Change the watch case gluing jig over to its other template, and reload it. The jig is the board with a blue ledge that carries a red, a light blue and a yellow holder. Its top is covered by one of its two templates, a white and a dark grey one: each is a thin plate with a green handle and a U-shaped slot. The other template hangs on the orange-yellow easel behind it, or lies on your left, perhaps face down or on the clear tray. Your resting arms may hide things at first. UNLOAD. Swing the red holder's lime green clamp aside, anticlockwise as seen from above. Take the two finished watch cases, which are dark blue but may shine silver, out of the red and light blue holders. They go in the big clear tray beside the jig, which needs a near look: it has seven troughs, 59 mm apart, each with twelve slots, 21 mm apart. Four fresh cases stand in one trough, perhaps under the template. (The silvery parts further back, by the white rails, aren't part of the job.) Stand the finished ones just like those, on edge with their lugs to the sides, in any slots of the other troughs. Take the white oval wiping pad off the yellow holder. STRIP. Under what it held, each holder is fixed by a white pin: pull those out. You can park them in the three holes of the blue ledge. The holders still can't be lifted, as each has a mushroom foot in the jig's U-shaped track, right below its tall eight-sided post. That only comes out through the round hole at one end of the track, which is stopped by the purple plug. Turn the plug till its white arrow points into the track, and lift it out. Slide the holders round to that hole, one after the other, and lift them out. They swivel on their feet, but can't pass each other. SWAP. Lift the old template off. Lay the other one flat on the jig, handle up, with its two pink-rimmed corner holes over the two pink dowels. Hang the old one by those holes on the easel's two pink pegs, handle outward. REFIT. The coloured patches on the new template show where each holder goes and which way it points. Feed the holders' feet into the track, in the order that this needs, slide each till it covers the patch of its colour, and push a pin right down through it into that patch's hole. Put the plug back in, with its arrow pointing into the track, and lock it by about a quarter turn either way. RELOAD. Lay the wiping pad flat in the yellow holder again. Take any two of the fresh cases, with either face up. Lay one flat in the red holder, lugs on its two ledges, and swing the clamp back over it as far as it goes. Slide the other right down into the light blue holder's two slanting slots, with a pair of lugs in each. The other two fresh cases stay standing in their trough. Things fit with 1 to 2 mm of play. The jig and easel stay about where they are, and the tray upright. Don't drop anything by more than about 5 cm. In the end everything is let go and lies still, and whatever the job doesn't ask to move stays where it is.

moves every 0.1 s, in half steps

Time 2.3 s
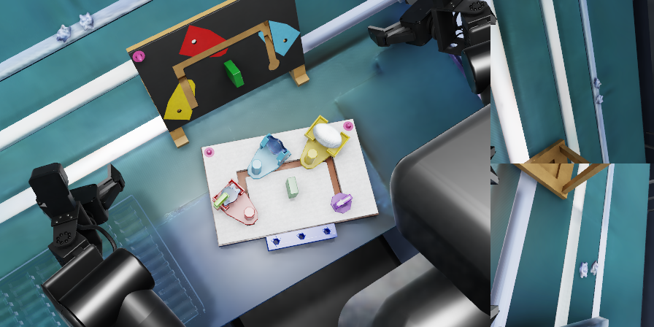C576 R568714383443561555571502571107e618676271 L422712298476559577595500530107e496676199

R498492499500496496500 L499492502496506507500
R496482500501492491500 L501484503493510512500
R489478484502484482500 L508486503487518520500
R483482471503478476500e566480529 L515492498483522524500e449478450
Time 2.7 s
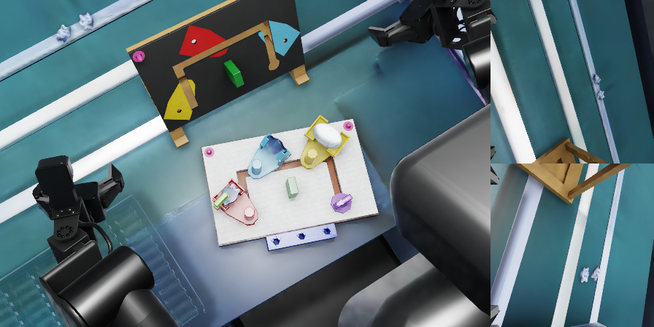C576 R567711381445566551565496576107e623675274 L422710299476561575597512522107e492675196

R481488458502474473460e575476530 L522498495481526526500e445474445
R487494452502472471460 L521500492481528526500
R481494451501470472460 L525502494483526524460
R481494451500470474464 L522500495481526526460
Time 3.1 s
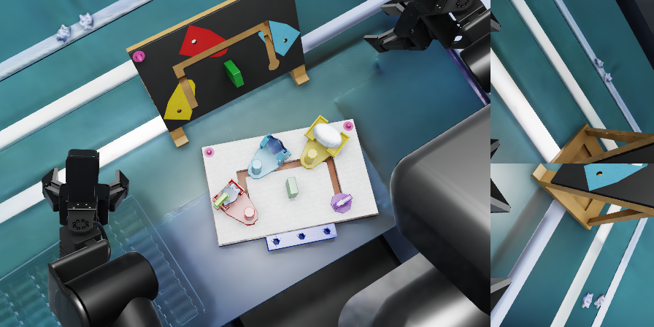C576 R564710372450576541547484587061e635670281 L426709298477566571595532502089e483670187

R483492452500470477476 L525500494483528524460
R482490453500468477487 L525500494483528524460
R485492453500468477500 L525500494481528523460
R483490454501468479500 L526500495482528522465
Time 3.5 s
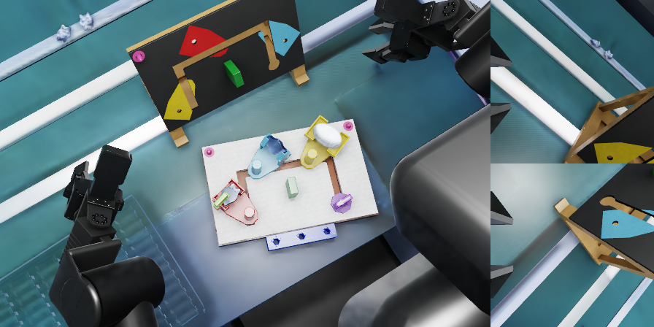C576 R561709361455584530524479595043e642664289 L431709297478571567586546479032e475665183

R482490453498468480500 L523500493484528523480
R482490456498466480500 L523500493484530523492
R480488460499466483500 L526502492484530523500
R483490459499466483500 L525500494484530523500
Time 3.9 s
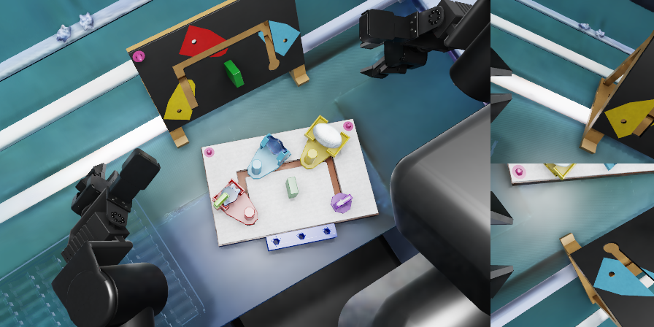C576 R558707352461590518498480598043e646658300 L435709295479575563571556457018e467659180

R483490459498466485500 L525500494483530520500
R483490459498466485500 L522498495485532521500
R480488460497464486500 L522498495485532521500
R480488460496462488500 L523500493483532520500
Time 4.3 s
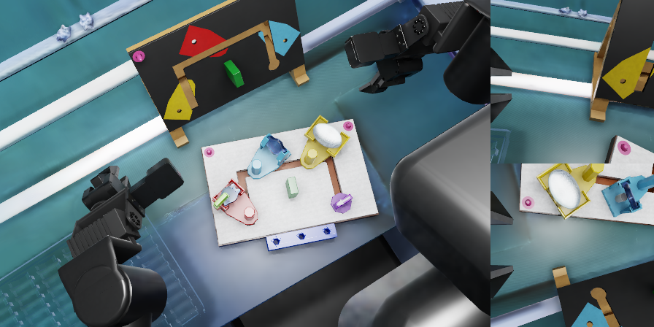C576 R554706342468595505471485595043e645652310 L440709294482579558551558436018e459652179

R481488462496464488500 L522498495486532519500
R482490461495464490500 L520496494486532519500
R482490461494464491500 L520498494484532518500
R485490463494466491500 L521498497486532519500
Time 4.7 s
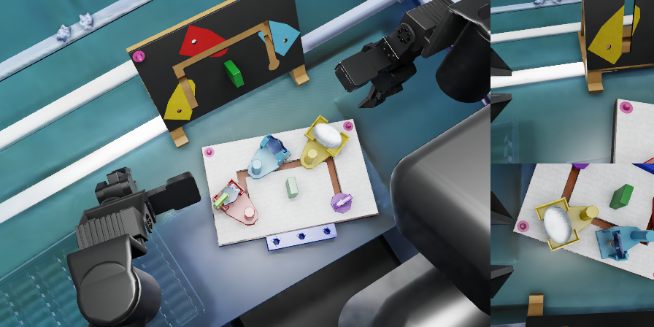C576 R551704332475597492447493584043e642648316 L444709293483583553526556421018e453646180

R484492462493466493500 L521496497486532519500
R483494463491464495500 L522498495485532517500
R485500474495474497500 L518496497488532516500
R491504488497484498500 L518496497487534518500
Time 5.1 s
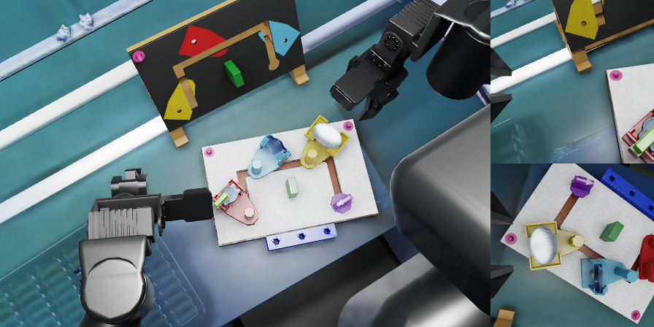C576 R548704326481597483430499571043e639647319 L449708292485586548500549413018e449642182

R497504493498492499500 L518498494485534517500
L517496496488532516500
L515496498488532516500
L518498497486534515500
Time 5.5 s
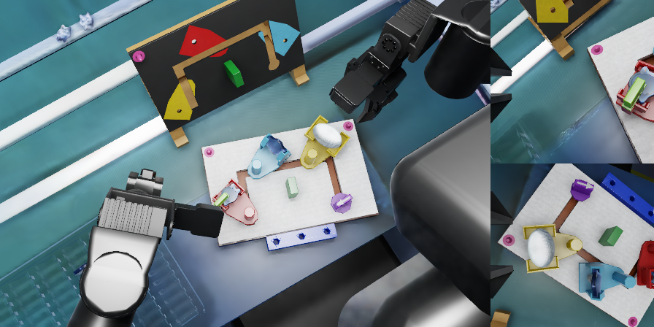C576 R548704325482597482428500570043e639647320 L454708291487589543473538412018e446639185

L515496498487534513500
L515496498489534514500
L515496498489534514500
L515496498488534512500
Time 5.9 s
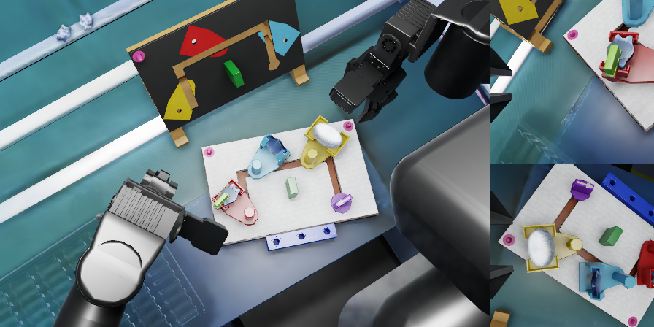C576 R548704325482597482428500570043e639647320 L458708289488592537448526419018e444638188

L514496500488534512500
L518496502488536512500
L521496501489536510500
L518494502491534511500
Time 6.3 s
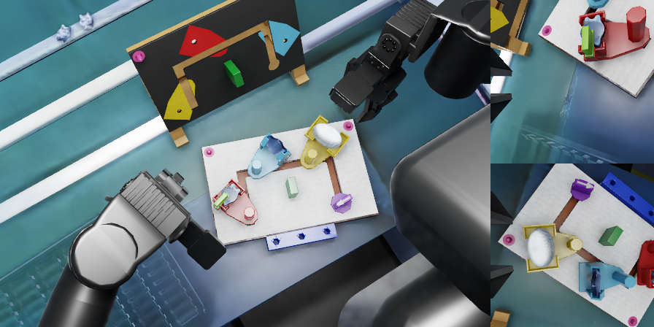C576 R548704325482597482428500570043e639647320 L462708288490594532427515433018e443639193

L518496502491534511500
L521496501490536508500
L521496501490536508500
L520494503490536508500
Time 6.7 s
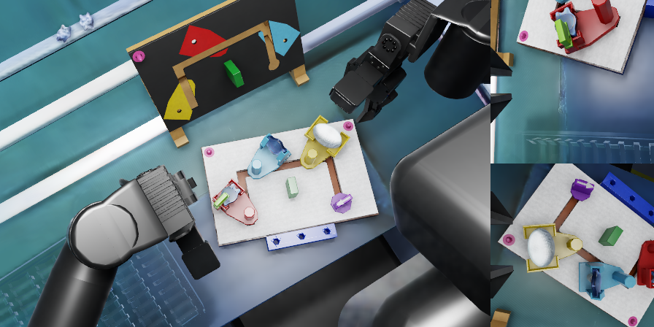C576 R548704325482597482428500570043e639647320 L466708287491596526411505454018e442640200

L522496502489536507500
L520496503490536505500
L521496504491538506500
L521496501491538506500
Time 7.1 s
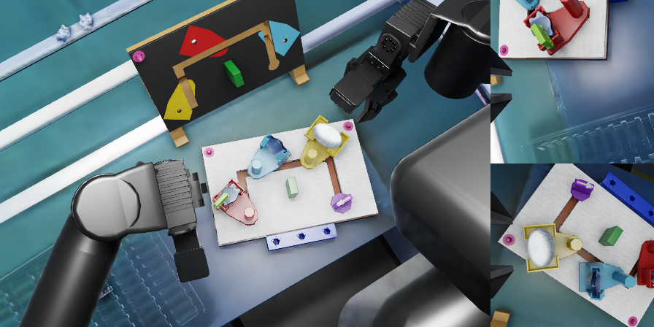C576 R548704325482597482428500570043e639647320 L470708286493598520402497479018e442641208

L523496500491536504500
L521496501491536504500
L521496501491538504500
L522496502491538504500
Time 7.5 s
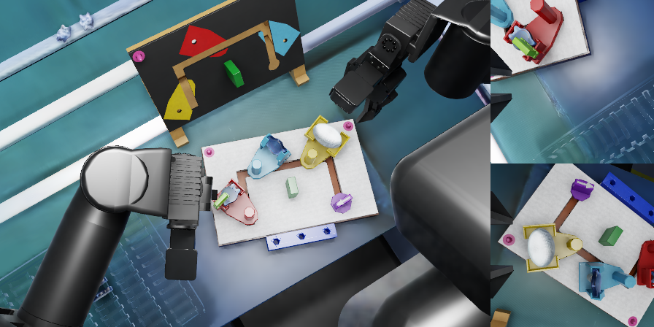C576 R548704325482597482428500570043e639647320 L475707285495599514400494507018e442642217

L522496502492538502500
Re500492507 L522496502492538502500
Re500492507 L521496501492538502500e496478549
L522498499492538502500e496474549
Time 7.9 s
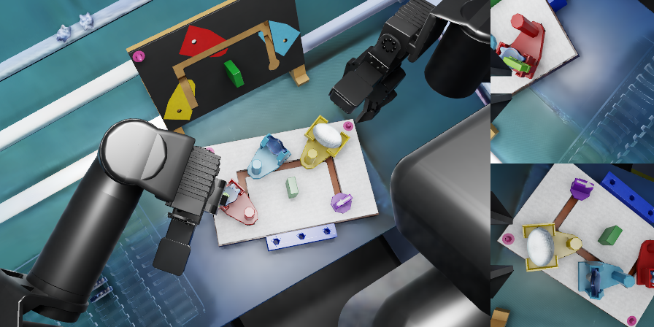C576 R548704325482597482428499570043e639646320 L480707284498600509406495534018e443640226

L516494501493538503500
L518496502493536500500
L513498501496522500500
L508494503496520502500
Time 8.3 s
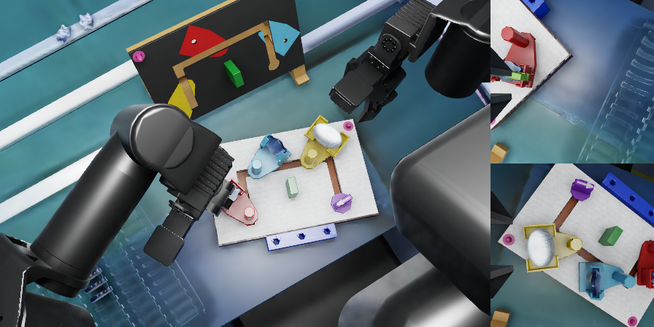C576 R548704325482597482428500570043e639646320 L483707284499600504415497553018e442635234

L512498500496524500500
L511496502497526501500
L507500500497524501500
L507504500496524500500e497468524
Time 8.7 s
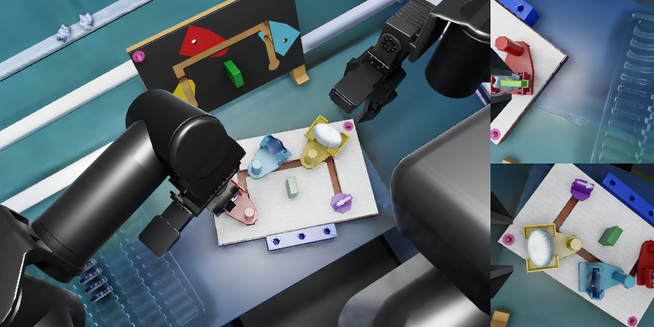C576 R548704325482597482428500570043e639646321 L485708283501600501425500566018e441630238

L504502500497514501500e499478516
hold
hold
hold
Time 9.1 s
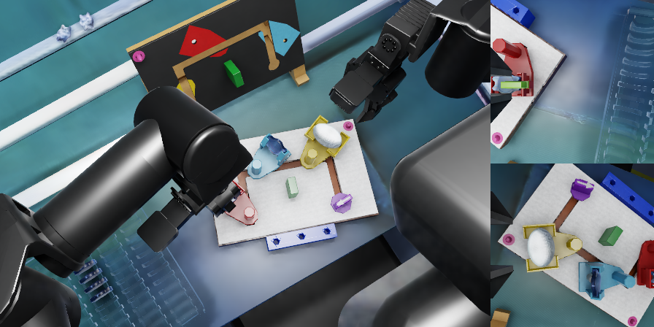C576 R548704325482597482428500570043e639646321 L485708283500600500428500569018e441628240

hold
L500518500
L498536499
L503528492
L503524492498502499500e496480507
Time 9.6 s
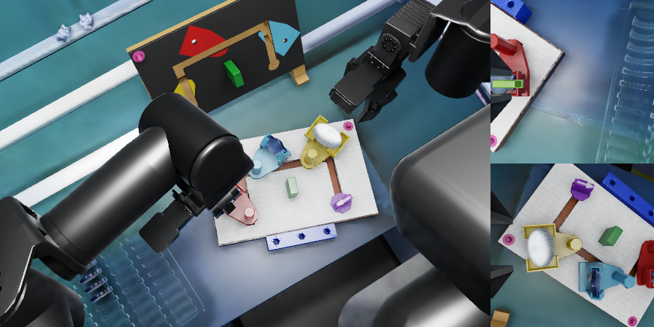C576 R548704325482597482428500570043e639646321 L485713283501600500428500569018e442629240

L499526497e495472511
L489522498
L494518499
L498518499
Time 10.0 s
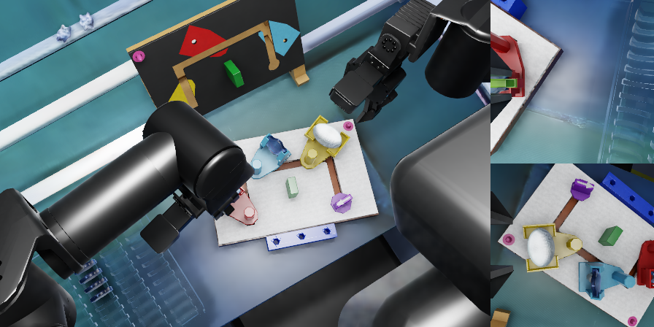C576 R548704325482597482428500570043e639646321 L484717284500600501429500570018e441626241

L501516498e499478516
L502516497e500474519
L492512502
L494510501
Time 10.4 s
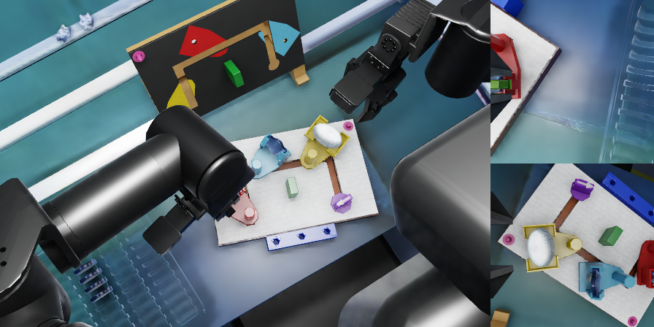C576 R548704325482597482428500570043e639646321 L485720283500600500429500570018e441623243

L500506500500500500489
L501504498500500500489e501494506
L501502498500500500493e501492506
hold
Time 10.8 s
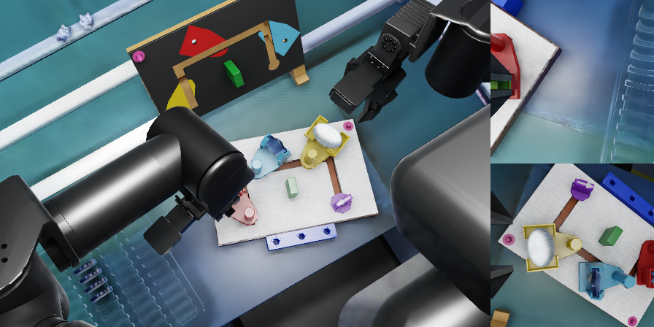C576 R548704325482597482428500570043e639646321 L485721283500600501429500570009e441623243

hold
hold
L498500499499470502500
L500500500499440502500
L499504502501430498500
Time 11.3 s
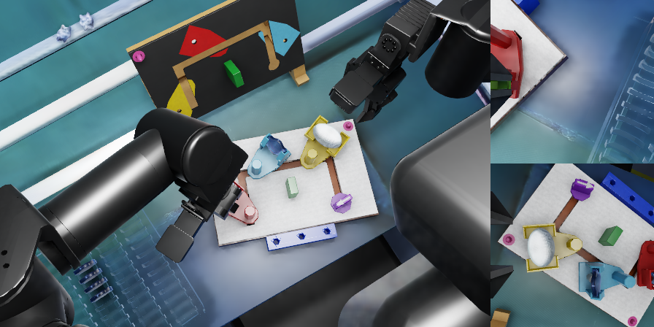C576 R548704325482597482428500570043e639646321 L485720283499600501412499548009e441626241

L496506500501428498500
L498504496498428499500
L498502496498428499500
L498502496501428498500
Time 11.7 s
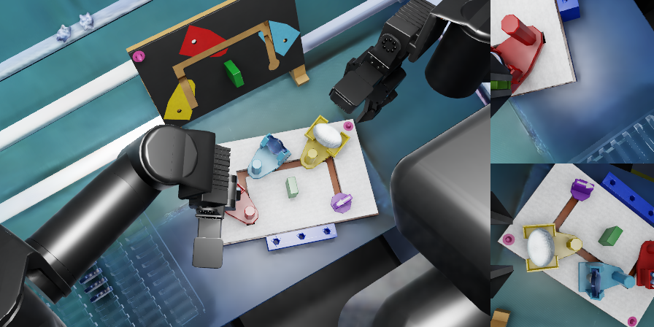C576 R548704325482597482428500570043e639646321 L485720284499600500400499498009e439629233

L499502494501428498500
L500502493498428499500
L501502494498430499500
L500502496501430498500
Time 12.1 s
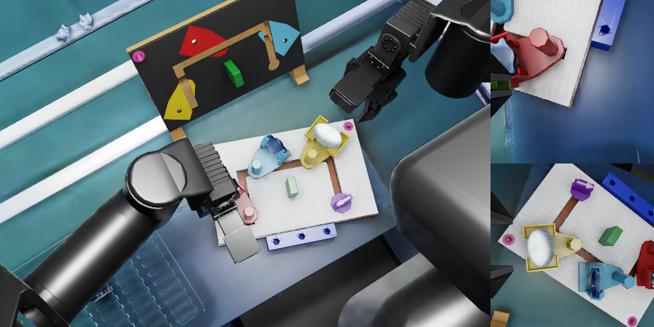C576 R548704325482597482428500570043e639646321 L485720284499600500415499448009e438632223

L501502494501430498500e507532450
L501502494500458500500e508524468
L504502493498488499500
hold
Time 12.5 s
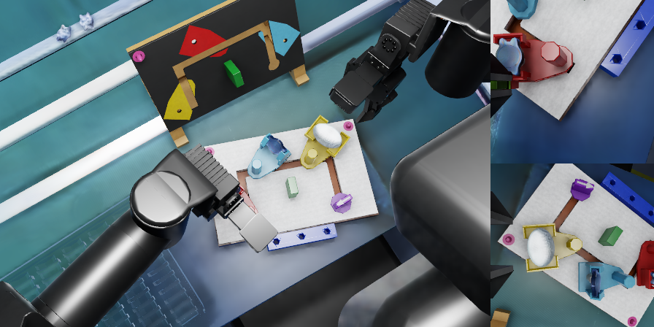C576 R548704325482597482428500570043e639646321 L485721283499600500430500428009e439636218

hold
hold
L501500498500500500507
L499500497500500500507
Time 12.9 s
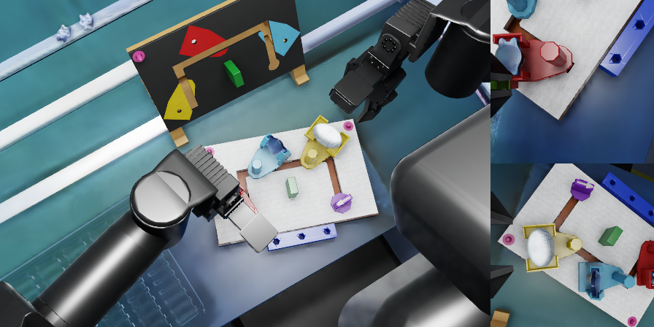C576 R548704325482597482428500570043e639646321 L485721283499600500430500428012e439636218

L500500500500500500506
hold
hold
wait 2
R496492500 L498480503
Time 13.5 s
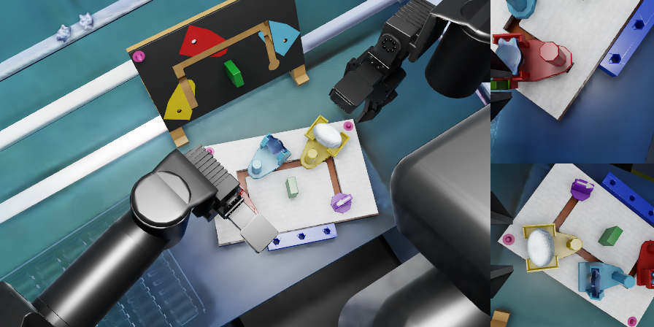C576 R548704325482597482428500570043e638647321 L485720283499600500430499428016e439635217

R493484500 L497460505501498498500
R466490486 L488454504504494490500
R443502470 L480460497502488485500
R454506472 L480476495503492492500
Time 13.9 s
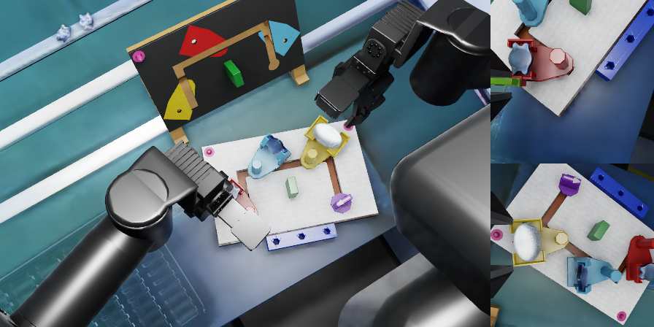C576 R541703322482597482428500570043e632650322 L483713282506600500434505425016e437631213

R457508471 L477478491502490489500
R450512467 L477472484501488484500
R440514453 L464470482501484484500
R461508471 L476480490502490489500
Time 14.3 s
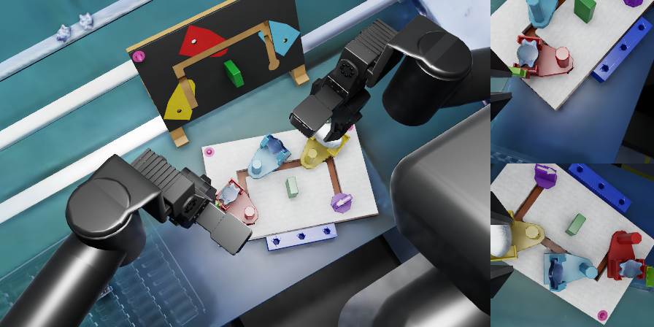C576 R532705315482597482428500570043e622654322 L479708279517598502441512420016e435626206

R460508473e456504510 L474482489502490489540
R449512468e441506508 L474476484499486483540
R438512459 L460472480499482483530
R459508475 L472482488499490490511
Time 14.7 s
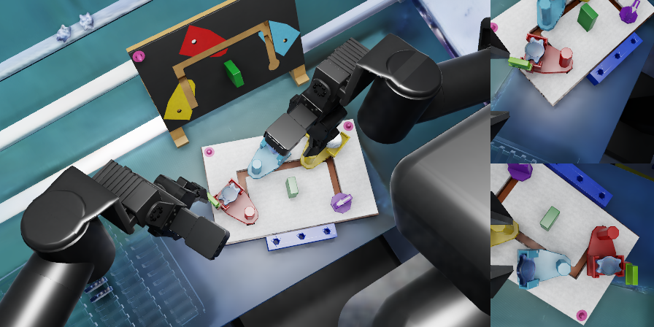C576 R523707309482597482428500570043e611656322 L475704276528596503450517415056e434622199

R459508475 L472484488499490490500
R448512470 L474476484499488483500
R436514458 L460472480497484482500
R461510476 L473482490499490490500
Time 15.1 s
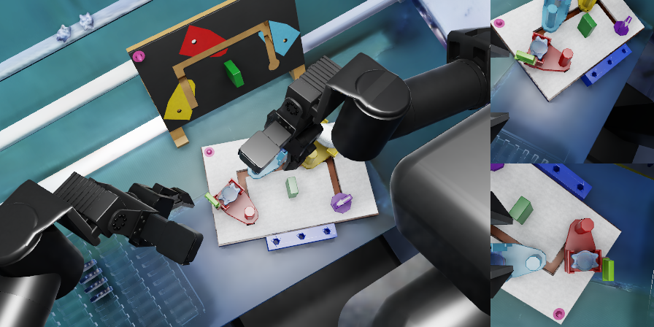C576 R513709303482597482428500570043e600659320 L470699272539592504460521411057e434618195

R461508476 L473484490498490492500
R448512470 L474476484496488483500
R436514458 L462472481495484481500
R461508476 L474484489497490489500
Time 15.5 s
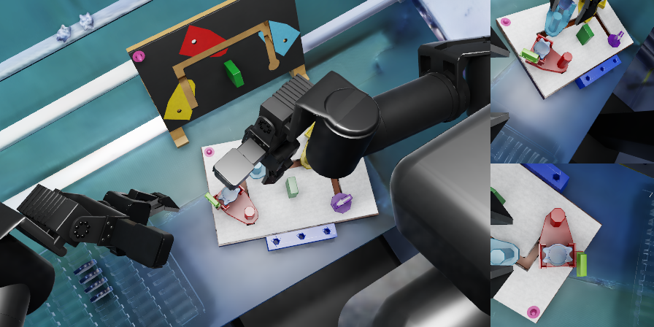C576 R503712297482597482428500570043e590660316 L466695269549587505470523407057e435616191

R461508476 L472484488497490489500
R455512474 L473476483494490482500
R452512468 L467478482493488484500
R469508478 L479486489496492491500
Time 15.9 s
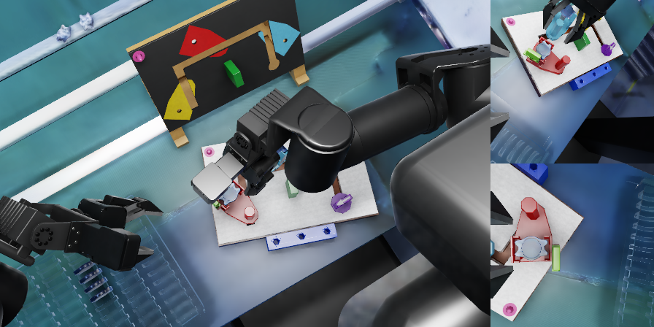C576 R495714293482597482428500570043e583661312 L461691267558581506479522405057e435615190

R482506487 L480488487496492491500
R490508494 L481486486496492488500
R494508494 L478490486495492490500
R495506492 L485492491496494491500
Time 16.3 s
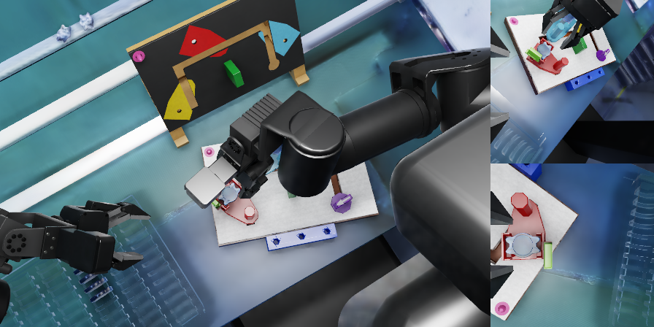C576 R493715292482597482429499570043e580661311 L457688265564577507485521403057e435614189

R495506492 L489492491496496491500
R495506492 L489494491497496493500
R497504493 L491496495498498496500
R499504494 L491498492497496493500
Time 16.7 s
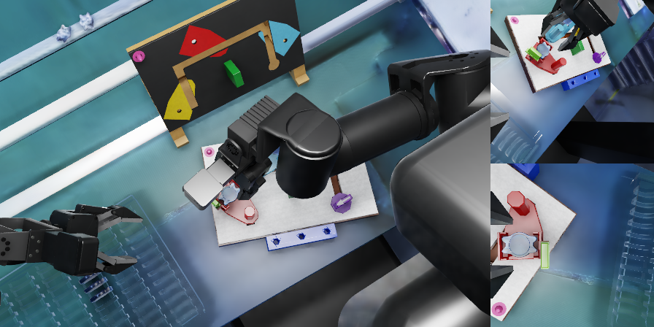C576 R493715291482597482429499570043e580661310 L455686263567574507489520403057e435614189

R500502496 L489500491495494490500
R500502496 L493504493495496492500
R499502497 L500504500
R499502497
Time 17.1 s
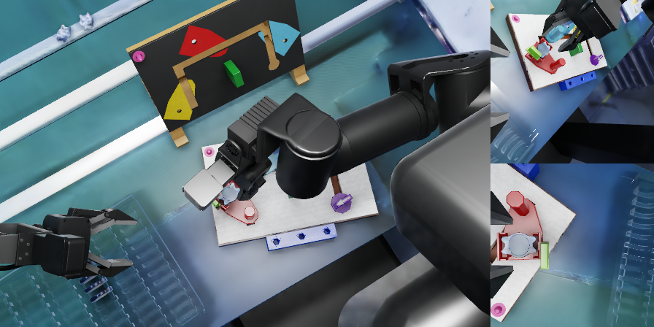C576 R493716291482597482428499570043e580661310 L454686262570571508492518402057e435615189

hold
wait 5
R495516497
R494530494499498502500
R497524493
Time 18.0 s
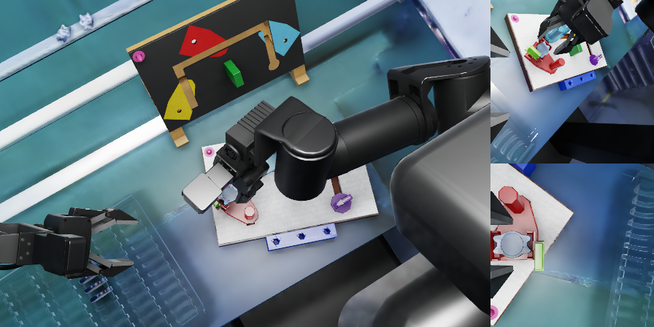C576 R492719290481596481428499569043e580662308 L454686262570571508492518402057e435615190

R499520497
R495520497
R498522496
R498514496
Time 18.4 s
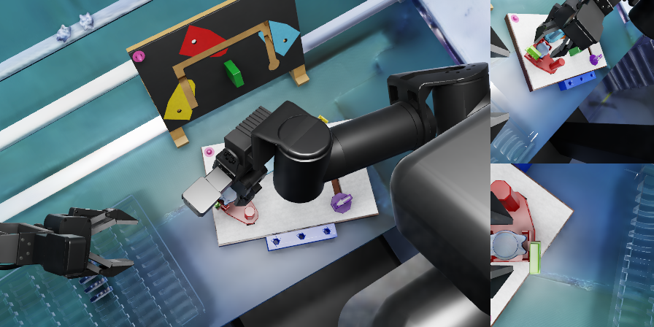C576 R491723290481596481428499569043e580663307 L454686262570571508492518402057e435615190

R498512499
R497512498e497496505
R499514497e497496505
R498512503
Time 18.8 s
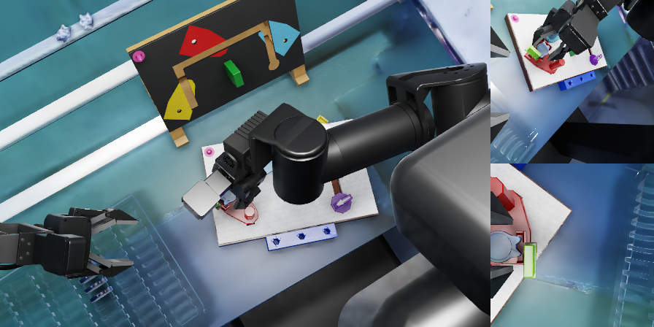C576 R491726289481596481428500569043e579663306 L454686262570571508492518402057e435615190

R498510503
R498504499
hold
R500500500500500500483
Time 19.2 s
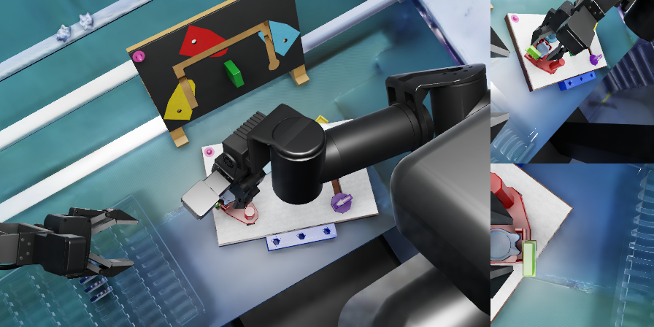C576 R490726289481596481428500569040e579663306 L454686262570571508492518402057e435615190

R500500500500500500483
R500500500500500500489
hold
hold
hold
R500500500500500500506
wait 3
R498482503
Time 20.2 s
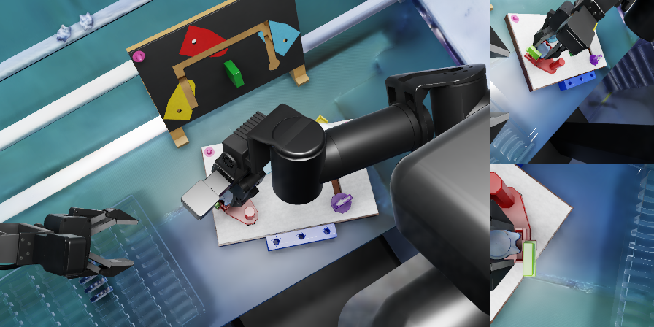C576 R490726289482596481428500569031e579663307 L454686262570571508492518402057e435615190

R499462506
R499456506503492507500
R503460507506486513500
R511464505509480520500
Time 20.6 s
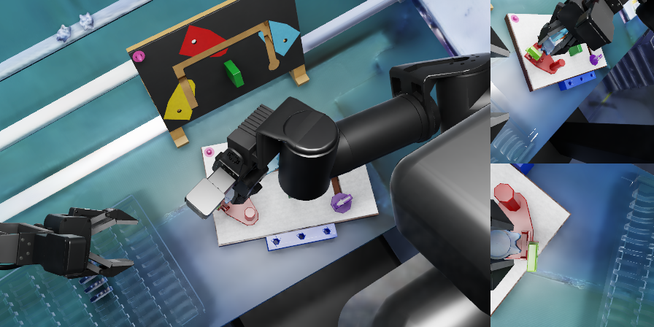C576 R491718289477595481423494564031e582662310 L454686262570571508492518402057e435615190

R514464504512476526500
R519468500512476526500 L502492504
R521470497513476525500 L505482508
R518472497514476523500e550488529 L529484522
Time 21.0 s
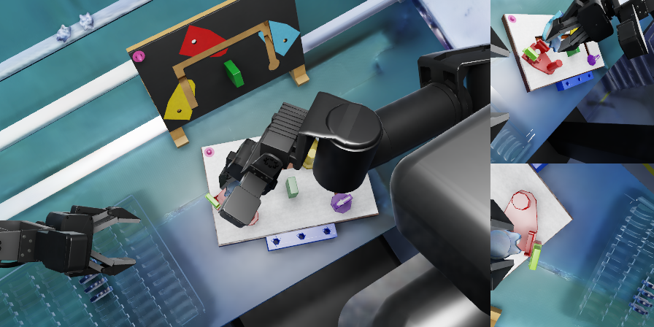C576 R493711289462591485417473548031e594662315 L456685264570571507492518402057e435615190

R518476497513478520500e544486527 L549490535
R513480501510484514500 L548492532
R511482502510488514500 L551494532
R509480501511486516500 L559498534
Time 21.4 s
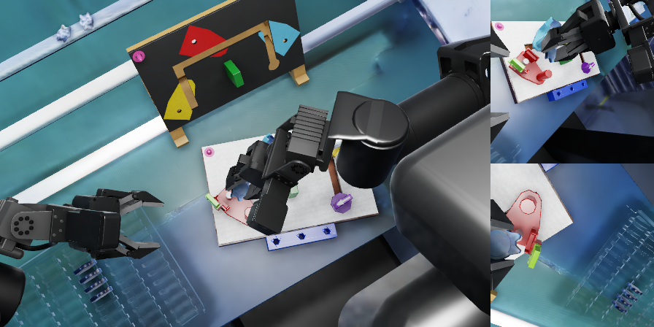C576 R496707288453587487416460536031e601659319 L466684270570571507493518402057e435615191

R514480500512484515500 L567498537
R510486504508490510500 L545498526
R508486503508490510500 L545498526
R508480503512488515500 L553500533
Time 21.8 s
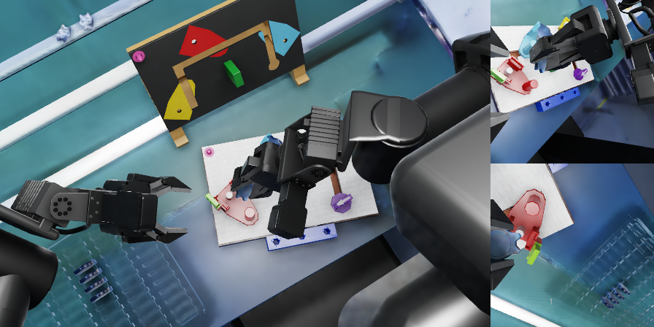C576 R497704288446584488417450525031e606658321 L476685276570571507493517402057e434617194

R511478502514486516500 L566498538
R509486501509490508500 L544498527
R508488503509492508500 L539498524
R506484501510490511500 L536500525
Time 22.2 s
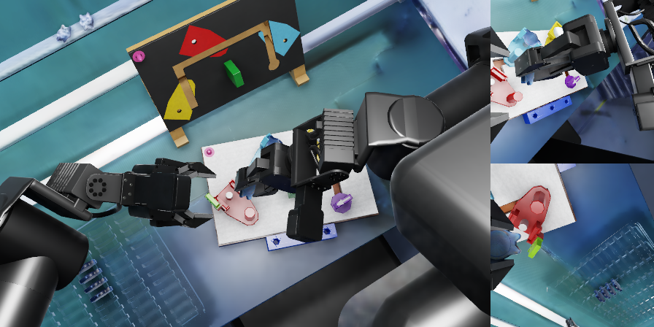C576 R499701288441580489420442515031e610656323 L486685281570571507493518402057e434620198

R509486501510492511500 L539498524
R505488503509494508500 L532500520e504522517
R504492500506494506500 L526500516e503520514
R503492502506494506500 L521500511
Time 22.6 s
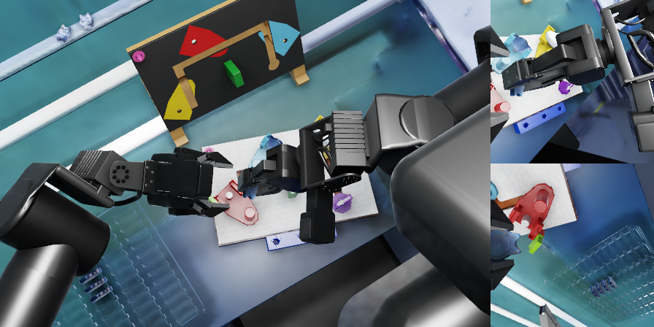C576 R500699288437577491422437509031e613654324 L492685285570571507492518402057e434623201

R505488503507494507500 L514502508
R506486501511492509500 L511504509
R506484501512490512500 L509506508
R509486501512490512500 L510506506
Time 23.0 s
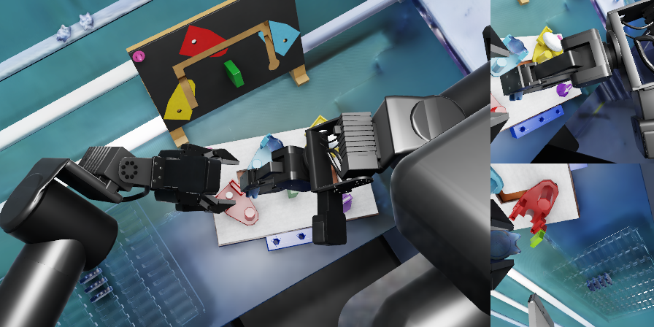C576 R501697287432573492427432500031e616652325 L494686286570571507492518402057e434624203

R508490503509494508500 L507504504
R506496501507494504500 L503502502
R504498500507494507500
R502498504505498503500
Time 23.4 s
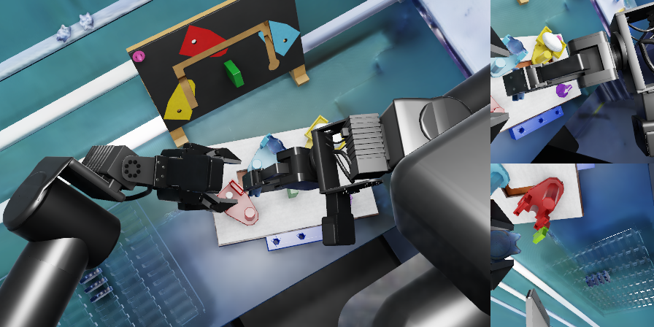C576 R502696288429570493430429494031e619651326 L495686287570571507492518402057e435624203

hold
hold
hold
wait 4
L509510501500502500500
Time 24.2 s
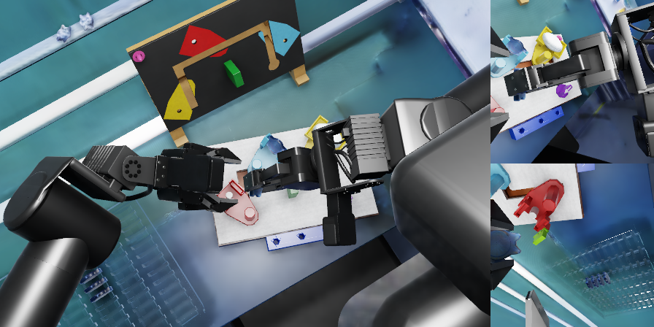C576 R502696288429570493430429493031e619651326 L495687287570571507492518402057e435625204

L520520503503504499500
L524524503
L521522501502502497500
L513516501
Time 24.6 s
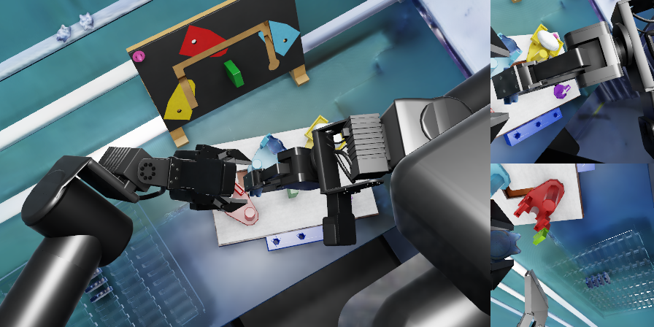C576 R502696288429570493430429493030e619651326 L499691287571570507490520403057e435627206

L512514500
L511510502
L512510500
L511510502
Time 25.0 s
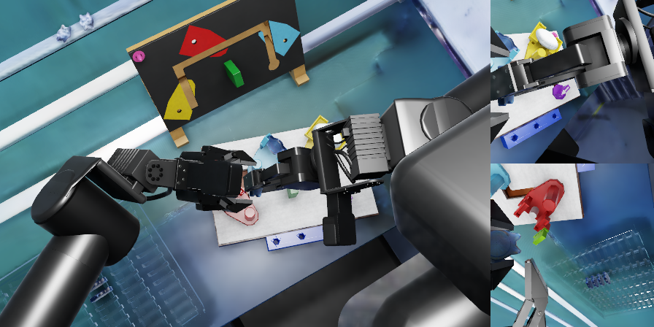C576 R502696288429570493430429493031e619651326 L501693288571570508490521403057e436629207

L512510500
L510510499
L506508499
L503502499500500500473
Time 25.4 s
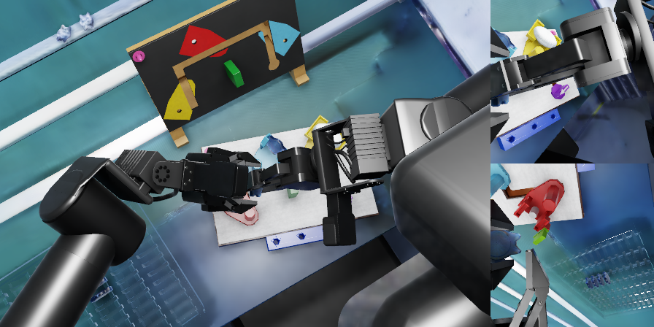C576 R502696288429570493430429493031e619651326 L503695288571570507490520403053e436630207

L499500502500500500473
L499500502500500500481
L499500502500500500487
L500500500500500500487
L500500500500500500487
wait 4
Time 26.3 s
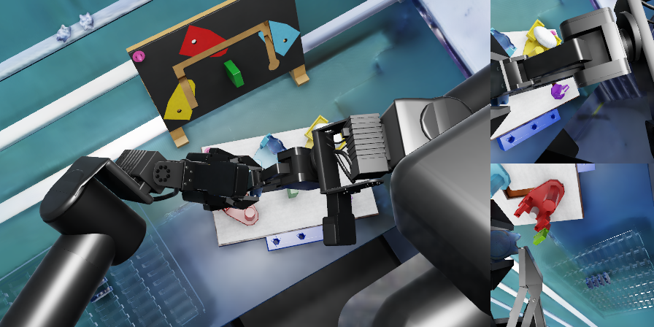C576 R502696288429571493430429494030e619651326 L503695288571570507490520403044e436630207

R500500500500498500516
R500500500500500500516
R501502503500500500512
hold
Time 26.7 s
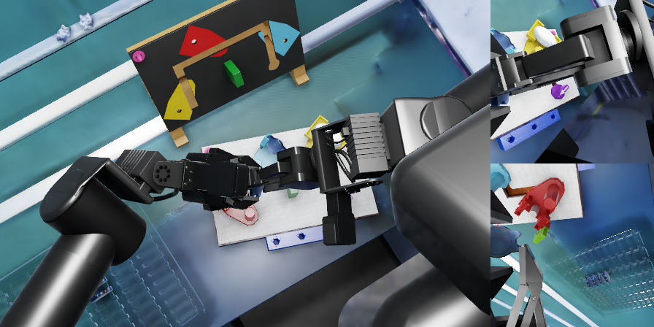C576 R502696288429570493430429493045e619651326 L503695288571570507490520403044e436630207

hold
hold
hold
R518484502
R536466503
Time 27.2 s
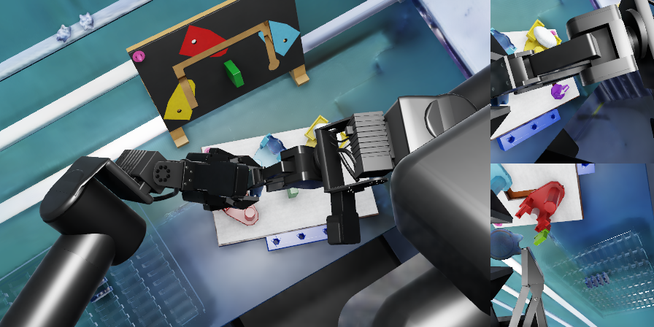C576 R504694288430571492430429493046e621649327 L503695288571570507490520403044e436630207

R538452503
R535448505502498501500
R523474516504488498500 L484484499
R513502529505480491500 L469470497
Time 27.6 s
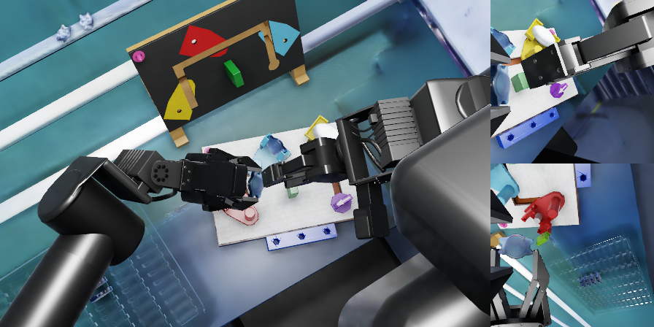C576 R511688288432572488429431488046e627643329 L502693287572569506490520403044e436629207

R508526552508476491472 L468468499503500502490
R507538561510472492472 L478474498504502505490
R507530554509482494480 L489482498
R507528549506482494495 L476500485505506510490
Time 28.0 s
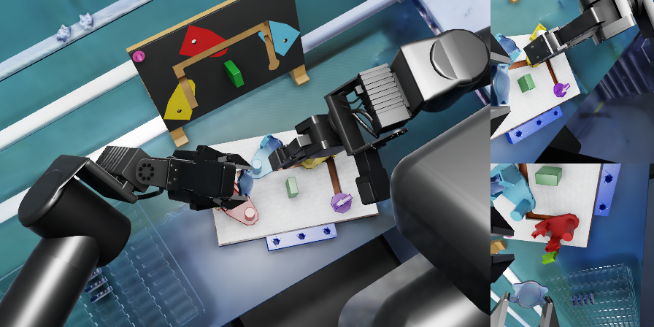C576 R513695297439576479429435472019e627636333 L498689286570571507487522403044e435626205

R511540547505472491500 L462516467510510518490
R507536549505480491500 L467516470508508514490
R504530543503480495500 L466520467507510516490
R507538542502472497500 L457528459509514520490
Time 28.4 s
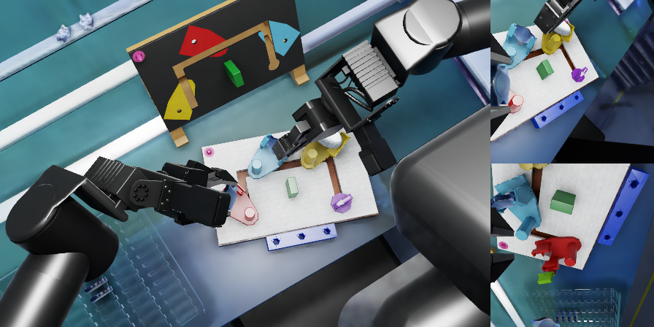C576 R515702305447579470432439458018e623633336 L490693280561579507476526407044e435623200

R507536546503478495500 L459526460508512517490
R507536546503478495500 L457528459506512518490
R509540543502472497500e453502508 L452532456506514520490
R508536545502478497500e455504505 L458528462506512518490
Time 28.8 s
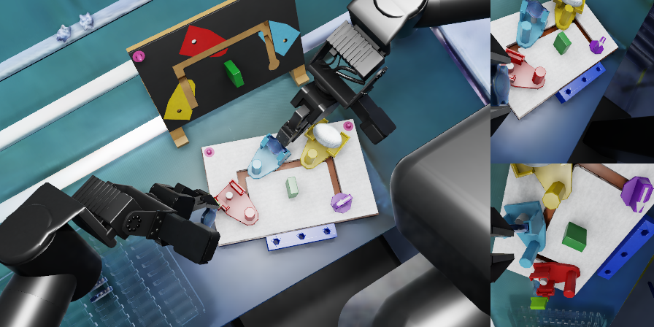C576 R518710314456581462439442446018e615632339 L482699272550587506462527411044e435620195

R501526529499486497500 L459528460506512518490
R500522519500488500500 L455532455506514520490
R500518512500490500500 L460528459504512517490
R500510507 L460526459504514517490
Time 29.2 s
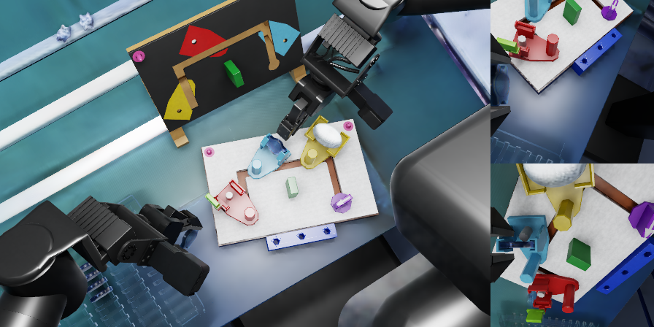C576 R518714317459581459443442442018e610632339 L473705265538592506450526417044e435618191

L453530454505516519490
L460526459503514518490
L460528459503514518490
L456530457503518518490
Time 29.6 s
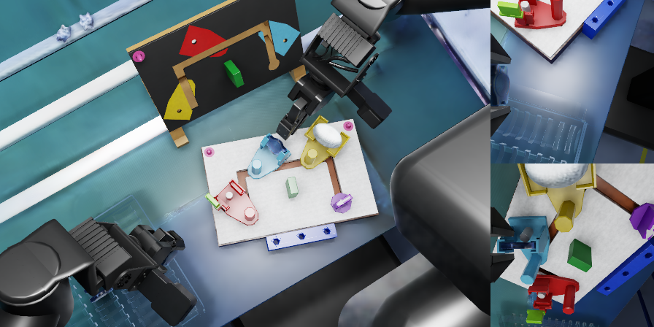C576 R518714318459581459444442441018e609632339 L464711257525597505437520425044e436615187

L461526457501514517490
L460526459501514517490
L456530454500518519490
L462526458499514516490
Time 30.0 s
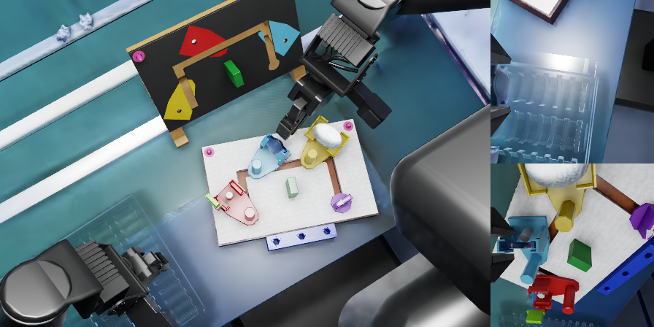C576 R518714318459581458444442441018e609632339 L455717249513599504426512434044e437613184

L467524463499512513490
L471522468499512513490
L474518470498510511490
L480514476499508509490
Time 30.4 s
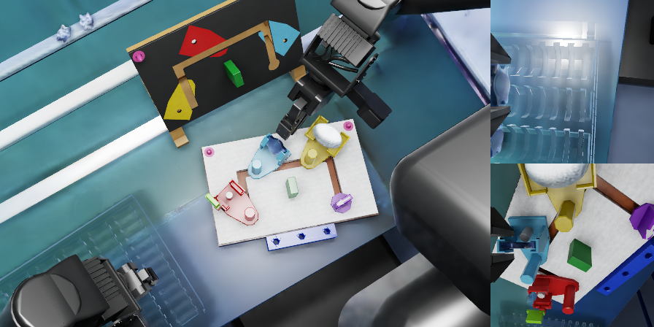C576 R518714318459581458444442441018e609632339 L449721244504600503420505440044e437612182

L485512479499506509490
L491512485499504506490
L493512489500504504490
L492510490
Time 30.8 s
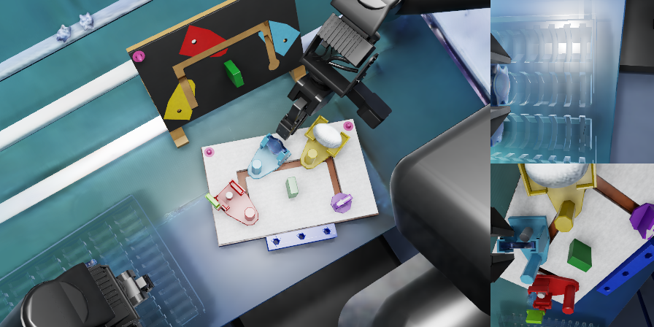C576 R518714318459581458444442441018e609632339 L447723241499600503418501443044e438612182

L495510490499502502490
L495512492
L499514497
L501510498
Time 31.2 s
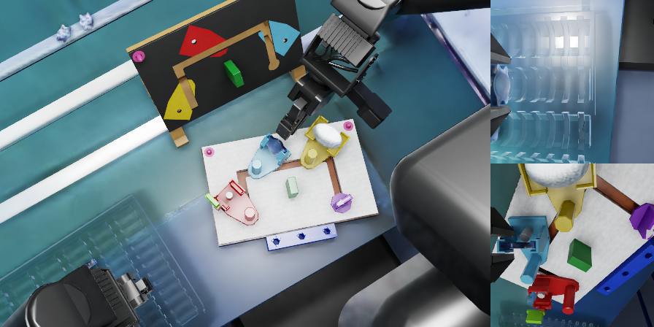C576 R518714318459581458444442441018e609632339 L446726240498600503417500444044e438613182

L501504498
hold
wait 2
L501510498
L502516497
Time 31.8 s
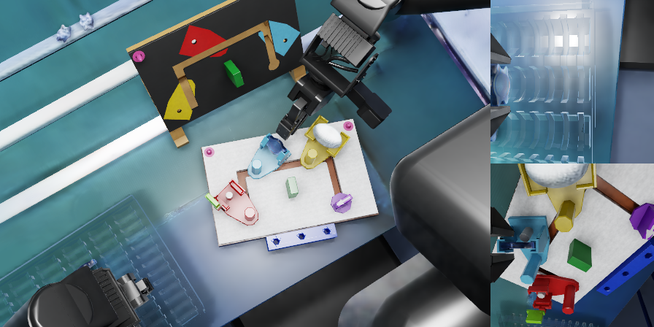C576 R518714318459581458444442441018e609632339 L446727240498600503417500444044e437614182

L504514498
L502512497
L501512498
L502514497
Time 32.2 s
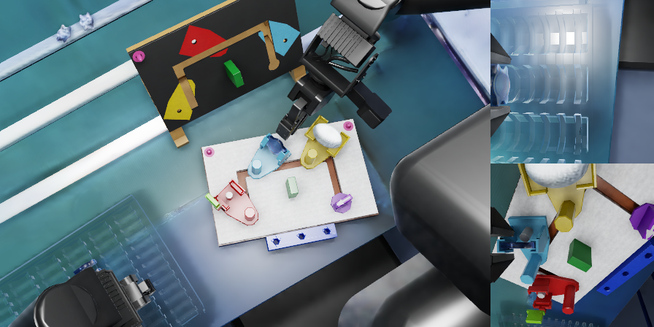C576 R518714318459581458444442441018e609632339 L446730240498600503417500444044e437615183

L504510498
L503510499
L500510500
L500508500
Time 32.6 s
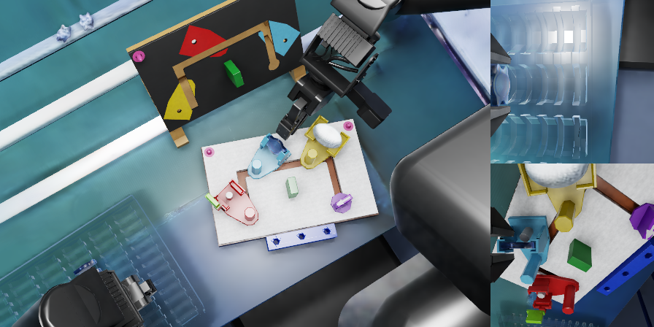C576 R518714318459581458444442441018e609632339 L446732239498600503417500444044e437616184

hold
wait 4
L500502500
L500504500
L502504501
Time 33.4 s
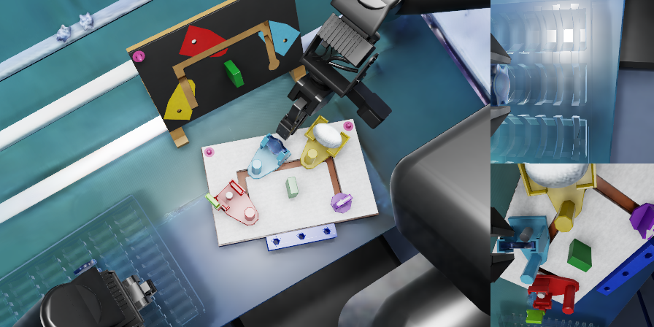C576 R518714318459581458444442441018e609632339 L447732240499600503417500444044e437616184

L502504501
L500504500
L498504499
L500504500
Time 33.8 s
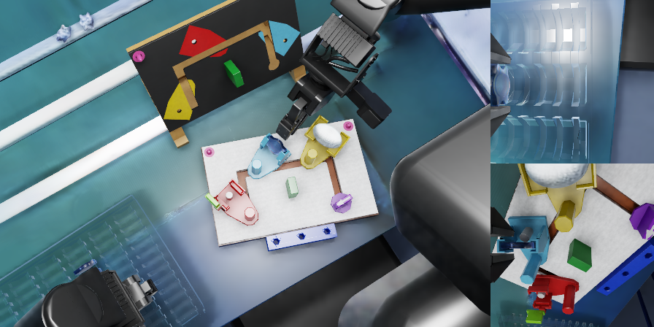C576 R518714318459581458444442441018e609632339 L447733240499600503417500444044e437617184

L500506500
L500500500
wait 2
L500496500
L498494499
L498496499
hold
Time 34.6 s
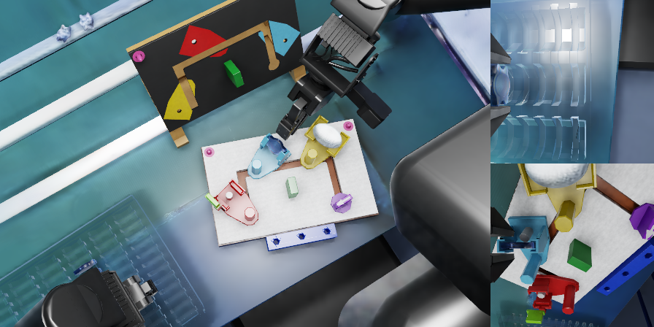C576 R518714318459581458444442441018e609632339 L447733239499600503417500444044e437616184

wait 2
L499488502
L499478502
L496488502
L496504502
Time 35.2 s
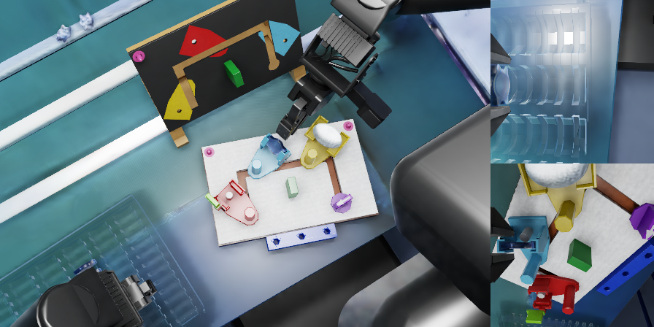C576 R518714318459581458444442441018e609632339 L446731239499600503417500444044e437615183

L499508502
L502506501
hold
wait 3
L500504500
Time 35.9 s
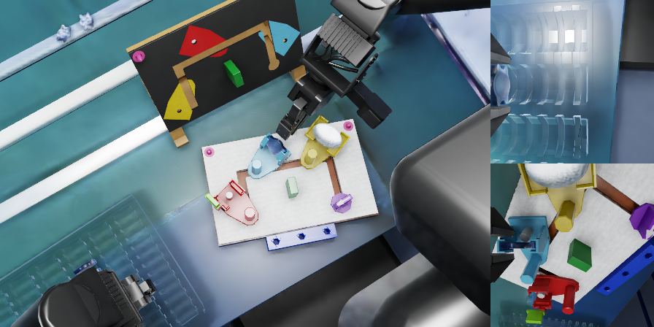C576 R518714318459581458444442441018e609632339 L446731240499600503417500444044e437616184

L500506500
L500506500
L500504500
L500504500
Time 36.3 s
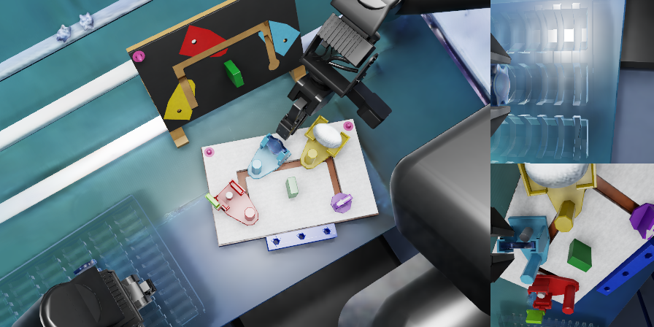C576 R518714318459581458444442441018e609632339 L446732240499600503417500444044e437616184

L500506500
L500510500
L500506500
hold
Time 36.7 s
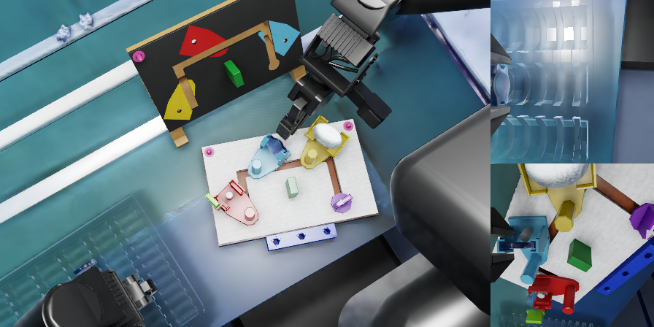C576 R518714318459581458444442441018e609632339 L446734240499600503417500444044e437617185

hold
hold
R494510494 L500500500500500500514
R490520489 L500500500500500500511
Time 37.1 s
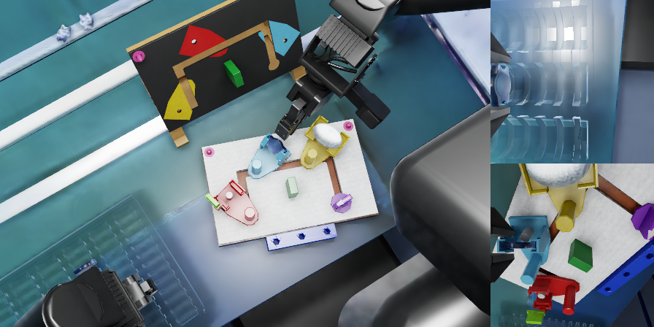C576 R517715317459581459444442441018e608633339 L446734240499600503417500444049e437617185

R495516490 L500500500500500500508
R497516489 L499492502
R494518491 L498486503
R495518490 L497484505
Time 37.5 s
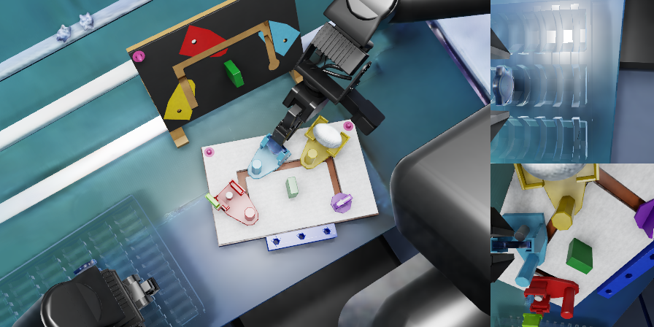C576 R516718316459581459444442441018e606634338 L447732240499600502417501444054e437617184

R498514492 L495486504
R497512493 L497486501
R495514492 L498484499
R495514492 L499482497
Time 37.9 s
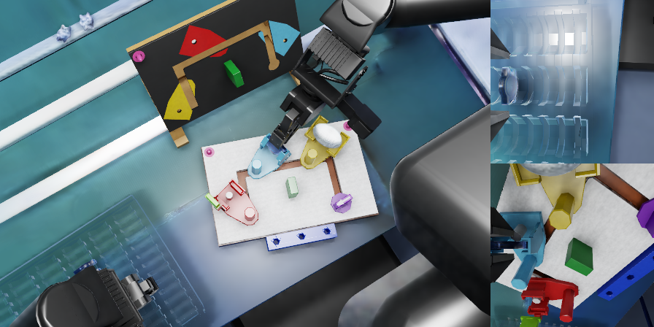C576 R515720315459581459444442441018e605635338 L447730240499600502417501444054e437615183

R496514491 L498484499
R499508494 L497490498
R500504496 L497496501
R501502498498500499488
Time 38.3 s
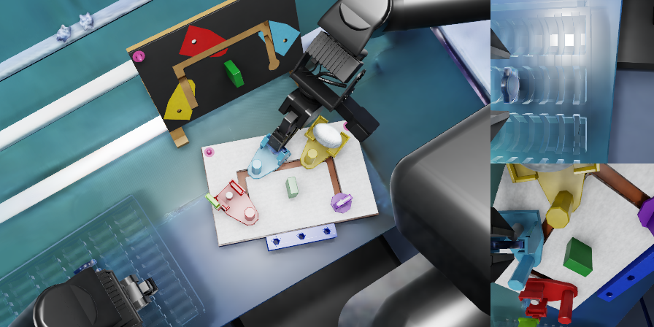C576 R514721314459581459444442441016e604636337 L447729239499600502417500444054e437614183

R501502498498500499488
R501502498500500500493
hold
hold
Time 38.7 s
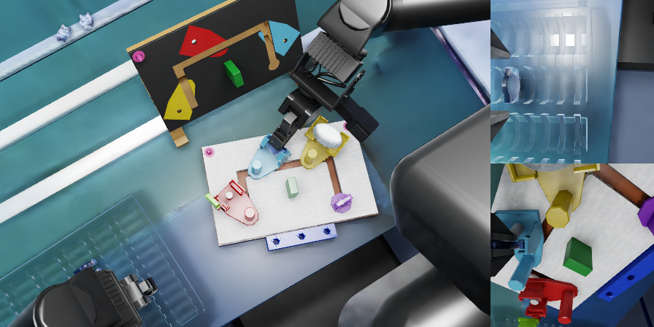C576 R514722314459581458444442441008e605636337 L447728240499600503417500444054e437614183

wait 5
R507486507 L501490506503498495500
R515472514 L502478508505496491500
R512458519500498504500 L513472520511490483500
R507454516500498512500 L528472531514486473500
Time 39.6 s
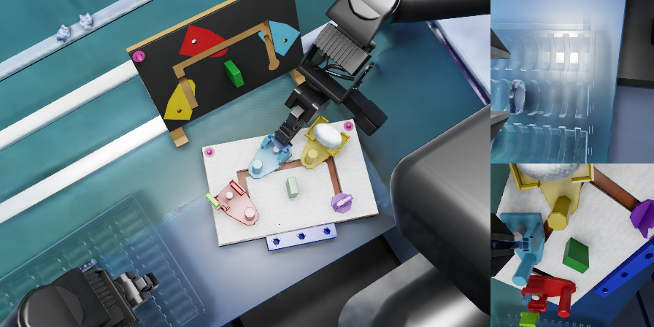C576 R517717315458580457445440441009e608634338 L450724243509599508421513440054e438612181

R496456500498496522500 L531472533513486471500
R491462488498494529500 L529474532513486471500
R490470475498492534500 L535476531513486471500
R490472470497492536500 L534478528511486471500
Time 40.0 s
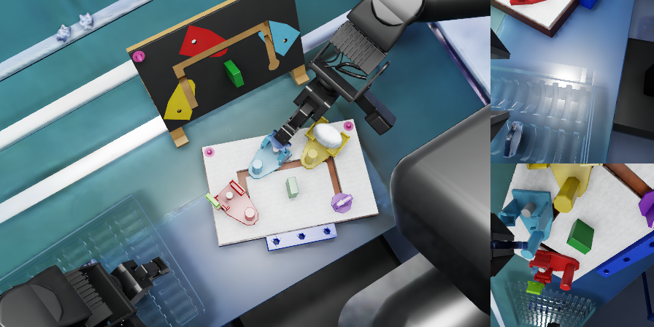C576 R515710312444569454463429440008e616634338 L458718250530593520433535435054e438611181

R489474468497494536500 L536478529510486469500
R489474468497494536500 L537478532512486470500
R491476466497494536500 L538478533510486469500
R489476468498496534500 L539478531508488468500
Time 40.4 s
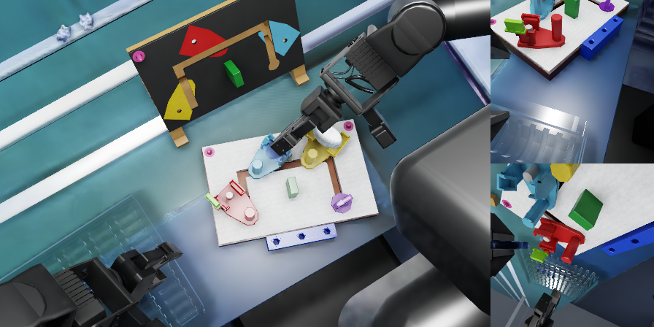C576 R513704306430551450486421440008e623636335 L466713257548582531451555432054e437612182

R492476467498496534500 L539480531508490468500
R491476466498496537500 L539482531507490466500
R489478468498498537500 L541482532506490464500
R491478466500498535500 L541482532506490464500
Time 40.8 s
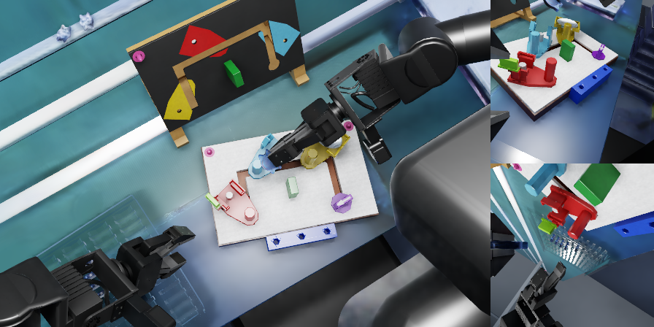C576 R511699299420531448509420440008e628640331 L474707264564565540472569433054e437617186

R492478467500500535500 L542482531505492465500
R492478464500500535500e514536469 L540480530505492465500
R493482465500500535500e509540466 L542480531503492464500
R488478467498502537500 L542482531503494464500
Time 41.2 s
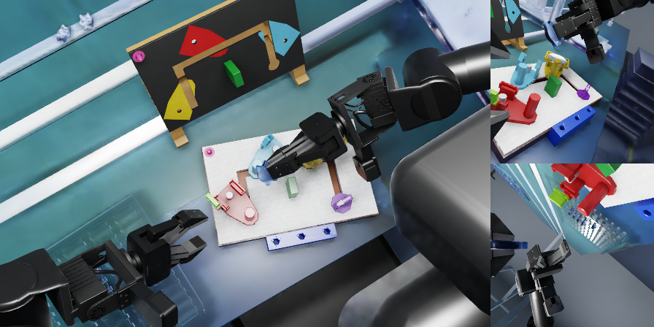C576 R509694293415509448529426439008e631646325 L482702271576546547495576435054e437623191

R493494477498502527500 L544482532504496463500
R495504485498502518500 L541482532504496463500e511554532
R496504495500502507500 L540484530502496466500e514554530
L537486528503496469500
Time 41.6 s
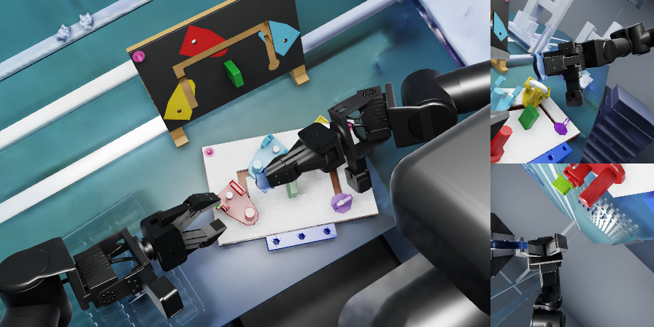C576 R508695290414500449536429440009e630651322 L489697277583524550516576438054e438632197

L529492518500498477500
R496498502 L523492516500500481500
R496498502 L520494513502500482500
R499498502 L519496512502500485500
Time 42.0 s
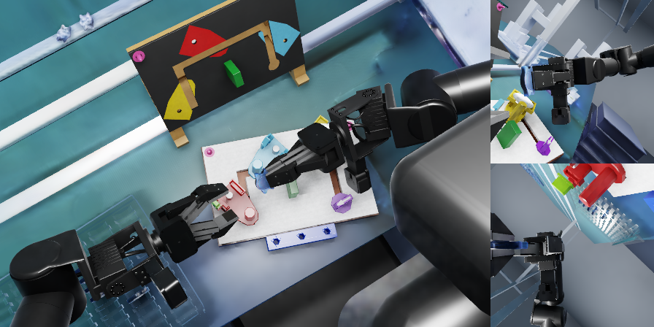C576 R508694290414499449536429440009e630651322 L493694281585511551527574439054e440637202

L515498509500500488500
L514498508500500488500
L514498508499500490500
L514504508500500488500
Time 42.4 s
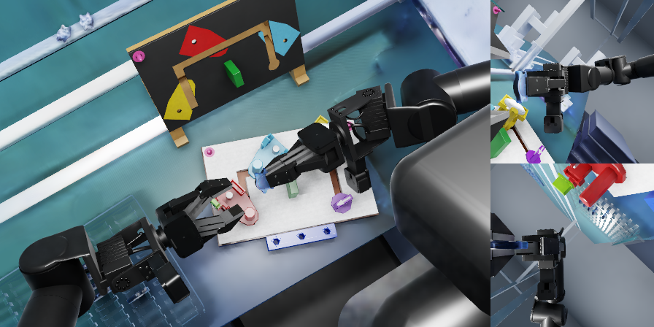C576 R508694290414499449536429440009e630651322 L495693283586504552533572439054e441640205

L515506507501500487500
L511508505500500493500
L506506501
hold
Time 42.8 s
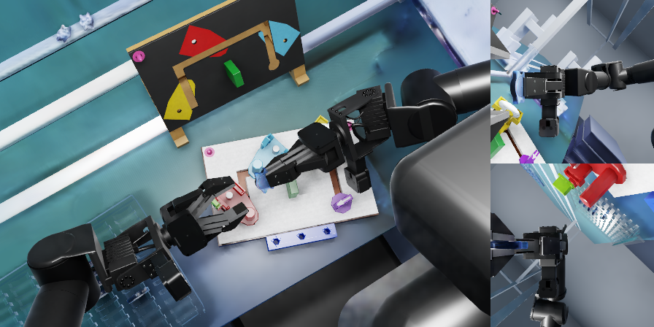C576 R508694290414499449536429439009e630651322 L497694283586501552536571439054e443643207

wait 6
L512500507
L522500514
L531498514498502499500
L528500512
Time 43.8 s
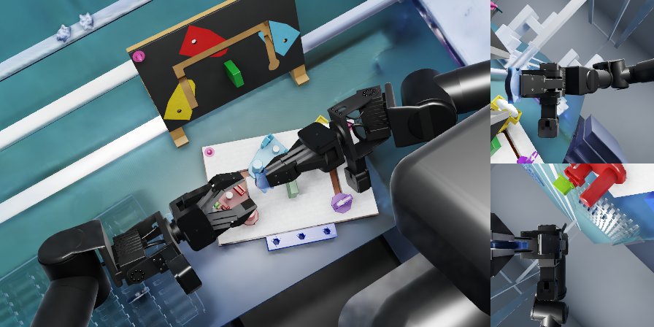C576 R508694290414499449536429439009e630651322 L501695286586502551536570439054e443644208

L520498510
L515496509
L514496508
L514498508
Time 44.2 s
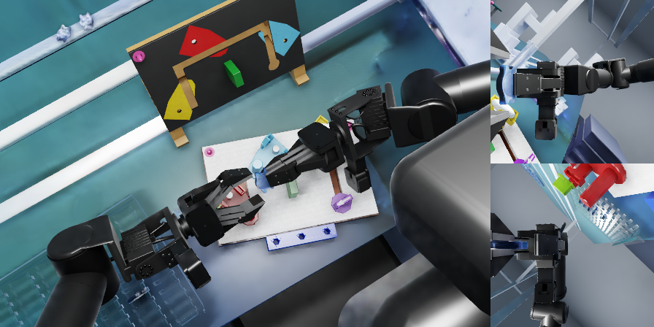C576 R508694290414499449536429439009e630651322 L504695287586502551535570438054e444645209

L514498508
L514498508
L515496507
L510496504500502500476
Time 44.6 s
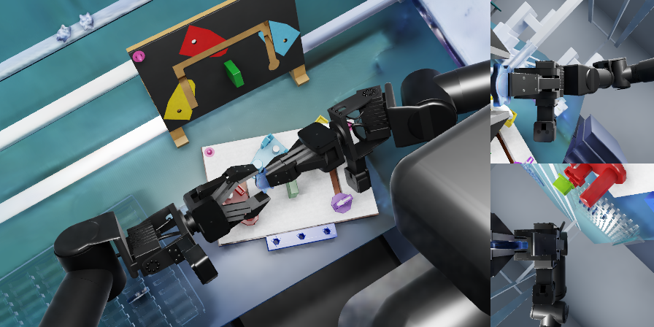C576 R508694290414499449536429439009e630651322 L506695289586502551535570438050e444645209

L504498500500502500476
L501498503500500500484
L502498501500500500487
L500498500500500500487
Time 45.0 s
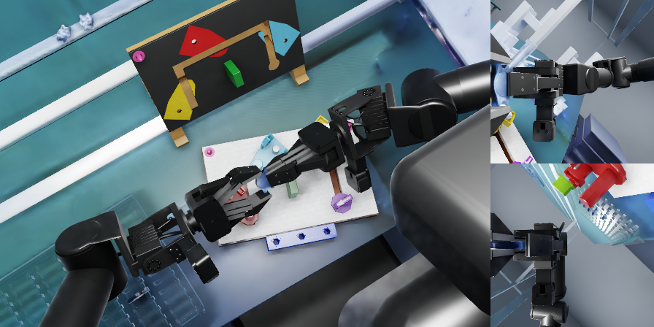C576 R508694290414500449536429439009e630651322 L507695289586502551535570438044e444645209

L500498500501500498487
hold
hold
hold
hold
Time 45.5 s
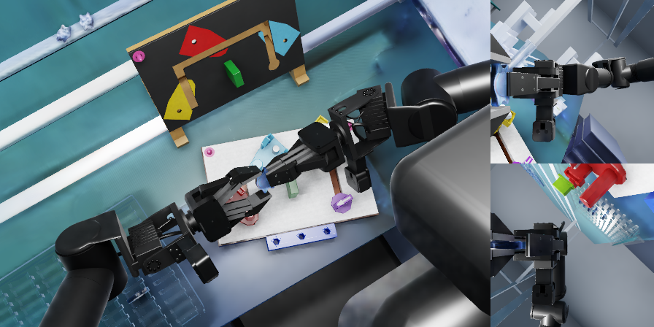C576 R508694290414500449536429439009e630651322 L507695289586501551535570438044e444645209

R498500499500500500512
R498500499500500500512
R500500500500500500510
hold
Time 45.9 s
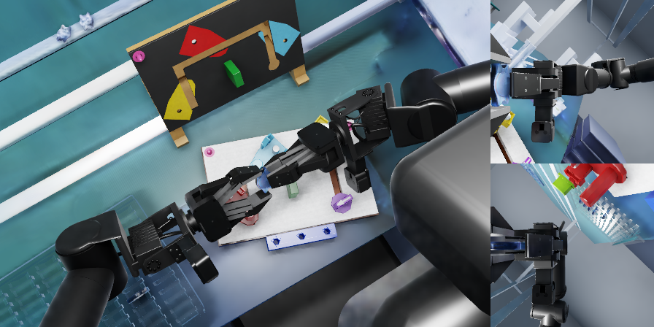C576 R508694290414499449537429440019e630650322 L507694289586501551535570438044e444645210

hold
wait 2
R522500514
R543500526
R548498532502500497500
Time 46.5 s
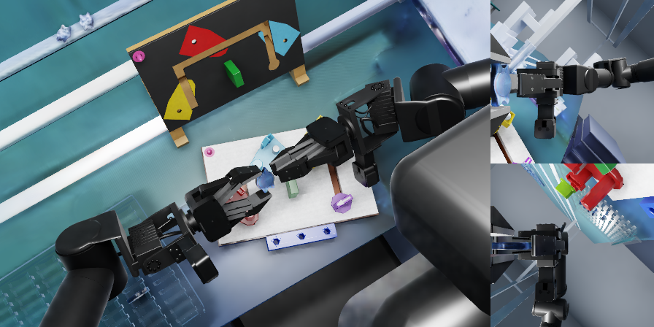C576 R513694293414500449536429439020e634648322 L507694289586501551536570438044e444645209

R544492527501500494500
R529492518503500488500 L482500491
R514494511505500480500 L465498481
R510500514508500472500 L468494483499500506490
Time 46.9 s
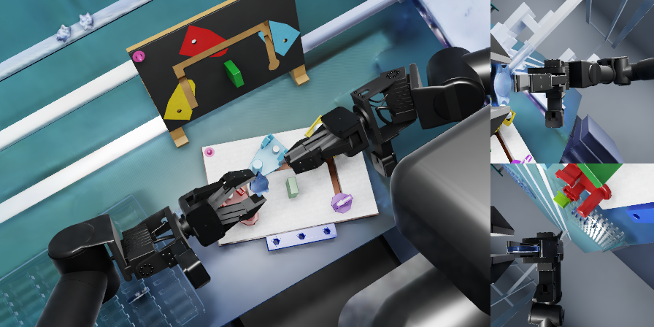C576 R519694297415512449527427437020e639642324 L503694287586501550535570438044e443644208

R515506521511502467500 L477488488497500508490
R519510523512502465531 L477492481498500518490
R520512522512502465531 L470508469498500529490
R517512522512502465520 L460514461498502534490
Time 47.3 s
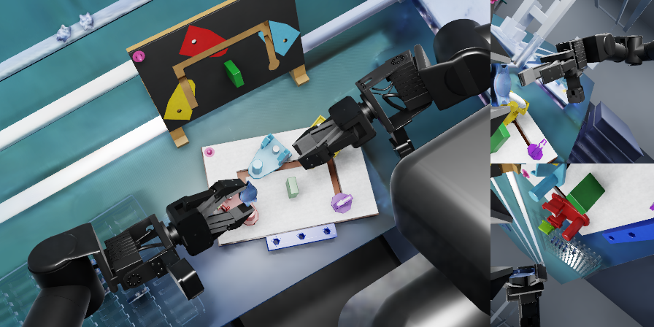C576 R523698301421538453506427431047e640635328 L499695282585515550524574437044e440637202

R517512522512504465505 L460516459498502537490
R517514522512504465500 L458520458497502538490
R520516522512504465500 L456520457496504537490
R517514522514504466500 L456520457496506537490
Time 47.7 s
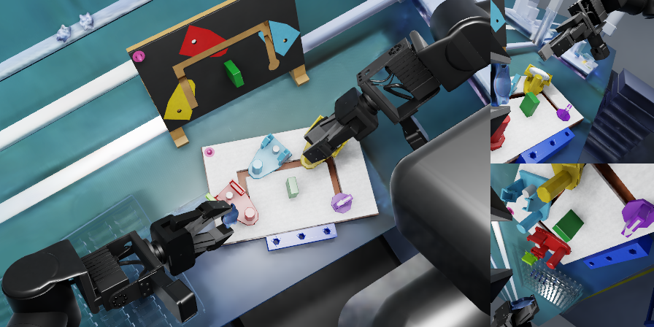C576 R527703306433563460484435426050e638631331 L491700273580539547502576434044e437627192

R515512521514504466500 L456520457496506537490
R513514520513506468500 L458520458496506537490
R515516521513506468500e470508510 L458520458496506537490
R519518519512506465500 L458520458496508537490
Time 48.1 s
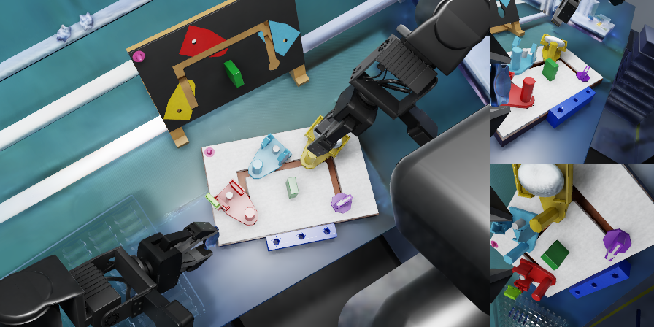C576 R532706310450581470465450421050e632631334 L482705264568561541478570432044e437618185

R513518520513508468500 L458520458495510535490
R516520519516508467500 L458520458493510534490
R519520519514508466500 L458520458492510535490
R517520518514508466500 L458520458492512535490
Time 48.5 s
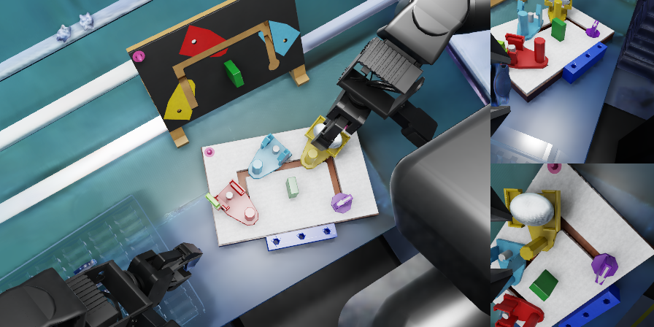C576 R536711315471594483449469420050e625632336 L474711255553578532456558432044e438612180

R518520520516508467500 L458520458492512535490
R517520518517508468500 L458520458492512535490
R517520518517510468500 L462520455492512532490
R512520512513508475500 L463520454490512531490
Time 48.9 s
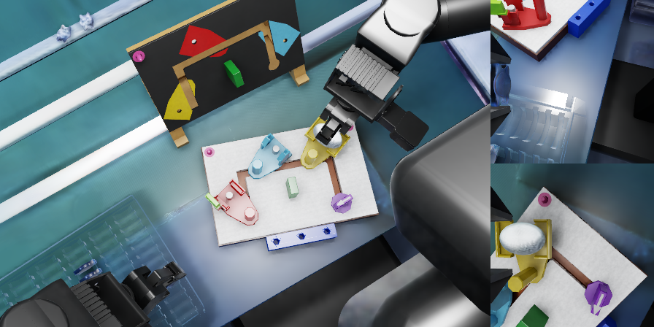C576 R540715319493600496439492421050e617634337 L465715247534591523436540434044e439608177

R507520507510504480500 L463522454487514532490
R503512502505502489500 L463522454486514531490
R498504499 L467520458488512528490
L480514471492508516490
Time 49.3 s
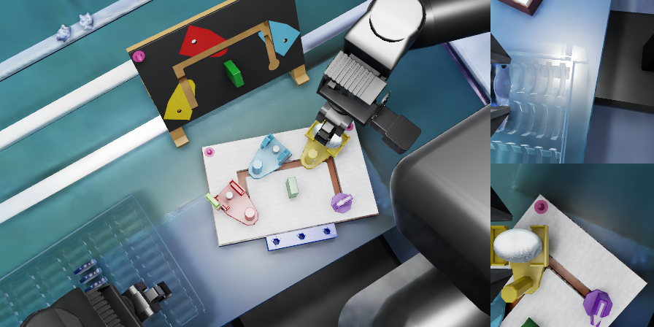C576 R541717320499600499437499422050e613635338 L458720238516598512424520438044e440606176

L485512474493508515490
L479512473491508518490
L484512476492506514490
L487510480493506512490
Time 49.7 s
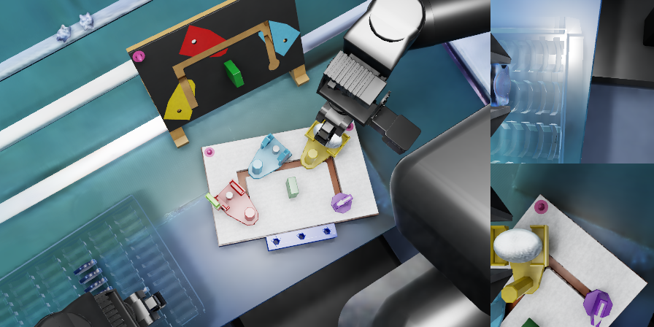C576 R541717320499600499437499422050e613635338 L453722234505600506419508441044e440606176

L493506489496504507490
L498508492497502505490
L495510492497504505490
L496512491497504505490
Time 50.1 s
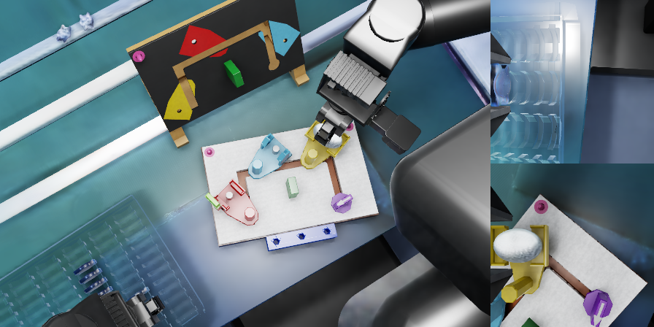C576 R541717319499600499437499422050e613635338 L452724232501600504418503443044e440607176

L496510491497502505490
L500512493
L501514498
L501508498
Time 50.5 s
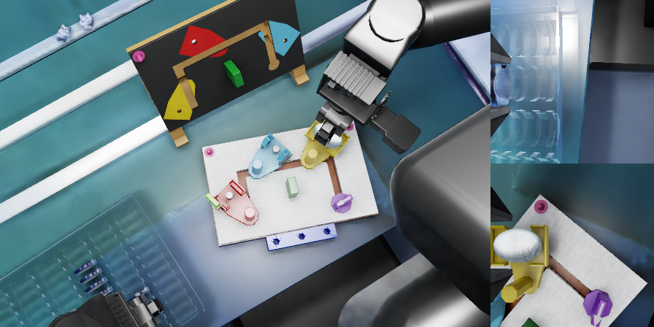C576 R541717319499600499437499422050e613635338 L452726231499600503417501444044e439609177

hold
hold
hold
L501510498
L501518498
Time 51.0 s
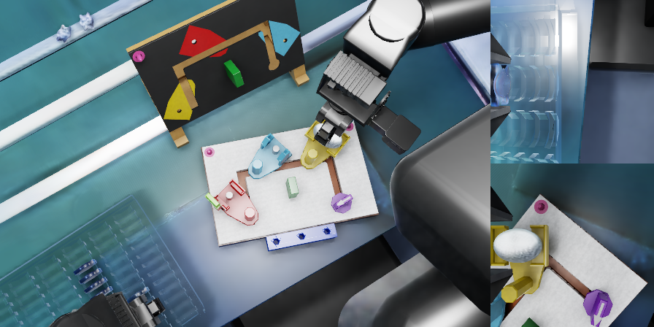C576 R541717319499600499437499422050e613635338 L452727231499600503417501444044e439609177

L503516499
L501512498
L501514498
L501516498
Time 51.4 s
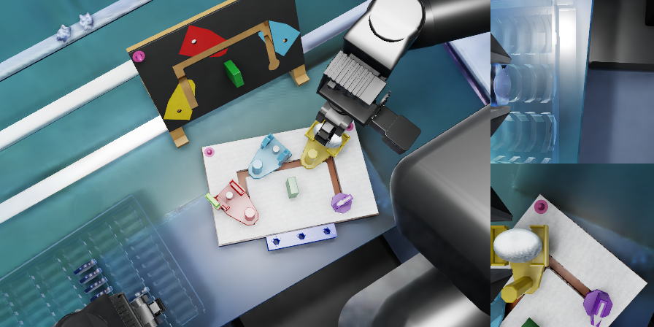C576 R541717319499600499437499422050e613635338 L452730231499600503417501444044e439611178

L503510499
L500510500
L500512500
L501508498
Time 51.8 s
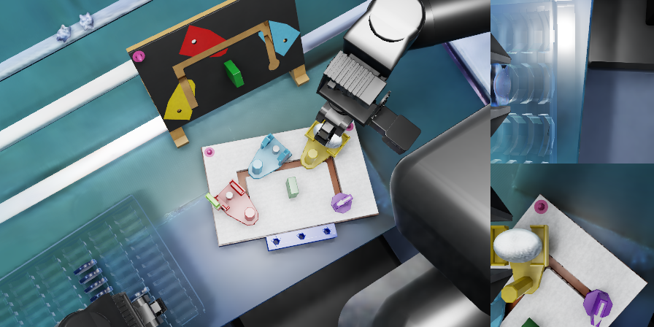C576 R541717319499600499437499422050e613635338 L452732231499600503417501444044e439612179

hold
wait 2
L500502500
L500504500
L499504502
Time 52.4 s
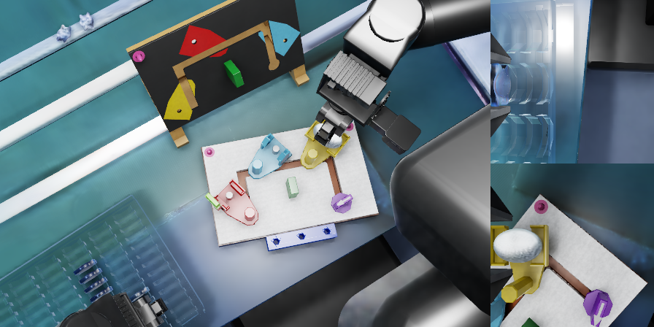C576 R541717319499600499437499422050e613635338 L452732231499600503417501444044e439613179

L499504502
L499504502
L502504501
L500506500
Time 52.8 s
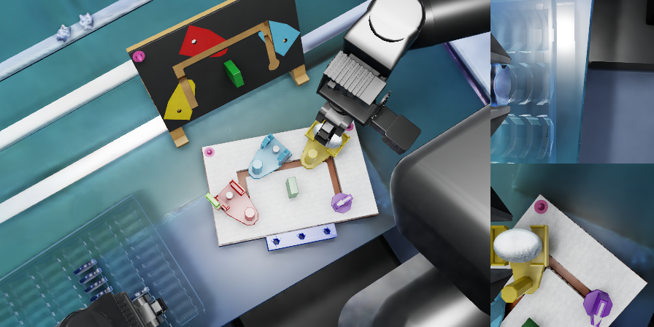C576 R541717319499600499437499422050e613635338 L452733231499600503417501444044e439613179

L500506500
L500506500
L502508501
L500506500
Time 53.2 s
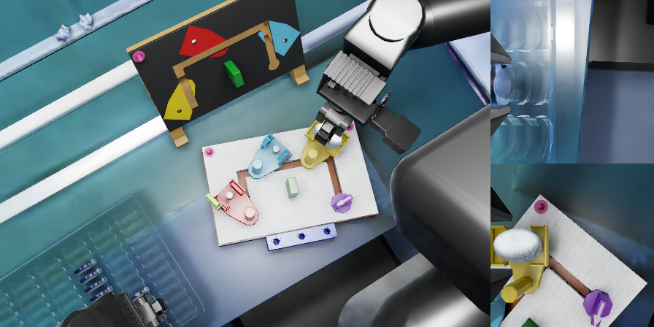C576 R541717319499600499437499422050e613635338 L452734231499600503417501444044e439614180

hold
hold
hold
R501514498 L500500500500500500514
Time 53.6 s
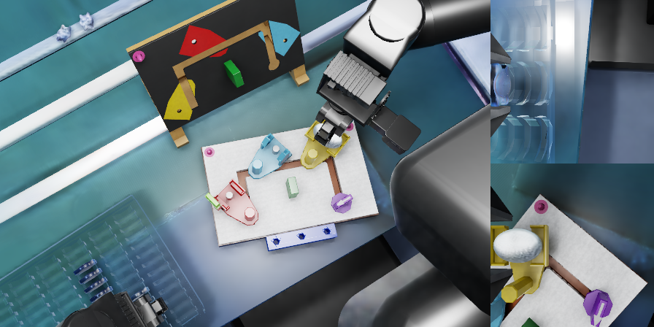C576 R540717320499600499437499422050e613635337 L452735231499600503417501444045e439614180

R501528498 L500500500500500500511
R505524496 L500500500500500500508
R505522496 L499492502
R502522497 L500484504
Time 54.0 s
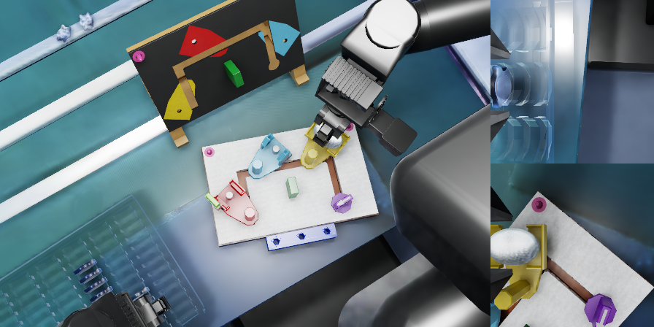C576 R541721320499600500437499422050e613636337 L452734231500600503417501444054e439614180

R503522495 L497482505
R503516495 L495486504
R502514497 L497486501
R502516497 L498484499
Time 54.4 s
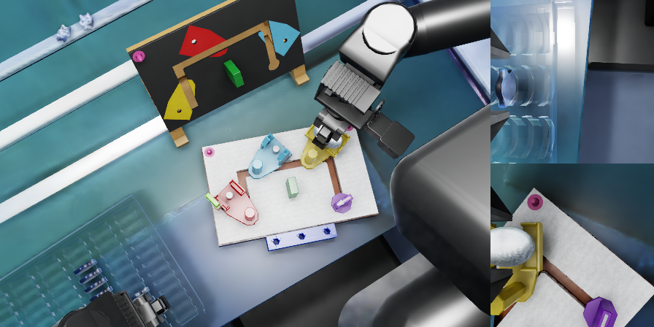C576 R541724320499600500437499422050e612637336 L452732232500600503417501444054e439613179

R502518497 L497482498
R502518497 L497484498
R502510497 L497488501
R502504497 L497494501
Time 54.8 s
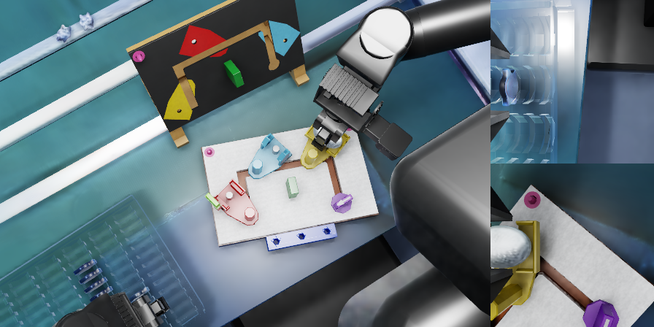C576 R541726320499600499437499422050e612638336 L452730231500600503417501444054e439611178

R502502497500500500478 L497496501
R502502497500500500478 L497498501
R502502497500500500485
R502502497500500500491
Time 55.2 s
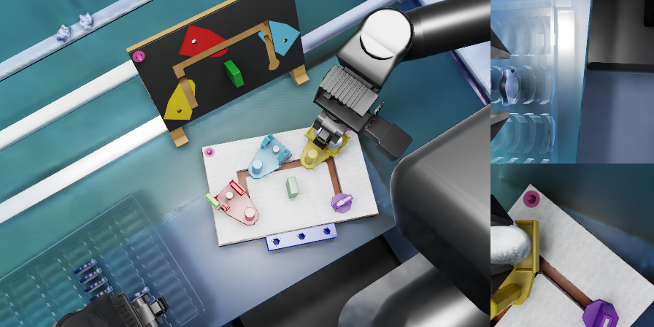C576 R541727319499600500437499422038e612638336 L452730231500600503417501444054e439611178

R501500498500500500491
R502500501500500500491
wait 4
R499482502 L498476503500506500500
R497462505 L496454507499510502500
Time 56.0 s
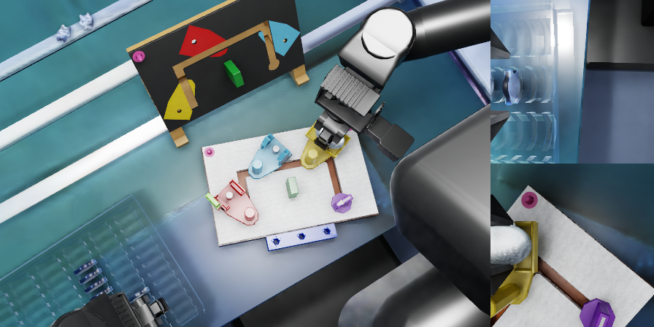C576 R541725319500600499437499422038e613638336 L452726231500600502416501446054e439610178

R503464511 L497446512501514503500
R509476515 L504448517502518501500
R537494520500502500490 L513462525500522500500
R556504528500504500490 L520476536502524501500
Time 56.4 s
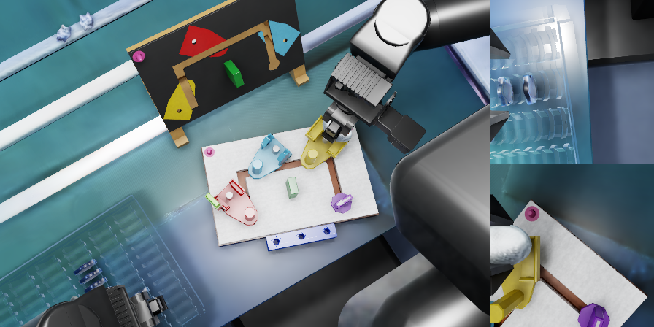C576 R546721322499600499437499423038e617635337 L453717234499600502409500458054e439607177

R564508530501506498490 L525484539503524499500
R563510523 L527490540500524500468
R566512522500504500490 L526496542500524500468
R570514524 L531500545501524498478
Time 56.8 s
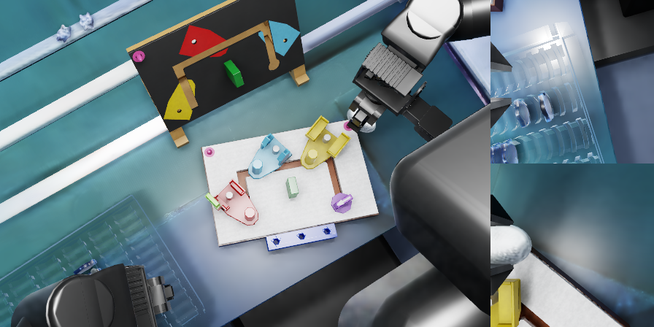C576 R559724328499600500434499425038e628632335 L459716241499600501403500474025e437612183

R547510515 L519500530502516501494
R544510516500504500490 L519500533502516501500
R555512522 L525500536500520500500
R569516529501506498490 L533502546501524498500
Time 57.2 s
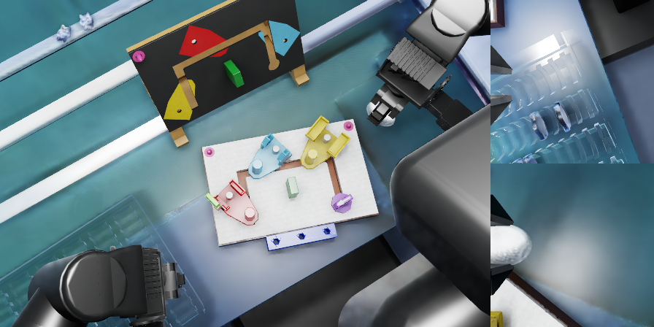C576 R570726332499600500433499426038e636629333 L463716248499600501401499487022e436618189

R545510518e530496486 L520502531501516498500
R540518515 L526500542500522500500
R545530518497504501490 L535500554500532500500
R538524514 L533500546501522498500
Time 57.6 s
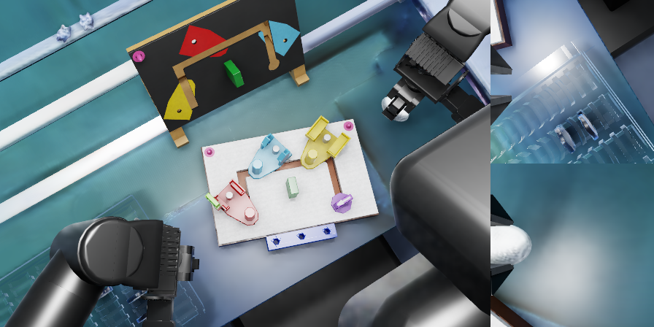C576 R578730336499600500431499428038e641628331 L468715256499600501400499504022e435625199

R516528505 L526500545502522501500
R501540498 L536502553500532500500
R501530498 L531500545501522498500e509534555
R502526497 L528500546500522500500e510530556
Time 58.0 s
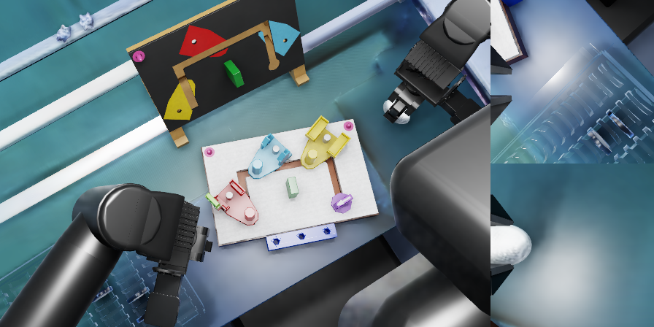C576 R580736336499600499430499428038e640630330 L473715264499600501402498521022e436631210

R497532501 L537504551498530499500
R498524496 L532502543501522498500
R499514497 L529500544500522500500
R498514499 L536500553500532500500
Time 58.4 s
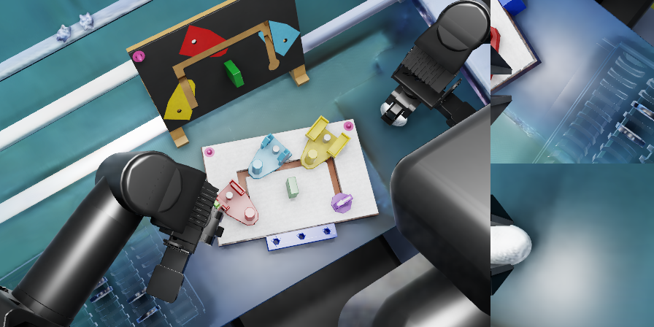C576 R580740336499600499430499428038e639632330 L479716273499600501408499539022e439634222

R498512499 L532498543501524498500e508488566
R499506497 L530500540500522500500e508478564
L522500544501526503500
L528498546500524500500
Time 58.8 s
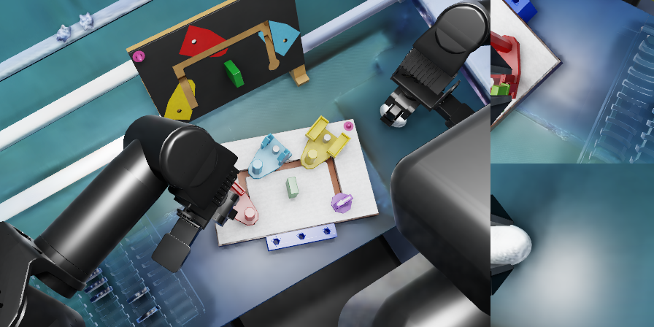C576 R580741336500600499430499428038e638633330 L485716281500600501416499554022e441633235

L524500534500520500500
L522502530500518500500e510476549
L519502526500514500500e505466545
L507500523501512503500
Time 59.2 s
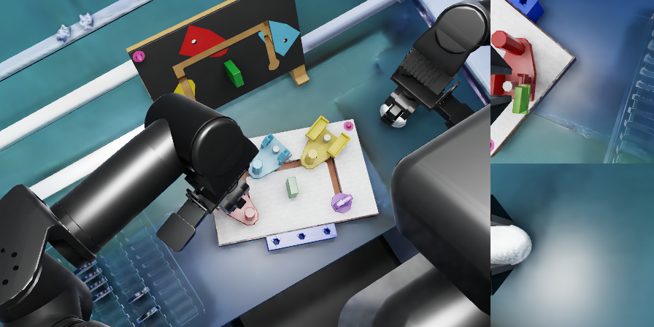C576 R580741336499600499430499428038e638633330 L489716286500600500422500563022e444630243

L507500519502510501500
L509502512500508500500
L509508508500508500500e502470527
L506512506500506500500e502464527
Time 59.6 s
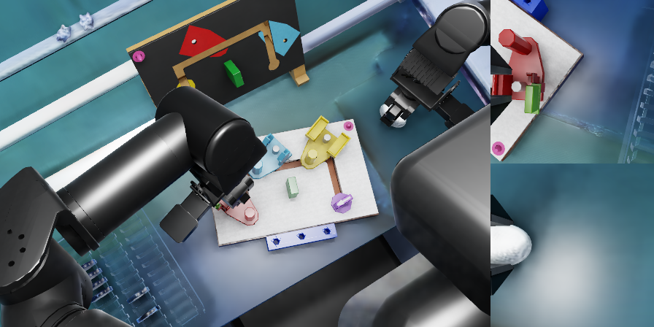C576 R580741336499600499430499428038e638633330 L491717288501600500426500567022e445627247

L497512505500508504500
L500508504
L503504502
Le499488506
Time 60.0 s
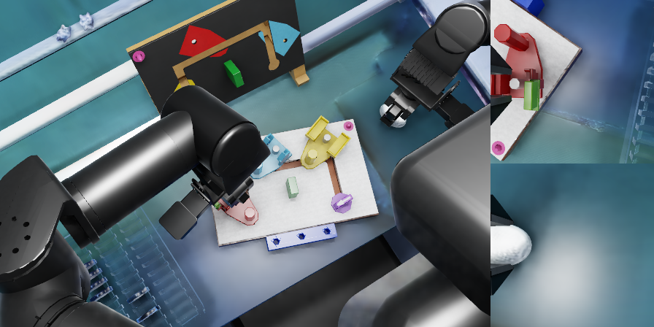C576 R580741336499600499430499428038e638633330 L490719289499600500427499569022e445625249

Le499488506
hold
hold
hold
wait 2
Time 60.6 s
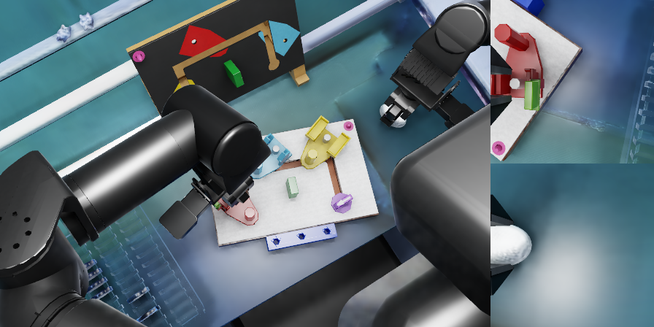C576 R580741336499600499430499428038e638633330 L490719289499600500428499569022e445624250

hold
hold
hold
R500500500500502500516 L501516498
R500500500500502500516 L501532498501502498500
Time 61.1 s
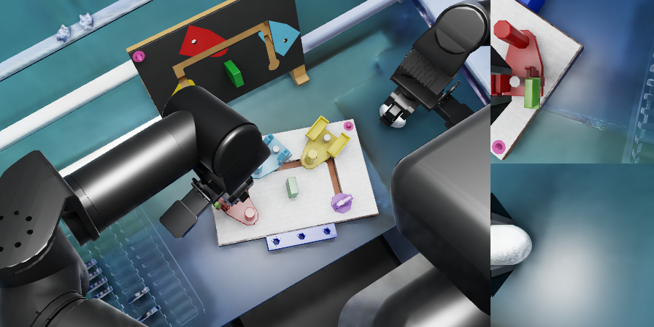C576 R580741336499600499430499428045e638633330 L490720290499600501428499569022e445624250

R500500500500500500512 L503526495
R498490503 L503522492e504496509
R498484503 L502522497e504494512
R496480507 L497520498499502502500
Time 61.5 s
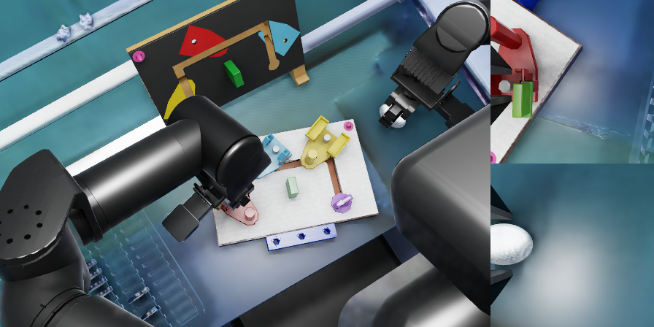C576 R580740336500600499430499428053e638632330 L491725289500600501428500570022e446625251

R497484508 L497514501
R498484503 L500514500
R500484500 L501516498
R500482500 L502516497
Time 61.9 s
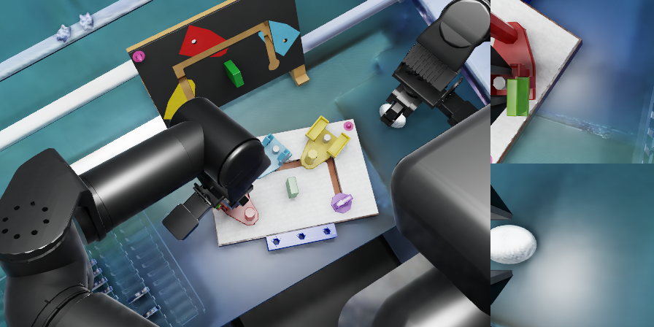C576 R580738336500600499430499428053e639631330 L490728289500600501429499570022e447625252

R499482502 L502516497
R499486502 L502512497
R498492503 L502506497
R499496502
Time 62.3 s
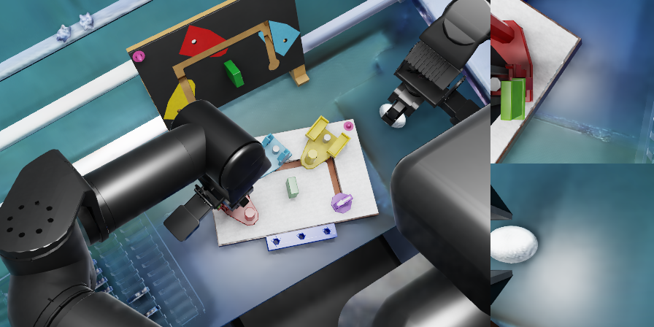C576 R580736335500600499430499428053e640630330 L491730289500600501429499570022e447626252

R498496503 L501502498500500500485
R498496503 L501502498500500500485
R498496503 L500500500500500500491
L500500500500500500494
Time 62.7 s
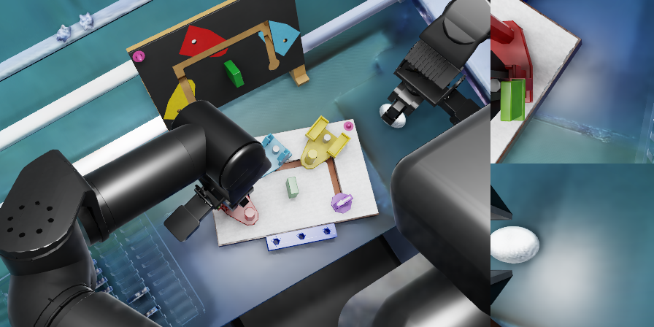C576 R580736336499600499430499429053e640630330 L491730289500600501428499570014e447626252

L500500500500500500494
L500500500500500500494
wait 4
L499482502
L497462505
L497440505
L494430506
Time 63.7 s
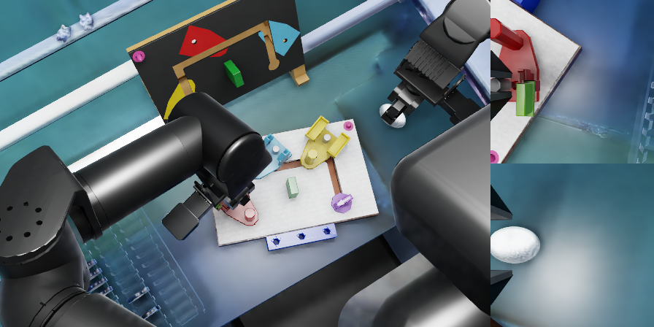C576 R580735336499600499430499428053e640630330 L491722289500600500429500570014e446623252

L499432502
L504436498e491454504
L523452479e494464506
L533466466
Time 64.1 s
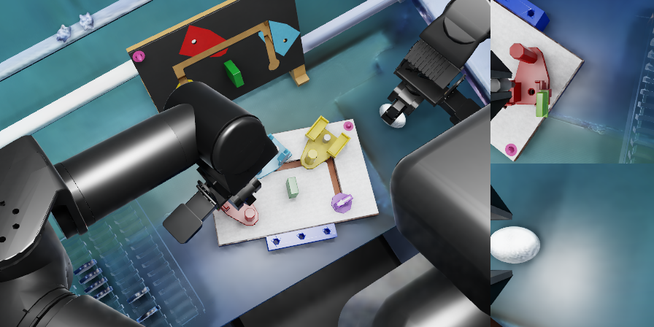C576 R580735336499600499430499428053e640630330 L495711286500600501428499570014e444616252

L529482468
L533492466
L543496456
L553500445
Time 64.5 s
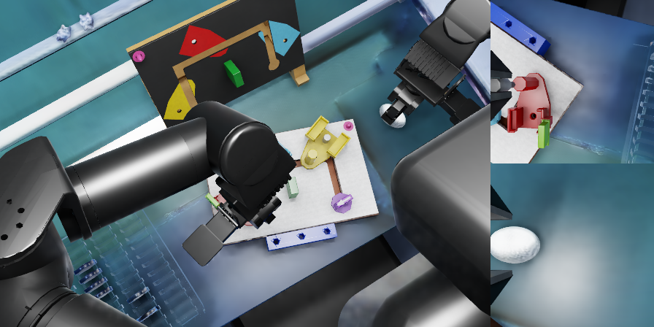C576 R580735336499600499430499428053e640630330 L502709278499600502428498569014e445617252

L537500464
L537506464
L543510456
L545514450
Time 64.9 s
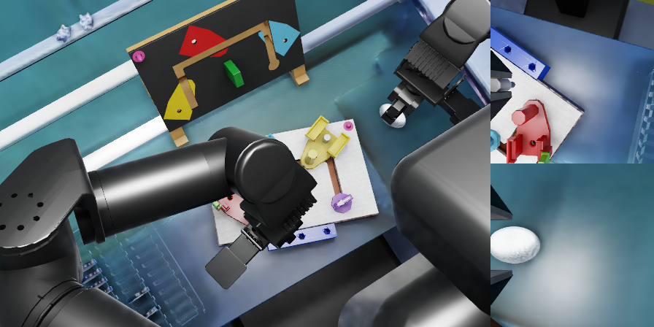C576 R580735336499600499430499428053e640630330 L510711270499600502428498569014e446620253

L531524465
L520532479
L513526487
L507522493
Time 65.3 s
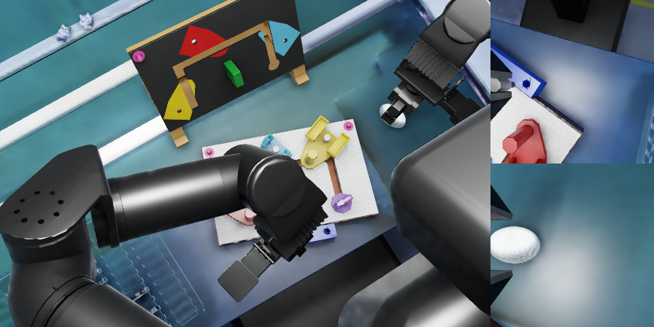C576 R580735336499600499430499428053e640630330 L514716267500600501429499570014e448625254

L501522498
L499522497
L499518497
L501514498
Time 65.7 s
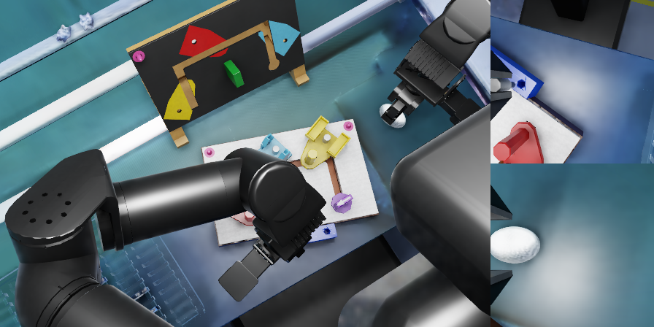C576 R580735336499600499430499428053e640630330 L514720267500600501429499570014e449628254

L501512498
L501514498
L501514498
L501508498
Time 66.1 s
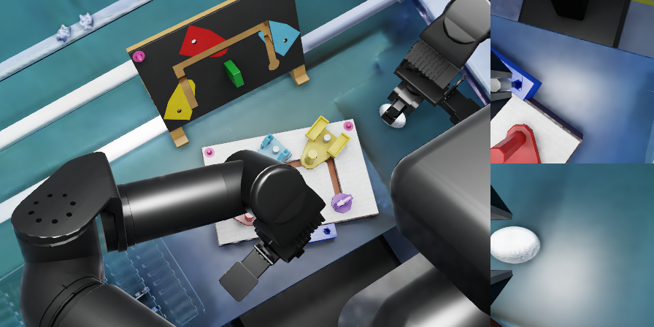C576 R580735336499600499430499428053e640630330 L514722266500600501429499570014e450629254

hold
hold
hold
L500506500
L501512498
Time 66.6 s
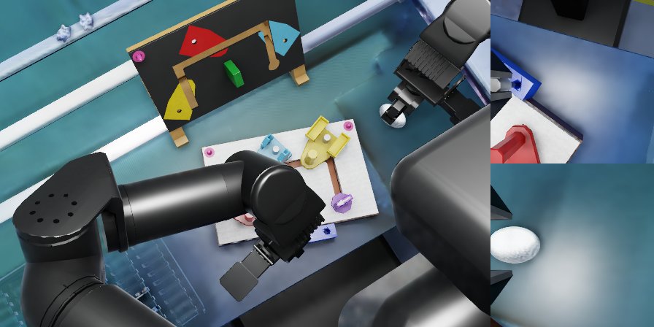C576 R580735336499600499430499428053e640630330 L514723266500600501429499570014e450629253

L501512498
L501510498
L500510500
L501510498
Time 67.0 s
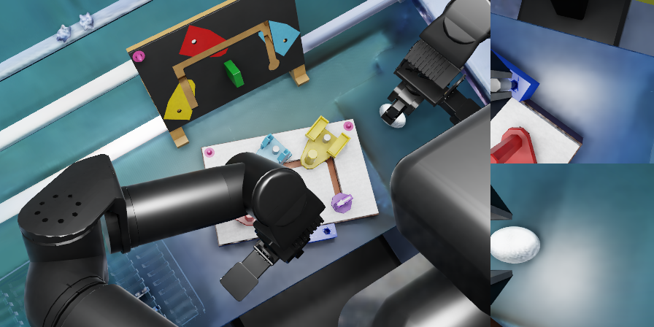C576 R580735336499600499430499428053e640630330 L514725266500600501429499570014e450631253

L501510498
L501512498
L501512498
L501512498
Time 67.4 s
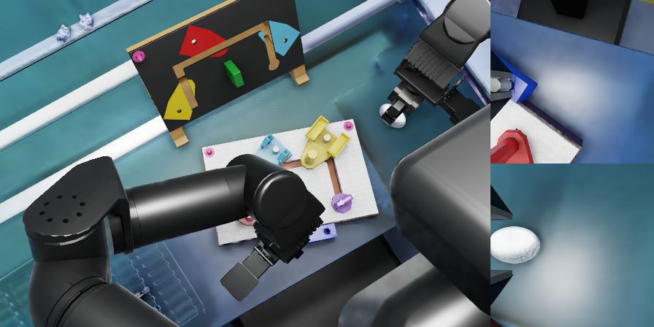C576 R580735336499600499430499428053e640630330 L514728266500600501428499570014e451632253

L501514498
L501514498
L501508498
hold
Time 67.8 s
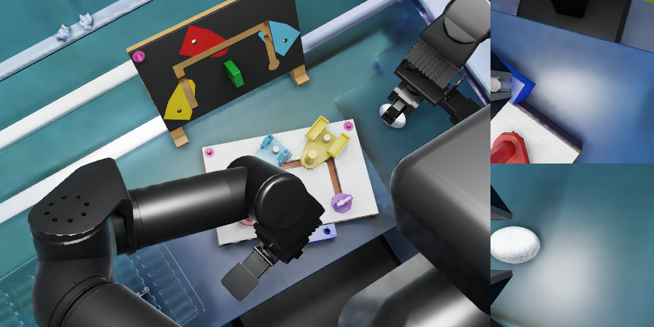C576 R580735336499600499430499428053e640630330 L514730266500600501428499570014e451633253

hold
hold
R499478502 L500500500498500499514
R497456505 L500500500498500499510
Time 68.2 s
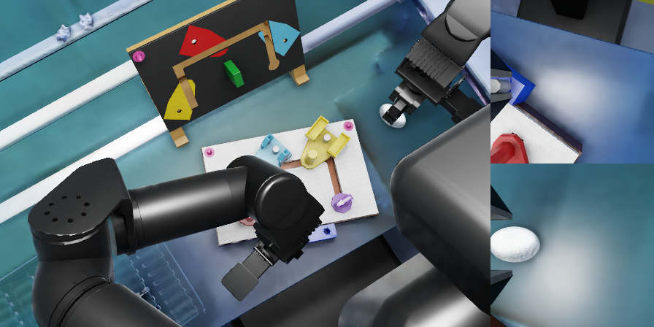C576 R580733336500600499430499429053e641629330 L515730266500600500428500570020e451633253

R493434507 L498480503500500500506
R492422502 L496460507
R475432494 L488460509502496501500
R461450490 L480470506502492501500
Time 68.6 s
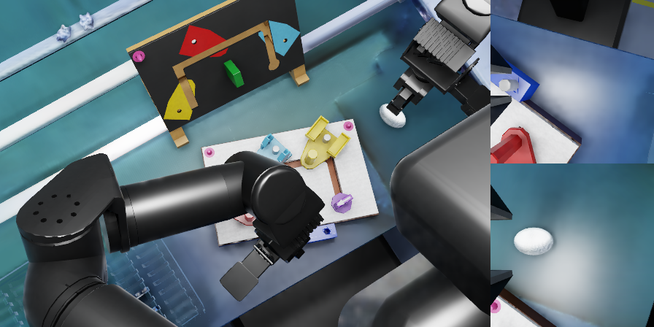C576 R577719335500600499430499429053e643624331 L514724266500600500427500569023e449630252

R444472480502498501470 L460476496502484501500
R432486477502498501470 L441478492502478501500
R434492473499498502479 L438480490500478500500
R436498474499500502494 L439482488500476500500
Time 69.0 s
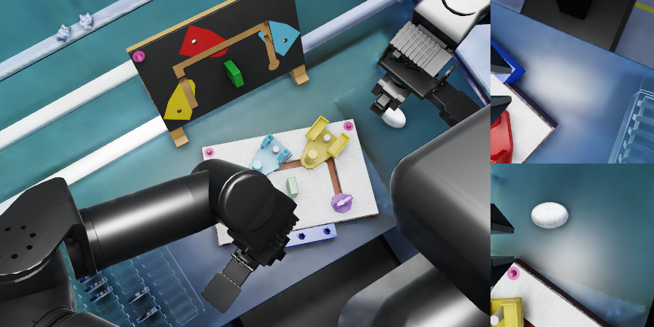C576 R565716331500600500430500428024e636627334 L504720264500600500419500559023e442625243

R432502477 L435482488500474500500
R429502475 L431482486500474500500
R457502485e467526501 L457488494502484501500
R457502485e466528498 L455488493502484501500e482488446
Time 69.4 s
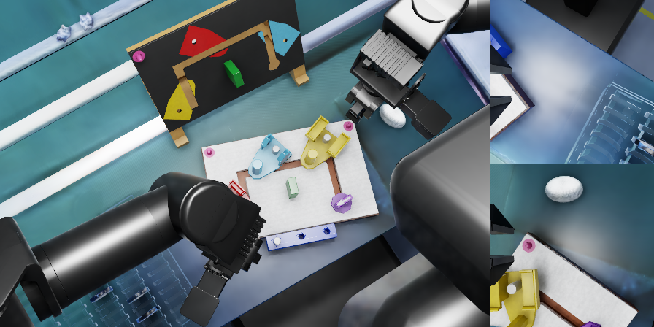C576 R554715327500600500430500428023e627632336 L493717261499600500411500546023e436621231

R444504477 L443484490503478499500
R428502467 L428484486500474500500
R458504481 L456488492500484500500
R457504483 L455488496502484501500
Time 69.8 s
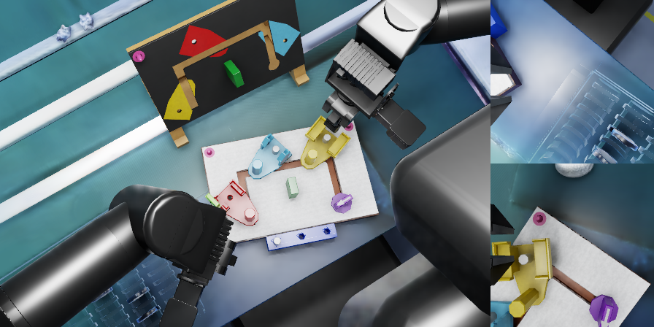C576 R543716323499600500430499428023e618637336 L483715259500600500406500534023e433618220

R443504481 L443484490500478500500
R428500472 L426482490502474501500
R457500483 L453488497502484501500
R456502484 L452488494502484501500
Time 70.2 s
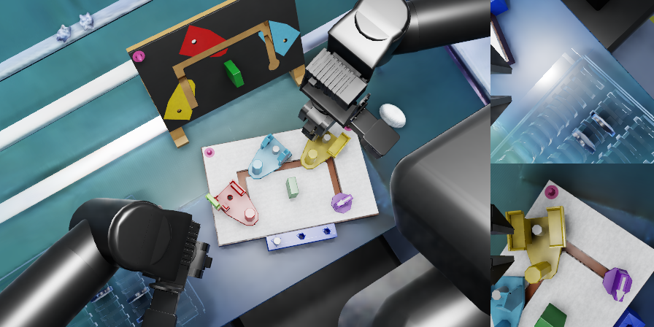C576 R532716319499600499430499428023e608639335 L473713257500600500402500521023e432614210

R443504481 L441484489500478500500
R428500472 L425482489502474501500
R457500483 L454486495502484501500
R463504487 L449486495501482503500
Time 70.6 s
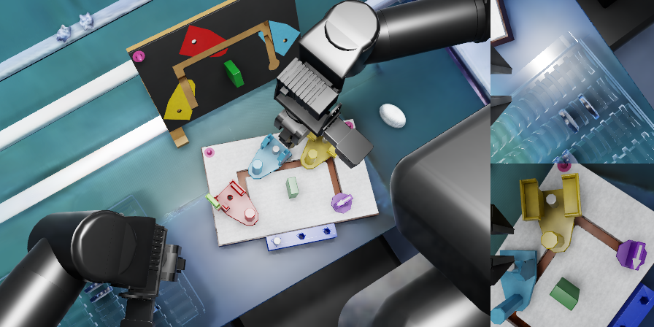C576 R522716315499600499430499428023e598641334 L462710254500600500400500508023e432611201

R458508488 L440484491500478500500
R452506482 L431484490502476501500
R471504489 L455488493502484501500
R487506494 L464490494502486501500
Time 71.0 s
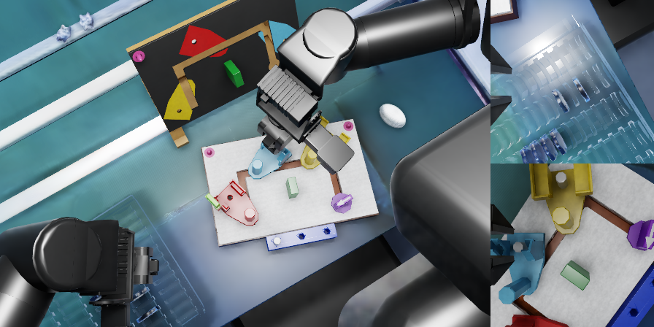C576 R515717313499600499430499428023e591642333 L452708252500600500400500495023e433609195

R494510499 L465490495502486501500
R497510498 L465490495500488500500
R499508497 L472492497500490500500
R498508496 L475492499502492501500
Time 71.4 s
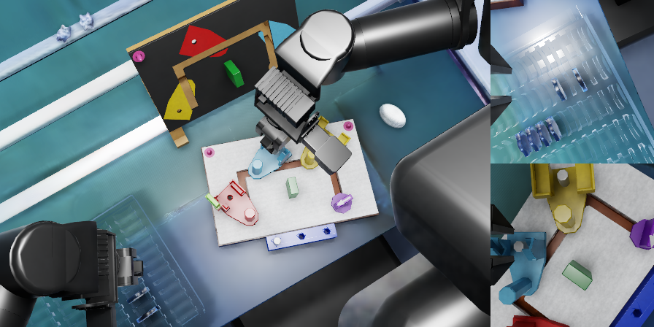C576 R514718313499600500430499428023e590642332 L447707251499600500401499488023e433608193

R498508496 L480494497503492499500
R499508497 L480494497500494500500
R500508496 L484496499
R500506496 L487498502502494501500
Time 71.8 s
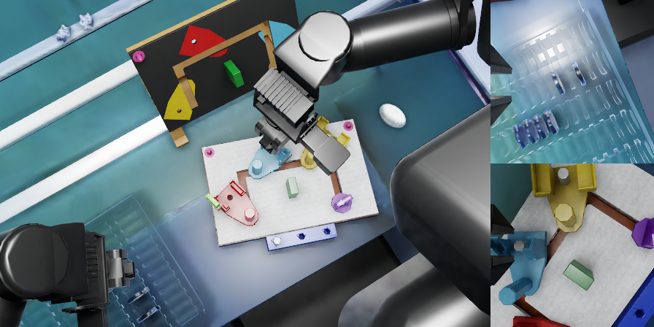C576 R514718313499600500430499428023e590642332 L444706251499600500401499484023e434608191

R500504496 L487502502503494499500
R500504496 L487502499500494500500
R500504496 L492500497
R499504497
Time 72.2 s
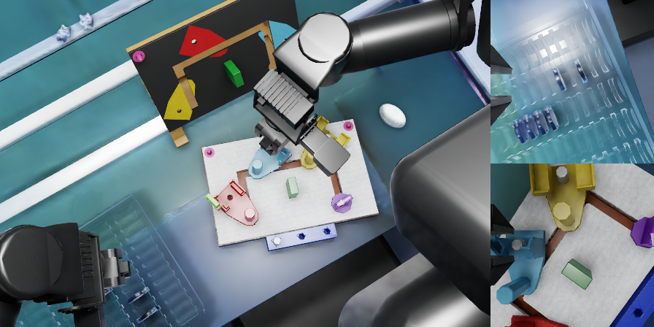C576 R514719313499600500430499428023e590643332 L442707251499600500402499482023e434608191

hold
hold
hold
R501516498
R501530498
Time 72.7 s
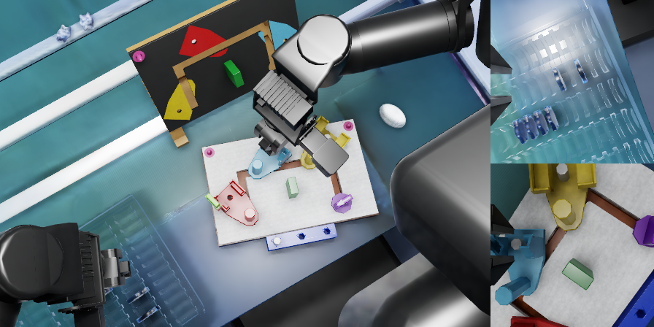C576 R514721313499600500430499429023e590643332 L442707251499600500402499481023e434608191

R503526499
R503520499
R500520500
R501522498
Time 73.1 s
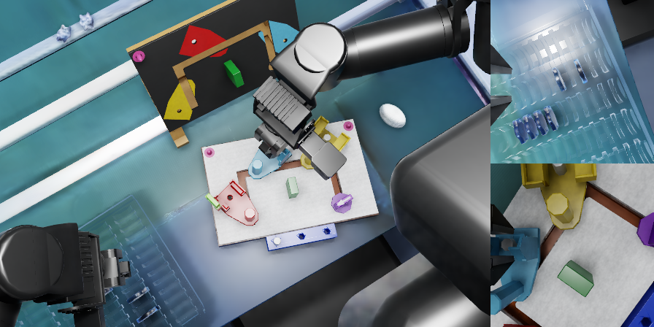C576 R514725313499600500430499429023e589645330 L442707250499600500402499481023e434608191

R501514498
R503512499
R500514500
R500516500
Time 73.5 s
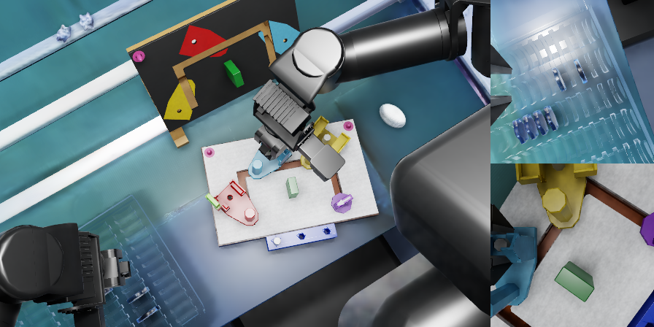C576 R514728313499600500430499429023e588645330 L442707250499600500402499481023e434608191

R501514498
R503510499
R503504499
R500502500
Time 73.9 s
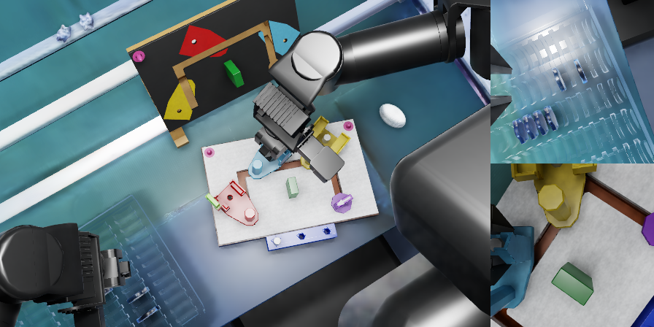C576 R514730313499600500430499429023e588646329 L442707250499600500402499481023e434608191

R500500500500500500485
R500500500500500500485
R500500500500500500491
R500500500500500500495
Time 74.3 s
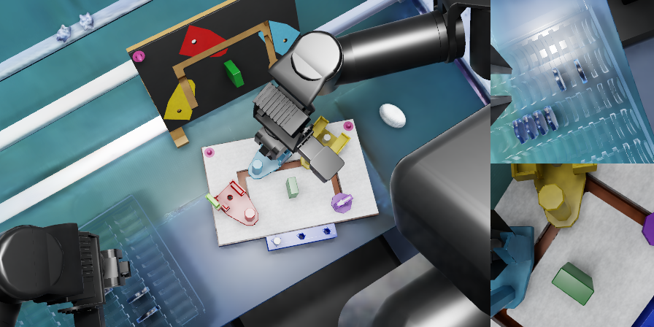C576 R514730313499600500430499429014e588646329 L442707250499600500402499481023e434608191

R500500500500500500495
R500500500500500500494
hold
hold
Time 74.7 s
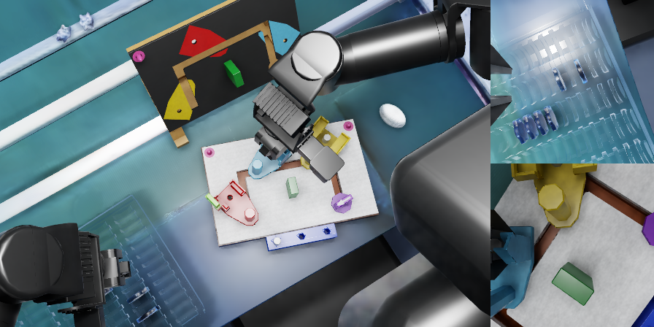C576 R514730313499600500430499429014e588646329 L442707250499600500402499481023e434608191

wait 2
R498482503
R497464505
R497444505500498500490
R496434507502496501490
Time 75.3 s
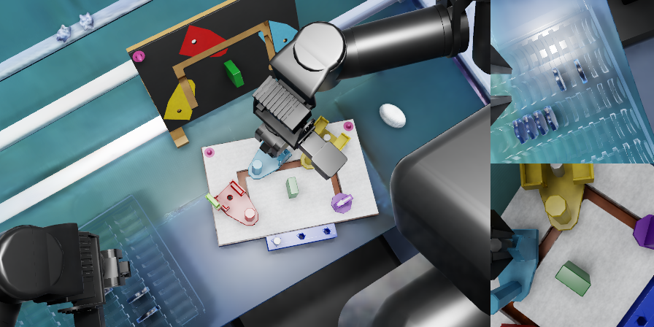C576 R514723313500600499431500428014e589644331 L442707250499600500402499481023e434608191

R496428502501492503490
R501430498501490503490
R512444481502488501490
R522456464502484501490
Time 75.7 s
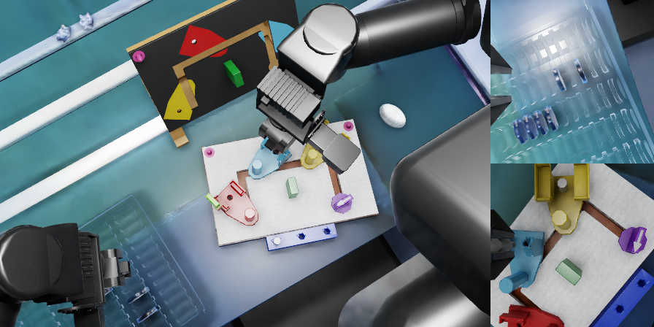C576 R516711309500600499437499423014e591641334 L442707250499600500402499481023e434608191

R530476448501480503490
R535488444502478501490
R540496440500480500490
R541498438498480499490
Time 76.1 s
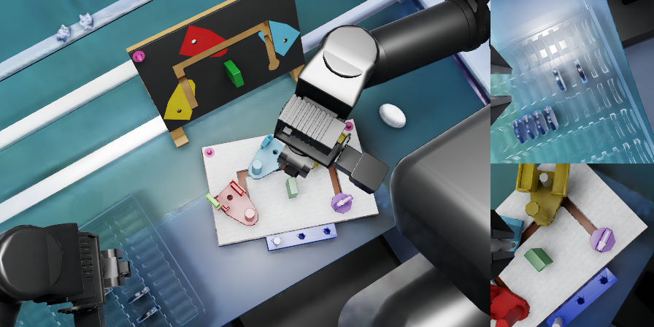C576 R523708298499600500449499414014e594641334 L442707250499600500402499481023e434608191

R541500438498480499490
R539502437500478500490
R541502438500478500490e499496502
R542502436500478500490e495494504
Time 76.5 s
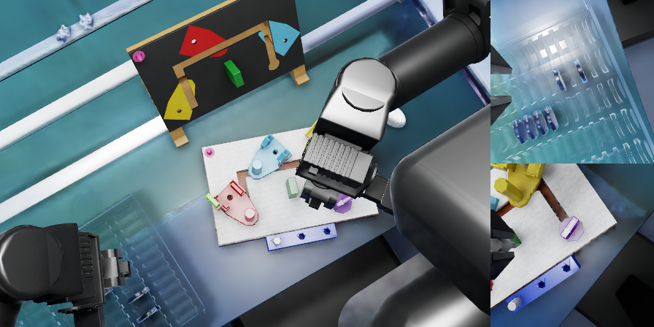C576 R531708285499600499463499407014e595643333 L442707250499600500402499481023e434608191

R539498442503478499490
R537508440500478500490
R534518441499478502490
R527516460498486499490
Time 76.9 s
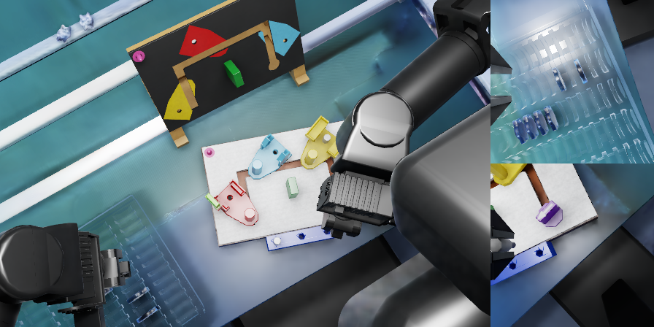C576 R538710274499600500476500403014e594645331 L442707250499600500402499481023e434608191

R515524476498490499490e486496500
R507534488500492500490e483494501
R505528496503494499490
R503524499
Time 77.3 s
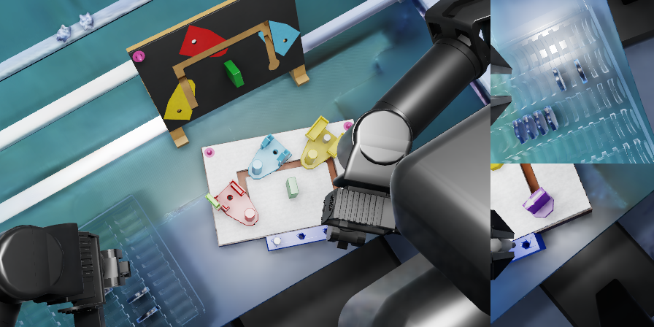C576 R540716271499600499481499402014e593645331 L442707250499600500402499481023e434608191

R500524500500496500490
R502522501
R500518500
R500516500
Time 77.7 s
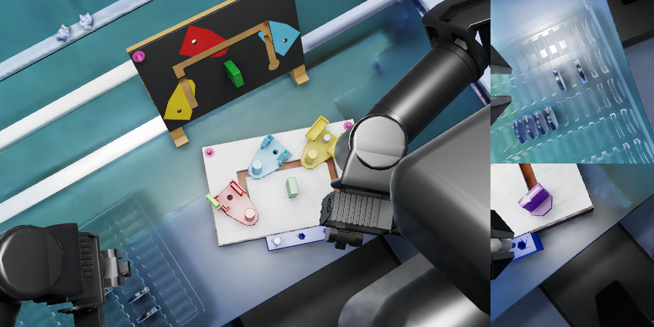C576 R540720271499600499483499401014e592646330 L442707250499600500402499481023e434608191

R500514500
R500514500
R500514500
R501508498
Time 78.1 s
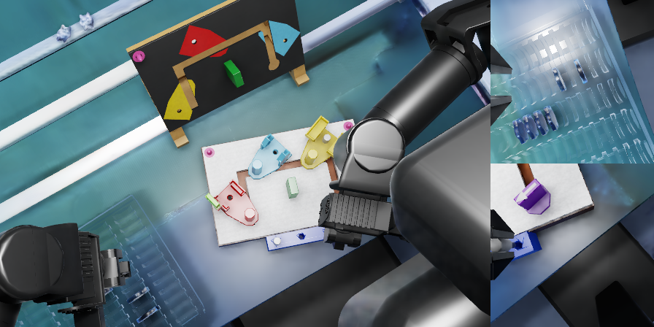C576 R540722271499600499483499401014e592647329 L442707250499600500402499481023e434608191

hold
hold
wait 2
R499506502
R497512501
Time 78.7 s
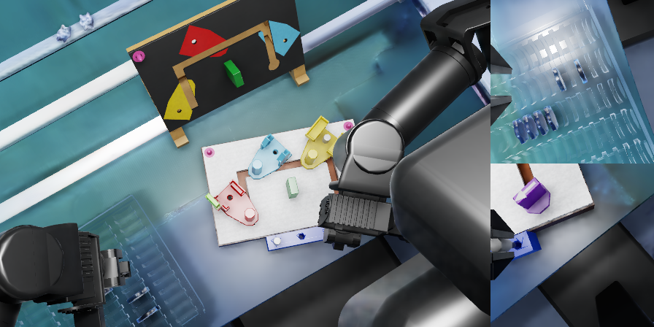C576 R540723271499600499483499401014e592647329 L442707250499600500402499481023e434608191

R498514499
R501510498
R502508501
R500510500
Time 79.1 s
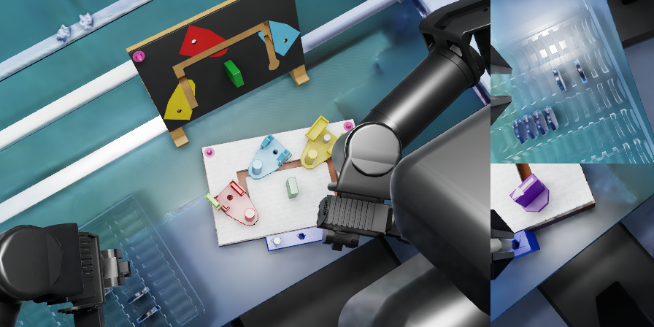C576 R539725271499600499483499401014e592648329 L442707250499600500402499481023e434608191

R500512500
R501512498
R502512501
R500514500
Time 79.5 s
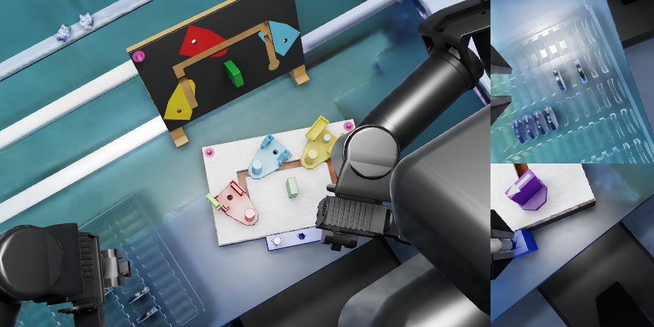C576 R539728271499600499483499401014e592649328 L442707250499600500402499481023e434608191

R500514500
R501512498
R503508499
hold
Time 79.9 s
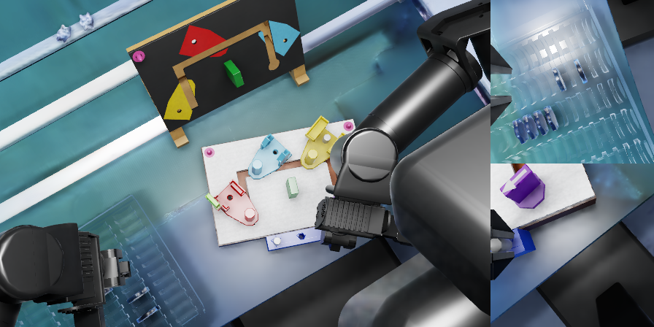C576 R539730271499600499483499401014e592649328 L442707250499600500402499481023e434608191

hold
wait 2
R500500500500498500514
R500500500500498500510
R500500500500500500507
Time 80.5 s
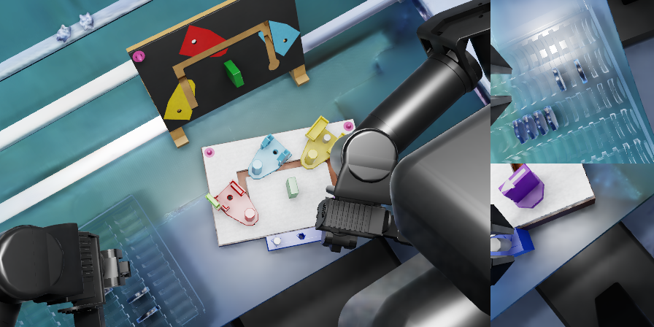C576 R540730271499600499484499401023e592649328 L442707250499600500402499481023e434608191

hold
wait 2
R497476505
R496450507
R493446512501504503500
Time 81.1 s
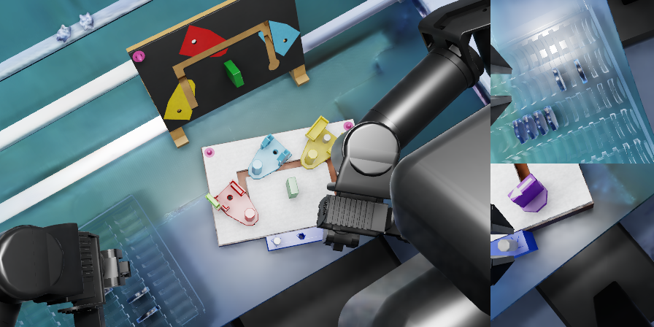C576 R540724271500600499483499401023e592647329 L442707250499600500402499481023e434608191

R495454516501508503500
R499468539500516500500
R498478564500520500500
R499488563502518501500
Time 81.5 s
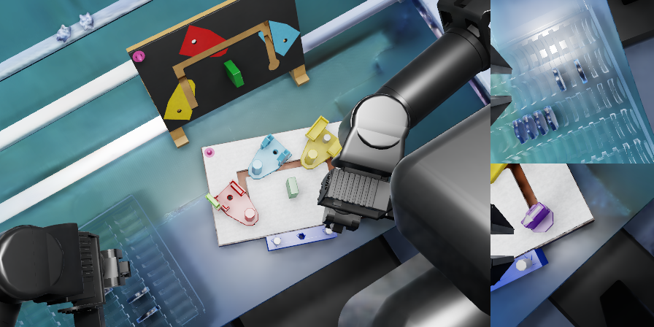C576 R540718280500600499473499404023e597643333 L442707250499600500402499481023e434608191

R501492564502518501500
R503496568500520500500
R502498581503522499500
R502498553502514501500
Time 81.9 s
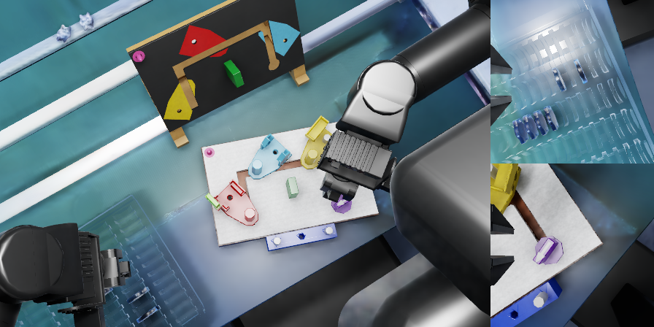C576 R540718292500600499460499408023e604639336 L442707250499600500402499481023e434608191

R501498552502514501500
R501498564500518500500
R501498578501520498500
R499496558502514501500
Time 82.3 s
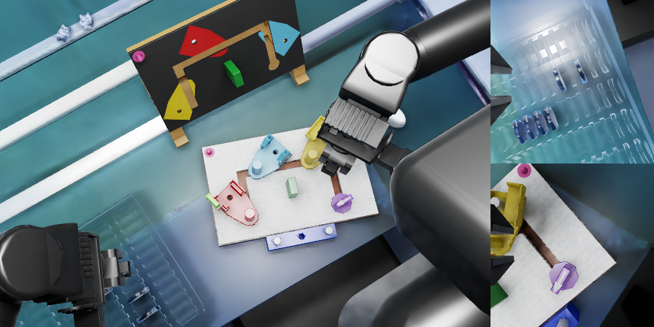C576 R541718304500600499450499413023e608636337 L442707250499600500402499481023e434608191

R498498548502512501500e519496500
R500498545500512500500e517498499
R503502542500512500500
R503502533500510500500
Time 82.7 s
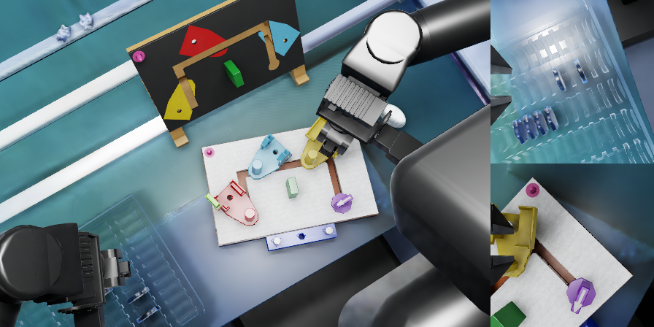C576 R540718312499600499444499417023e611635338 L442707250499600500402499481023e434608191

R502500527500508500500
R500498523500506500500
R499498521500506500500
R500498514
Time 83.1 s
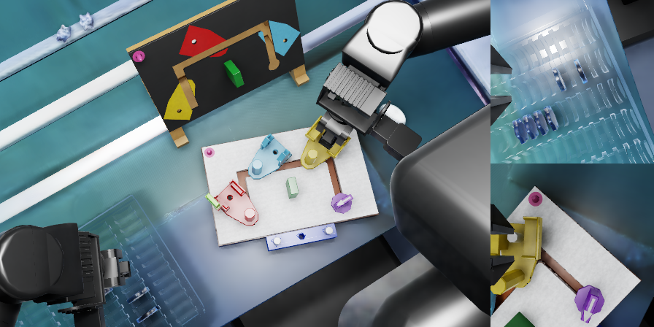C576 R541718316499600499440499420023e612634338 L442707250499600500402499481023e434608191

R500500512
R499504513500504500500
R499506516
R499504513502504501500
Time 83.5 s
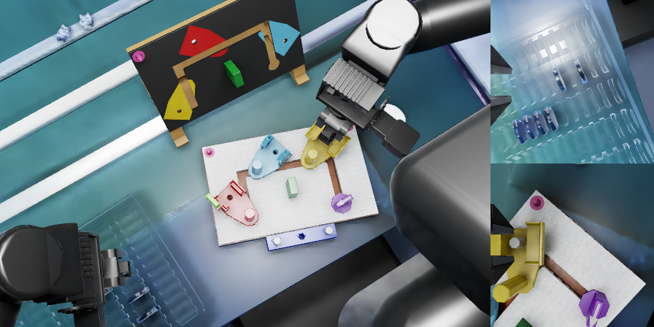C576 R541719318500600499438499421023e612634338 L442707250499600500402499481023e434608191

R500500507
hold
hold
hold
R500516500
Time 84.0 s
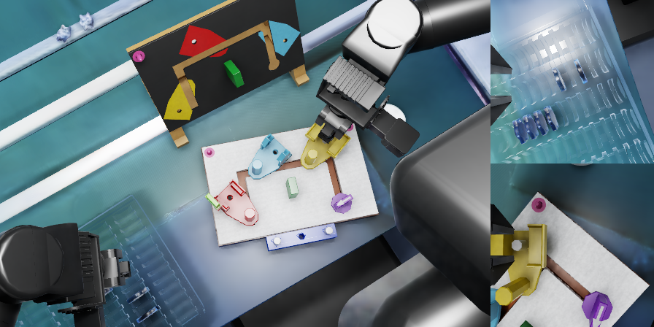C576 R541719319499600500438499422023e613634338 L442707250499600500402499481023e434608191

R500532500500504500500
R501526498
R502522497
R499522497
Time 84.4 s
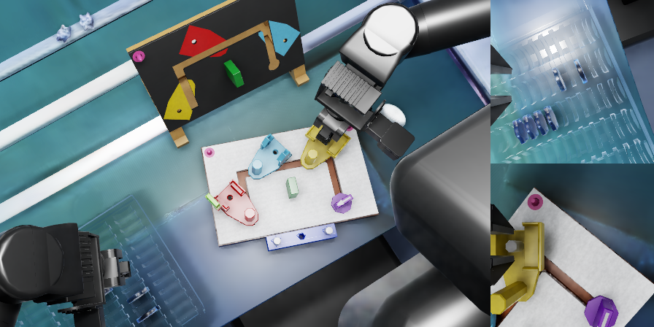C576 R541724320499600500436499423023e612636337 L442707250499600500402499481023e434608191

R502524497
R502516497
R501514498
R499516497
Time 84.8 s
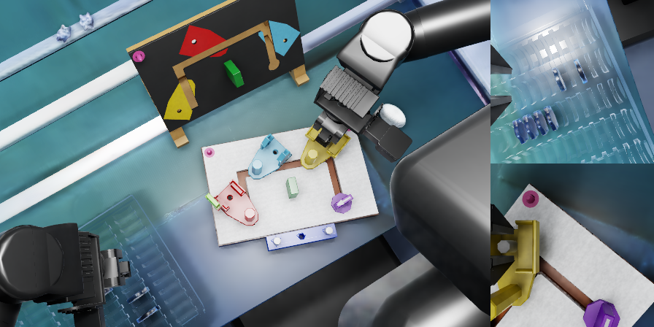C576 R541727319499600500436499423023e611637336 L442707250499600500402499481023e434608191

R499516497
R502516497
R501512498
R501506498
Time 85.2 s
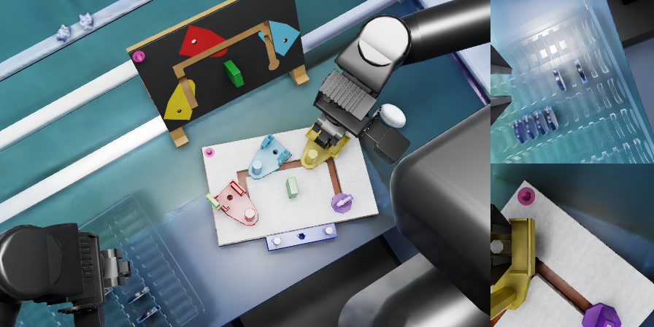C576 R541730319499600500436499423023e611638336 L442707250499600500402499481023e434608191

hold
R499502497498500499485
R499502497498500499485
R501500498500500500491
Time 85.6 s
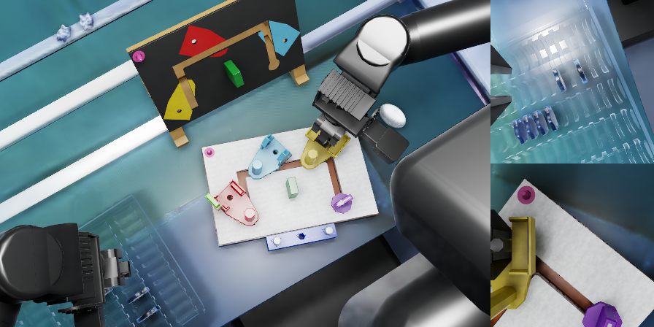C576 R541730319499600500436499423014e610638336 L442707250499600500402499481023e434608191

R501500498500500500494
R501500498500500500494
R500502500500500500494
R500502500
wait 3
R499482502
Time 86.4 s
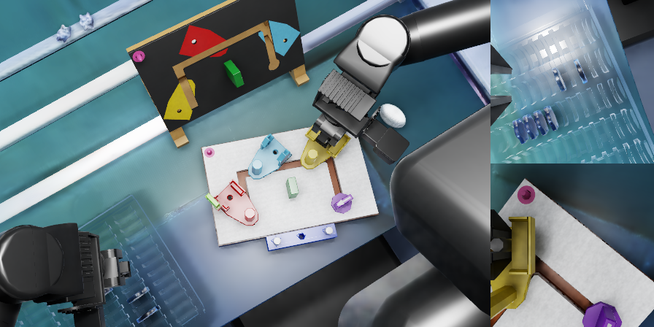C576 R541730319499600500436499423014e611638336 L442707250499600500402499481023e434608191

R497462505
R497444505
R496434507
R492442497
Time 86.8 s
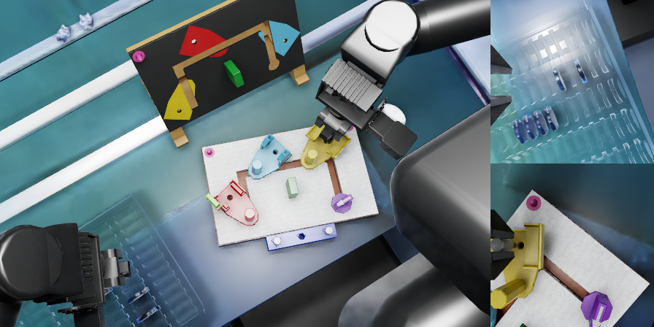C576 R541720318500600499436499423014e612635337 L442707250499600500402499481023e434608191

R490454486
R485470460
R479480442
R480488434
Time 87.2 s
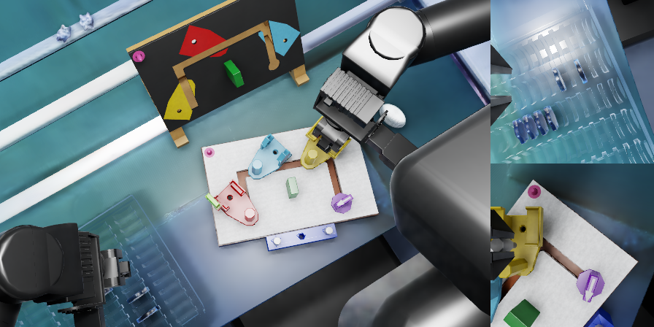C576 R538715310500600500436500423014e611636337 L442707250499600500402499481023e434608191

R482494430
R480498429
R479498424
R487498449
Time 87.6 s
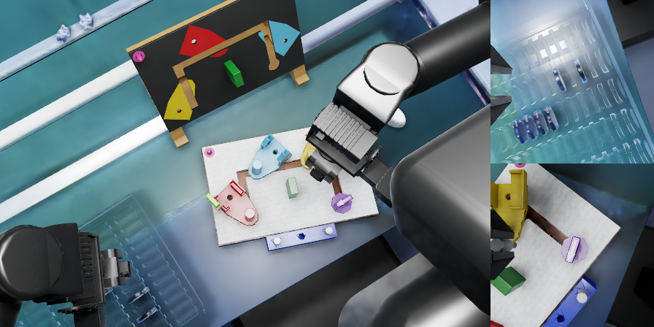C576 R535714297499600500436499423014e606641335 L442707250499600500402499481023e434608191

R487498449
R482498442
R478498421
R487498449
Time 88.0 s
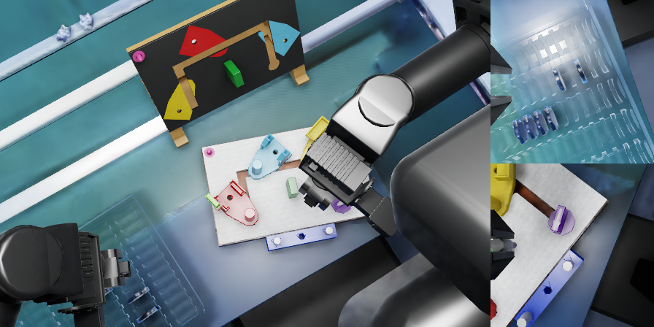C576 R532714286499600500436500423014e601646331 L442707250499600500402499481023e434608191

R487498449
R482500442
R480500429
R487500452e466504491
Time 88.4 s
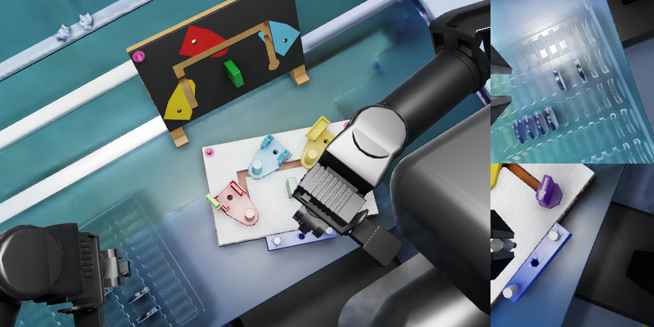C576 R529715274500600499436499423014e595651327 L442707250499600500402499481023e434608191

R489508465e469498497
R488512474
R490512475
R495516485
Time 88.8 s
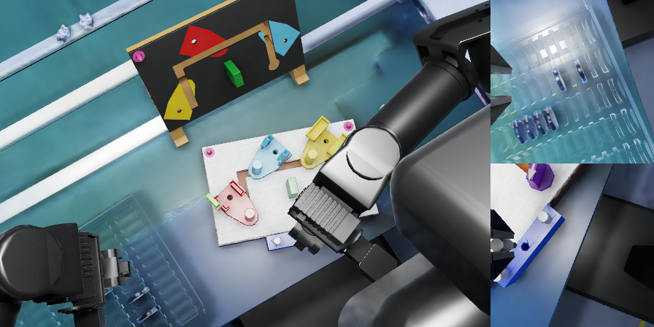C576 R527717269499600500436499423014e590651325 L442707250499600500402499481023e434608191

R498518496
R499518502e490492505
R497514501e489490507
R497510505
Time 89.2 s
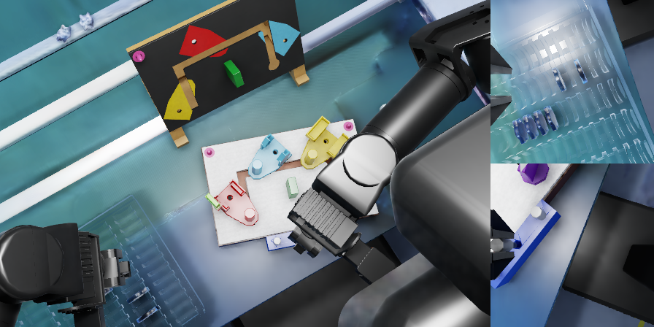C576 R527721268500600499436499423014e589651325 L442707250499600500402499481023e434608191

R495510504
R495512504
R496508502
hold
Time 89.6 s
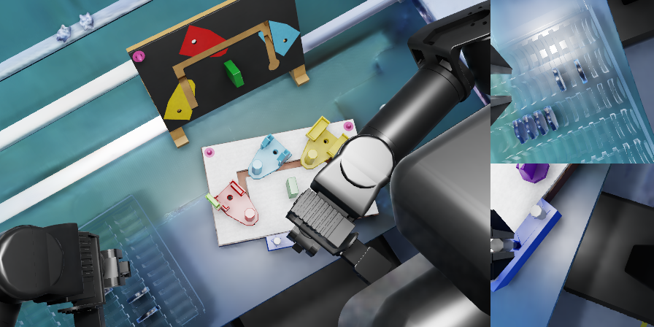C576 R527723269500600500436499423014e589651325 L442707250499600500402499481023e434608191

hold
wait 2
R499504502
R499510502
R499512502
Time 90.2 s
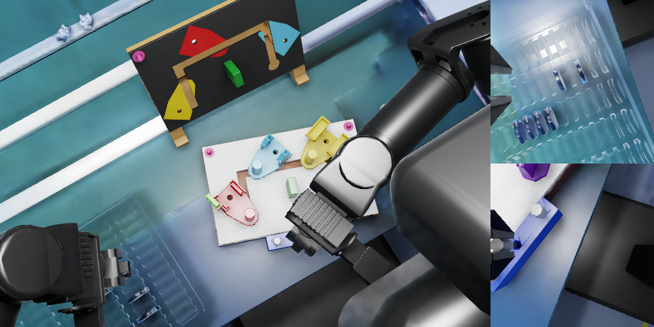C576 R527724269499600500436499423014e589651325 L442707250499600500402499481023e434608191

R500510500
R500508500
R503510499
R503512499
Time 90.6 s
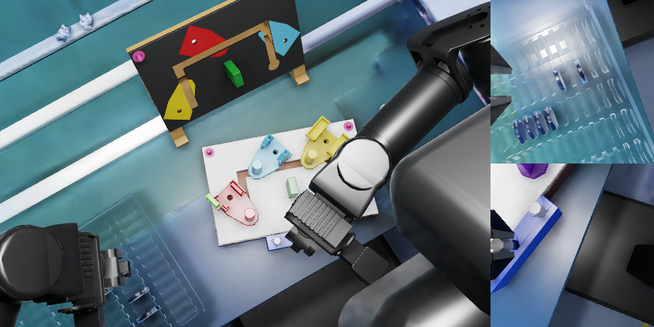C576 R527726269499600500436499423014e589652325 L442707250499600500402499481023e434608191

R503512499
R501512498
R501512498
R501514498
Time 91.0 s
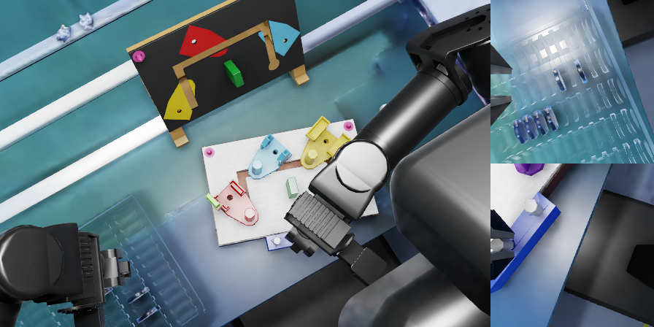C576 R527728269499600500436499423014e588652324 L442707250499600500402499481023e434608191

R501514498
R501508498
hold
hold
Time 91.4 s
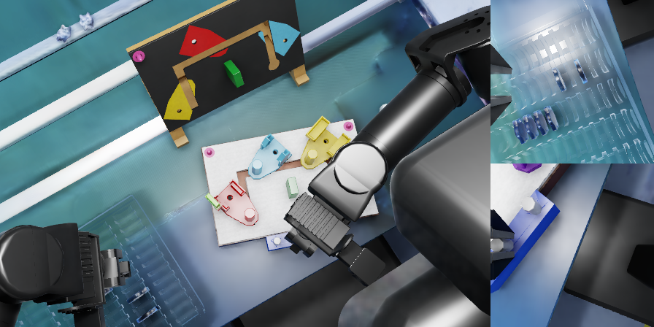C576 R527730269499600500436499423014e588653324 L442707250499600500402499481023e434608191

hold
R502500501500500500514
R502500501500500500510
R500500500500500500507
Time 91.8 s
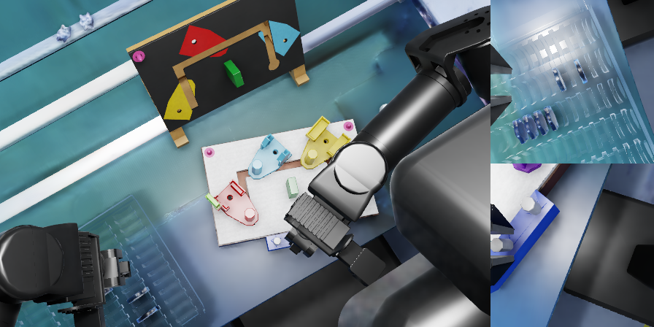C576 R527730269499600500436499423023e588653324 L442707251499600500402499481023e434608191

hold
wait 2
R499480502
R497462505500498500500
R496462510499490502500
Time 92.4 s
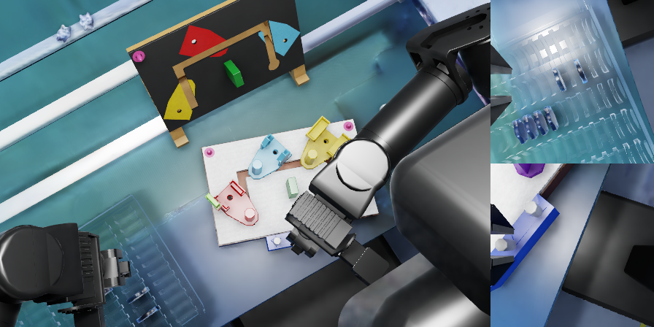C576 R527726268500600499438499422023e588651325 L442707251499600500402499481023e434608191

R499472513502484501500
R507480519502474501500
R515484521502466501500
R521488527502464501495
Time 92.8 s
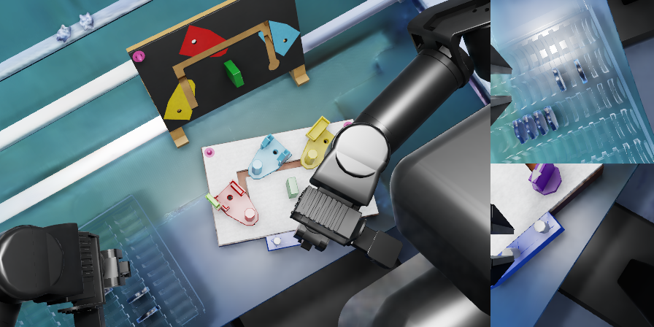C576 R530722271499600499455498411023e587646329 L442707251499600500402499481023e434608191

R521490527502464501495
R521490527502464501500
R519490526502464501500
R521492527504464500500
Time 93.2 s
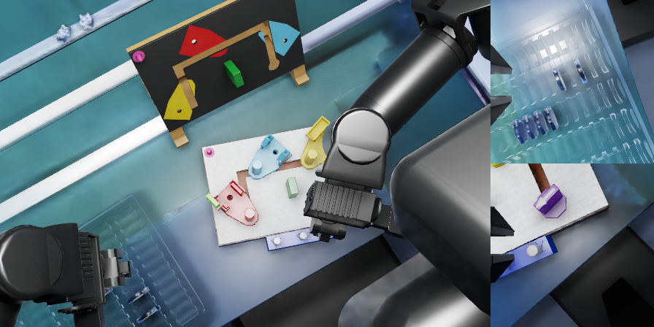C576 R535721275500600498481498402019e586640333 L442707251499600500402499481023e434608191

R521492527504464500500e500480512
R523492524502464501500e503482511
R520492522499464502500
R520490524502464501500
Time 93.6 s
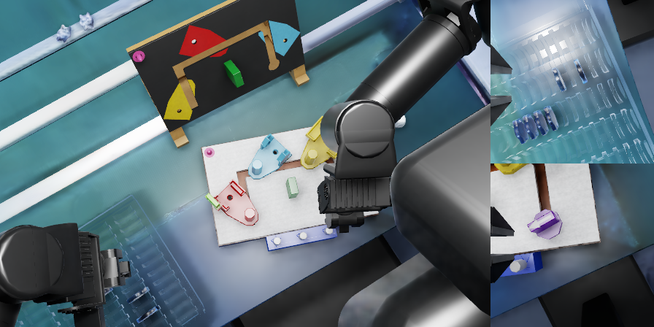C576 R540719279500600498508498400019e586636335 L442707251499600500402499481023e434608191

R520490524503464502500
R521492523502464501500
R520492522502468501500
R510494518502480501500
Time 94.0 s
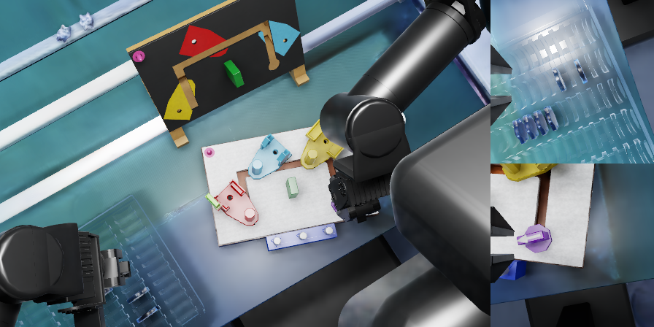C576 R544718282499600499532499405019e586632337 L442707251499600500402499481023e434608191

R509496512502484501500
R509496512502482501500
R512496512500482500500
R509496512500482500500
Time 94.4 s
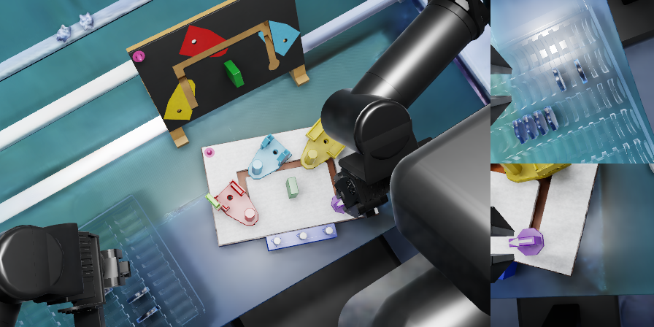C576 R547718284500600499544499410019e586631337 L442707251499600500402499481023e434608191

R504500512502484501500
R501504510502484501500
R501502506502490501500
hold
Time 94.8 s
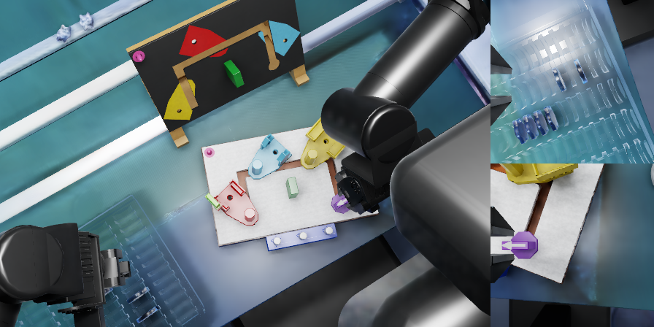C576 R548719286500600500551500414019e586630337 L442707251499600500402499481023e434608191

hold
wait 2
R498514499
R498530499
R502526497
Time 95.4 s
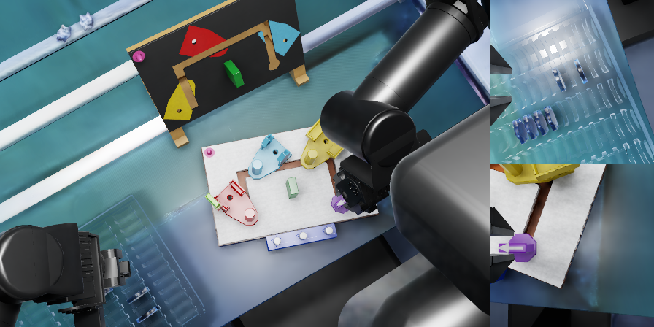C576 R547722286499600500552501415019e586632337 L442707251499600500402499481023e434608191

R502522497
R501522498
R504522498
R502516497
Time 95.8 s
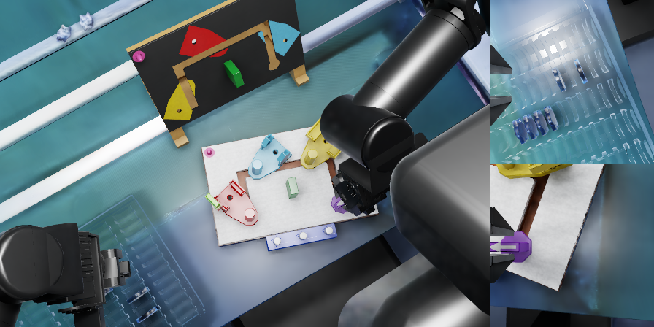C576 R548725286499600500552501415019e586634336 L442707251499600500402499481023e434608191

R501514498e496498500
R499516497e494498499
R501516503
R499516502
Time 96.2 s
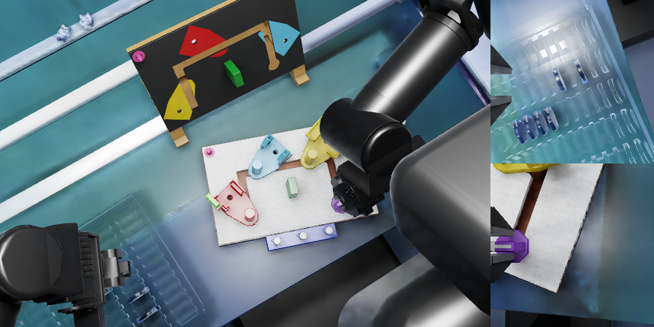C576 R547728286499600500552501415019e585634336 L442707251499600500402499481023e434608191

R501512498
R501506498
hold
R501502498498500499488
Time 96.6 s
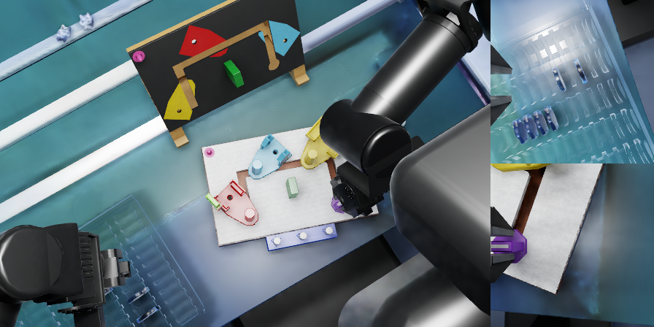C576 R548729286499600500552500415016e585635335 L442707251499600500402499481023e434608191

R501502498498500499488
R499502502500500500493
hold
hold
hold
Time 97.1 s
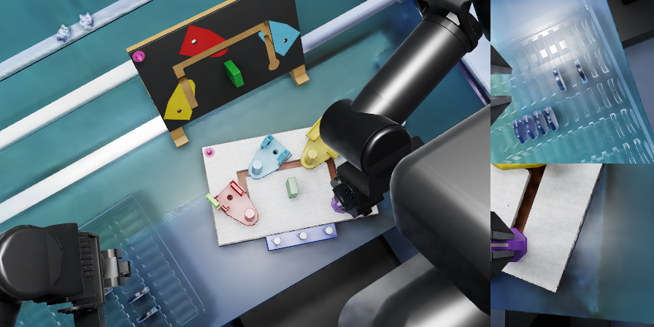C576 R548729286500600499552500415011e586635335 L442707251499600500402499481023e434608191

R499502502500532500490
R499502502500564500490
R502502501498576499490
R503502499498574499490
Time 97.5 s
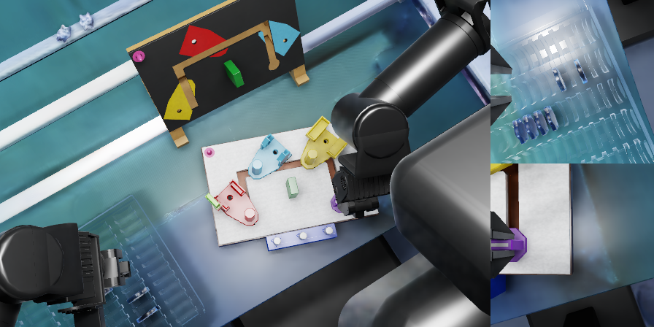C576 R547729286500600500512500401011e594639335 L442707251499600500402499481023e434608191

R503504499498574499490
R503502499499576502490
R503502499499574502490
R503502499498574499490
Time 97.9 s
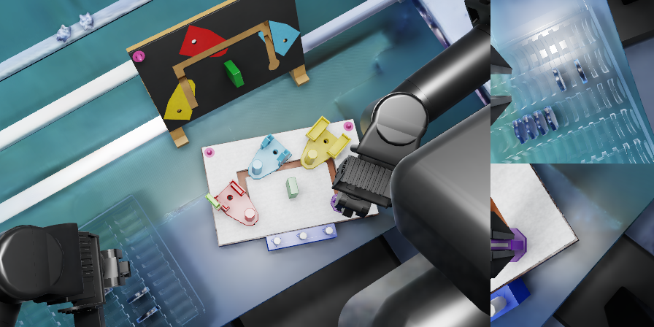C576 R547729286499600500458500409011e608644332 L442707251499600500402499481023e434608191

R501502498498574499490
R501502498497574501490e566538461
R503502499497576501490e562540456
R503502499499576502490
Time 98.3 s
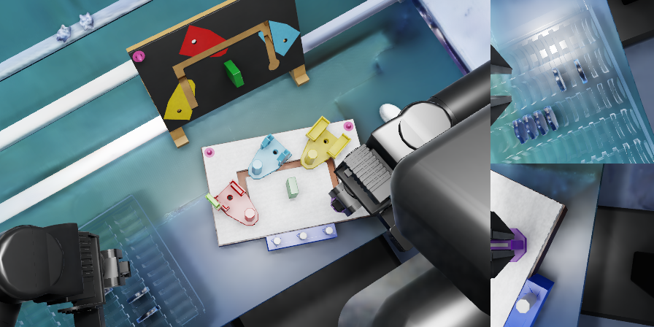C576 R547729286499600499417499444011e619651325 L442707251499600500402499481023e434608191

R503502499500576500490
R501502498498574499490
R501502498500542500490
R501502498500512500490
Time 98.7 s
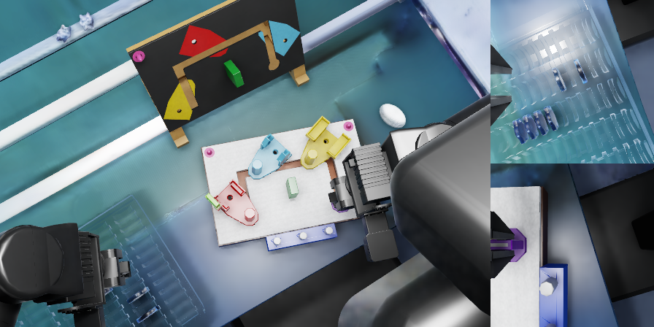C576 R547729286499600500402499480011e625656319 L442707250499600500402499481023e434608191

hold
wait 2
R502496501
R502490501
R500490500
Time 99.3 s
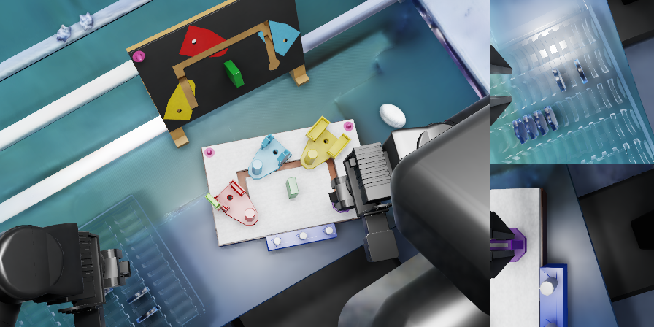C576 R548728286500600500402500481011e625656319 L442707250499600500402499481023e434608191

R499496502
hold
hold
R498482503
R496466507
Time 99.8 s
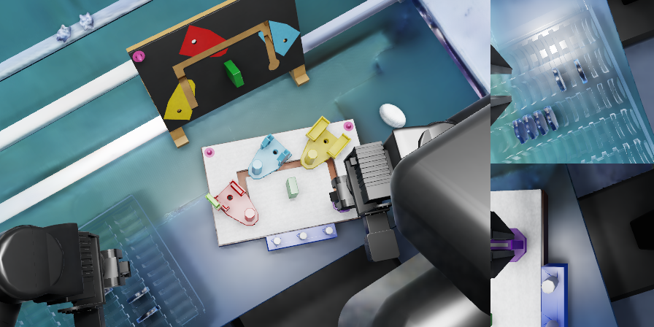C576 R548726286500600499402500481011e625656319 L442707250499600500402499481023e434608191

R496460507
R496460507501498503490
R516474512501488503490
R535488519502482501490
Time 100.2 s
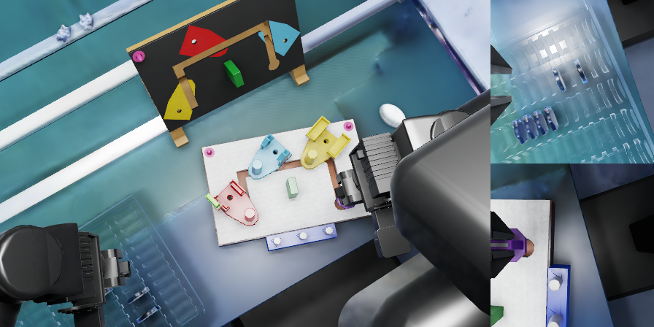C576 R550720287499600499403499476011e628652321 L442707250499600500402499481023e434608191

R555500529501478498490
R563504527500474500490
R561504531502476501490
R563504527501476498490
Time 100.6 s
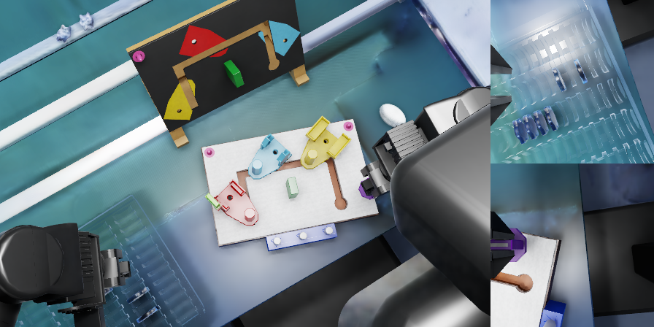C576 R562721292499600499409499459011e638642324 L442707250499600500402499481023e434608191

R565506528501476498490
R560506528500478500490
R562506529502476501490
R564508533503474499490
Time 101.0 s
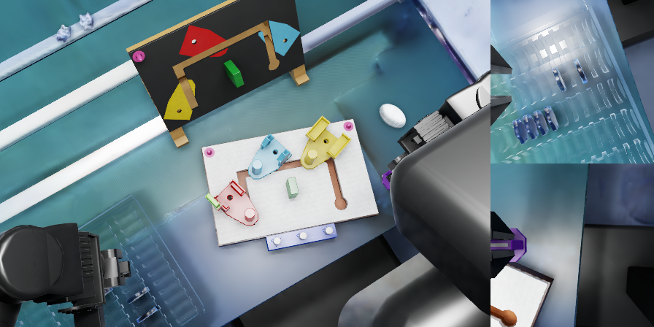C576 R574723296499600498418498443011e647633324 L442707250499600500402499481023e434608191

R561508531501478498490
R555508529501480498490
R550508526501482498490
R540506522501486498490
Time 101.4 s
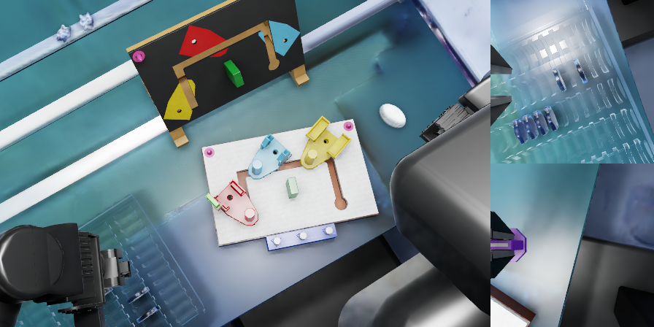C576 R585724301500600498427499431011e652627323 L442707250499600500402499481023e434608191

R524504515502492501490
R512510507
R508518503500496500490
R504514500
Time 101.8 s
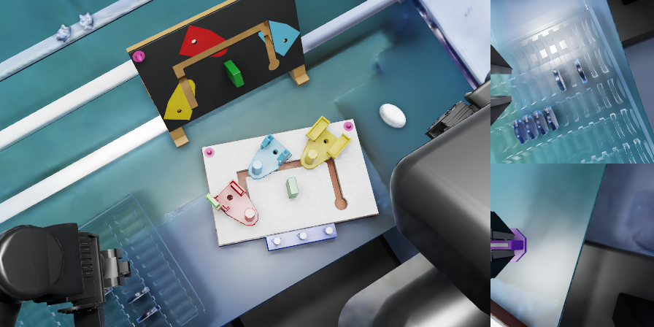C576 R587727303500600499430499429011e653625323 L442707250499600500402499481023e434608191

R502514497
R501516498
R502516497
R499514497
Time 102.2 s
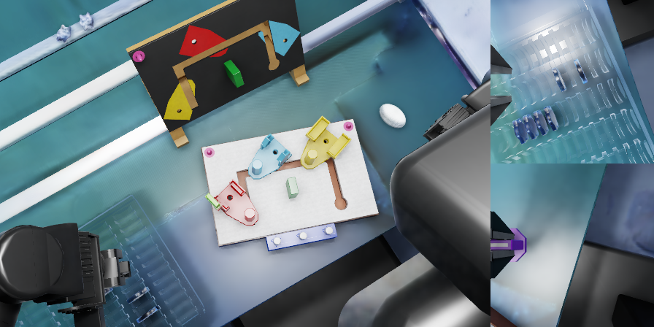C576 R588729303500600499430499429011e652627323 L442707250499600500402499481023e434608191

R499516497
R499516497
R500510496
R500504496
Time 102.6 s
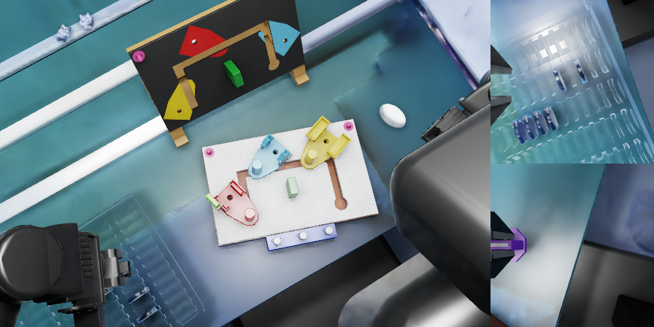C576 R588731303500600499430499429011e652628323 L442707250499600500402499481023e434608191

hold
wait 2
R500502500500500500514
R500500500500500500509
R500500500500500500506
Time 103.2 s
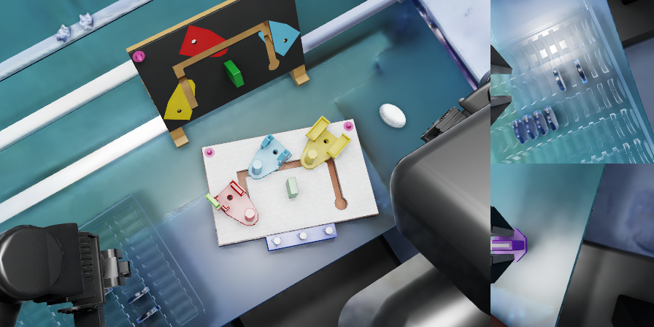C576 R588732303500600499430499429019e652628323 L442707250499600500402499481023e434608191

hold
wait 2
R498478503
R497456505
R491454511502496501500
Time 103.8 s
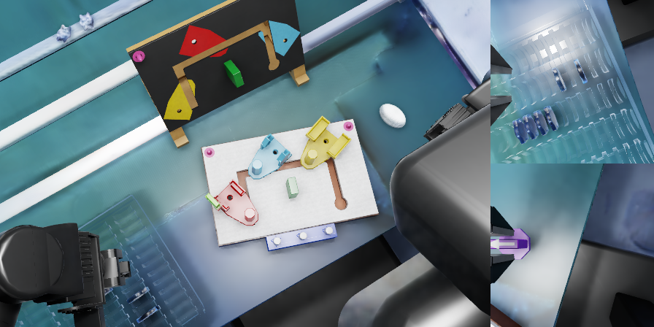C576 R588727303500600498430499428019e652626323 L442707250499600500402499481023e434608191

R488464509502492501500
R461474509502482501500
R436480512502472501500
R446488511501480503500
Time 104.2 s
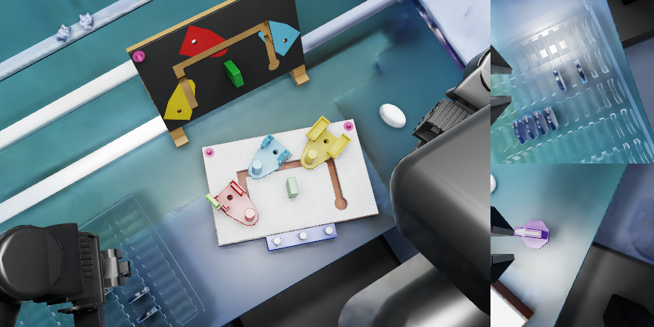C576 R580722303500600498440499420019e646628327 L442707250499600500402499481023e434608191

R448492512503480502509
R438492509502472501509
R438490509501476503506
R438490513503478502500
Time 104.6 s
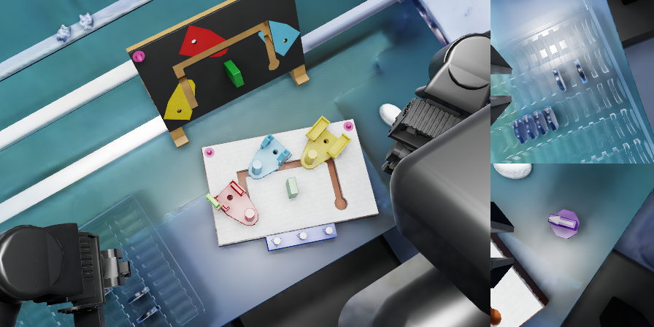C576 R570721304500600498454499411027e635632332 L442707250499600500402499481023e434608191

R432490512502472501500
R438492509502476501500
R439492512502476501500e433516513
R434492511502472501500e424516512
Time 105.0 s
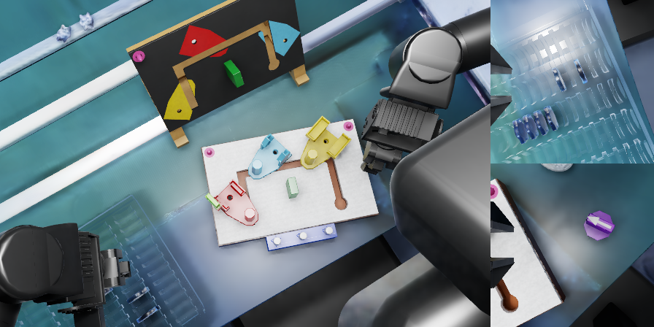C576 R558720305501600499472499404027e621636335 L442707250499600500402499481023e434608191

R436490512501478503500
R437490510502476501500
R433490513502474501500
R438490509502476501500
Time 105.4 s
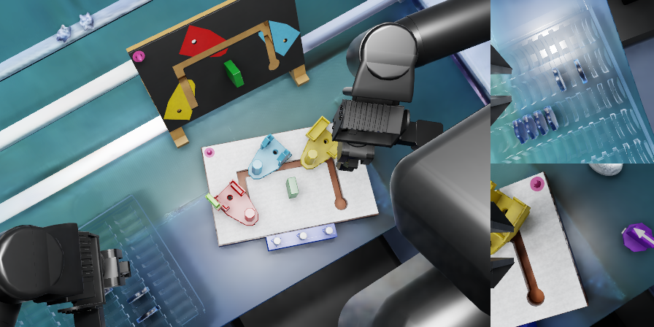C576 R545718306500600498490498401027e606636337 L442707250499600500402499481023e434608191

R450492512503480502500
R457494509502484501500
R464494508502488501500
R471494508502490501500
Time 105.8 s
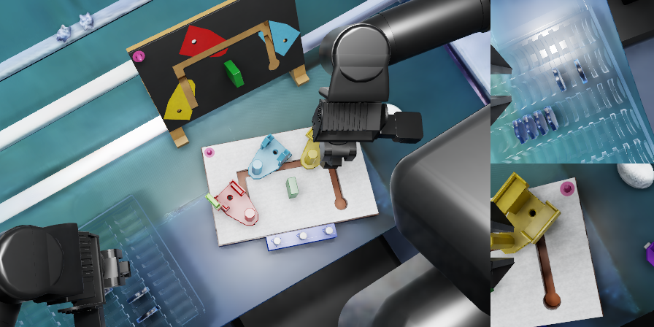C576 R538718307500600499501499400027e597636337 L442707250499600500402499481023e434608191

R477494507502490501500
R480496506502492501500
R482496506
R484498507500494500500e478482505
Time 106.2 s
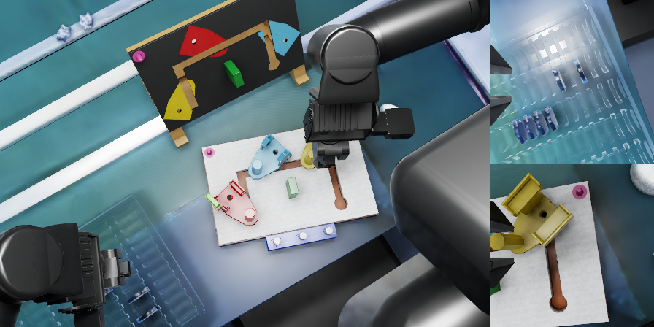C576 R534718307500600499506499400027e593635337 L442707250499600500402499481023e434608191

R484502507502492501500e476480504
R485502509504492500500
R492502505
R495498504
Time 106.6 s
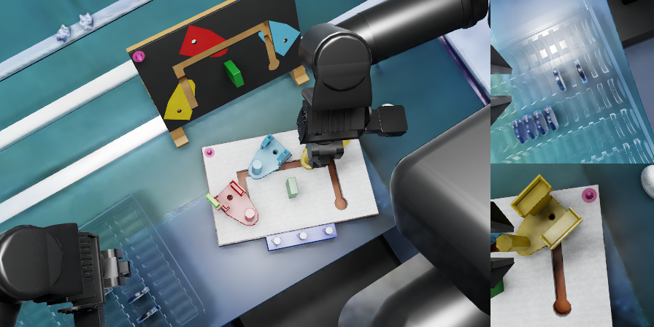C576 R532718308500600499509500400027e590633337 L442707250499600500402499481023e434608191

R500498504
R500498504
R500498504
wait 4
R500516500500504500500
R500530500
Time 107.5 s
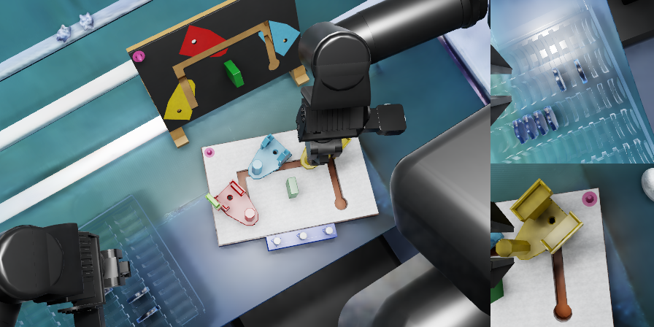C576 R532720309499600500509500400027e590633337 L442707250499600500402499481023e434608191

R501526494498504499500
R501524494
R500522496
R501522494e498500499
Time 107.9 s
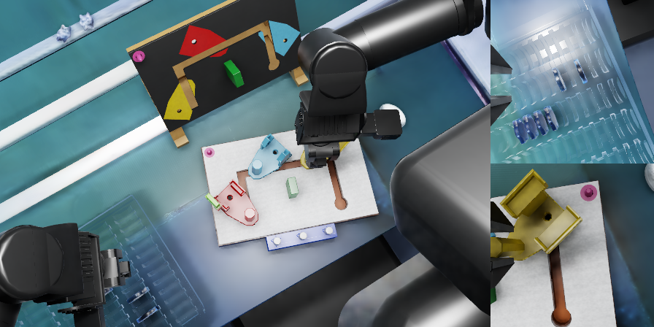C576 R532724308500600500507500400027e589636336 L442707250499600500402499481023e434608191

R500516496499502502500e497496501
R500512500
R500512500
R501516498
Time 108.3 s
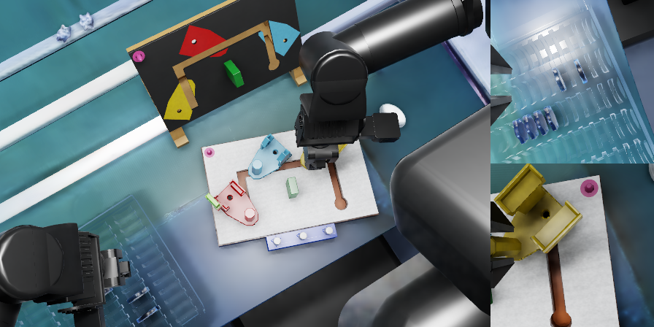C576 R532727309499600500507500400027e589635336 L442707250499600500402499481023e434608191

R502516497
R501510494498500499495
R500506496498500499495
R500504496500500500493
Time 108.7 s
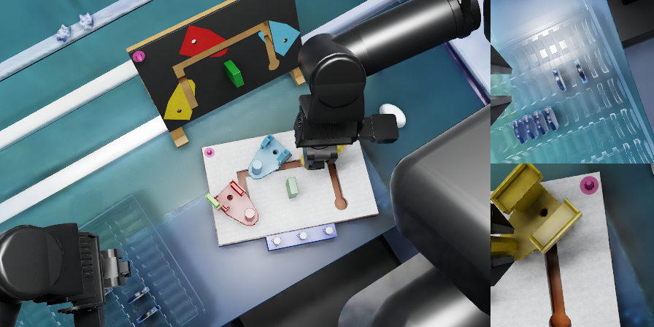C576 R532728309499600500506500400023e589636336 L442707250499600500402499481023e434608191

R502502497500500500493
R502502497500500500493
R501502498500500500493
R501502498500500500495
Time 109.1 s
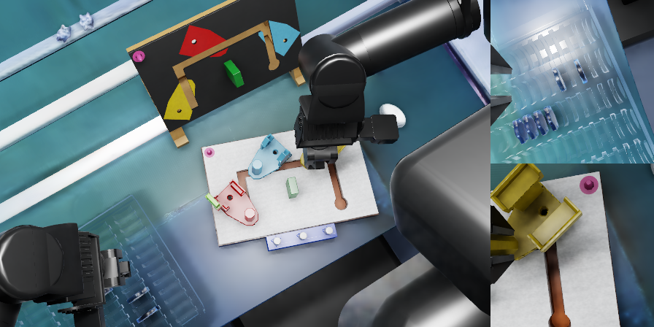C576 R532728308499600500507500400020e589636336 L442707250499600500402499481023e434608191

R501502498500500500495
R501502498500500500506
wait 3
R501500498500506500500
R501500498500510500500
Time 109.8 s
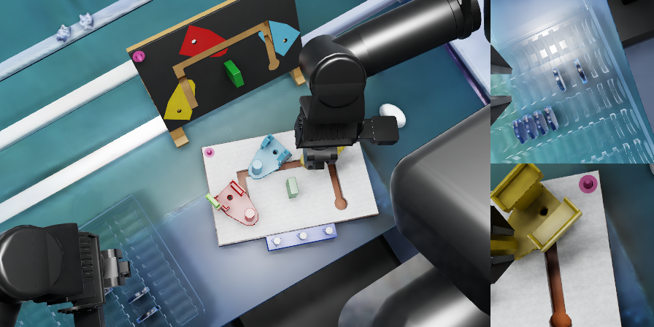C576 R532728308499600500504500400020e589636336 L442707250499600500402499481023e434608191

R501498498498512499500
R500498500498512499500
R503500502500518500500
R510502504500524500500
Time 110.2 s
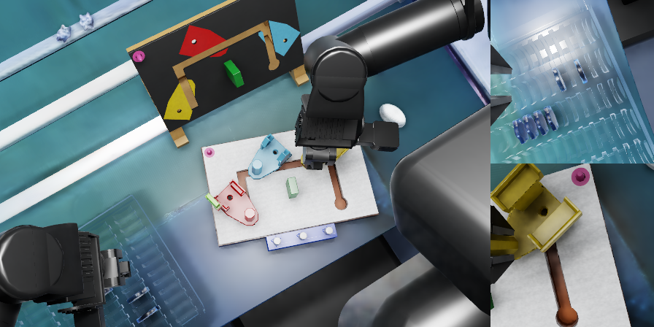C576 R532728308499600500493500400020e592637335 L442707250499600500402499481023e434608191

R517502503498530499500
R521500504500532500500
R521500504500532500500
R521502504497532501500
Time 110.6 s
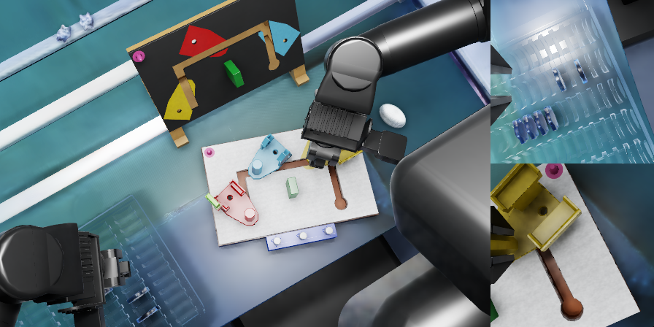C576 R536728309499600500470500405020e599639335 L442707250499600500402499481023e434608191

R521502504497528501500
R524500503500522500500
R522500502501518498500
R513500501498510499500
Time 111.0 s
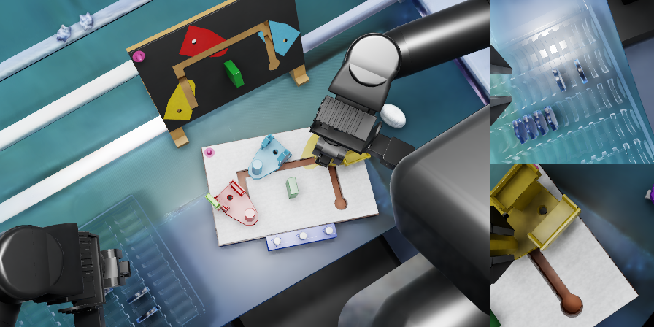C576 R539728310499600500456500410020e606640335 L442707250499600500402499481023e434608191

R511500502498508499500
R514500504500512500500
R517500503500514500500
R515500502500512500500
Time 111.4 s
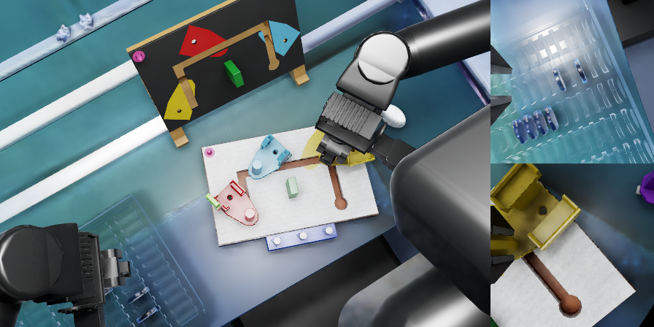C576 R542728310499600500449500414020e610640335 L442707250499600500402499481023e434608191

R509500501500506500500
R504500500
hold
hold
R504500490
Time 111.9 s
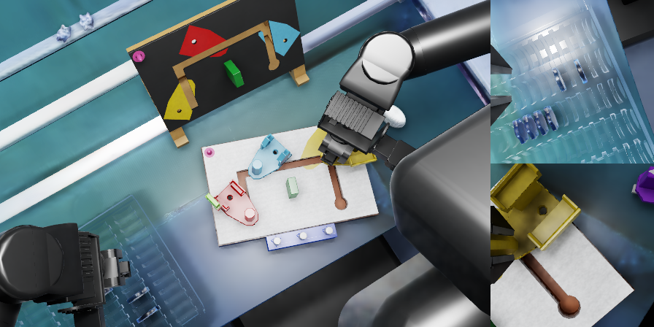C576 R543728310499600500448500415020e611641334 L442707250499600500402499481023e434608191

R504500482
R506500471498502499500
R509500463
R509500459
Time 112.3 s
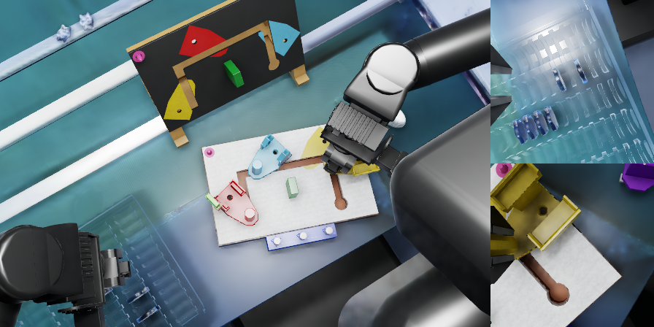C576 R544728305500600500447500415020e612642333 L442707250499600500402499481023e434608191

R507500458499502502500
R506500459
R509500459
R509500459
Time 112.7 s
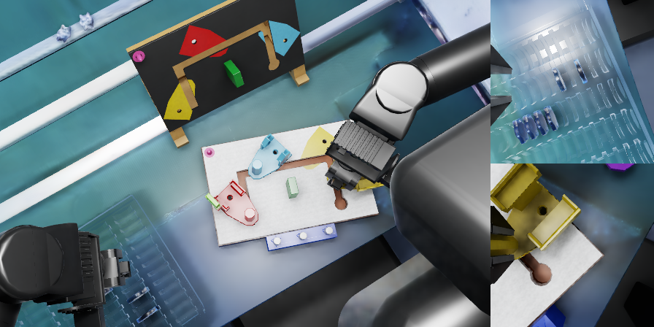C576 R545728297499600500446499416020e614645331 L442707250499600500402499481023e434608191

R509500459
R505500473
R504500474
R504500474
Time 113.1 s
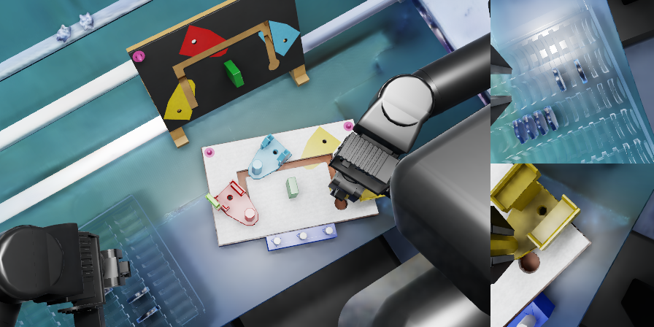C576 R546728292499600500445500416020e614647330 L442707250499600500402499481023e434608191

R503500472
R503500480
R502500482
R502500482
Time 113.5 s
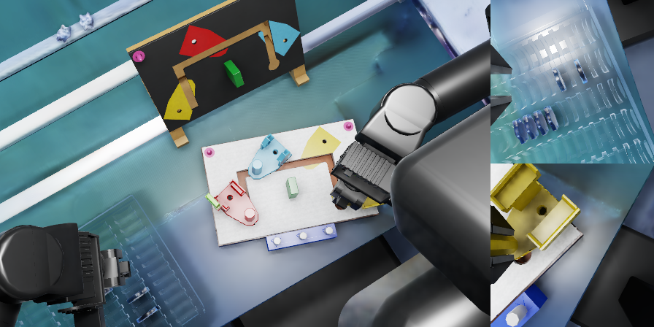C576 R547728289499600500446499416020e615648329 L442707250499600500402499481023e434608191

R503500480
R503502480
R502502482
R501500487
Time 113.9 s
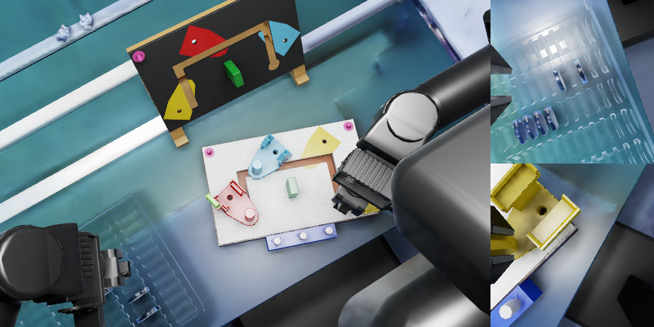C576 R548728286499600500446500416020e615649328 L442707250499600500402499481023e434608191

R501500491
R500502496
R500502496
R500500496
R500500496
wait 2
R498500496
R498498496
R498498496
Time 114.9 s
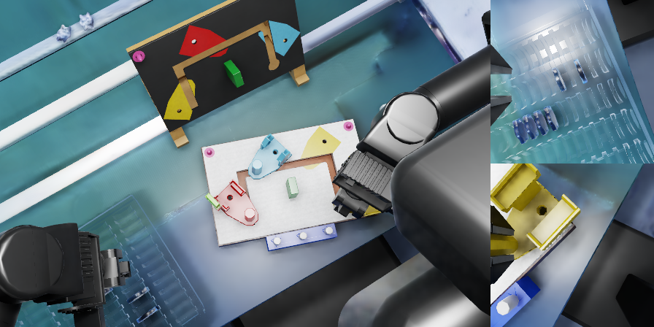C576 R548728285499600500446499416020e614649328 L442707250499600500402499481023e434608191

hold
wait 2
R497498501500500500490
R498496503
R498492503
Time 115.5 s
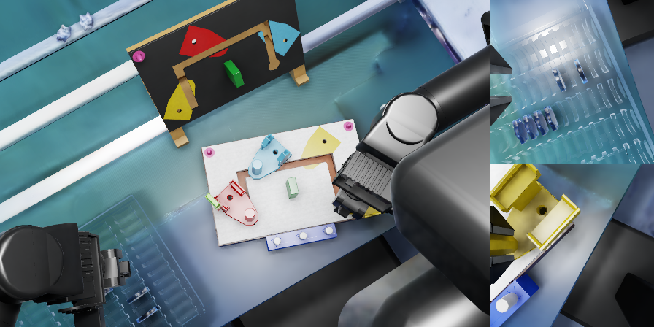C576 R548728285499600499446499416020e614649328 L442707250499600500402499481023e434608191

R498488503
R497490505
R500500500
R500500500
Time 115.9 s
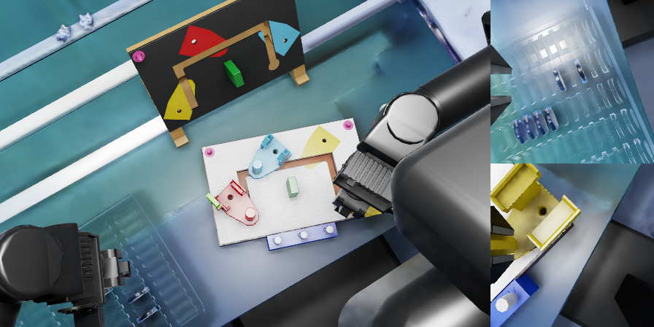C576 R548728285500600500446499416020e614649328 L442707250499600500402499481023e434608191

hold
hold
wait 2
R498500503501500498506
R495500504
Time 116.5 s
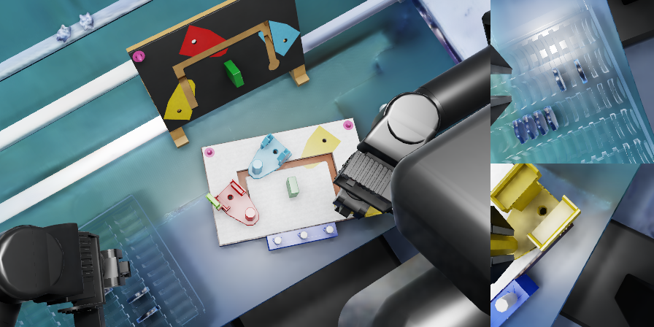C576 R548728285500600499446499416020e614649328 L442707250499600500402499481023e434608191

R496500502
R497500505
R498500503
R498500503
R498500503
R498500503
hold
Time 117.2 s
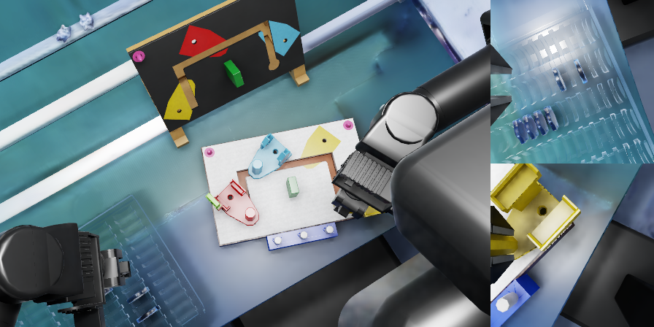C576 R548728285500600500446500416020e614649328 L442707250499600500402499481023e434608191

hold
hold
R501500503
R504500505
R504500505
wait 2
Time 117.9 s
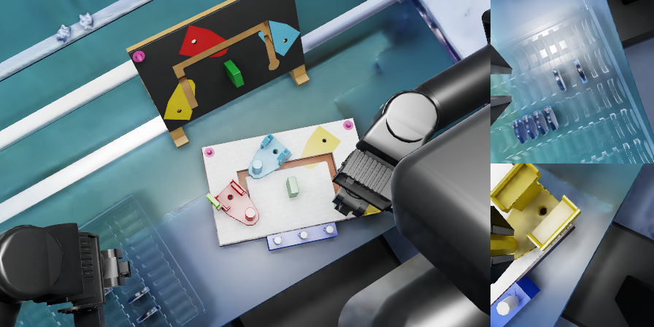C576 R548728286500600500446500416020e614649328 L442707250499600500402499481023e434608191

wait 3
R498498499500500500490
hold
R498492499
R498488499
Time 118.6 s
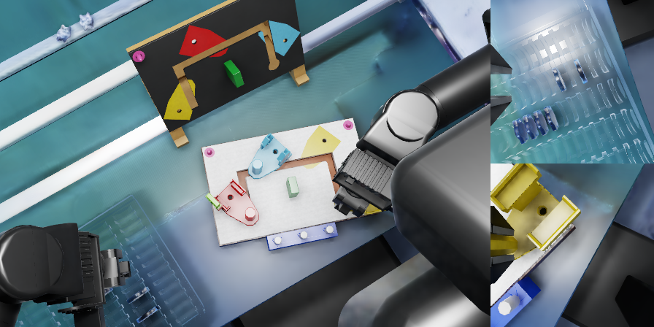C576 R548727286500600500446500416020e614649328 L442707250499600500402499481023e434608191

R498492499
R500498500
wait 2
R501484503
R500466504
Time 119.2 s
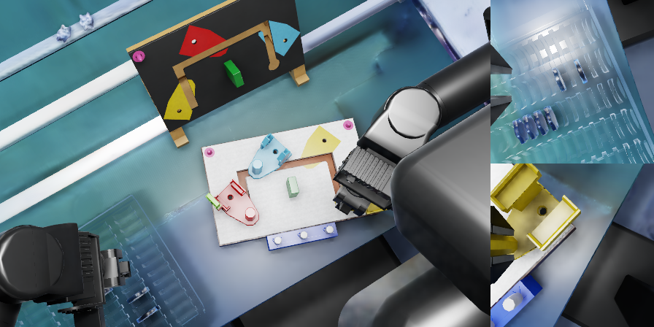C576 R548724286500600500446500416020e615648329 L442707250499600500402499481023e434608191

R497456505499498502490
R497456505499496502490
R517466515499488502490
R535476524498482503490
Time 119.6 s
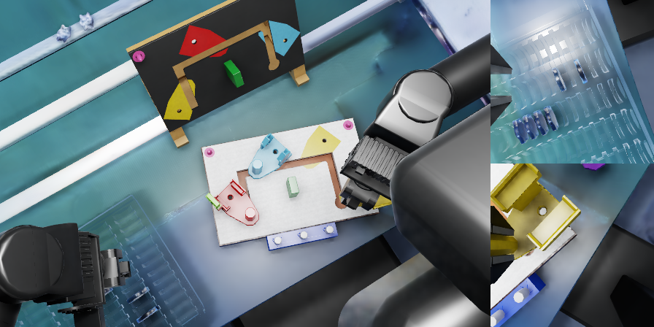C576 R550717288499600498452498412020e617644332 L442707250499600500402499481023e434608191

R552488534495480504490
R561494538495476504490
R564498544498478503490
R562498541497478505490
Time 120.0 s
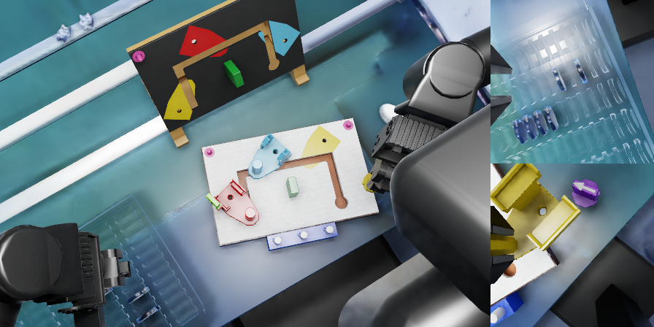C576 R562716294496600493468492406020e628635333 L442707250499600500402499481023e434608191

R562498541497478505490
R564498542497478505490
R540498527499488502490
R537498528499488502490
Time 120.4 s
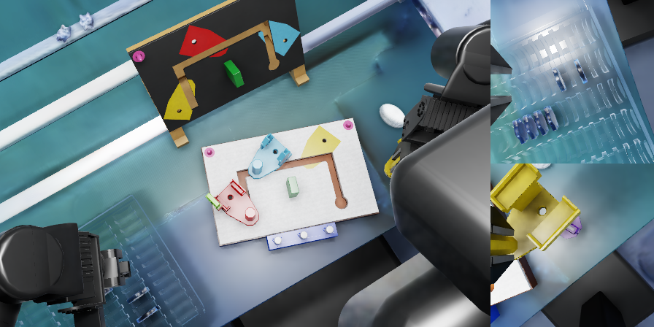C576 R572715301494599490481489402020e639628332 L442707250499600500402499481023e434608191

R549500531496480507490
R563500543497478505490
R540498527499488502490
R538496526500488504490
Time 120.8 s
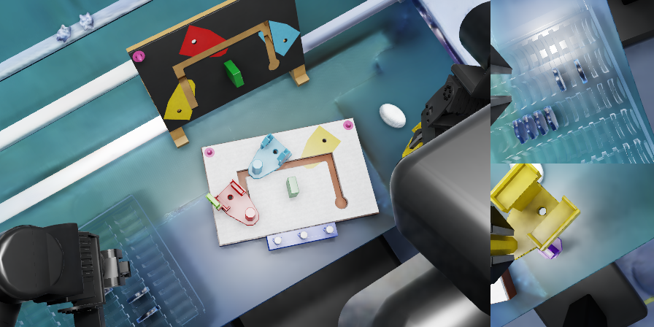C576 R582716307492599487495486401020e647622329 L442707250499600500402499481023e434608191

R549498531496480507490
R566498538497478505490
R541498521499488502490
R542502519498488503490
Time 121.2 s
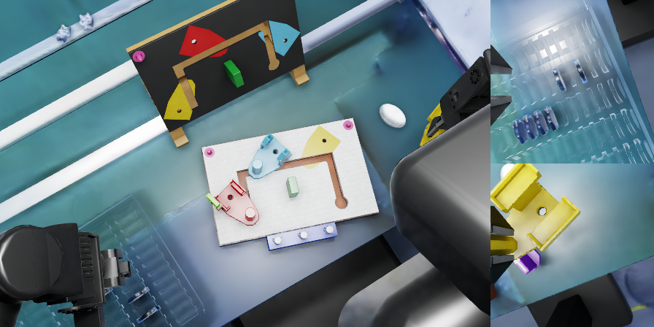C576 R591715313490598483509484402020e657615323 L442707250499600500402499481023e434608191

R550508529497478508490
R562508529497480505490
R545518514495484504490
R537532513498488503490
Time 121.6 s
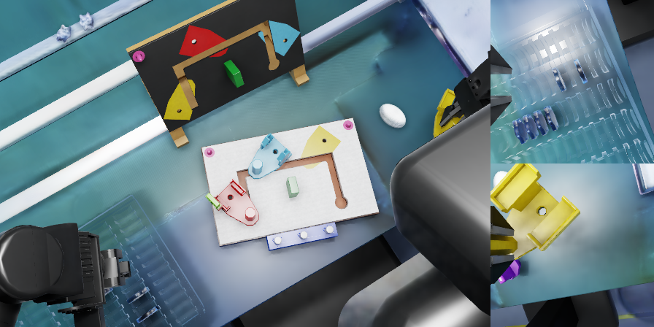C576 R600718320487597481524484404020e664610316 L442707250499600500402499481023e434608191

R522540502497492501490
R515540495
R503534492497496501490
R503524495
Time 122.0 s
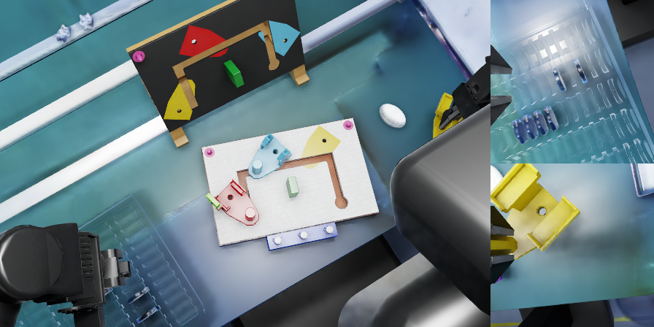C576 R602724320487597480527484405020e663611316 L442707250499600500402499481023e434608191

R503520495
R502518497
R502518497
R502518497
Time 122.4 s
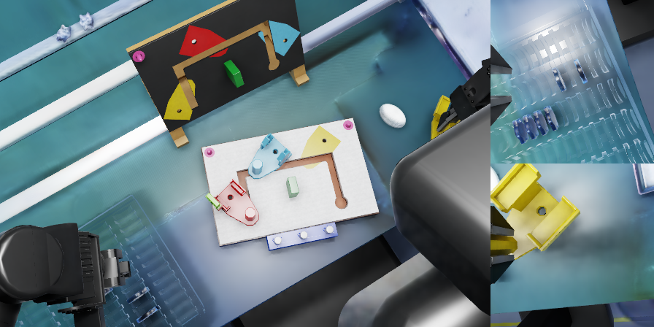C576 R602727320487597479527483405020e662613317 L442707250499600500402499481023e434608191

R502514497
R502514497
R502516497
R500512496
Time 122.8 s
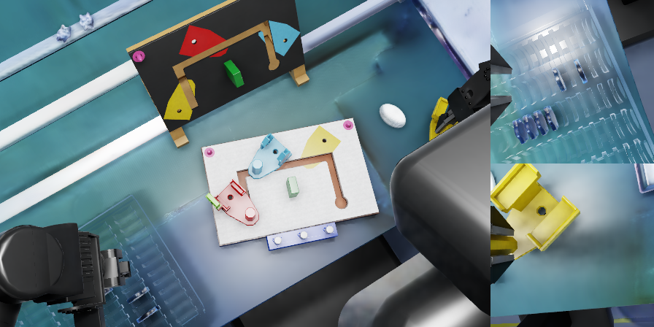C576 R602729320487597479527483405020e662614318 L442707250499600500402499481023e434608191

R502506497
R502504497
R502504497
R502504497
R502504497
hold
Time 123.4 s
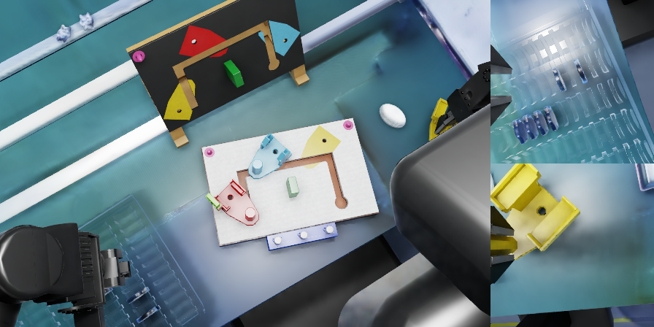C576 R602730319487597479527483405020e661614318 L442707250499600500402499481023e434608191

hold
hold
hold
R500500500500500500514
R500500500500500500511
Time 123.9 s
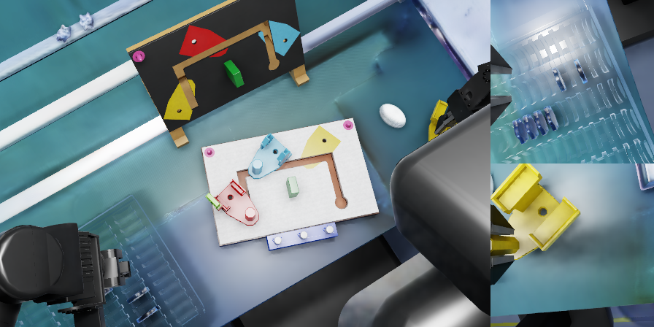C576 R602730319487597479527483405026e661614318 L442707250499600500402499481023e434608191

R500500500500500500508
hold
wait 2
R500476507
R502454515
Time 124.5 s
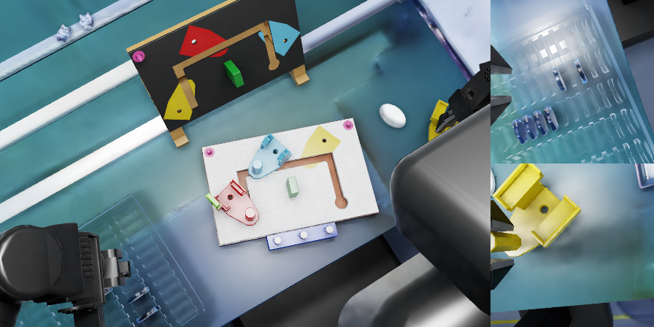C576 R602728319488597478528482406030e662613318 L442707250499600500402499481023e434608191

R497448520503504499500
R494452510503506499500
R465464500502512497500
R440474494503520495500
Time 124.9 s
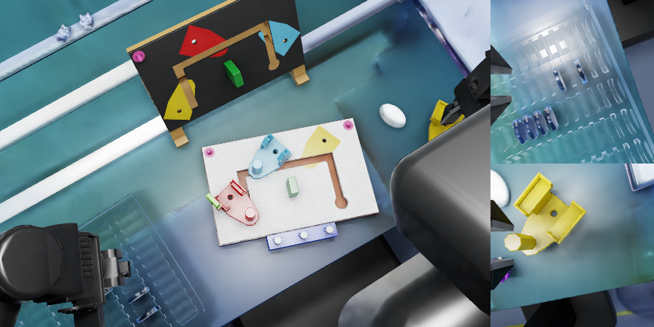C576 R599720320489597480519482403030e662611318 L442707250499600500402499481023e434608191

R447482498503510499500
R450490497503508499500
R440496491503516495500
R421494491503518495500
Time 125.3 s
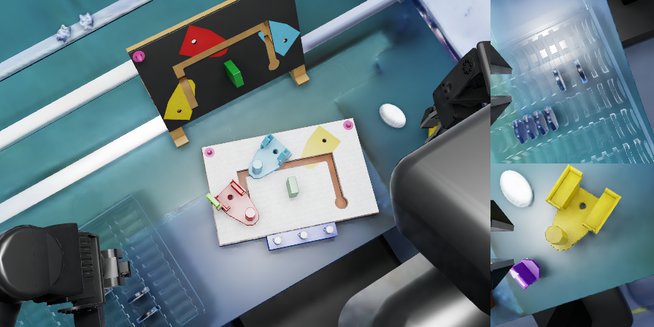C576 R588718317490598482508483402030e653617325 L442707250499600500402499481023e434608191

R451494500502510497500
R453498497501510498500
R444500489503516495500
R426498487503518495500
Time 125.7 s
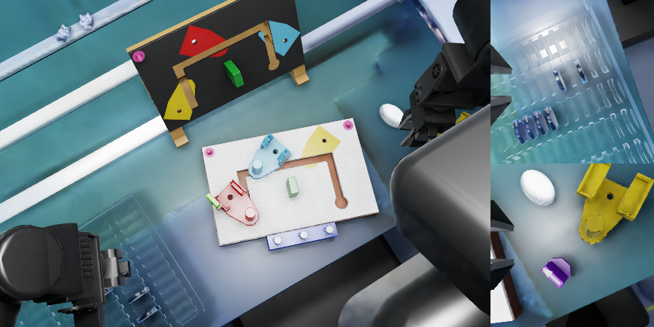C576 R576718316491599486496485401030e643624331 L442707250499600500402499481023e434608191

R453498492499510497500
R455500493499510497500
R443500490503518495500
R426498487502520497500
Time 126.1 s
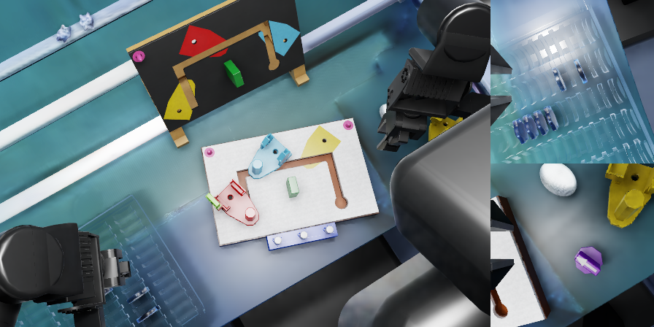C576 R565718314492599488485487402030e632629335 L442707250499600500402499481023e434608191

R455500493499512497500
R455500493501510498500
R439498493502516497500
R426496487502518497500
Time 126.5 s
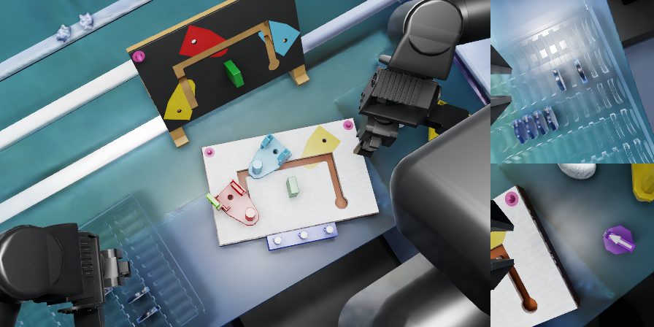C576 R554718312494599489474488404030e623633336 L442707250499600500402499481023e434608191

R454498495502512497500e463522498
R455498493501512498500e464522497
R442500488502518497500
R426498483502518497500
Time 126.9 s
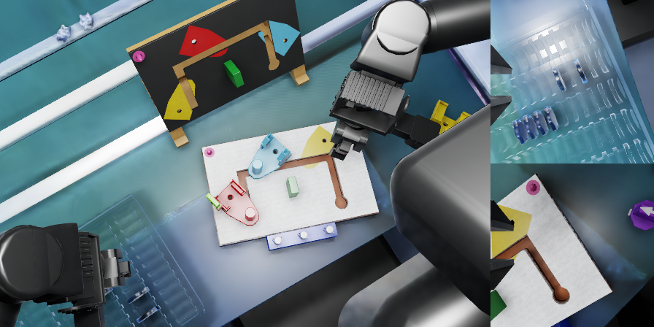C576 R542717310495600492463491408030e613638336 L442707250499600500402499481023e434608191

R455500489501510498500
R455498493503512499500
R440498494504518498500
R425496484502518497500
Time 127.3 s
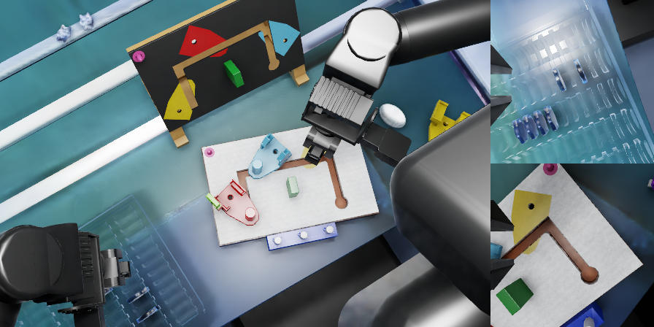C576 R531717308496600494452493412030e604640335 L442707250499600500402499481023e434608191

R454498490501510498500
R454498490501512498500
R440498494504518498500
R430496485504518498500
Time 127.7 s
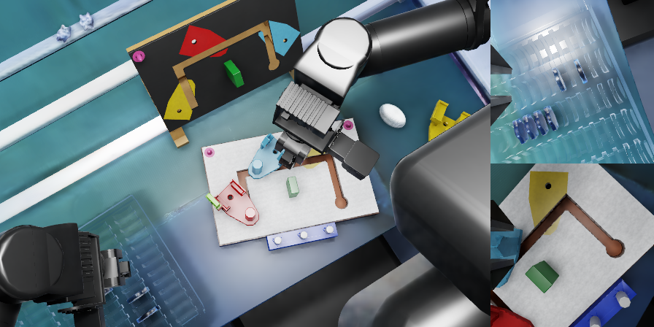C576 R520717306498600497443496418030e594643333 L442707250499600500402499481023e434608191

R454496490501512498500
R461498490500510500500
R464500494501510498500
R464498490501510498500
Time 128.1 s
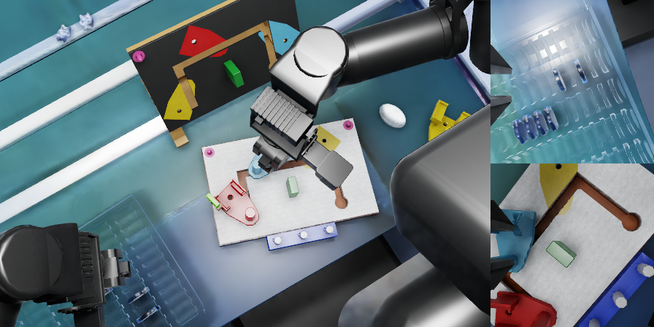C576 R512717305499600498436498423030e587644330 L442707250499600500402499481023e434608191

R470498495503508499500
R475500494500506500500
R480500495500506500500
R483498497
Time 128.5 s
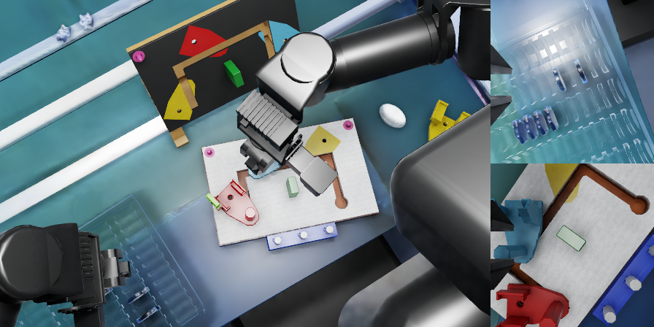C576 R507717304499600499433499426030e583645329 L442707250499600500402499481023e434608191

R489498498
R491502499500504500500
R488504500
R488506497500504500500
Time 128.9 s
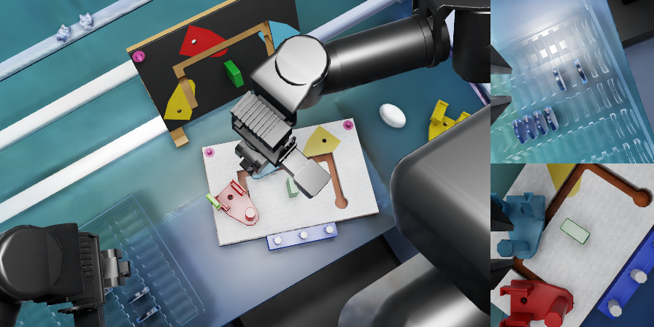C576 R505717303499600500431499427030e581645328 L442707250499600500402499481023e434608191

R492504497
R497502498
hold
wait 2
R498516499
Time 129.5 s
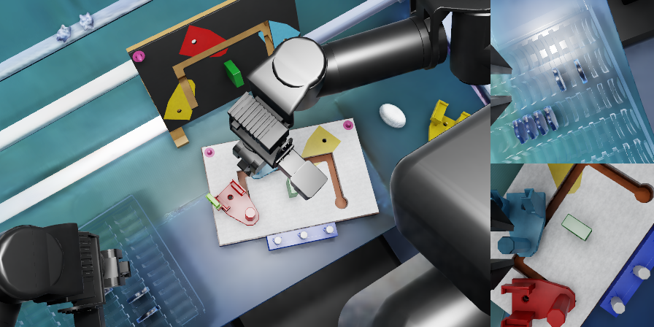C576 R504718303499600500430499428030e580645327 L442707250499600500402499481023e434608191

R498530499500502500500
R504526498
R504520498
R500520500
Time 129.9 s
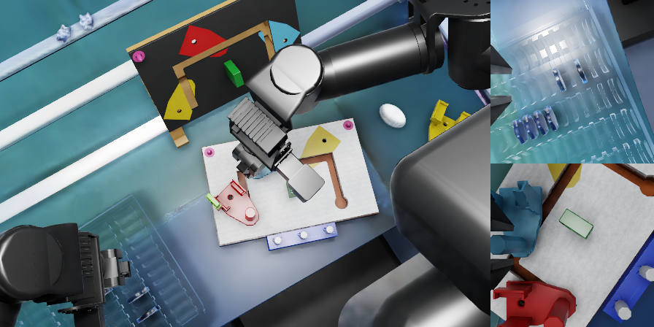C576 R504723303499600500430499429030e580646326 L442707250499600500402499481023e434608191

R501520498
R501514498
R501512498
R501514498
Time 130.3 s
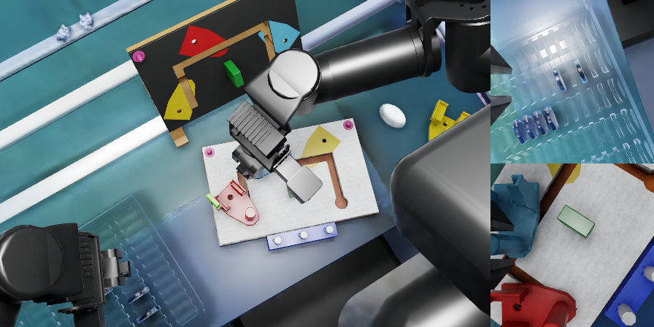C576 R504726303499600500430499429030e579647325 L442707250499600500402499481023e434608191

R503516499
R503514499
R501508498501500498495
R501504498501500498495
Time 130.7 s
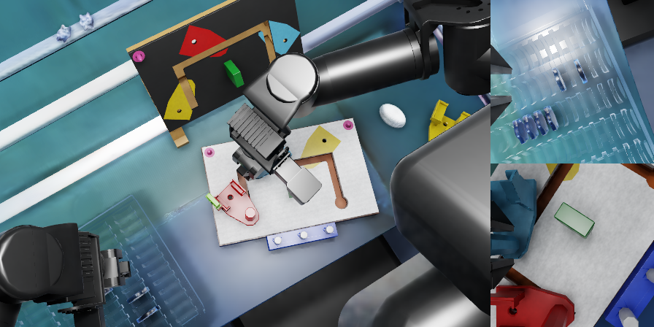C576 R504728303500600500430500429028e579648324 L442707250499600500402499481023e434608191

R501502498500500500493
R502500501500500500493
R502500501500500500493
R502500501500500500493
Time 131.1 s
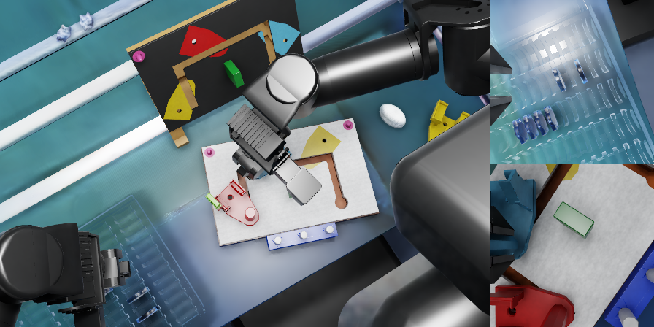C576 R504728303500600500430500429020e579648324 L442707250499600500402499481023e434608191

R500500500500500500493
R500500500500500500495
R500500500500500500495
R500500500500500500506
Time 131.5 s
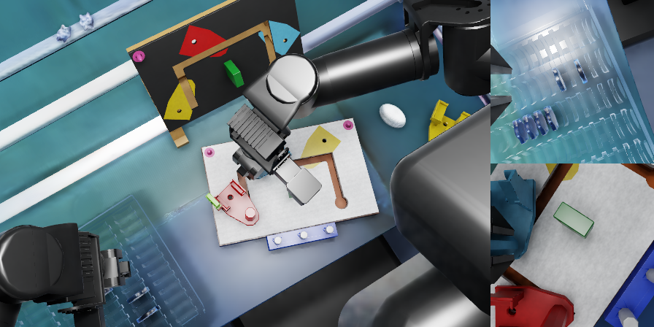C576 R504728303500600500430500429020e579648324 L442707250499600500402499481023e434608191

hold
hold
hold
R511500502500502500500
R520500505500506500500
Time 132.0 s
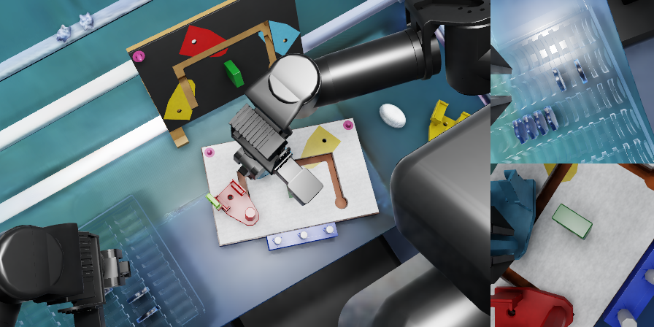C576 R505728303500600500429500430020e580648325 L442707250499600500402499481023e434608191

R532500506500510500500
R536500506500512500500
R540500508498516499500
R540500508498520499500
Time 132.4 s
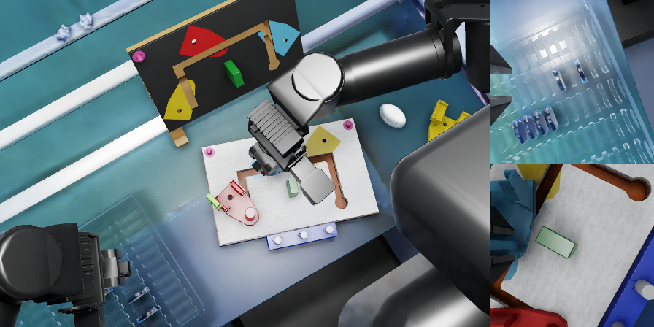C576 R513728305500600500422500437020e589650326 L442707250499600500402499481023e434608191

R541500506499524502500
R541502506499524502500
R541502506500524500500
R541500506500524500500
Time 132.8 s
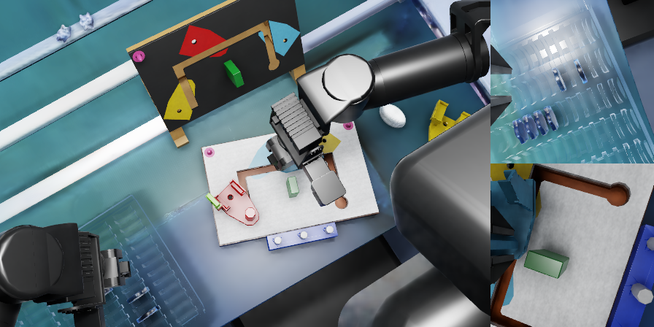C576 R521728307499600500412499452020e600652326 L442707250499600500402499481023e434608191

R542500505498526499500
R541502506498526499500
R541502506500514500500
R542500507500506500500
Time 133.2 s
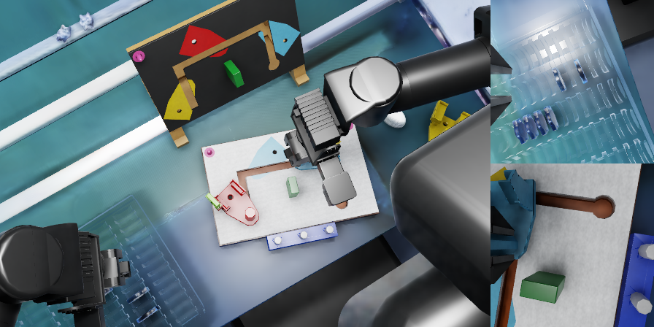C576 R529728308499600500407499464020e609653326 L442707250499600500402499481023e434608191

R541500509
R540500508
R523500505
R520500505
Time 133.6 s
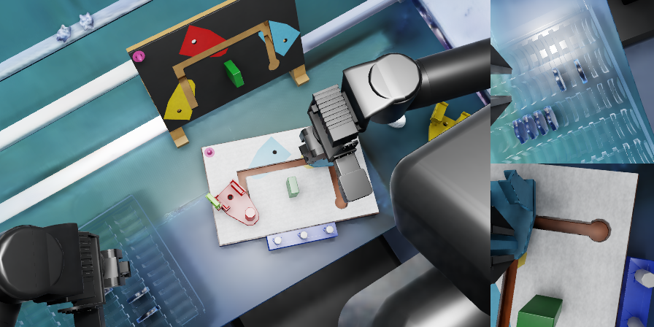C576 R535728309500600500406500466020e616651326 L442707250499600500402499481023e434608191

R523500505
R525500506
R515500502
R511500502
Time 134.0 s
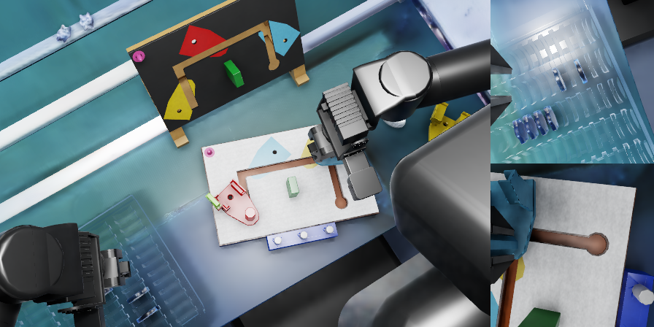C576 R539728310500600500406500466020e620650326 L442707250499600500402499481023e434608191

R512500503
R514500504
R514500504
R515500502
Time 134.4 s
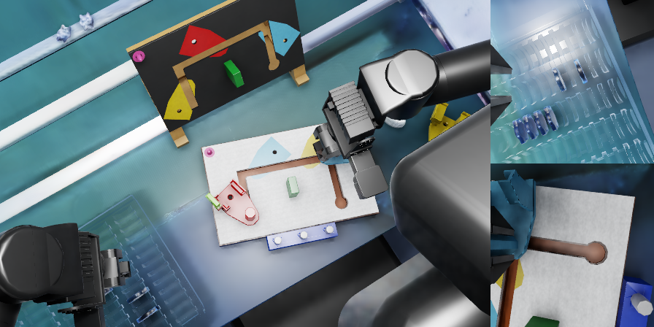C576 R542728311500600500406500466020e622649326 L442707250499600500402499481023e434608191

R511500502
hold
hold
hold
R501500491
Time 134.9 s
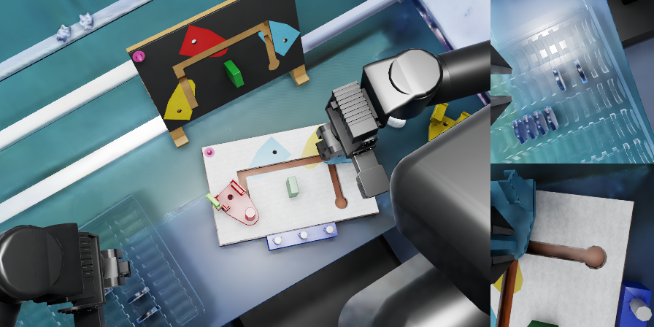C576 R543728311499600500406499465020e623649326 L442707250499600500402499481023e434608191

R503500483
R506500471
R509502463
R510502457
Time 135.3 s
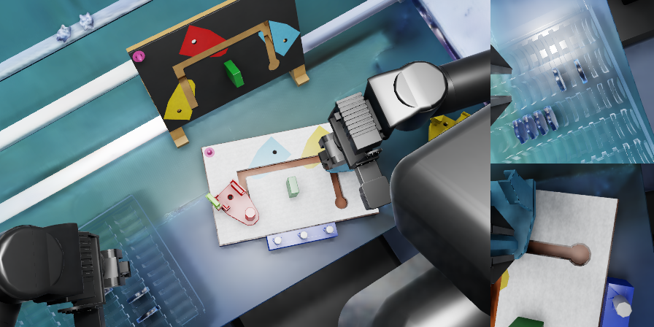C576 R544728305499600500406499466020e624651324 L442707250499600500402499481023e434608191

R509500459
R507500458
R507500458
R508500456
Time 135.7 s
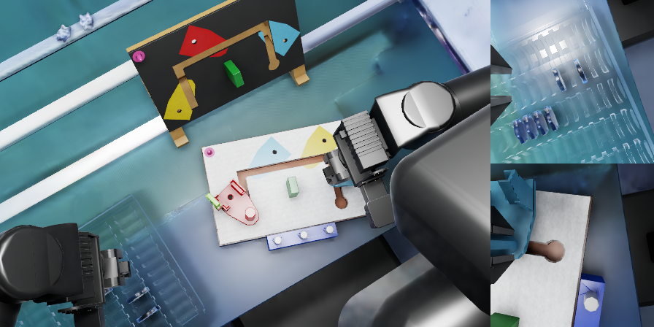C576 R545728298499600501406499466020e625653322 L442707250499600500402499481023e434608191

R508500456
R503500472
R504502474
R505500477
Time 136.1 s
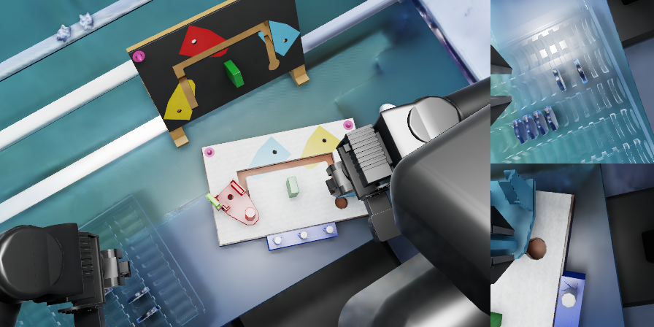C576 R547728293499600501406499466020e625654320 L442707250499600500402499481023e434608191

R505500473
R503500480
R502500485
R503500483
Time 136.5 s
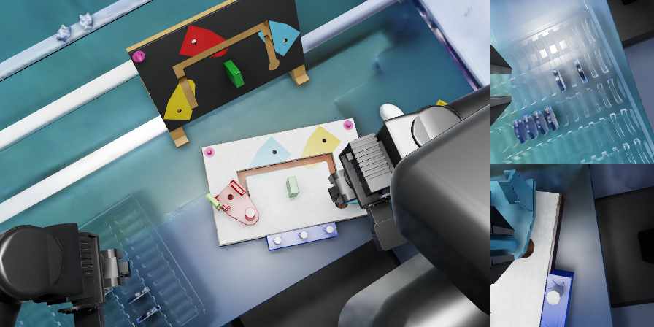C576 R547728289499600500406499466020e626655319 L442707250499600500402499481023e434608191

R503500480
R503502480
R502500482
R502500489
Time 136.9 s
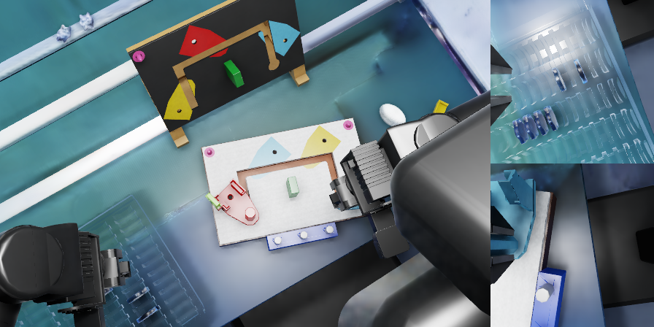C576 R548728287499600500406499465020e626656318 L442707250499600500402499481023e434608191

R501500494
hold
hold
R498500499498498499490
R497498501
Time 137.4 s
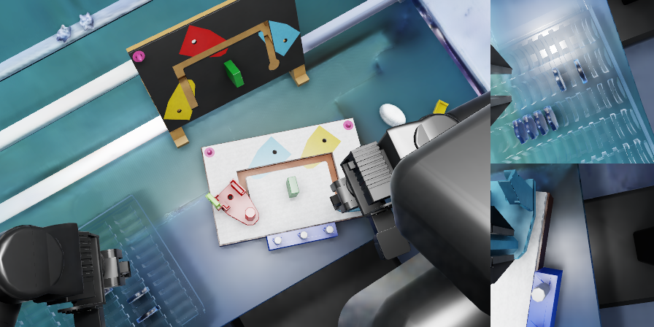C576 R548728286500600499406499465020e626656318 L442707250499600500402499481023e434608191

R495494504
R497490505
R498490503
R496492502
R500500500
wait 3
R498500499500500500506
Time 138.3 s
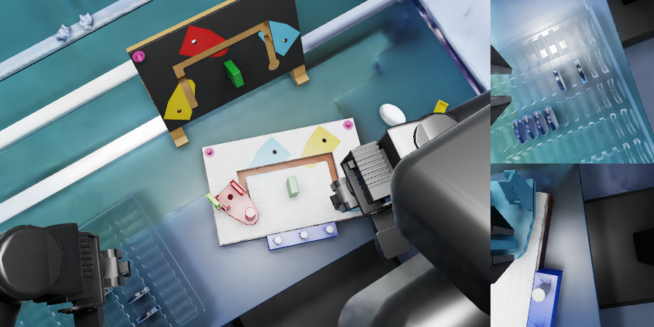C576 R548728286500600499406500465020e626656318 L442707250499600500402499481023e434608191

R498502499
hold
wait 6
R498500503500502500490
R497498505
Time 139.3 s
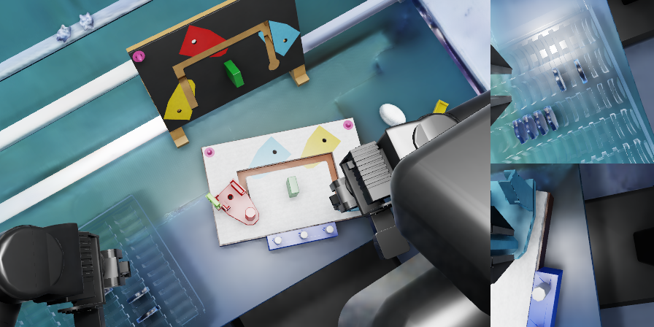C576 R548728286500600499406500465020e625656318 L442707250499600500402499481023e434608191

R498492503
R498488503
R499490502
R500494500
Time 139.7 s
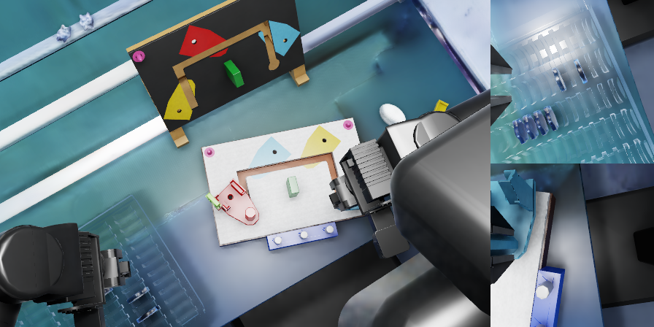C576 R548727286500600500406500466020e625656318 L442707250499600500402499481023e434608191

hold
hold
R498482503 L502492504500494500500
R497466505 L503484507501490498500
R496460507 L521490520502478501500
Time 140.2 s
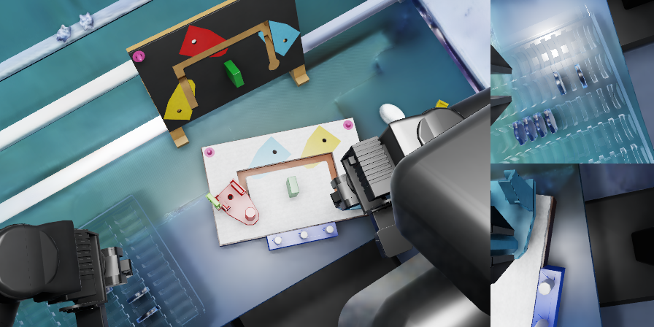C576 R548723286500600499406500465020e626655319 L443705252500600500403500475023e434608191

R495464509501500503490 L540500530502466501500
R498476529500498504490 L561512526499464497505
R502488550499496506490 L566516522498464499505
R503496575501496506490 L560516516498470499500
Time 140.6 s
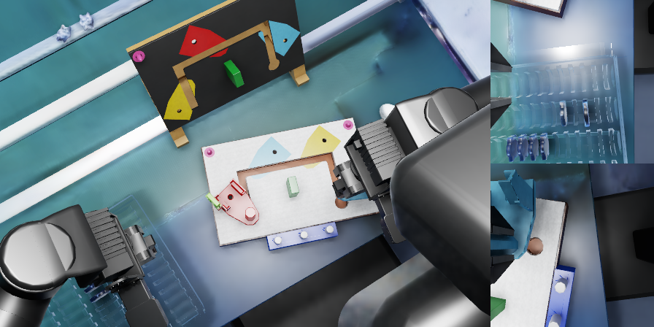C576 R547719292497600497407496463020e628651322 L454706258499600501414499450027e434610192

R503500582500496504490e520454531 L555514513498474499500
R503502582499498506490e518456528 L548512513498476499500
R504502585501498506490 L550510514499476497500
R507502584501496506490 L548510513499476497500
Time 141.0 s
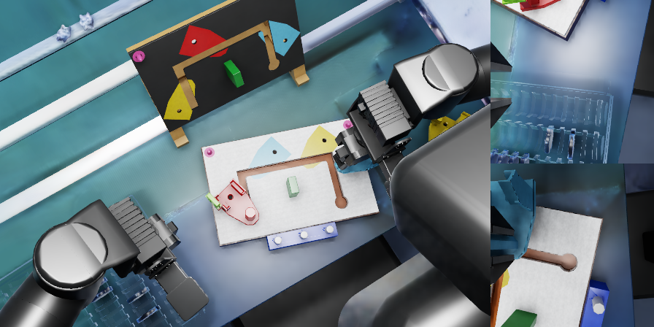C576 R548720306493600494409491460020e632643327 L462708262499600501425500433027e433612195

R506502581499496506490 L548512513498476499500
R505502583500498504490 L547512515498478499500
R502502584501498506490 L552510515499478497500
R502502584500498507490 L549510516499476497500e502530523
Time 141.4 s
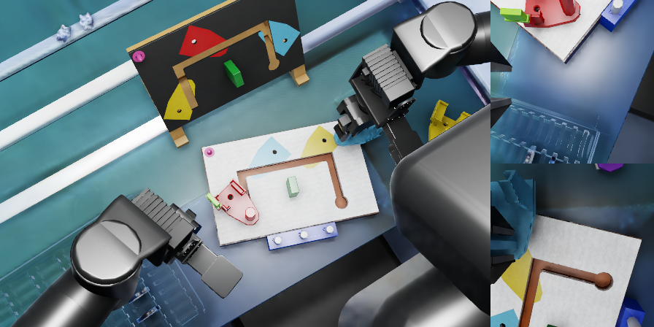C576 R549721321488599492411486457020e633638330 L471710266499600501439500421027e433615199

R504500554 L534508507498488499500e503524511
R502500553501500503490 L535510508499486497500
R502502562497496505490 L538510514500478500500
R502502584499496506490 L549508516498476499500
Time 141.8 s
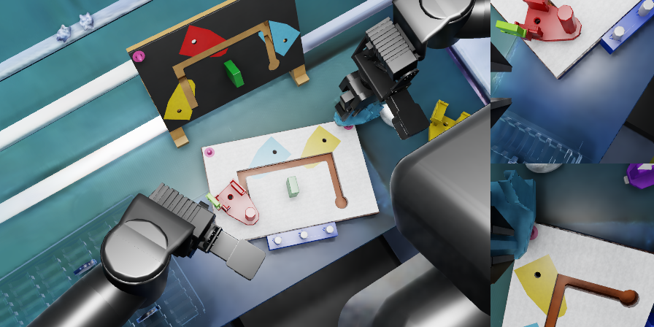C576 R550722332485598490412482455020e632636332 L477711268498600500452499412027e433620203

R500498554 L534506509499488497500
R500498554501500503490 L534506509501488498500
R499502563499496506490 L537508516500478500500
R502502584500496507490 L552510518499478497500
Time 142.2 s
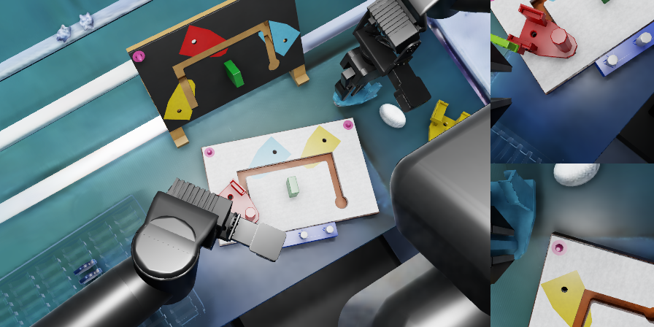C576 R551723344482598488414478453020e629634334 L483713271498600500465500407027e435625210

R501498552 L536506510499488497500
R499500551501500503490 L544508513499482497500
R499504556499496506490 L550510522500470500500
R501502552 L549508516501482498500
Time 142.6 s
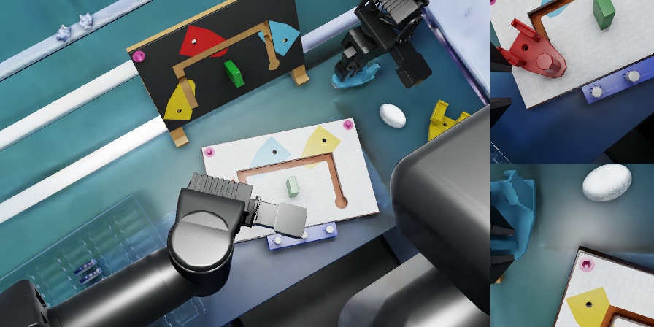C576 R551724354479597487416475452020e624633336 L491714275499600500480500402027e437632218

R499504528 L544508513499484497500
R496508510 L538508514499480497500
R500510504 L540508515501482498500
R501508503 L530508512500486500500
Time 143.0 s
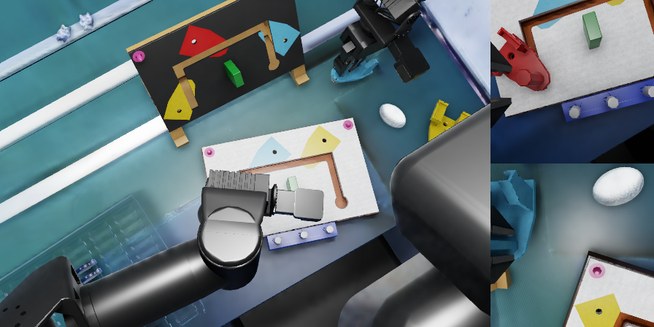C576 R551725356478597488416475452020e622633336 L497716278499600500494500400027e441639224

R501504503 L522506506500492500500
R500510500 L515508502501494498500
R500514500e493514496 L512508503498494499500
R501516498 L514508504498492499500
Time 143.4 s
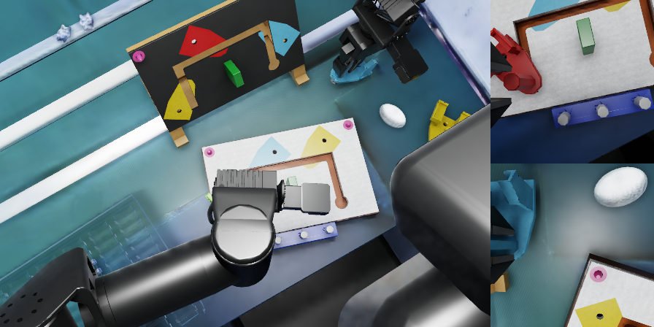C576 R551727357479597488416475451020e622635336 L500717278499600500499500400027e444642227

R499514497 L515508507500492500500e515520507
R500514500 L508506503
R500516500 L506504499
R500512500
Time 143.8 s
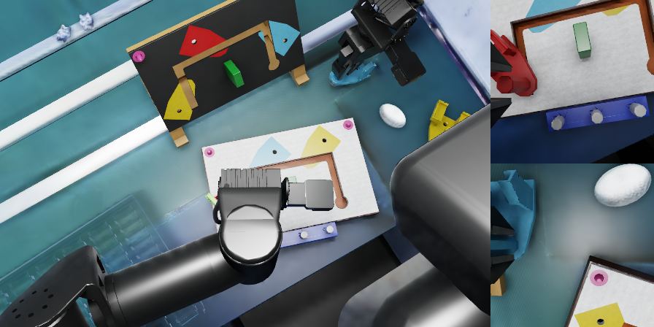C576 R551730357479597488416475451020e621636336 L501718279499600500502500400027e445644228

R501506498
hold
hold
hold
R500500500500500500514 L500516500
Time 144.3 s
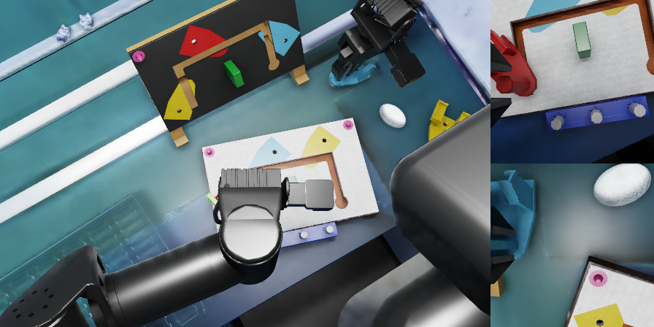C576 R551730356479597487416475451021e621636336 L501718279499600500502500400027e446644228

R500500500500500500511 L500532500
R503478507500500500508 L502540497
R504456512 L502538497
R506448513 L502532497
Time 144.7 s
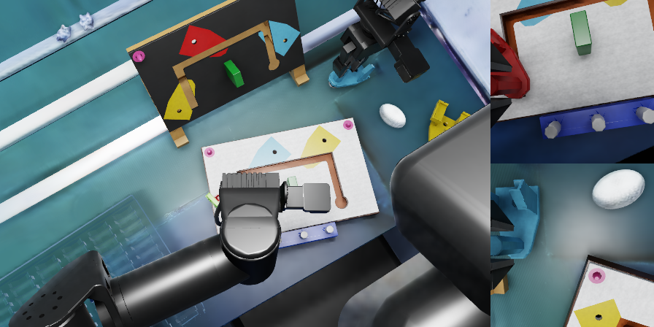C576 R552726357479597487416475452030e623634336 L501725279499600500502500400027e447647227

R506452506503500499500 L501530498
R527456486504500493500 L501518498501502498495
R544456475505500491500 L501506498501502498495
R545466474504500493500 L498500499500500500493
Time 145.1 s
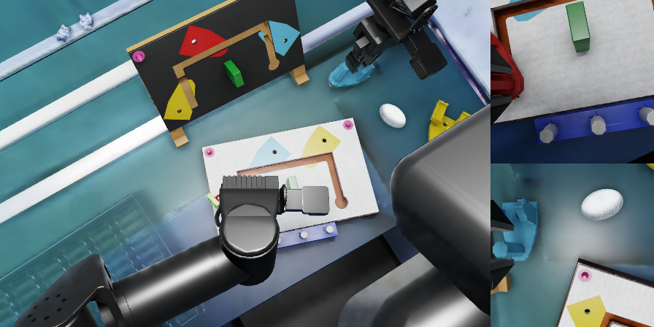C576 R557717354483598490415480451030e631630335 L501728279500600501501501400023e448648226

R547470470504500493500 L498500499500500500493
R552468466504500493500 L498500499500500500493
R557468465505500491500 L500500500500500500493
R536480475503498495500 L500500500500500500495
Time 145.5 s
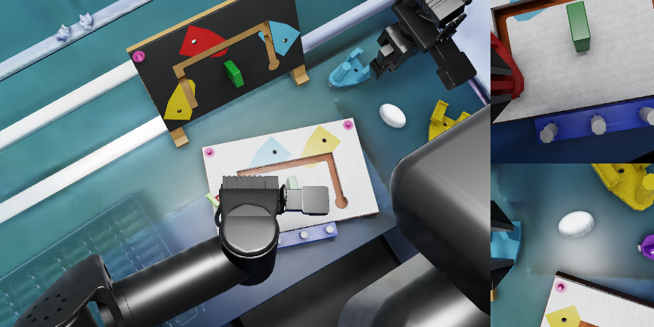C576 R567711348489599493414487451030e642625332 L501728279500600501501501400020e448648226

R536478475503498495500 L500500500500500500495
R547470470505500491500 L500500500500500500506
R552468469505500491500
R535480477
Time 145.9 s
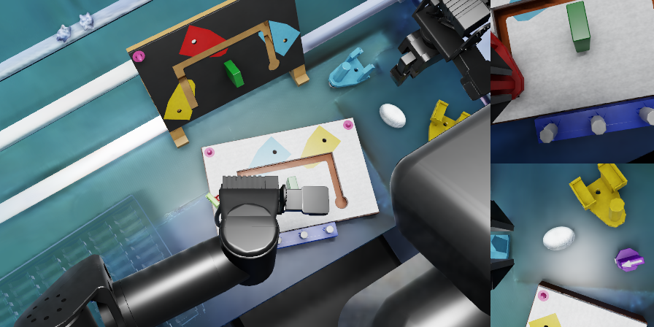C576 R576706343493600496414492450030e649620328 L501728279500600501501501400020e448648226

R529484483502500497500
R527484484503502495500
R527484484
R521488485502500497500
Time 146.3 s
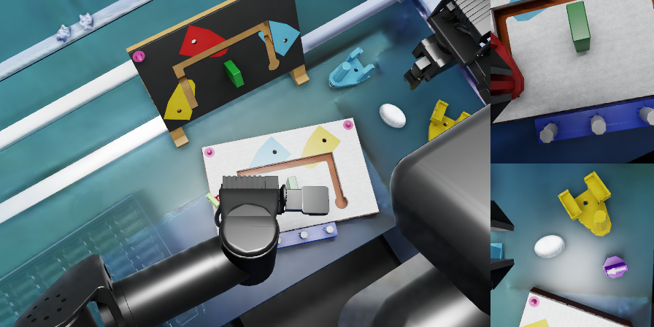C576 R581703340496600498413496451030e653617325 L501728279500600501501501400020e448648226

R518490490
R512492491501500498500
R513492494502500497500
R511494493
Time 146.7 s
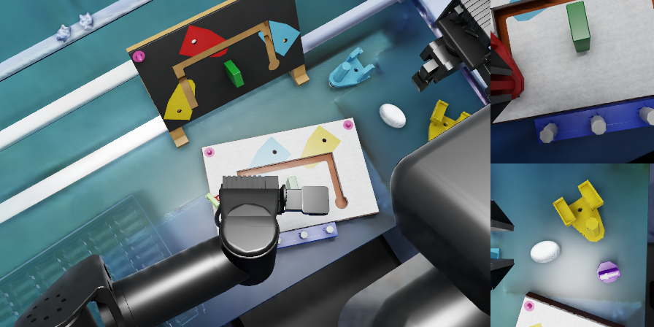C576 R584702338498600499413498451030e656615324 L501728279500600501501501400020e448648226

R510498492
R511502493499500497500
R509502494
R505502496
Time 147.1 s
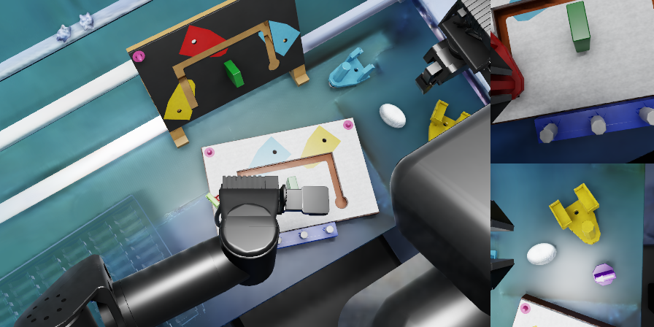C576 R585702337499600499413499451030e656615323 L501728279500600501501501400020e448648226

hold
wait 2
L499498506500506500500
L498496515500514500500
L493496526500524500500
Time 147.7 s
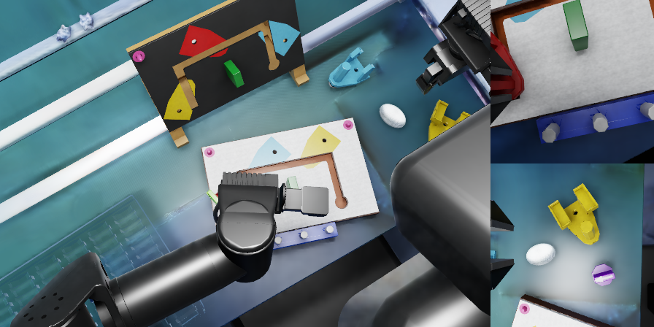C576 R585702337499600499413499451030e656615323 L501728280500600500494500400020e447647227

L492498535500532500500
L489498538502530501500
L489496538503528502500
L490498539502524501500
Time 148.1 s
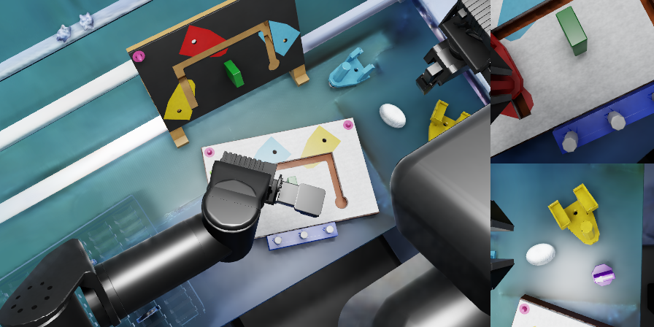C576 R585702337499600499413499451030e656615323 L500728286501600500473500404020e445643230

L491498541502522501500
L490498543502522501500
L489498540502522501500
L492496528502512501500
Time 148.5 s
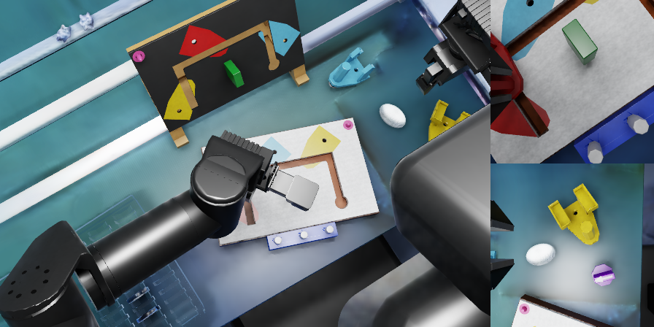C576 R585702337499600499413499451030e656615323 L498728293501600500459500409020e445640235

L494496525501506503500
L497498524501508503500
L496498526502508501500
L497500517
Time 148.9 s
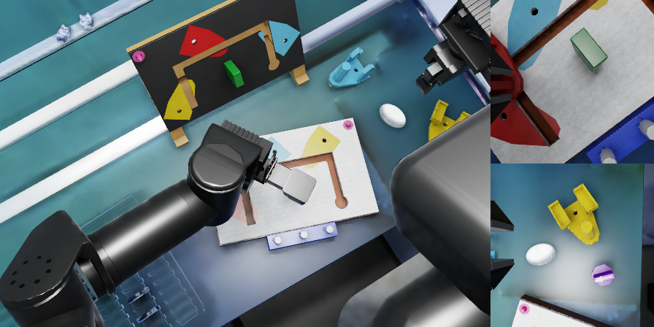C576 R585702337499600499413499451030e656615323 L497728297500600500455500411020e446639238

L495498516500504500500
L497498517
L496498521502504501500
L497498520502506501500
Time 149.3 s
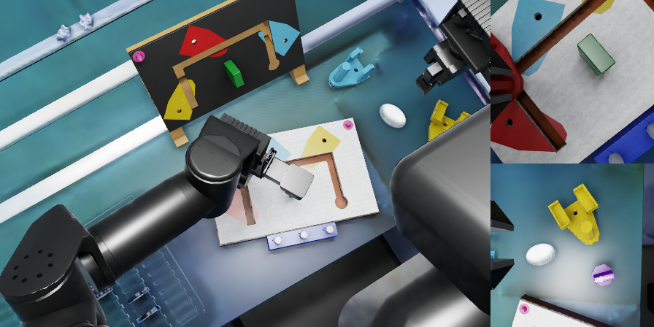C576 R585702337499600499413499451030e656615323 L497728299500600500452500412020e446639239

L498498515
L498498511
L499498506
L500498504
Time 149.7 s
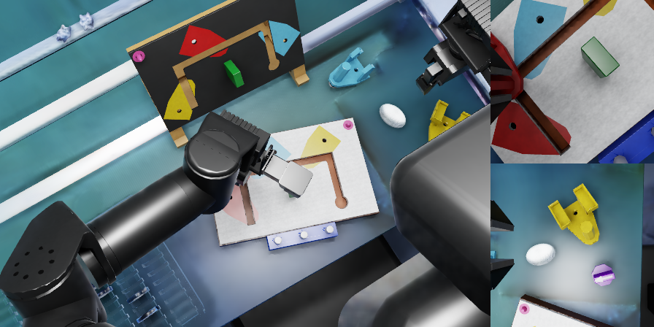C576 R585702337499600499413499451030e656615323 L497728300500600500451500413020e447638240

L500498504
L500498504
L500498504
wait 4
L509498501
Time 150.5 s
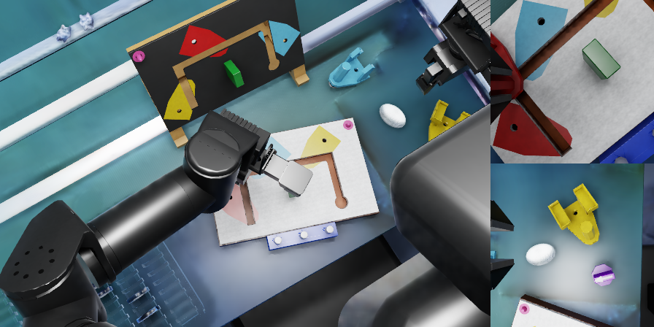C576 R585702337499600499413499451030e656615323 L497728301500600500451500413020e447638241

L518498504
L534500507
L544500508
L547500508
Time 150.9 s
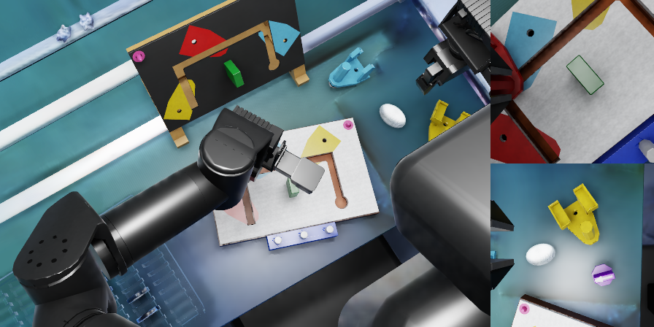C576 R585702337499600499413499451030e656615323 L502728302499600500452500412020e450640244

L545500507
L545500507
L545500507
L545500507
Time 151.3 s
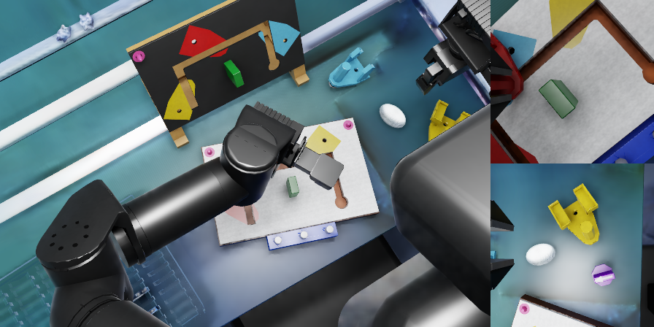C576 R585702337499600499413499451030e656615323 L510728304499600500452500412020e454642248

L545500507
L545500507
L547500508
L548500506
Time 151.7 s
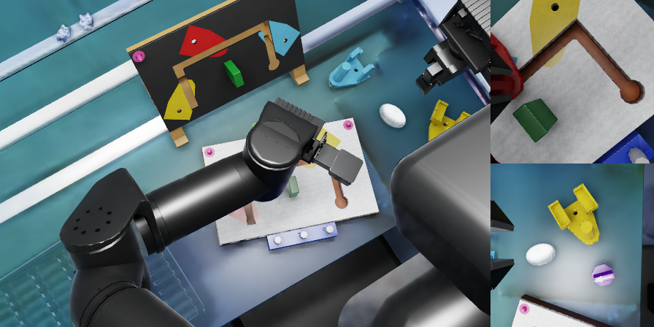C576 R585702337499600499413499451030e656615323 L518728306499600500452500412020e459645252

L546500505
L545500507
L545500507e533520511
L545500507e534522509
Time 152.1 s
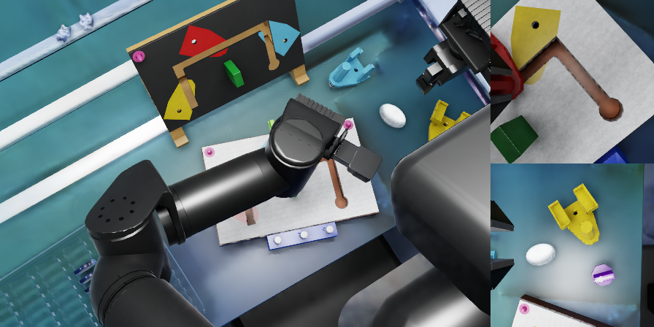C576 R585702337499600499413499451030e656615323 L526728308499600500451500413020e465647256

L549500504
L546500505
L545500507
L528500503
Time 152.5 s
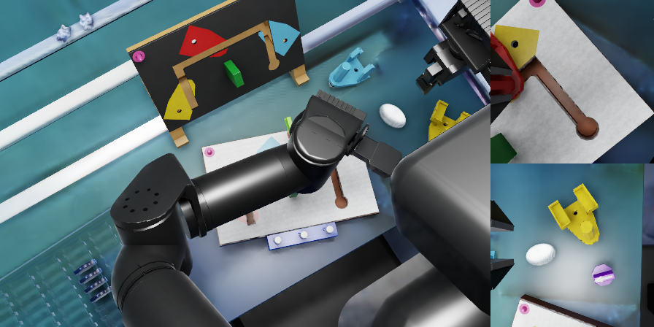C576 R585702337499600499413499451030e656615323 L534728309499600500451500413020e471650259

L525500501
L527500502
L528500503
L521500501e517514496
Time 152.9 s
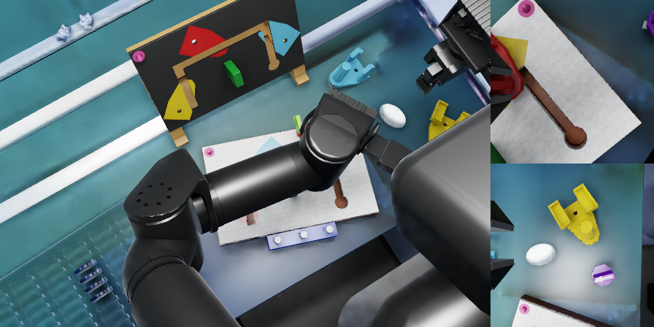C576 R585702337499600499413499451030e656615323 L538728310499600500451500413020e475651260

L516500501e513516494
L519500500
L519500500
L518500502
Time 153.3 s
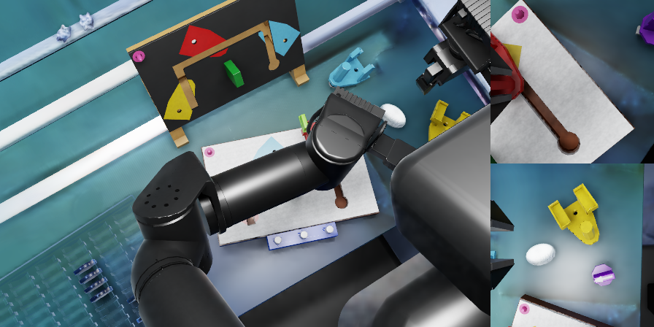C576 R585702337499600499413499451030e656615323 L541728311499600500451500413020e477652260

L518500502
L512500500
L508500498
L504500498e504508493
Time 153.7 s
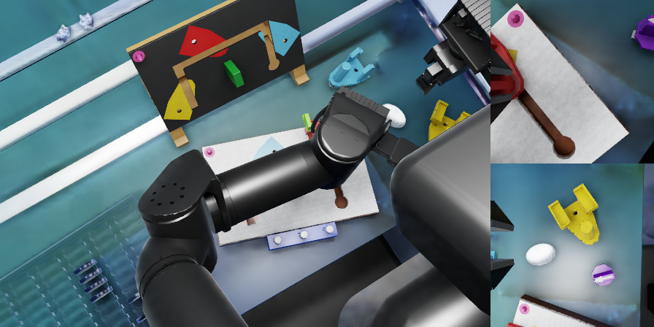C576 R585702337499600499413499451030e656615323 L543728311499600500451500413020e478653261

L504500498
L504500498
hold
hold
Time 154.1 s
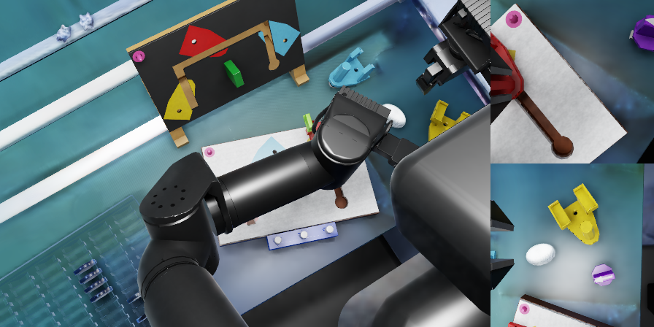C576 R585702337499600499413499451030e656615323 L543728311500600500451500413020e479653260

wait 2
L503502492
L503502483
L507502469
L508502460
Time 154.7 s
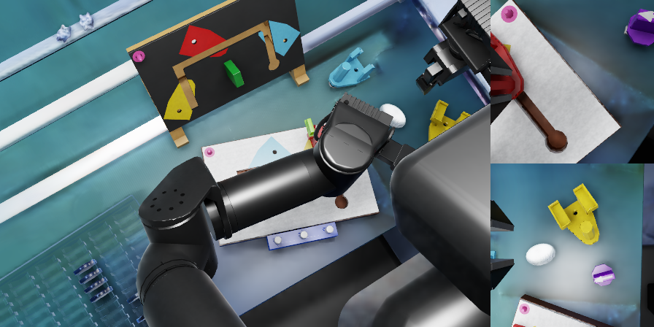C576 R585702337499600499413499451030e656615323 L544728307500600501452501412020e478654258

L510502457
L509504459
L507504458e497518475
L508504456e497520475
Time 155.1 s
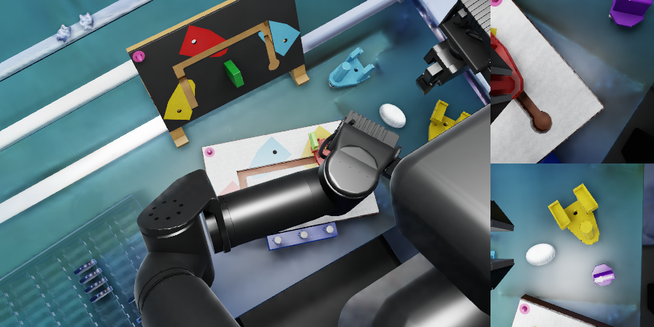C576 R585702337499600499413499451030e656615323 L546728300499600501451501413020e477657255

L510504454
L507504458
L505504473
L504504474
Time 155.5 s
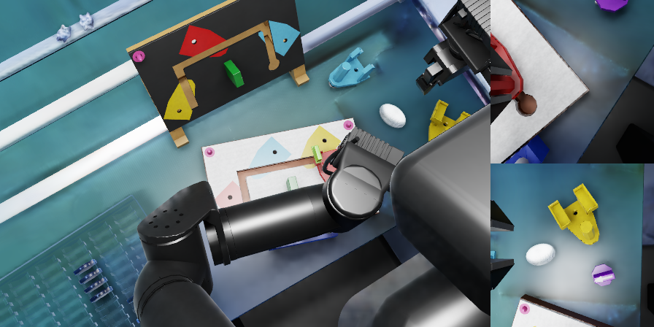C576 R585702337499600499413499451030e656615323 L547728294500600501452501413020e477659252

L505502473
L503504472
L502504482
L501504484
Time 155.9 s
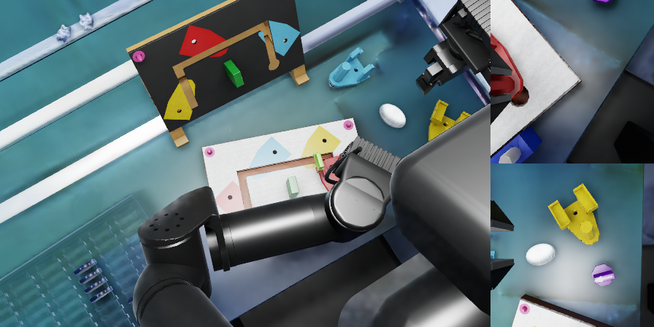C576 R585702337499600499413499451030e656615323 L548728290500600501451501413020e477659251

L503502480
L503502480
L503504480
L502504482
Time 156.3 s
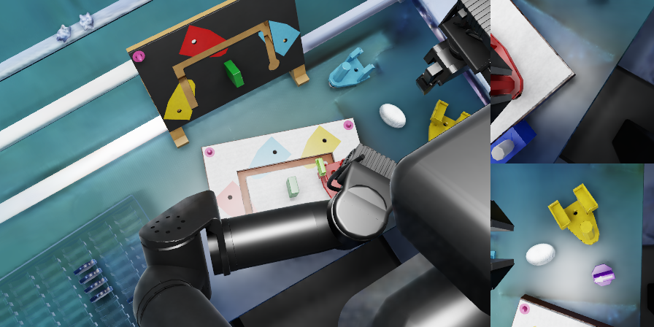C576 R585702337499600499413499451030e656615323 L549728287500600501451501413020e477660250

L500504488
L499502494
L498502496
L497502498
L497504498
L497504498
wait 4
L499500497
L500498496
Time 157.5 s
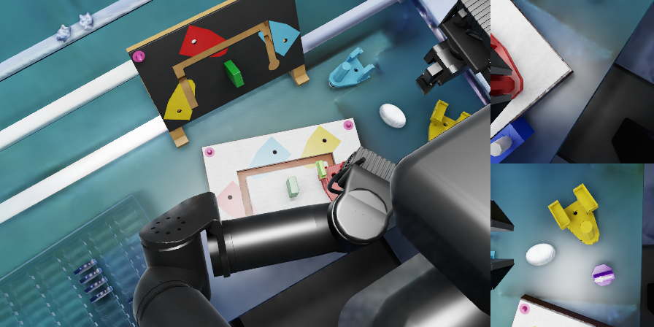C576 R585702337499600499413499451030e656615323 L549728286500600501451500413020e476660250

hold
hold
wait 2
L499498502500498500490
L498498503
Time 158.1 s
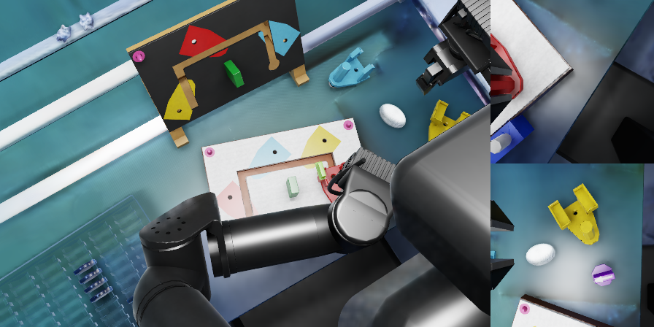C576 R585702337499600499413499451030e656615323 L549728286500600500452500412020e476660250

L500492504
L500488504
L500490504
L500500500
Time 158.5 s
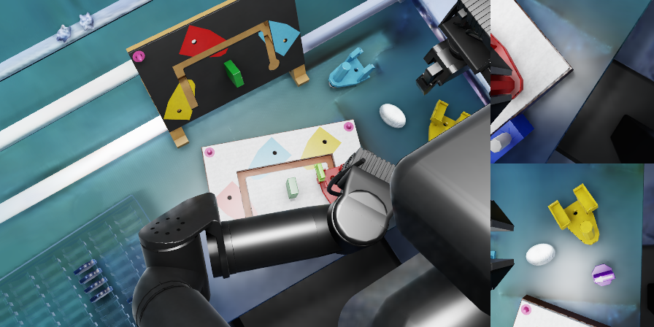C576 R585702337499600499413499451030e656615323 L548728285499600499452499412020e476660250

L500500500500500500490
hold
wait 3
L502500504501500498506
L505502508
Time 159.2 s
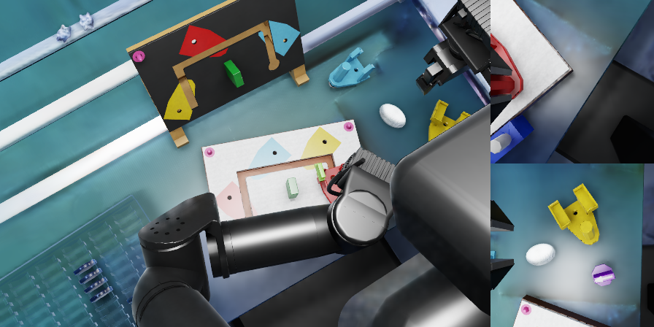C576 R585702337499600499413499451030e656615323 L548728285500600499452499412020e476660250

L503502507
L502500504
hold
hold
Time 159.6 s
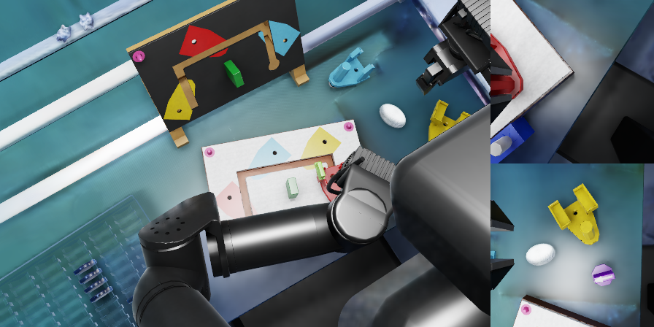C576 R585702337499600499413499451030e656615323 L548728286500600499452499412020e476660250

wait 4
L499500497
L500500496
L500500496
L499500494
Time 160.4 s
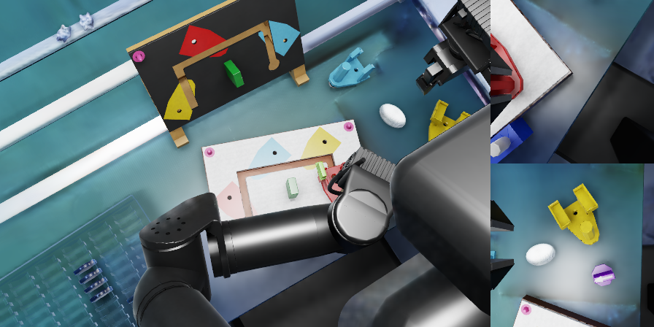C576 R585702337499600499413499451030e656615323 L549728286500600500452500412020e476660250

L499500497
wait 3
L497500498500500500490
L496500500
L497494501
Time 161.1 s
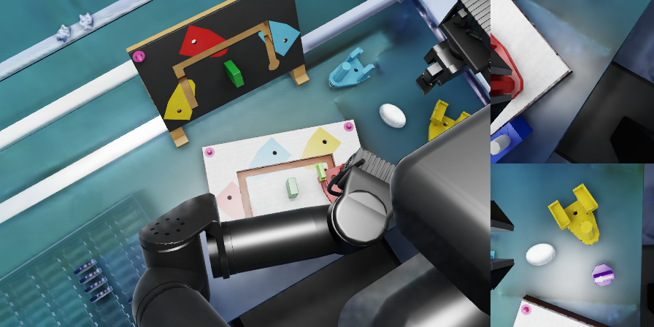C576 R585702337499600499413499451030e656615323 L549728285500600500452500412020e476660250

L497490501
L499490502
L500494500
hold
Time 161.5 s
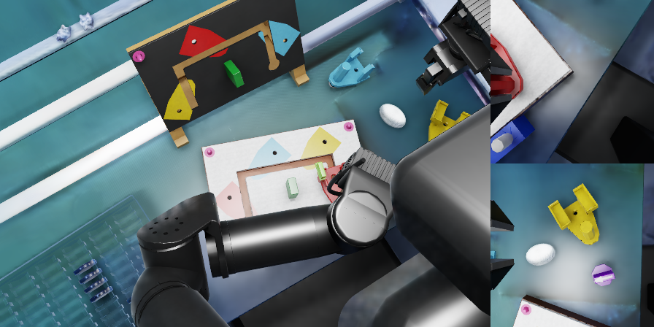C576 R585702337499600499413499451030e656615323 L549726285500600500452500412020e476660250

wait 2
L498484503
L497468505
L499452506
L497444508
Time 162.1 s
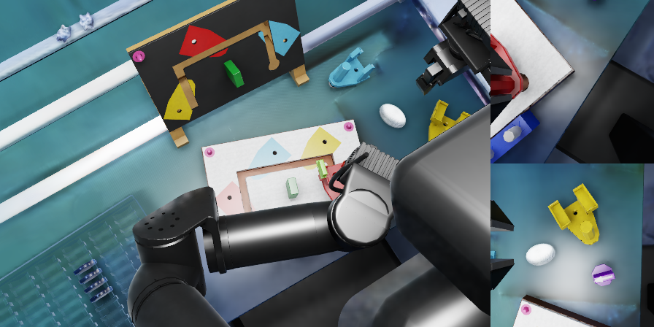C576 R585702337499600499413499451030e656615323 L548719285500600499452499412020e474658252

L490452501501500498490
L484462492498500499490e474468519
L460478473496498500490e456466506
L447484465497500501490
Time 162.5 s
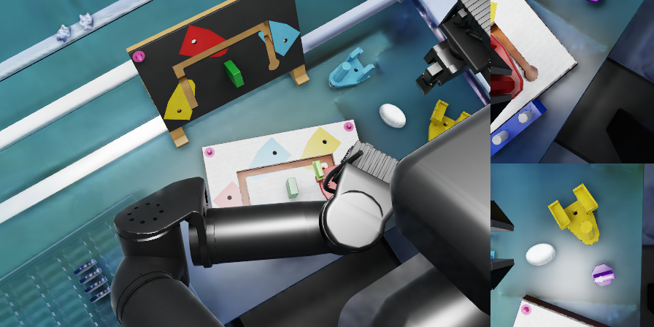C576 R585702337499600499413499451030e656615323 L544712281501600497452498412020e469653253

L443494460496500500490
L444498458494500499490
L441500454494500499490e440468468
L440500453494500499490e441462466
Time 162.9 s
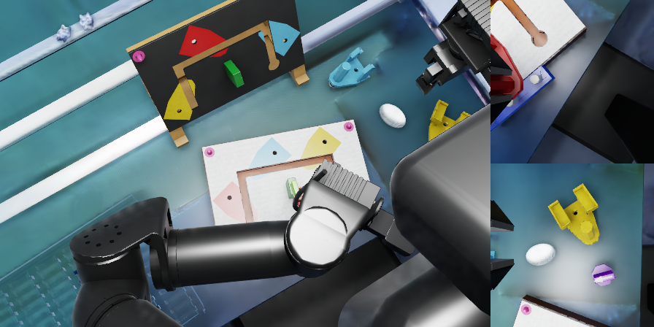C576 R585702337499600499413499451030e656615323 L533712272503600492451495413020e457649245

L457498474
L457500474497498501490
L450500462496500500490
L439502455493498500490
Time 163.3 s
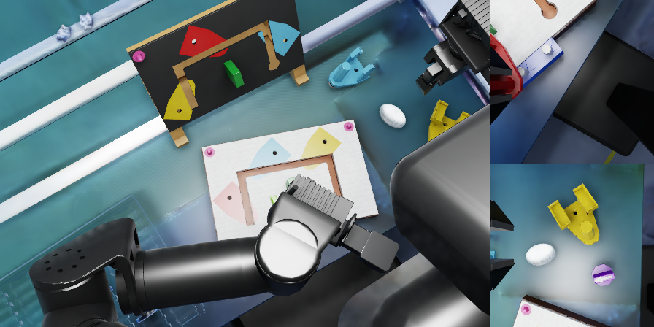C576 R585702337499600499413499451030e656615323 L524712264503599489451492413020e449644237

L460500473
L459500472496498500490e468470464
L450500462e460462447
L436500456496500500490
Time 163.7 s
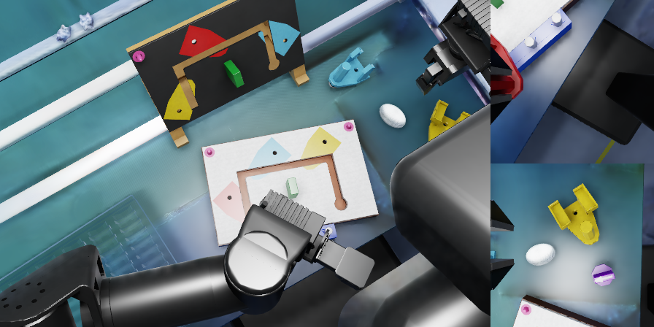C576 R585702337499600499413499451030e656615323 L515712257505599486451490413020e442638227

L459500472
L457500474496498500490
L449500464496498500490
L436502456493496500490
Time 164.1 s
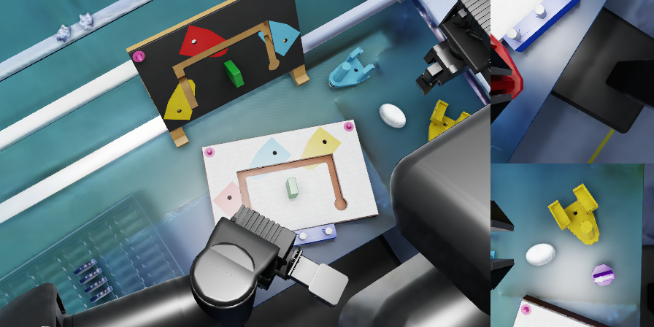C576 R585702337499600499413499451030e656615323 L506712250506598482451487414020e437631216

L460502470
L459510475497498501490
L451518465496500500490
L455516470494498501490
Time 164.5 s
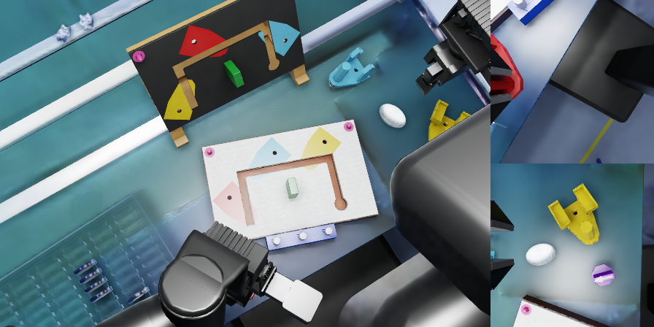C576 R585702337499600499413499451030e656615323 L498714243507598479451485414020e435626205

L473526486
L486542492498500499490
L491532492
L498528496
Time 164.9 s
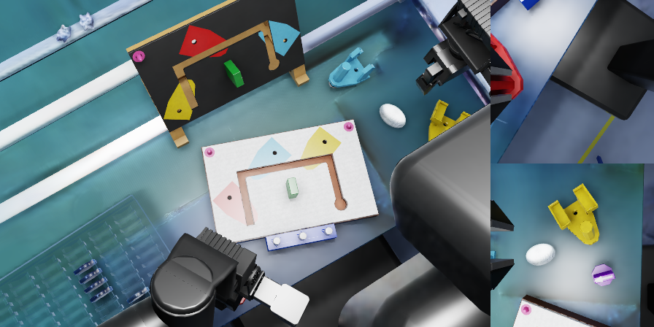C576 R585702337499600499413499451030e656615323 L495720242507597478451484414020e435626204

L502532501
L502532497497500501490e507522504
L502522497e506518501
L504518498
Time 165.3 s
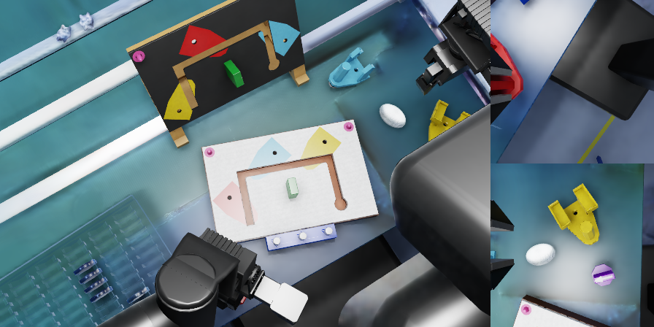C576 R585702337499600499413499451030e656615323 L495725241506597477451483414020e436629205

L502518501
L500518500
L500516500
L500516500
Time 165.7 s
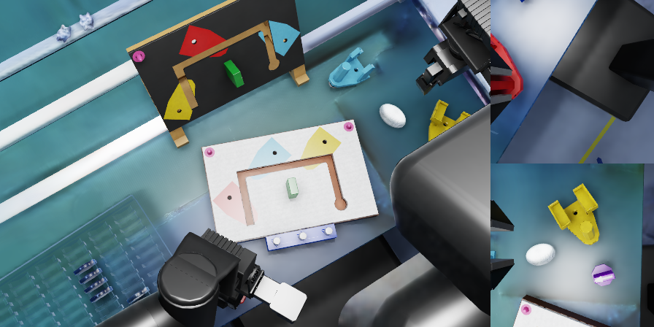C576 R585702337499600499413499451030e656615323 L495728242506597477452483414020e436630206

L500516500
L501512498
L501506498
hold
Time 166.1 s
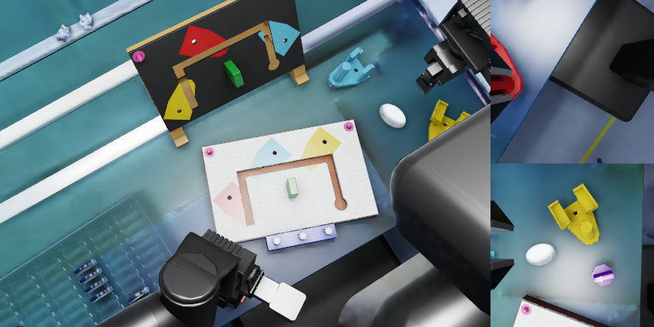C576 R585702337499600499413499451030e656615323 L495730242506597477451483414020e436631206

hold
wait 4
R501490503 L500500500500500500514
R500480504 L500500500500500500511
R509482515 L497478508500500500508
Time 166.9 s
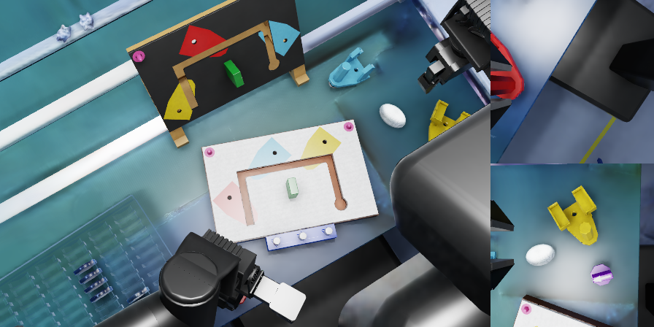C576 R586700337499600498413499451030e657614323 L495729241507597476451483415029e436630206

R520488522502502501500 L495454516
R521500515 L495448520503504499500
R515508507 L497452517506508499500
R507506500 L512466533508518498500
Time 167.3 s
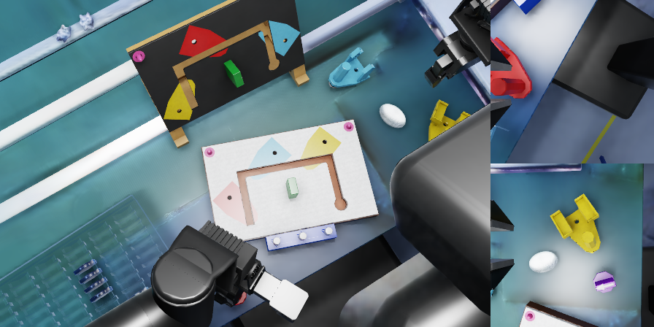C576 R589700339499600499413499451030e658612322 L495720244506597478446484417030e435628207

R506504499 L525476555511526497500
L535486569512530496500
L534494570511530497500
L527498555508524498500
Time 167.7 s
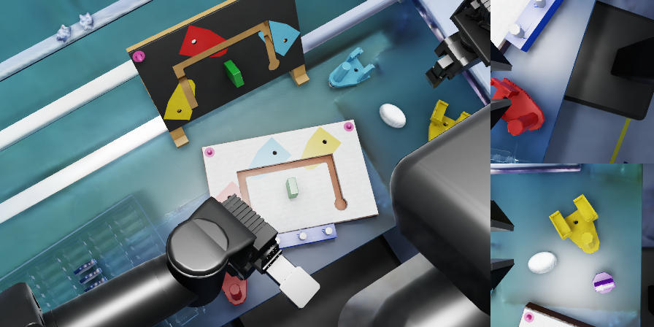C576 R589700339499600499413499452030e659612322 L502718256505598483430492429030e436630218

L527498555508524498500e513518551
L530498561510526499500e517520555
L530498554508522498500
L530498554507524500500
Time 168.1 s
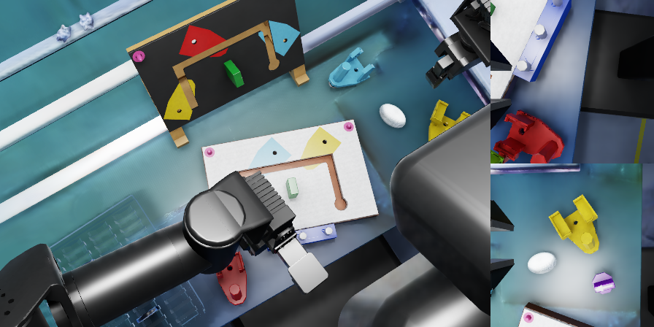C576 R590700339499600499413499452030e659612322 L508718266504599488419496442030e439633229

L531498564509528501500
L527496559509524501500
L527496559507522500500
L530496561507526500500
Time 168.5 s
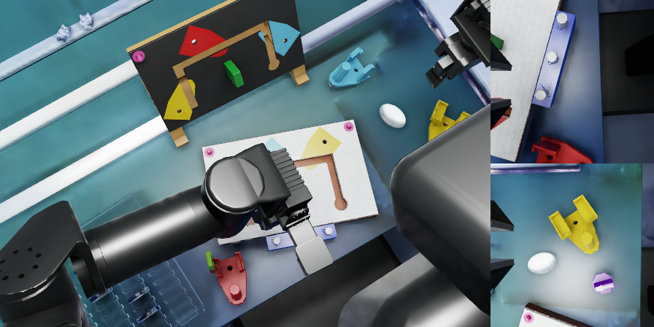C576 R590700339499600499413499452030e659612322 L514718278502600492409499458030e444633241

L528496557509524501500
L522496549509518501500
L519498542506516501500
L516498536504514500500
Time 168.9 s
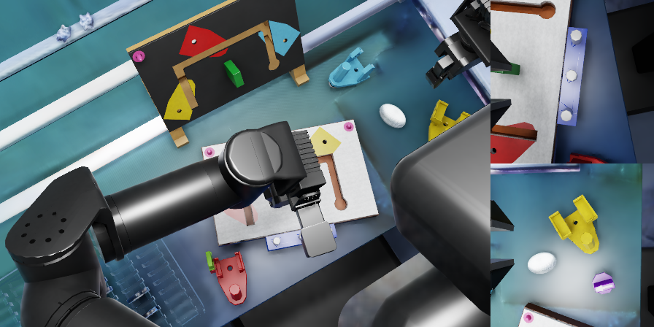C576 R590700339499600499413499452030e659612322 L519718286501600497404500471030e449633250

L513498529504510500500e516504519
L509498524503508502500e513506513
L510500518502506501500
L508498514501506498500
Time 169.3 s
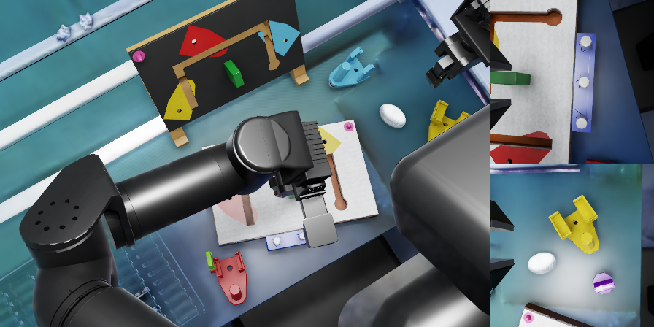C576 R590700339499600499413499452030e659612322 L521718290500600498403500477030e452633253

L504502512503506499500
L503504514502504501500
L506506513502506501500
L505504510
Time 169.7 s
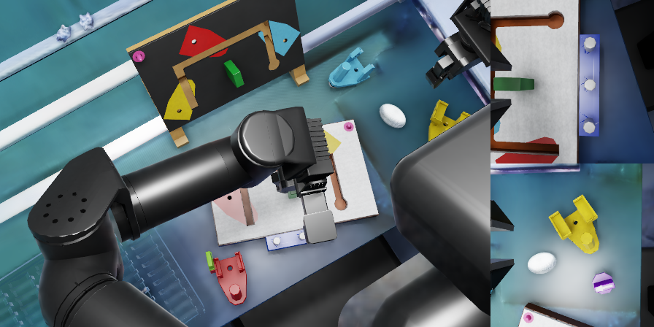C576 R590700339499600499413499452030e659612322 L522719293500600500402500481030e453633255

L501500506
hold
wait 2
L499516502
L499530502
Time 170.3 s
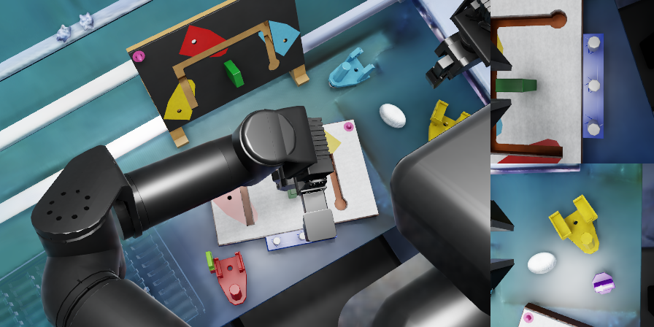C576 R590700339499600499413499452030e659612322 L522721294500600500402500481030e454634256

L499526497
L499522497
L501522498
L499522497
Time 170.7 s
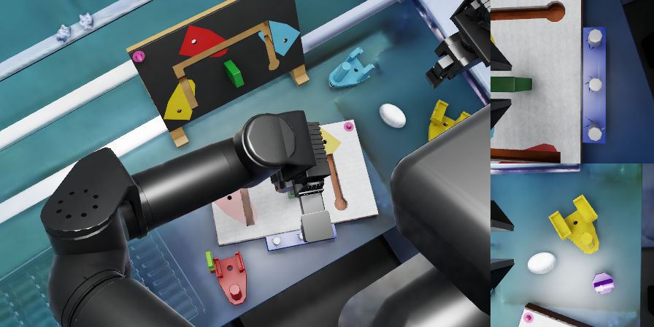C576 R590700339499600499413499452030e659612322 L522725294500600500402500481030e455636256

L502516497
L501514498
L501516498
L501516498
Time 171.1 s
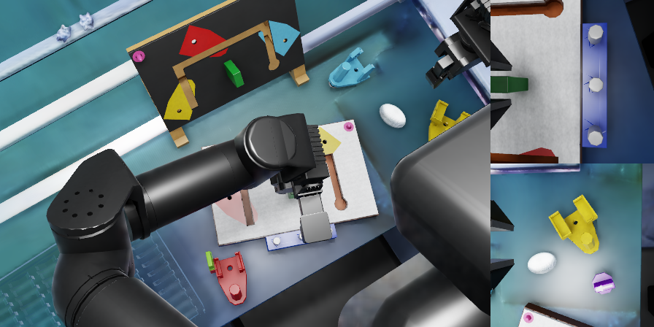C576 R590700339499600499413499452030e659612322 L522728294500600500402500481030e456637256

L501516498
L501512498
L499506497
hold
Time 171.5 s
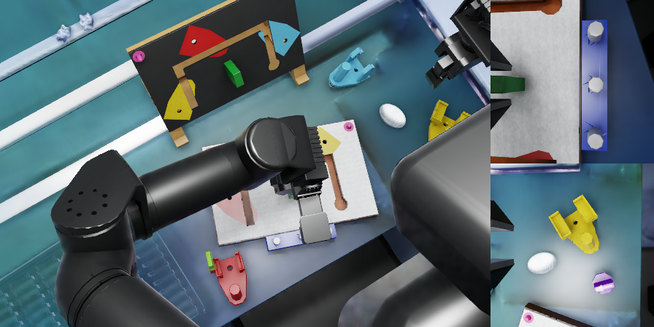C576 R590700339499600499413499452030e659612322 L522730294500600500402500481030e456637256

L501502498500500500470
L501502498500500500470
L501502498500500500482
L501500498500500500485
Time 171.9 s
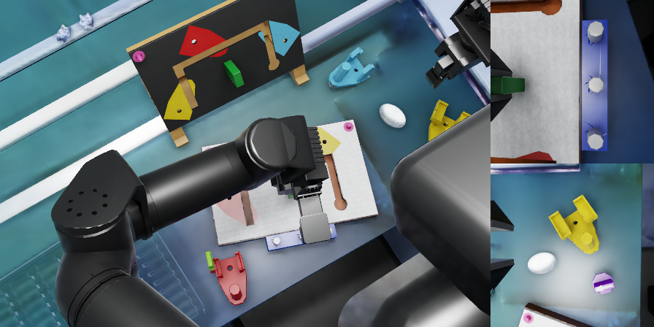C576 R590700339499600499413499452030e659612322 L522730294500600500402500481016e456637256

L501500498500500500485
L501500498500500500485
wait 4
L499494502
L498486503
R493492503503500502500 L498474503
R490482505506500501500 L498468503
R458484503513500506500 L497458505
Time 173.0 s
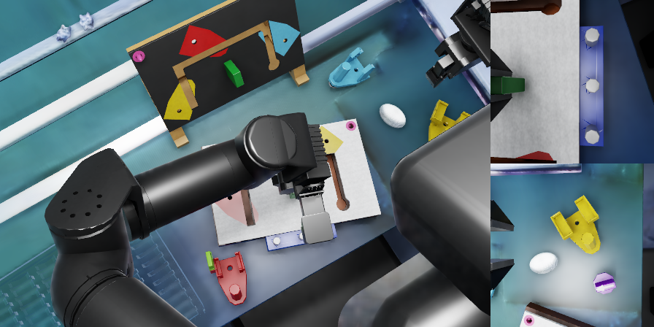C576 R588699340499600502412500452030e659612322 L522726293500600499402500481016e455636256

R432488500520500513500 L496450507
R441492492514498511500 L494458510
R444498489515498509500 L491468506
R433502491520500510500 L489472503
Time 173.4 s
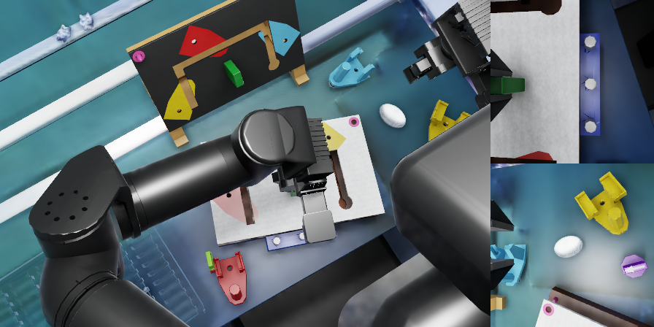C576 R576698340491598517412500452030e657614323 L522719292500600499402500482016e453633255

R423502480519498512500 L489470503
R453502485511498509500 L491480506
R453502485511498509500 L473484495502494501490
R439502493517500511500 L453482478502492501490
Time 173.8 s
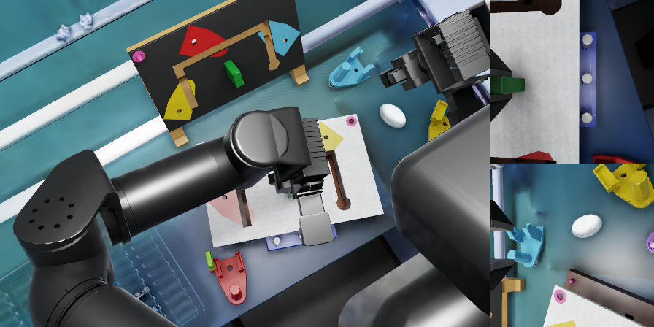C576 R565698339485595528412500452030e652620325 L519715290501600500402501480016e450631252

R422502482518498513500 L440480472502492501490
R450502486510500506500 L459486486
R451502484510500506500 L457488483502496501490
R437502492517500511500 L446488474502494501490e468492442
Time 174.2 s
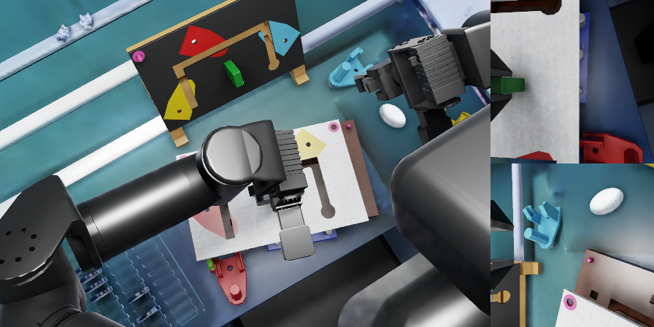C576 R553698338480589540412501453030e646628328 L510713285501600500403501477016e443628244

R426504483516498512500 L431488467499492502490e464488429
R450504486511498509500e469546497 L453490478500494500490
R450504490511500509500e466548493 L453490478502494501490
R439502493517502511500 L444488472502494501490
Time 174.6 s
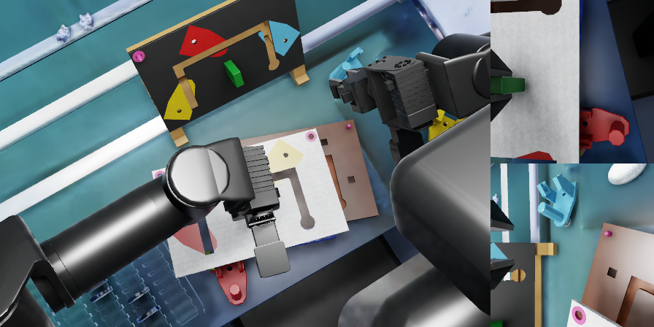C576 R541698337473582550412500452030e638637328 L500711279501600500404501473016e438626232

R426502487519500512500 L430488469502492501490
R449504487510498506500 L449490480502494501490
R451504488509500508500 L450490478501494503490
R438500494517502511500 L441488473502494501490
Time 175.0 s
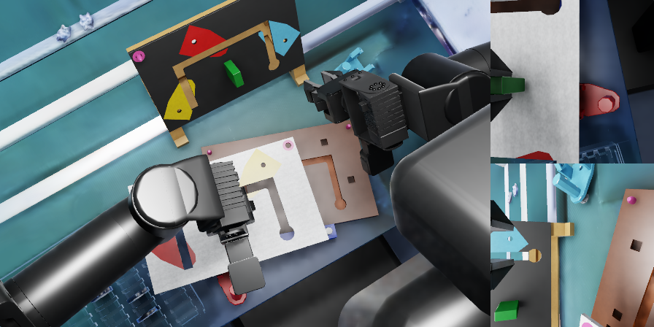C576 R530698336468574559412500453030e629645327 L490709273501600500405501470016e434622221

R427504485519500512500 L428488467501490503490
R450504490512498507500 L447490479501492503490
R452506489512500507500 L452490479502494501490
R438502494517500511500 L442488471502494501490
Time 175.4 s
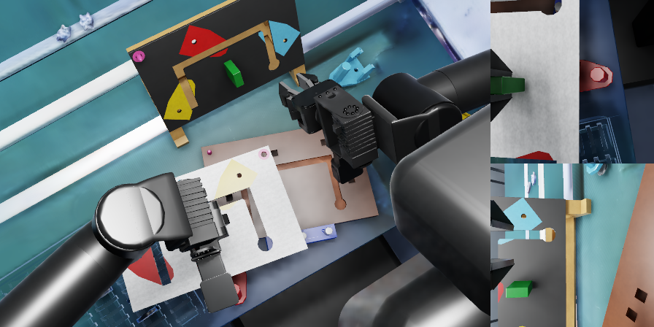C576 R518699335464564568412500453030e619652325 L479708267501600500406501466016e432617210

R427504485517500511500 L429486466501492503490
R451502491512500507500 L450488478
R457504490509500508500e467526477 L449490480502494501490
R451504496514500508500e462528474 L439488474502494501490
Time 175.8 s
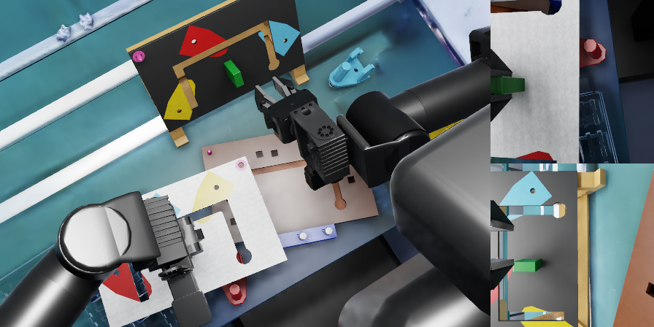C576 R507699334460554574412500452030e610657321 L470706260501600499407501463016e433614200

R445506490514500508500 L426486468501490503490
R462504493509500505500 L448488482501492503490
R479506496502500504500 L446490481502492504490
R487506502 L439488474502494501490
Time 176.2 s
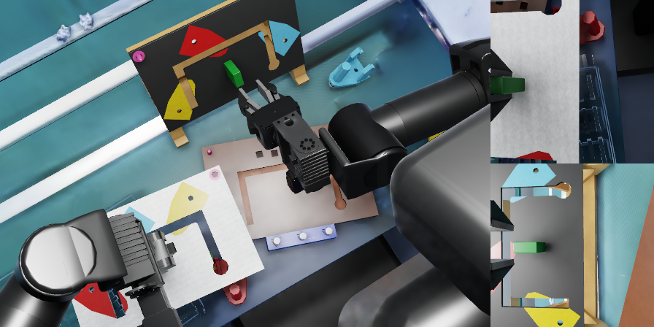C576 R501700334458548577412499452030e604660318 L459705254501600499409501459016e434611191

R489508503503500502500 L427486466501492503490
R490506501 L448488482502494504490
R490510508 L449488480502492501490
R487512518 L440488472502492501490
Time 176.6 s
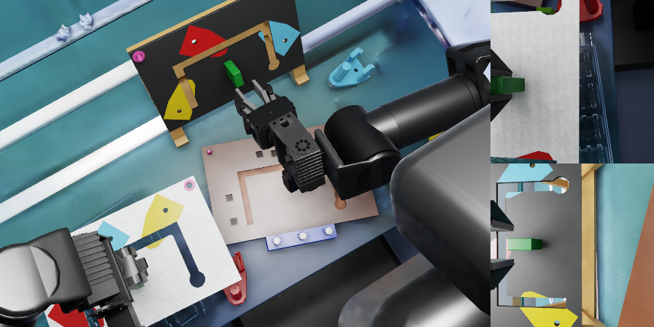C576 R499703335458547577412500452030e603661317 L449703248501600499410501456016e436608184

R485512524 L427486469502492504490
R488504519 L449488480501494503490
R492496509 L456490484501494503490
R495494504 L458490484
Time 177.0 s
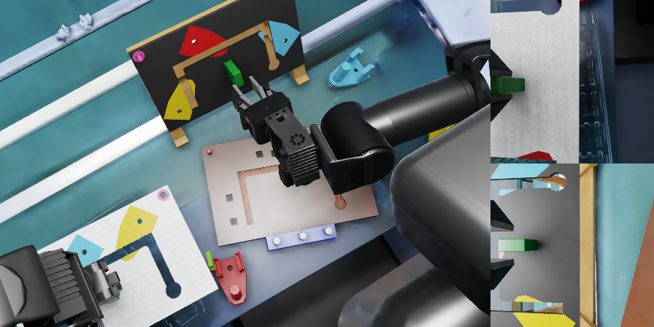C576 R498705337458547577412500452030e602661317 L440702243501600499412500453016e438607180

R496494502 L457490483502494501490
R496494502 L464492490502494501490
R496494502 L470492491
R496494502 L475492494
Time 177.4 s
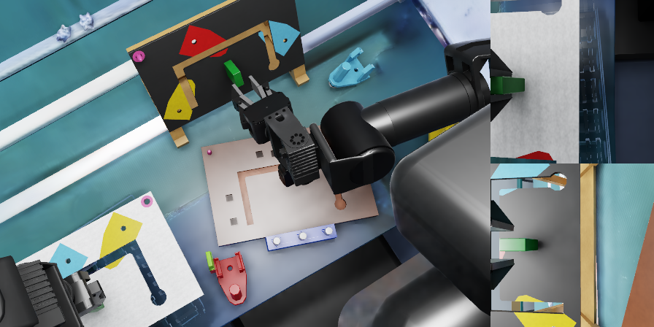C576 R498704338458547577412500452030e602661317 L434701240501600499413501451016e439606178

R497496501 L479494496
L483494497501496503490
L485498498
L483500497
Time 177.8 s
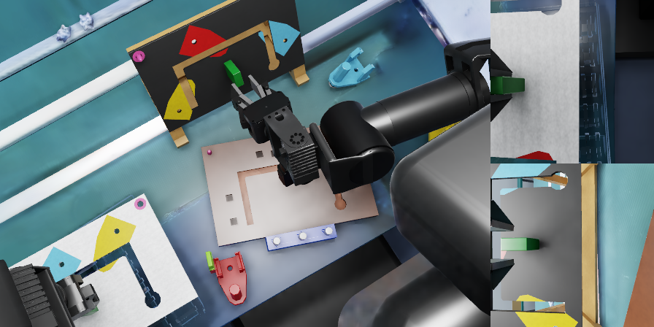C576 R498704338458547577412499452030e602661318 L432701238501600499414500450016e439606177

L482502496
L486500496
L491498499
L494498501
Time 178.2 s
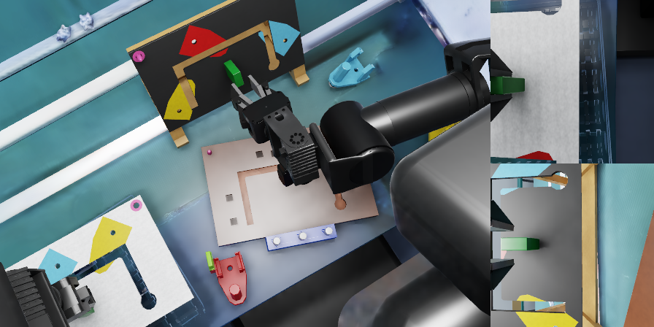C576 R497704338458547577412499452030e602661317 L430702238500600499414500450016e439606177

L494498501
L494498501
L496498502
L497498501
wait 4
R493510515
R486518527
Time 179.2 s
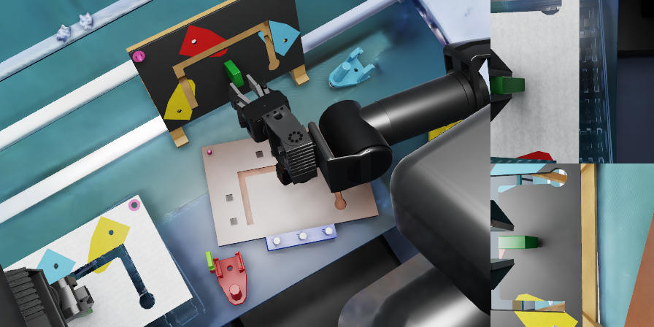C576 R496705339457547577412499452030e601661317 L430702238500600500414500449016e439606177

R492514524
R493510519
R490512520
R492512521
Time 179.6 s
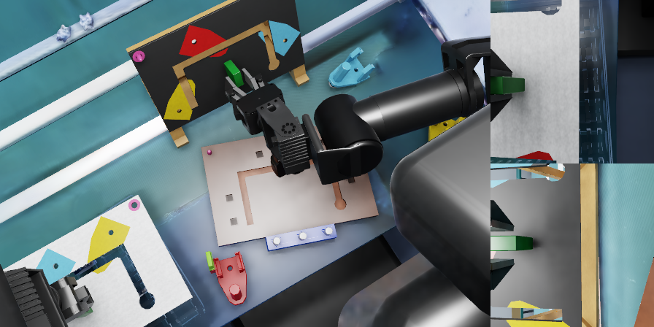C576 R494707343457547577412499452030e599661317 L430702238500600500414500449016e439606177

R495510516
R495508511
R495508511
R494508513
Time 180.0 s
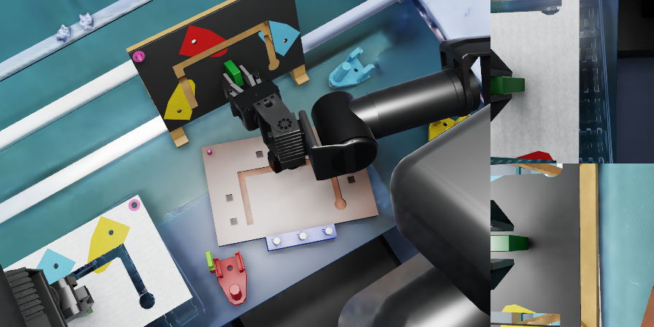C576 R493709346457547577412499452030e598661317 L430702238500600500414500449016e439606177

R494508513
R495506511
R499504506
hold
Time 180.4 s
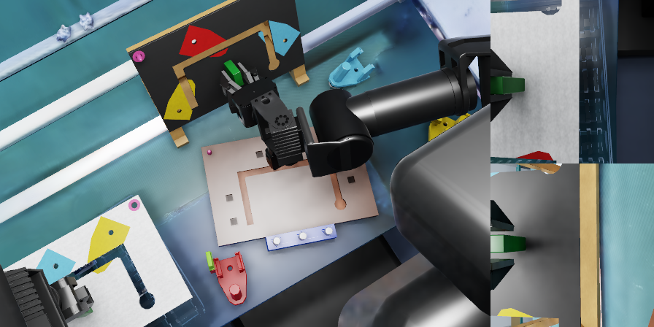C576 R492710347458547577412499452030e597660317 L430702238500600500414500449016e439606177

R500500500500502500471
R500500500500502500471
R500502500500500500482
R500502500500500500485
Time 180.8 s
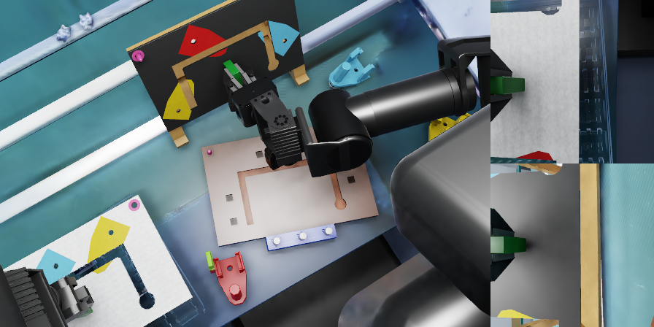C576 R492710347458547578412499453016e597661317 L430702238500600500414500449016e439606177

R502502501500500500485
R502502501500500500485
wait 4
R503498495
R505496491
R508492486
R512490481
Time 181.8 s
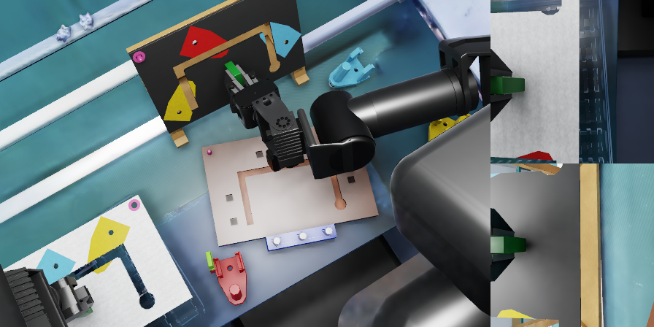C576 R493708346458547578412499453016e598660317 L430702238500600500414500449016e439606177

R511490479
R510490480
R515484476
R519480469
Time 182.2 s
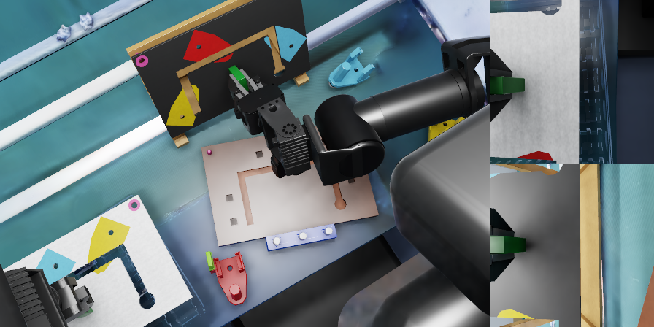C576 R496705342458547578412499453016e600660318 L430702238500600500414500449016e439606177

R520464463
R522448460
R517464466494500499490
R513486475488500497490
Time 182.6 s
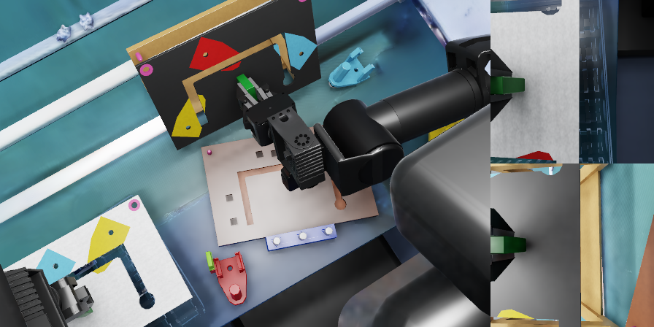C576 R499699334459550576412498453016e603660319 L430702238500600500414500449016e439606177

R519508469478504494490
R526520457470506491490
R527526449466506491490
R528526451464506490490
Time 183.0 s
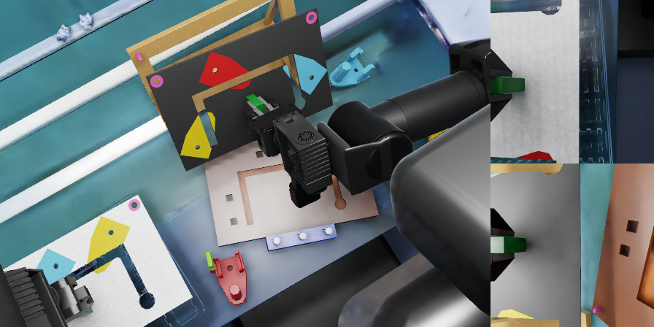C576 R504703325465568564410494457016e604661317 L430702238500600500414500449016e439606177

R529526452466508491490e512518477
R529526452467508489490e511518474
R528528447465508488490
R526524450465508488490
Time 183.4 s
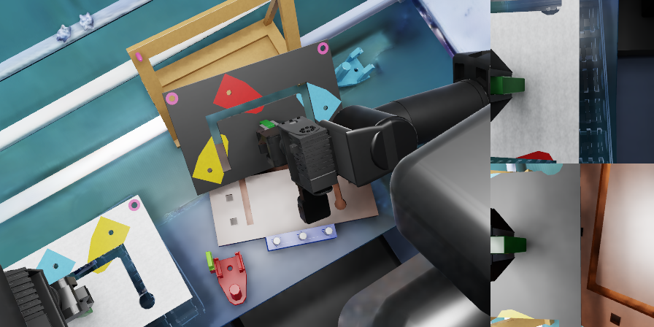C576 R510708315475585546407492464016e606664314 L430702238500600500414500449016e439606177

R526524450465510488490
R526524450467510489490
R527526449468510487490
R529528450467510484490
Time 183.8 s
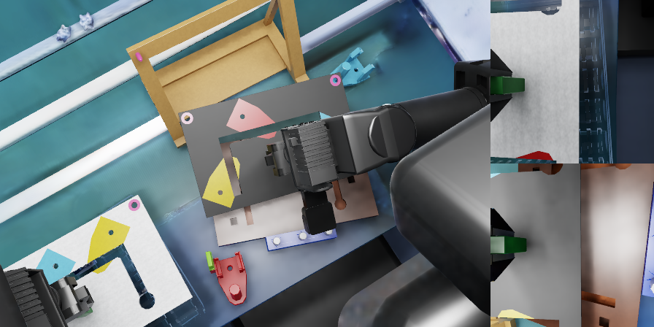C576 R515714305486596525404493472016e606666311 L430702238500600500414500449016e439606177

R526528450467510484490
R525524456471510487490e500500500
R518516471480508490490e500494507
R516514482486504492490
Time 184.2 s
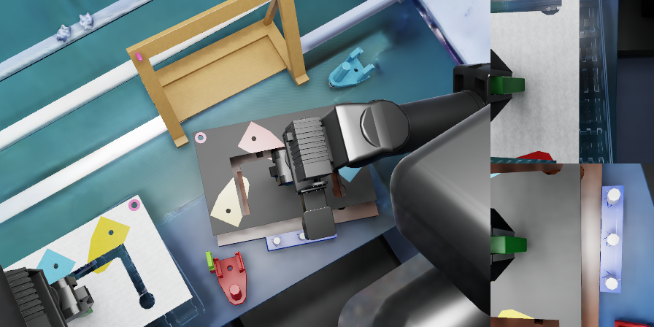C576 R519718297495600507402496479016e606666310 L430702238500600500414500449016e439606177

R514514481486504492490
R513512482488504493490
R508508486493504496490e498492515
R504510493e496486521
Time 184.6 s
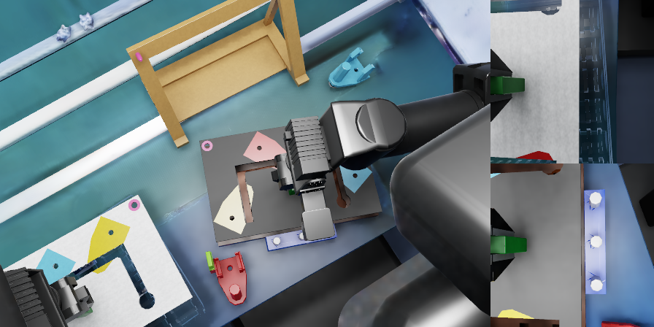C576 R521720294498600500402498482016e606666310 L430702238500600500414500449016e439606177

R503512502
R502514501499500497490
R504516500
R501514498e496490514
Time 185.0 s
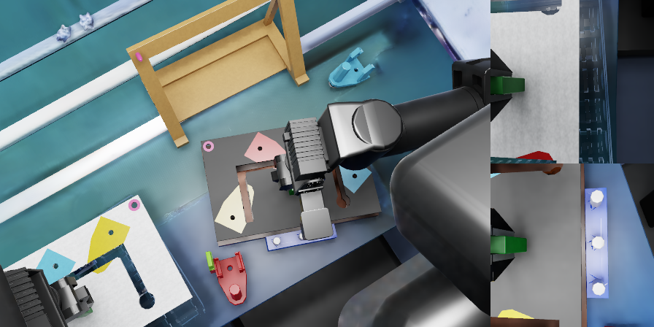C576 R521723293499600499401499483016e605665312 L430702238500600500414500449016e439606177

R502510497e497488517
R504506505
R502502504
hold
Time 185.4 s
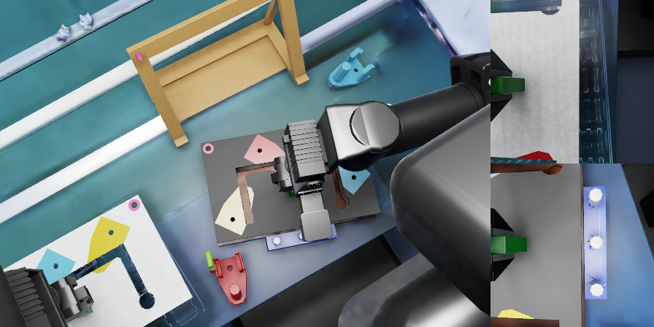C576 R521724293499600500402499482016e605664314 L430702238500600500414500449016e439606177

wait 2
R502506501
R503512502
R503512499
R503510499
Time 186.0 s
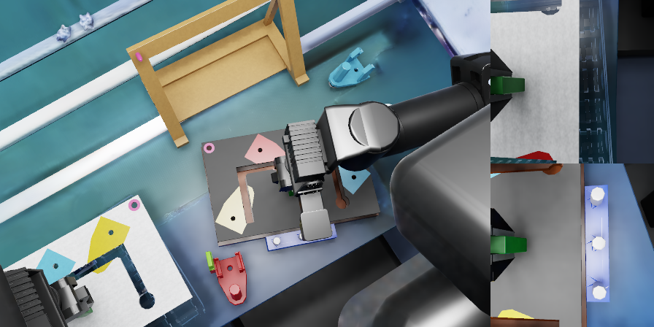C576 R522725294499600500401499483016e605663314 L430702238500600500414500449016e439606177

R502510497e496490514
R502510497e495488516
R501508503
R499510502
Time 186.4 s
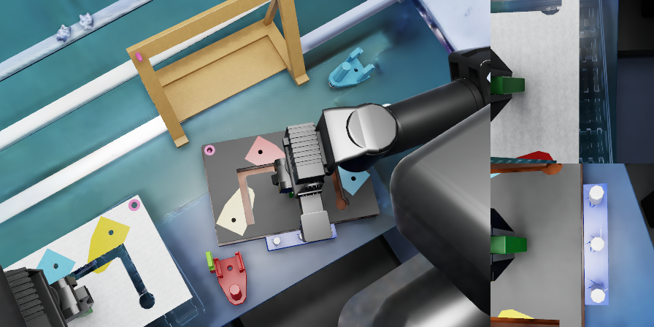C576 R522727294499600500402499482016e604662316 L430702238500600500414500449016e439606177

R500512500
R501514498
R503516499e496492510
R503510499e496492510
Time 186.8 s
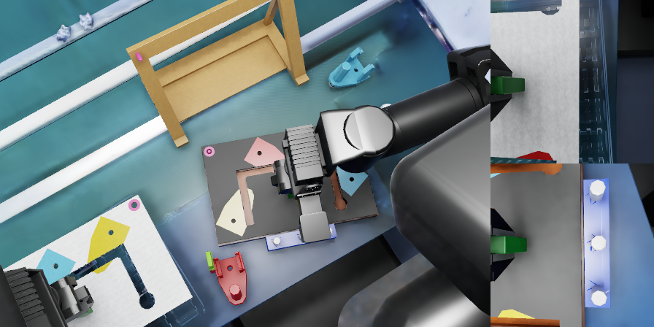C576 R522729294499600500402499482016e604662316 L430702238500600500414500449016e439606177

R500500500
R500500500
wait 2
R500500500500500500515
R500500500500500500515
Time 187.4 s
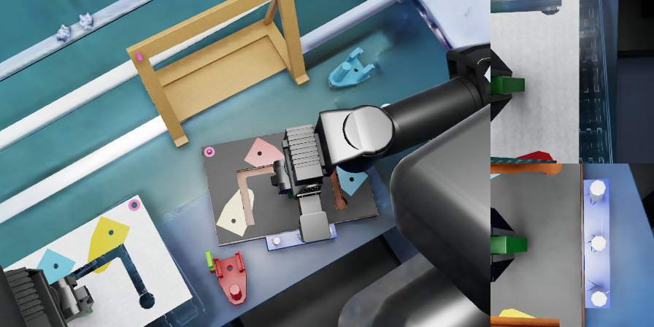C576 R522729294499600500402499482022e603661317 L430702238500600500414500449016e439606177

R500500500500500500512
hold
hold
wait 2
R498476503 L515498521508500503490
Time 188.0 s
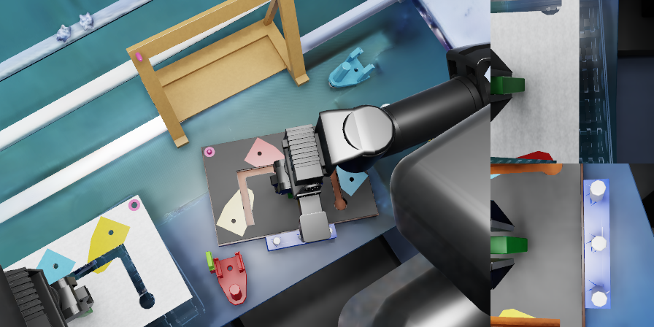C576 R522729294500600500402500482029e603661317 L430701239499600501414500449016e439606177

R497452505 L529498541513500506490
R494448506 L541498551514500508490
R495458504 L546500554515500507490
R499464502e495480523 L550500557515502507490
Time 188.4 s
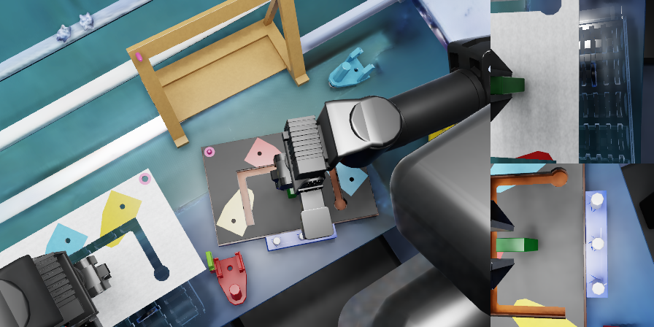C576 R522720294500600499402500483029e604659319 L437700250493599512415500448016e439606176

R499476502e494478525 L533502537509504505490
R514486508 L538502538510504504490
R529490511502502501500 L539500550515502507490
R536490510 L551500558515502507490
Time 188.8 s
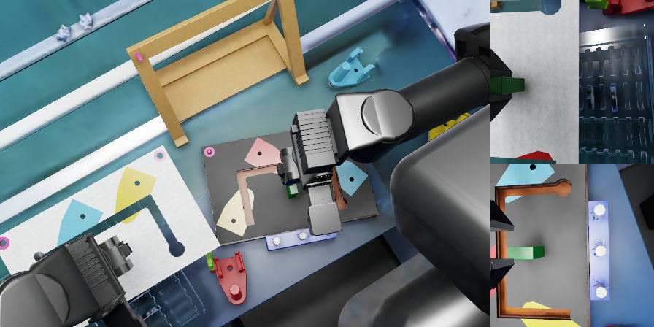C576 R525717296499600500401499483029e606656323 L443700260488597521414500449016e438607179

R526494504e520482517 L536502537509502505490
R540496508498502499500e534476521 L539502536510504504490
R558494520500502500500 L541500549513502506490
R571496523500504500500 L551500558515502507490
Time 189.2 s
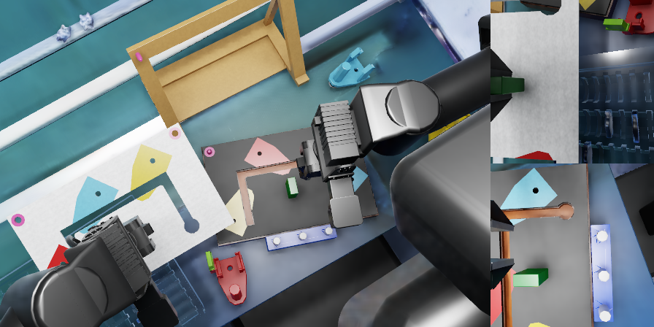C576 R534716299499600500401499485029e615652326 L450699269483594530414501449016e437609183

R549498512 L538502538509502505490
R549498512500504500500 L542504535510504504490
R560496516 L542502550515502507490
R575496520500504500500e571458506 L554502557515504507490
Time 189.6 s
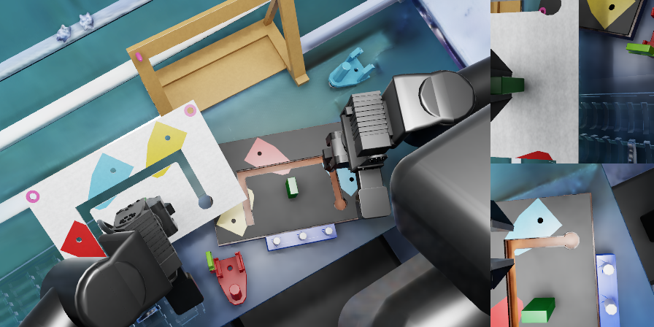C576 R546715302499600500401499488029e626647326 L457699279478589539414501449016e435612190

R549498512e545466507 L541502537508504503490
R550496514500502500500 L541502537510502504490e498532534
R559494518500504500500 L541500549514500508490e499540544
R572496524 L559506553513504506490
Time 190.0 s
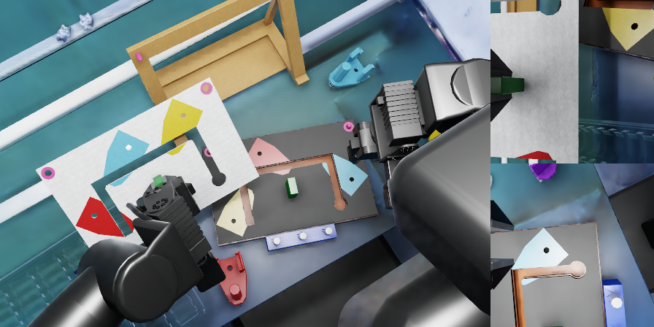C576 R557714306499600500400499490029e638639327 L463698289473584547413500450016e434617199

R548498513 L544506535508504503490
R550498514498504499500 L540504539510502504490
R560496516 L539502550515500507490
R573496522500504500500 L554502557515502507490
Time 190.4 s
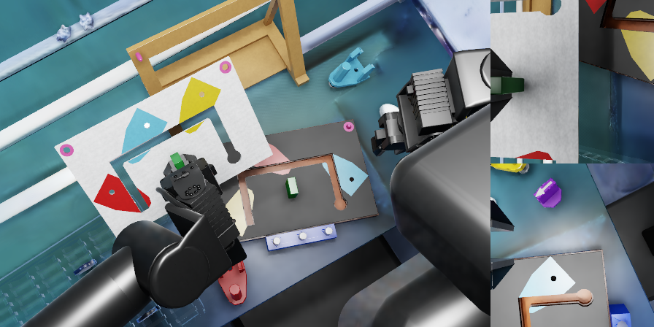C576 R568714309499600500400499492029e648631324 L470698299469578555413500450016e434624209

R549496512 L540504534508502503490
R549496512501504498500 L541502537510504504490
R559496515 L539500550514502508490
R573496522498504499500 L555502560515502507490
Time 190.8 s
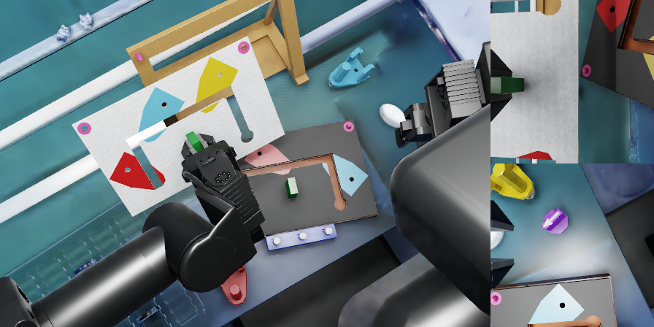C576 R579713313499600500400499495029e657622321 L477697308465571562413500451016e437630219

R551498513 L540504539510502504490e521538539
R552496515501504498500 L540504539510502504490e525538536
R560496516 L541502549513500506490
R575496520499504497500 L555500560515502507490
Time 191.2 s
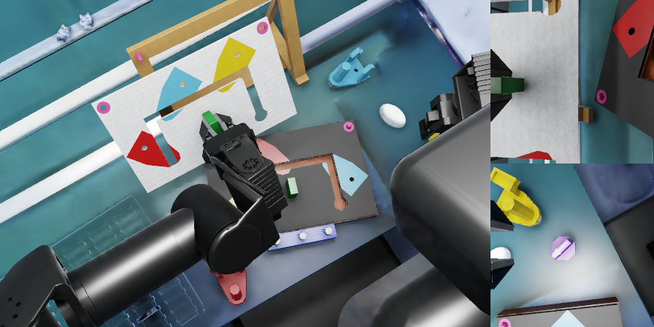C576 R590712316499600500400499497029e663612316 L485697318462563568413500451016e442637228

R550498514 L538500538510502504490
R538500511 L540500539510502504490
R534498509499502502500 L541500551514500508490
R542498512 L553498559516502508490
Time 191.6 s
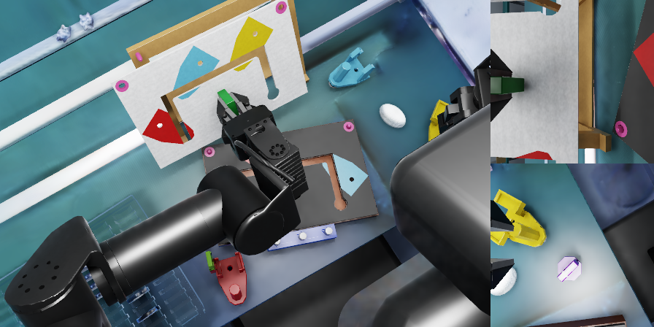C576 R598712319499600499400499499029e667606312 L492696328459554573412500452016e448643237

R528500508 L537502535510502504490
R511500502501542498500 L530504528507500504490
R502500497500580500500 L529504537509500505490
R504500486496590500500 L523520538506502501490e533528518
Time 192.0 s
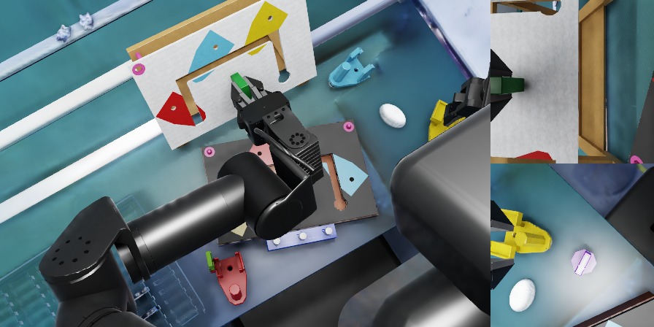C576 R601712321499600501407499537029e668604311 L497697335458548577412500452016e454646243

R503502488496590500500 L507536535504502500490e528526508
R496500491498590499500 L494544525
R493498493500588500500 L495540523
R490496496501550503500 L498526511
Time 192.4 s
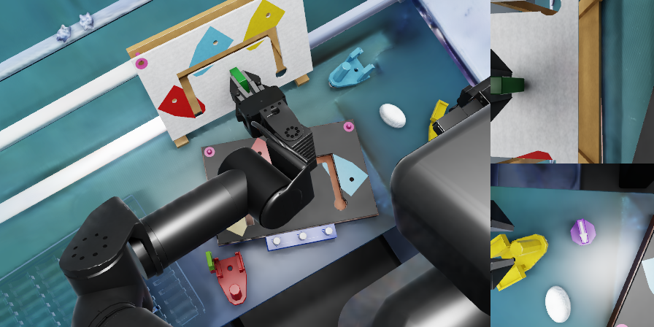C576 R602713319500600499447501585029e666608313 L495704341458547578412500452016e458650244

R491494504502550501500 L503510502
R495498504500580500500 L507502500
R491494506503598499500 L506500501
R495492511504616498500e484508518 L506500501
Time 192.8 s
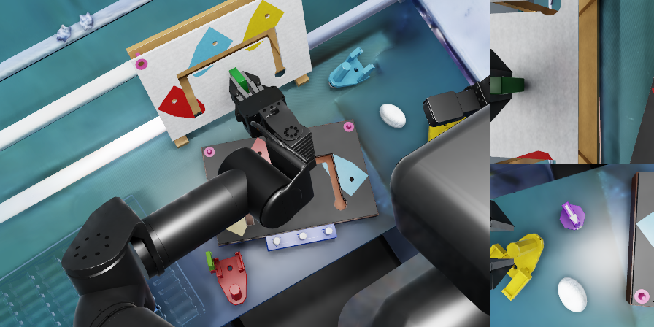C576 R601714319498600499481501598029e664610316 L495705341458547578412500452016e458650244

R497488508502634497500e494500506 L506500499
R499484506500650496500 L503500499
R502484508498664492500
R512484515497674489500
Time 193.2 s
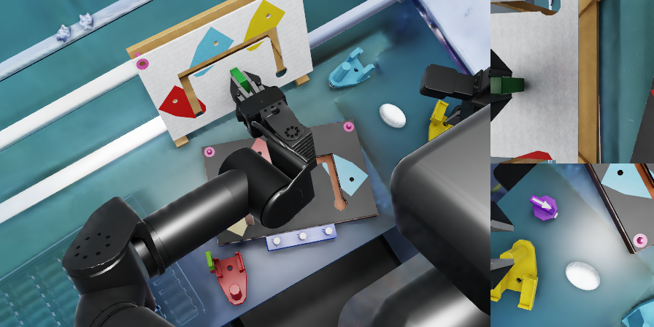C576 R597713317493600499537503593029e664609316 L496705341458547578412500452016e458650245

R524496522490646486500e518470478
R540510520483608485500e512478484
R535522515481562493500
R519524507482536503500
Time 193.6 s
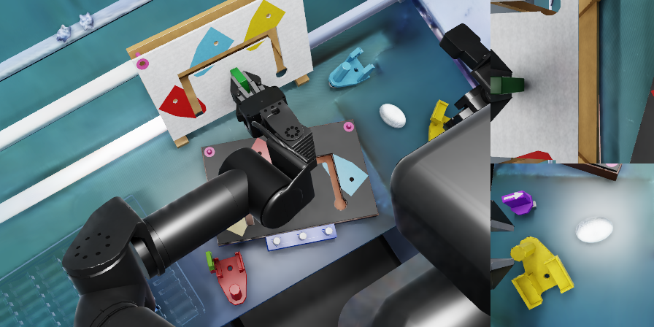C576 R601714320494599491585510552029e666606313 L496705341458547578412500453016e458650245

R510516506492520502500
R510512504493518500500
R507512500487520502500
R510516506487520502500
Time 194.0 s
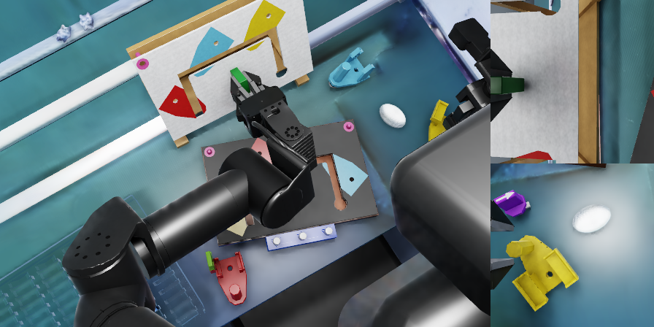C576 R602717321491598485591515538029e666606313 L496705341458547578412500453016e458650245

R506512501493512500500
R506512499493512500500
R503514499487518502500
R506514501490516501500
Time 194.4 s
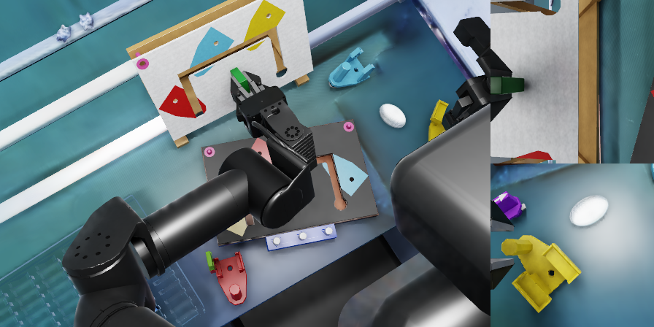C576 R603719322488597479595518527029e666607314 L496705341458547578412500453016e458650245

R504508500496508500500
R502502497
hold
hold
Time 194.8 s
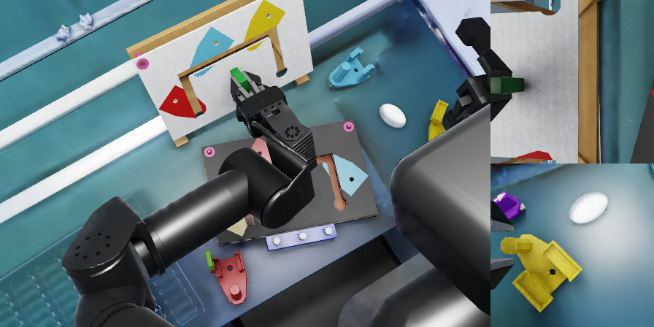C576 R603719322487597478595518524029e666608314 L496705341458547578412500453016e458650245

hold
L500504504
L497510508
L496510507
L497508505
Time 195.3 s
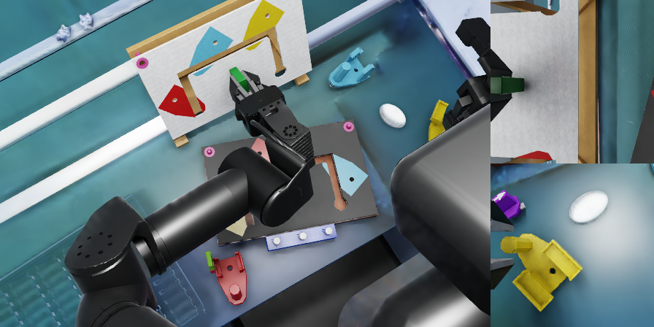C576 R603720322487597478595518524029e666608314 L495706342458547578412500453016e459651245

L497506508
L496504510
L495504509
L494504510
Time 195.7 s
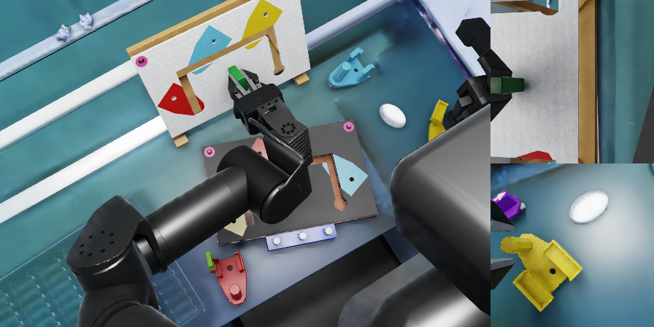C576 R603720322487597478595518524029e666608314 L494707343459547578412500453016e459651245

L494506513
L494506513
L494506513
L493506512
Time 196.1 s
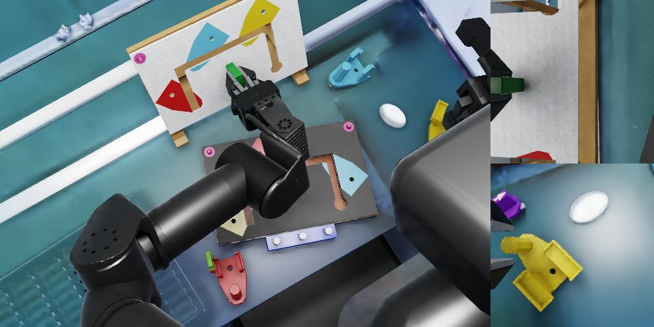C576 R603720322487597478595518524029e666608314 L493709346459547578412500453016e460651246

L494506513
L495504509
L498500503
hold
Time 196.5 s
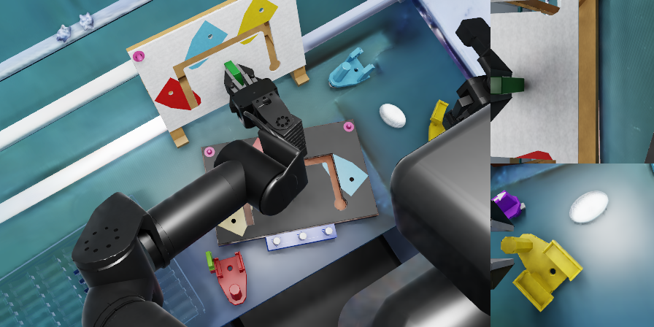C576 R603720322487597478595518524029e665608314 L493709347458547578412500453016e461651247

hold
R498520496 L499500502500498500515
R496538491500498500500 L499500502500498500515
R498544487 L511490483500500500512
R497542489 L520480463
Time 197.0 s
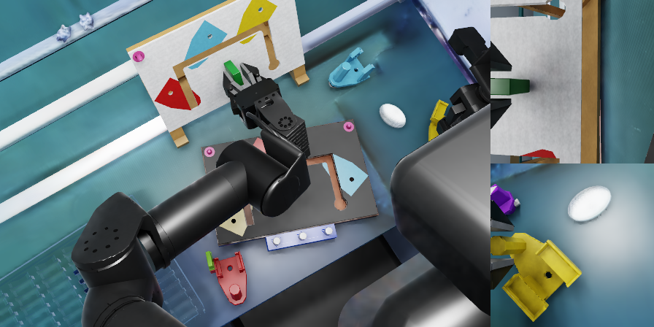C576 R602726320487597478595518525029e664612315 L494707345458547578412501452029e460651246

R498536492 L526474450
R498530492 L528470444
R500522496 L523478455
R501510498501500498480 L511482474
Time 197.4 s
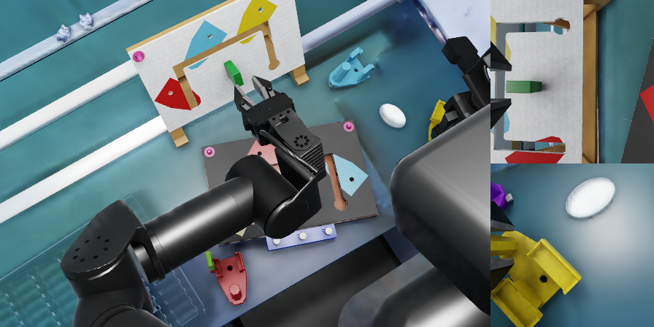C576 R602731319488597478595518525026e663615316 L499702336458547578412501452029e457650243

R502504501503500499480 L504480482497500501500
R500500500502500501486 L489484468491498495500
R501500498500500500489 L476490452485498491500
R503500499500500500489 L461498441483498489500
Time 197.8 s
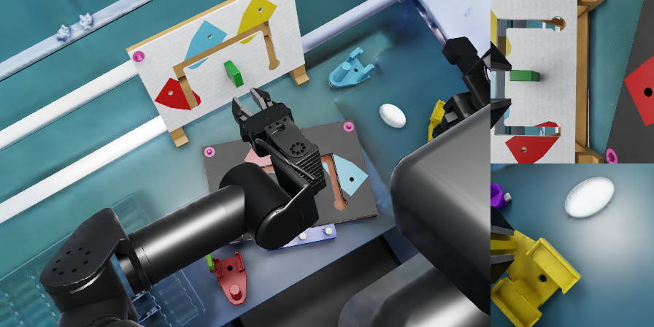C576 R601731319488597479595518525020e663615316 L497700328461555574412502452029e452647239

R503500499500500500489 L461500438483498489500
L460504435483498489500
L474498463490498494500
L473500460489498495500
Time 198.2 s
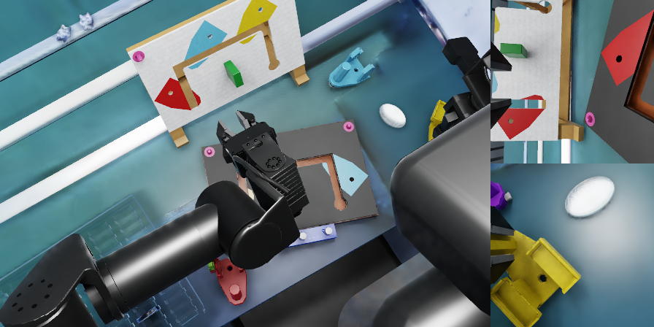C576 R602731319488597479595518525020e663615316 L492701317464565567413503451029e445643230

L470502446485498491500e474480446
L460504435481498488500e470474434
L474504458490498494500
L474504458489498495500
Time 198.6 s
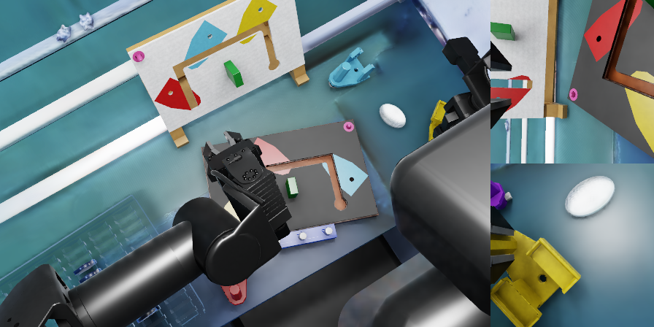C576 R602731319488597479595518525020e663615316 L487702307469574559413503450029e441638220

L472506443483498489500
L458504434482496491500
L470500460490498496500
L473500460489498495500
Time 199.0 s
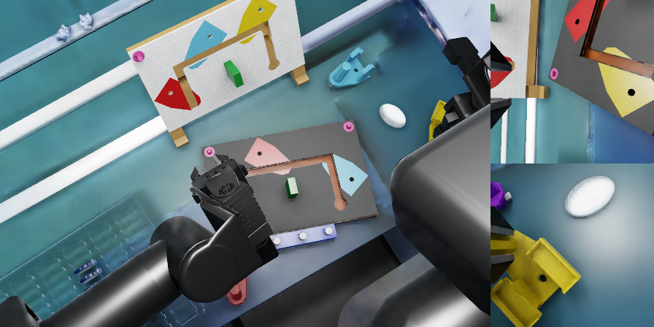C576 R602731319488597479595518525020e663615316 L482703296473582551414504449029e437633211

L471502444485498491500
L460502435483496489500
L470502460489496495500
L469500462489498495500
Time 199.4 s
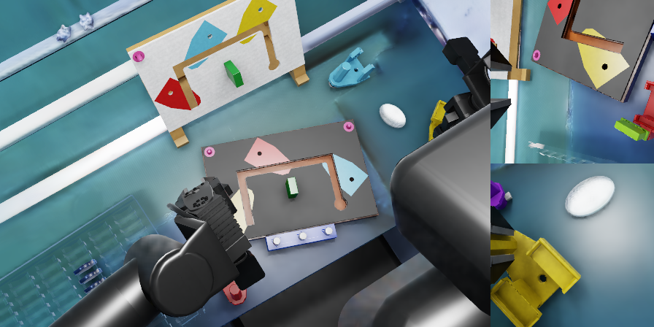C576 R602731319488597479595518525020e663615316 L477704286479588541415504447029e435626203

L471502444484498492500
L457502436482496491500
L472500462489498495500
L468500461490496496500
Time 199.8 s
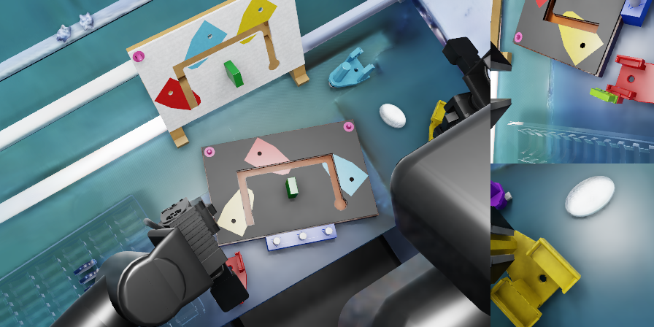C576 R602731319488597479595518525020e663615316 L472704276484593532416504446029e435620195

L468504445484498492500
L458504434481496493500
L469500462490496496500
L470500460489496495500
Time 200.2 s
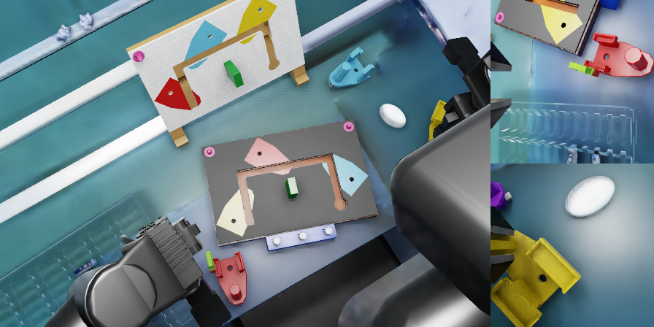C576 R602731319488597479595518525020e663615316 L467705265489597521417503444029e436614188

L469504443484498492500
L460504440484496492500
L470502460489496495500
L474500470490496496500
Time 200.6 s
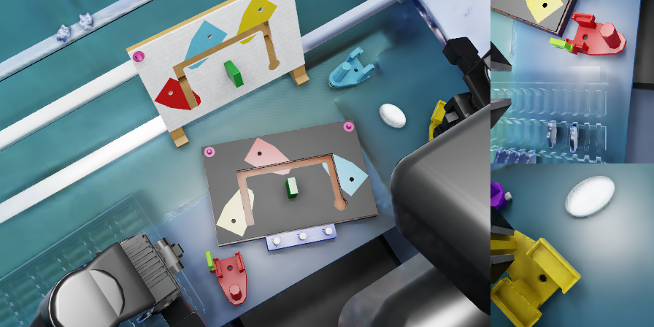C576 R602731319488597479595518525020e663615316 L462706255494599511418502443029e437611183

L479502466489498495500
L476502466490498496500
L481502474492498497500
L484502481494498499500
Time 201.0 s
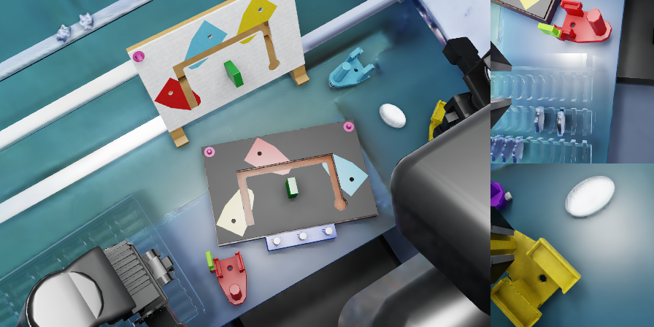C576 R602731319488597479595518525020e663615316 L459707249497600505418501442029e438609180

L487502483497498498500
L489500484497498498500
L490500489
L493504493496500500500
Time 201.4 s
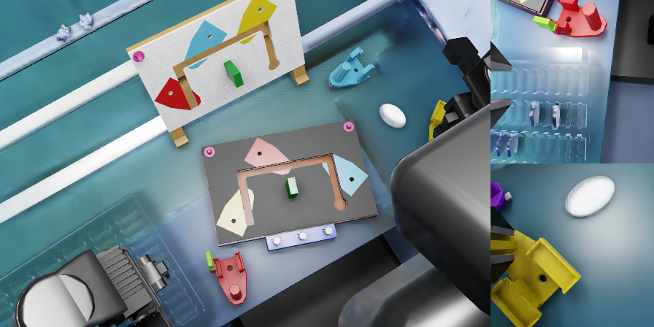C576 R602731319488597479595518525020e663615316 L458707246499600502419501442029e438608180

L492506490
L492508490497500498500
L494506491
L496504495
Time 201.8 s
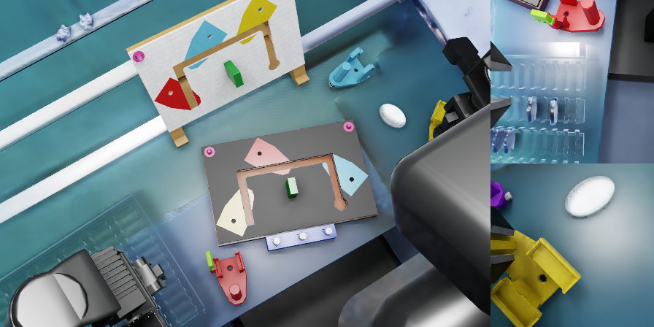C576 R602731319488597479595518525020e663615316 L456708245500600501419500442029e438609180

hold
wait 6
R498482503
R496462507500496500490
R492444509503490502490
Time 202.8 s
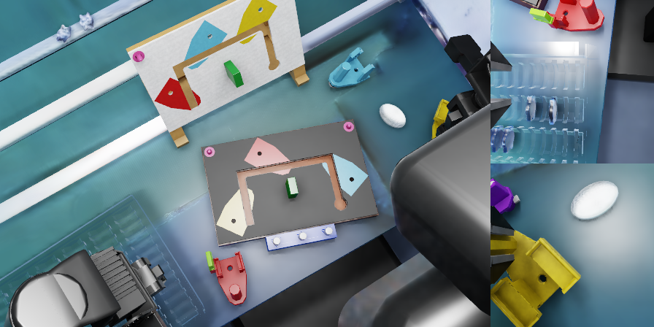C576 R602727318488597478595517527020e664613316 L456708245500600500419500442029e438609180

R490436508508488503490
R475448494508480503490
R459460482510474504490
R442476471509470505490
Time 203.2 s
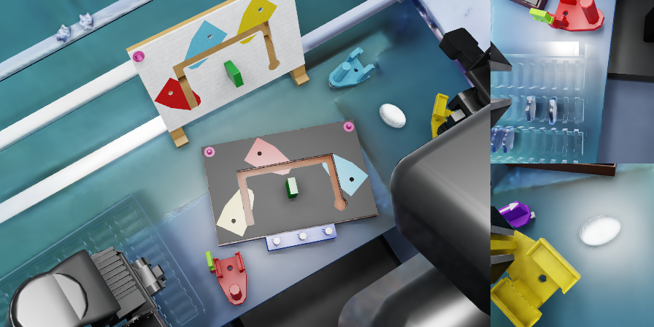C576 R597718316491598482589516542020e665610315 L456708245500600500419500442029e438609180

R435486464509468505490
R450494474507478504490
R451496472507476504490
R443498470509472501490
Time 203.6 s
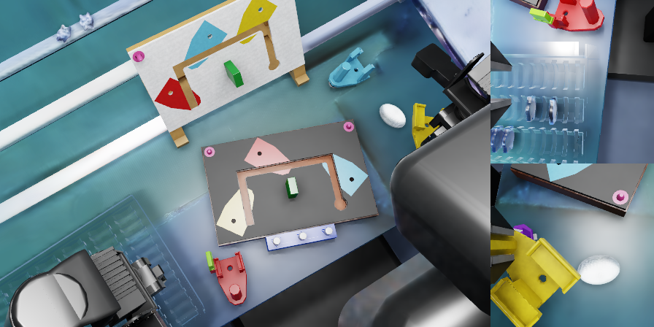C576 R588717310493599486579514559020e661616318 L456708245500600500419500442029e438609180

R448496470505478503490
R447498472505476503490
R443498470506470501490
R447496472504476505490
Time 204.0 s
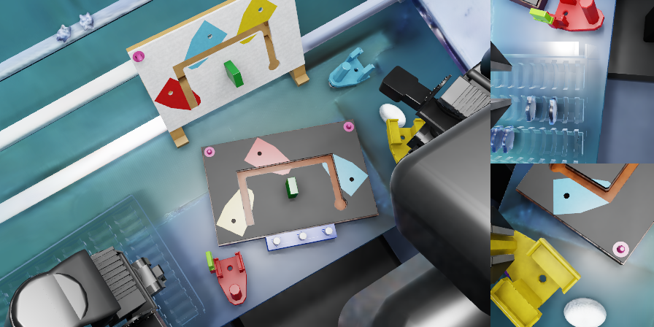C576 R578717303494599488567513573020e653626322 L456708245500600500419500442029e438609180

R450498474506478501490
R442498469507472500490e445564513
R448498470503476502490e453554508
R450500471503478502490
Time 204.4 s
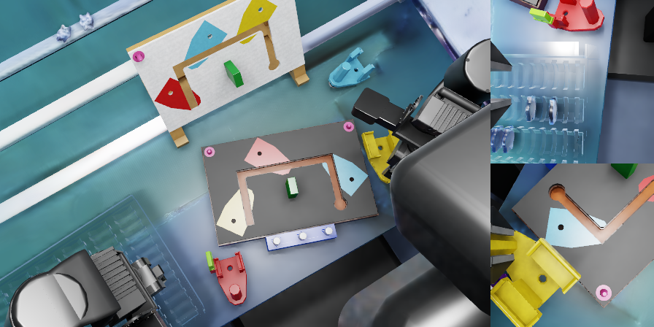C576 R568717298496600492554509584020e644636325 L456708245500600500419500442029e438609180

R445500468507472500490
R449498473504476500490
R448498475504476500490
R446500474507474500490
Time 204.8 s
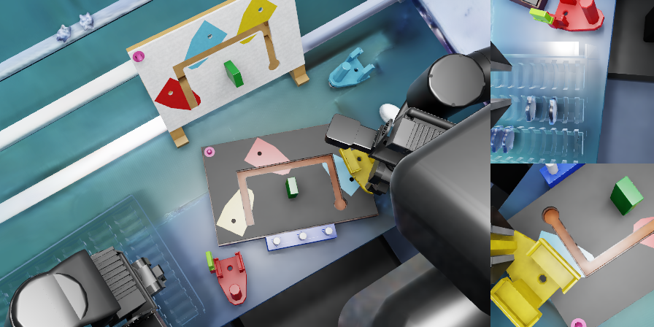C576 R559717292498600496538505593020e632643327 L456708245500600500419500442029e438609180

R450498471503478502490
R460500480503480499490e435504521
R466502486506482499490e435494526
R466502491506484499490
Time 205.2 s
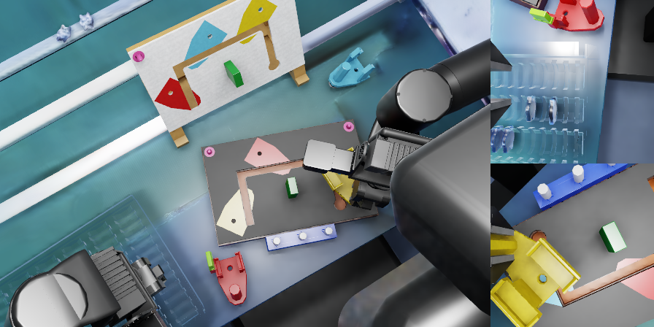C576 R551717287499600497524503597020e619646330 L456708245500600500419500442029e438609180

R472502492504488500490
R480502495502490501490
R489506498503494499490e471482517
R492510502503496499490e471478520
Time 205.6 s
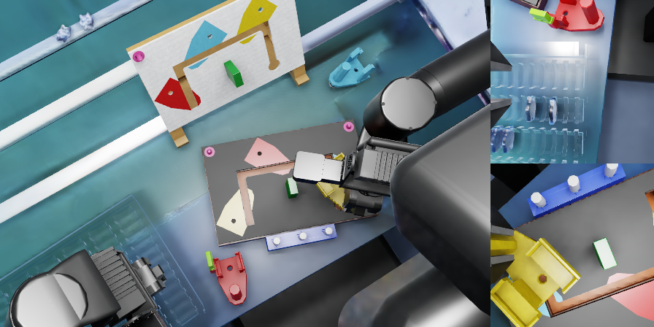C576 R549719285500600498519502598020e613645331 L456708245500600500419500442029e438609180

R491512506504494500490
R492508505
R496510502
R498512503e488488509
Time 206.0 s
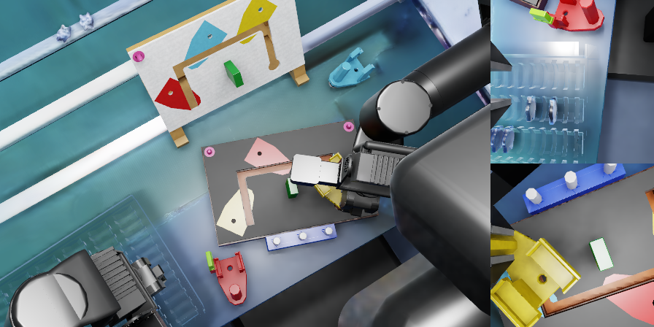C576 R548721285500600499517501599020e610644332 L456708245500600500419500442029e438609180

R499508502e485484512
R497500505
R495498504
R496498502
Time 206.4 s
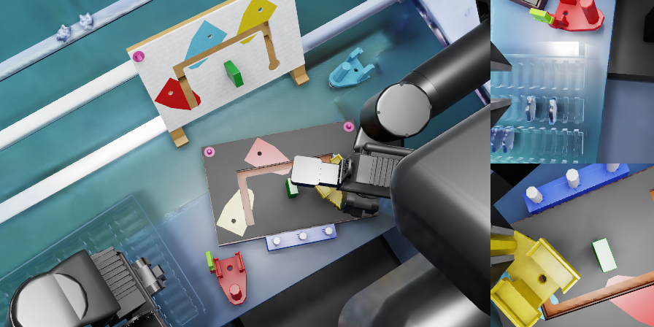C576 R548722285500600500517500599020e609643334 L456708245500600500419500442029e438609180

R496498502
R496498502
R497498501
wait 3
R497506501499500502506
R497512501
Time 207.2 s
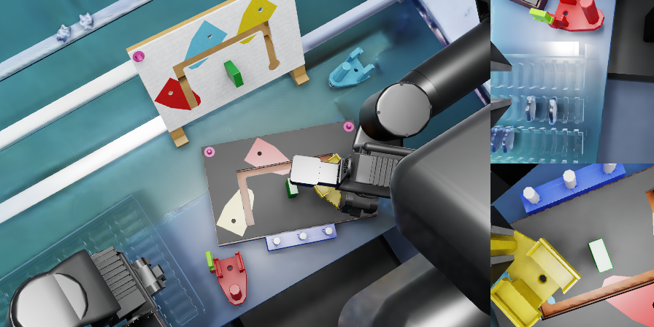C576 R547722286498600500517501599020e609642334 L456708245500600500419500442029e438609180

R502510501
R504508498
R502508497e494492506
R504510498e491492506
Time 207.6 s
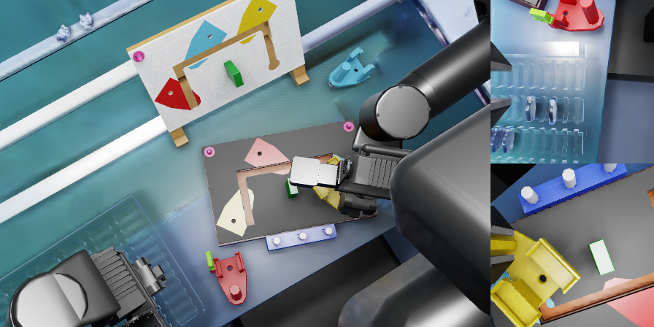C576 R547724285499600499517501599020e608642334 L456708245500600500419500442029e438609180

R502508504
R501508503
R499508502
R500508500
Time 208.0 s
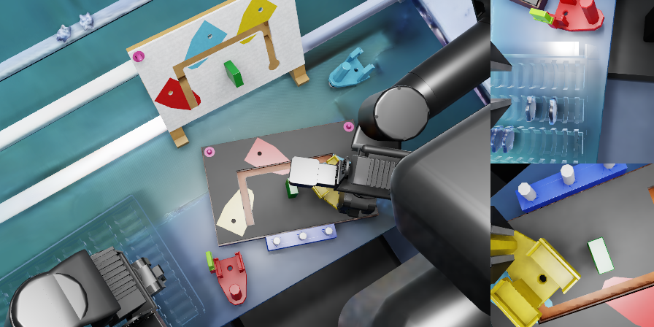C576 R547725286498600499517501599020e608642334 L456708245500600500419500442029e438609180

R503508499
R503510499
R504512498
R503514499
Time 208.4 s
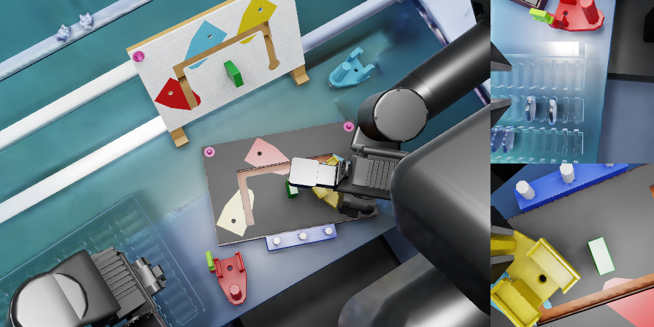C576 R547726286498600499517501599020e607642334 L456708245500600500419500442029e438609180

R503514499
R503512499
R503510499e496496502
R503510499e495496504
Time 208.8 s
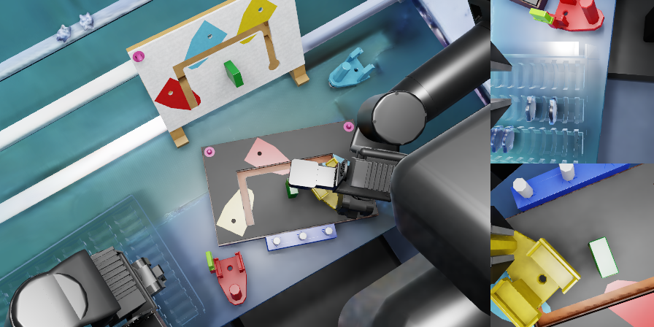C576 R547728285499600499517501599020e607643334 L456708245500600500419500442029e438609180

R502508501
R500500500
hold
hold
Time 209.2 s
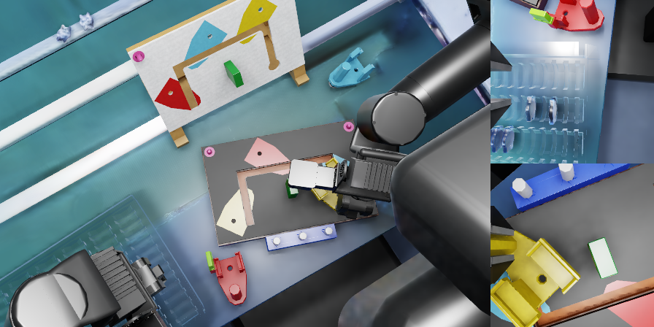C576 R547728285499600499517501599020e606642334 L456708245500600500419500442029e438609180

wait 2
R502504501
R502506501
R500504507501498498500
R499504513501496498500
R499504513
R499504516501496498500
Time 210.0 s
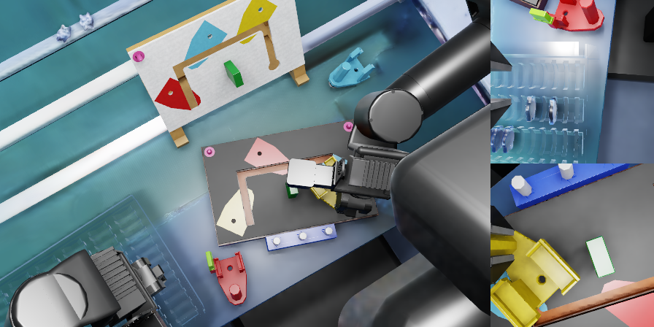C576 R547728286499600499514501599021e606642334 L456708245500600500419500442029e438609180

R500504519
R499504521502498501500
R500504519502496501500
R497504524
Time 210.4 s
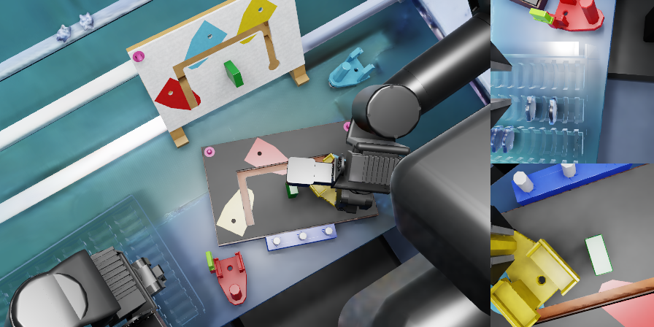C576 R547728288499600498511502599021e605640335 L456708245500600500419500442029e438609180

R497504524503498499500
R498502522
R500500500
R500500500
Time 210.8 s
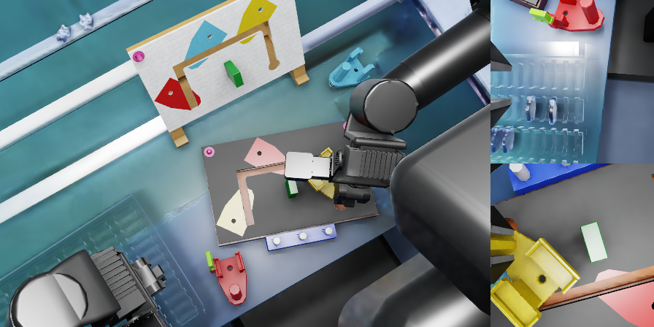C576 R546728291499600500510500599020e605639336 L456708245500600500419500442029e438609180

hold
hold
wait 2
R499500513498494499500
R498500529498490499500
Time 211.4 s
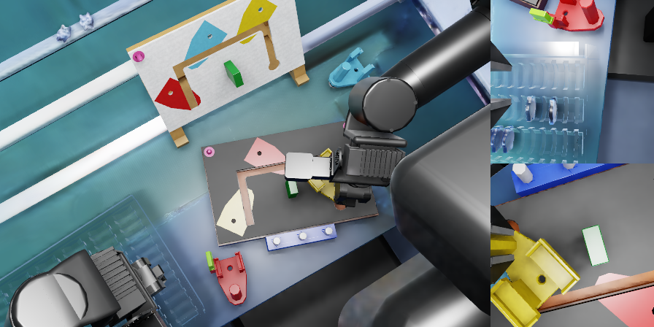C576 R546728291500600497507503600021e604639336 L456708245500600500419500442029e438609180

R494500543500484500500
R489500556504480500500
R487500555506478501500
R484500568510480504506
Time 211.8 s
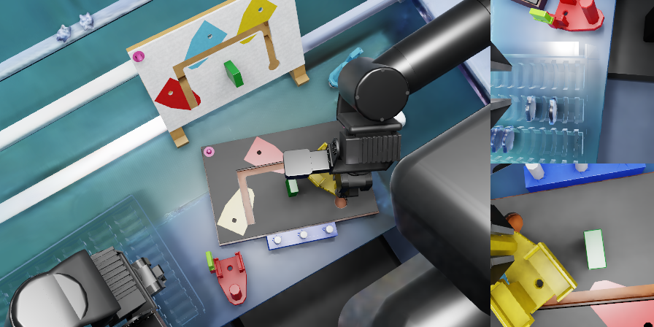C576 R546728294501600493491507599022e601635338 L456708245500600500419500442029e438609180

R484500560510490504500
R482500564512492503500
R493498531503488499500
R492500532504488500500
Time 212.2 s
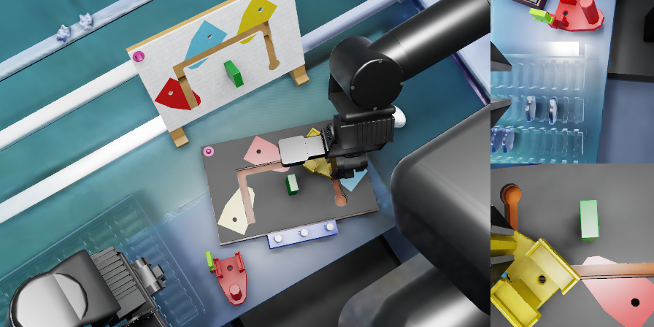C576 R544728304500600498483502598020e600632339 L456708245500600500419500442029e438609180

R495500523502492501500
R496500518502494501500
R497500520502492501500
R496500521503492499500
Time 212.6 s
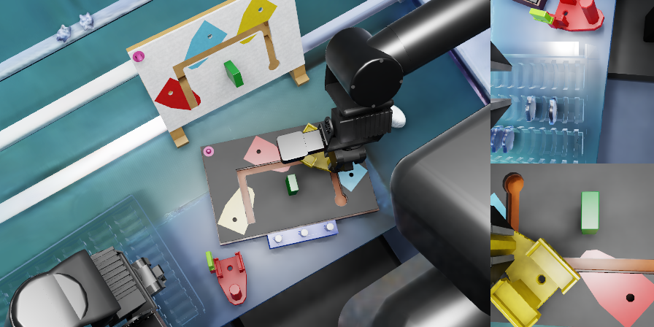C576 R543728307500600497477502597020e599631340 L456708245500600500419500442029e438609180

R497500520503492499500
R496500521502492501500
R498500515
R499500509
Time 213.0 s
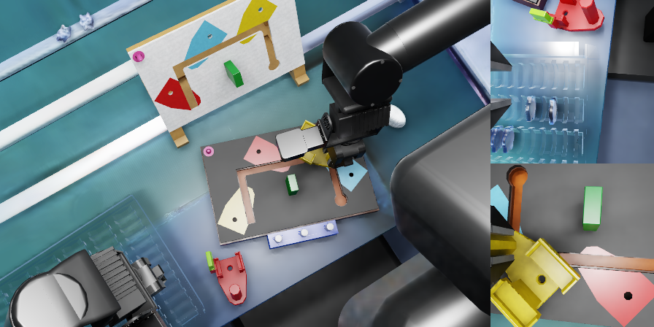C576 R543728309500600497472502596020e598630340 L456708245500600500419500442029e438609180

R500500507
R501500506
R501500506
R501500506
R500500504
hold
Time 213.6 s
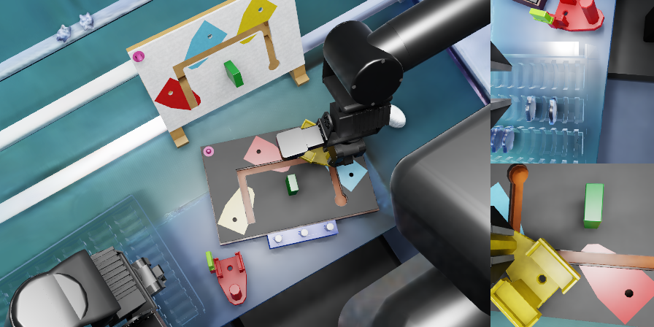C576 R543728310500600498473502596020e598629340 L456708245500600500419500442029e438609180

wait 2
R499500506501498498500
R496500510
R496498510502496501500
R497498508
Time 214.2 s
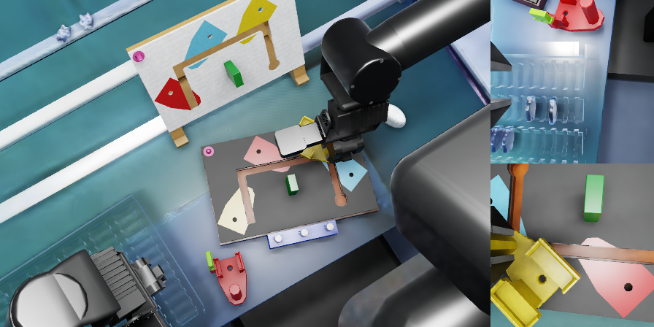C576 R542728312500600499471501596020e597629340 L456708245500600500419500442029e438609180

R490498501500494500500
R480498497500492500500
R468498492500488500500
R461498490500488500500e450486497
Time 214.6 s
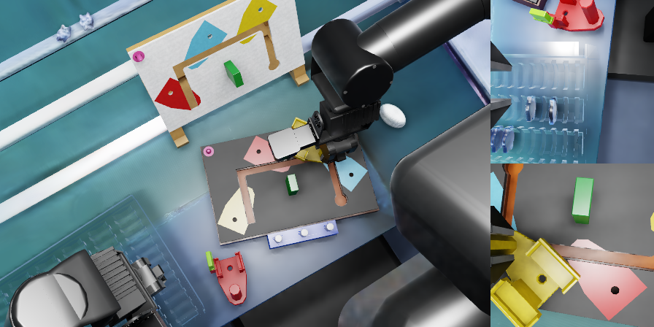C576 R538728311500600499465501594020e593628340 L456708245500600500419500442029e438609180

R457498490500484500500e445484494
R458498493500480500500
R457498490500476500500
R460498489500474500500
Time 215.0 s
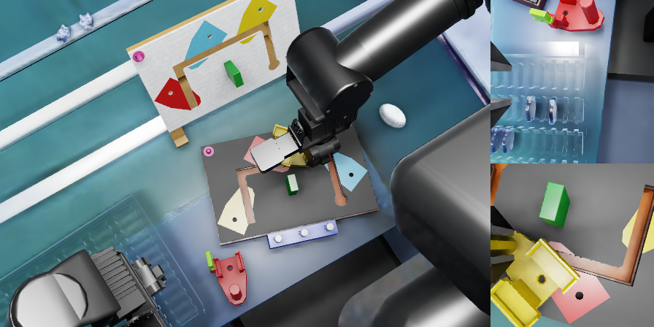C576 R530728309500600499452501588020e582625339 L456708245500600500419500442029e438609180

R460500489502472501500
R461500490502468501500
R461498490500464500500
R461498490500462500500
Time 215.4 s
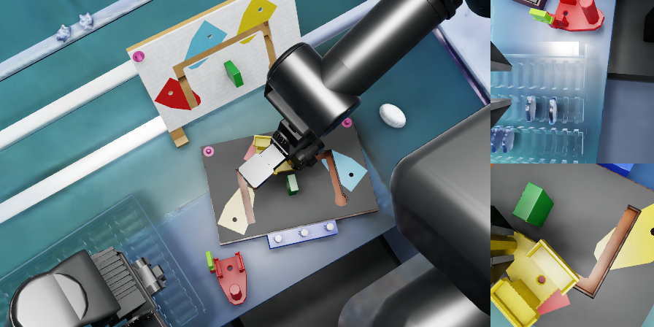C576 R522728307500600499432501574020e573620336 L456708245500600500419500442029e438609180

R461500490502462501500e463486484
R463500491503462499500e467492484
R461500487500462500500
R460500489500462500500
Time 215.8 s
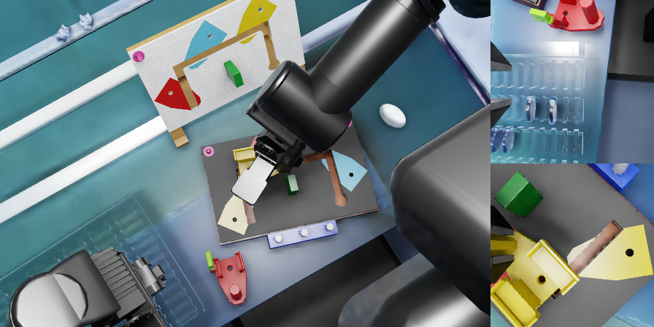C576 R513728305500600499415500552020e566617333 L456708245500600500419500442029e438609180

R462500493501462498500
R463500491501462498500e482506487
R461500490502462501500e490516489
R463504484499466502500
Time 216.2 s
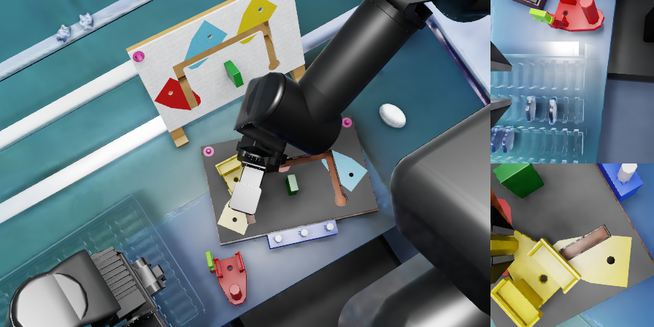C576 R505728304500600500404500527020e561616330 L456708245500600500419500442029e438609180

R477502491498478499500
R483502494500482500500e500518496
R480502495500480500500e506526499
R479504489497482501500
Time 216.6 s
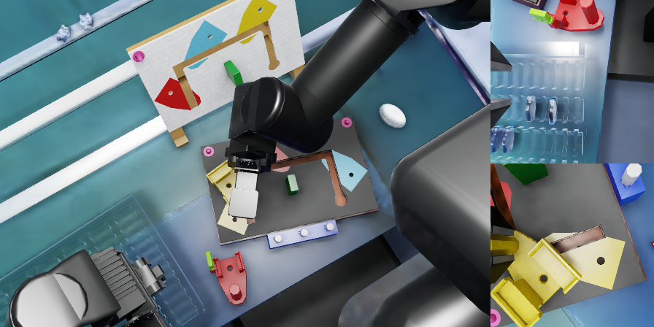C576 R501728303500600500401500511020e560618329 L456708245500600500419500442029e438609180

R485502491498486499500
R488502493500486500500
R486504492500488500500e508528498
R486502492498488499500e509532496
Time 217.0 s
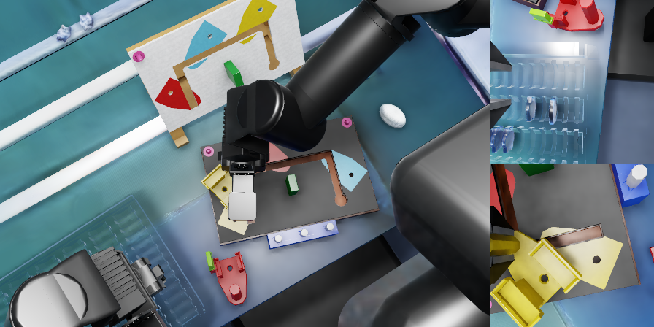C576 R498728303500600501400500501020e560621328 L456708245500600500419500442029e438609180

R487504490497488501500
R491504492497490501500
R497502493
R501502494e507516500
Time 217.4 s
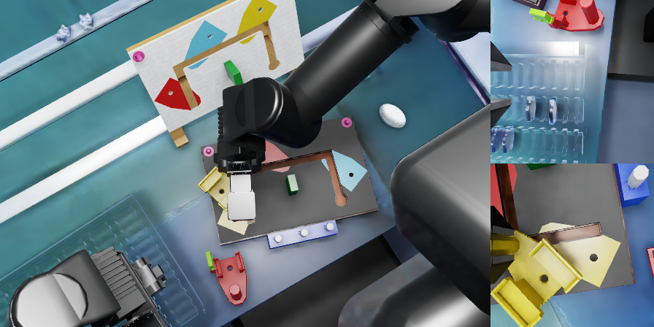C576 R496728302500600500400500495020e560622328 L456708245500600500419500442029e438609180

R501502494e507518500
R501504494
R501502494
R501502494
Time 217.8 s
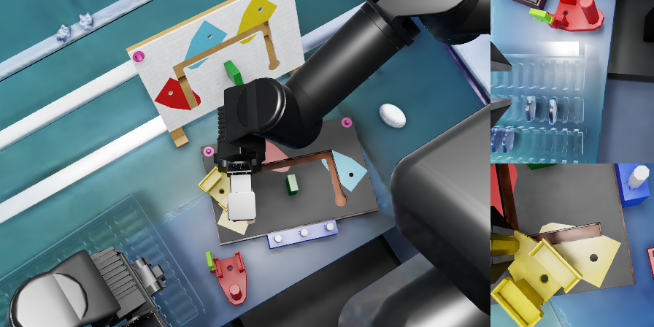C576 R496728302500600500400500496020e561624328 L456708245500600500419500442029e438609180

R501502494
R501502494
R502502489500492500500
R505502484498486499500
R508502472498478499500
R509502463500474500500e511526497
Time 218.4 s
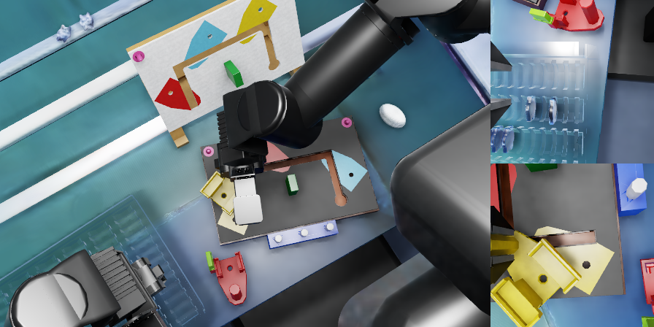C576 R496728300500600501401500485020e561623328 L456708245500600500419500442029e438609180

R508502472500482500500e519536500
R509504470497486498500
R507502474498484499500
R506502475498484499500e509524496
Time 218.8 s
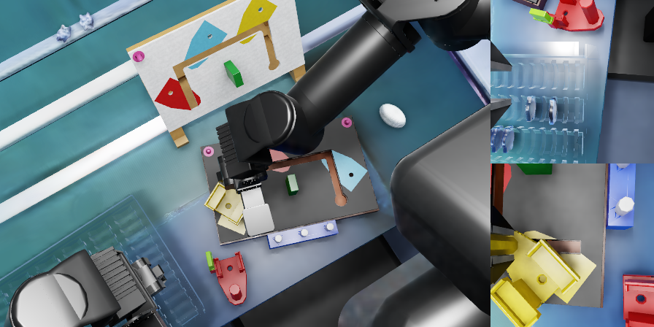C576 R497728296500600501404500473020e563627328 L456708245500600500419500442029e438609180

R505502480498488499500e515530498
R505502480498492499500
R504502482498488499500
R505502477498486499500
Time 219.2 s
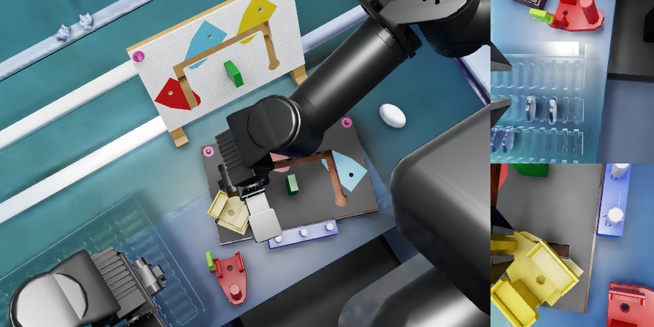C576 R498728293500600500406500466021e564630327 L456708245500600500419500442029e438609180

R504500482500488500500e514526497
R504500486500492500500e517528496
R503502488
R503502495
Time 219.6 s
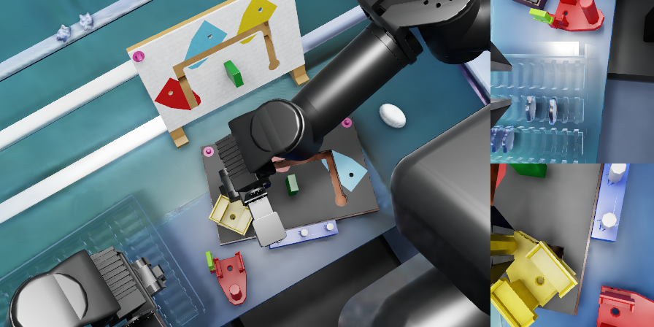C576 R498728291500600500408500462021e565632327 L456708245500600500419500442029e438609180

R502502497
hold
hold
hold
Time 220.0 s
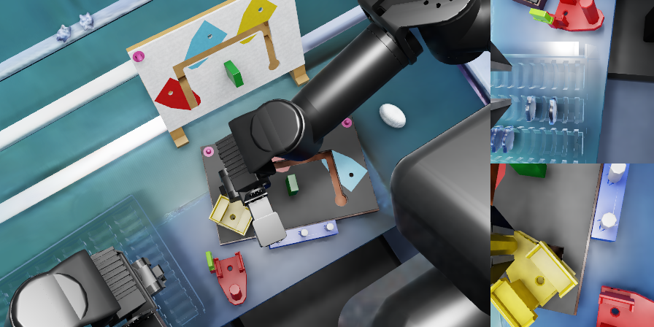C576 R498728291500600500408500462021e565633327 L456708245500600500419500442029e438609180

hold
R504500493500494500500
R505500489500486500500
R505500489500488500500
Re507512497
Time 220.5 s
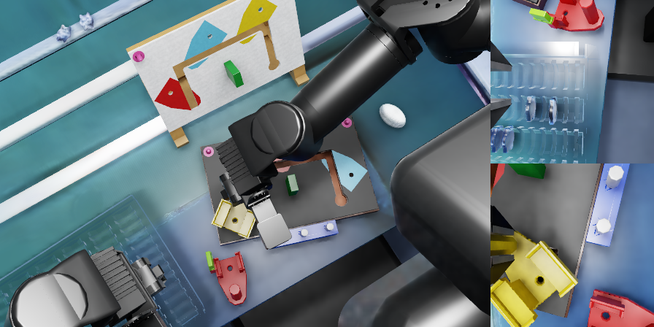C576 R499728290500600500410500456021e565632327 L456708245500600500419500442029e438609180

Re508514498
hold
hold
hold
hold
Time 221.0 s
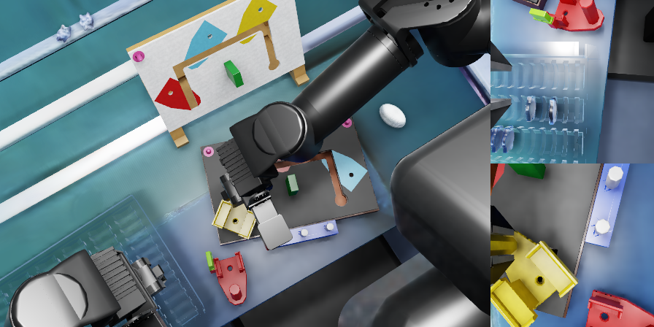C576 R499728289500600500410500456021e566634327 L456708245500600500419500442029e438609180

R501500503500500500514
R501500503500500500507
hold
hold
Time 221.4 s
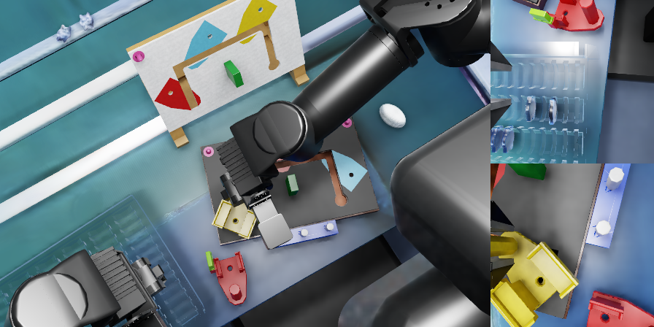C576 R499728290500600500410500456028e566633327 L456708245500600500419500442029e438609180

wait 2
R498476503 L502492504500498500500
R497452505 L503484507500496500500
R492438505 L529492518500490500500
R495436504e518494513 L551502527500482500500
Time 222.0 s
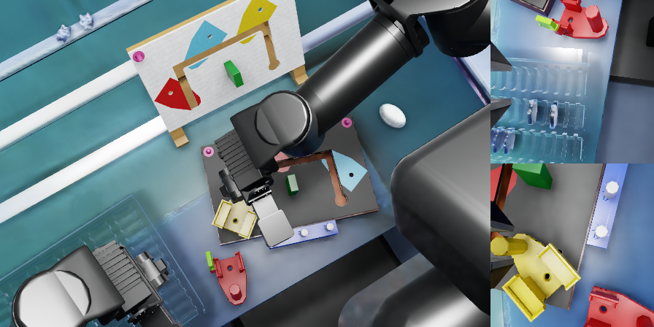C576 R499719290501600501410501456028e568631329 L459706248499600500423500436029e438609181

R509456508e530506516 L572514524499484497494
R523478509 L575518520500486500494
R533488511 L576518519498486499500
R518490509 L549512509499492497500
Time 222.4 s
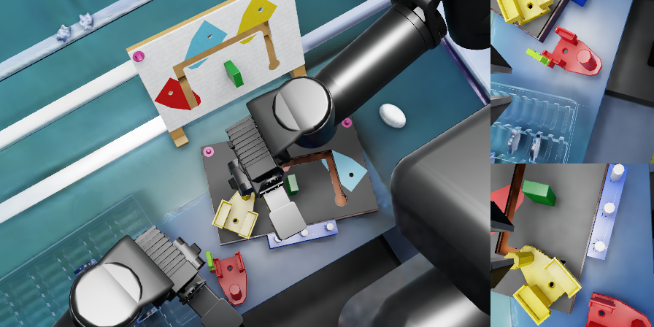C576 R503715292500600500410500456028e574631333 L472709252499600500430499428024e436615187

R529490518 L548512511499492497500
R551488527e558502524 L555514518500486500500
R565488536e573500526 L573518519499486497500
R543492517 L550512510499492497500
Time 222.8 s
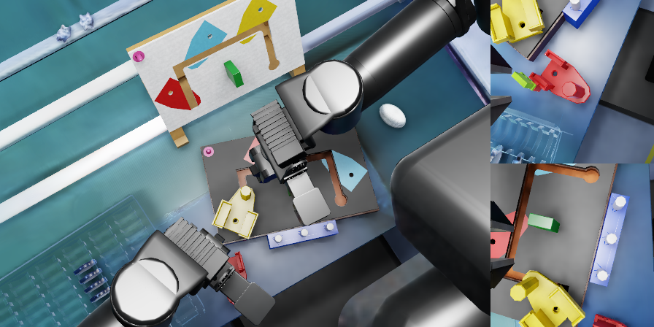C576 R513713298500600500410500456028e584630337 L482712256499600500438500422024e436622194

R542492519 L550512510499492497500
R552488525 L555514518500486500500
R562488536 L572518521499486497500
R542492524 L552512511499492497500e515550526
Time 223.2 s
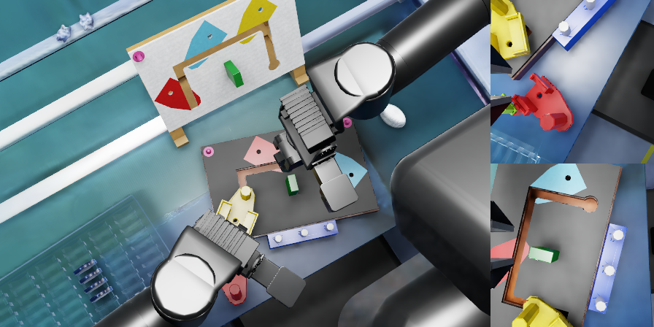C576 R523711302500600500410500456028e595628340 L492715259499600500445500416024e437631201

R542492524 L551512513499492497500e520554524
R553488528 L557516519498486499500
R564488537 L572518521499484497500
R541492525e553494502 L551512513501490498500
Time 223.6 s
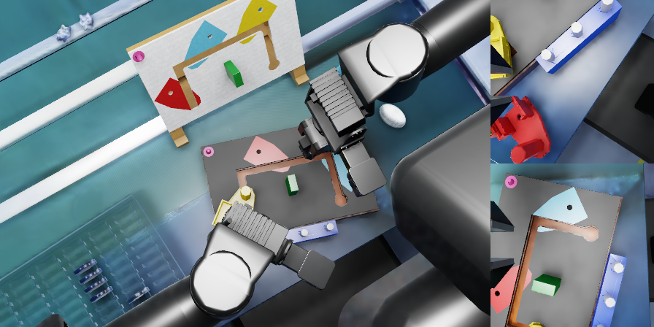C576 R533709308500600500410500456028e607624342 L503717263499600500453500412024e442642208

R541492525e552494499 L546514510499492497500
R552490525 L547516515498488499500
R563488534 L558518520500488500500
R542490524 L542512512500494500500
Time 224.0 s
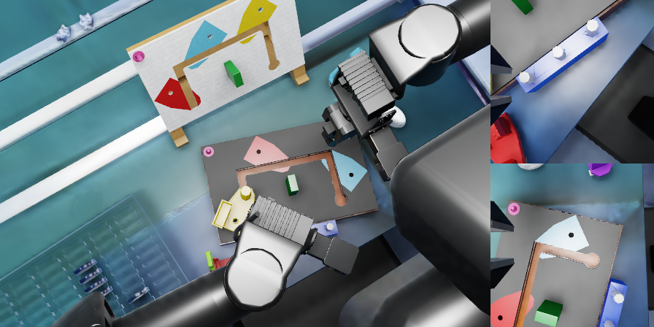C576 R544708314500600500410500456028e618622341 L512720267499600501460500408024e448650215

R541490525 L525510501499496497500
R551488527 L511510502
R562488536 L510510504500496500500
R542492524 L507508504
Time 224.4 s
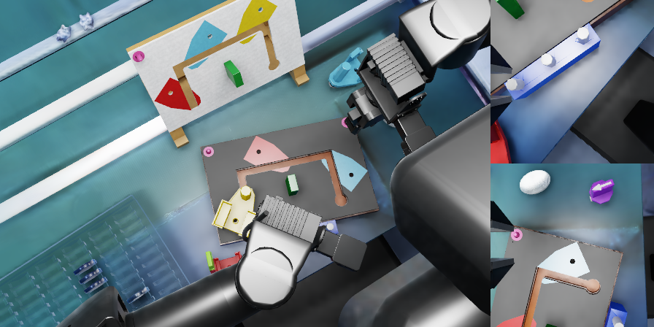C576 R554706319500600500410500456028e630618339 L514722268500600501463500407024e450653216

R541492525500502500500 L504504500
R552488530
R563488539e567486471
R539490524e544494478 Le494492513
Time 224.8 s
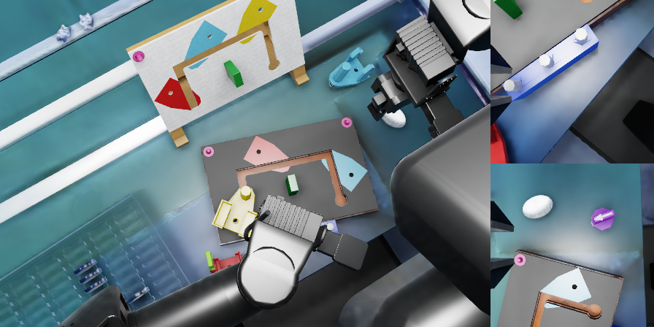C576 R564704325500600500410500456028e640615335 L515723267500600500463500407024e451653217

R540492522 Le494492513
R553490528 L498498503
R560490537
R540492527
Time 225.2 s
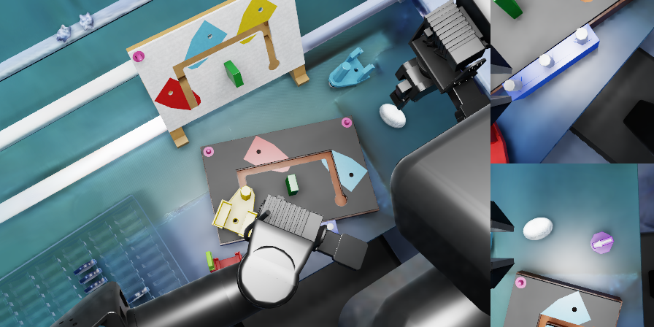C576 R574703330500600499410500456028e648612331 L515722268500600500463500407024e450653218

R533492523
R532492520
R531494522
R523494519
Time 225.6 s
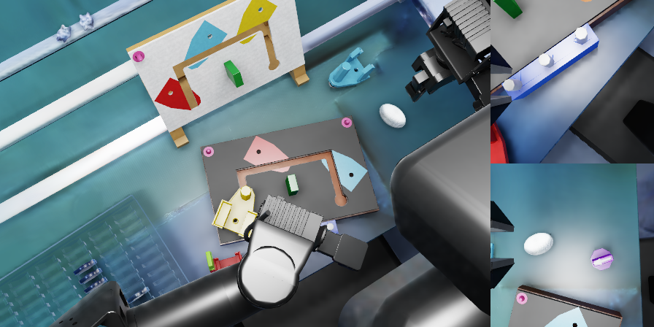C576 R581702333501600499410500456028e653610327 L515723267500600500463500407024e450653218

R518494516 Le495492511
R513496513 Le494492513
R512496512
R506496509
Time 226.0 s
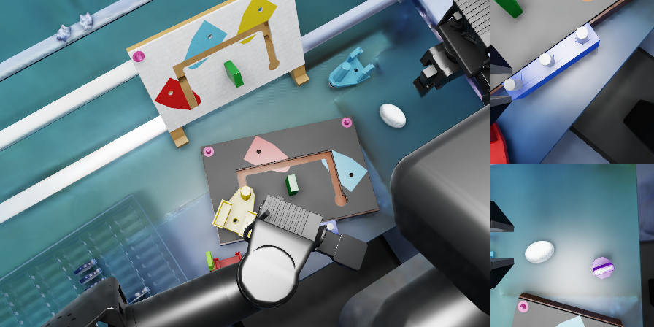C576 R584701335501600499410500456028e655609326 L515722267500600500463500407024e450652219

R506500509
R507502507
R509504508
R507502504
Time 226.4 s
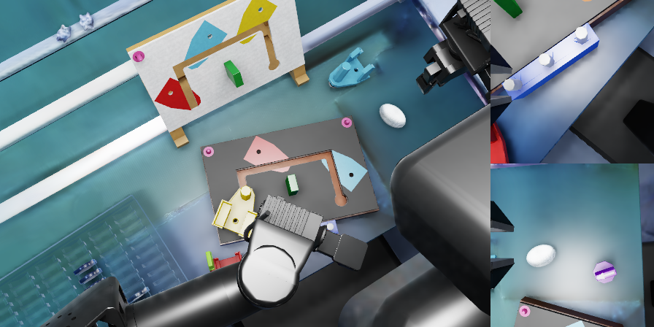C576 R586702337500600500410500456028e656609325 L515723267500600500463500407024e450652220

R502502501
hold
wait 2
L500512500
L500522500
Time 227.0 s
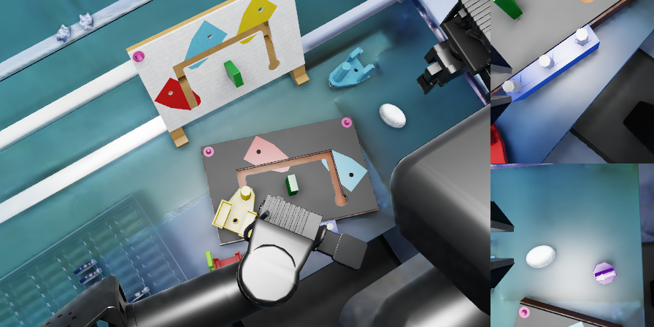C576 R586702337500600500410500456028e656609325 L515724268500600501463501407024e450652220

L499524497
L500514496
L500512496
L499516497
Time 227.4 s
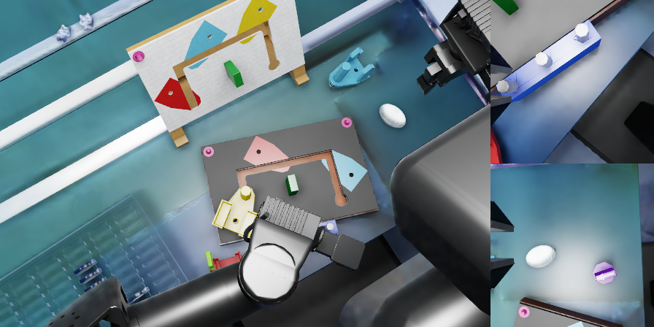C576 R586702337500600500410500456028e656609325 L515727268500600501463501407024e450652219

L499518497
L499516497
L500516496
L500512496
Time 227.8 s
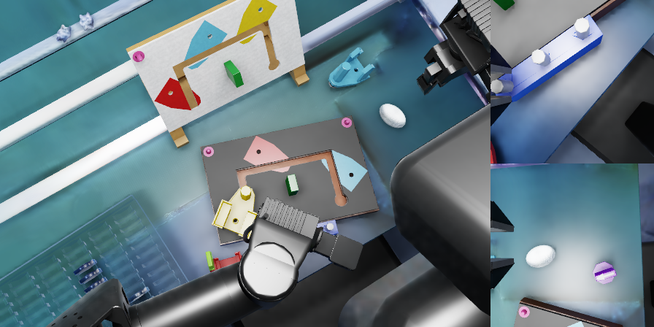C576 R586702337500600500410500456028e656609325 L515729268500600501463501407024e451653219

L502506497
L501502498498500499484
L499502497498500499484
L498502499499500502490
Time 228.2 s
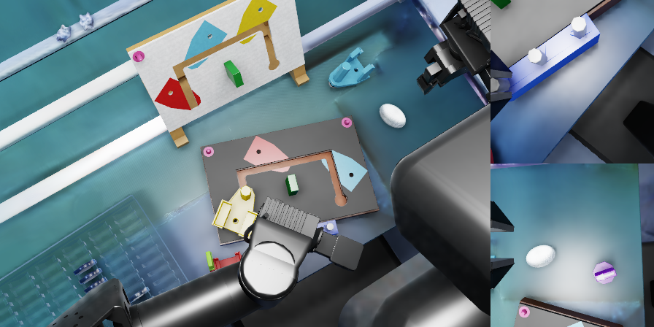C576 R586702337500600500410500456028e656609325 L515730268500600500463500407015e451653219

L498502499499500502493
L500502500500500500493
L498500499500500500493
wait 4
L499484502
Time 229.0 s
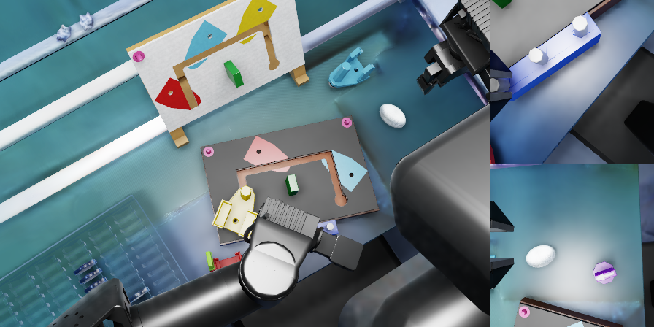C576 R586702337500600500410500456028e656609325 L515729267500600500463500407015e451653219

L497466505
L496450507
L496442507
L495446509
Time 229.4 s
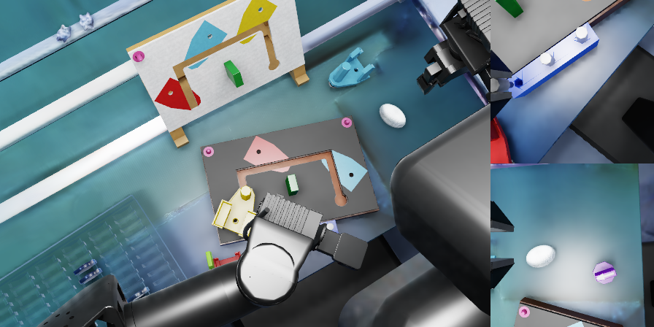C576 R586702337500600500410500456028e656609325 L514720267500600499463499407015e449651220

L489456510
L464468520
L442476530
L450484528
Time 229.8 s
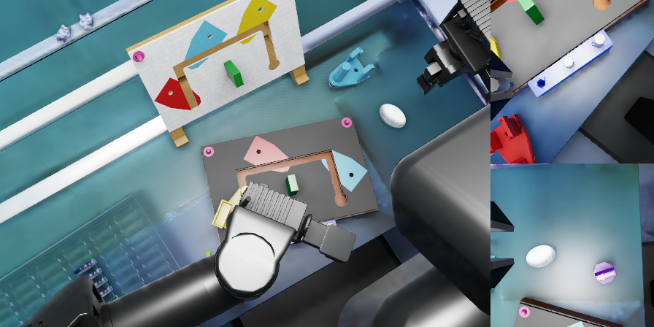C576 R586702337500600500410500456028e656609325 L508715270500600499463499407015e445645218

L450494528
L445500527
L436500531
L459498521
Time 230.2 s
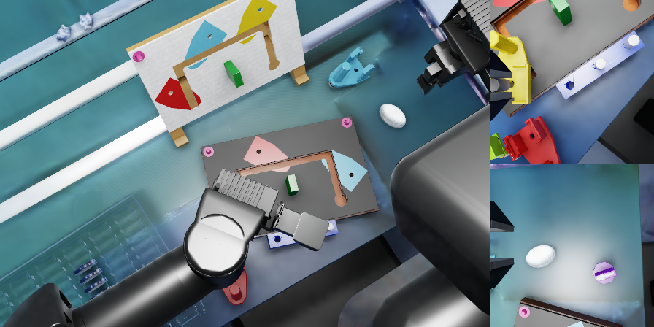C576 R586702337500600500410500456028e656609325 L498715275500600499463499407015e441640216

L470506514
L475512513
L475512513
L488514509
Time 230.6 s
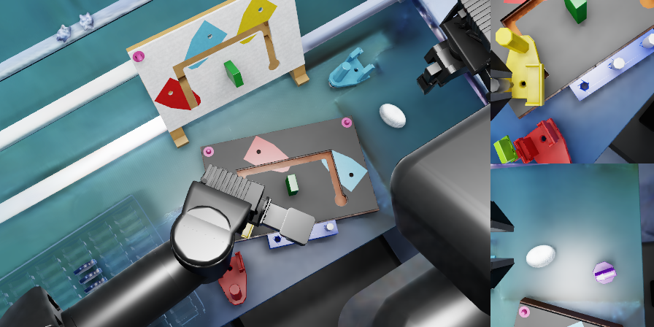C576 R586702337500600500410500456028e656609325 L494717277500600500463500407015e440639215

L494516506
L499516502
L503514502
L504512500
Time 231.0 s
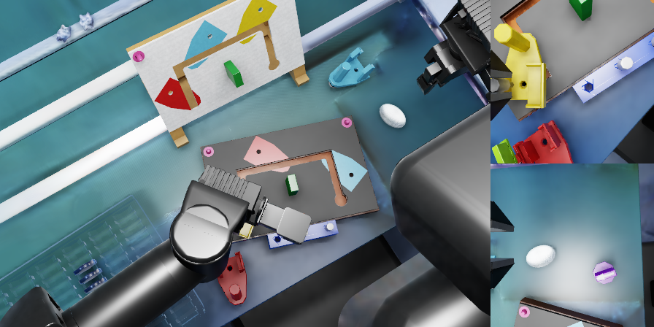C576 R586702337500600500410500456028e656609325 L493720277500600500463500407015e441640215

L503512502
L502514501
L503510502
L504504500
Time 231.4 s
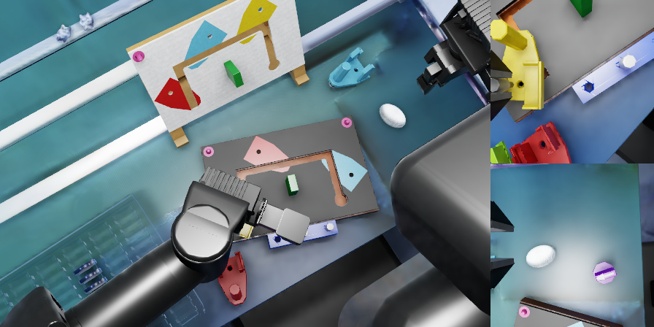C576 R586702337500600500410500456028e656609325 L493722277500600500463499407015e441640215

L503500502
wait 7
L500506500
L500512500
L501510498
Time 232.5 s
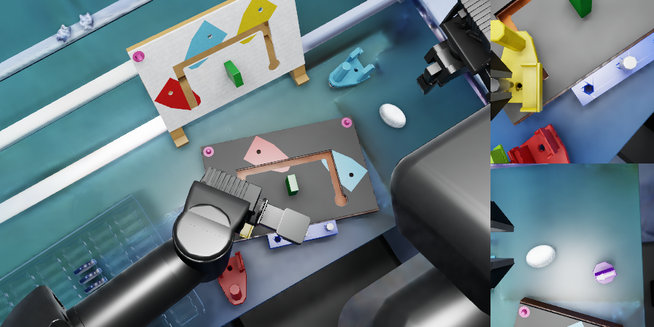C576 R586702337500600500410500456028e656609325 L493724277500600500463500407015e441641216

L501508498
L500508500
L501510498
L501510498
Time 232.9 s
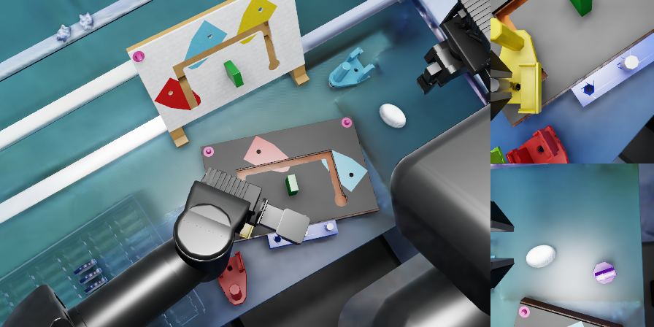C576 R586702337500600500410500456028e656609325 L493725278500600500463500407015e442641216

L501514498
L500500500
L500500500
L498500499
hold
L500490496
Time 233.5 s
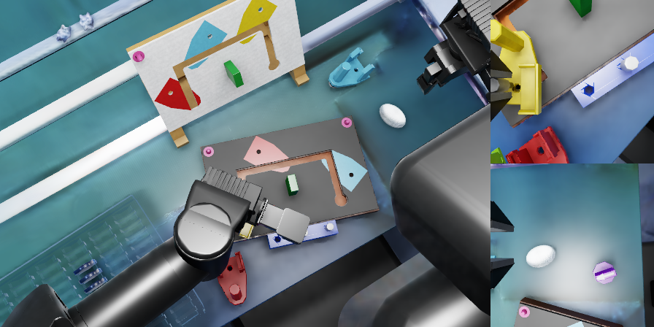C576 R586702337500600500410500456028e656609325 L493725278500600500463500407015e442641216

L501480494
L500490496
L496504500
L496508500
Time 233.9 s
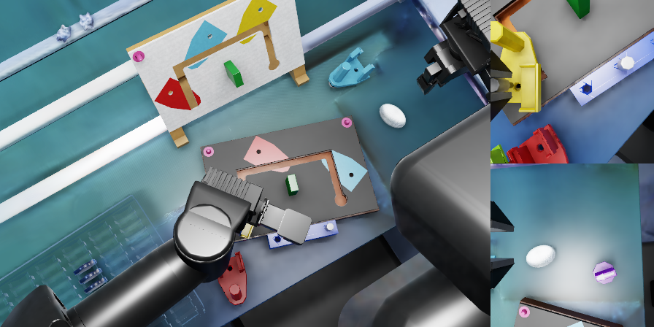C576 R586702337500600500410500456028e656609325 L494723277500600500463500407015e442641216

L498504499
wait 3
L501504498
L501508498
L501510498
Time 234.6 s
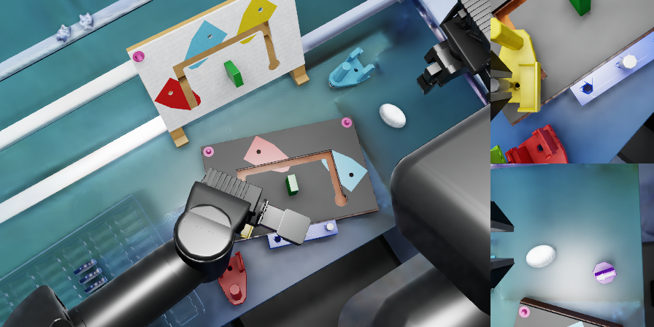C576 R586702337500600500410500456028e656609325 L493725277500600500463500407015e442641216

L500510500
L500512500
L500514500
L499514497
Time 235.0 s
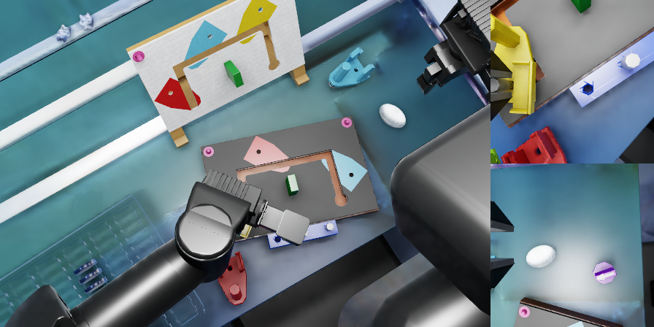C576 R586702337500600500410500456028e656609325 L493727277500600500463500407015e442642216

L501514498
L501512498
L501512498
L498510499
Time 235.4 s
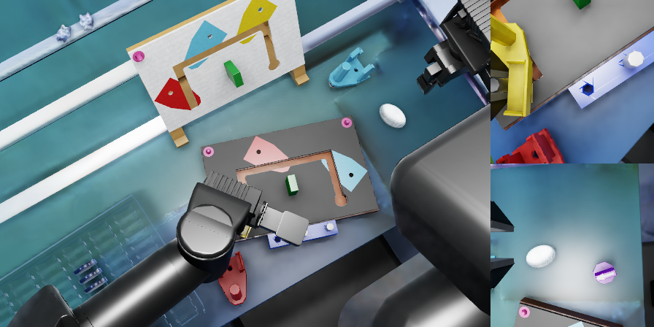C576 R586702337500600500410500456028e656609325 L493729277500600500463500407015e443643216

L501508498
L501504498
hold
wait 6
L499502497500500500514
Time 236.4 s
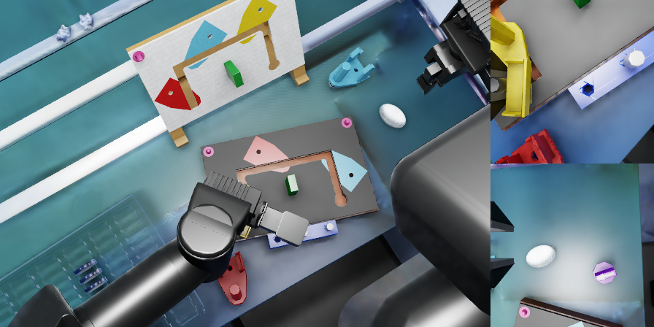C576 R586702337500600500410500456028e656609325 L493730277500600500463500407016e443643216

L499502497500500500509
L499502497499500502506
hold
hold
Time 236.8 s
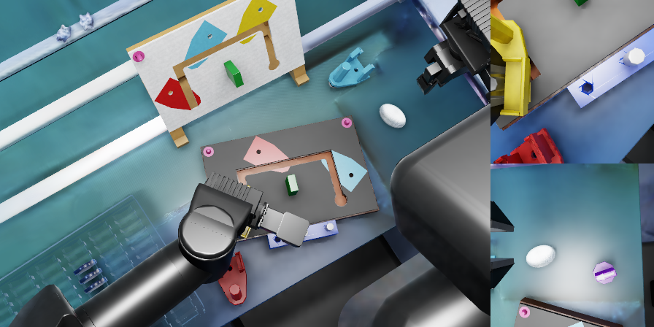C576 R586702337500600500410500456028e656609325 L493730277499600500463500407023e443643216

hold
L498478503
L496456507
L495454504501504498500
L494466494498510499500
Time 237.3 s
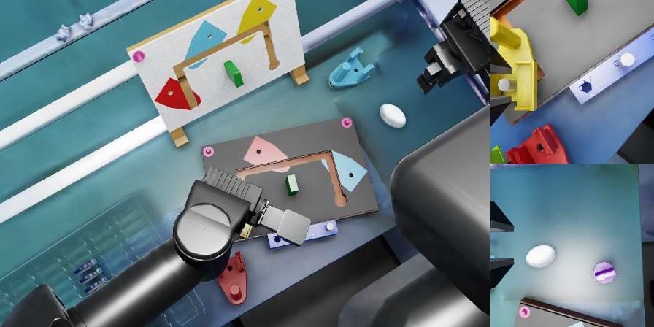C576 R586702337500600500410500456028e656609325 L494724277500600499460499408023e441641216

L495478474494522499500
L496482460492532497500
L493488454490536496506
L493490454490536496506
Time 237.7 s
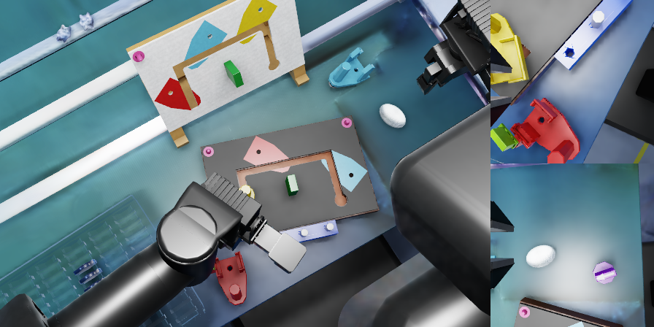C576 R586702337500600500410500456028e656609325 L494721268502600493440495420026e439636213

L493492454493536496505
L494494452491536495500
L494494452491536495500
L495494455493536493500
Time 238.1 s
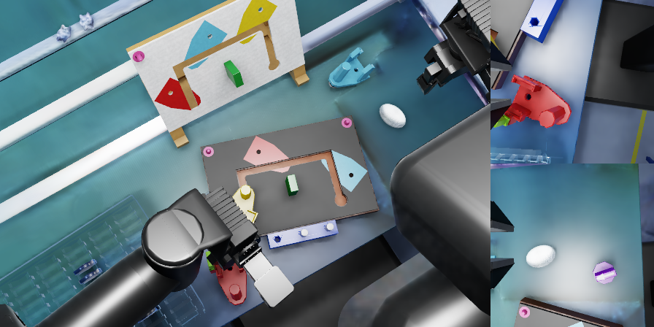C576 R586702337500600500410500456028e656609325 L494719258504599486420495440030e437632211

L495496455493534493500
L494496461493530493500
L494496472496520495500
L494498480497516498500e501502491
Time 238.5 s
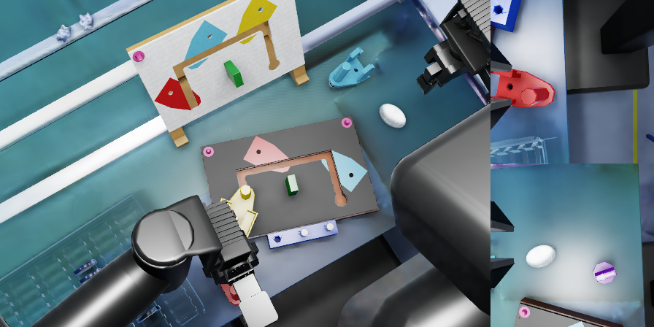C576 R586702337500600500410500456028e656609325 L494719251505598481410496457030e436630210

L497498479497516498500e503504492
L498500480496514495500
L496500483498512496500
L495500485499512497500
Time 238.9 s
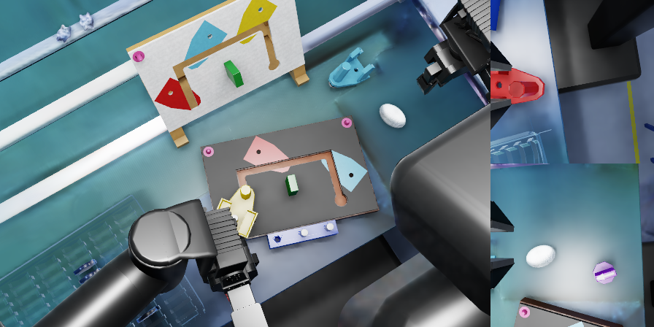C576 R586702337500600500410500456028e656609325 L494719247506597478406499467030e436630209

L495500492498506499500
L497504493498506499500
L496506491498508499500
L498506492498508499500
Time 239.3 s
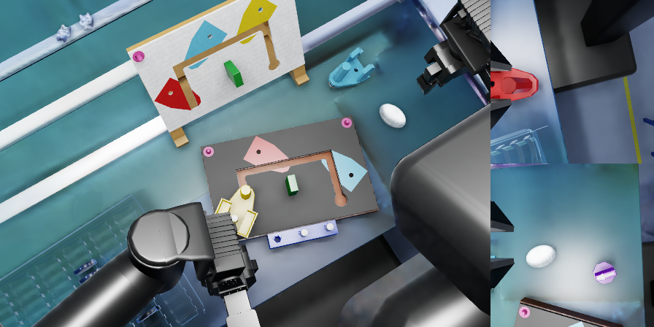C576 R586702337500600500410500456028e656609325 L493719245506597476404499472030e436630209

L499504497
hold
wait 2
L500518496
L503532492
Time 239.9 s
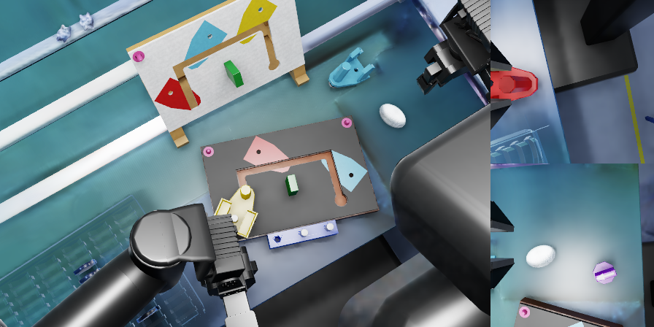C576 R586702337500600500410500456028e656609325 L493722244506597477404499473030e436631209

L504526490
L504522490
L503522492
L504522490
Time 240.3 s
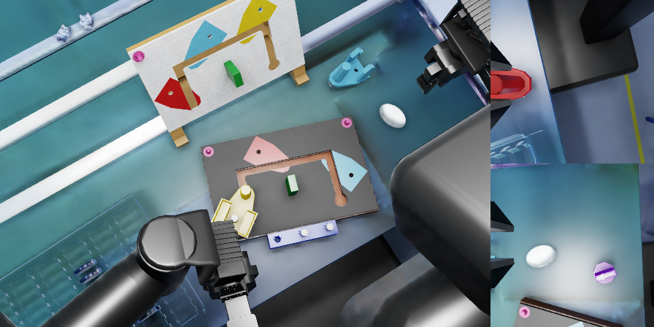C576 R586702337500600500410500456028e656609325 L494726243506597476404499473030e437633210

L501516494
L501514494
L502514497
L503516495
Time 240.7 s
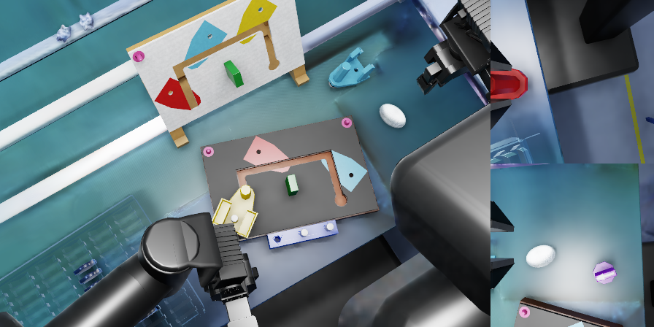C576 R586702337500600500410500456028e656609325 L494729242506597476404499473030e438634210

L503516495
L500512496
L501504498500502500479
L501500498500502500479
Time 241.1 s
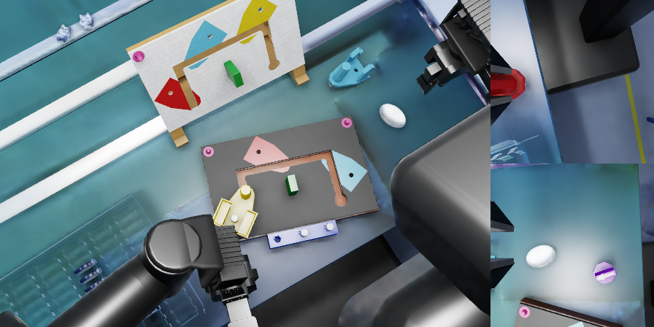C576 R586702337500600500410500456028e656609325 L494731242506597476404499473021e438635210

L501500498500500500486
L501500498500500500489
L501500498500500500489
L501500498500500500489
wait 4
L498478503
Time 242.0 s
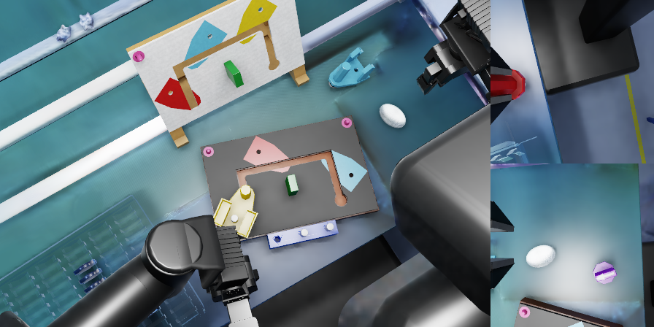C576 R586702337500600500410500456028e656609325 L494731241506597476404499474020e438634210

L496456507
L496432510503496502490
L499418509505494503490
L516432519506492501490
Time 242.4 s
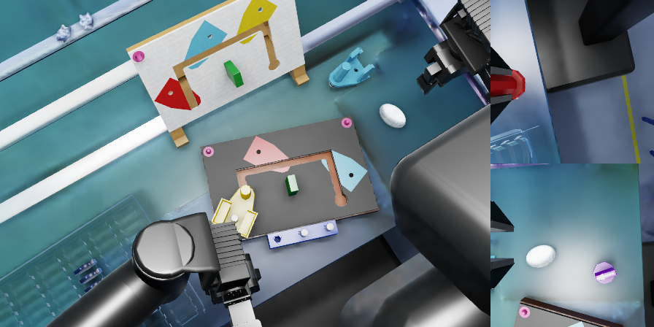C576 R586702337500600500410500456028e656609325 L495718242505597477404498471020e436630207

L529450532508490503490
L546470540507490504490
L556484546508490503490
L563492546506492501490
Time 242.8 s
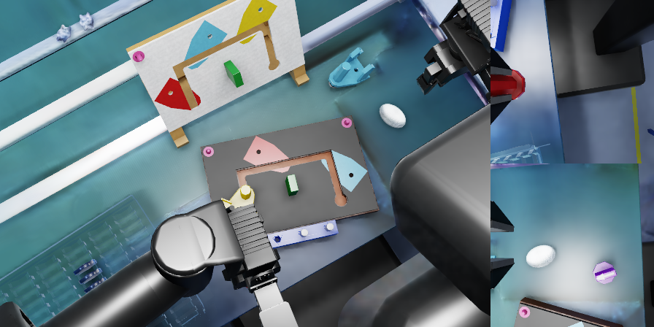C576 R586702337500600500410500456028e656609325 L503712250504598482407496462020e437633212

L541496528e515532528
L542498531504496500490e518534528
L550500540506490501490
L562500548507490500490
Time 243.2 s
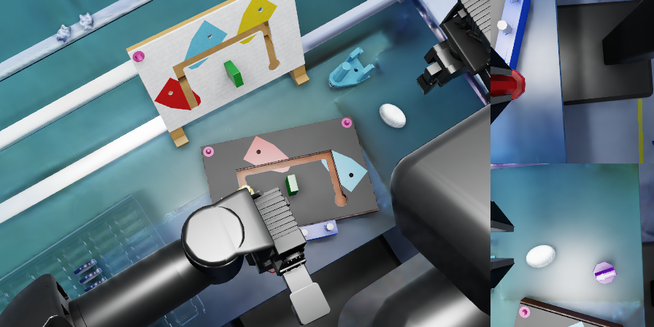C576 R586702337500600500410500456028e656609325 L512712258503599486410496457020e441640220

L544500535504494500490
L544500535504494500490
L551500543505490503490
L561498550506490501490
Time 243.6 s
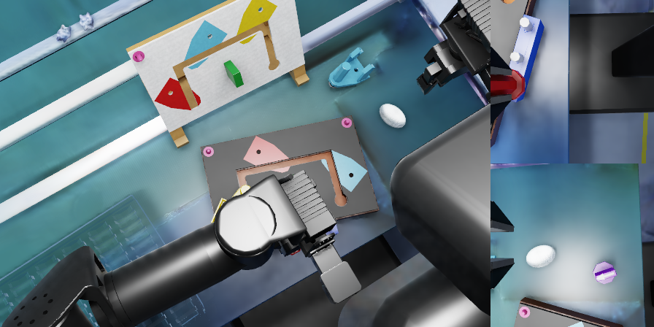C576 R586702337500600500410500456028e656609325 L521712266502599489413496451020e447646228

L546498536503494499490e525512551
L544500535504494500490e526506554
L549500547508492503490
L558498550506490501490
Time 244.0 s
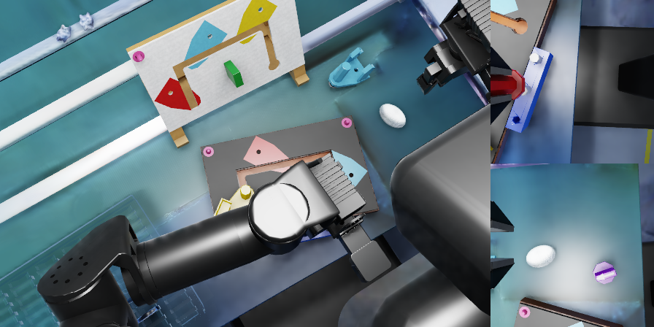C576 R586702337500600500410500456028e656609325 L531712274501600492416497445020e454649239

L544498535504494500490
L544500535504494500490e533502549
L551502543506490501490e543498560
L554500550508492503490
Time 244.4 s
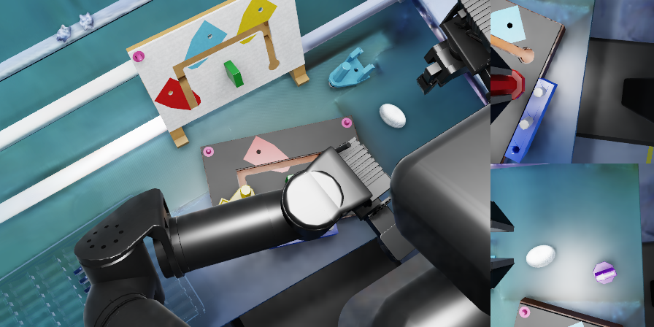C576 R586702337500600500410500456028e656609325 L540712281501600496420498440020e462651248

L539500536506494501490
L531510526504494500490
L529518522502494501490e529498530
L526518519502496501490e526494530
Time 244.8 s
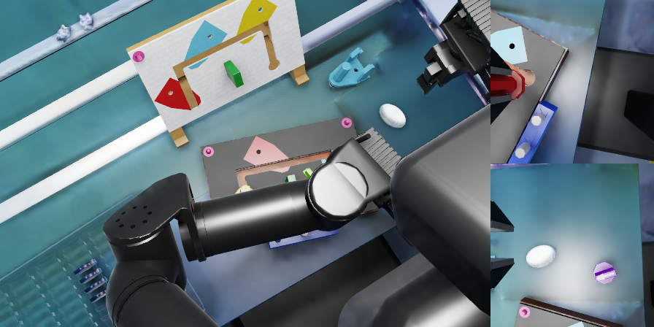C576 R586702337500600500410500456028e656609325 L547715286500600498423499436020e469653253

L512516515
L505520508502498501490
L501518503
L503516499
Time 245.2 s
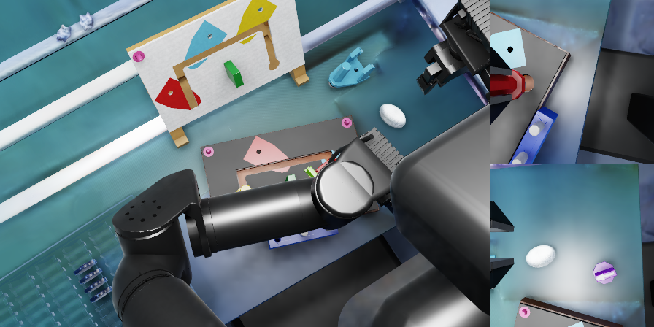C576 R586702337500600500410500456028e656609325 L548718288500600499424499435020e470653255

L502514501
L502510501
L502510501
L503514502
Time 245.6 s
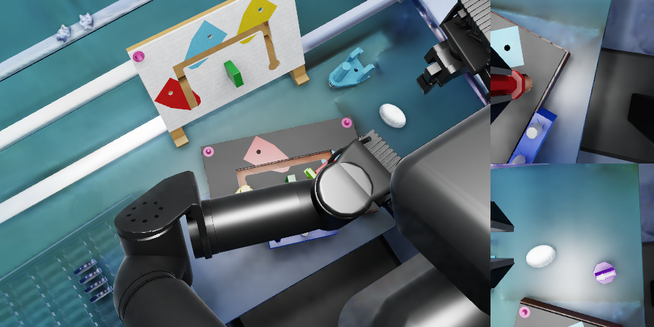C576 R586702337500600500410500456028e656609325 L547721288500600499424499435020e471653255

L502510501e500494507
Le500494507
L501498503
L502496504
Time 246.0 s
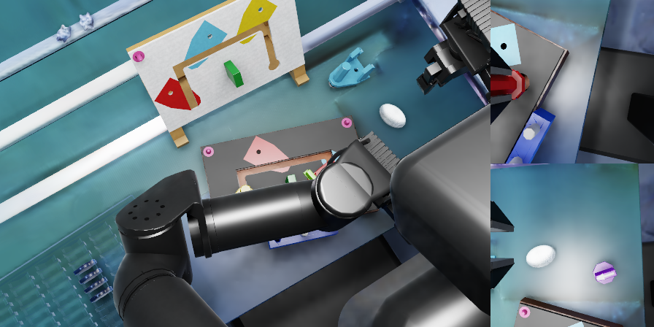C576 R586702337500600500410500456028e656609325 L548722287500600499424499435020e471653255

L502496504
L502498504
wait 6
L500506500501500498506
L497512501
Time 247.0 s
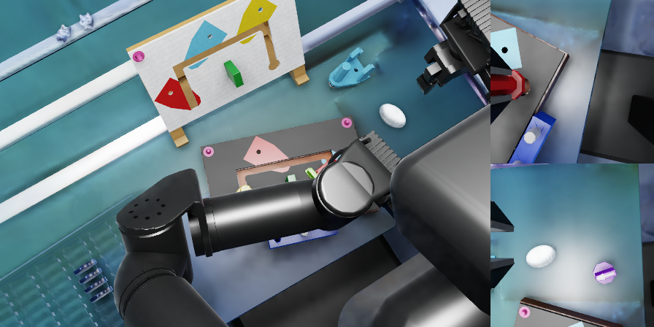C576 R586702337500600500410500456028e656609325 L548722288500600500424500435020e471653255

L497512498
L496512495
L498510496
L498510496
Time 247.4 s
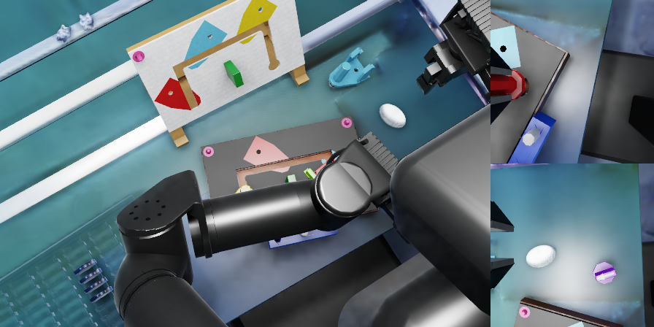C576 R586702337500600500410500456028e656609325 L548723288501600500424500435020e471653255

L499510497
L499510497
L499508497
L500508496
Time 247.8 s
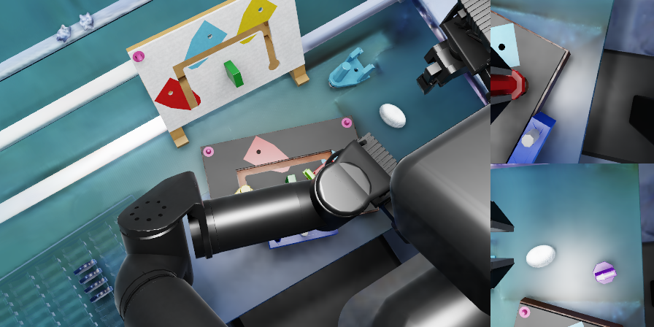C576 R586702337500600500410500456028e656609325 L548725288500600500424500435020e471653255

L500510496
L499512497
L499512497
L500500500
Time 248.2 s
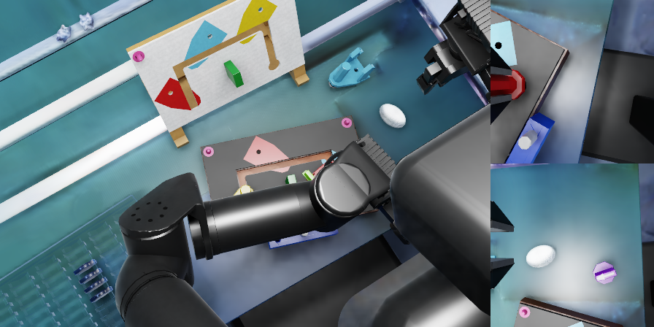C576 R586702337500600500410500456028e656609325 L548726288500600500424500435020e471654254

L500500500
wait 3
L501504498
L501506498
L501508498
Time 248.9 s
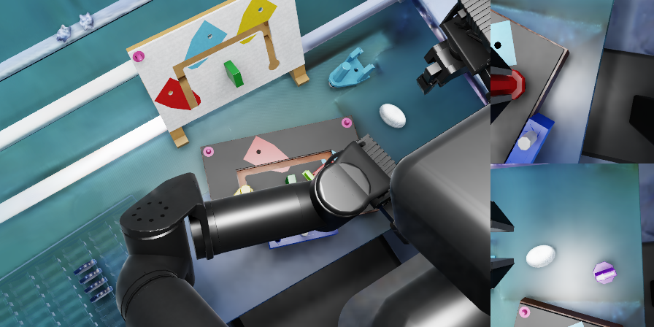C576 R586702337500600500410500456028e656609325 L548727288500600500424500435020e472654254

L501508498
L499508497
L499508497
L499508497
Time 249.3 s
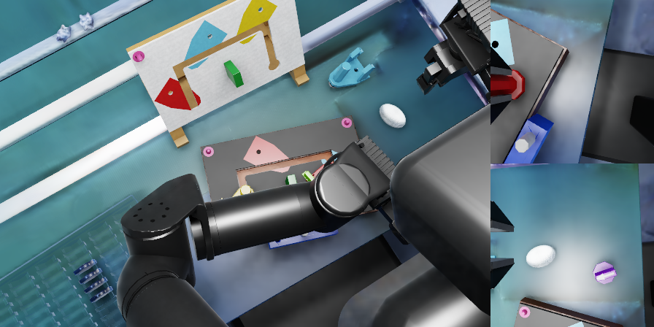C576 R586702337500600500410500456028e656609325 L548728288500600500424500435020e472654254

L499508497e501512487
L499506497e501512487
L499506494
L498506496
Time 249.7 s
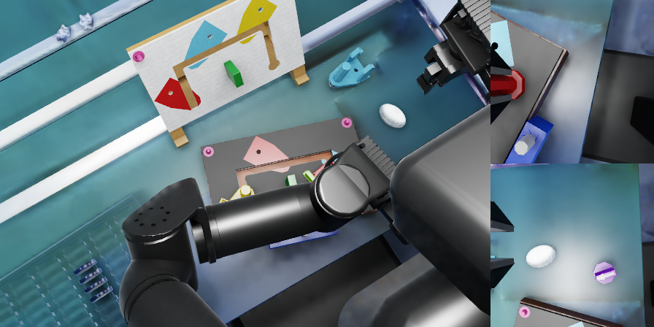C576 R586702337500600500410500456028e656609325 L548728289501600500424500435020e472656253

L500500500
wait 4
L497502498
L494502499
L495502504
L494502510502498501500
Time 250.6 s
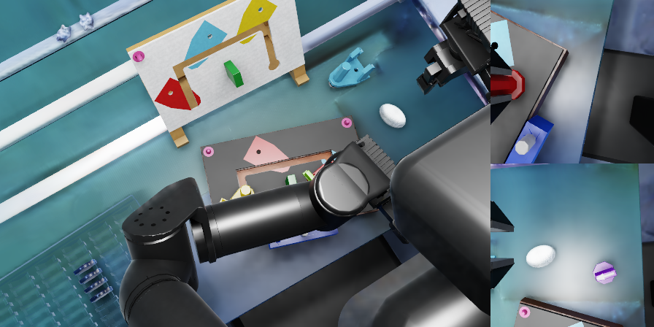C576 R586702337500600500410500456028e656609325 L548728289501600499424500435020e472656253

L493502515
L493502519502496501500
L493502519
L492502521
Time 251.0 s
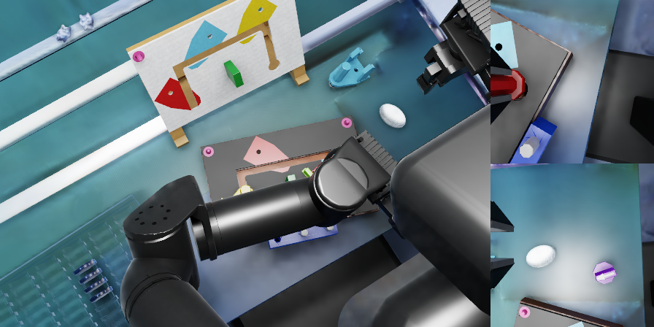C576 R586702337500600500410500456028e656609325 L547729291500600499425500434020e473655254

L491500525502496501500
L500500500500500500500
L500500500500500500500
hold
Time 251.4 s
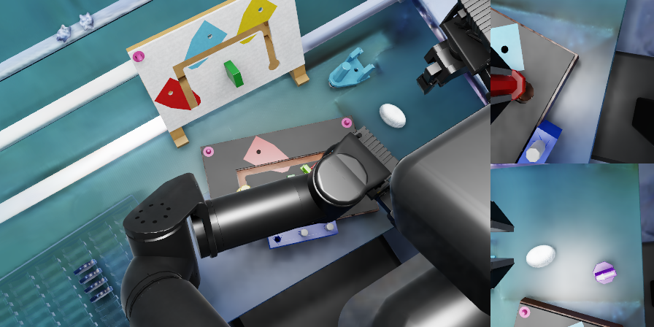C576 R586702337500600500410500456028e656609325 L547729292500600499425500434020e473655254

L497500505
hold
hold
L497498512500504500500
L494498525500506500500
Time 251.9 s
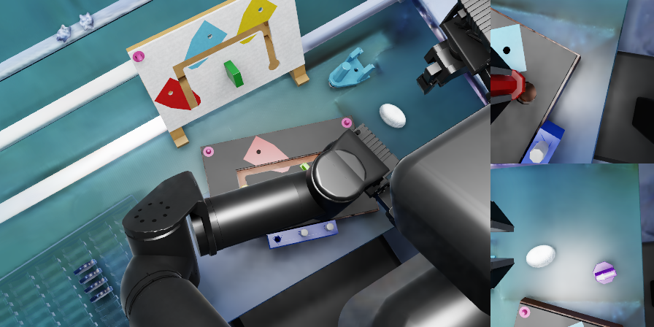C576 R586702337500600500410500456028e656609325 L546729294500600499424499435020e473654255

L490498536
L490498539
L490498539
L490498539502502501500
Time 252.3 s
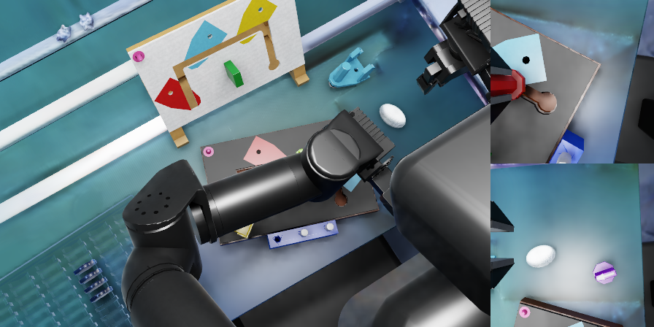C576 R586702337500600500410500456028e656609325 L545729301500600499423499436020e474653258

L491498537e509500505
L491498537e510504504
L495500520
L496500518
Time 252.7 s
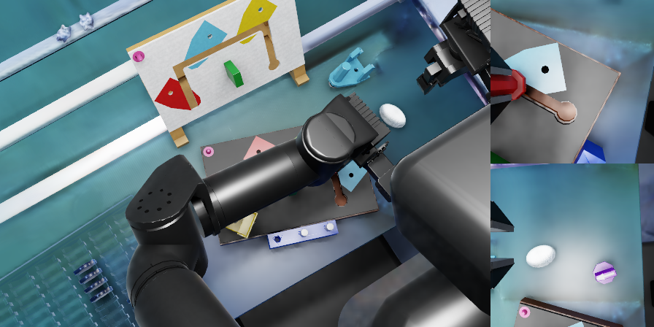C576 R586702337500600500410500456028e656609325 L543728306500600499423500436020e475652259

L495500520
L495498523
L495498516
L496498514
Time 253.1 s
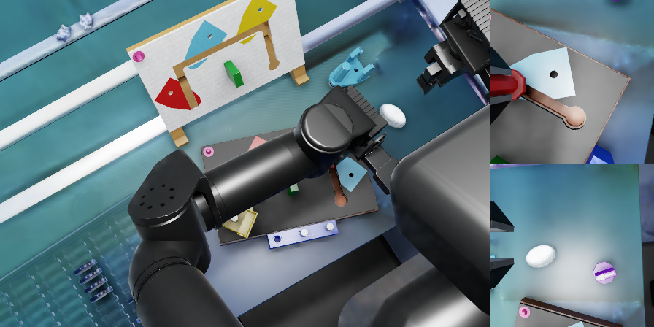C576 R586702337500600500410500456028e656609325 L543729309500600499423500436020e476652260

L495498516
L496498518e506504499
L497498517e506506499
L502500508
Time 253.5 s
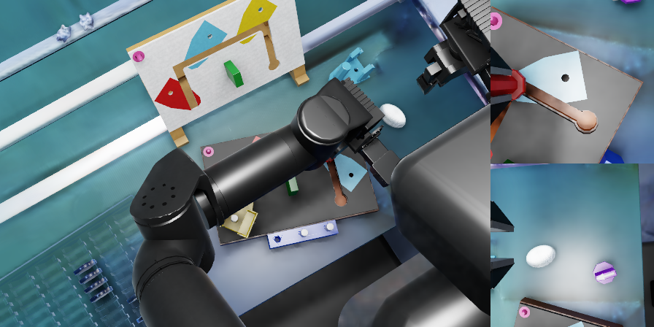C576 R586702337500600500410500456028e656609325 L541728313499600500423499436020e477652261

L503500502
hold
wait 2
L494500499501498498500
L484500495
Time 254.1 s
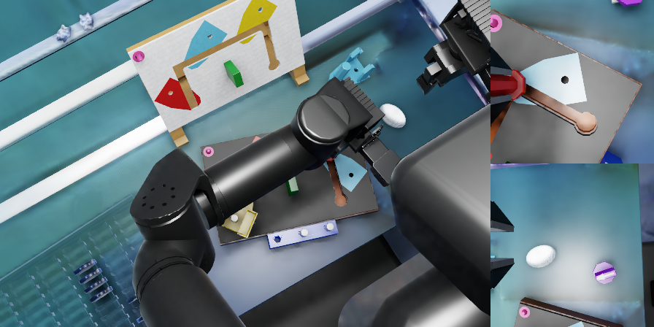C576 R586702337500600500410500456028e656609325 L541728313500600500423500436020e477652260

L469502490500496500500
L461500490499494502500
L457500490499492502500
L457500490500490500500
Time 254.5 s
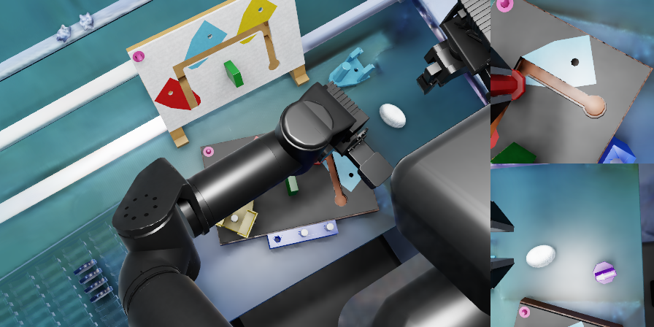C576 R586702337500600500410500456028e656609325 L534728311500600500426500433020e471652257

L456500492500488500500
L457502490500488500500
L460502489502486501500
L461500490500484500500
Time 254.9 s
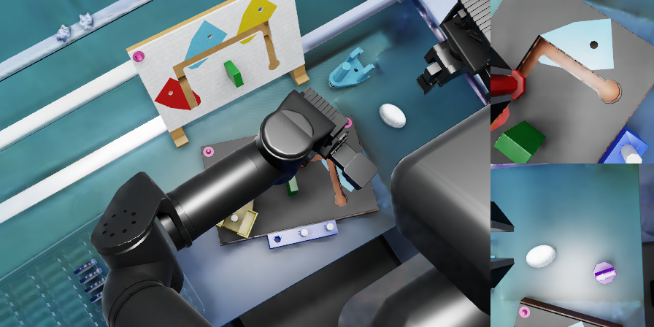C576 R586702337500600500410500456028e656609325 L527728309500600500433500426020e466652252

L466500491500480500500
L469500493499478502500e490514470
L477502491499480502500
L485502493498486499500
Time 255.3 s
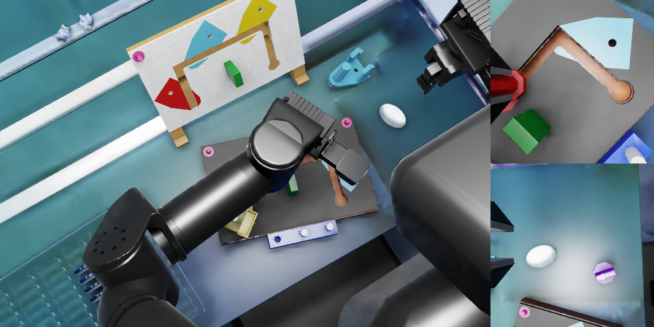C576 R586702337500600500410500456028e656609325 L522728308500600500444500417020e464654247

L485502493500488500500
L483500494500488500500
L484500492500488500500
L483500494500486500500
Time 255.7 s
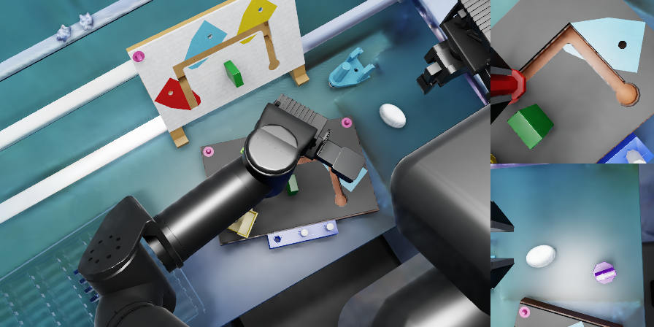C576 R586702337500600500410500456028e656609325 L519728307500600501451500413020e463655245

L487500494500490500500
L492500497
L497500498
hold
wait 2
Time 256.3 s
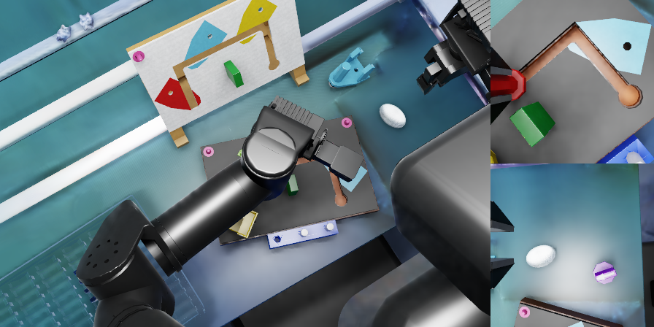C576 R586702337500600500410500456028e656609325 L518728307500600501454500411020e463655244

L498500499499500502514
L498500499500500500507
hold
hold
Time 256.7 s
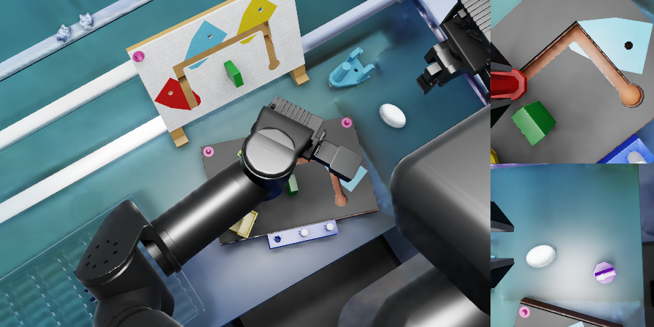C576 R586702337500600500410500456028e656609325 L517728307500600501454500411027e463655244

hold
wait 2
L498478503
L496454507
L496440510500502500500
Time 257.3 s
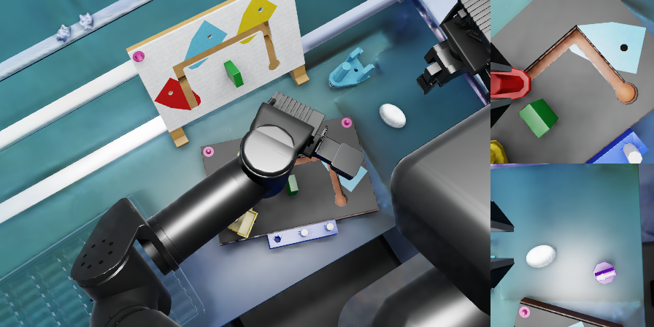C576 R586702337500600500410500456028e656609325 L517723307500600499453500412027e461653244

L497438505
L501458494502512501500
L504480482502522501500
L508498460500530500500e474476496
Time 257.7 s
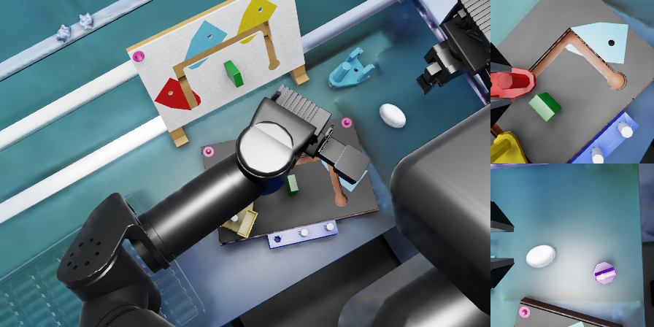C576 R586702337500600500410500456028e656609325 L519716304500600500443500418027e458650244

L509504451500536500500e473476495
L508506449501538503500
L511506448501536503500
L512508446500536500500
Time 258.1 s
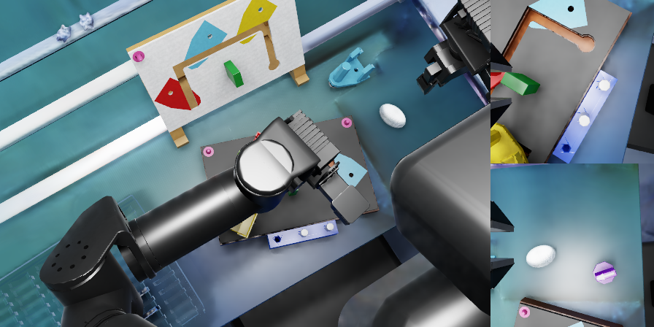C576 R586702337500600500410500456028e656609325 L522717293500600500423500436027e454647243

L512508446500538500500
L511508448500538500500
L514508447500536500500
L510510450501536503500
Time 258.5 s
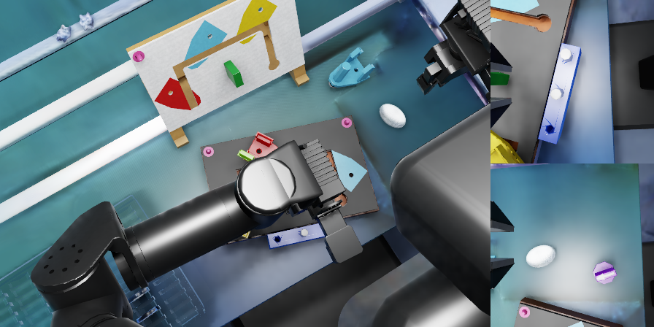C576 R586702337500600500410500456028e656609325 L525719282500600500409500459027e452646241

L511508452500534500500
L507506469500522500500
L502504478502516501500
L505504477500518500500
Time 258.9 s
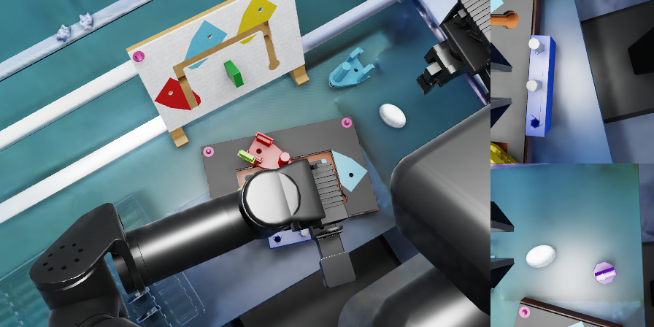C576 R586702337500600500410500456028e656609325 L526720276500600500403500475027e451645241

L505504477500516500500
L503504483500512500500
L504504486500512500500
L501502491502508501500
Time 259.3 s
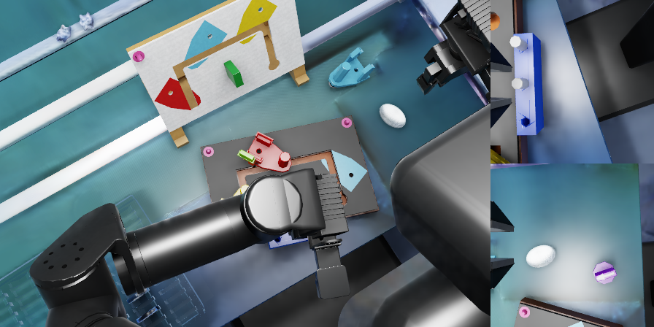C576 R586702337500600500410500456028e656609325 L527721272500600500401500483027e451645241

L503504492502508501500
L504508490500508500500
L503510492500510500500
L502506497500506500500
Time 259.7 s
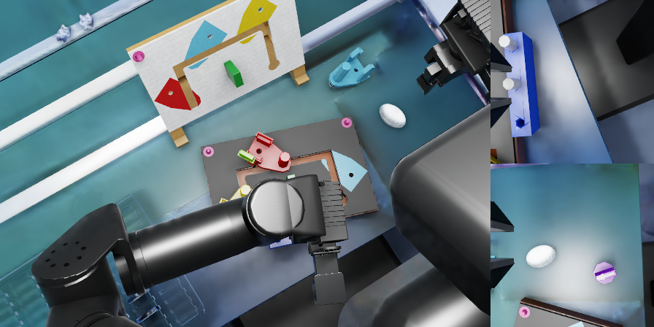C576 R586702337500600500410500456028e656609325 L527722270500600500401500489027e451645241

hold
hold
hold
L501512503
L501522503
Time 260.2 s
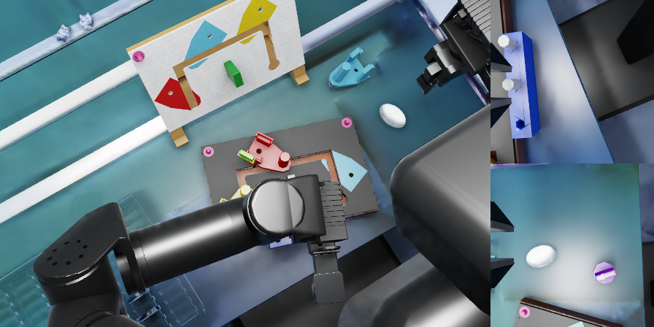C576 R586702337500600500410500456028e656609325 L527724271500600500401500489027e452645242

L500522500
L502514497
L502512497
L503514499
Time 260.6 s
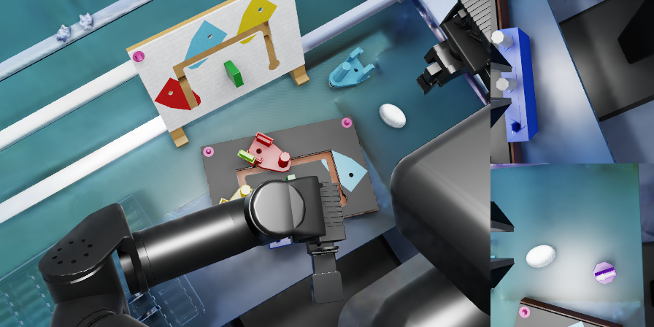C576 R586702337500600500410500456028e656609325 L527727271500600500401500489027e452646242

L501516498
L501516498
L502516497
L502508497
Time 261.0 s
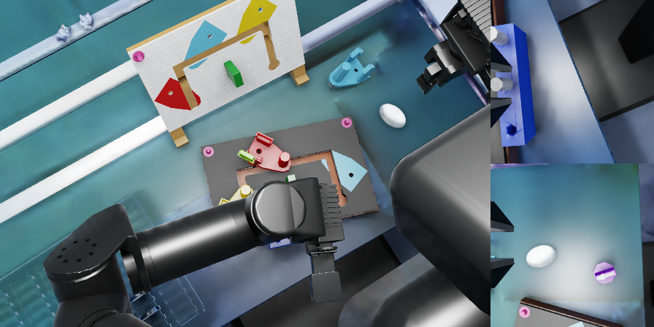C576 R586702337500600500410500456028e656609325 L527730271500600500401500489027e453647242

L502502497
L501500498500502500480
L501502498500502500480
L501502498500500500488
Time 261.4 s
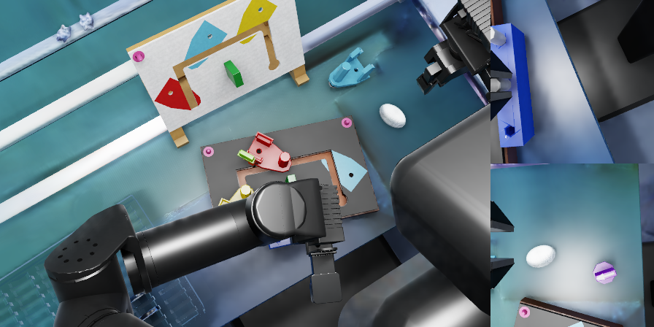C576 R586702337500600500410500456028e656609325 L527730270500600500401500490014e453647242

L500500500500500500494
L500500500500500500494
L500500500500500500494
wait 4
R498492503499498502500 L498482503
R493484507499494502500 L497464505
R475496522499482506500 L499448506500502500490
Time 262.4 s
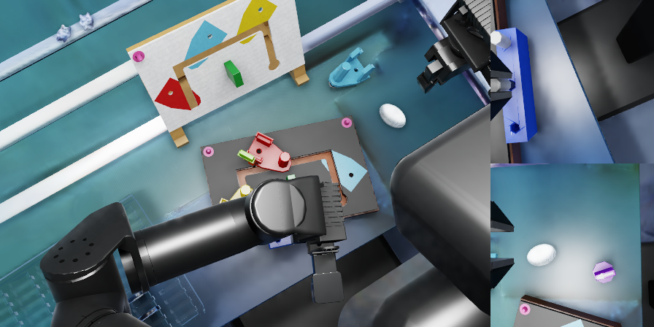C576 R585701337499600498412498452028e654609326 L528725270500600499400500490014e452645242

R459510531497470508500 L497440505
R454520537499466509500 L494448513502506501490
R449526537498464511500 L491458518502510501490
R455526531497468508500 L479470541502518501490
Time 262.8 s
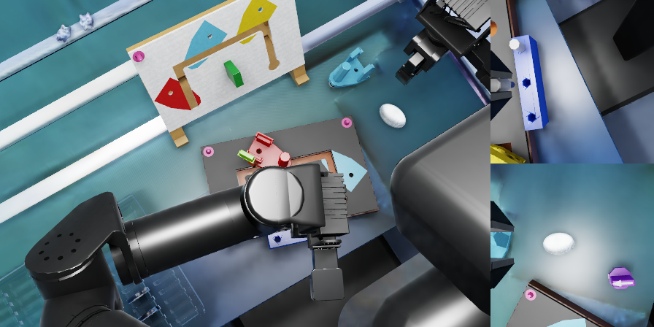C576 R575705344492600495427491432028e644611333 L526716272500600498400500496014e451641245

R456524529499470509500 L469478561503524499490
R469518520499478506500 L470486559504516500490
R474516515500482504500 L470490559503516502490
R471520517500478507500 L468496563500520500490
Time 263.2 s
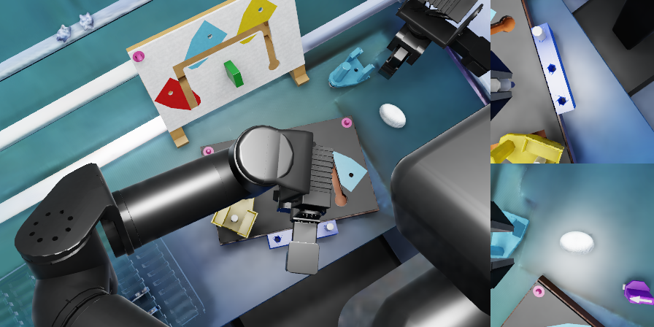C576 R568709349488599494440487421028e636612338 L521715283501600499401501511014e451634251

R468520518499476506500 L465496572502520501490
R470520519499478506500 L463496571503520502490e517478537
R467520519500478507500e469518509 L465494572503522502490e520480536
R469522520500478507500 L465496572502522501490
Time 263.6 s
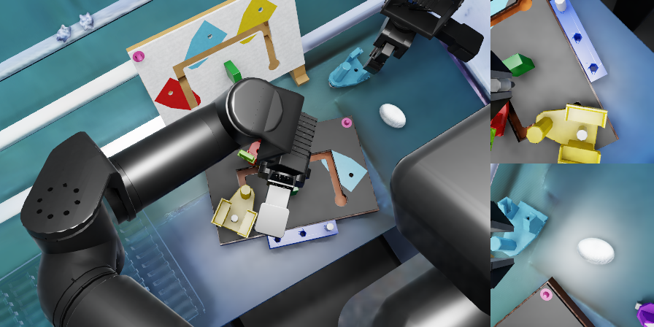C576 R562713353483598491456485412028e629614340 L514715296501600499404501527014e454629259

R466524517499478509500 L466496573502522501490
R468524518500478507500 L466498571501520503490
R472520515500480507500 L470498564502518501490
R482514510500486504500 L481496542502512501490
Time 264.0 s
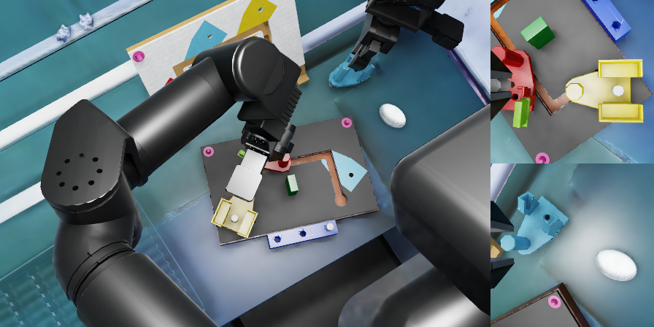C576 R555717357479597488471482406028e623616342 L508715308500600500409500541014e460626266

R489514507501490503500 L486502531500510500490
R489516507501490503500 L487512529500510500490
R492516505501492503500 L489510526502508501490
R496510502 L496512514500506500490
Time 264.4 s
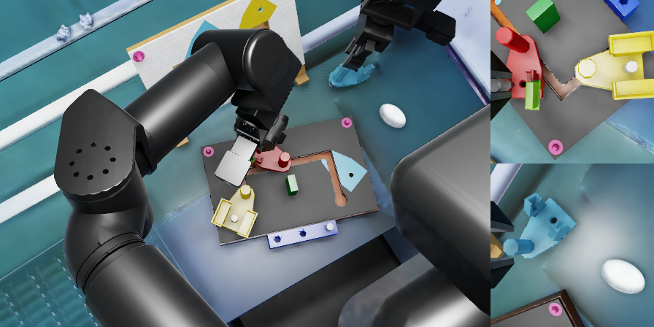C576 R553719358478597488477483404028e621617342 L505717313500600500411500547014e463625269

R501504498 L501516506
L502516501
L502516497500502500490
L501512498
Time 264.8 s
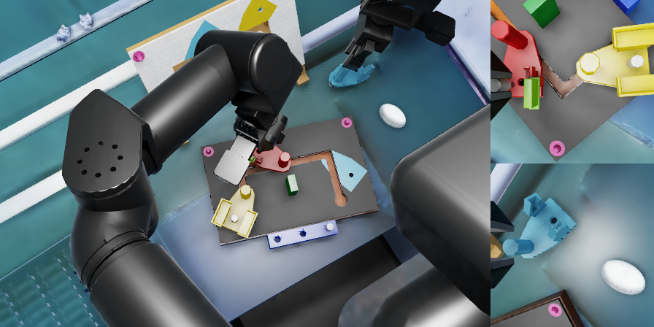C576 R553719358478597488477483404028e621617342 L505720314500600500412500548014e464626269

L501512498
L503514499
L501510498
L501504498
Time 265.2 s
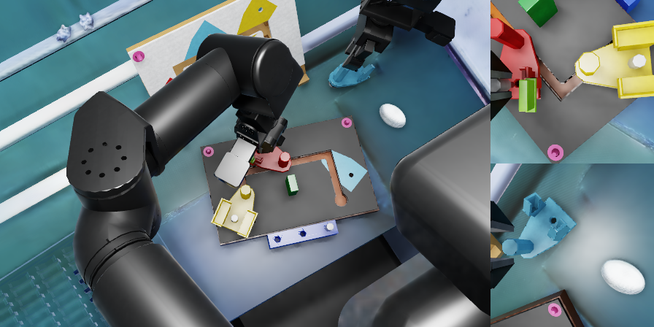C576 R553719358478597488477483404028e621617342 L505722314500600500412500548014e464628269

hold
hold
L500506500
L500510500
L501512498
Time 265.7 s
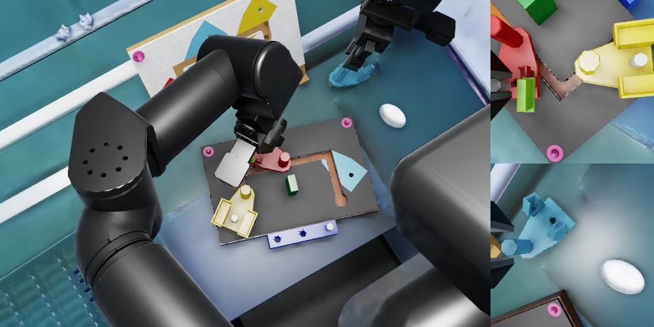C576 R553719358478597488477483404028e621617342 L505724314500600500412500548014e465628269

L503510499
L502510501
L500510500
L501512498
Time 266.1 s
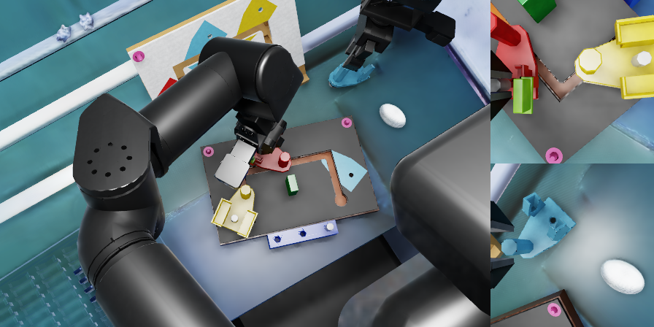C576 R553719358478597488477483404028e621617342 L505726314500600500412500548014e465629269

L501512498
L500514500
L500514500
L501514498
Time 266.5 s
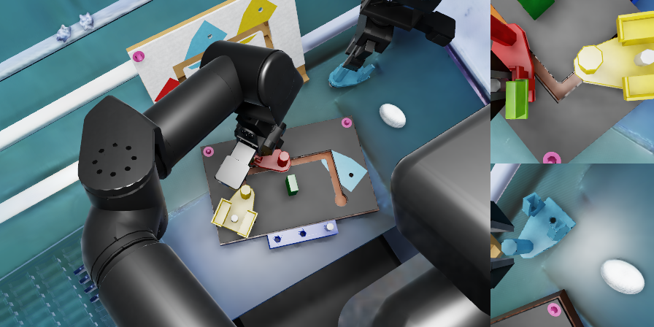C576 R553719358478597488477483404028e621617342 L505728314500600500412500548014e466630269

L501512498
L500510500
L500508500
L500504500
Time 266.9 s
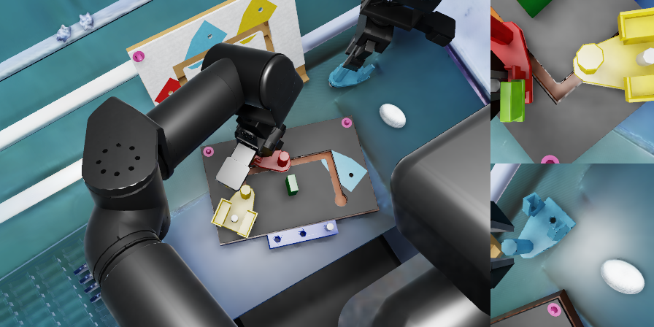C576 R553719358478597488477483404028e621617342 L505730314500600500412500548014e467631269

L500500500
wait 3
R495518497501500498500 L500500500500500500514
R491534492500502496500 L500500500500500500510
R488544488 L498476503500500500507
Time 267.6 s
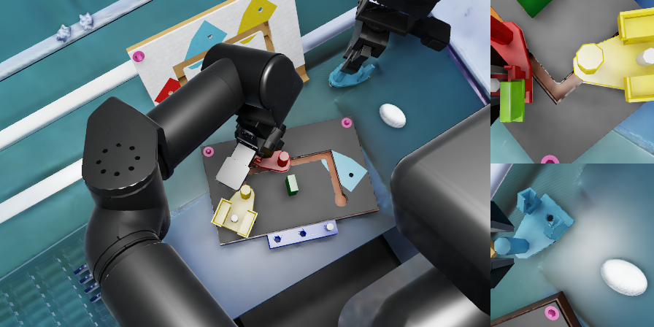C576 R552724357479597488476483404028e619619342 L506729313500600500412500548023e466630269

R488546493 L497452505
R493542496 L493438507502496501500
R494538494 L489436503502492501500
R495520497500498500481 L474448481500488500500
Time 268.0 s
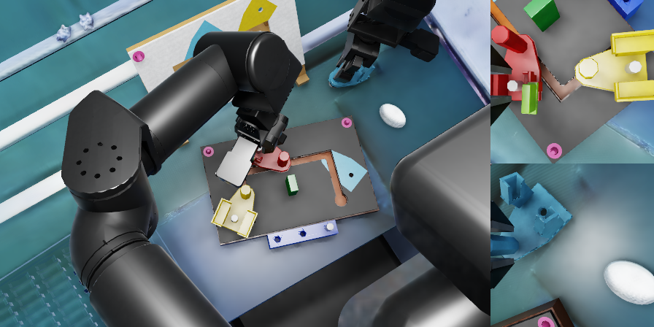C576 R551731356480597488476483404025e615623342 L505718313500600499411500545023e463626268

R498508499500498500481 L456458465500486500500
R499500502502500501488 L465478473502490501500
R499500502502500501489 L464488471503490499500
R499500502500500500489 L459490456501488498500
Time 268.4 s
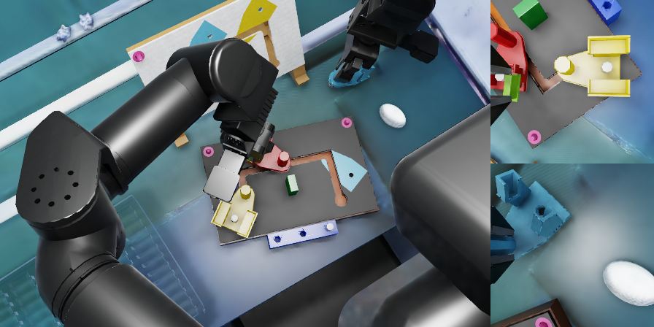C576 R551732356480597488476483404020e615624342 L498714306500600500407500538023e454624261

R499500502500500500489 L444490446500484500500
L465492465498490499500
L464494463498490499500
L455492455500486500500
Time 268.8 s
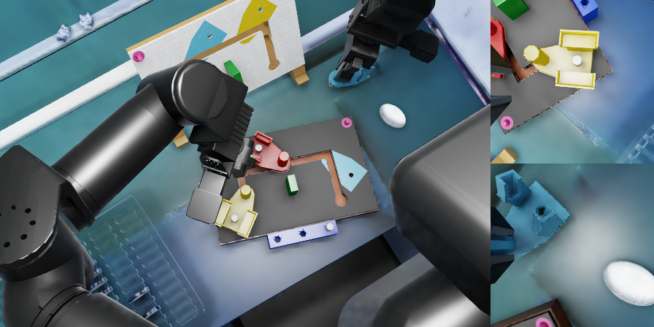C576 R551732356480597488476483404020e615624342 L490712298500600500405500530023e446623251

L443492448500484500500
L465494465500490500500
L465494465500490500500
L457492455500486500500
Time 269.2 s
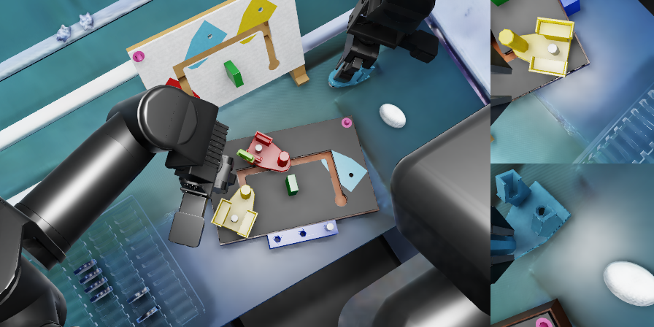C576 R551732356480597488476483404020e615624342 L481711289500600500402500522023e440622240

L444492446500484500500
L464494466500490500500
L464494466500490500500
L456492457500486500500
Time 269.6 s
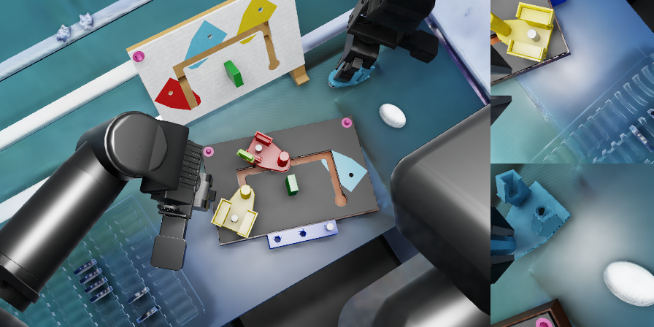C576 R551732356480597488476483404020e615624342 L473710281500600500401500513023e435620229

L444490446500482500500
L464494466500490500500
L464494466500490500500
L456492457501488498500
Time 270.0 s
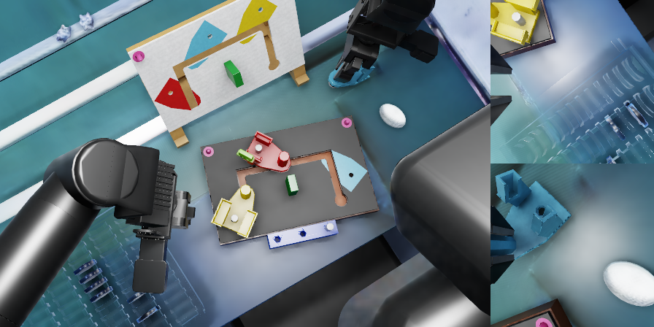C576 R551732356480597488476483404020e615624342 L465709273500600500400500505023e433618218

L442490445500484500500
L464492463500488500500
L465494465500490500500e502498452
L456492457500488500500e504494441
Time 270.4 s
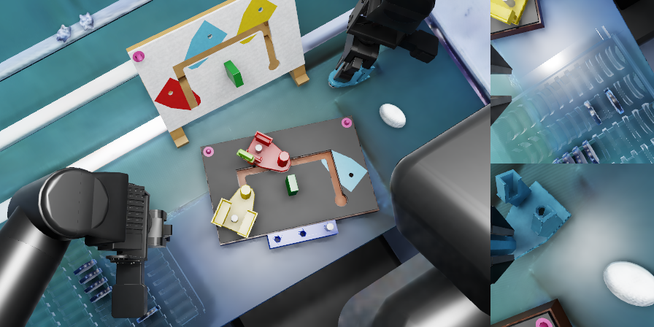C576 R551732356480597488476483404020e615624342 L456707265500600500400500497023e432615207

L448492447499484502500
L467494463500488500500
L471496470500492500500
L471496470500492500500
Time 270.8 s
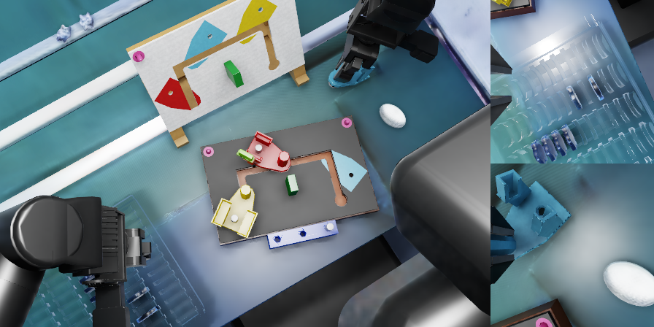C576 R551732356480597488476483404020e615624342 L449707258500600500401500489023e433613198

L471494470500492500500
L477496476500494500500
L483496482500494500500
L486496484
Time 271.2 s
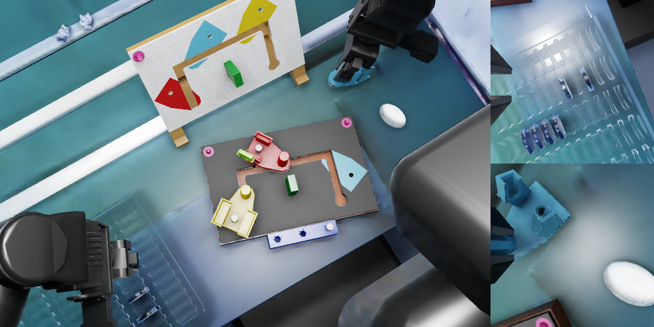C576 R551732356480597488476483404020e615624342 L445706254500600500401500485023e434612193

L487498487500496500500
L491498492
L491500492
L489504491499496502500
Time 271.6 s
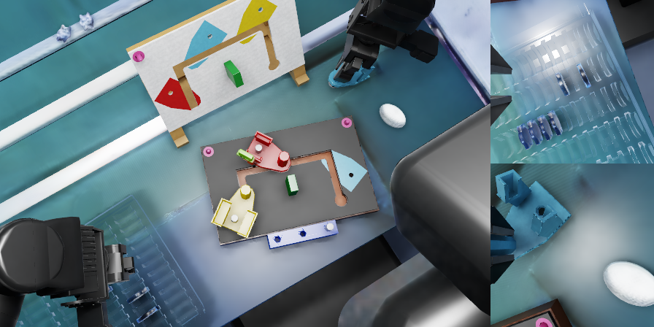C576 R551732356480597488476483404020e615624342 L443706252500600500401500483023e434611192

L488506488
L494504491
L496500495
hold
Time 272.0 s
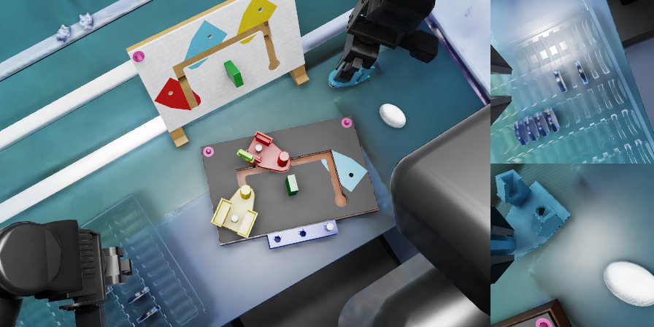C576 R551732356480597488476483404020e615623342 L442707251500600499402499482023e434611191

hold
R498480503500502500490
R497458505499504497490
R496446502499510497490
R492446497499514497490
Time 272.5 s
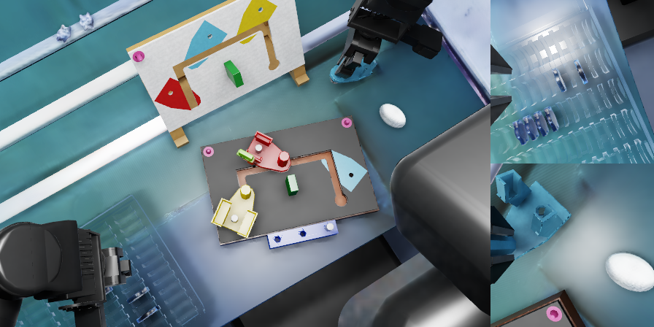C576 R550725356481598489471484406020e616621342 L442707251499600499402499482023e434611191

R497460467498524496490
R496470446497532493490
R500486427495532492490
R500494425495530492490
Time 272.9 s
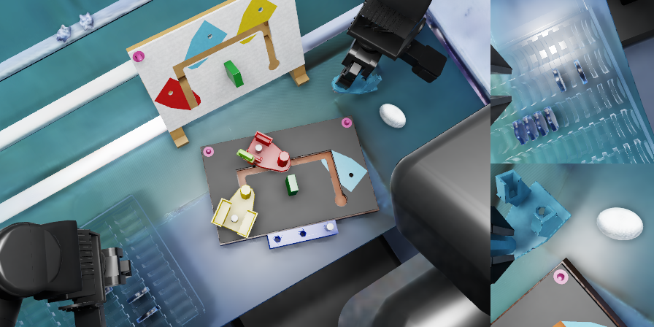C576 R549720345484598492450485414020e620622341 L442707251500600499402499482023e434611191

R501498442496522495490
R502500443496522495490
R501498434497528493490
R501500442496522495490
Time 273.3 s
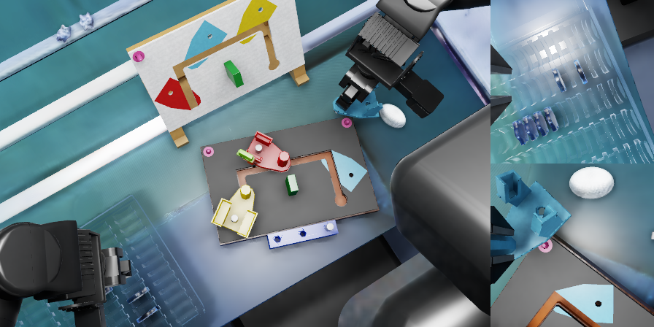C576 R549719334487599494435487425020e624625339 L442707251500600499402499482023e434611191

R502500440496522495490
R502500433497530493490
R500500439496520495490e517528484
R499500441496520495490e516530482
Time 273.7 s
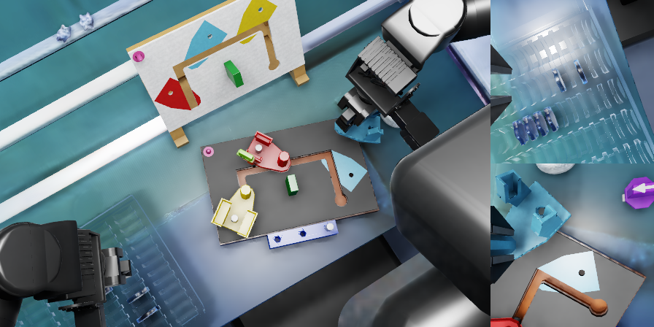C576 R549719323491599496422490438020e627629337 L442707251500600499402499482023e434611191

R496498434498530496490
R500500439497522498490
R503500438496522495490
R499498433500530493490
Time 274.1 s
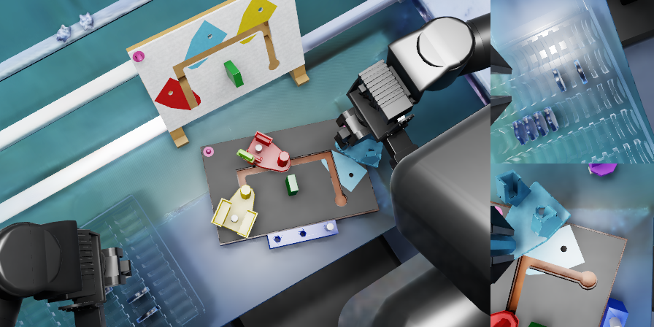C576 R549719313494600498411494455020e629635333 L442707251500600499402499482023e434611191

R496498439498520496490
R498498435497520498490
R499500436500528496490
R498500435497520498490
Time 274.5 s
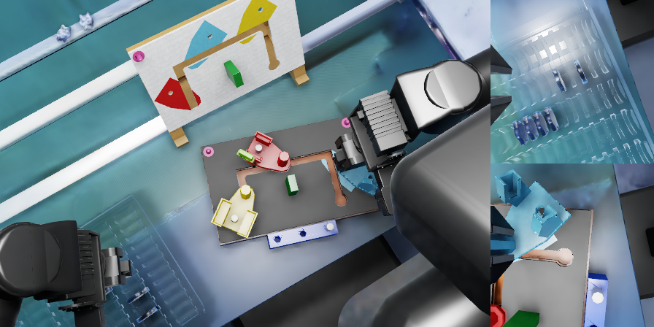C576 R548719301496600499404496472020e628642330 L442707251500600499402499482023e434611191

R500500443495516497490
R500500455499518497490
R498500454499514497490
R499502460498512496490
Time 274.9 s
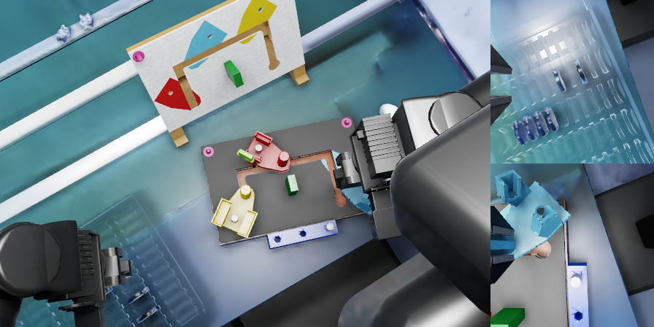C576 R548719293499600500401499484020e626647327 L442707251500600499402499482023e434611191

R497500470498510499490
R499504476498508499490
R501506479498506499490
R500508481498506499490
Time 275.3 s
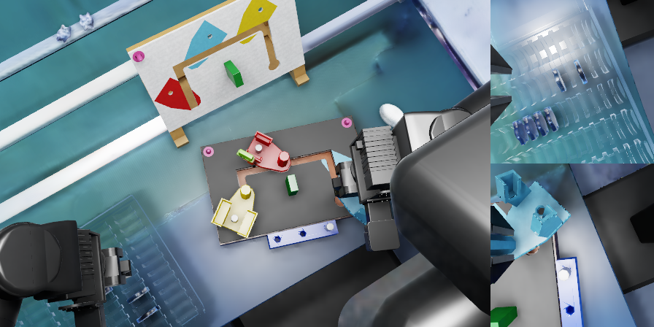C576 R548719289499600500401499490020e624651324 L442707251500600499402499482023e434611191

R501506487
R500510493
R501514498
R501510498
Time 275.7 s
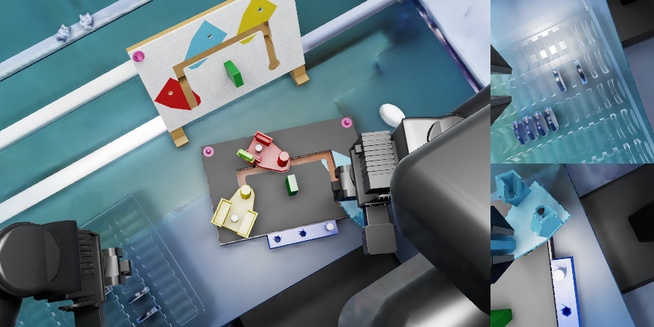C576 R548721288500600500400500491020e623652324 L442707251500600499402499482023e434611191

Re493496507
Re493494507
R496498502
R494498501
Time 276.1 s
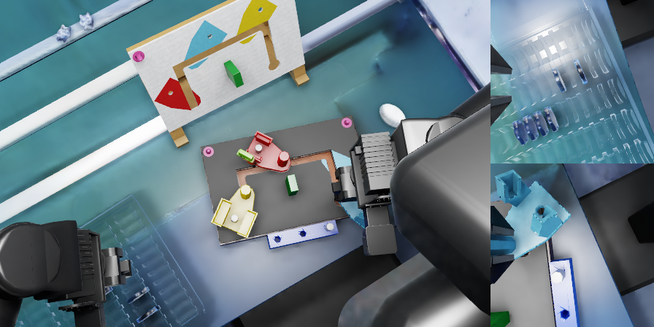C576 R548722288500600499400500491020e623651324 L442707251500600499402499482023e434611191

R497498501
hold
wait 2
R501504498501500503506
R500510496502500504500
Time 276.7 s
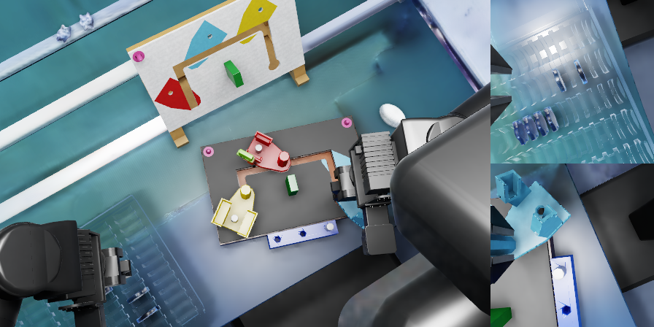C576 R547722288498600500400498491020e623651324 L442707251500600499402499482023e434611191

R503510495
R505510496
R502508497
R502510497
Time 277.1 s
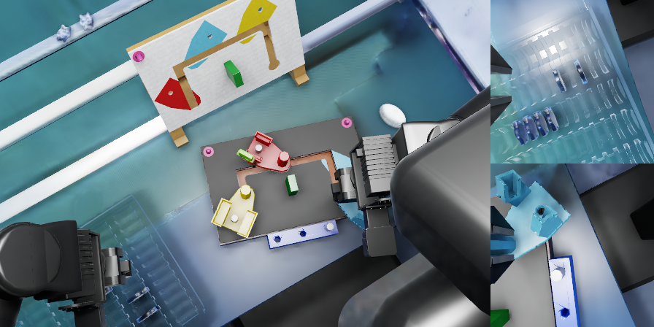C576 R548723288498600500400498491020e623652324 L442707251500600499402499482023e434611191

R502510497
R504510498
R503510495
R502510497
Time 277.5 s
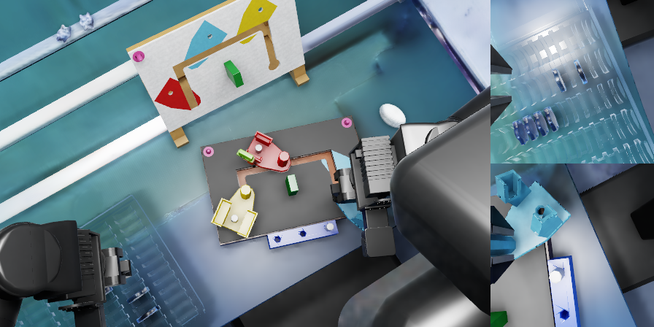C576 R548725288498600501400498491020e623652324 L442707251500600499402499482023e434611191

R502510497
R504510498
R502512497
R502514497
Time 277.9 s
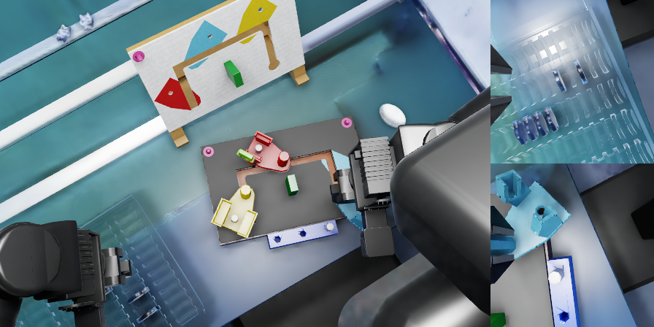C576 R548726288498600501400498491020e623652323 L442707251500600499402499482023e434611191

R502516497
R500500500
R500500500
hold
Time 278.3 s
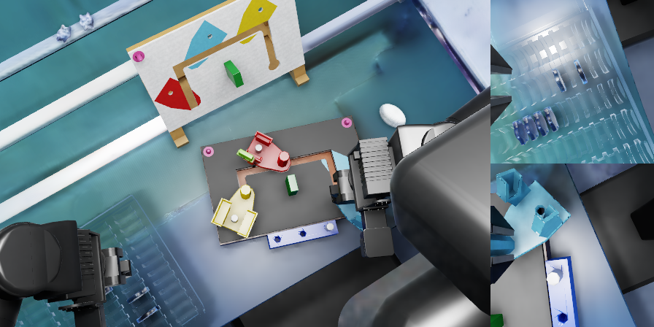C576 R548726288498600500400498491020e623652323 L442707251500600499402499482023e434611191

hold
hold
R500504500
R501506498
R501508498
R501510498
R500500500
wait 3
R501504498
R501506498497500501500
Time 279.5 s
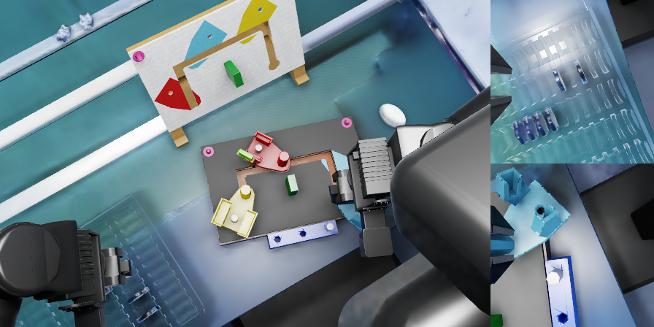C576 R547727287498600500400498491020e623652323 L442707251500600499402499482023e434611191

R501508498
R500500500
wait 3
R499496502
R499490502497500501500
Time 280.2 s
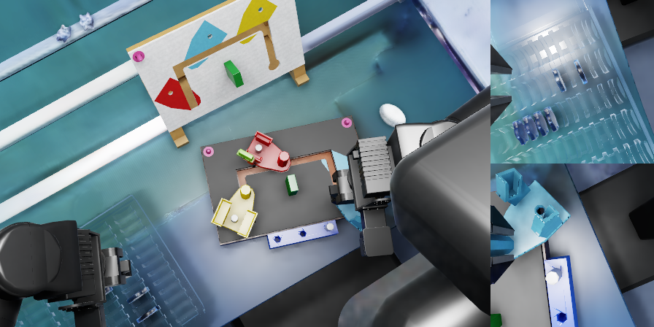C576 R547727287498600499400498491020e623652323 L442707251500600499402499482023e434611191

R503486499494500501500
R504486500493500503500
R502498501
R501508503
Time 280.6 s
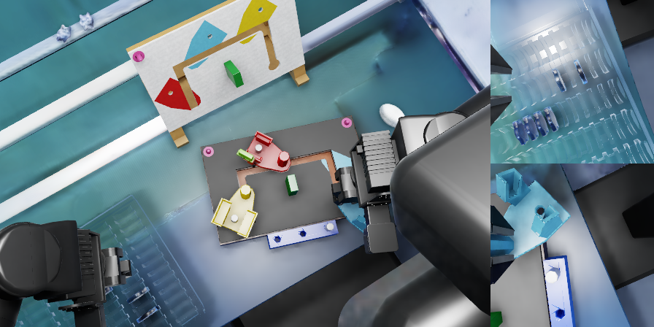C576 R548725287497600495401496491020e625651324 L442707251500600499402499482023e434611191

R499508502
R501504498
hold
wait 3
R501504498
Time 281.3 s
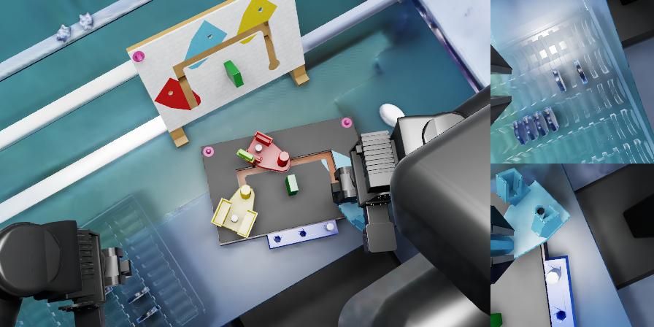C576 R548726287497600495400496491020e625651324 L442707251500600499402499482023e434611191

R500506500
R500508500
R500508500
R501508498
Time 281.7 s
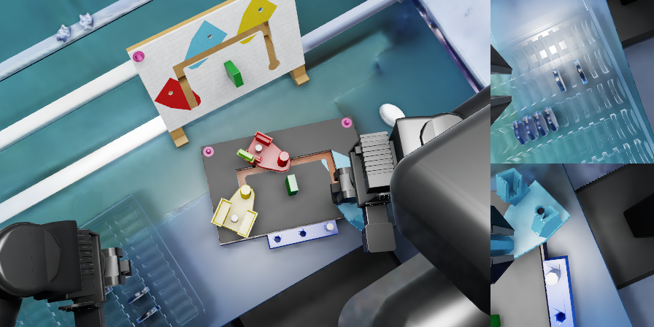C576 R548727287497600495401496491020e625651324 L442707251500600499402499482023e434611191

R500510500
R500510500
R500508500
R500508500
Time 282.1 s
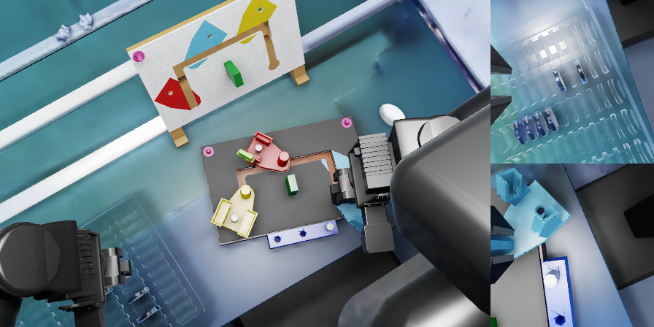C576 R548729287497600495401496491020e624652323 L442707251500600499402499482023e434611191

R500508500
R500506500
R500500500
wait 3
R501502498505500496500
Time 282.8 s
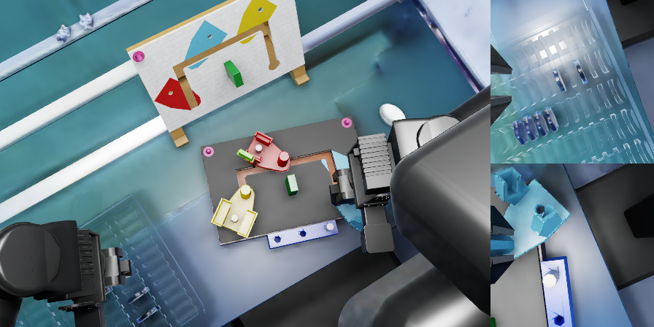C576 R548729287497600496400497491021e624652323 L442707251500600499402499482023e434611191

R502502497511500493500
R500502500507500497500
R499502506
R499502516
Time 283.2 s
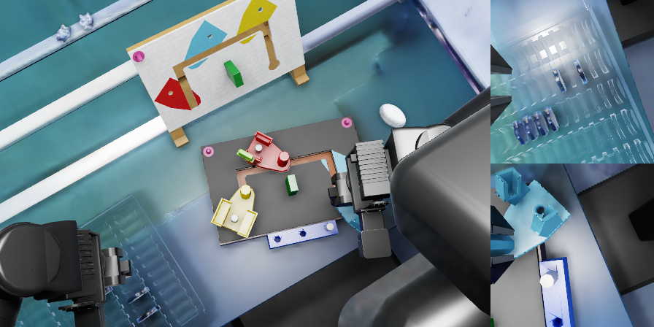C576 R548729287499600499400499490020e622653323 L442707251500600499402499482023e434611191

R497500520
R497500524
R497500524
R495500523
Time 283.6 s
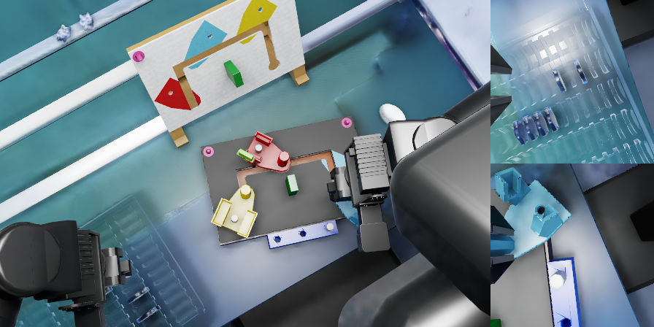C576 R547730289499600499400499490020e622652324 L442707251500600499402499482023e434611191

R494500525
R494500525
R495498523
R497498520
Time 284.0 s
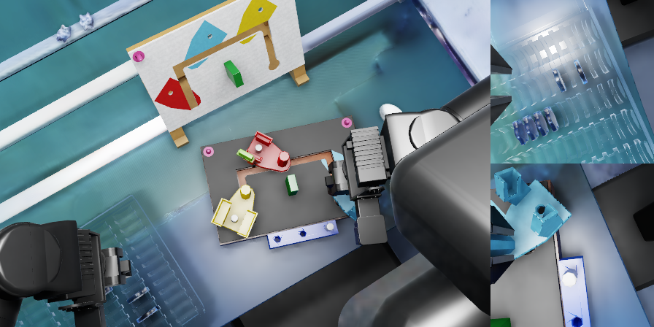C576 R546730292499600499400499490020e622651325 L442707251500600499402499482023e434611191

R499500513
R499500509
R499500506
R499500506
R499500506
R499500506
R499500506
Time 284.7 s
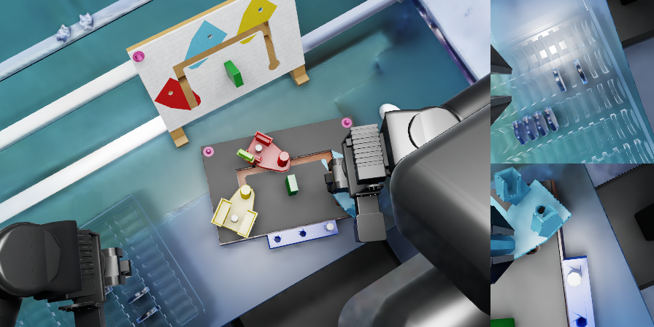C576 R546730293499600499400499490020e622651325 L442707251500600499402499482023e434611191

R500498504
hold
hold
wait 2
R496498514
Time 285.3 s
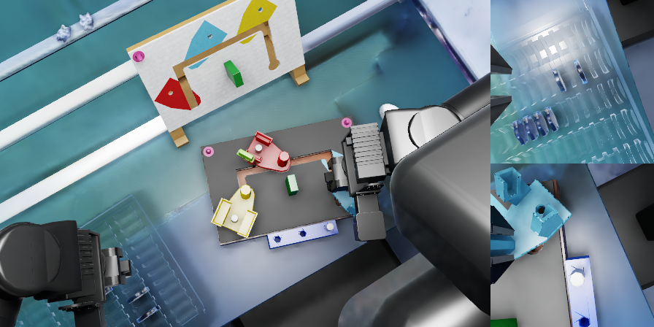C576 R546729294499600499400499490020e622650325 L442707251500600499402499482023e434611191

R494498529
R491498541
R490500543
R493500526
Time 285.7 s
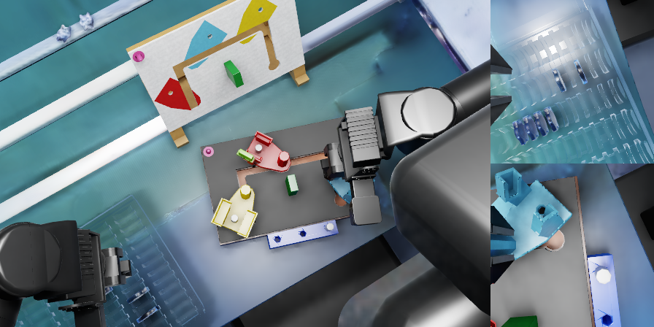C576 R545729301499600499400499491020e622648327 L442707251500600499402499482023e434611191

R494500525
R495500523
R494500529
R497500517
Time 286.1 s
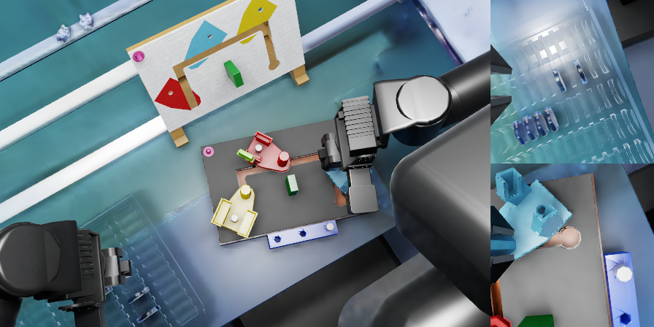C576 R544729305499600500400499491020e622647328 L442707251500600499402499482023e434611191

R497500512
R497500512
R497500517
R497500517
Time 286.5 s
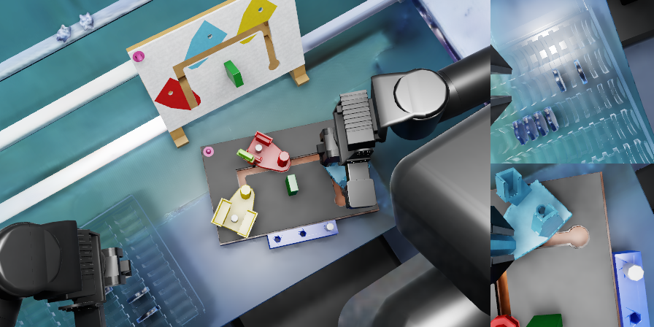C576 R543729308499600500400499490020e622646329 L442707251500600499402499482023e434611191

R497500517
R497500512
R499500506
hold
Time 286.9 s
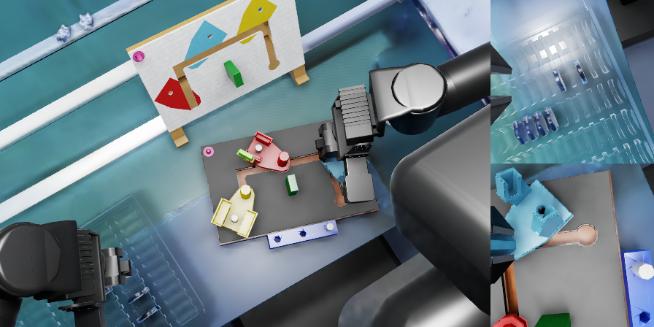C576 R543729310499600500400499491020e622646329 L442707251500600499402499482023e434611191

hold
hold
R498500499501500498514
R500500500501500498507
hold
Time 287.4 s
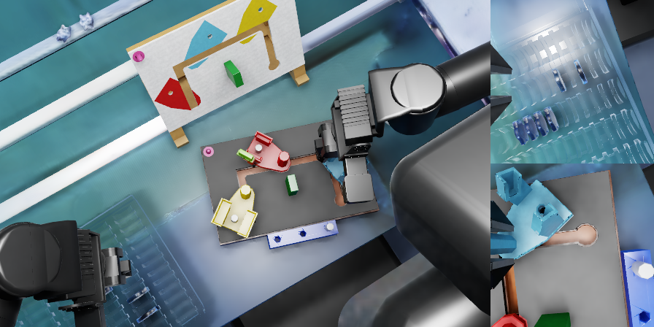C576 R543729310500600500400500490028e621645329 L442707251500600499402499482023e434611191

hold
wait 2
R499476502
R497452505
R494438506
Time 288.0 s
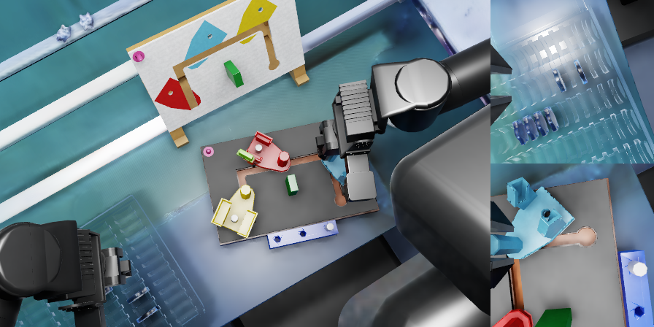C576 R543723310500600500400500490028e622644330 L442707251500600499402499482023e434611191

R495438504
R497460482499504502500
R494480464499506502500
R497498437498506499500
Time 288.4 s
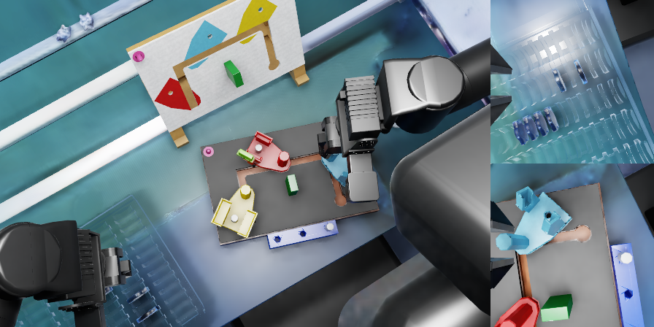C576 R542716307500600501400500495028e622644330 L442707251500600499402499482023e434611191

R497504421497506501500
R498508412497506501500
R501506442
R499506441496504500500
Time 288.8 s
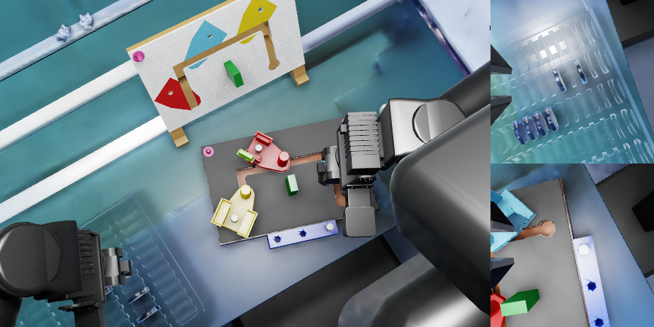C576 R541717294499600501400499499028e618650326 L442707251500600499402499482023e434611191

R498506435498508499500
R499508417496506500500
R500506439
R500508451498502499500e468512494
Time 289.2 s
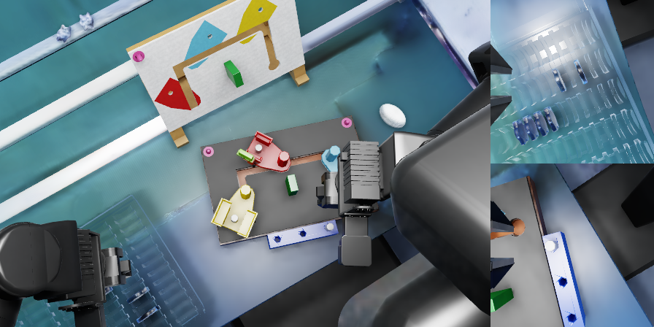C576 R541719283500600500400500504028e613656322 L442707251500600499402499482023e434611191

R499508457498504499500e464508497
R498506461498502499500
R498504473
R500504474500502500500
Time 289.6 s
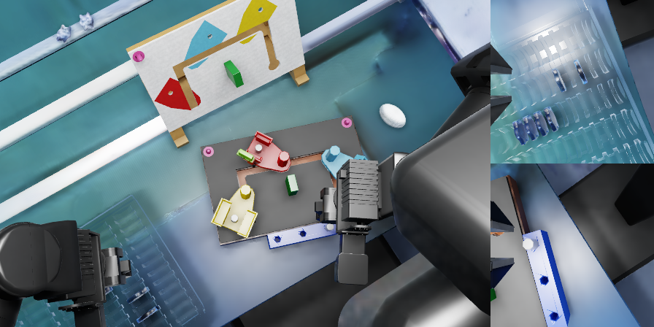C576 R540719277500600500400499507028e608658321 L442707251500600499402499482023e434611191

R500504477e476500501
R503504480e474494508
R499506490500500500500
R498510492
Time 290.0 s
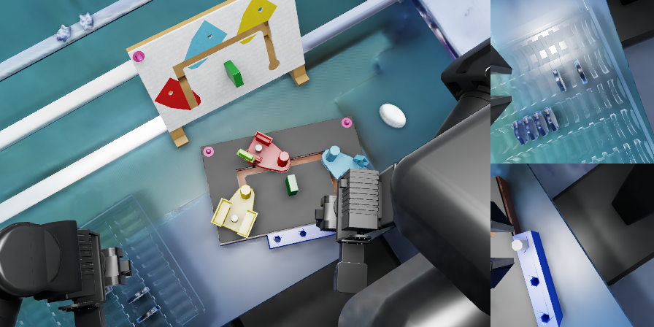C576 R540721274500600500400500508028e604658321 L442707251500600499402499482023e434611191

R501514491
R503512492e485496505
R503506492e484494507
hold
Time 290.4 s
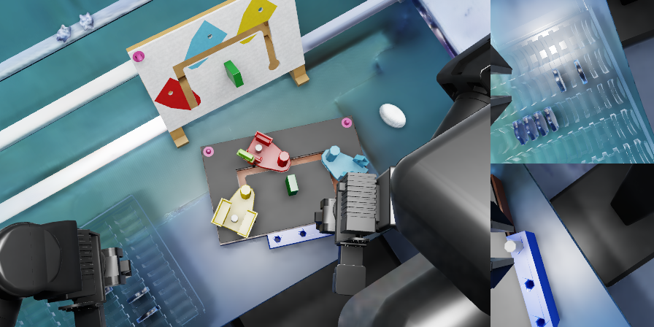C576 R540723273500600500400500508028e603657321 L442707251500600499402499482023e434611191

hold
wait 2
R498510499
R500520500
R503524499500502500500
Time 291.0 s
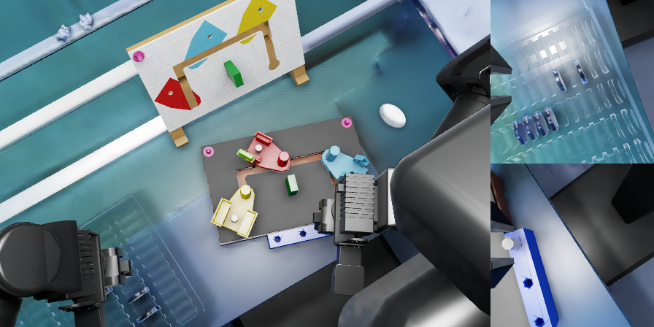C576 R540725273499600500400499508028e603658321 L442707251500600499402499482023e434611191

R503516499
R503514499e492496505
R503516499e490496505
R501514503
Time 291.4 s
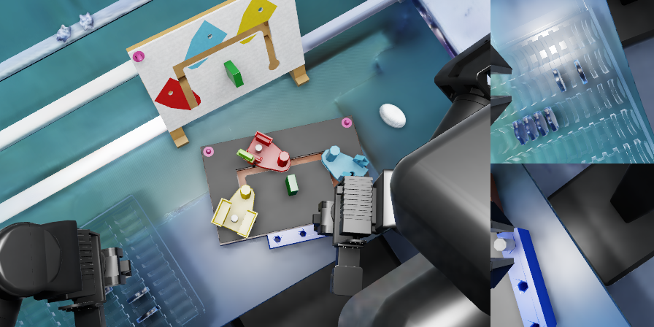C576 R540727273499600500400499509028e602658321 L442707251500600499402499482023e434611191

R502516501
R502516501
R502510497
R502504497
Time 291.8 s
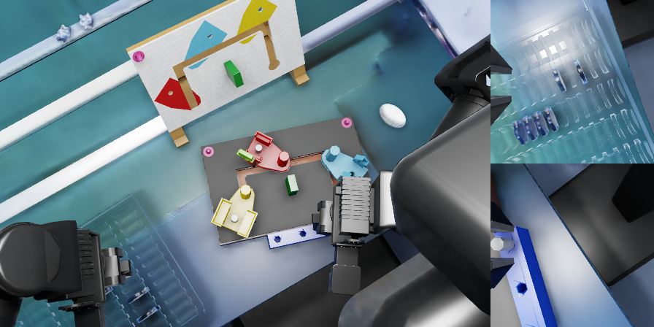C576 R540729273499600500400499509028e602658321 L442707251500600499402499482023e434611191

R502502497498500499480
R502502497498500499480
R501502498500500500488
R502502501500500500494
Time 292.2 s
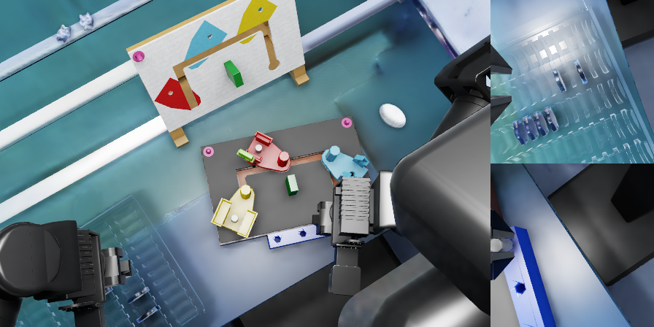C576 R540730273499600500400499509014e602658321 L442707251500600499402499482023e434611191

R503502499500500500494
R503502499501500498494
hold
hold
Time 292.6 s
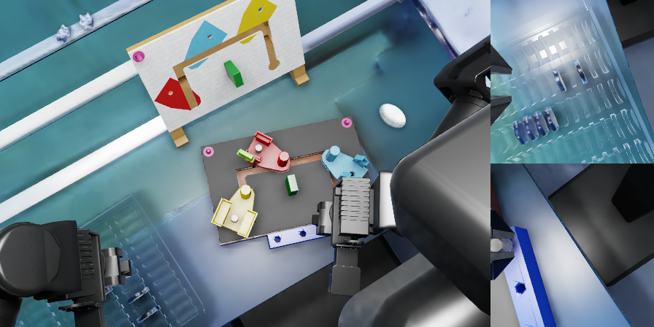C576 R540730273499600500400499509014e602658321 L442707251500600499402499482023e434611191

hold
hold
Re479484515
Re459470529
Re448460531
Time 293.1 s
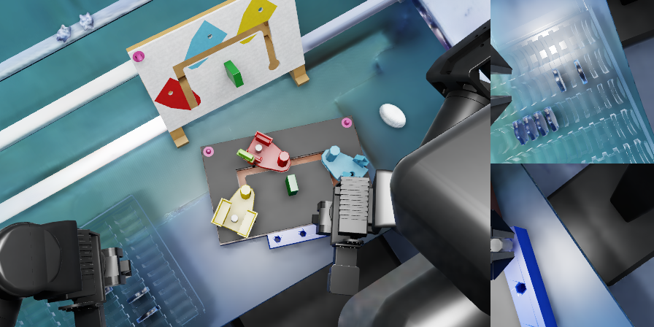C576 R540730273500600500401500510014e597655324 L442707251500600499402499482023e434611191

Re444458529
Re456464522
hold
hold
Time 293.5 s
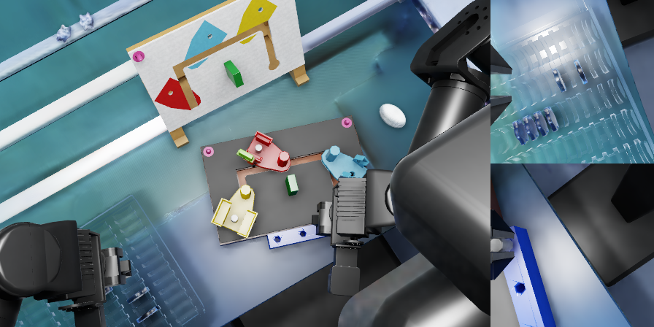C576 R540730273500600500400500509014e590649327 L442707251500600499402499482023e434611191

hold
hold
R501482503
R499462506
R497438505499504502490
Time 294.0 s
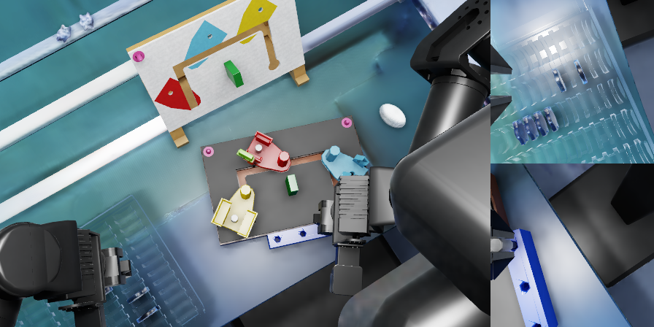C576 R540725273500600500400500509014e589647328 L442707251500600499402499482023e434611191

R497428505499508502490
R493452503e488482509 Le501500498
R492482502e488488504 Le501500498
R497496501e486490503 Le501500498
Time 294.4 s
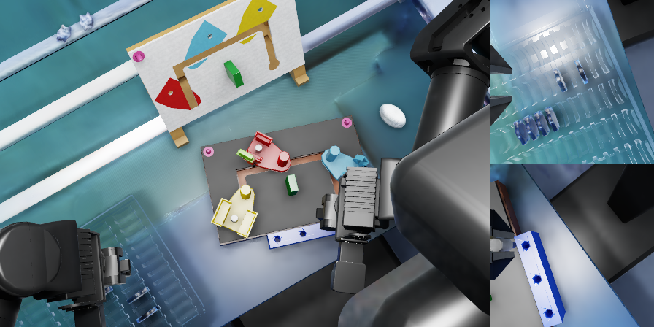C576 R540718273500600499401500513014e587644330 L442707251500600499402499482023e434611191

R500470504502506501490
R501470506e487484506 Le501498498
R496484502e490486505 Le501498498
R497496501e491488504 Le501500498
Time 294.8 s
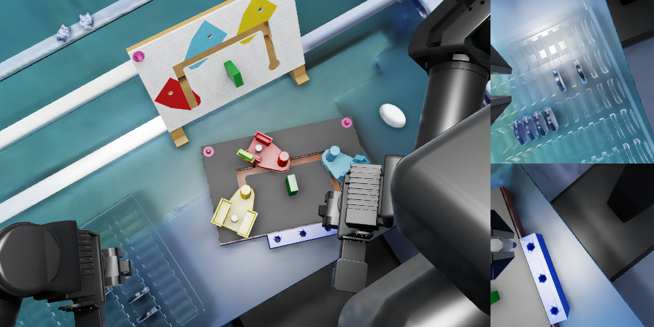C576 R541715274500600500401500515014e585641331 L442707251500600499402499482023e434611191

R496496500e488488504 Le501500498
R497496501e491488504 Le501500498
R496496502e491488504 Le501498498
Re488488504 Le501498498
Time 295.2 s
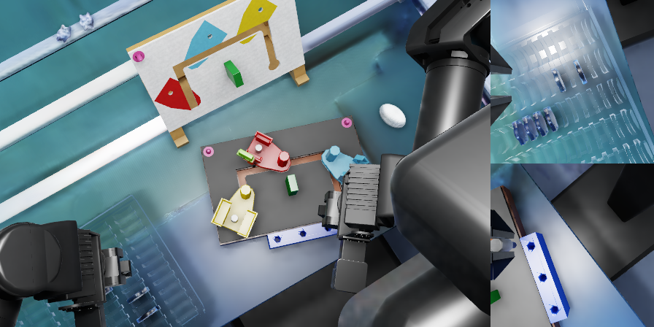C576 R540714274500600500401500515014e584640332 L442707251500600499402499482023e434611191

R501472506500506500490
R515462528500520500490
R524466548499530502490
R534484563500534500490
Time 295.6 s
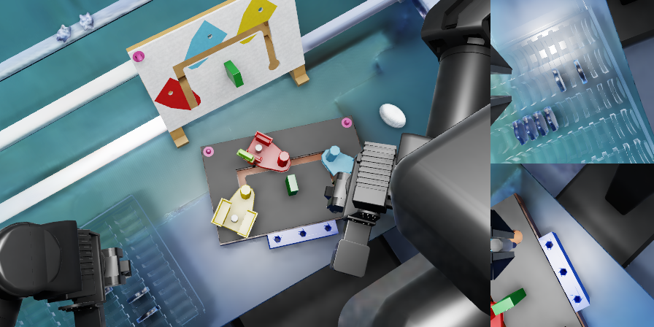C576 R543707281498600500404498529014e590638334 L442707251500600499402499482023e434611191

R541498563499534497490
R537508546499526494490
R528508550499526497490
R527508555500530500490
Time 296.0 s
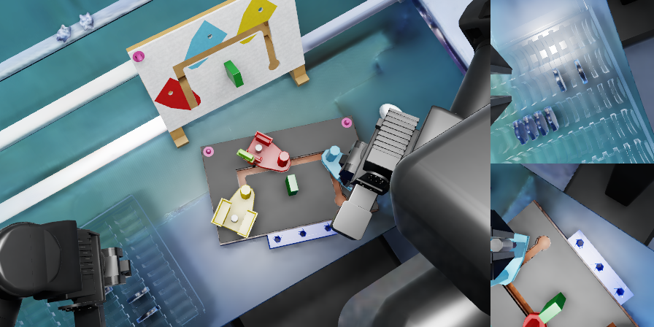C576 R549708292500600500412500548014e605640335 L442707251499600499402499482023e434611191

R527508547500526500490e573512489
R523516535498520499490e561518481
R521528527497518498490
R513524520498516499490
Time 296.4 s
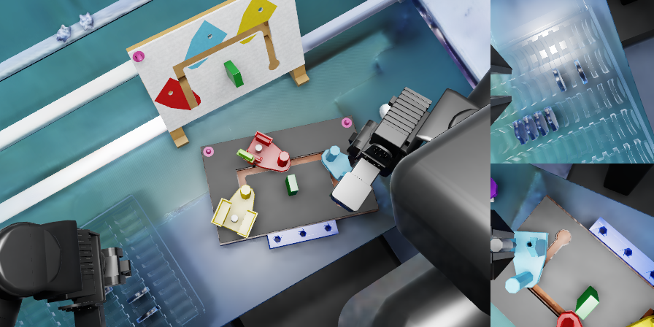C576 R553710300499600500420499560014e617643332 L442707251500600499402499482023e434611191

R507524507498510499490
R503524499
R501522498498504499490
R501520498e513524480
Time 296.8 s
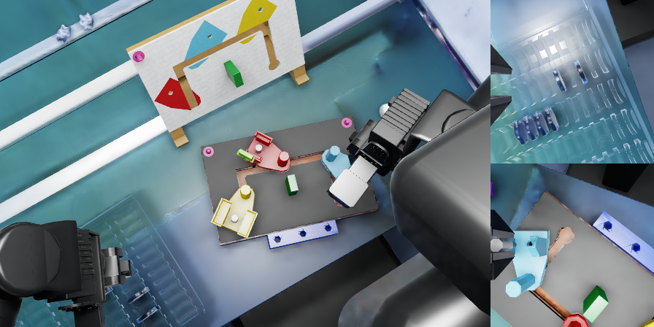C576 R553714301499600500422499563014e619645330 L442707251500600499402499482023e434611191

R499520497500504500490e514524478
R504518493
R501514494
R498516496
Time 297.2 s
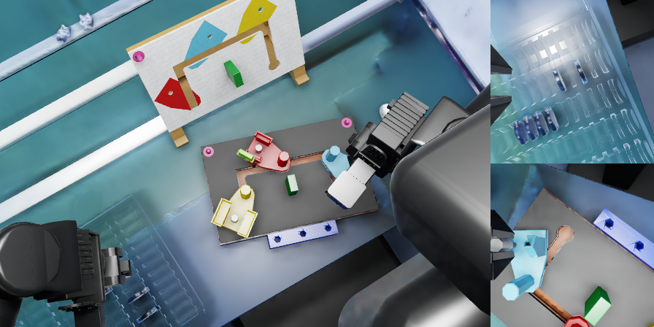C576 R554717301500600501423499564014e621649327 L442707251500600499402499482023e434611191

R498514496
R499506497e508510491
R498502496e507508493
R500506496
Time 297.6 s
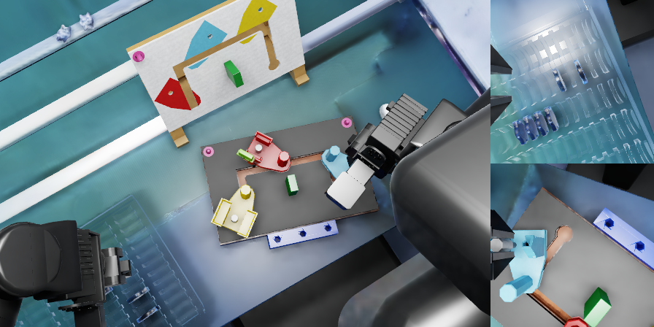C576 R554717301500600501423499564014e622650326 L442707251500600499402499482023e434611191

R499504497
R498504499
hold
hold
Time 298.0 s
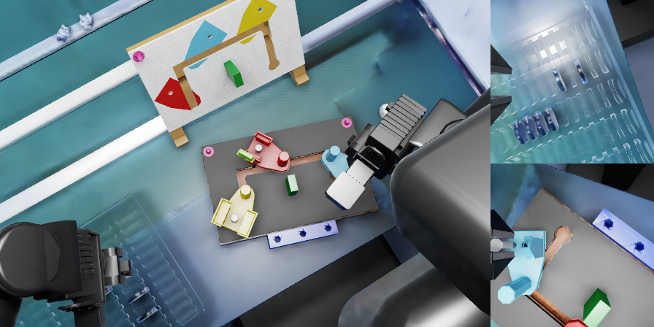C576 R554718301500600500423500564014e622650325 L442707251500600499402499482023e434611191

hold
hold
R500504500
R500510500
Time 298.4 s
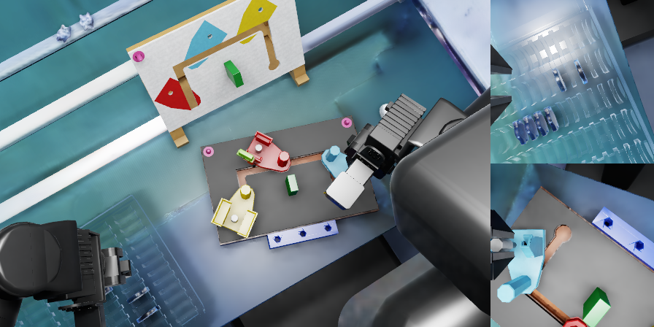C576 R553718301499600500423499564014e622650325 L442707251500600499402499482023e434611191

R501512498
R502514497
R502514497e513514482
R502516497e515516479
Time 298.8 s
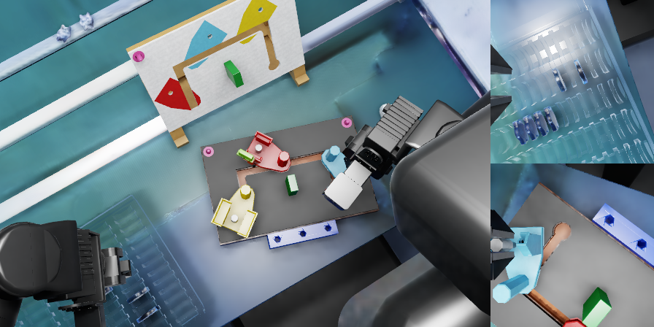C576 R553720301499600501423499564014e623652324 L442707251500600499402499482023e434611191

R505514496
R504514498
R503514499
R504514498
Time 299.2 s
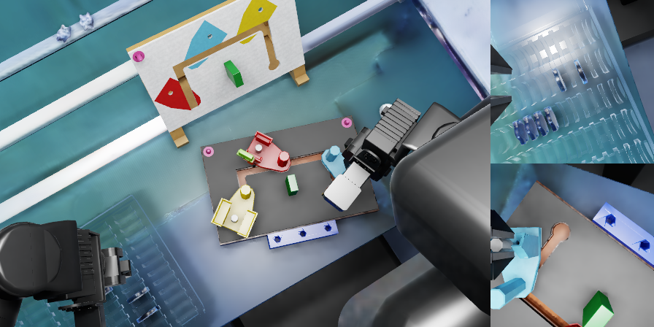C576 R553723301499600500423499564014e625653321 L442707251500600499402499482023e434611191

R502512497
R502512497e511512483
R502512497e512512481
R503512495
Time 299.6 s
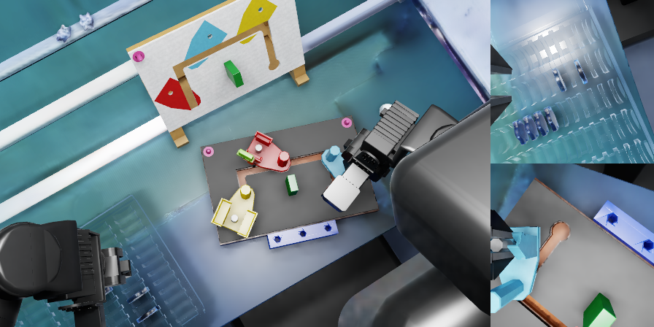C576 R553725301500600501423499564014e626655319 L442707251500600499402499482023e434611191

R502512497
R502514497
R502516497
R500516496
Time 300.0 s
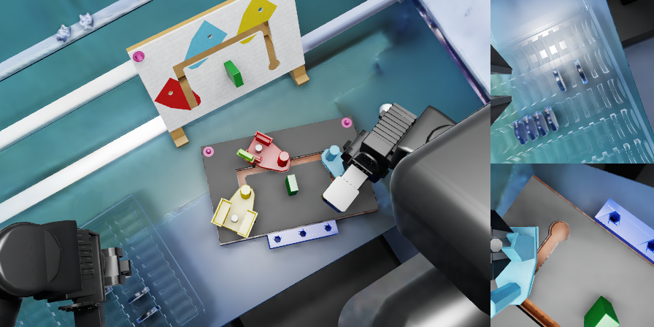C576 R554728301500600500423499564014e627656318 L442707251500600499402499482023e434611191

R500514496
R501512498e508510484
R501510498e509510485
R501510498
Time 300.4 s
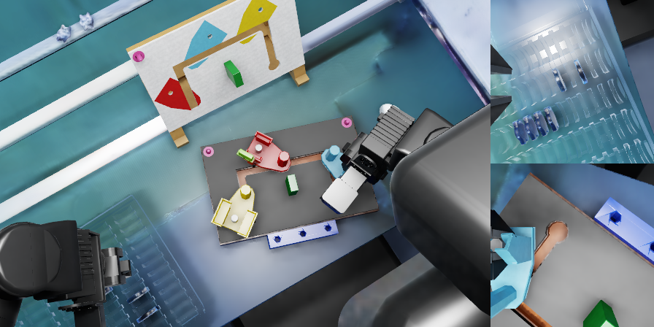C576 R554730301500600500423500564014e627657316 L442707251500600499402499482023e434611191

R501506498
hold
R500500500
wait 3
R500500500500500500514
R500500500500500500510
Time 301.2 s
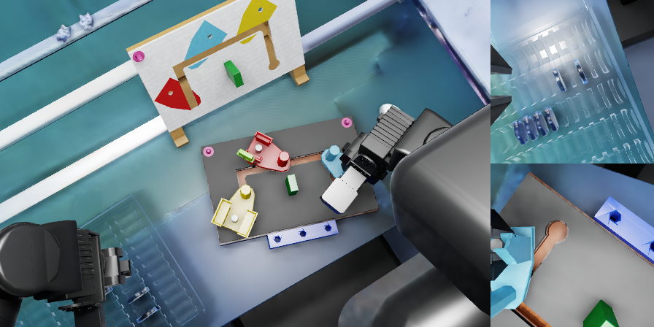C576 R554730301500600500423500564019e627657316 L442707251500600499402499482023e434611191

R500500500500500500508
hold
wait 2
R499478502
R497454505
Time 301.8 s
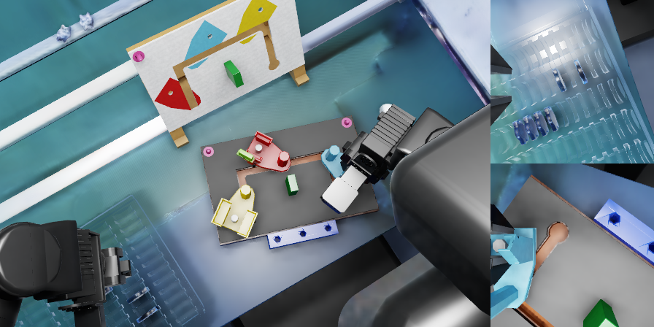C576 R554727301500600500423500564023e627657317 L442707251500600499402499482023e434611191

R497442505502498501500
R501440506502494501500
R513456501499480502500
R523472505499470502500
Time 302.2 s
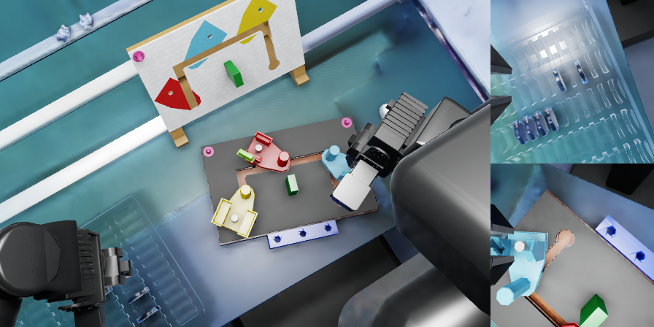C576 R555717301500600499417500556023e629651321 L442707251500600499402499482023e434611191

R533484504500466500500
R532486506502466501500
R533490504502464501500e538450519
R533494504501464498500e534448517
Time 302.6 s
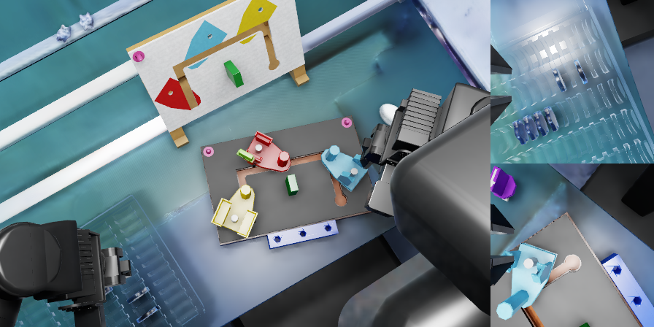C576 R561715301499600499405500532023e638642324 L442707251500600499402499482023e434611191

R534494507501464498500
R532496506502464501500
R533498504502464501500
R534498502501464498500
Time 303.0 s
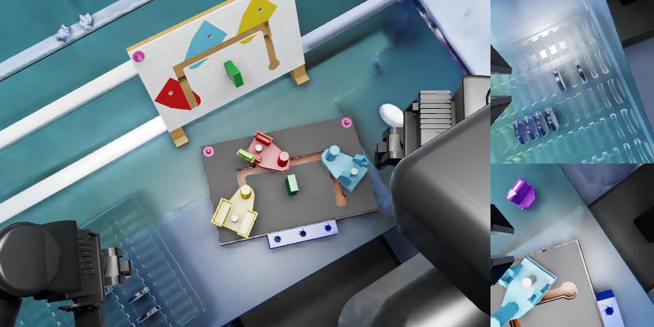C576 R568715301499600500400499505023e645634325 L442707251500600499402499482023e434611191

R533498504501464498500
R532498506500464500500
R534500507500466500500
R532500508501466498500
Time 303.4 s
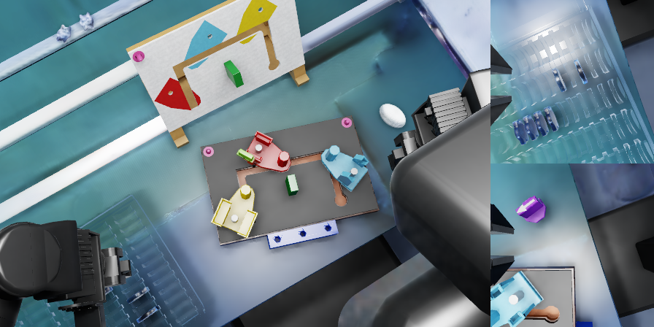C576 R574715301499600499402499478023e650627325 L442707251500600499402499482023e434611191

R532500508501464498500
R531500507502464501500
R532502508502464501500
R532502506501464498500
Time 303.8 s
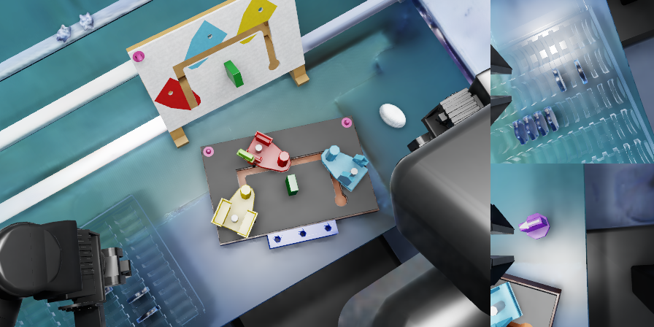C576 R581715302499600499412499452023e654622324 L442707251500600499402499482023e434611191

R531504507501466498500
R529506506500466500500
R529512506500470500500
R523514505502476501500
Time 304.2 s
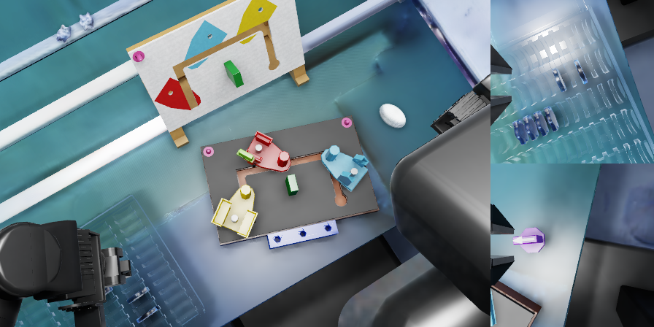C576 R586717303499600499426499432023e655620323 L442707251500600499402499482023e434611191

R515512502501484498500
R507512500501494498500
R500514500
R501516498
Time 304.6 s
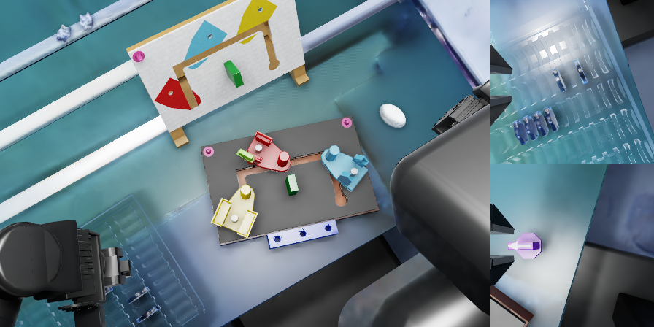C576 R587719303500600501430500429023e654621324 L442707251500600499402499482023e434611191

R500516496
R500516496
R500512496
R502506497
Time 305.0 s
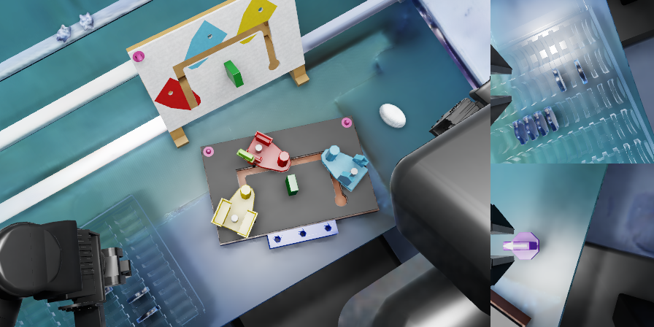C576 R587722303500600501430500429023e653622324 L442707251500600499402499482023e434611191

R499502497
R499502497
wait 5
R500516500497498501500
R500530500
R504524500
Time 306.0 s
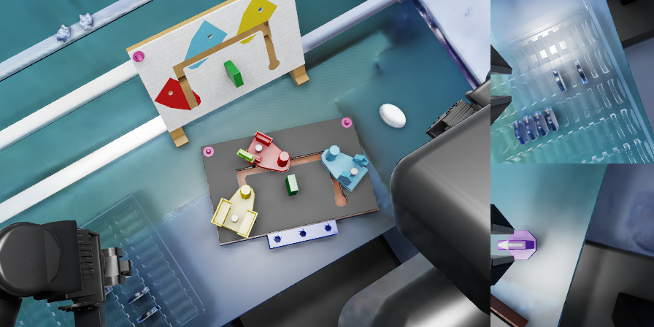C576 R587725303499600499430499428023e652623324 L442707251500600499402499482023e434611191

R504520498
R500520500
R500518500
R500512500
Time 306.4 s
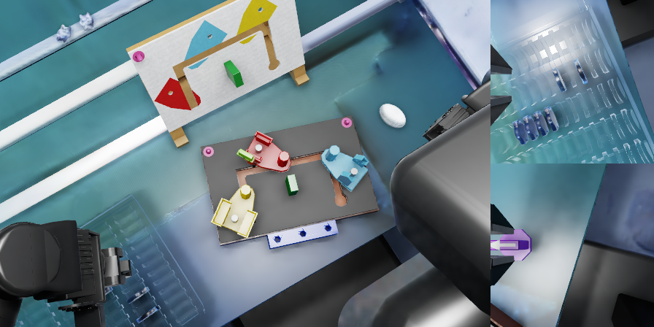C576 R587729303499600499430499428023e651625325 L442707251500600499402499482023e434611191

R500512500
R500514500
R501516498
R501514498
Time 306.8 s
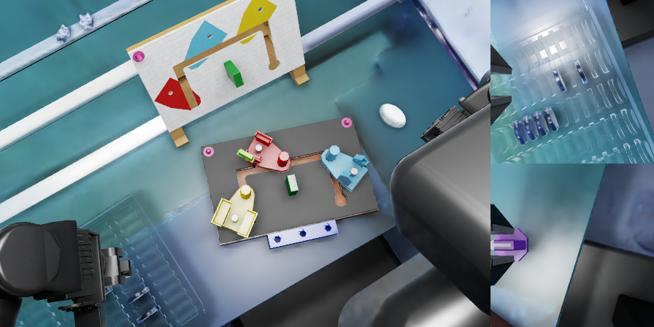C576 R587732303499600499430499428023e650626325 L442707251500600499402499482023e434611191

R501508498499500497483
R500502500499500497483
R499500502500500500490
hold
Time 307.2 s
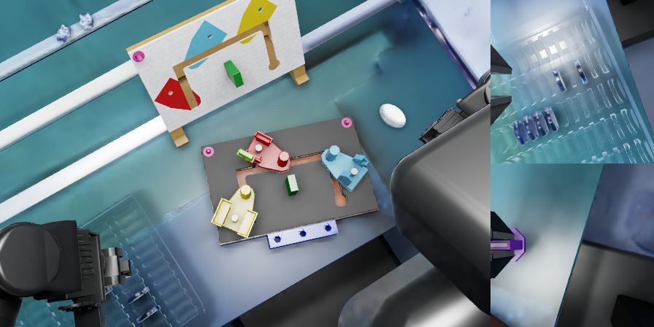C576 R587733303500600499430499429011e650627325 L442707251500600499402499482023e434611191

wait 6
R500478504
R497458508
R494424506502506501490
R494400501502510501490
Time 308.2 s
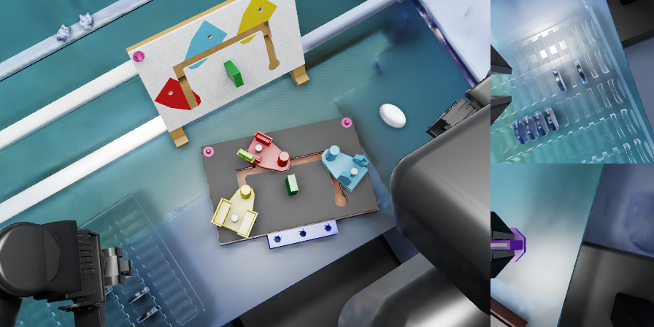C576 R588722303501600499428500431011e653622324 L442707251500600499402499482023e434611191

R486406496501512503490
R476418492501514503490
R456442484501518503490
R440460479502520501490
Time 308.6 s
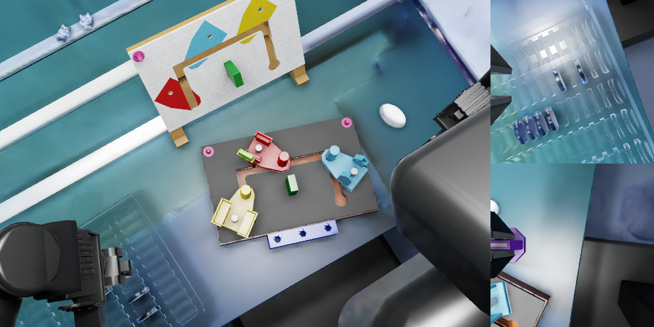C576 R582707301501600499420500440011e655619324 L442707251500600499402499482023e434611191

R458480481499512502490
R455492477499510502490
R442498471500518500490
R430498461496518502490
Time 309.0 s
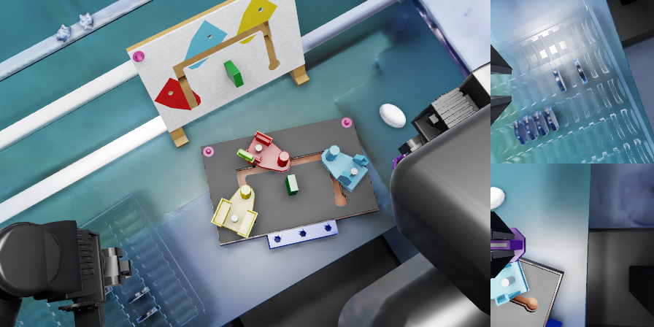C576 R571706298500600500413500450011e647625328 L442707251500600499402499482023e434611191

R457498471497510501490
R456500475499512502490
R441502473500518500490
R431502464497518501490
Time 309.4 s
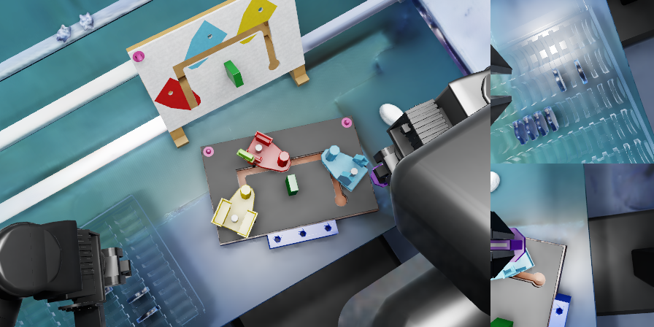C576 R560706293500600500408500461011e636634331 L442707251500600499402499482023e434611191

R455500474497512501490
R458510476497514501490e446528507
R446522476500518500490e430536504
R459516479500510500490
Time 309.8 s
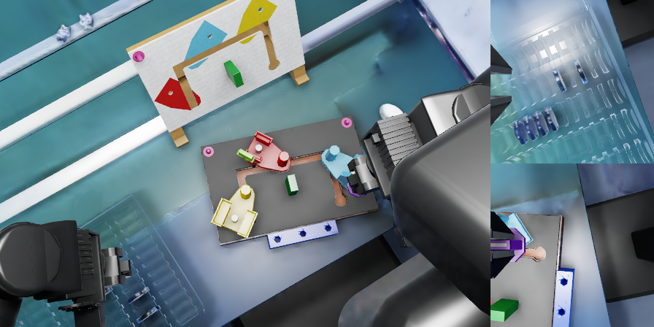C576 R550708289499600500404499471011e625641331 L442707251500600499402499482023e434611191

R479528485498508499490
R489542491498508499490
R495540490498506499490
R500532493e486506500
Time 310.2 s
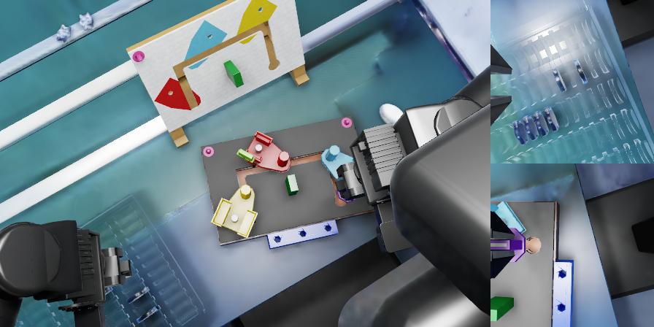C576 R548715288499600500403499476011e621645330 L442707251500600499402499482023e434611191

R501526494498502499490e487500502
R501522498
R499518497500502500490
R499516497
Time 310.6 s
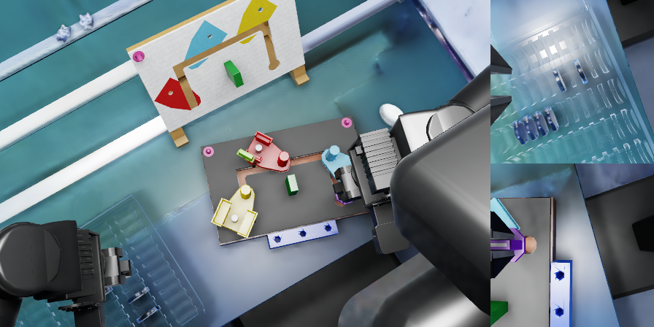C576 R547719288499600500403499477011e620645330 L442707251500600499402499482023e434611191

R503516495
R503510495499502497490
R503510495
R500514496
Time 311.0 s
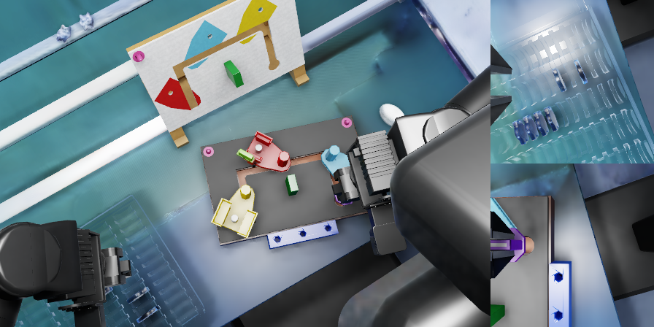C576 R548721288499600500402499479011e619646330 L442707251500600499402499482023e434611191

R500510496
R501504494
R500500496
R500500496
R500502496
R502502497
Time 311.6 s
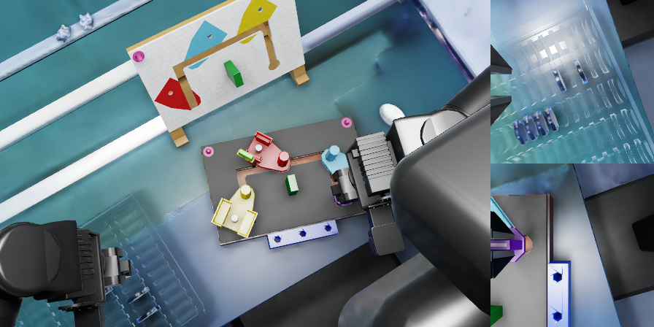C576 R548722288500600500402500479011e619647329 L442707251500600499402499482023e434611191

hold
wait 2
R501504498502500501490
R502508497
R503508495502500501490
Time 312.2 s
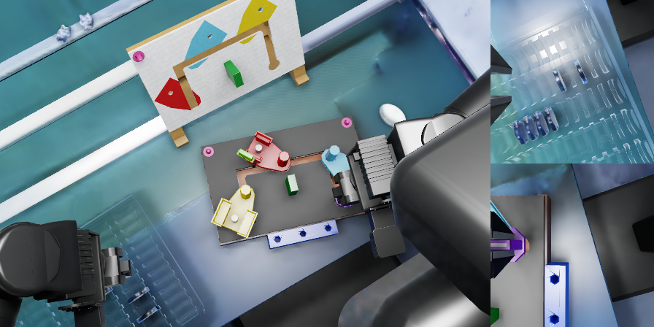C576 R548723287499600501402499478011e619647329 L442707251500600499402499482023e434611191

R501508498
R500508500
R499508502
R498506499
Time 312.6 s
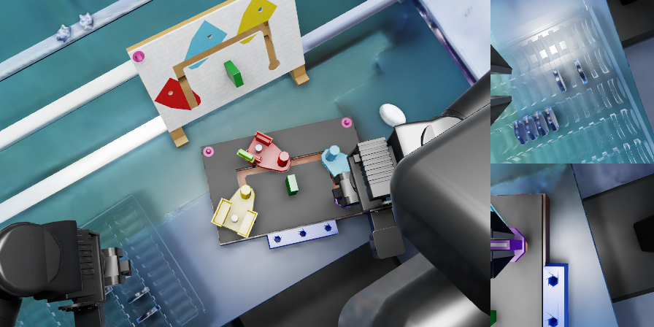C576 R548724287499600501402499478011e619648328 L442707251500600499402499482023e434611191

R498506499
R499506502
R499506502
R500506500
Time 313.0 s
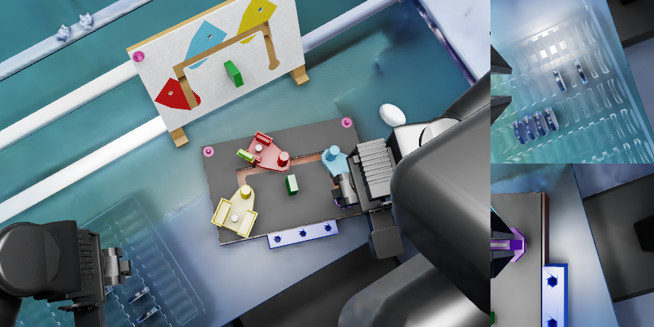C576 R548726287499600501402499479011e619648328 L442707251500600499402499482023e434611191

R500508500
R500508500
R500510500
R498512499
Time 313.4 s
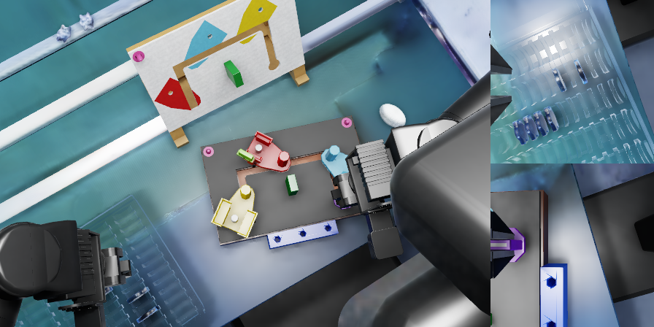C576 R548727287499600501402499479011e619648328 L442707251500600499402499482023e434611191

R500514500
R500510500
R500508500
R500506500
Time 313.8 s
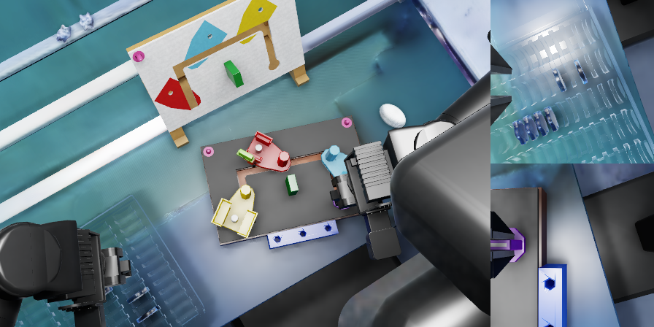C576 R548729287499600501402499479011e619649328 L442707251500600499402499482023e434611191

hold
hold
hold
R501500498502500501514
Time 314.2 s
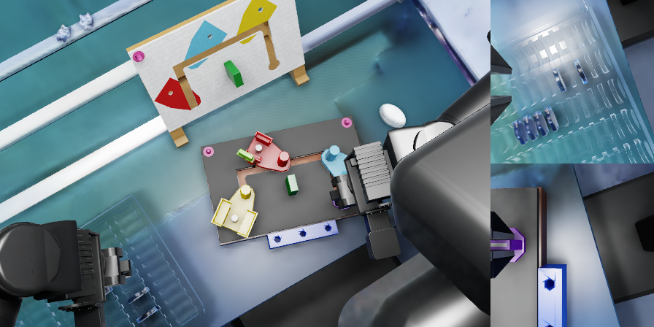C576 R548729287499600501402499478012e619649328 L442707251500600499402499482023e434611191

hold
hold
R499498502500500500493
R499498502500500500491
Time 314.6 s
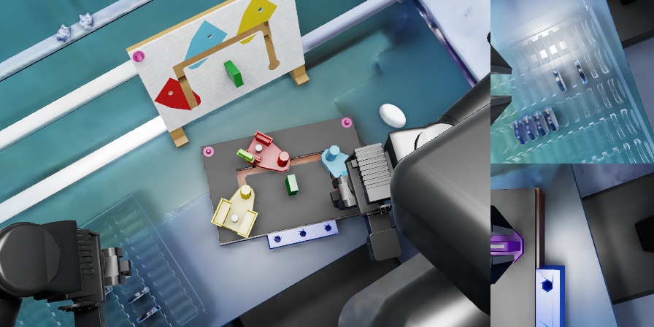C576 R548730287499600501402499478019e619649327 L442707251500600499402499482023e434611191

R499498502502500501493
hold
hold
hold
hold
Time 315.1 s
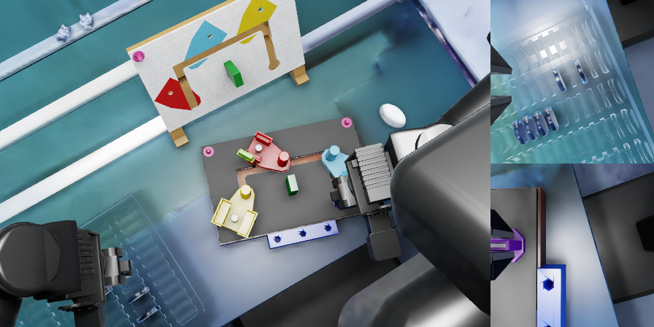C576 R548729287498600502402499478015e618648328 L442707251500600499402499482023e434611191

R500500500501462498500
R500500500501426498500
R494500513503416499500
R495500516503414499500
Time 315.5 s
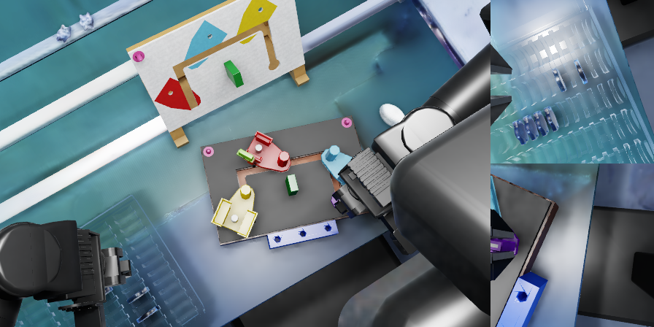C576 R549730285499600500425500433015e612642333 L442707251500600499402499482023e434611191

R493498515504412500500
R493498512504414500500
R492498509503414499500
R493498507503412499500e406450515
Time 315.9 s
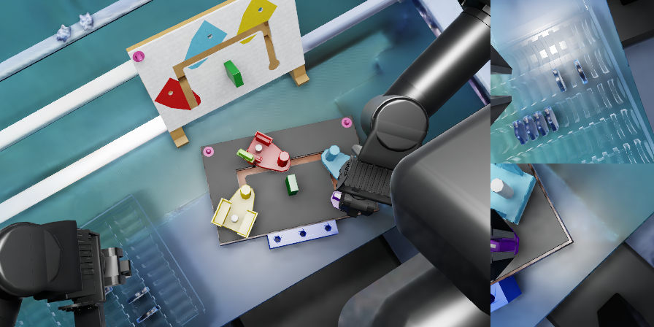C576 R549730286500600501480501402015e597634338 L442707251500600499402499482023e434611191

R492498505503412499500e404450507
R491498504503412499500
R490496501500450500500
R492496497499486502500
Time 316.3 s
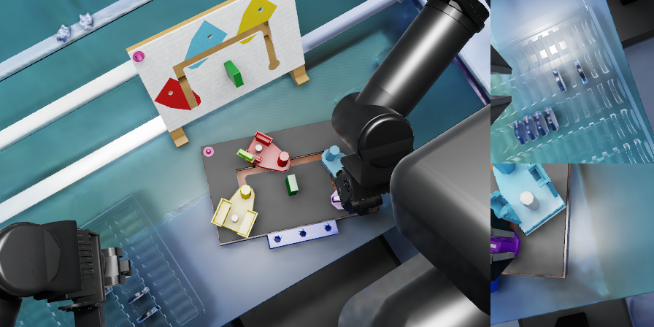C576 R549730288500600502526502404016e584627338 L442707251500600499402499482023e434611191

R493498496
R496498495
R496498495
R496498495
R496498495
R496498495
R497492498500508500500
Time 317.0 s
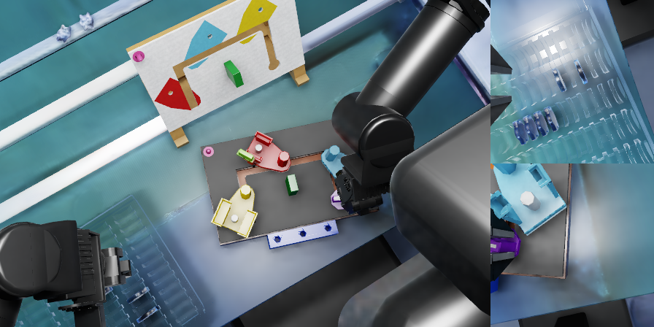C576 R549729287500600502526502403016e584626339 L442707251500600499402499482023e434611191

R499486502500516500500
R500470504500518500500
R500456504500518500500
R495452504499514502500
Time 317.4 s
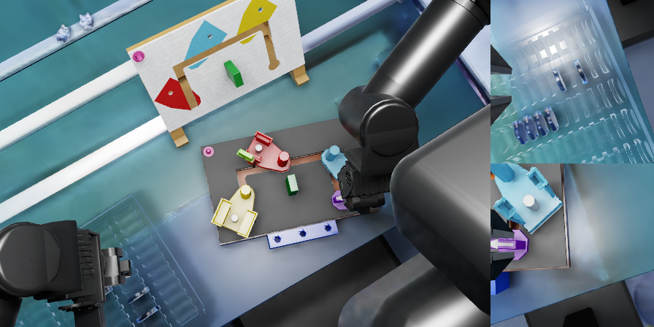C576 R549723287501600501514501401015e588624340 L442707251500600499402499482023e434611191

R499458506499510502500
R514470530501518503500
R527480552501526503500
R538490564500530500539
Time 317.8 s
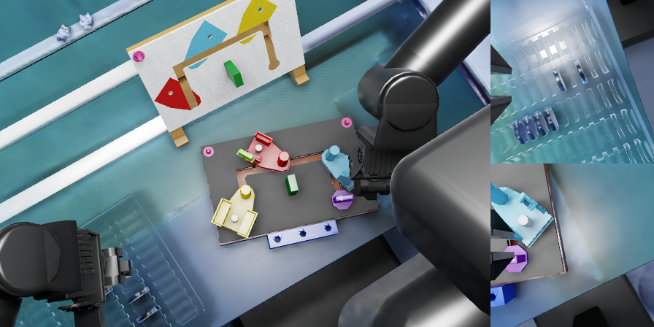C576 R553718294500600501500501400020e598620343 L442707251500600499402499482023e434611191

R540494565500530500539
R535498554500526500527
R535498554500526500509
R536500560499528502500
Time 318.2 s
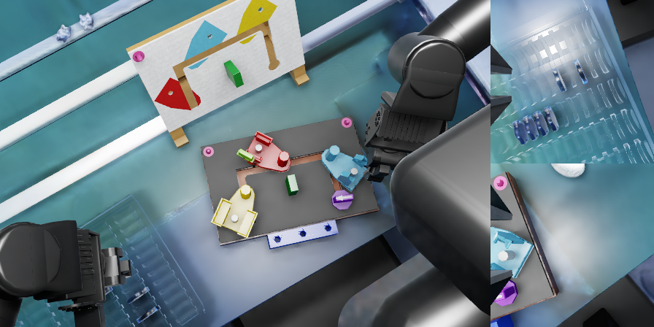C576 R561717305500600500481500402052e613616344 L442707251500600499402499482023e434611191

R532500558502526501500
R534500559502526501500
R537500563500528500500
R535500562500526500500
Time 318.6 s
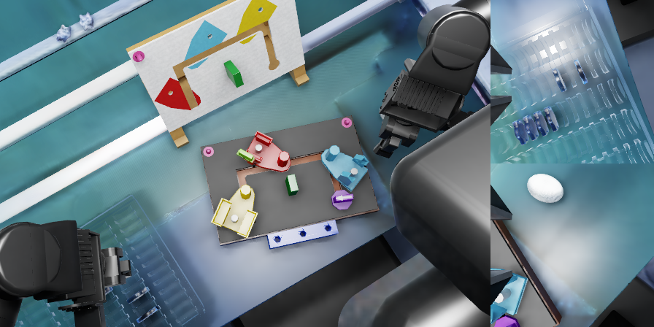C576 R567717316500600500463500407053e626613342 L442707251500600499402499482023e434611191

R534498559500526500500
R538500564500528500500
R534500559500526500500
R535508557500528500500
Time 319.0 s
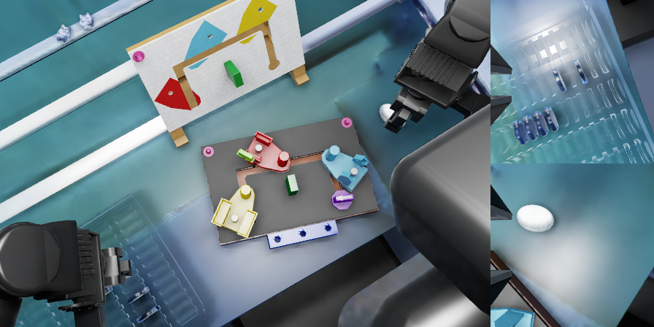C576 R574718328499600499446499416053e634611339 L442707251500600499402499482023e434611191

R534516556500528500500
R528514543501520498500
R517524522501514498500
R510534511500512500500
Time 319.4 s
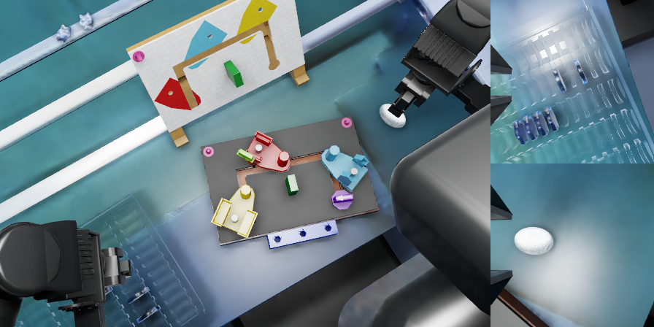C576 R578721335499600500435500424053e638612337 L442707251500600499402499482023e434611191

R510536506498510499500
R505520503
R503516502498504499500
R500518500
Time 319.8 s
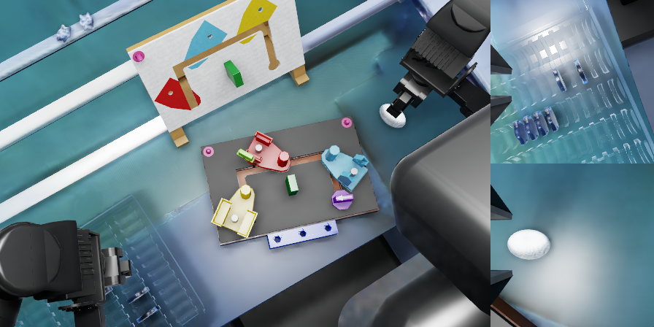C576 R579726336499600500432499427053e637614337 L442707251500600499402499482023e434611191

R501520498
R501518498500502500500
R503518499
R504518498500504500500
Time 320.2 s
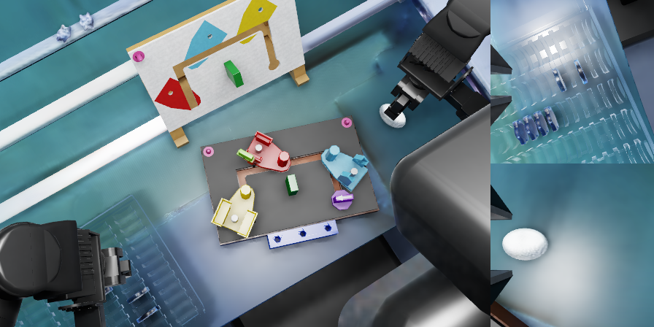C576 R579729336499600500431499428053e636615338 L442707251500600499402499482023e434611191

R501516498
R501510498
R501506498
hold
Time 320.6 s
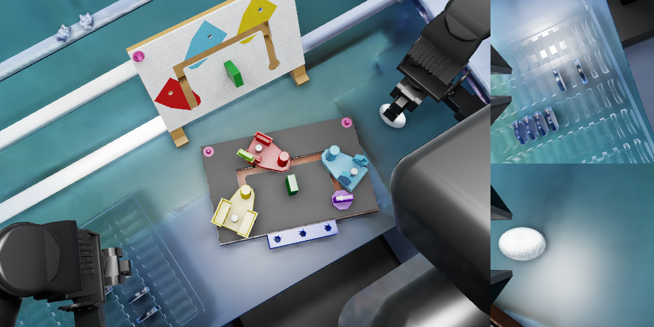C576 R579730336499600500430499428053e635616338 L442707251500600499402499482023e434611191

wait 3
R506510499
R509518496500502500500
R508528495
R502530497
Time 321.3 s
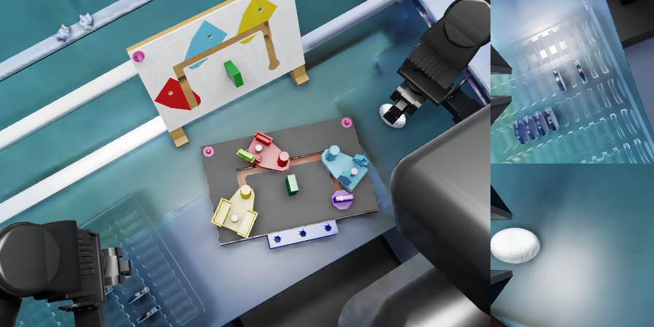C576 R580734336499600500429499429053e635618337 L442707251500600499402499482023e434611191

R501528498
R501522498
R503518499
R501516498
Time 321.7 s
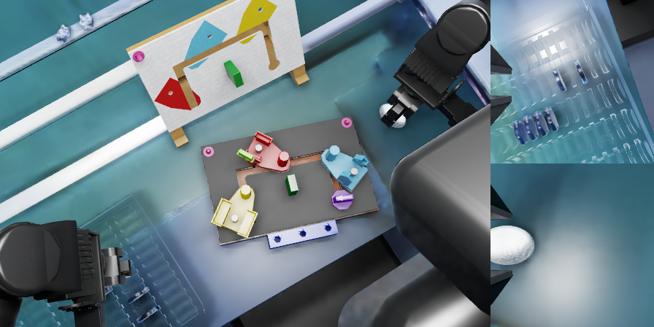C576 R580739335499600500429499429053e633620338 L442707251500600499402499482023e434611191

R501516498
R501514498
R503512499
R501508498
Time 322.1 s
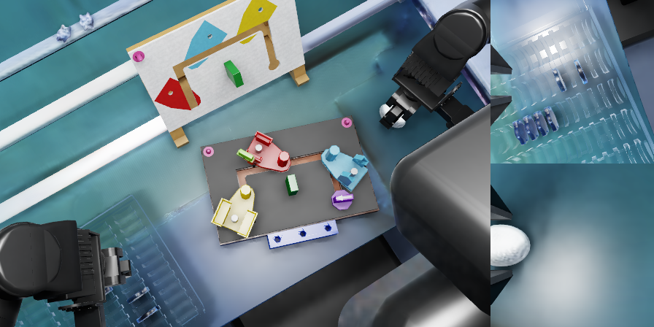C576 R580741335499600500429499429053e631621338 L442707251500600499402499482023e434611191

hold
R500500500500500500476
R500500500500500500476
R500500500500500500483
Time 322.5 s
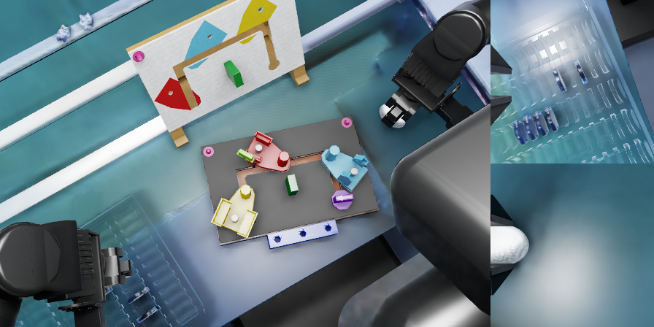C576 R580741335499600500430499429038e631621338 L442707251500600499402499482023e434611191

R500500500500500500491
R500500500500500500491
R500500500500500500491
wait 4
R498480503 L497494501500496500500
R496460507 L496488502501494498500
R495438509 L481504500502488501500
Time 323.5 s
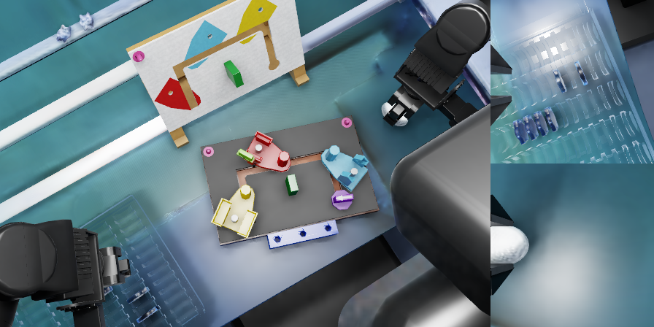C576 R581737335500600499430499429038e633619338 L442706251500600500402500479023e434611190

R494426506502498504490 L473522495502482501500
R495430504 L474530489500482500500
R488440497502496504490 L468542483500480500531
R481448493502494504490 L460554480500476500531
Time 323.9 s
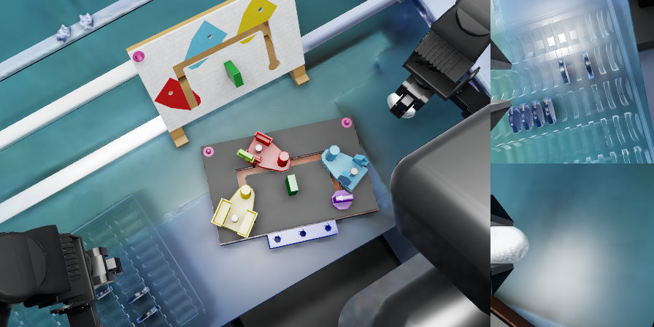C576 R580724335498600500431499427038e639613336 L435712250499600502406500465040e435611189

R480456490500496504490 L462554474500476500521
R467466482501496506490 L465556476500476500506
R452474471501494506490 L464560475500476500500
R453480469501492506490 L469552478498480499500
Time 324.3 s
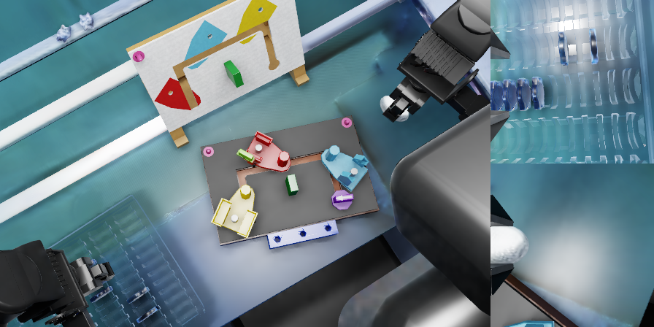C576 R573718330495600501434497425038e637612337 L427723246499600503414500450054e435613189

R450488467502492504490 L485536486498488499500
R443494460501492506490 L494524494500492500500
R435496453500490507490 L496522495498494499500
R462498470501494503490 L498514496
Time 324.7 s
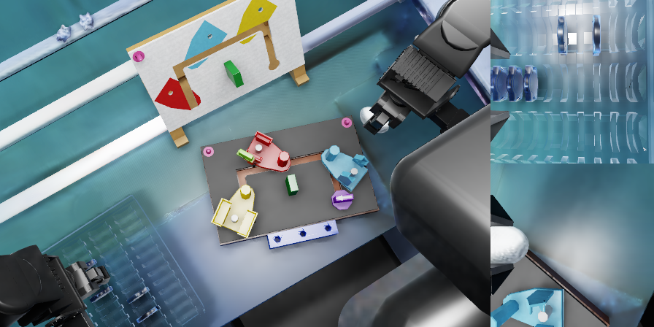C576 R562717323492600502438497422038e630614340 L424728245499600502417500444054e435615190

R461498469501494503490 L502508501
R448498463501494503490 L504504500
R435498453500492504490 L504502500
R460498470500494504490
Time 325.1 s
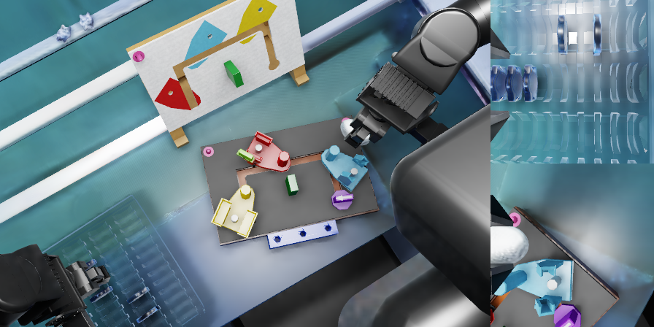C576 R552717317490599502441496420038e622617342 L425728245499600502417500444054e435615191

R461498469500494504490
R448498463502494504490
R438498452501490506490
R461498469501494503490
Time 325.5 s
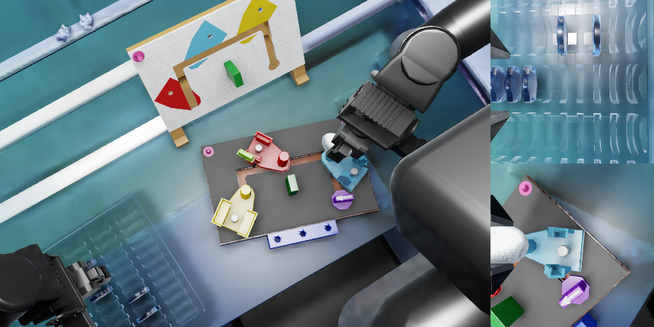C576 R543717310487599503445495417038e613620343 L425728245499600502417500444054e435615191

R461498471501494503490
R448498466502494504490
R437498457501492506490
R460500470501494503490
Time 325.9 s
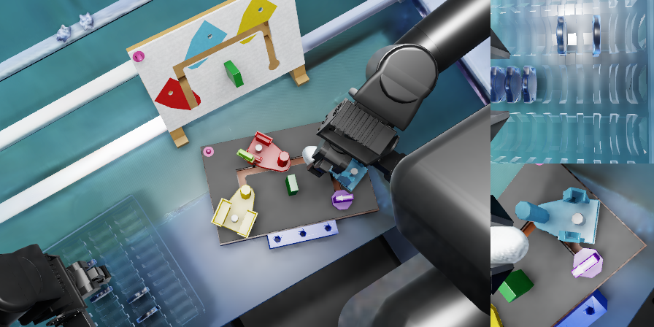C576 R533717303484599504449495414038e603623343 L425728245499600502417500444054e435615191

R461498471501496503490e454502498
R448498466502494504490
R438496459504492505490
R459498475502496504490
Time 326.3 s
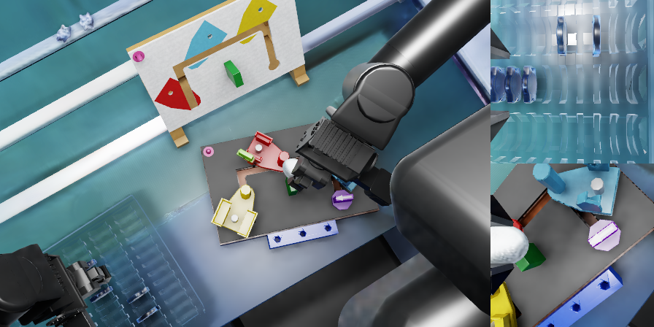C576 R523716297481598505452495412038e592624341 L425728245499600502417500444054e435615191

R461500471501494503490
R448500466502494504490
R437496454501492506490
R462498470
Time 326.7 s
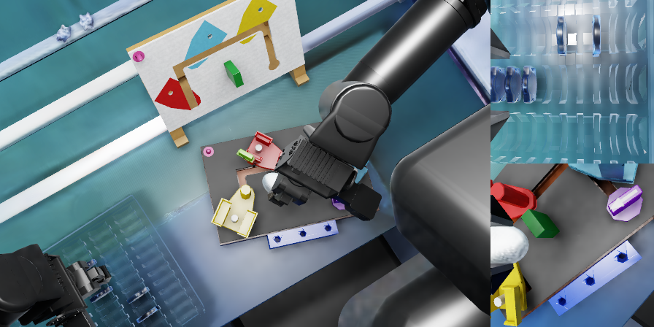C576 R514716290478598505456495410038e583627338 L425728245499600502417500444054e435615191

R460498473501496503490
R447498467502494504490
R439496455502492504490
R461498471
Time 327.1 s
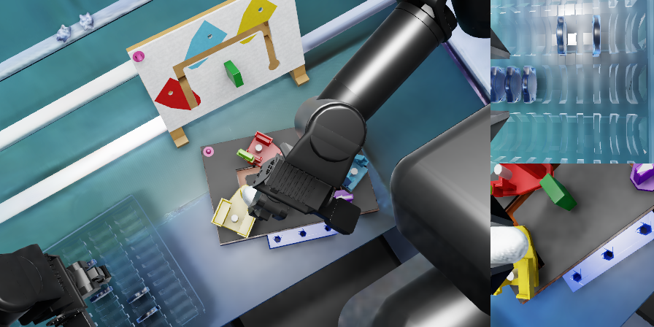C576 R504716284476597505460495409038e574628334 L425728245499600502417500444054e435615191

R466498475502496504490
R464500478e479524477
R465500473501496503490e480528476
R473500476
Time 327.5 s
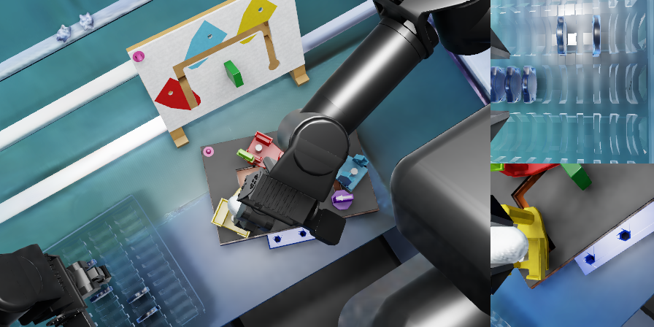C576 R498716280474596506462496408038e569632330 L425728245499600502417500444054e435615191

R478500482502496501490
R484500488
R487502490e498522487
R489506491500498500490e503528488
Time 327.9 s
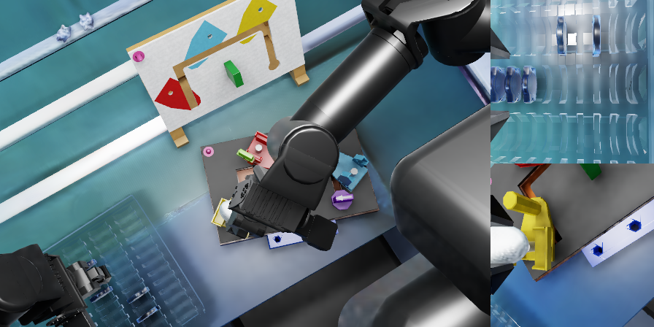C576 R494716278474596507463497407038e566634327 L425728245499600502417500444054e435615191

R490508489
R493504493
R498506496
R499512497e509522494
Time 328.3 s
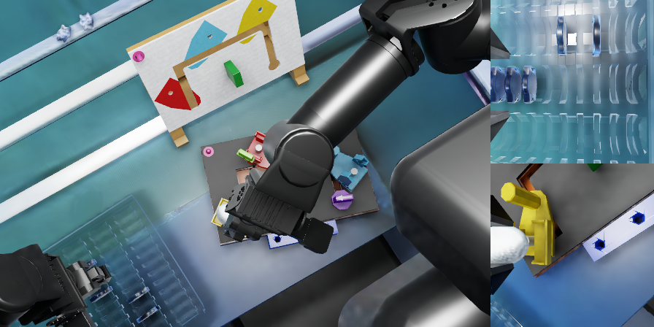C576 R493718277473596507464496407038e566636326 L425728245499600502417500444054e435615191

R501510498e509520494
R501504498
hold
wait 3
R501504503502502501490
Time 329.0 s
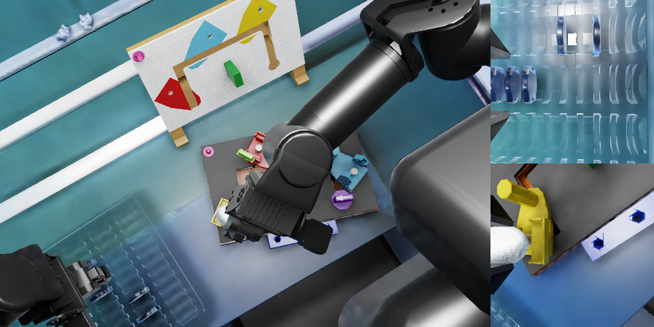C576 R493719276473596507464496407037e567638325 L425728245499600502417500444054e435615191

R502512504
R502512501
R502512501500502500490
R501514503500504500490e512524491
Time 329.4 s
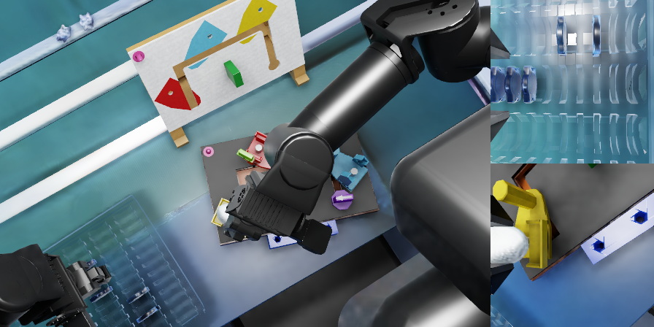C576 R493721277473596508462497407037e567640324 L425728245499600502417500444054e435615191

R503512499e515526491
R502512497
R499514497
R501510498
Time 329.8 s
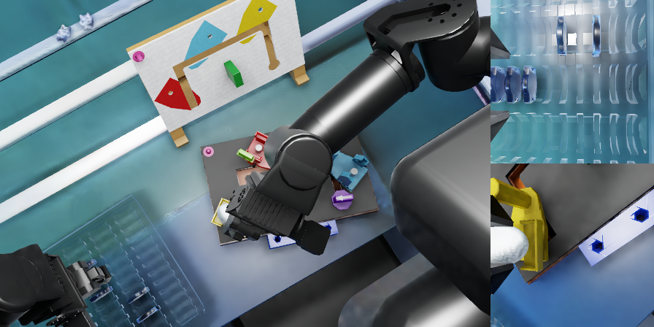C576 R493723277473596508461497408037e569643323 L425728245499600502417500444054e435615191

R502510497
R499512497e508518491
R499508497e508516491
R500504496
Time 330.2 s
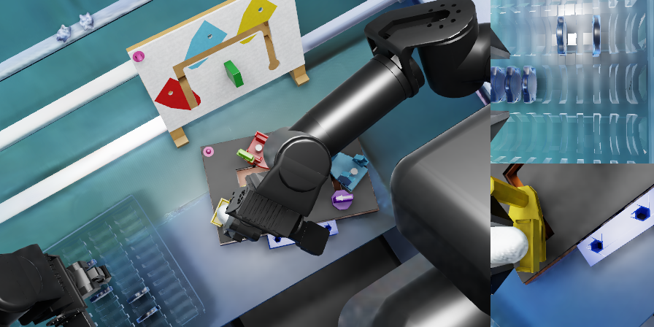C576 R493724277473596508461497408037e570645322 L425728245499600502417500444054e435615191

R504502498
R500500500
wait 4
L500506500502498501500
L500512500
L500512496
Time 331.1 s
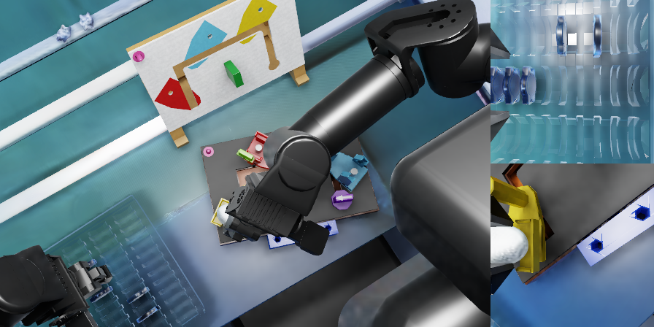C576 R493724277473596508461496408037e570645322 L425730245499600503417500444054e435616191

L499512497
L498514499
L498510499
L498510499
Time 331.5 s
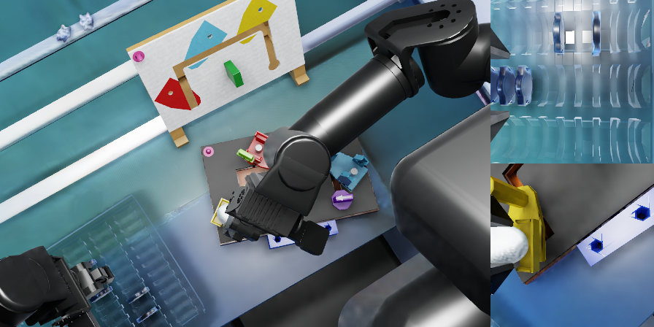C576 R493724277473596508461496408037e570645322 L425732245499600502417500444054e435617192

L497514501
L498512499
L498508499
L497506501
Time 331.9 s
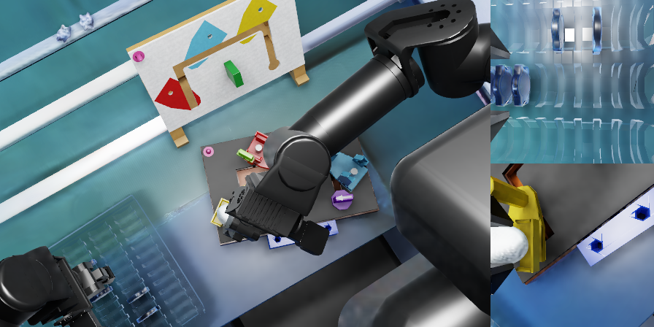C576 R493724277473596508461496408037e570645322 L425734245499600502417500444054e435618193

L497506501
L498506499
L498506499
L498506499
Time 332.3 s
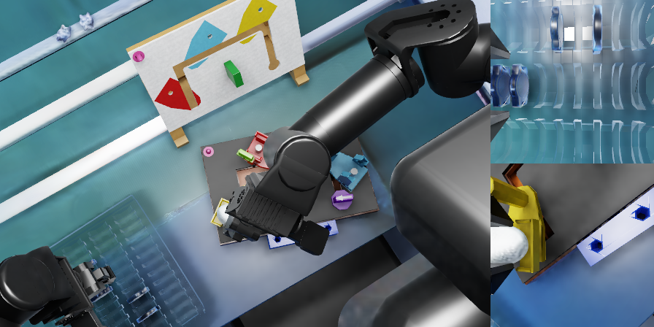C576 R493724277473596508461496408037e570645322 L425735245499600502417500444054e435618193

L498504499
hold
hold
hold
R500500500500500500515 L497500501501500498476
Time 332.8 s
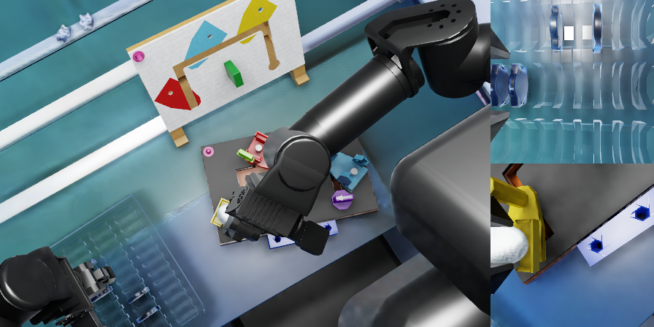C576 R493725277473596508461497408038e570645322 L425735245499600503417500444050e435618193

R500500500500500500515 L500500500501500498476
R500500500500500500511 L502500501500500500483
L502502501500500500486
L502502501500500500486
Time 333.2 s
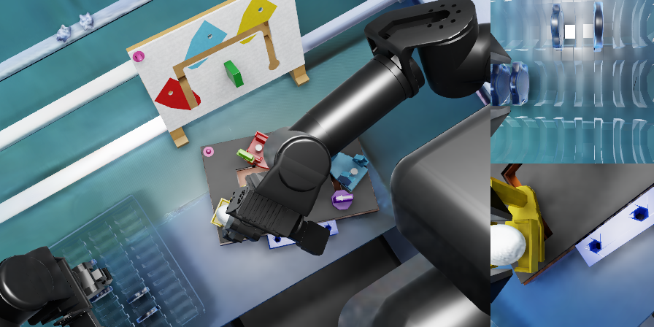C576 R493725277473596508461497408050e570645322 L425735245499600503417501444044e435618193

L502502501500500500486
hold
R498486503
R497478505
R496474507
R497486505
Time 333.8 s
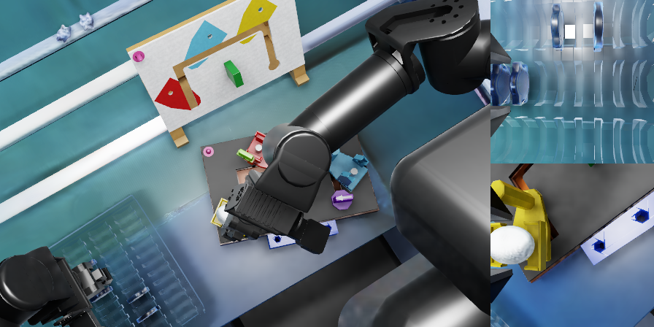C576 R492721278473596507461496408050e570644322 L425735245499600503417501444044e435618193

R499488502
R503486499e508510498
R500484500e510510499
R502486497
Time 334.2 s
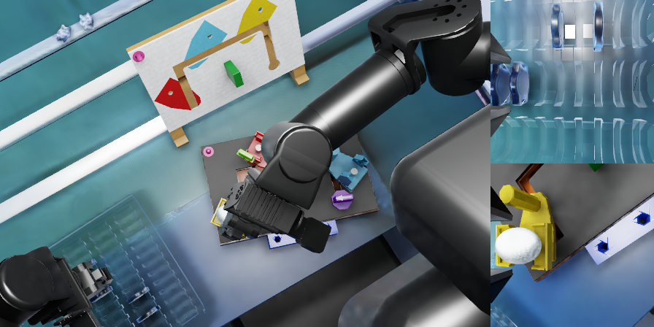C576 R492719278473596508461497408050e570644322 L425735245499600503417501444044e435618193

R502486497
R502492497
hold
hold
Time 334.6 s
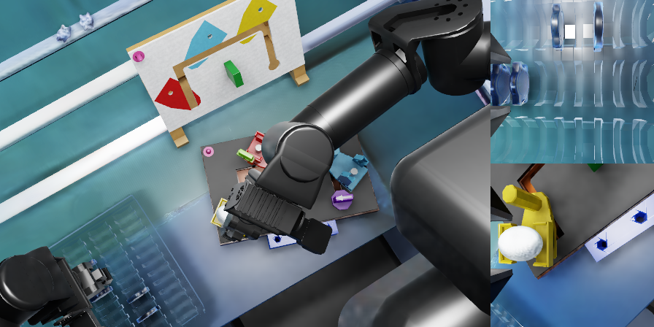C576 R493717277473596507462497408050e571644323 L425735245499600503417501444044e435618193

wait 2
R501486506493502503500 L501494503
R503474511488502504500 L500486504
R512460526477504507500 L500474504
R519452533467504508500 L495468504
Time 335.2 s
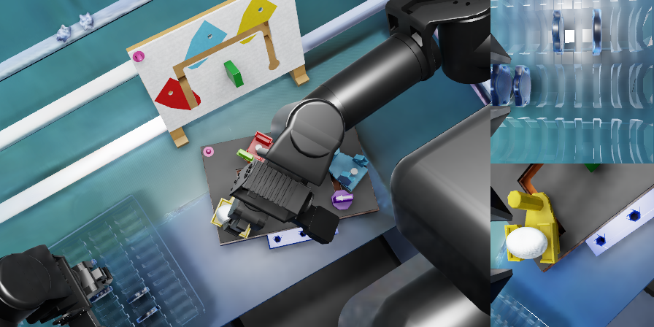C576 R495711279470595494461482410050e577643327 L425732245499600502417501444044e435617192

R526450542467506508496 L495454504503500499490
R527450540467506508500 L496444502503502499490
R531452538465504507500 L505448510506508499490
R530454540465504507500 L520458517509514496490
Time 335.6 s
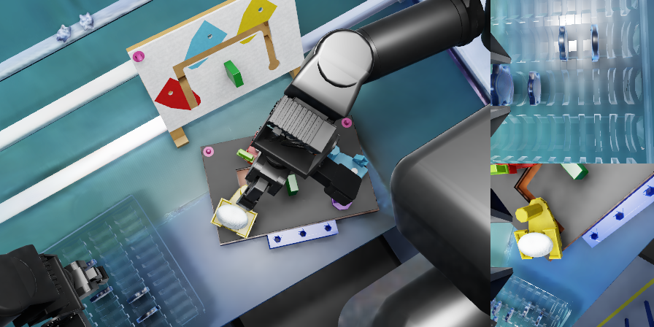C576 R501701285465589470460457419047e591638335 L427723246501600504415503448044e435613189

R526458537471504505500 L541466525513520494490
R523464535474504505500 L555470529515524495490
R517470529477504502500 L550476526512520496490
R518472532477504502500 L550478529513520494490
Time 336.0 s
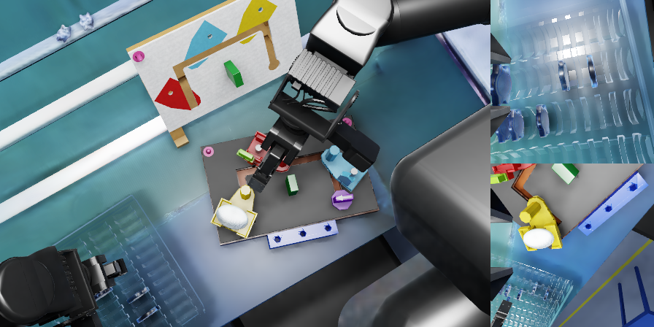C576 R505694290462580454460441430047e600635338 L437718251507599513408511462044e436611186

R517470529475504503500 L555476532515524495490
R516476531480504502500 L550478529514520497490
R511488521486502503500 L552478530515520495490
R506496513489502503500 L555478532517522496490
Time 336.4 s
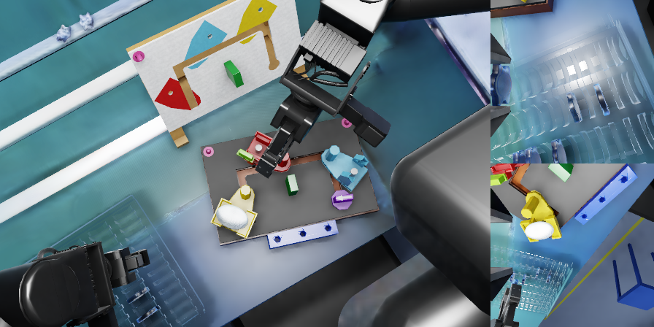C576 R508690295460572444461431439047e604633339 L448715258513597521404517479044e436611185

R506502509491502499500 L551478532515520498490
R504504505 L552478530515520498490
L555476532515522498490
L550478529515520498490
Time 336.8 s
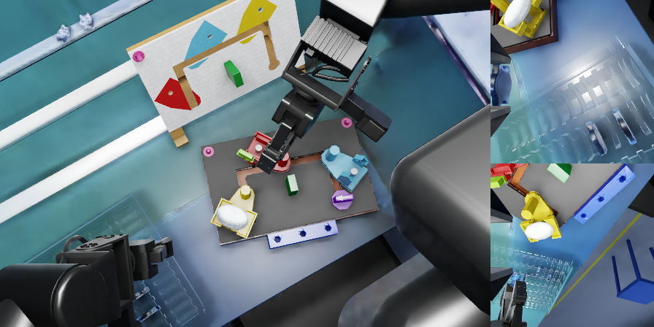C576 R509690296459571442460429442047e604634339 L459711264518594529402520496044e436611185

L553480533517520499490
L560478532517522499490
L558480529515522498490
L556482528517520499490
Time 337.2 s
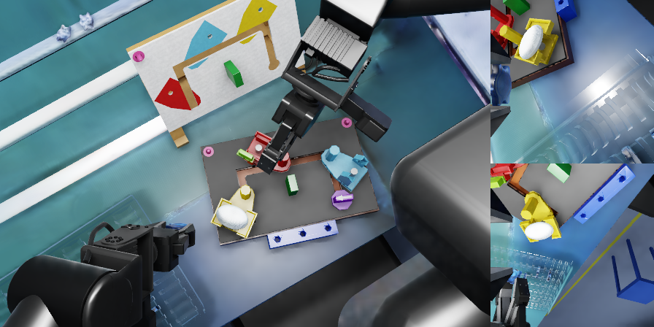C576 R509690296459571442460429442047e604634339 L470706270523590538403520513044e436611186

L561480531519522500490
L560482525515520498490
L559482527517520499490
L561480531518520502490
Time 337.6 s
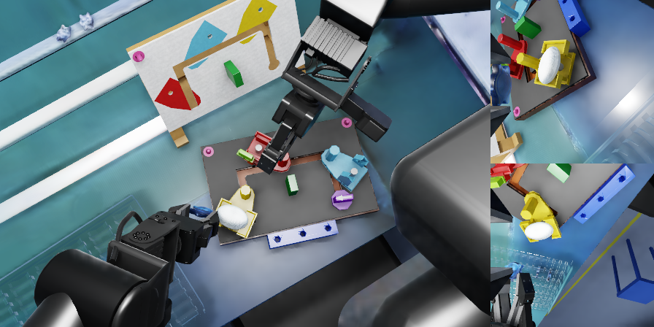C576 R509690296459571442460429442047e604634339 L481703277529584545406517529044e435613188

L559482527516518501490
L558480529518518502490e500524514
L560480528518520502490e500528514
L561484523516518501490
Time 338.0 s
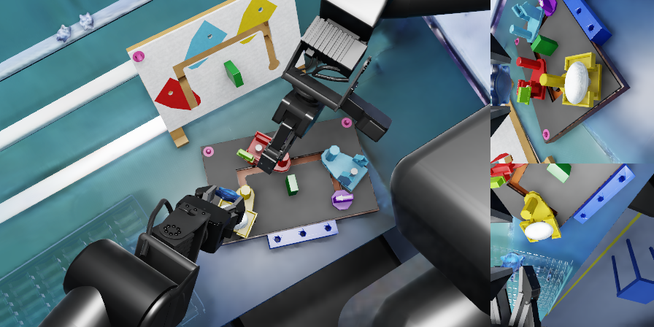C576 R509690296459571442460429442047e604634339 L492699283534579552410510543044e435617192

L551488517514514500490
L539488517513512501490
L532492513511510502490
L528492512509508501490
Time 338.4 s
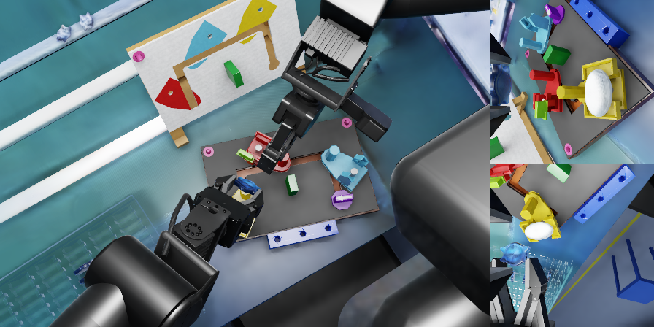C576 R509690296459571442460429442047e604634339 L499697287537574556414505551044e435620195

L523494509507506500490
L516494508504504500490
L516496505504504500490
L510496504
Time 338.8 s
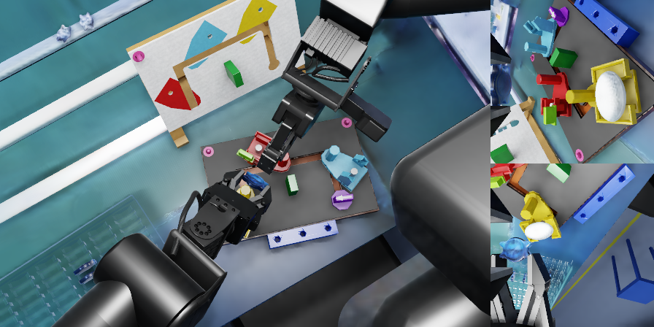C576 R509690296459571442460429442047e604634339 L502696288538572557416502554044e435621196

L510500504503504499490
L513502506504504500490
L513504506506504501490
L508502503
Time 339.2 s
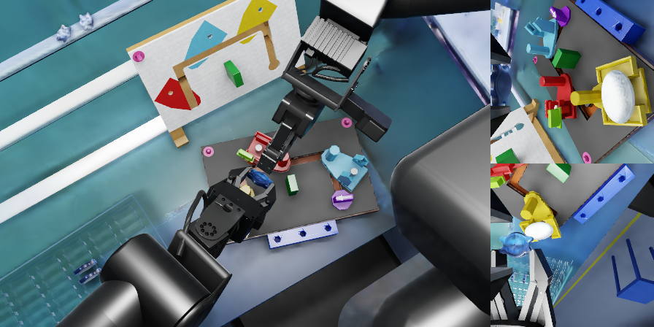C576 R509690296459571442460429442047e604634339 L504696289540571559417500556044e435622197

L503502499
hold
hold
R494510491
R488518485503496499500
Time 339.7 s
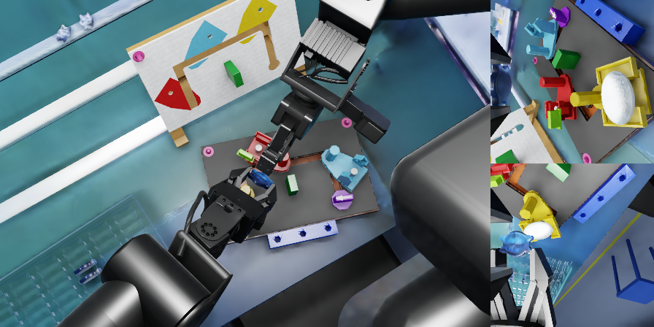C576 R508691295460571442460429441047e604634338 L505696289540571559417500556044e435623197

R485524482
R486520484
R493516489
R494512491
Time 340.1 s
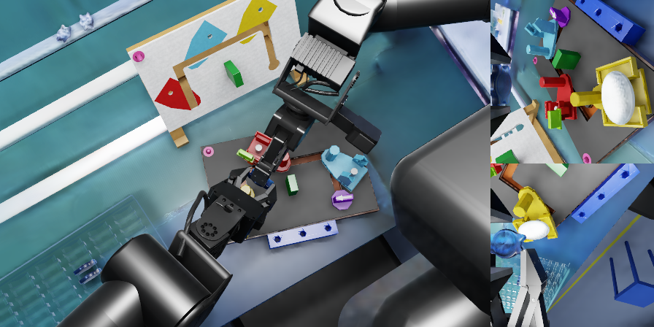C576 R506695292461571442461430440047e600636337 L505696289540570559417500556044e435623197

R493512493
R493512493
R493512493
R494510491
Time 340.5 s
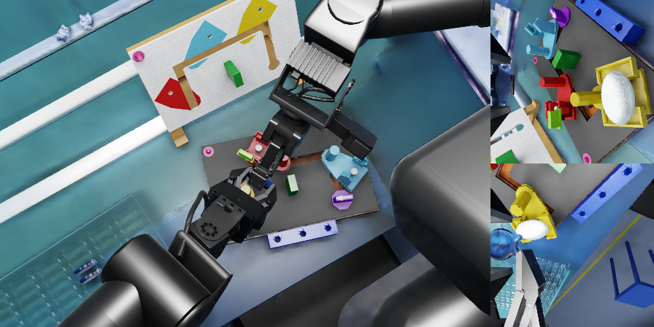C576 R505697290461571442461430440047e599638336 L505696289540570559417500556044e435623197

R494510491
R496506495502498501479
R497502501502498501479
R499500502500500500486
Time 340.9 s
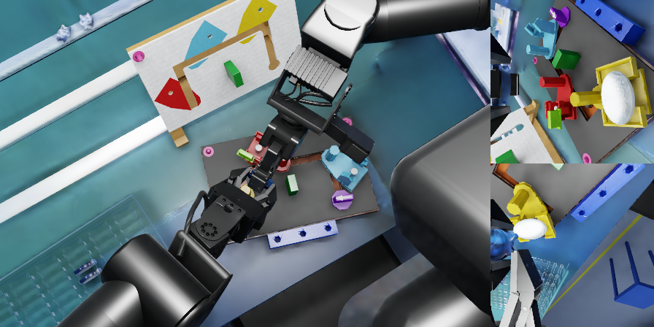C576 R504698289461571442462430440031e598638336 L504696289540570559417500556044e435623197

hold
hold
hold
R499500502500500500506
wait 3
L503500499500500500515
L501500498500500500515
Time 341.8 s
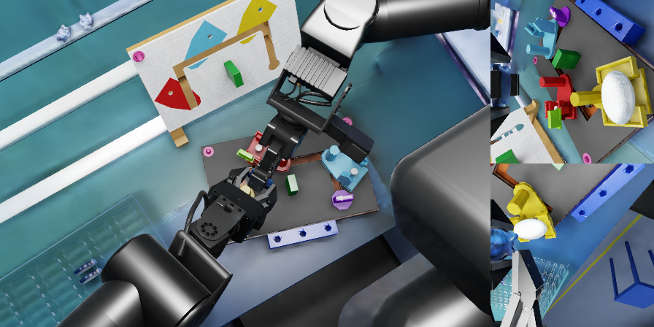C576 R504698289461571442461430440031e598638336 L505696289540570559417500556050e435623197

L501500498498500499512
hold
hold
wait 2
L488482488
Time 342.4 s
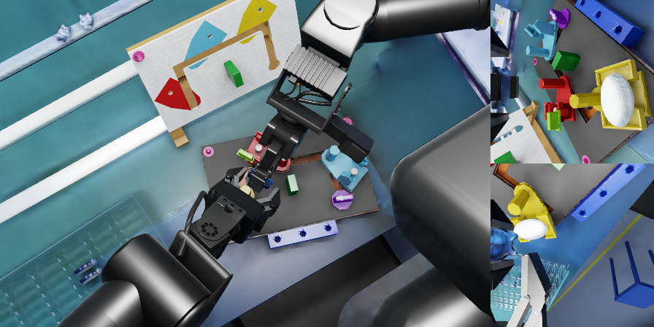C576 R504698289461571442461430440031e598638336 L505696288540571558417501556058e435622196

L479464473
L473454467
L474450470499498502500
R509484512 L470472477493492500500
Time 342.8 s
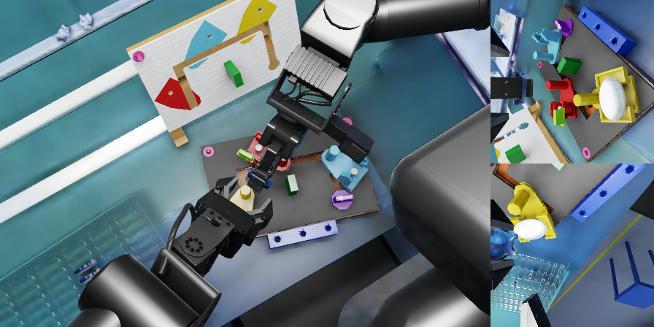C576 R504698289461571441461430440031e598638336 L501688282540572557417502555058e436614188

R516468524501502498500 L464494482487488499500
R512470526501506494500 L454516476482482498500
R505476515501510491500 L440526472480480497500
R503486507503508492500 L450526474482484498500
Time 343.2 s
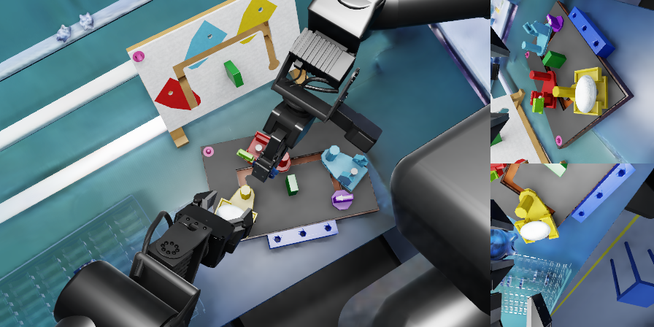C576 R506692292462573443456432441031e601635338 L492691277536578552411511545058e437611184

R503498507503512488500 L450526474482482498500
R500506512502518482500 L445528471480480497500
R501508510501514484500 L446526474481482500500
R501512510502516482500 L448526475481482500500
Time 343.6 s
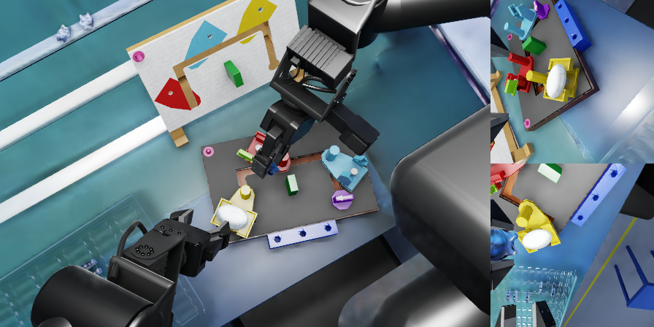C576 R506693295465578448442439446031e601634338 L482696271531584545407517531058e437609181

R500514512503520480500 L444530472481478500500
R500512507502516485500 L449526476484480499500
R502512508502516485500 L451528472484480499500
R503516511503520480500 L446532466481478500500
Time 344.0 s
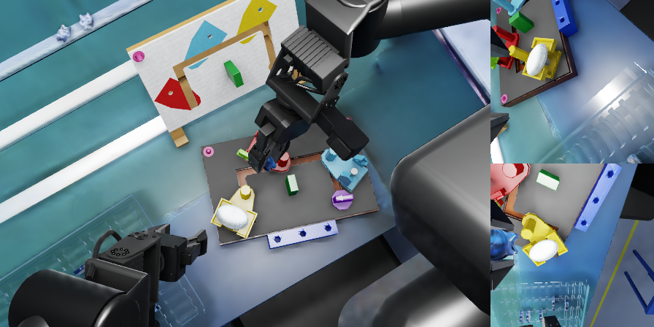C576 R506696297469584455428448453031e601635338 L472702266525589538403521515058e438608181

R503516507501518484500 L452530468483480501500
R503516507501518484500 L451530469483480501500
R502518508502522482500 L446532466481478500500
R501516506502518485500 L451528472485480502500
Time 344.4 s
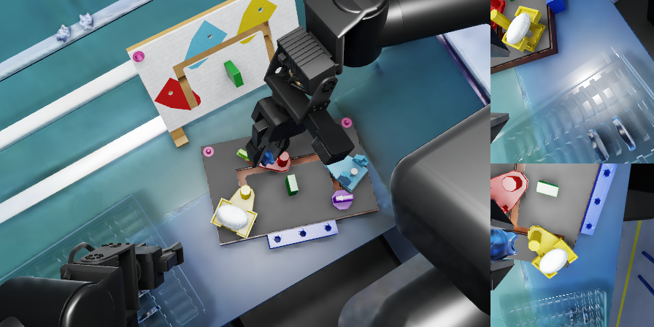C576 R506699300473588461417458464031e601635338 L461707260519593531402521498058e438608180

R502516504502518485500 L454530472485480502500
R501518506503520483500 L452534468483478501500
R502516504501518487500 L457530471485480502500
R502516504503518488500 L455528470486480503500
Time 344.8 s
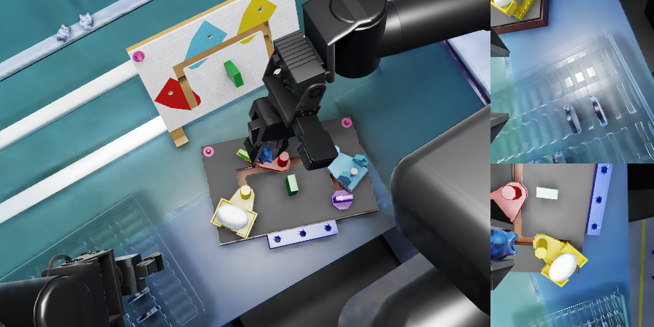C576 R506702302477591467409468475031e600637337 L451713255513596523403518481058e437609181

R502520508505522484500 L450532467485476502500
R502516504503518488500 L455530470486480503500
R502516504503518488500 L457530471486480503500
R502520508505524484500 L452532468483476504500
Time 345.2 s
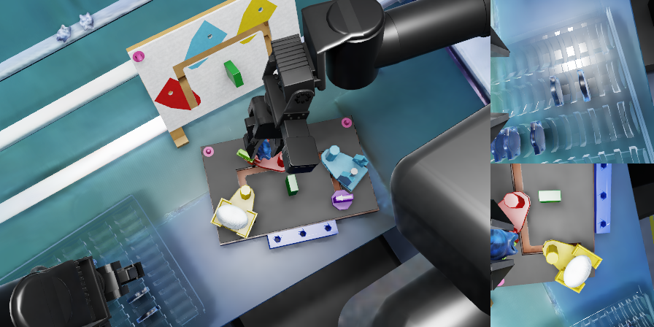C576 R506705305481595474403478489031e599638336 L441719249507599515407512464058e437611183

R501516503505520489500 L455530470485480505500
R503516502505520489500 L457530471487480506500
R503520507506522487500 L452534468487476506500
R501518503505518489500 L459530472490480505500
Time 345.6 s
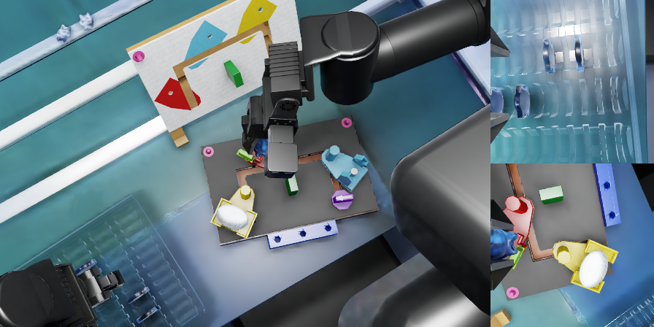C576 R505708307485597481401486503031e596640335 L431725243501600506414504449058e436613185

R501518506505522489500 L475526480492486505500
R503522511507530485500 L483524485493488503500
R503526511509532485500e470506491 L494516491496494500500
R501528510511532486500e467506489 L499506497
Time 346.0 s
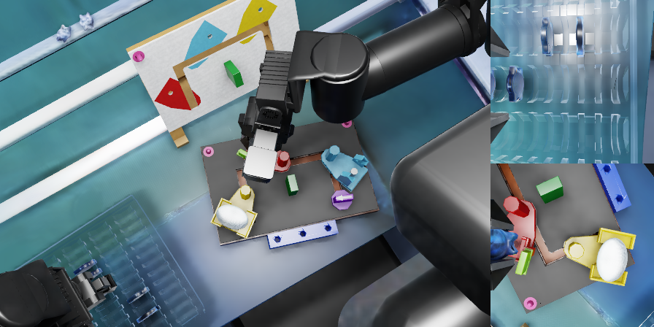C576 R505712310492599489403494524031e591642333 L428728241499600503417501444058e436614186

R502524513512530488500
R501520510509526489500
R502518504505520491500
R501516503506516494500
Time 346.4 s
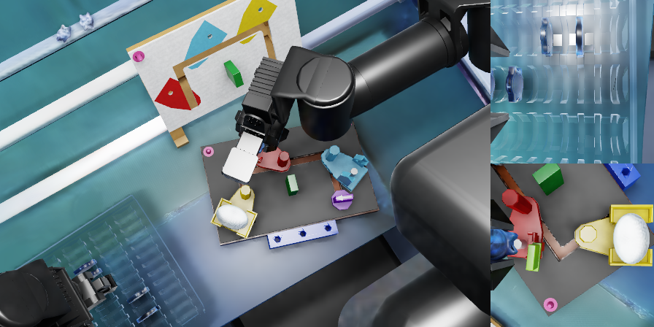C576 R505715313496600497408498540031e586643330 L428728241499600503417501444058e436615186

R503518502506516494500
R504516500504514493500
R504516498500508496500
R502518497
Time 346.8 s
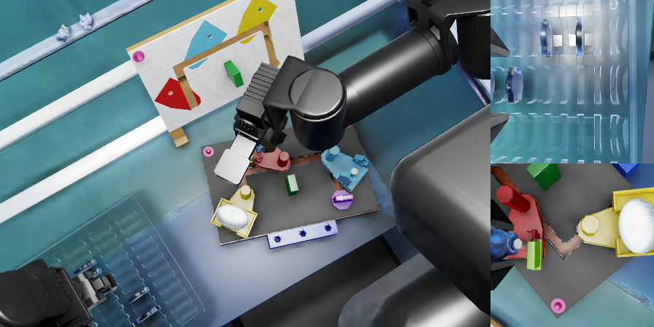C576 R505718314499600500412499547031e583644329 L428728241499600503417501444058e436615186

R504514498
R505506496
R504502498
R504502498
R502504497
R502504497
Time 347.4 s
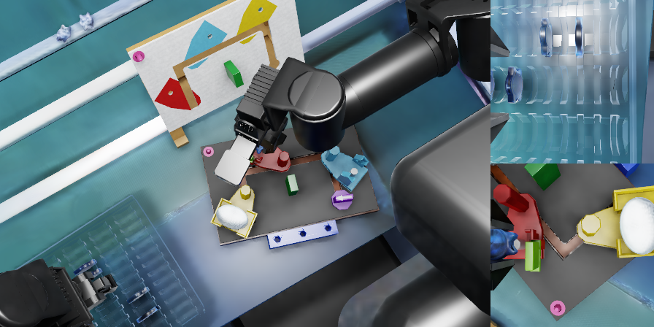C576 R505719313499600500412499547031e583645328 L428728241500600503417501444058e436615186

hold
hold
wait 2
R499506502497498501500
R497510501496498502500
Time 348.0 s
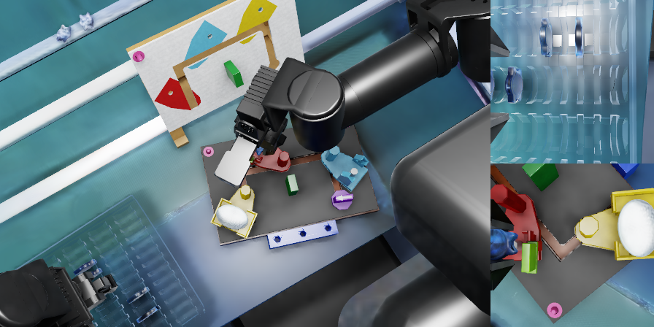C576 R505720313499600499411500546031e583646328 L428728241500600503417501444058e436615186

R498510503496500502500
R499512502
R499514502497500501500
R500512500
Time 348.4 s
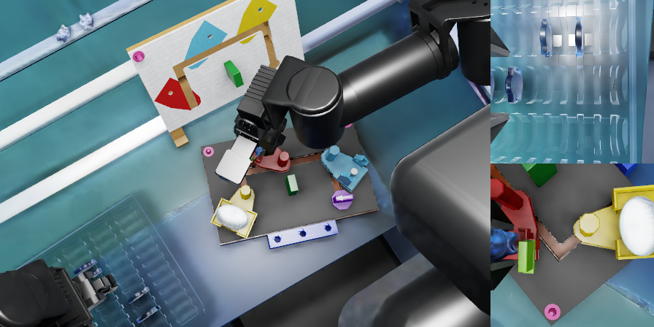C576 R505723313498600497411500546031e584647327 L428728241500600503417501444058e436615186

R499512502
R499512502
R498510499
R499508497
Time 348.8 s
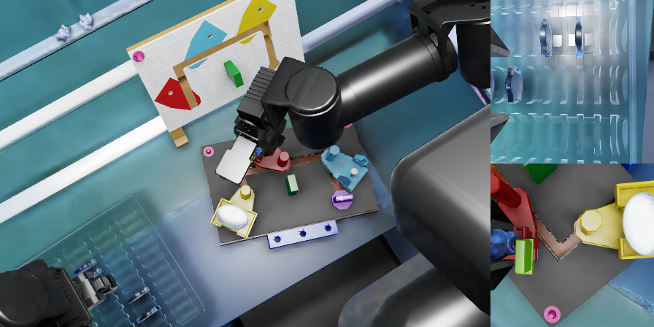C576 R505725313498600496411500546031e584648327 L428728241500600503417501444058e436615186

R499506497
R500506500
R498508499
R498510499
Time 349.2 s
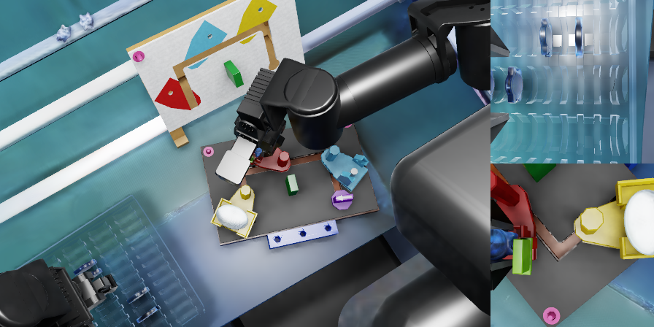C576 R505726313498600496411500546031e584648326 L428728241500600503417501444058e436615186

R499508497
R501508498
R501504498
hold
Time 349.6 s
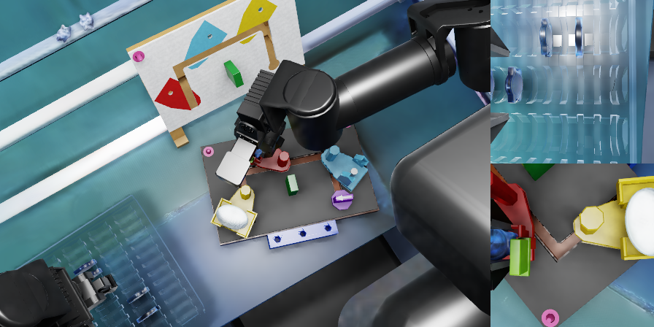C576 R505727313498600496411500546031e584649326 L428728241500600503417501444058e436615186

hold
hold
R500500500500498500514 L502492504
R500500500500498500511 L502482508500498500500
R498480503500500500507 L520478529502494501500
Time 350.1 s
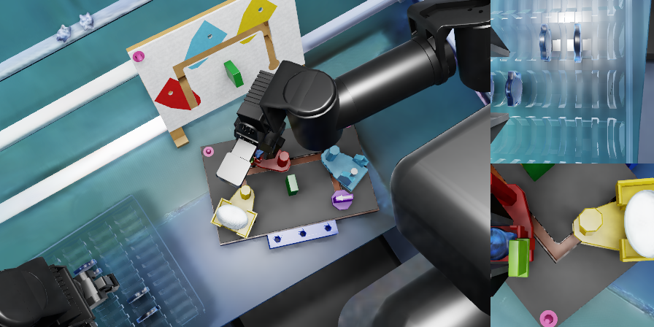C576 R505727313498600496411500546040e584648326 L430727242500600502418501443058e436615186

R497462505 L537478546501490503500
R495464509 L535484538
R497470508499498502500 L539488540503496499460
R501472506 L545488545500492500460
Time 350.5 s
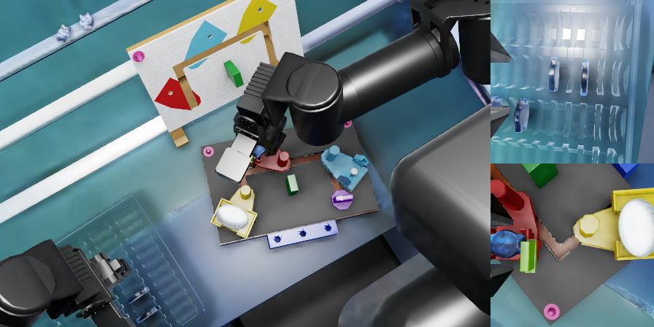C576 R505721313498600495411501545041e585646328 L437724249499600501422500438037e436616188

R499470506 L557486552500492500472
R515474509502494501500 L557488552502492501490
R534480514502490501500 L556488551503492499500
R545484518502488501500 L557488549501492498500
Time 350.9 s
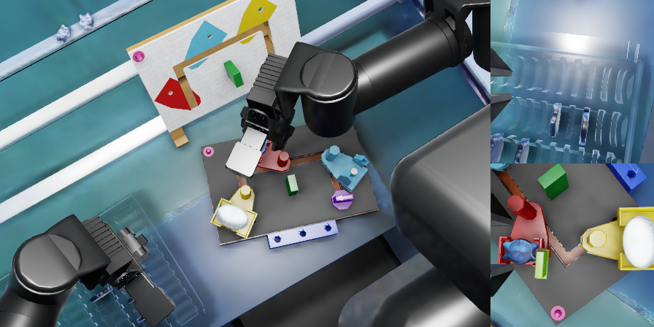C576 R509717314498600495409500541041e589643331 L448721259499600501426500432018e435619193

R526490511502492501500 L535492531
R537488513503492499500 L537492532501496498500
R556484516503486499500 L543490541500492500500
R571484523503484499500 L557488552500492500500
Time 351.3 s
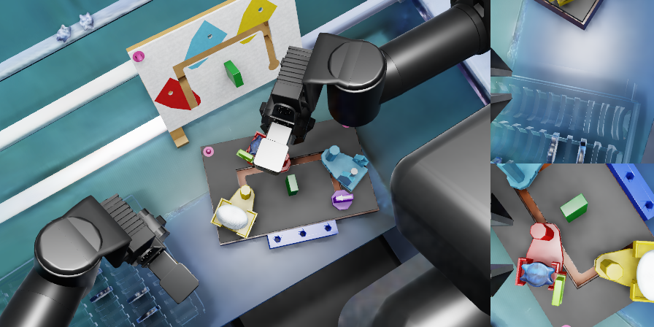C576 R518714317499600496406500533041e598640335 L457720266499600501430500428018e435622197

R544490516502490501500 L537492532
R544490516502490501500 L537492532503496499500e506526518
R557486519502484501500 L543490541500492500500e509534524
R569484526503484499500 L561490550499492497500
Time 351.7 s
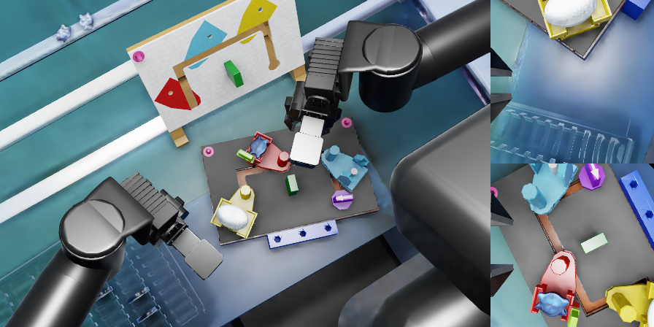C576 R530712320499600496403500523041e610636337 L465718274499600500434500425018e436628203

R541488518502490501500 L539494531
R541488518502490501500 L537492532503496499500
R557486519502484501500 L543490541500490500500
R569484526503484499500 L560486551501492498500
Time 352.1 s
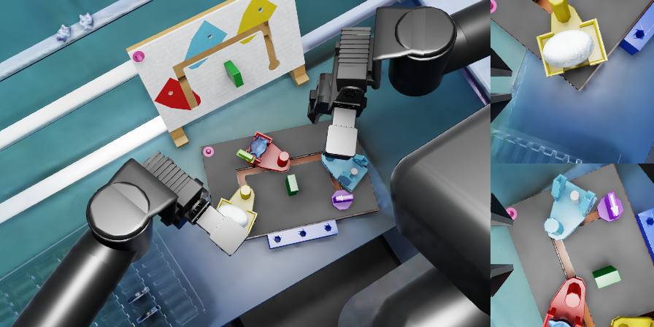C576 R540710323499600497401499514041e621631338 L473716281499600500438500421018e437633209

R542490516503492499500 L538492533
R541488518502490501500 L538492533501496498500
R555486518502484501500 L543490541500490500500
R570484527503486499500 L557486552500490500500
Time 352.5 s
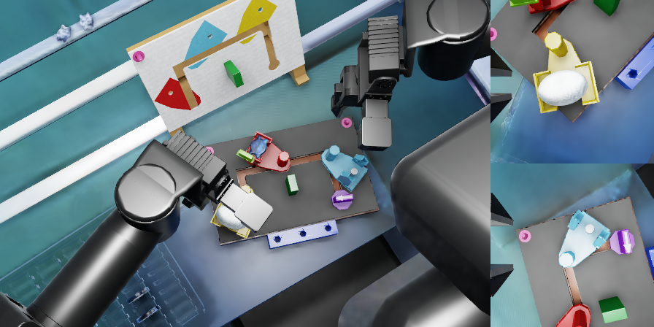C576 R551708326499600497400499504041e632626336 L482715288499600500443500418018e440638217

R542490516502492501500 L537492532
R542488519502490501500 L536492534503496499500
R557486519502484501500 L540490541502492501500
R570484527503486499500 L557486552501492498500
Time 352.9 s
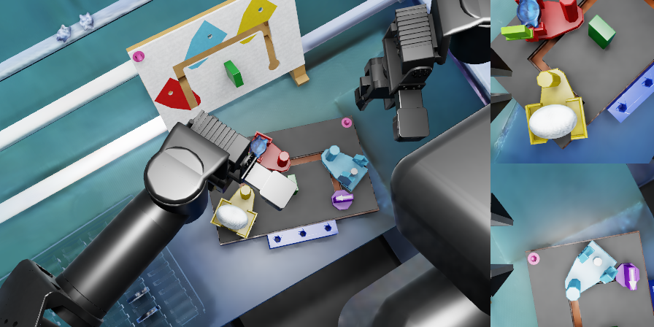C576 R561706329499600497400499495041e641620333 L490713296500600500447500415018e444642225

R542488516503492499500 L536490534
R541488518503490499500 L529490532502494501500
R555486518502484501500 L532492536499492502500
R564486526503486499500 L543490541500494500500
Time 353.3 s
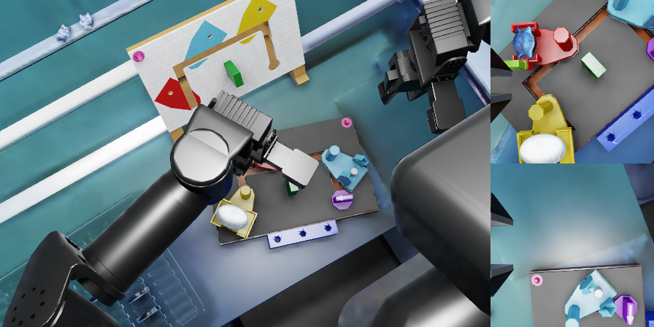C576 R572703332499600498401499485041e649615329 L498712302500600499451499413018e448646233

R542490519503492499500 L527492528
R533492516503494499500 L514498516
R534492514502492501500 L504502509502498501500
R533494516502494501500 L503502507
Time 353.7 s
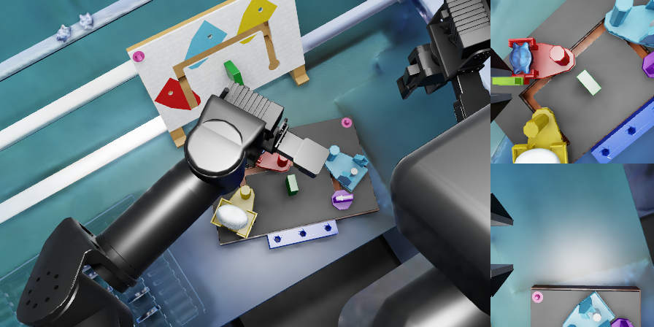C576 R579702334499600499402499479041e655612325 L501712305500600500452500412018e451647237

R527494514503496499500 L502502504e495486511
R521494511503496499500 L502502504e494484513
R517494511502496501500 L497498505
R514496511500496500500 L499498506500498500500
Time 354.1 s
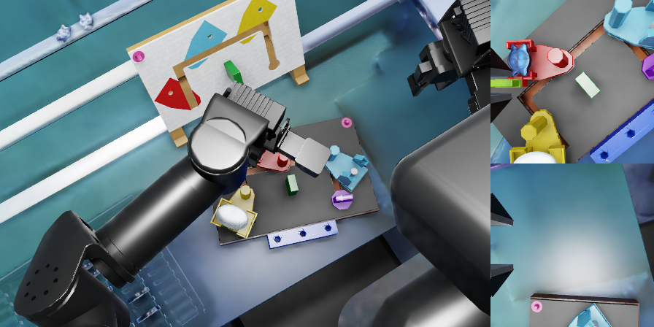C576 R583701335500600499403500476041e657611323 L502712306500600500452500412018e450645238

R510496511
R509500508502498501500 L500498504
R510502506502496501500 L498498503
R512504507 L498498503e493486507
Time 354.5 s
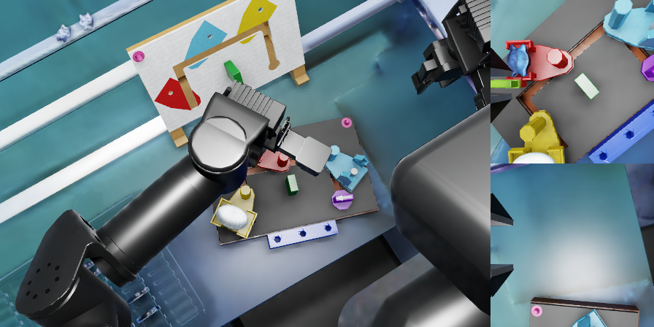C576 R585702336499600499404499473041e658610323 L502713306500600499453499412018e450645239

R507502504 L499498502e493486507
R503500502 L493496503
L497498501
hold
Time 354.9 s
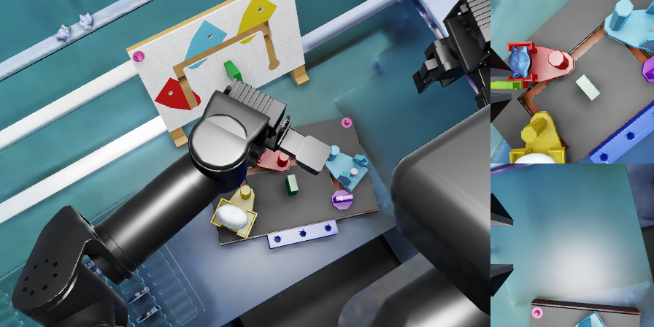C576 R585702337499600500404499474041e658610322 L502712306500600500453500412018e450644240

hold
hold
hold
hold
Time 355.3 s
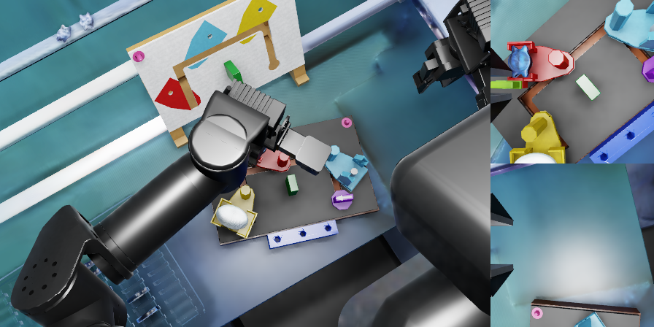C576 R586702337500600500404499473041e658610322 L502712306500600500453500412018e450644240

hold
L500512500
L498524499
L499520497
L502518497
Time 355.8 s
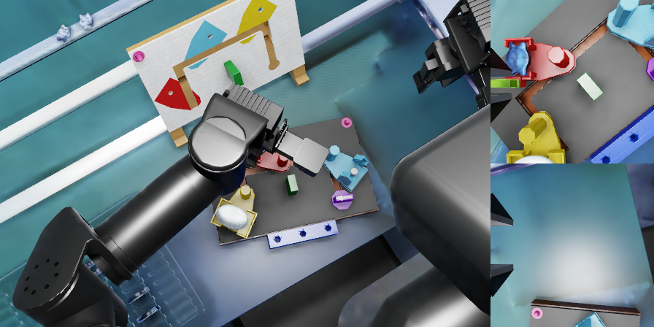C576 R586702337500600500404500473041e658610322 L501715306500600500453500412018e450644239

L503518499
L504520498
L506514499
L504514500
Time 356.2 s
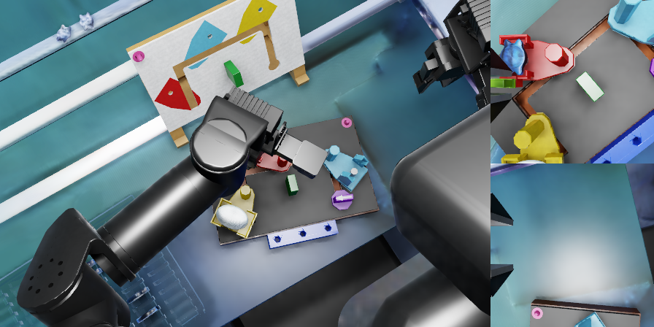C576 R586702337500600500404499473041e658610322 L501718306500600500453500412018e451645239

L504514500
L503516499
L503514499
L503508499500500500489
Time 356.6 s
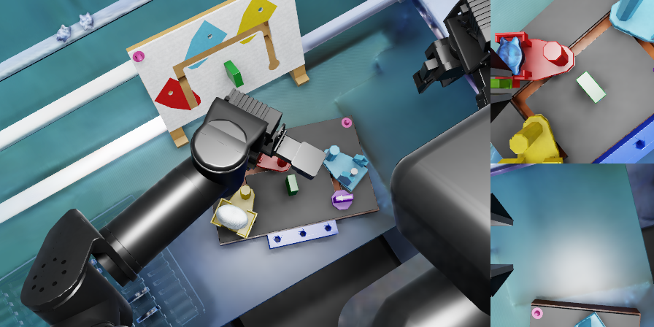C576 R586702337500600500404499473041e658610322 L501721306500600500453500412016e451646239

L506502499500500500489
L506502499500502500494
L506502499
L504502500
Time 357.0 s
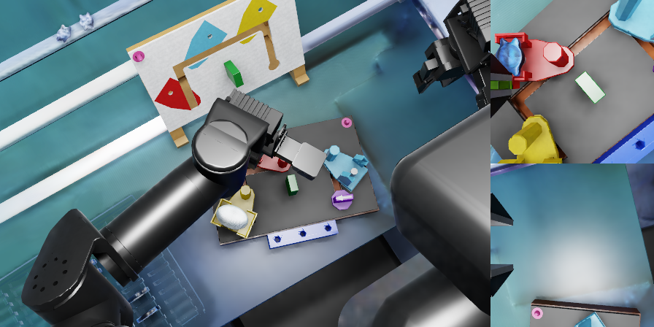C576 R586702337500600500404499473041e658610322 L501721306500600500453500412009e451646240

L503502499
L501500498500530500500
L501500498500562500500
L496500500500570500500
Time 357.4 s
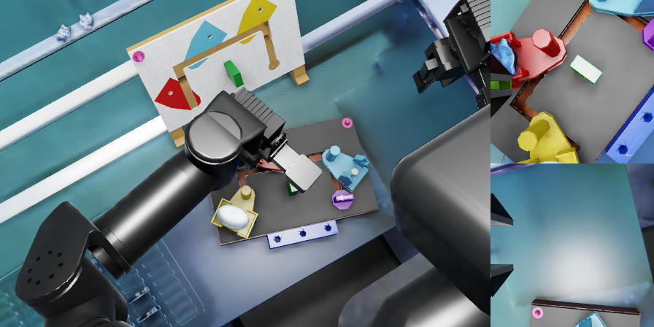C576 R586702337500600500404499473041e658610322 L502721306500600501429501429009e450642242

L494500501499570502500
L494500501499572502500
L493500503499572502500
L493500503499570502500
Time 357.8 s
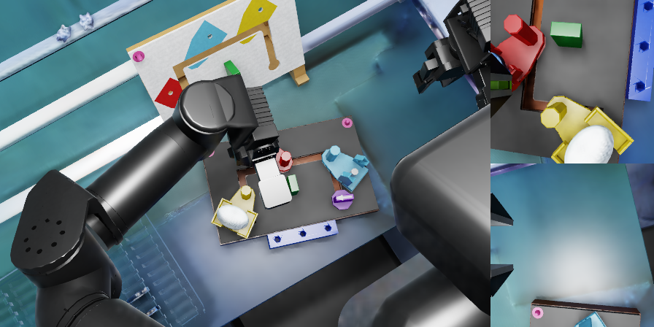C576 R586702337500600500404499473041e658610322 L502721306501600500403501475009e451635251

L493500503501572503500
L492500502501572503500
L492500502501572503500
L493500503501570503500
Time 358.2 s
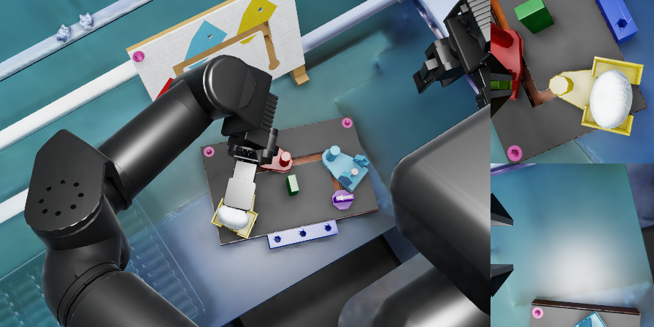C576 R586702337500600500404499473041e658610322 L503721306502600500404502528009e455630260

L493500503500570504500e525488532
L492500502500540504500e514496516
L497500501501510503500
hold
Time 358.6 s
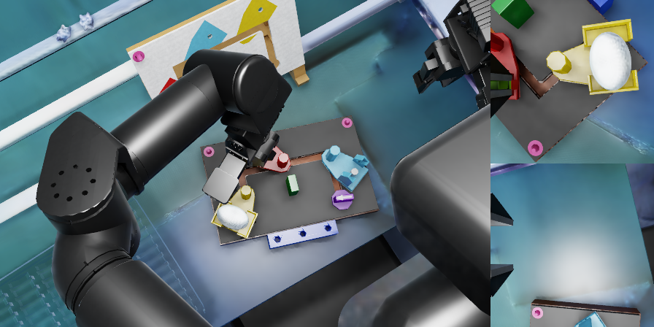C576 R586702337500600500404499473041e658610322 L501721307500600500413499550009e458628263

hold
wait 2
L499500497498500499507
L499500497498500499507
L499500502500500500505
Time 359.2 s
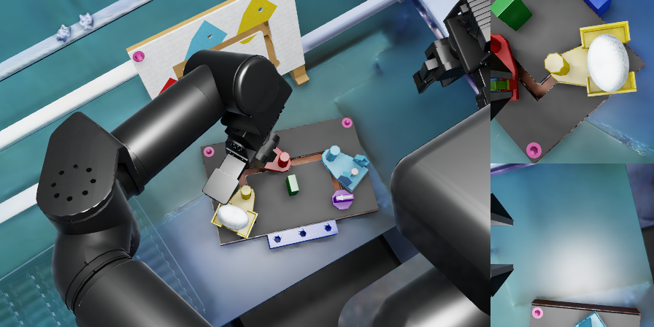C576 R586702337500600500404500473041e658610322 L502721306500600499414500551014e458628263

hold
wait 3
L498480503
L497458505
L489460503502494501500
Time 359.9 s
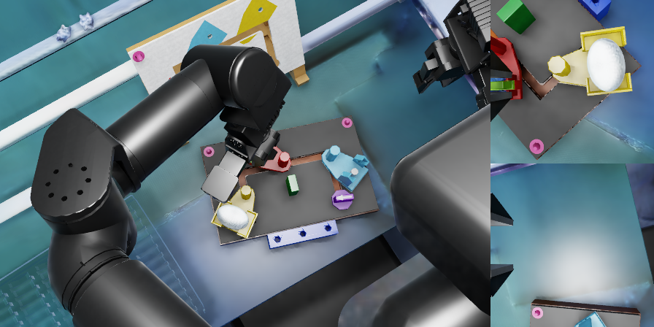C576 R586702337500600500404500473041e658610322 L501716306500600499413500550015e456626263

L480476495502490501500
L463494472502484501500
L449502457503480499500e449490445
L445508447500478500500e449492438
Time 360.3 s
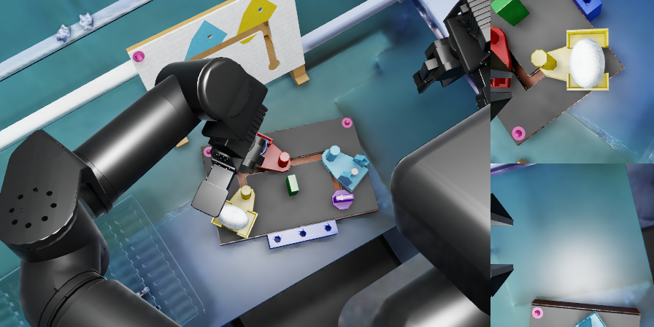C576 R586702337500600500404500473041e658610322 L494715300500600501408500539015e449625255

L445508447500478500539
L447508449500476500539
L445510445498476499527
L463508461498484499508
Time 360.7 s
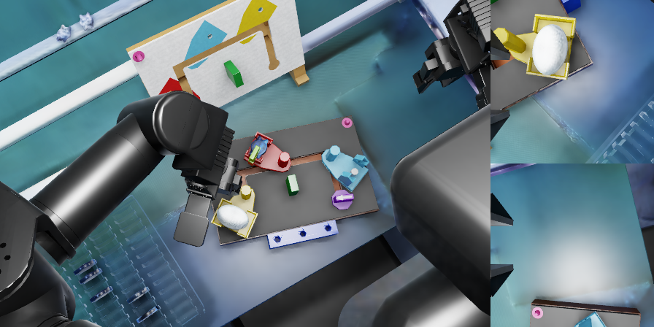C576 R586702337500600500404500473041e658610322 L484717291500600500403500525053e441624242

L461508460500484500500
L455510455502480501500
L443512448500476500500
L462508462500484500500
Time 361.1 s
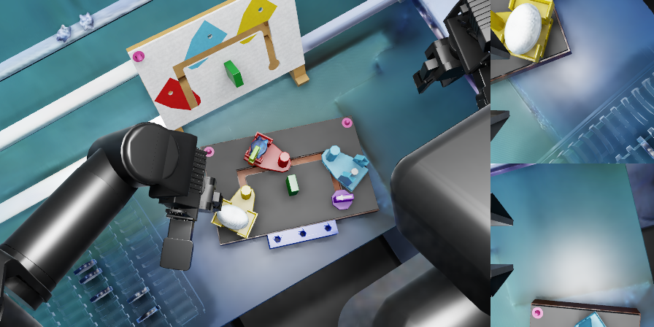C576 R586702337500600500404500473041e658610322 L475718282500600501401499512053e437624230

L461506464500484500500
L455508458501480498500
L443510448500476500500
L462508462500482500500
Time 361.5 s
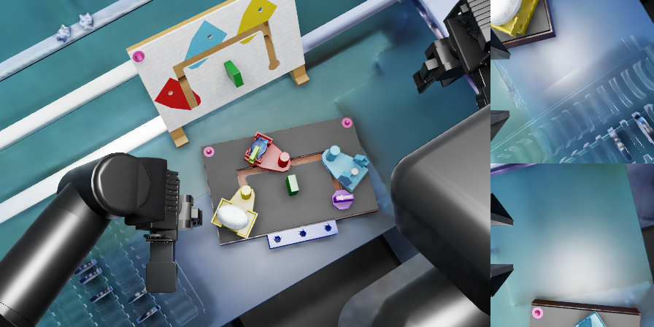C576 R586702337500600500404500473041e658610322 L466720274500600501400500498053e434622219

L461506464500484500500
L455508458500480500500
L444510449500476500500e498496431
L462508462500484500500e501500449
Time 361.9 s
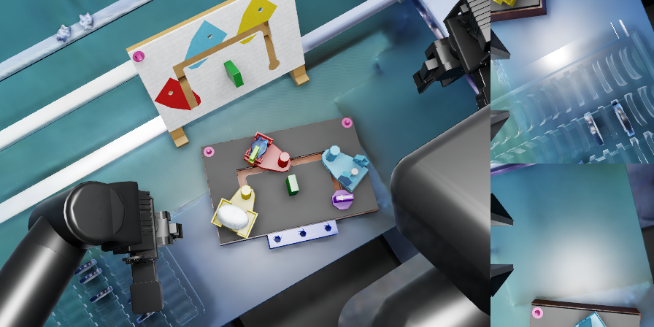C576 R586702337500600500404500473041e658610322 L457721267499600502401500485053e433621208

L463508461500482500500
L455510455501480498500
L444510446500476500500
L460506461499482502500
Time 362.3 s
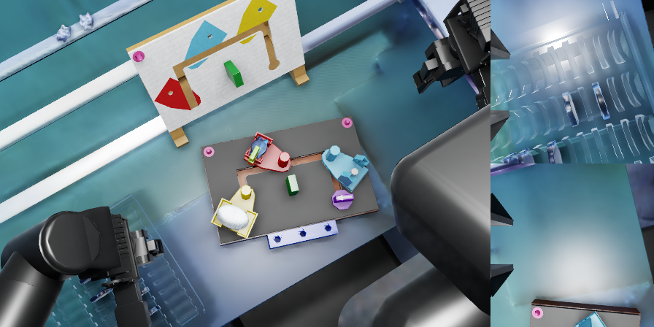C576 R586702337500600500404500473041e658610322 L448723259499600502404500472053e434618199

L460508461500484500500
L454510457501480498500
L441510447499476502500
L460508461499484502500
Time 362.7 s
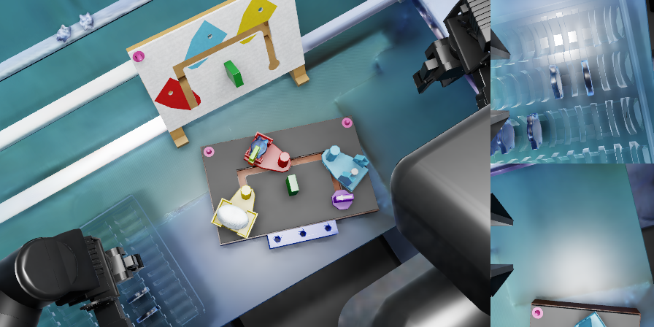C576 R586702337500600500404500473041e658610322 L439725251499600503409501459053e435616192

L467508466500486500500
L468508468500486500500
L464508466497486501500
L475506475498488499500
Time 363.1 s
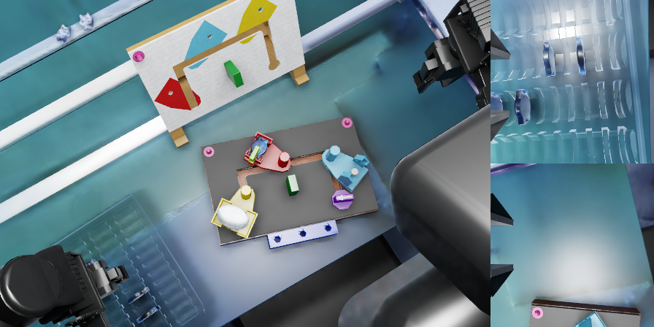C576 R586702337500600500404500473041e658610322 L433726245499600503413501451053e435614189

L479504480500490500500
L484504483500492500500
L486504484
L490506486500496500500
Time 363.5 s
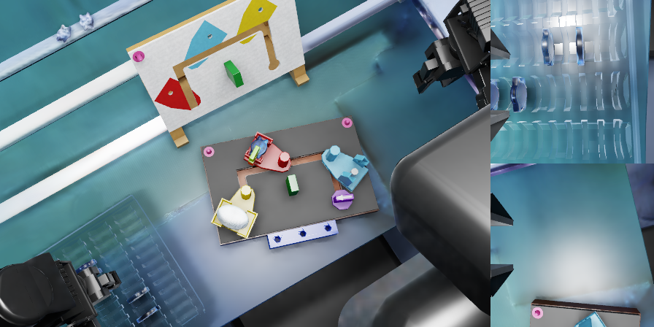C576 R586702337500600500404500473041e658610322 L430727243499600503415501447053e436614187

L491508488500494500500
L491508488500494500500
L490508489500494500500
L495506492
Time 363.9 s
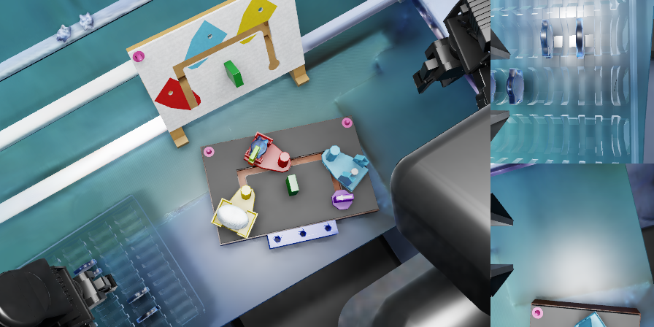C576 R586702337500600500404500473041e658610322 L428728241499600503417501444053e436614187

L498502496
L501500498
hold
L501506498
L499512497
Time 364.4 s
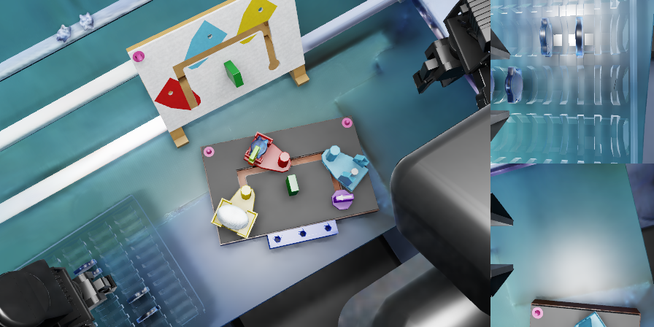C576 R586702337500600500404500473041e658610322 L428729241499600503417501444053e436614187

L499512497
L503512499
L503514499
L503512499
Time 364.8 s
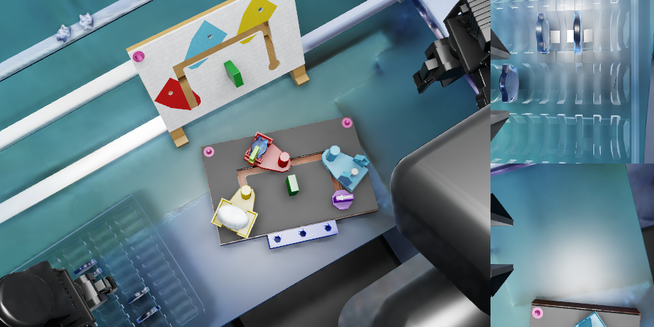C576 R586702337500600500404500473041e658610322 L428731240499600503417501444053e436615187

L502512501
L502514501
L502512501
L503510499
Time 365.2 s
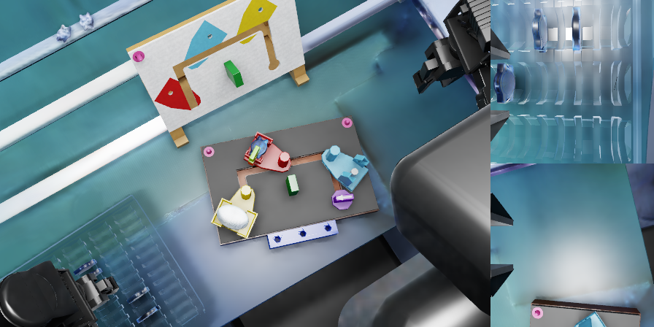C576 R586702337500600500404500473041e658610322 L428733240499600503417501444053e436616188

L502508501
L502508501
L502508501
L503508502
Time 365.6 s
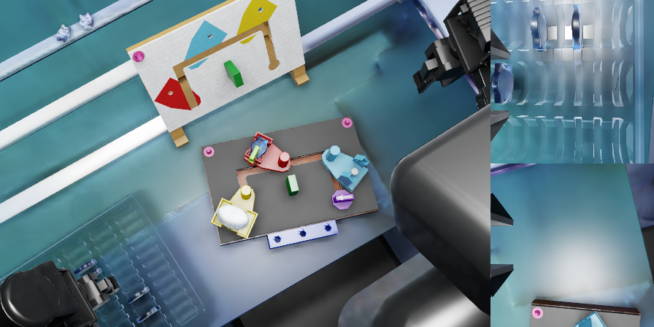C576 R586702337500600500404500473041e658610322 L428734240499600503417501444053e436616189

L502508501
L502504501
hold
hold
hold
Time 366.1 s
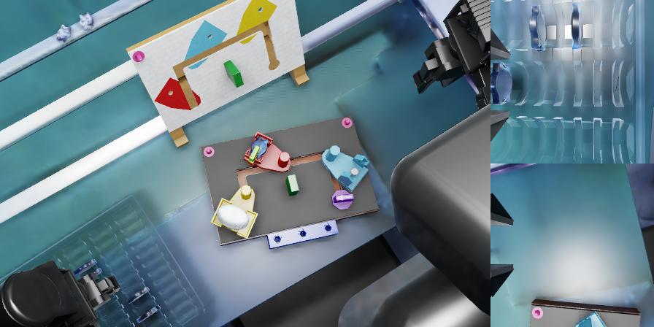C576 R586702337500600500404500473041e658610322 L428735240499600503417501444053e436617189

L502502501500500500477
L502502501500500500477
L502502501500500500484
L502502501500500500487
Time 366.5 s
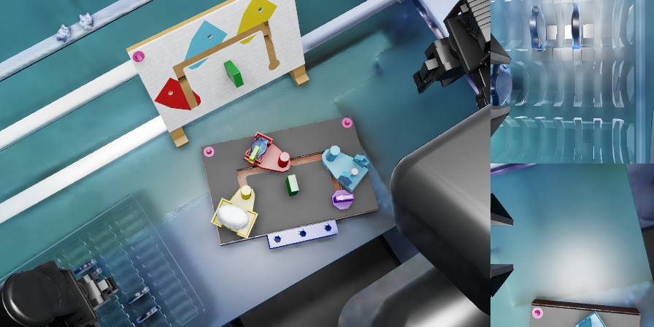C576 R586702337500600500404500473041e658610322 L428735240499600503417501444044e436617189

L502502501500500500487
L502502501500500500487
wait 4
R497492501498500503500 L501494503
R492484502493502507500 L500486504
R474484493487506518500 L500474504
R459488486481508523500 L495466504
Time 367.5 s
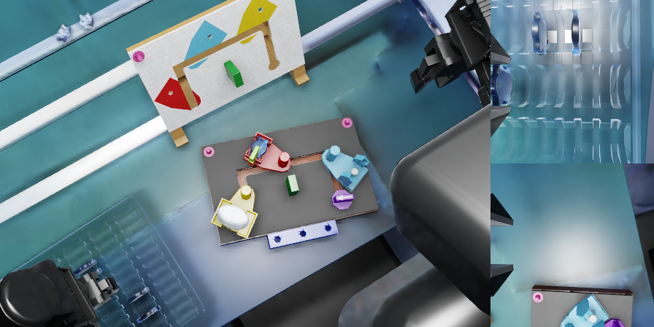C576 R582699335490599492404489476041e659610322 L428732241499600502417501444044e436615188

R455492477477508526480 L495454504503502499490
R454496476477508526480 L495444504
R454500472477506526486 L509448512507504493490
R453502469474506526500 L522458521511510486490
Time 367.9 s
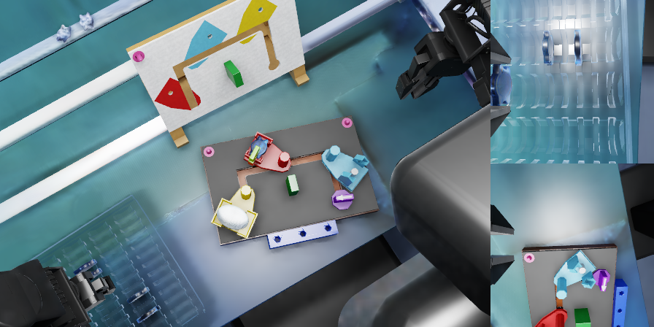C576 R571698330470592477407466485022e658610323 L431723242504600505416507447044e436612185

R459502468474506524500 L539468529515514479490
R462504470476506520500 L551472536516516477490
R473504479484504514500 L536480525512510484490
R473504479483504516500 L538482526514510485490
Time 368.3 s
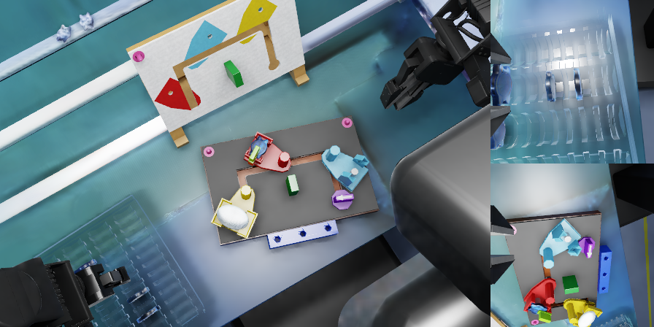C576 R564697325455582465413451495021e655613325 L440719247520597514413524457044e436611184

R465500473478504520500 L551480532517514480490
R476504478483502513500 L540484527514512485490
R473504479482502515500 L539484529516512486490
R461502476477504519500 L552480537520514479490
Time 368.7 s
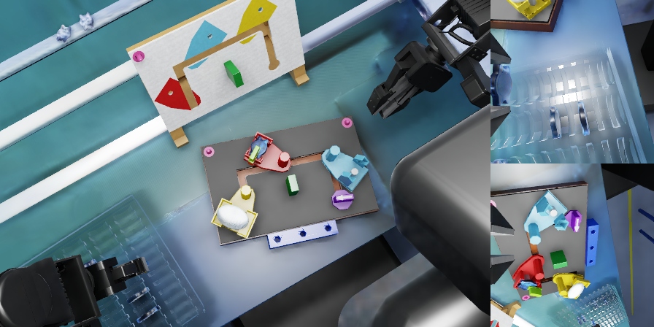C576 R557697321444570456420440505021e652616327 L450715253534591523414540469044e436611184

R472506480483504513500 L541484528514510485490
R471504478483502513500 L541486528516510486490
R465500473477502519500 L555482536522514480490
R471504478480502513500 L545486526515510483490
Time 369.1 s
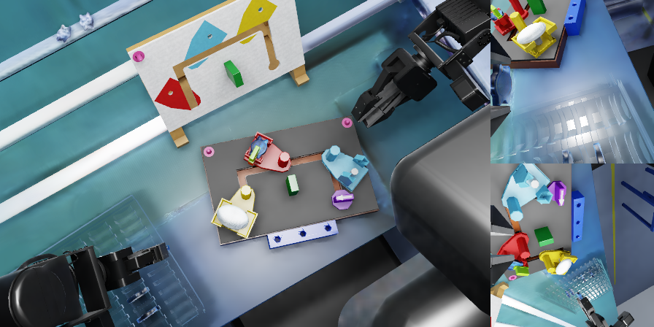C576 R550696317435556449428432515021e647620329 L459712260547583531418554482044e436611185

R473506479481502512500 L545486526514510485490
R464500475477504519500 L553482533520512482490
R471504478482502515500 L545486526517510484490
R473506479481500512500 L545488523517510484490
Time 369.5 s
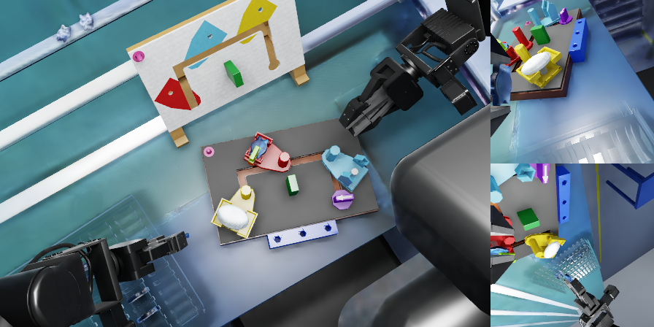C576 R544696313429541443437427526021e641626331 L468708266558572537424564495044e436613186

R463500477478502517500 L555484532523510481490
R469502478482502515500 L546488524517508487490
R471504478482500515500 L547488522516508486490
R463502477477500519500 L555482532523510481490
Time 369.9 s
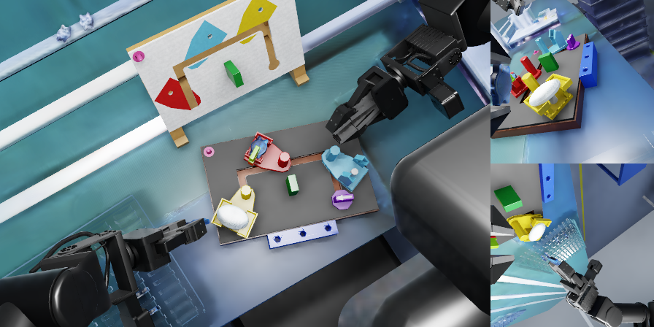C576 R537695309424524439446424538021e634633332 L478705272568559543431572510044e436615188

R469504478481500512500 L546488524518508485490
R469504478481500512500 L546488521518508485490e503526507
R463500480477502519500 L555482532525508482490e504532509
R469504478482500515500 L547490522518506485490
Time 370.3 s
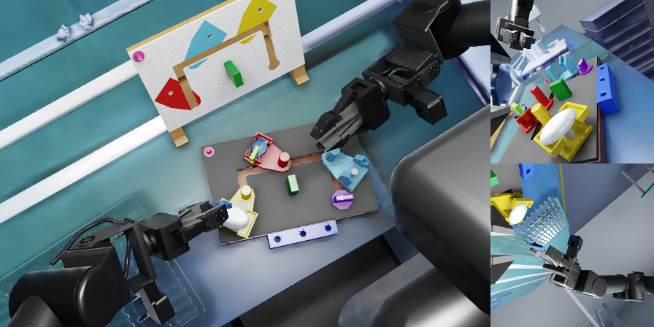C576 R530695306422506437455425549021e623642331 L488701278577544547441576526044e436620190

R469506478481500512500 L547492519516506486490
R464502478477500519500 L553482533525506482490
R470504477482500515500 L546488524520504487490
R478508486488500509500 L546490521518504485490
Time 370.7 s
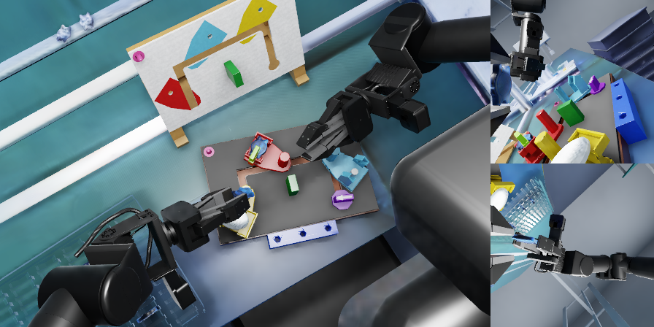C576 R525695302423490437462428558021e612651327 L497698284582528550450577539044e437625194

R488510493491500506500e454518490 L549486528523504486490
R487508494492500505500e459510494 L546490524520504487490
R494506494 L538492519515502488490
R496500500 L532494517514502490490
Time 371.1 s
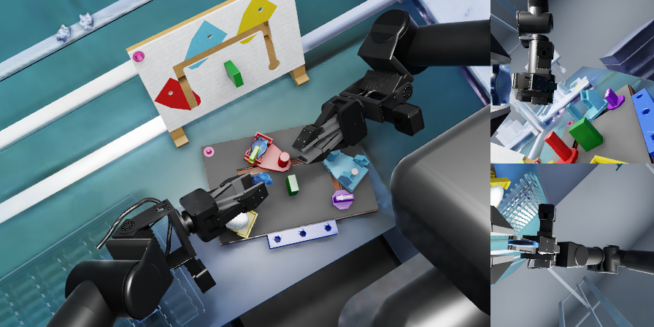C576 R523696301423485438464429561021e606653326 L505695289585514551457575551044e438631198

L528494515512502491490
L523496512509500494490
L518496509508500495490
L514496508508502495490
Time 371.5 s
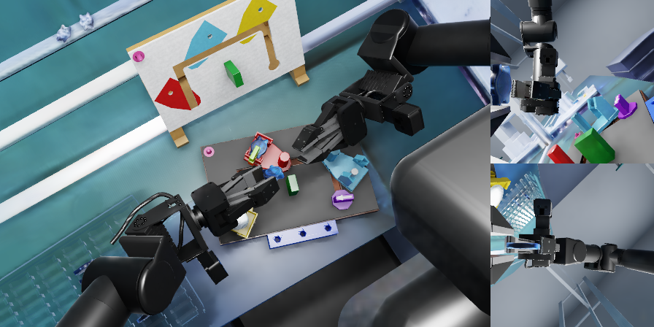C576 R523696301423485438464429561021e606653326 L509694291586506551461573556044e439635200

Re494488510 L510498506505502496490
Re493486512 L510500506507500497490
L512502507508500495490
L514506508508500495490
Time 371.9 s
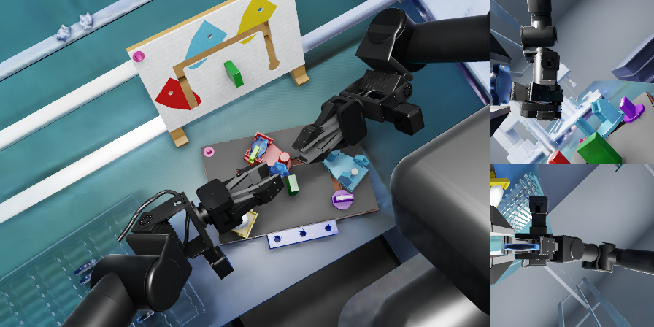C576 R523696301423485437464429560021e606651327 L512694292586501551463571560044e440638202

L509504505
hold
hold
hold
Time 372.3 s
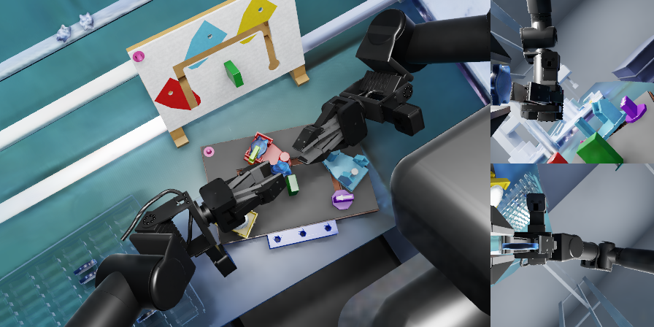C576 R523696301423485438464429561021e606651327 L512694293586500551464571561044e441639202

hold
hold
hold
R491498492
R480496483500498500500
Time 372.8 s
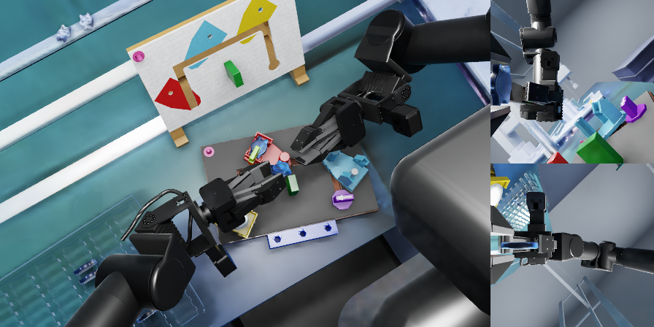C576 R522696300423485438464429561021e605651327 L512694293586500551464571561044e441639202

R478494479499496502500
R478494482
R484496488
R488498488498498499500e489492507
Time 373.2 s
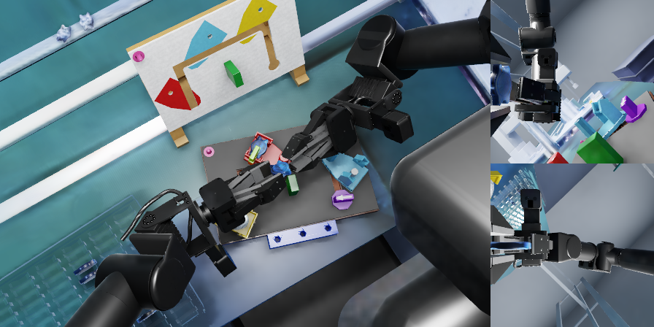C576 R518695297424484437464429561021e603651327 L512694293586500551464571561044e441639202

R489498491e486490508
R489498491
R491496492
R490498489
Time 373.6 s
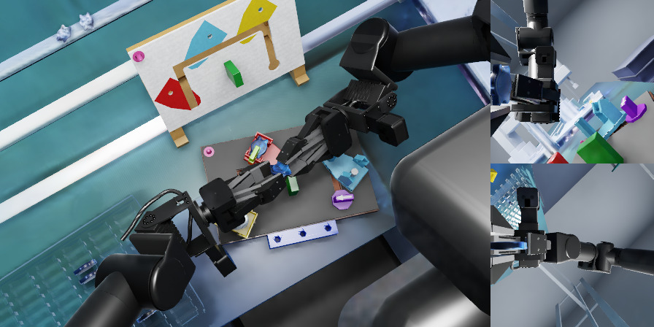C576 R515694295425484436463430561021e601650328 L512694293586500551464571561044e441639202

R489498491
R494498494500500500485
R499498497500500500485
R502500501500500500491
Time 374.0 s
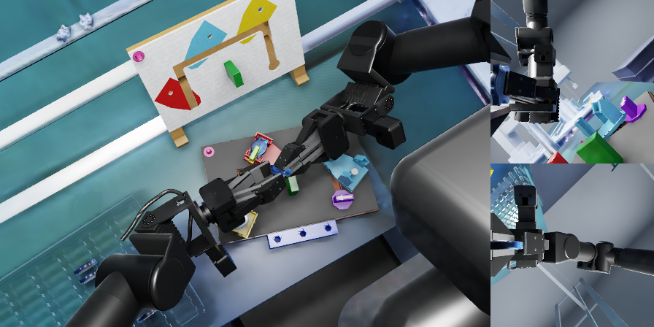C576 R514694294425484436463429561009e601650328 L512694293586500551464571561044e441639202

hold
hold
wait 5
L500500500500500500515
L500500500500500500515
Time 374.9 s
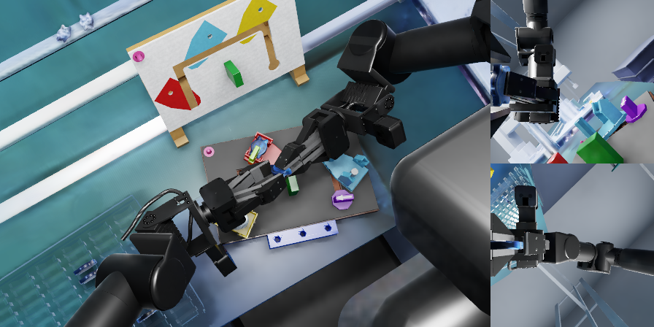C576 R514694294425484436463429561008e601650328 L513694293586500551464571561050e441639202

L500500500500500500511
hold
hold
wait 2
L478500486
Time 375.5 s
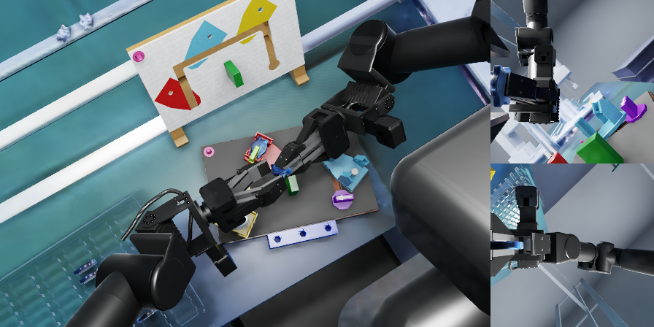C576 R514694294425484436463429561009e601650328 L512694292586500551464571561057e441639202

L456500473
L445500471
L452494475496498502500
R515502514 L463492480489498510500
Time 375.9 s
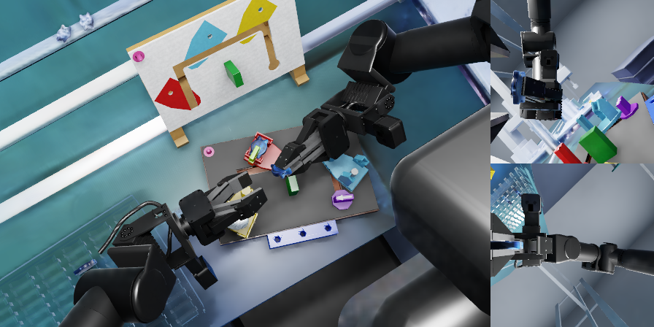C576 R515694294425484436463429561009e602650328 L503694287586502551463572559057e439634197

R530504528 L470492484483500516500
R524500526503502495500 L460496480479500522500
R513492513505504491500 L448502475476498527500
R521496504512506481500 L442504471475496529500
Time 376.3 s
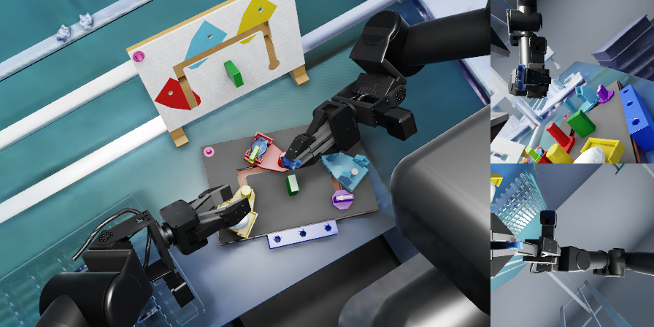C576 R519694298423490437461430559009e608646331 L495695282583525549451574546057e437624192

R532504501517508473500e585430538 L442506471473496528500
R542508500519510469500e590426530 L442506471473496528500
R542510497521510470500 L441506473475496529500
R543510499519512469500 L441504473475496529500
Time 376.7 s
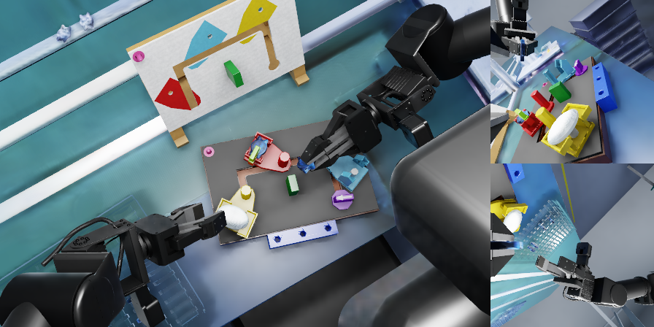C576 R527698297419517444449432553009e626633335 L484697275574551543435570530057e436616187

R542510497519514469500 L444504472475494529500
R540510499520516472500 L444506472475494529500
R542510497519518474500 L445506471475494529500
R542512497519518474500 L443506474477492530500
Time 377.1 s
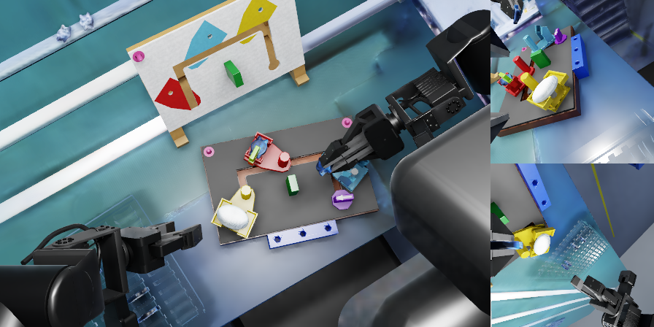C576 R536702297420542458441437550009e642624332 L473700268559573534420558513057e436611185

R540512496519518474500 L444506472478492529500
R540512496520520475500 L445506471478492529500
R541512495522520476500 L445506471477492530500
R542514493521522478500 L444506472477492530500
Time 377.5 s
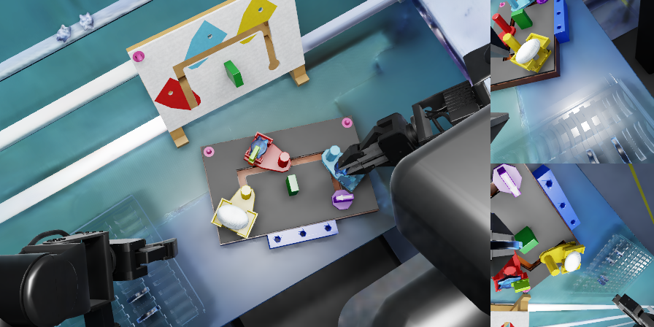C576 R544705298425562478436440549009e652619326 L461702261539589523408540499057e436610185

R540514492519522477500 L446508474478492531500
R542516489518524478500 L446508474478490531500
R538514488519522481500 L450508474480492528500
R527510484510512487500 L469504486489496517500
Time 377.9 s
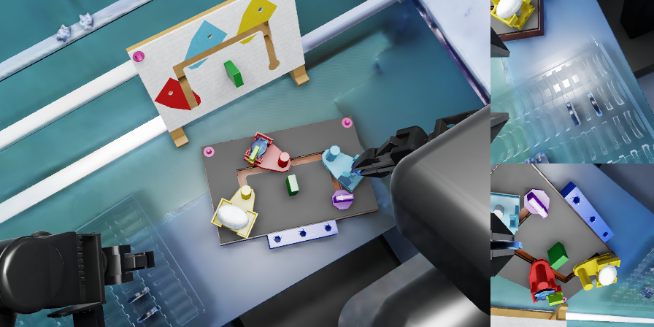C576 R552709298434575500436443551009e655620323 L450704255518598511403519488057e435610187

R519508484507510493500 L477504488492496514500
R522512495512514491500 L473506483489494517500
R522512488511510490500 L476508485489494514500
R516508486507508493500 L481506488491496511500
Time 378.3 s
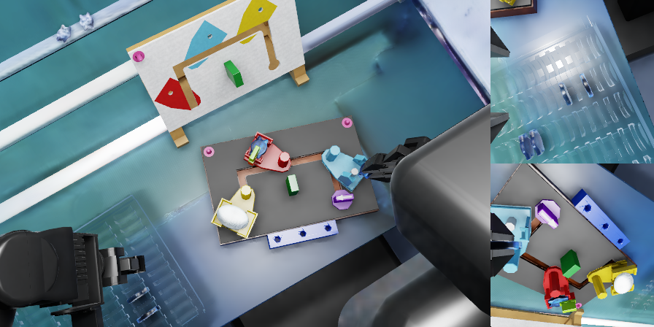C576 R556711298439578512437442552009e652625324 L445705252507600505402508483057e435611188

R508506491502504497500 L490504494496500507500
R505506491502504497500 L493506493496500507500
R507510497508506495500 L491508492495498509500
R505510491507506497500 L494510494494498506500
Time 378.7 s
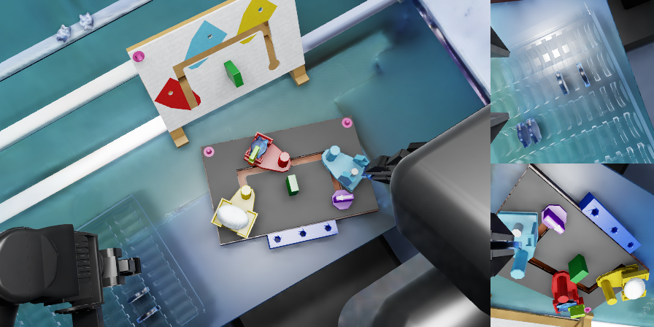C576 R558712297442579518437442552009e649629325 L443706251501600502402501482057e435611189

R505508491504504498500 L496510495495498504500
R499508497 L499506497
R492510502
R493508503
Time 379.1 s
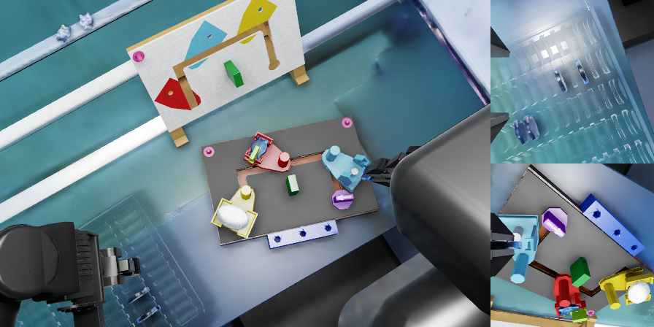C576 R558714297443580520437442552009e648631325 L442707251500600500402500481057e435612190

R497504501
Re506502494
hold
hold
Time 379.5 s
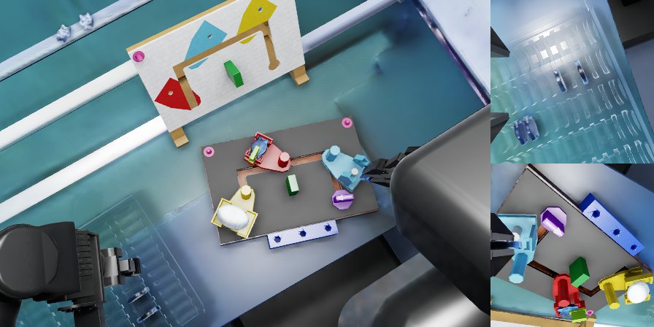C576 R558714297443580520437442552009e648632324 L442707251500600500402500481057e435612190

hold
hold
hold
R496504502
R492508505
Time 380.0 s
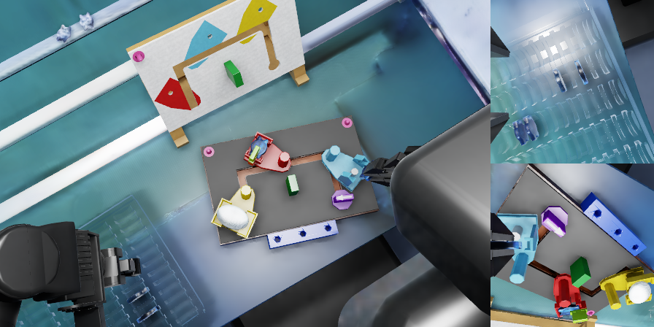C576 R558715298443580520437442552009e648632324 L442707251500600500402500481057e435612190

R493508503
R493508503
R493508503
R495506504
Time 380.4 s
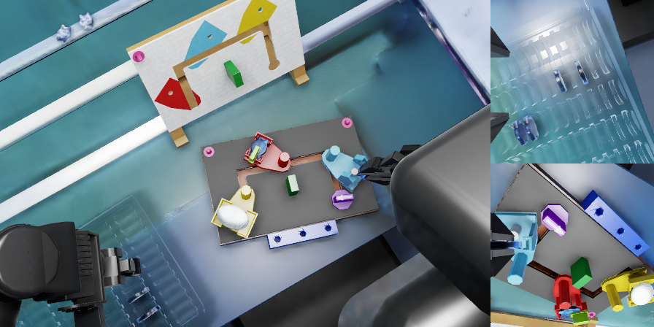C576 R557716298443580520437442552009e647633324 L442707251500600500402500481057e435612190

R497506501
R497506501
R496506500
R494506501
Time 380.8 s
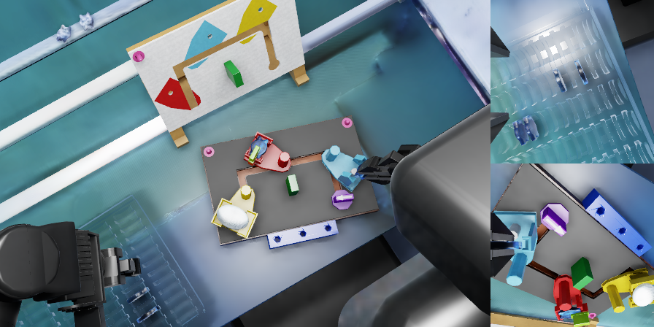C576 R556718299443580520437442552009e646634325 L442707251500600500402500481057e435612190

R494508501
R493510503
R493510503
R492510505
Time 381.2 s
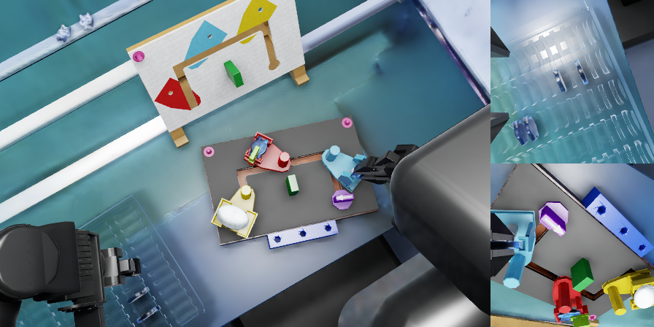C576 R555720299443580520437442552009e645634325 L442707251500600500402500481057e435612190

R494512506
R494510506
R495508504
R496506502
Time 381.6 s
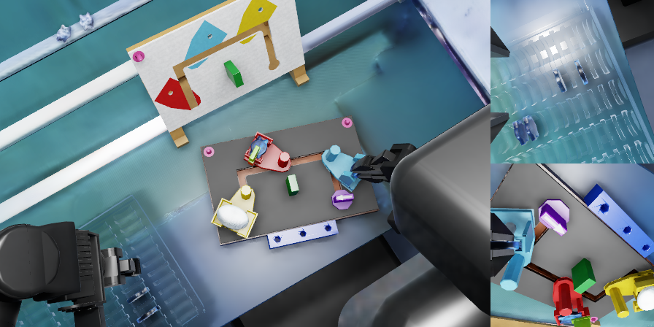C576 R554721300443580520437442552009e644635325 L442707251500600500402500481057e435612190

R496506502
hold
hold
hold
hold
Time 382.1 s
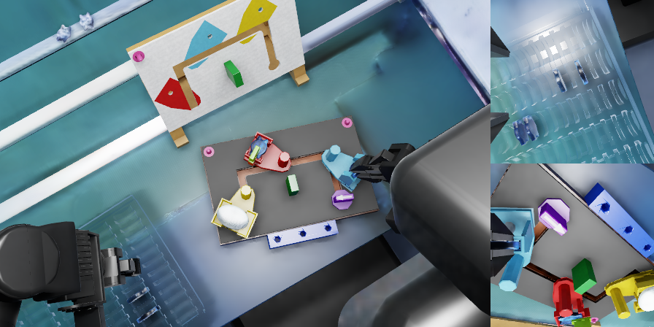C576 R554722301443580520437442552009e644636325 L442707251500600500402500481057e435612190

R500500500500500500509
R500498500500500500509
R500498500500500500507
hold
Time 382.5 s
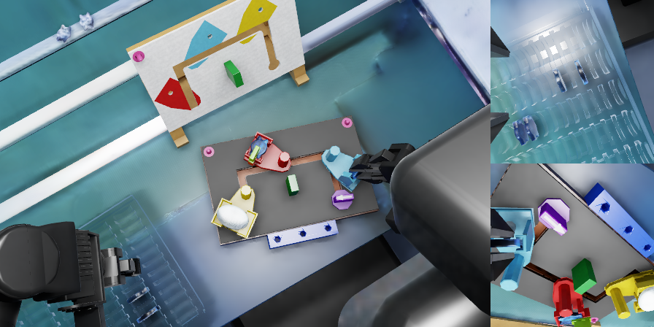C576 R554722301443580520437442552016e644635325 L442707251500600500402500481057e435612190

hold
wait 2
R512484496
R521470492
R522468495498500496500
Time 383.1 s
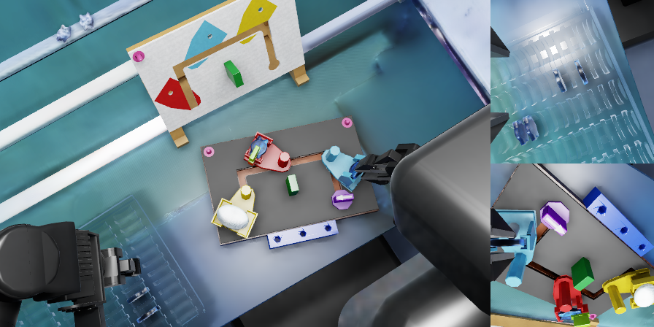C576 R556718299443580519437443552016e647633325 L442707251500600500402500481057e435612190

R515470502
R521468527496502488500
R534470547493502477500
R531468564495500478500
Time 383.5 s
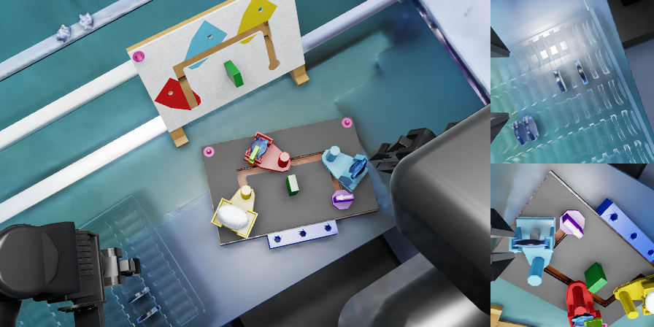C576 R562713304454587515430454555016e651625325 L442707251500600500402500481057e435612190

R534470566495500478500
R531474559497502482500
R529474560497502482500
R533476560493502477500
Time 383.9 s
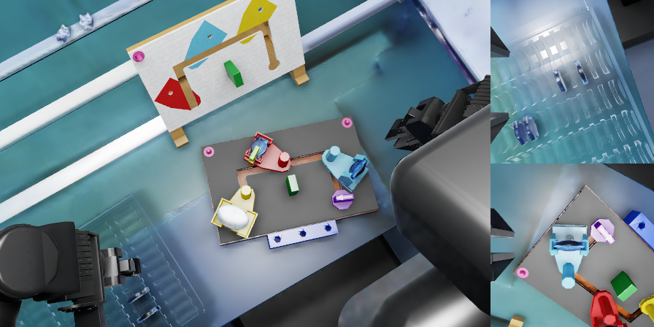C576 R570709314469595509424470557016e657616323 L442707251500600500402500481057e435612190

R528478565497502482500
R528476565497502482500
R533478560495502478500
R527478559497502482500
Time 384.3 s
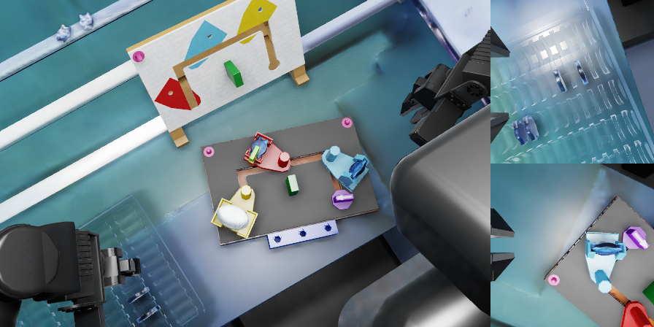C576 R577705324484599504420485559016e659611321 L442707251500600500402500481057e435612190

R515486537498502492500
R512490531500502493500
R518490528497500489500
R514490530498500492500
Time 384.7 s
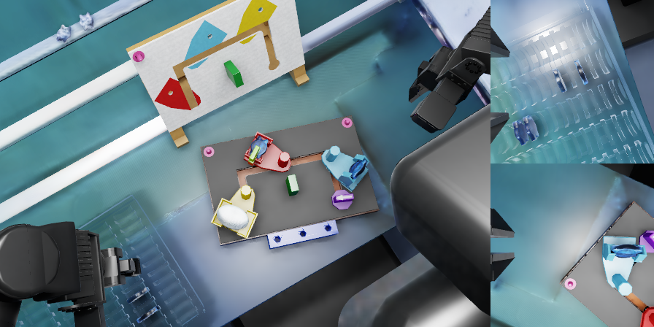C576 R580703330491600502420492559016e660610321 L442707251500600500402500481057e435612190

R510492525500500493500
R509494520500502493500
R507494516499500494500
R507494516498500496500
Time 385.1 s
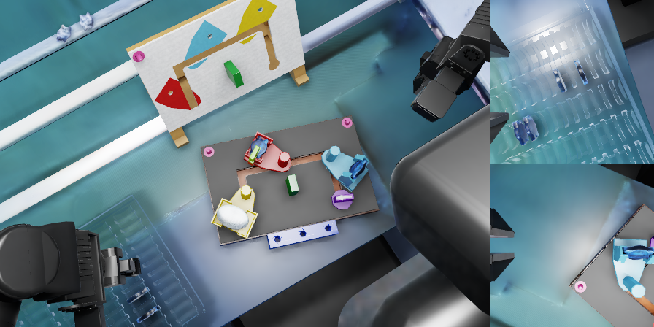C576 R582701333496600501419497559016e659609321 L442707251500600500402500481057e435612190

R504496512
R504500512500502496500
R507506511499500494500
R503504511
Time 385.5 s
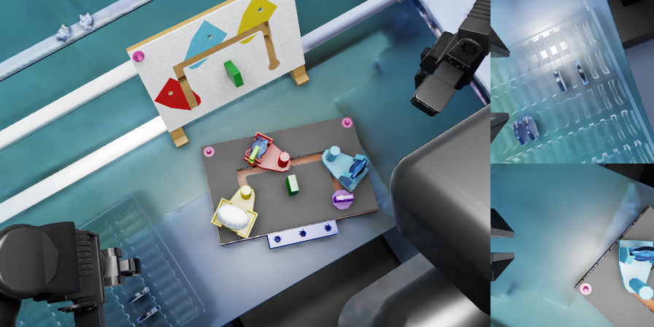C576 R584702335499600500419499559016e659609322 L442707251500600500402500481057e435612190

R501502506
hold
hold
hold
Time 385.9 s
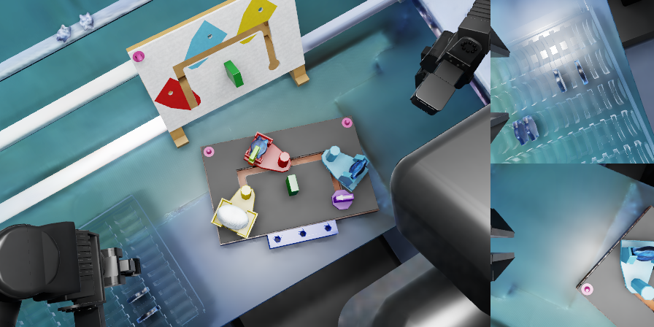C576 R584702335499600500419499559016e659609322 L442707251500600500402500481057e435612190

hold
hold
hold
hold
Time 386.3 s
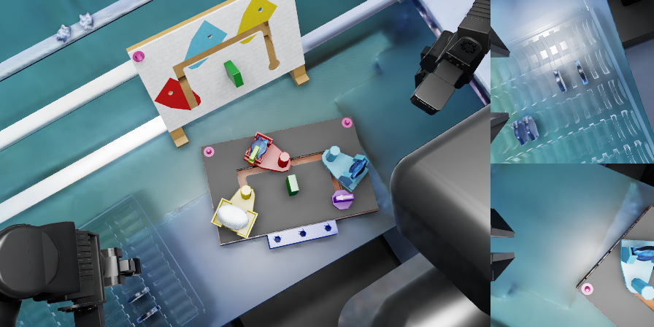C576 R584702335499600500419499559016e659609322 L442707251500600500402500481057e435612190

hold
hold
hold
hold
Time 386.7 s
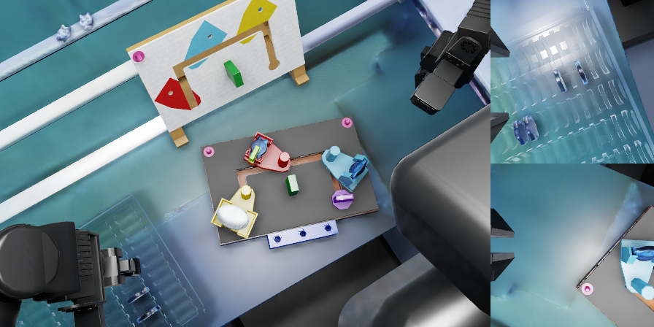C576 R584702335499600500419499559016e659609322 L442707251500600500402500481057e435612190

done
